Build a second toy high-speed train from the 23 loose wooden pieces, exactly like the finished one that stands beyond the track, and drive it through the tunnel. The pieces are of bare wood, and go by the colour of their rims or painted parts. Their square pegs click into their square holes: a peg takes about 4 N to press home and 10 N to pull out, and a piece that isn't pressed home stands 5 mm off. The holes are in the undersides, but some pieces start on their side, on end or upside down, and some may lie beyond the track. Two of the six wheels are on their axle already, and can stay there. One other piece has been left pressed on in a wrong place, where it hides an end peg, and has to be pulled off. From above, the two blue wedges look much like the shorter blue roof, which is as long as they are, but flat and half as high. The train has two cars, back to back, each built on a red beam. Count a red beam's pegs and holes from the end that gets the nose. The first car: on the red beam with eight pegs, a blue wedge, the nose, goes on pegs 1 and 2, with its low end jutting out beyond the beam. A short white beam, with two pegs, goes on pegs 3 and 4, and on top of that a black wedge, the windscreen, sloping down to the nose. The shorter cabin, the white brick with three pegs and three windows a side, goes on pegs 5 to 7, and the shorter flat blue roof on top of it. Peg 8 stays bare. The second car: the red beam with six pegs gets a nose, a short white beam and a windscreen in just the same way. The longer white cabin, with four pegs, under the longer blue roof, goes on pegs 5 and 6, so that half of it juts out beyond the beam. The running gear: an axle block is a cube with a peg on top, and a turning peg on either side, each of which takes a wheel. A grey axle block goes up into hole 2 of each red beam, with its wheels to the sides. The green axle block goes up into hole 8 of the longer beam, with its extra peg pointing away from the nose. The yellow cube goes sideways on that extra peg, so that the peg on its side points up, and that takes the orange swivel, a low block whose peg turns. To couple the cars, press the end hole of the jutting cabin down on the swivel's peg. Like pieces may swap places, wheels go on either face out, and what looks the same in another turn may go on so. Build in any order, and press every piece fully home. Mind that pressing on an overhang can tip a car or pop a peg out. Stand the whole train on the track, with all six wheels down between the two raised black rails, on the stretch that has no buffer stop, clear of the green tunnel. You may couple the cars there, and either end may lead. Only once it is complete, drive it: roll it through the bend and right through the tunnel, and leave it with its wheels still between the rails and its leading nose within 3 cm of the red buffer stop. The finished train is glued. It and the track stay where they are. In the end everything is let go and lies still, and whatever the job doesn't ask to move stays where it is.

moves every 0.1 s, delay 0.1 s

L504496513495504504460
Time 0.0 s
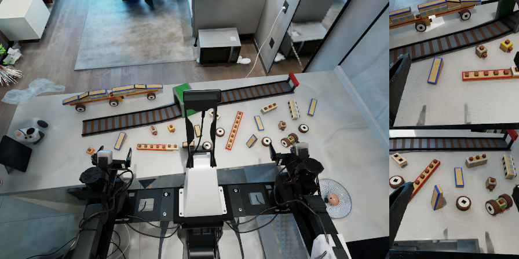C561 R585686338498529596600494504101 L420684334500524597600509498101

L508491527491509509460
L510499532488511511466
L511507529487512510486
L510517523487512509495
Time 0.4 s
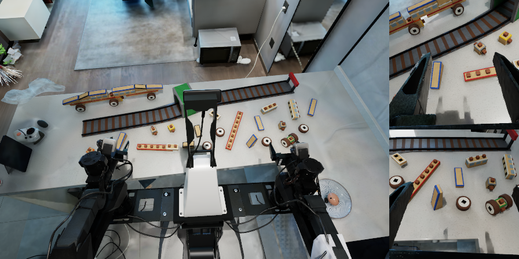C561 R585686338498529596600494504101 L423683342508536593597520484057

L511519522489513509500
L507523519489512509500
L509526517488513508500
L509528515489513508500
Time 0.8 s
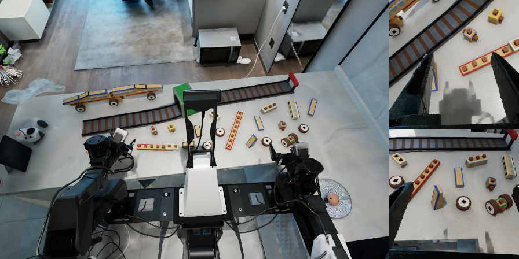C561 R585686338498529596600494504101 L427691350521552583588527461055

L511529513490515507500
L512532510490516506500
L511534509489515505500
L512536506490515504500
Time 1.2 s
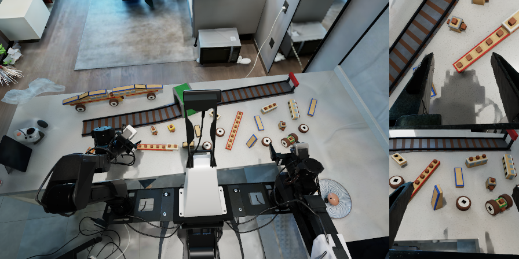C561 R585686338498529596600494504101 L432703354531565569575528440055

L512536505491516503500
L507523503494510502500
L506525501494510501500
L510528502495514501500
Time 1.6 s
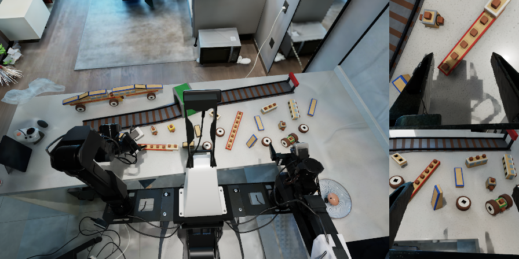C561 R585686338498529596600494504101 L436714355541573555561523424055

L507526501494509501500
L508523502494511499500
L511524504495516498500
L511527506493517496500
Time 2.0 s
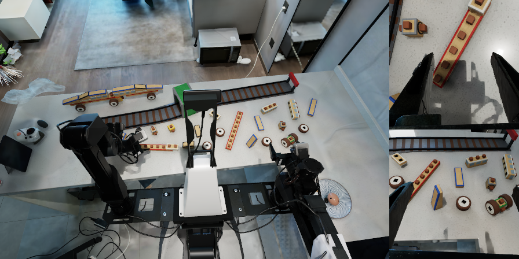C561 R585686338498529596600494504101 L440723355551575542545518413055

L511523508493517495500
L510519511495516494500
L510518513496516493500
L510518512495515493500
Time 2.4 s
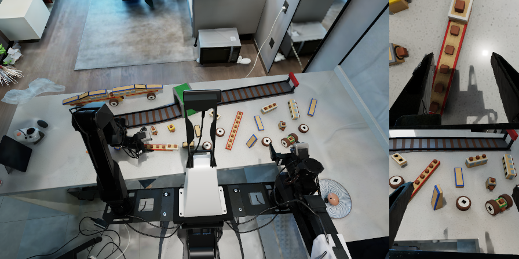C561 R585686338498529596600494504101 L445731357565573521522508403055

L508516511495512494500
L506512509497509495500
L505510507498507497500
L504509505499506498500
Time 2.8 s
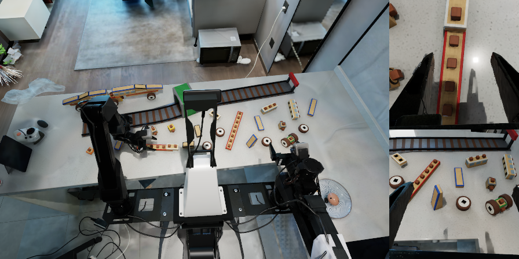C561 R585686338498529596600494504101 L448737360573568506507502400055

L503508505499505498500
L503508504499504498500
L503508504499504498500
L503508503499505498500
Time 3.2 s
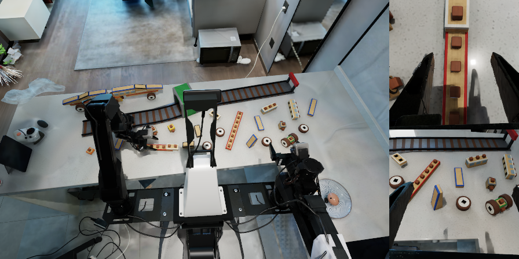C561 R585686338498529596600494504101 L449739361575566501501500400055

L503507503499504499500
L502504503
L501501502
L500500502
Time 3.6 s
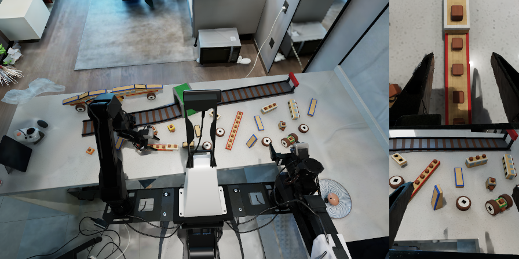C561 R585686338498529596600494504101 L450741361576564497497498400055

hold
L500501502
hold
hold
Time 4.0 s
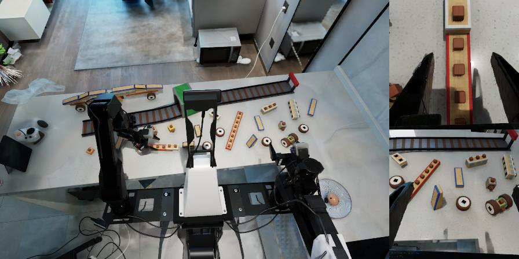C561 R585686338498529596600494504101 L450741362576564497497499400055

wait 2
L500507501
L500513502
L500511501
L500510500
L500510501
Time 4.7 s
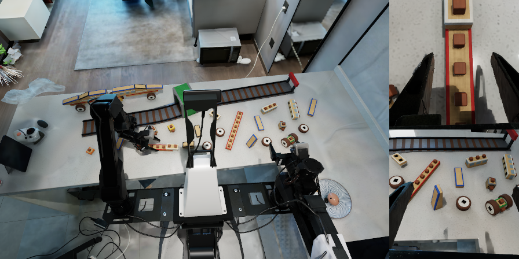C561 R585686338498529596600494504101 L450745362576564496497498400055

L500511500
L500509500
L500507501
L500507501
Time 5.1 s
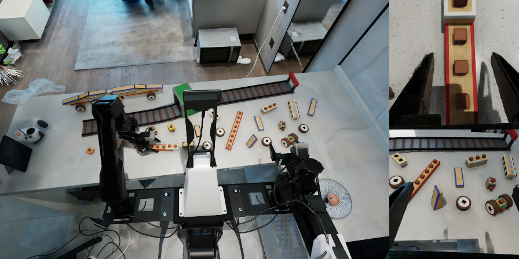C561 R585686338498529596600494504101 L450748362576564496497498400055

L500505501
L500505500
L500505501
L500504500501500500460
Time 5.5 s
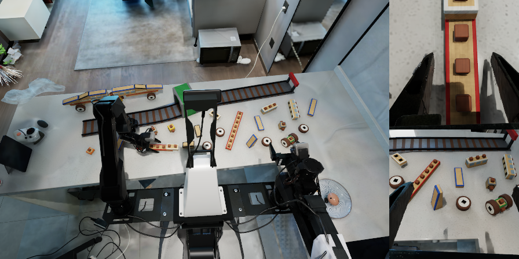C561 R585686338498529596600494504101 L450750362576564496497498400055

L500502500501500499460
L500500500500500500460
L499500500500500500471
L499500500500500500471
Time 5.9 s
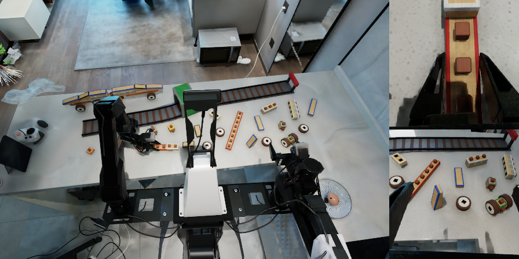C561 R585686338498529596600494504101 L450751362576564497496500400031

L499500500500500500471
hold
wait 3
R496494513498497500460
R492488526496495499460
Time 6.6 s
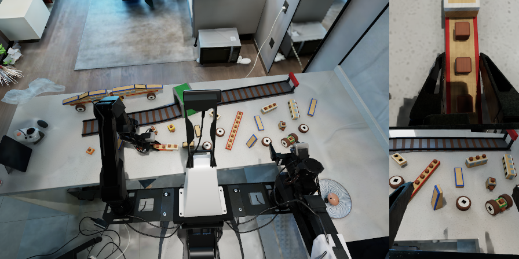C561 R585685339498529596600494504095 L450751362577564497496500400031

R490488531493494499461
R491497532492494498480
R488501534493492498492
R486506533492493498500
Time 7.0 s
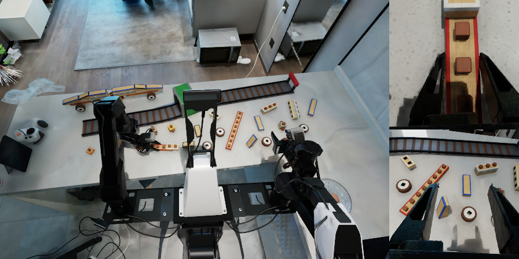C561 R581681350490535593599493514050 L450751362577564497496500400031

R478512529491490499500
R471515527492486499500
R477520527492490498500
R477523524492490498500
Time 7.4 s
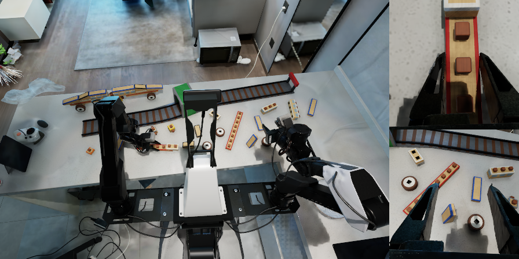C561 R573686361480545587596492526050 L450751362577564497496500400031

R475525521493490498500
R475526519493491497500
R484518511495494498500
R484519508496494498500
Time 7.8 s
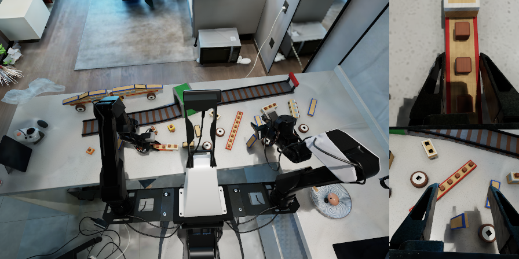C561 R565695369472553580592492538050 L450751362577564497496500400031

R479520511497492499500
R474530510494491498500
R484521505495494498500
R482520504496494498500
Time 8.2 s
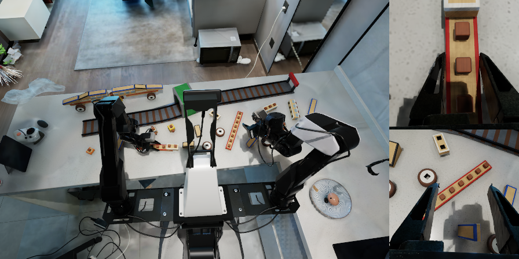C561 R557702372466557574588492547050 L450751362577564497496500400031

R478521506497493498500
R472529506495491497500
R469526504495490497500
R466521503496489497500
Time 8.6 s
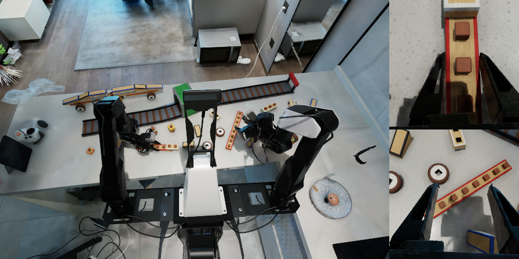C561 R549711374461562567582491556050 L450751362577564497496500400031

R466518502496490497500
R464515500496490497500
R462513497496489497500
R461511497497488497500
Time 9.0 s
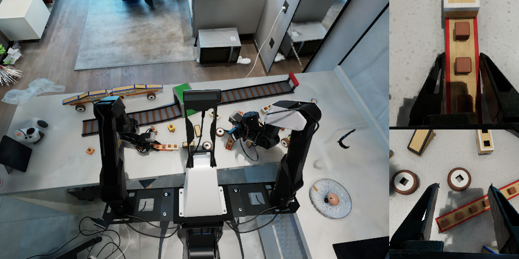C561 R536717374455567559574491567050 L450751362577564497496500400031

R475507498498492498500
R475507497498493498500
R469508496497491497500
R461510495497488496500
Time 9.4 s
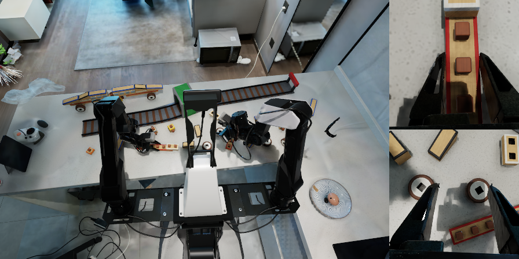C561 R525720373451571551565491576050 L450751362577564497496500400031

R474507497498492498500
R474506497498493498500
R469509496497491497500
R461509495497489497500
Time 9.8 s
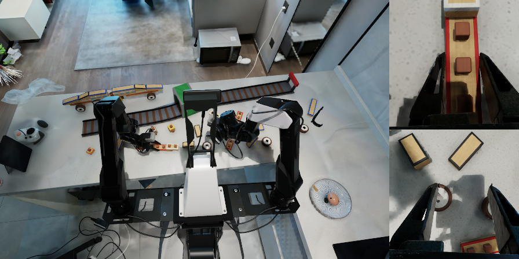C561 R514723371448574542555491583050 L450751362577564497496500400031

R475507496498493498500
R474506496498492498500
R469509495498490497500
R460509495497489497500
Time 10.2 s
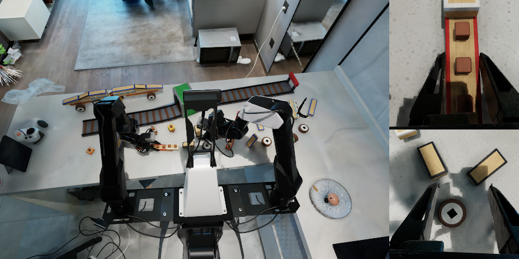C561 R503726369447578534545492589050 L450751362577564497496500400031

R474507496498493498500
R474506497498493498500
R469508496497490497500
R460510495497488497500
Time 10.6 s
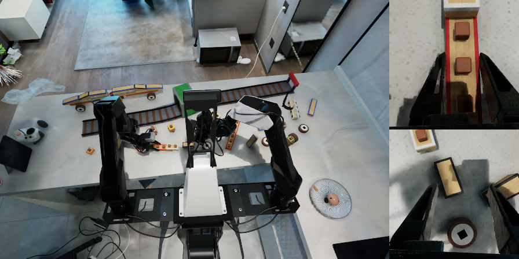C561 R492730368447581525534493594050 L450751362577564497496500400031

R474507496498493498500
R474507496498493498500
R470508495497491497500
R465509495497490498500
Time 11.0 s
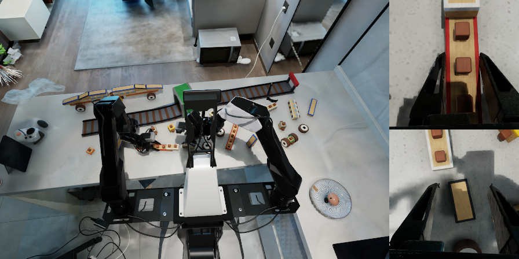C561 R481733366448584516522495597050 L450751362577564497496500400031

R475508495498493498500
R480507497499495499500
R482507497499495499500
R483506498499495499500
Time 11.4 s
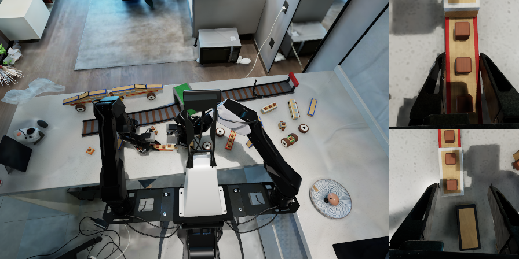C561 R472736364449585509513497599050 L450751362577564497496500400031

R487507497498496499500
R489505498499497499500
R491504498499497499500
R491503498
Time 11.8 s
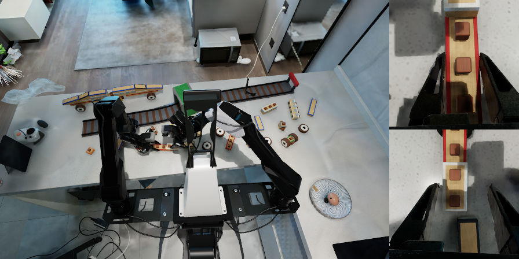C561 R467738364450586506508498600050 L450751362577564497496500400031

R492504498499498499500
R492504497499497499500
R493503497
R496501498
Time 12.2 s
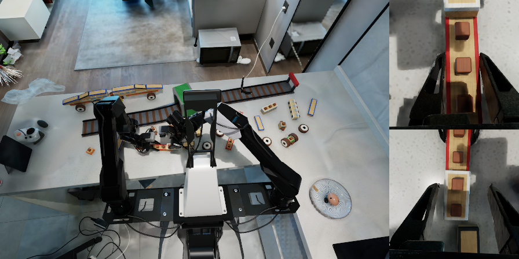C561 R465739363451587503506499600050 L450751362577564497496500400031

R498500499
hold
hold
hold
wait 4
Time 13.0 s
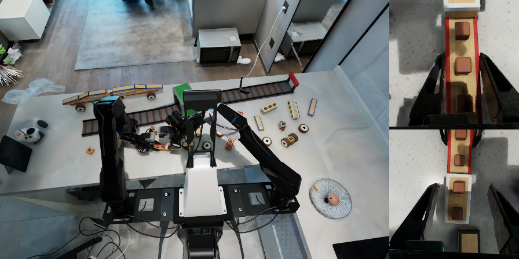C561 R464739363451587503505500600050 L450751362577564497496500400031

R500507499
R500512498
R501515498
R502511498
R502509500
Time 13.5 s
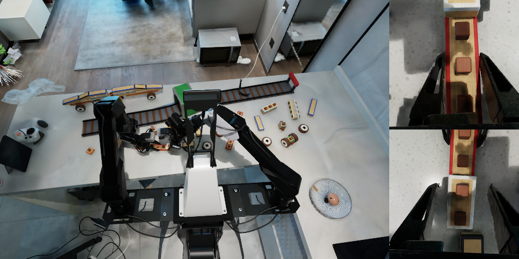C561 R463743362451587502504500600050 L450751362577564497496500400031

R501507501
R501509501
R501509501
R502509501
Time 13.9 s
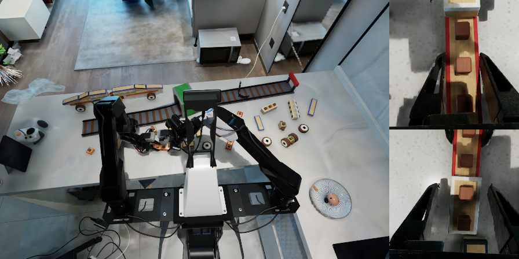C561 R463745361450587502504500600050 L450751362577564497496500400031

R502508502
R502505502501500500460
R502503502500500500460
R502502502500501500463
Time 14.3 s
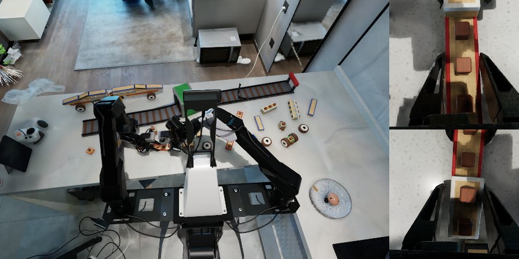C561 R463747361450587503504499600034 L450751362576564496496499400031

R501501501500500500470
R501501501500500500470
R501501501500501500470
R501501501
hold
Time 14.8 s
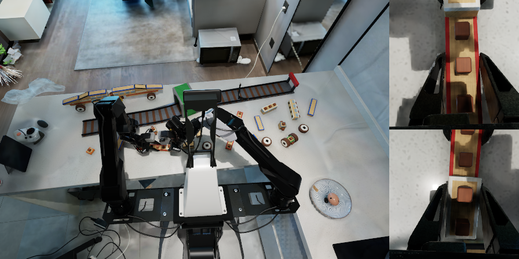C561 R463747362450587503504499600031 L450751362576564496496499400031

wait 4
L499504499499500501490
L496507497499500503490
L495510497498500504490
L494513496498500505490
L493515495498500506490
L492517494497500507490
R499498501500500501490 L491517494497501507490
R497494502 L491518494497501507490
R496491504501500503490 L491518494497500507490
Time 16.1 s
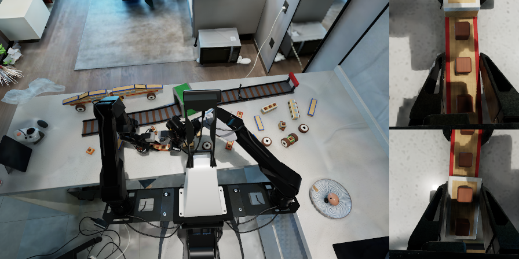C561 R463747362450586503504499600031 L450751362577564496496499400031

R494488505502500504490 L491517494497500507490
R493487505502500504490 L491517494497501507490
R491484506503500504490 L491517494497501507490
R490483506503500505490 L491517494497500507490
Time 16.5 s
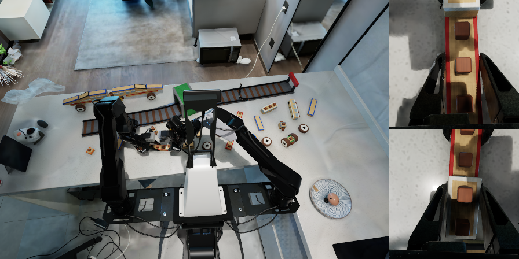C561 R463747362449586503504499600031 L450751362577564496496499400031

R491482506503500505490 L491517494498500507490
R491481507503500505490 L491517494498501507490
R490480507503500505490 L491517494497501507490
R489479507503500505490 L491517494497500508490
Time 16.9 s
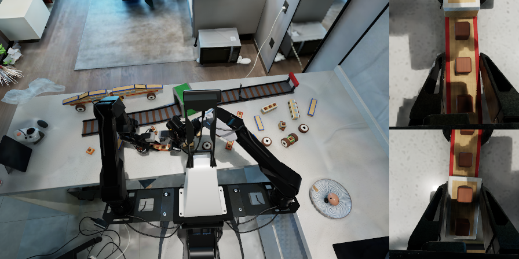C561 R463747362449586503504499600031 L450751362577564496496499400031

R489478508503500506490 L491517494497500508490
R489477509503500506490 L491518494498500507490
R488476509504500506490 L491517494497501507490
R488474510504501507490 L491517494497501507490
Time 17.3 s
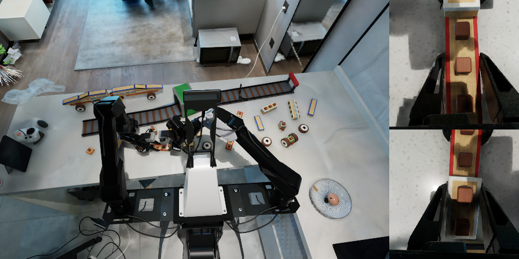C561 R463747362449586503504499600031 L450751362577564496496499400031

R487473510504501507490 L491517494497500507490
R488472510504500506490 L491518494497500508490
R489472509504500506490 L491517494498501507490
R489472509504500506490 L491517493498501507490
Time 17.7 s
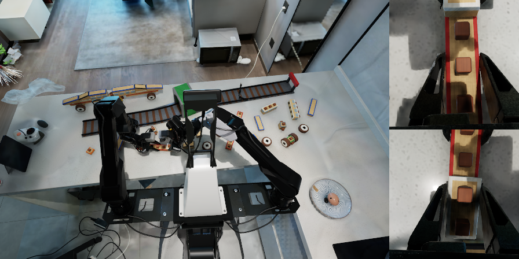C561 R463747362449586503504499600031 L450751362577564496496499400031

R488472509504501507490 L490518493497500508490
R488472509504501507490 L491517494497500508490
R488472509504500506490 L490517494497501507490
R488472509504500506490 L490517493497501507490
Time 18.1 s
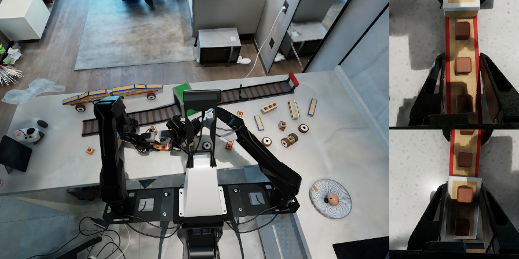C561 R463747362450586503504499600031 L451751362577564496496499400031

R488474509503500506490 L490518493497500508490
R490484507503501505490 L491516492497500507490
R505514494498499497490 L491516493497500507490
R510526488496498494490 L491516494497500507490
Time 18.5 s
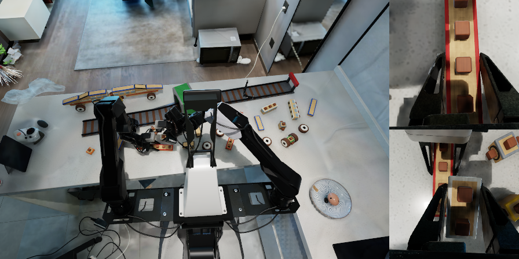C561 R457733367439579509506493600031 L450751362576565496495500400031

R507516493498499496490 L491516493497500507490
R502505499 L491516493497500507490
L491516493497500507490
L491516493497500507490
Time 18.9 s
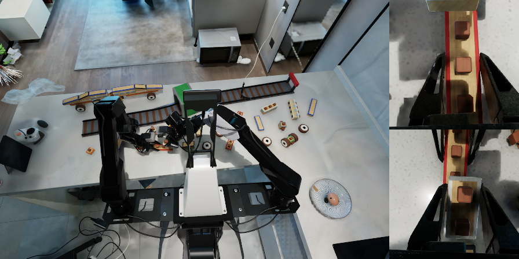C561 R459739364443582506505496600031 L450751362576565496495500400031

R514494502500495499490 L494511495497500504490
R527487504500489499490 L497507496498500502490
R524488507500493499490 L497507496498500502490
R526494508500493499490 L499503497498500501490
R532499504499488499490 L501499498499500499490
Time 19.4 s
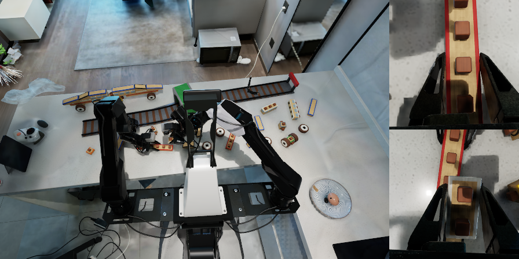C561 R466735366443582500493495600031 L450751362576565496495500400031

R533501503498489498490 L502497498
R535500509500490499490 L501499498499500499515
R536499508500487499490 L501499498499500499515
R534500506499489498490 L500500498499500500512
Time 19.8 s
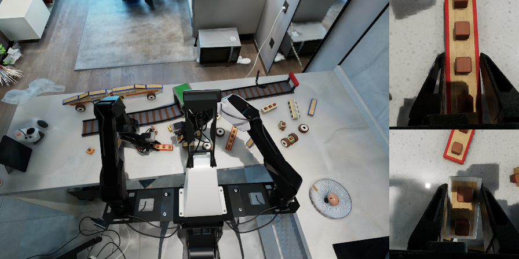C561 R478735367445583489473495596031 L450751362577564497496500400037

R535500508499490498490 L500489498
R536500507500488499490 L500479498
R534500507499489499490 L499476498
R535500507499489499490 L499475498
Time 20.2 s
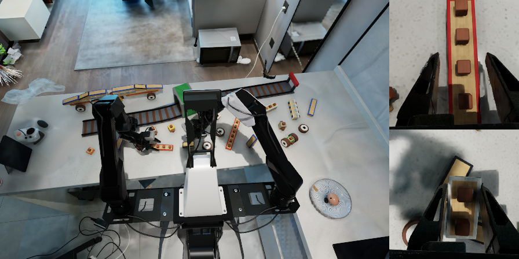C561 R492735369450584479456496590031 L450747363577564497496501400044

R536500507499488499490 L500474496
R532499509500490499490 L500476497
R533499509500490499490 L500486498
R535499507500487499490 L499495497
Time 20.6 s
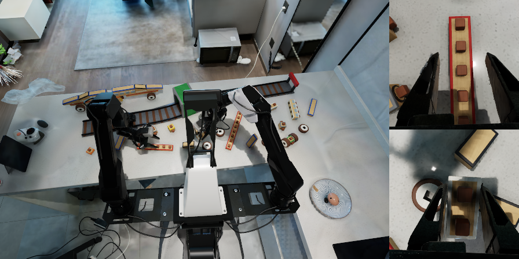C561 R505736371456585470440497580031 L450738363577564497496501400044

R533500508499489498490 L499499497
R532500508499490498490 L500500496
R535501507500488499490 L500500497
R533501507500489499490 L500500497
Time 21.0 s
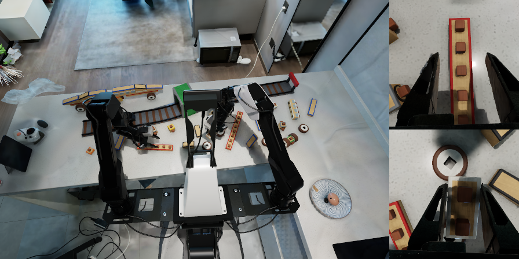C561 R518735373463585462426497567031 L450737363577564497496501400044

R534501508500489498490 L499500497
R536502508500488498490
R533502507499490498490
R531503507499490498490
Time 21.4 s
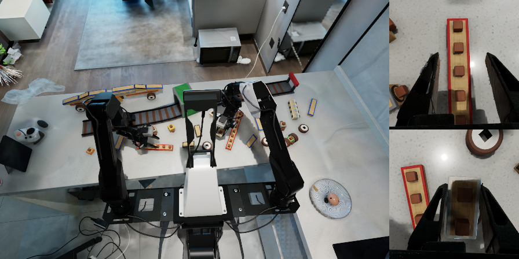C561 R531735376472585456415498552031 L450737362577564496496499400044

R528503506500490499490
R526503505500492499490
R517502503500496499490
R512504503500497499490
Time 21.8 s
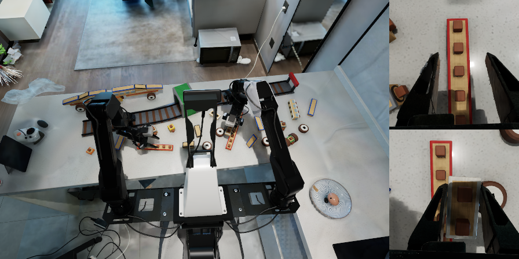C561 R541736378479586453409499540031 L450737362577564496496499400044

R512506502500496499490
R512507502500497499490
R509506502
R506506501
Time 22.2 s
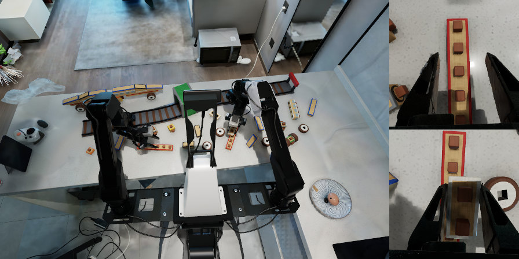C561 R545737379481586452407500536031 L450737362577564496496499400044

R504508501
R504508501
R504509500
R504508500
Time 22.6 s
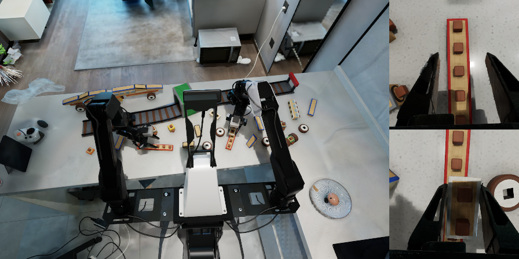C561 R546739379481586452407500536031 L450737362577564496496499400044

R502505500
R501503500
R501502500
R501502500
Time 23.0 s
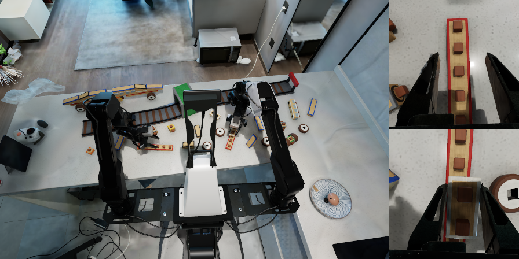C561 R547740379481586452407500536031 L450737362577564496496499400044

R501502501
R501502501
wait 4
R501501501
R502502501
R502504501
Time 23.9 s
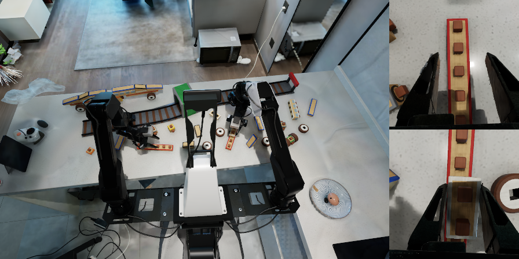C561 R547741379482586452407500536031 L450737362577564496496499400044

R502504500
R502504500
R502504500
R502503499
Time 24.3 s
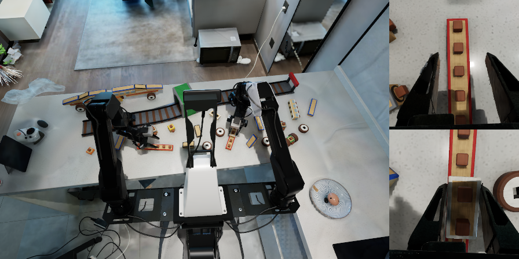C561 R548743380481586453407500536031 L450737362577564496496499400044

R501501499
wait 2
R499500498
R498499497
R498499497
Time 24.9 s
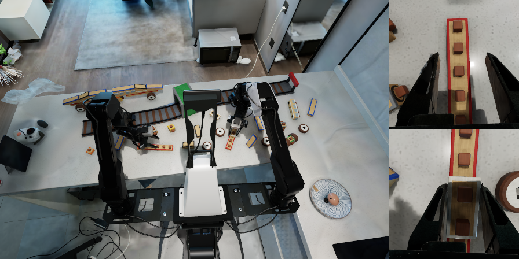C561 R548743379482586452407500536031 L450737362577564496496499400044

R499499498
hold
hold
hold
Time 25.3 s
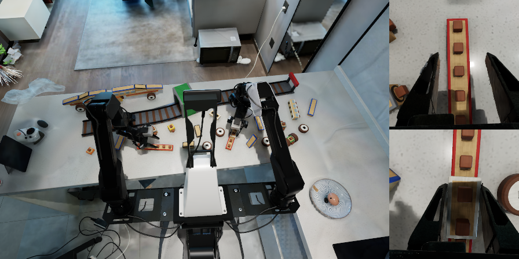C561 R549744379482586452407500536031 L450737362577564496496499400044

hold
R498499500
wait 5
R499501500
R500503500
R500503500
R500503499
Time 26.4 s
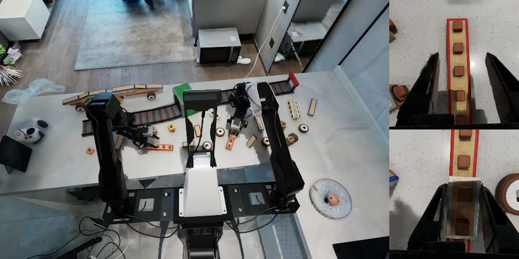C561 R548744379482586452407500536031 L450737362577564496496499400044

R500502499
R500502499
R501503499
R500503499
R500504499
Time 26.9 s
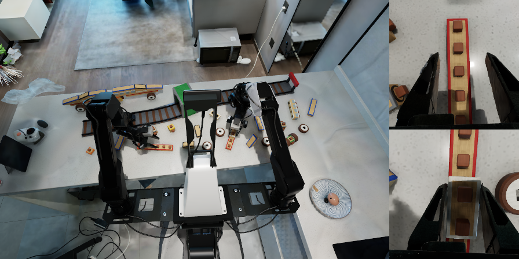C561 R548744379481586453407500536031 L450737362577564496496499400044

R500504499
R500504499
R500504499
R500504499
R501503499
R501500499
hold
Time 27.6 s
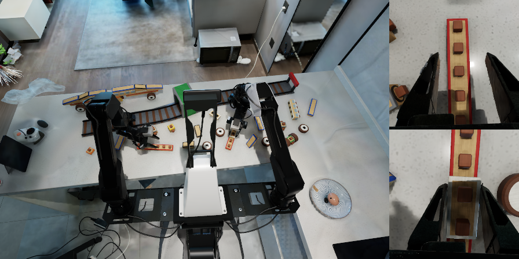C561 R548745379482586452407500536031 L450737362577564496496499400044

hold
R501504500499499500490
R501508500
R501511499
R502514499500500499490
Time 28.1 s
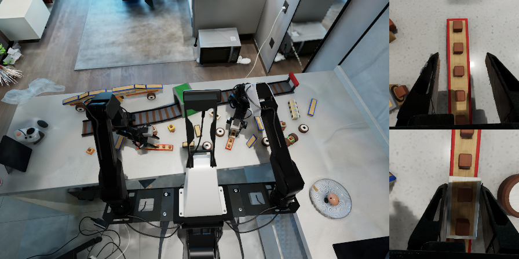C561 R548745379482586452407500536031 L450737362577564496496499400044

R502517499
R502520499500499498490
R502517499
R502515498
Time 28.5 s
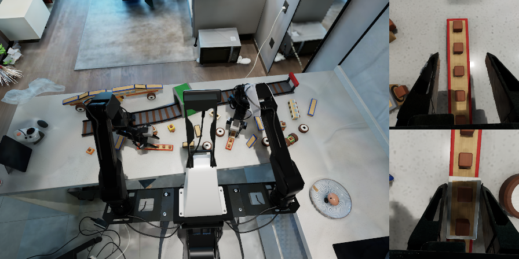C561 R548747379482586452407500536031 L450737362577564496496499400044

R501506499499500500490
R499498500
hold
hold
hold
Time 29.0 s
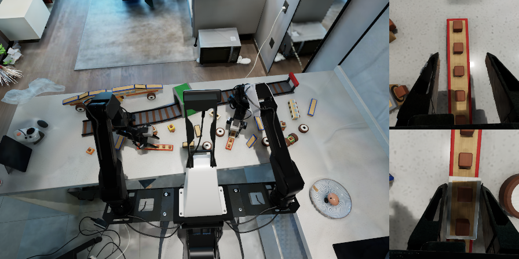C561 R548747379482586452407500536031 L450737362577564496496499400044

hold
R500501500500500500514
R500500500500500500514
R500500500500500500512
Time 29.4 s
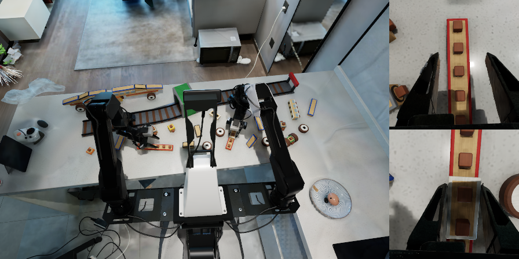C561 R548747379482586452407501536037 L450737362577564496496499400044

hold
hold
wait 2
R499486502501503501500
R497472504500506502500
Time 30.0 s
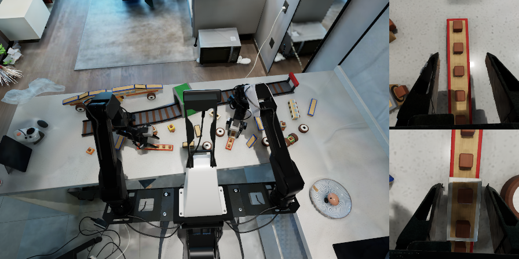C561 R548747379482586452407501536043 L450737362577564496496499400044

R495472508500510503510
R494482511500513503510
R494494513500517503506
R494499513500518503500
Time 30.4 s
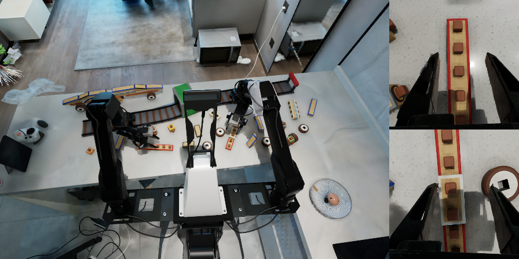C561 R545738381472584454413498550052 L450737362577564496496499400044

R493501515500518504500
R493501513499518504500
R493502514500519504500
R493501513500519503500
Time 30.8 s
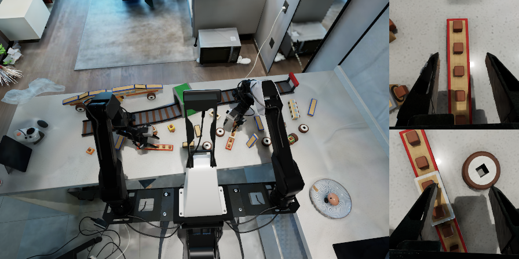C561 R541739386456582463430495571052 L450737362577564496496499400044

R494500513500518503500
R493501513500518504500
R493501513500518504500
R494501512500518504500
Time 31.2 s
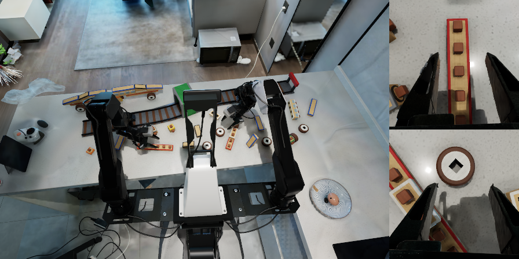C561 R538739392444579475452493587052 L450737362577564496496499400044

R494501513500518504500
R494501513500518504500
R493501512500518504500
R493500512500518504500
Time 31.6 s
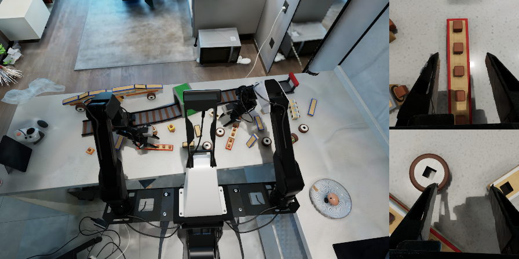C561 R534740397435576491477492597052 L450737362577564496496499400044

R492500512500518504500
R492501512500518504500
R491501510500517504500
R491501510500517504500
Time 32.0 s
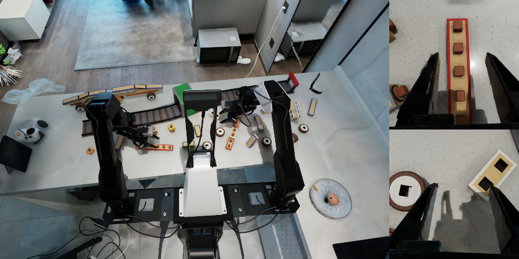C561 R532740403431572509505493600052 L450737362577564496496499400044

R491501511500517504500
R491501511500517503500
R491501511500517503500
R490501510500517504500
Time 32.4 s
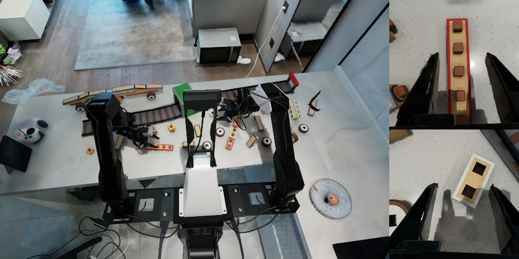C561 R529740409432569526531495595052 L450737362577564496496499400044

R491502509500516504500
R492503507499513503500
R493504505499510502500
R494504504500508502500
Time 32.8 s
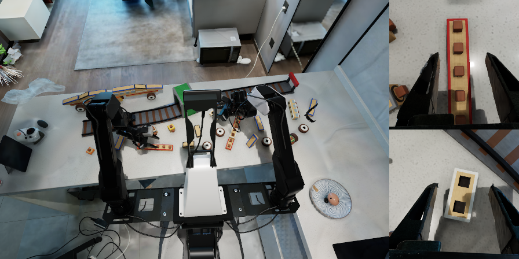C561 R526740413436566540552498586052 L450737362577564496496499400044

R495505503500507501500
R496507502499506501500
R496506503499506502500
R497505502500505501500
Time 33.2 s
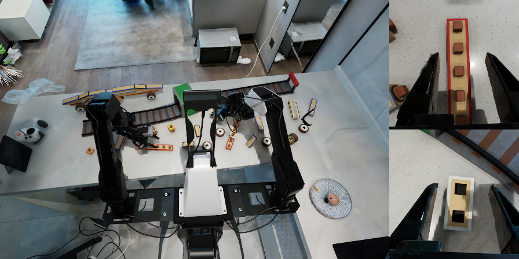C561 R524742415439565546561500580052 L450737362577564496496499400044

R498503500
R498502498
R499501499
hold
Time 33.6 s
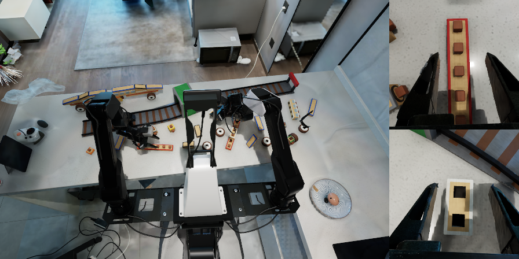C561 R524742416441564548563500578052 L450737362577564496496499400044

R500501499
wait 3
R500507499
R500512499
R501515498
R501510498
R501506500
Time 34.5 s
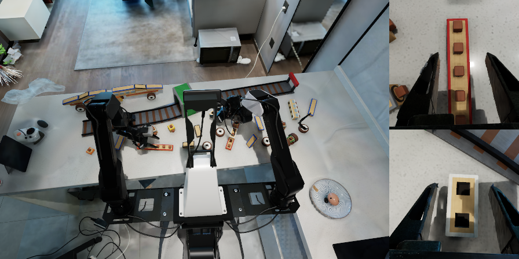C561 R523746415441564548563500578052 L450737362577564496496499400044

R501506501
R501508501
R501506501
R501505501
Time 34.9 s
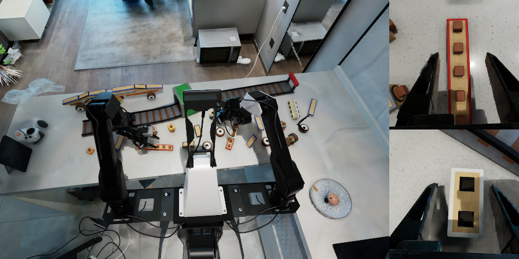C561 R523749414441565548563500578052 L450737362577564496496499400044

R500504502
R500503502500500500460
R501501502500500500460
R501498502501500500460
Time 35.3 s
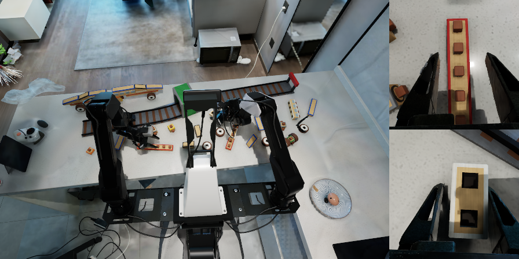C561 R523751414441565548563500578036 L450737362577564496496499400044

R501498502501500500469
R500499502500500500469
R501499502500500500469
R500498502
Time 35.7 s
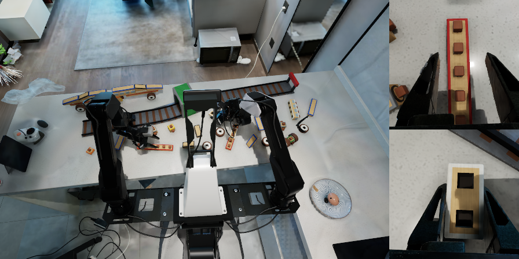C561 R523751414441565548563500578031 L450737362577564496496499400044

R501499501
hold
hold
R497488498497503501490
R494475496494507502490
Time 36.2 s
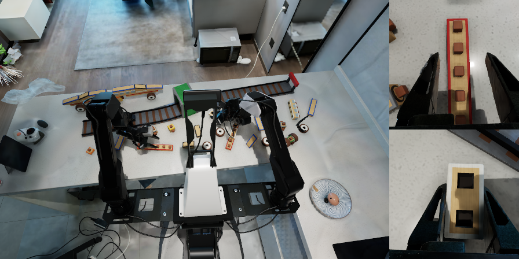C561 R523751414441566547564501577031 L450737362577564496496499400044

R490470495492510504490
R485475492490510505490
R485484489487511504490
R485488488487511504490
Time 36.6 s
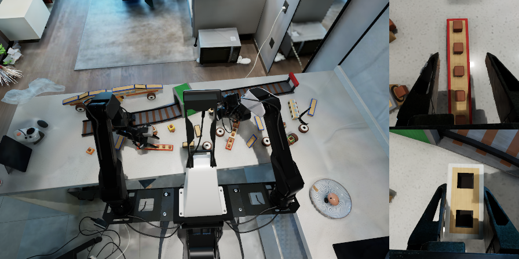C561 R521742413445569547574514565031 L450737362577564496496499400044

R484487490487511504490
R484486491488512505490
R484487492488512505490
R484488490487511504490
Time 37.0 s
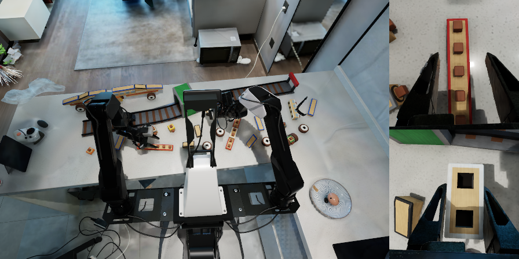C561 R516739409450575542584530546031 L450737362577564496496499400044

R484490491487511504490
R484490491488512505490
R484493491488512505490
R484495490487512504490
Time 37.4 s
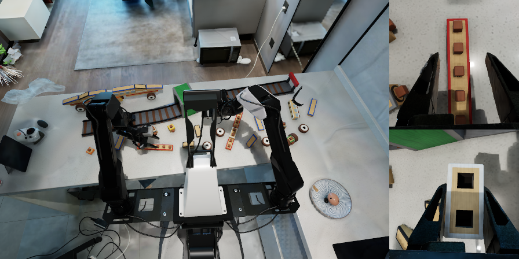C561 R511736405452580536588542523031 L450737362577564496496499400044

R484496491487512504490
R484498491487512504490
R485500490487511504490
R485501489487511504490
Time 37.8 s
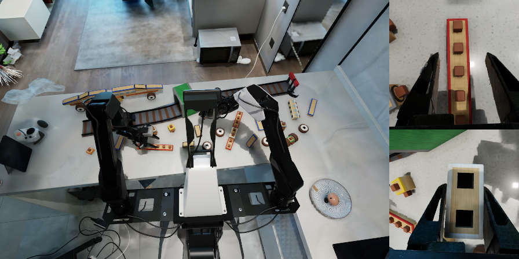C561 R506734402454584530587549497031 L450737362577564496496499400044

R485500490487512504490
R484500490487512505490
R484500490487512505490
R485501489487511504490
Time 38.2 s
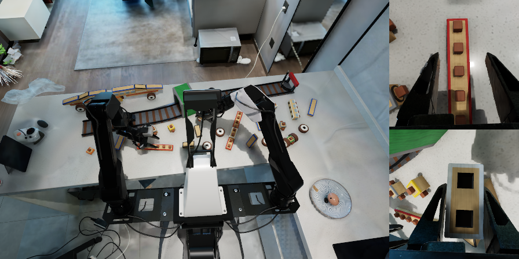C561 R501734398454586522581551472031 L450737362577564496496499400044

R485500489487511504490
R484500489486512505490
R484500489486512505490
R485500490487511504490
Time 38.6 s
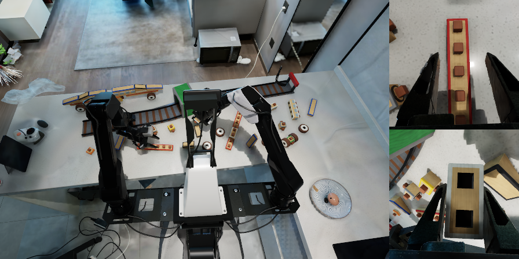C561 R496734394452587514571547447031 L450737362577564496496499400044

R485500490487511504490
R484500489487512505490
R485501489487512505490
R485501488487512504490
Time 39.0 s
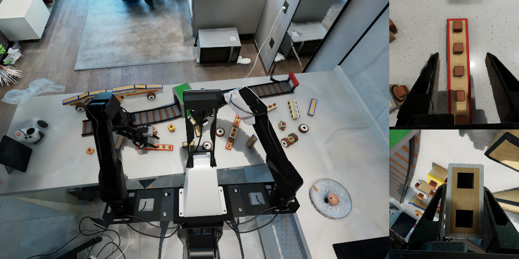C561 R491734391449586507556539427031 L450737362577564496496499400044

R485500489486512504490
R485498489486511505490
R485498490487512505490
R485497489487512504490
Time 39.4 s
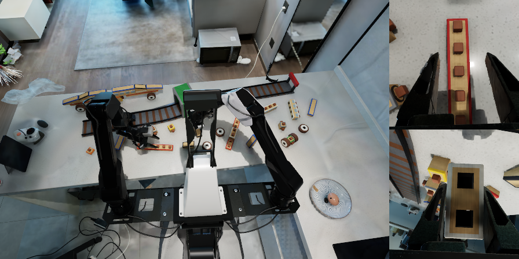C561 R486734387444583500539526412031 L450737362577564496496499400044

R484497488487511504490
R485496489487511505490
R487502490488511504490
R488507491489510504490
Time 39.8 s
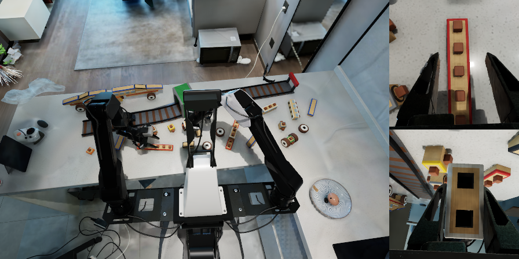C561 R481732383440579495521510403031 L450737362577564496496499400044

R490515493493506503490
R495519493496502501490
R497519494497502500490
R498512496
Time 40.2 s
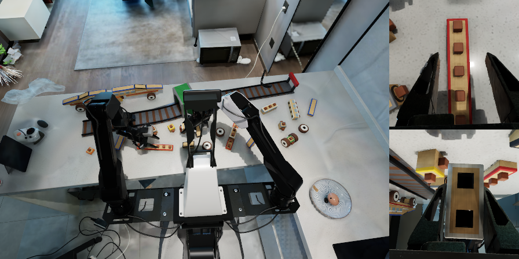C561 R478737381437577493512502401031 L450737362577564496496499400044

R499510498
R499509498
R499509498
R500510498
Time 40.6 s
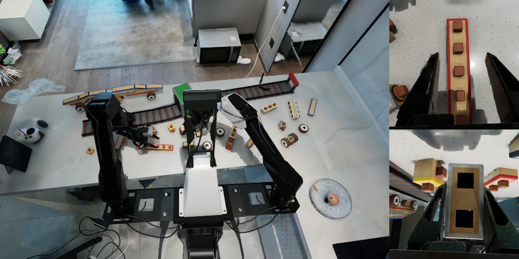C561 R477740381436577493511501401031 L450737362577564496496499400044

R500509498
R499509498
R500506498
R500504499
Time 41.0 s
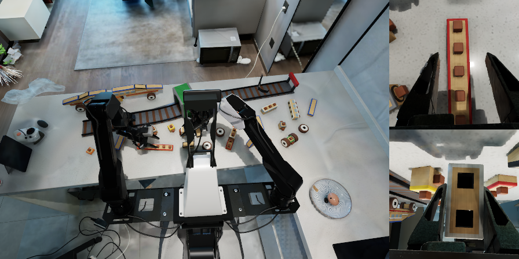C561 R477743380437577493512501401031 L450737362577564496496499400044

hold
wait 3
R499503500
R497506499
R498506499
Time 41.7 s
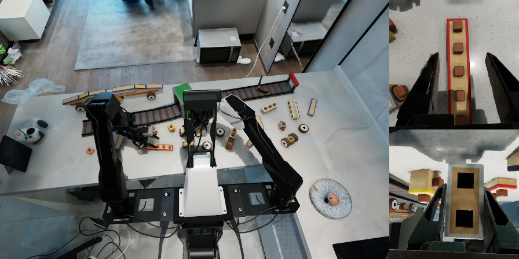C561 R477745380436577493512500401031 L450737362577564496496499400044

R498505499
R497504500
R497504501
R498505500
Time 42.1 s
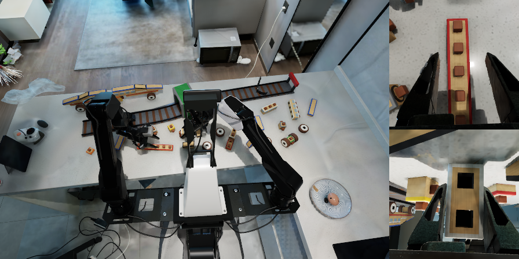C561 R476747380437577492512500401031 L450737362577564496496499400044

R499502500
R500502499
R500502499
hold
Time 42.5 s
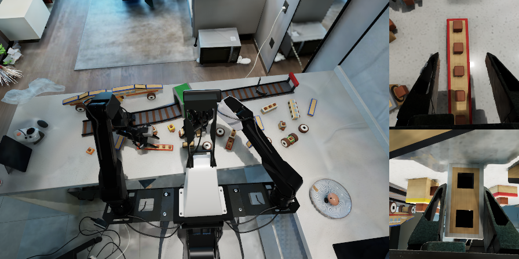C561 R476747380436577493512500401031 L450737362577564496496499400044

R500501500499500500518
R500502500499500500518
R500502499500500499515
hold
R499498500
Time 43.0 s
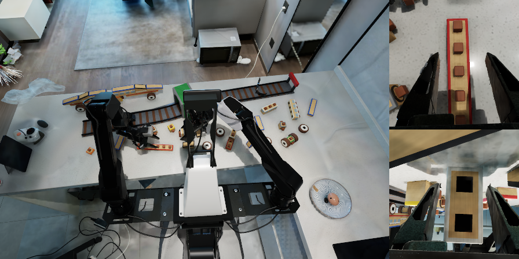C561 R476748380436577492512500401047 L450737362577564496496499400044

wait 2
R500484500 L509495505500498500510
R500470500 L518490510500497500510
R499462502 L521488512502499500505
R501463499 L526491514502498500500
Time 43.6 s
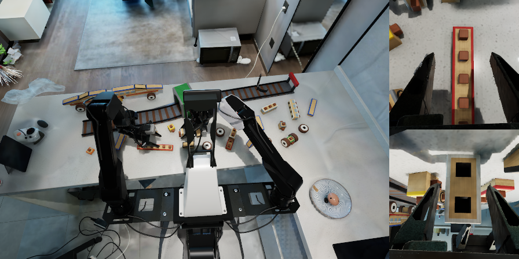C561 R477742380437578492512499401047 L454735364577564498499498400053

R505467495 L531494518501496500500
R506474494 L529495515502498499500
R512481488 L529496516502498499500
R519487483 L531498518501496500500
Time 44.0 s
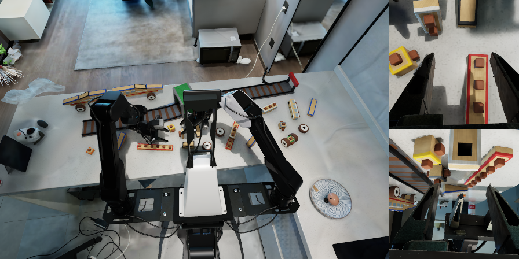C561 R478730379436577493511501401047 L464733370577564502505498400053

R519491483 L530498516502497499500
R522493482 L528502513501498499500
R527497479 L526506513500497500500
R528500477 L525506513500498500500
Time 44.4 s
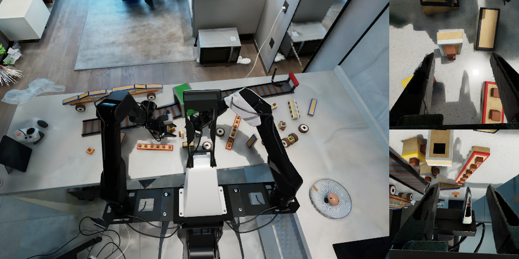C561 R486727372437577493512500401047 L474732377576564507511499401053

R529500478 L515504507
R528500478 L506502502
R527500480
R517500487
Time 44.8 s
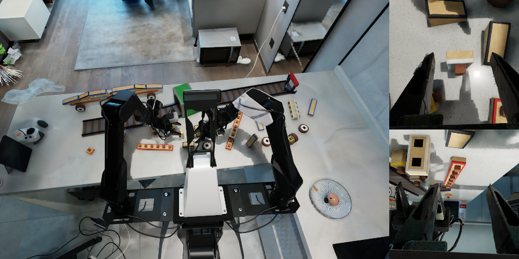C561 R497727364437577492512500401047 L479733380576564508511499401053

R514500490
R513500490
R514500490
R511500491
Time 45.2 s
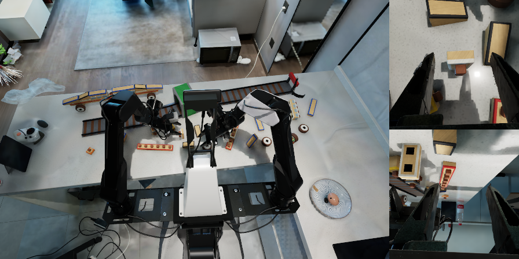C561 R503727360437577492512500401047 L479733380576564508512499401053

R509500494
R508499495
R507499495
R507500495
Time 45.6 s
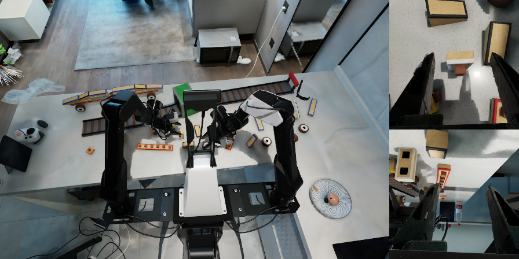C561 R506727358437577492512500401047 L479733380576564508512499401053

R507500495
R506500496
R503499498
hold
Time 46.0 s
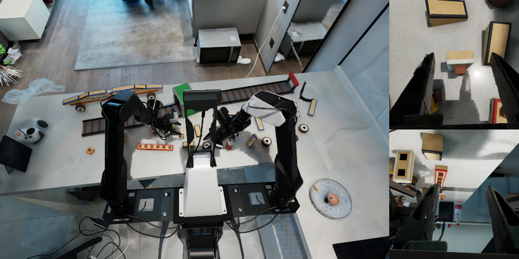C561 R508727356437578492512500401047 L479734380576564508512499401053

hold
hold
L499508500500498500500
L498516500500497500500
L498521497
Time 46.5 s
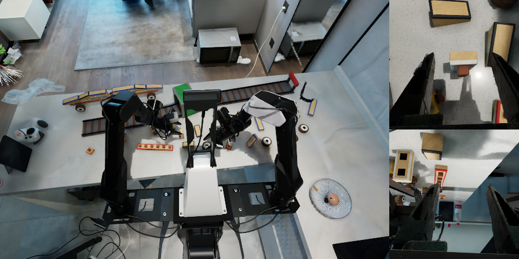C561 R508727356437577492512500401047 L479735381576564510513500401053

L498519497
L499514499
L499510500
L499508500
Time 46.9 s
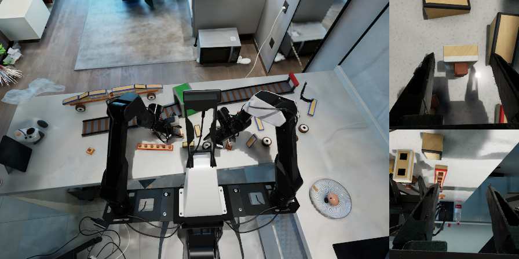C561 R508727356437577492512500401047 L480741380576564510513499401053

L498508500
L498508500
L498508500
L498507500
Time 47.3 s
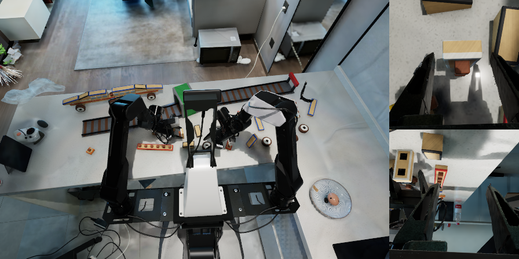C561 R508727356437577492512500401047 L480744380576564510514499401053

L498505500501499500460
L498502501501499500460
L499500500500500500461
L499500500499500500471
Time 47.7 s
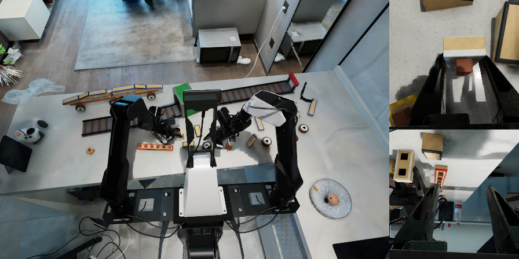C561 R508727356437577492512500401047 L480745380576564511514500401031

L499500500500500500471
L499500500500500500471
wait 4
L495493497499501506490
L490486495499501512490
L487487493500501518490
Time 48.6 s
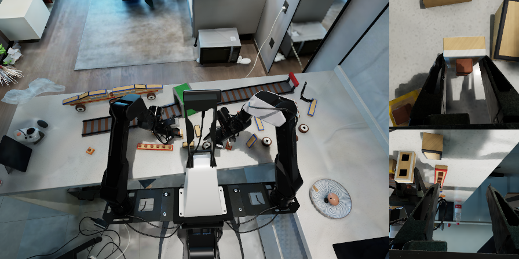C561 R508727356437577492512500401047 L477745379572568509514499401031

L489488494501502518490
L490490493501503518490
L488492493501503518490
L488492493501503518490
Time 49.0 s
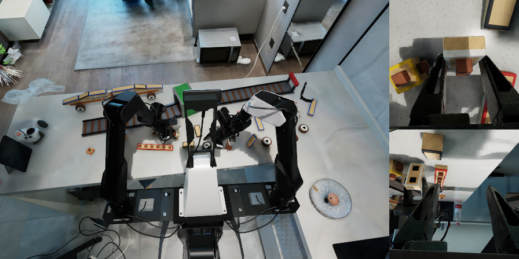C561 R508727356437577492512500401047 L471743376551586507513501401031

L488492493501503519490
L489492493500503519490
L490493493500503518490
L489493494501503518490
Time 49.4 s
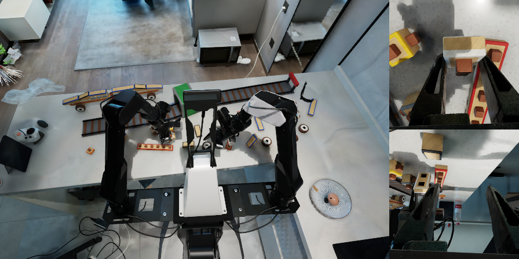C561 R508727356437577492512500401047 L464742372525597504509502400031

L489493493500503519490
L489493493500502519490
L490494493500503518490
L488496492500503519490
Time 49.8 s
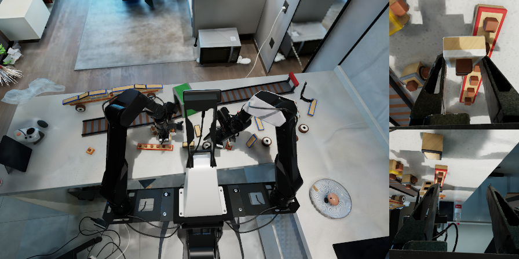C561 R508727356437577492512500401047 L458739369497600504505504400031

L488497491499503519490
L489497491499503519490
L489497492499503519490
L488497492499503519490
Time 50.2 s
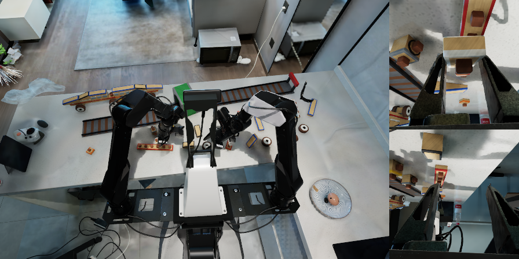C561 R508727356437577492512500401047 L451737366469595503502503400031

L488497491499503520490
L489498492499503519490
L490501492499503517490
L494501495499502510490
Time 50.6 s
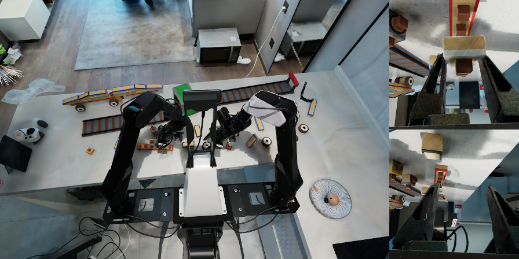C561 R508727356437577492512500401047 L446736363445583502498502400031

L497504497499501506490
L496506499501501506490
L497505499500501504490
L499507498
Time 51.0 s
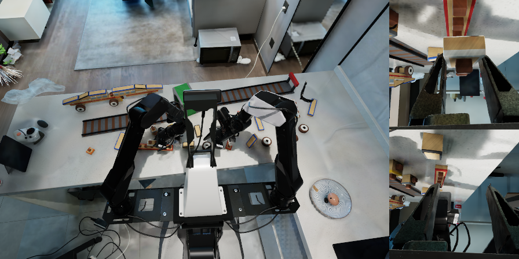C561 R508727356437577492512500401047 L443737362437577503497501400031

L500506500
L500507500
L500508500
L498508500
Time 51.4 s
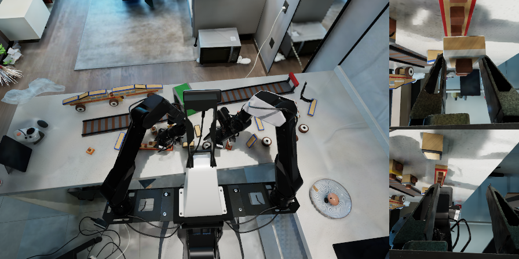C561 R508727356437577492512500401047 L443740362436577502496500400031

L499505501
hold
hold
hold
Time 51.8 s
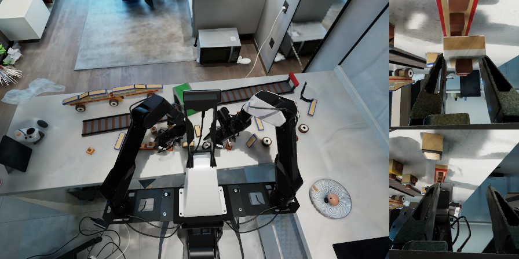C561 R508727356437577492512500401047 L443741362436577502496500400031

hold
L502501502501501501490
L504502503501502501490
L503502502
hold
L500503501
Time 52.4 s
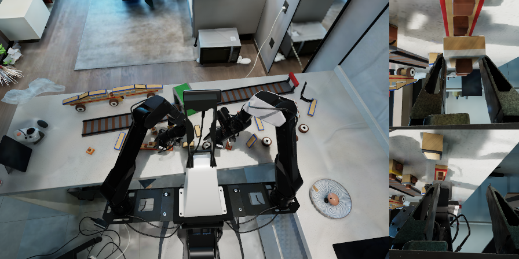C561 R508727356437577492512500401047 L443742362435576503495500400031

L499505501
L499506501
L499505500
L499503500
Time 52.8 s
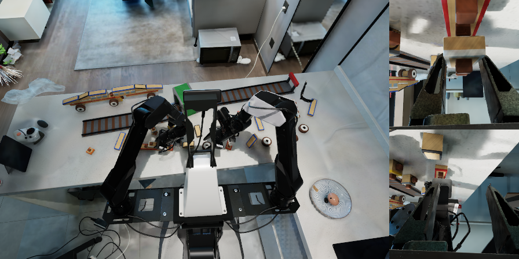C561 R508727356437577492512500401047 L443743363436576504495501400031

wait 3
L499500500
L498500499
L498499500
hold
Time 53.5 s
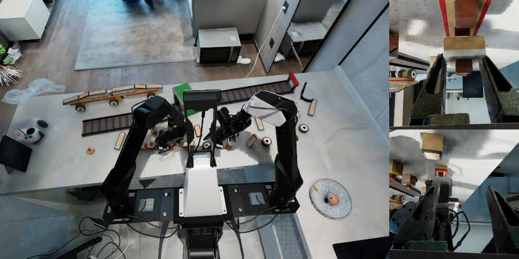C561 R508727356437577492512500401047 L443744363435576504494500400031

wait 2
L500500500
L499501500
L499502500
L499502499
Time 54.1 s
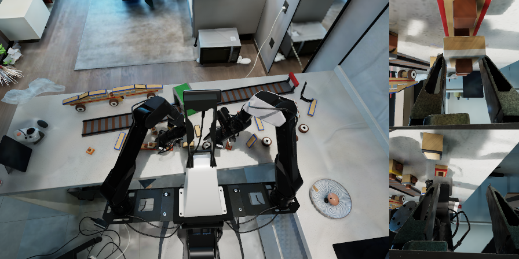C561 R508727356437577492512500401047 L443744363435576504494500400031

L500502500
hold
L500502500
L500503500
L500504500
L500505500
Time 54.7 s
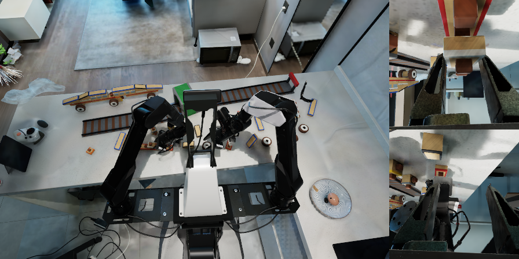C561 R508727356437577492512500401047 L442744363435576505494501400031

L500504500
L500504500
L500504500
L500504500
L500504500
L500504500
L500504500
L500504500
L501501499
L501498499
L502495499
L504492498
L502495499
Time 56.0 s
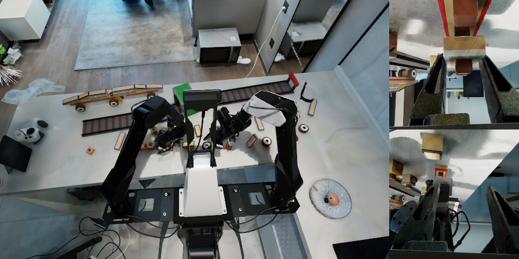C561 R508727356437577492512500401047 L442744362435576504494500400031

L501499501
L500501501
L500502500
hold
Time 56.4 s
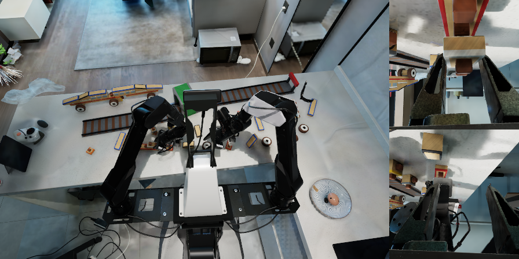C561 R508727356437577492512500401047 L442744363435576504494501400031

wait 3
L501501500
L502501500
L502501501
L501502500
L501502500
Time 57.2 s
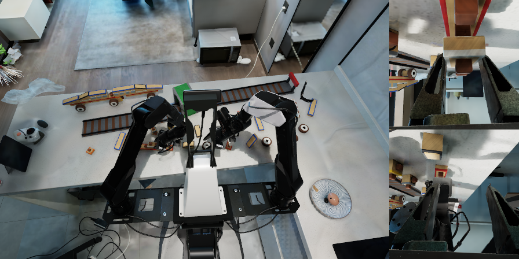C561 R508727356437577492512500401047 L442744363435576504494501400031

L500502500
L500502500
L500502500
L500503500
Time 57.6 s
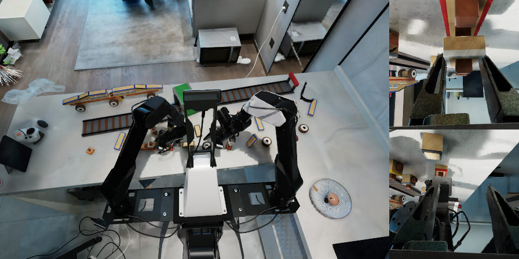C561 R508727356437577492512500401047 L443744363435576505494501400031

L500503500
L500503500
L500504500
L500503500
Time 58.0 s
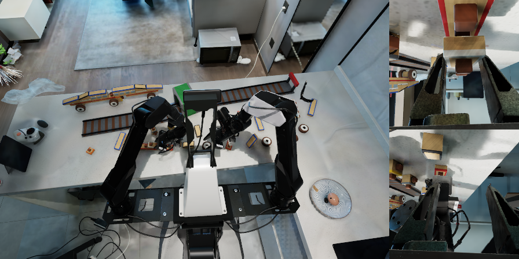C561 R508727356437577492512500401047 L443745363435576505494501400031

hold
hold
hold
L500504500499499499490
L501507499
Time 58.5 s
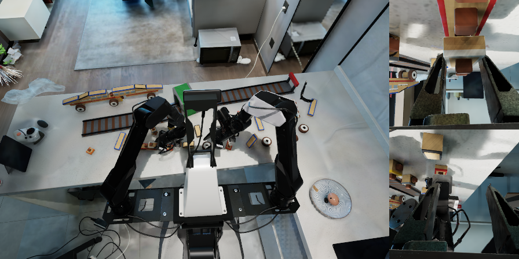C561 R508727356437577492512500401047 L443746363435576504494501400031

L501509498
L502511498499499499490
L503514497
L503516497499498498490
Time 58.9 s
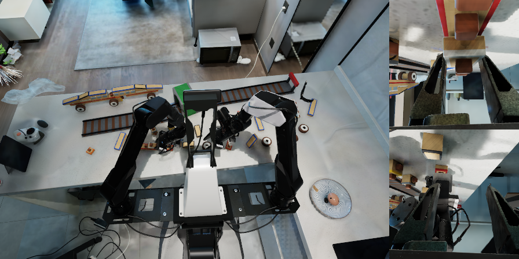C561 R508727356437577492512500401047 L443747363436576504494500400031

L503514497499498498490
L503512497499498498490
L501505499500499499490
L499499501500500500490
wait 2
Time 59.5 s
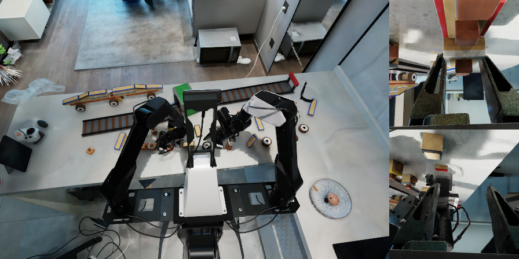C561 R508727356437577492512500401047 L443747363436576504494500400031

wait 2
R512497508501499497506 L500500501501500500515
R525493516501498494506 L500500500501500500515
R523491518501499494500 L500500500500500500513
R522495520502499494500 L500490499
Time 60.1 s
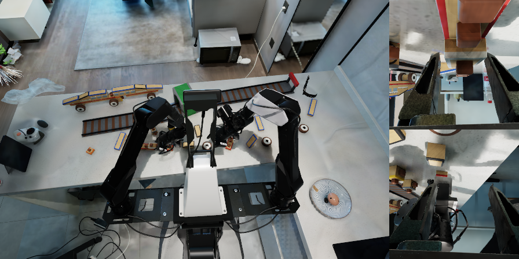C561 R514726359441580491514500401052 L443748363436577504494501400043

R527501520503498492500 L500480500
R533503524503499491500 L501475501
R521502516501500495500 L502482502
R520502516501500495500 L503483501
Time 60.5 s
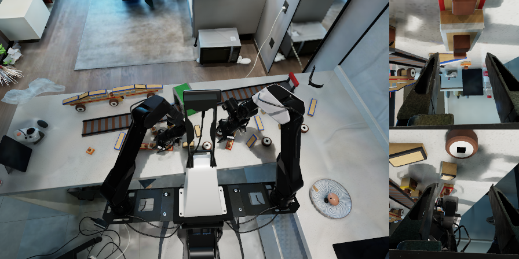C561 R524726366449586493518502402052 L442742363435576503495499400044

R526504518502498492500 L502480500
R533505523502499491500 L502476500
R522504515501500494500 L503482501
R522504515501500494500 L502492500
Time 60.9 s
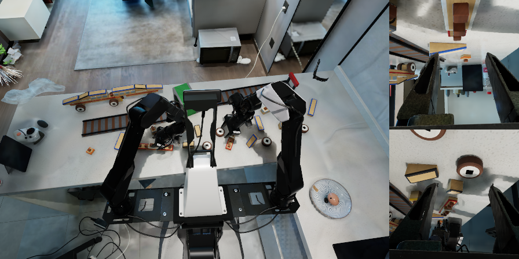C561 R533727373457590495520504402052 L442735363435576503495499400044

R527504517501498492500 L502497500
R533505523502498491500 L501499499
R522503516501499494500 L501499499
R522503515501500494500
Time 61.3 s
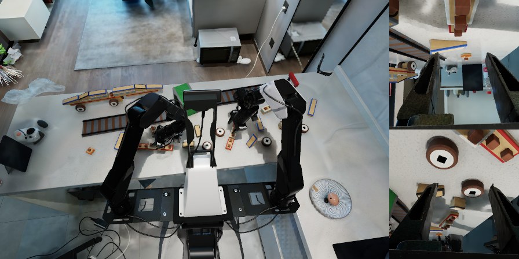C561 R543729380466594496524505403052 L442734363435576503495500400044

R527504517502498492500
R533505522502498491500
R522504515501499494500
R522504515501500494500
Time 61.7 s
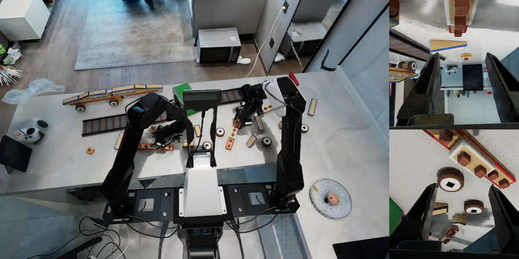C561 R552730387475597498527505404052 L442734363435576504494500400044

R527504517501498492500
R533505522502498491500
R522504515501499495500
R522504514501499495500
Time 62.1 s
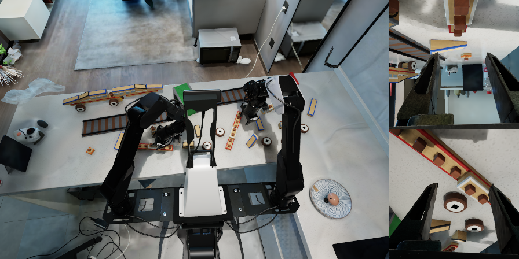C561 R562731394485599500531505405052 L442734363435576504494500400044

R527504517502498492500
R533505522502499491500
R521504514501499494500
R522504514501499494500
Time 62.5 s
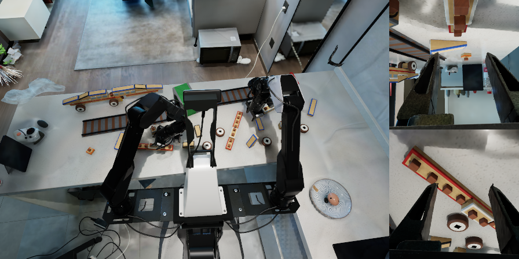C561 R572733401494600503534505406052 L442734363435576504494500400044

R527504517502498493500
R533505522502498491500
R523504513501499494500
R521504514501499495500
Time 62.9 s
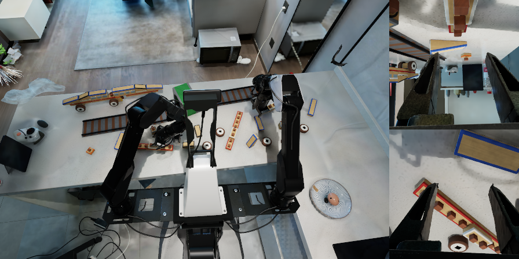C561 R581734407504600506537504407052 L442734363435576504494500400044

R527504517502498493500
R534505522503498491500
R522504513501499494500
R521504514501499494500
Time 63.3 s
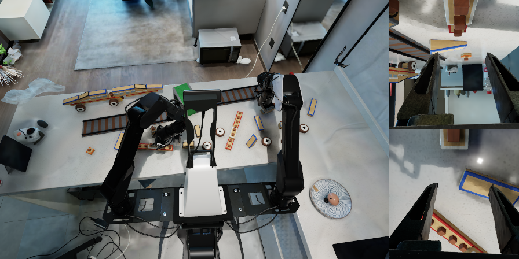C561 R591735414513599509540504409052 L442734363435576504494500400044

R526504517501498492500
R530505519502499492500
R523505513501499495500
R518505510501499496500
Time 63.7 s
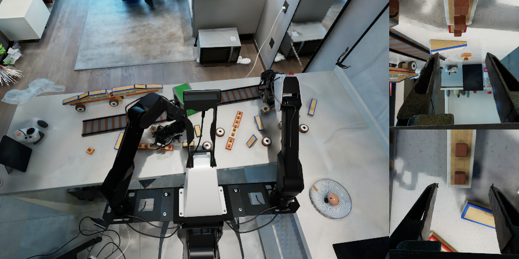C561 R600736421521597512543502410052 L442734363435576504494500400044

R515505509501499496500
R514506508501500496500
R511505507500500497500
R509504506500499497500
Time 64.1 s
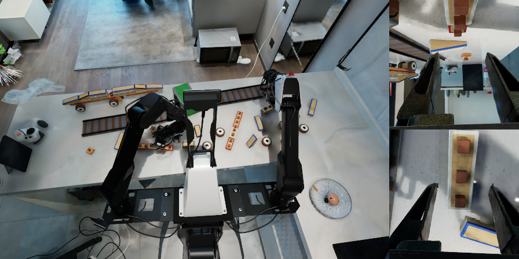C561 R605738424526596514544501410052 L442734363435576504494500400044

R508503505
R507503504500500498500
R508503504
R507503503500499498500
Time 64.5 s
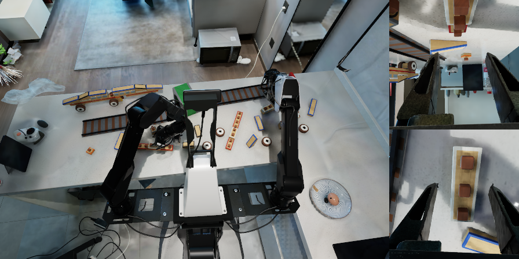C561 R608739427528595515545501411052 L442734363435576504494500400044

R506503502
R503502501
R502502501
hold
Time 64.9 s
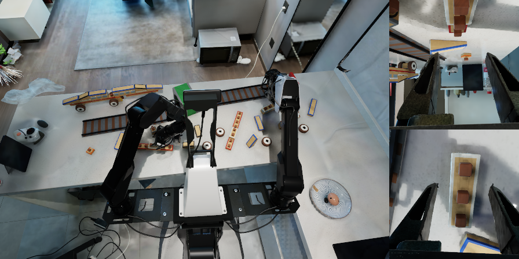C561 R609740427529594515546500411052 L442734363435576504494500400044

hold
hold
hold
R503507499500501499500
R504514498
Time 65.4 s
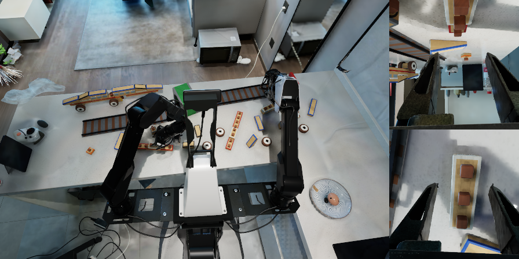C561 R610740428530594515546500411052 L442734363435576504494500400044

R503518498
R501518496
R500515498
R500511499
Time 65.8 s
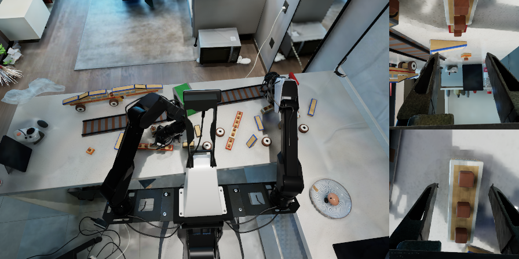C561 R611745427530594515545500411052 L442734363435576504494500400044

R500509499
R499509499
R499508499
R499508499
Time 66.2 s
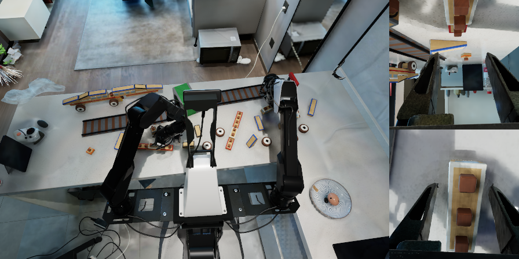C561 R611748427530594515545500411052 L442734363435576504494500400044

R499508499
R499505499500501500460
R499503499500501500460
R499501499500500500460
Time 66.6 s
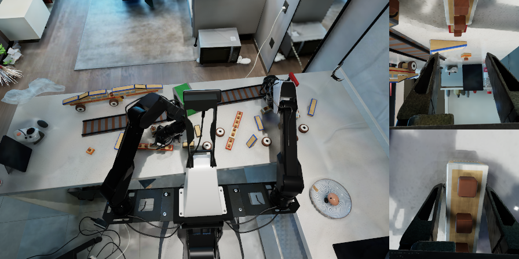C561 R611750427531594515545500411035 L442734363435576504494500400044

R499501499500500500469
R498501499500500500469
R499501499500500500469
hold
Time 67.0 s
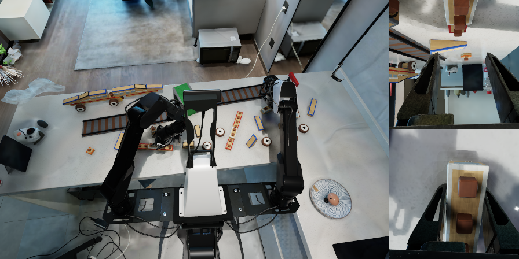C561 R611750427531594516545500410031 L442734363435576504494500400044

hold
hold
hold
R489489496500495500490
R478477492500491500490
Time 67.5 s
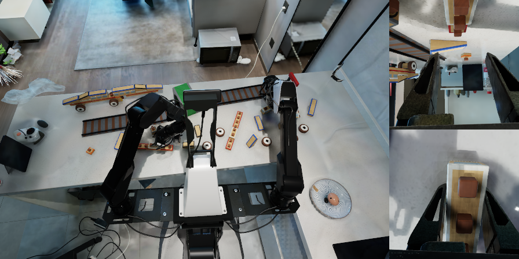C561 R611750427531594516545500411031 L442734363435576504494500400044

R468476489500488500490
R463478493502486500490
R469487492501488500490
R468490490500488500490
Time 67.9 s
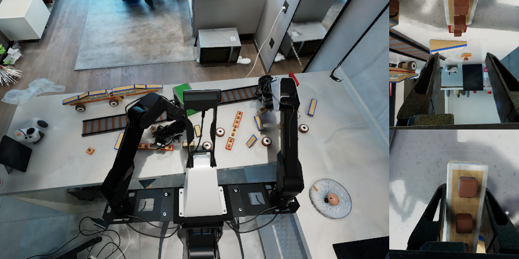C561 R600744422528594519558499419031 L442734363435576504494500400044

R466490490501487500490
R466489491501487501490
R466489491501487501490
R465490491501486501490
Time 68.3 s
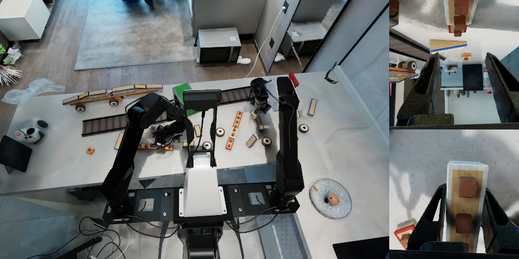C561 R589742417525594523571498430031 L442734363435576504494500400044

R466490491502487500490
R465490491502487500490
R464490490501486501490
R466490491501487501490
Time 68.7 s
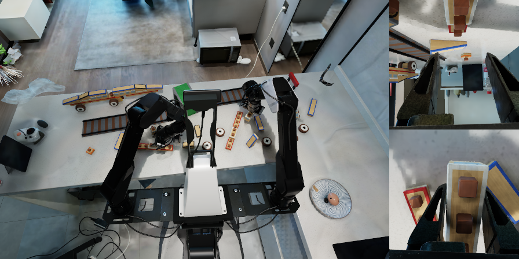C561 R576740412521594527582498443031 L442734363435576504494500400044

R469492492501488501490
R473494493501489501490
R476495494501491501490
R484496497501494500490
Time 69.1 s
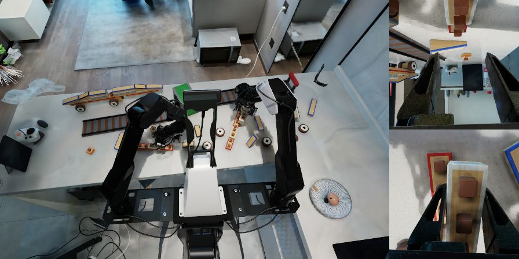C561 R566738408516594529590498457031 L442734363435576504494500400044

R487498498502496500490
R489501499502496501490
R488501498501496501490
R492500500
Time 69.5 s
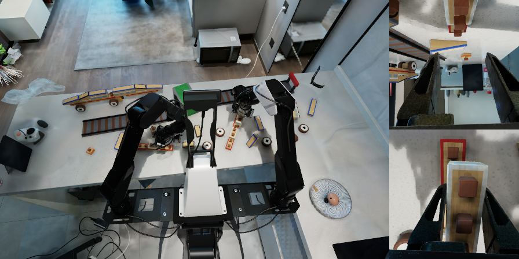C561 R561739406514594531593498462031 L442734363435576504494500400044

R494502500
R496504501
R496505500
R496505500
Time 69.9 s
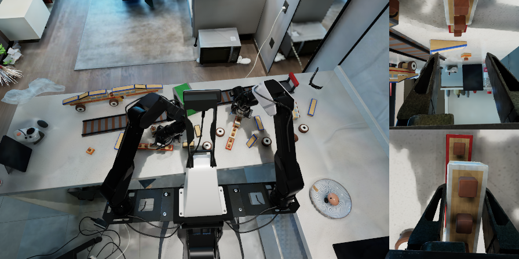C561 R560740406513594531593499463031 L442734363435576504494500400044

R497504501
R497502501
R498499502
R498498502
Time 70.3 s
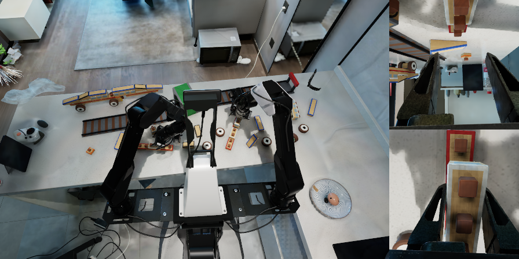C561 R559742405513594531593499463031 L442734363435576504494500400044

R498498502
R498498502
R498498502
R499499501
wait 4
R500501502
R501502503
R501503501
R500503501
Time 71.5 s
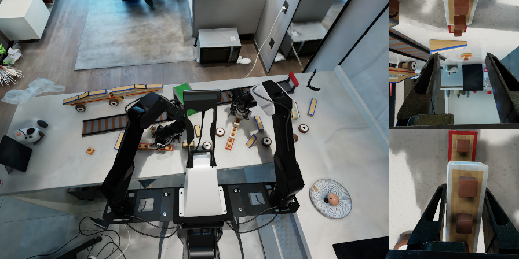C561 R559742405513594532593499464031 L442734363435576504494500400044

R499504500
R499504500
R500503500
hold
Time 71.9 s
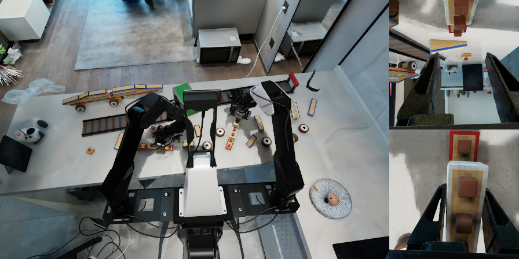C561 R559743406513594532593499464031 L442734363435576504494500400044

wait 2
R500501500
R499502499
R499502499
R499502498
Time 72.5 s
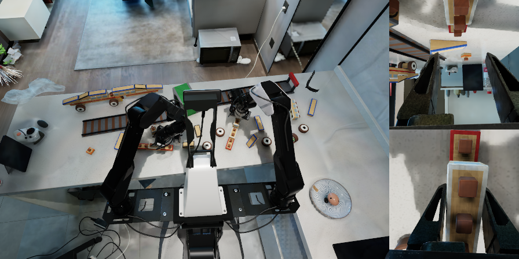C561 R558744406513594532593499464031 L442734363435576504494500400044

hold
R499501498
R499501498
R500502498
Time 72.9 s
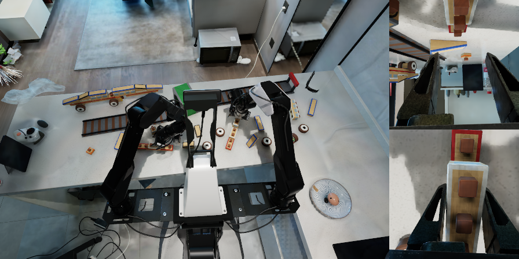C561 R558744406513594532593500464031 L442734363435576504494500400044

R500502499
R500502499
R500502499
R500503499
R500504499
R500505499
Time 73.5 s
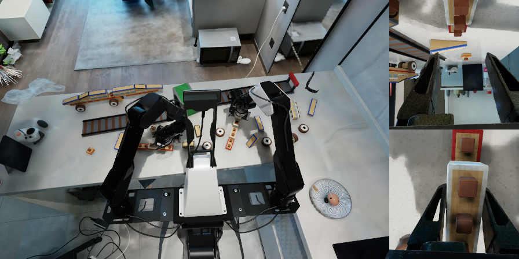C561 R558744406513594532593500464031 L442734363435576504494500400044

R500505499
R500505498
R500505498
R500504498
R500504498
R501505498
R501505498
R500505498
R501501499
R502498500
R503495501
R504492501
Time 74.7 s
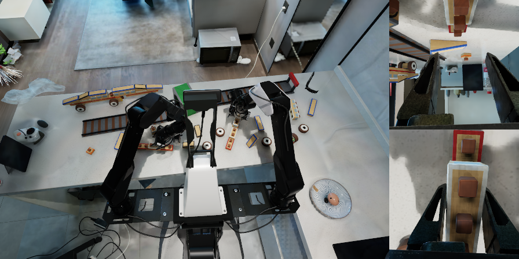C561 R558744406513594532593500464031 L442734363435576504494500400044

R502494502
R501497501
R501500501
R500502500
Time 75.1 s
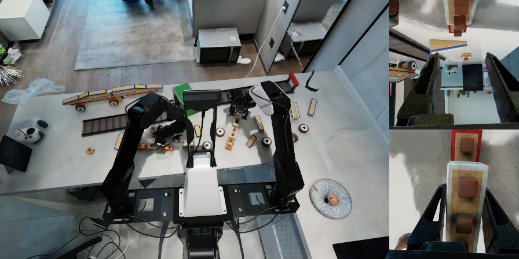C561 R558743406513594532593499464031 L442734363435576504494500400044

hold
hold
R501498501
R501498501
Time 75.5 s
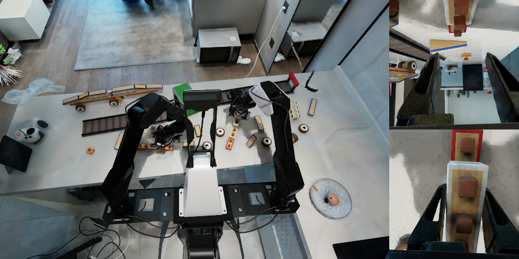C561 R558744406513594532593499464031 L442734363435576504494500400044

hold
R502497500
R503496501
R503496501
R502498500
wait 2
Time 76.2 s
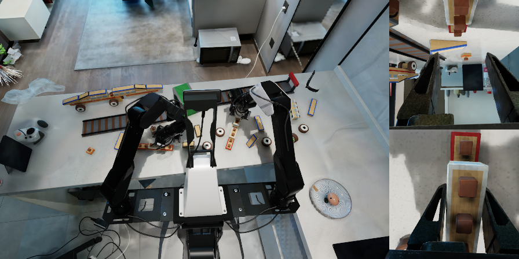C561 R559743406513594532593499464031 L442734363435576504494500400044

R500501498
R499503497
R498503497
R498502498
R499502498
R499502498
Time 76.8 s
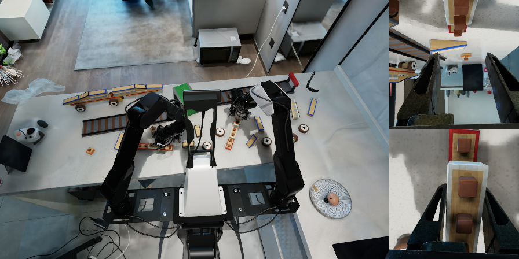C561 R559744405513594532593499464031 L442734363435576504494500400044

R499502498
R499502499
R498503499
R498503500
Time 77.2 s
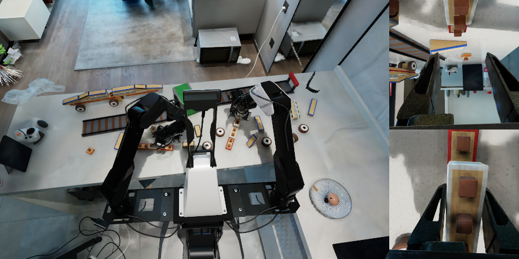C561 R559744405513594532593499464031 L442734363435576504494500400044

R498503500
R498503500
R498503500
R499504500
R499504499
R499504499
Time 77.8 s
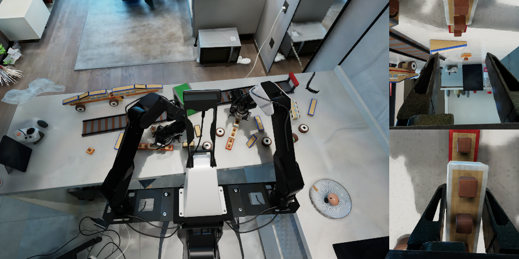C561 R559744405513594532593500464031 L442734363435576504494500400044

R499504499
R499504499
R499504499
R499504499
R499504499
R499504499
R500500500
R501497501
R502494502
R503491502
R501494502
R500497502
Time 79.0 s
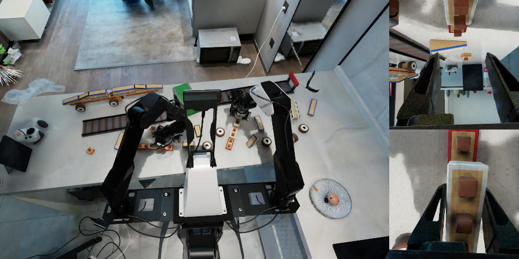C561 R559744405513594531593499464031 L442734363435576504494500400044

R499500501
R499501500
hold
hold
R500498501
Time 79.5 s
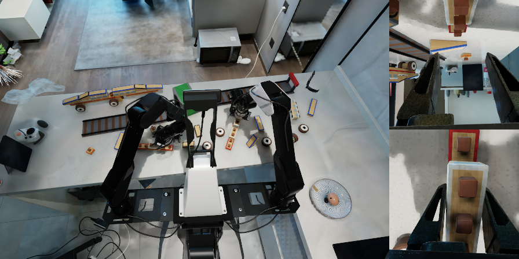C561 R559744405513594532593499464031 L442734363435576504494500400044

R500498501
hold
R499498501
R499498501
R499499502
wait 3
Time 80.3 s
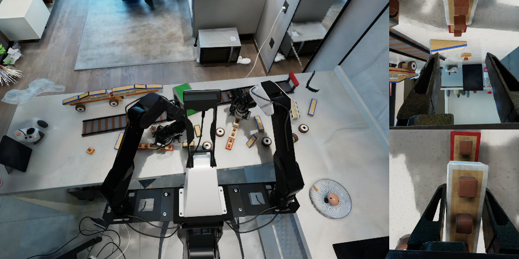C561 R559743406513594532593499464031 L442734363435576504494500400044

hold
R500500499
R499501498
R499502497
R499502497
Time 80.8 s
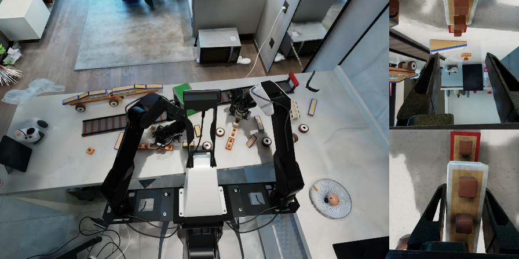C561 R559743406513594532593499463031 L442734363435576504494500400044

R499502497
R498501498
R498502499
R499502499
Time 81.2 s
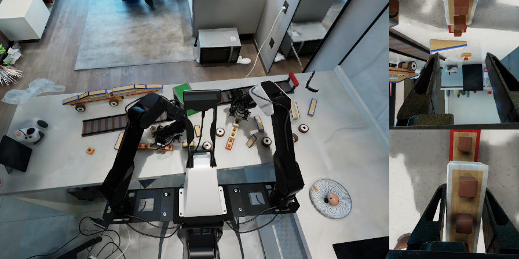C561 R558744405513594532593499463031 L442734363435576504494500400044

hold
R499502499
R499502499
R499503499
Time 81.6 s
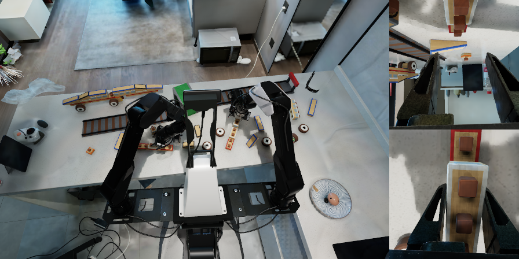C561 R558744405513594532593500464031 L442734363435576504494500400044

R500503500
R499503500
R499502500
hold
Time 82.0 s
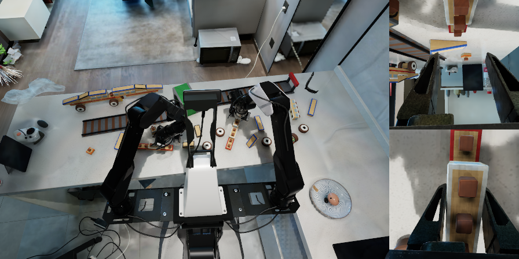C561 R558745405513594532593499464031 L442734363435576504494500400044

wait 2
R501507495498499500490
R502514491496499499490
R503518486494500498490
R504522482492500498490
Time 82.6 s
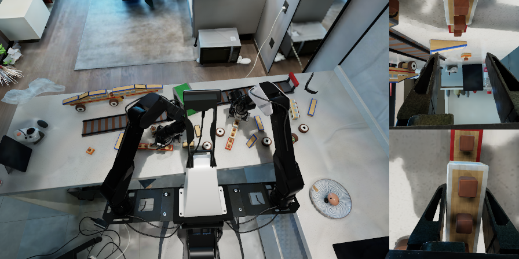C561 R558746405513594532593499464031 L442734363435576504494500400044

R505527479490499498490
R506532474489499498490
R505529475489499498490
R505526476489499498490
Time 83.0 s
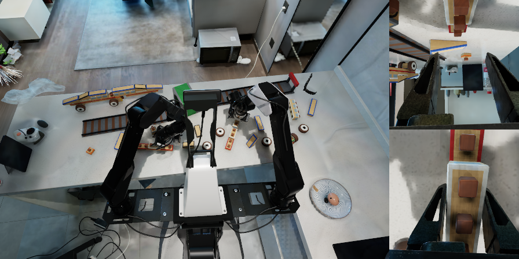C561 R558747405513594532593499464031 L442734363435576504494500400044

R502511490496499499490
R499495505502500501490
R499497503
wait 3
R500500500500500500514 L487493501500494500500
R500500500500500500514 L473486501500489500500
R500500500500500500511 L477487502501491500500
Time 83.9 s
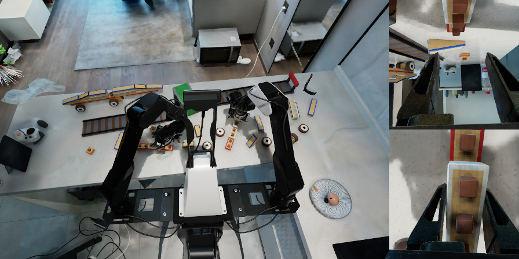C561 R558747405513594532593499464037 L440732363435576501498499400044

R499485500 L475492502501490500500
R498470499500501500500 L471496501500488500500
R497464500 L467497501500487501500
R490470499501504501510 L466497502501487500500
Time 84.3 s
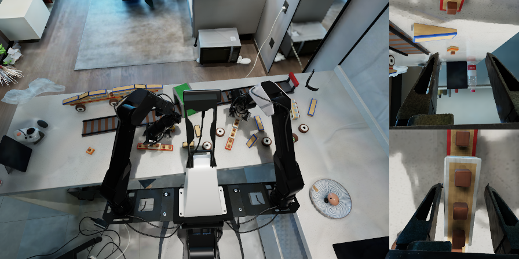C561 R558741404513594530593499463043 L430729363435576491513500401044

R486478495499507502510 L464497502501486500500
R485484494499505502506 L467497501501486500500
R480490492499507502500 L467498502501486500500
R474495488499511502500 L464498502500486500500
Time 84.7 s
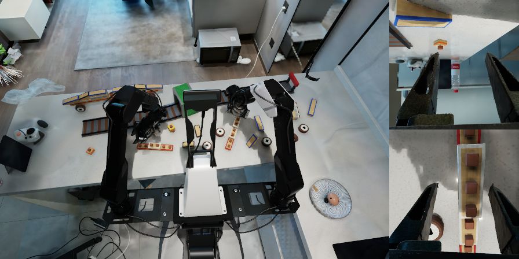C561 R553734402513595528589501454052 L417729363438576481530500405044

R474499488498509502500 L466498502500487500500
R473503487498509502500 L467497503501486500500
R472504486498512503500 L465497503501485500500
R473503487498509503500 L467496502501487500500
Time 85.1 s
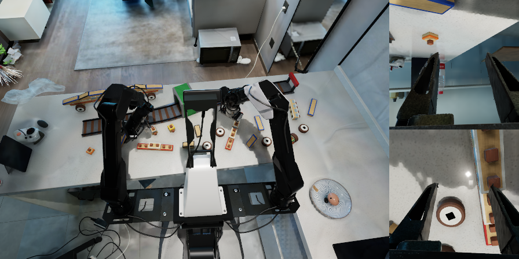C561 R544733397514596524579504439052 L405728363443576469547500412044

R472503486497509502500 L481498501501493500500
R469504484497513503500 L494499500
R473504487498509502500
R473504487498509502500
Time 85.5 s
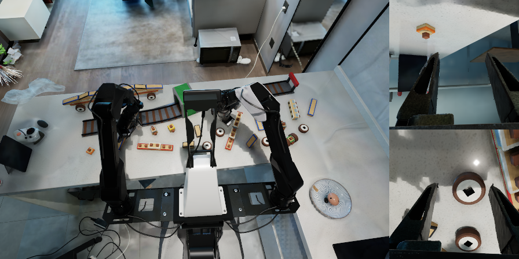C561 R533734391513597519568505427052 L398728363446576465555500416044

R470503485498513503500
R474503487498509502500
R473504486498508503500
R470504485498513504500
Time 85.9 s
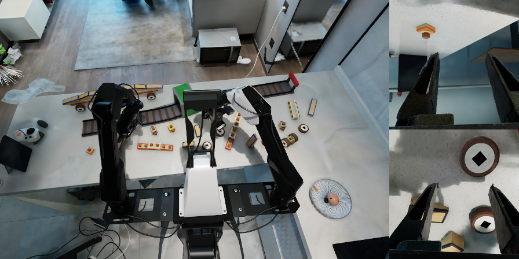C561 R523735386512598514555505416052 L398728363446576465555500416044

R475503487498509502500
R473503486498509502500
R469503485498513503500
R474503487498509503500
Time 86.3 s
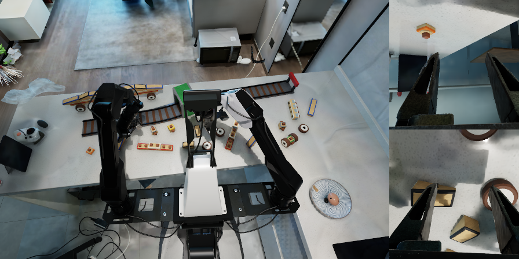C561 R513736380510599510538505408052 L398728363446576465555500416044

R473503486498509503500
R470503484498513503500
R474502488498509503500
R475504486498507503500
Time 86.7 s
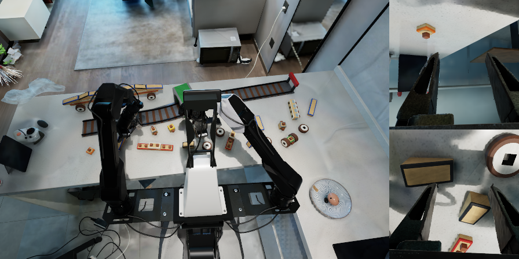C561 R503737375506600505522504403052 L398728363446576465555500416044

R477504488499510502500
R478504489499509502500
R483504491499505502500
R488505494499504501500
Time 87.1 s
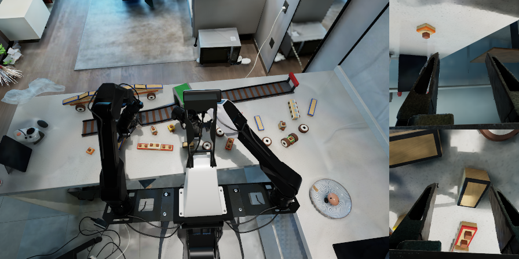C561 R494739370503600503509502400052 L398728363446576465555500416044

R491506495499504501500
R491507494499503501500
R492506495500503501500
R492505496
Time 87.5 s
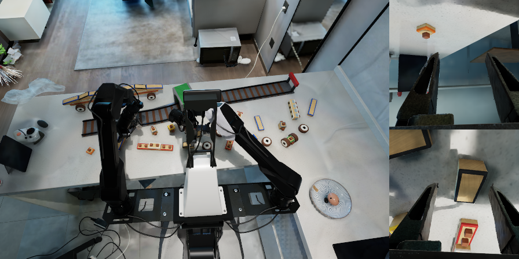C561 R491741368502600501504501400052 L398728363446576465555500416044

R493504497500502500500
R493504497500503501500
R494505496499503501500
R496503497
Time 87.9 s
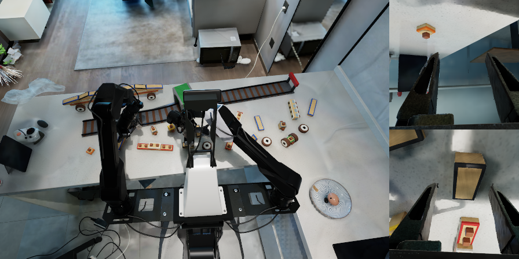C561 R489742367501600501500501400052 L398728363446576465555500416044

R498502498
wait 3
R498506499
R498511498
R498514498
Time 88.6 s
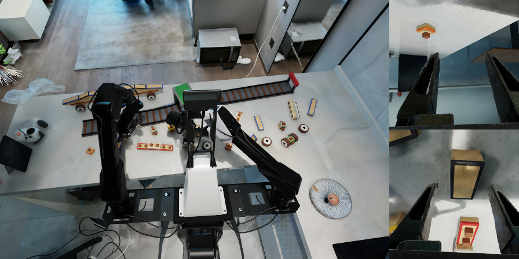C561 R488744367500600500499500400052 L398728363446576465555500416044

R499509499
R500508499
R500508500
R501510500
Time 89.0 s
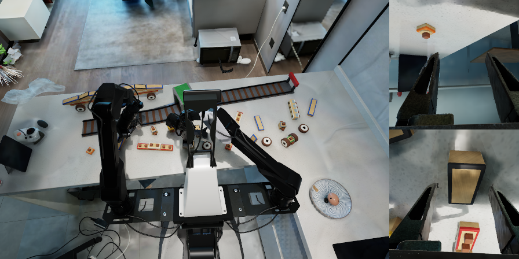C561 R487747366500600500499500400052 L398728363446576465555500416044

R502509499
R502508500
R501508500
R500506501501499500460
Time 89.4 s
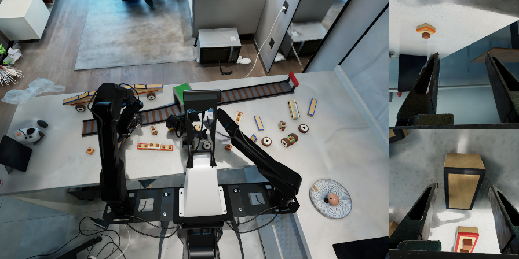C561 R487749366500600500499500400052 L398728363446576465555500416044

R501504500500499499460
R502502501500500499460
R502502500500500499469
R501502500500500500469
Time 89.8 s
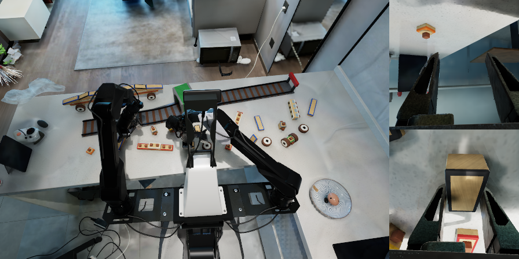C561 R487750365500600500500500400031 L398728363446576465555500416044

R501502501500500500469
R501501501
R501501501
R501502500
R501502500
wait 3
R509489502500496500490
R517477504500491500490
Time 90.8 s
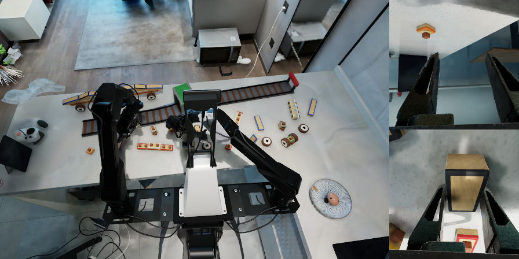C561 R487750365500600500501500400031 L398728363446576465555500416044

R526475506500487499490
R528476509501484501490
R531483508501483501490
R535486508500483500490
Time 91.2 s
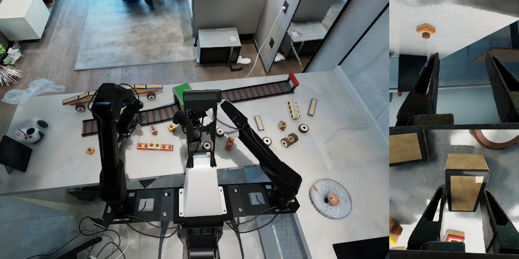C561 R497744368501600500523500403031 L398728363446576465555500416044

R535486508500482501490
R534485509500483501490
R534485509501483501490
R533486508501482501490
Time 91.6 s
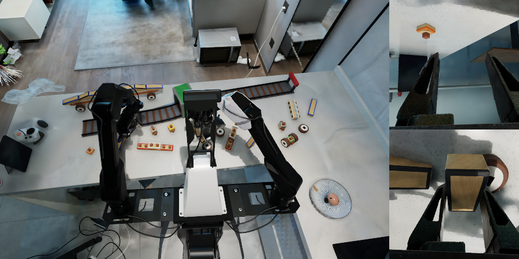C561 R511741372502600500549499413031 L398728363446576465555500416044

R534486508500482501490
R534486508500483501490
R534487509501484501490
R533487509501483501490
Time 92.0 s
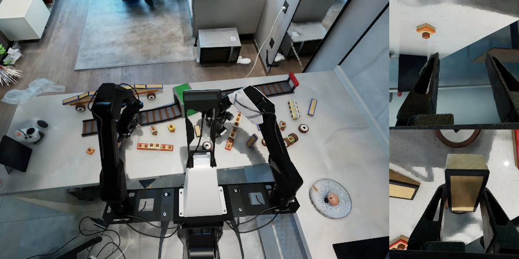C561 R525737375501600499571499430031 L398728363446576465555500416044

R533487509501483501490
R532487509501484501490
R520490506501491500490
R517493505501492500490
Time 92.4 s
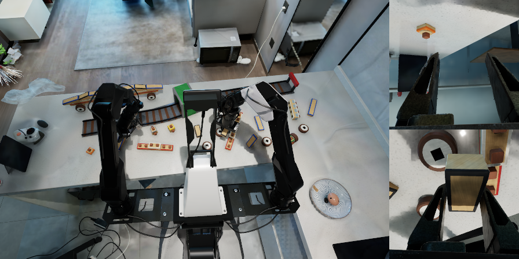C561 R538734378501600500586499448031 L398728363446576465555500416044

R516494504501489501490
R517495505501492501490
R513497505501495501490
R509500504501496501490
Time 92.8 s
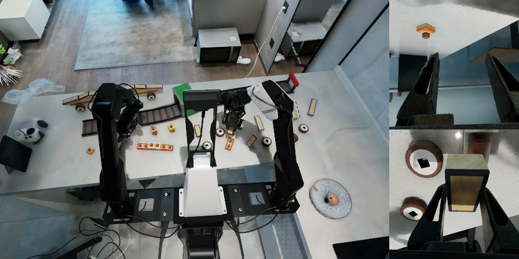C561 R544733380501600500592499460031 L398728363446576465555500416044

R507501503501496500490
R504502502
R501503502
R500504501
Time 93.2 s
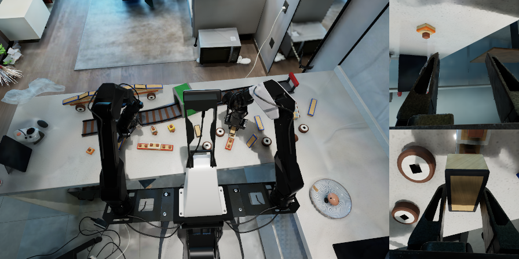C561 R547735381501600500593499464031 L398728363446576465555500416044

R500504501
R500504501
hold
hold
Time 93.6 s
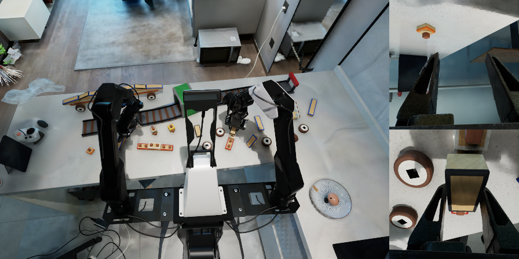C561 R548737381502600501593499464031 L398728363446576465555500416044

R498498500
R498498500
R498498500
R498499501
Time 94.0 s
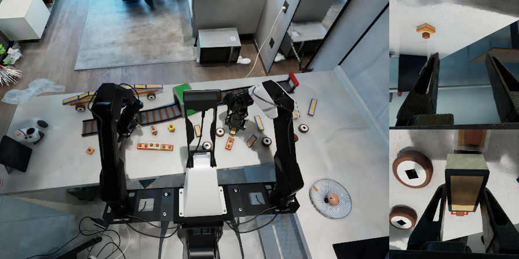C561 R548737381501600500593499464031 L398728363446576465555500416044

hold
R499500498500502501490
R498501496500504500490
R499501497500503500490
R500501499
R501501500
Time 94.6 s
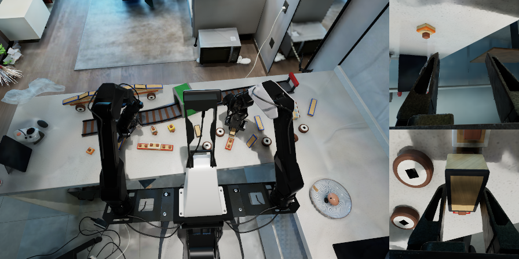C561 R547737380501600500592499461031 L398728363446576465555500416044

R502502501
R502503500
R502504500
R502503500
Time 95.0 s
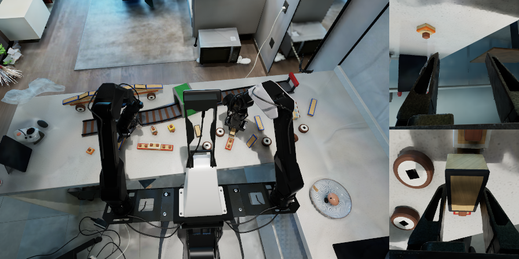C561 R547738381500600501592500461031 L398728363446576465555500416044

R502501500
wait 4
R501502500
R502503500
R502502500
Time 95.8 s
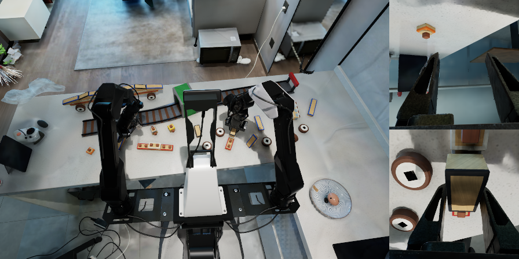C561 R548738381500600501592500461031 L398728363446576465555500416044

hold
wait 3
R500501501
hold
R500501501
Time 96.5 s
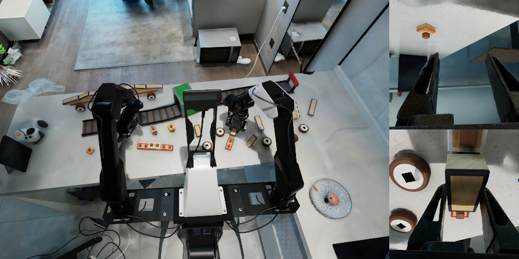C561 R549739381501600501592500461031 L398728363446576465555500416044

R501501501
R501501502
R500501502
R500501501
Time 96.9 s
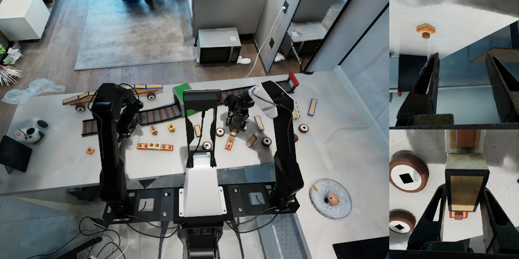C561 R549739381501600500592499461031 L398728363446576465555500416044

R499501501
R499502501
R499502501
R500503501
R500503501
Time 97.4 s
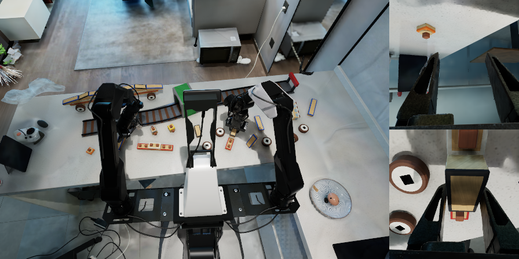C561 R549740381501600500592500461031 L398728363446576465555500416044

R500503501
hold
hold
hold
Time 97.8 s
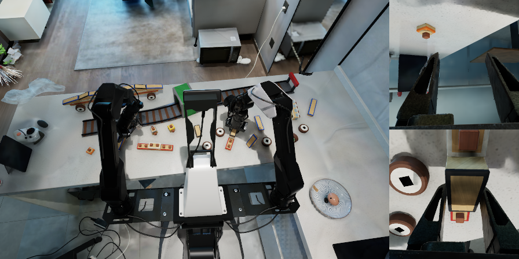C561 R549741381501600500592499461031 L398728363446576465555500416044

hold
R500503499499500500490
R501507497
R502510495498500499490
R502512494497500498490
R503515493496500498490
R503516491495500498490
R504513491496500498490
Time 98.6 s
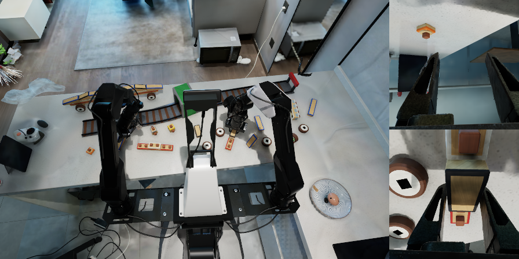C561 R549742381501600500592499461031 L398728363446576465555500416044

R504513492496500498490
R501506498499500499490
R499499503502501501490
R499499502
R499500502
R499500502
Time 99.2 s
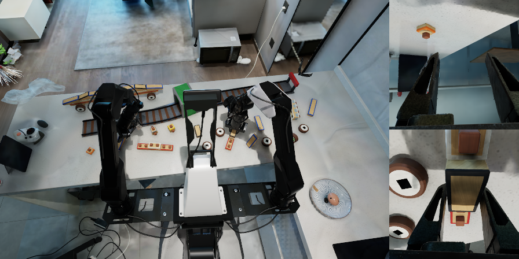C561 R549742381500600500592499461031 L398728363446576465555500416044

R499500502
R499500502
R499500502
R499500502
hold
R499500501500500500514
R499500501500500500514
R500501500500500500512
R501500497
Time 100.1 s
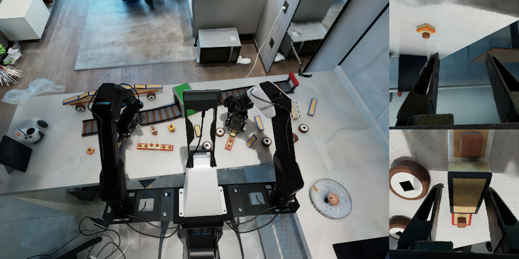C561 R548742382500600501592500460042 L398728363446576465555500416044

R501500498
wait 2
R503481500
R506462500501499499500
R515460508505498499521
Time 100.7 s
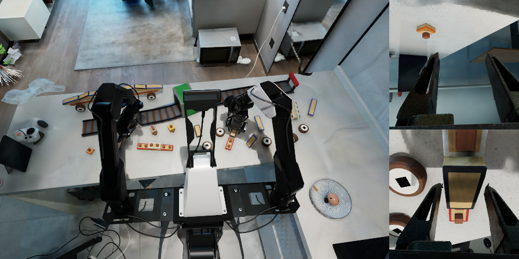C561 R549739380501600499592499461043 L398728363446576465555500416044

R523468513508497499521
R533486513508498498512
R537497513509498498500
R535501512508498498500
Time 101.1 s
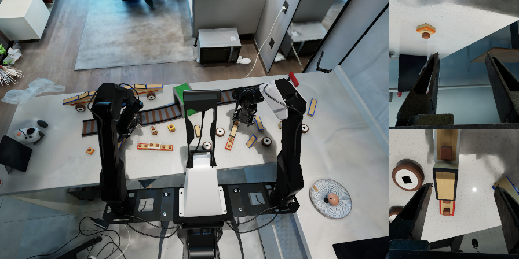C561 R558729386501600510594502466063 L398728363446576465555500416044

R535503511508499497500
R536503512509498497500
R537503511508498498500
R537503511508498498500
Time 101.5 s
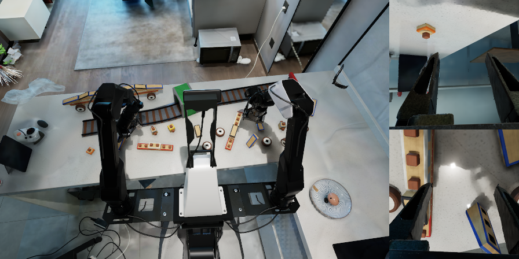C561 R571730391504598521596502471063 L398728363446576465555500416044

R538504512509498498500
R537504512509498498500
R538504511508498498500
R538505512508498498500
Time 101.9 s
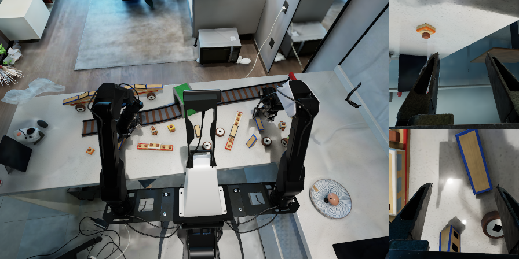C561 R585731397504594534597504476063 L398728363446576465555500416044

R538505511508499497500
R537506510508499497500
R537506511508498498500
R537506511508498498500
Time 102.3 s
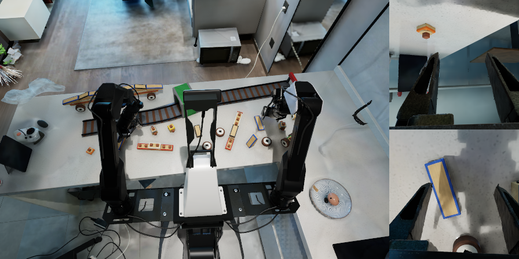C561 R598732403505589545598504481063 L398728363446576465555500416044

R538506510508498498500
R538506510508497498500
R538506510508498498500
R538505511508498497500
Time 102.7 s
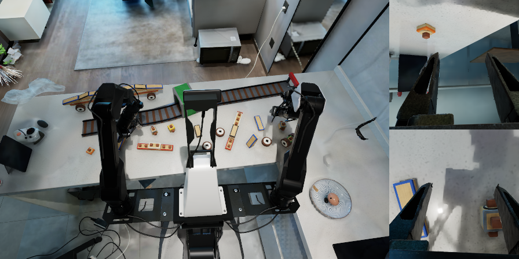C561 R611734408504583556599504486063 L398728363446576465555500416044

R538504513509498497500
R538504514509498498500
R538505513508497498500
R537505512508497497500
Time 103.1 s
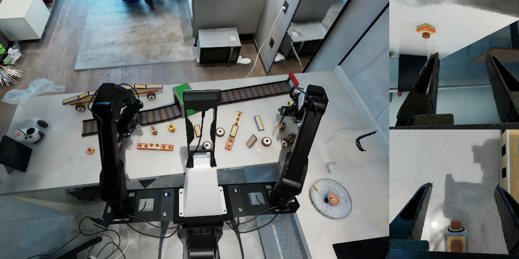C561 R625736414503576565600503491063 L398728363446576465555500416044

R533504511507498497500
R524504508505499498500
R519504507505499499500
R516504506504499499500
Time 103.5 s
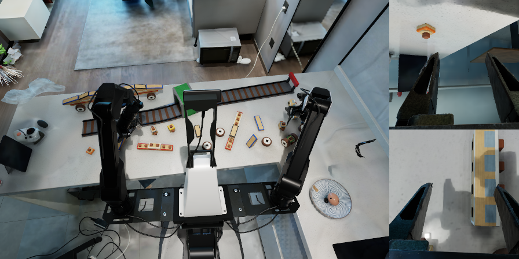C561 R635738418503570571600502494063 L398728363446576465555500416044

R515505504503499499500
R512504504503499499500
R510503504503499499500
R508503503
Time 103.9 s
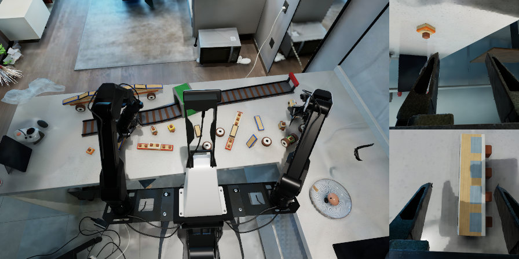C561 R640740419502567574600501496063 L398728363446576465555500416044

R508503503502499499500
R508502504
R508502503502499499500
R506501502
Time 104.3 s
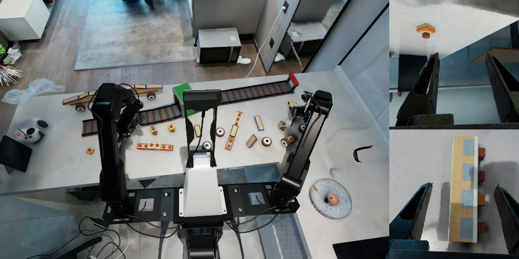C561 R642741421502565576600501497063 L398728363446576465555500416044

R503501500
hold
hold
hold
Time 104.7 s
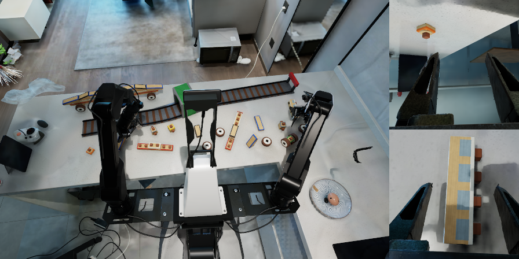C561 R643741421502565576600500497063 L398728363446576465555500416044

hold
R502506501
R503512500
R503514500500501500500
R502509500
R500506501
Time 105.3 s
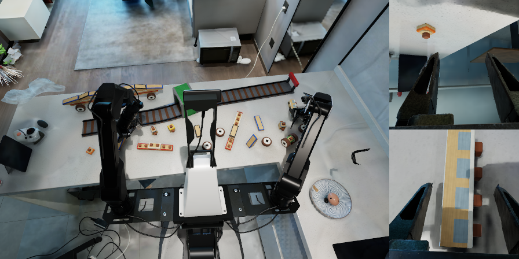C561 R644745421502565576600500497063 L398728363446576465555500416044

R500506501
R500508501
R500508501
R500507501
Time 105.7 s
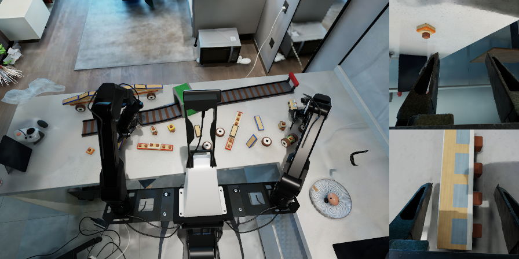C561 R645747421502565576600500497063 L398728363446576465555500416044

R500506501
R499504501500500500460
R499502502500500500460
R499500502500500500460
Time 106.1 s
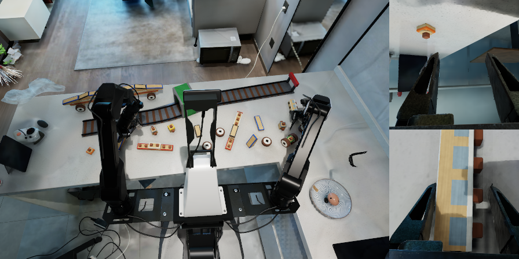C561 R645749420502565576600500497047 L398728363446576465555500416044

R499500502500500500460
R499500502500500500460
R499499502500500500460
hold
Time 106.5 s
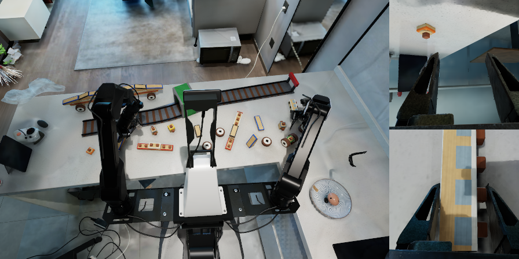C561 R645749421503564576600500497043 L398728363446576465555500416044

hold
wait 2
R495480499499501500490
R490459498498502501490
R477448498496503503490
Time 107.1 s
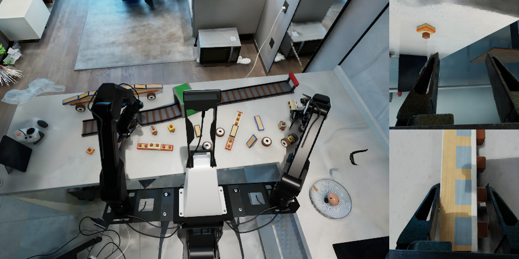C561 R644747420503567575600501495043 L398728363446576465555500416044

R468452497494504505490
R461467494493504506490
R462478493493504506490
R463483492492505506490
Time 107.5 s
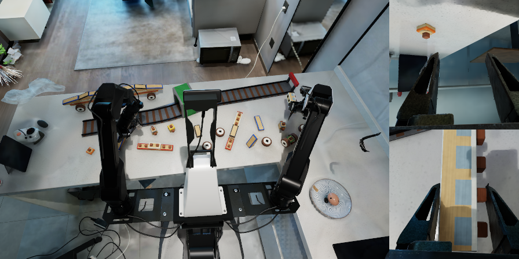C561 R633731419504572569599506488043 L398728363446576465555500416044

R475488495495503504490
R474487496495502504490
R470488493493504505490
R464484493492504506490
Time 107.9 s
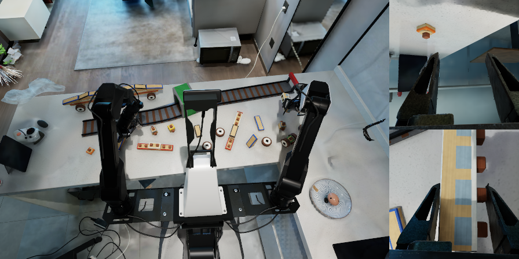C561 R622727415503579561597512481043 L398728363446576465555500416044

R474486498496502504490
R475487498496502504490
R470488495494504505490
R462486494492504506490
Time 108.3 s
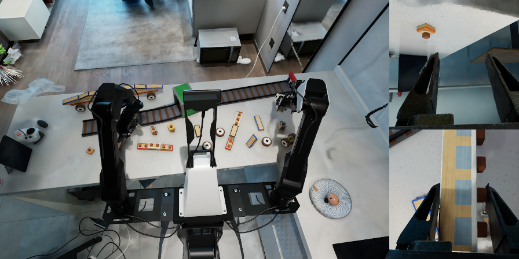C561 R611723413501585553595516473043 L398728363446576465555500416044

R473488499496502503490
R474491498496502504490
R469494494493505506490
R462492494492505506490
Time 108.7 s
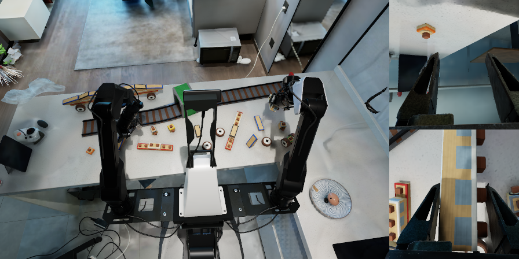C561 R600720411498589545592520465043 L398728363446576465555500416044

R473493498496502504490
R473495497495502504490
R469498494493504505490
R460498494492504507490
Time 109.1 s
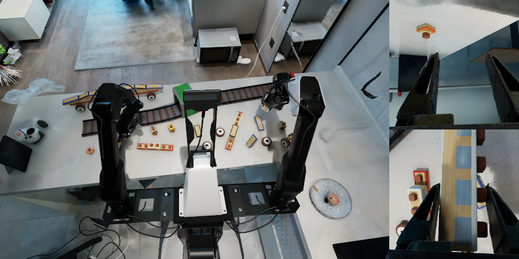C561 R589718408495593537588522457043 L398728363446576465555500416044

R473499496495502505490
R473500496494502504490
R468501494492505505490
R460500494491504507490
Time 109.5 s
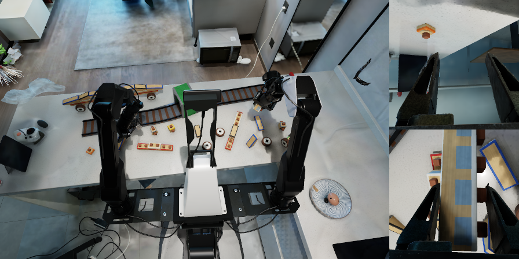C561 R577717406490595529583524449043 L398728363446576465555500416044

R473500496495502504490
R474500496495502504490
R468501493492504506490
R461500493491504507490
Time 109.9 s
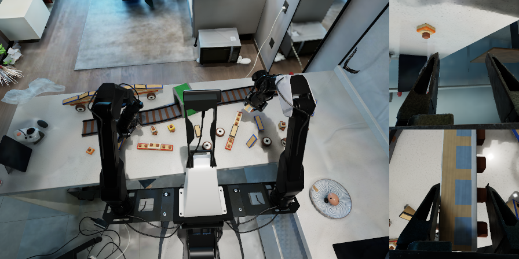C561 R565717403485597520578524442043 L398728363446576465555500416044

R473501495494502504490
R473500496495502504490
R468500494493505506490
R460500493491505507490
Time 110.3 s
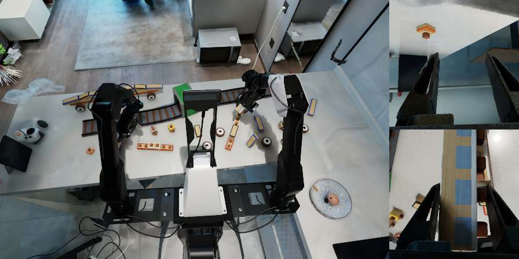C561 R554718401480597512572523435043 L398728363446576465555500416044

R473500495494502505490
R473502495494502505490
R468501493492504506490
R461501493492504507490
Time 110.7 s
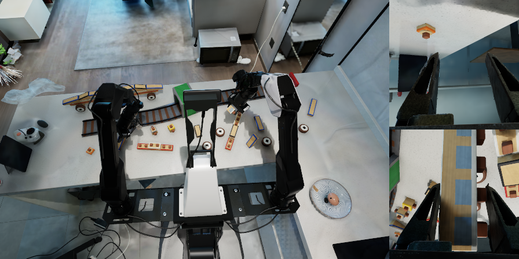C561 R542718399473596504566521428043 L398728363446576465555500416044

R473502494494502504490
R474502494494503504490
R468502493492505506490
R461501493492504507490
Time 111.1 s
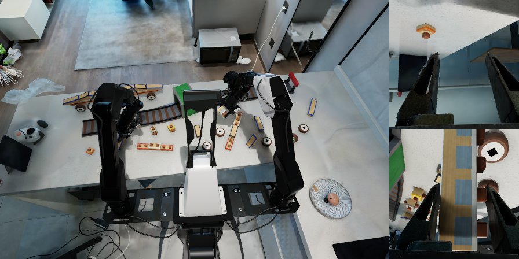C561 R530718396467594497559518421043 L398728363446576465555500416044

R473502494494502505490
R474502494494503505490
R469501493492505506490
R461500493492504507490
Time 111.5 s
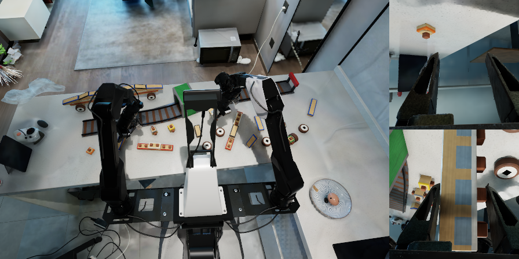C561 R518719394459591490552514416043 L398728363446576465555500416044

R473501494495502504490
R474501494494503504490
R468499493492505506490
R461497493492504507490
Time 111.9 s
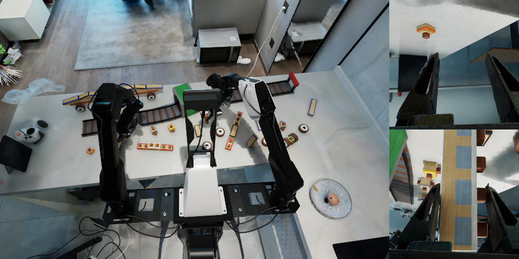C561 R507719391452587485546509412043 L398728363446576465555500416044

R473500493494502505490
R474505494495503505490
R471508495493504505490
R473507496495503505490
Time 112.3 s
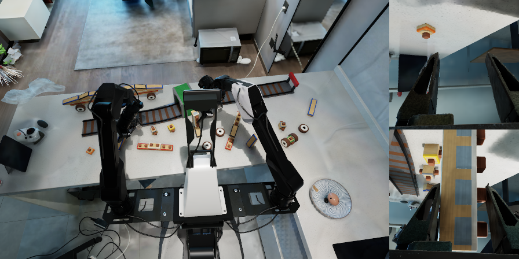C561 R495719389445581480540503408043 L398728363446576465555500416044

R481515495496501503490
R489518497497501502490
R492518499
R495515498499501502490
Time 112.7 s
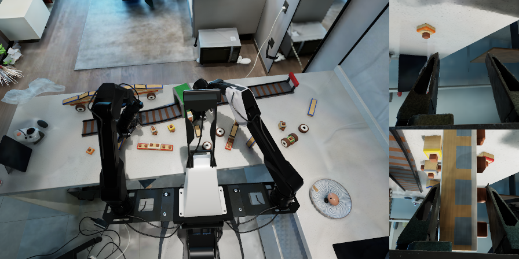C561 R488724388442578478537501407043 L398728363446576465555500416044

R497513497
R499511498
R500508500
R500508500
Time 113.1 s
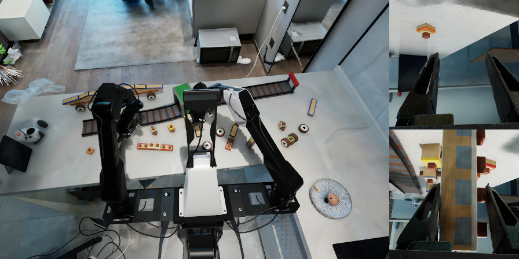C561 R487729387441577477536501407043 L398728363446576465555500416044

R501508499
R501508499
R501507499
R500504500
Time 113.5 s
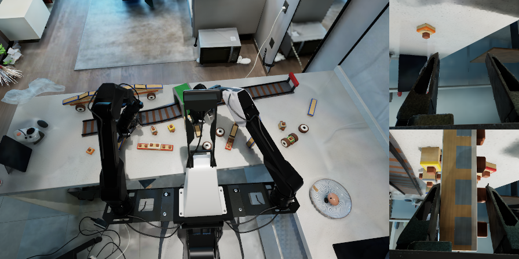C561 R487731387441577477536501407043 L398728363446576465555500416044

hold
hold
hold
hold
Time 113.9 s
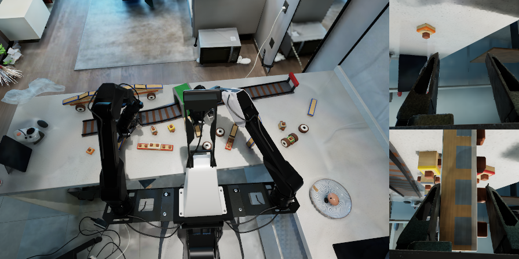C561 R487732386441577477537500407043 L398728363446576465555500416044

hold
R500502499499500500490
R499503498
R500505498
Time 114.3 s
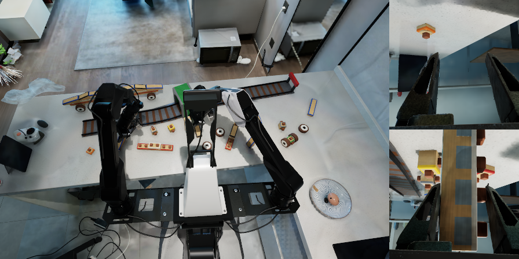C561 R487732386441577476537500407043 L398728363446576465555500416044

R499505499
R500505499
R500505499
R500503500
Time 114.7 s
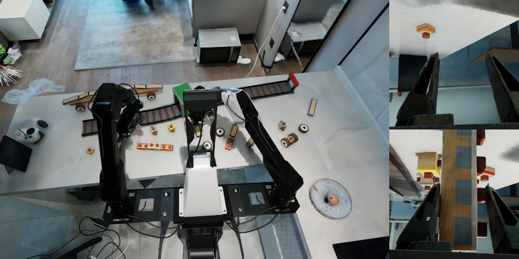C561 R486733386440577476537500407043 L398728363446576465555500416044

R500503500
hold
R500502499
R500502499
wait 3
R500501499500499499517 L509493502505497498509
R500501500500499499517 L518486504510494497509
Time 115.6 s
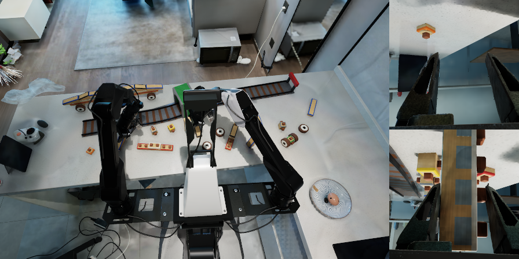C561 R486734386440577476537500407043 L398727363446577465556501417046

R500488500500500500515 L526486507514493495506
R501473500 L529491508516493494500
R500461501 L531495508517492494500
R499458502 L532497507516492494500
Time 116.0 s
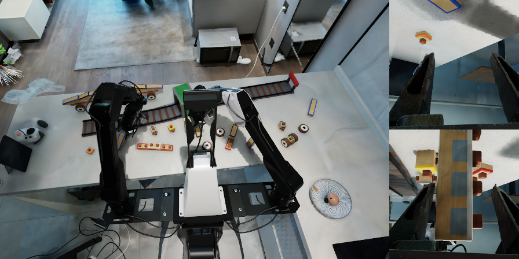C561 R487730386441577475537498407058 L408723366454586476565514425054

R504463498 L532497507517492493500
R511468496501501500500 L532498507517492493500
R524474493500503499500 L530497506516492494500
R532481490500504499500 L530497506515493494500
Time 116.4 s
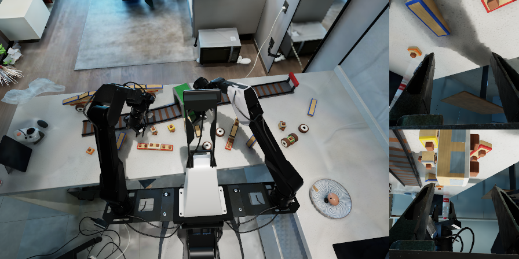C561 R489717385440577476536500407058 L420723370463593492576525439054

R527488493500504500500 L521498503510496496500
R529493493500504500500 L518498503509496496500
R533496492500505500500 L519499504510494496500
R537498491499505499500 L521498504511495496500
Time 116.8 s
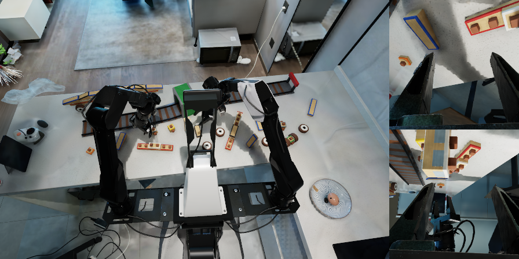C561 R500714382439577480531500405058 L429722372468595504582530451054

R537495492500505500500 L522498504511495496500
R538496491500506500500 L522498504512494496500
R537497491500506499500 L521498505511495496500
R537496491501505499500 L521498504511495496500
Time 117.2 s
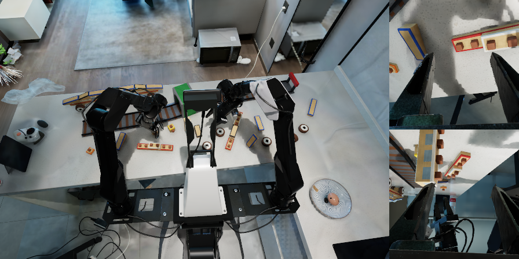C561 R514713379438577483524499403058 L437721374472595517587532464054

R537496491501505500500 L522498505512495496500
R537496491500506500500 L521499503511495496500
R522497495500504500500 L525498504512494495500
R508498499 L529498506515492494500
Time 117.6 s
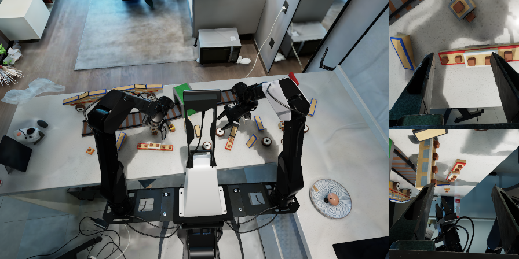C561 R527712376438577488518499402058 L445720377475592530592533477054

R501498501 L532498506517492494500
L532500505516493495500
L533501504515493495500
L533500505515492494500
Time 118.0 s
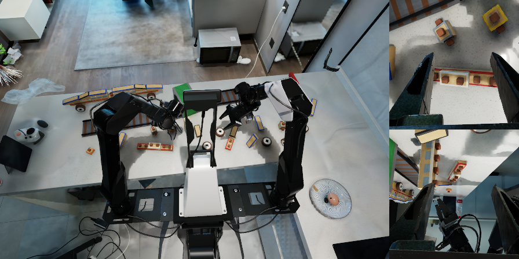C561 R528712376437577489517499401058 L456718381476584549596529498054

L533500504515492494500
L533500505516492495500
L534500506516493495500
L533500506516493494500
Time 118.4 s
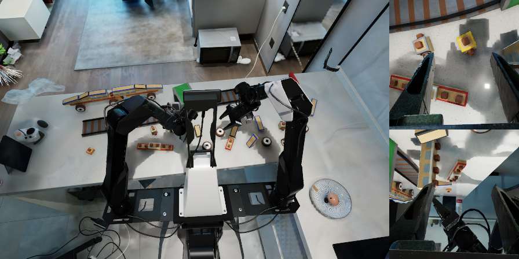C561 R528712376437577489517499401058 L468717384474572564597520516054

L521501503510496496500
L518502502508496497500
L518500504509494497500
L521501504509495496500
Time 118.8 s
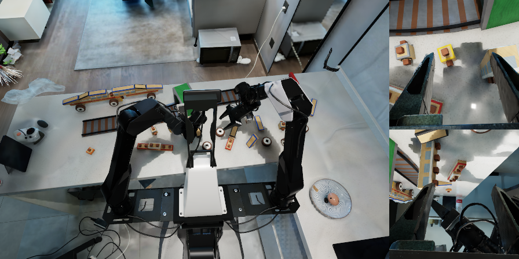C561 R528712376437577489517499401058 L476716386472562573596512527054

L515502502506497498500
L511503501505498498500
L510503502505498498500
L509504501504498499500
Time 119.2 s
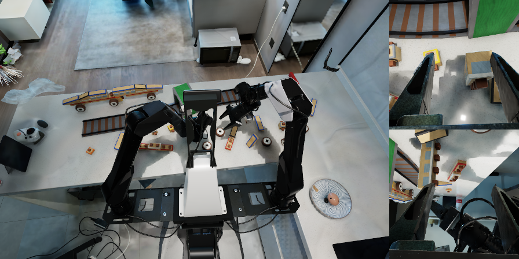C561 R528712376437577489517499401058 L482716387470556577594506532054

L509505501504498499500
L509504501504498498500
L508504501504498499500
L507503501503498499500
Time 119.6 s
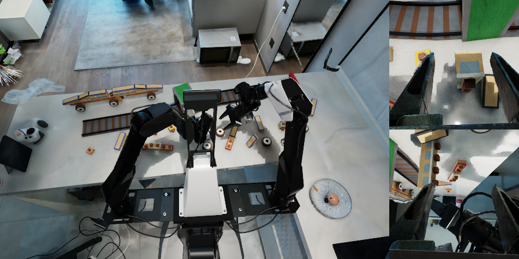C561 R528712376437577489517499401058 L485717388469552579594502535054

L505503500
L502502500
hold
hold
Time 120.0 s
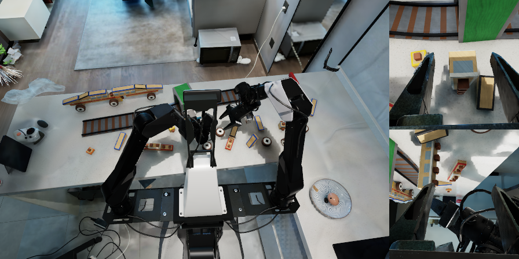C561 R528712376437577489517499401058 L486717388468551580593501536054

hold
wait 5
L502508499
L503516499500498500500
L502521499
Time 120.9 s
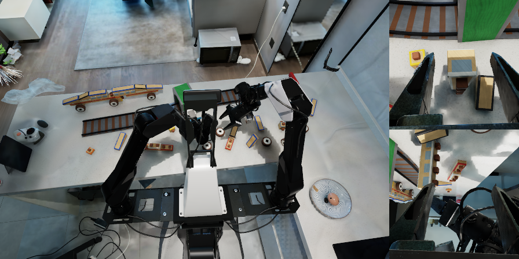C561 R528712376437577489517499401058 L487719388468550580593500537054

L500519499
L499515500
L498511500
L498510500
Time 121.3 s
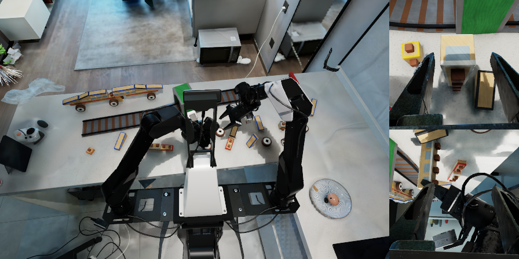C561 R528712376437577489517499401058 L488725388467550580592500538054

L498509500
L498510500
L498507500
L499507499
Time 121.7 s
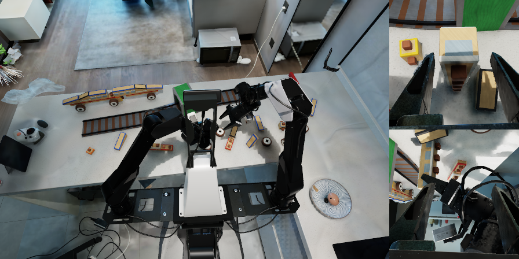C561 R528712376437577489517499401058 L488728388467550580592500538054

L499507500
L499506500500501500460
L498504500500501501460
L498502499499500501461
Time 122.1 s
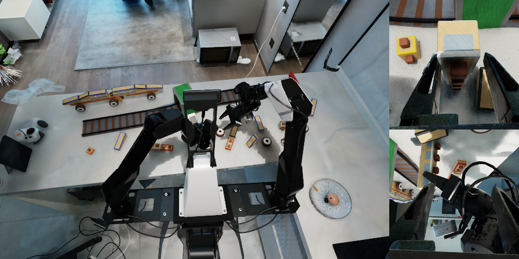C561 R528712376437577489517499401058 L488729388467550580593500538036

L498502499499500500470
L498502499499500501470
L499501500499500500470
hold
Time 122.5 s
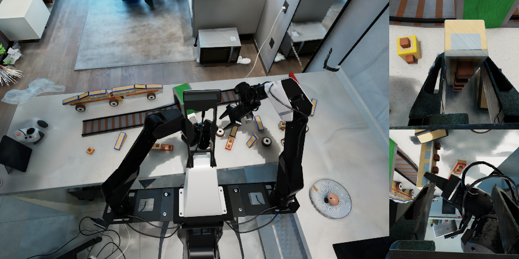C561 R528712376437577489517499401058 L488729388467550580592500538032

hold
hold
hold
L496488498498503502490
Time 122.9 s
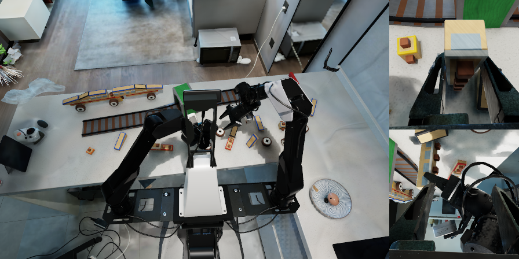C561 R528712376437577489517499401058 L487729388467550580592500538032

L493475497496505504490
L487475496493508506490
L486479498492509506490
L482487496490511507490
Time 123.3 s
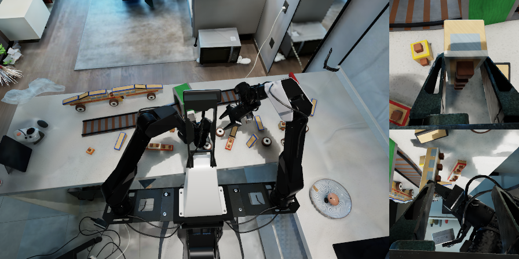C561 R528712376437577489517499401058 L484725386471556578595510528032

L479493496489512508490
L478492496490511508490
L479492496490511508490
L480492496490511508490
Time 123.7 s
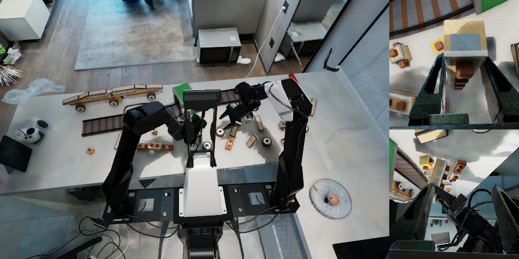C561 R528712376437577489517499401058 L477724383477566572596525507032

L479491496490511508490
L479492496490512509490
L479492497490511508490
L480493497490511508490
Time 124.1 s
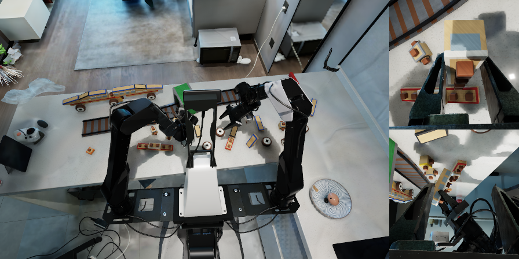C561 R528712376437577489517499401058 L469723380481575563592537484032

L480493497490511508490
L480494496490511508490
L479495497490511509490
L480495497490512508490
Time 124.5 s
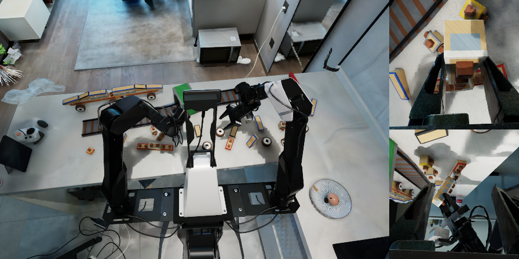C561 R528712376437577489517499401058 L461723377481583552581543461032

L480495498490512508490
L480494499490511508490
L481495499490511508490
L481495499490511508490
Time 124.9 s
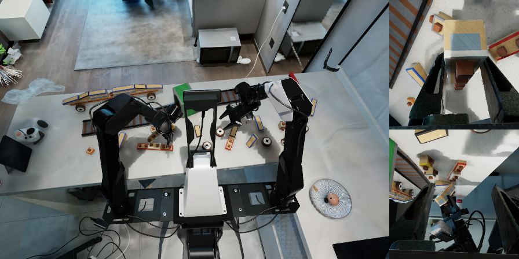C561 R528712376437577489517499401058 L453723374479590539566543438032

L481495499491511508490
L481495499491511509490
L481497498490511509490
L481500498490512508490
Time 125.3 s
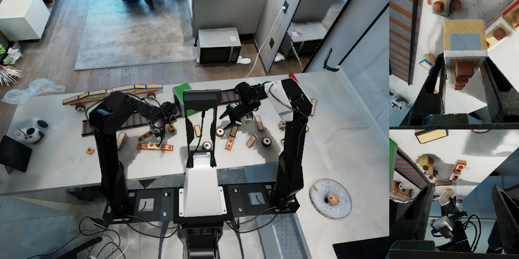C561 R528712376437577489517499401058 L446722371473592528548537421032

L480502498490512508490
L480504497490511509490
L481506498490511509490
L481509497489512510490
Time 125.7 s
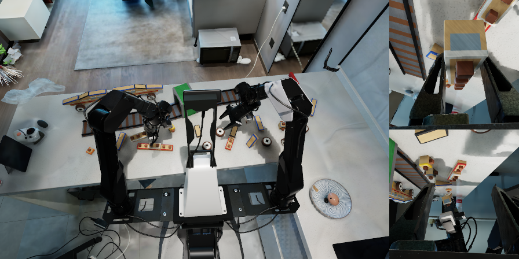C561 R528712376437577489517499401058 L438724369467593517529527408032

L480510497489512510490
L480510497489512510490
L479510497489512510490
L482513497490511509490
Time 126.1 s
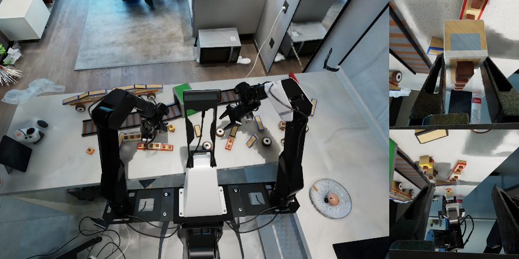C561 R528712376437577489517499401058 L430728366458590508508512401032

L485515497492509507490
L491511499496505505490
L495510501499503503490
L498511502499503502490
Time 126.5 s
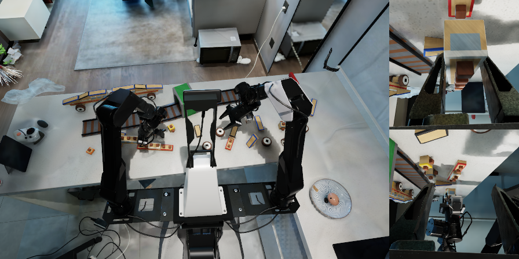C561 R528712376437577489517499401058 L425733364452588503497501400032

L497511500
L498508501
L500505502
L501506502
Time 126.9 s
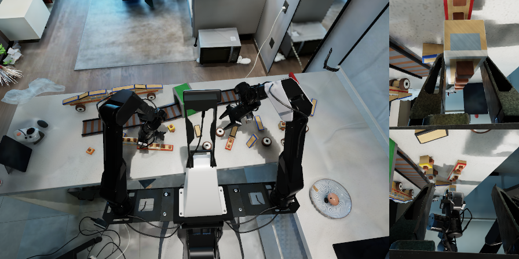C561 R528712376437577489517499401058 L425736364451587502495499400032

L502507502
L502504502
L502504502
L502504502
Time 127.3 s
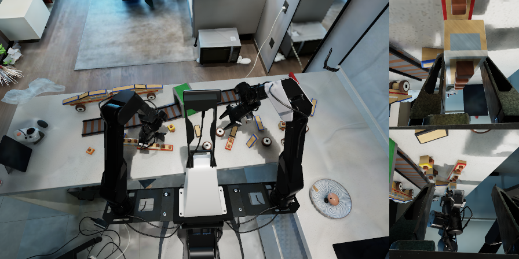C561 R528712376437577489517499401058 L425738363451587501495499400032

L501503502
L501501503
L501500504
L501500504
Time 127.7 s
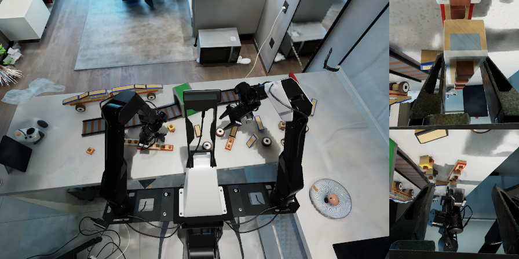C561 R528712376437577489517499401058 L425740363451587501495499400032

L501499504
L501499504
L501499502
hold
hold
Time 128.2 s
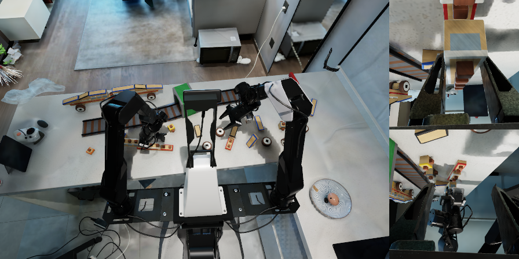C561 R528712376437577489517499401058 L425740364450587502495500400032

hold
L502501502
L503502503500499500490
L503502502
L501502499
L501502498
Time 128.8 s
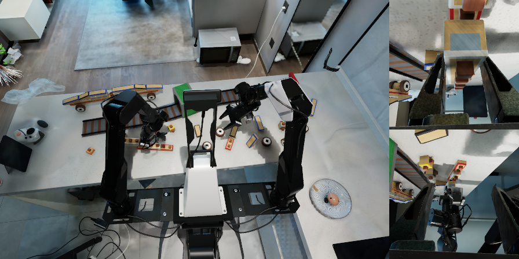C561 R528712376437577489517499401058 L426740365450587503496501400032

L501503498
L501504498
L501505497
L501503498
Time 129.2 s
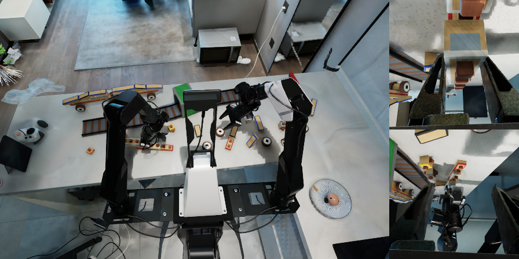C561 R528712376437577489517499401058 L426741365450587503496501400032

L500502498
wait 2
L500500498
L500500497
L500500497
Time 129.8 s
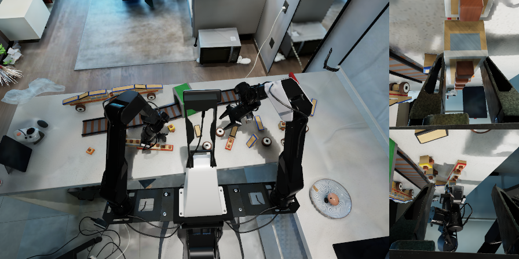C561 R528712376437577489517499401058 L426741364450587502496501400032

hold
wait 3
L501500501
L502501501
L502501501
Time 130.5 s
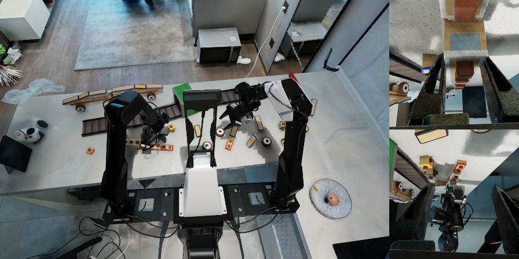C561 R528712376437577489517499401058 L426742363450587502496500400032

L502501501
hold
L501501501
hold
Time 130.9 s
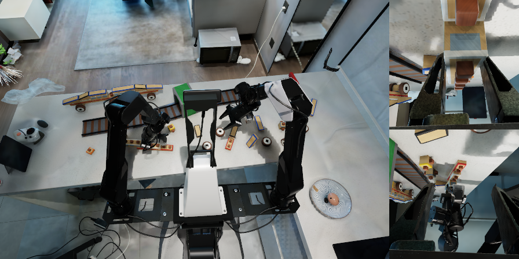C561 R528712376437577489517499401058 L427742364450587502496500400031

L501501500
L501501500
L501502500
L500502500
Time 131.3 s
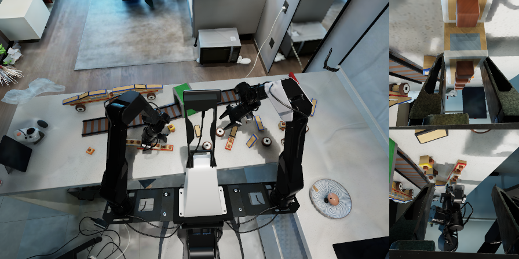C561 R528712376437577489517499401058 L427742364450587502496500400031

L500502500
L500502501
L500503500
L500503500
hold
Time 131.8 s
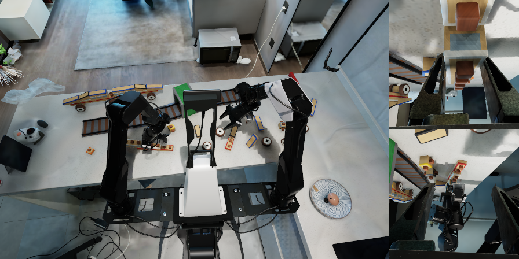C561 R528712376437577489517499401058 L427743364450587502496500400031

hold
hold
L500503500
L501506499499499500490
L501508497
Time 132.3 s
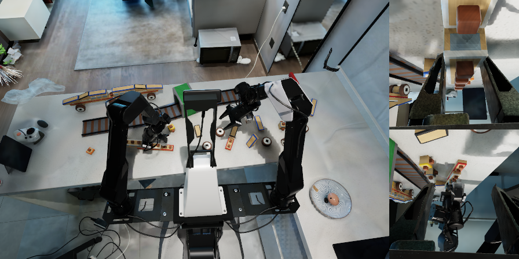C561 R528712376437577489517499401058 L427743364450587502496501400031

L501509496498500499490
L502511496497500498490
L503513495497499498490
L503512495497499498490
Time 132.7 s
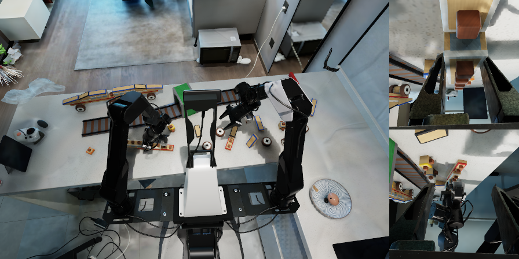C561 R528712376437577489517499401058 L427744364450586502496500400031

L503509495498500498490
L500503498499500499490
L499498501501500500490
hold
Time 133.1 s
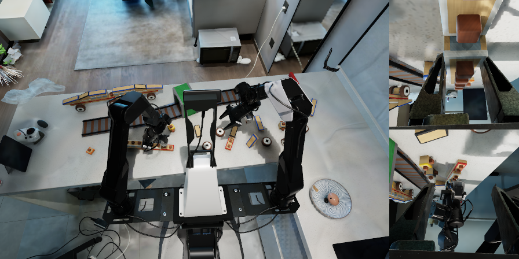C561 R528712376437577489517499401058 L428745364450587502496500400031

hold
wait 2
R514498504502498497495 L499500500500500500515
R529495509504495494495 L499500500499500500515
R526495510503498495500 L499500500500500501513
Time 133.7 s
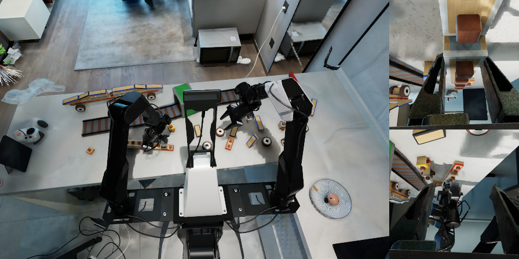C561 R531712376439579487521500402056 L427745364450587502496500400038

R526499511504498495500 L500489500
R531504510504496494500 L501479500
R536506513504497493500 L501472502
R537508513504497492500 L502471504
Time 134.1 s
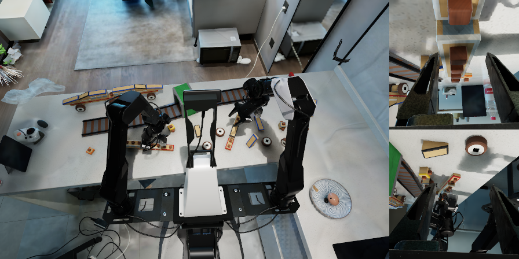C561 R542711381446583490527506404054 L427741363449586501496499400045

R537509512504496492500 L502471502
R538509512504496493500 L501471502
R524506508502498495500 L501481502
R524506508502498495500 L501492502
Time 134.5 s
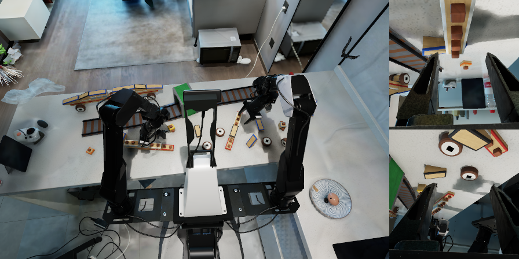C561 R556715385455589492534509406054 L427731363449586501496499400045

R530506509504496494500 L501498501
R538508512505496493500
R525505507502498495500
R524506507502498495500
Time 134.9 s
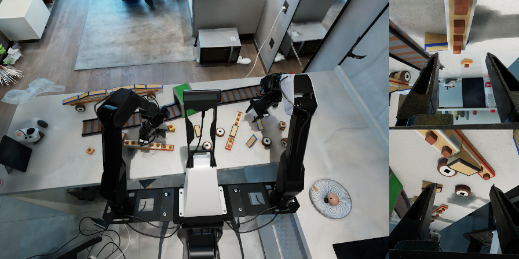C561 R566717389462592495541512409054 L427729364450586502496500400045

R530507509504496494500
R538509512505496493500
R525506508503499495500
R524506508503499495500
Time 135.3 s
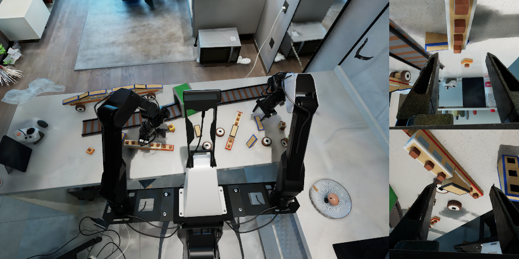C561 R577719392469595497547513413054 L427729364450586502496500400045

R530506510504496494500
R538508513505496493500
R525506509503498495500
R525506509503498495500
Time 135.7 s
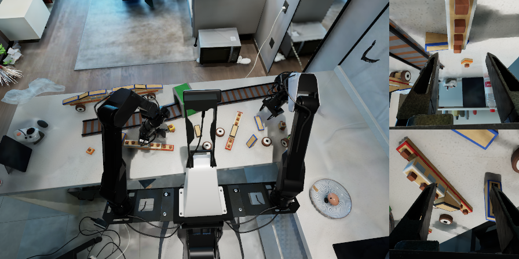C561 R587722396476597501552514416054 L427729364450586502496500400045

R531506511505495494500
R538508513505496492500
R525506508503499495500
R524506508503498496500
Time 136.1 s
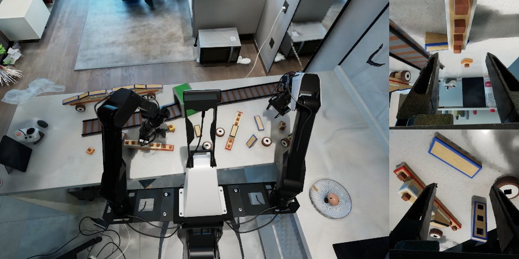C561 R598724400483598505558514420054 L427729364450586502496500400045

R531507510505495494500
R539508513506496492500
R525506508503498495500
R525505508503498495500
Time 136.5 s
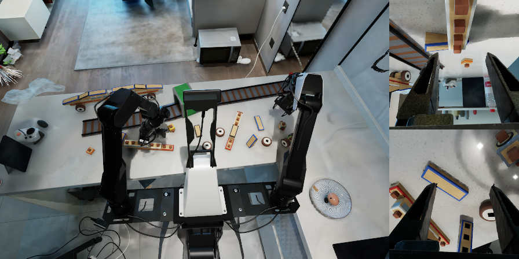C561 R608727404490599510564514425054 L427729364449586502496500400045

R531506510504496494500
R539508512505496493500
R526506507503498495500
R526506507504498495500
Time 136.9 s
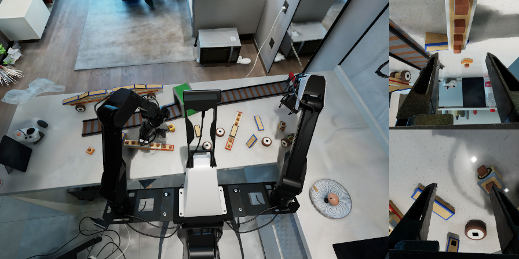C561 R619729407496599514569513429054 L427729364449586502496500400045

R531507510505495494500
R538507513506495492500
R526506507503498495500
R525506507503498495500
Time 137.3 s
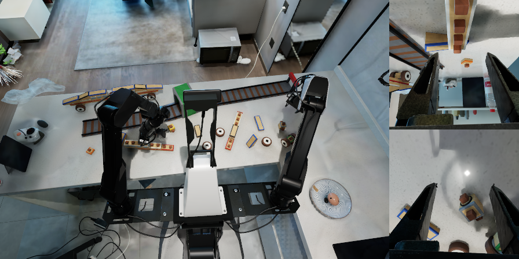C561 R630731411502598520575512435054 L427729364449586502496500400045

R531506510504496494500
R539507512506496492500
R526506506503498495500
R525506506503497496500
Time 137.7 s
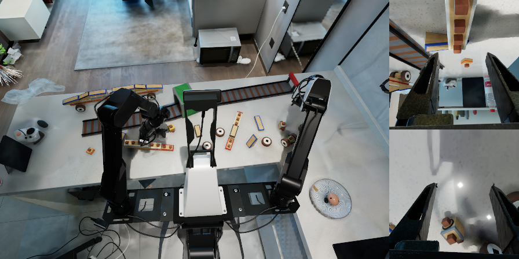C561 R640734415508596526579510440054 L427729364449586502496500400045

R531506510504495494500
R539508512505496492500
R526507506503498495500
R524506507504498496500
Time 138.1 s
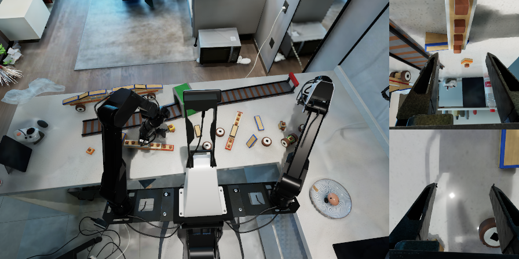C561 R651736419514594532583506445054 L427729364449586502496500400045

R529506509505496494500
R535505511506496493500
R526507505503497496500
R520507505502498497500
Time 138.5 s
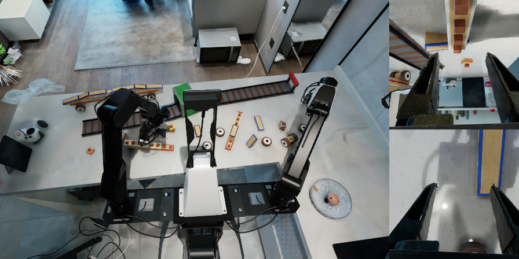C561 R661738422518591538587503450054 L427729364449586502496500400045

R517506506502498497500
R515506505502498497500
R513506502502499498500
R511505502502499498500
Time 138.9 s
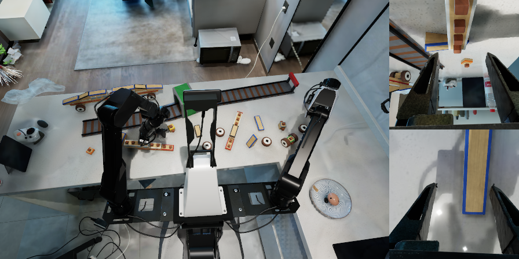C561 R667740425520589541588501453054 L427729364449586502496500400045

R510503503
R509502503501499498500
R508503502
R508504501501499499500
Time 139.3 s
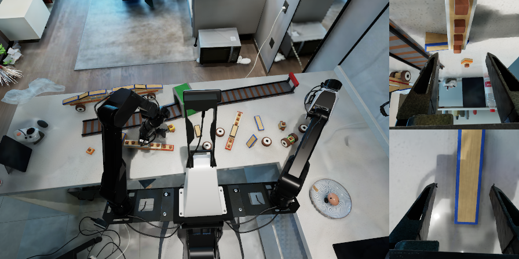C561 R670741426522587543589500455054 L427729364449586502496500400045

R507503500
R505502499
R502500500
hold
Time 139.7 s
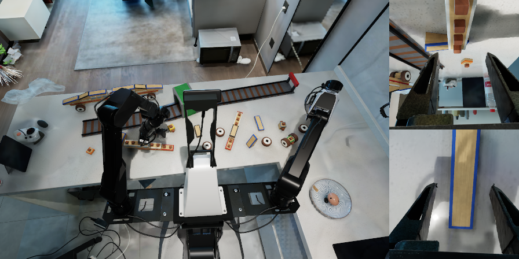C561 R672743426522587544589500455054 L427729364449586502496500400045

hold
R501506500
R501511499
R501514498
R500511499
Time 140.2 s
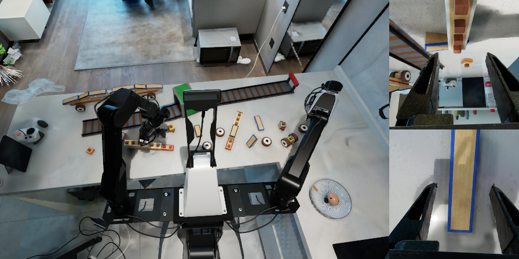C561 R672744427523587545589500455054 L427729364449586502496500400045

R499509499
R499508500
R500508500
R500508499
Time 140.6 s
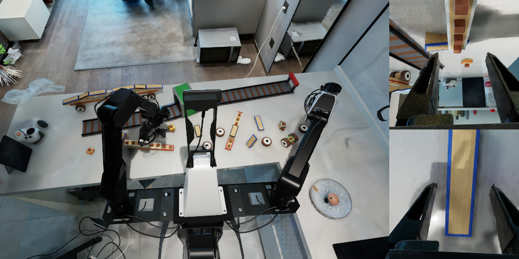C561 R673747426523587545589500455054 L427729364449586502496500400045

R499508499
R499507500
R499506500500500500460
R499504500500500500460
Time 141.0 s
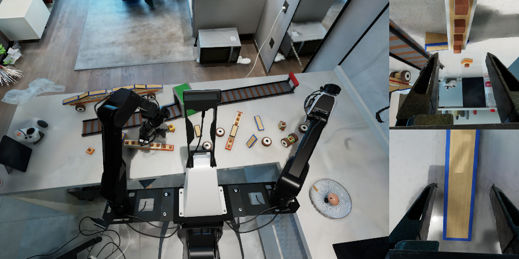C561 R673749426523587545589500455047 L427729364449586502496500400045

R498502500500500500460
R498502500500500500469
R498502500499500500470
R498502500499500500470
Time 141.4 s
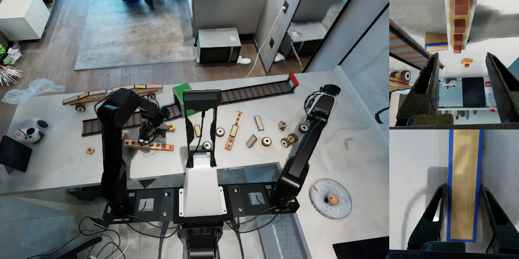C561 R673749426523586545590500455031 L427729364449586502496500400045

R498502500
R498503500
R499502501
R499501501
R498502500
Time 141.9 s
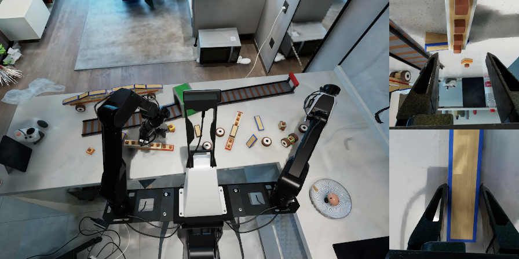C561 R673749426523586545589499455031 L427729364449586502496500400045

R499502499
hold
R493483498500499501490
R488465496500498501490
R478461495500496500490
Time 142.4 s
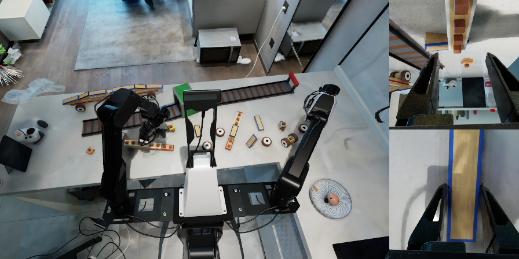C561 R671748425522587543590500456031 L427729364449586502496500400045

R474463496502495498490
R475475496502495499490
R472483494501495499490
R470487492501495499490
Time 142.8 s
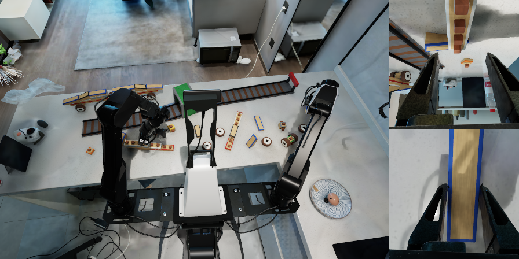C561 R661738423519587545592500462031 L427729364449586502496500400045

R464488491501494499490
R478487496502496499490
R479488496502496499490
R474488494502495499490
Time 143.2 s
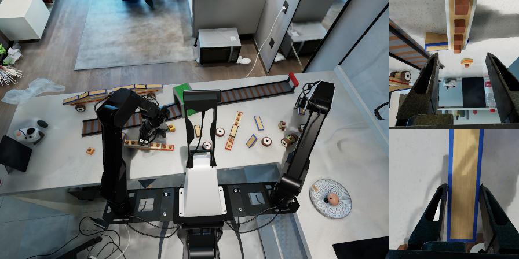C561 R649737419515588546595500468031 L427729364449586502496500400045

R467488491501494499490
R477488497502495498490
R478488496502496498490
R473488494502495499490
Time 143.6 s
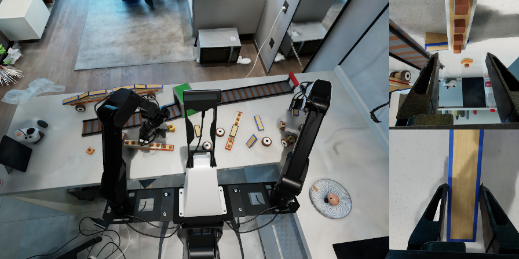C561 R638735416512588547597500475031 L427729364449586502496500400045

R466488492501494499490
R478489497502496499490
R478490497502496499490
R473490495502495499490
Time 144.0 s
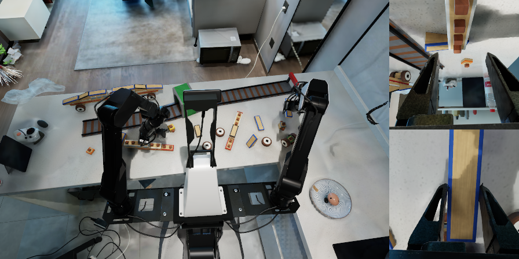C561 R627733413509588547598500481031 L427729364449586502496500400045

R465490492502493499490
R477490496502495499490
R478492496502496499490
R473493495502495499490
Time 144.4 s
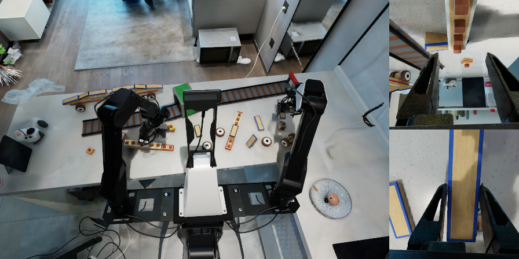C561 R616732410505588548599500488031 L427729364449586502496500400045

R464493493501494499490
R477493496502496499490
R477493496502496500490
R472494495502495500490
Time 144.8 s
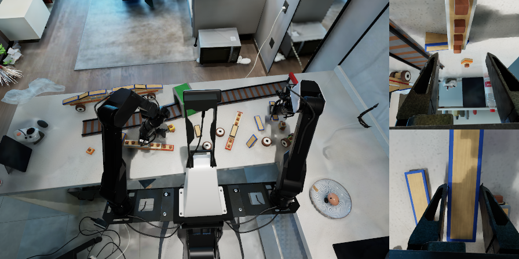C561 R605731407503588548600500495031 L427729364449586502496500400045

R464494494502493500490
R476494497502496500490
R478495496502496499490
R472494495502495499490
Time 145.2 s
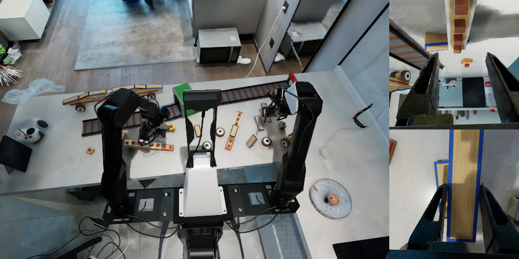C561 R594731404499588548600500502031 L427729364449586502496500400045

R463495493502494500490
R476494497503496500490
R477495496502496500490
R472495495502495500490
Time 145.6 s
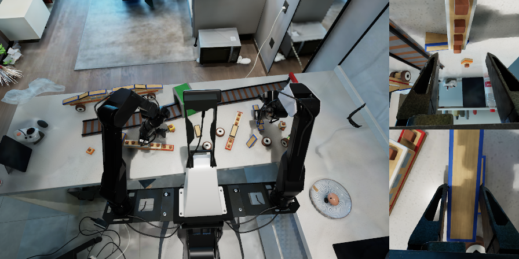C561 R582731400496588548600500508031 L427729364449586502496500400045

R463495493502493500490
R476494497502496500490
R476494497502496501490
R472495495502495500490
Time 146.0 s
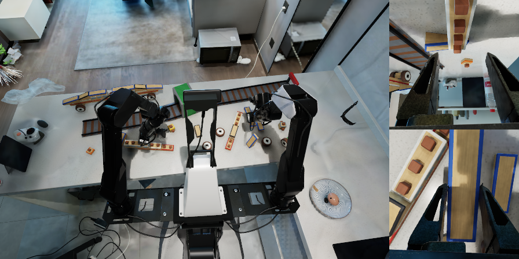C561 R571731397493588547599500515031 L427729364449586502496500400045

R463495493502493500490
R476495497502496501490
R476495497502496501490
R472496495502496500490
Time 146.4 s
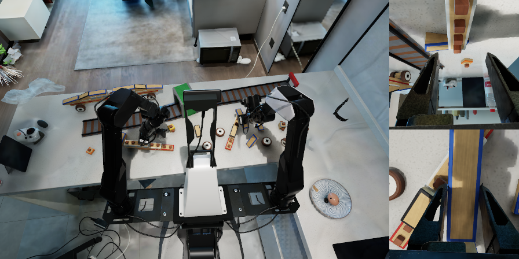C561 R560731394490588547597500522031 L427729364449586502496500400045

R462496493502494501490
R475497496502496501490
R476498497502496501490
R471498497502495500490
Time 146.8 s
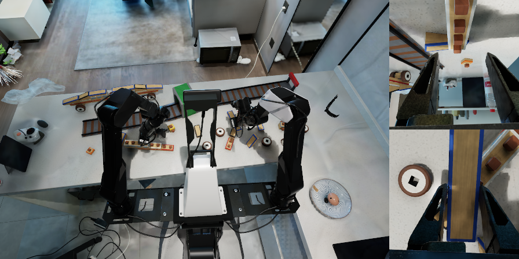C561 R549731390487588546596500529031 L427729364449586502496500400045

R462499494501493501490
R475497498501496501490
R476498498501496501490
R471500496502496501490
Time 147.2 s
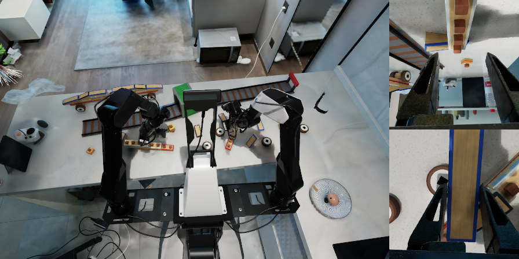C561 R538732387483588545593500535031 L427729364449586502496500400045

R462501494502494501490
R475500497501496500490
R475498499501496501490
R471500497501496501490
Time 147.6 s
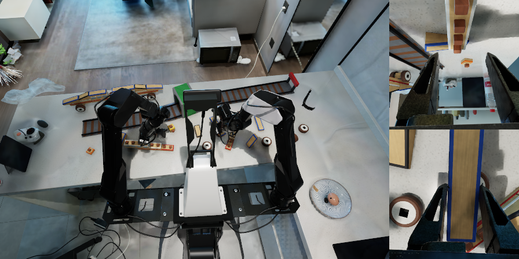C561 R527733384480588544591499542031 L427729364449586502496500400045

R462500495502495501490
R475501496501496501490
R475499497501496501490
R471499497501496501490
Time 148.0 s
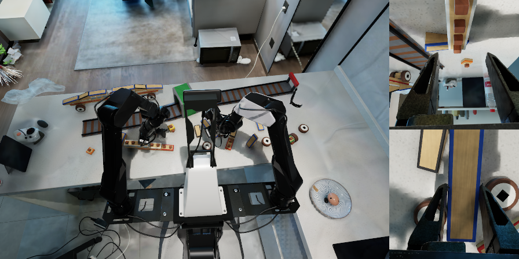C561 R516735381478588543588499548031 L427729364449586502496500400045

R461499496502494502490
R475500497501496501490
R476502498501497501490
R472503497501496500490
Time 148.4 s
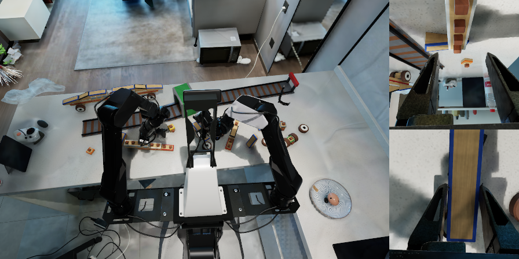C561 R505736378474588541584500554031 L427729364449586502496500400045

R467504496501495501490
R479502498501497501490
R486504501501499501490
R488507502501499501490
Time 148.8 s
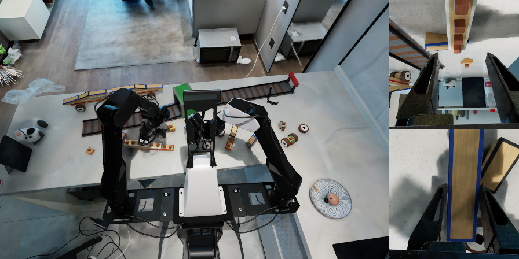C561 R496739375472588539581500558031 L427729364449586502496500400045

R487507502
R489507502501499501490
R492501504
R496500506
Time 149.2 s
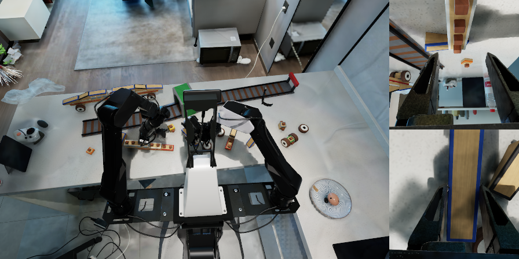C561 R492743373472588538580499560031 L427729364449586502496500400045

R498502506
R498503506
R499504506
R499504506
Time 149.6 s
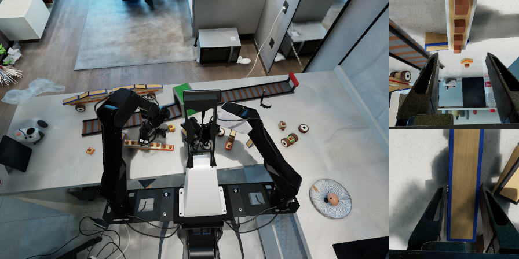C561 R491746373471588538580500560031 L427729364449586502496500400045

R499502506
R500499506
R500497507
R500496507
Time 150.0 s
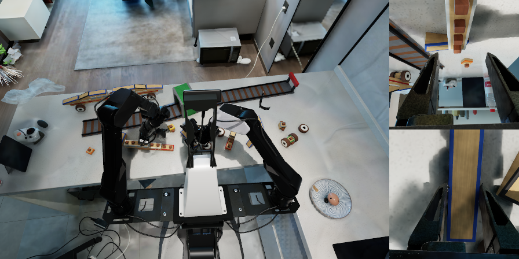C561 R491748373471588538580499561031 L427729364449586502496500400045

R500496506
R500495506
R500495507
R501497505
R500498504
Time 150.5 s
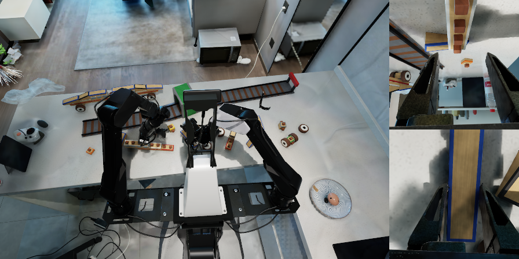C561 R491748373471588539580499560031 L427729364449586502496500400045

R500498502
R500498501
hold
hold
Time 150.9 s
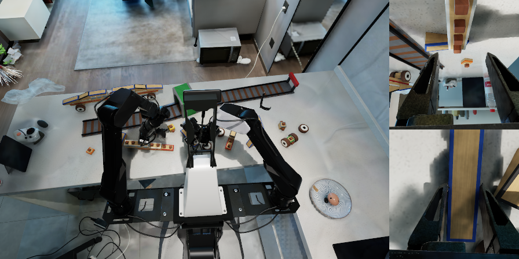C561 R491747374471587540580500560031 L427729364449586502496500400045

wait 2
R500504500
R500507500
R500506500
R500507499
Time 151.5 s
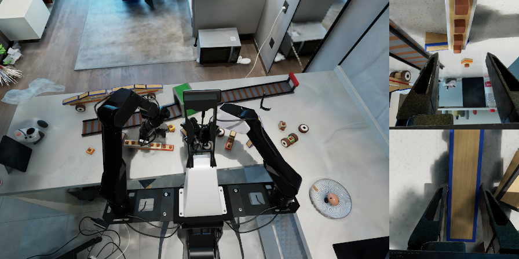C561 R490747375470587540580500560031 L427729364449586502496500400045

R500507499
R500508499
R500508499
R500505499
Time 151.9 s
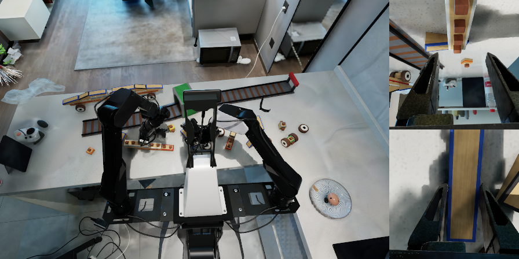C561 R490749375470587540580500560031 L427729364449586502496500400045

R500503499
hold
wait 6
R501501499500499499518
R501501500500500499518
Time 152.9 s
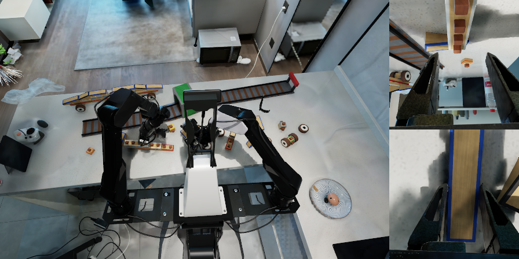C561 R490750375470587540580500560031 L427729364449586502496500400045

R501501500500500500516
hold
R500498501
R499498501
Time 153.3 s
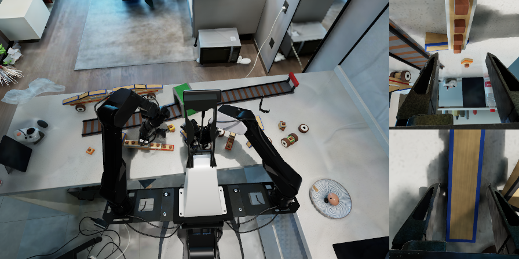C561 R490751374471587540580499560047 L427729364449586502496500400045

hold
R505485498 L510498500498503498509
R510472496499501500500 L519495501497507496509
R511466497 L522495502498508495505
R518473494499501499500 L525499502498509495500
R527480488 L528503501496511494500
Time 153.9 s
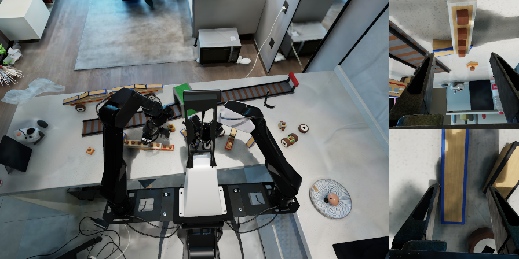C561 R494741375471587540581500559047 L433728365454589504488498401053

R530484486 L529505501496511494500
R532486487499501499500 L528507501497510495500
R534487489499502499500 L528507502497510495500
R537490488498502499500 L529507502497510494500
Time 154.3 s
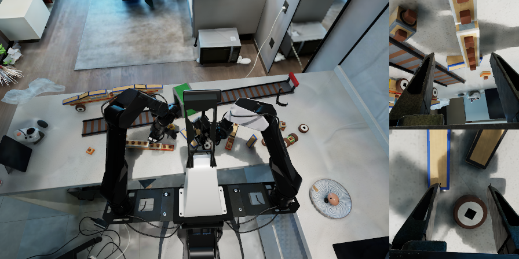C561 R505736370473588538581499558047 L444730365461592506473495404053

R526493491 L521505502498507496500
R526492491499501499500 L521505502498507496500
R529491489499501499500 L524506502497509495500
R536490488498502498500 L528507501497510494500
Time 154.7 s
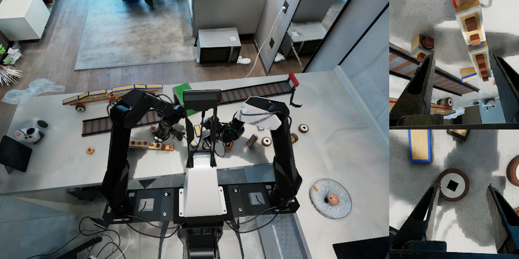C561 R517733366475589537582499557047 L453732366468595506462493408053

R525492492 L521506501498507496500
R525492492 L521506502498507496500
R530492488499501499500 L524506502497509495500
R537490487498502499500 L528507502497510494500
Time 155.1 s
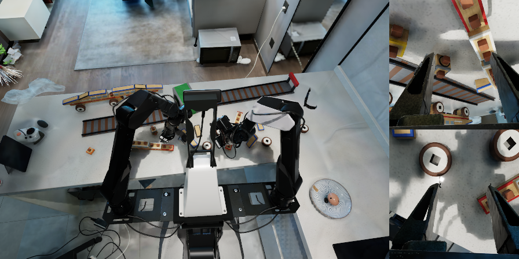C561 R528730362477590536583499556047 L461734367475597506451493413053

R525491492 L521505501498507496500
R512496497 L525506502498508495500
R503500498 L533508502496512493500
R501501498 L529508501497510494500
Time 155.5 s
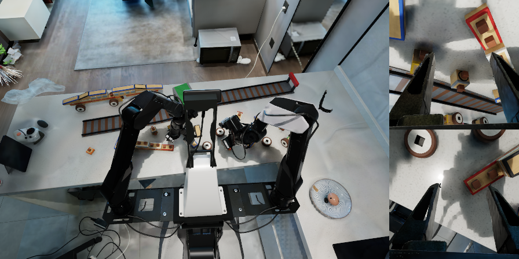C561 R535727361477590536584500554047 L471736368483598505440494420053

L527508501497510495500
L527507501497510495500
L527507502497509495500
L517505500498506497500
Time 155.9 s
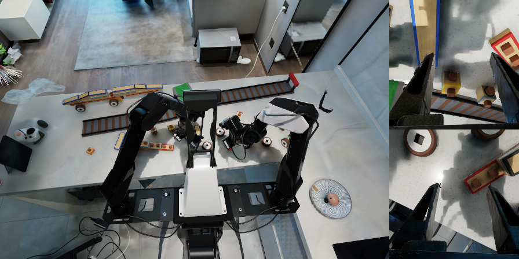C561 R536727360478591536584499554047 L482739369492600503429496429053

L513505500499505497500
L513506500498505497500
L513506500498504498500
L510506501499503498500
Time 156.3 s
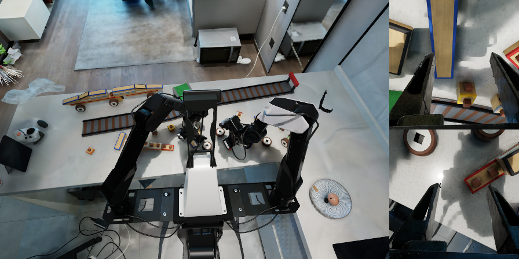C561 R536727360478591536584499554047 L488741370496600501424498435053

L508505499499503498500
L508504500499503499500
L509504501499503498500
L508504500499503498500
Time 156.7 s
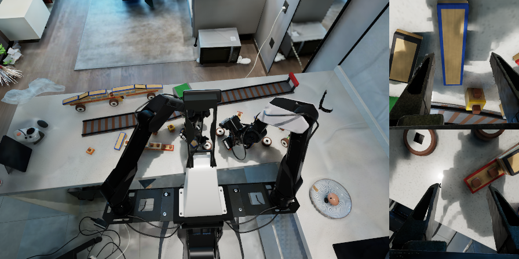C561 R536727360478591536584499554047 L491742370498600500422499438053

L505503500
L503502500
L502501499
hold
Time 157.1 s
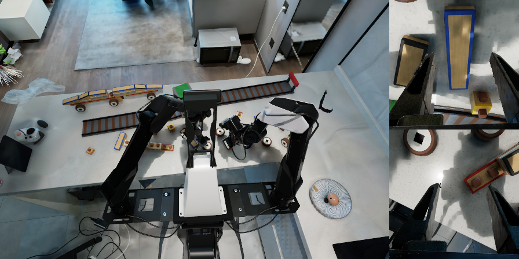C561 R536727360478591536584499554047 L493743370499600500421499439053

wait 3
L501507499
L502511498
L502513498
L500509498
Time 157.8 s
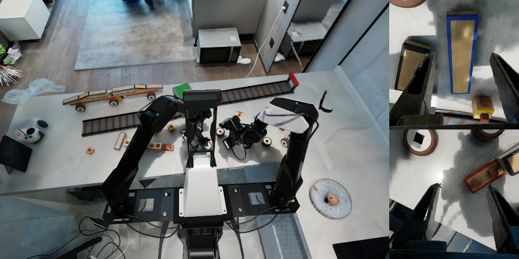C561 R536727360478591536584499554047 L493745370500600500421500439053

L500507499
L500507500
L499508500
L499507500
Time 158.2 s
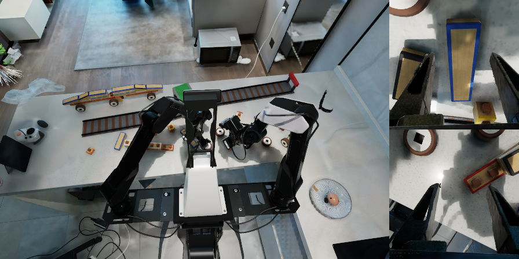C561 R536727360478591536584499554047 L494748369500600500420500440053

L499507500
L499507501
L499505500500500500460
L499503501500500500460
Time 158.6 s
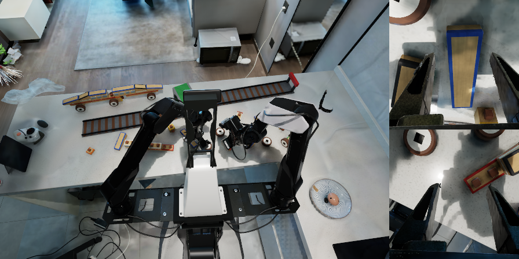C561 R536727360478591536584499554047 L494750369500600500420500440047

L499501501500500500461
L499500501500500500471
L499501501500500500471
L499501501500500500471
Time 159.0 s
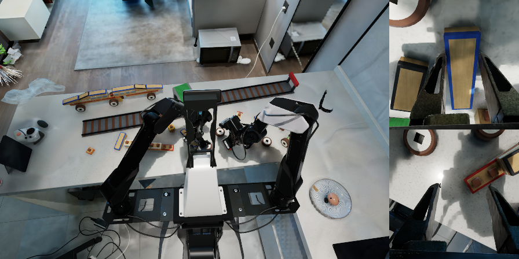C561 R536727360478591536584499554047 L494751369500600500420500440031

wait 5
L489486501500495500490
L479473500500491500490
L469471498500489500490
L467473499501488499490
L470482498500489500490
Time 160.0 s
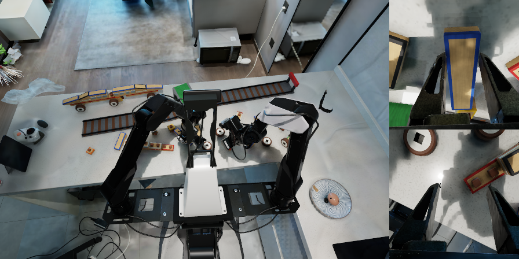C561 R536727360478591536584499554047 L486744368500600499427499432031

L470486497500488500490
L468487497501487500490
L467487497501488500490
L467486498500488500490
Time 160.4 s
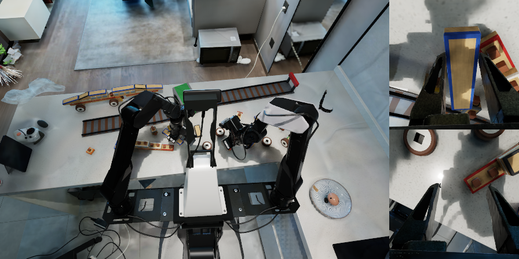C561 R536727360478591536584499554047 L473740367499600499440499420031

L466486498500486500490
L467486498501487500490
L467486498501487499490
L466486498501486499490
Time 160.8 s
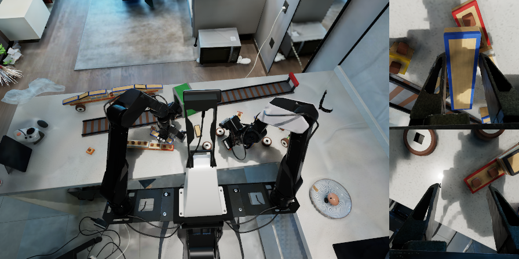C561 R536727360478591536584499554047 L460736366499600499455499411031

L468487498501487500490
L468487498501487500490
L466487498501487500490
L467487498501487500490
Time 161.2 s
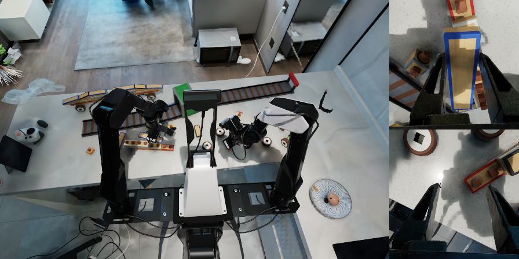C561 R536727360478591536584499554047 L448732365499600499471499404031

L471490498501488500490
L474493498500490500490
L478495498500491500490
L486495499501494500490
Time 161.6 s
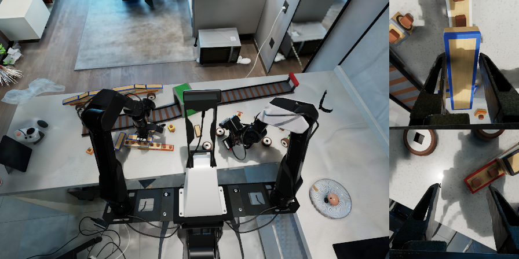C561 R536727360478591536584499554047 L436730364499600499486499401031

L490499499501496500490
L491502499500497499490
L491503498500497500490
L495501499
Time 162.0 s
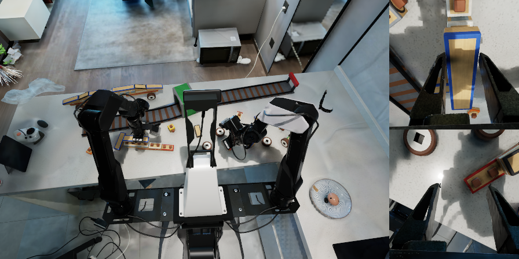C561 R536727360478591536584499554047 L432730364500600500492500400031

L498502499
L499505499
L499505499
L499506498
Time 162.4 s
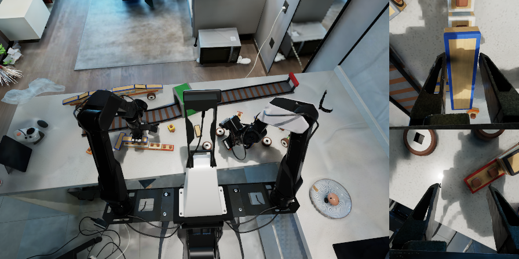C561 R536727360478591536584499554047 L430731364499600501494501400031

L500505499
L500503499
hold
hold
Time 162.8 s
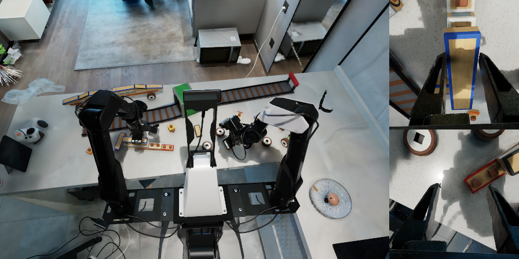C561 R536727360478591536584499554047 L430733364499600500494500400031

L502499499
L502499499
L502499499
hold
L502500498
L503501497500501500490
L503502497
L501502500
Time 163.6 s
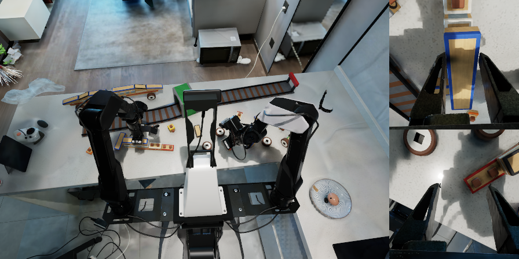C561 R536727360478591536584499554047 L430734363499600500493500400031

L500502501
L499503500
L498505500
L498505500
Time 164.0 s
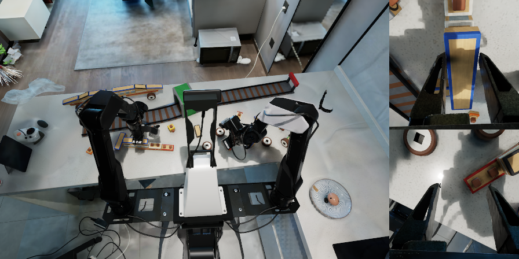C561 R536727360478591536584499554047 L430734364500600501493500400031

L499503500
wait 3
L499501501
L498501501
L498501501
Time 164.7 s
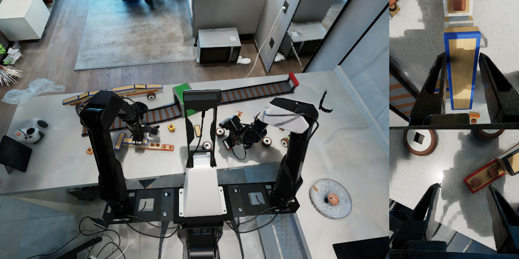C561 R536727360478591536584499554047 L430735364499600500492500400031

hold
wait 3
L499500500
L499501500
L500501500
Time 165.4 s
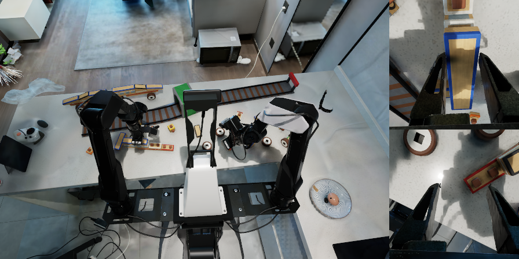C561 R536727360478591536584499554047 L430735364499600500492500400031

L500502500
hold
L500502499
hold
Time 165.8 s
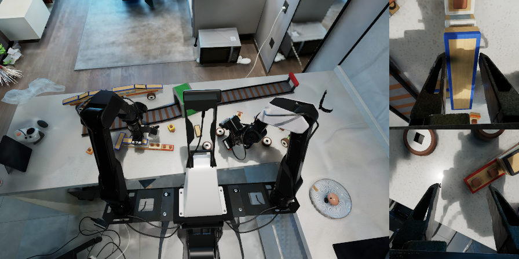C561 R536727360478591536584499554047 L430736364499600500493500400031

L500502500
L500502500
L500503500
L500503500
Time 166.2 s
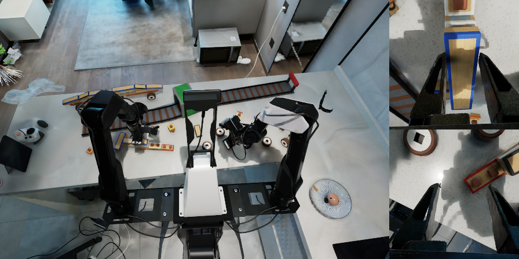C561 R536727360478591536584499554047 L430736364499600500493500400031

hold
hold
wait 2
L500503498499500500490
L500506496498500499490
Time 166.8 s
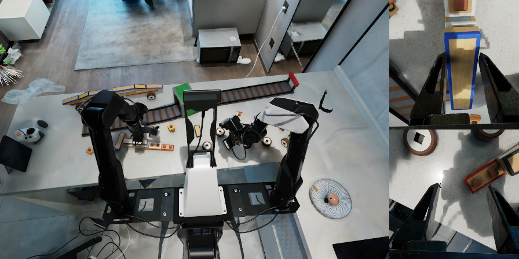C561 R536727360478591536584499554047 L430737364499600500493500400031

L500507494497500499490
L500510492496500500490
L500512490495500500490
L500514489494500500490
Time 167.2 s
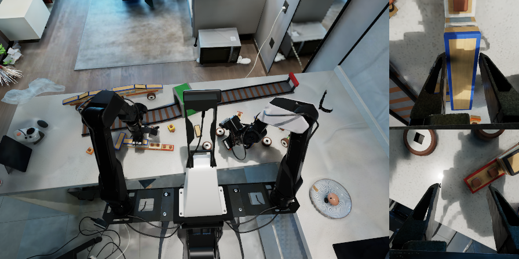C561 R536727360478591536584499554047 L430738364500600500493500400031

L500515487494501500490
L500517485493501500490
L500516485493501500490
L500516486493501500490
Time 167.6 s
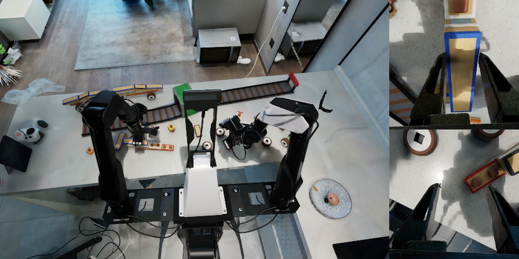C561 R536727360478591536584499554047 L430738364501600500493500400031

L500508494497501501490
L500500502501501501490
hold
L500502500
L499502500
L499502500
hold
L500502500
hold
L500502500
L500504498499500500490
L501507496498500500490
L501509493497500500490
L500511491496500500490
L500513489494501500490
L500515487493501500490
L500517484492500500490
L501519482491500500490
L501519482491501500490
L501518483492501500490
L500509492496500501490
L500501502501500501490
hold
L500502500
L500502500
L500502500
L500502500
L500502500
L500502500
L500502500
L500505498498500500490
L500508495
L500510492496500500490
L501512490495500500490
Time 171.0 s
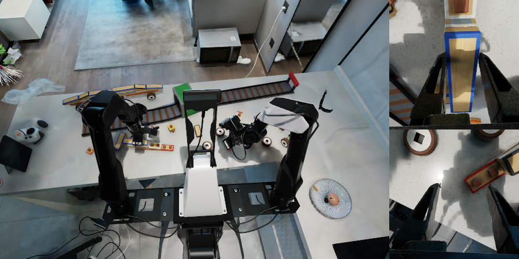C561 R536727360478591536584499554047 L430738364501600500493500400031

L501515487493501500490
L501517485492501500490
L501519482491500500490
L502521479490501500490
L502521480490501500490
L501521480490500500490
L501511491496500500490
L501500502501500500490
hold
L500502500
L500502500
L501502500
L501502500
L501502500
L500502500
L500502500
R512497508498502499500 L501501500
R524494515496504498500 L501499500
R532496523496507498500 L501499500500500500515
R532500525497507498500 L500500500500500500515
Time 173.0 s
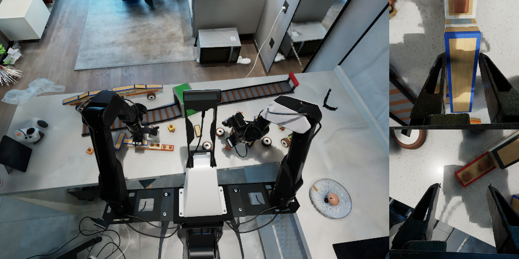C561 R541727363480593532585500553047 L430738364501600500493500400031

R528503519497506498500 L500500500500500500513
R515502511498504498500 L505485502500502500500
R505501504 L511471503500505501500
L509475505502504500500
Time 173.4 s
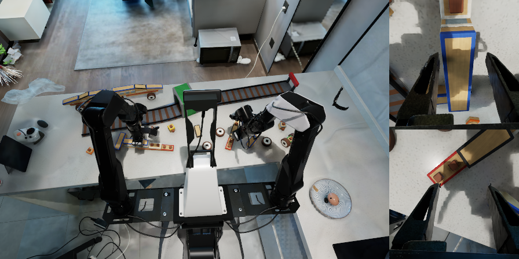C561 R549727369484594530588500547047 L430736363501600498491498400044

L518484509503508500509
L526491508502513502509
L536497510502517502505
L538503510501518502500
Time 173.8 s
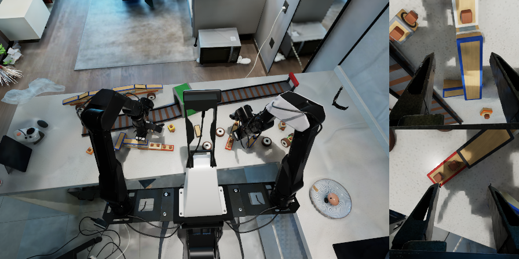C561 R549727369484594530588500547047 L438730367499600502479502402053

L528505506500513501500
L528505506501513501500
L531505508502515502500
L527504507501512501500
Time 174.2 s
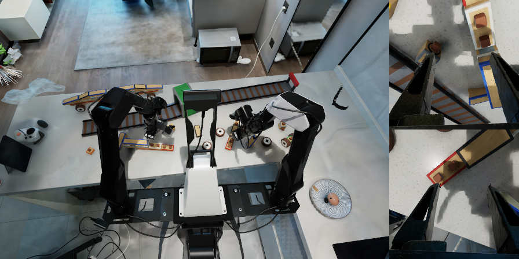C561 R549727369485594530588500547047 L449731370498600504460503408053

L528505506500513502500
L531505508501516503500
L528505507502513501500
L528505506501512501500
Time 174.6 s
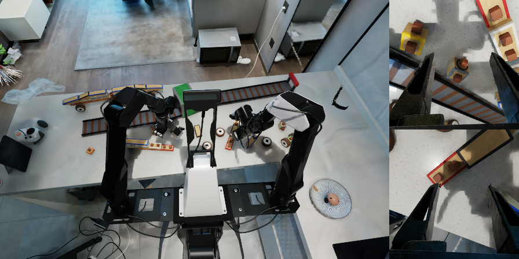C561 R549727369485594530588500547047 L460733374496600506443503418053

L532504509502515502500
L528504508502512501500
L528505506501513502500
L531505508501515503500
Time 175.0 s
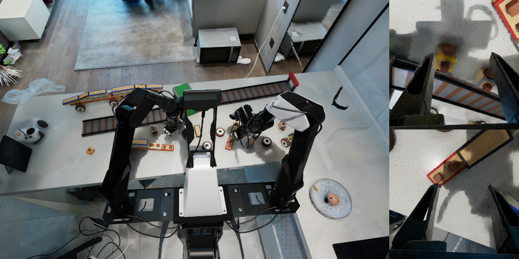C561 R549727369485594530588500547047 L471735377496600508429503429053

L527505508501511501500
L528505506501512501500
L531505508501516502500
L527504508502512501500
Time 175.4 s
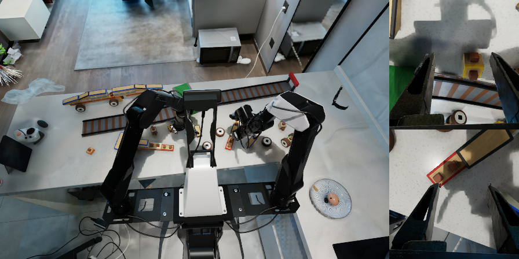C561 R549727369485594530588500547047 L481737380495599511417502444053

L526505505501511502500
L524504505501512502500
L526504507502511501500
L517503503501507501500
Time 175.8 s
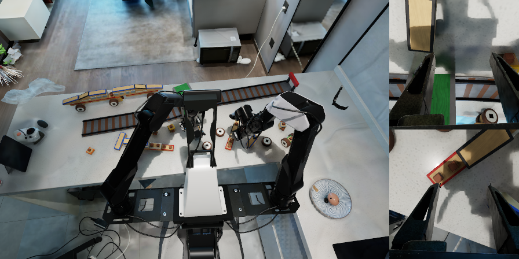C561 R549727369485594530588500547047 L491739384495599513409501458053

L514504503501506501500
L512504503501506501500
L512505503500505501500
L509504501500504501500
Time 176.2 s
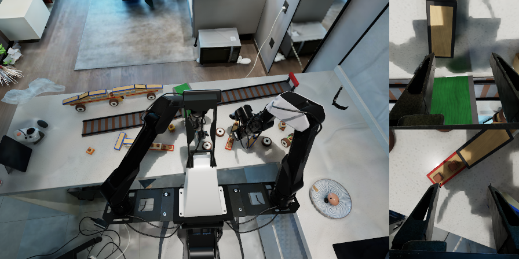C561 R549727369485594530588500547047 L496740385495599515406501466053

L508503502501504500500
L507502501501504501500
L508502502500503501500
L508503501500503501500
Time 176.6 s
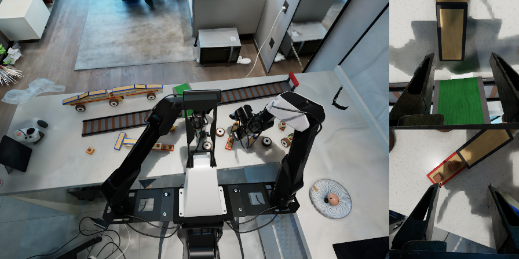C561 R549727369485594530588500547047 L499741386495599516404500471053

L506503501
L503501499
hold
hold
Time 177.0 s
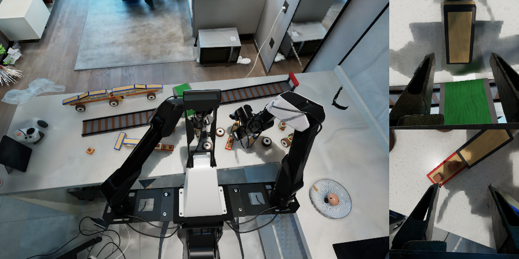C561 R549727369485594530588500547047 L500742387495599516404500472053

hold
L500506499
L501512499
L501515499500501500500
L500511499
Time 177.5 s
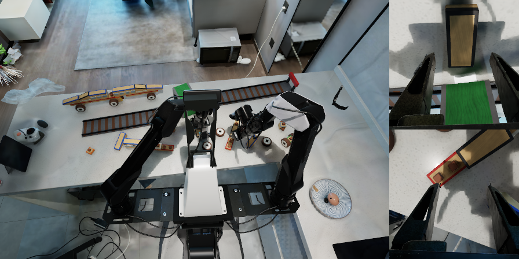C561 R549727369485594530588500547047 L501744386495599516404500473053

L499509499
L500508500
L499509500
L499508500
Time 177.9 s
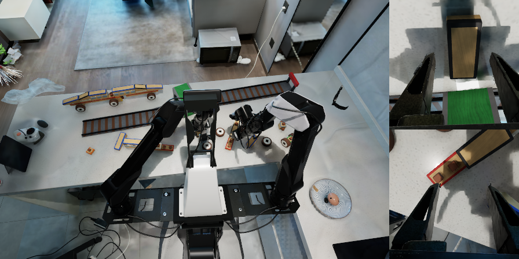C561 R549727369485594530588500547047 L502748386496599516403500474053

L499508501
L499508501
L499506501500500500460
L499503501500500500460
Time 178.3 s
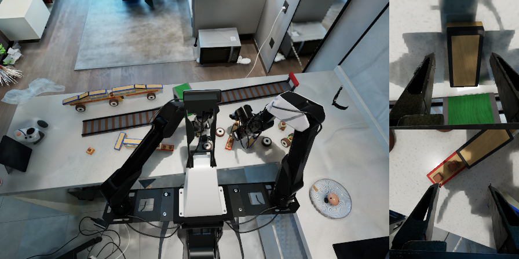C561 R549727369485594530588500547047 L502750386495599516403500474046

L499501501500500500461
L499501501500500500471
L499501501500500500471
L499501501500499500471
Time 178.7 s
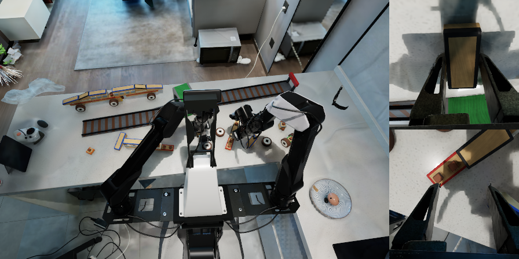C561 R549727369485594530588500547047 L502750386495599516403500475031

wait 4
L490492497500494500490
L481483493500488500490
L472482488499485501490
L472480490501483499490
L470483489501482499490
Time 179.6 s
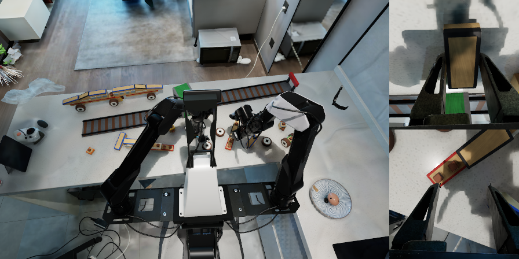C561 R549727369485594530588500547047 L494747382492599514410499457031

L467485487501482500490
L468486487500481500490
L468486487500481500490
L469486488501482500490
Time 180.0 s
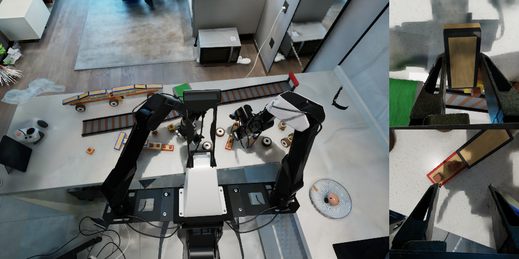C561 R549727369485594530588500547047 L481743377488599512425499434031

L468486487501482500490
L468486487500481500490
L468486487500481500490
L469486487501482499490
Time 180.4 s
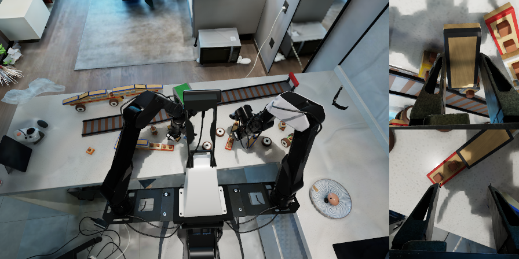C561 R549727369485594530588500547047 L469739372484598508446498416031

L469486487501482499490
L468486487501481499490
L470487488501481500490
L481491492500489500490
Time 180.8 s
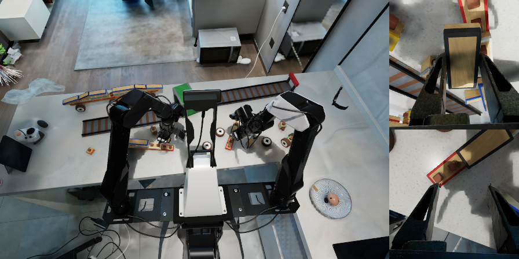C561 R549727369485594530588500547047 L456735367483598505470499405031

L485494493500491499490
L484495492500490499490
L483494493501490500490
L488497496501493500490
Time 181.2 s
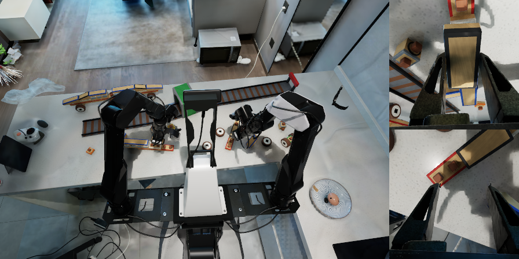C561 R549727369485594530588500547047 L449733364482598502485499401031

L491501497501495499490
L493502497500496499490
L495503499
L498504501
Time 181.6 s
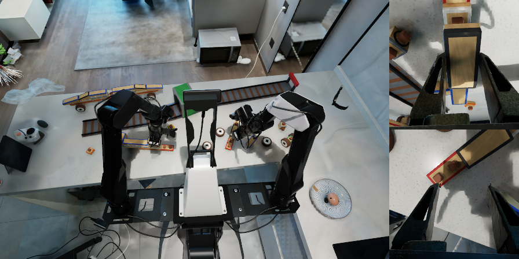C561 R549727369485594530588500547047 L446734362482598500492499400031

L500505500
L500505499
L500505499
L500503499
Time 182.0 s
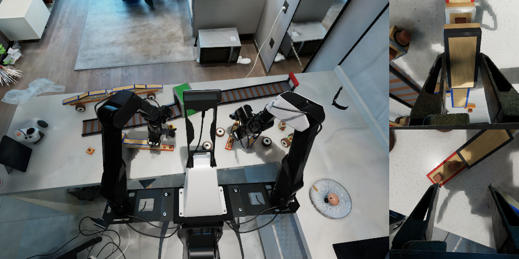C561 R549727369485594530588500547047 L445736363482598501493500400031

hold
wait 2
L503500499
L505501498
L504501498
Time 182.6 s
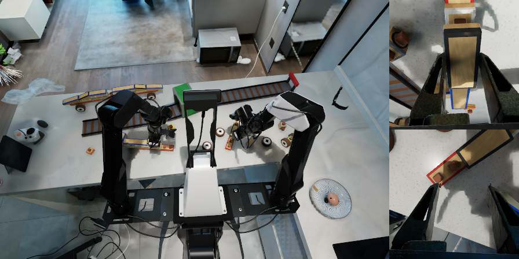C561 R549727369485594530588500547048 L445737363482598501493500400031

L502501499
L500502500
L500502500
L500503500
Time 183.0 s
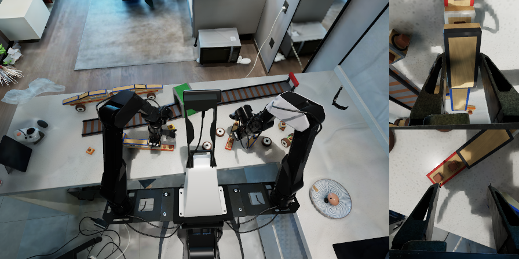C561 R549727369485594530588500547047 L445737363482598501493500400031

L500503500
L501502500
hold
hold
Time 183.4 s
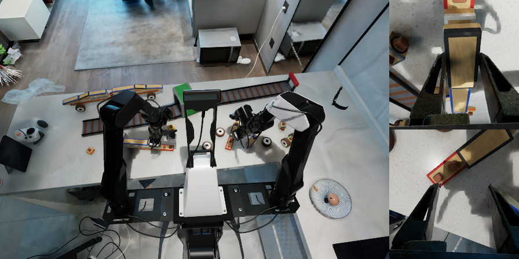C561 R549727369485594530588500547047 L445738362482598501493500400031

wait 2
L500501500
L499502500
L499502500
L498501500
L498501500
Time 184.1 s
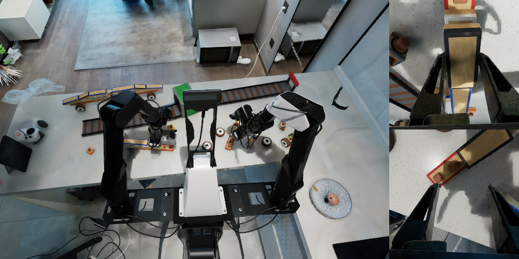C561 R549727369485594530588500547048 L445739363483598501493500400031

L498501500
L499501500
L499502500
hold
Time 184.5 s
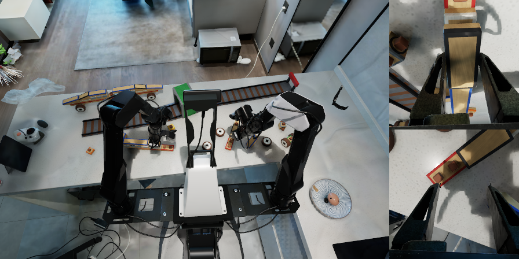C561 R549727369485594530588500547047 L445739363483598501493500400031

hold
L499502500
L500502500
L500503500
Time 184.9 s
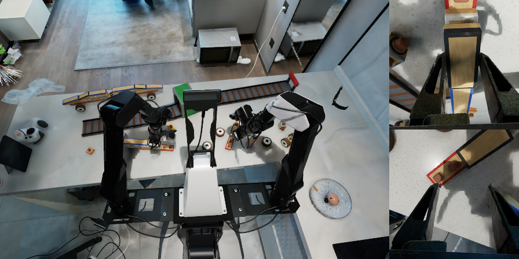C561 R549727369485594530588500547048 L445740363483598501493500400031

L500503500
hold
hold
hold
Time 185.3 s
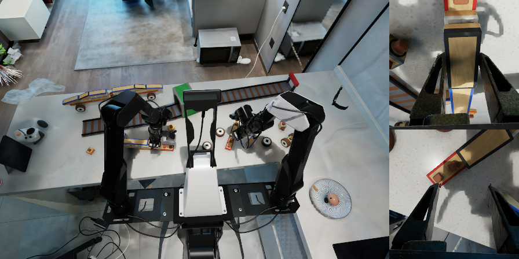C561 R549727369485594530588500547048 L445741363483598501493500400031

hold
L499503499
L499505497499501500490
L499507496
L499509495498500501490
L498511494497500501490
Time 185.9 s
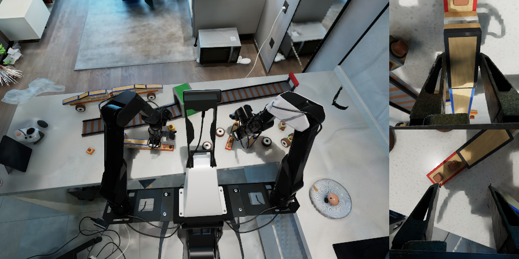C561 R549727369485594530588500547048 L445741363483599502492501400031

L498512493496500501490
L498510493496500501490
L498508493497500501490
L499504497499500501490
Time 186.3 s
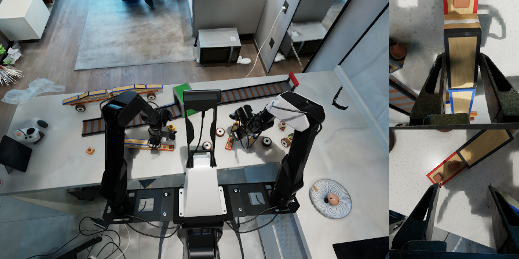C561 R549727369485594530588500547048 L445742363483599502492500400031

L500499501501500500490
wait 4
L500500500500500500515
L500500500500500500515
L500500500500500500513
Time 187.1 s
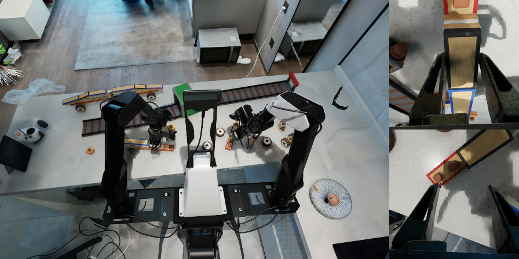C561 R549727369485594530588500547048 L445742363483599502492501400037

hold
hold
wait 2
L494482501499500499500
L488465501499500498500
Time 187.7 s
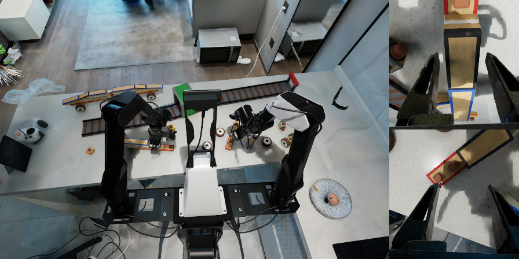C561 R549727369485594530588500547048 L444742362483599501492499400044

L477466506501499494460
L471478508502499492460
L469489504500498494470
L474497502499498495490
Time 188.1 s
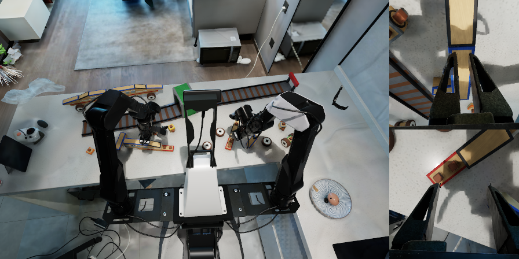C561 R549727369485594530588500547048 L436732363491600500490499400006

L478501503500498496500
L481502503500498497500
L485501502
L488500502501499498500
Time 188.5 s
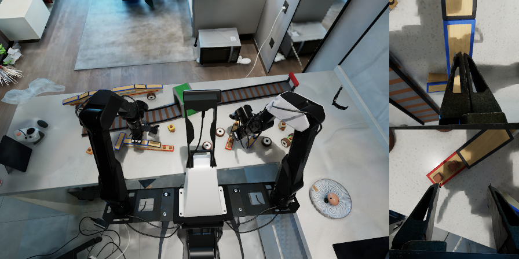C561 R549727369485594530588500547048 L428733363496600498491498400000

L491500502
L492501502500499498500
L494503502
L493504502
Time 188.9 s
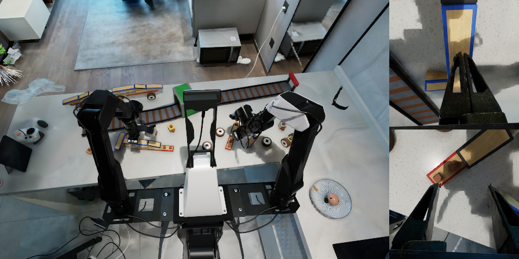C561 R549727369485594530588500547048 L425733364499600499492498400000

L494505501501500499500
L497504500
L499502499
hold
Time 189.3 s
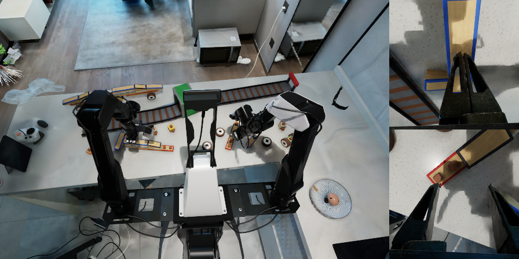C561 R549727369485594530588500547048 L423734364500600500492500400000

hold
L500502500
L500504500499499499500
L500505499
L499505498
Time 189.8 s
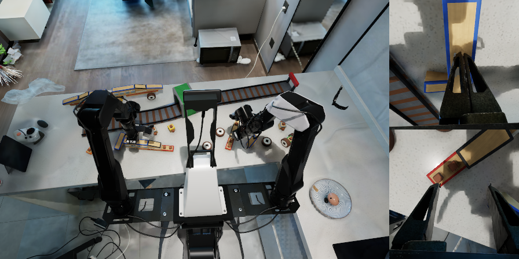C561 R549727369485594530588500547048 L424735364500600499492499400000

L499506497499500500500
L499507495497500501500
L499508494496500501500
L499510491495500500500
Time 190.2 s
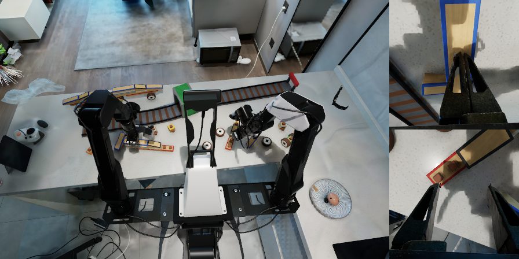C561 R549727369485594530588500547048 L423736364501600499492499400000

L499513489494500500500
L499515487493500501500
L499515487494500501500
L499512488494500501500
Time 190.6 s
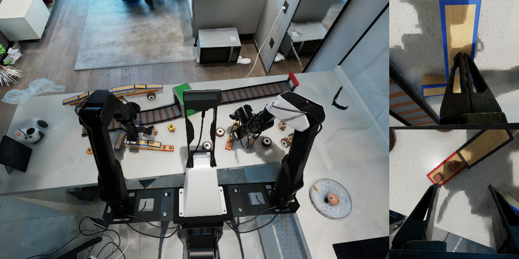C561 R549727369485594530588500547048 L423737364500600498492498400000

L500505495498500500500
L500497504502500500500
L500498503
L500498502
L500499502
L500499502
L500499502
L500499502
hold
L500498501
L501496501
L500496501
L500497500
L497488500499496500500
L494477501499491501500
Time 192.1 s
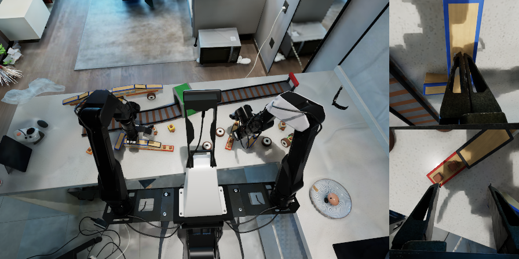C561 R549727369485594530588500547048 L423736364501600498493498400000

L490479506500486502540
L487488507500483502540
L485496505498481503540
L484500504497480503523
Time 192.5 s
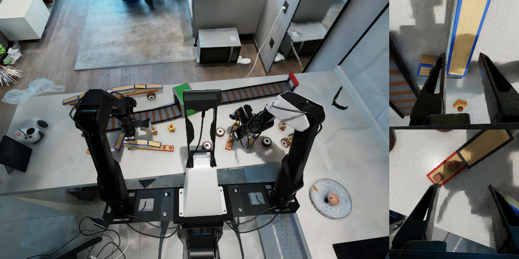C561 R549727369485594530588500547048 L420729366499600498514499401037

L484501504497481502510
L484501504497481502500
L484501504497480503500
L485502504497480503500
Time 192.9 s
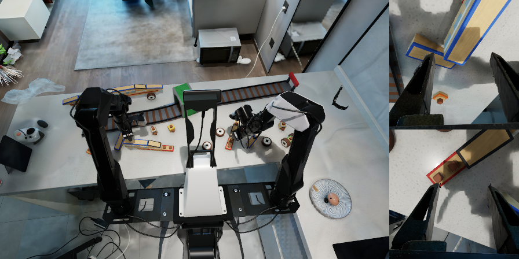C561 R549727369485594530588500547048 L414729368497600495541497409053

L485502504497480502500
L484501504497480502500
L484501505498480503500
L485501505498480503500
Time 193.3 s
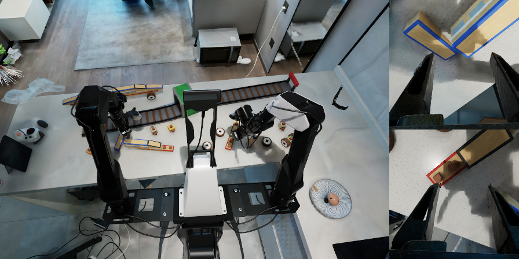C561 R549727369485594530588500547048 L408730370495599491565497424053

L486501504497481502500
L485501504497480502500
L485501504497480502500
L485501504497480502500
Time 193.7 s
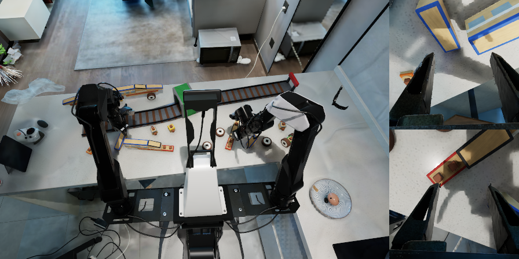C561 R549727369485594530588500547048 L402730372494599487584498446053

L486507504497482502500
L488513503498484502500
L493518500498491501500
L496518499498496500500
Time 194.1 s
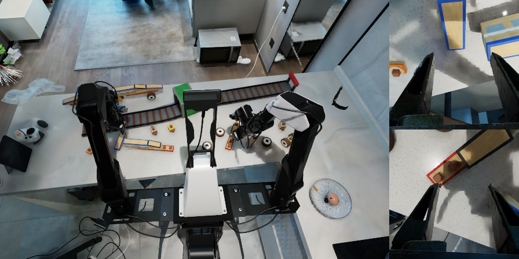C561 R549727369485594530588500547048 L398733374495599484594500467053

L498515499
L499512498
L500510498499498500500
L500510498
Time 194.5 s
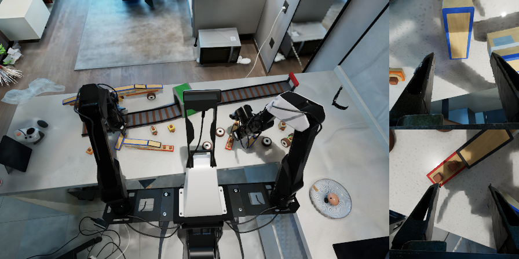C561 R549727369485594530588500547048 L397738375495598484595500469053

L499509497
L499509497
L500508497499498499500
L500506498
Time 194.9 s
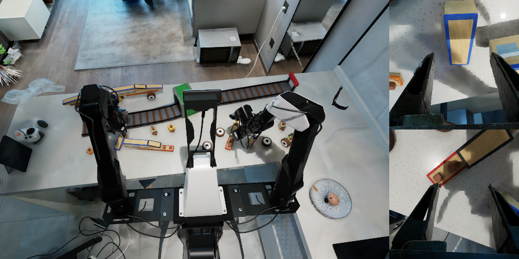C561 R549727369485594530588500547048 L397741375495599484596500470053

L499503497
L500501498
L500501498
L500501498
L500501498
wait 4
L500507500
L500512500
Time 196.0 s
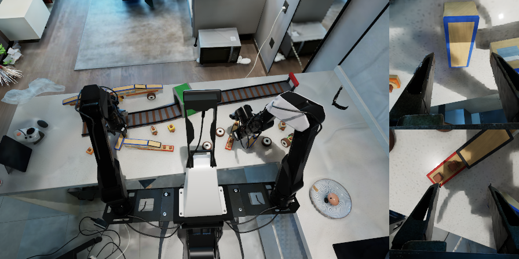C561 R549727369485594530588500547048 L396742374496598483596499472053

L500514500
L500509500
L500507501
L500507501
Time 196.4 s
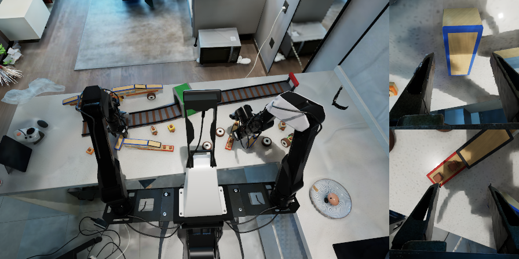C561 R549727369485594530588500547048 L396746374496598482596499472053

L500508500
L501507500
L501506500
L500507501
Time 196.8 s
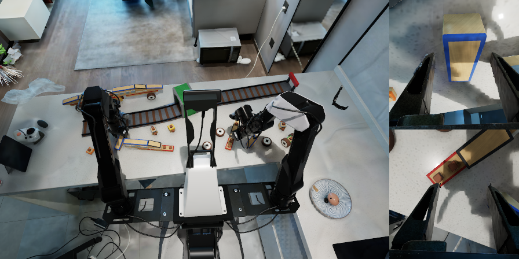C561 R549727369485594530588500547048 L396749374496598482596499472053

L500505501500501501460
L501502501500501501460
L501500501500500500461
L500499501500500500471
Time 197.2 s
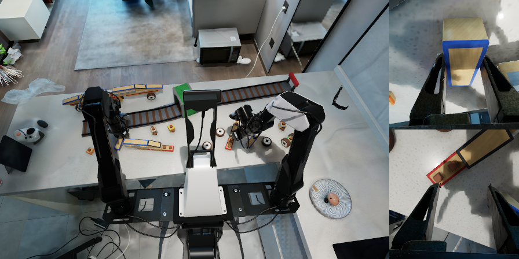C561 R549727369485594530588500547048 L396751374496598482596499472031

L500499501500500500470
L500500501500501500470
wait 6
L501477500500499500490
L502455500
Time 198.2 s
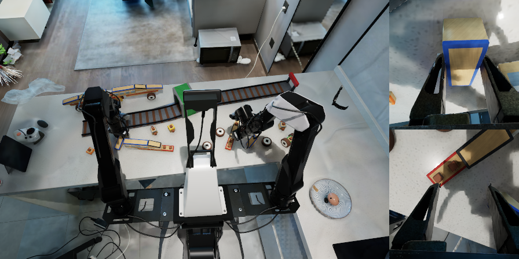C561 R549727369485594530588500547048 L396750373496598481596498472031

L506450502502495501490
L510458504504491501490
L519476497501487500490
L525488495500483500490
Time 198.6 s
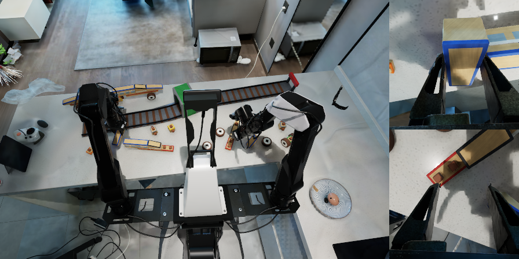C561 R549727369485594530588500547048 L399735373497598482598500482031

L528495494500482499490
L529497492500482499490
L528496492501481500490
L529496493501481500490
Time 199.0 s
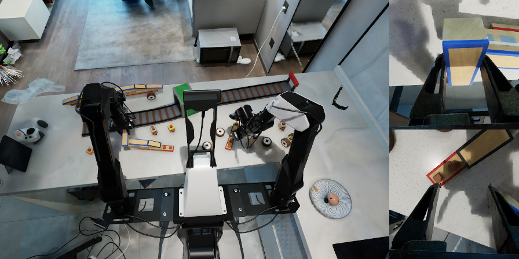C561 R549727369485594530588500547048 L409733371502598481599500510031

L529497494501482499490
L529497494501482499490
L528497493500482500490
L528497493500482500490
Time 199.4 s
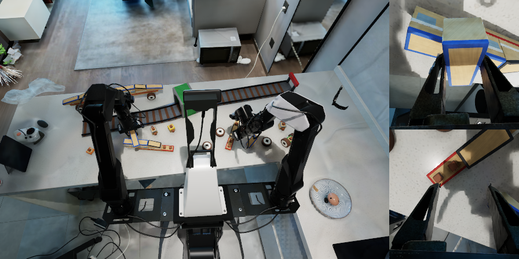C561 R549727369485594530588500547048 L420732369506598482592501538031

L529497494501482499490
L529497494501482499490
L529497493501481499490
L529497493501481499490
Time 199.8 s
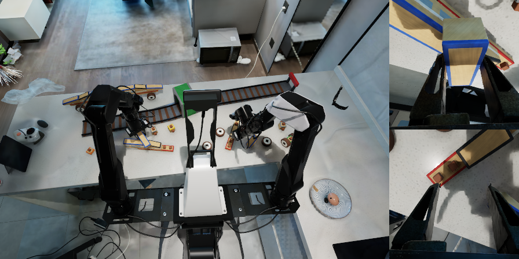C561 R549727369485594530588500547048 L431732367511598485578501563031

L528497493501482499490
L528497494501482499490
L529497493501482500490
L529497493501482500490
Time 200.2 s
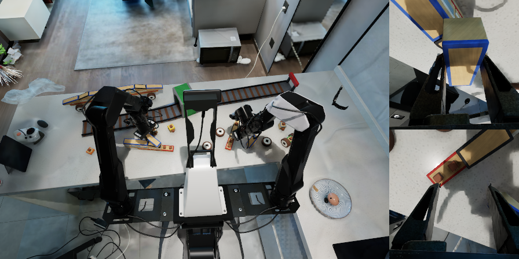C561 R549727369485594530588500547048 L441732365514598489556501583031

L529497493501482499490
L528497493501482499490
L527497493501482499490
L528497493501482500490
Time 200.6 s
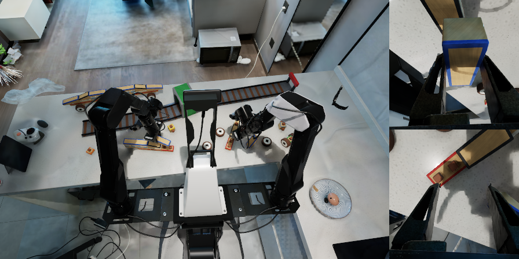C561 R549727369485594530588500547048 L452731363516598493530501595031

L524503494501485500490
L521509495501488499490
L511508496500493500490
L505512495
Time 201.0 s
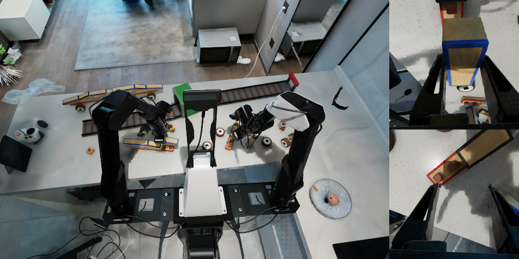C561 R549727369485594530588500547048 L461732362517598499509500600031

L502513498500498500490
L502514498
L501510497
L500508499
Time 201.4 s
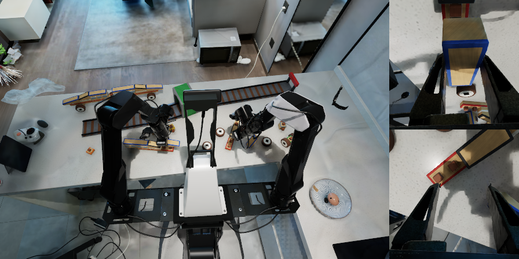C561 R549727369485594530588500547048 L462737362517598499507500600031

L499507499
L498508499
L498506499
L498506499
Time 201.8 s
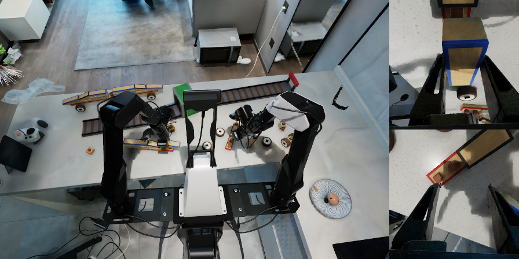C561 R549727369485594530588500547048 L462739361517598499507500600031

L498506500
L498505500
L498502499
hold
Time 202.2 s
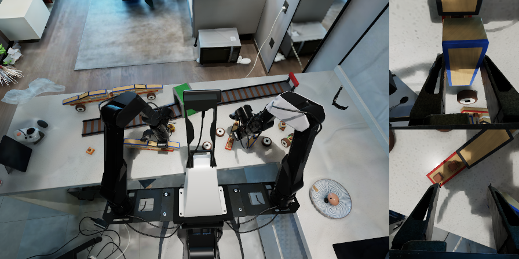C561 R549727369485594530588500547048 L462741361517599499507500600031

hold
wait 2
L500501499
L501502497
L500502497
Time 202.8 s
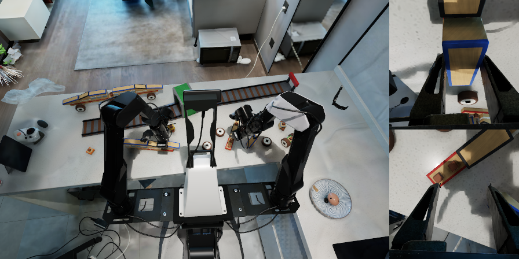C561 R549727369485594530588500547048 L462741361517599499507500600031

L500501498
L500502499
L500504500
L499505500
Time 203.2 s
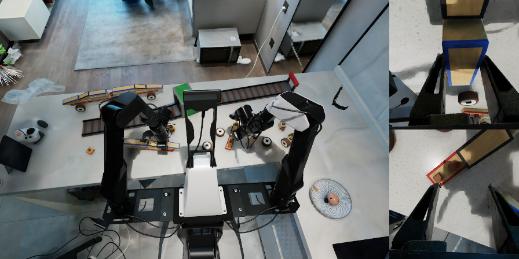C561 R549727369485594530588500547048 L462742361517598499507500600031

L499505499
L499503499
hold
hold
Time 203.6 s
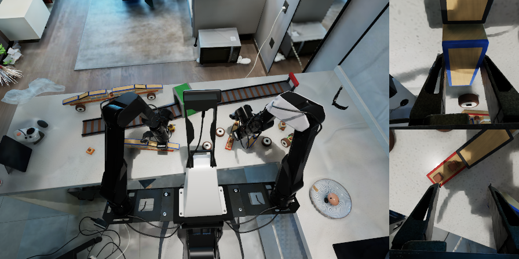C561 R549727369485594530588500547048 L461743361517599499507500600031

hold
L500502500
L499502500
L499502499
L499501500
L499501500
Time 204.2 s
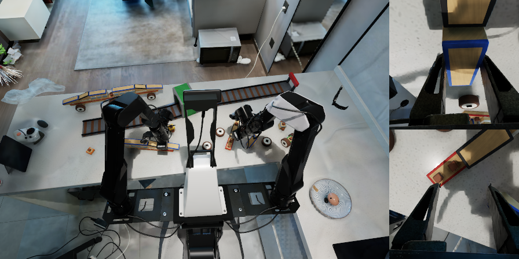C561 R549727369485594530588500547048 L461744361517599499507500600031

hold
L499501500
L499502500
L499502500
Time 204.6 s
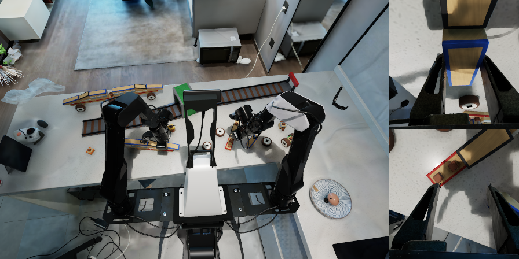C561 R549727369485594530588500547048 L461744361517598499507500600031

L499502500
L499502500
L499503500
L499503500
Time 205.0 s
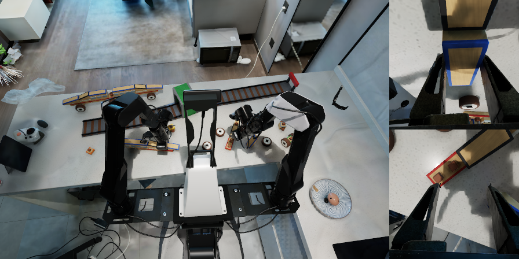C561 R549727369485594530588500547048 L461744361518598499507500600031

L499503500
L499502500
hold
hold
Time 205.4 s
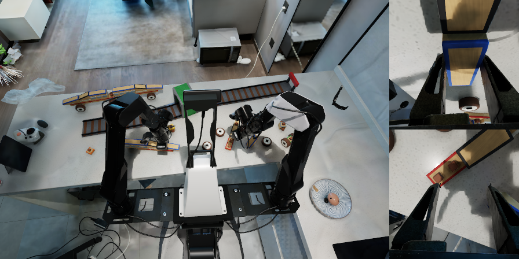C561 R549727369485594530588500547048 L461745361518598499507500600031

hold
L499504498
L498506496499500501490
L497508495498501502490
L496511493497501503490
L494513492496500503490
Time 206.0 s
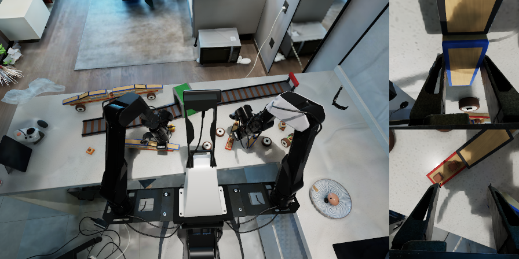C561 R549727369485594530588500547048 L461746361518598499508499600031

L494514491496500503490
L494511491496500503490
L494511491496500503490
L498505496498500501490
L502500501500500499490
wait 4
L500500500
hold
L500500500500500500515
L500500500500500500515
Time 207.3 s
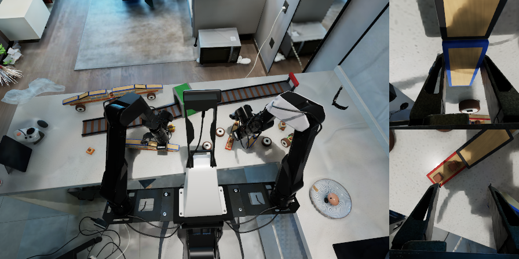C561 R549727369485594530588500547048 L461747361518598499507500600032

L500500500500500500513
hold
hold
hold
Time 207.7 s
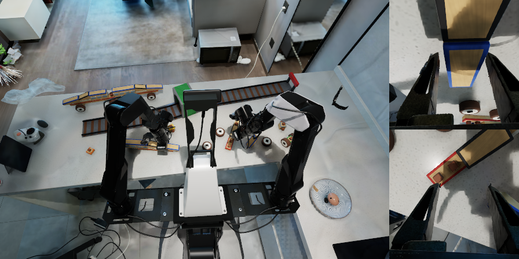C561 R549727369485594530588500547048 L461747361517598499507500600045

hold
L498483502500502499500
L497468504500505499500
L494467513501508498509
L492477518500512497509
L488490520499514498505
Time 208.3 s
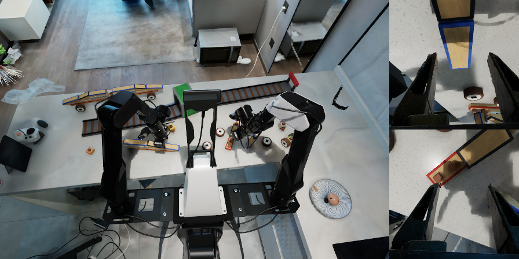C561 R549727369485594530588500547048 L459738362519598496518501598050

L486497520498516498500
L485501520498517498500
L484502520498516498500
L485501521498516498500
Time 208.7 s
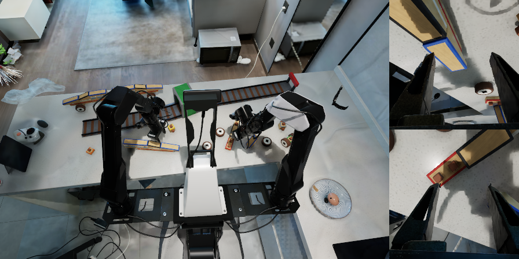C561 R549727369485594530588500547048 L454736369521597489542502591053

L485501521498516498500
L486502521498517498500
L485502520497517498500
L485502520497517498500
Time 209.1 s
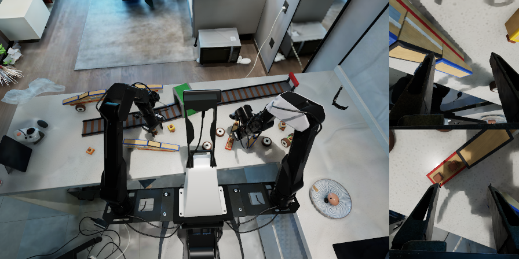C561 R549727369485594530588500547048 L448736376520596481564502577053

L485502521498516498500
L491501514499509499500
L492502512499508499500
L492501510498511499500
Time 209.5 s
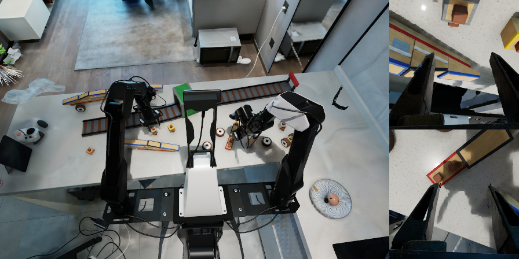C561 R549727369485594530588500547048 L443736383519595475578501562053

L491503513499509499500
L494503508499505499500
L495504505500504500500
L496504504499505500500
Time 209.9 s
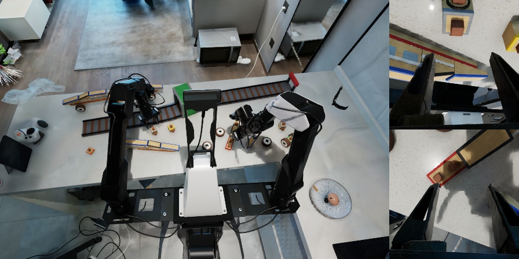C561 R549727369485594530588500547048 L441737386518594471585500553053

L495505505499505500500
L495506506499505500500
L495506505499505500500
L496505505500504499500
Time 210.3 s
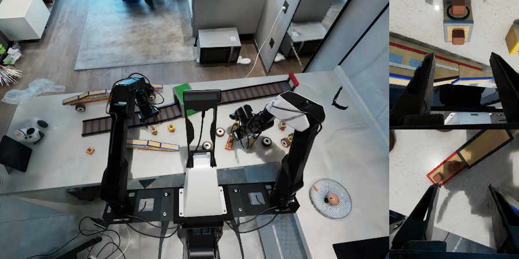C561 R549727369485594530588500547048 L439738388516594469588500547053

L497503502
L498501501
hold
hold
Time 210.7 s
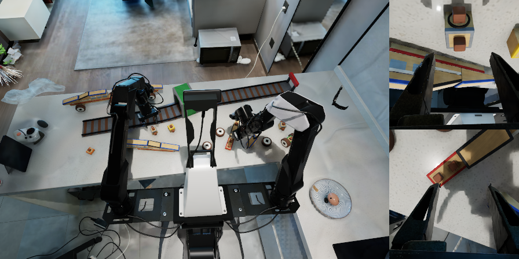C561 R549727369485594530588500547048 L439739389516594469589499545053

hold
hold
L498508500
L498516500
L498520500
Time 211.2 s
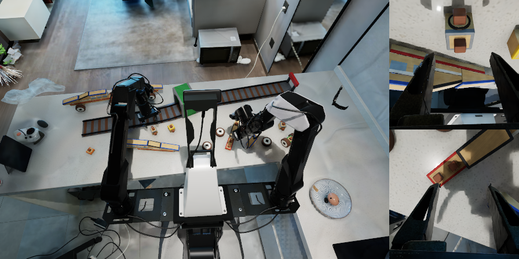C561 R549727369485594530588500547048 L438740389516594469590499544053

L499519499
L500515500
L500511500
L500509500
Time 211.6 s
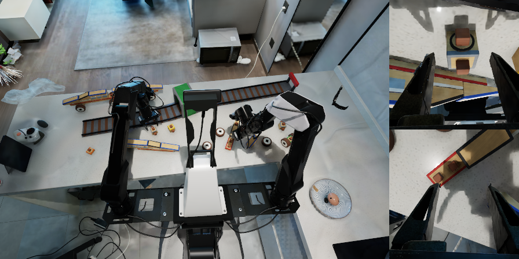C561 R549727369485594530588500547048 L438747389516594469590499544053

L500508500
L500509500
L500508500
L500508500
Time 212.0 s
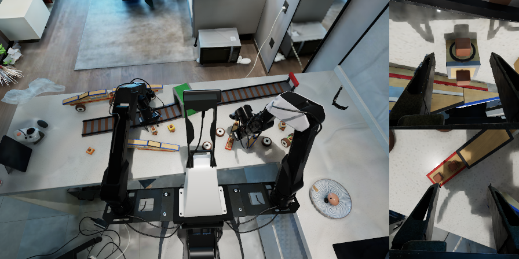C561 R549727369485594530588500547048 L438749389516594469590499544053

L500505500500500501460
L500503500500500501460
L500501500500500500461
L500501500500500500471
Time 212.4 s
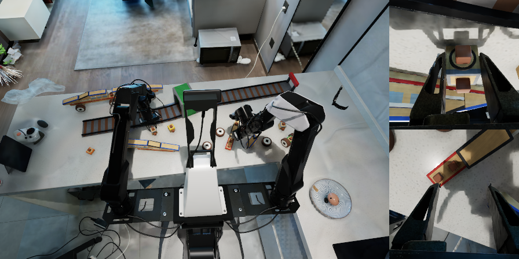C561 R549727369485594530588500547048 L438751389516594469590500544031

L500501500500500500471
L500500500500499500471
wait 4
L507493498504504498490
L514485496508508496490
L520485492511511494490
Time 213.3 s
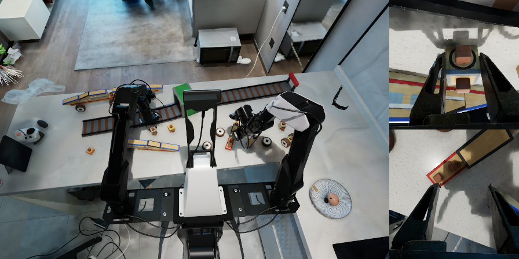C561 R549727369485594530588500547048 L438751389516594471590498543031

L526485491513512493490
L526488489514513492490
L526491488513513492490
L526491488513513492490
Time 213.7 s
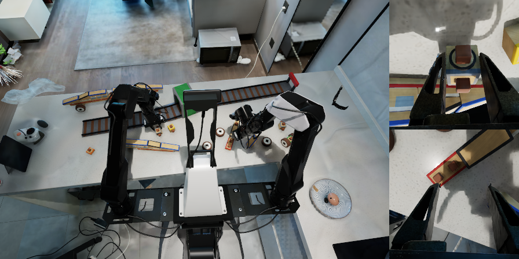C561 R549727369485594530588500547048 L447747386521597486595483526031

L526491489514513492490
L526491489514513492490
L526491489514513492490
L526491489513513493490
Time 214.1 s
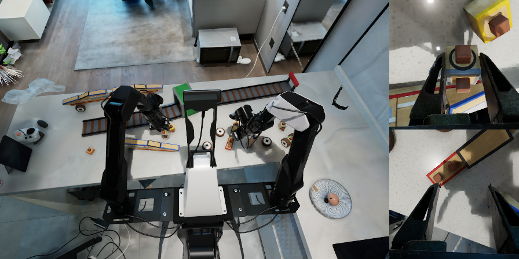C561 R549727369485594530588500547048 L457745383529596501595470504031

L526491488513513493490
L527491489514513492490
L526492489514513492490
L526492488514514492490
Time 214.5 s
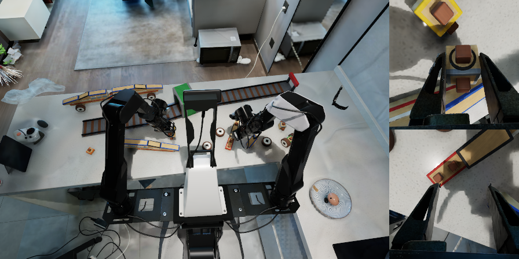C561 R549727369485594530588500547048 L467742380540591513591463481031

L526492488514513492490
L526492489513513492490
L526492489513513493490
L526492489514513493490
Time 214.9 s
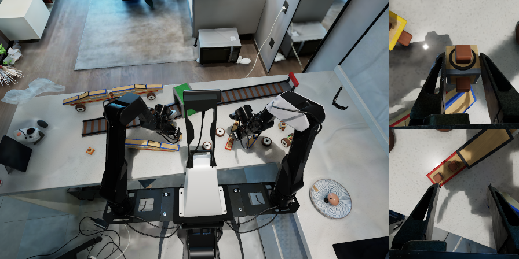C561 R549727369485594530588500547048 L477740377551583522582461458031

L527493487514514492490
L526494487513513492490
L525496487512513493490
L526496487513513493490
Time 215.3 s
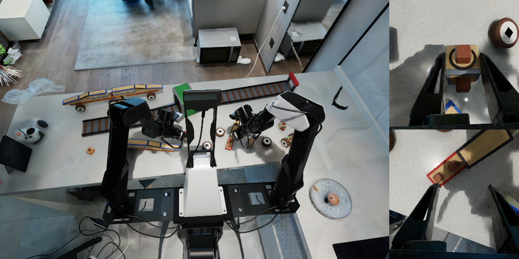C561 R549727369485594530588500547048 L487736374564572528569464437031

L526495488513513493490
L526496487513514493490
L526495488513513493490
L525495488513513493490
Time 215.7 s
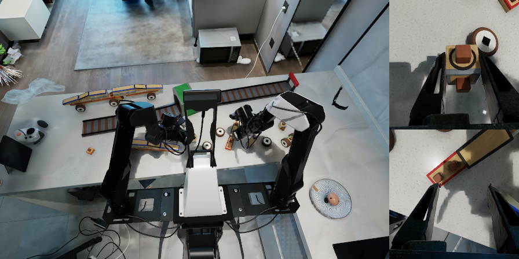C561 R549727369485594530588500547048 L497734371575559529553473419031

L526495487513513492490
L526495488513513492490
L525496487513513493490
L516498492508508496490
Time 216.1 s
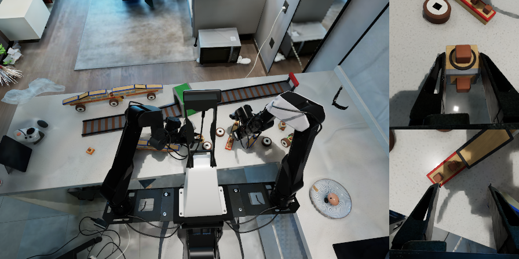C561 R549727369485594530588500547048 L506732367585546525535485408031

L515498494507507496490
L517497495509508495490
L515498494507507496490
L511503495505505497490
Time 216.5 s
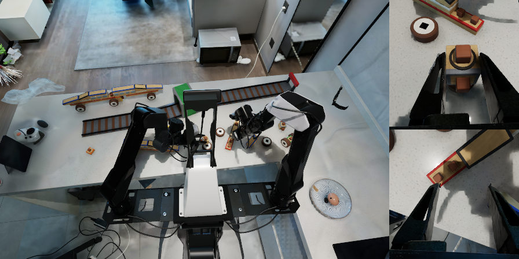C561 R549727369485594530588500547048 L512731365590539520525494403031

L510504497505505497490
L508505498504504498490
L505505499
L503504500
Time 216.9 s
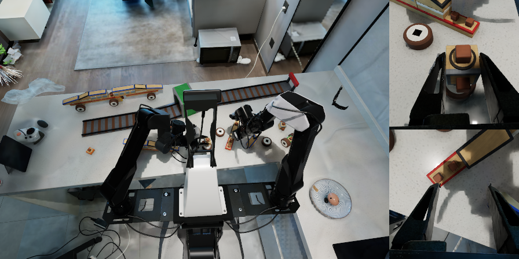C561 R549727369485594530588500547048 L514733364592536518520498402031

L502505500
L501506501
L501506501
L501503501
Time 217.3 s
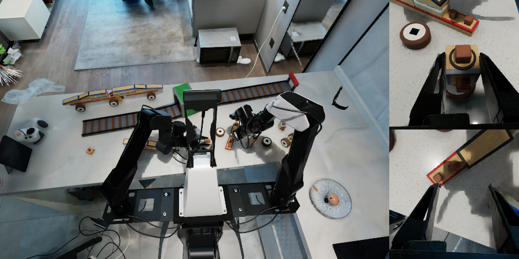C561 R549727369485594530588500547048 L515735363592536517519499402031

hold
L501499501
L501499501
L501499501
hold
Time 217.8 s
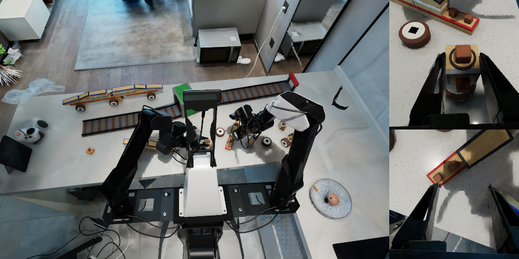C561 R549727369485594530588500547048 L515736363592535517519499402031

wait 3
L499501500
L498503501
L498503501
L499503501
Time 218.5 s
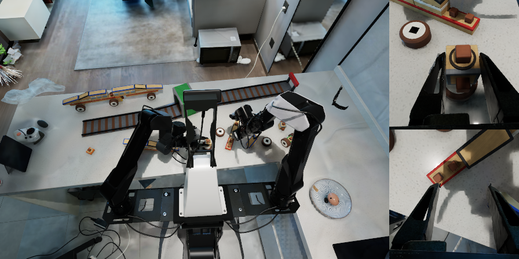C561 R549727369485594530588500547048 L515736364592535517518499402031

L500503501
L500503501
L500502501
hold
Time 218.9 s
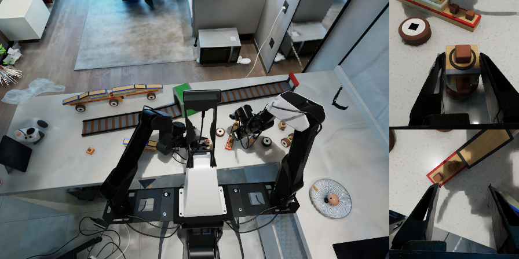C561 R549727369485594530588500547048 L515738364592535517518499402031

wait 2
L500500501
L499501501
hold
L500501500
L500501499
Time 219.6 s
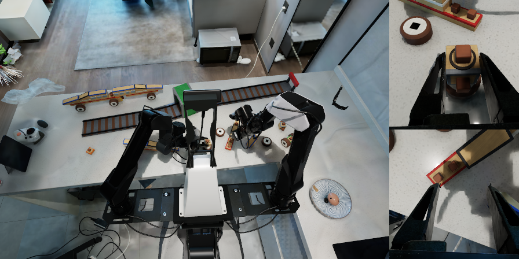C561 R549727369485594530588500547048 L514738364592535517518499402031

hold
L500502499
hold
L500502500
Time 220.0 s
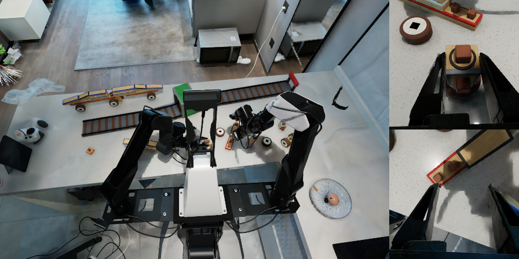C561 R549727369485594530588500547048 L514738364592535517518499402031

L501502500
L500503500
L500503500
hold
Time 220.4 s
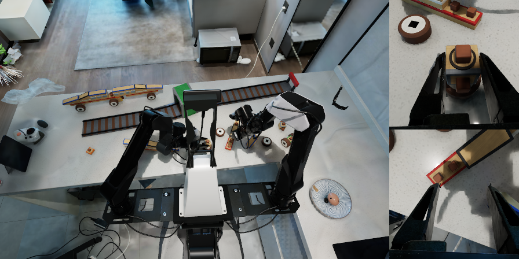C561 R549727369485594530588500547048 L515739364592535517518499402031

hold
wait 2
L498508498498500501490
L496515496497500503490
L494521494496499505490
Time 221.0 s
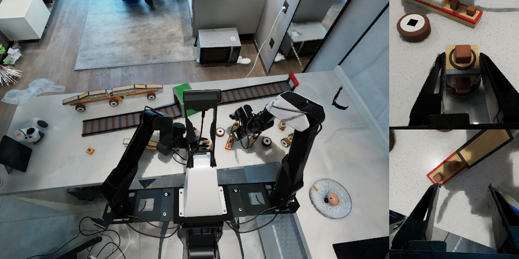C561 R549727369485594530588500547048 L514740364592535516518499402031

L493525492494499506490
L493523492494499506490
L493520493495500505490
L493520493495500506490
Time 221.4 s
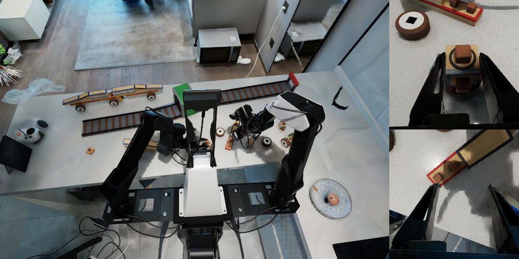C561 R549727369485594530588500547048 L514741364592535516518499402031

L498508497498499502490
L502496502501499499490
L502498501
hold
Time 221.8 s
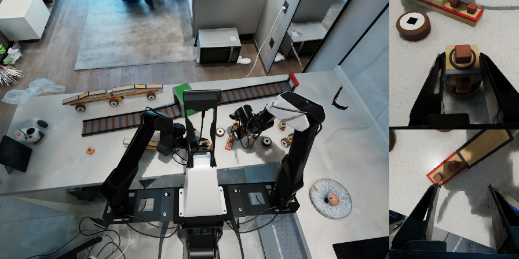C561 R549727369485594530588500547048 L514741364592534517518499402031

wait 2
R512499509499503500505 L500500500500500500515
R524499519498506500505 L500500500500500500515
R522498518498506499500 L500500500500500500512
R523504518498506499500 L500491500
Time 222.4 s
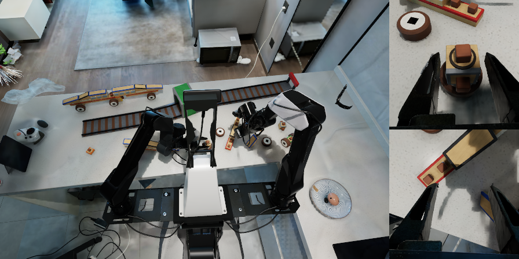C561 R554727373486595529590500544052 L514741364592534517518499402043

R525509519497506499500 L500482500
R532513523496508498500 L500475500
R521509515497506499500 L501480500
R521509515498506499500 L500482499
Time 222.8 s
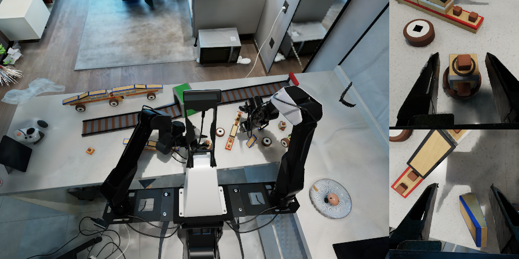C561 R563730380489596526593500537052 L514735365592534518519500402044

R524510518497506499500 L500481499
R530512523497508499500 L500476498
R521510516498506499500 L501480500
R522510515498505499500 L500491499
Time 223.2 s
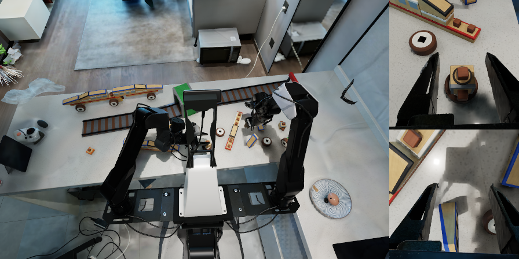C561 R571734387492597524596500529052 L514729365592534518519500402044

R525511518497506499500 L500498499
R529512521497507499500 L500501498
R521509515497505499500 L500500498
R517509512498504499500
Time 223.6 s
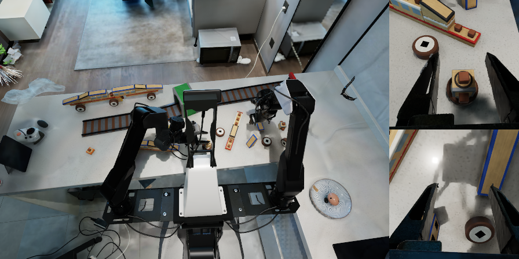C561 R580738394495598521598500522052 L514727365592534518519500402044

R514509511498504500500
R513509509498503500500
R511507507499503500500
R509505506
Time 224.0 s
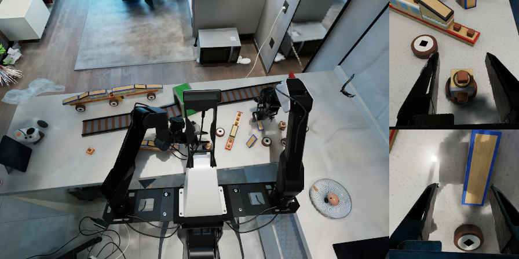C561 R585741398497598519598500518052 L514727365592534518519500402044

R507504505499502500500
R506504505
R506504505
R507504504499502500500
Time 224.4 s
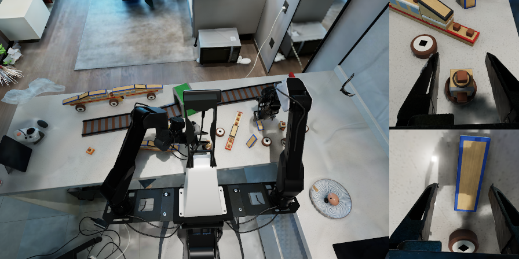C561 R587742400497598518599500516052 L514727365592534517519500402044

R506504503
R504502502
R502501501
hold
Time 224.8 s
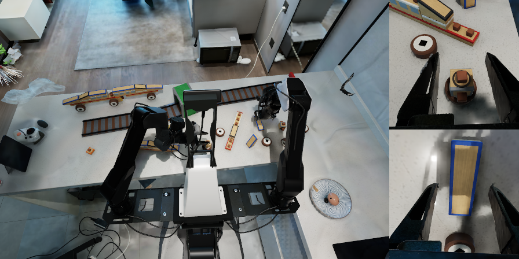C561 R589743401498598517599500515052 L514727365592534517519500402044

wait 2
R501506499
R501511499
R500514499
R500510498
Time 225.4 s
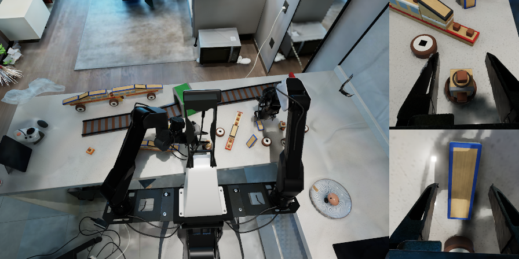C561 R589746401498598517599500515052 L514727365592534517519500402044

R500508498
R500507499
R500508499
R500507499
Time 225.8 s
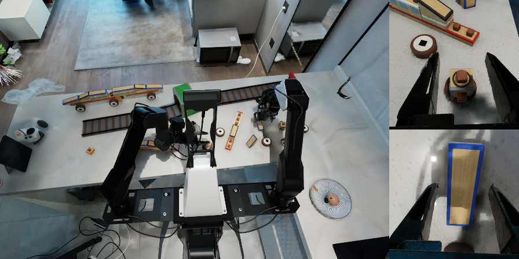C561 R589749401498598517599500515052 L514727365592534517519500402044

R500507499
R500507500
R500505499500501500460
R499503499500501500460
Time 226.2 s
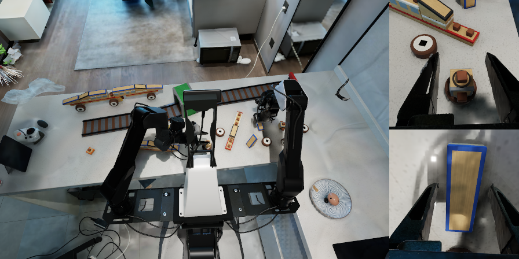C561 R589751401498598517599500514046 L514727365592534517519500402044

R500501500500500499461
R500500500500500500470
R500500500500500500470
R499500499500500500470
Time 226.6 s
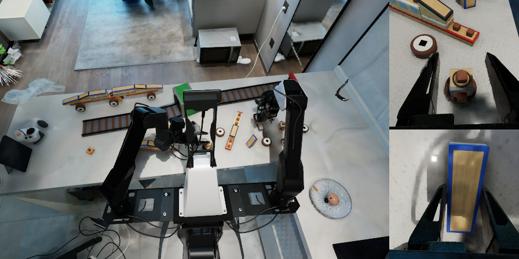C561 R589751401498598517599500514031 L514727365592534517519500402044

R499500499
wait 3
R489486501500505500490
R477472502500511500490
R464465505501513500490
R459465508502515500490
R457468506501516500490
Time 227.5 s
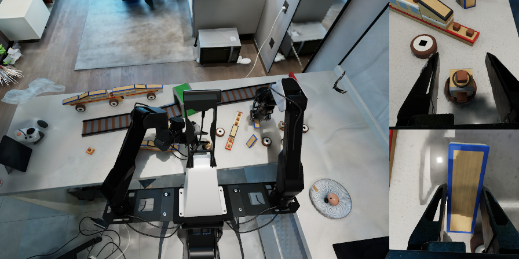C561 R581743400501599516600500494031 L514727365592534517519500402044

R456469506501516500490
R462475506501512500490
R471482505501508501490
R479488503501506500490
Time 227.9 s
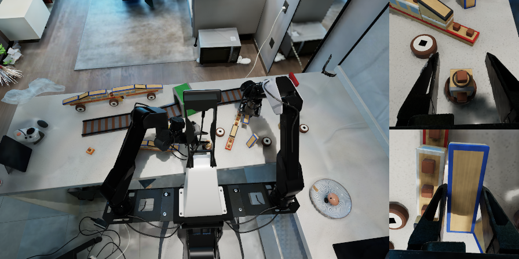C561 R566733401505599515596499472031 L514727365592534517519500402044

R487492503501504500490
R487496502501503500490
R489498501500504500490
R489500501
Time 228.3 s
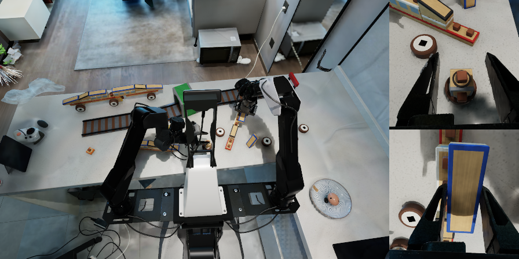C561 R561731402506598516594500465031 L514727365592534517519500402044

R493503501
R496505500
R497506500
R497505501
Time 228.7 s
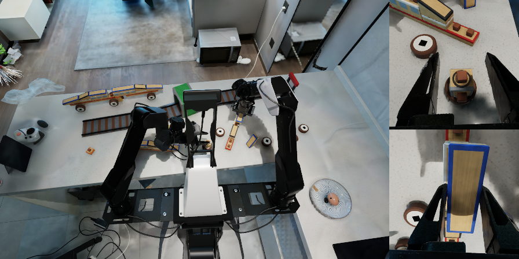C561 R559732402506599516593500464031 L514727365592534517519500402044

R497506499
R498504500
R499502500
hold
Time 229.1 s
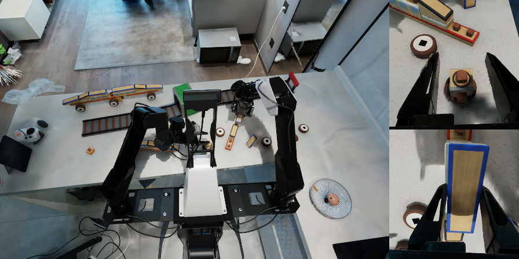C561 R558733402506599515593500464031 L514727365592534517519500402044

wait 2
R498500501
R498501502
R498501501
R499502500
R498502501
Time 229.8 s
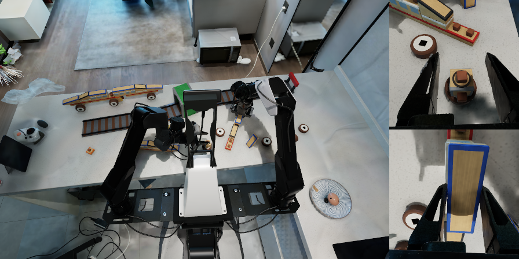C561 R558734401506599515593499464031 L514727365592534517519500402044

R498503501
R497503501
R498503501
R498502500
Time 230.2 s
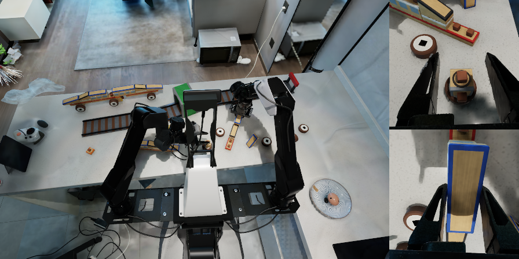C561 R557735402506599515593499464031 L514727365592534517519500402044

hold
hold
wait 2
R500501500
R499502499
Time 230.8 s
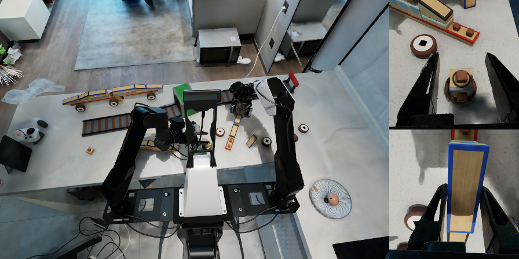C561 R557735402506599516593500464031 L514727365592534517519500402044

R499502498
R499502497
R499501498
R500501498
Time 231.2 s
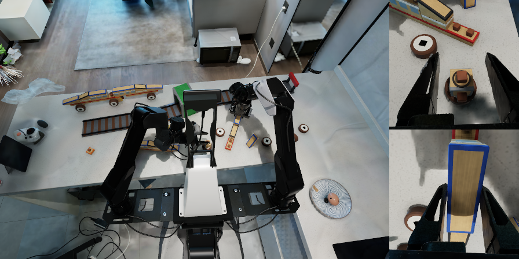C561 R556736401506599516593500464031 L514727365592534517519500402044

R500501499
hold
R500501500
R500502500
R500503499
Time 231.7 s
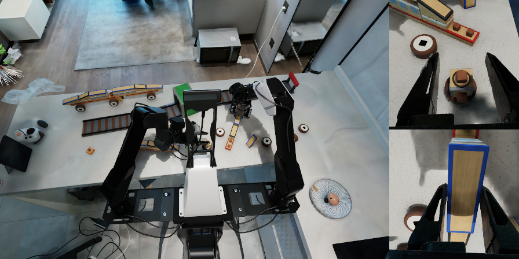C561 R556736401506599516593500464031 L514727365592534517519500402044

R500503499
R500503500
R499503500
R500502500
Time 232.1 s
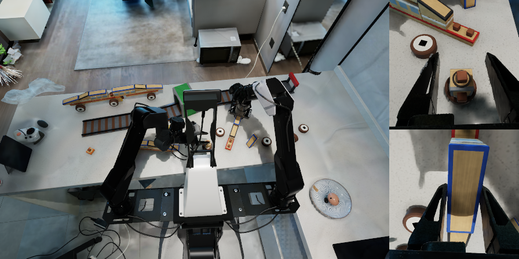C561 R556737401507599516593500464031 L514727365592534517519500402044

hold
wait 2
R501507496498501500490
R501513492496501499490
R502517489495500499490
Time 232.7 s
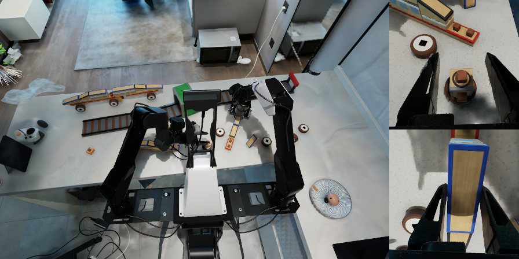C561 R556738401507599516593499464031 L514727365592534517519500402044

R503521485493500498490
R504526481491500498490
R505530478490500498490
R504527479490500498490
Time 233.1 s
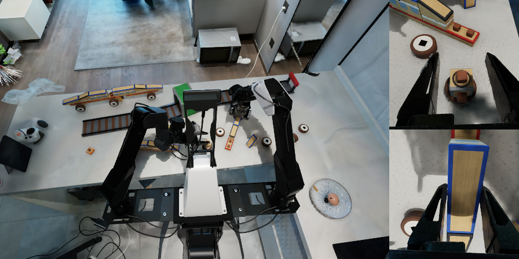C561 R556739401507598516593499464031 L514727365592534517519500402044

R503525479491499498490
R500510492496500500490
R498496504502500501490
R499498503
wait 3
R500500500500500500514 L492496510500497500500
R499500500500500500514 L483491519500494500500
R501486498501501499512 L476493528500491500500
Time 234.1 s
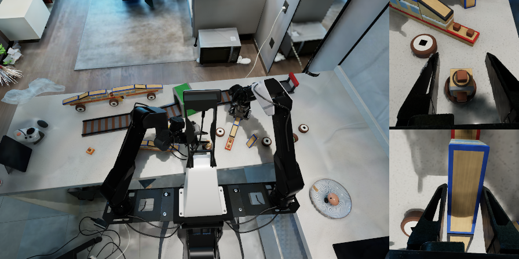C561 R556739401507598516593499463037 L513727366592535518520499402044

R503473495502503498500 L473497532500490500500
R502473495502503498500 L480501524500492500500
R502479492504504497510 L480502524501492500500
R505485487505506495510 L477502527501492500500
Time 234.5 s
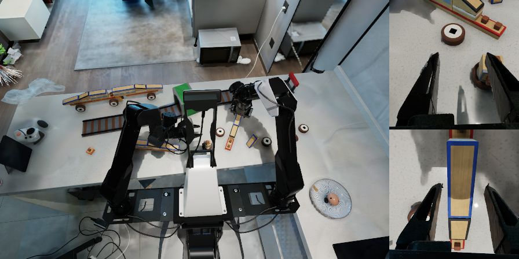C561 R557732400509598519591499459045 L504726376589535529531499405044

R505489486504505495506 L478503525500492500500
R506490484506507494500 L487502515500495500500
R508493479508510492500 L497499506
R508494474509510491500 L500498502
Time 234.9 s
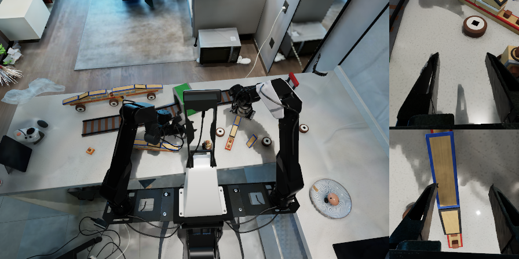C561 R560728395520595525586496449052 L497727382586536536539499408044

R509493475509510490500 L500498502
R509493475509511490500 L500499502
R508494475509511491500
R508494475509510491500 L500499502
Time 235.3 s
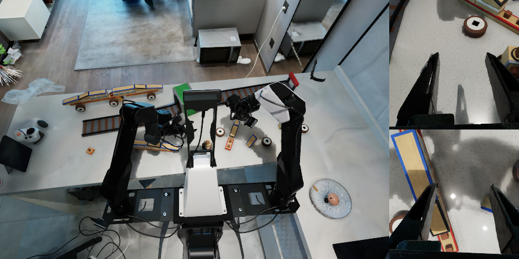C561 R565725386537587533575494434052 L497727382586536536539499408044

R509494475509510491500
R509494475509510491500
R509494475508510490500
R506496484503505493500
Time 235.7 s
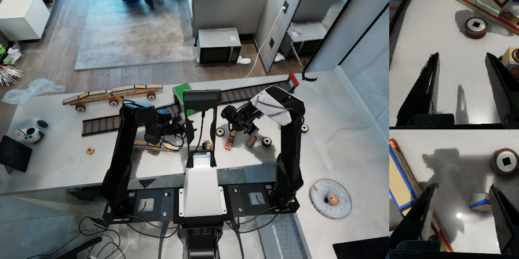C561 R569723377552576539561498421052 L498727383586535536539499408044

R505500486502504494500
R507501485505507493500
R505503485503504493500
R503506490501501495500
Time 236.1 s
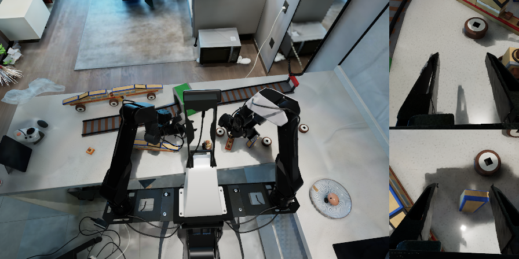C561 R571722372562569538552500415052 L498727383586535536539499408044

R502507494500501497500
R502508495500501498500
R502507496501501498500
R502507496
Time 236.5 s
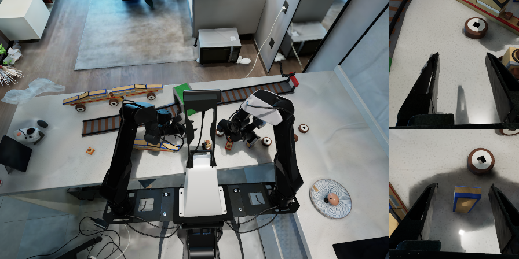C561 R572725370565566537550500414052 L498727383586535536539499408044

R502507496501501498500
R502506497
R501504498
hold
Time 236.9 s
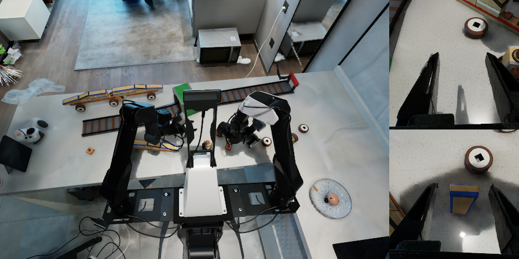C561 R573728369566565537549500413052 L498727383586535536539499408044

hold
hold
R500507499
R500515499500500498500
R500521498
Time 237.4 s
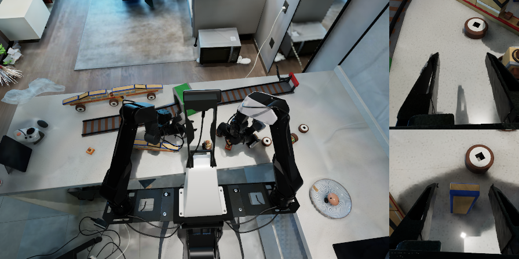C561 R573729369566565538549501413052 L498727383586535536539499408044

R501522499
R501514499
R502511499
R502511500
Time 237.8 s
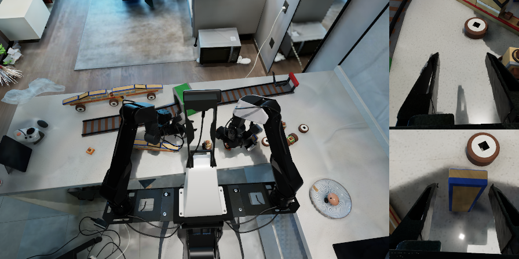C561 R572736368567564538549500413052 L498727383586535536539499408044

R502512500
R502510500
R502508500
R502507500
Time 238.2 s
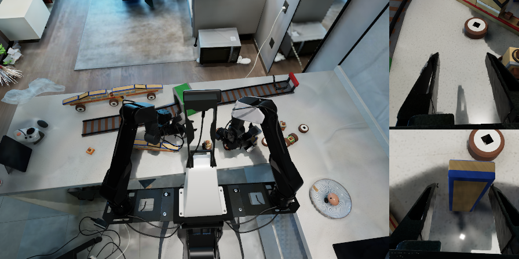C561 R572740368567564538549500413052 L498727383586535536539499408044

R502506500
R501505499
R501505500
R501504500500500500460
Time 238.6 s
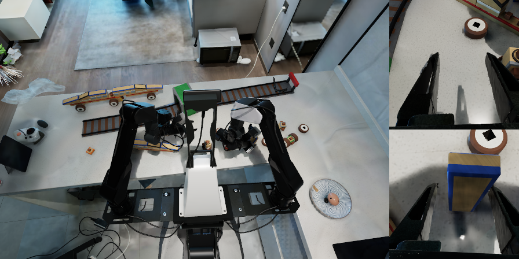C561 R572743368567564538549500413052 L498727383586535536539499408044

R501502500500500500460
R502500500500500500460
R502500500500501500469
R502500500500501500469
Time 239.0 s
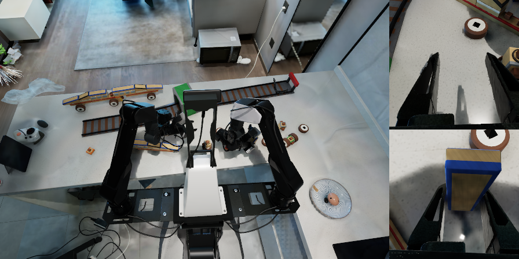C561 R572743368566564538550500413031 L498727383586535536539499408044

R501499500500500499469
hold
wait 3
R498493500496496499490
R497487500492492497490
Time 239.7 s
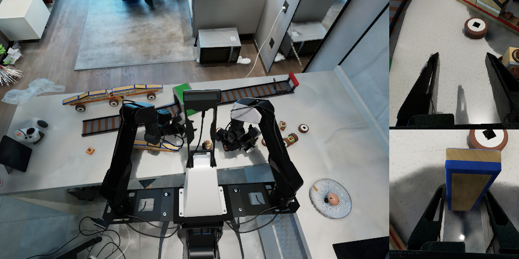C561 R573743368567564538550498414031 L498727383586535536539499408044

R495488501490489496490
R492493501490487496490
R491497500489486496490
R491498500489485496490
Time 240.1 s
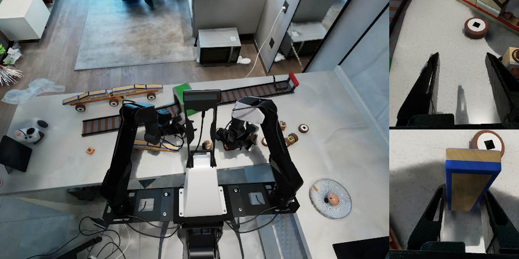C561 R571740368566564539563481424031 L498727383586535536539499408044

R492498500489486496490
R492498500489486496490
R492498500489486496490
R492498500490486496490
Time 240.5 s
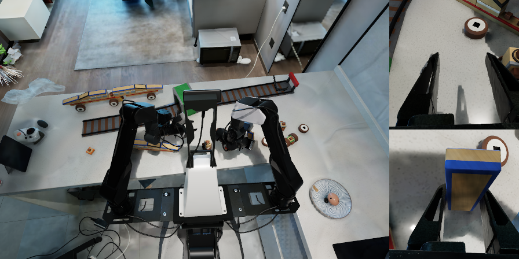C561 R569739368563566541574464443031 L498727383586535536539499408044

R492498499490485495490
R492499499489485495490
R492499499489485495490
R492498500490486496490
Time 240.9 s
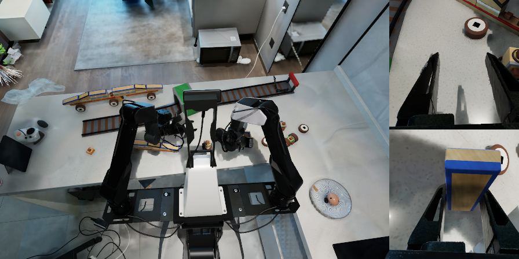C561 R566739367560567543580449467031 L498727383586535536539499408044

R492498500491486495490
R492498500491485495490
R492499499490485495490
R492498499490485495490
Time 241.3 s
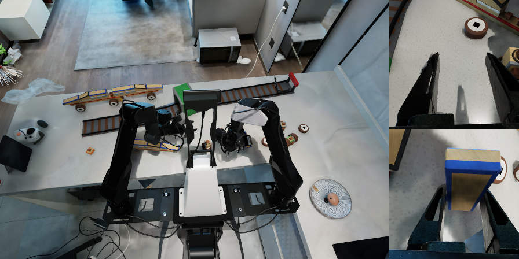C561 R564738367557569545579439493031 L498727383586535536539499408044

R492498500491485495490
R492498500491485495490
R492498500491485494490
R492498500491485494490
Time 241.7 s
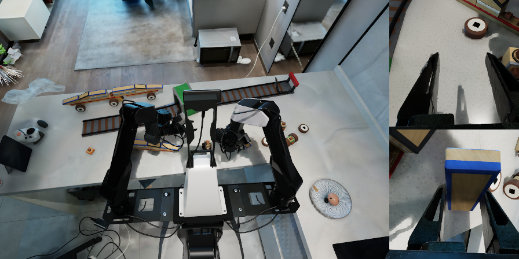C561 R561738367554570547571432519031 L498727383586535536539499408044

R492498500491485495490
R492498500492485495490
R492498499492485494490
R492499499491485494490
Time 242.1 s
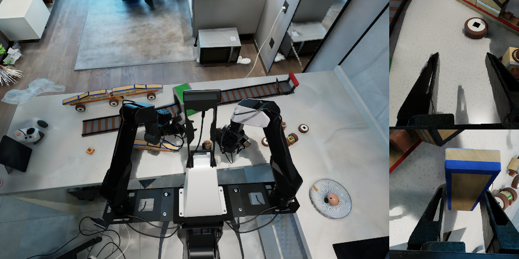C561 R559738367551571549557430543031 L498727383586535536539499408044

R492498499491484494490
R492498500492485494490
R492498500493485494490
R492498500492484494490
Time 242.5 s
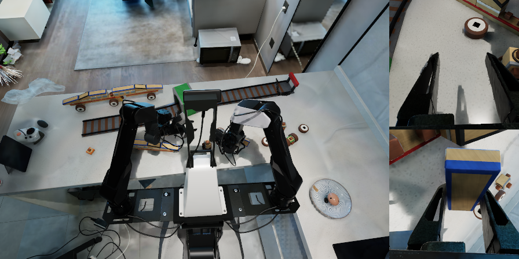C561 R557737366548572550537431563031 L498727383586535536539499408044

R494499499496491497490
R497499500
hold
hold
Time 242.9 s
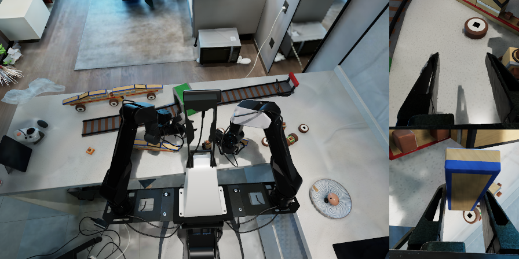C561 R555737366546573551527434570031 L498727383586535536539499408044

R496499500497493498490
R494499500493487494490
R493498499492485493490
R492498499492484493490
R492498500493484493490
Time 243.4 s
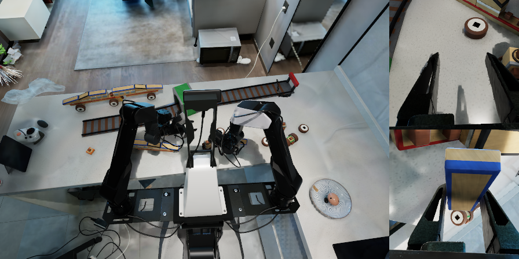C561 R553737366543573552507439579031 L498727383586535536539499408044

R492498500493484494490
R492498499493484493490
R493498499494485493490
R492498499494484493490
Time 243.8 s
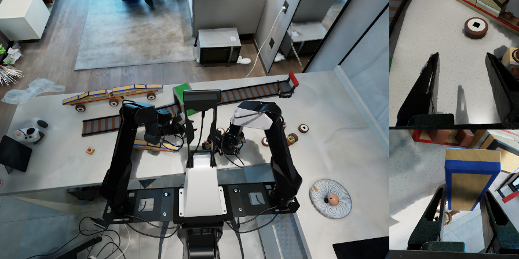C561 R551736366540574554481449584031 L498727383586535536539499408044

R493498500494484493490
R493498499494484493490
R493498499494484493490
R492498499494484492490
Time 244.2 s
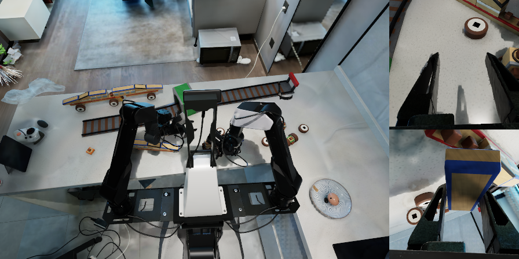C561 R548736365536575556456460581031 L498727383586535536539499408044

R492498500494484492490
R492498500494484492490
R492498500495484493490
R492498500495484493490
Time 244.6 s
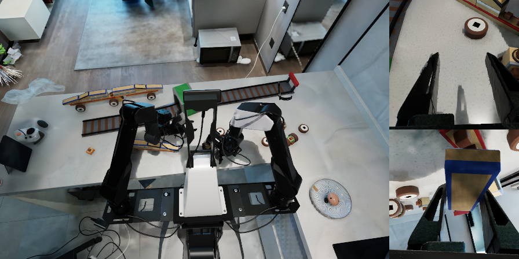C561 R546735365533575557434475571031 L498727383586535536539499408044

R492498500495484493490
R492498499495484492490
R492498499495484492490
R493500499496485493490
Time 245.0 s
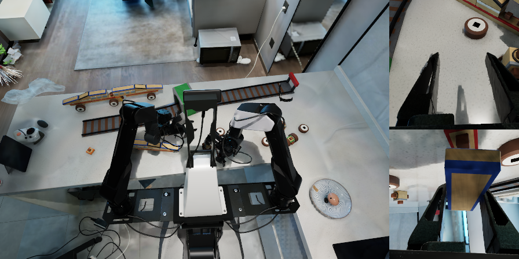C561 R543735365529576559417490554031 L498727383586535536539499408044

R493501500497486494490
R496505500497490495490
R498508500498494497490
R499506500499497498490
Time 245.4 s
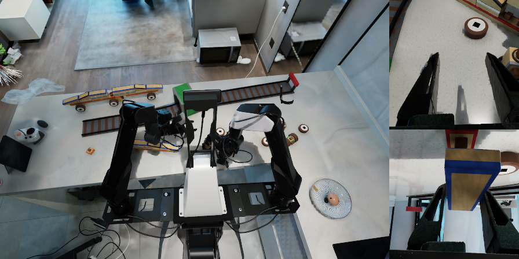C561 R541736365525576560408499539031 L498727383586535536539499408044

R501506500
R501507501
R502508501
R502508500
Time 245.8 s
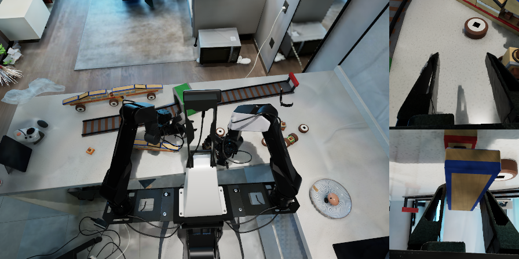C561 R541738365524576560407500537031 L498727383586535536539499408044

R502507501
R502504501
R501502500
hold
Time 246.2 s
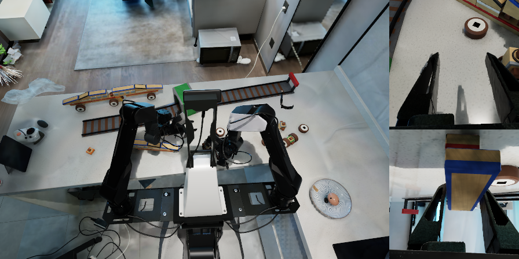C561 R541740365525576560407501537031 L498727383586535536539499408044

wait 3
R501500500
R502500499
R503501500
R502501500
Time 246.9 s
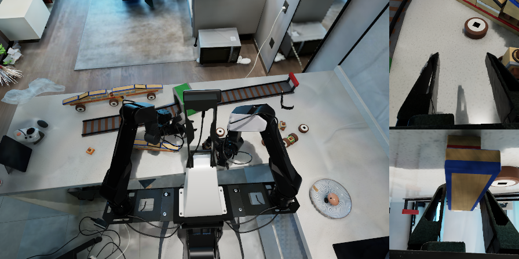C561 R542740365524576560407500537031 L498727383586535536539499408044

R502501501
R502502501
R502503501
R502504500
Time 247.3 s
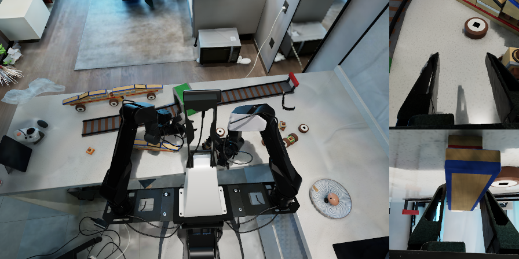C561 R542741365524576560407500537031 L498727383586535536539499408044

R502503500
R501502500
hold
hold
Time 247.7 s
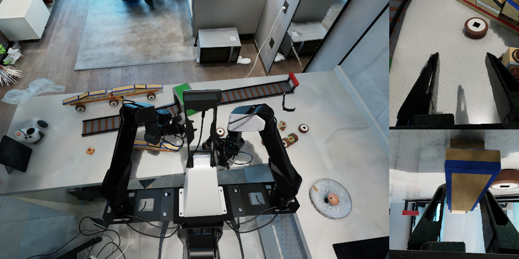C561 R543742365525576560407500537031 L498727383586535536539499408044

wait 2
R501500502
R501501503
R502501503
R501501502
hold
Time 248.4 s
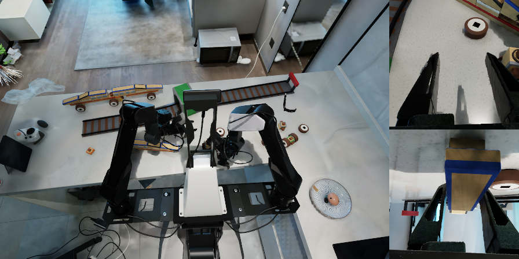C561 R543742366524576560407500537031 L498727383586535536539499408044

R501501501
hold
R501501501
R501501501
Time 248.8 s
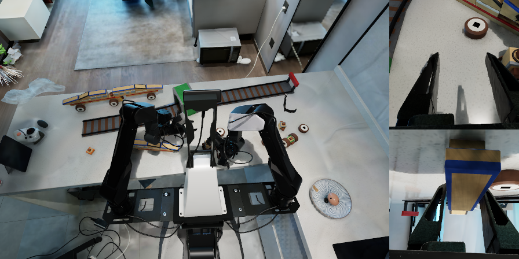C561 R543742366524576560407500537031 L498727383586535536539499408044

R501502500
R500502500
R500502500
R500503500
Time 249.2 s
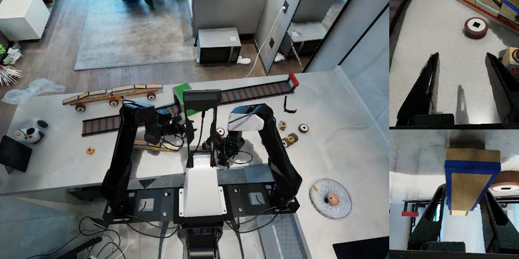C561 R543743367524576560407500537031 L498727383586535536539499408044

R500503500
hold
hold
hold
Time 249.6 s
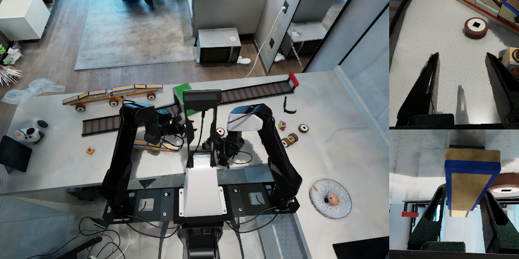C561 R543743367524576560407500537031 L498727383586535536539499408044

hold
R501504498498499500490
R501507496497498499490
R502509494497499499490
R503512492496499499490
R504514490494498498490
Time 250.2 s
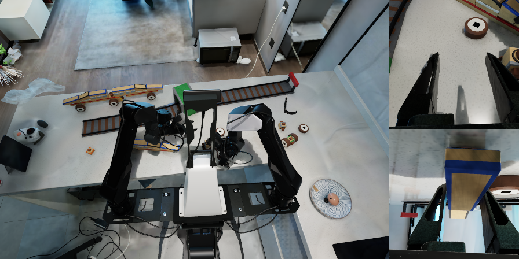C561 R543744367524576560407500537031 L498727383586535536539499408044

R504516489493498498490
R504513490494498498490
R504512490494498498490
R502505496498499499490
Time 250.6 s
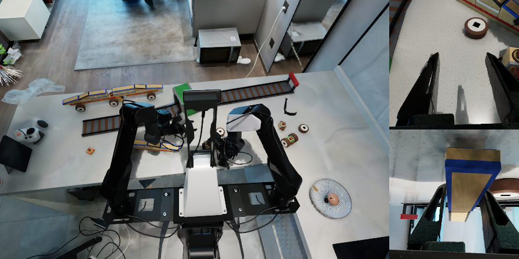C561 R543745366524577560407500537031 L498727383586535536539499408044

R499498503502501500490
R499499502
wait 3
R501501500500500499514 L490495506498496502500
R500501500500500500514 L479490513495491505500
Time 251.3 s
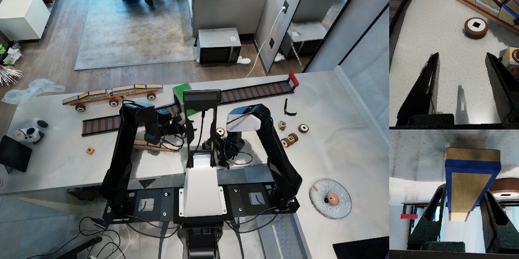C561 R543745366524576560407500537031 L497727383586536536539499408044

R500486501499502500512 L470489519494487506500
R498471503499504501500 L466493521494486506500
R496471505501503503500 L475500513495491505500
R493481507501507504530 L476502513495491505500
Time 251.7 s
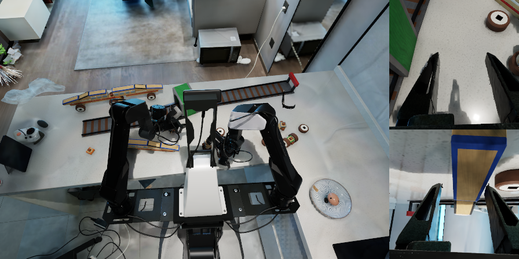C561 R544740367527577558409502541044 L487724389577545546553495415044

R495489506498511503530 L471503517494488506500
R494491507499508503518 L475500516496490505500
R494495508499510504500 L475499516496490504500
R494499508498514505500 L471502518494487506500
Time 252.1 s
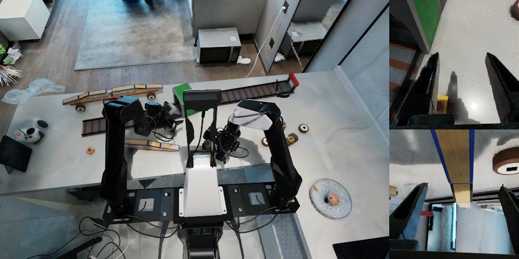C561 R542736369531578554415499552073 L478726394567554551564493423044

R495499508498511503500 L475501516495489505500
R496501508498511503500 L475499516496490504500
R495501508498514504500 L470501518494488506500
R496501508498511503500 L475500515496490505500
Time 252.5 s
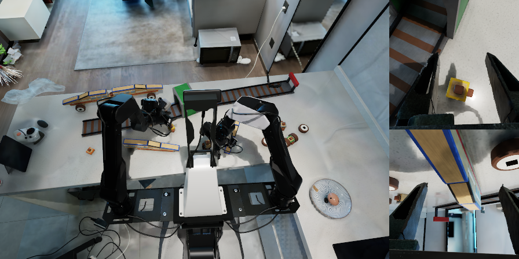C561 R541736371536581546426496567073 L467727399554563556576492435044

R496501508498511503500 L476498516496490504500
R496501508498515504500 L471502517494488506500
R495500508498511503500 L475500516496490505500
R495500509498512504500 L489498508499496502500
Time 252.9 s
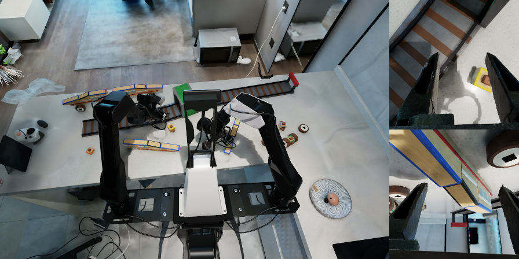C561 R539736374540584537439494579073 L457728405541570558585494447044

R495500509497517505500 L497499502
R494500512497519505500
R494500513497518505500
R494500512498518505500
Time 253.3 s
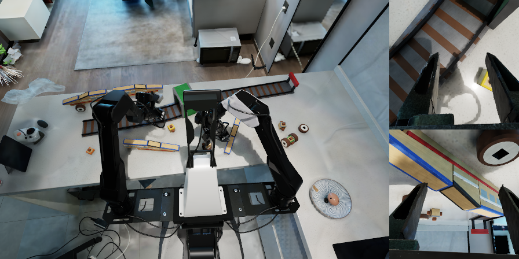C561 R537737377542588524460495591073 L455728406539571558586494449044

R494500512498519505500
R493501512497519505500
R494501513497519505500
R495503512498518505500
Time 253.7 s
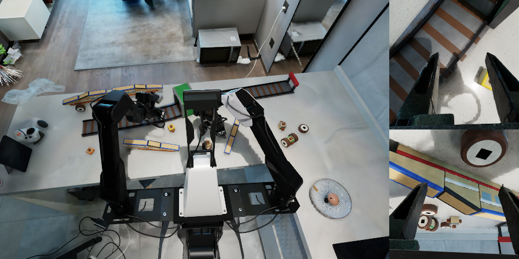C561 R535737381541591509486496599073 L455728406539571558586494449044

R494504512498518505500
R496503507498510503500
R498506505499505502500
R499507502499504502500
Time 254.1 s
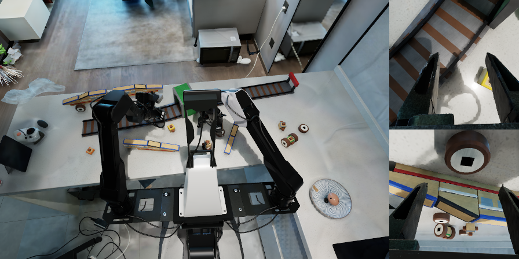C561 R533739384537593500505498600073 L455728406539571558586494449044

R499507502499504502500
R499507502500504501500
R498506502500504501500
R498507502499504501500
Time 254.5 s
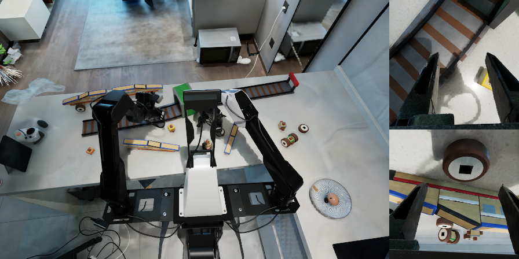C561 R533741385536593497511499599073 L455728406539571558586494449044

R499505502499503501500
R499502501
hold
hold
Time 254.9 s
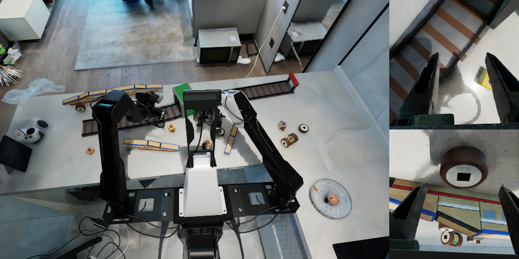C561 R533743386535593495514500599073 L455728406539571558586494449044

hold
hold
hold
hold
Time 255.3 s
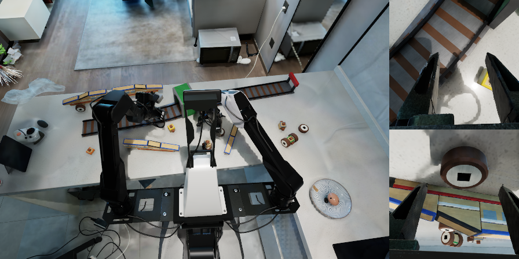C561 R532743386535594495514500599073 L455728406539571558586494449044

R500506500
R501511500
R502513500
R502510499
R501508500
R500508500
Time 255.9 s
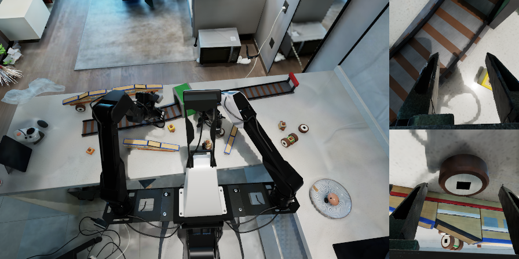C561 R533746386535594495514500599073 L455728406539571558586494449044

R500509500
R501507500
R501507500
R501508500
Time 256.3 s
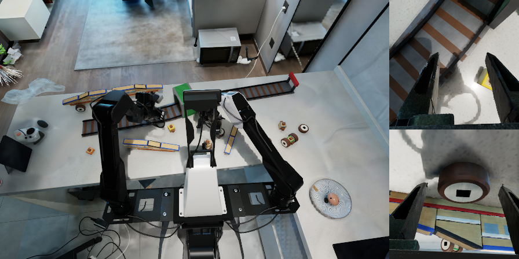C561 R533749386535594495514500599073 L455728406539571558586494449044

R501507500500500501460
R501504499500500501460
R501501500500500500460
R501501500500499500460
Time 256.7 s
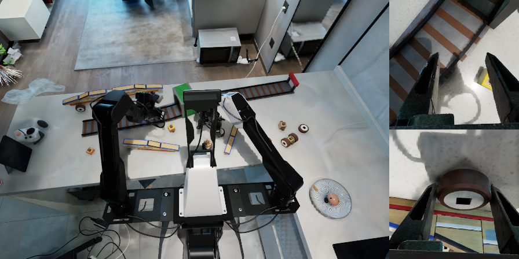C561 R533751386534594495514500599051 L455728406539571558586494449044

R500501500500499500460
R501500500500500500460
hold
hold
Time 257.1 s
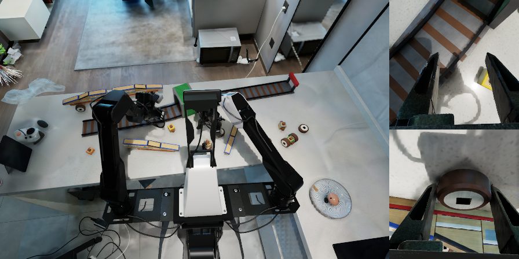C561 R533751386534594495514500599051 L455728406539571558586494449044

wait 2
R492484491500496500490
R483468483500492500490
R472458475500488500490
R468458471500487501490
R468462468500486501490
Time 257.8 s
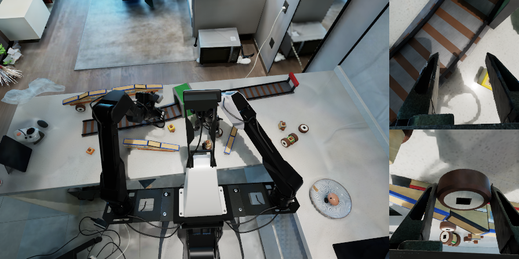C561 R527740379535594498504500600051 L455728406539571558586494449044

R469462468501486500490
R474472473500488500490
R479483481500491501490
R486489488500494501490
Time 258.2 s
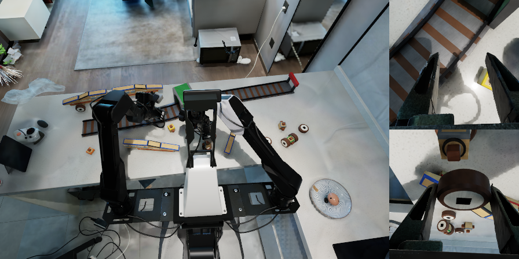C561 R517729367534594503487501599051 L455728406539571558586494449044

R491493492500496500490
R492499494501497500490
R493503495501497500490
R495504495
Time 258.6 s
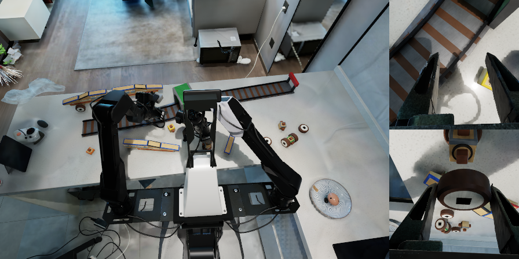C561 R514727365534594505483500599051 L455728406539571558586494449044

R497505497
R498506499
R499506500
R499506500
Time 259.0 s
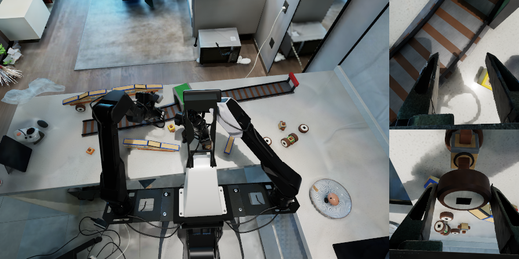C561 R513729364534594506482500598051 L455728406539571558586494449044

R499506500
R500504500
hold
hold
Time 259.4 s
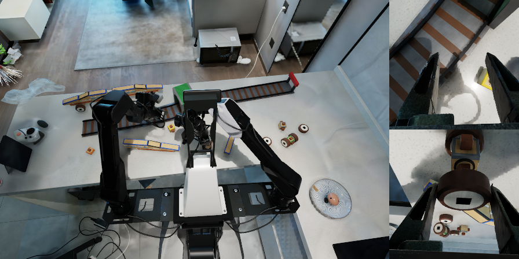C561 R513730364534594506482500598051 L455728406539571558586494449044

hold
hold
R500501500
R501502499
R501504499
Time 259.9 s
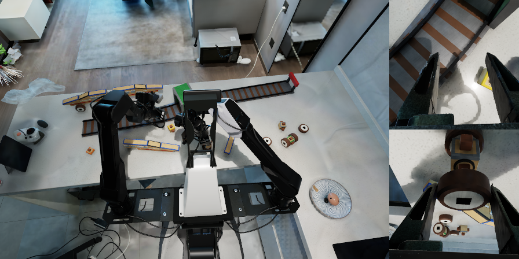C561 R513731364534594506481500598051 L455728406539571558586494449044

R501506500
R500505501
R501505501
R501503501
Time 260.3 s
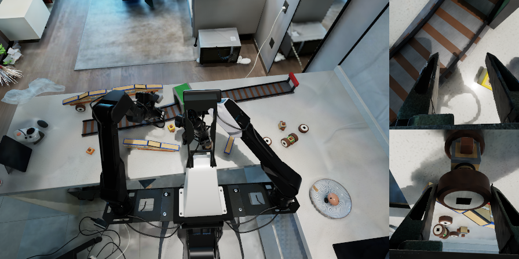C561 R513732364534594506481500598051 L455728406539571558586494449044

R501502500
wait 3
R500502500
R500502501
R501503500
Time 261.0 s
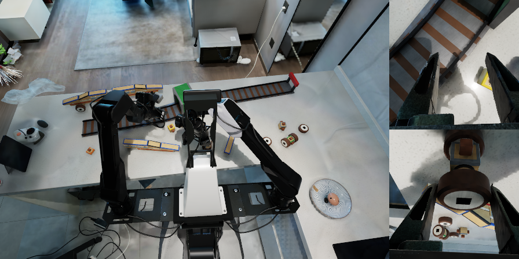C561 R513733364534594506481500598051 L455728406539571558586494449044

R500502500
R500501500
R500501501
hold
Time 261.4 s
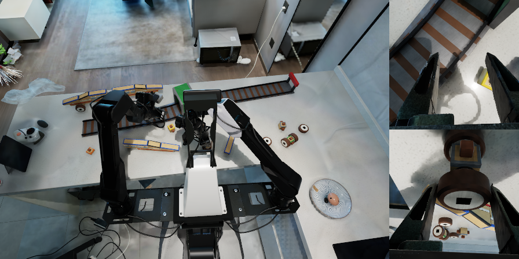C561 R514734365534594506481500598051 L455728406539571558586494449044

R500501501
R500502500
R499502500
R500503500
R500503500
hold
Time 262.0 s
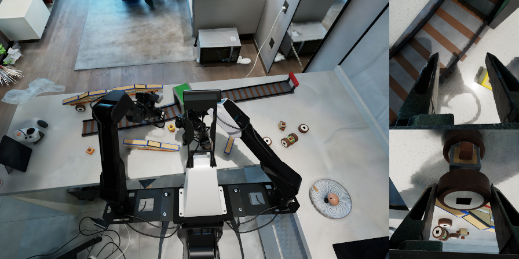C561 R514735365534594506481500598051 L455728406539571558586494449044

hold
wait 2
R500505500
R501509499499500500490
R501511498
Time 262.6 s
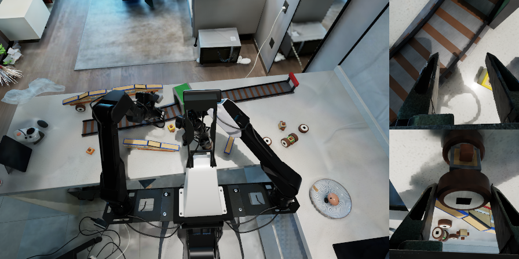C561 R514736365534594506481500598051 L455728406539571558586494449044

R501513498499501499490
R501512498
R502510498
R502510498
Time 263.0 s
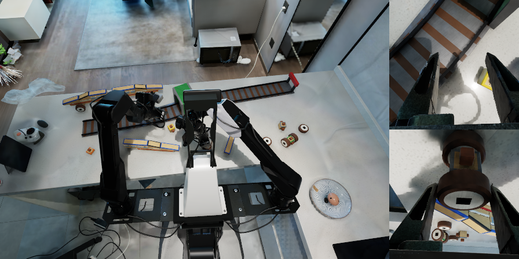C561 R513737365533594507481500598051 L455728406539571558586494449044

R501505499
R501499501500500500490
hold
hold
hold
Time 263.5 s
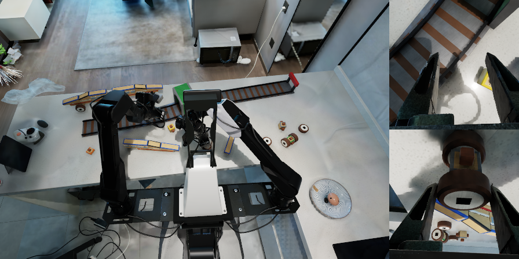C561 R513737365533594507481500598051 L455728406539571558586494449044

hold
R499490502502503502490
R498480502505506504490
R496481504508508507490
R493487505510510510490
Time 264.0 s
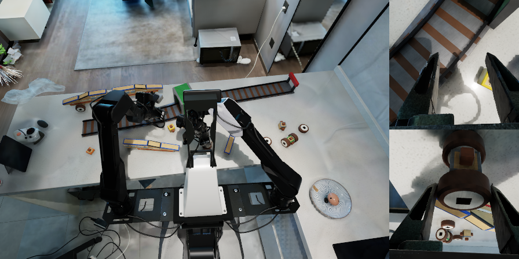C561 R514734365531595508487496599051 L455728406539571558586494449044

R493496504511511511490
R494499503511511511490
R494499503511511511490
R493499503511511511490
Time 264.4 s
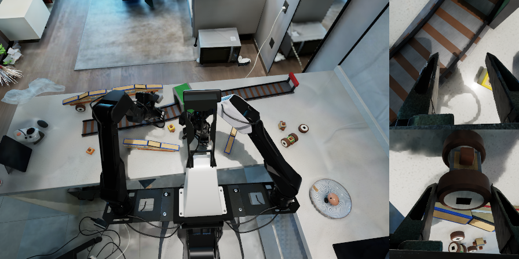C561 R511733368519597518506481598051 L455728406539571558586494449044

R493499503512511511490
R493500503512511511490
R493499503511511511490
R493499503511511511490
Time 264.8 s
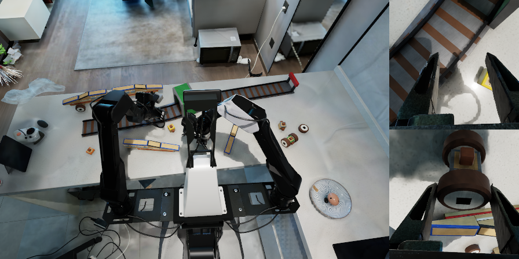C561 R509734370508595531526468591051 L455728406539571558586494449044

R493498503511512511490
R492498502511512511490
R492498503511511511490
R492498503511511511490
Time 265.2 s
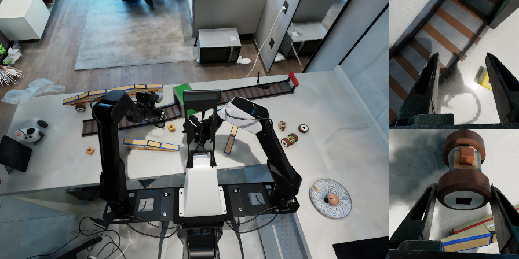C561 R507735372501590544547461579051 L455728406539571558586494449044

R493497503511511511490
R492497502511511511490
R492497502512511511490
R492498502512511510490
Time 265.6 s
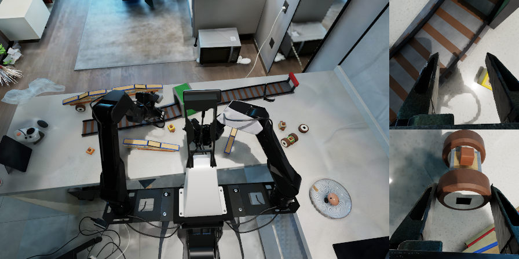C561 R505734375496581558566459562051 L455728406539571558586494449044

R492500501511511510490
R492500502510511511490
R492500502511511511490
R492500503511511511490
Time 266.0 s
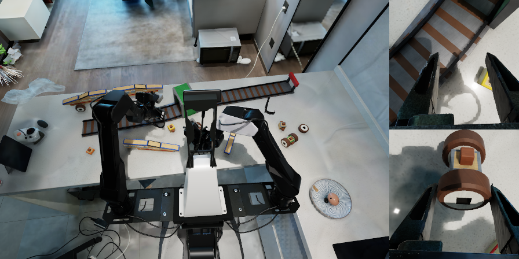C561 R503733377496570571582462543051 L455728406539571558586494449044

R491502502511511511490
R492502503511511511490
R492504503511511511490
R492504505511512511490
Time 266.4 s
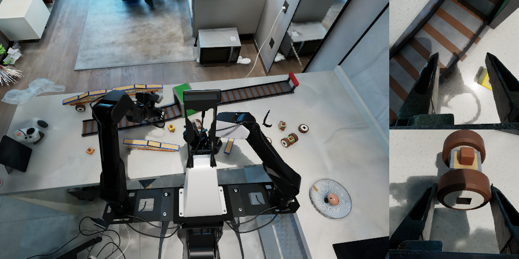C561 R501734379499558582593470522051 L455728406539571558586494449044

R491506505511511511490
R490505506511511511490
R490506504511512511490
R490506503511512512490
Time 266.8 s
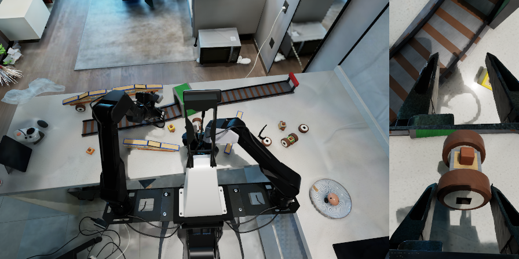C561 R500736382507546589598481502051 L455728406539571558586494449044

R490508500510509510490
R492509498507506508490
R493508497505504506490
R495506498503503504490
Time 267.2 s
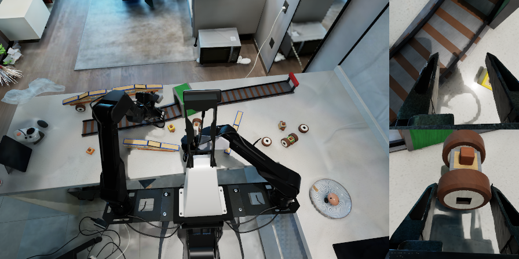C561 R498740382513537592599493489051 L455728406539571558586494449044

R495504498502502503490
R495504498
R495505498502501502490
R496503499
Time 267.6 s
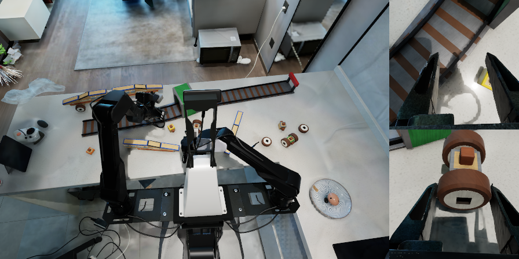C561 R498743382515535593599496486051 L455728406539571558586494449044

R496501499
R497498499
R496496500
R496496500
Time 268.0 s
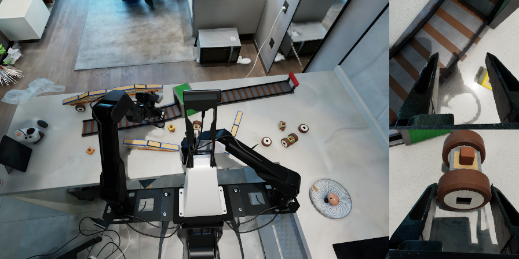C561 R498744382515534593599496485051 L455728406539571558586494449044

R496496500
R497497499
R498498499
hold
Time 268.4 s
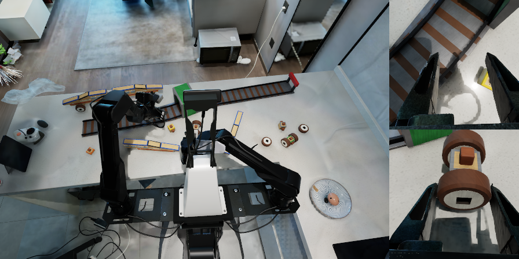C561 R497744382515534593599497485051 L455728406539571558586494449044

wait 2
R500503499
R500506499
R500506499
R500508499
R500508499
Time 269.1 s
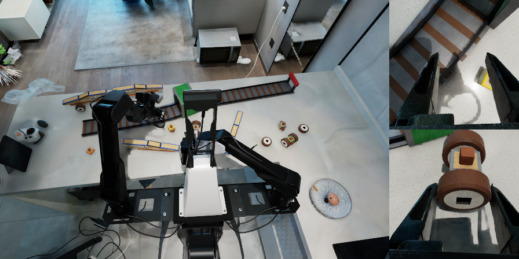C561 R497744382515534593599498485051 L455728406539571558586494449044

R500508500
R501508500
R501505500
R501503500
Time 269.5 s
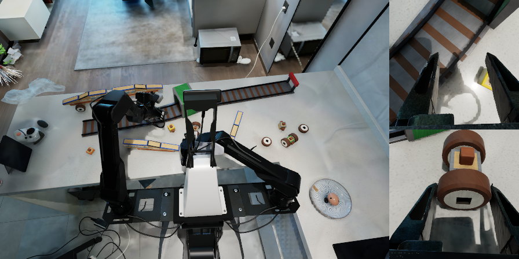C561 R496747381515534593599498485051 L455728406539571558586494449044

R501502501
hold
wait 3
R500500500500500500536
R500500500500500500536
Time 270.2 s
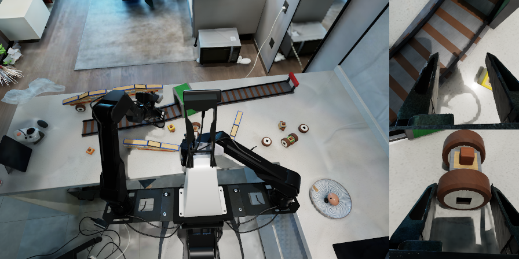C561 R496747381515534593599498485053 L455728406539571558586494449044

R500500500500500500530
R500500500500500500511
hold
hold
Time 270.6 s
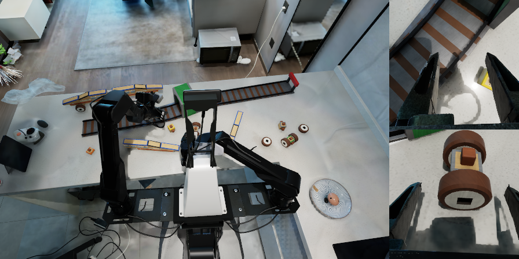C561 R496747381515534593599498485085 L455728406539571558586494449044

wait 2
R501478500
R501456501500499499500
R502450503499497497467
R502458502498496494467
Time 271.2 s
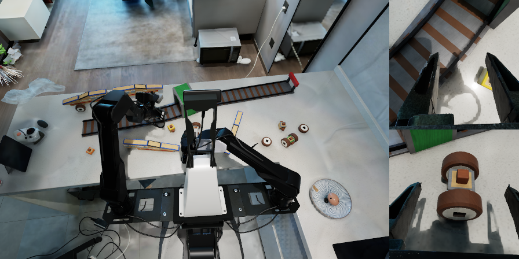C561 R497738382515534593599497486080 L455728406539571558586494449044

R506478501495493488480
R508491500494491485500
R510498499493491484500
R511501498493491483500
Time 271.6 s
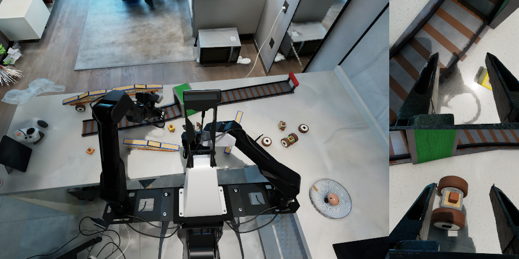C561 R498729383511537592598481496054 L455728406539571558586494449044

R512501498493490483500
R512501497493490484500
R513501496493490483500
R513501495493490483500
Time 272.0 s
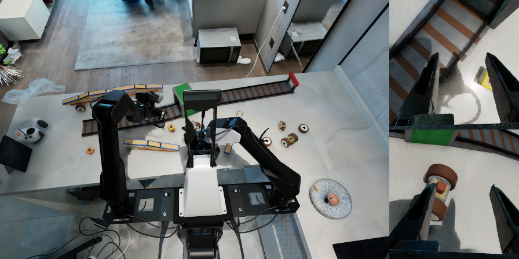C561 R502729382507543590590459513054 L455728406539571558586494449044

R513501495493490484500
R512501494492490484500
R513501494492489485500
R512501495492489485500
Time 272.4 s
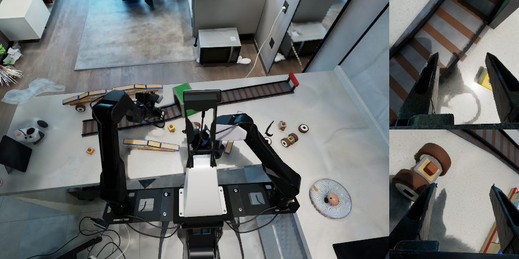C561 R506730380504550587576442530054 L455728406539571558586494449044

R514501496492489485500
R513501497492489485500
R513500497492489485500
R513501497492489485500
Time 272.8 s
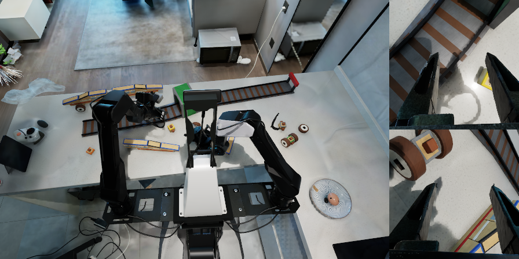C561 R510730379501558582556432547054 L455728406539571558586494449044

R513501498492489487500
R512501498493491489500
R510500498495493491500
R509501497494492492500
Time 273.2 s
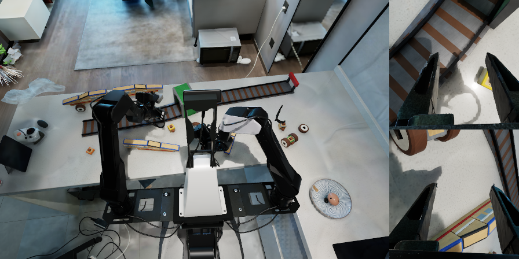C561 R513731378500565576536429560054 L455728406539571558586494449044

R510501497493491491500
R511500498494492491500
R507500499497496495500
R503501499
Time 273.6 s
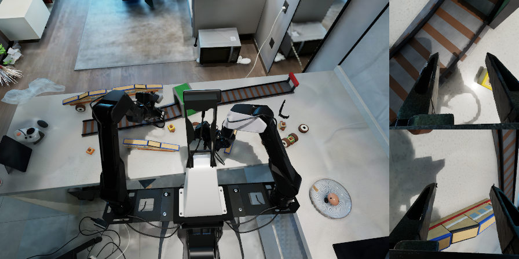C561 R516731378499570572521430568054 L455728406539571558586494449044

R502501499
R502501499
R502501498
R502501498
R502501499
hold
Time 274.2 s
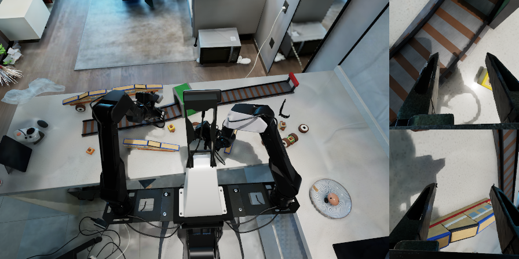C561 R516731378499570571520430569054 L455728406539571558586494449044

R505501499496495495500
R509501498492489490500
R511499499491488489500
R510498500492488490500
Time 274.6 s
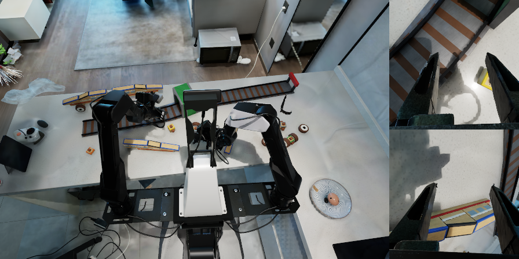C561 R519732376500576565504435576054 L455728406539571558586494449044

R510498500491487491500
R510499500491487491500
R511498501491487492500
R510499501490487492500
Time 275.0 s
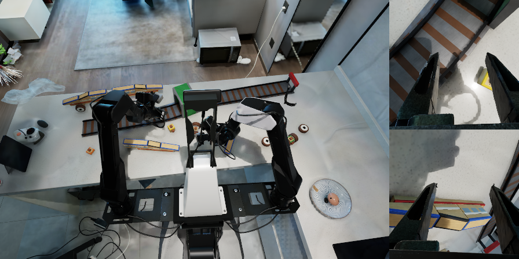C561 R523732375499584555479446582054 L455728406539571558586494449044

R511498501490487493500
R511499501490487494500
R512499501490486494500
R512499501490486494500
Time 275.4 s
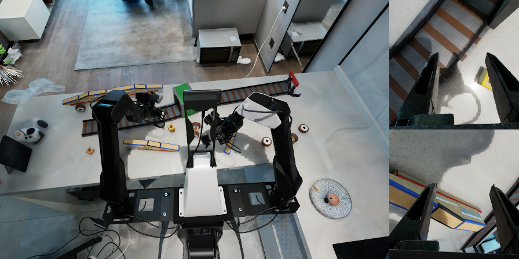C561 R528733374499591541456463582054 L455728406539571558586494449044

R511498501490487495500
R511499500489486496500
R511499500489486497500
R513499501489486498500
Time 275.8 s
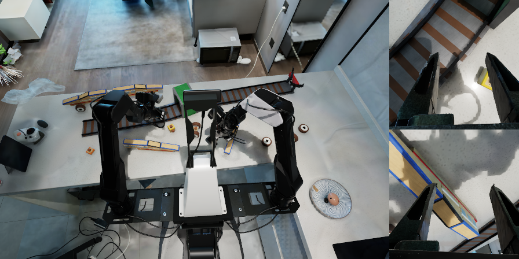C561 R533733373499597525436480575054 L455728406539571558586494449044

R513499501489486499500
R513499501489487499500
R512500500489486500500
R512500501488486501500
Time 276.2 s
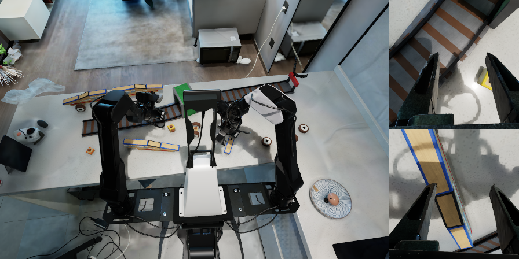C561 R537733372498600509421493561054 L455728406539571558586494449044

R514502500488487502500
R513502501490489503500
R509502501493493502500
R505504502496496501500
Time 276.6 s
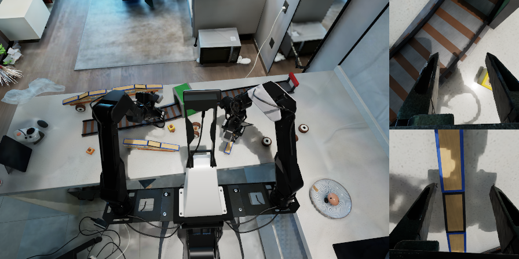C561 R542733371495600492411499545054 L455728406539571558586494449044

R503506501497496501500
R504507500496496501500
R504507500496496501500
R503507501497497501500
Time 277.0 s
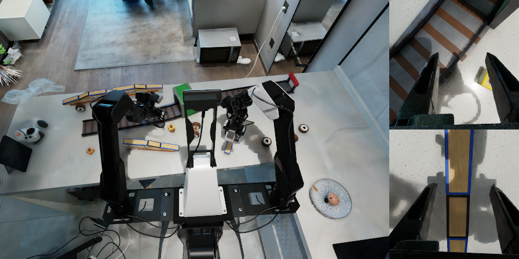C561 R544735371494599487408500539054 L455728406539571558586494449044

R502505501
R501503501
hold
hold
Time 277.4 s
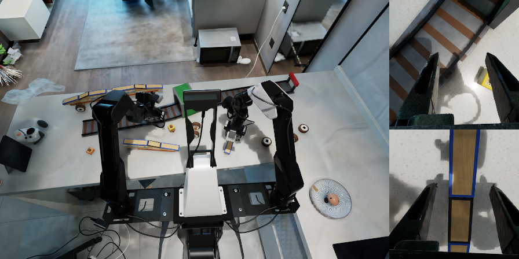C561 R545737371494599484407501538054 L455728406539571558586494449044

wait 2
R500509501499499501500
R500517501499498501500
R501521501
R500518500
R500514499
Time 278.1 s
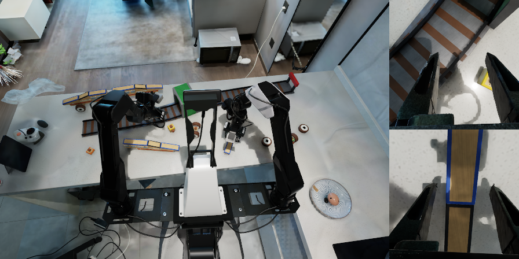C561 R545742372493598484407500536054 L455728406539571558586494449044

R500510499
R500509500
R500508500
R500509499
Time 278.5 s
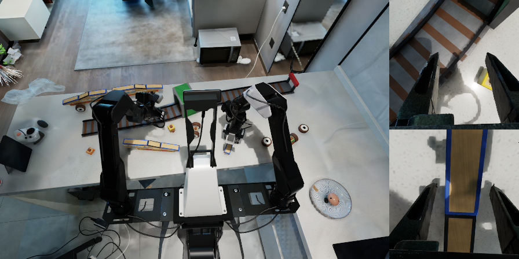C561 R545746371494598484407500536054 L455728406539571558586494449044

R500506499
R500505499
R500506500
R500505500500500500460
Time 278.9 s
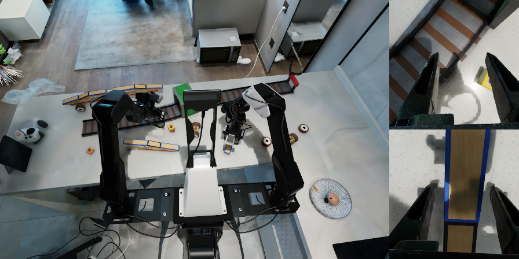C561 R545748371494598484407500536054 L455728406539571558586494449044

R501502499500500500460
R500500500501500500460
R500500500501500500469
R500500500500500500469
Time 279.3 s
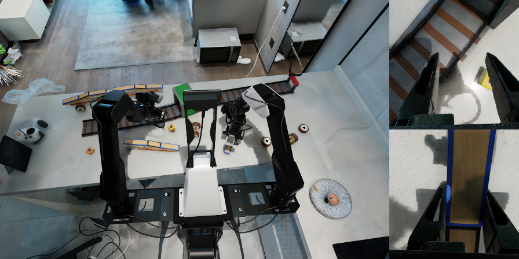C561 R545749371493598483407500536031 L455728406539571558586494449044

R500500500500500500469
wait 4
R493491501500506500490
R486483502500511500490
R479481503501515500490
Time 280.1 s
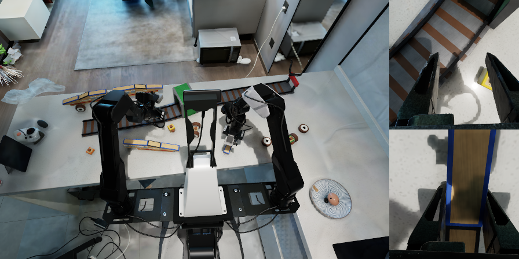C561 R544748371494598483409502542031 L455728406539571558586494449044

R473483506502517501490
R473487504501517501490
R474488504501517501490
R474489504501517501490
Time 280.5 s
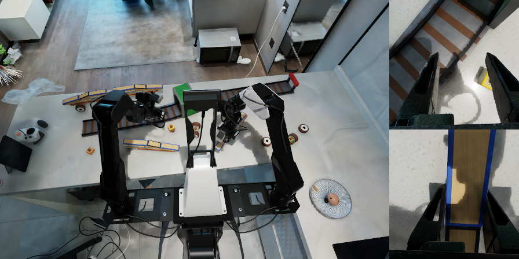C561 R536743372490598486424502564031 L455728406539571558586494449044

R473489504501518501490
R473489503501518501490
R473489503501517501490
R474489503501517500490
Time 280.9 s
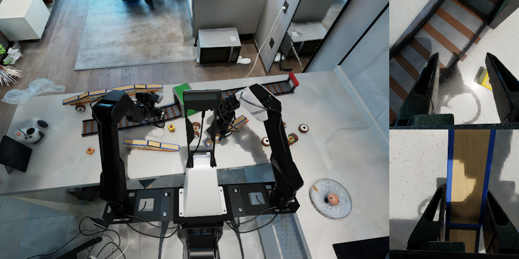C561 R526740372486598489444501583031 L455728406539571558586494449044

R474489503501518500490
R474489503500518500490
R474489503500517500490
R474489503501517500490
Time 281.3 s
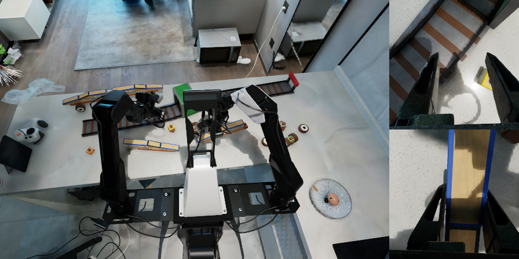C561 R517736373484599493470502595031 L455728406539571558586494449044

R474489502501517501490
R483493501501509501490
R485494502501508500490
R486493502500511499490
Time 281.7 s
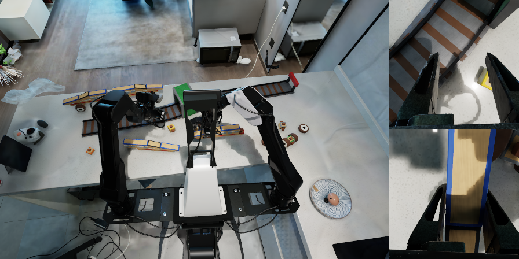C561 R509734374483598497490501600031 L455728406539571558586494449044

R483492501501510501490
R488494501501506501490
R491495501501505500490
R491496502501506500490
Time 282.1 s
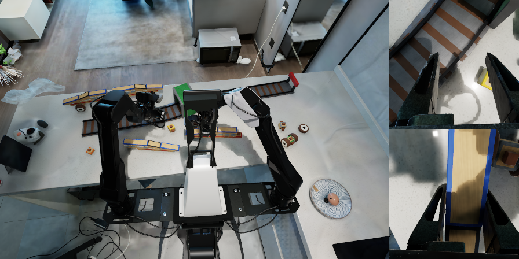C561 R504732374483599500503501600031 L455728406539571558586494449044

R490496500500505500490
R491496500500505500490
R491496501500505500490
R491495501501505500490
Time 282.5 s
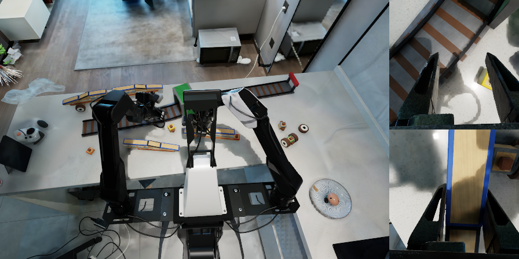C561 R502732374483599501512501599031 L455728406539571558586494449044

R494496501501503500490
R497497499
R499497500
R499498500
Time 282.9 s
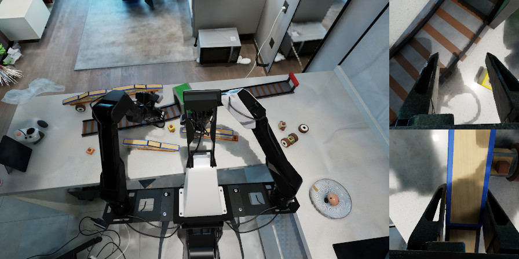C561 R500731374483599502515501599031 L455728406539571558586494449044

R499498500
R499498500
R499498500
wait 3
R498499508
R496499516
R495501521500500501490
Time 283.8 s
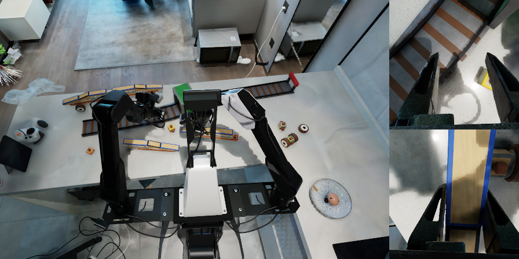C561 R499730376484599502515500599031 L455728406539571558586494449044

R497502521
R499502514
R498502512
R498502510500500501490
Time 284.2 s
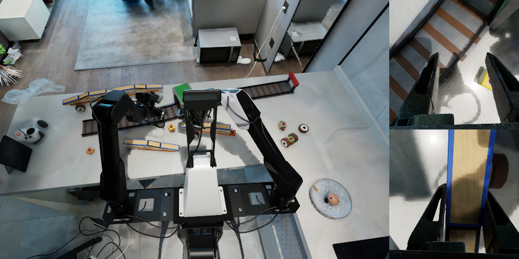C561 R497730382483599502515500599031 L455728406539571558586494449044

R497502512
R500502510
R501504506
R502506503
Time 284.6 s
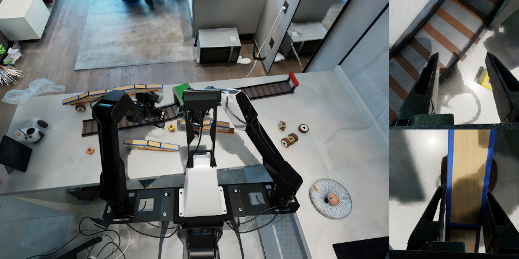C561 R496730385482598503515500599031 L455728406539571558586494449044

R502507502
R502507502
R502507503
R502508502
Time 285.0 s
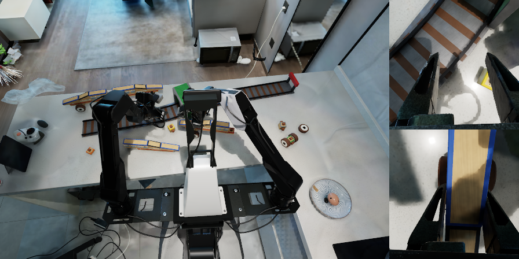C561 R496731386482598503515500599031 L455728406539571558586494449044

R502506502
R502504501
R501503501
R501502501
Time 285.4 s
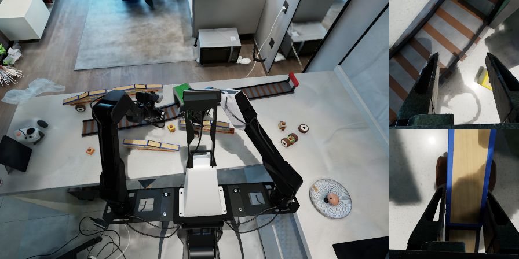C561 R496733386482598503515500599031 L455728406539571558586494449044

R501502501
R501503500
R501502501
hold
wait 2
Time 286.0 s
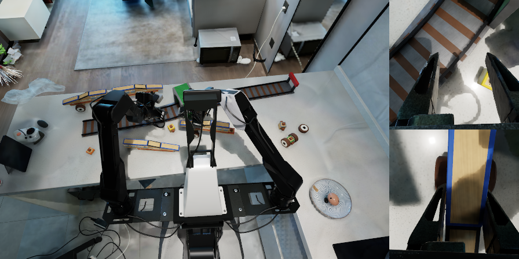C561 R497733386482598502515500599031 L455728406539571558586494449044

hold
R500501500
R501503500
R501504501
R502504501
R501503502
R501503502
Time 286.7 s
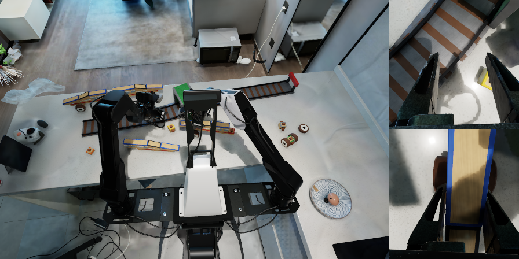C561 R497735387482598502515500599031 L455728406539571558586494449044

R501502502
hold
hold
hold
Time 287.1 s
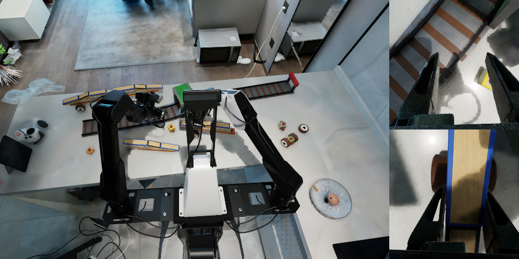C561 R498735387482598502515500599031 L455728406539571558586494449044

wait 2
R500501501
hold
R500502500
R500502500
R500502500
R500502499
R500502500
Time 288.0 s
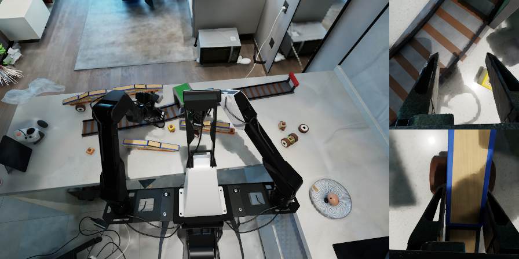C561 R497736387482598503515500599031 L455728406539571558586494449044

hold
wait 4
R500502500
R500504500
R500503500
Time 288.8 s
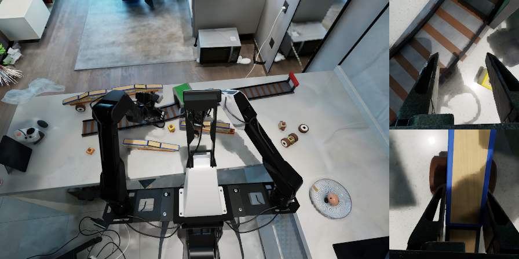C561 R497736387482598502515500599031 L455728406539571558586494449044

hold
hold
hold
R501505499499499499490
R502509497
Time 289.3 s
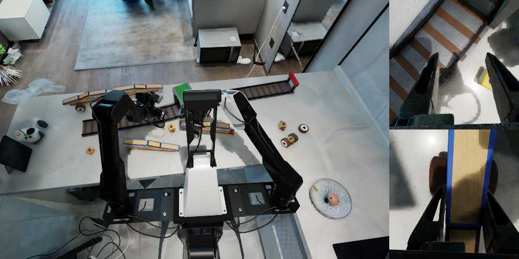C561 R497737387482598502515500599031 L455728406539571558586494449044

R504513496498500498490
R505514495497500497490
R505514495497500497490
R504512496498500498490
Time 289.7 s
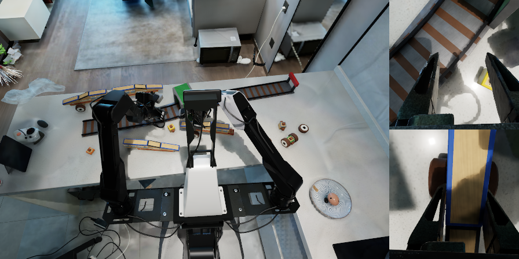C561 R497738387482598502514501599031 L455728406539571558586494449044

R505510496
R502504499499500499490
R499497501500500500490
hold
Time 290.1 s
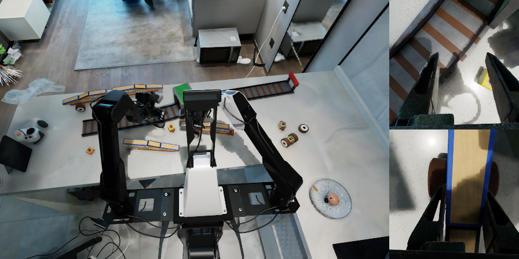C561 R497739387481598502514501599031 L455728406539571558586494449044

hold
hold
hold
R499494497501505502490
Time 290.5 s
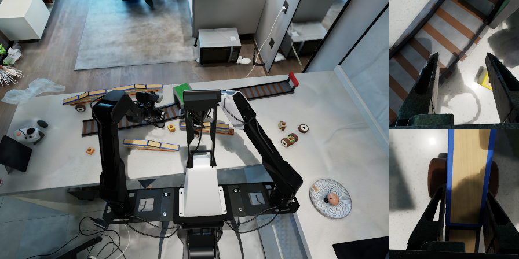C561 R497739387482598502514501599031 L455728406539571558586494449044

R497486494502510503490
R496485491502513505490
R492485490503514507490
R491488489504514507490
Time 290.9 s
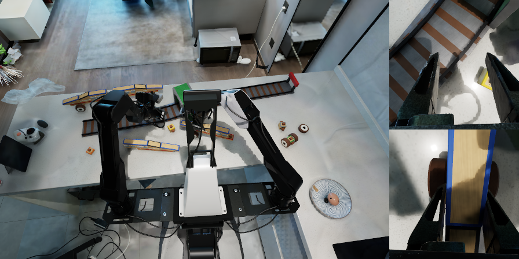C561 R497736386478597506530501595031 L455728406539571558586494449044

R493491487504514506490
R492492487504515506490
R493492489503514506490
R494494493502508504490
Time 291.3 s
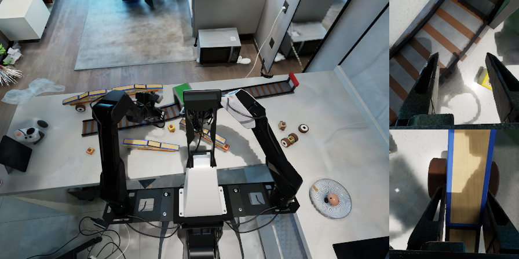C561 R494734381473595516550500586031 L455728406539571558586494449044

R495496495502506504490
R495499495503508504490
R496497496503506503490
R496500496501502502490
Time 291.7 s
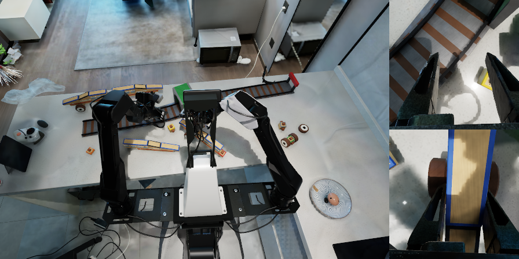C561 R493734379472594521559500580031 L455728406539571558586494449044

R497502499
R497504500501502502490
R498503499
hold
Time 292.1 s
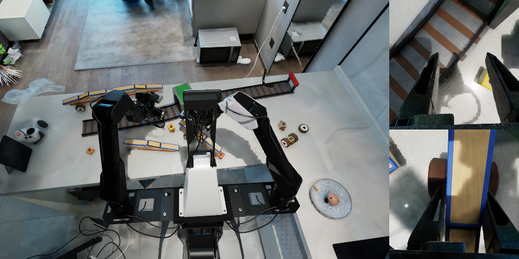C561 R493735378471593522561501579031 L455728406539571558586494449044

R498498500
R498497501
R498497501
R498497501
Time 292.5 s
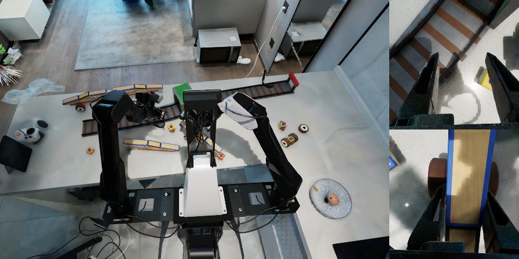C561 R493736378471593522561501579031 L455728406539571558586494449044

R498498500
R499498500
hold
hold
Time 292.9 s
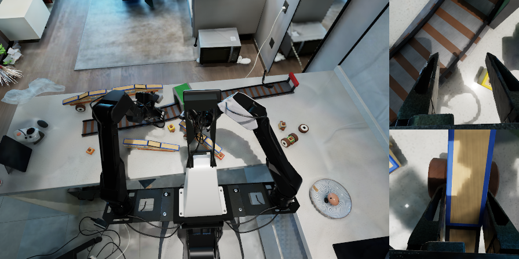C561 R493736378471593522561501579031 L455728406539571558586494449044

hold
hold
R500504500
R500507500
R501507500
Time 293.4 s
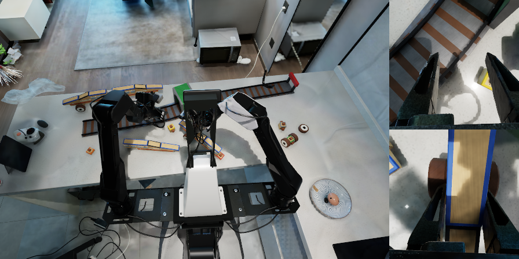C561 R492735378470593523562501579031 L455728406539571558586494449044

R502508500
R502508500
R501508500
R501508500
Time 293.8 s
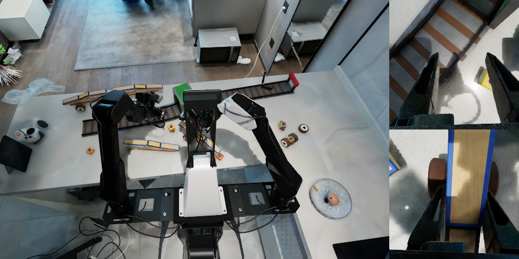C561 R492737378470593523562501579031 L455728406539571558586494449044

R501506500
R501504501
R502502501
R502502501
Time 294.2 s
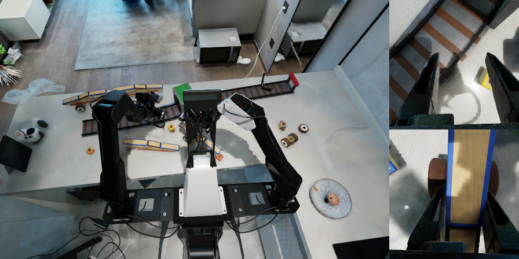C561 R492739378470593523561501579031 L455728406539571558586494449044

R502502501
R501502501
R501502500
R501502500
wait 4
R501501500500500500514 L502498495499504501510
R501500500500500500514 L504496490499509501510
R502485499500500500512 L505499488500511502505
R503471496 L504504488500510502500
R503463496 L504508487499509502500
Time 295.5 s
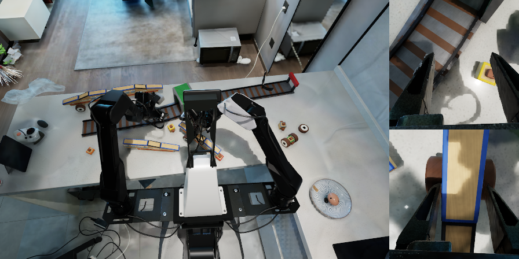C561 R493737378471593522562501579043 L457727403544572554580497440053

R509467489 L504512485498511502500
R517473482 L505514483498513503500
R517482481 L503513486498509502500
R519490479 L504513487497508502500
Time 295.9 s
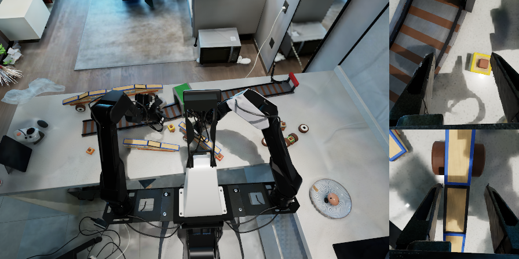C561 R498725375470593523562501579043 L459730399550573547569499428053

R523494476 L504513487498509502500
R529498471 L505514486498510502500
R518496481 L503510490499507501500
R518497480 L503511491498506501500
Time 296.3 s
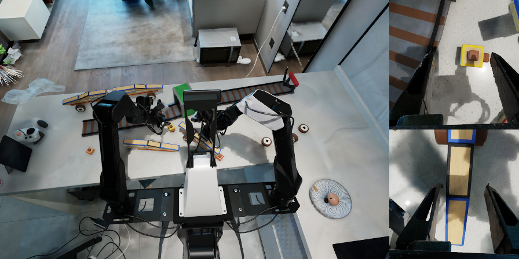C561 R508723367470593522562501579043 L460733394553575540560500420053

R522497477 L503514490498507502500
R527498473 L503516488498508502500
R519497481 L503512491498506501500
R515498483 L502507495
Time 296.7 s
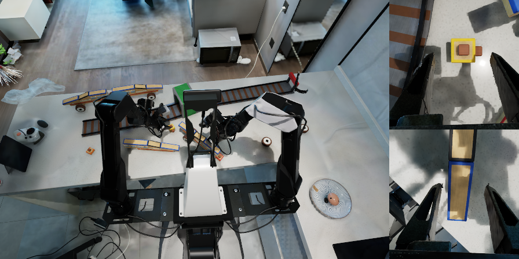C561 R516723359470593522562501579043 L462738391555577534552500415053

R514499485 L501504498
R513500486 L501502499
R510500488
R508500490
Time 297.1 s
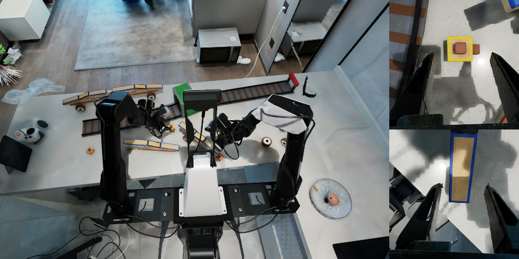C561 R522723355470593522562501579043 L462738390555577532551499414053

R506499492
R505499493
R505499493
R505499493
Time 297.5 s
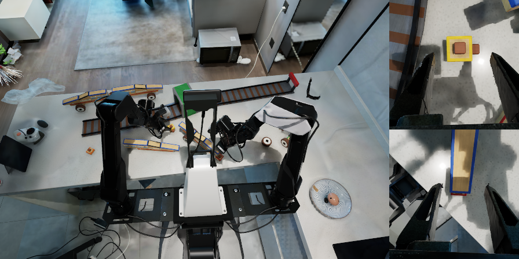C561 R524723352470593522562501579043 L462739390555577532551499414053

R505499494
R503499496
R501500497
R499500498
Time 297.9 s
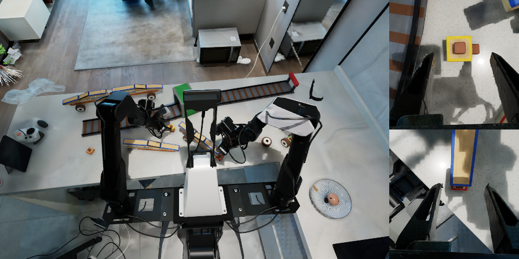C561 R526723351470593522562501579043 L462739390555577532551499414053

hold
hold
hold
hold
hold
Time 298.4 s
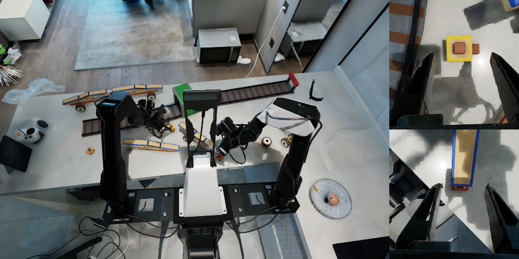C561 R526723350470593522562501579043 L462739390555577532551499414053

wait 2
L500507500
L499513501
L499515500
L499510500
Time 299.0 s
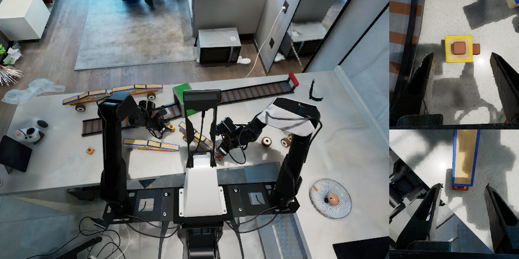C561 R526723350470593522561501579043 L462742390555577531551499414053

L499507501
L499507501
L499508500
L499508500
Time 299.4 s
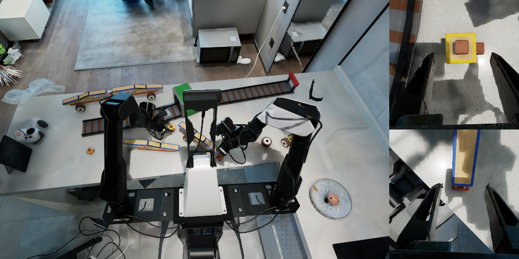C561 R526723350470593522561501579043 L462745390555577531551499414053

L499507500
L499507500
L499505500501499500460
L499502500501499500460
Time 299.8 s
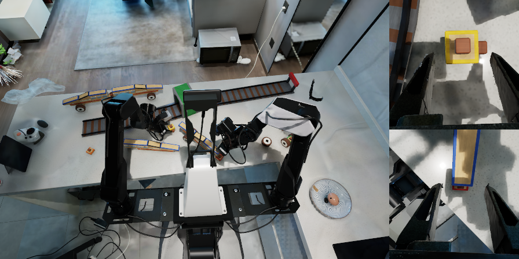C561 R526723350470593522561501579043 L462747390556577532551499414047

L499501499500500500461
L499500500500500500471
L499500500500499500471
L499501500500499500471
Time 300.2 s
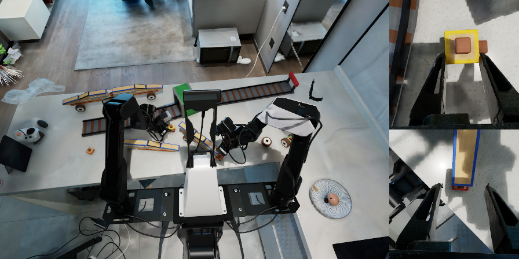C561 R526723350470593522561501579043 L462747390556576532551499414031

hold
hold
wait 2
L499477500
L499453500
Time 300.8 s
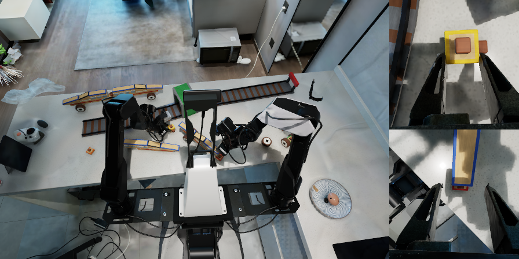C561 R526723350470593522561501579043 L462747390556577531551498414031

L506438504
L513438509504500499490
L525456507503500500490
L532470507
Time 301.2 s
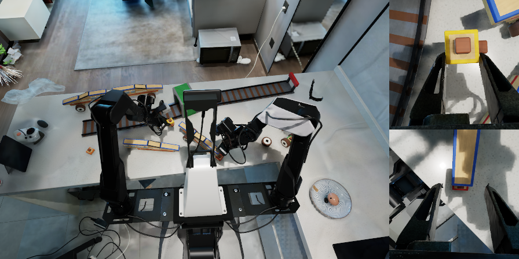C561 R526723350470593522561501579043 L463729390554578532553498415031

L531480504502500499490
L533487504
L537491505501500499490
L542493505501500499490
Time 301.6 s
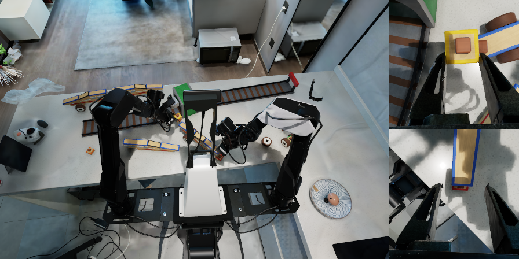C561 R526723350470593522561501579043 L474723393553577534555500416031

L529496502
L529497503500500499490
L534497505
L541498505501499499490
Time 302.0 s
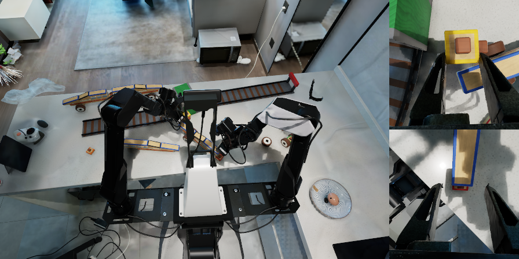C561 R526723350470593522561501579043 L486722395553577535556499417031

L530498502
L529502502
L533505504500499500490
L539508505
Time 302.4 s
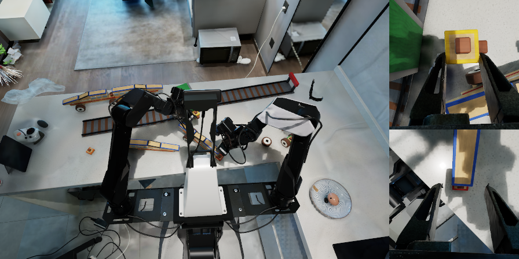C561 R526723350470593522561501579043 L497723397552577536558499418031

L528505500
L524509502501500499490
L526515504
L531519505501499499490
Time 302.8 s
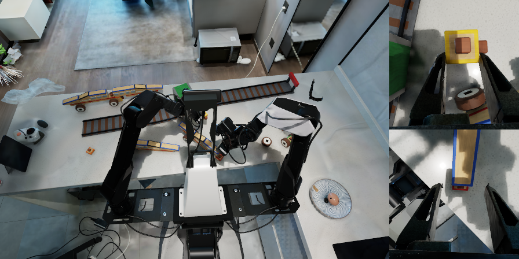C561 R526723350470593522561501579043 L508727399552577537559499419031

L522514500
L515513500
L512513503
L512513504
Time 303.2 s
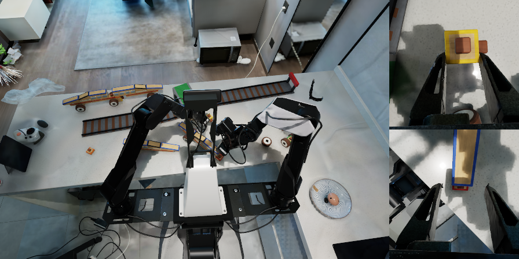C561 R526723350470593522561501579043 L515735399551578537559499419031

L510514501
L508508500
L506504502
L504503502
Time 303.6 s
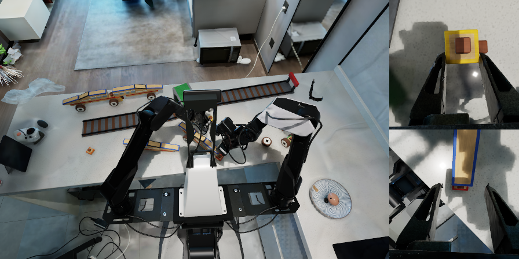C561 R526723350470593522561501579043 L517741400551578536559499419031

L503504501501499500490
L503505501
L503505501
L504504501
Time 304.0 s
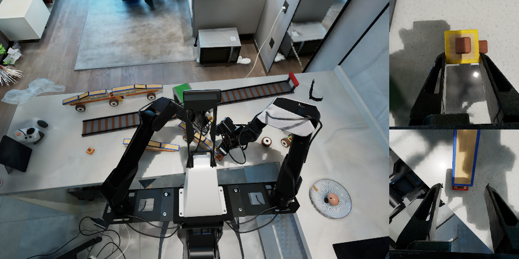C561 R526723350470593522561501579043 L517744400550578537560499420031

L503501501
L503498501
L502496502
L502496502
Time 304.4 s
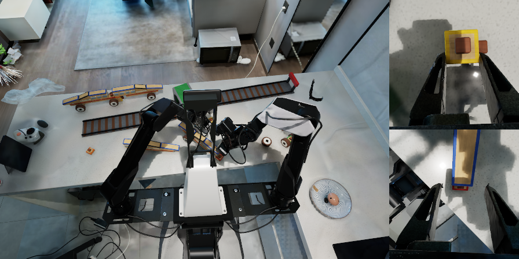C561 R526723350470593522561501579043 L517745400550578537560499420031

L502496501
L502496501
L501498501
hold
L501502500
L501505500500500499490
L501504501
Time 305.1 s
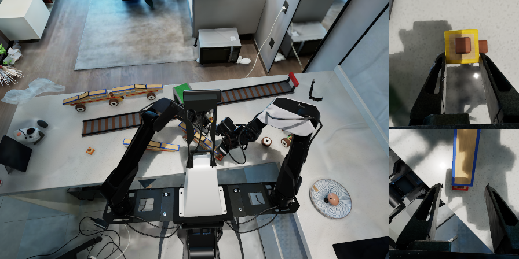C561 R526723350470593522561501579043 L518745401551577538560500420031

L500507500
L500508499
L500507499
L500507499
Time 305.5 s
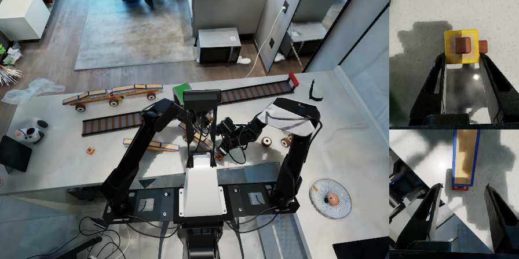C561 R526723350470593522561501579043 L519747400551577538560500420031

L500504500
L500503499
L500502499
hold
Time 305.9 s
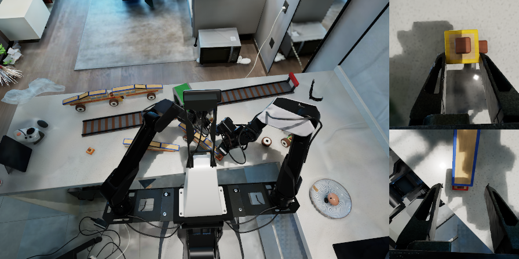C561 R526723350470593522561501579043 L519747400551577538560500420031

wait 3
R515496503500501499540 L500501500500501500519
R529493506499503499540 L500501500500501500519
R529493507499504499540 L499501500500500500516
R530499506499504498522 L497488500
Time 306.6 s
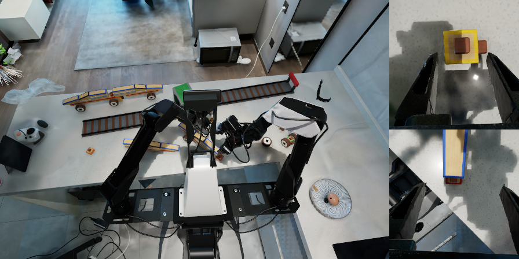C561 R531721352470593523563501578082 L519748400552577538559499420047

R534504506498504498510 L495474500
R541506506497505498500 L495464500501499500500
R528503506499505499500 L498470502
R527503506499505499500 L492477499501498499500
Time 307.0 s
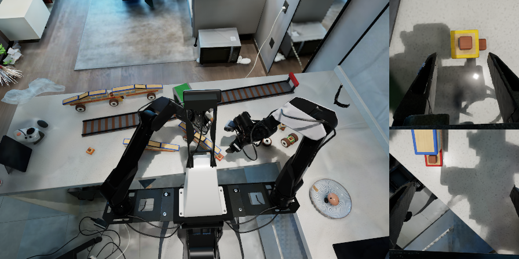C561 R544722354474594522566501575097 L517740401552576539560500420048

R532505505498504499500 L485481494499498500500
R540506508498506498500 L481479494499497501500
R528504506499505498500 L488480499
R528504505499505498500 L482483498501497499500
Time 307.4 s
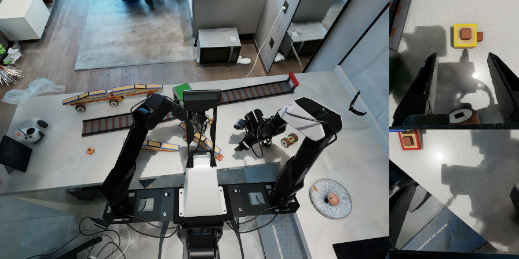C561 R555724357476595521569501572097 L513733399551577540562499422048

R533505505499504499500 L473488494500496500500
R541506507498506498500 L466491492499494501500
R529504505498505498500 L477489497500495500500
R528505505498505498500 L477491497501496499500
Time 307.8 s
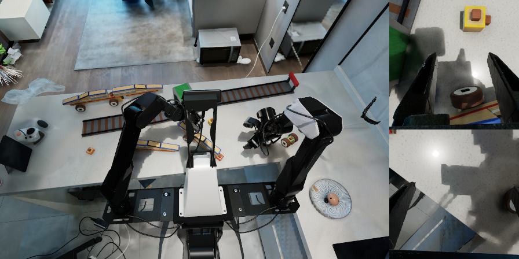C561 R567725359478595521572501569097 L504729396548577542566499425048

R532505507498504499500 L471493496501495499500
R540506508498506498500 L463495493500494500500
R528504506499505499500 L475494496500496500500
R528505505498505499500 L475496496500496500500
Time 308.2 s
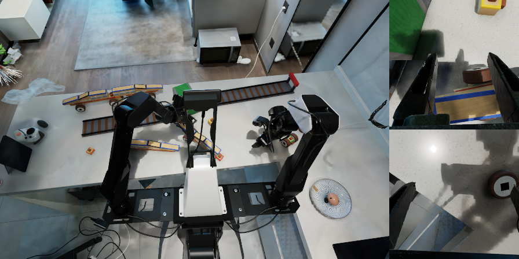C561 R578727362481596520575501567097 L493728394545577545571500430048

R533505506498504499500 L471497495500494500500
R540506508498506498500 L463499493500493500500
R528504505498505499500 L476497496500496500500
R528504505498505499500 L475498495500496500500
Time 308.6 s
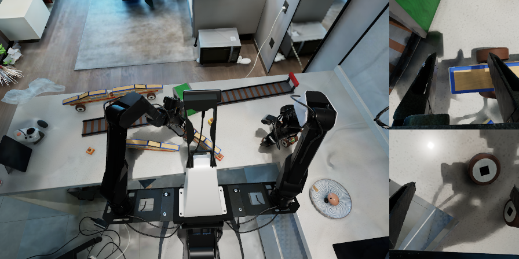C561 R589729364484597519577501563097 L483727392542577548576500435048

R533505506498504499500 L471498494500495500500
R540506508498506498500 L463498492500493500500
R527505505499505499500 L475498495500495500500
R527504505499504499500 L475498495500496500500
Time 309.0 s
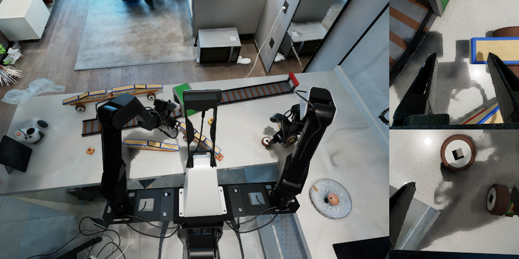C561 R601731367486597518581501559097 L472727390538577551580500440048

R532505506498503499500 L471498495500495499500
R537506507498505499500 L467497494500494500500
R527505505499504499500 L476497496501496500500
R522505504499503499500 L482499497501497500500
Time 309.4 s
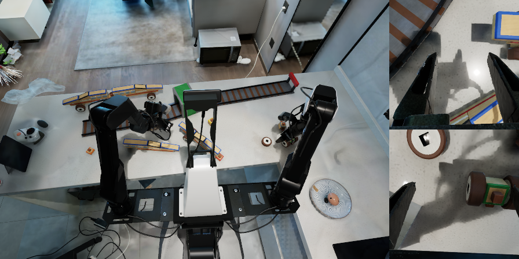C561 R612733369488598517583500556097 L462727388535577553584499445048

R518505503 L483500497500497500500
R517505503499503500500 L485500496
R514504502 L488499498501498500500
R512504502 L490499499
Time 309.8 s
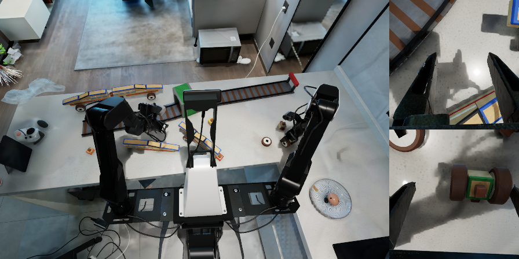C561 R618735371490598516584500554097 L456727386534577554586499448048

R510503501 L492500498500498500500
R509503501499502500500 L492499498
R508502501 L493498499
R508502501 L493499499501499500500
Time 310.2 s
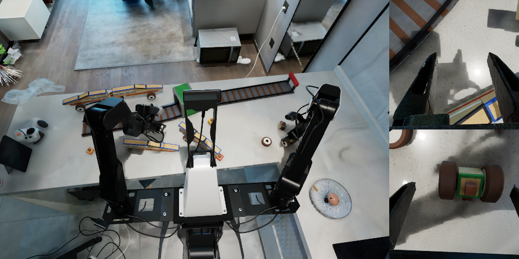C561 R621736372490598516585500553097 L453728386533577555586499450048

R507502501 L494499499
R505501500 L496499499
R503500500 L498498500
L500498500
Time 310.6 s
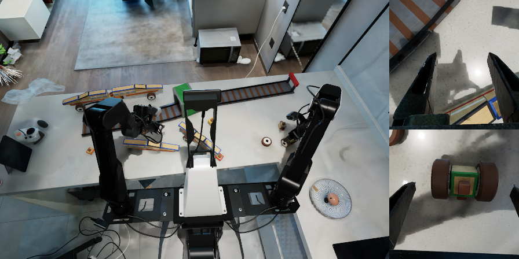C561 R623737372490598515585500553097 L451728385532577555587499451048

L500498500
L500498500
L500498500
hold
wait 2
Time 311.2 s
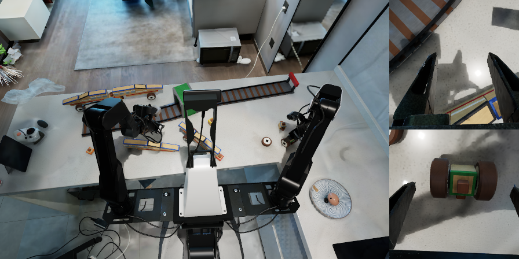C561 R624736372490598515585500552097 L451728386532577556587499451048

hold
R500507500
R501512499500501499500
R500514499
R499509498
R499507499
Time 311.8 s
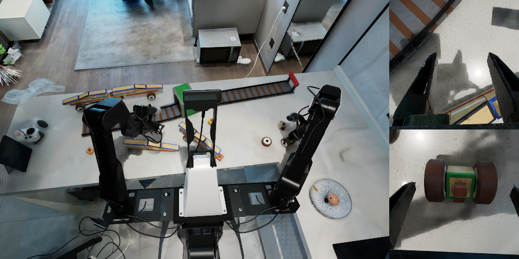C561 R625740372491598516586500551097 L451728385532577556587499451048

R499508500
R498509500
R498507499
R498506499
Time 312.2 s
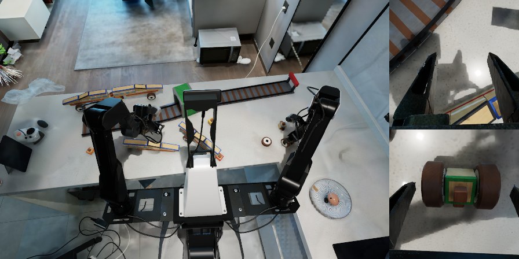C561 R625742372491598516586500551097 L451728385532577556587499451048

R499507500
R499505499499500500460
R498503499499500500460
R499501500500500500460
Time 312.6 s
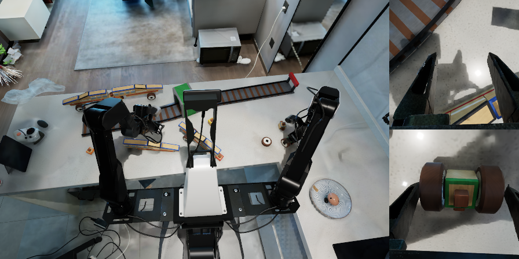C561 R625744372491598515586500551080 L451728385532577556587499451048

R499501500500500500460
R499501500500500500460
R499501500500500500460
hold
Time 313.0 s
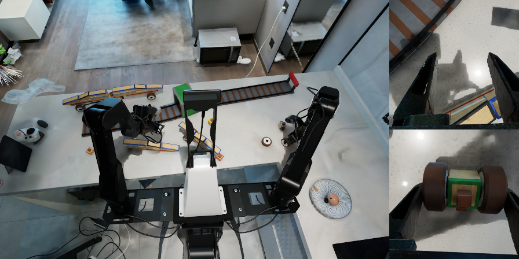C561 R625744372491598515586500551075 L451728385532577556587499451048

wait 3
R493480499500498500490
R486460499500496500490
R474452498501493499490
R466456498502491499490
R462468496501490499490
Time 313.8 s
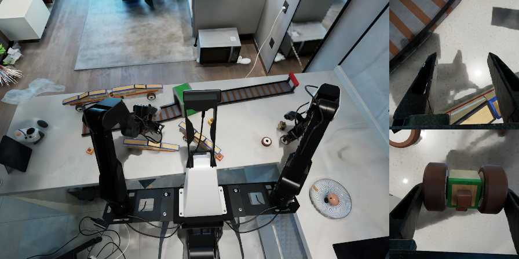C561 R618732371490598514583500556075 L451728385532577556587499451048

R463476494500491500490
R464480494500491500490
R476486496500494500490
R476487496500494500490
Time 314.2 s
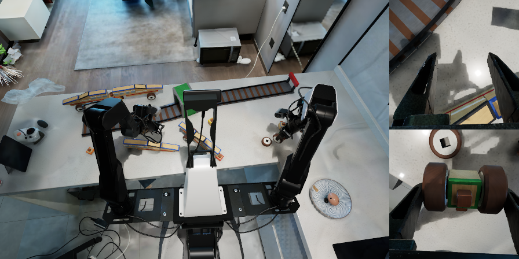C561 R604723369488598513575500566075 L451728385532577556587499451048

R471486495500493500490
R464483493500491500490
R476486496501493500490
R474489495501493500490
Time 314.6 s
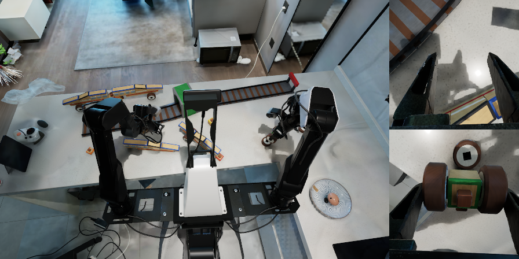C561 R593719367487598512569500572075 L451728385532577556587499451048

R469490494500492500490
R461489493500490501490
R475492496500493500490
R474495495500492500490
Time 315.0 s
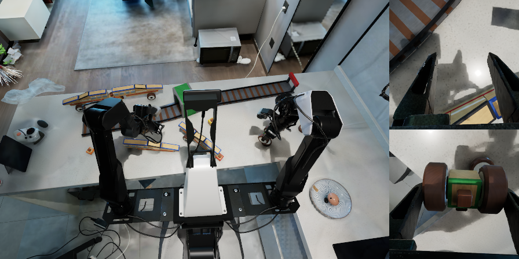C561 R582716365486598511562500578075 L451728385532577556587499451048

R469497494500492500490
R461496493500490501490
R474497495500492500490
R473497495501492500490
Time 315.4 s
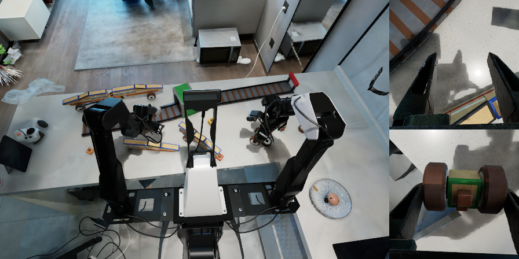C561 R570715362486599508554501584075 L451728385532577556587499451048

R468498495501492500490
R460498494501489501490
R473498497500492501490
R473498498500492501490
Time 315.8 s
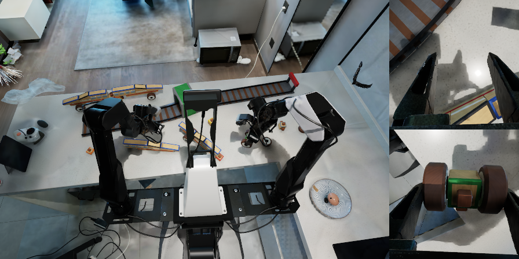C561 R559715359485599507545501589075 L451728385532577556587499451048

R468498497501492500490
R460498495501490501490
R472498496500493501490
R473499497500493500490
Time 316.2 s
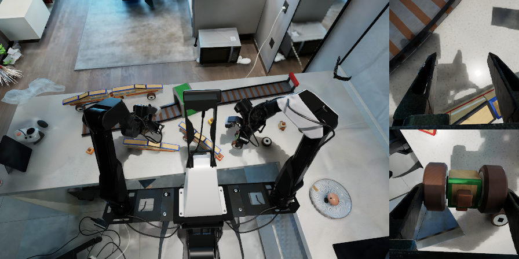C561 R547715357484598506536500593075 L451728385532577556587499451048

R469500496500492499490
R461500495500490501490
R474500496500493501490
R474501496500493500490
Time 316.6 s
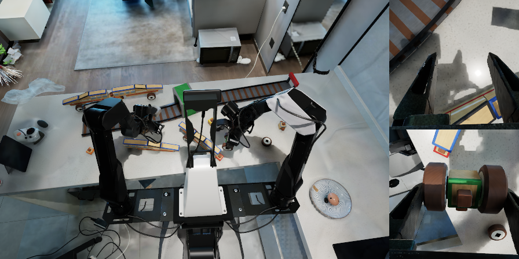C561 R535715355483599504526500597075 L451728385532577556587499451048

R469503496500492500490
R461505495500490500490
R475504497500494500490
R474504497500494500490
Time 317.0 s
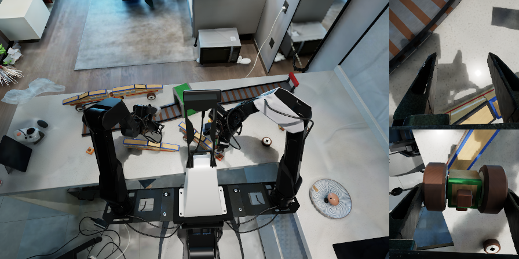C561 R524717353483599502516500599075 L451728385532577556587499451048

R469504497501493500490
R461506495500491500490
R474504496500493500490
R474504498500493500490
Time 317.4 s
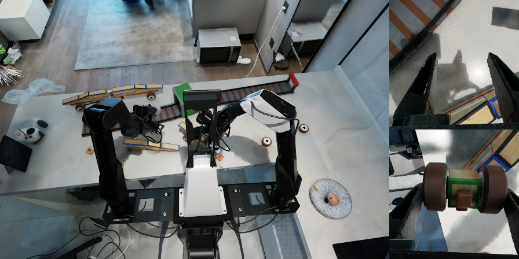C561 R512720351483599501506500600075 L451728385532577556587499451048

R470504498500492500490
R462506497500491501490
R476504497500494500490
R479510498500495500490
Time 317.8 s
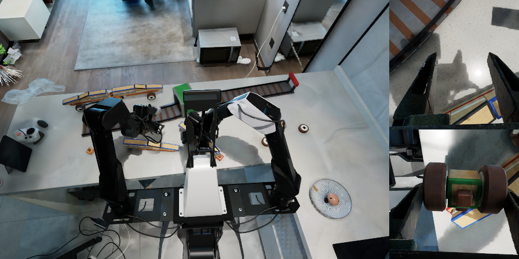C561 R501722349483599499496501600075 L451728385532577556587499451048

R477517498501494500490
R479517498501495500490
R488520498
R493519501
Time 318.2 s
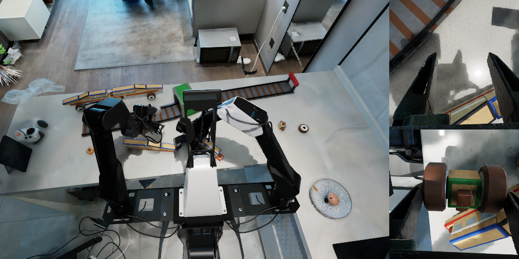C561 R494729347484599497490501599075 L451728385532577556587499451048

R496519501500499500490
R499516500
R500511501
R501508503
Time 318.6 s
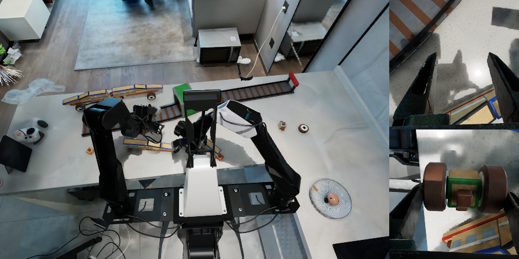C561 R492735346484599498488500599075 L451728385532577556587499451048

R501507503
R501507503
R501508502
R502508502
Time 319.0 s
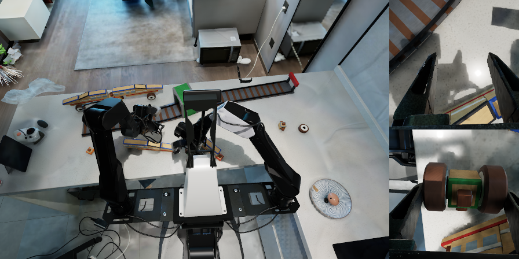C561 R491738346483599498488500599075 L451728385532577556587499451048

R502507502
R501505503
R501502503
R501500503
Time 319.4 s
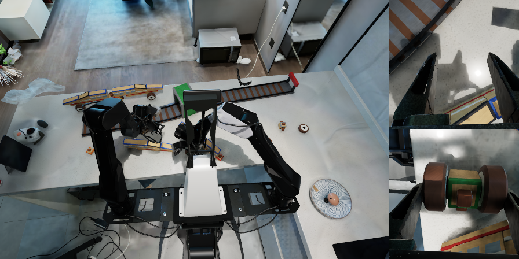C561 R492741346484599498488500599075 L451728385532577556587499451048

R500499503
R501499503
R501498503
R501499502
hold
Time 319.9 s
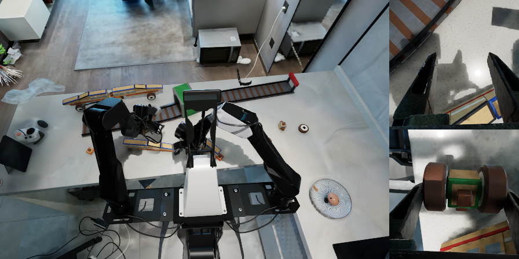C561 R492741347484599498488500599075 L451728385532577556587499451048

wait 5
R500503500
R500506500
R500506500
R500506499
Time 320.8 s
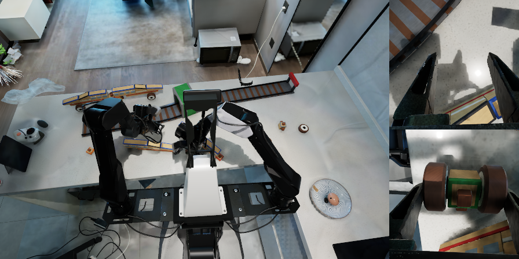C561 R492741347483599498488500599075 L451728385532577556587499451048

R500507499
R500508499
R501508499
R501505499
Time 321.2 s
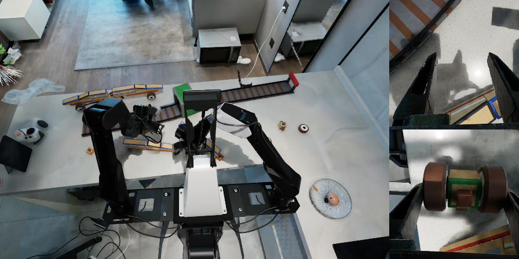C561 R491743347483599498488500599075 L451728385532577556587499451048

R501503499
hold
hold
hold
R500501500500500500526
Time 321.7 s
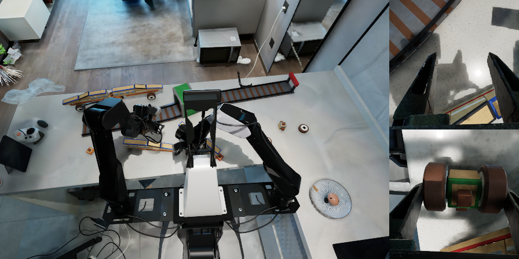C561 R492744347483599498488500599075 L451728385532577556587499451048

R500501500500500500526
R500500500500500500521
R500501500500500500505
R500501499
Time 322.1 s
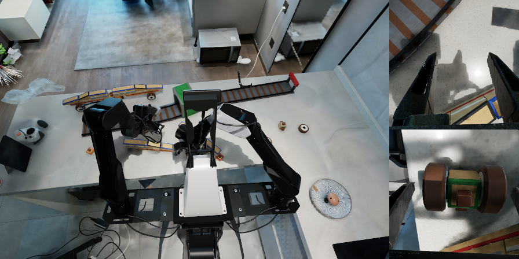C561 R492744347483599498488500599099 L451728385532577556587499451048

R501500499
R500500500
R500485501 L506495497500503501506
R501470501 L511490495499507503506
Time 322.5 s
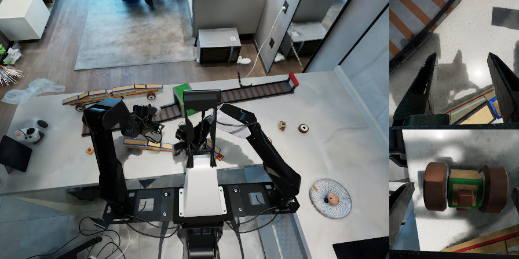C561 R492744347484599498488500599100 L451728385532577555587500450049

R500459502 L514486494500509503500
R504459507501503502500 L520490494501512504500
R512463510501506501500 L525496490499515505500
R512475508501505501500 L520499491499511503500
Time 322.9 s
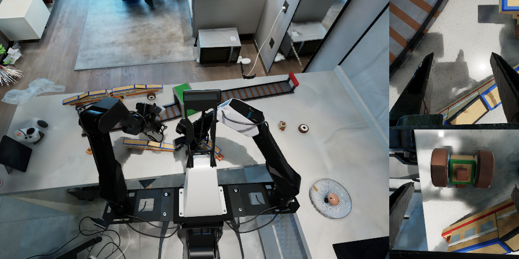C561 R494732348483599498491501600100 L457724382535579550579504438053

R519486513501506500500 L519500493499510503500
R528493517500509500500 L520502491499512505500
R532495519500511499500 L522502491499513505500
R531495520500511500500 L521503490499513504500
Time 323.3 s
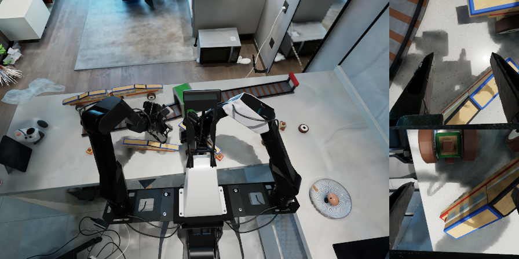C561 R502726353483599500500500600100 L464724380538582543568507427053

R531497520500511501500 L520503490499513504500
R534499521500512500500 L521502490499513505500
R523499514501508500500 L514502494499508503500
R522498513501507500500 L515502494499508503500
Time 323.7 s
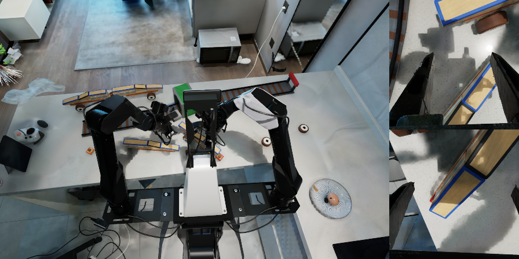C561 R513726361483599502514500599100 L471724376540584536554510416053

R527498516500509500500 L517502491499511504500
R534498521500512500500 L522502490499513505500
R523499515500508500500 L515501494499508503500
R522499513500508500500 L515501494499508503500
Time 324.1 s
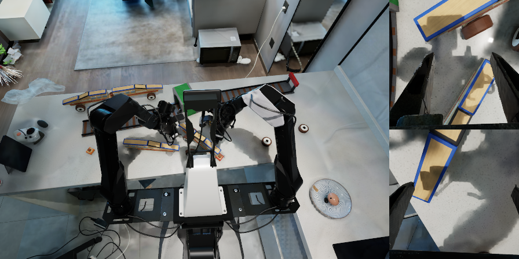C561 R523725368484599504526500597100 L477724374540587530542512410053

R527499516500509500500 L517502491499511504500
R534498521501512500500 L521502489499513504500
R523498515501508500500 L514502493499508503500
R523499513501507500500 L514501493499508503500
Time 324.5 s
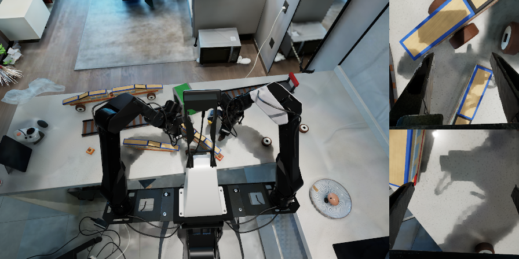C561 R533725374484599506538500593100 L483725371540589524529512405053

R527499516500509500500 L517501492499511505500
R534498521500512500500 L521501490499513505500
R523498514500508500500 L515502493499508503500
R523498514501508500500 L515502493499508503500
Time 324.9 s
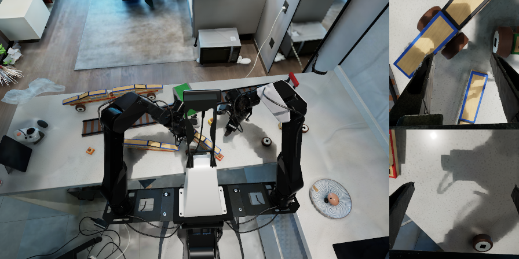C561 R543726380485599508548501588100 L489724369538591517515512402053

R527498517500509500500 L517502491499511505500
R534499522501511499500 L521501490499513505500
R521499514501507499500 L514501493499508503500
R520504512500507500500 L516502492499509503500
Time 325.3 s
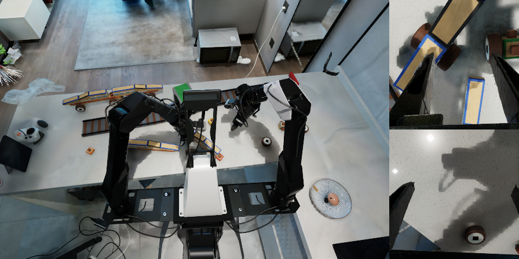C561 R552725386486599510558499581100 L495725366535593511501512401053

R525508515500509500500 L520502489499513505500
R527509516500509499500 L521503489499513505500
R514504510500505500500 L524503489499514505500
R503500505 L527504487499517507500
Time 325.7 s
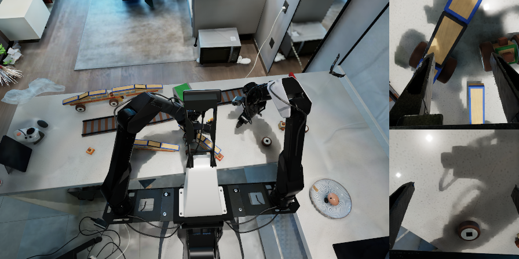C561 R560728391488599511566500575100 L501725363531595505485510402053

L532505485499520507500
L532507484498520507500
L521505490499511504500
L519506491499510504500
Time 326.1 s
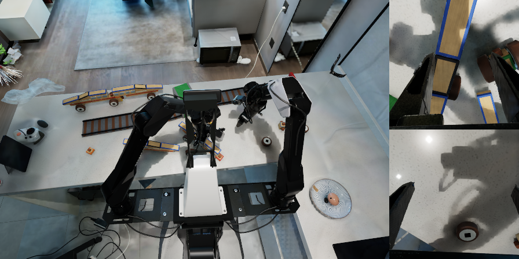C561 R561728392487599511566500575100 L512726358522597497461506408053

L517505490499512505500
L521505492500511504500
L513506492500507503500
L510507494500505502500
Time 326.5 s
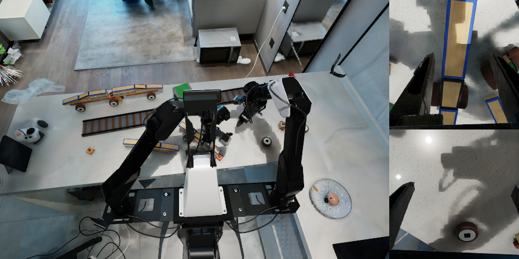C561 R561727392487599511566500575100 L518727356517598493449503414053

L507507495499505502500
L509506496499505502500
L507507495500505502500
L507507495500505502500
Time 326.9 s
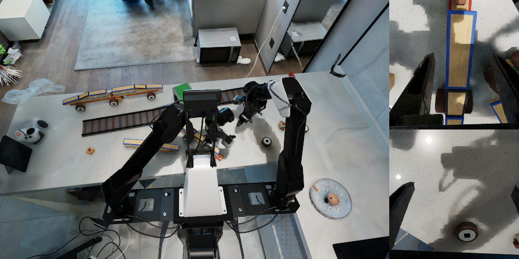C561 R561727392487599511566500575100 L520729355514599492443501418053

L506506495500504502500
L507507496500504501500
L505505496500503501500
L503504496
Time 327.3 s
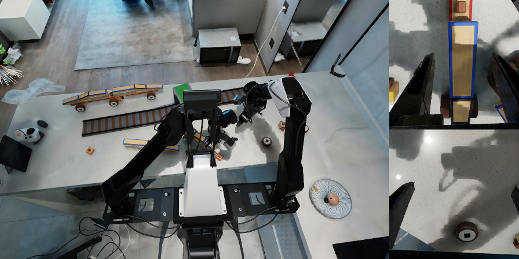C561 R561727392487599511566500575100 L523731354512599491439500421053

L502502497
L501501498
L500501498
L500502498
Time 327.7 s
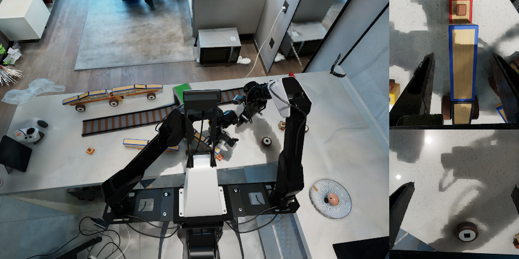C561 R561727392487599511566500575100 L523731354512599491439500421053

L501501499
hold
hold
hold
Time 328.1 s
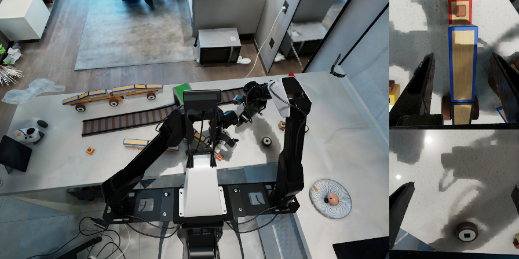C561 R561727392487599511566500575100 L523732353511599491439500421053

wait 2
L499508499
L499515498
L498521499
L499521500
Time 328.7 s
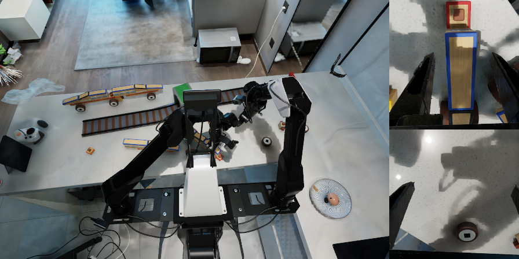C561 R561727392487599511566500575100 L523735352511599491438500421053

L500515501
L498514501
L500513502
L499512502
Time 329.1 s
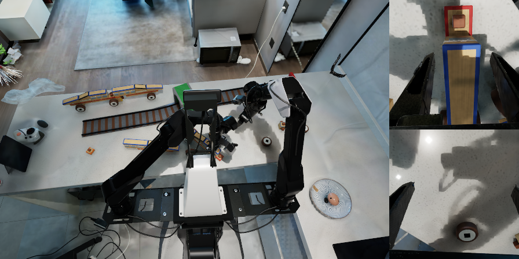C561 R561727392487599511566500575100 L524741352511599491438500422053

L499511501
L499509501
L500509501
L499508501
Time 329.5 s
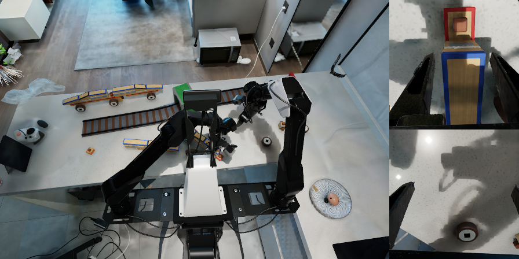C561 R561727392487599511566500575100 L524744352511599491438500422053

L499507501
L499507502
L499505502499500500460
L499503502499500500460
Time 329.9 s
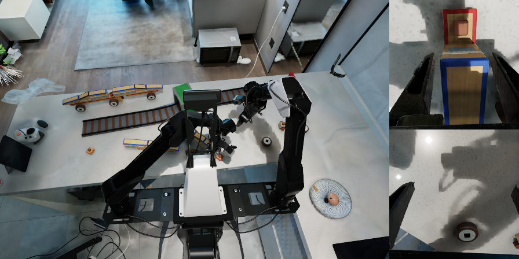C561 R561727392487599511566500575100 L523746352511599491438500422047

L500501502500500500461
L499500501500500500470
L500500501500500500470
L500500501500500500470
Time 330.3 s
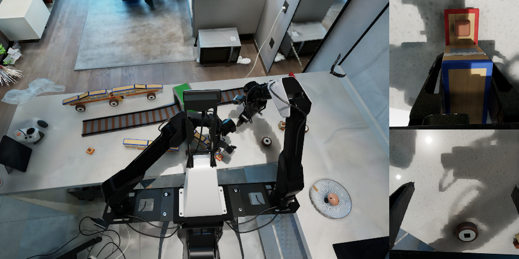C561 R561727392487599511566500575100 L523747352511599491438499422031

hold
hold
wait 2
L494480502500497499490
L489459503500495498490
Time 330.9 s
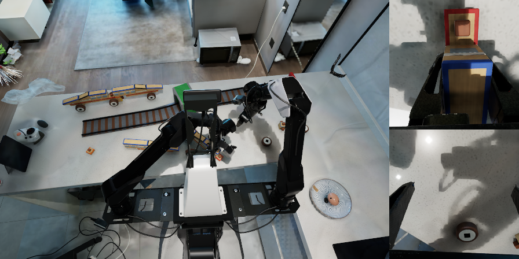C561 R561727392487599511566500575100 L523747352510599490438499422031

L479451505500489497490
L475450510501484494490
L467464508500483494490
L464475507499483495490
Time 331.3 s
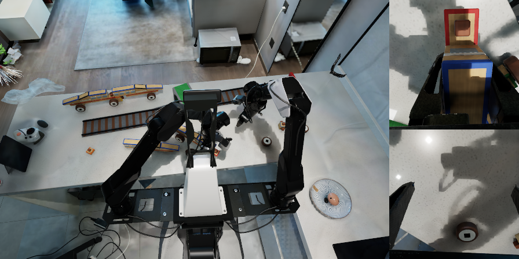C561 R561727392487599511566500575100 L515733353516598491451500413031

L472483504499487497490
L473482505500487497490
L471480507500485495490
L474480505500488496490
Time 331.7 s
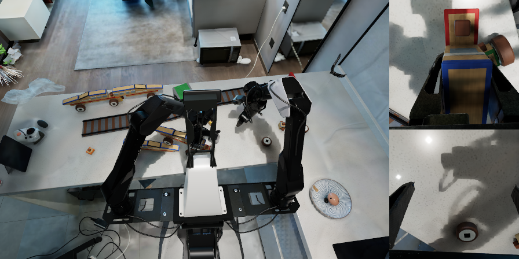C561 R561727392487599511566500575100 L503727354522597492469499405031

L472480506501487496490
L472479506500484495490
L474480504500487496490
L472481507501486496490
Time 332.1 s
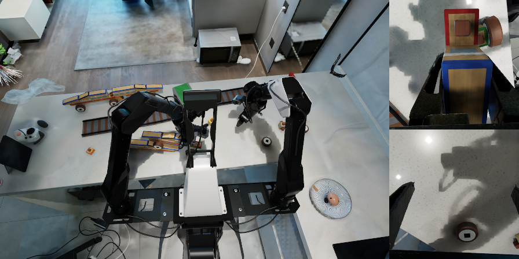C561 R561727392487599511566500575100 L492721355527596495487499401031

L470482507500484495490
L475485504500488497490
L481499504501491498490
L485512504500491497490
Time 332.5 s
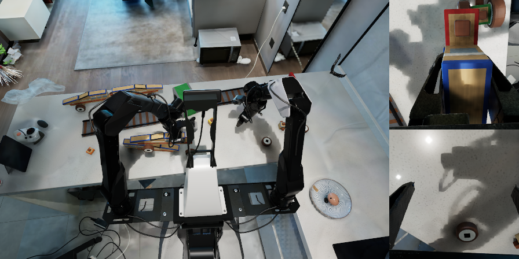C561 R561727392487599511566500575100 L483717357531595500504499400031

L487511501499494498490
L492512500500497500490
L500512502
L501514500
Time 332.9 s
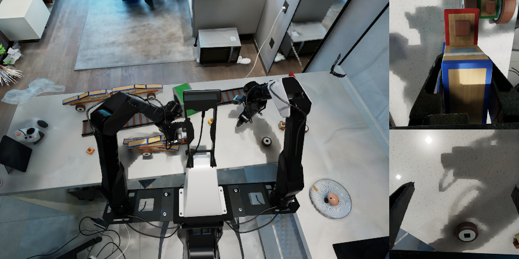C561 R561727392487599511566500575100 L479722358533594502511499401031

L499514498
L500513499
L501513499
L502511499
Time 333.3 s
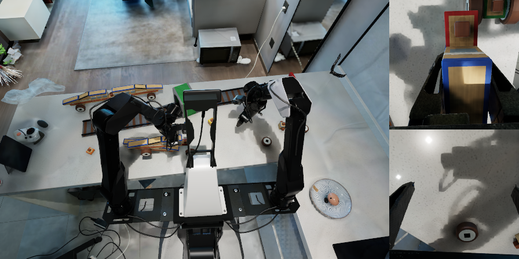C561 R561727392487599511566500575100 L478726358532595504511500401031

L502510499
L502510499
L502510499499499498490
L502507499
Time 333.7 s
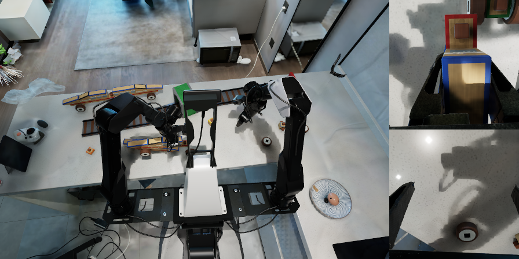C561 R561727392487599511566500575100 L478729359532595504511500401031

L503503498
L503501498
L503501498
L503501498
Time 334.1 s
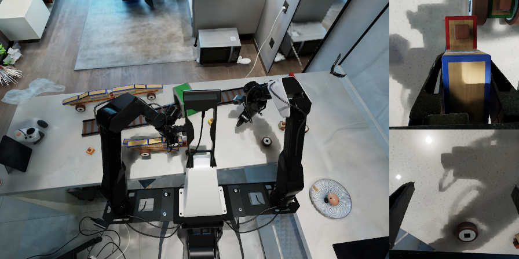C561 R561727392487599511566500575100 L478730359533594504512500401031

L503501498
L502501498
L502501498
L501501498
hold
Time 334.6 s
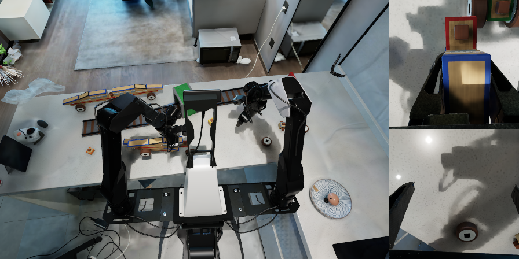C561 R561727392487599511566500575100 L479730359534594504512500401032

hold
hold
L505500490500500497490
L510501482500500493490
L513500476500501490490
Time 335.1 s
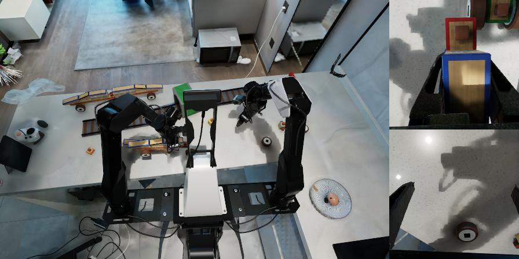C561 R561727392487599511566500575100 L480730357536593505513500401031

L513499477501501491490
L509498486501501494490
L509497492503501494490
L509496497504500494490
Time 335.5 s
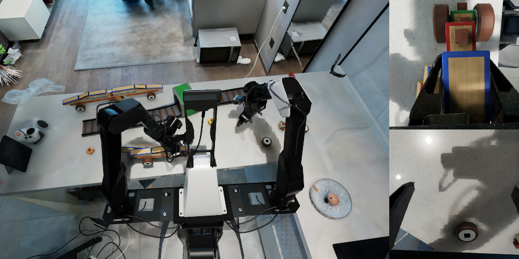C561 R561727392487599511566500575100 L483732348545589501512495401031

L509496495504501495490
L506497496503500496490
L505496499503500497490
L502499502
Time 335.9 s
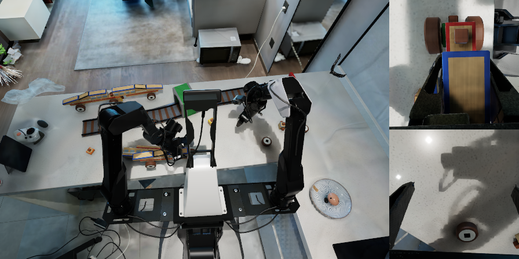C561 R561727392487599511566500575100 L486732345551586503511497401031

L501501503
L500502505
L499502505
L499502506
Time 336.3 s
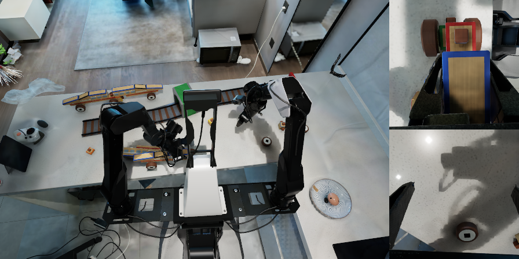C561 R561727392487599511566500575100 L487733344552585502511496401031

L499502506
L500500506
L500499505
L500498505503499500490
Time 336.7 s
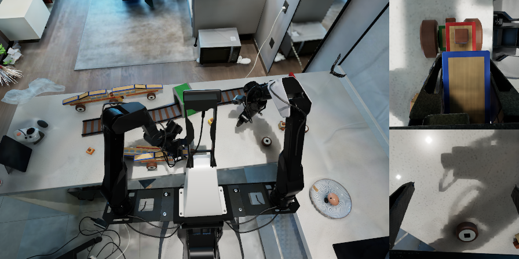C561 R561727392487599511566500575100 L487734344552585502510496401031

L500498506503499500490
L500498505
L500497505
L500498505
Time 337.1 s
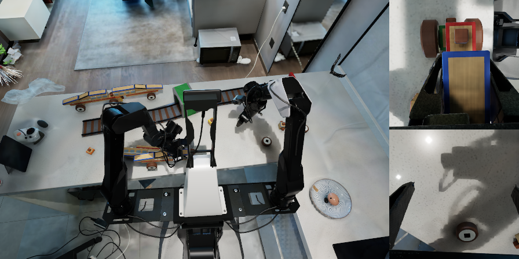C561 R561727392487599511566500575100 L487734344553585503511497401031

L500499504
L499499502
L500499502
hold
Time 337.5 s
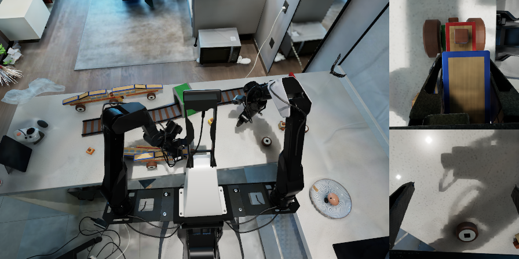C561 R561727392487599511566500575100 L487734345552585504510498401031

hold
hold
hold
L501491502500499494490
L503482503501499488490
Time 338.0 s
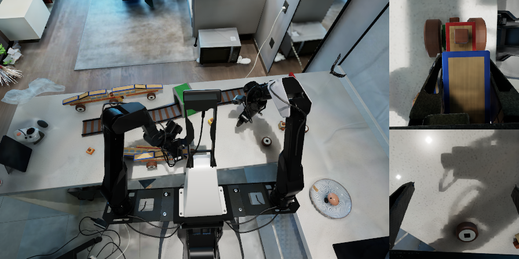C561 R561727392487599511566500575100 L487733345553585504511498401031

L501488503501499491490
L499499501
L499506499
L499507498
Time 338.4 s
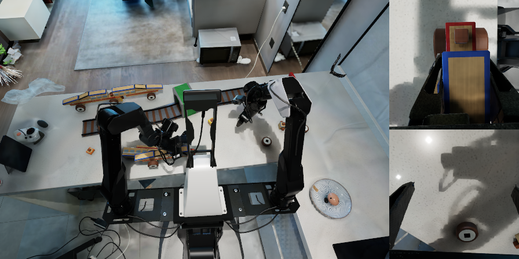C561 R561727392487599511566500575100 L487730347560580507513499401031

L499506499
L500508498
L500507498
L500506498
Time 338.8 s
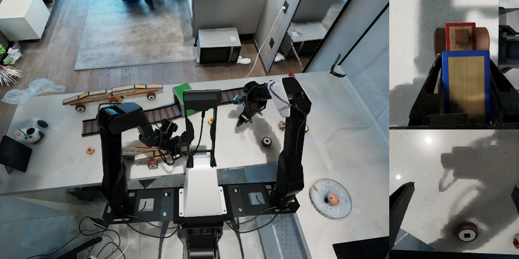C561 R561727392487599511566500575100 L487730347560579508513500401031

L500506498
L500506498
L499506498
L500506498
L500506498
L500506498
L500508495499502500490
L500509493499503499490
L500509493499503499490
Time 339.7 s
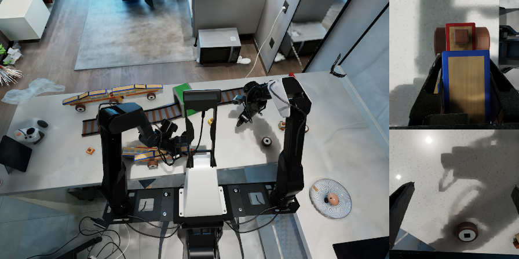C561 R561727392487599511566500575100 L487730347561579508513500401031

L500510494498502499490
L501510495498502499490
L500513496498502500490
L500514496
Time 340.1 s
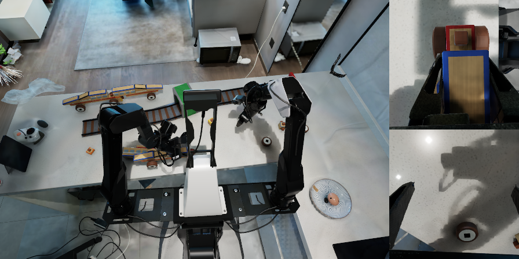C561 R561727392487599511566500575100 L487731347561579508512501401031

L501513496
L499513496497501500490
L498512496
L498512496497501501490
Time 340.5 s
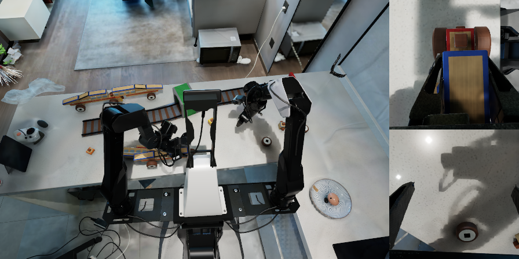C561 R561727392487599511566500575100 L487732347562578508512501401031

L497511495498501501490
L497511495498502501490
L497511495497502501490
L498511495497502502490
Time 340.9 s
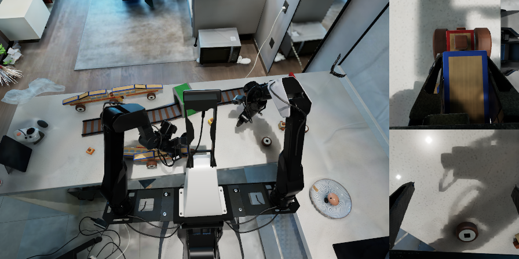C561 R561727392487599511566500575100 L488732347563577509512501401031

L497512495497502502490
L497512494497502502490
L497512494497502502490
L496511493498502502490
L494511493498502502490
L495511493498501502490
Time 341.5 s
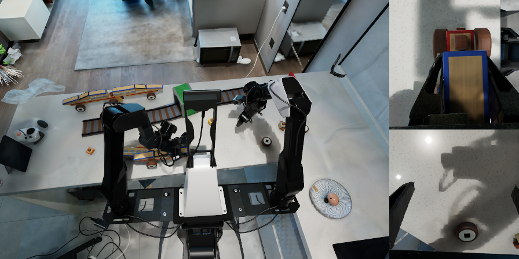C561 R561727392487599511566500575100 L488732347563577508512501401031

L496511494497501502490
L496511494497502502490
L496511494497502502490
L496511494497502502490
L497511494497502502490
L497511494497502502490
L496511494497501502490
L495511492497501502490
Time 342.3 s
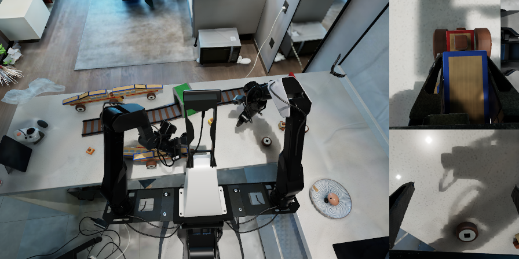C561 R561727392487599511566500575100 L487732347563577509512501401031

L494511491497502502490
L494511492497502502490
L495511492497502502490
L495511492497502502490
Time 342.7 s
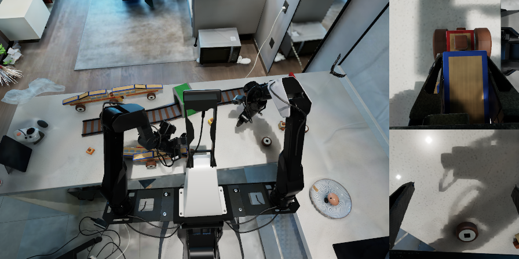C561 R561727392487599511566500575100 L487732347563577509512502401031

L496511492497502502490
L496511492497502502490
L496511492496502502490
L496511492496502502490
L496511493497501502490
L495511491497501502490
L493511489497502502490
L493511490496502502490
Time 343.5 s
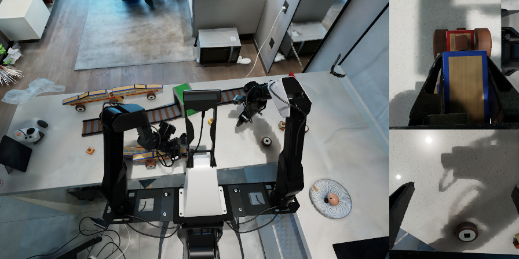C561 R561727392487599511566500575100 L486732347563577510512502401031

L494511490496502502490
L495511491496502502490
L496511491496501502490
L496511491496501502490
L496511491496502502490
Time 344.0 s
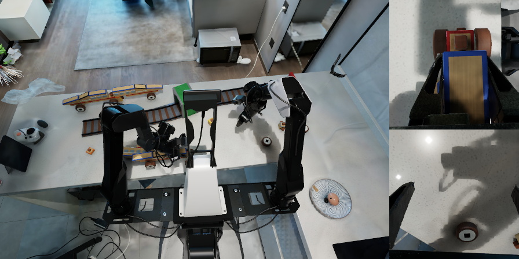C561 R561727392487599511566500575100 L486732347563577510512503401031

L496511491495502502490
L496511491495502502490
L496511491496502502490
L497511491496501502490
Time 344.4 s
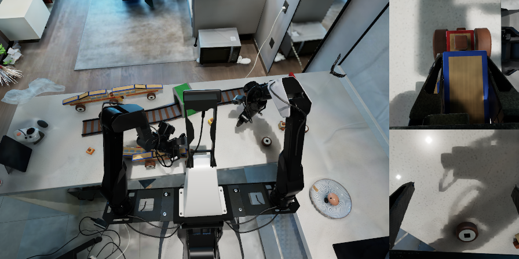C561 R561727392487599511566500575100 L486732347563577510512503401031

L497511491496501502490
L495512489496502502490
L493512488496502502490
L493512488495502502490
L495512489495502502490
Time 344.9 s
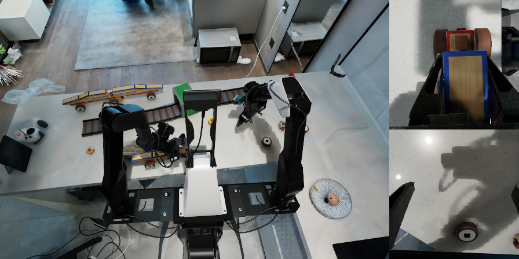C561 R561727392487599511566500575100 L485732347563577510512503401031

L495512489495502502490
L495512489495502502490
L495512489495502502490
L495512489495502502490
L496512489495502502490
L496512489495501502490
L493513488495501502490
L491514487495502502490
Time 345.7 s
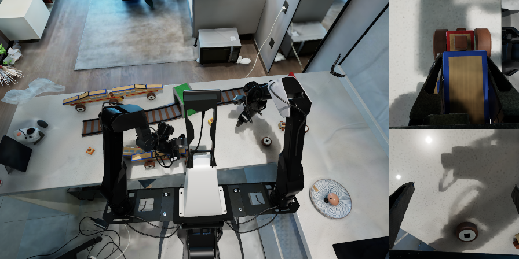C561 R561727392487599511566500575100 L485732346563577511512504401031

L492514487495502503490
L493515487494502503490
L494515487494502503490
L494516487494502503490
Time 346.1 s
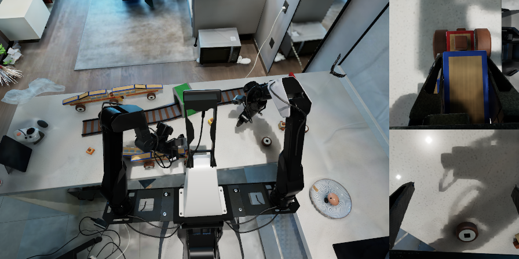C561 R561727392487599511566500575100 L484732346564576511513504401031

L494516487494502503490
L494517487494502503490
L495517488494502503490
L495517488494502503490
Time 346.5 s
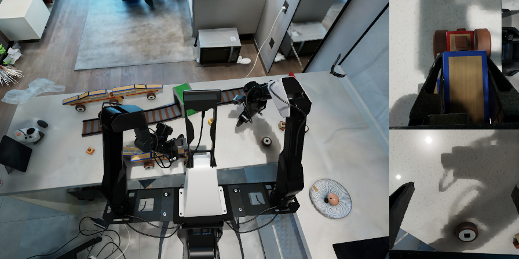C561 R561727392487599511566500575100 L484732346564576512513504401031

L495517488494502503490
L495517487494502503490
L495517487494502503490
L495517488494502504490
L495517488494502504490
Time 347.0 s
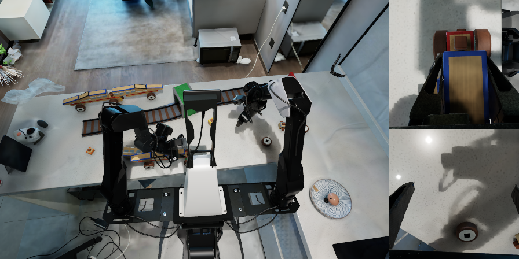C561 R561727392487599511566500575100 L484732346564576512513505401031

L495517488494502504490
L494499486493502504490
L494480485493502504490
L492469479495501502490
L496462480
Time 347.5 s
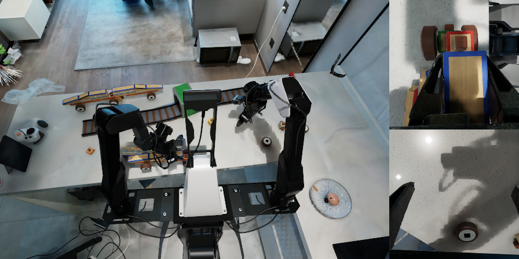C561 R561727392487599511566500575100 L482729342561579505511497401031

L496477478502501497490
L494493475
L495501482
L498507489
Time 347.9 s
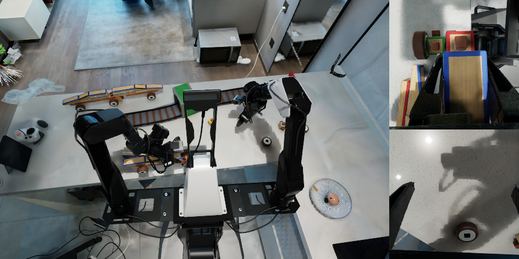C561 R561727392487599511566500575100 L480722335562578506511499401031

L500510495500500498490
L499513495
L497514493
L498511495
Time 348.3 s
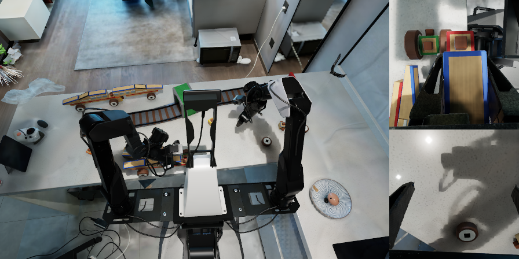C561 R561727392487599511566500575100 L480724333563577507511499401031

L500509496
L499509496
L498510495
L499507496
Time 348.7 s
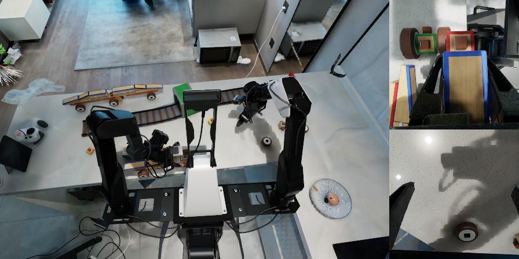C561 R561727392487599511566500575100 L480727333564577507512500401031

L499504496
L500502497
L500501498
L500501498
L499501498
L500501498
L500501498
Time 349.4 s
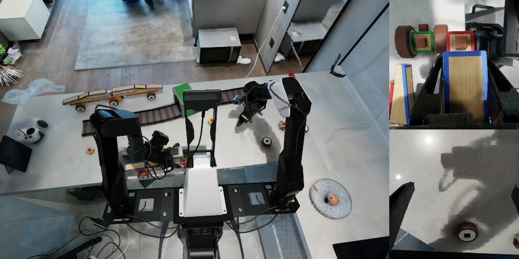C561 R561727392487599511566500575100 L480728332563577506511499401031

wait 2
L500499509
L500497518501500501490
L500496525501499502490
L503493525502498501490
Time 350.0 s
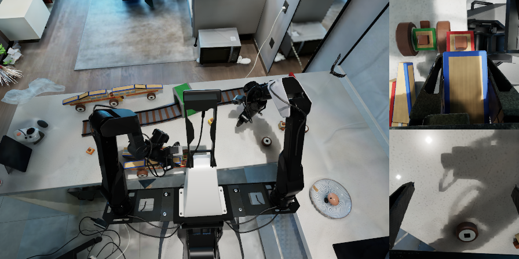C561 R561727392487599511566500575100 L479729335562578505510498401031

L502495518
L501496513
L500497513500500501490
L501495514
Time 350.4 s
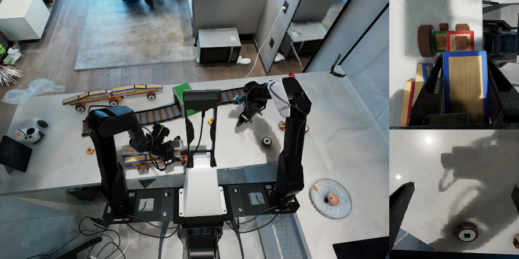C561 R561727392487599511566500575100 L480728341561579506511499401031

L502495513
L501496508
L500499504
L500502502
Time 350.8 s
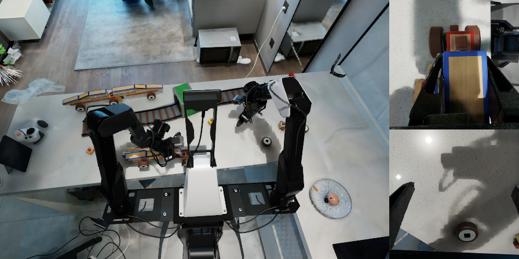C561 R561727392487599511566500575100 L480727344561579506511499401031

L500504502
L499505501
L499505501
L499505500
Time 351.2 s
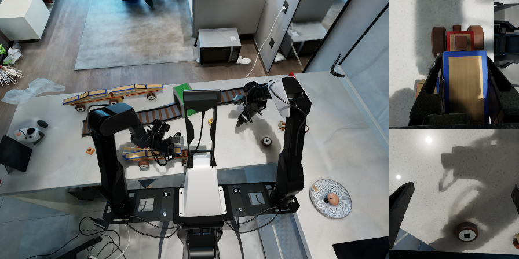C561 R561727392487599511566500575100 L480728345561579507511500401031

L500502501
hold
hold
hold
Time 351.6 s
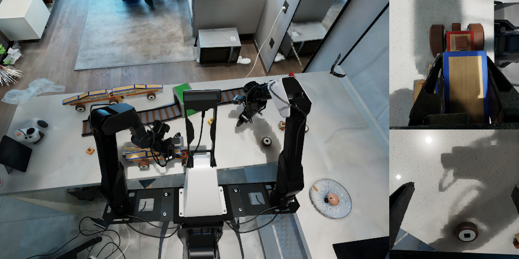C561 R561727392487599511566500575100 L480729345561579506511499401031

L503496501501500493490
L505493501501500485490
L502498501501500490490
L497505500
L498506500
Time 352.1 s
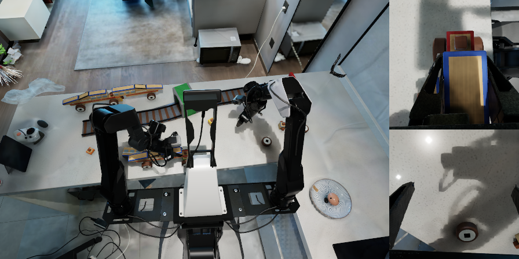C561 R561727392487599511566500575100 L481727345571570508511500401031

L500505501
L500507501
L499508500
L500508500
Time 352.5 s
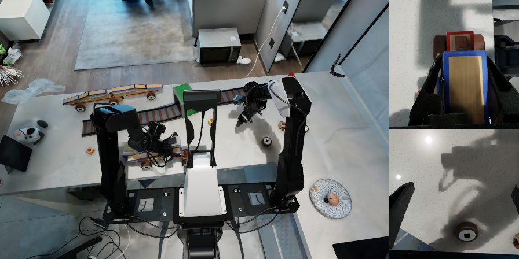C561 R561727392487599511566500575100 L481728345571570509512501401032

L500507500
L500506500
L501505500
L501505500
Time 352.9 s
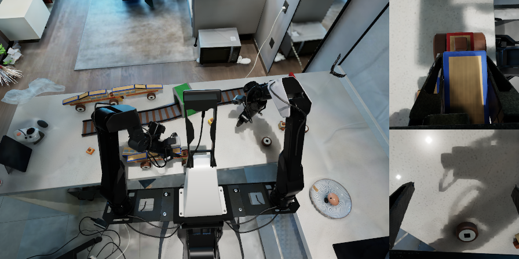C561 R561727392487599511566500575100 L480729346570571509512501401031

L501505500
L501505500
L501504499
L501504499
L501504499
L503505499498501497490
L505506498497502495490
L504507498497502496490
L501507498
L500507498
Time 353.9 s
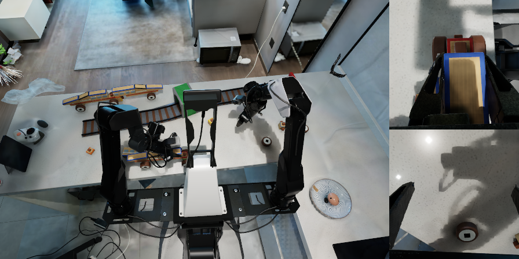C561 R561727392487599511566500575100 L481729346573568508511499401032

L500510498
L500511499
L499512499
L498512498
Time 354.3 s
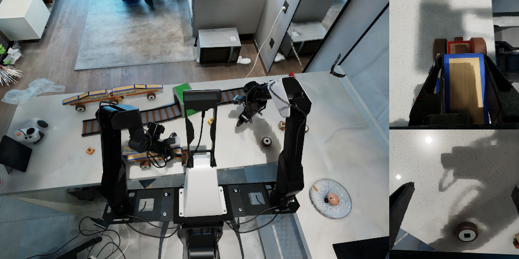C561 R561727392487599511566500575100 L481729346574566508511499401031

L498512498
L498512498498501502490
L498512498498501502490
L498512498498501502490
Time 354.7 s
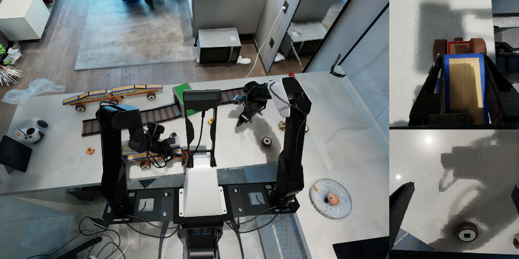C561 R561727392487599511566500575100 L482729346575566508511499401031

L497512498498501503490
L498512498498501503490
L498512498
L497511498
L495511498
L495511498
L496511498
L496511498
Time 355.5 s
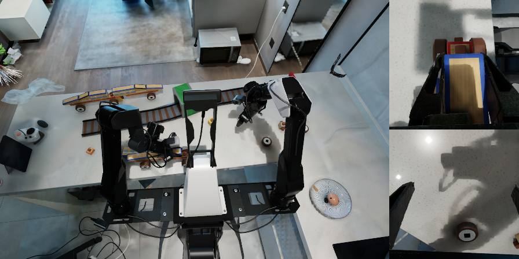C561 R561727392487599511566500575100 L481729346575566507511499401031

L496511498
L497511498
L497511498
L497511497
L497511498
L498510498
L500509499
L500509499
L499509499
L499509499
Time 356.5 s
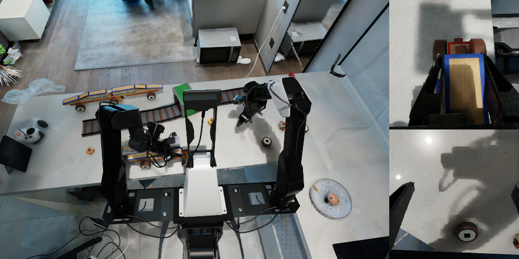C561 R561727392487599511566500575100 L482729346575566507511498401031

L499509499
L498509499
L498509499
L498509499
L498509499
L499509499
L499510499
L499511499
L499511499
L499512498
L499511498
L498511499
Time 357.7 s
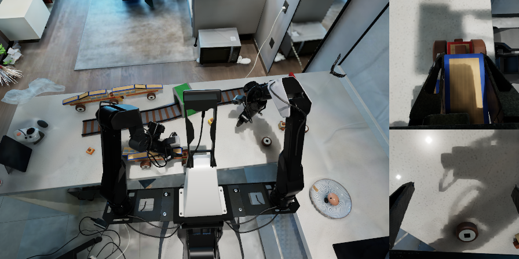C561 R561727392487599511566500575100 L482729346575566507511498401031

L498511499
L498511499
L498511499
L498511499
L498511498
L498513499
L498514499
L498514498
L498514498
L498514498
L497514499499501503490
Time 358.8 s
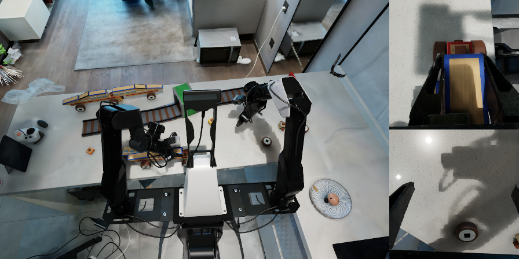C561 R561727392487599511566500575100 L482729346575565507511498401031

L497514498499500503490
L497514498498500503490
L497514499498501503490
L497514499498501503490
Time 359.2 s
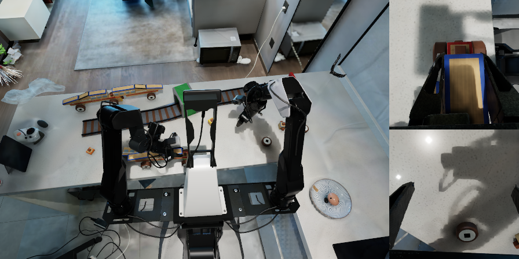C561 R561727392487599511566500575100 L482729346575565508511499401031

L497513499498500503490
L497513499
L497512499
L497512499498500502490
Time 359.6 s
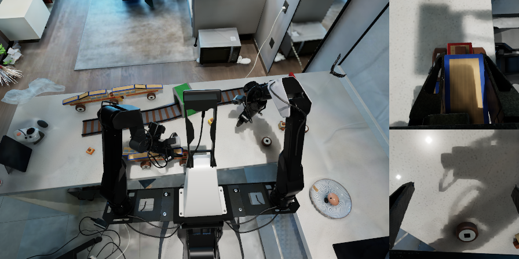C561 R561727392487599511566500575100 L482730346575566507511499401032

L496512499498500503490
L496512499498500503490
L496492500498500502490
L495471501
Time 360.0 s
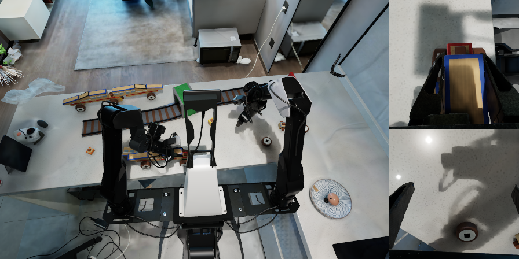C561 R561727392487599511566500575100 L483730346575566507510498401031

L493457509500500499490
L495448520503500494490
L492460529504499491490
L488472531503498491490
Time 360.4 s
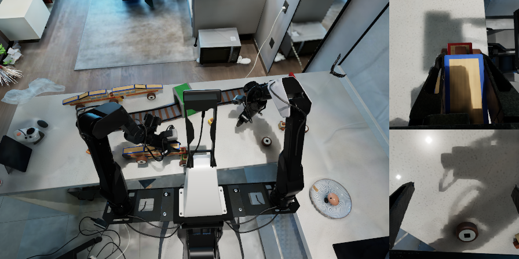C561 R561727392487599511566500575100 L480716349577564504509496400031

L488496527501498493490
L491511522501498495490
L495513512
L498515504
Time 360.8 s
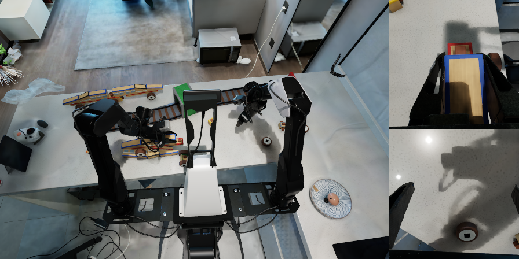C561 R561727392487599511566500575100 L476715357582557507510497401031

L500513502
L500515500
L500515499
L500511499
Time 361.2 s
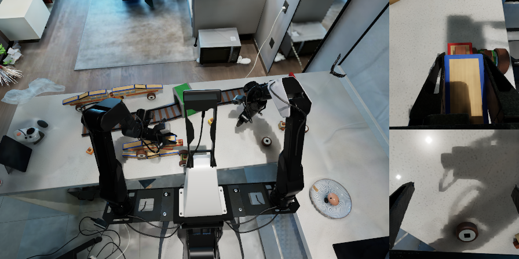C561 R561727392487599511566500575100 L475720358582557507511497401031

L500508500
L500507501
L500508500
L500508500
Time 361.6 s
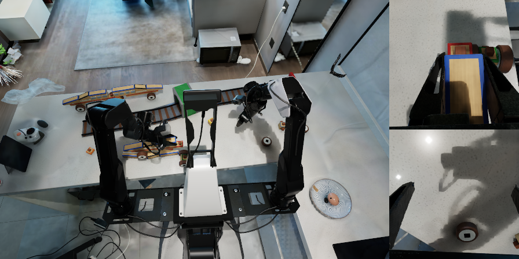C561 R561727392487599511566500575100 L475723358582557507511497401031

L500506500
L500503501
L500503500
L500503500
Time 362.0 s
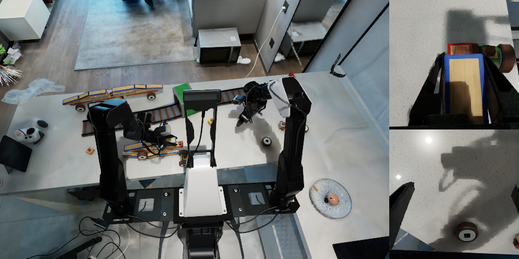C561 R561727392487599511566500575100 L475724358582556508511498401031

L500503500
L500503500
L500503500
L500503500
L500503500
L500482500
L501461501
L508454506502502500490
L516460512504503500490
L526484513502505502490
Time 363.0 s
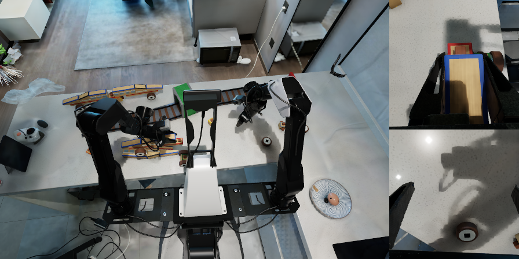C561 R561727392487599511566500575100 L476713359582557506509497401031

L532500513501506503490
L527505511501505502490
L526511509499505503490
L529513511500505504490
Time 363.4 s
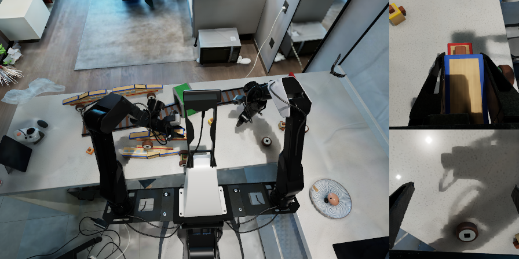C561 R561727392487599511566500575100 L486713363579561501503498400031

L533513514501506504490
L534514512500507504490
L534515512501507504490
L534513513501506503490
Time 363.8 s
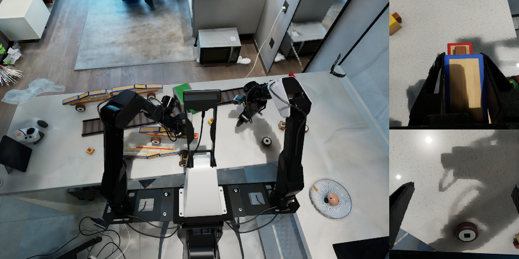C561 R561727392487599511566500575100 L497720368575566495496497400031

L532516512501506503490
L530519512501506504490
L526519510501504503490
L520518507500503502490
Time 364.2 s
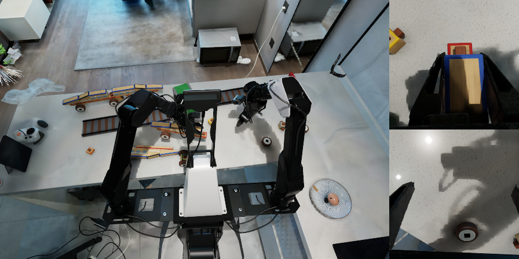C561 R561727392487599511566500575100 L508727374571570490488498401031

L513517504
L509515503501502501490
L507512502
L506506502
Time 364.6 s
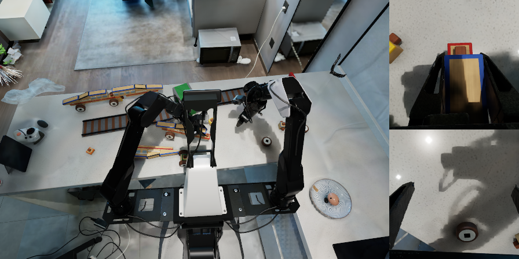C561 R561727392487599511566500575100 L512734375569571488485497401031

L505505502
L504505502
L503505501
L502505501
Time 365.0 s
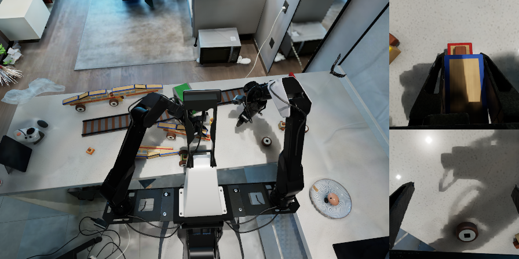C561 R561727392487599511566500575100 L513737375569571487485497401031

L502505501
L501505501
L501503501
hold
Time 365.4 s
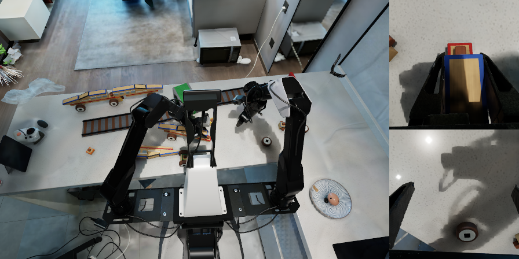C561 R561727392487599511566500575100 L513740375569571487485497401031

L501498501
L501498501
L501498502
L501498502
L501498501
L500498501
L500498501
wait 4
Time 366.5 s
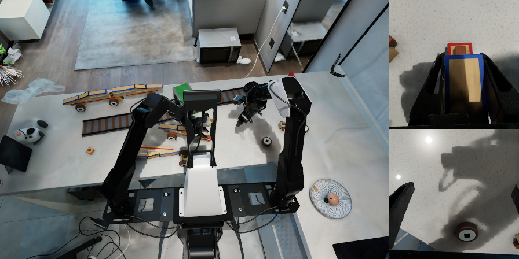C561 R561727392487599511566500575100 L514740375569571488485498401031

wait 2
L499502501
L499504502500500501490
L499506502
L499508500
L498509498
L499508498
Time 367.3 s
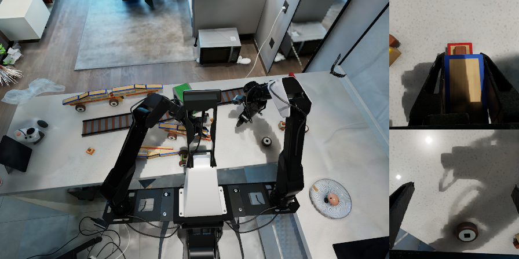C561 R561727392487599511566500575100 L514740376569571488485499401031

L499506498
L500505498
L499504498
L499504498
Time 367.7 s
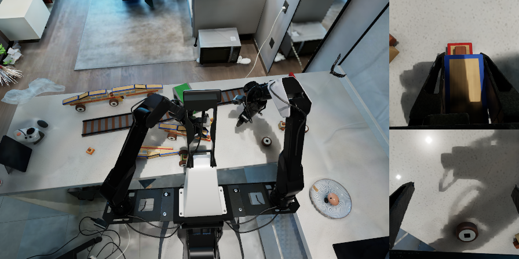C561 R561727392487599511566500575100 L514741376569572488485498401031

L499504498
L500504498
L500503499
L500503499
L500502499
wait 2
R515497502500504500500 L500501500500500501515
R530494503500509500500 L500501500500500501515
R530495503500509499500 L500500500500500500513
R530498504500509500500 L499487498
R533503504500510500500 L498473498
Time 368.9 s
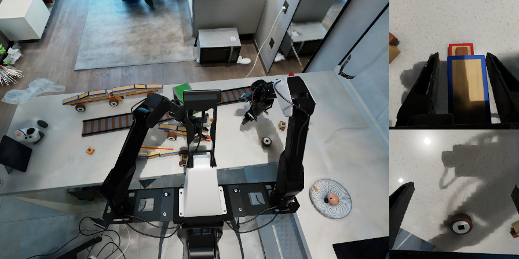C561 R569726394488598513573500569100 L514741376569572488485499401044

R540506504500512499500 L498463499501500501500
R526504502500508500500 L500472500
R512503500499503500500 L495476494501499504540
R502501500 L487477488500497508540
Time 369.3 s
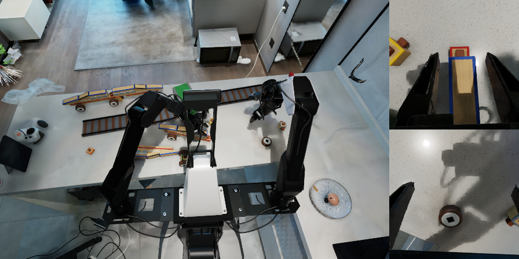C561 R580727395490598514580499560100 L512731376567573490485500401052

L480482478500497512540
L475487475501496514521
L482496479500498510508
L481498478500498511500
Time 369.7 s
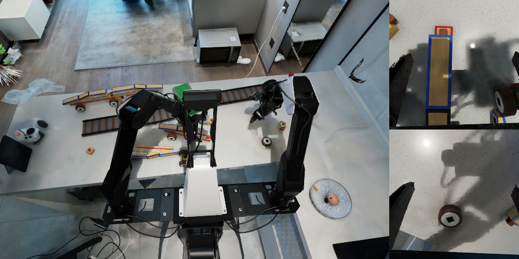C561 R581727395490599514580500560100 L505726369556583494491498400098

L476500476501496515500
L480498477500498512500
L481498478500498511500
L475502476501496514500
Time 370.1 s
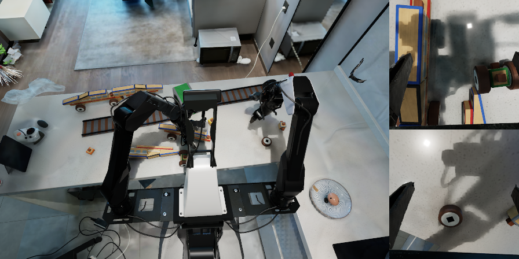C561 R580727395490599514580500560100 L498726362541591496496498400098

L479502477500498512500
L481505479500499511500
L480509481500497511500
L480510479500498511500
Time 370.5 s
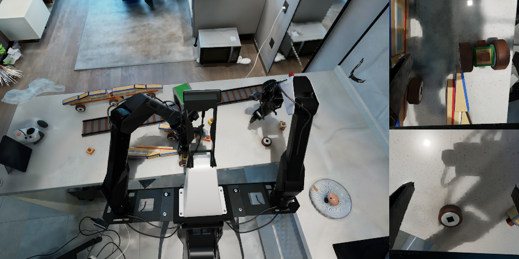C561 R580727395490599514580500560100 L490728354525597499501498400098

L489505487500499506500
L493507492500499504500
L493509494500499504500
L493511493500499504500
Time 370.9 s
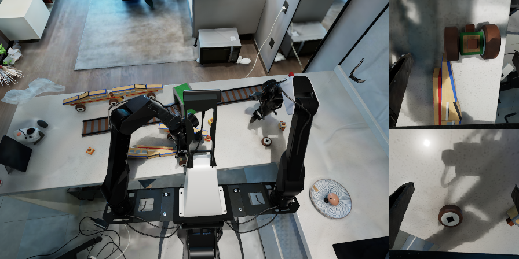C561 R580727395490599514580500560100 L485731350516599499503498400098

L495510493500499503500
L495509494500500503500
L496508495500500503500
L496508495
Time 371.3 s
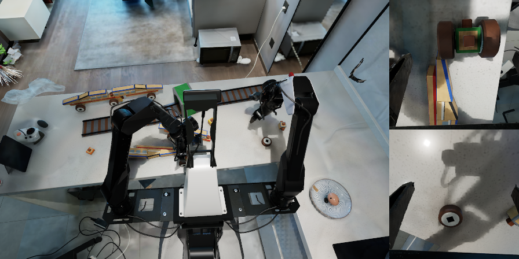C561 R580727395490599514580500560100 L483734348513599500504499400098

L496508495500500503500
L495507495500500503500
L497504496
L498502498
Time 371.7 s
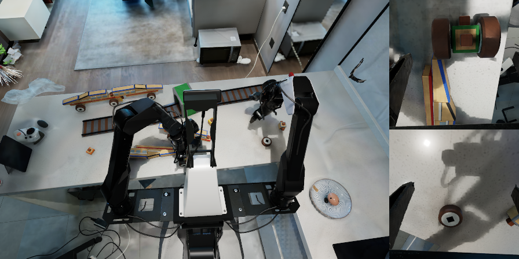C561 R580727395490599514580500560100 L482736347510599500504499400098

hold
hold
L501496499500499497500
L502490498500499492500
L502492497500499489500
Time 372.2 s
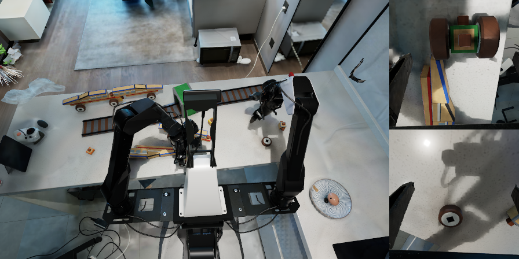C561 R580727395490599514580500560100 L483736346512599499505499400098

L502495499501499487500
L499503499501499489500
L497507498500499492500
L498507498500499493500
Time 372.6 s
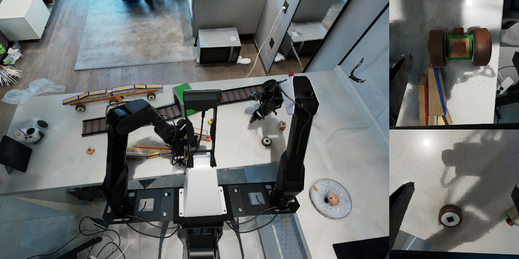C561 R580727395490599514580500560100 L484736345529596501505499400098

L499505499500500495500
L498503499
hold
hold
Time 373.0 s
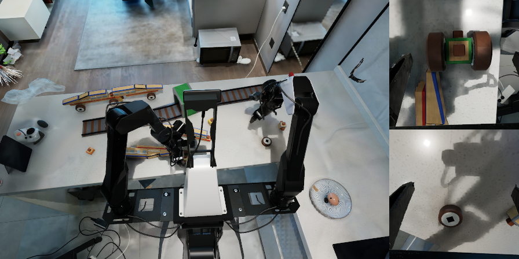C561 R580727395490599514580500560100 L484737345534594501506499400098

hold
L498508501
L497517502
L496522500
L497521497
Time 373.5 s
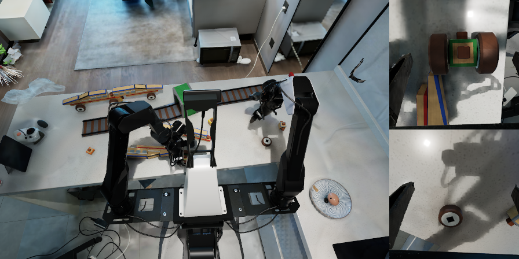C561 R580727395490599514580500560100 L484740346535594502506500400098

L499516498
L499512499
L499510499
L499509499
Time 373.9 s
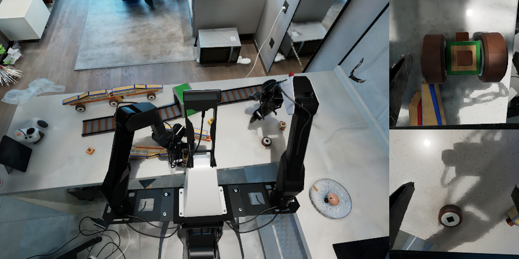C561 R580727395490599514580500560100 L484746346535594502506500400098

L499509499
L499508499
L499507499
L499507499
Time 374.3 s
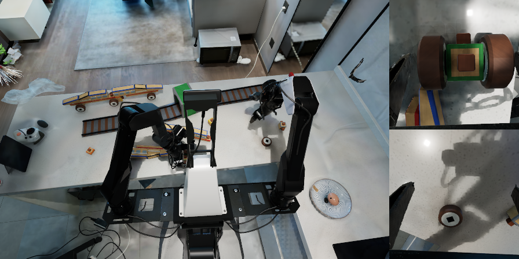C561 R580727395490599514580500560100 L484748346535594502506500400098

L499505499499500500460
L499503499499500500460
L499502499500500501460
L499501499500500501460
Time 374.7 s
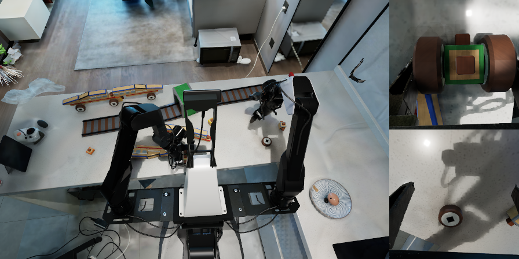C561 R580727395490599514580500560100 L484750345535594501506499400076

L500501499500500500460
L500501499500500500460
hold
hold
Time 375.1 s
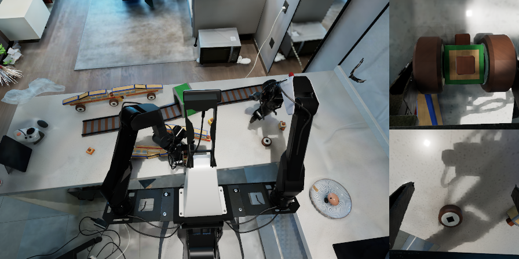C561 R580727395490599514580500560100 L484750345535594501506499400076

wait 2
L511491503500499498490
L524480506500499496490
L535480510501500494490
L541483514502499492490
L536489512501499493490
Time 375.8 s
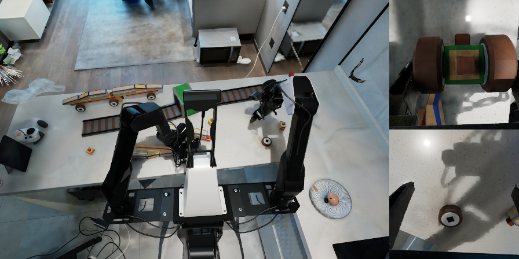C561 R580727395490599514580500560100 L492745348539592502507499400076

L535494509501500494490
L537496509501499494490
L539495510501499493490
L539495510500500493490
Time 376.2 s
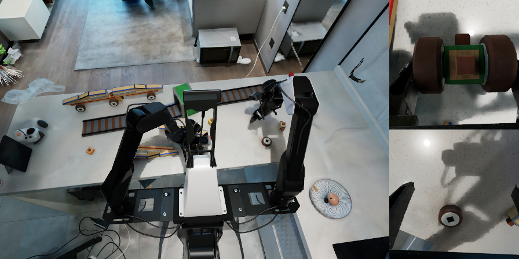C561 R580727395490599514580500560100 L505743353546589504509500400076

L539495510500499493490
L538495510501499493490
L539495509501500493490
L537496509500499493490
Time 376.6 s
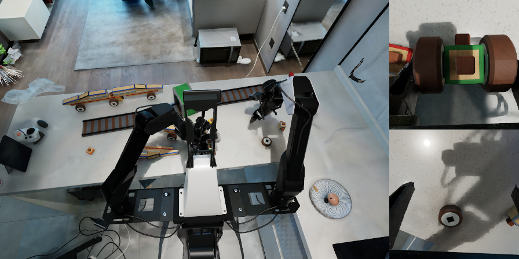C561 R580727395490599514580500560100 L519742357554584505510500401076

L534497509500499494490
L522497506501500496490
L518499504501500496490
L517501504500500497490
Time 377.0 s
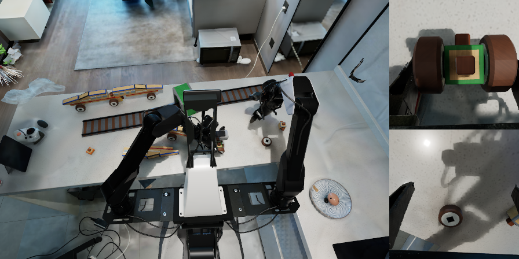C561 R580727395490599514580500560100 L529743360559581506511500401076

L518500505500499496490
L515500504500499497490
L511500502
L508500502
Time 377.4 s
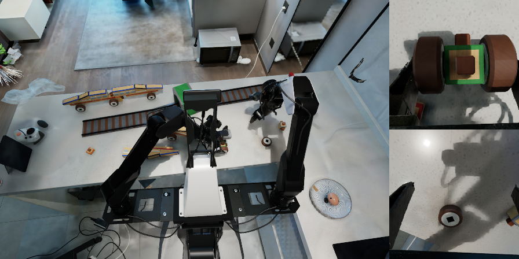C561 R580727395490599514580500560100 L534744362561579507512499401076

L506502501
L505504501500500498490
L505505501
L504503502
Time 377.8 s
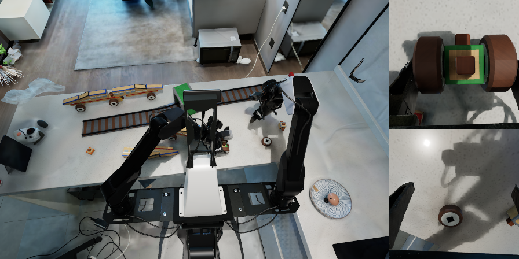C561 R580727395490599514580500560100 L536746362562578506512499401076

L503499502
L503496503
L503495503
L502495502
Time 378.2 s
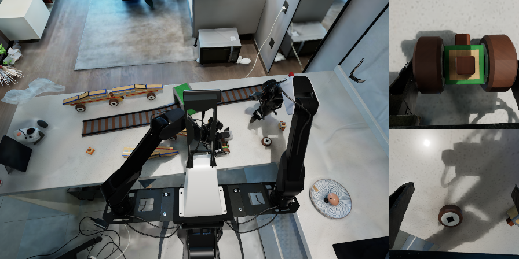C561 R580727395490599514580500560100 L537747361562578506512499401076

L502496502
L501498501
L501498501
hold
L501502501
L501505501501501499490
L501506500
L500508499
L499508499
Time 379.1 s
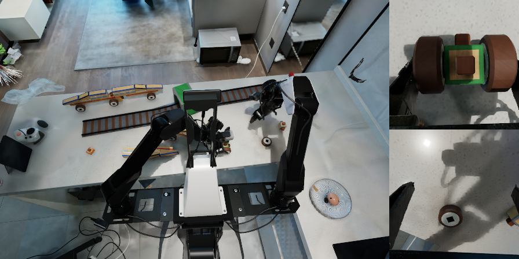C561 R580727395490599514580500560100 L538747362564577507511500401076

L499507500
L499504500
L499502500
hold
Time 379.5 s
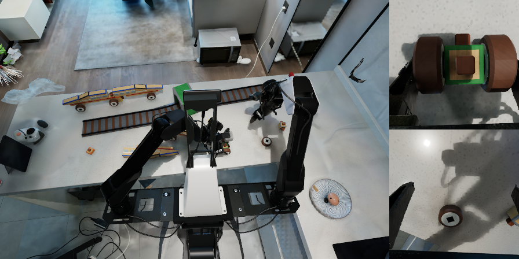C561 R580727395490599514580500560100 L538749362564577507511500401076

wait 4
L500501500500500500527
L499501500500500500527
L499501500500500500522
L499501499500500501505
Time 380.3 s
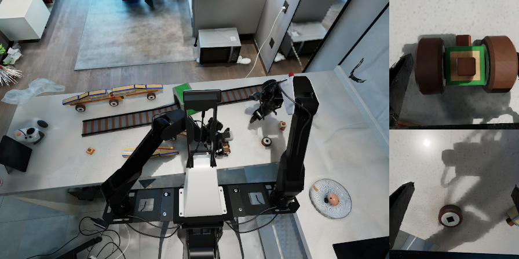C561 R580727395490599514580500560100 L538749362564576507511500401099

hold
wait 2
L498481500
L496462501500501502500
L490455509501502505500
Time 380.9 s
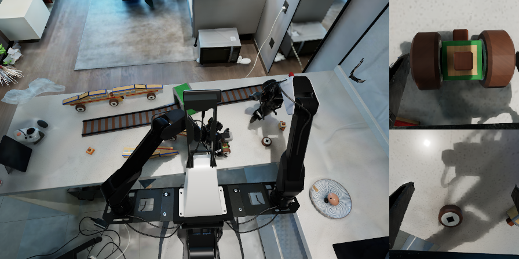C561 R580727395490599514580500560100 L536748361562579505510498401101

L488457514502504506500
L478473517502505511460
L472484519502506515460
L468490522501506517467
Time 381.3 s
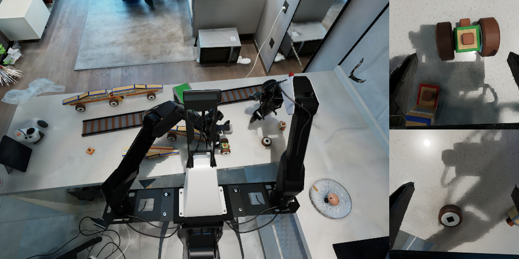C561 R580727395490599514580500560100 L529734365552586502503501400078

L469490522501506516486
L482494515501504509495
L485497512501503508500
L482498510500504510500
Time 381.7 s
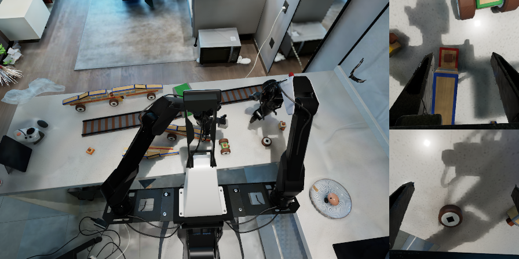C561 R580727395490599514580500560100 L519731371535594500494502400055

L482497511500504510500
L488497510501502506500
L490499508501502505500
L490501506500502505500
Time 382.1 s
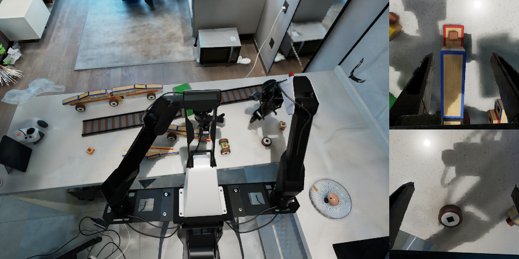C561 R580727395490599514580500560100 L513730374525597498489501401055

L491502506500501505500
L492502506501501504500
L493502505501501504500
L493501505500501504500
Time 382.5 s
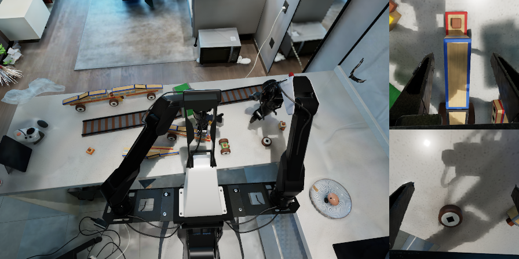C561 R580727395490599514580500560100 L510731376519598498487500401055

L493501505500502504500
L495501504
L497501502
hold
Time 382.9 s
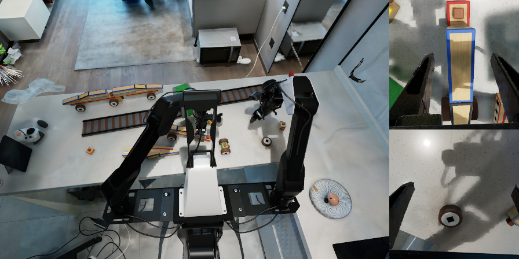C561 R580727395490599514580500560100 L508731377515599497485500401055

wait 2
L499507501
L498515501
L498521501
L499522500
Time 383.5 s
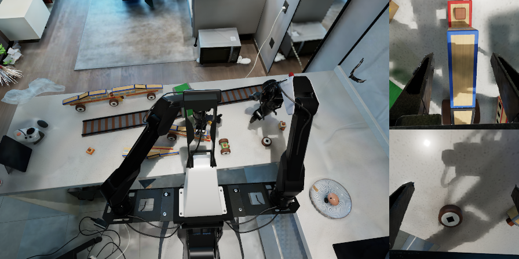C561 R580727395490599514580500560100 L507734377515599498485500401055

L500516499
L500514499
L500513500
L500513500
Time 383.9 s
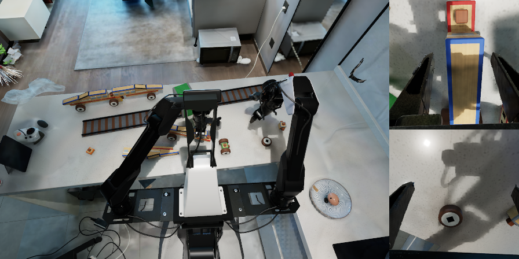C561 R580727395490599514580500560100 L507740377514599498485500401055

L499512499
L500509500
L500509500
L500508500
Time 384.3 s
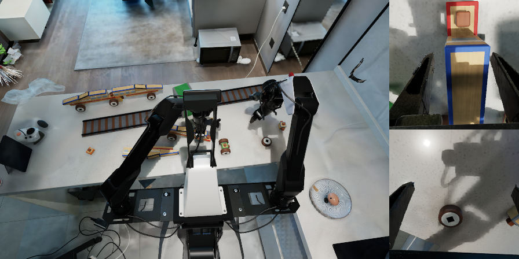C561 R580727395490599514580500560100 L507744377514599498485500401055

L500508500
L500507500
L500505500500500500460
L500503500500500500460
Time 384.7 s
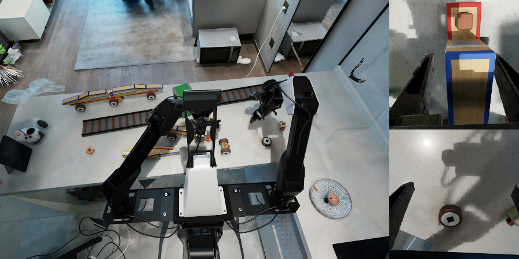C561 R580727395490599514580500560100 L507746377514599498485500401048

L501501500500500500460
L501501500500500500470
L500501500500500500470
L500501500500500500470
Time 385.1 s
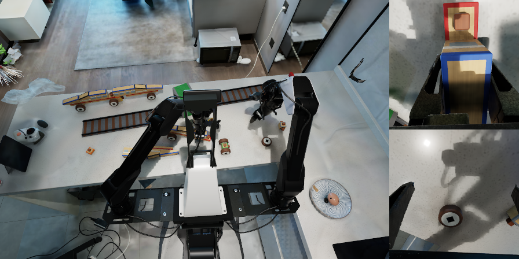C561 R580727395490599514580500560100 L507747377514599498485500401031

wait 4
L508484497500496497490
L516467495499492494490
L525458492499489490490
L532452493501488487490
L525463496502491489490
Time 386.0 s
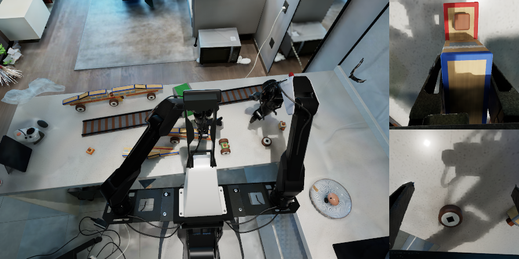C561 R580727395490599514580500560100 L513740375522598497498498400032

L515478497502495494490
L508488497501496497490
L507490497500496497490
L508488498501497496490
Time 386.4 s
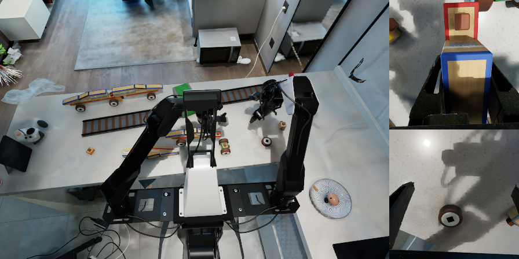C561 R580727395490599514580500560100 L519734374529596501506499400031

L508486499501497496490
L508485499501497496490
L505487499501498497490
L503488500
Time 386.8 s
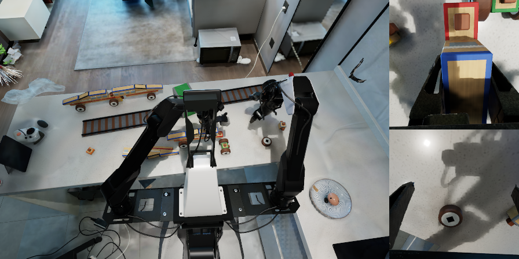C561 R580727395490599514580500560100 L521734373531595502510499401031

L501489501
L502489501
L502489501
L502489501
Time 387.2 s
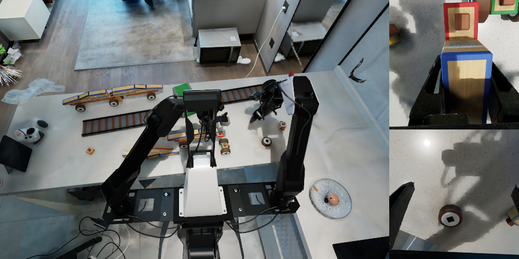C561 R580727395490599514580500560100 L521733373532595502511499401031

L501492501
L500495501
hold
hold
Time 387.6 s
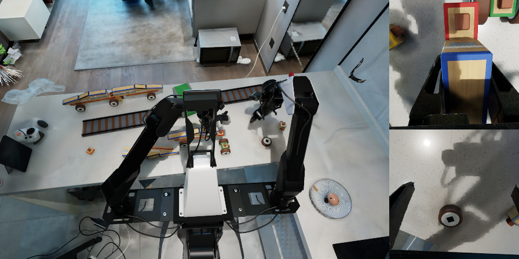C561 R580727395490599514580500560100 L522731374533594503511500401031

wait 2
L505500490
L509500480
L512501473500502500490
L511502475
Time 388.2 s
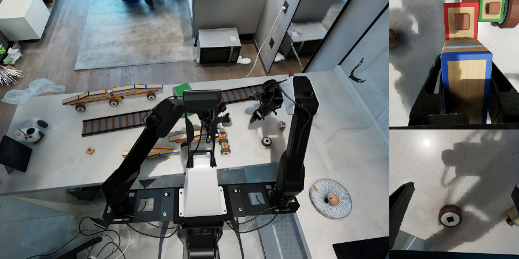C561 R580727395490599514580500560100 L524730369533594503511499401031

L506502484
L505501488
L505500489
L506501488
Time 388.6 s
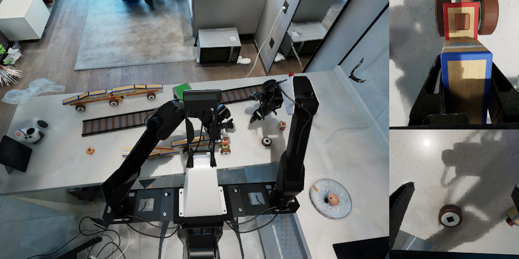C561 R580727395490599514580500560100 L527731363533594502510499401031

L505501489
L503502493500501501490
L501503497
L500505500
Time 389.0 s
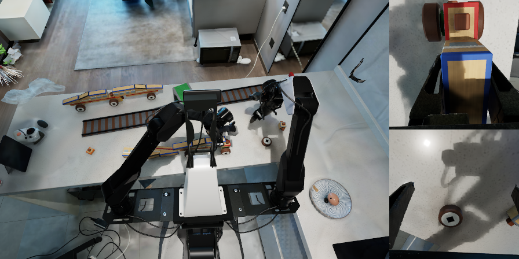C561 R580727395490599514580500560100 L529730359533594502509499400031

L499508501
L498510501
L498511501
L498510501
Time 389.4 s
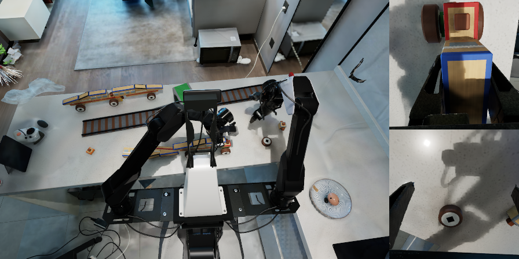C561 R580727395490599514580500560100 L529731359533594502509499400031

L498508501
L498506501
L499505500
L499505500
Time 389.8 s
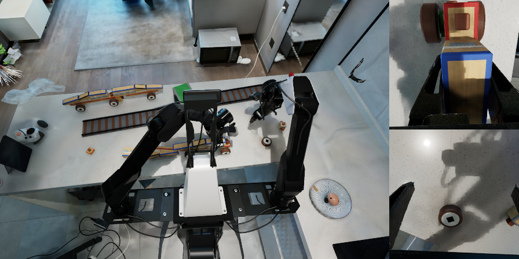C561 R580727395490599514580500560100 L529732359533594502509499400031

L499505500
L499504500
L499502500
hold
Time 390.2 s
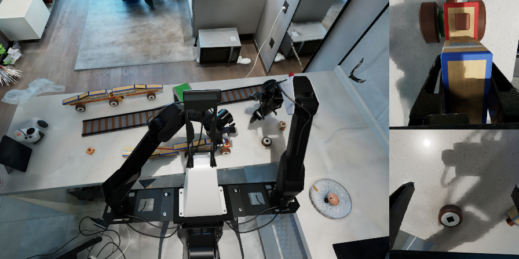C561 R580727395490599514580500560100 L529733359532595502509499400031

hold
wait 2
L500499503
L499499505501498499490
L499500505
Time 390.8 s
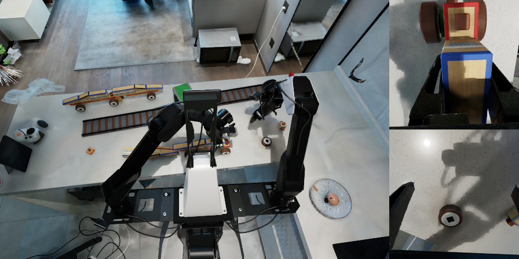C561 R580727395490599514580500560100 L529734360533594502509499400031

L499500502
L498500501
L499500502
L499501503
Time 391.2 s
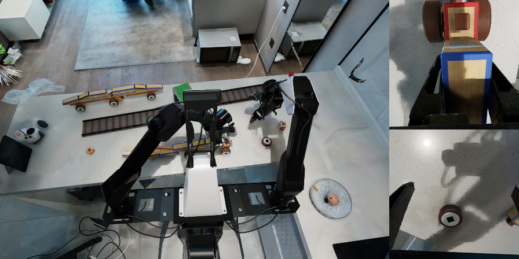C561 R580727395490599514580500560100 L528734360533594503510500400031

L499502503
L499502501
hold
hold
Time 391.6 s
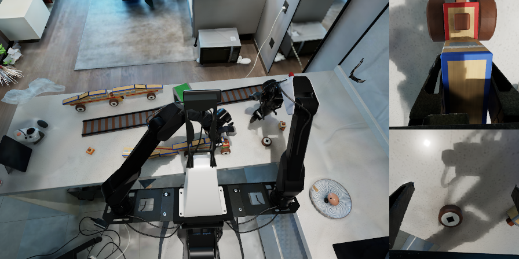C561 R580727395490599514580500560100 L528735361533594504511500401031

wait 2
L501500499
L501501498
L501501498
hold
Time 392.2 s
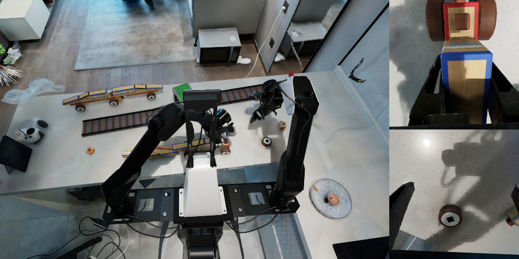C561 R580727395490599514580500560100 L528735361533594504511500401031

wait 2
L500501499
L500502498
L500502498
hold
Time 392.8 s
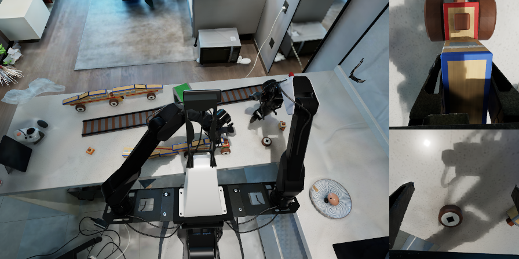C561 R580727395490599514580500560100 L528736361533594504511500401031

hold
hold
hold
hold
L500500500
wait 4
L500501500
L500502499
L500503499
L500502499
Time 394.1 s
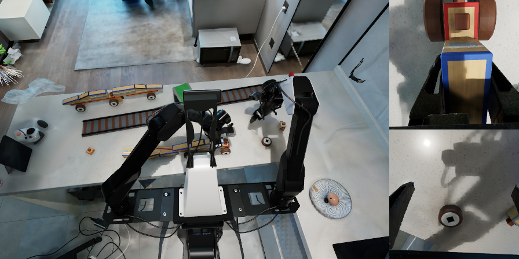C561 R580727395490599514580500560100 L528736361533594504511500401031

L500502499
L499502500
L499503500
L500503500
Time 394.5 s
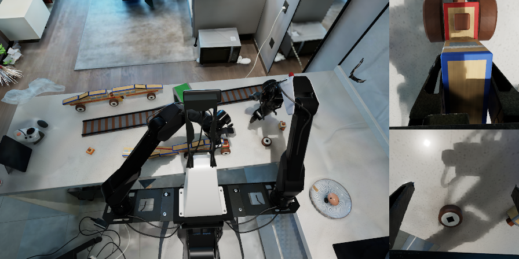C561 R580727395490599514580500560100 L528737360533594504511500401031

L500502500
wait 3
L499503500
L499504500
L499504500
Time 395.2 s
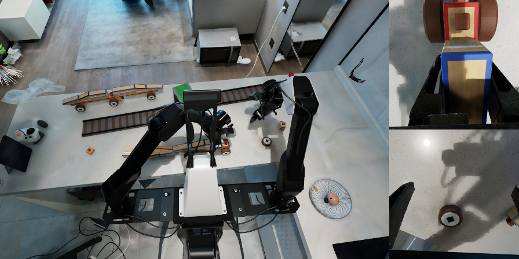C561 R580727395490599514580500560100 L528737360534594504511500401031

L498503500
L498502500
L499502500
L498503500
L498502500
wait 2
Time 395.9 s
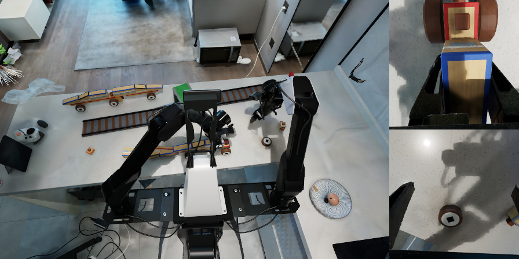C561 R580727395490599514580500560100 L528737360534594504511500401031

hold
L497506498499501502490
L495511497498501504490
L493515495498501504490
L491519494498501505490
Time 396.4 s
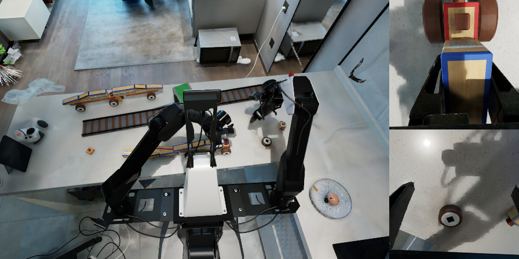C561 R580727395490599514580500560100 L528737360534594504510500401031

L490518494497500505490
L492515494497500504490
L492515494497501504490
L497507497499500502490
L502500500500500499490
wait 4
L494487503
L488472507
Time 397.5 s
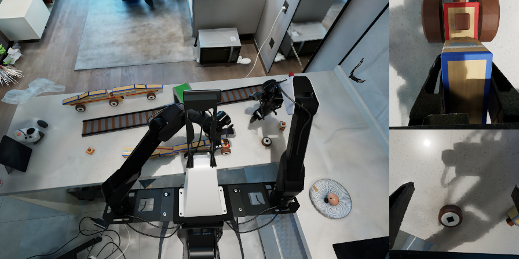C561 R580727395490599514580500560100 L528738360533594504510500401031

L477470514
L474470523501499497490
L478478522502498497490
L476485521502498498490
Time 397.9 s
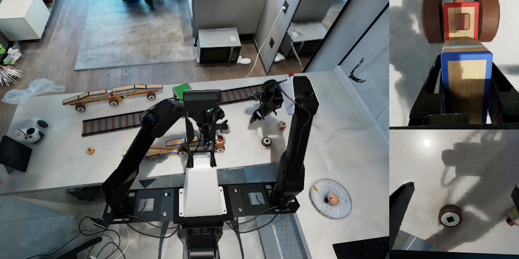C561 R580727395490599514580500560100 L519732364531595502509499400031

L474489521
L471490523
L468490527501497499490
L469489525501498499490
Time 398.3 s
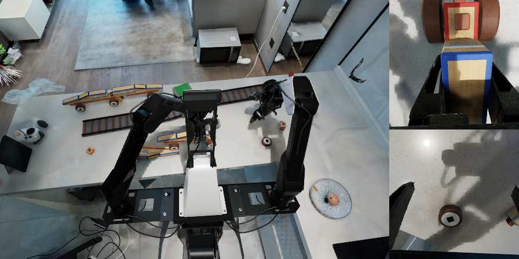C561 R580727395490599514580500560100 L508732370531595501509499400031

L471489524
L472495521
L476500518
L480501516
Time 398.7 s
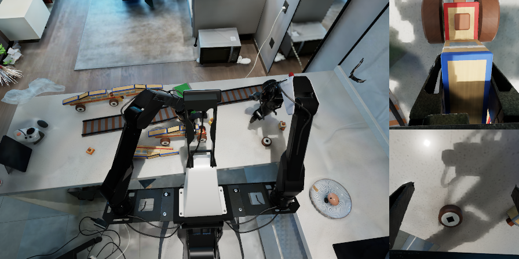C561 R580727395490599514580500560100 L496732377531595501509498400031

L487503512
L493504510502498498490
L496504507
L498504505
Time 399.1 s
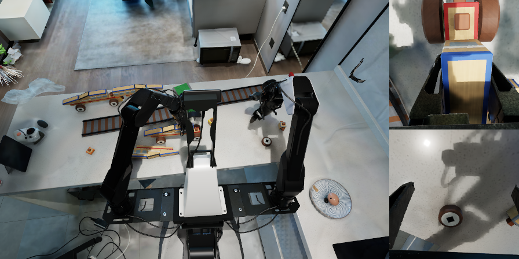C561 R580727395490599514580500560100 L490735380531595502511499401031

L500503505
L501502504
L501502504
L501499503
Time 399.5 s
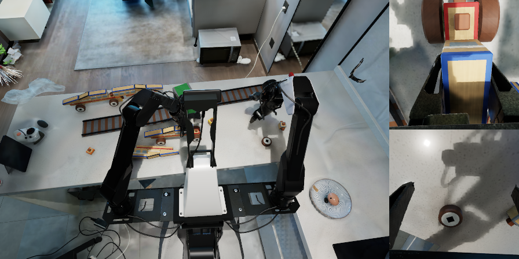C561 R580727395490599514580500560100 L490738380532595502511498401031

L501500503
L500502503
L500501504
L500499504
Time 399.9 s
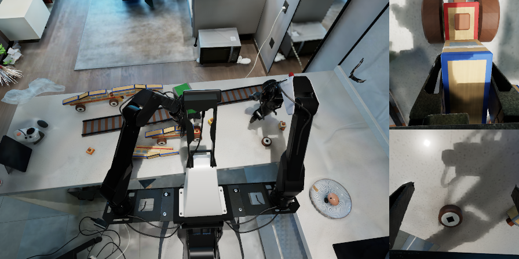C561 R580727395490599514580500560100 L491738380534594502510499401031

L500499504
L499499504
L499499504
L500499504
L500499504
L499500503
L499500503
L499500503
L499500502
R486498502504500503460 L499500502
R471495505508500506460 L500499501
R473495503507499505466
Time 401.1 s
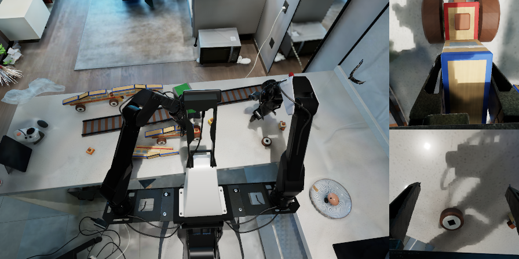C561 R578727396488598517581500559078 L491738381533594503511500401031

R472499503507498505485
R467504504508499506495
R462507503509498507500
R462507503509498507500
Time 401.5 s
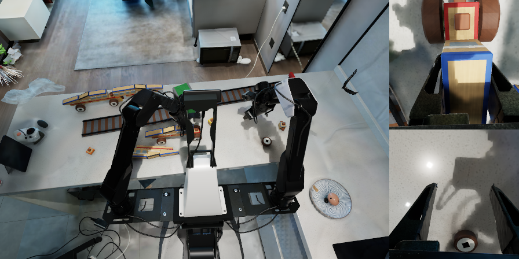C561 R566727398480594528581500559054 L491738381533594503511500401031

R462508503509499507500
R461509503509499507500
R475508499505499504500
R476507500505499504500
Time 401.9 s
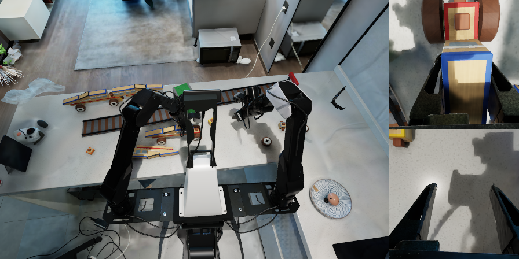C561 R552729400471587539580500560054 L491738381533594503511500401031

R469507503508499505500
R461509503509498506500
R475509498504498504500
R476508500505499504500
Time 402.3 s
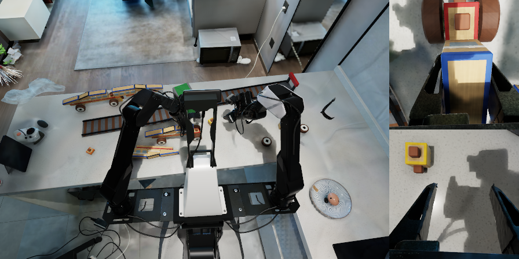C561 R540732401464581547579500561054 L491738381533594503511500401031

R471508503508500505500
R466508502508499506500
R476509498504499504500
R482508500504499503500
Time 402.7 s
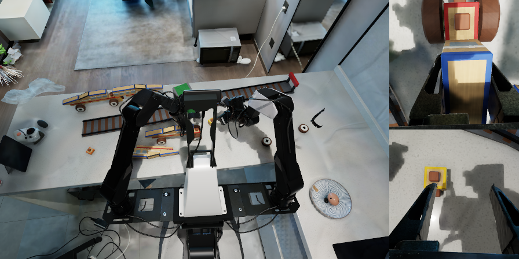C561 R530734403459573554580500560054 L491738381533594503511500401031

R484507501504499503500
R484508500503499502500
R487508499502500502500
R489505500502500502500
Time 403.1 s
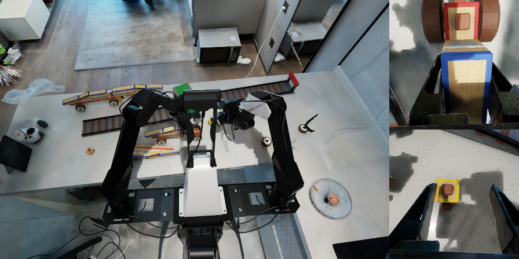C561 R524736403456569558579500561054 L491738381533594503511500401031

R491503501503500501500
R492503501502500501500
R492503500502500502500
R492503501
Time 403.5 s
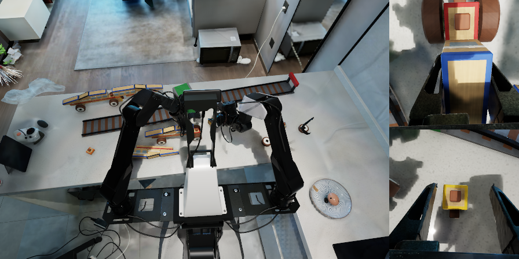C561 R521738403455566559579500561054 L491738381533594503511500401031

R493503500502499501500
R496501500
hold
hold
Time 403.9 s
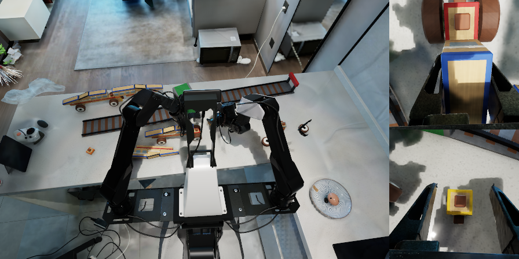C561 R520739404454565560579500561054 L491738381533594503511500401031

hold
R498506500
R498512499
R499513498
R500511499
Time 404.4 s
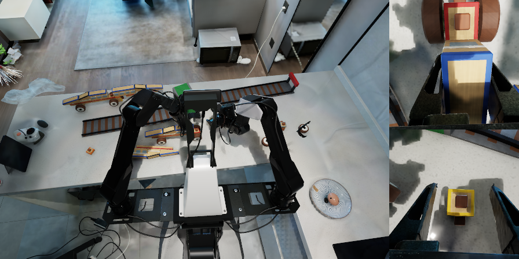C561 R519741403453564561579500561054 L491738381533594503511500401031

R500509500
R500509500
R500508500
R500507501
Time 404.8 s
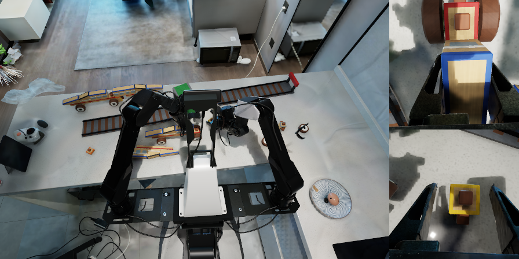C561 R519745403453565560579500561054 L491738381533594503511500401031

R500507502
R500507501
R500506501
R501503501500500500460
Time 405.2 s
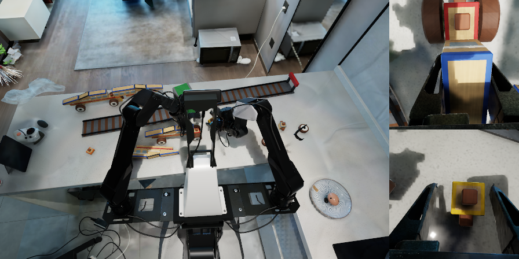C561 R519747403453565560579500562054 L491738381533594503511500401031

R501501501500500500460
R501500502500500500460
R501500502500500500469
R501500502500500500469
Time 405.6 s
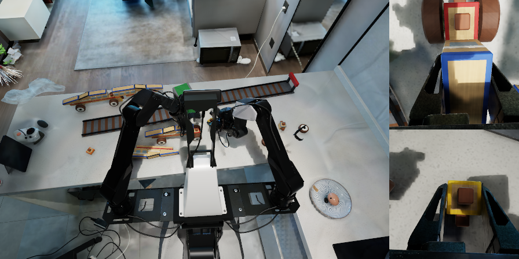C561 R519748403453565560579500562031 L491738381533594503511500401031

R501500501500500500469
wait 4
R500494498496504502490
R500488497492508504490
R500488496489510505490
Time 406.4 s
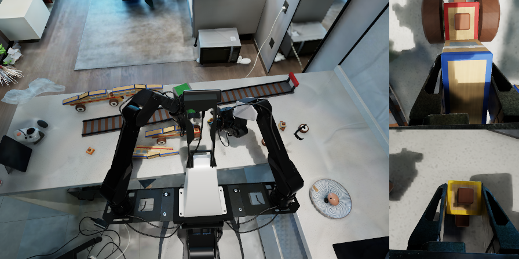C561 R519748403454566559581504559031 L491738381533594503511500401031

R498491496489511506490
R498496495488512505490
R497498494487512505490
R497497495488511506490
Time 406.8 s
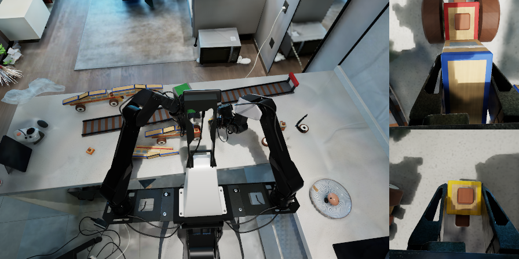C561 R520746401459573554589519541031 L491738381533594503511500401031

R498497496488511506490
R499498495488512506490
R498497495488512506490
R497497494487512506490
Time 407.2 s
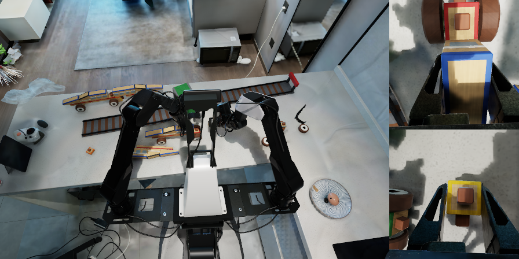C561 R520746399462580547592532520031 L491738381533594503511500401031

R497497495487512506490
R497498495488511506490
R497498495488511506490
R498498495487512506490
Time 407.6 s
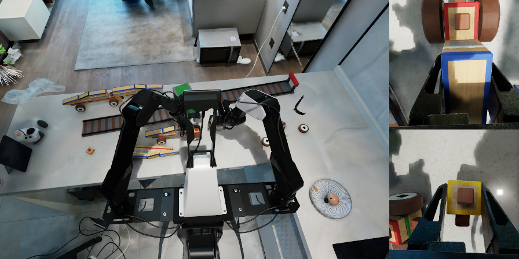C561 R520745397463585538591541496031 L491738381533594503511500401031

R499498496487512506490
R499497496487512506490
R500498496487512506490
R500498496488512505490
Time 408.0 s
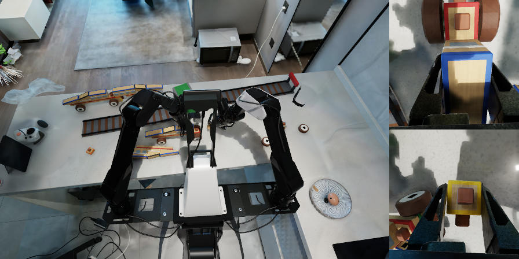C561 R519745394462588528585546472031 L491738381533594503511500401031

R500499496488513505490
R500499496487513506490
R500499496487512506490
R501499496487512506490
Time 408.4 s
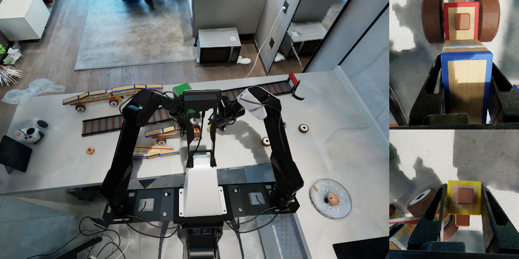C561 R519745392459589519574545449031 L491738381533594503511500401031

R500500495487512506490
R501500495487512505490
R501501495487512505490
R501500495487513506490
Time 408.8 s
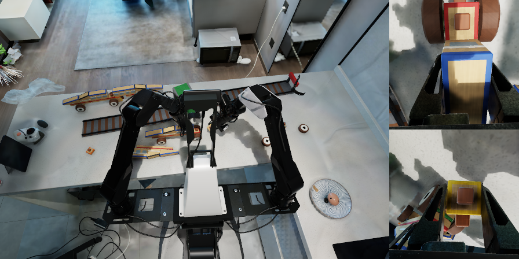C561 R519744390454588510560539430031 L491738381533594503511500401031

R501501495487513506490
R501501495486512505490
R500501495486512505490
R500500495487512505490
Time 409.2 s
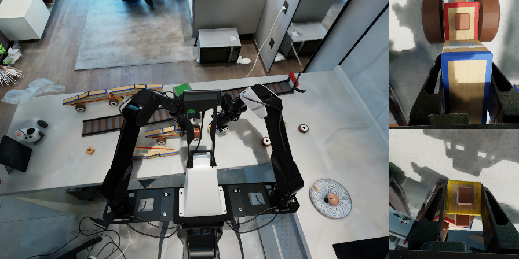C561 R519744388448585502542527414031 L491738381533594503511500401031

R501501495487512506490
R501501495487513506490
R502502494486513505490
R500505494488510504490
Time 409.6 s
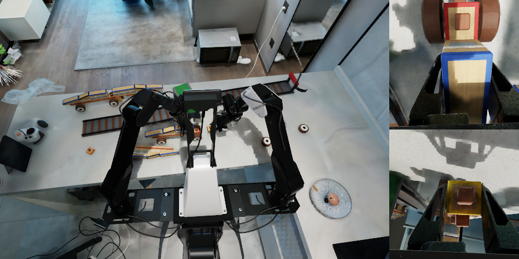C561 R518743387441580496524513404031 L491738381533594503511500401031

R499508494490509504490
R496511494493506503490
R495510496496503501490
R495508497497502501490
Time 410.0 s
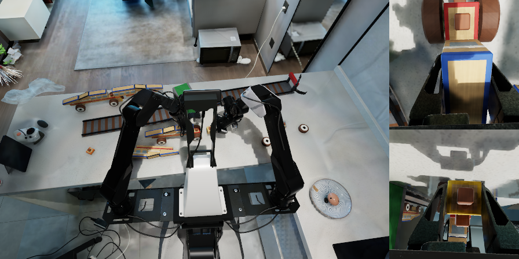C561 R517746386437577494513502401031 L491738381533594503511500401031

R493505497
R492503498
R492502497
R492502498
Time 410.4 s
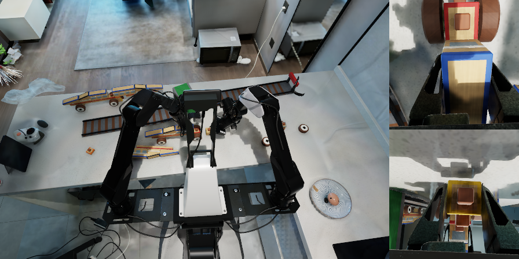C561 R516747385436576493511499401031 L491738381533594503511500401031

R492501499
R494501499
R496500499
R498501500
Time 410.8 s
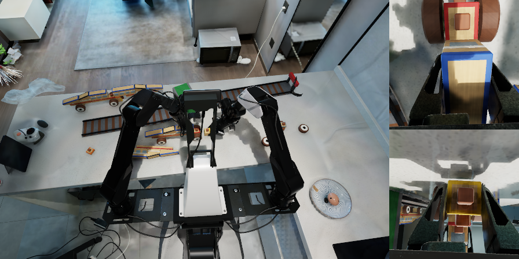C561 R514748384436576492511499401031 L491738381533594503511500401031

hold
hold
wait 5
R498499500
R495498500
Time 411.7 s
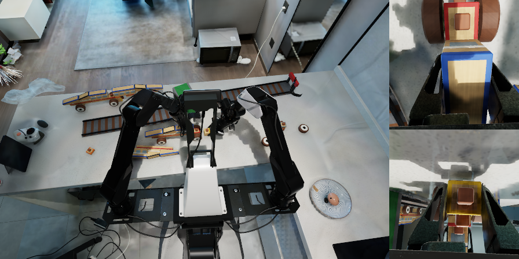C561 R514748384436576493511499401031 L491738381533594503511500401031

R493498500
R492499499
R495501499
R497501499
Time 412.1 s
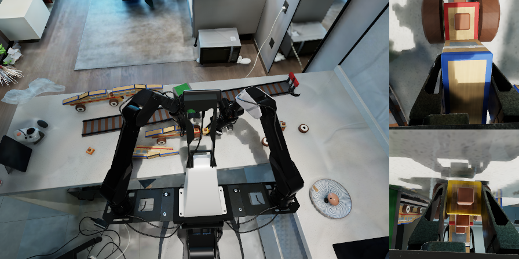C561 R511747384436576493511500401031 L491738381533594503511500401031

R498501499
R498501499
hold
hold
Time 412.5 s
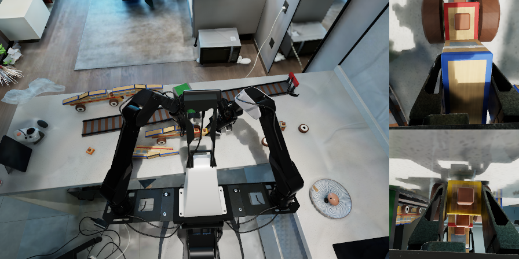C561 R510748384436576492511499401031 L491738381533594503511500401031

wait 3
R499500500
hold
R498500500
hold
R498500500
R498500500
R498500500
R498500500
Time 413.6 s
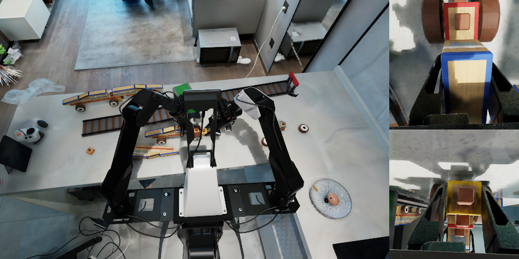C561 R509748384436576492511499401031 L491738381533594503511500401031

R497499500
R498500500
hold
hold
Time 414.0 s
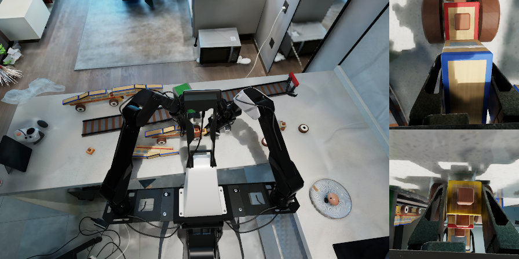C561 R509748384436576492511499401031 L491738381533594503511500401031

hold
R495498500501499501490 L504499500501501499490
R490496499 L508497501501501497490
R487495498501498502490 L509496501501501497490
R484494498501497503490 L511494502502501496490
R486494498501498504490 L511494503502501496490
R489494498501498503490 L511495502502501496490
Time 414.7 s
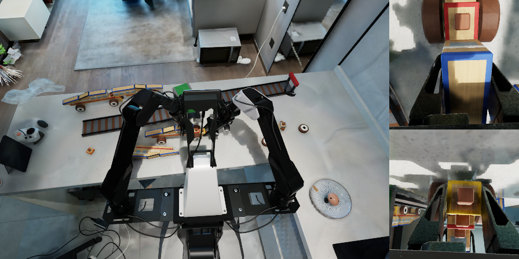C561 R507748384436577492511500401031 L491738381533594503511500401031

R489494498501498503490 L511496502502501496490
R491496498501499503490 L508497501501501497490
R494497499501499502490 L505498501501500498490
R496498499501499501490 L503499501501500499490
R498499500500500500490 L501501500500500500490
R500500500 L498502500
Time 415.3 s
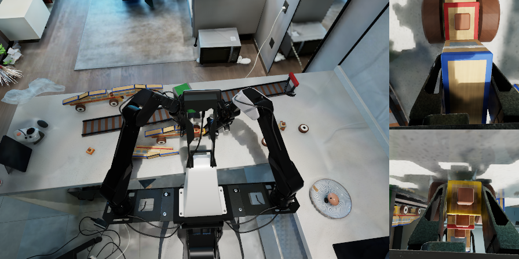C561 R507748384436577492511500401031 L490738382533594503511500401031

R500500500 L498501500500500501490
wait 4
R500500500500500500514
R500500500500500500514
R500500500500500500512
hold
hold
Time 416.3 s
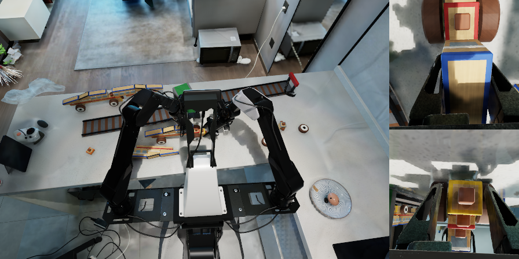C561 R507748384436577493511500401043 L490738382533594503511500401031

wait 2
R500485500
R500470500
R499461501
R499459503
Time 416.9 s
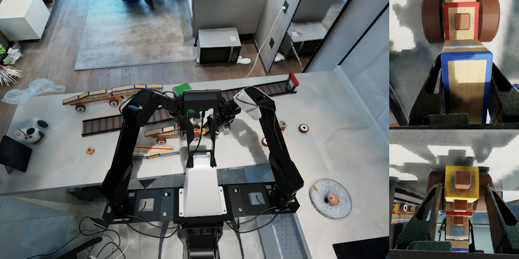C561 R507742383436577492511499401043 L490738382533594503511500401031

R500460501
R500462501
R499476501 L491488501
R500490501 L482476502500499500490
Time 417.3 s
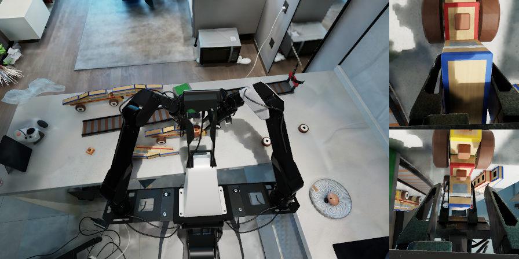C561 R507728384436576492512500401043 L490738381533594503510500401031

L485477501
L479480506501499497490
L471488504
L468491503500498499490
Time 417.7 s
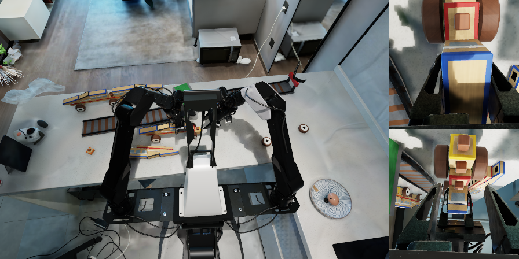C561 R507727384435576493512500401043 L483733381532595502510499401031

L467492505
L466493505
L464494505501498498490
L476495504501498498490
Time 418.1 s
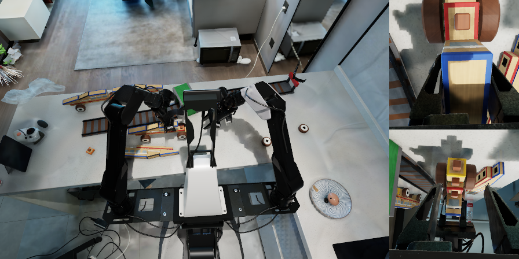C561 R507727384436576493511500401043 L469732382532595502511498401031

L477495504
L473495504501499498490
L463495506501498499490
L475495505
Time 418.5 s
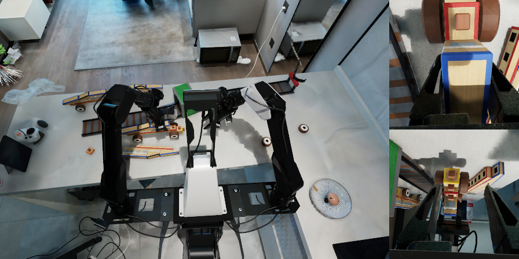C561 R507727384436576493511500401043 L458732383532595502512498401031

L477495503
L472495502501499498490
L462495504501497499490
L475495503
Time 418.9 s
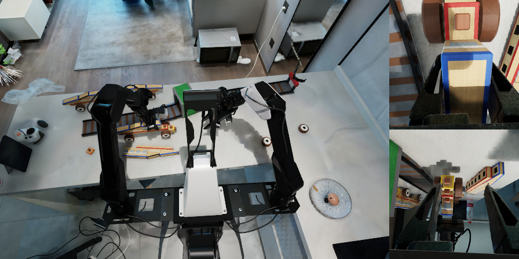C561 R507727384436576493511500401043 L447732384532595503513499401031

L477495503
L472495503
L462496505
L475496505501497499490
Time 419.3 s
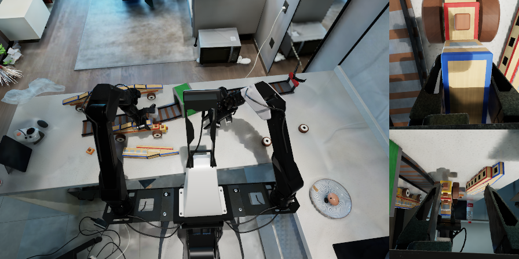C561 R507727384436576493511500401043 L435732384532595503514499401031

L477497504500497498490
L472497504
L462498506
L475497505
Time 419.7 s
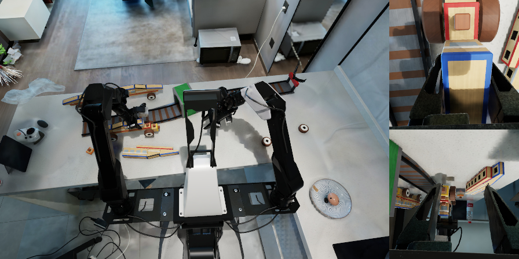C561 R507727384436576493511500401043 L424731385533594503515498401031

L477497504
L472497504501499499490
L462498505
L474498504
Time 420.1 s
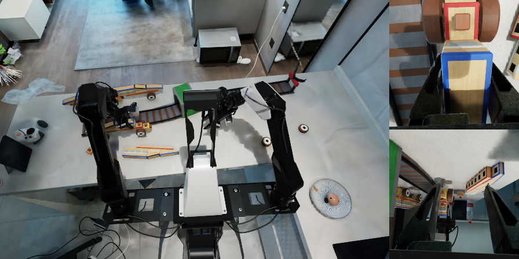C561 R507727384436576493511500401043 L413731385533594504516498401031

L476497504
L472496505
L467497506502498499490
L474498505502497500490
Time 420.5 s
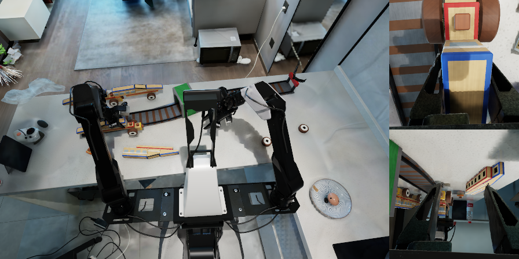C561 R507727384436576493511500401043 L402731386533594504516498401031

L481498503
L484498503
L484498504
L486498503
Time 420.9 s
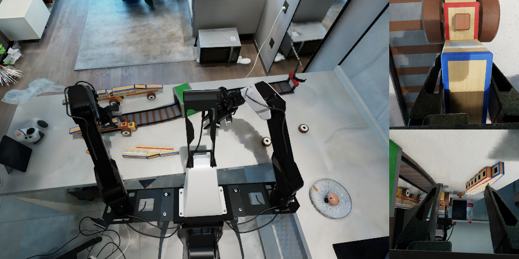C561 R507727384436576493511500401043 L394732386533594505518499402031

L490498503
L492498503
L493497503
L492497503
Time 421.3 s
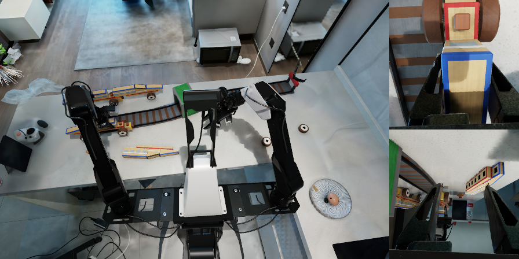C561 R507727384436576493511500401043 L390732387533594505518499402031

L493497503501499499490
L494497503
L497497502
L499497502
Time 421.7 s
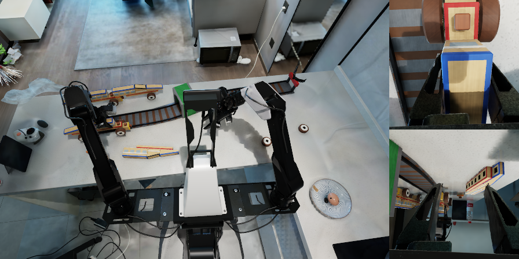C561 R507727384436576493511500401043 L388733387533594504519498402031

L501496502
L501496502
L501496502
L501496502
L500497502
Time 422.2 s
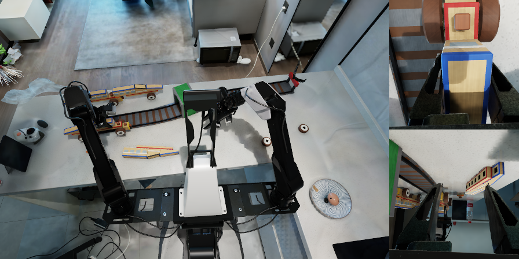C561 R507727384436576493511500401043 L388733387533594505519498402031

L500497502
L500498501
hold
hold
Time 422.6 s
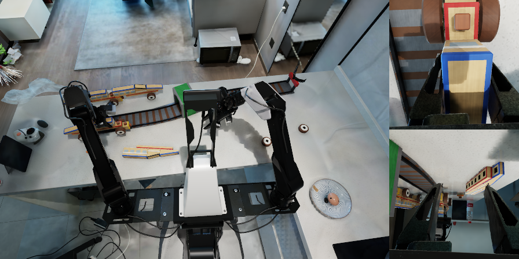C561 R507727384436576493511500401043 L388732387533594506519499402031

hold
hold
L498501512
L496501523
L495503531
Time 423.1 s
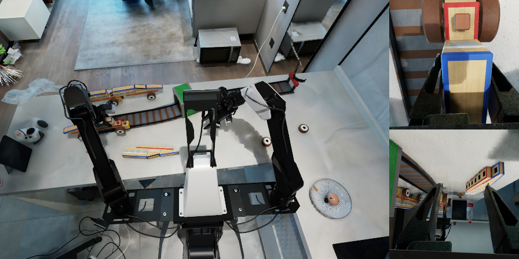C561 R507727384436576493511500401043 L387731389534594506519499402031

L496504529500499500490
L498504519
L498505516
L499505515
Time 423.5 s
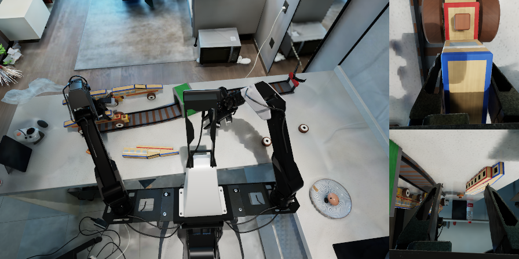C561 R507727384436576493511500401043 L384732399533594507520500402031

L499505515
L500508508
L501510504
L501507501
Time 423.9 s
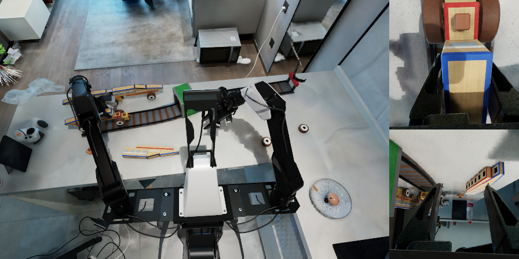C561 R507727384436576493511500401043 L383733403534594507521500402031

L502507501
L501508500
L501508501
L502506501
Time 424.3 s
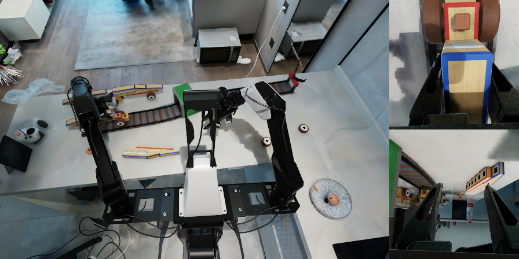C561 R507727384436576493511500401043 L383736403534594507521499402031

L502506501
L502507500
L502504500
L502503500
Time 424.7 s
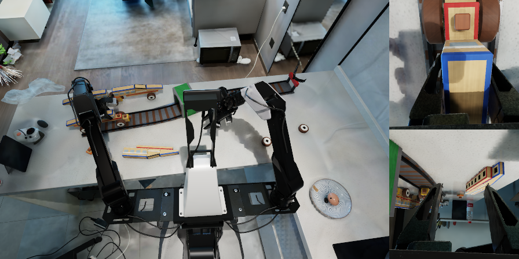C561 R507727384436576493511500401043 L383737403533594507520500402031

L501503500
L501503500
L502503501
L502503501
L502503500
L501503500
L501502500
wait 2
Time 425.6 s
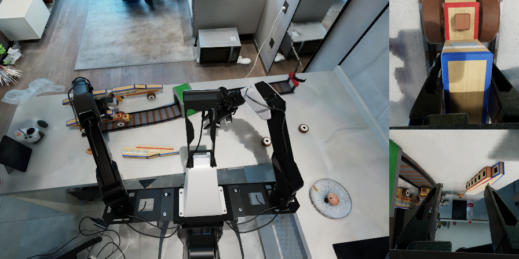C561 R507727384436576493511500401043 L383737403533594507521500402031

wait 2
L500500500500500500540
L500500500500500500540
L500501500500500500540
L499501499499500500521
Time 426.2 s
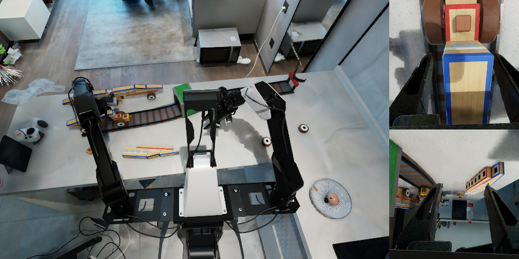C561 R507727384436576493511500401043 L384737403533594507521500402064

L499501499499500500507
L500501498
L500501498
hold
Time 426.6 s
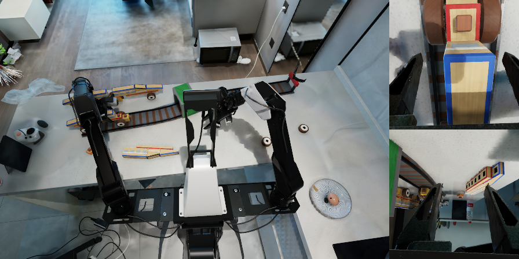C561 R507727384436576493511500401043 L384738403533594506521499402078

hold
L500483498
L502468496
L500462493501498501500
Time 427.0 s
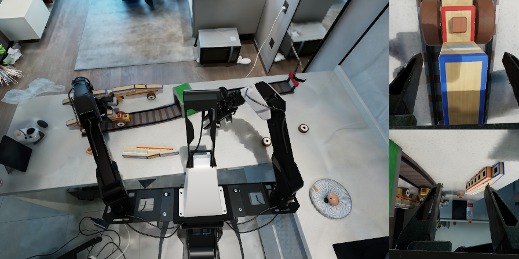C561 R507727384436576493511500401043 L385735402534594505520498402078

L498461491501497502500
L493470482498492503476
L490482477497489504476
L485493471496486505486
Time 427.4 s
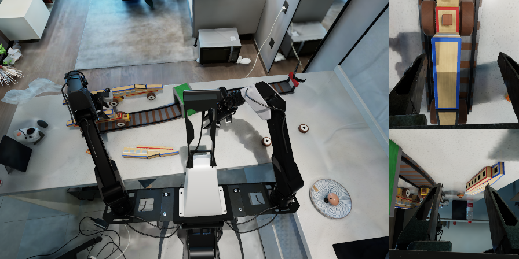C561 R507727384436576493511500401043 L384723398531595507527498404062

L481498470495483505500
L479500469495482505500
L479500470495482505500
L479498470495482506500
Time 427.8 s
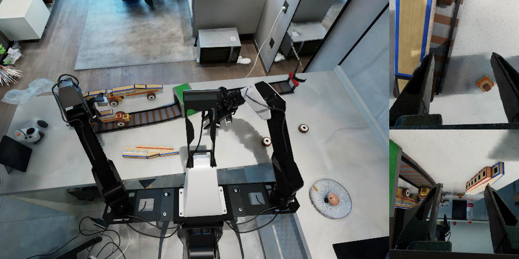C561 R507727384436576493511500401043 L377722387523597506548494412055

L479498471496482506500
L479500471497482506500
L479502470496482506500
L480509471496483506500
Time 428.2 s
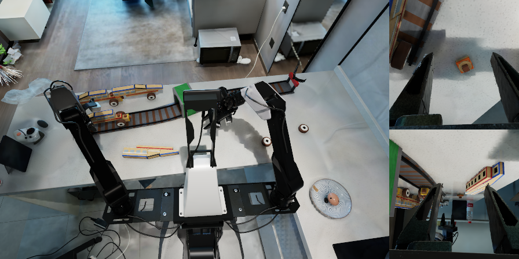C561 R507727384436576493511500401043 L369722375514599505569494427055

L480515472497483505500
L488512481498489503500
L489516483498490503500
L488521484498489504500
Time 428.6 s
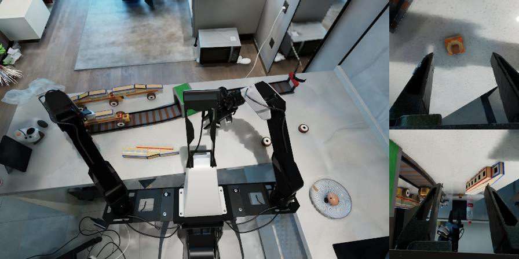C561 R507727384436576493511500401043 L363727366507600502582495442055

L489524481498490503500
L494515488499494501500
L496515491499495501500
L496515494499496501500
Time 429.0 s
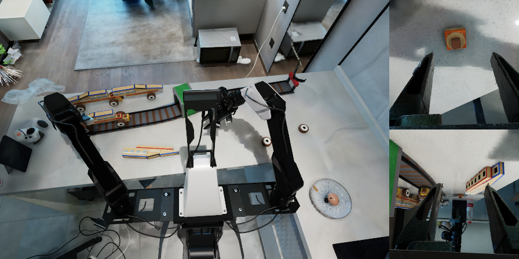C561 R507727384436576493511500401043 L360734362503600502587498451055

L496517493498496501500
L496515493499496500500
L497511495
L497509495499498501500
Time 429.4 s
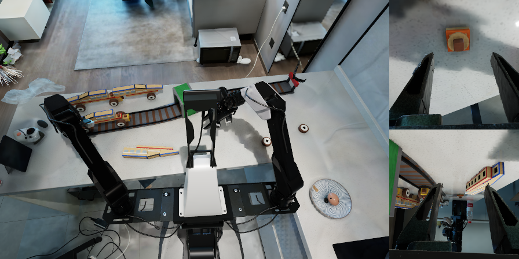C561 R507727384436576493511500401043 L359739360502600501589499455055

L498509496499498501500
L499509497499498500500
L498509497499497500500
L498507497
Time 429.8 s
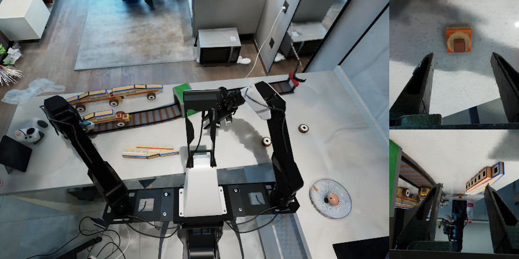C561 R507727384436576493511500401043 L358742359501600500590499457055

L499504498
L500502498
hold
L499501499
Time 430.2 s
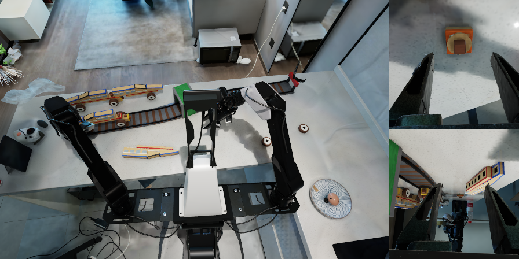C561 R507727384436576493511500401043 L358743358501600500591499458055

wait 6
L499507500
L498512499
L499514499
L501509498
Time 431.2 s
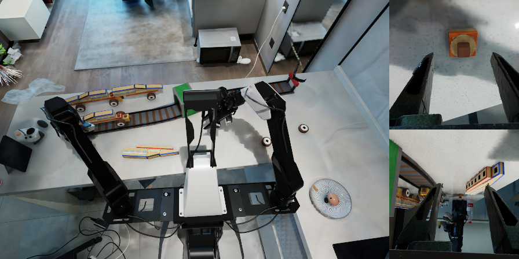C561 R507727384436576493511500401043 L357746358501600500591499458055

L501506500
L501506500
L501508500
L501507499
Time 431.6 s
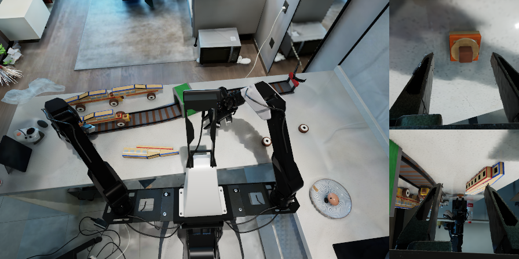C561 R507727384436576493511500401043 L356748358501600500591499459055

L501507500
L501507500
L502505500500500500460
L503502500500500500460
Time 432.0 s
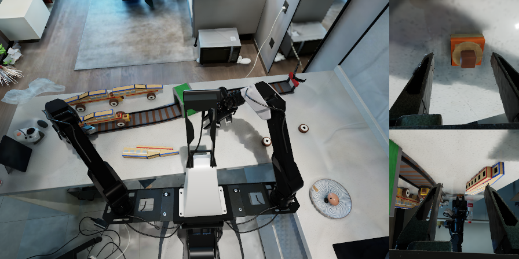C561 R507727384436576493511500401043 L356751357501600500591499459048

L502500501500501500461
L502500501500501500471
L502500501500501500471
L502500501500500500471
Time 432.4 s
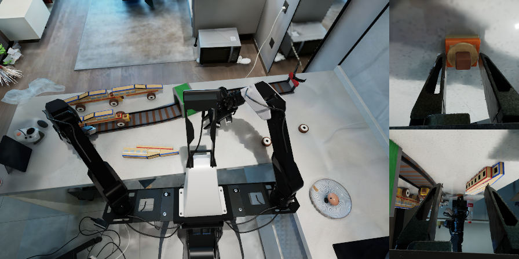C561 R507727384436576493511500401043 L356751357500600500591500459030

hold
hold
hold
hold
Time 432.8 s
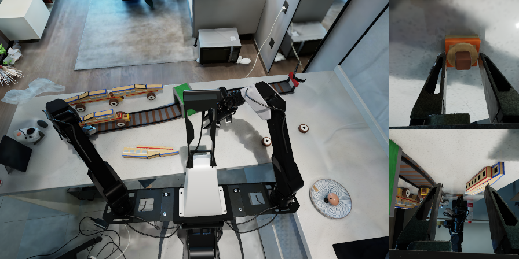C561 R507727384436576493511500401043 L356751357500600500591500459030

L504479503500502499490
L508458507500504499490
L511445518501508501490
L513443526503511503490
L521451528502514501490
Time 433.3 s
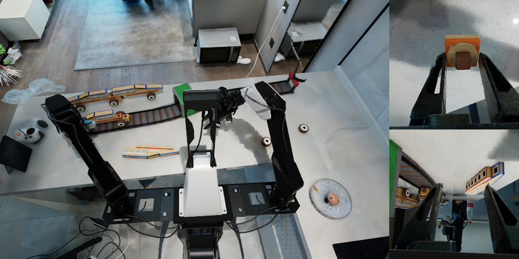C561 R507727384436576493511500401043 L361738360502600498588497453030

L524456529501516501490
L524467530501516501490
L524476529501515501490
L520484523501512501490
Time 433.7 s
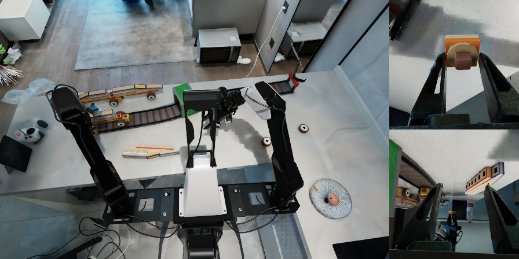C561 R507727384436576493511500401043 L370723371502600499577498436030

L521490524501512501490
L523494526500514501490
L522496525501513500490
L522500524500513500490
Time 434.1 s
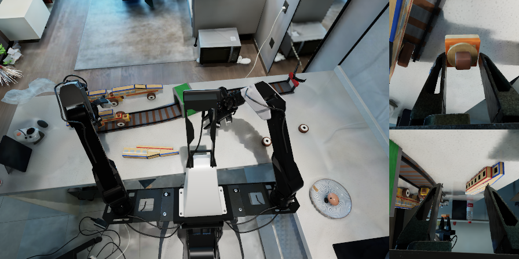C561 R507727384436576493511500401043 L379719381501600500564500423030

L523501525499514500490
L522501525500513500490
L522502525500513500490
L523501525500514500490
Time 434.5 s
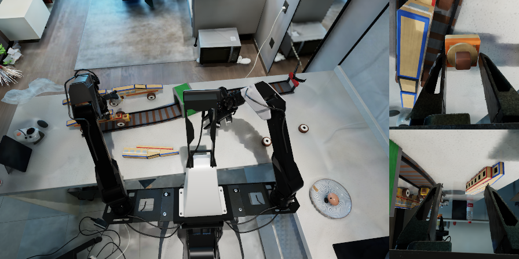C561 R507727384436576493511500401043 L387719391501600500549499413030

L522501524500513500490
L522503525500513500490
L523504526500514500490
L517505520501510500490
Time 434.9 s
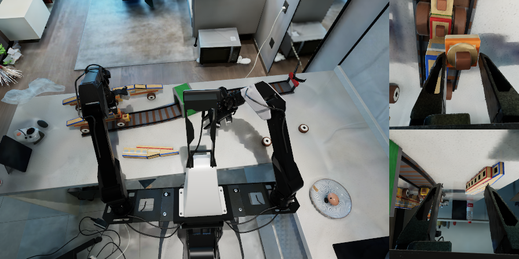C561 R507727384436576493511500401043 L396720400501600499532499405030

L512512515501507501490
L508516511500506501490
L505514508500505500490
L502515504
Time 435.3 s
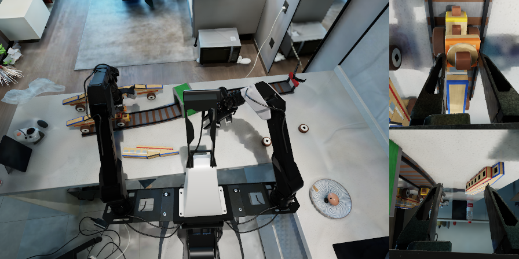C561 R507727384436576493511500401043 L401724406501600500522499402030

L498513502
L498513500
L498511499
L497507500
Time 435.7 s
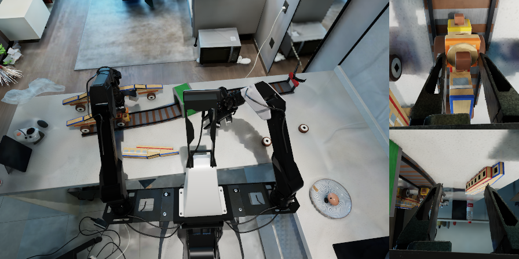C561 R507727384436576493511500401043 L401729407501600500521500402030

L497506500
L496507500
L496507499
L496506500
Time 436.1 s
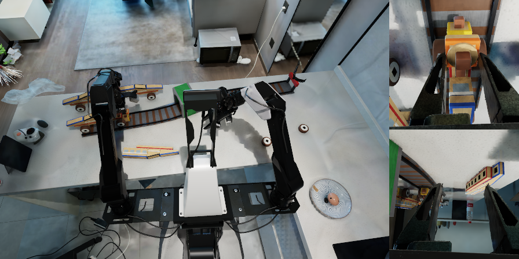C561 R507727384436576493511500401043 L401732407501600500520500402030

L495506500
L496504500
L497502499
L497501500
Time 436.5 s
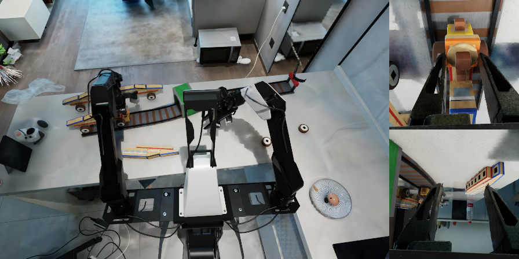C561 R507727384436576493511500401043 L401734407501600500520500402030

L497500500
L496499501
L497499501
L497500500
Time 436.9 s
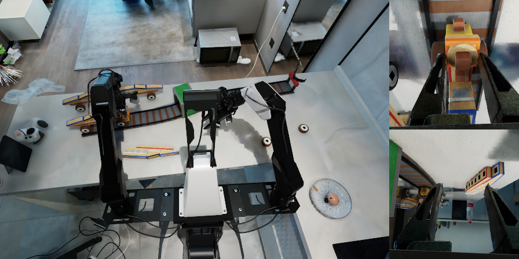C561 R507727384436576493511500401043 L401734407501600499520499402030

hold
hold
hold
hold
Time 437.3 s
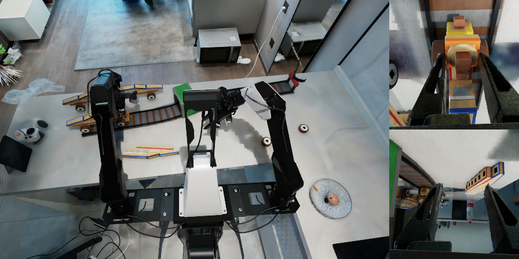C561 R507727384436576493511500401043 L400734407501600500520500402030

hold
L499501500
L497501499
L497502499
L498502499
L499502500
L499504499
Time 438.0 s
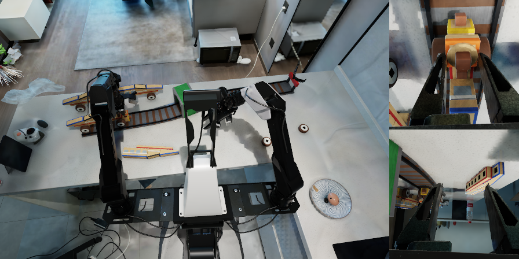C561 R507727384436576493511500401043 L399734407500600500520500402030

L499505499
L499505498
L499504499
L500502499
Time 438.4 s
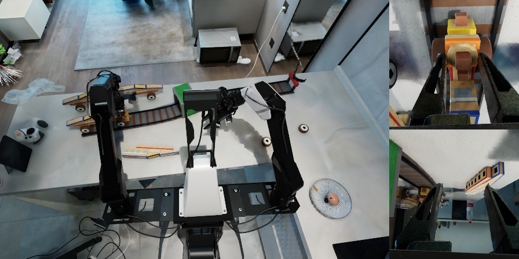C561 R507727384436576493511500401043 L399736407500600500520500402030

hold
hold
hold
L500501499
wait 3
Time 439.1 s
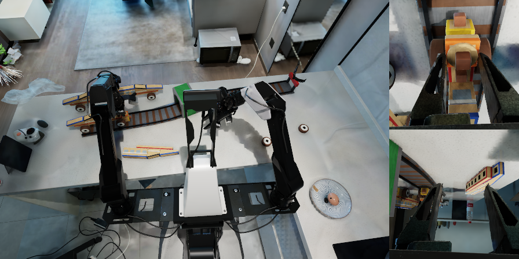C561 R507727384436576493511500401043 L399736406500600500520500402030

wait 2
L499500500
L498501499
L498501499
L499501499
L499501500
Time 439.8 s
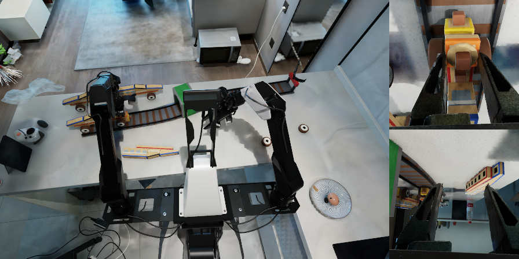C561 R507727384436576493511500401043 L398737406500600499520499402030

hold
L499501500
hold
L499501500
L499501500
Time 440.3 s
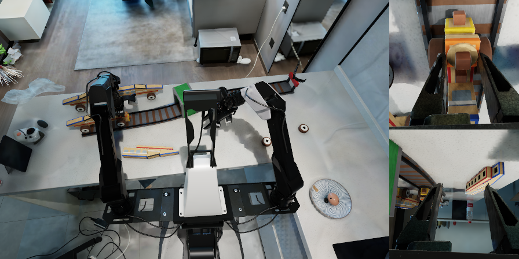C561 R507727384436576493511500401043 L398737406501600500520500402030

L499502500
L499502500
L499503500
L499503500
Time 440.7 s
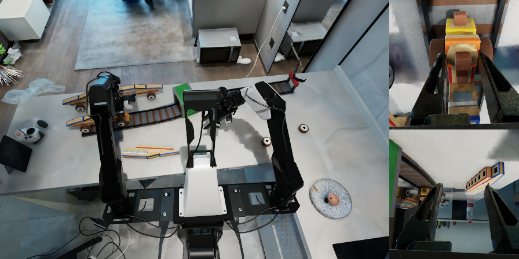C561 R507727384436576493511500401043 L398737406501600500520500402030

L499503500
L499502500
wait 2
L500506498498500500490
L500512496
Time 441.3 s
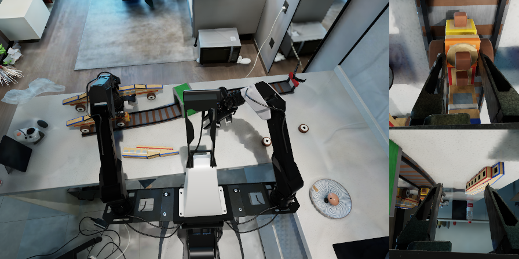C561 R507727384436576493511500401043 L398738406501600500520500402030

L501516494497500500490
L501518492496500500490
L501516492495500500490
L502516492496500499490
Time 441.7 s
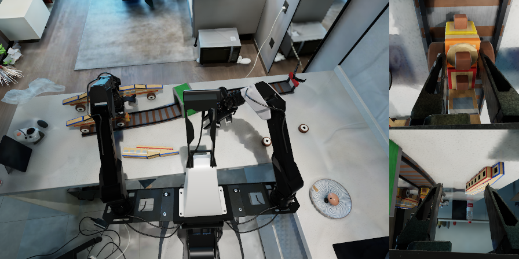C561 R507727384436576493511500401043 L398739406500600500520500402030

L502516492496500499490
L501507497498500500490
L501499501500500500490
hold
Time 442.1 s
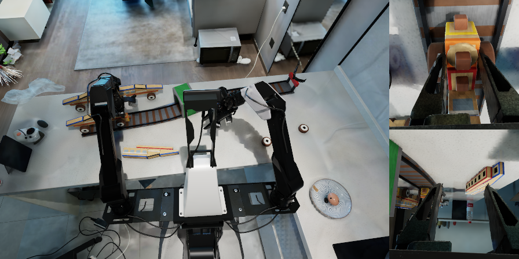C561 R507727384436576493511500401043 L398740406500600499520499402030

hold
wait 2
R511496500503497496510 L501501500500500500516
R522491501507494493510 L500501500500500500516
R532492503509492492506 L500487500500500500513
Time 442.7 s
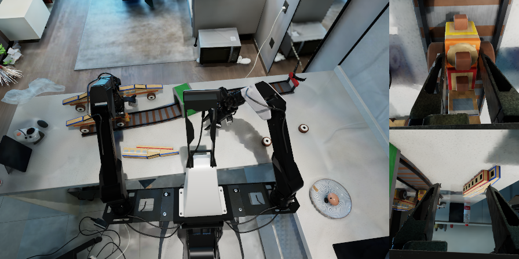C561 R509727383439579492515502401049 L398740406500600499520499402037

R538496505510491491500 L500473500
R526501501505495493500 L500477501
R526503499505495493500 L500473503
R533505500508492491500 L500469501
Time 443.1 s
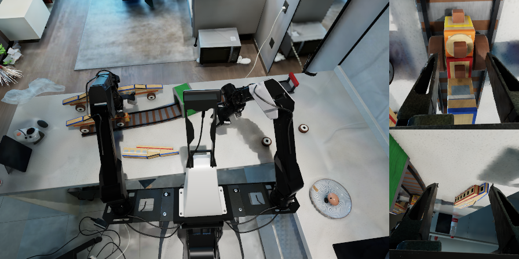C561 R520725386447585497527513405052 L398734406500600498520498402044

R526504500505495493500 L500476502
R527503501506495493500 L499487503
R533504501509491491500 L499495501
R526503501506495494500 L499497499
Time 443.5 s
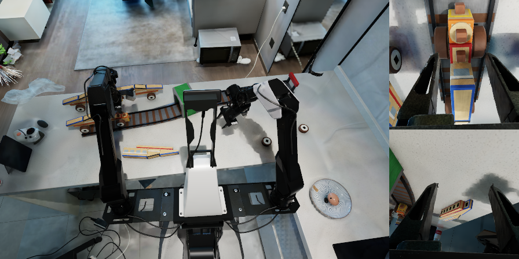C561 R531727386457590500540519410052 L398727406500600500520500402044

R527502502506496494500 L499498499
R533504502509492491500 L500498500
R526503501506495493500
R526502502506495494500
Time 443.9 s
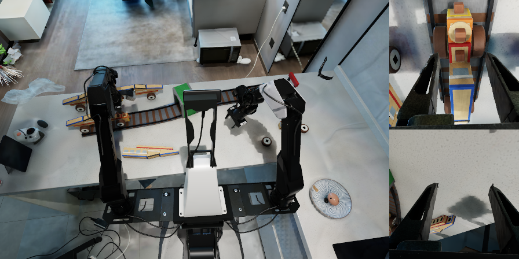C561 R542728387466594506550524417052 L398727406500600499520499402044

R533504503509492492500
R527503502507496493500
R527503500507495493500
R532504501509491491500
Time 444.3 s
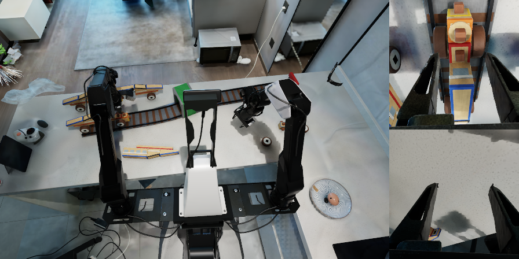C561 R552729388474595513560527425052 L398727406500600499520499402044

R526503501506495494500
R527502501506496494500
R533503502509492491500
R527503500507495493500
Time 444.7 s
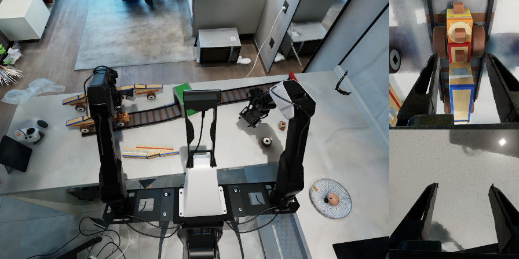C561 R562730389481596522572529436052 L398727406500600499520499402044

R527503500506495494500
R533504501509492492500
R527503501507496494500
R527503499506496493500
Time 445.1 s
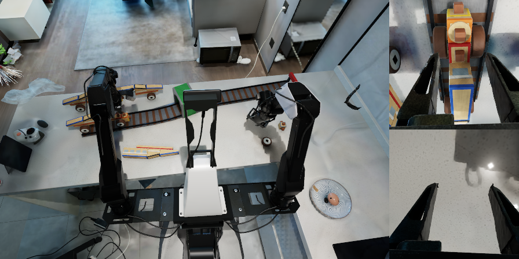C561 R573732391487594531580528447052 L398727406500600499520499402044

R533503501509492491500
R527503500506496493500
R527504499506496493500
R532504501509491492500
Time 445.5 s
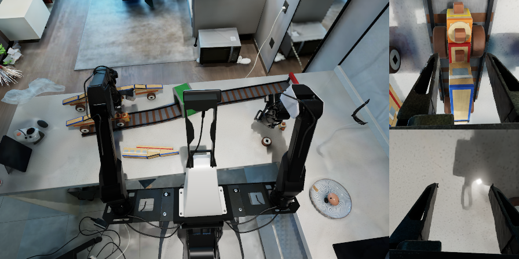C561 R583732392494592539587524458052 L398727406500600499520499402044

R527503499506495494500
R528505497506496494500
R532505501509492491500
R527505498505496494500
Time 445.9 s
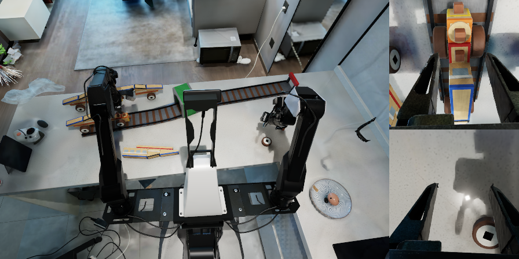C561 R593733393497586550594520472052 L398727406500600499520499402044

R527506497505496494500
R532504500509492491500
R527505499506496494500
R524507496504497495500
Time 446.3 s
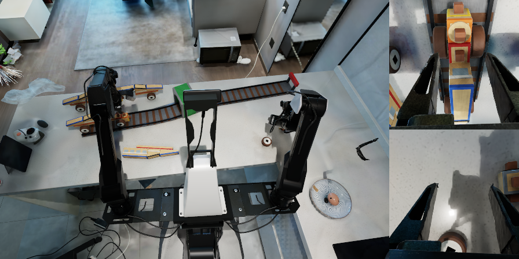C561 R605734394500581559598512482052 L398727406500600499520499402044

R523504500506494494500
R526504499506495494500
R518505497503497497500
R514505498503498497500
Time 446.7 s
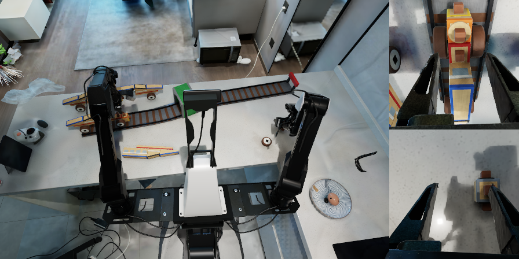C561 R613735395501576565599506491052 L398727406500600499520499402044

R511505499503498497500
R511506498502498497500
R509505498502498498500
R509504499
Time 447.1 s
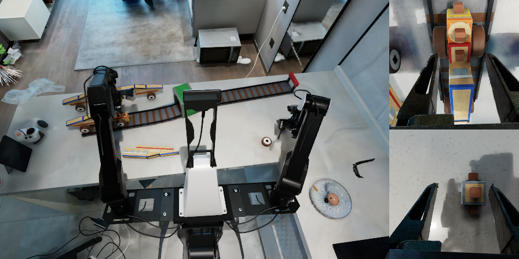C561 R617737395502573568600503495052 L398727406500600499520499402044

R508504498501499498500
R508503499502498498500
R507503500502498498500
R505503499
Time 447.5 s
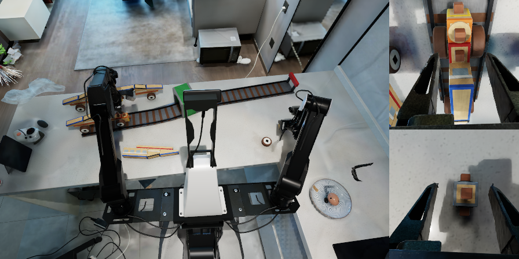C561 R619738395501571570600500498052 L398727406500600499520499402044

R502501499
hold
hold
hold
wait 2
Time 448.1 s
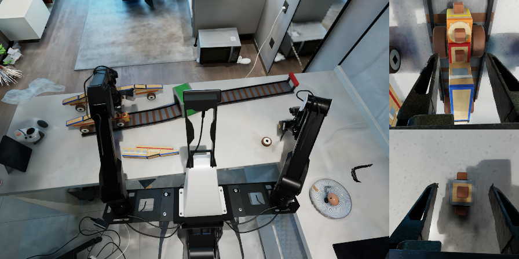C561 R620738395502571570600500498052 L398727406500600499520499402044

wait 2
R500509500
R501517500
R500515499
R499513499
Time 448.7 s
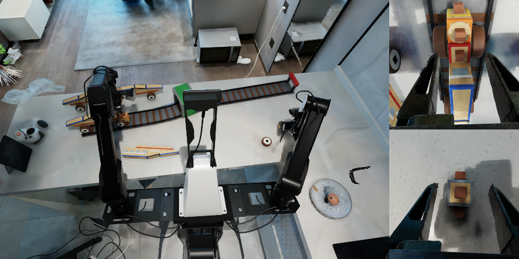C561 R621742395502571571600499498052 L398727406500600499520499402044

R499511501
R499514500
R498513500
R498509500
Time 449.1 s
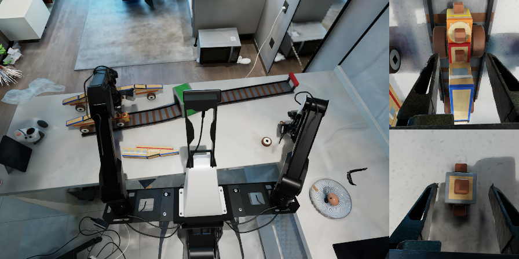C561 R621746394502571570600499498052 L398727406500600499520499402044

R499508501
R499508502
R499508501
R499507502
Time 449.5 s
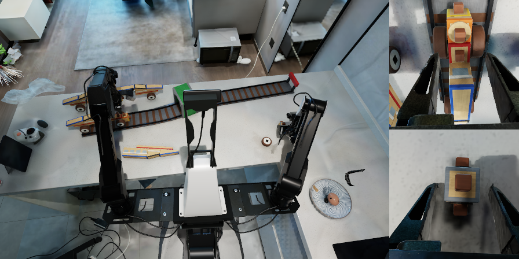C561 R621749394502571570600500498052 L398727406500600499520499402044

R499504502501500500460
R499502502501500500460
R499500501500500500460
R499500500499500501470
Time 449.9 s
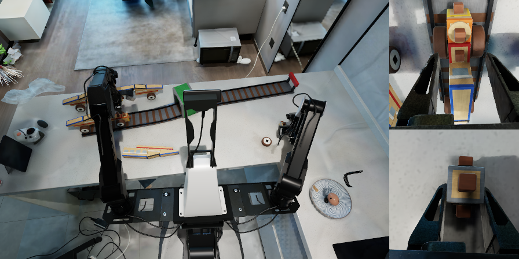C561 R621750395502571571600499498031 L398727406500600499520499402044

R498500500500500501470
R499501500500500500470
hold
hold
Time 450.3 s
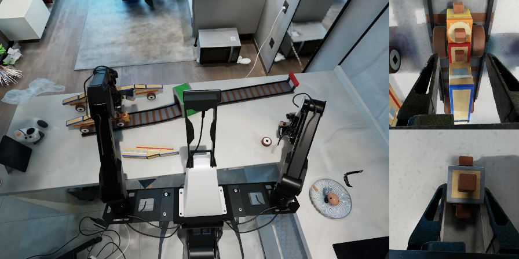C561 R621750395502571571600500498031 L398727406500600499520499402044

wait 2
R496492498495497498490
R493484495490495495490
R490483493487493494490
R490484496487491492490
R489489495486491492490
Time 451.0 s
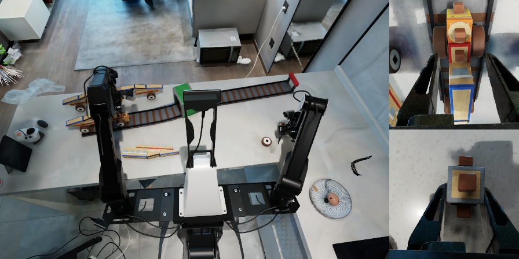C561 R618747391502581559600493506031 L398727406500600499520499402044

R488490495486491492490
R488490495486491492490
R488490495486491492490
R488490496485491492490
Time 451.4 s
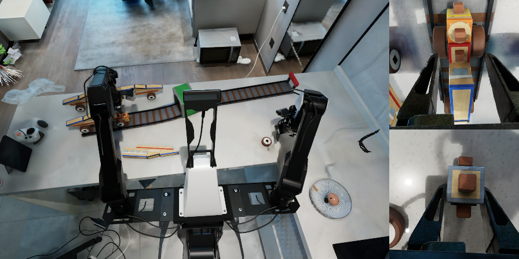C561 R614745387506591541596484521031 L398727406500600499520499402044

R488490495485491492490
R488490496486491493490
R488491495486491493490
R488492495485490492490
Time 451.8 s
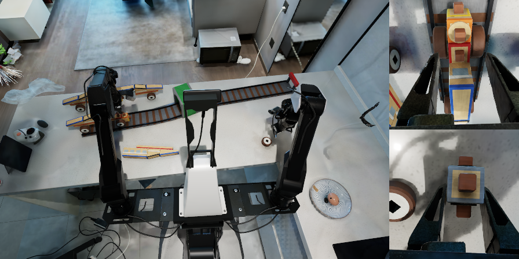C561 R610742384514597521591479537031 L398727406500600499520499402044

R487492494485490492490
R487492494485490492490
R488492494485491492490
R487492494485491493490
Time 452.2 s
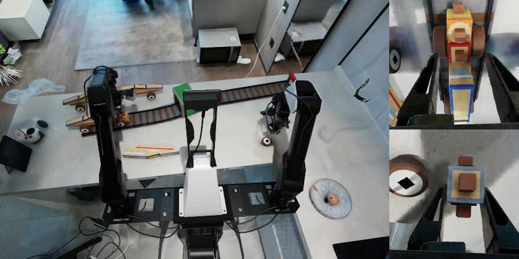C561 R606739380525597503582478553031 L398727406500600499520499402044

R487493493484490493490
R488494493484490492490
R488494494484491492490
R487494493484491493490
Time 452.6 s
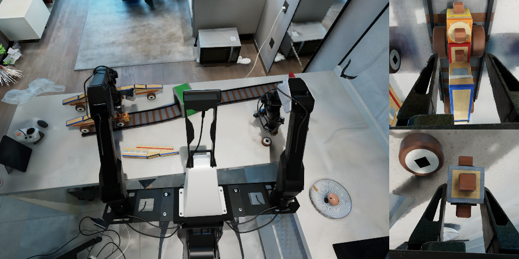C561 R602736377537592486572482567031 L398727406500600499520499402044

R487494493484491493490
R488494493484490492490
R488494493484490492490
R488496493485491493490
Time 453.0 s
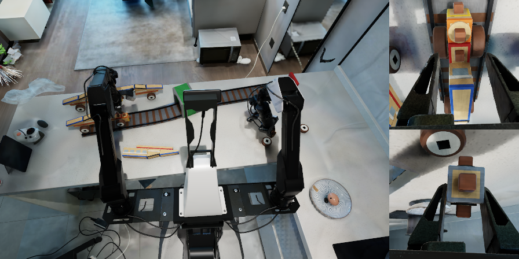C561 R597733373550582472561490579031 L398727406500600499520499402044

R489498494486492494490
R494503495490494495490
R497506496493496496490
R499504498496499498490
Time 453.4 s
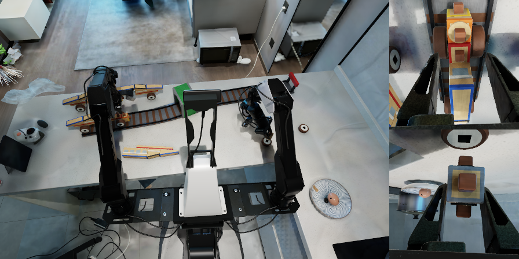C561 R594733371559572465552499585031 L398727406500600499520499402044

R500505499
R502506500
R503506500
R503507499
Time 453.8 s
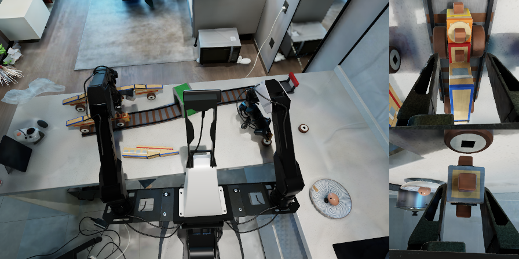C561 R594735371560571464552500586031 L398727406500600499520499402044

R503507499
R503504498
R502501499
R502500499
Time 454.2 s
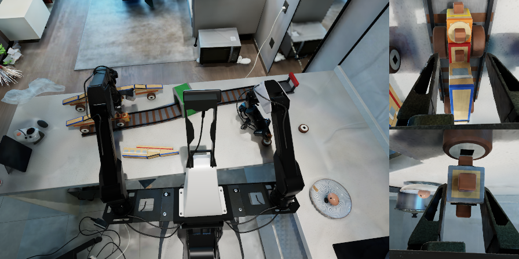C561 R594737371560571464552500586031 L398727406500600499520499402044

hold
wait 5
R501501500
hold
R502502500
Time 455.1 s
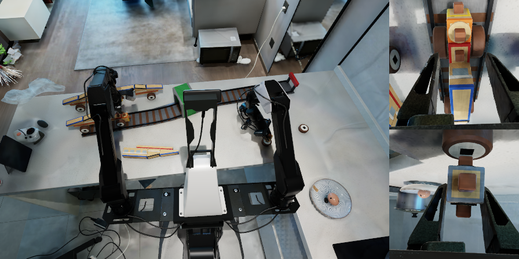C561 R595737370560571463552500586031 L398727406500600499520499402044

R502502500
R502503499
R502504499
R502503499
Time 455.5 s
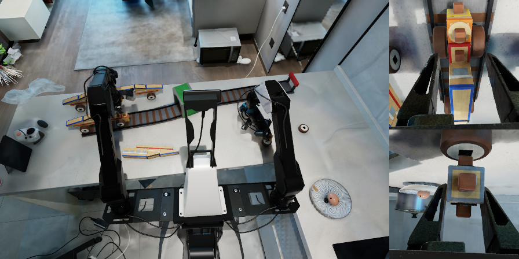C561 R595738370560571464552500586031 L398727406500600499520499402044

R501502499
hold
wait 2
R500502500
R500503500
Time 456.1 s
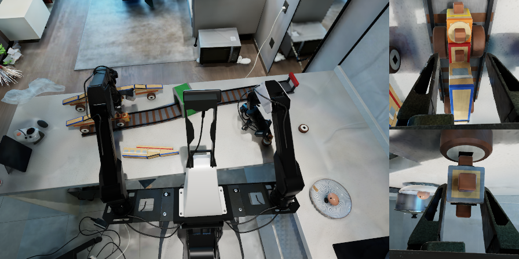C561 R596738370560571463552500586031 L398727406500600499520499402044

R501503500
R501502500
hold
R500501500
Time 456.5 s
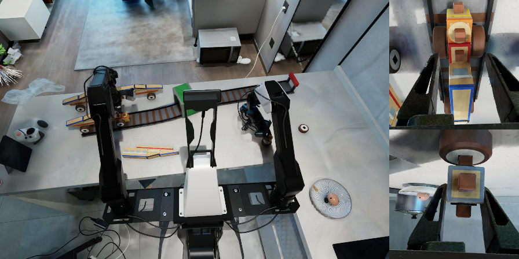C561 R596739370560571463552500586031 L398727406500600499520499402044

R500502500
R500503500
R500503500
R500503500
hold
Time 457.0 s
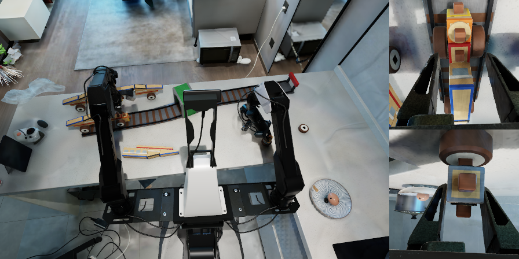C561 R596740370561571464552500586031 L398727406500600499520499402044

hold
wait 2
R499504500
R498508500
R498510500501500501490
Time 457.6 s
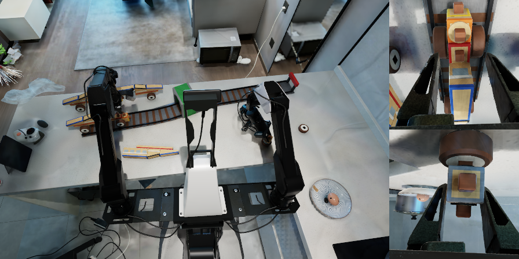C561 R596741370561571464552500586031 L398727406500600499520499402044

R498512501
R498511501
R498508501
R498508501
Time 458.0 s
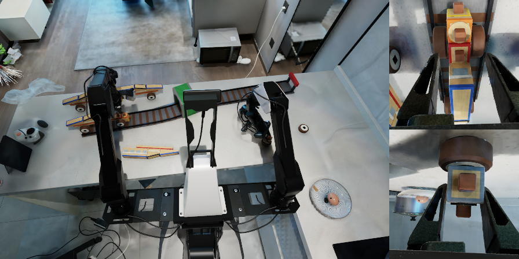C561 R596742370561571464551500586031 L398727406500600499520499402044

R499504500
R501499499500500500490
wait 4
R500500500500500500514
R500500500500500500514
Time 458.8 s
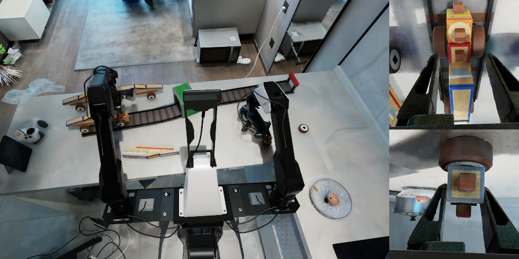C561 R596742370561571464551499586031 L398727406500600499520499402044

R500500500500500500512
hold
hold
hold
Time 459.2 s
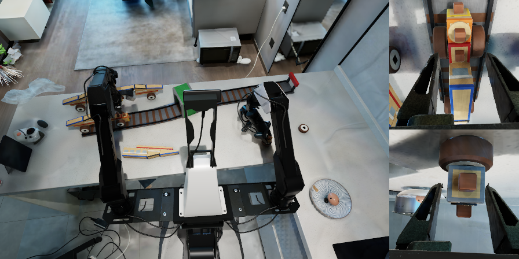C561 R596742370561571464551500586043 L398727406500600499520499402044

hold
R502483501500498500500
R505465502500497500500
R513465506500493502530
R520475508501489503530
R528491509502487503518
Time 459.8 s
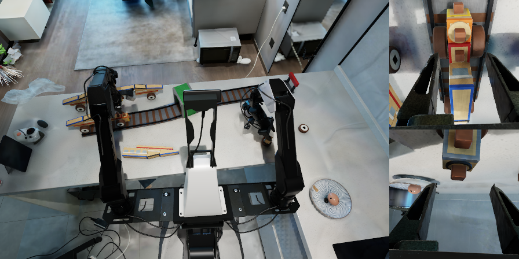C561 R599732372562572468543502590062 L398727406500600499520499402044

R531500509501485503500
R533504510501484503500
R534504509501484503500
R534504509502484503500
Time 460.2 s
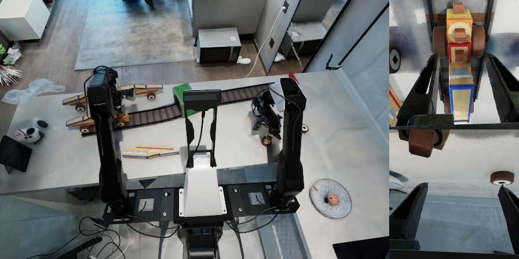C561 R611733377563576483520505598072 L398727406500600499520499402044

R534504509502484504500
R534504509502484504500
R535503509502484504500
R534503509501485504500
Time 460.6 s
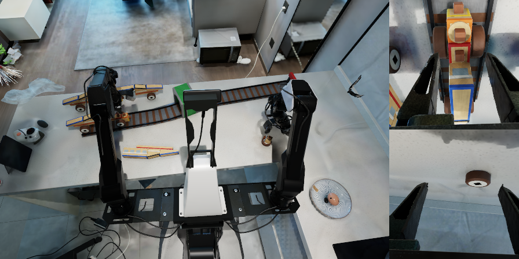C561 R623735382560580501493505600072 L398727406500600499520499402044

R535502509501485503500
R535503509501484503500
R534503508501484504500
R522502504501492502500
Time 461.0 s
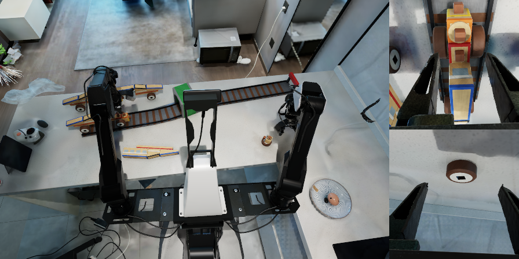C561 R636736387553583516467503594072 L398727406500600499520499402044

R520503503501494502500
R518505507500490503500
R522505505500491502500
R515503504501495501500
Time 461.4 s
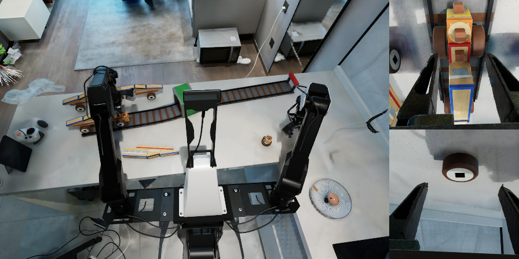C561 R643738389547586522454502589072 L398727406500600499520499402044

R511504504501497500500
R509505505500496501500
R509506504500496501500
R508505503500497501500
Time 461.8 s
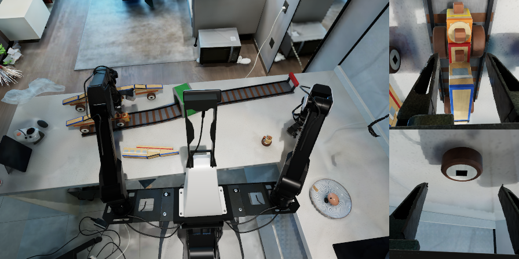C561 R647740390544586525448501586072 L398727406500600499520499402044

R507505503501497501500
R507504504501497500500
R507505503500497500500
R505504503
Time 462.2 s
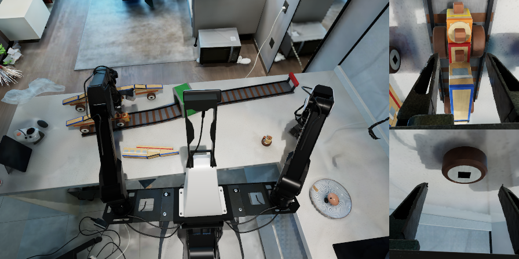C561 R649742391542587527444501583072 L398727406500600499520499402044

R504502502
R502500502
R501499502
R501499502
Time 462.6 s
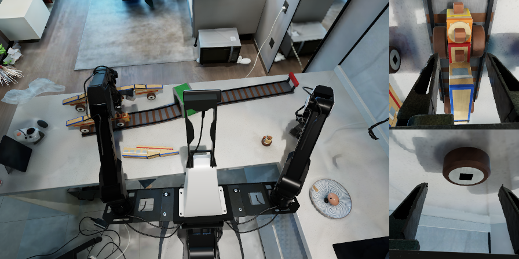C561 R650743391542587527444501583072 L398727406500600499520499402044

R501499502
hold
hold
hold
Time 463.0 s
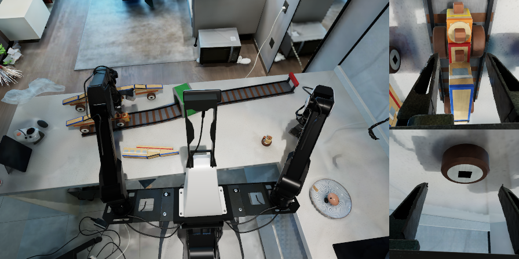C561 R651742392542586528443501582072 L398727406500600499520499402044

hold
R500507501
R500512501500499501500
R500514501
R500509501
R500506501
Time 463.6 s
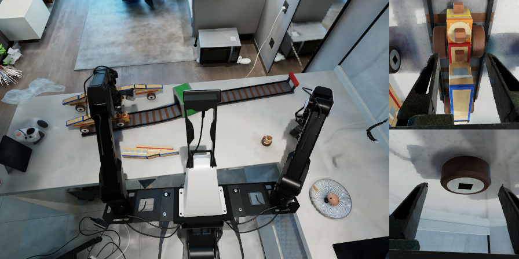C561 R651746392541587528443500582072 L398727406500600499520499402044

R499506501
R499508501
R499507500
R499506500
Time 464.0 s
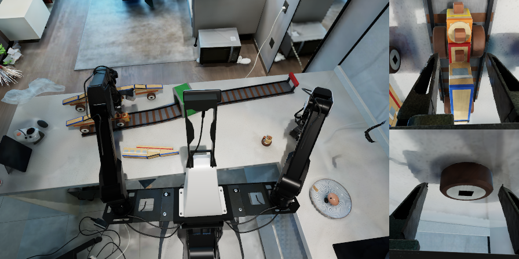C561 R651748392541587528443500582072 L398727406500600499520499402044

R499506500
R498505500500500500460
R498503500500500500460
R498500501500500500460
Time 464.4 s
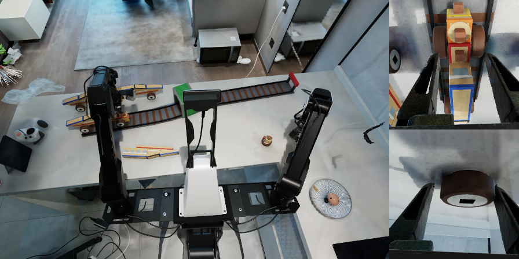C561 R652750392541587528443500582055 L398727406500600499520499402044

R498500501500500500460
R498500501500500500460
R498501500500500500460
hold
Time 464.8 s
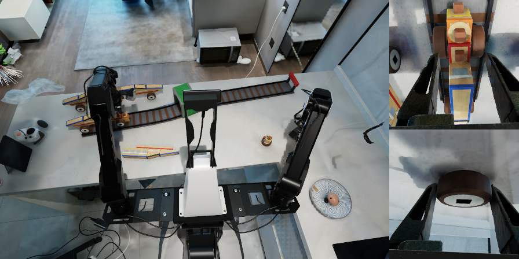C561 R652750392541587528443500582051 L398727406500600499520499402044

hold
hold
hold
R489489496500506500490
R479479492500512500490
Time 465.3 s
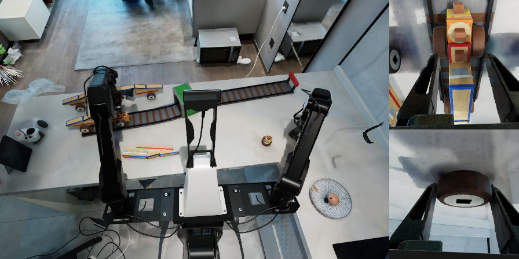C561 R651750392542587528445500583051 L398727406500600499520499402044

R469477491500514500490
R467480491500516499490
R475489493499510500490
R474490493499509501490
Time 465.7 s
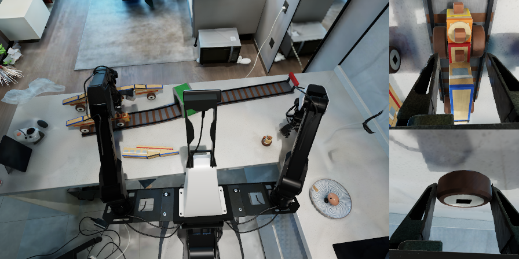C561 R641743388547586519463499593051 L398727406500600499520499402044

R472488489499515500490
R476490492499510500490
R475490494500510500490
R471488490500516500490
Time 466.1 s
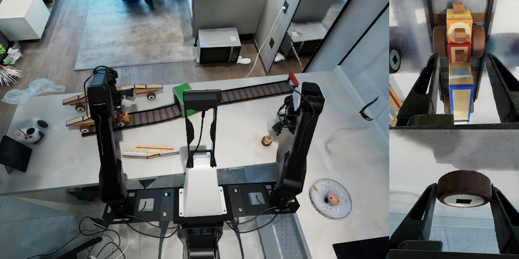C561 R631739385549586510481499598051 L398727406500600499520499402044

R476490493499510501490
R476488496499509500490
R473486492500515500490
R476490496500509500490
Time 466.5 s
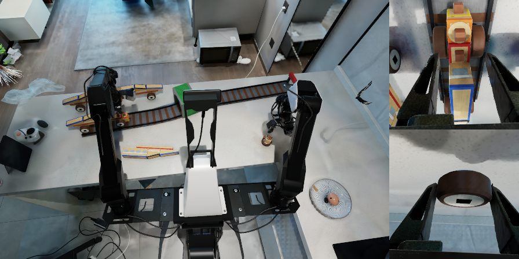C561 R622736380550587499502500600051 L398727406500600499520499402044

R476489496500510500490
R471487491500516500490
R477489495499510500490
R477489496499509500490
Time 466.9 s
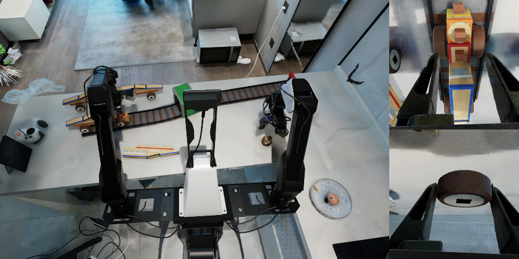C561 R611732376549587490520500598051 L398727406500600499520499402044

R473488492500514500490
R477490494499510500490
R480492496499508501490
R480493495500510501490
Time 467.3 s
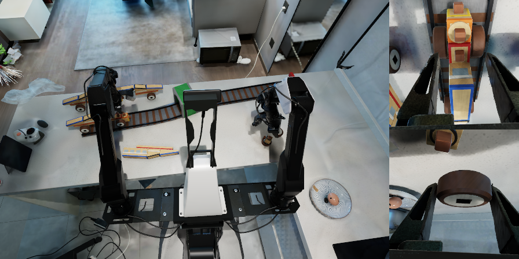C561 R603728373547586482537500593051 L398727406500600499520499402044

R481494495500509500490
R488496497499505500490
R490500497499504501490
R491502497500505500490
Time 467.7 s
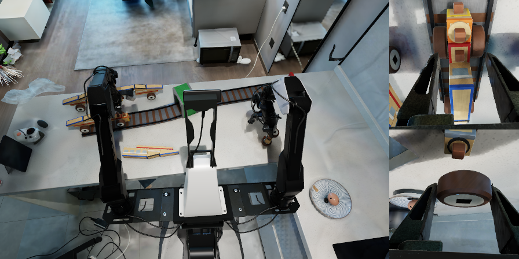C561 R597726371545587477547499588051 L398727406500600499520499402044

R492502497499504500490
R496504498
R500506499
R501507499
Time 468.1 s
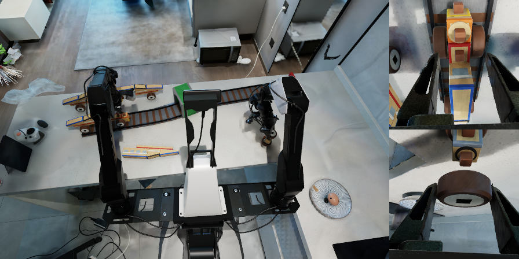C561 R594728370544586475551500586051 L398727406500600499520499402044

R501507500
R502507499
R502504499
R501501499
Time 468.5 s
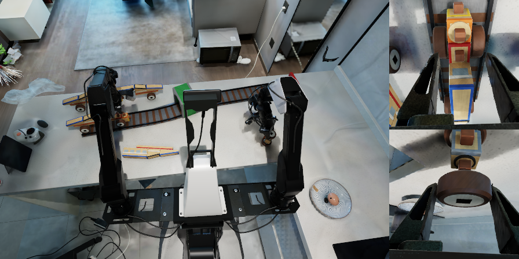C561 R594730371544586475551499586051 L398727406500600499520499402044

hold
hold
R502501499500497500490
R502501499500493500490
R502501498500495500490
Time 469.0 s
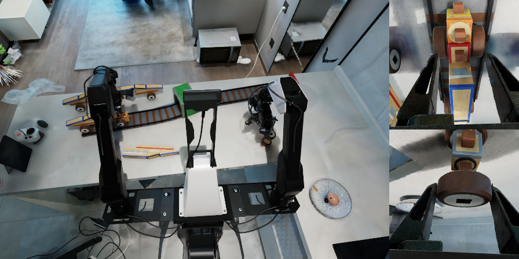C561 R595731371544587476548500588051 L398727406500600499520499402044

R502500499
R502502500
R502504500
R503505500
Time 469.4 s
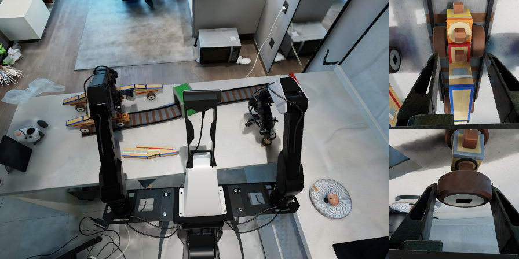C561 R595732370544587477546500589051 L398727406500600499520499402044

R503505500
R503503499
R502501499
hold
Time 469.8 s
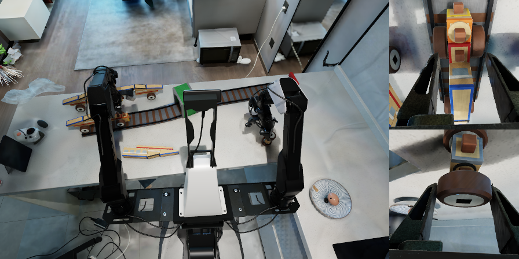C561 R595733371544587478545500589051 L398727406500600499520499402044

hold
hold
hold
R502500500
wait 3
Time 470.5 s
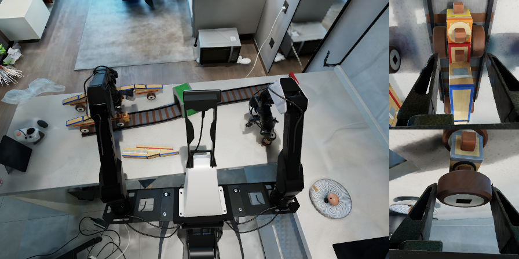C561 R596733370544587478545500589051 L398727406500600499520499402044

hold
R500501500
hold
R500501499
R500502499
hold
R500502500
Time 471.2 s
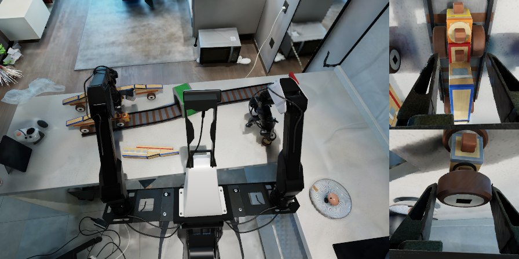C561 R596733370544587478545500589051 L398727406500600499520499402044

hold
R500502500
R501502500
R501503500
R501504500
R501504500
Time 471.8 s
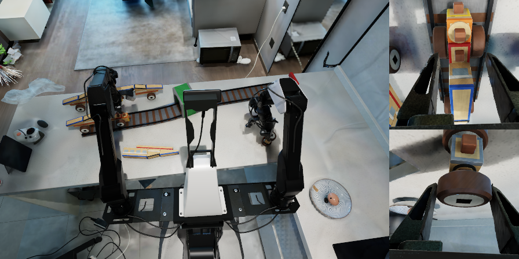C561 R596734370544587478545500589051 L398727406500600499520499402044

R501504500
R501504500
R501504500
R500504500
R501504500
R501504500
R501504500
R501504500
R500501500
R500498500
R498495500
R497492500
R498495499
R500499501
R500502501
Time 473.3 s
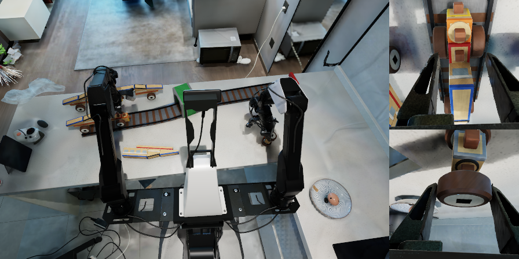C561 R596732370545586477546500589051 L398727406500600499520499402044

R501503501
R500502501
hold
hold
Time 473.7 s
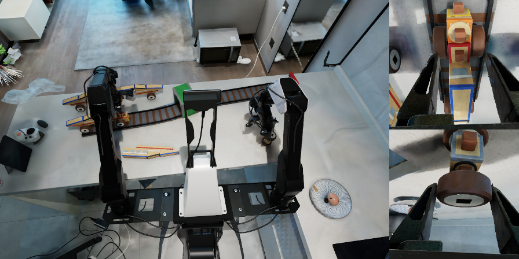C561 R596733370545587477545500589051 L398727406500600499520499402044

hold
R499500501
R498500501
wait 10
R500501500
R499501500
R499501500
hold
R500501501
R500502500
hold
R501502499
R501502500
R501503500
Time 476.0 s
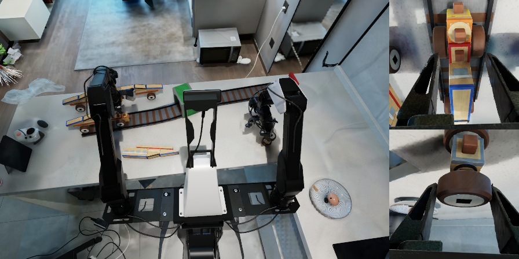C561 R595734370545587477546500589051 L398727406500600499520499402044

R501503500
R501503500
R500502500
R500501500
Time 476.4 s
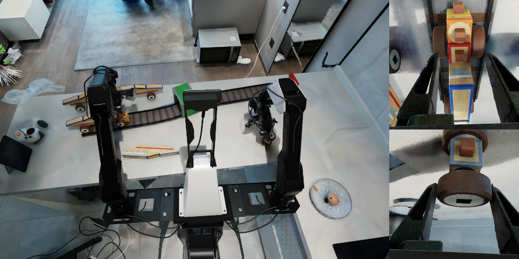C561 R596734371545587477545500589051 L398727406500600499520499402044

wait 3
R500504499
R499507499500501501490
R499509498
R498510499
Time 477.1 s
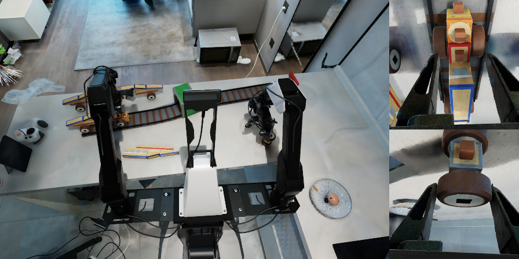C561 R596735371545587478545500589051 L398727406500600499520499402044

R498510499
R498506499
R499506499
R500503499
R502499500499500500490
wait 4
R493491500503502502490
R485481501506504504490
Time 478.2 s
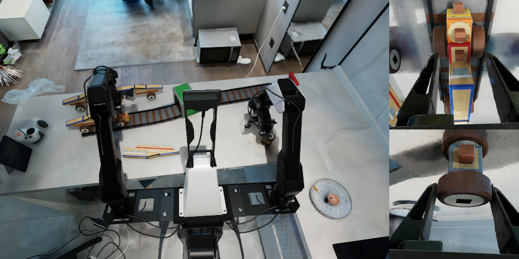C561 R595736371544587477546500589051 L398727406500600499520499402044

R475482503510505506490
R469489505513505508490
R465498505514506509490
R464501505515507509490
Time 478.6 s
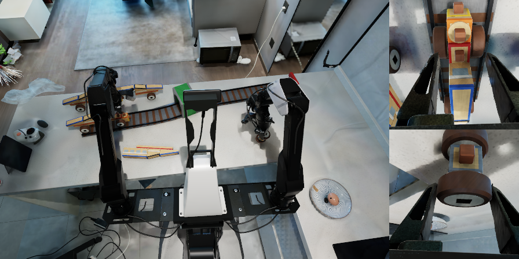C561 R586732372534593486555493583051 L398727406500600499520499402044

R463502505515506510490
R463501504515506510490
R464501503515507510490
R463502503515506510490
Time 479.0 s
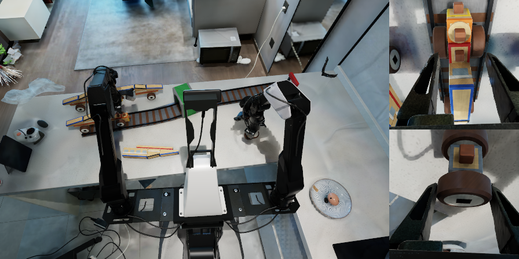C561 R572733374520598502566485574051 L398727406500600499520499402044

R463501503515506509490
R462501503515506510490
R462500504515506510490
R464499503515507509490
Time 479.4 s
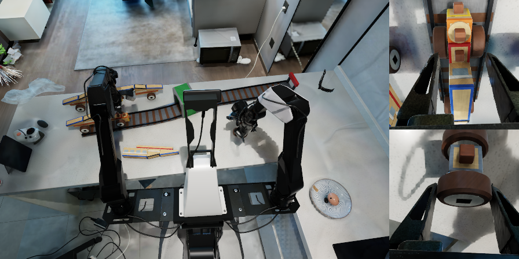C561 R558735376508597521576481562051 L398727406500600499520499402044

R463498503515507509490
R462499502515506510490
R462500502514505510490
R464500502514506509490
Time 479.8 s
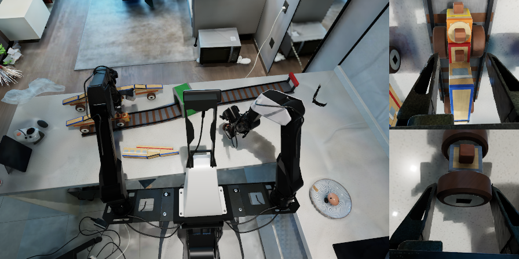C561 R544734378498591541585480548051 L398727406500600499520499402044

R463500502515507509490
R462500501515506510490
R462502501514506510490
R463504502514506510490
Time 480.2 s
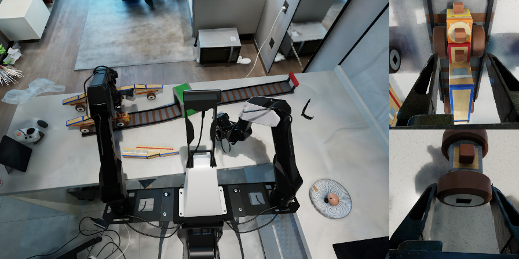C561 R530734380492580559592484534051 L398727406500600499520499402044

R463506502514506509490
R463507501514507509490
R464507501513507509490
R466506502512505509490
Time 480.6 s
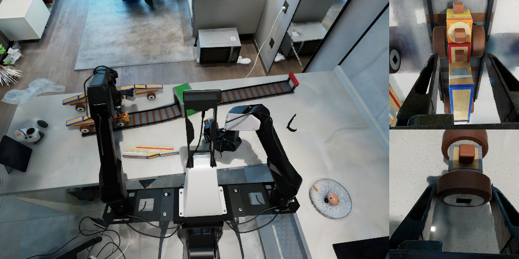C561 R517737381490566574597490522051 L398727406500600499520499402044

R474504502509504507490
R480505501507503506490
R484504502507503505490
R486504501506503504490
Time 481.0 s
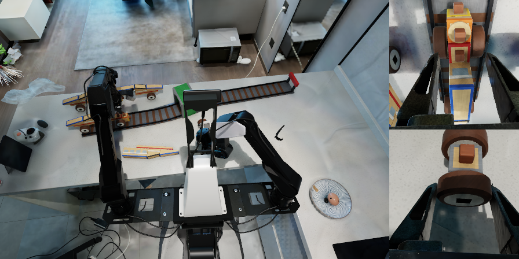C561 R508739381490556582599496515051 L398727406500600499520499402044

R488505500504502503490
R492501500503501503490
R494500501502501503490
R495501501502501502490
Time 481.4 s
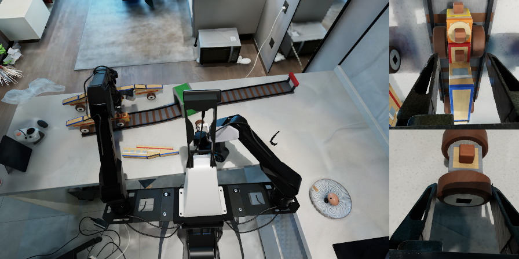C561 R505742381490553584599498513051 L398727406500600499520499402044

R495503501
R495505500502501502490
R496502500
R497499500
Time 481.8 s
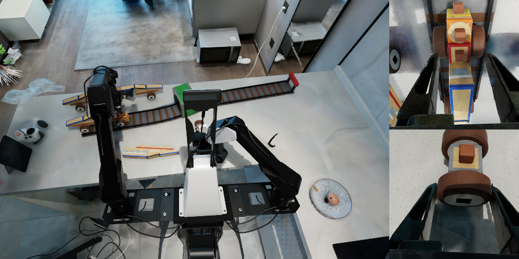C561 R504744382490551585599500512051 L398727406500600499520499402044

R497497500
R497496501
R498496501
R499497500
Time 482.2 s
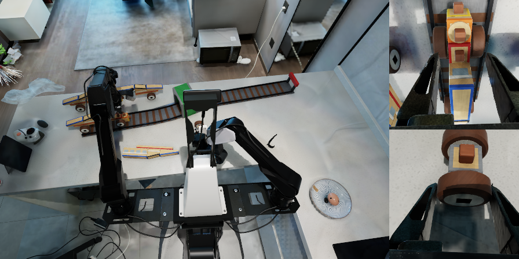C561 R504745382490551586599500512051 L398727406500600499520499402044

R499498500
hold
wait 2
R500503500
R500506500
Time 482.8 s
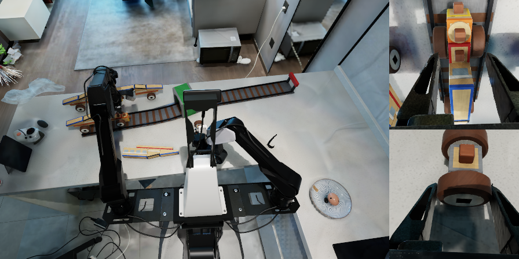C561 R504744382490550586599501511051 L398727406500600499520499402044

R500506500
R500508500
R500508501
R500507501
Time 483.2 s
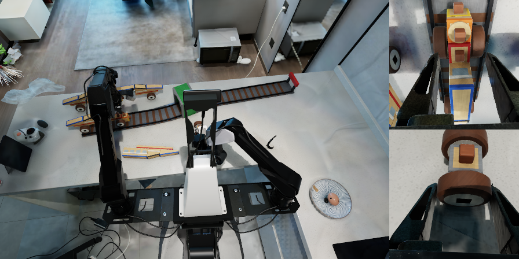C561 R503746381490550586599501511051 L398727406500600499520499402044

R501507500
R501505500
R501504501
R501502501
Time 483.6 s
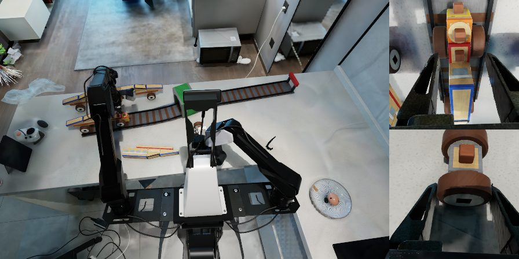C561 R503747381490550586599501512051 L398727406500600499520499402044

R501502501
R501502501
R501502501
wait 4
R500500500500500500536 L507498487500502497540
R500500500500500500536 L514497473500504495540
R500500500500500500531 L511495476500503496532
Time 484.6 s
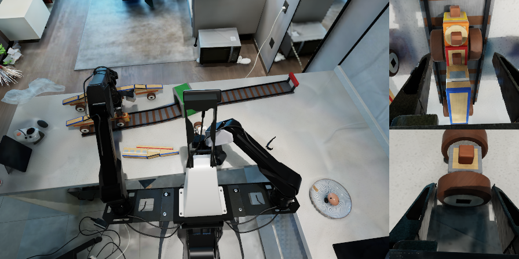C561 R503747382490550586599501511065 L400728404503600499519499402068

R501490499498501501511 L512499476500503496512
R501479499497502503500 L515506474501504495500
R500471500497502504500 L517509465499504494500
R501475498495502505500 L517508467500504494500
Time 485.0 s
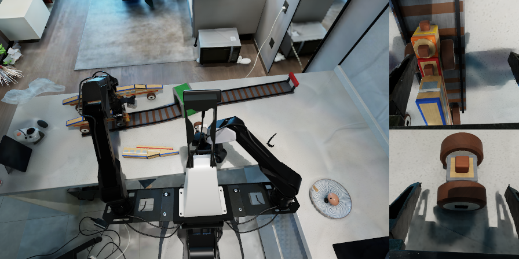C561 R503743382490552585599504509086 L405728394509600500514498401089

R502482495493503506500 L518508467500504494500
R502484495492504506500 L519509466500505494500
R501485495492504506470 L519509465500505494500
R501485496492504507470 L518509466500505494500
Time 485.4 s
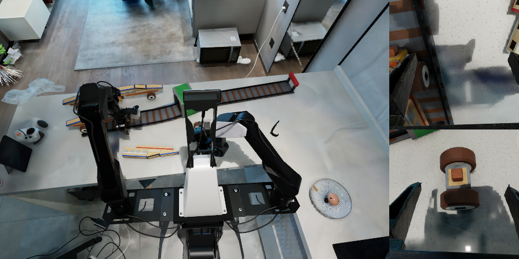C561 R505736381491559580599513502080 L412732381517598500508498400089

R500485497492504508481 L518509466500505494500
R501485497492504508500 L518510466500504494500
R501485498492505508500 L519510466500504494500
R502486498492505508500 L518510467500505495500
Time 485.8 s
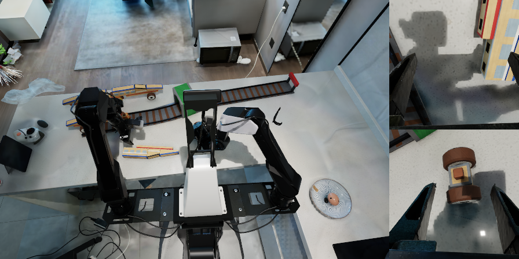C561 R505732380488567574597524493056 L419736369526597499503499400089

R502485498492505508500 L518513467500505495500
R503485497492505509500 L518515468500505494500
R503486498492505508500 L516514471499504495500
R503484498491506509500 L508508483499502497500
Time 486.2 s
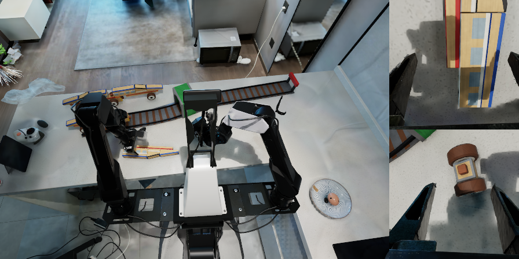C561 R505726379485574566592535483056 L426741358532595499496500400089

R503482498489507510500 L503503493
R504479498489507511500
R504479498488508512500
R505479498488508512500
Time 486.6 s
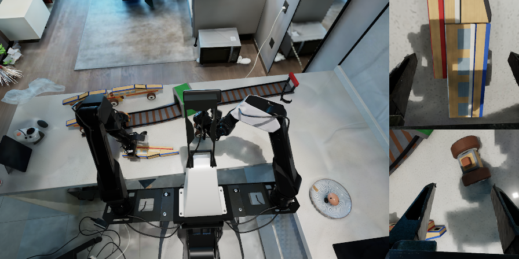C561 R506720377479581555584544468056 L428742355534594498495499400089

R505479498488508512500
R505479498489508512500
R505480498489508512500
R504488499493504507500
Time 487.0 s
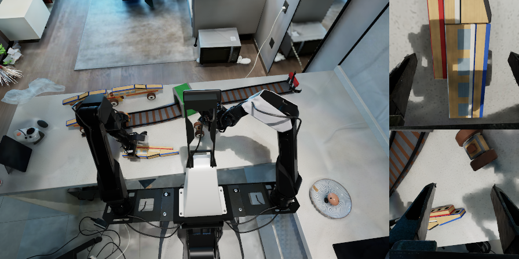C561 R507713376470585543571550450056 L428742355534594498495500400089

R504489499494504505500
R503489497492505507500
R503489498492504507500
R503491500496503504500
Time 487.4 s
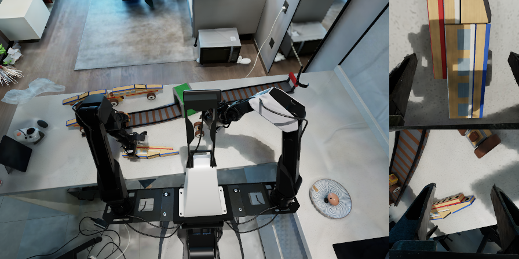C561 R507708375464586536562551441056 L428742355534594498495500400089

R503494499497503503500
R502495497496503503500
R503493498495503504500
R503492498495503505500
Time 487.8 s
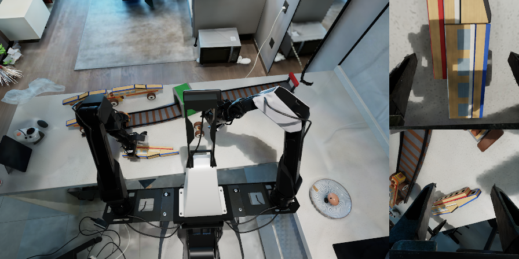C561 R508706375460586533557551436056 L428742355534594498495500400089

R503492499495503505500
R503495499497502502500
R502498500
hold
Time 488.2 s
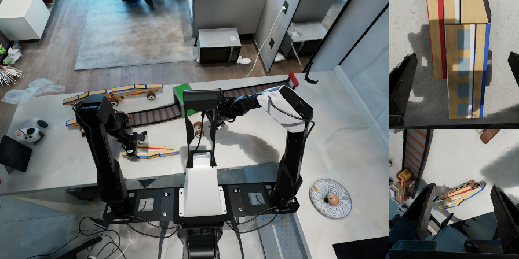C561 R508703375456585530552551431056 L428742355534594498495500400089

R501501498
R501501498
R501501498
R501501498
hold
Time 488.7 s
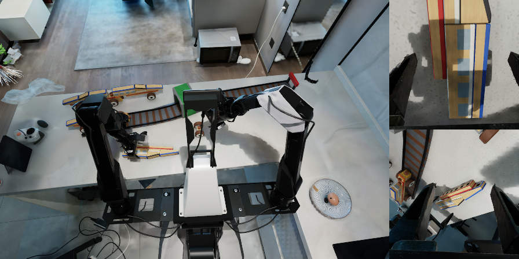C561 R508703375457585529552550431056 L428742355534594498495500400089

hold
L500507501
L500513501
L501511499
L501509499
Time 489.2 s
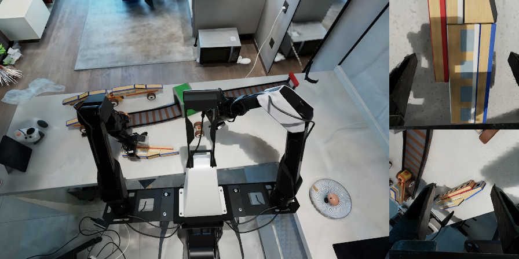C561 R508703375457585529552550431056 L428745355534594498495500400089

L500509500
L500510500
L500508499
L500507500
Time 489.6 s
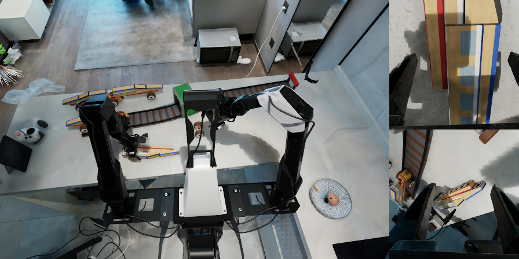C561 R508703375457585529552550431056 L428748355534594498495500400089

L500507500
L500506499
L500506499
L500503500500500500460
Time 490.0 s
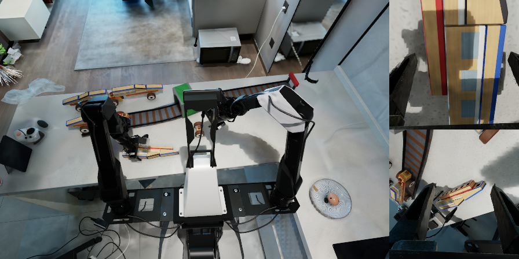C561 R508703375457585529552550431056 L428750355534594498495500400089

L500502500500500500460
L500500500500500501460
L500500500500500501460
L501500500500500500460
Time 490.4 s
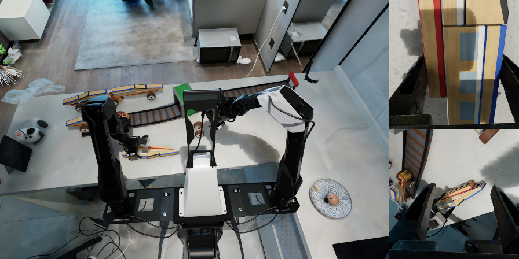C561 R508703375457585529552550431056 L428751355534594498495500400064

L501500500500500500460
hold
hold
hold
hold
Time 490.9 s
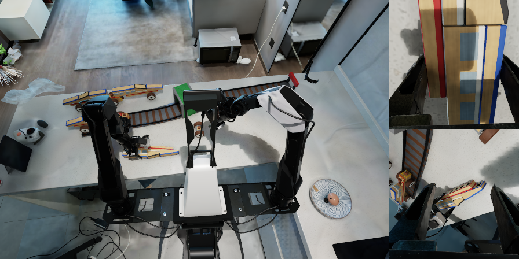C561 R508703375457585529552550431056 L428751355534594498495500400064

hold
L505486501497498499490
L510472501494497498490
L518469505491495497490
L524473511491493496490
L528481509488493495490
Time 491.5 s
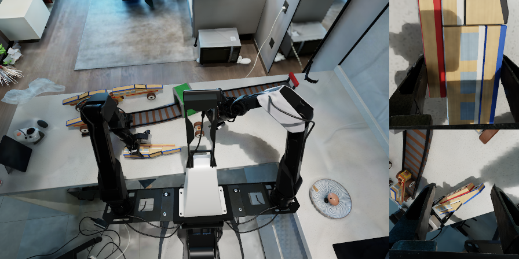C561 R508703375457585529552550431056 L433744355537592489502487401064

L530484507486492495490
L530487508486491495490
L530488507486492495490
L530487506485492495490
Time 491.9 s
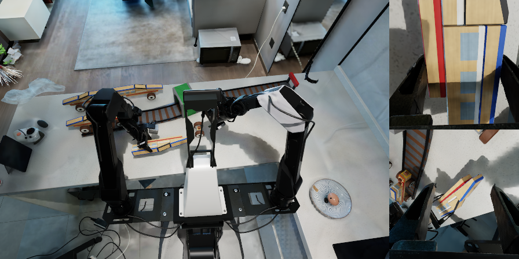C561 R508703375457585529552550431056 L444738357545586477513468406064

L531486506485491495490
L530486507485491495490
L530486507485492495490
L530487507485492495490
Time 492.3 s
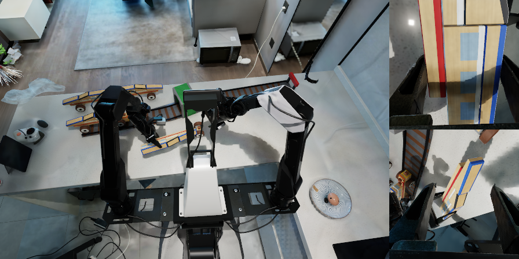C561 R508703375457585529552550431056 L456733359554577465523447418064

L530487506485491495490
L530487506485491495490
L530486506486491495490
L518490504492495497490
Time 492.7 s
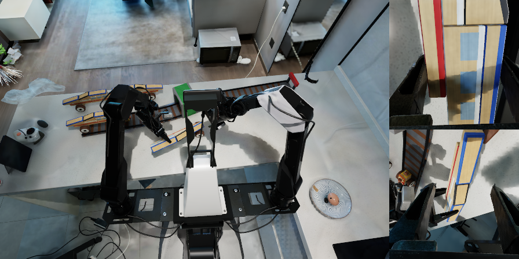C561 R508703375457585529552550431056 L467729362564565458529430435064

L516491503493496497490
L517489504491494496490
L519490505491495496490
L511493503494497498490
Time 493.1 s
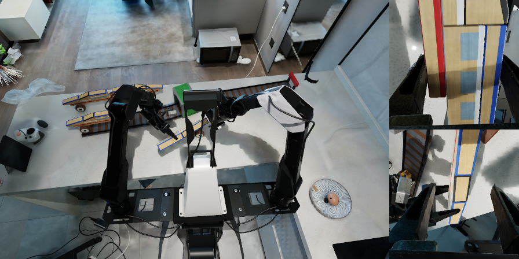C561 R508703375457585529552550431056 L474726363569557456530421446064

L509493503496497498490
L509492502495497497490
L510492502496497497490
L509494502496497498490
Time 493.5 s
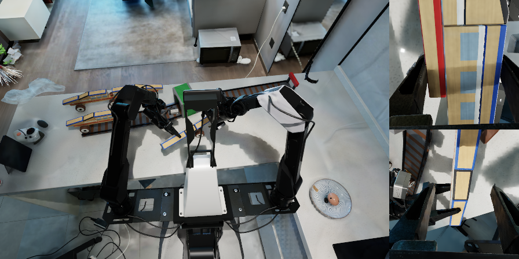C561 R508703375457585529552550431056 L478725364572552455531417454064

L508494503497498498490
L508494504497498498490
L508493503496497498490
L505494502497498498490
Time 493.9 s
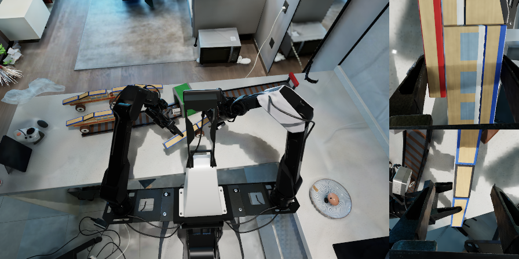C561 R508703375457585529552550431056 L481724365574549454531414459064

L502495502
L501496502
L501495501
L501495501
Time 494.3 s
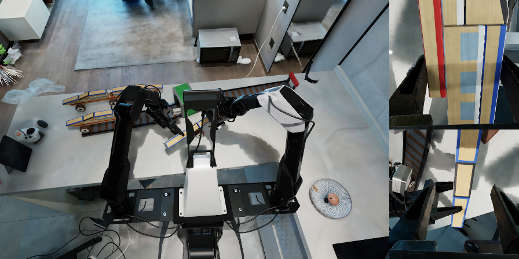C561 R508703375457585529552550431056 L482724365575548454531413461064

L501495501
L500496501
L500497502
L500498502
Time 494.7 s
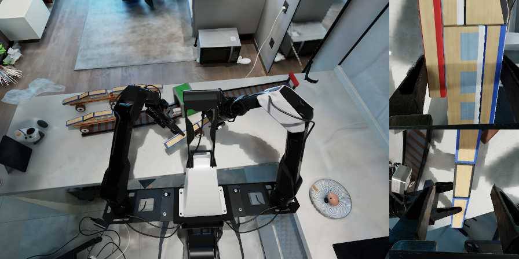C561 R508703375457585529552550431056 L482723365576547454531413461064

hold
hold
hold
R498510504
R496520508499501501500
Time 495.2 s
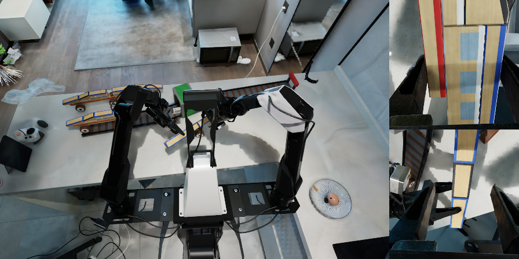C561 R508703375457585530552550431056 L482723365576547454530413461064

R495527510
R495529509
R494526509
R494523509
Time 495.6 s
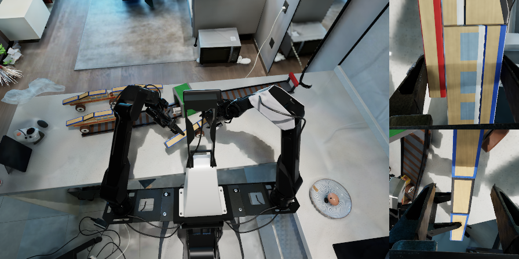C561 R506711378456585530551550430056 L482723365576547454530413461064

R496515506
R497512505
R496511506
R496510507
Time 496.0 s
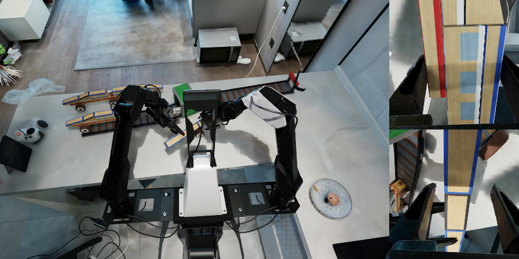C561 R505717380457586529551549430056 L482723365576547454530413461064

R496509505
R497507505
R497506506
R497506505
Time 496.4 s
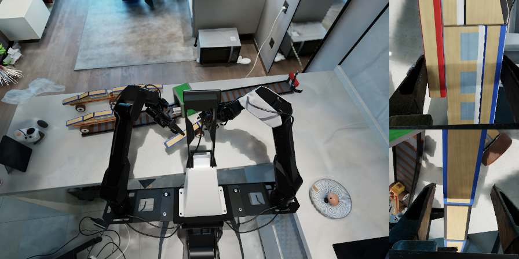C561 R504721381457586529551549430056 L482723365576547454530413461064

R497505504
R497505504
R498503504500500501460
R499502503500500501460
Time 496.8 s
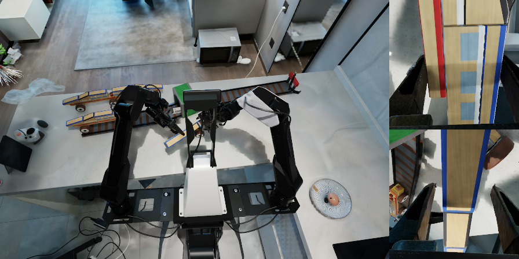C561 R503723382457586528551549430050 L482723365576547454530413461064

R499500502501500501460
R500501501500500500469
R500501501500500500469
R500501501500500500469
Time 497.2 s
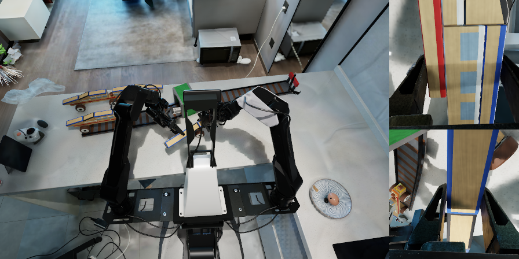C561 R502722383456585529551550430031 L482723365576547454530413461064

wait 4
L500500500500500500539
L500500500500500500539
L499501499501500500532
R498495501 L499502499500500501512
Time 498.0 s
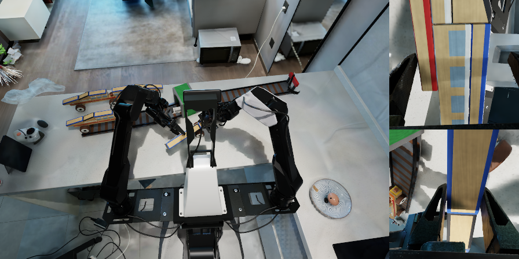C561 R503725382458586528552548429031 L482722365576546455530413461094

R497494502 L499502499
R498495502
R498496501
R498497501 L493497503
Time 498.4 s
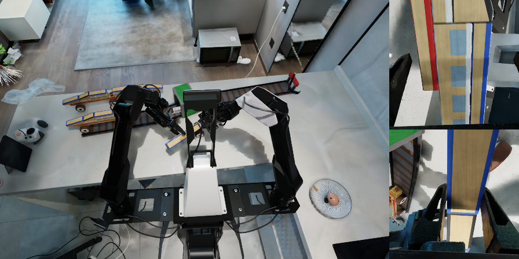C561 R503724383458586528552548429031 L482722365576546455529413461100

L487492508
L482489513
L479488515
L472490513
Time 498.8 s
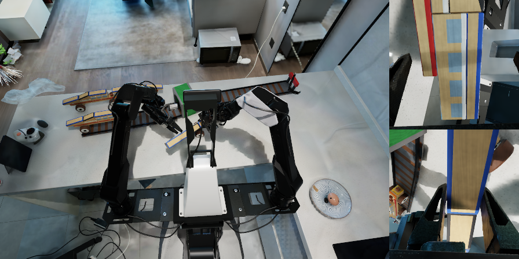C561 R503724383457586528551549429031 L477718368576546454529413460100

L466492511
L474496507
L473500503499496503500
L468501499499494504500
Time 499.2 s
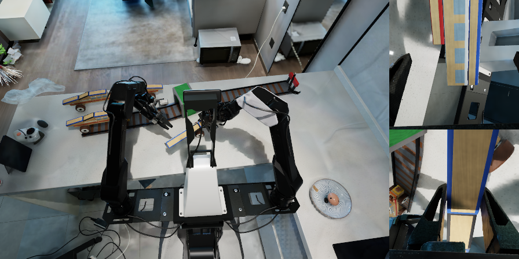C561 R503723383457586528551549429031 L467715371576547456530413461100

L471501499498489507500
L479501501498485510500
L485501500498484511500
L487500499499484510500
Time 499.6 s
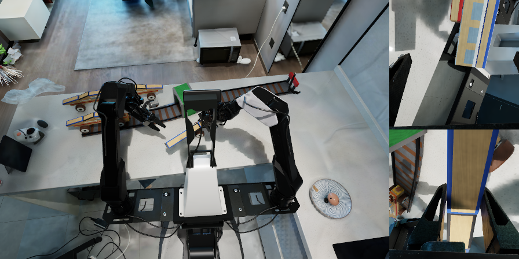C561 R503723383457586528551549429031 L457717371577553465545416471100

L486501499499484510500
L486501499499484511500
L487501499498484511500
L487500499499485511500
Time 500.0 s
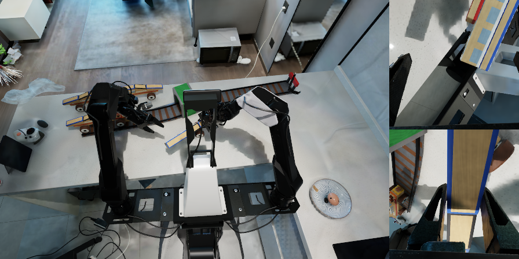C561 R503723383457586528551549429031 L452718370574564480563423487100

L487501499499485511500
L487501499499484510500
L487501499499484510500
L487501499498484511500
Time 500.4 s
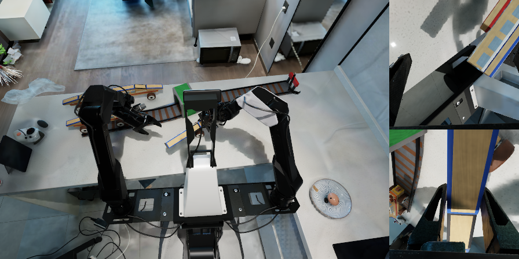C561 R503723383457586528551549429031 L447719370566575493575434505100

L487501500498484511500
L488501500499485511500
L488501499499485510500
L488501499499485510500
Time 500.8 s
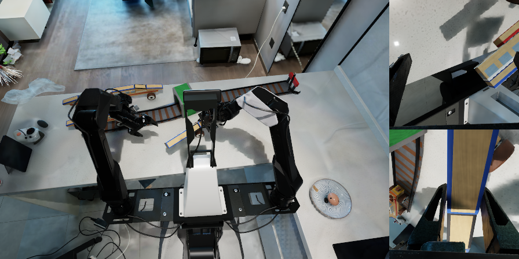C561 R503723383457586528551549429031 L441720370553585504581448526100

L488501499498485511500
L489500499498485511500
L490500499499485510500
L490501499499485510500
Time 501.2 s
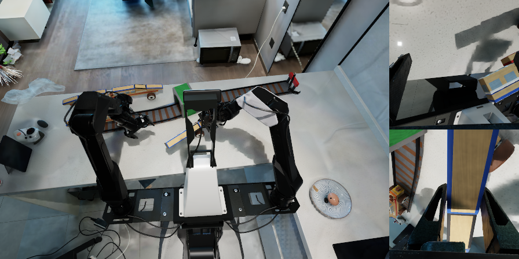C561 R503723383457586528551549429031 L436721370537592510580462547100

L489501499498485510500
L489501499498485510500
L489501500498485510500
L489501500498485510500
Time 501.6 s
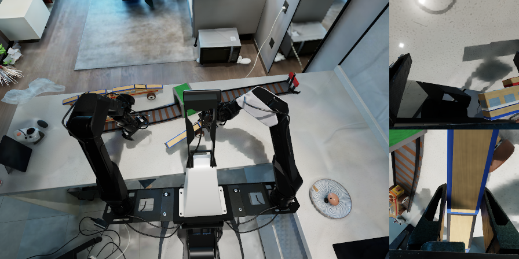C561 R503723383457586528551549429031 L431722369520597513571476566100

L489501499498485511460
L489501499497485511460
L491501499497487509468
L493501500498489507487
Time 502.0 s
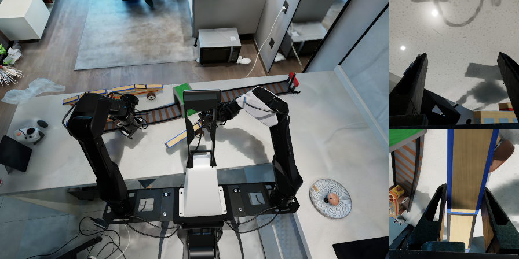C561 R503723383457586528551549429031 L425722369502599512557489581064

L494503499498491507500
L494503499498492507500
L494502499498491506500
L493502500498490506500
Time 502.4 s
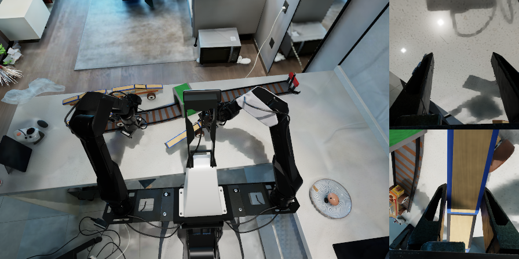C561 R503723383457586528551549429031 L422722368490599509546496589055

L496502500498494505500
L499502500
hold
hold
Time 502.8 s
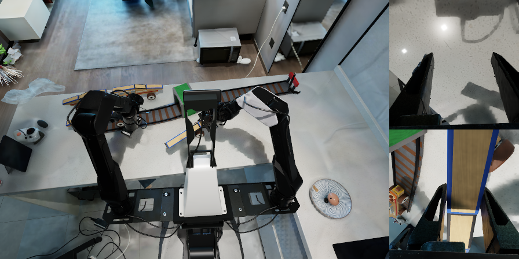C561 R503723383457586528551549429031 L421723368484599506540500592055

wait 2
R499496498497503498490
R498492496493507497490
R497494494490509496490
R497500494489511496490
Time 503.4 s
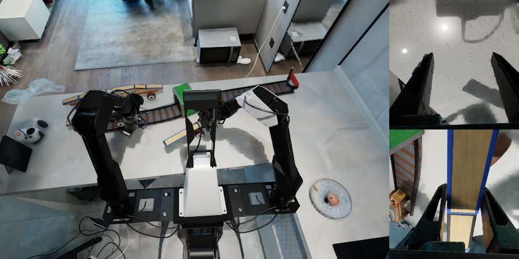C561 R503722382461588526547543423031 L421723368484599506540501592055

R497506493488511495490
R497508492488511494490
R496507492488511494490
R496507492487511494490
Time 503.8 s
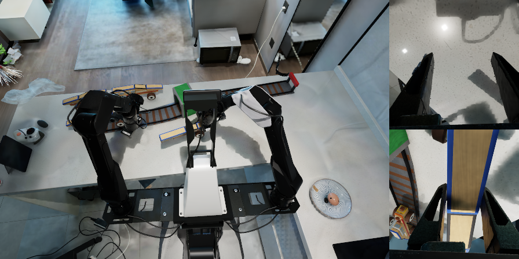C561 R501723379471594517534527410031 L421723368484599506539501592055

R497507493488510495490
R497507494490509495490
R498505494492507496490
R498505494492506497490
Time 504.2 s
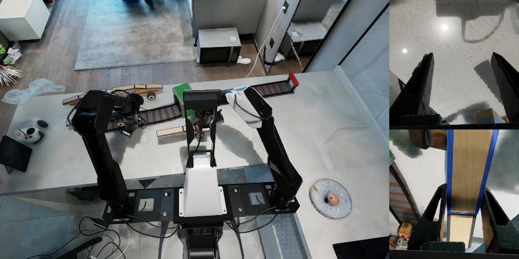C561 R500725377479597507521511403031 L421723368484599506539501592055

R499506494492507496490
R499507495492507496490
R500505496495503497490
R501502498
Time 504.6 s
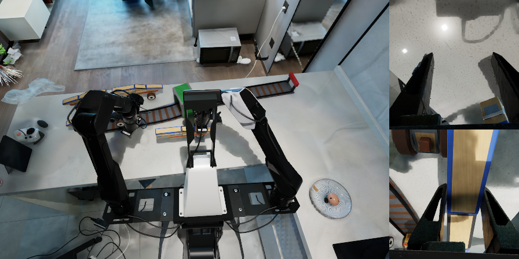C561 R499727375483598499511501401031 L421723368484599506540501592055

R502500499
R502500498
R502501498
R502501498
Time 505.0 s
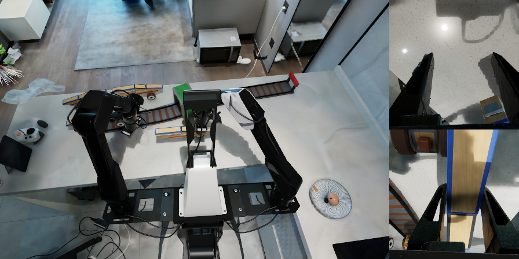C561 R499727375483599499511500401031 L421723368484599506540501592055

R502501498
hold
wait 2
R501501508
R501501517
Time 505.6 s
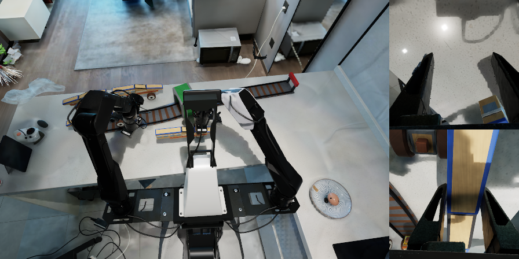C561 R499727375484599498512500401031 L421723368484599506540501592055

R501501524
R502501526
R501501517
R500501514
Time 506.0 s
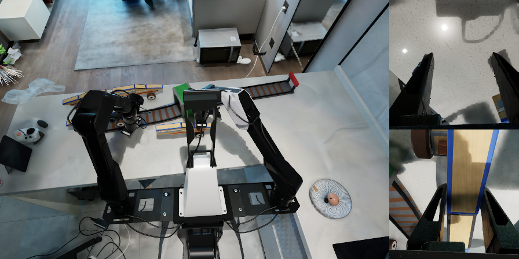C561 R499727382484599498512500401031 L421723368484599506540501592055

R502501513
R500501513
R501501512500500501490
R501501508
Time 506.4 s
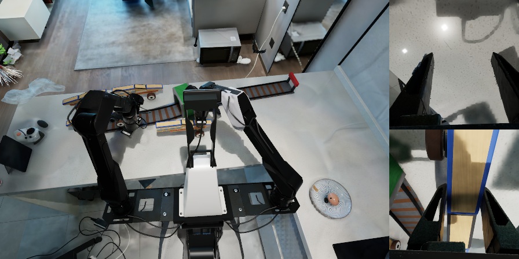C561 R499727386484599498512500401031 L421723368484599506540501592055

R502502504
R502503502
R503504502
R503504503
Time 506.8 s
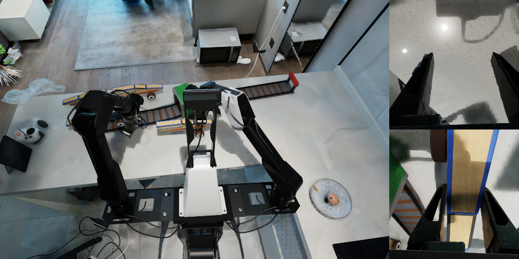C561 R499728387484599497513500401031 L421723368484599506540501592055

R503504503
R502504502
R501502502
R501500502
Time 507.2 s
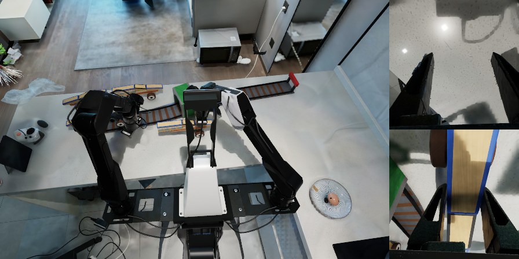C561 R500730387484599497513499401031 L421723368484599506540501592055

R501500502
R501500502
R501499503
R501499503
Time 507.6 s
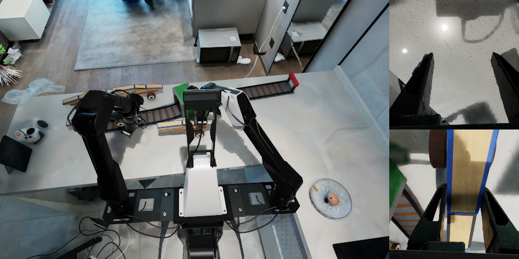C561 R500730387484599497513499401031 L421723368484599506540501592055

hold
hold
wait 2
R499500501501505501490
R498501502501510501490
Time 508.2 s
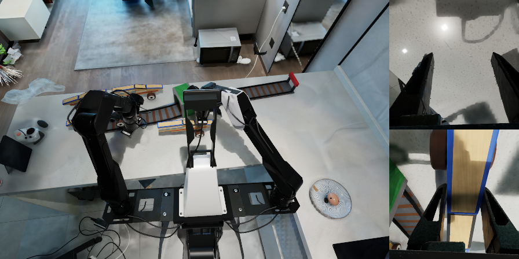C561 R500730388483599498511500401031 L421723368484599506540501592055

R500501501500506501490
R502503500
R502502500
R503502500
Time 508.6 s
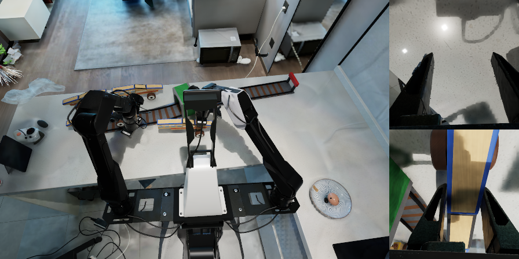C561 R500730388482598499504500400031 L421723368484599506540501592055

R502503500
R502504500
R502504499
R501502499
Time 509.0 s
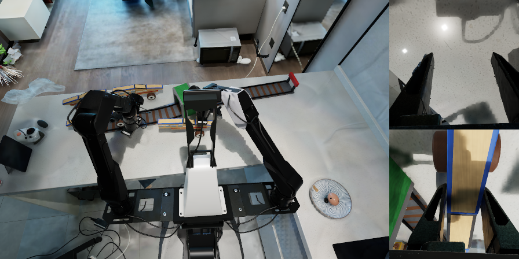C561 R500731388481598500504500400031 L421723368484599506540501592055

hold
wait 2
R501500500
R503501499
R503501499
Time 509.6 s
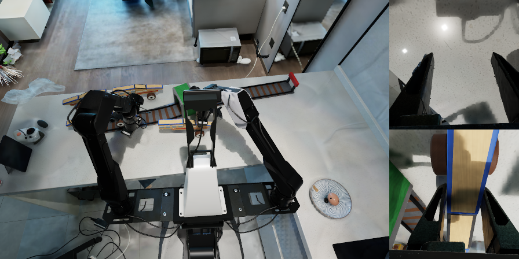C561 R501732388482598499504500400031 L421723368484599506540501592055

hold
hold
hold
hold
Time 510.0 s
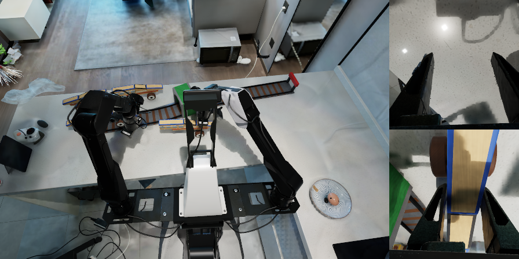C561 R501732388482598499504500400031 L421723368484599506540501592055

R500501500
R500502500
R500502500
R500502500
R500502500
R500503500
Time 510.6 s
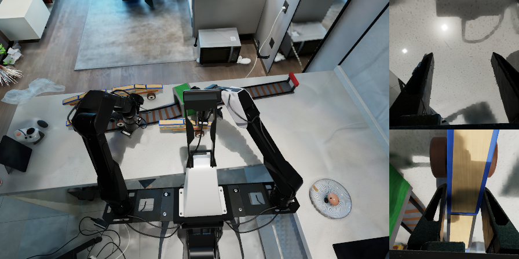C561 R501732388482598499504500400031 L421723368484599506540501592055

R500503500
R500502500
R500502500
R501503499
R501503499
R500502499
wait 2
R500503500
R500504500
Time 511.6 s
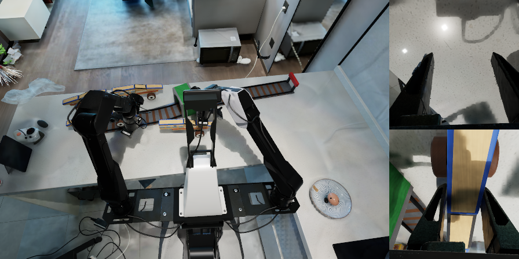C561 R501732388481598499504500400031 L421723368484599506539501592055

R500503500
R501502500
R501502500
R501502501
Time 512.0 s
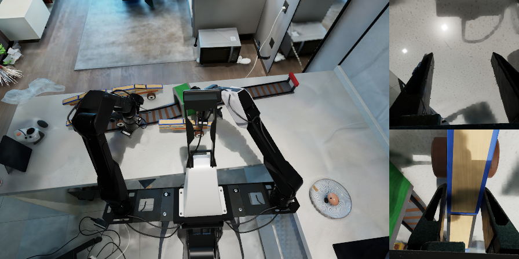C561 R501732388481598500504500400031 L421723368484599506539501592055

R501502500
R501503500
R501502500
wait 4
R500496500
R499491500500499500490
R496484498500495499490
R492477497500491499490
R493482499500494501490
R493490500501498503490
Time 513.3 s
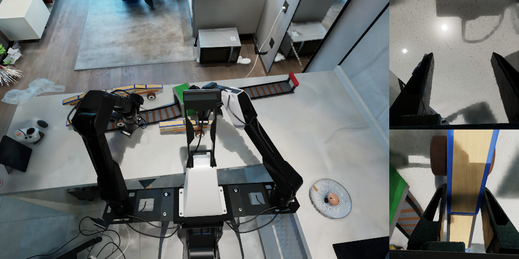C561 R501730388484599497511499401031 L421723368484599506539501592055

R498496499
R500496499
R500495499
R500495500
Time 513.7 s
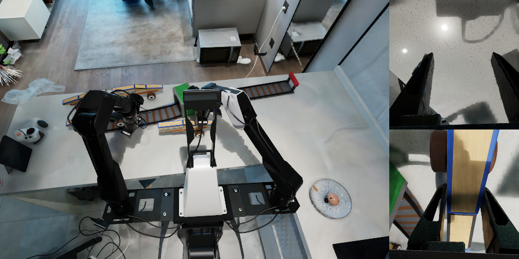C561 R500731387484599497512499401031 L421723368484599506539501592055

R499494500
R499491501
R498491500
R498491500
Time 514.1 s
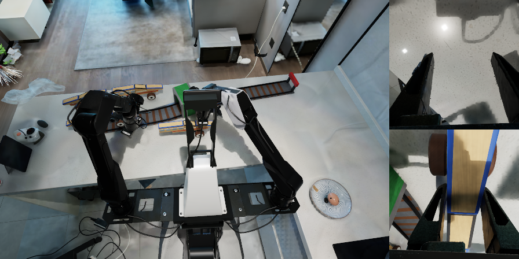C561 R501732387483599497512499401031 L421723368484599506539501592055

R498491500
R498491500
R499493500
R499495500
R500498499
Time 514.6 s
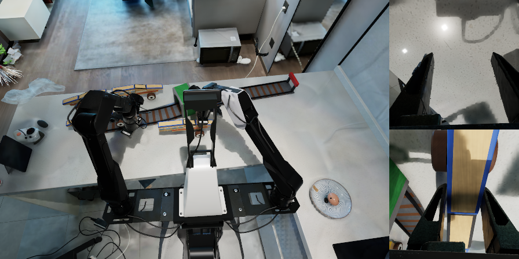C561 R501730388482598498512500401031 L421723368484599506539501592055

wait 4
R500501500
R500502500
R501503499
R501503500
R501504501
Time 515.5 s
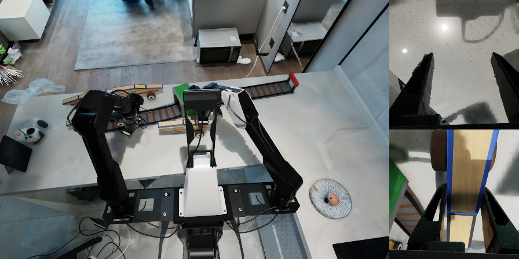C561 R501730387482598497512499401031 L421723368484599506539501592055

R501504502
R500502502
hold
hold
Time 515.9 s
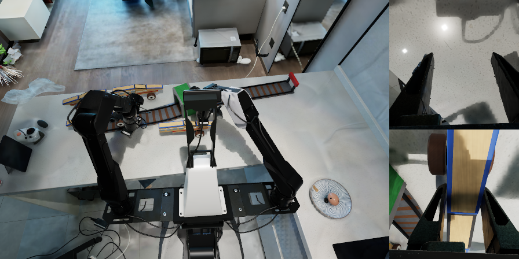C561 R501732387482598497512499401031 L421723368484599506539501592055

hold
hold
R499501502
R499503503
R499503502
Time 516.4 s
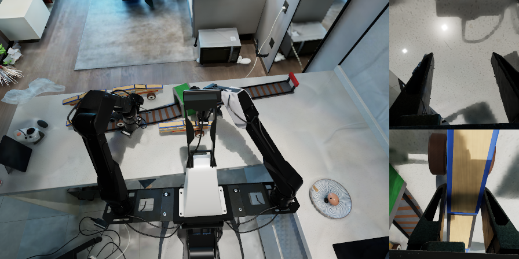C561 R501732387482598497512499401031 L421723368484599506539501592055

R500502501
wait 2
R501499500
R502498501
R502498501
hold
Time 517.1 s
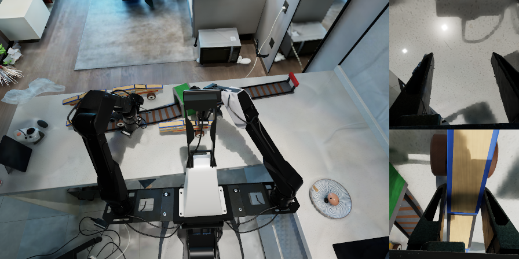C561 R501732388482598497512499401031 L421723368484599506539501592055

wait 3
R500501499
R500502498
hold
R500501500
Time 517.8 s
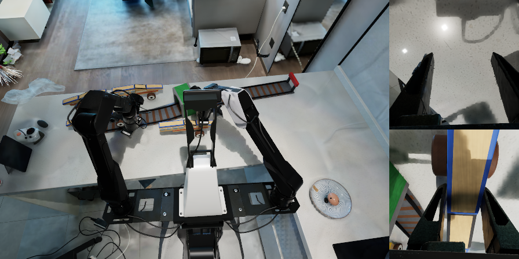C561 R502732388482598497512500401031 L421723368484599506539501592055

R500501500
R499502500
hold
R500502500
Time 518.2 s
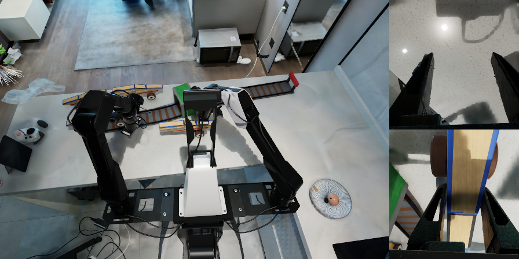C561 R502732388482598497512500401031 L421723368484599506539501592055

R500503500
hold
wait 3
R500503500
R500504500
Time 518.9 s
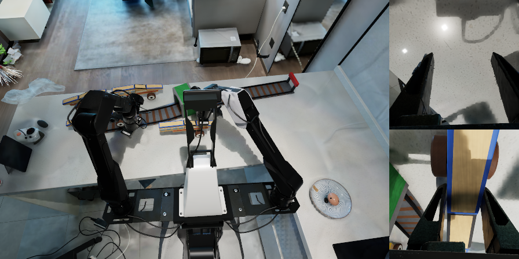C561 R501732388482598498512500401031 L421723368484599506539501592055

R500504500
R501502500
hold
hold
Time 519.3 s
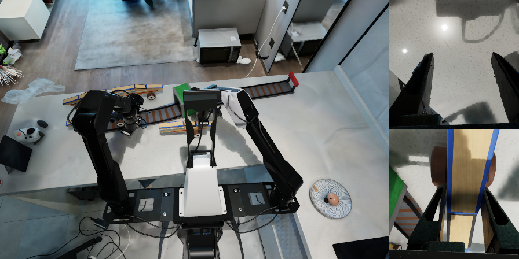C561 R501734388482598497512500401031 L421723368484599506539501592055

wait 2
R498487495
R496475490
R492474484
R487481481
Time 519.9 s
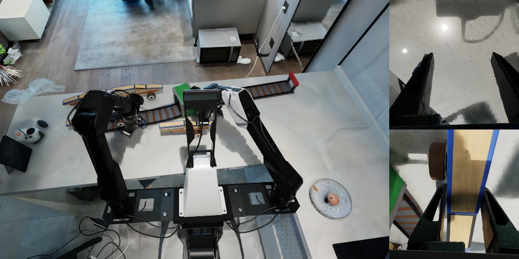C561 R502729386483598497511499401031 L421723368484599506539501592055

R489489481
R494496487
R494499490501500500490
R494501491
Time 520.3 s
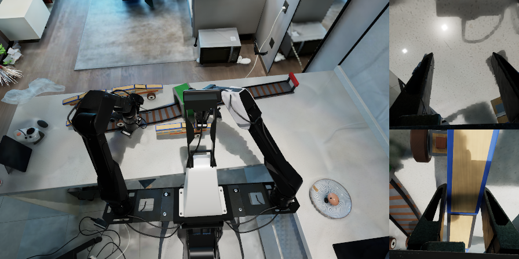C561 R499726380482598497512499401031 L421723368484599506539501592055

R494500490
R495501490
R495501492500501500490
R494500492
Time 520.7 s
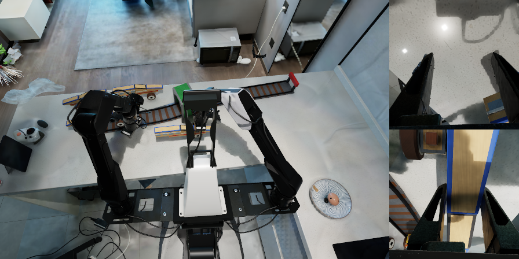C561 R498727377483598498511500401031 L421723368484599506539501592055

R494500493
R495500494
R497499496
R498499498
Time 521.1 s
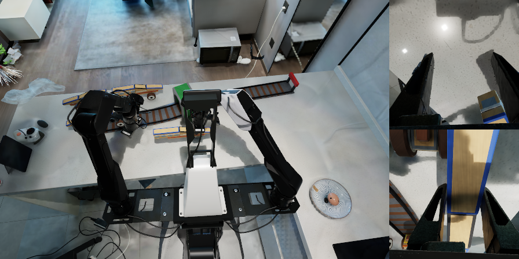C561 R496727375483598498510500401031 L421723368484599506539501592055

R498498499
R498498500
R498498500
R498499500
R498499500
R498499500
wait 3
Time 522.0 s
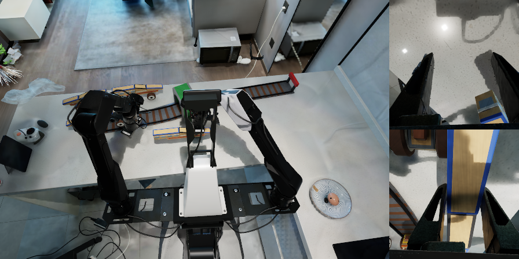C561 R496727374483598498511500401031 L421723368484599506539501592055

hold
R506503493
R512506487
R519514480
R519520479
R516520483499499499490
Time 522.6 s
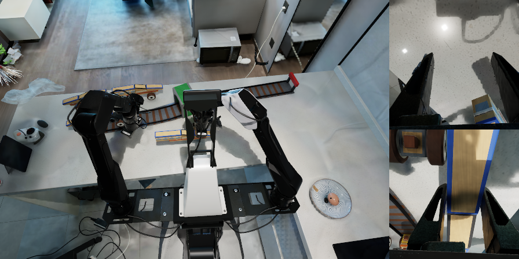C561 R499730370481598499510501401031 L421723368484599506539501592055

R513518487
R511515491
R509513492
R508511493
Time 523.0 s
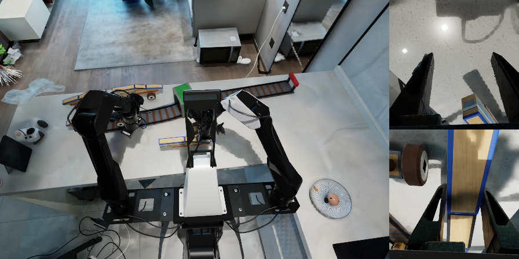C561 R503736366481598499511501401031 L421723368484599506539501592055

R507510494
R505506496
R504506497
R504507498
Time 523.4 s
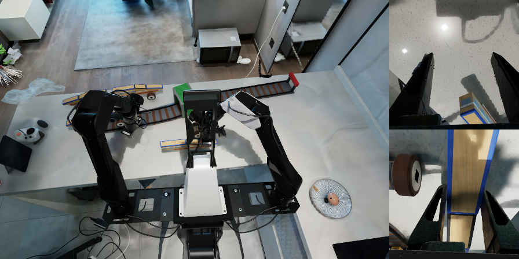C561 R505739364482598499511501401031 L421723368484599506539501592055

R504509498
R505511497
R505509496
R504506497
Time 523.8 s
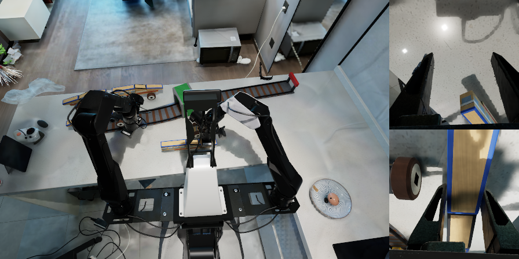C561 R505741364481598499511502401031 L421723368484599506539501592055

R503503498
R502503499
R502503499
R503503499
R502502499
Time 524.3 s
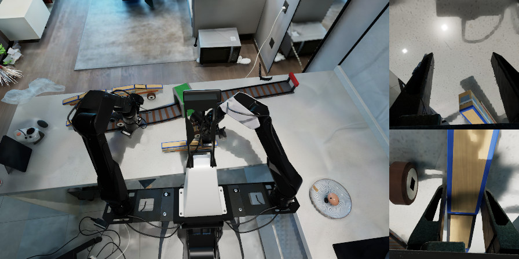C561 R506742363482598499511501401031 L421723368484599506539501592055

R501501499
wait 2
R501504499500499499490
R501507499
R500506500
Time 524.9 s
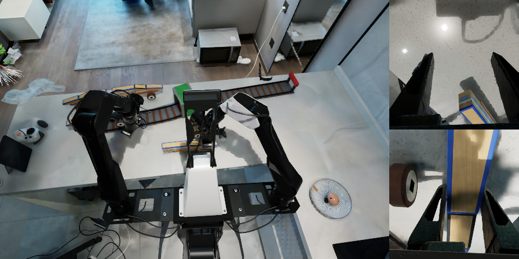C561 R506742363482598498512500401031 L421723368484599506539501592055

R500505501
R500506501
R501506501
R501506500
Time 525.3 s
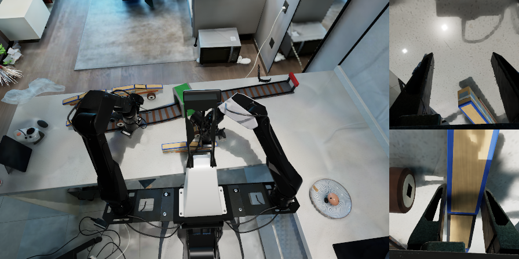C561 R505745363482598498512500401031 L421723368484599506539501592055

R501503500
hold
hold
hold
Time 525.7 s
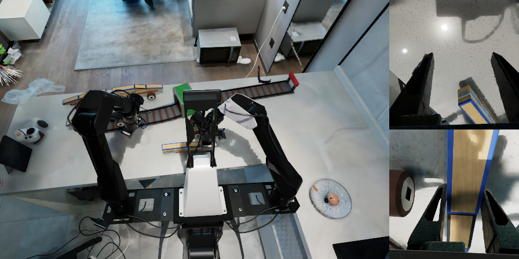C561 R505745363482598498512501401031 L421723368484599506539501592055

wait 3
R501501500500500500514
R501501500500500500514
R501501500499500500512
hold
hold
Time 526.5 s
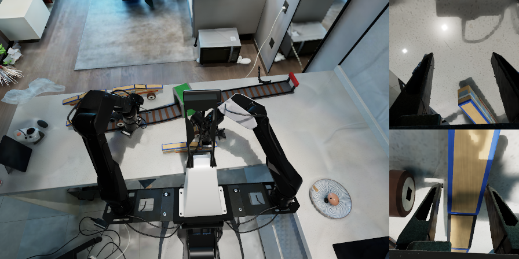C561 R505746364481598499512501401043 L421723368484599506539501592055

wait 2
R499482502
R499464505
R493462518501501502540
R490470527502501504540
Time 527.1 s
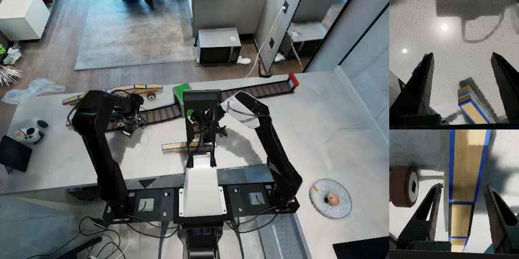C561 R506739365483598497512499401050 L421723368484599506539501592055

R489488533501501503540
R492499534500501502522
R493505530500501502510
R496504518
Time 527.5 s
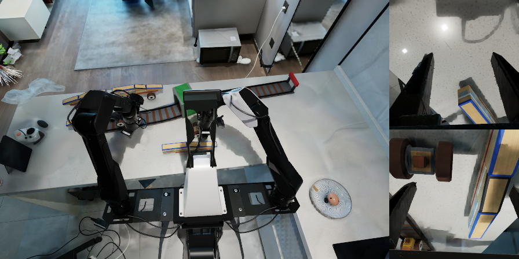C561 R502733376479598498512500401096 L421723368484599506539501592055

R496504515
R496505513500501501500
R496506514
R497505511
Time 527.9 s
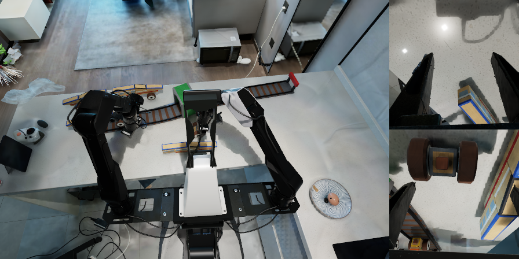C561 R500735382477597498510501401097 L421723368484599506539501592055

R497503510
R497503508499500501500
R498503508
R499503508
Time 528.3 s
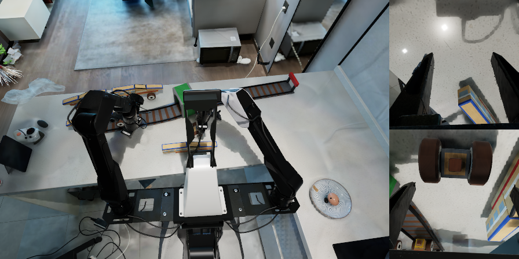C561 R499736385477597498510500401097 L421723368484599506539501592055

R498503508
R499502505
R499501502
hold
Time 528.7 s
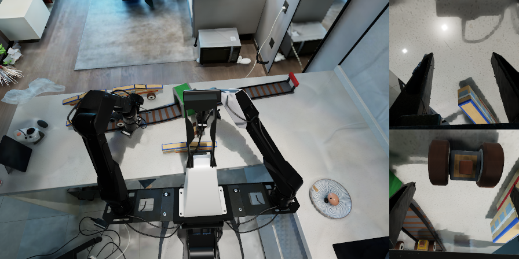C561 R499737388476597498510500401097 L421723368484599506539501592055

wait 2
R499509499
R499518499
R500522499
R502521498
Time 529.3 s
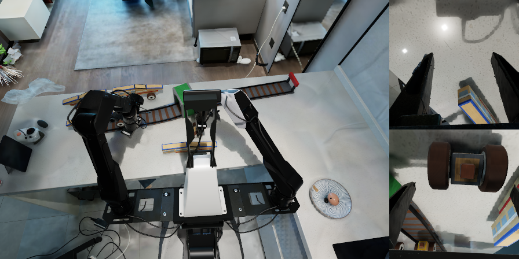C561 R498740388476597498510500401097 L421723368484599506539501592055

R501516499
R500512500
R500510500
R501509500
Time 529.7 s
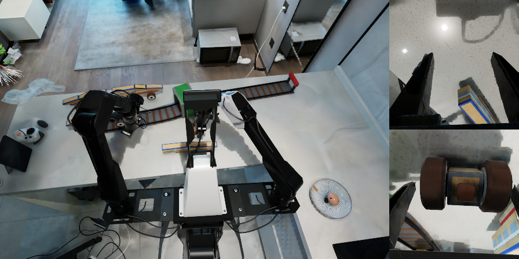C561 R498745387476597497510500401097 L421723368484599506539501592055

R501509500
R500508500
R500507500
R500507500
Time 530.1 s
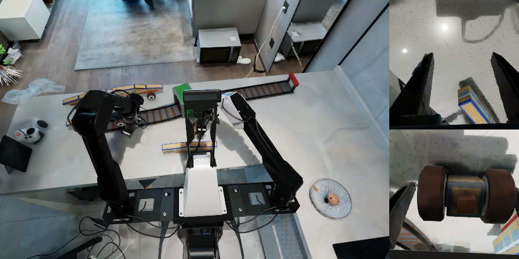C561 R499748387477597497510500401097 L421723368484599506539501592055

R500505500501500500460
R500503500501500500460
R500502500500500500460
R500501500500500500460
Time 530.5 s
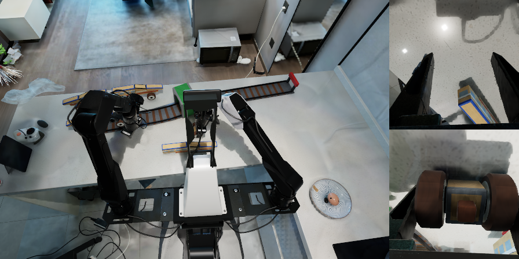C561 R498750387476597498510500401076 L421723368484599506539501592055

R500501500500500500460
R500501500500500500460
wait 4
R515488497500500495490
R529475493501500490490
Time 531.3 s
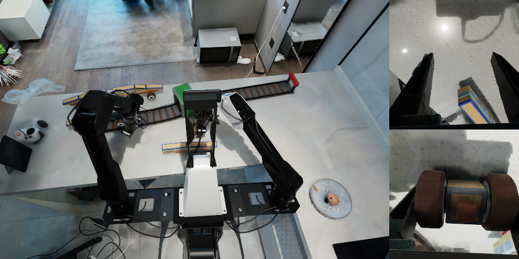C561 R499750387477597498510500401076 L421723368484599506539501592055

R538475491501500487490
R536479493502500487490
R535488491500500487490
R536493489500500487490
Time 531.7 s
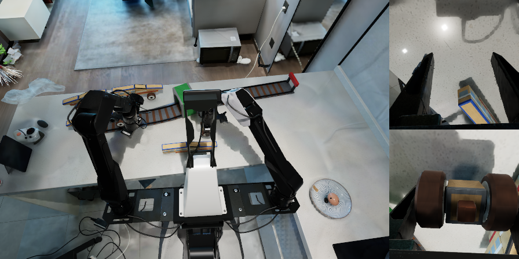C561 R512743385494600501510501401076 L421723368484599506539501592055

R538495490500499487490
R537495491500499488490
R537496491501500487490
R537497490501500487490
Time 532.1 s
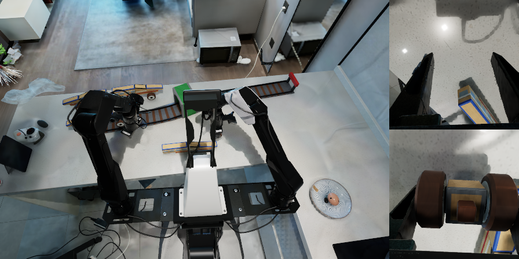C561 R527742382512599502512501401076 L421723368484599506539501592055

R532497491500500489490
R521496495500500493490
R516499496501500495490
R515502496501500495490
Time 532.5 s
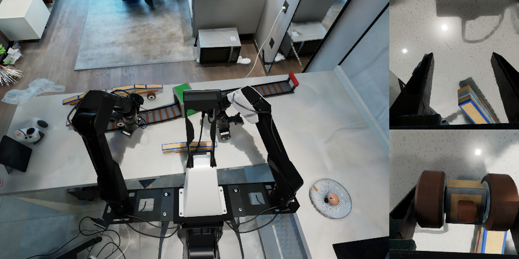C561 R537742380526597503512500401076 L421723368484599506539501592055

R516503496500501495490
R513502497500500496490
R509501498501500497490
R505502499
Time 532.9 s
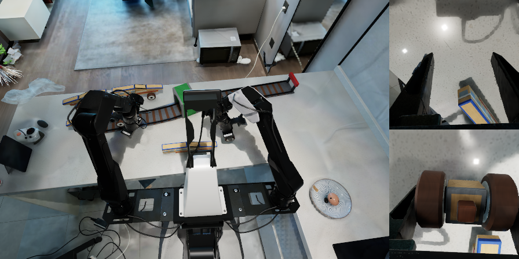C561 R543743378532595503512499401076 L421723368484599506539501592055

R503504500500500499490
R503505500
R503506500500500498490
R503506499
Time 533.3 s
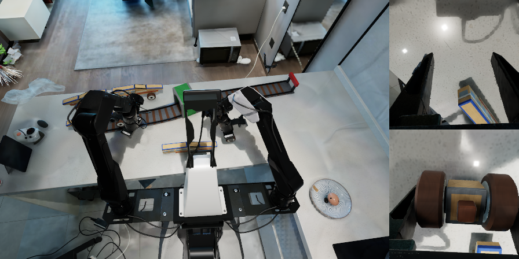C561 R544745378533594504512500401076 L421723368484599506539501592055

R502503499
hold
hold
hold
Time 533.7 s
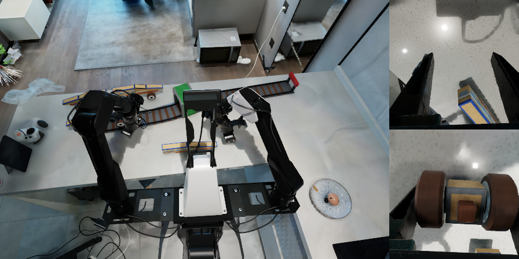C561 R545747378534594503512499401076 L421723368484599506539501592055

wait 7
R500503500
R499506500
R499505500
R500506500
R500506500
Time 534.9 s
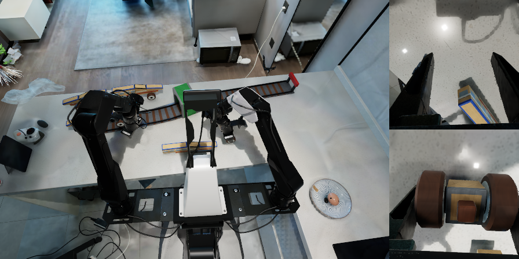C561 R544747378534594504512500401076 L421723368484599506539501592055

R500507500
R500506499
R500505499
R500503499
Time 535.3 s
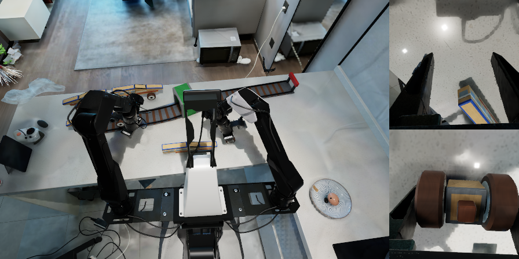C561 R544749378534594504512500401076 L421723368484599506539501592055

hold
hold
hold
R500501500500500500526
R500501500500500500526
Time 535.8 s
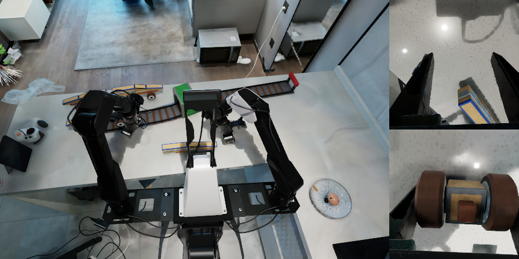C561 R544749378534594504512500401077 L421723368484599506539501592055

R500500500500500500522
R500500499500500500505
hold
hold
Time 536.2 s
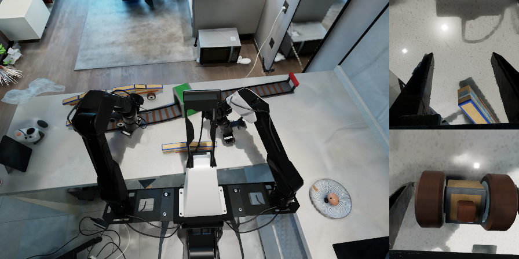C561 R544750378534594504512500401100 L421723368484599506539501592055

hold
R494482499
R489464497500500501500
R477464495501500504500
R467472493501500505500
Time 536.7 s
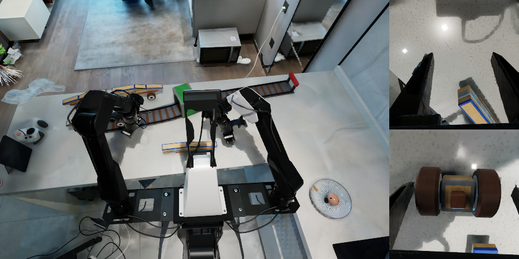C561 R543743377534594503511499401100 L421723368484599506539501592055

R472484492500499504500
R471492490499498504460
R467495488499499504460
R462496487499499504467
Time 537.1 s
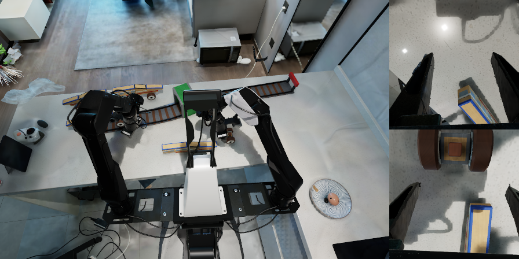C561 R532736374529596504511501401077 L421723368484599506539501592055

R474497491500499503485
R475498491500499503495
R471497490499499504500
R467497488499499504500
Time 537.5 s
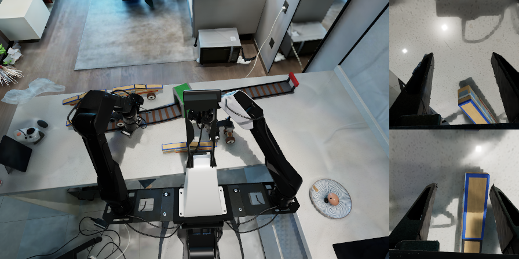C561 R522735370525597504511501401054 L421723368484599506539501592055

R475498490499499503500
R480500492
R483501494499499502500
R483501494
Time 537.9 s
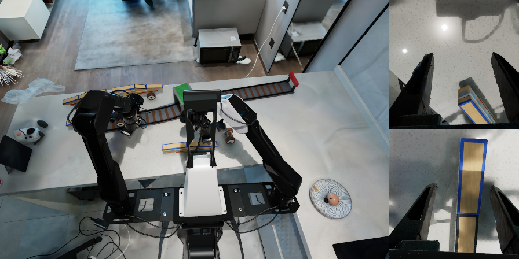C561 R513735367521598503511501401054 L421723368484599506539501592055

R486500494500500502500
R489500495
R491500496
R491501496499500502500
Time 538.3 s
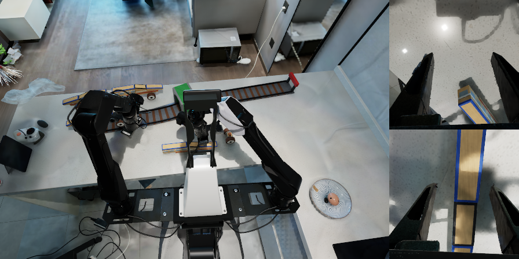C561 R508735365519598503511501401054 L421723368484599506539501592055

R491501495
R491500496
R493500497
R496500497
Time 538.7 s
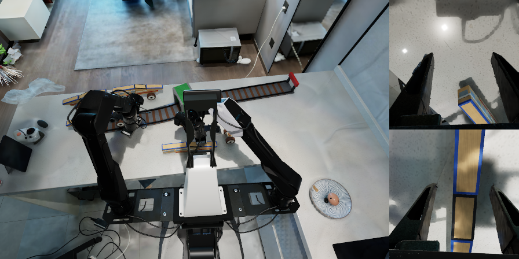C561 R505736364518598503511501401054 L421723368484599506539501592055

R498499498
R499499498
R499499498
R499499498
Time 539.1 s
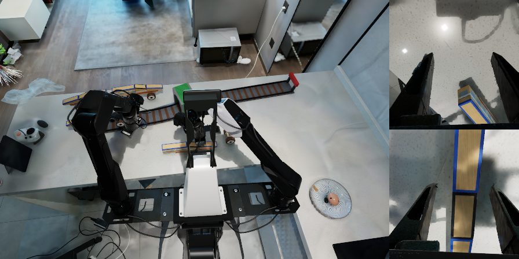C561 R505736364518598503511501401054 L421723368484599506539501592055

hold
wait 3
R499507499
R499514498
R499512498
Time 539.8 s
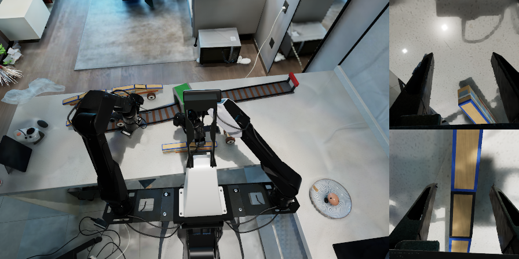C561 R504737364517598503511501401054 L421723368484599506539501592055

R501512498
R501512500
R501512500
R501511500
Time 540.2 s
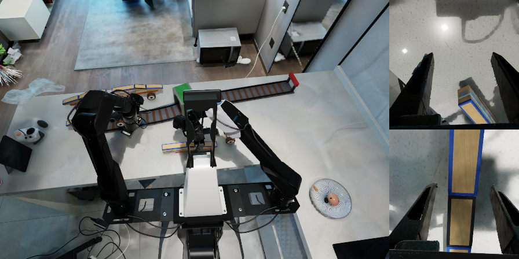C561 R504741363517598503512501401054 L421723368484599506539501592055

R501510500
R501509501
R502507501
R502507501
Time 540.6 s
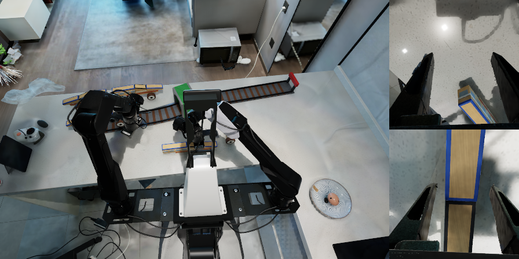C561 R504744363517598503512500401054 L421723368484599506539501592055

R502507501
R502506501500500500460
R502504501500500500460
R502502502500500500460
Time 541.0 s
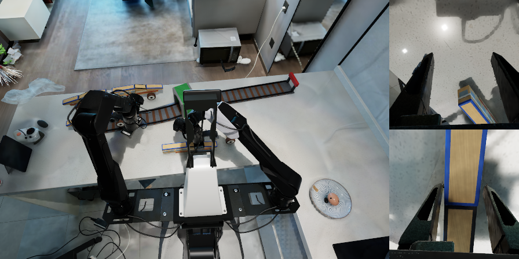C561 R504745363517598503512501401036 L421723368484599506539501592055

R502501501500500500469
R502501501500500500469
R502502501500500500469
R502501501
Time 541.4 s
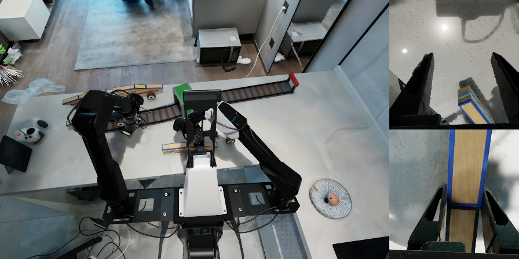C561 R504745363517599503512501401031 L421723368484599506539501592055

R501501501
R501501501
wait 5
R512487501
R524473501
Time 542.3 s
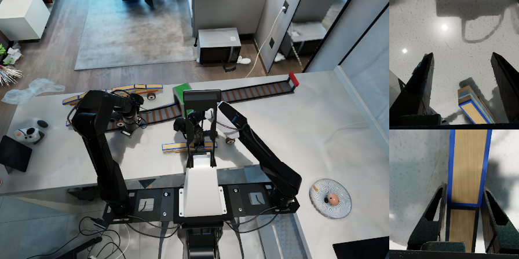C561 R504745363517599503512500401031 L421723368484599506539501592055

R533469501
R530469502
R526475501
R529479500
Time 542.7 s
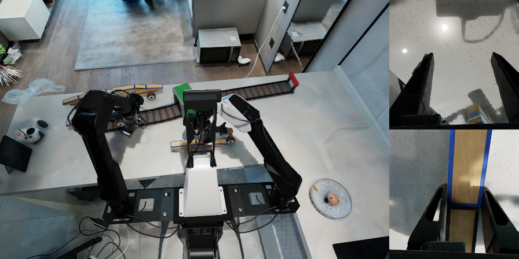C561 R517738363518598501512499401031 L421723368484599506539501592055

R530480501
R529481501
R518486501
R513488500
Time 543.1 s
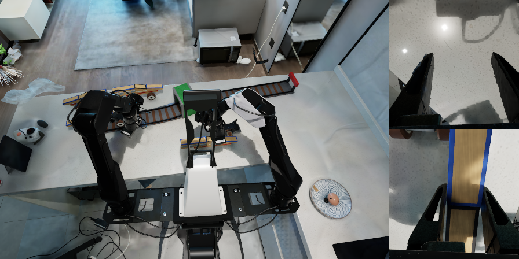C561 R529732364519598502512499401031 L421723368484599506539501592055

R511489500
R512489500
R509490501
R506492500
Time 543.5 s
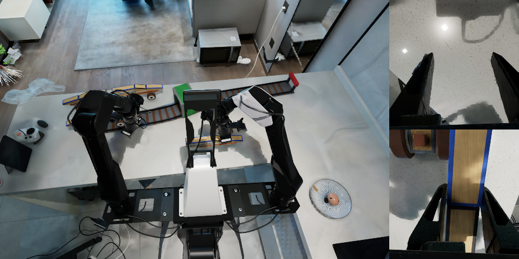C561 R535730364519598501512499401031 L421723368484599506539501592055

R504492500
R504492500
R504492501
R504493501
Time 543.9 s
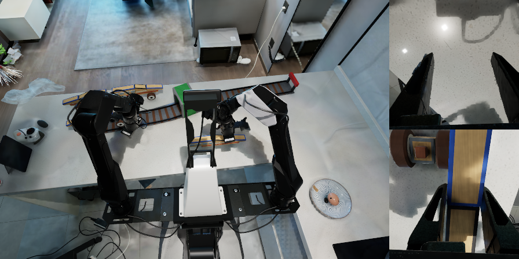C561 R538729364519598501512499401031 L421723368484599506539501592055

R502493501
R499494500
R497495500
R496496500
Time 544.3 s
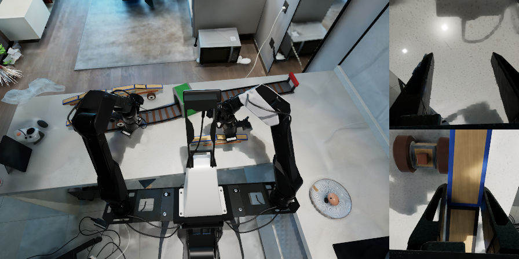C561 R540728365519598502511499401031 L421723368484599506539501592055

R496496500
R496496500
R496495500
R497496500
R498498500
hold
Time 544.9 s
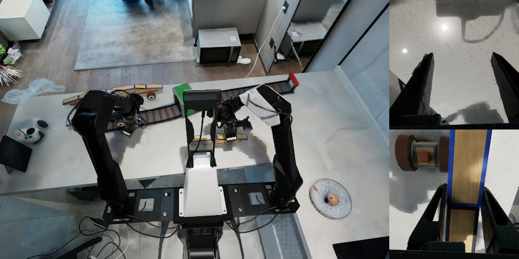C561 R540727365518598502511500401031 L421723368484599506539501592055

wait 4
R500499508
R500499517
R500500523500500501490
R502501522
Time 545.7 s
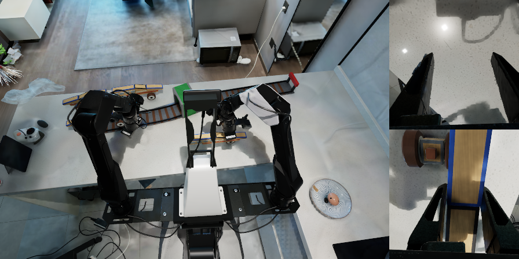C561 R538727368517599502513500401031 L421723368484599506539501592055

R503501514
R502500512
R502500512499499500490
R501500513
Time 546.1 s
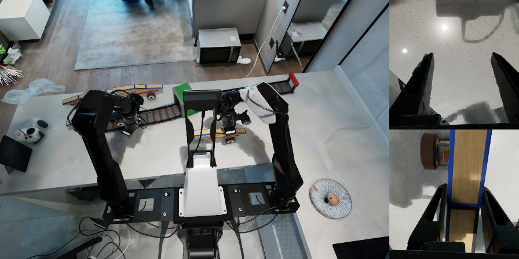C561 R539727374516599502514500401031 L421723368484599506539501592055

R502501511
R502503507
R502505504
R502506502
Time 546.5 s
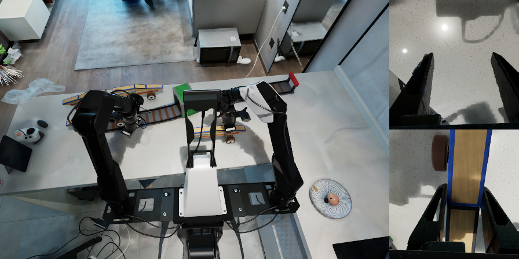C561 R539727377516599502514500401031 L421723368484599506539501592055

R502506501
R503506502
R503506502
R503505501
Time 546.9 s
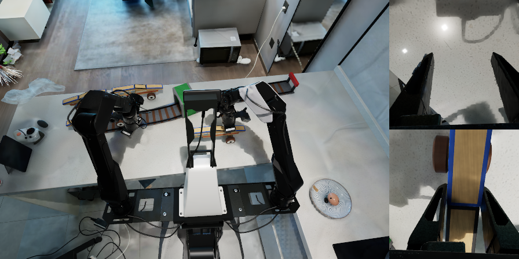C561 R539728377516599502514500401031 L421723368484599506539501592055

R502503500
R501502500
R501502501
R501501501
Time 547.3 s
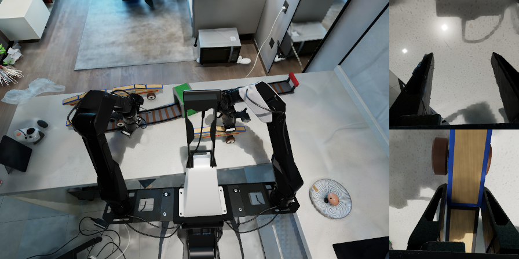C561 R539729377516599502514499401031 L421723368484599506539501592055

R501502501
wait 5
R501500500
R502501500
R502501501
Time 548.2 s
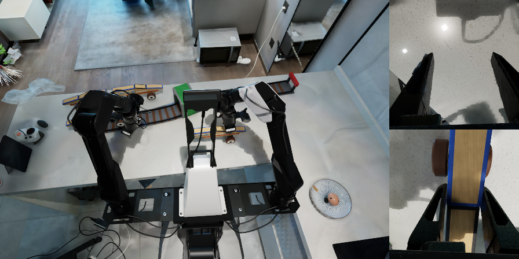C561 R540730377516599502514499401031 L421723368484599506539501592055

R502501501
R502502501
R502503501
R502504500
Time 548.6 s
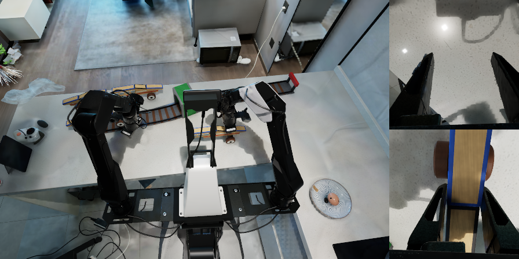C561 R540730378516599502514500401031 L421723368484599506539501592055

R501504500
R501503500
hold
hold
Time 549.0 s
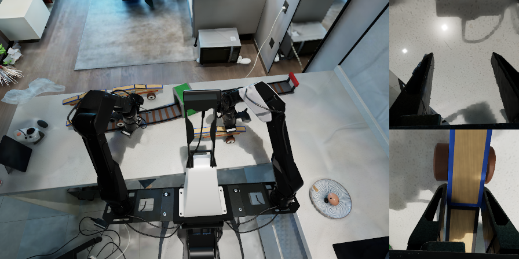C561 R541731378516599502514500401031 L421723368484599506539501592055

hold
hold
R500500499
R501500499
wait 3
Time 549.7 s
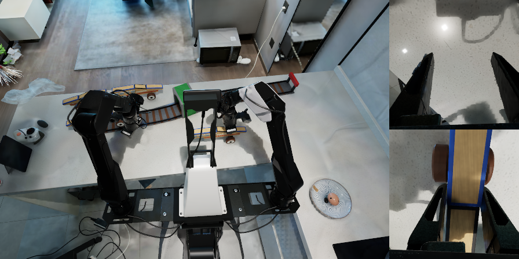C561 R541732378516599502514499401031 L421723368484599506539501592055

hold
R500500500
R500501500
R500502499
R500502499
R500502500
R500502500
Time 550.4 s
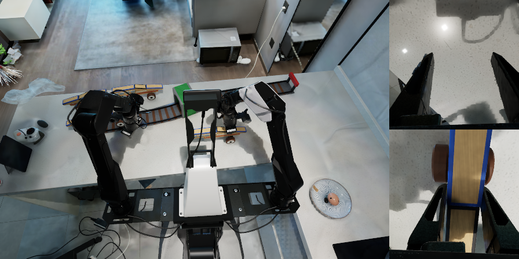C561 R541732378516599502514500401031 L421723368484599506539501592055

R500502500
R500502500
hold
hold
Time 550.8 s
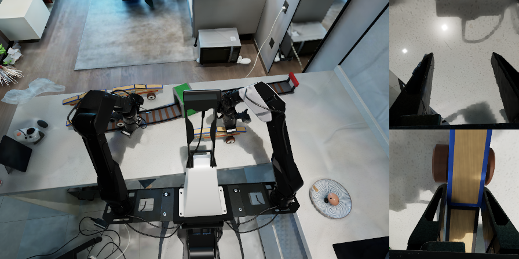C561 R541732378516599502514500401031 L421723368484599506539501592055

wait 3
R500502500
R500503500
R500503500
hold
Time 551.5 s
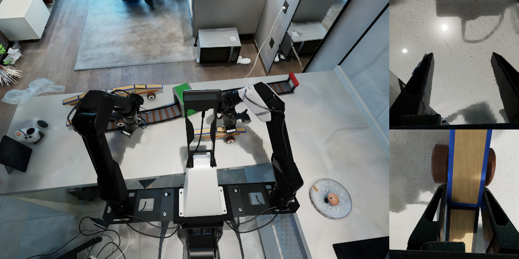C561 R541733378516599502514500401031 L421723368484599506539501592055

hold
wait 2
R500503499
R500506498
R501508497499500500490
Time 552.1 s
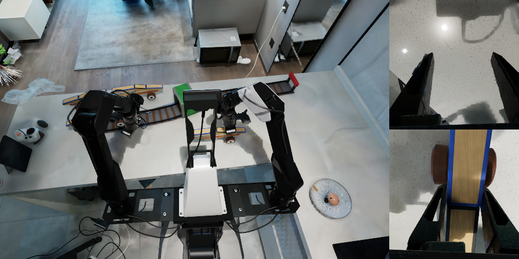C561 R541734378516599502514500401031 L421723368484599506539501592055

R501509497
R501508497
R501506497
R501504497
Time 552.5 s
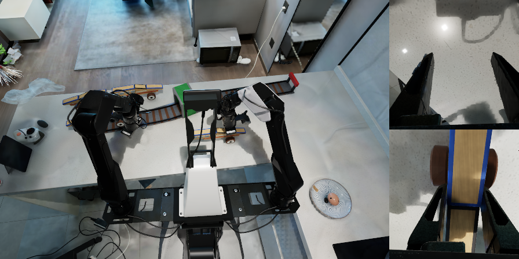C561 R541735378515599502514500401031 L421723368484599506539501592055

R500501499
R500498501500500499490
hold
hold
hold
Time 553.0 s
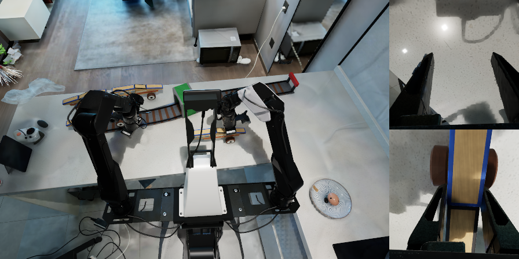C561 R541735378515599502514500401031 L421723368484599506539501592055

hold
R498500500500500494490
R496502500501500489490
R491502500501499488490
R489502500501499488490
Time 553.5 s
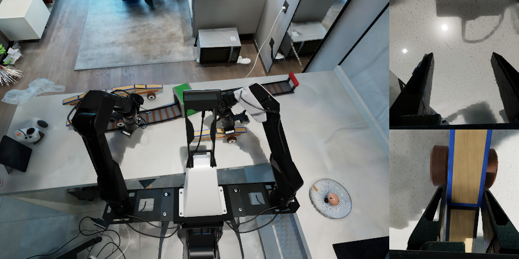C561 R541735378527596503512500401031 L421723368484599506539501592055

R491502500501499489490
R492503500501499490490
R494502500501499494490
R495501500
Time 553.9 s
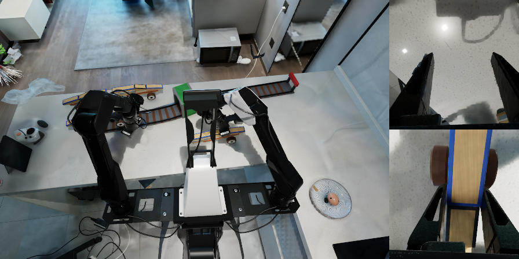C561 R539736378541591505512499401031 L421723368484599506539501592055

R497501499
R497500500
R498500500
hold
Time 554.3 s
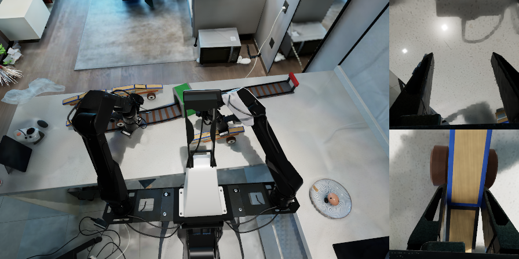C561 R539736378542591505513500401031 L421723368484599506539501592055

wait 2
R499500500500500499514 L515497500500497498500
R499500500500500499514 L530494500500494496500
R500500500500500500512 L528494501500497497500
R504489500 L529500501499497497500
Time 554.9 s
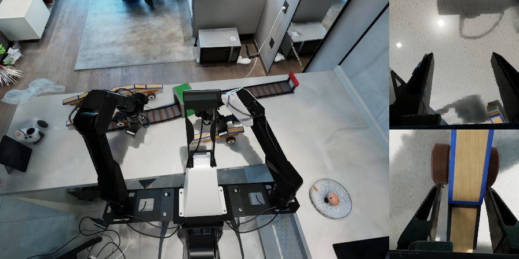C561 R538736378542591506513500401043 L427721368487599505534499594055

R507478500500502499500 L533504501499494497500
R507471500 L539507500499495496500
R504481501 L524505500499498498500
R510487500500504500500 L524505500499497498500
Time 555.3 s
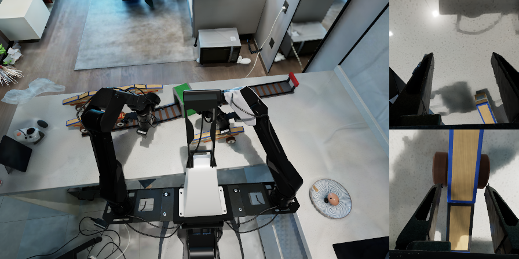C561 R540729378543590505512500401044 L439722369491599504527498596055

R518488498500506500500 L531505500499494497500
R523486498500507500500 L540507500499495496500
R517489499500505500500 L526505500499497497500
R521494499499506499500 L526505500499497497500
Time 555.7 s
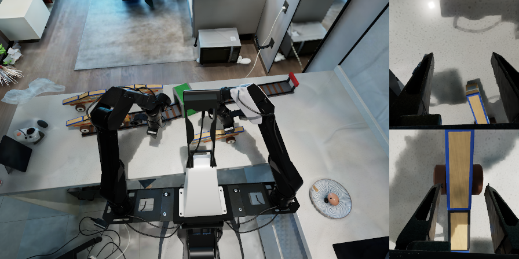C561 R544724378542591503506501400044 L450724370494600503519498598055

R528497497499509499500 L531505500499494497500
R535498497499511499500 L539507500499494496500
R524497499500507500500 L527506499498497498500
R524498499500507500500 L526506499499497498500
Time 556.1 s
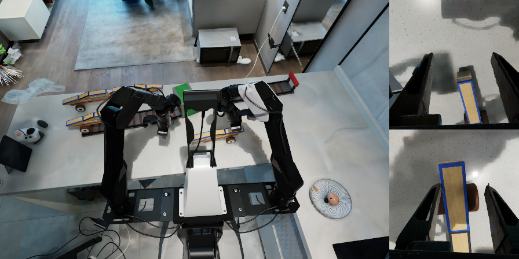C561 R554723377542590498495500400044 L462726370498600502510498599055

R529499498500509500500 L532506500499494497500
R536498497500511499500 L539507500499494496500
R525498498500508499500 L527505500499497497500
R524498498500507499500 L526505499499497497500
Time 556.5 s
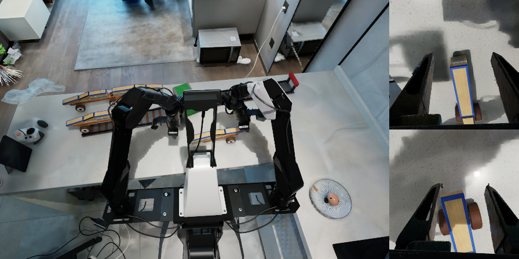C561 R564723377542591493484500401044 L473728371502600501502499600055

R528498498500509500500 L531506500499494497500
R532497497499510500500 L535507500499495496500
R525498498500508500500 L526506499499497497500
R512499499500504499500 L520506499500497498500
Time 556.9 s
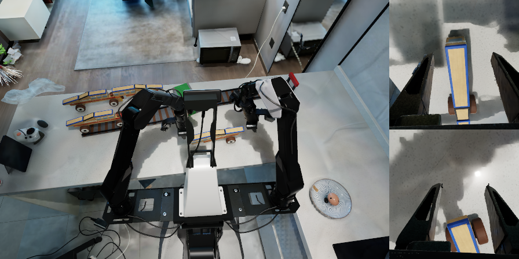C561 R574722377541591489474500403044 L484730372506600501495499600055

R504500499 L518506500500497499500
L516507499499498499500
L513506499
L510504499500499499500
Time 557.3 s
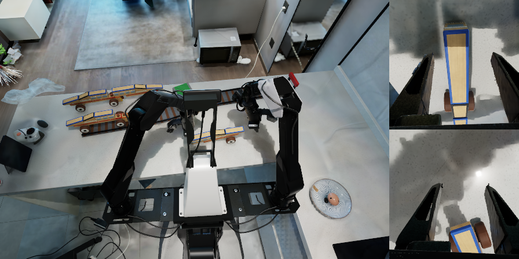C561 R575722377541591488472500404044 L491733372508600501491500600055

L509503499500498499500
L509503500
L509503501500499499500
L508503500
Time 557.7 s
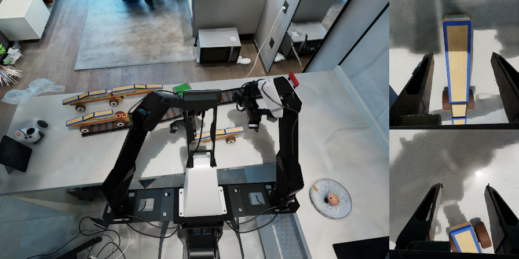C561 R575722377541591488472500404044 L494734372509600501489500599055

L506503499499499499500
L504502499
L501501499
hold
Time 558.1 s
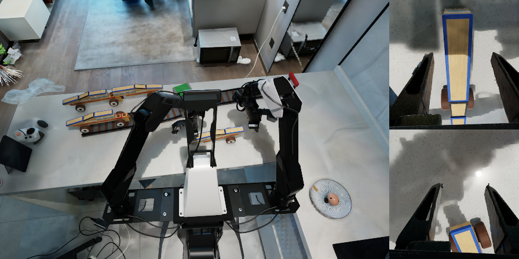C561 R575722377541591488472500404044 L496735373510599501488500599055

hold
L502506498
L505513497
L504521497
L502524497
L499517498
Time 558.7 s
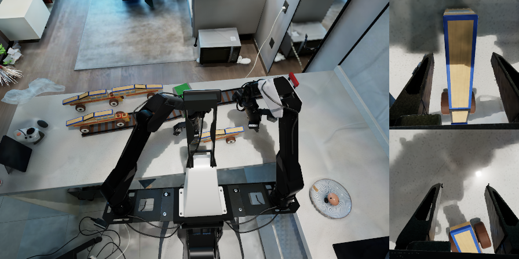C561 R575722377541591488472500404044 L497739372511599501488500599055

L499513500
L500512501
L499513501
L498512499
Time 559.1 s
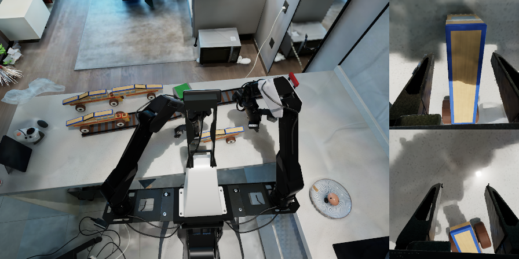C561 R575722377541591488472500404044 L498744371511599501488500599055

L499510500
L499509501
L499508501
L499508500
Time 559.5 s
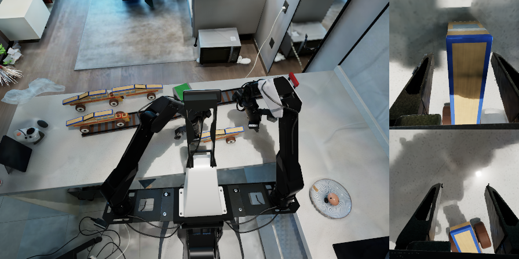C561 R575722377541591488472500404044 L498747371510599501488501599055

L499508500
L499505500500500500460
L498503501500500501460
L499501501500500500460
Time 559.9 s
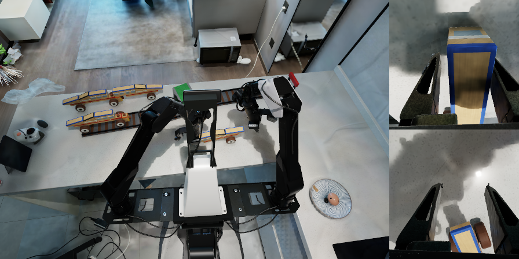C561 R575722377541591488472500404044 L498749371510599501488501599036

L499501500500500500470
L499501501500500500470
L499501501500500500470
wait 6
L492489500500499502490
L485476500500499503490
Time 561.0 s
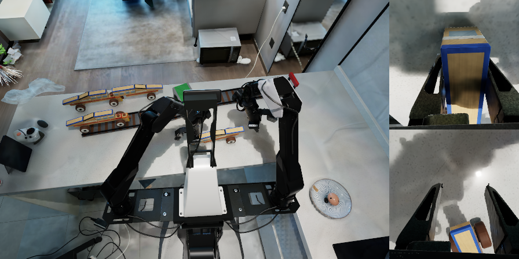C561 R575722377541591488472500404044 L498749371510599500488501599032

L471468500499499504490
L466464502500498504490
L466468506502498502490
L469473507502499501490
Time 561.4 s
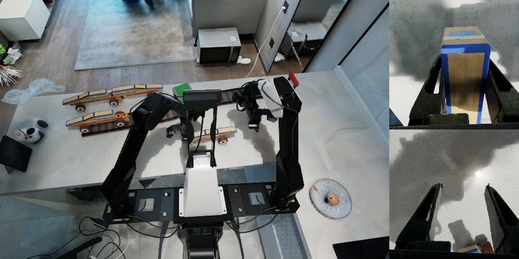C561 R575722377541591488472500404044 L485742370502600498487503599032

L470477505501499501490
L468481506501498502490
L467483506
L466484506501498501490
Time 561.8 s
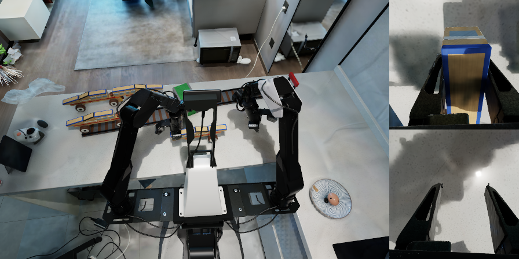C561 R575722377541591488472500404044 L471736371497600497486503599031

L480487505
L481487505502499500490
L475488505501500501490
L467486506
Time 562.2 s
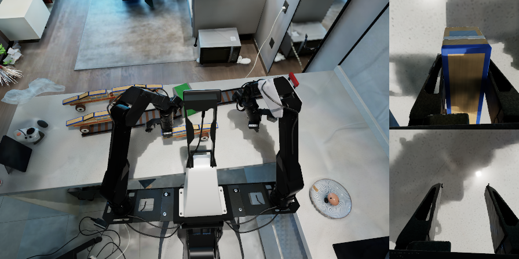C561 R575722377541591488472500404044 L460734372495600496485503599031

L479488507
L480488505502498500490
L475488505502499501490
L466486506502499502490
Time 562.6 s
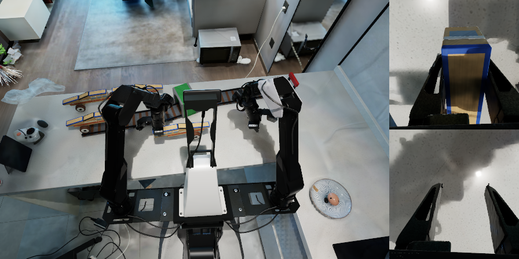C561 R575722377541591488472500404044 L449731373492600496484503599031

L478488506
L480488505502498500490
L474489505501499501490
L465487506
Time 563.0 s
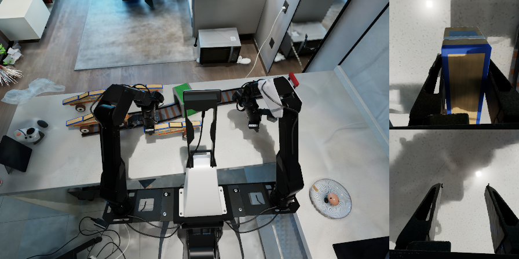C561 R575722377541591488472500404044 L438729374489599496483502599031

L478489505
L480490507501498501490
L475490510
L468490514501499502490
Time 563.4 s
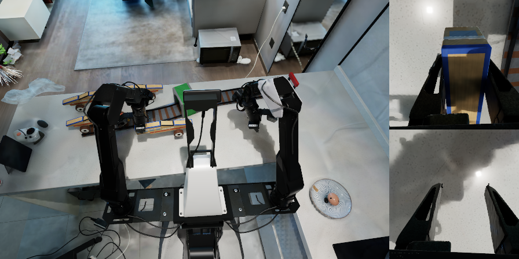C561 R575722377541591488472500404044 L427727375487599495482503598031

L468491517502498502490
L470492520
L472493521501499501490
L473494526
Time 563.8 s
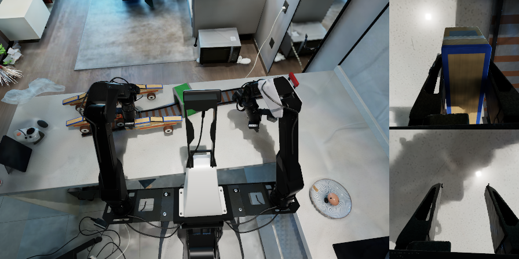C561 R575722377541591488472500404044 L414725381484599495481502598031

L476496529
L480497528
L483496529502499500490
L486496531
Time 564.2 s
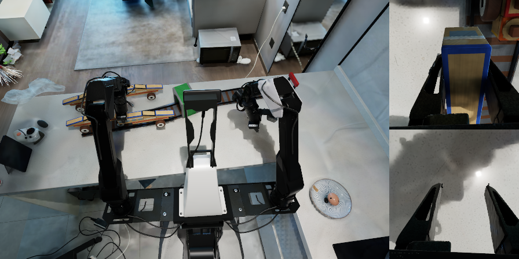C561 R575722377541591488472500404044 L403725390483598494481503598031

L490496527
L495498524
L499498521
L500499520
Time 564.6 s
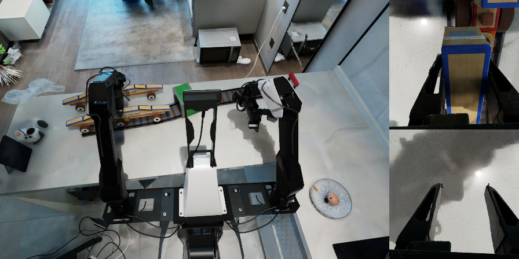C561 R575722377541591488472500404044 L398726399483598494480503598031

L501500516
L502500513
L504500511
L504498507
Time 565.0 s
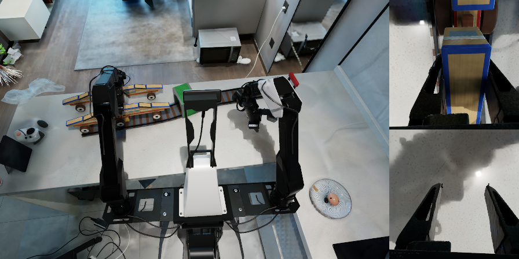C561 R575722377541591488472500404044 L397728404483598494480502598031

L505498505
L506499504
L506500503
L506501503
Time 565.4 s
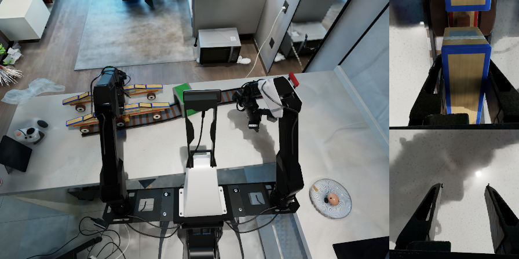C561 R575722377541591488472500404044 L397730405483598494480503598031

L507501503
L506498503
L505496503
L505495503
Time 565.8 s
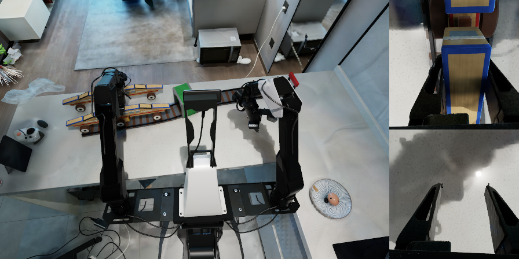C561 R575722377541591488472500404044 L397732405483598494480503598031

L505494503
L506494503
L505494503
L504494503
L502495502
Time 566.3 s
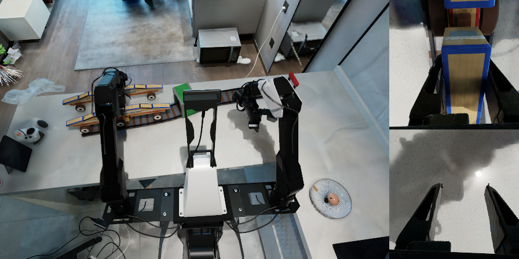C561 R575722377541591488472500404044 L398731405483598494480503598031

L502497502
L501498501
hold
hold
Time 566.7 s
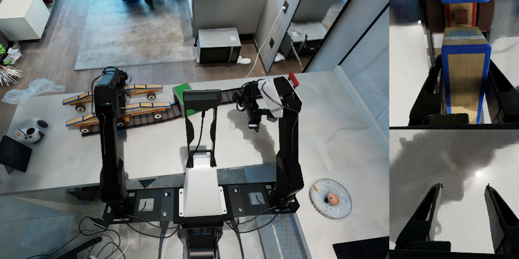C561 R575722377541591488472500404044 L399730406483599495480501598031

hold
L503501500
L505501501500500499490
L505502501
L503503501
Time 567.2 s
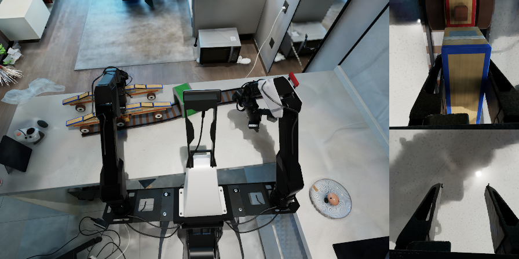C561 R575722377541591488472500404044 L400730406484599496480501598031

L502506499
L503507498
L503508498
L503507499
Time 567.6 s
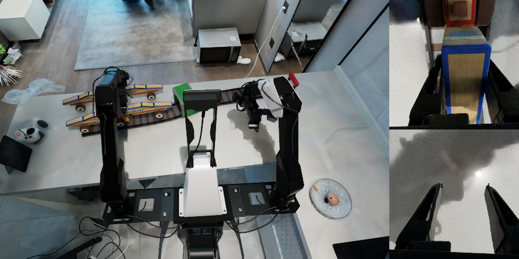C561 R575722377541591488472500404044 L401731406485599496480501598031

L501506499
L500505499
L500503499
L500503499
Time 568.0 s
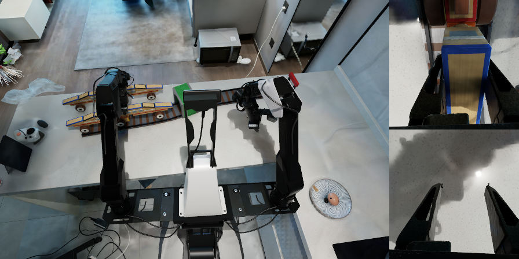C561 R575722377541591488472500404044 L401732406485599496480501598031

L500503499
L500503499
hold
hold
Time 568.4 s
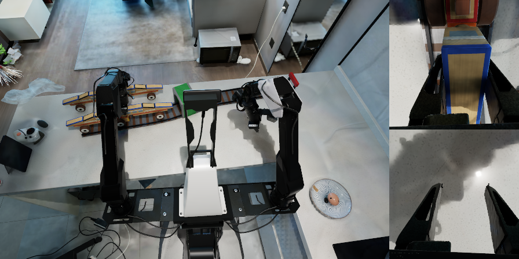C561 R575722377541591488472500404044 L401732406485599495480501598031

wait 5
L500501500
hold
L500502500
hold
hold
L500502500
L500503500
L500503500
L500503500
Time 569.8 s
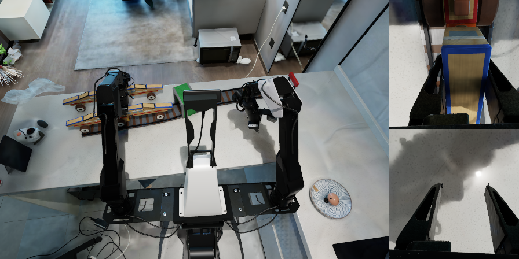C561 R575722377541591488472500404044 L401733406484599495480501598031

L500503500
L500502500
hold
hold
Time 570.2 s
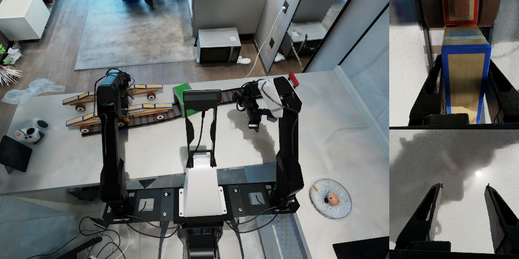C561 R575722377541591488472500404044 L401734406484599495480502598031

hold
L501506498499500499490
L501512496498500499490
L502516495497500499490
L502517494496500499490
L502515494496500499490
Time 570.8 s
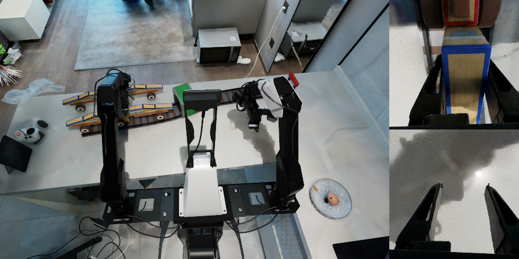C561 R575722377541591488472500404044 L401735406485599495480501598031

L501513494497500499490
L500513494497500499490
L499506497499500500490
L498498501501500501490
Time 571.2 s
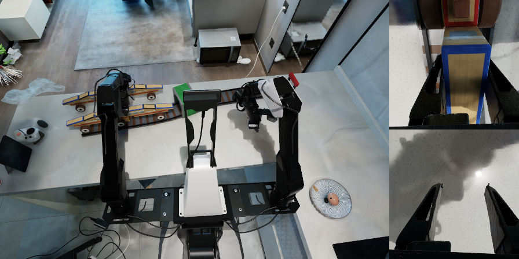C561 R575722377541591488472500404044 L402735406485599496480501598031

L499498501
hold
L498502499
L498502499
L498502499
hold
L499501500500500500515
L500501500500500500515
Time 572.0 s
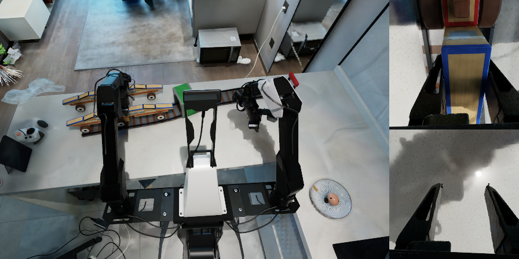C561 R575722377541591488472500404044 L401735406485599496480501598032

L500501500500500500513
hold
hold
hold
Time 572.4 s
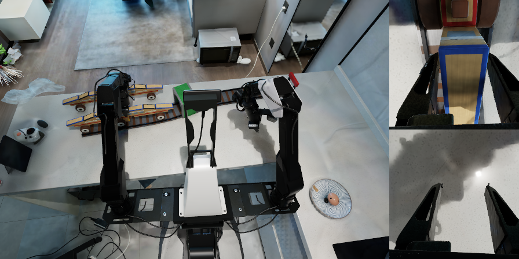C561 R575722377541591488472500404044 L401736407485599497480500598045

hold
L500480498
L500460497
L500445499
L500441499
L500465500
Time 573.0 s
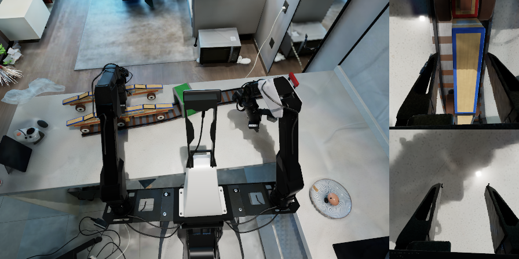C561 R575722377541591488472500404044 L402722404485599494480503598045

L500487503
L500503500
L500504499
hold
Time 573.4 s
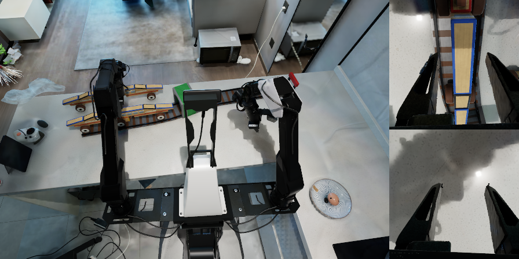C561 R575722377541591488472500404044 L402715405485599497480500598045

hold
hold
hold
L491494496501505501460
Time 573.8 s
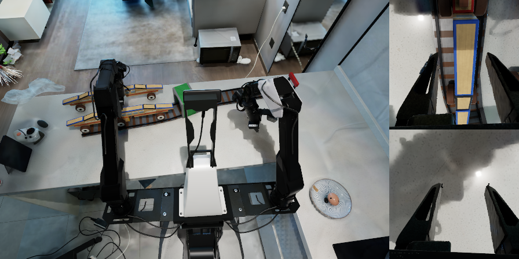C561 R575722377541591488472500404044 L402716405485599496480501598045

L483490492501510502460
L472490488501513502470
L466496490502516503490
L462503490502517503500
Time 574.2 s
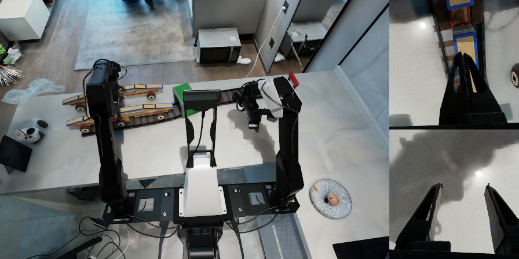C561 R575722377541591488472500404044 L395713403482598501498498600000

L462505490502517503500
L461504491502517503500
L462504492502517503500
L462504492502517504500
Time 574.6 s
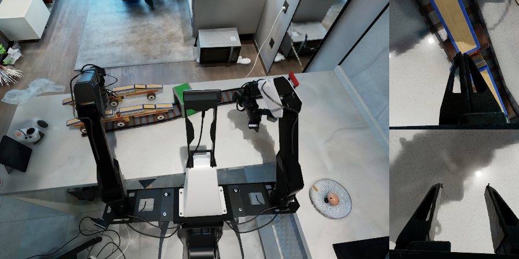C561 R575722377541591488472500404044 L380716400480598509526496597000

L461505492502517504500
L461504492503517503500
L461504492503517503500
L461504492502517503500
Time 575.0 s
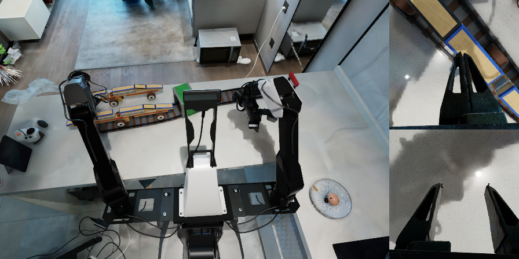C561 R575722377541591488472500404044 L366718398480596518552495585000

L461505492502517503500
L460505493502517504500
L460509491502517503500
L461509492502517502500
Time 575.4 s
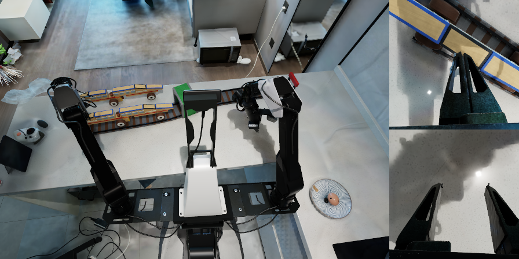C561 R575722377541591488472500404044 L352719395482594528574495567000

L460507492502517503500
L460506493502517504500
L460507493502517503500
L461508492502517503500
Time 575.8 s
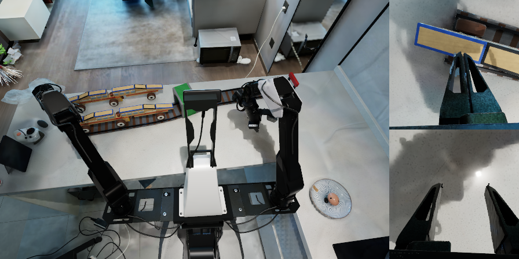C561 R575722377541591488472500404044 L338721393486592536590496544000

L461510492502517503500
L468517493501514502500
L474523494501509501500
L486520495500505500500
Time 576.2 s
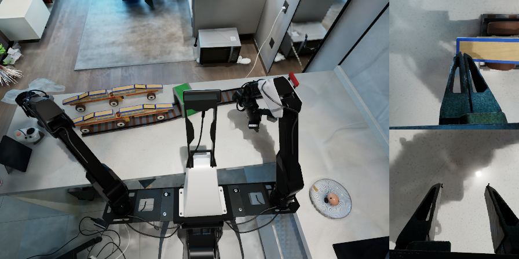C561 R575722377541591488472500404044 L324725391491591541598500522000

L493518497
L497517499500502500500
L498515500
L499514499
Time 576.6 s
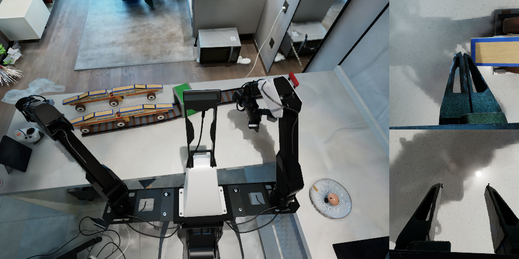C561 R575722377541591488472500404044 L321731390492591542598500518000

L500514498
L500511498
L500510499
L500510499
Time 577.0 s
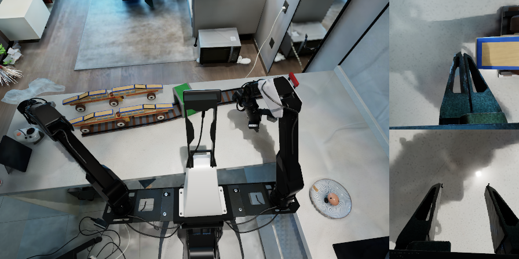C561 R575722377541591488472500404044 L321735390492591542598500518000

L501511499
L502509499
L502506499
L501503499
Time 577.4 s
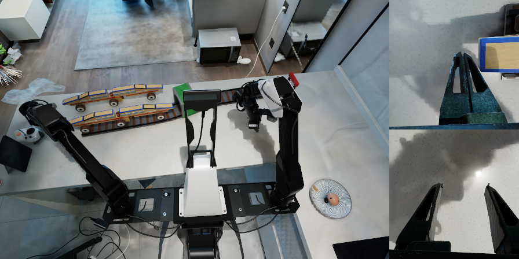C561 R575722377541591488472500404044 L321737389492591542598500518000

L501502500
L501502500
L501502500
hold
L502502500
L503501500
L508500501
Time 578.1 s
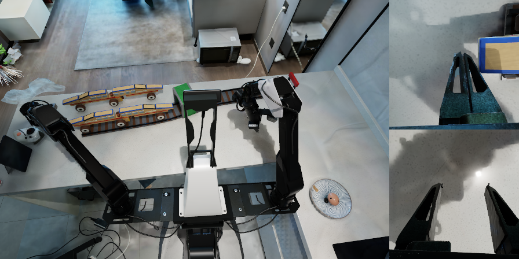C561 R575722377541591488472500404044 L321738389493591541598500518000

L511499502
L516497504
L521496504
L527497505
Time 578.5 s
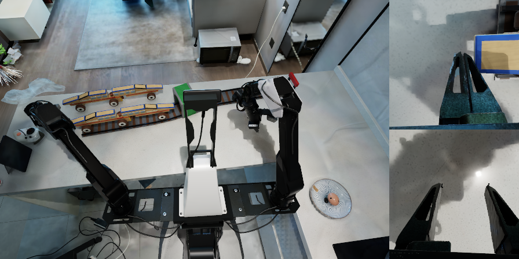C561 R575722377541591488472500404044 L325740390492591541598500519000

L531497506
L536497507
L539497507
L540497508
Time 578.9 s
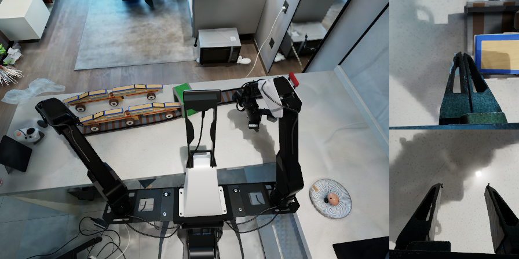C561 R575722377541591488472500404044 L336740392492591541598500519000

L541497508500500499500
L541498508
L541498508500500500500
R495493506501494500460 L540498508
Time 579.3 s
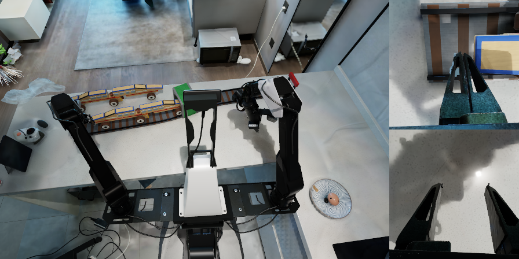C561 R575722377541591488472500404044 L351739395492591540598500521000

R490486513501488499460 L541498508501500500500
R484488519502484499470 L541498508
R481494522503482499489 L541498508
R480498523503481498500 L541497508
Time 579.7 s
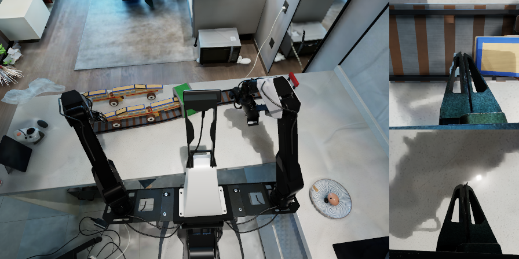C561 R572718381544590496488501401000 L365740398490591540597500523000

R480499523502481498500 L540497507
R479499524503481499500 L540497507
R479499525503481499500 L540498507
R479499524503482499500 L541498506
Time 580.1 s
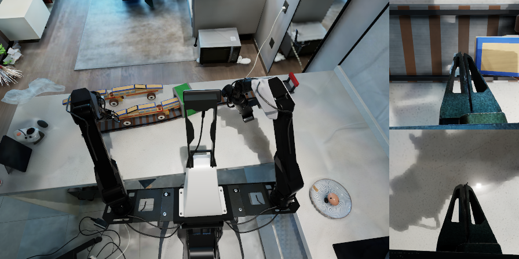C561 R565718390546588510516503401000 L379739401490591540597501522000

R479500524503482498500 L541498505
R479499524503481498500 L541497505
R479499524503481499500 L541497504
R479499524504481499500 L541497504
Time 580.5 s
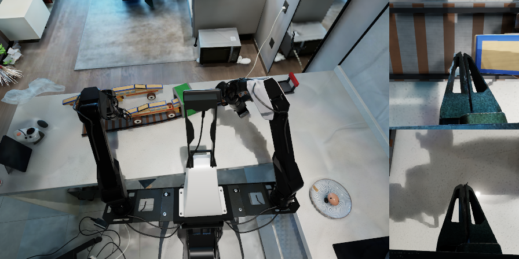C561 R557717399543587525542505409000 L394740403490591540597501523000

R480499524504482499500 L541498504
R480499523503482499500 L542498504500503499500
R480499523503482498500 L542498504500503499500
R479498523503482499500 L543499504500503499500
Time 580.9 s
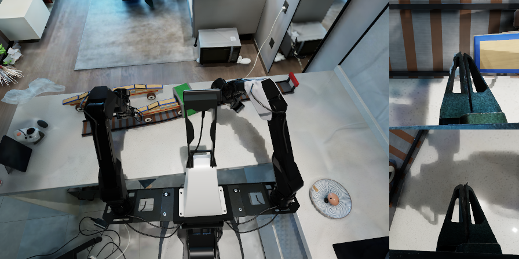C561 R550717407537585538565506425000 L408739405490591540598501522000

R479498523503481499500 L543498505
R480498524503482499500 L543498506
R479499524503482499500 L543500506
R479499523503482499500 L542500507500501499500
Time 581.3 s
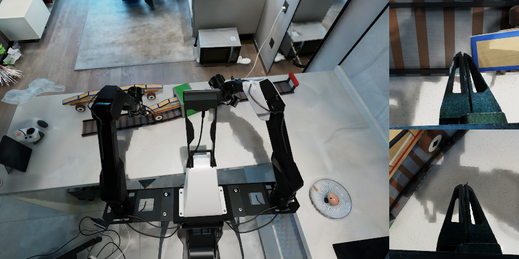C561 R542716416527583549584505445000 L423738408490591540598501521000

R480499523503482499500 L541500508500500499500
R480498523503482499500 L538500509
R480498524503482499500 L535500509500500499500
R481499524503482499500 L530500509500499500500
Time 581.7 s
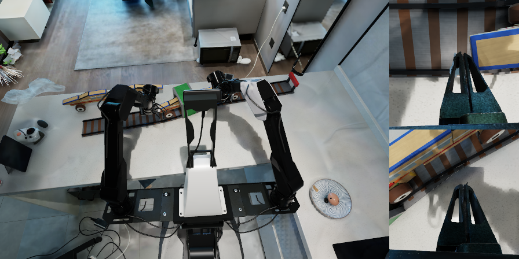C561 R533716424514581557596504471000 L437738411490591540597501522000

R482499525503482499500 L527500509
R483499525503482499500 L523500508500499500500
R483498524503483499500 L519500507
R491499516502491500500 L511500504
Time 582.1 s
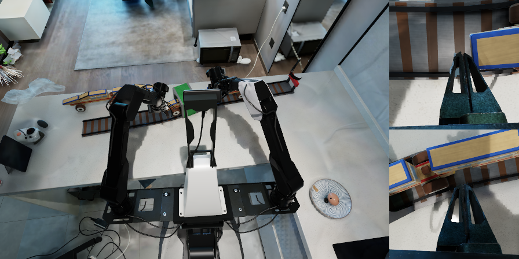C561 R525715433499579561600502498000 L447739414490591540597500524000

R492500514502492500500 L508500503
R491501513501489499500 L506499502500499500500
R491501513501490499500 L507499503
R495501509501494499500 L505499502
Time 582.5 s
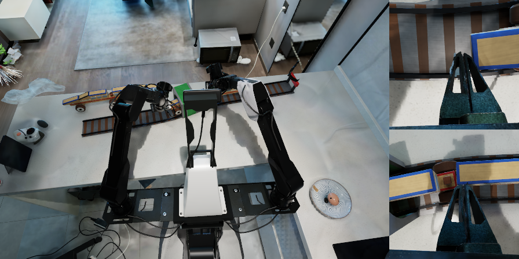C561 R521715438490577563599502513000 L450739415489591540597501525000

R496503507501496500500 L503500501
R497505506500496500500
R497506506500496499500 L501500501
R497506506500496499500
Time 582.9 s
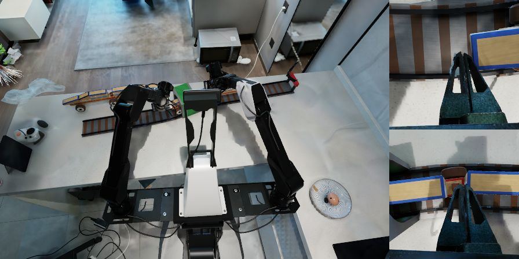C561 R518716441486577563598501520000 L451739416490591540597500525000

R497506506500496500500
R498506506501496500500
R499504504 L501499501
R500502503 L501499501
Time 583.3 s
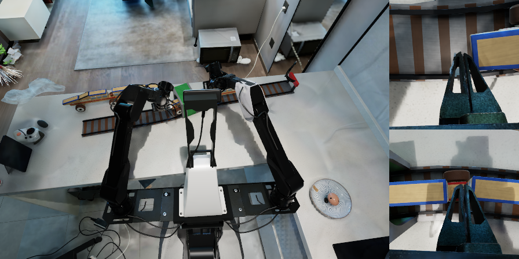C561 R517718442484577562597500526000 L451739416489591540597500525000

R500500502
hold
hold
hold
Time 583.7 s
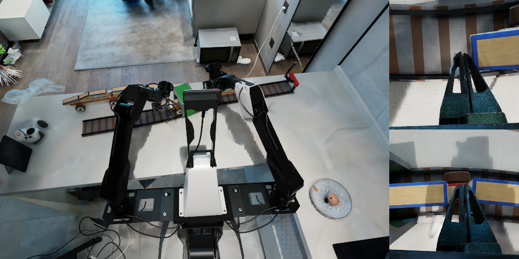C561 R517718442483577562597500526000 L451739416489591540597501525000

R500507501 L498500499
R499514500 L495500498
R498518499 L495500498
R499519498 L496500499
R499514499 L493485495
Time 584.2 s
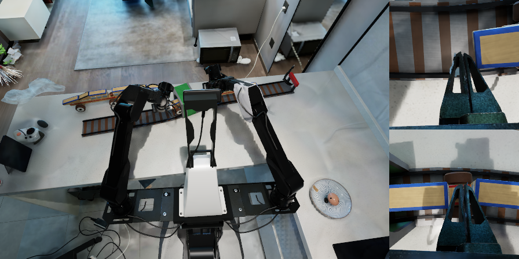C561 R516722443483576563597500526000 L451739415489591539597501525000

R500511499 L489472489
R500508500 L490470490
R501509500 L486474485
R501509500 L482479477
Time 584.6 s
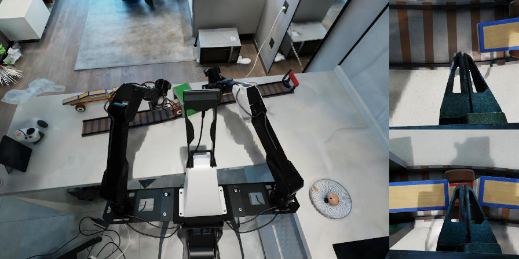C561 R516725443483576563597500526000 L448731412490591541597500525000

R501509499 L481484476
R501506499 L480482478
R502503500 L478482475
R503502500 L477484473
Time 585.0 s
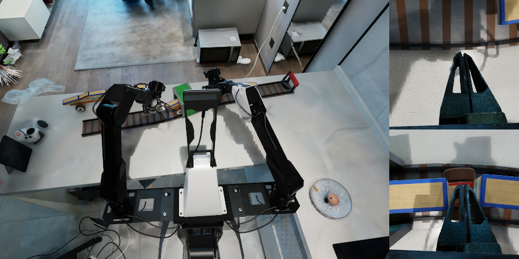C561 R516727443483576562597500526000 L442725403490591540597501524000

R507501501 L485489485
R510501502499501499500 L493496494
R516500504 L497499499
R519499505500502500500 L498500500
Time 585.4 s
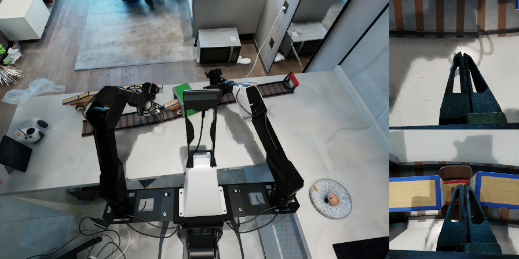C561 R518729443483577562597500526000 L438721398489591540597500525000

R527498507500504500500 L498500500
R531499507500504500500 L498500499
R535500507501504499500
R538500507500503499500
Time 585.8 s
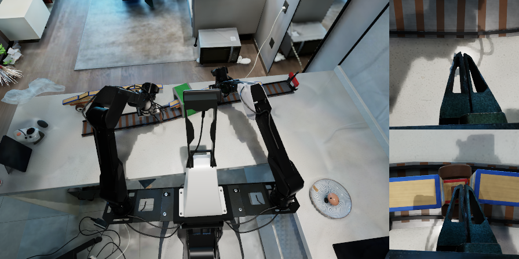C561 R527728446485577562597501523000 L438721398489591540597500525000

R539501506
R541500507
R541500506
R541499506
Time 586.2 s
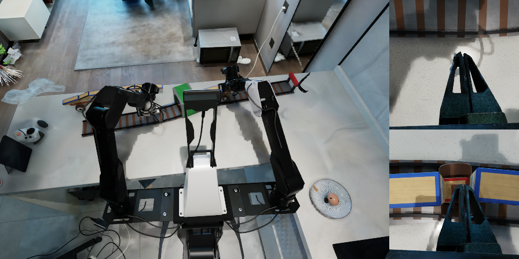C561 R540728448485577562597501523000 L438721397489591540597501525000

R540500506
R540500507
R538500507
R535500506
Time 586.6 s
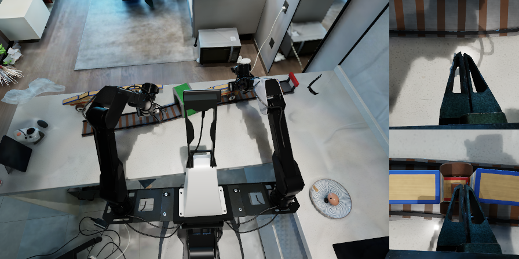C561 R554728451485577562597501522000 L438721397489591540597501525000

R523500503
R519500503
R516499503
R515499503
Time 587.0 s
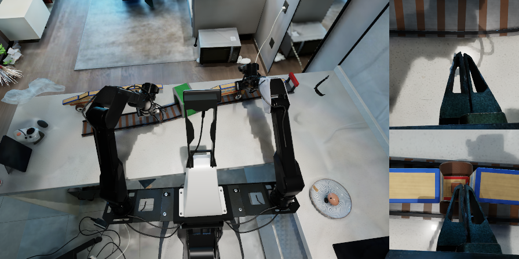C561 R562728452486577562598501522000 L438721397489591540597501525000

R516499503
R513500502
R511500502
R508501501
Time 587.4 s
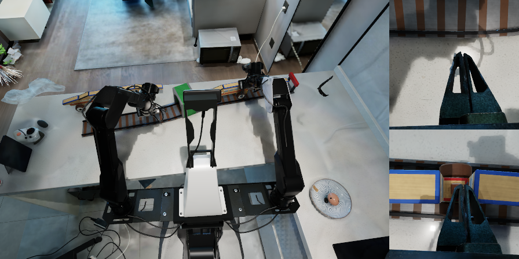C561 R567728454486577563598500521000 L438721397489591540597501525000

R509501501
R509501501
R509501501
R507501501
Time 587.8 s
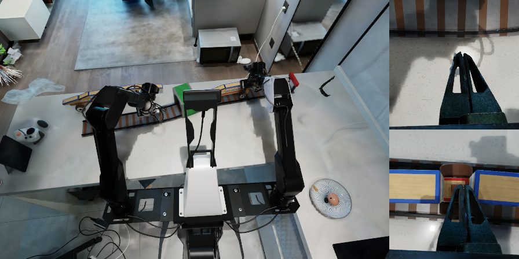C561 R569728454486577563598501521000 L438721397489591540597501525000

R506501501
R504501500
R503501500
R502501500
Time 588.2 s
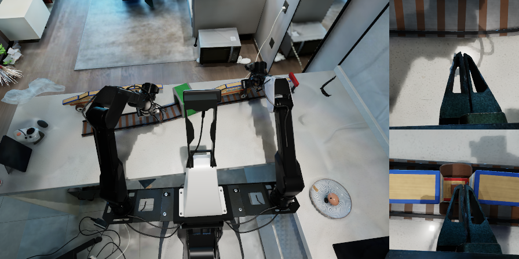C561 R571728455486577563598500521000 L438721397489591540597501525000

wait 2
R502481500501501500500
R503462499501503500500
R507460499504509499500
R510466500508513498500
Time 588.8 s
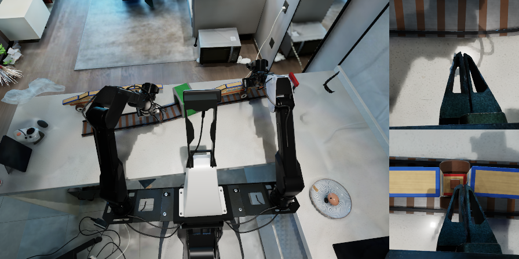C561 R572722454489577563599500517000 L438721397489591540597501525000

R510483496507515498500
R509494493506517498500
R508494493506517498500
R508493493507517499500
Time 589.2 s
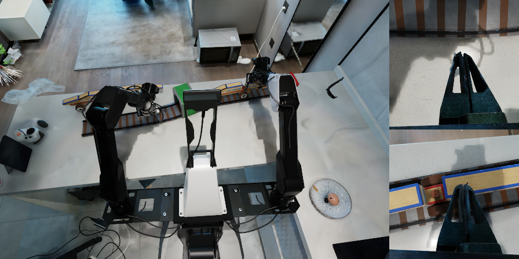C561 R579714453508570571600496493000 L438721397489591540597501525000

R509490494508517499500
R509491494507517498500
R508492494506517498500
R508492495507516498500
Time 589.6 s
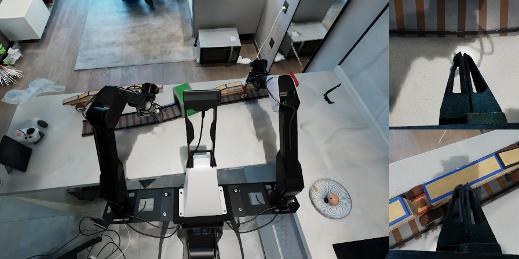C561 R585711451529562573594495467000 L438721397489591540597501525000

R507493495507515498500
R506494496506513499500
R503495497504510500500
R501497498502505500500
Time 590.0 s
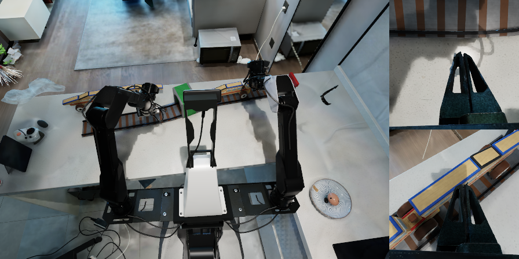C561 R589708449545555570585497447000 L438721397489591540597501525000

R501497499502505499500
R503497498503507499500
R502497498504508499500
R502497497503508499500
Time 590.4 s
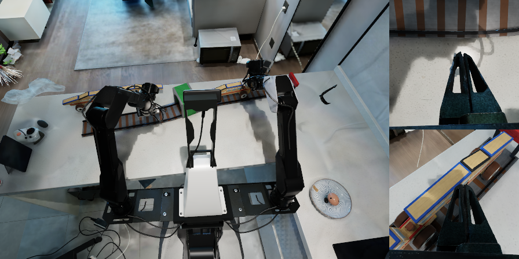C561 R591707449553552567579499439000 L438721397489591540597501525000

R500498499502505500500
hold
R498500500
R497500500
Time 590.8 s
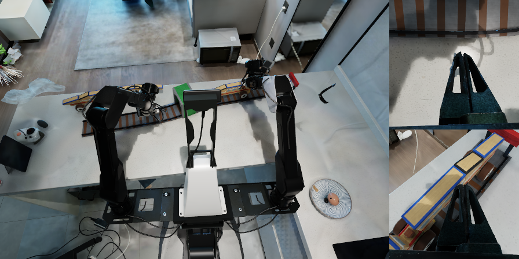C561 R592706448557550565575500434000 L438721397489591540597501525000

R497500500
R498500500
hold
hold
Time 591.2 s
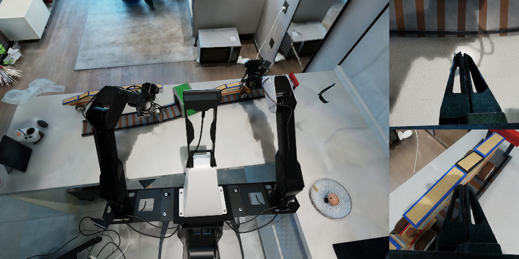C561 R592706448557550565575500434000 L438721397489591540597501525000

hold
hold
hold
hold
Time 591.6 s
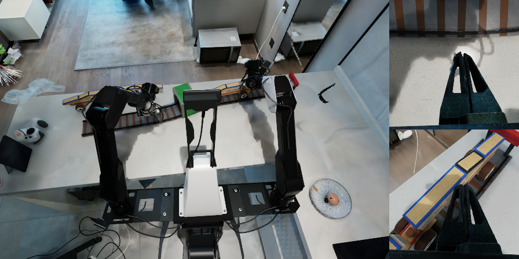C561 R592706448557550565575500434000 L438721397489591540597501525000

hold
hold
hold
hold
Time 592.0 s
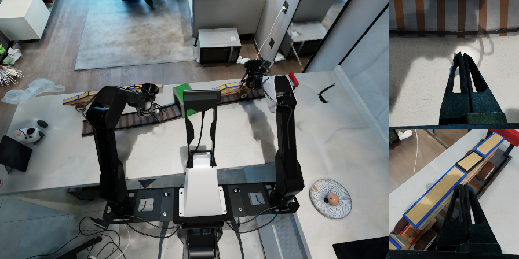C561 R592706448557550565575500434000 L438721397489591540597501525000

hold
hold
hold
hold
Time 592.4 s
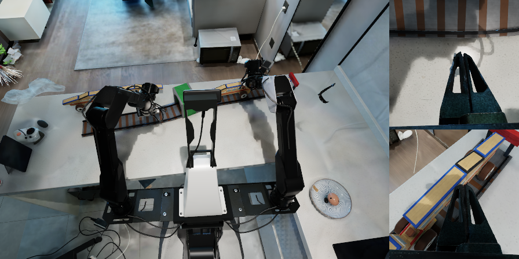C561 R592706448557550565575500434000 L438721397489591540597501525000

done
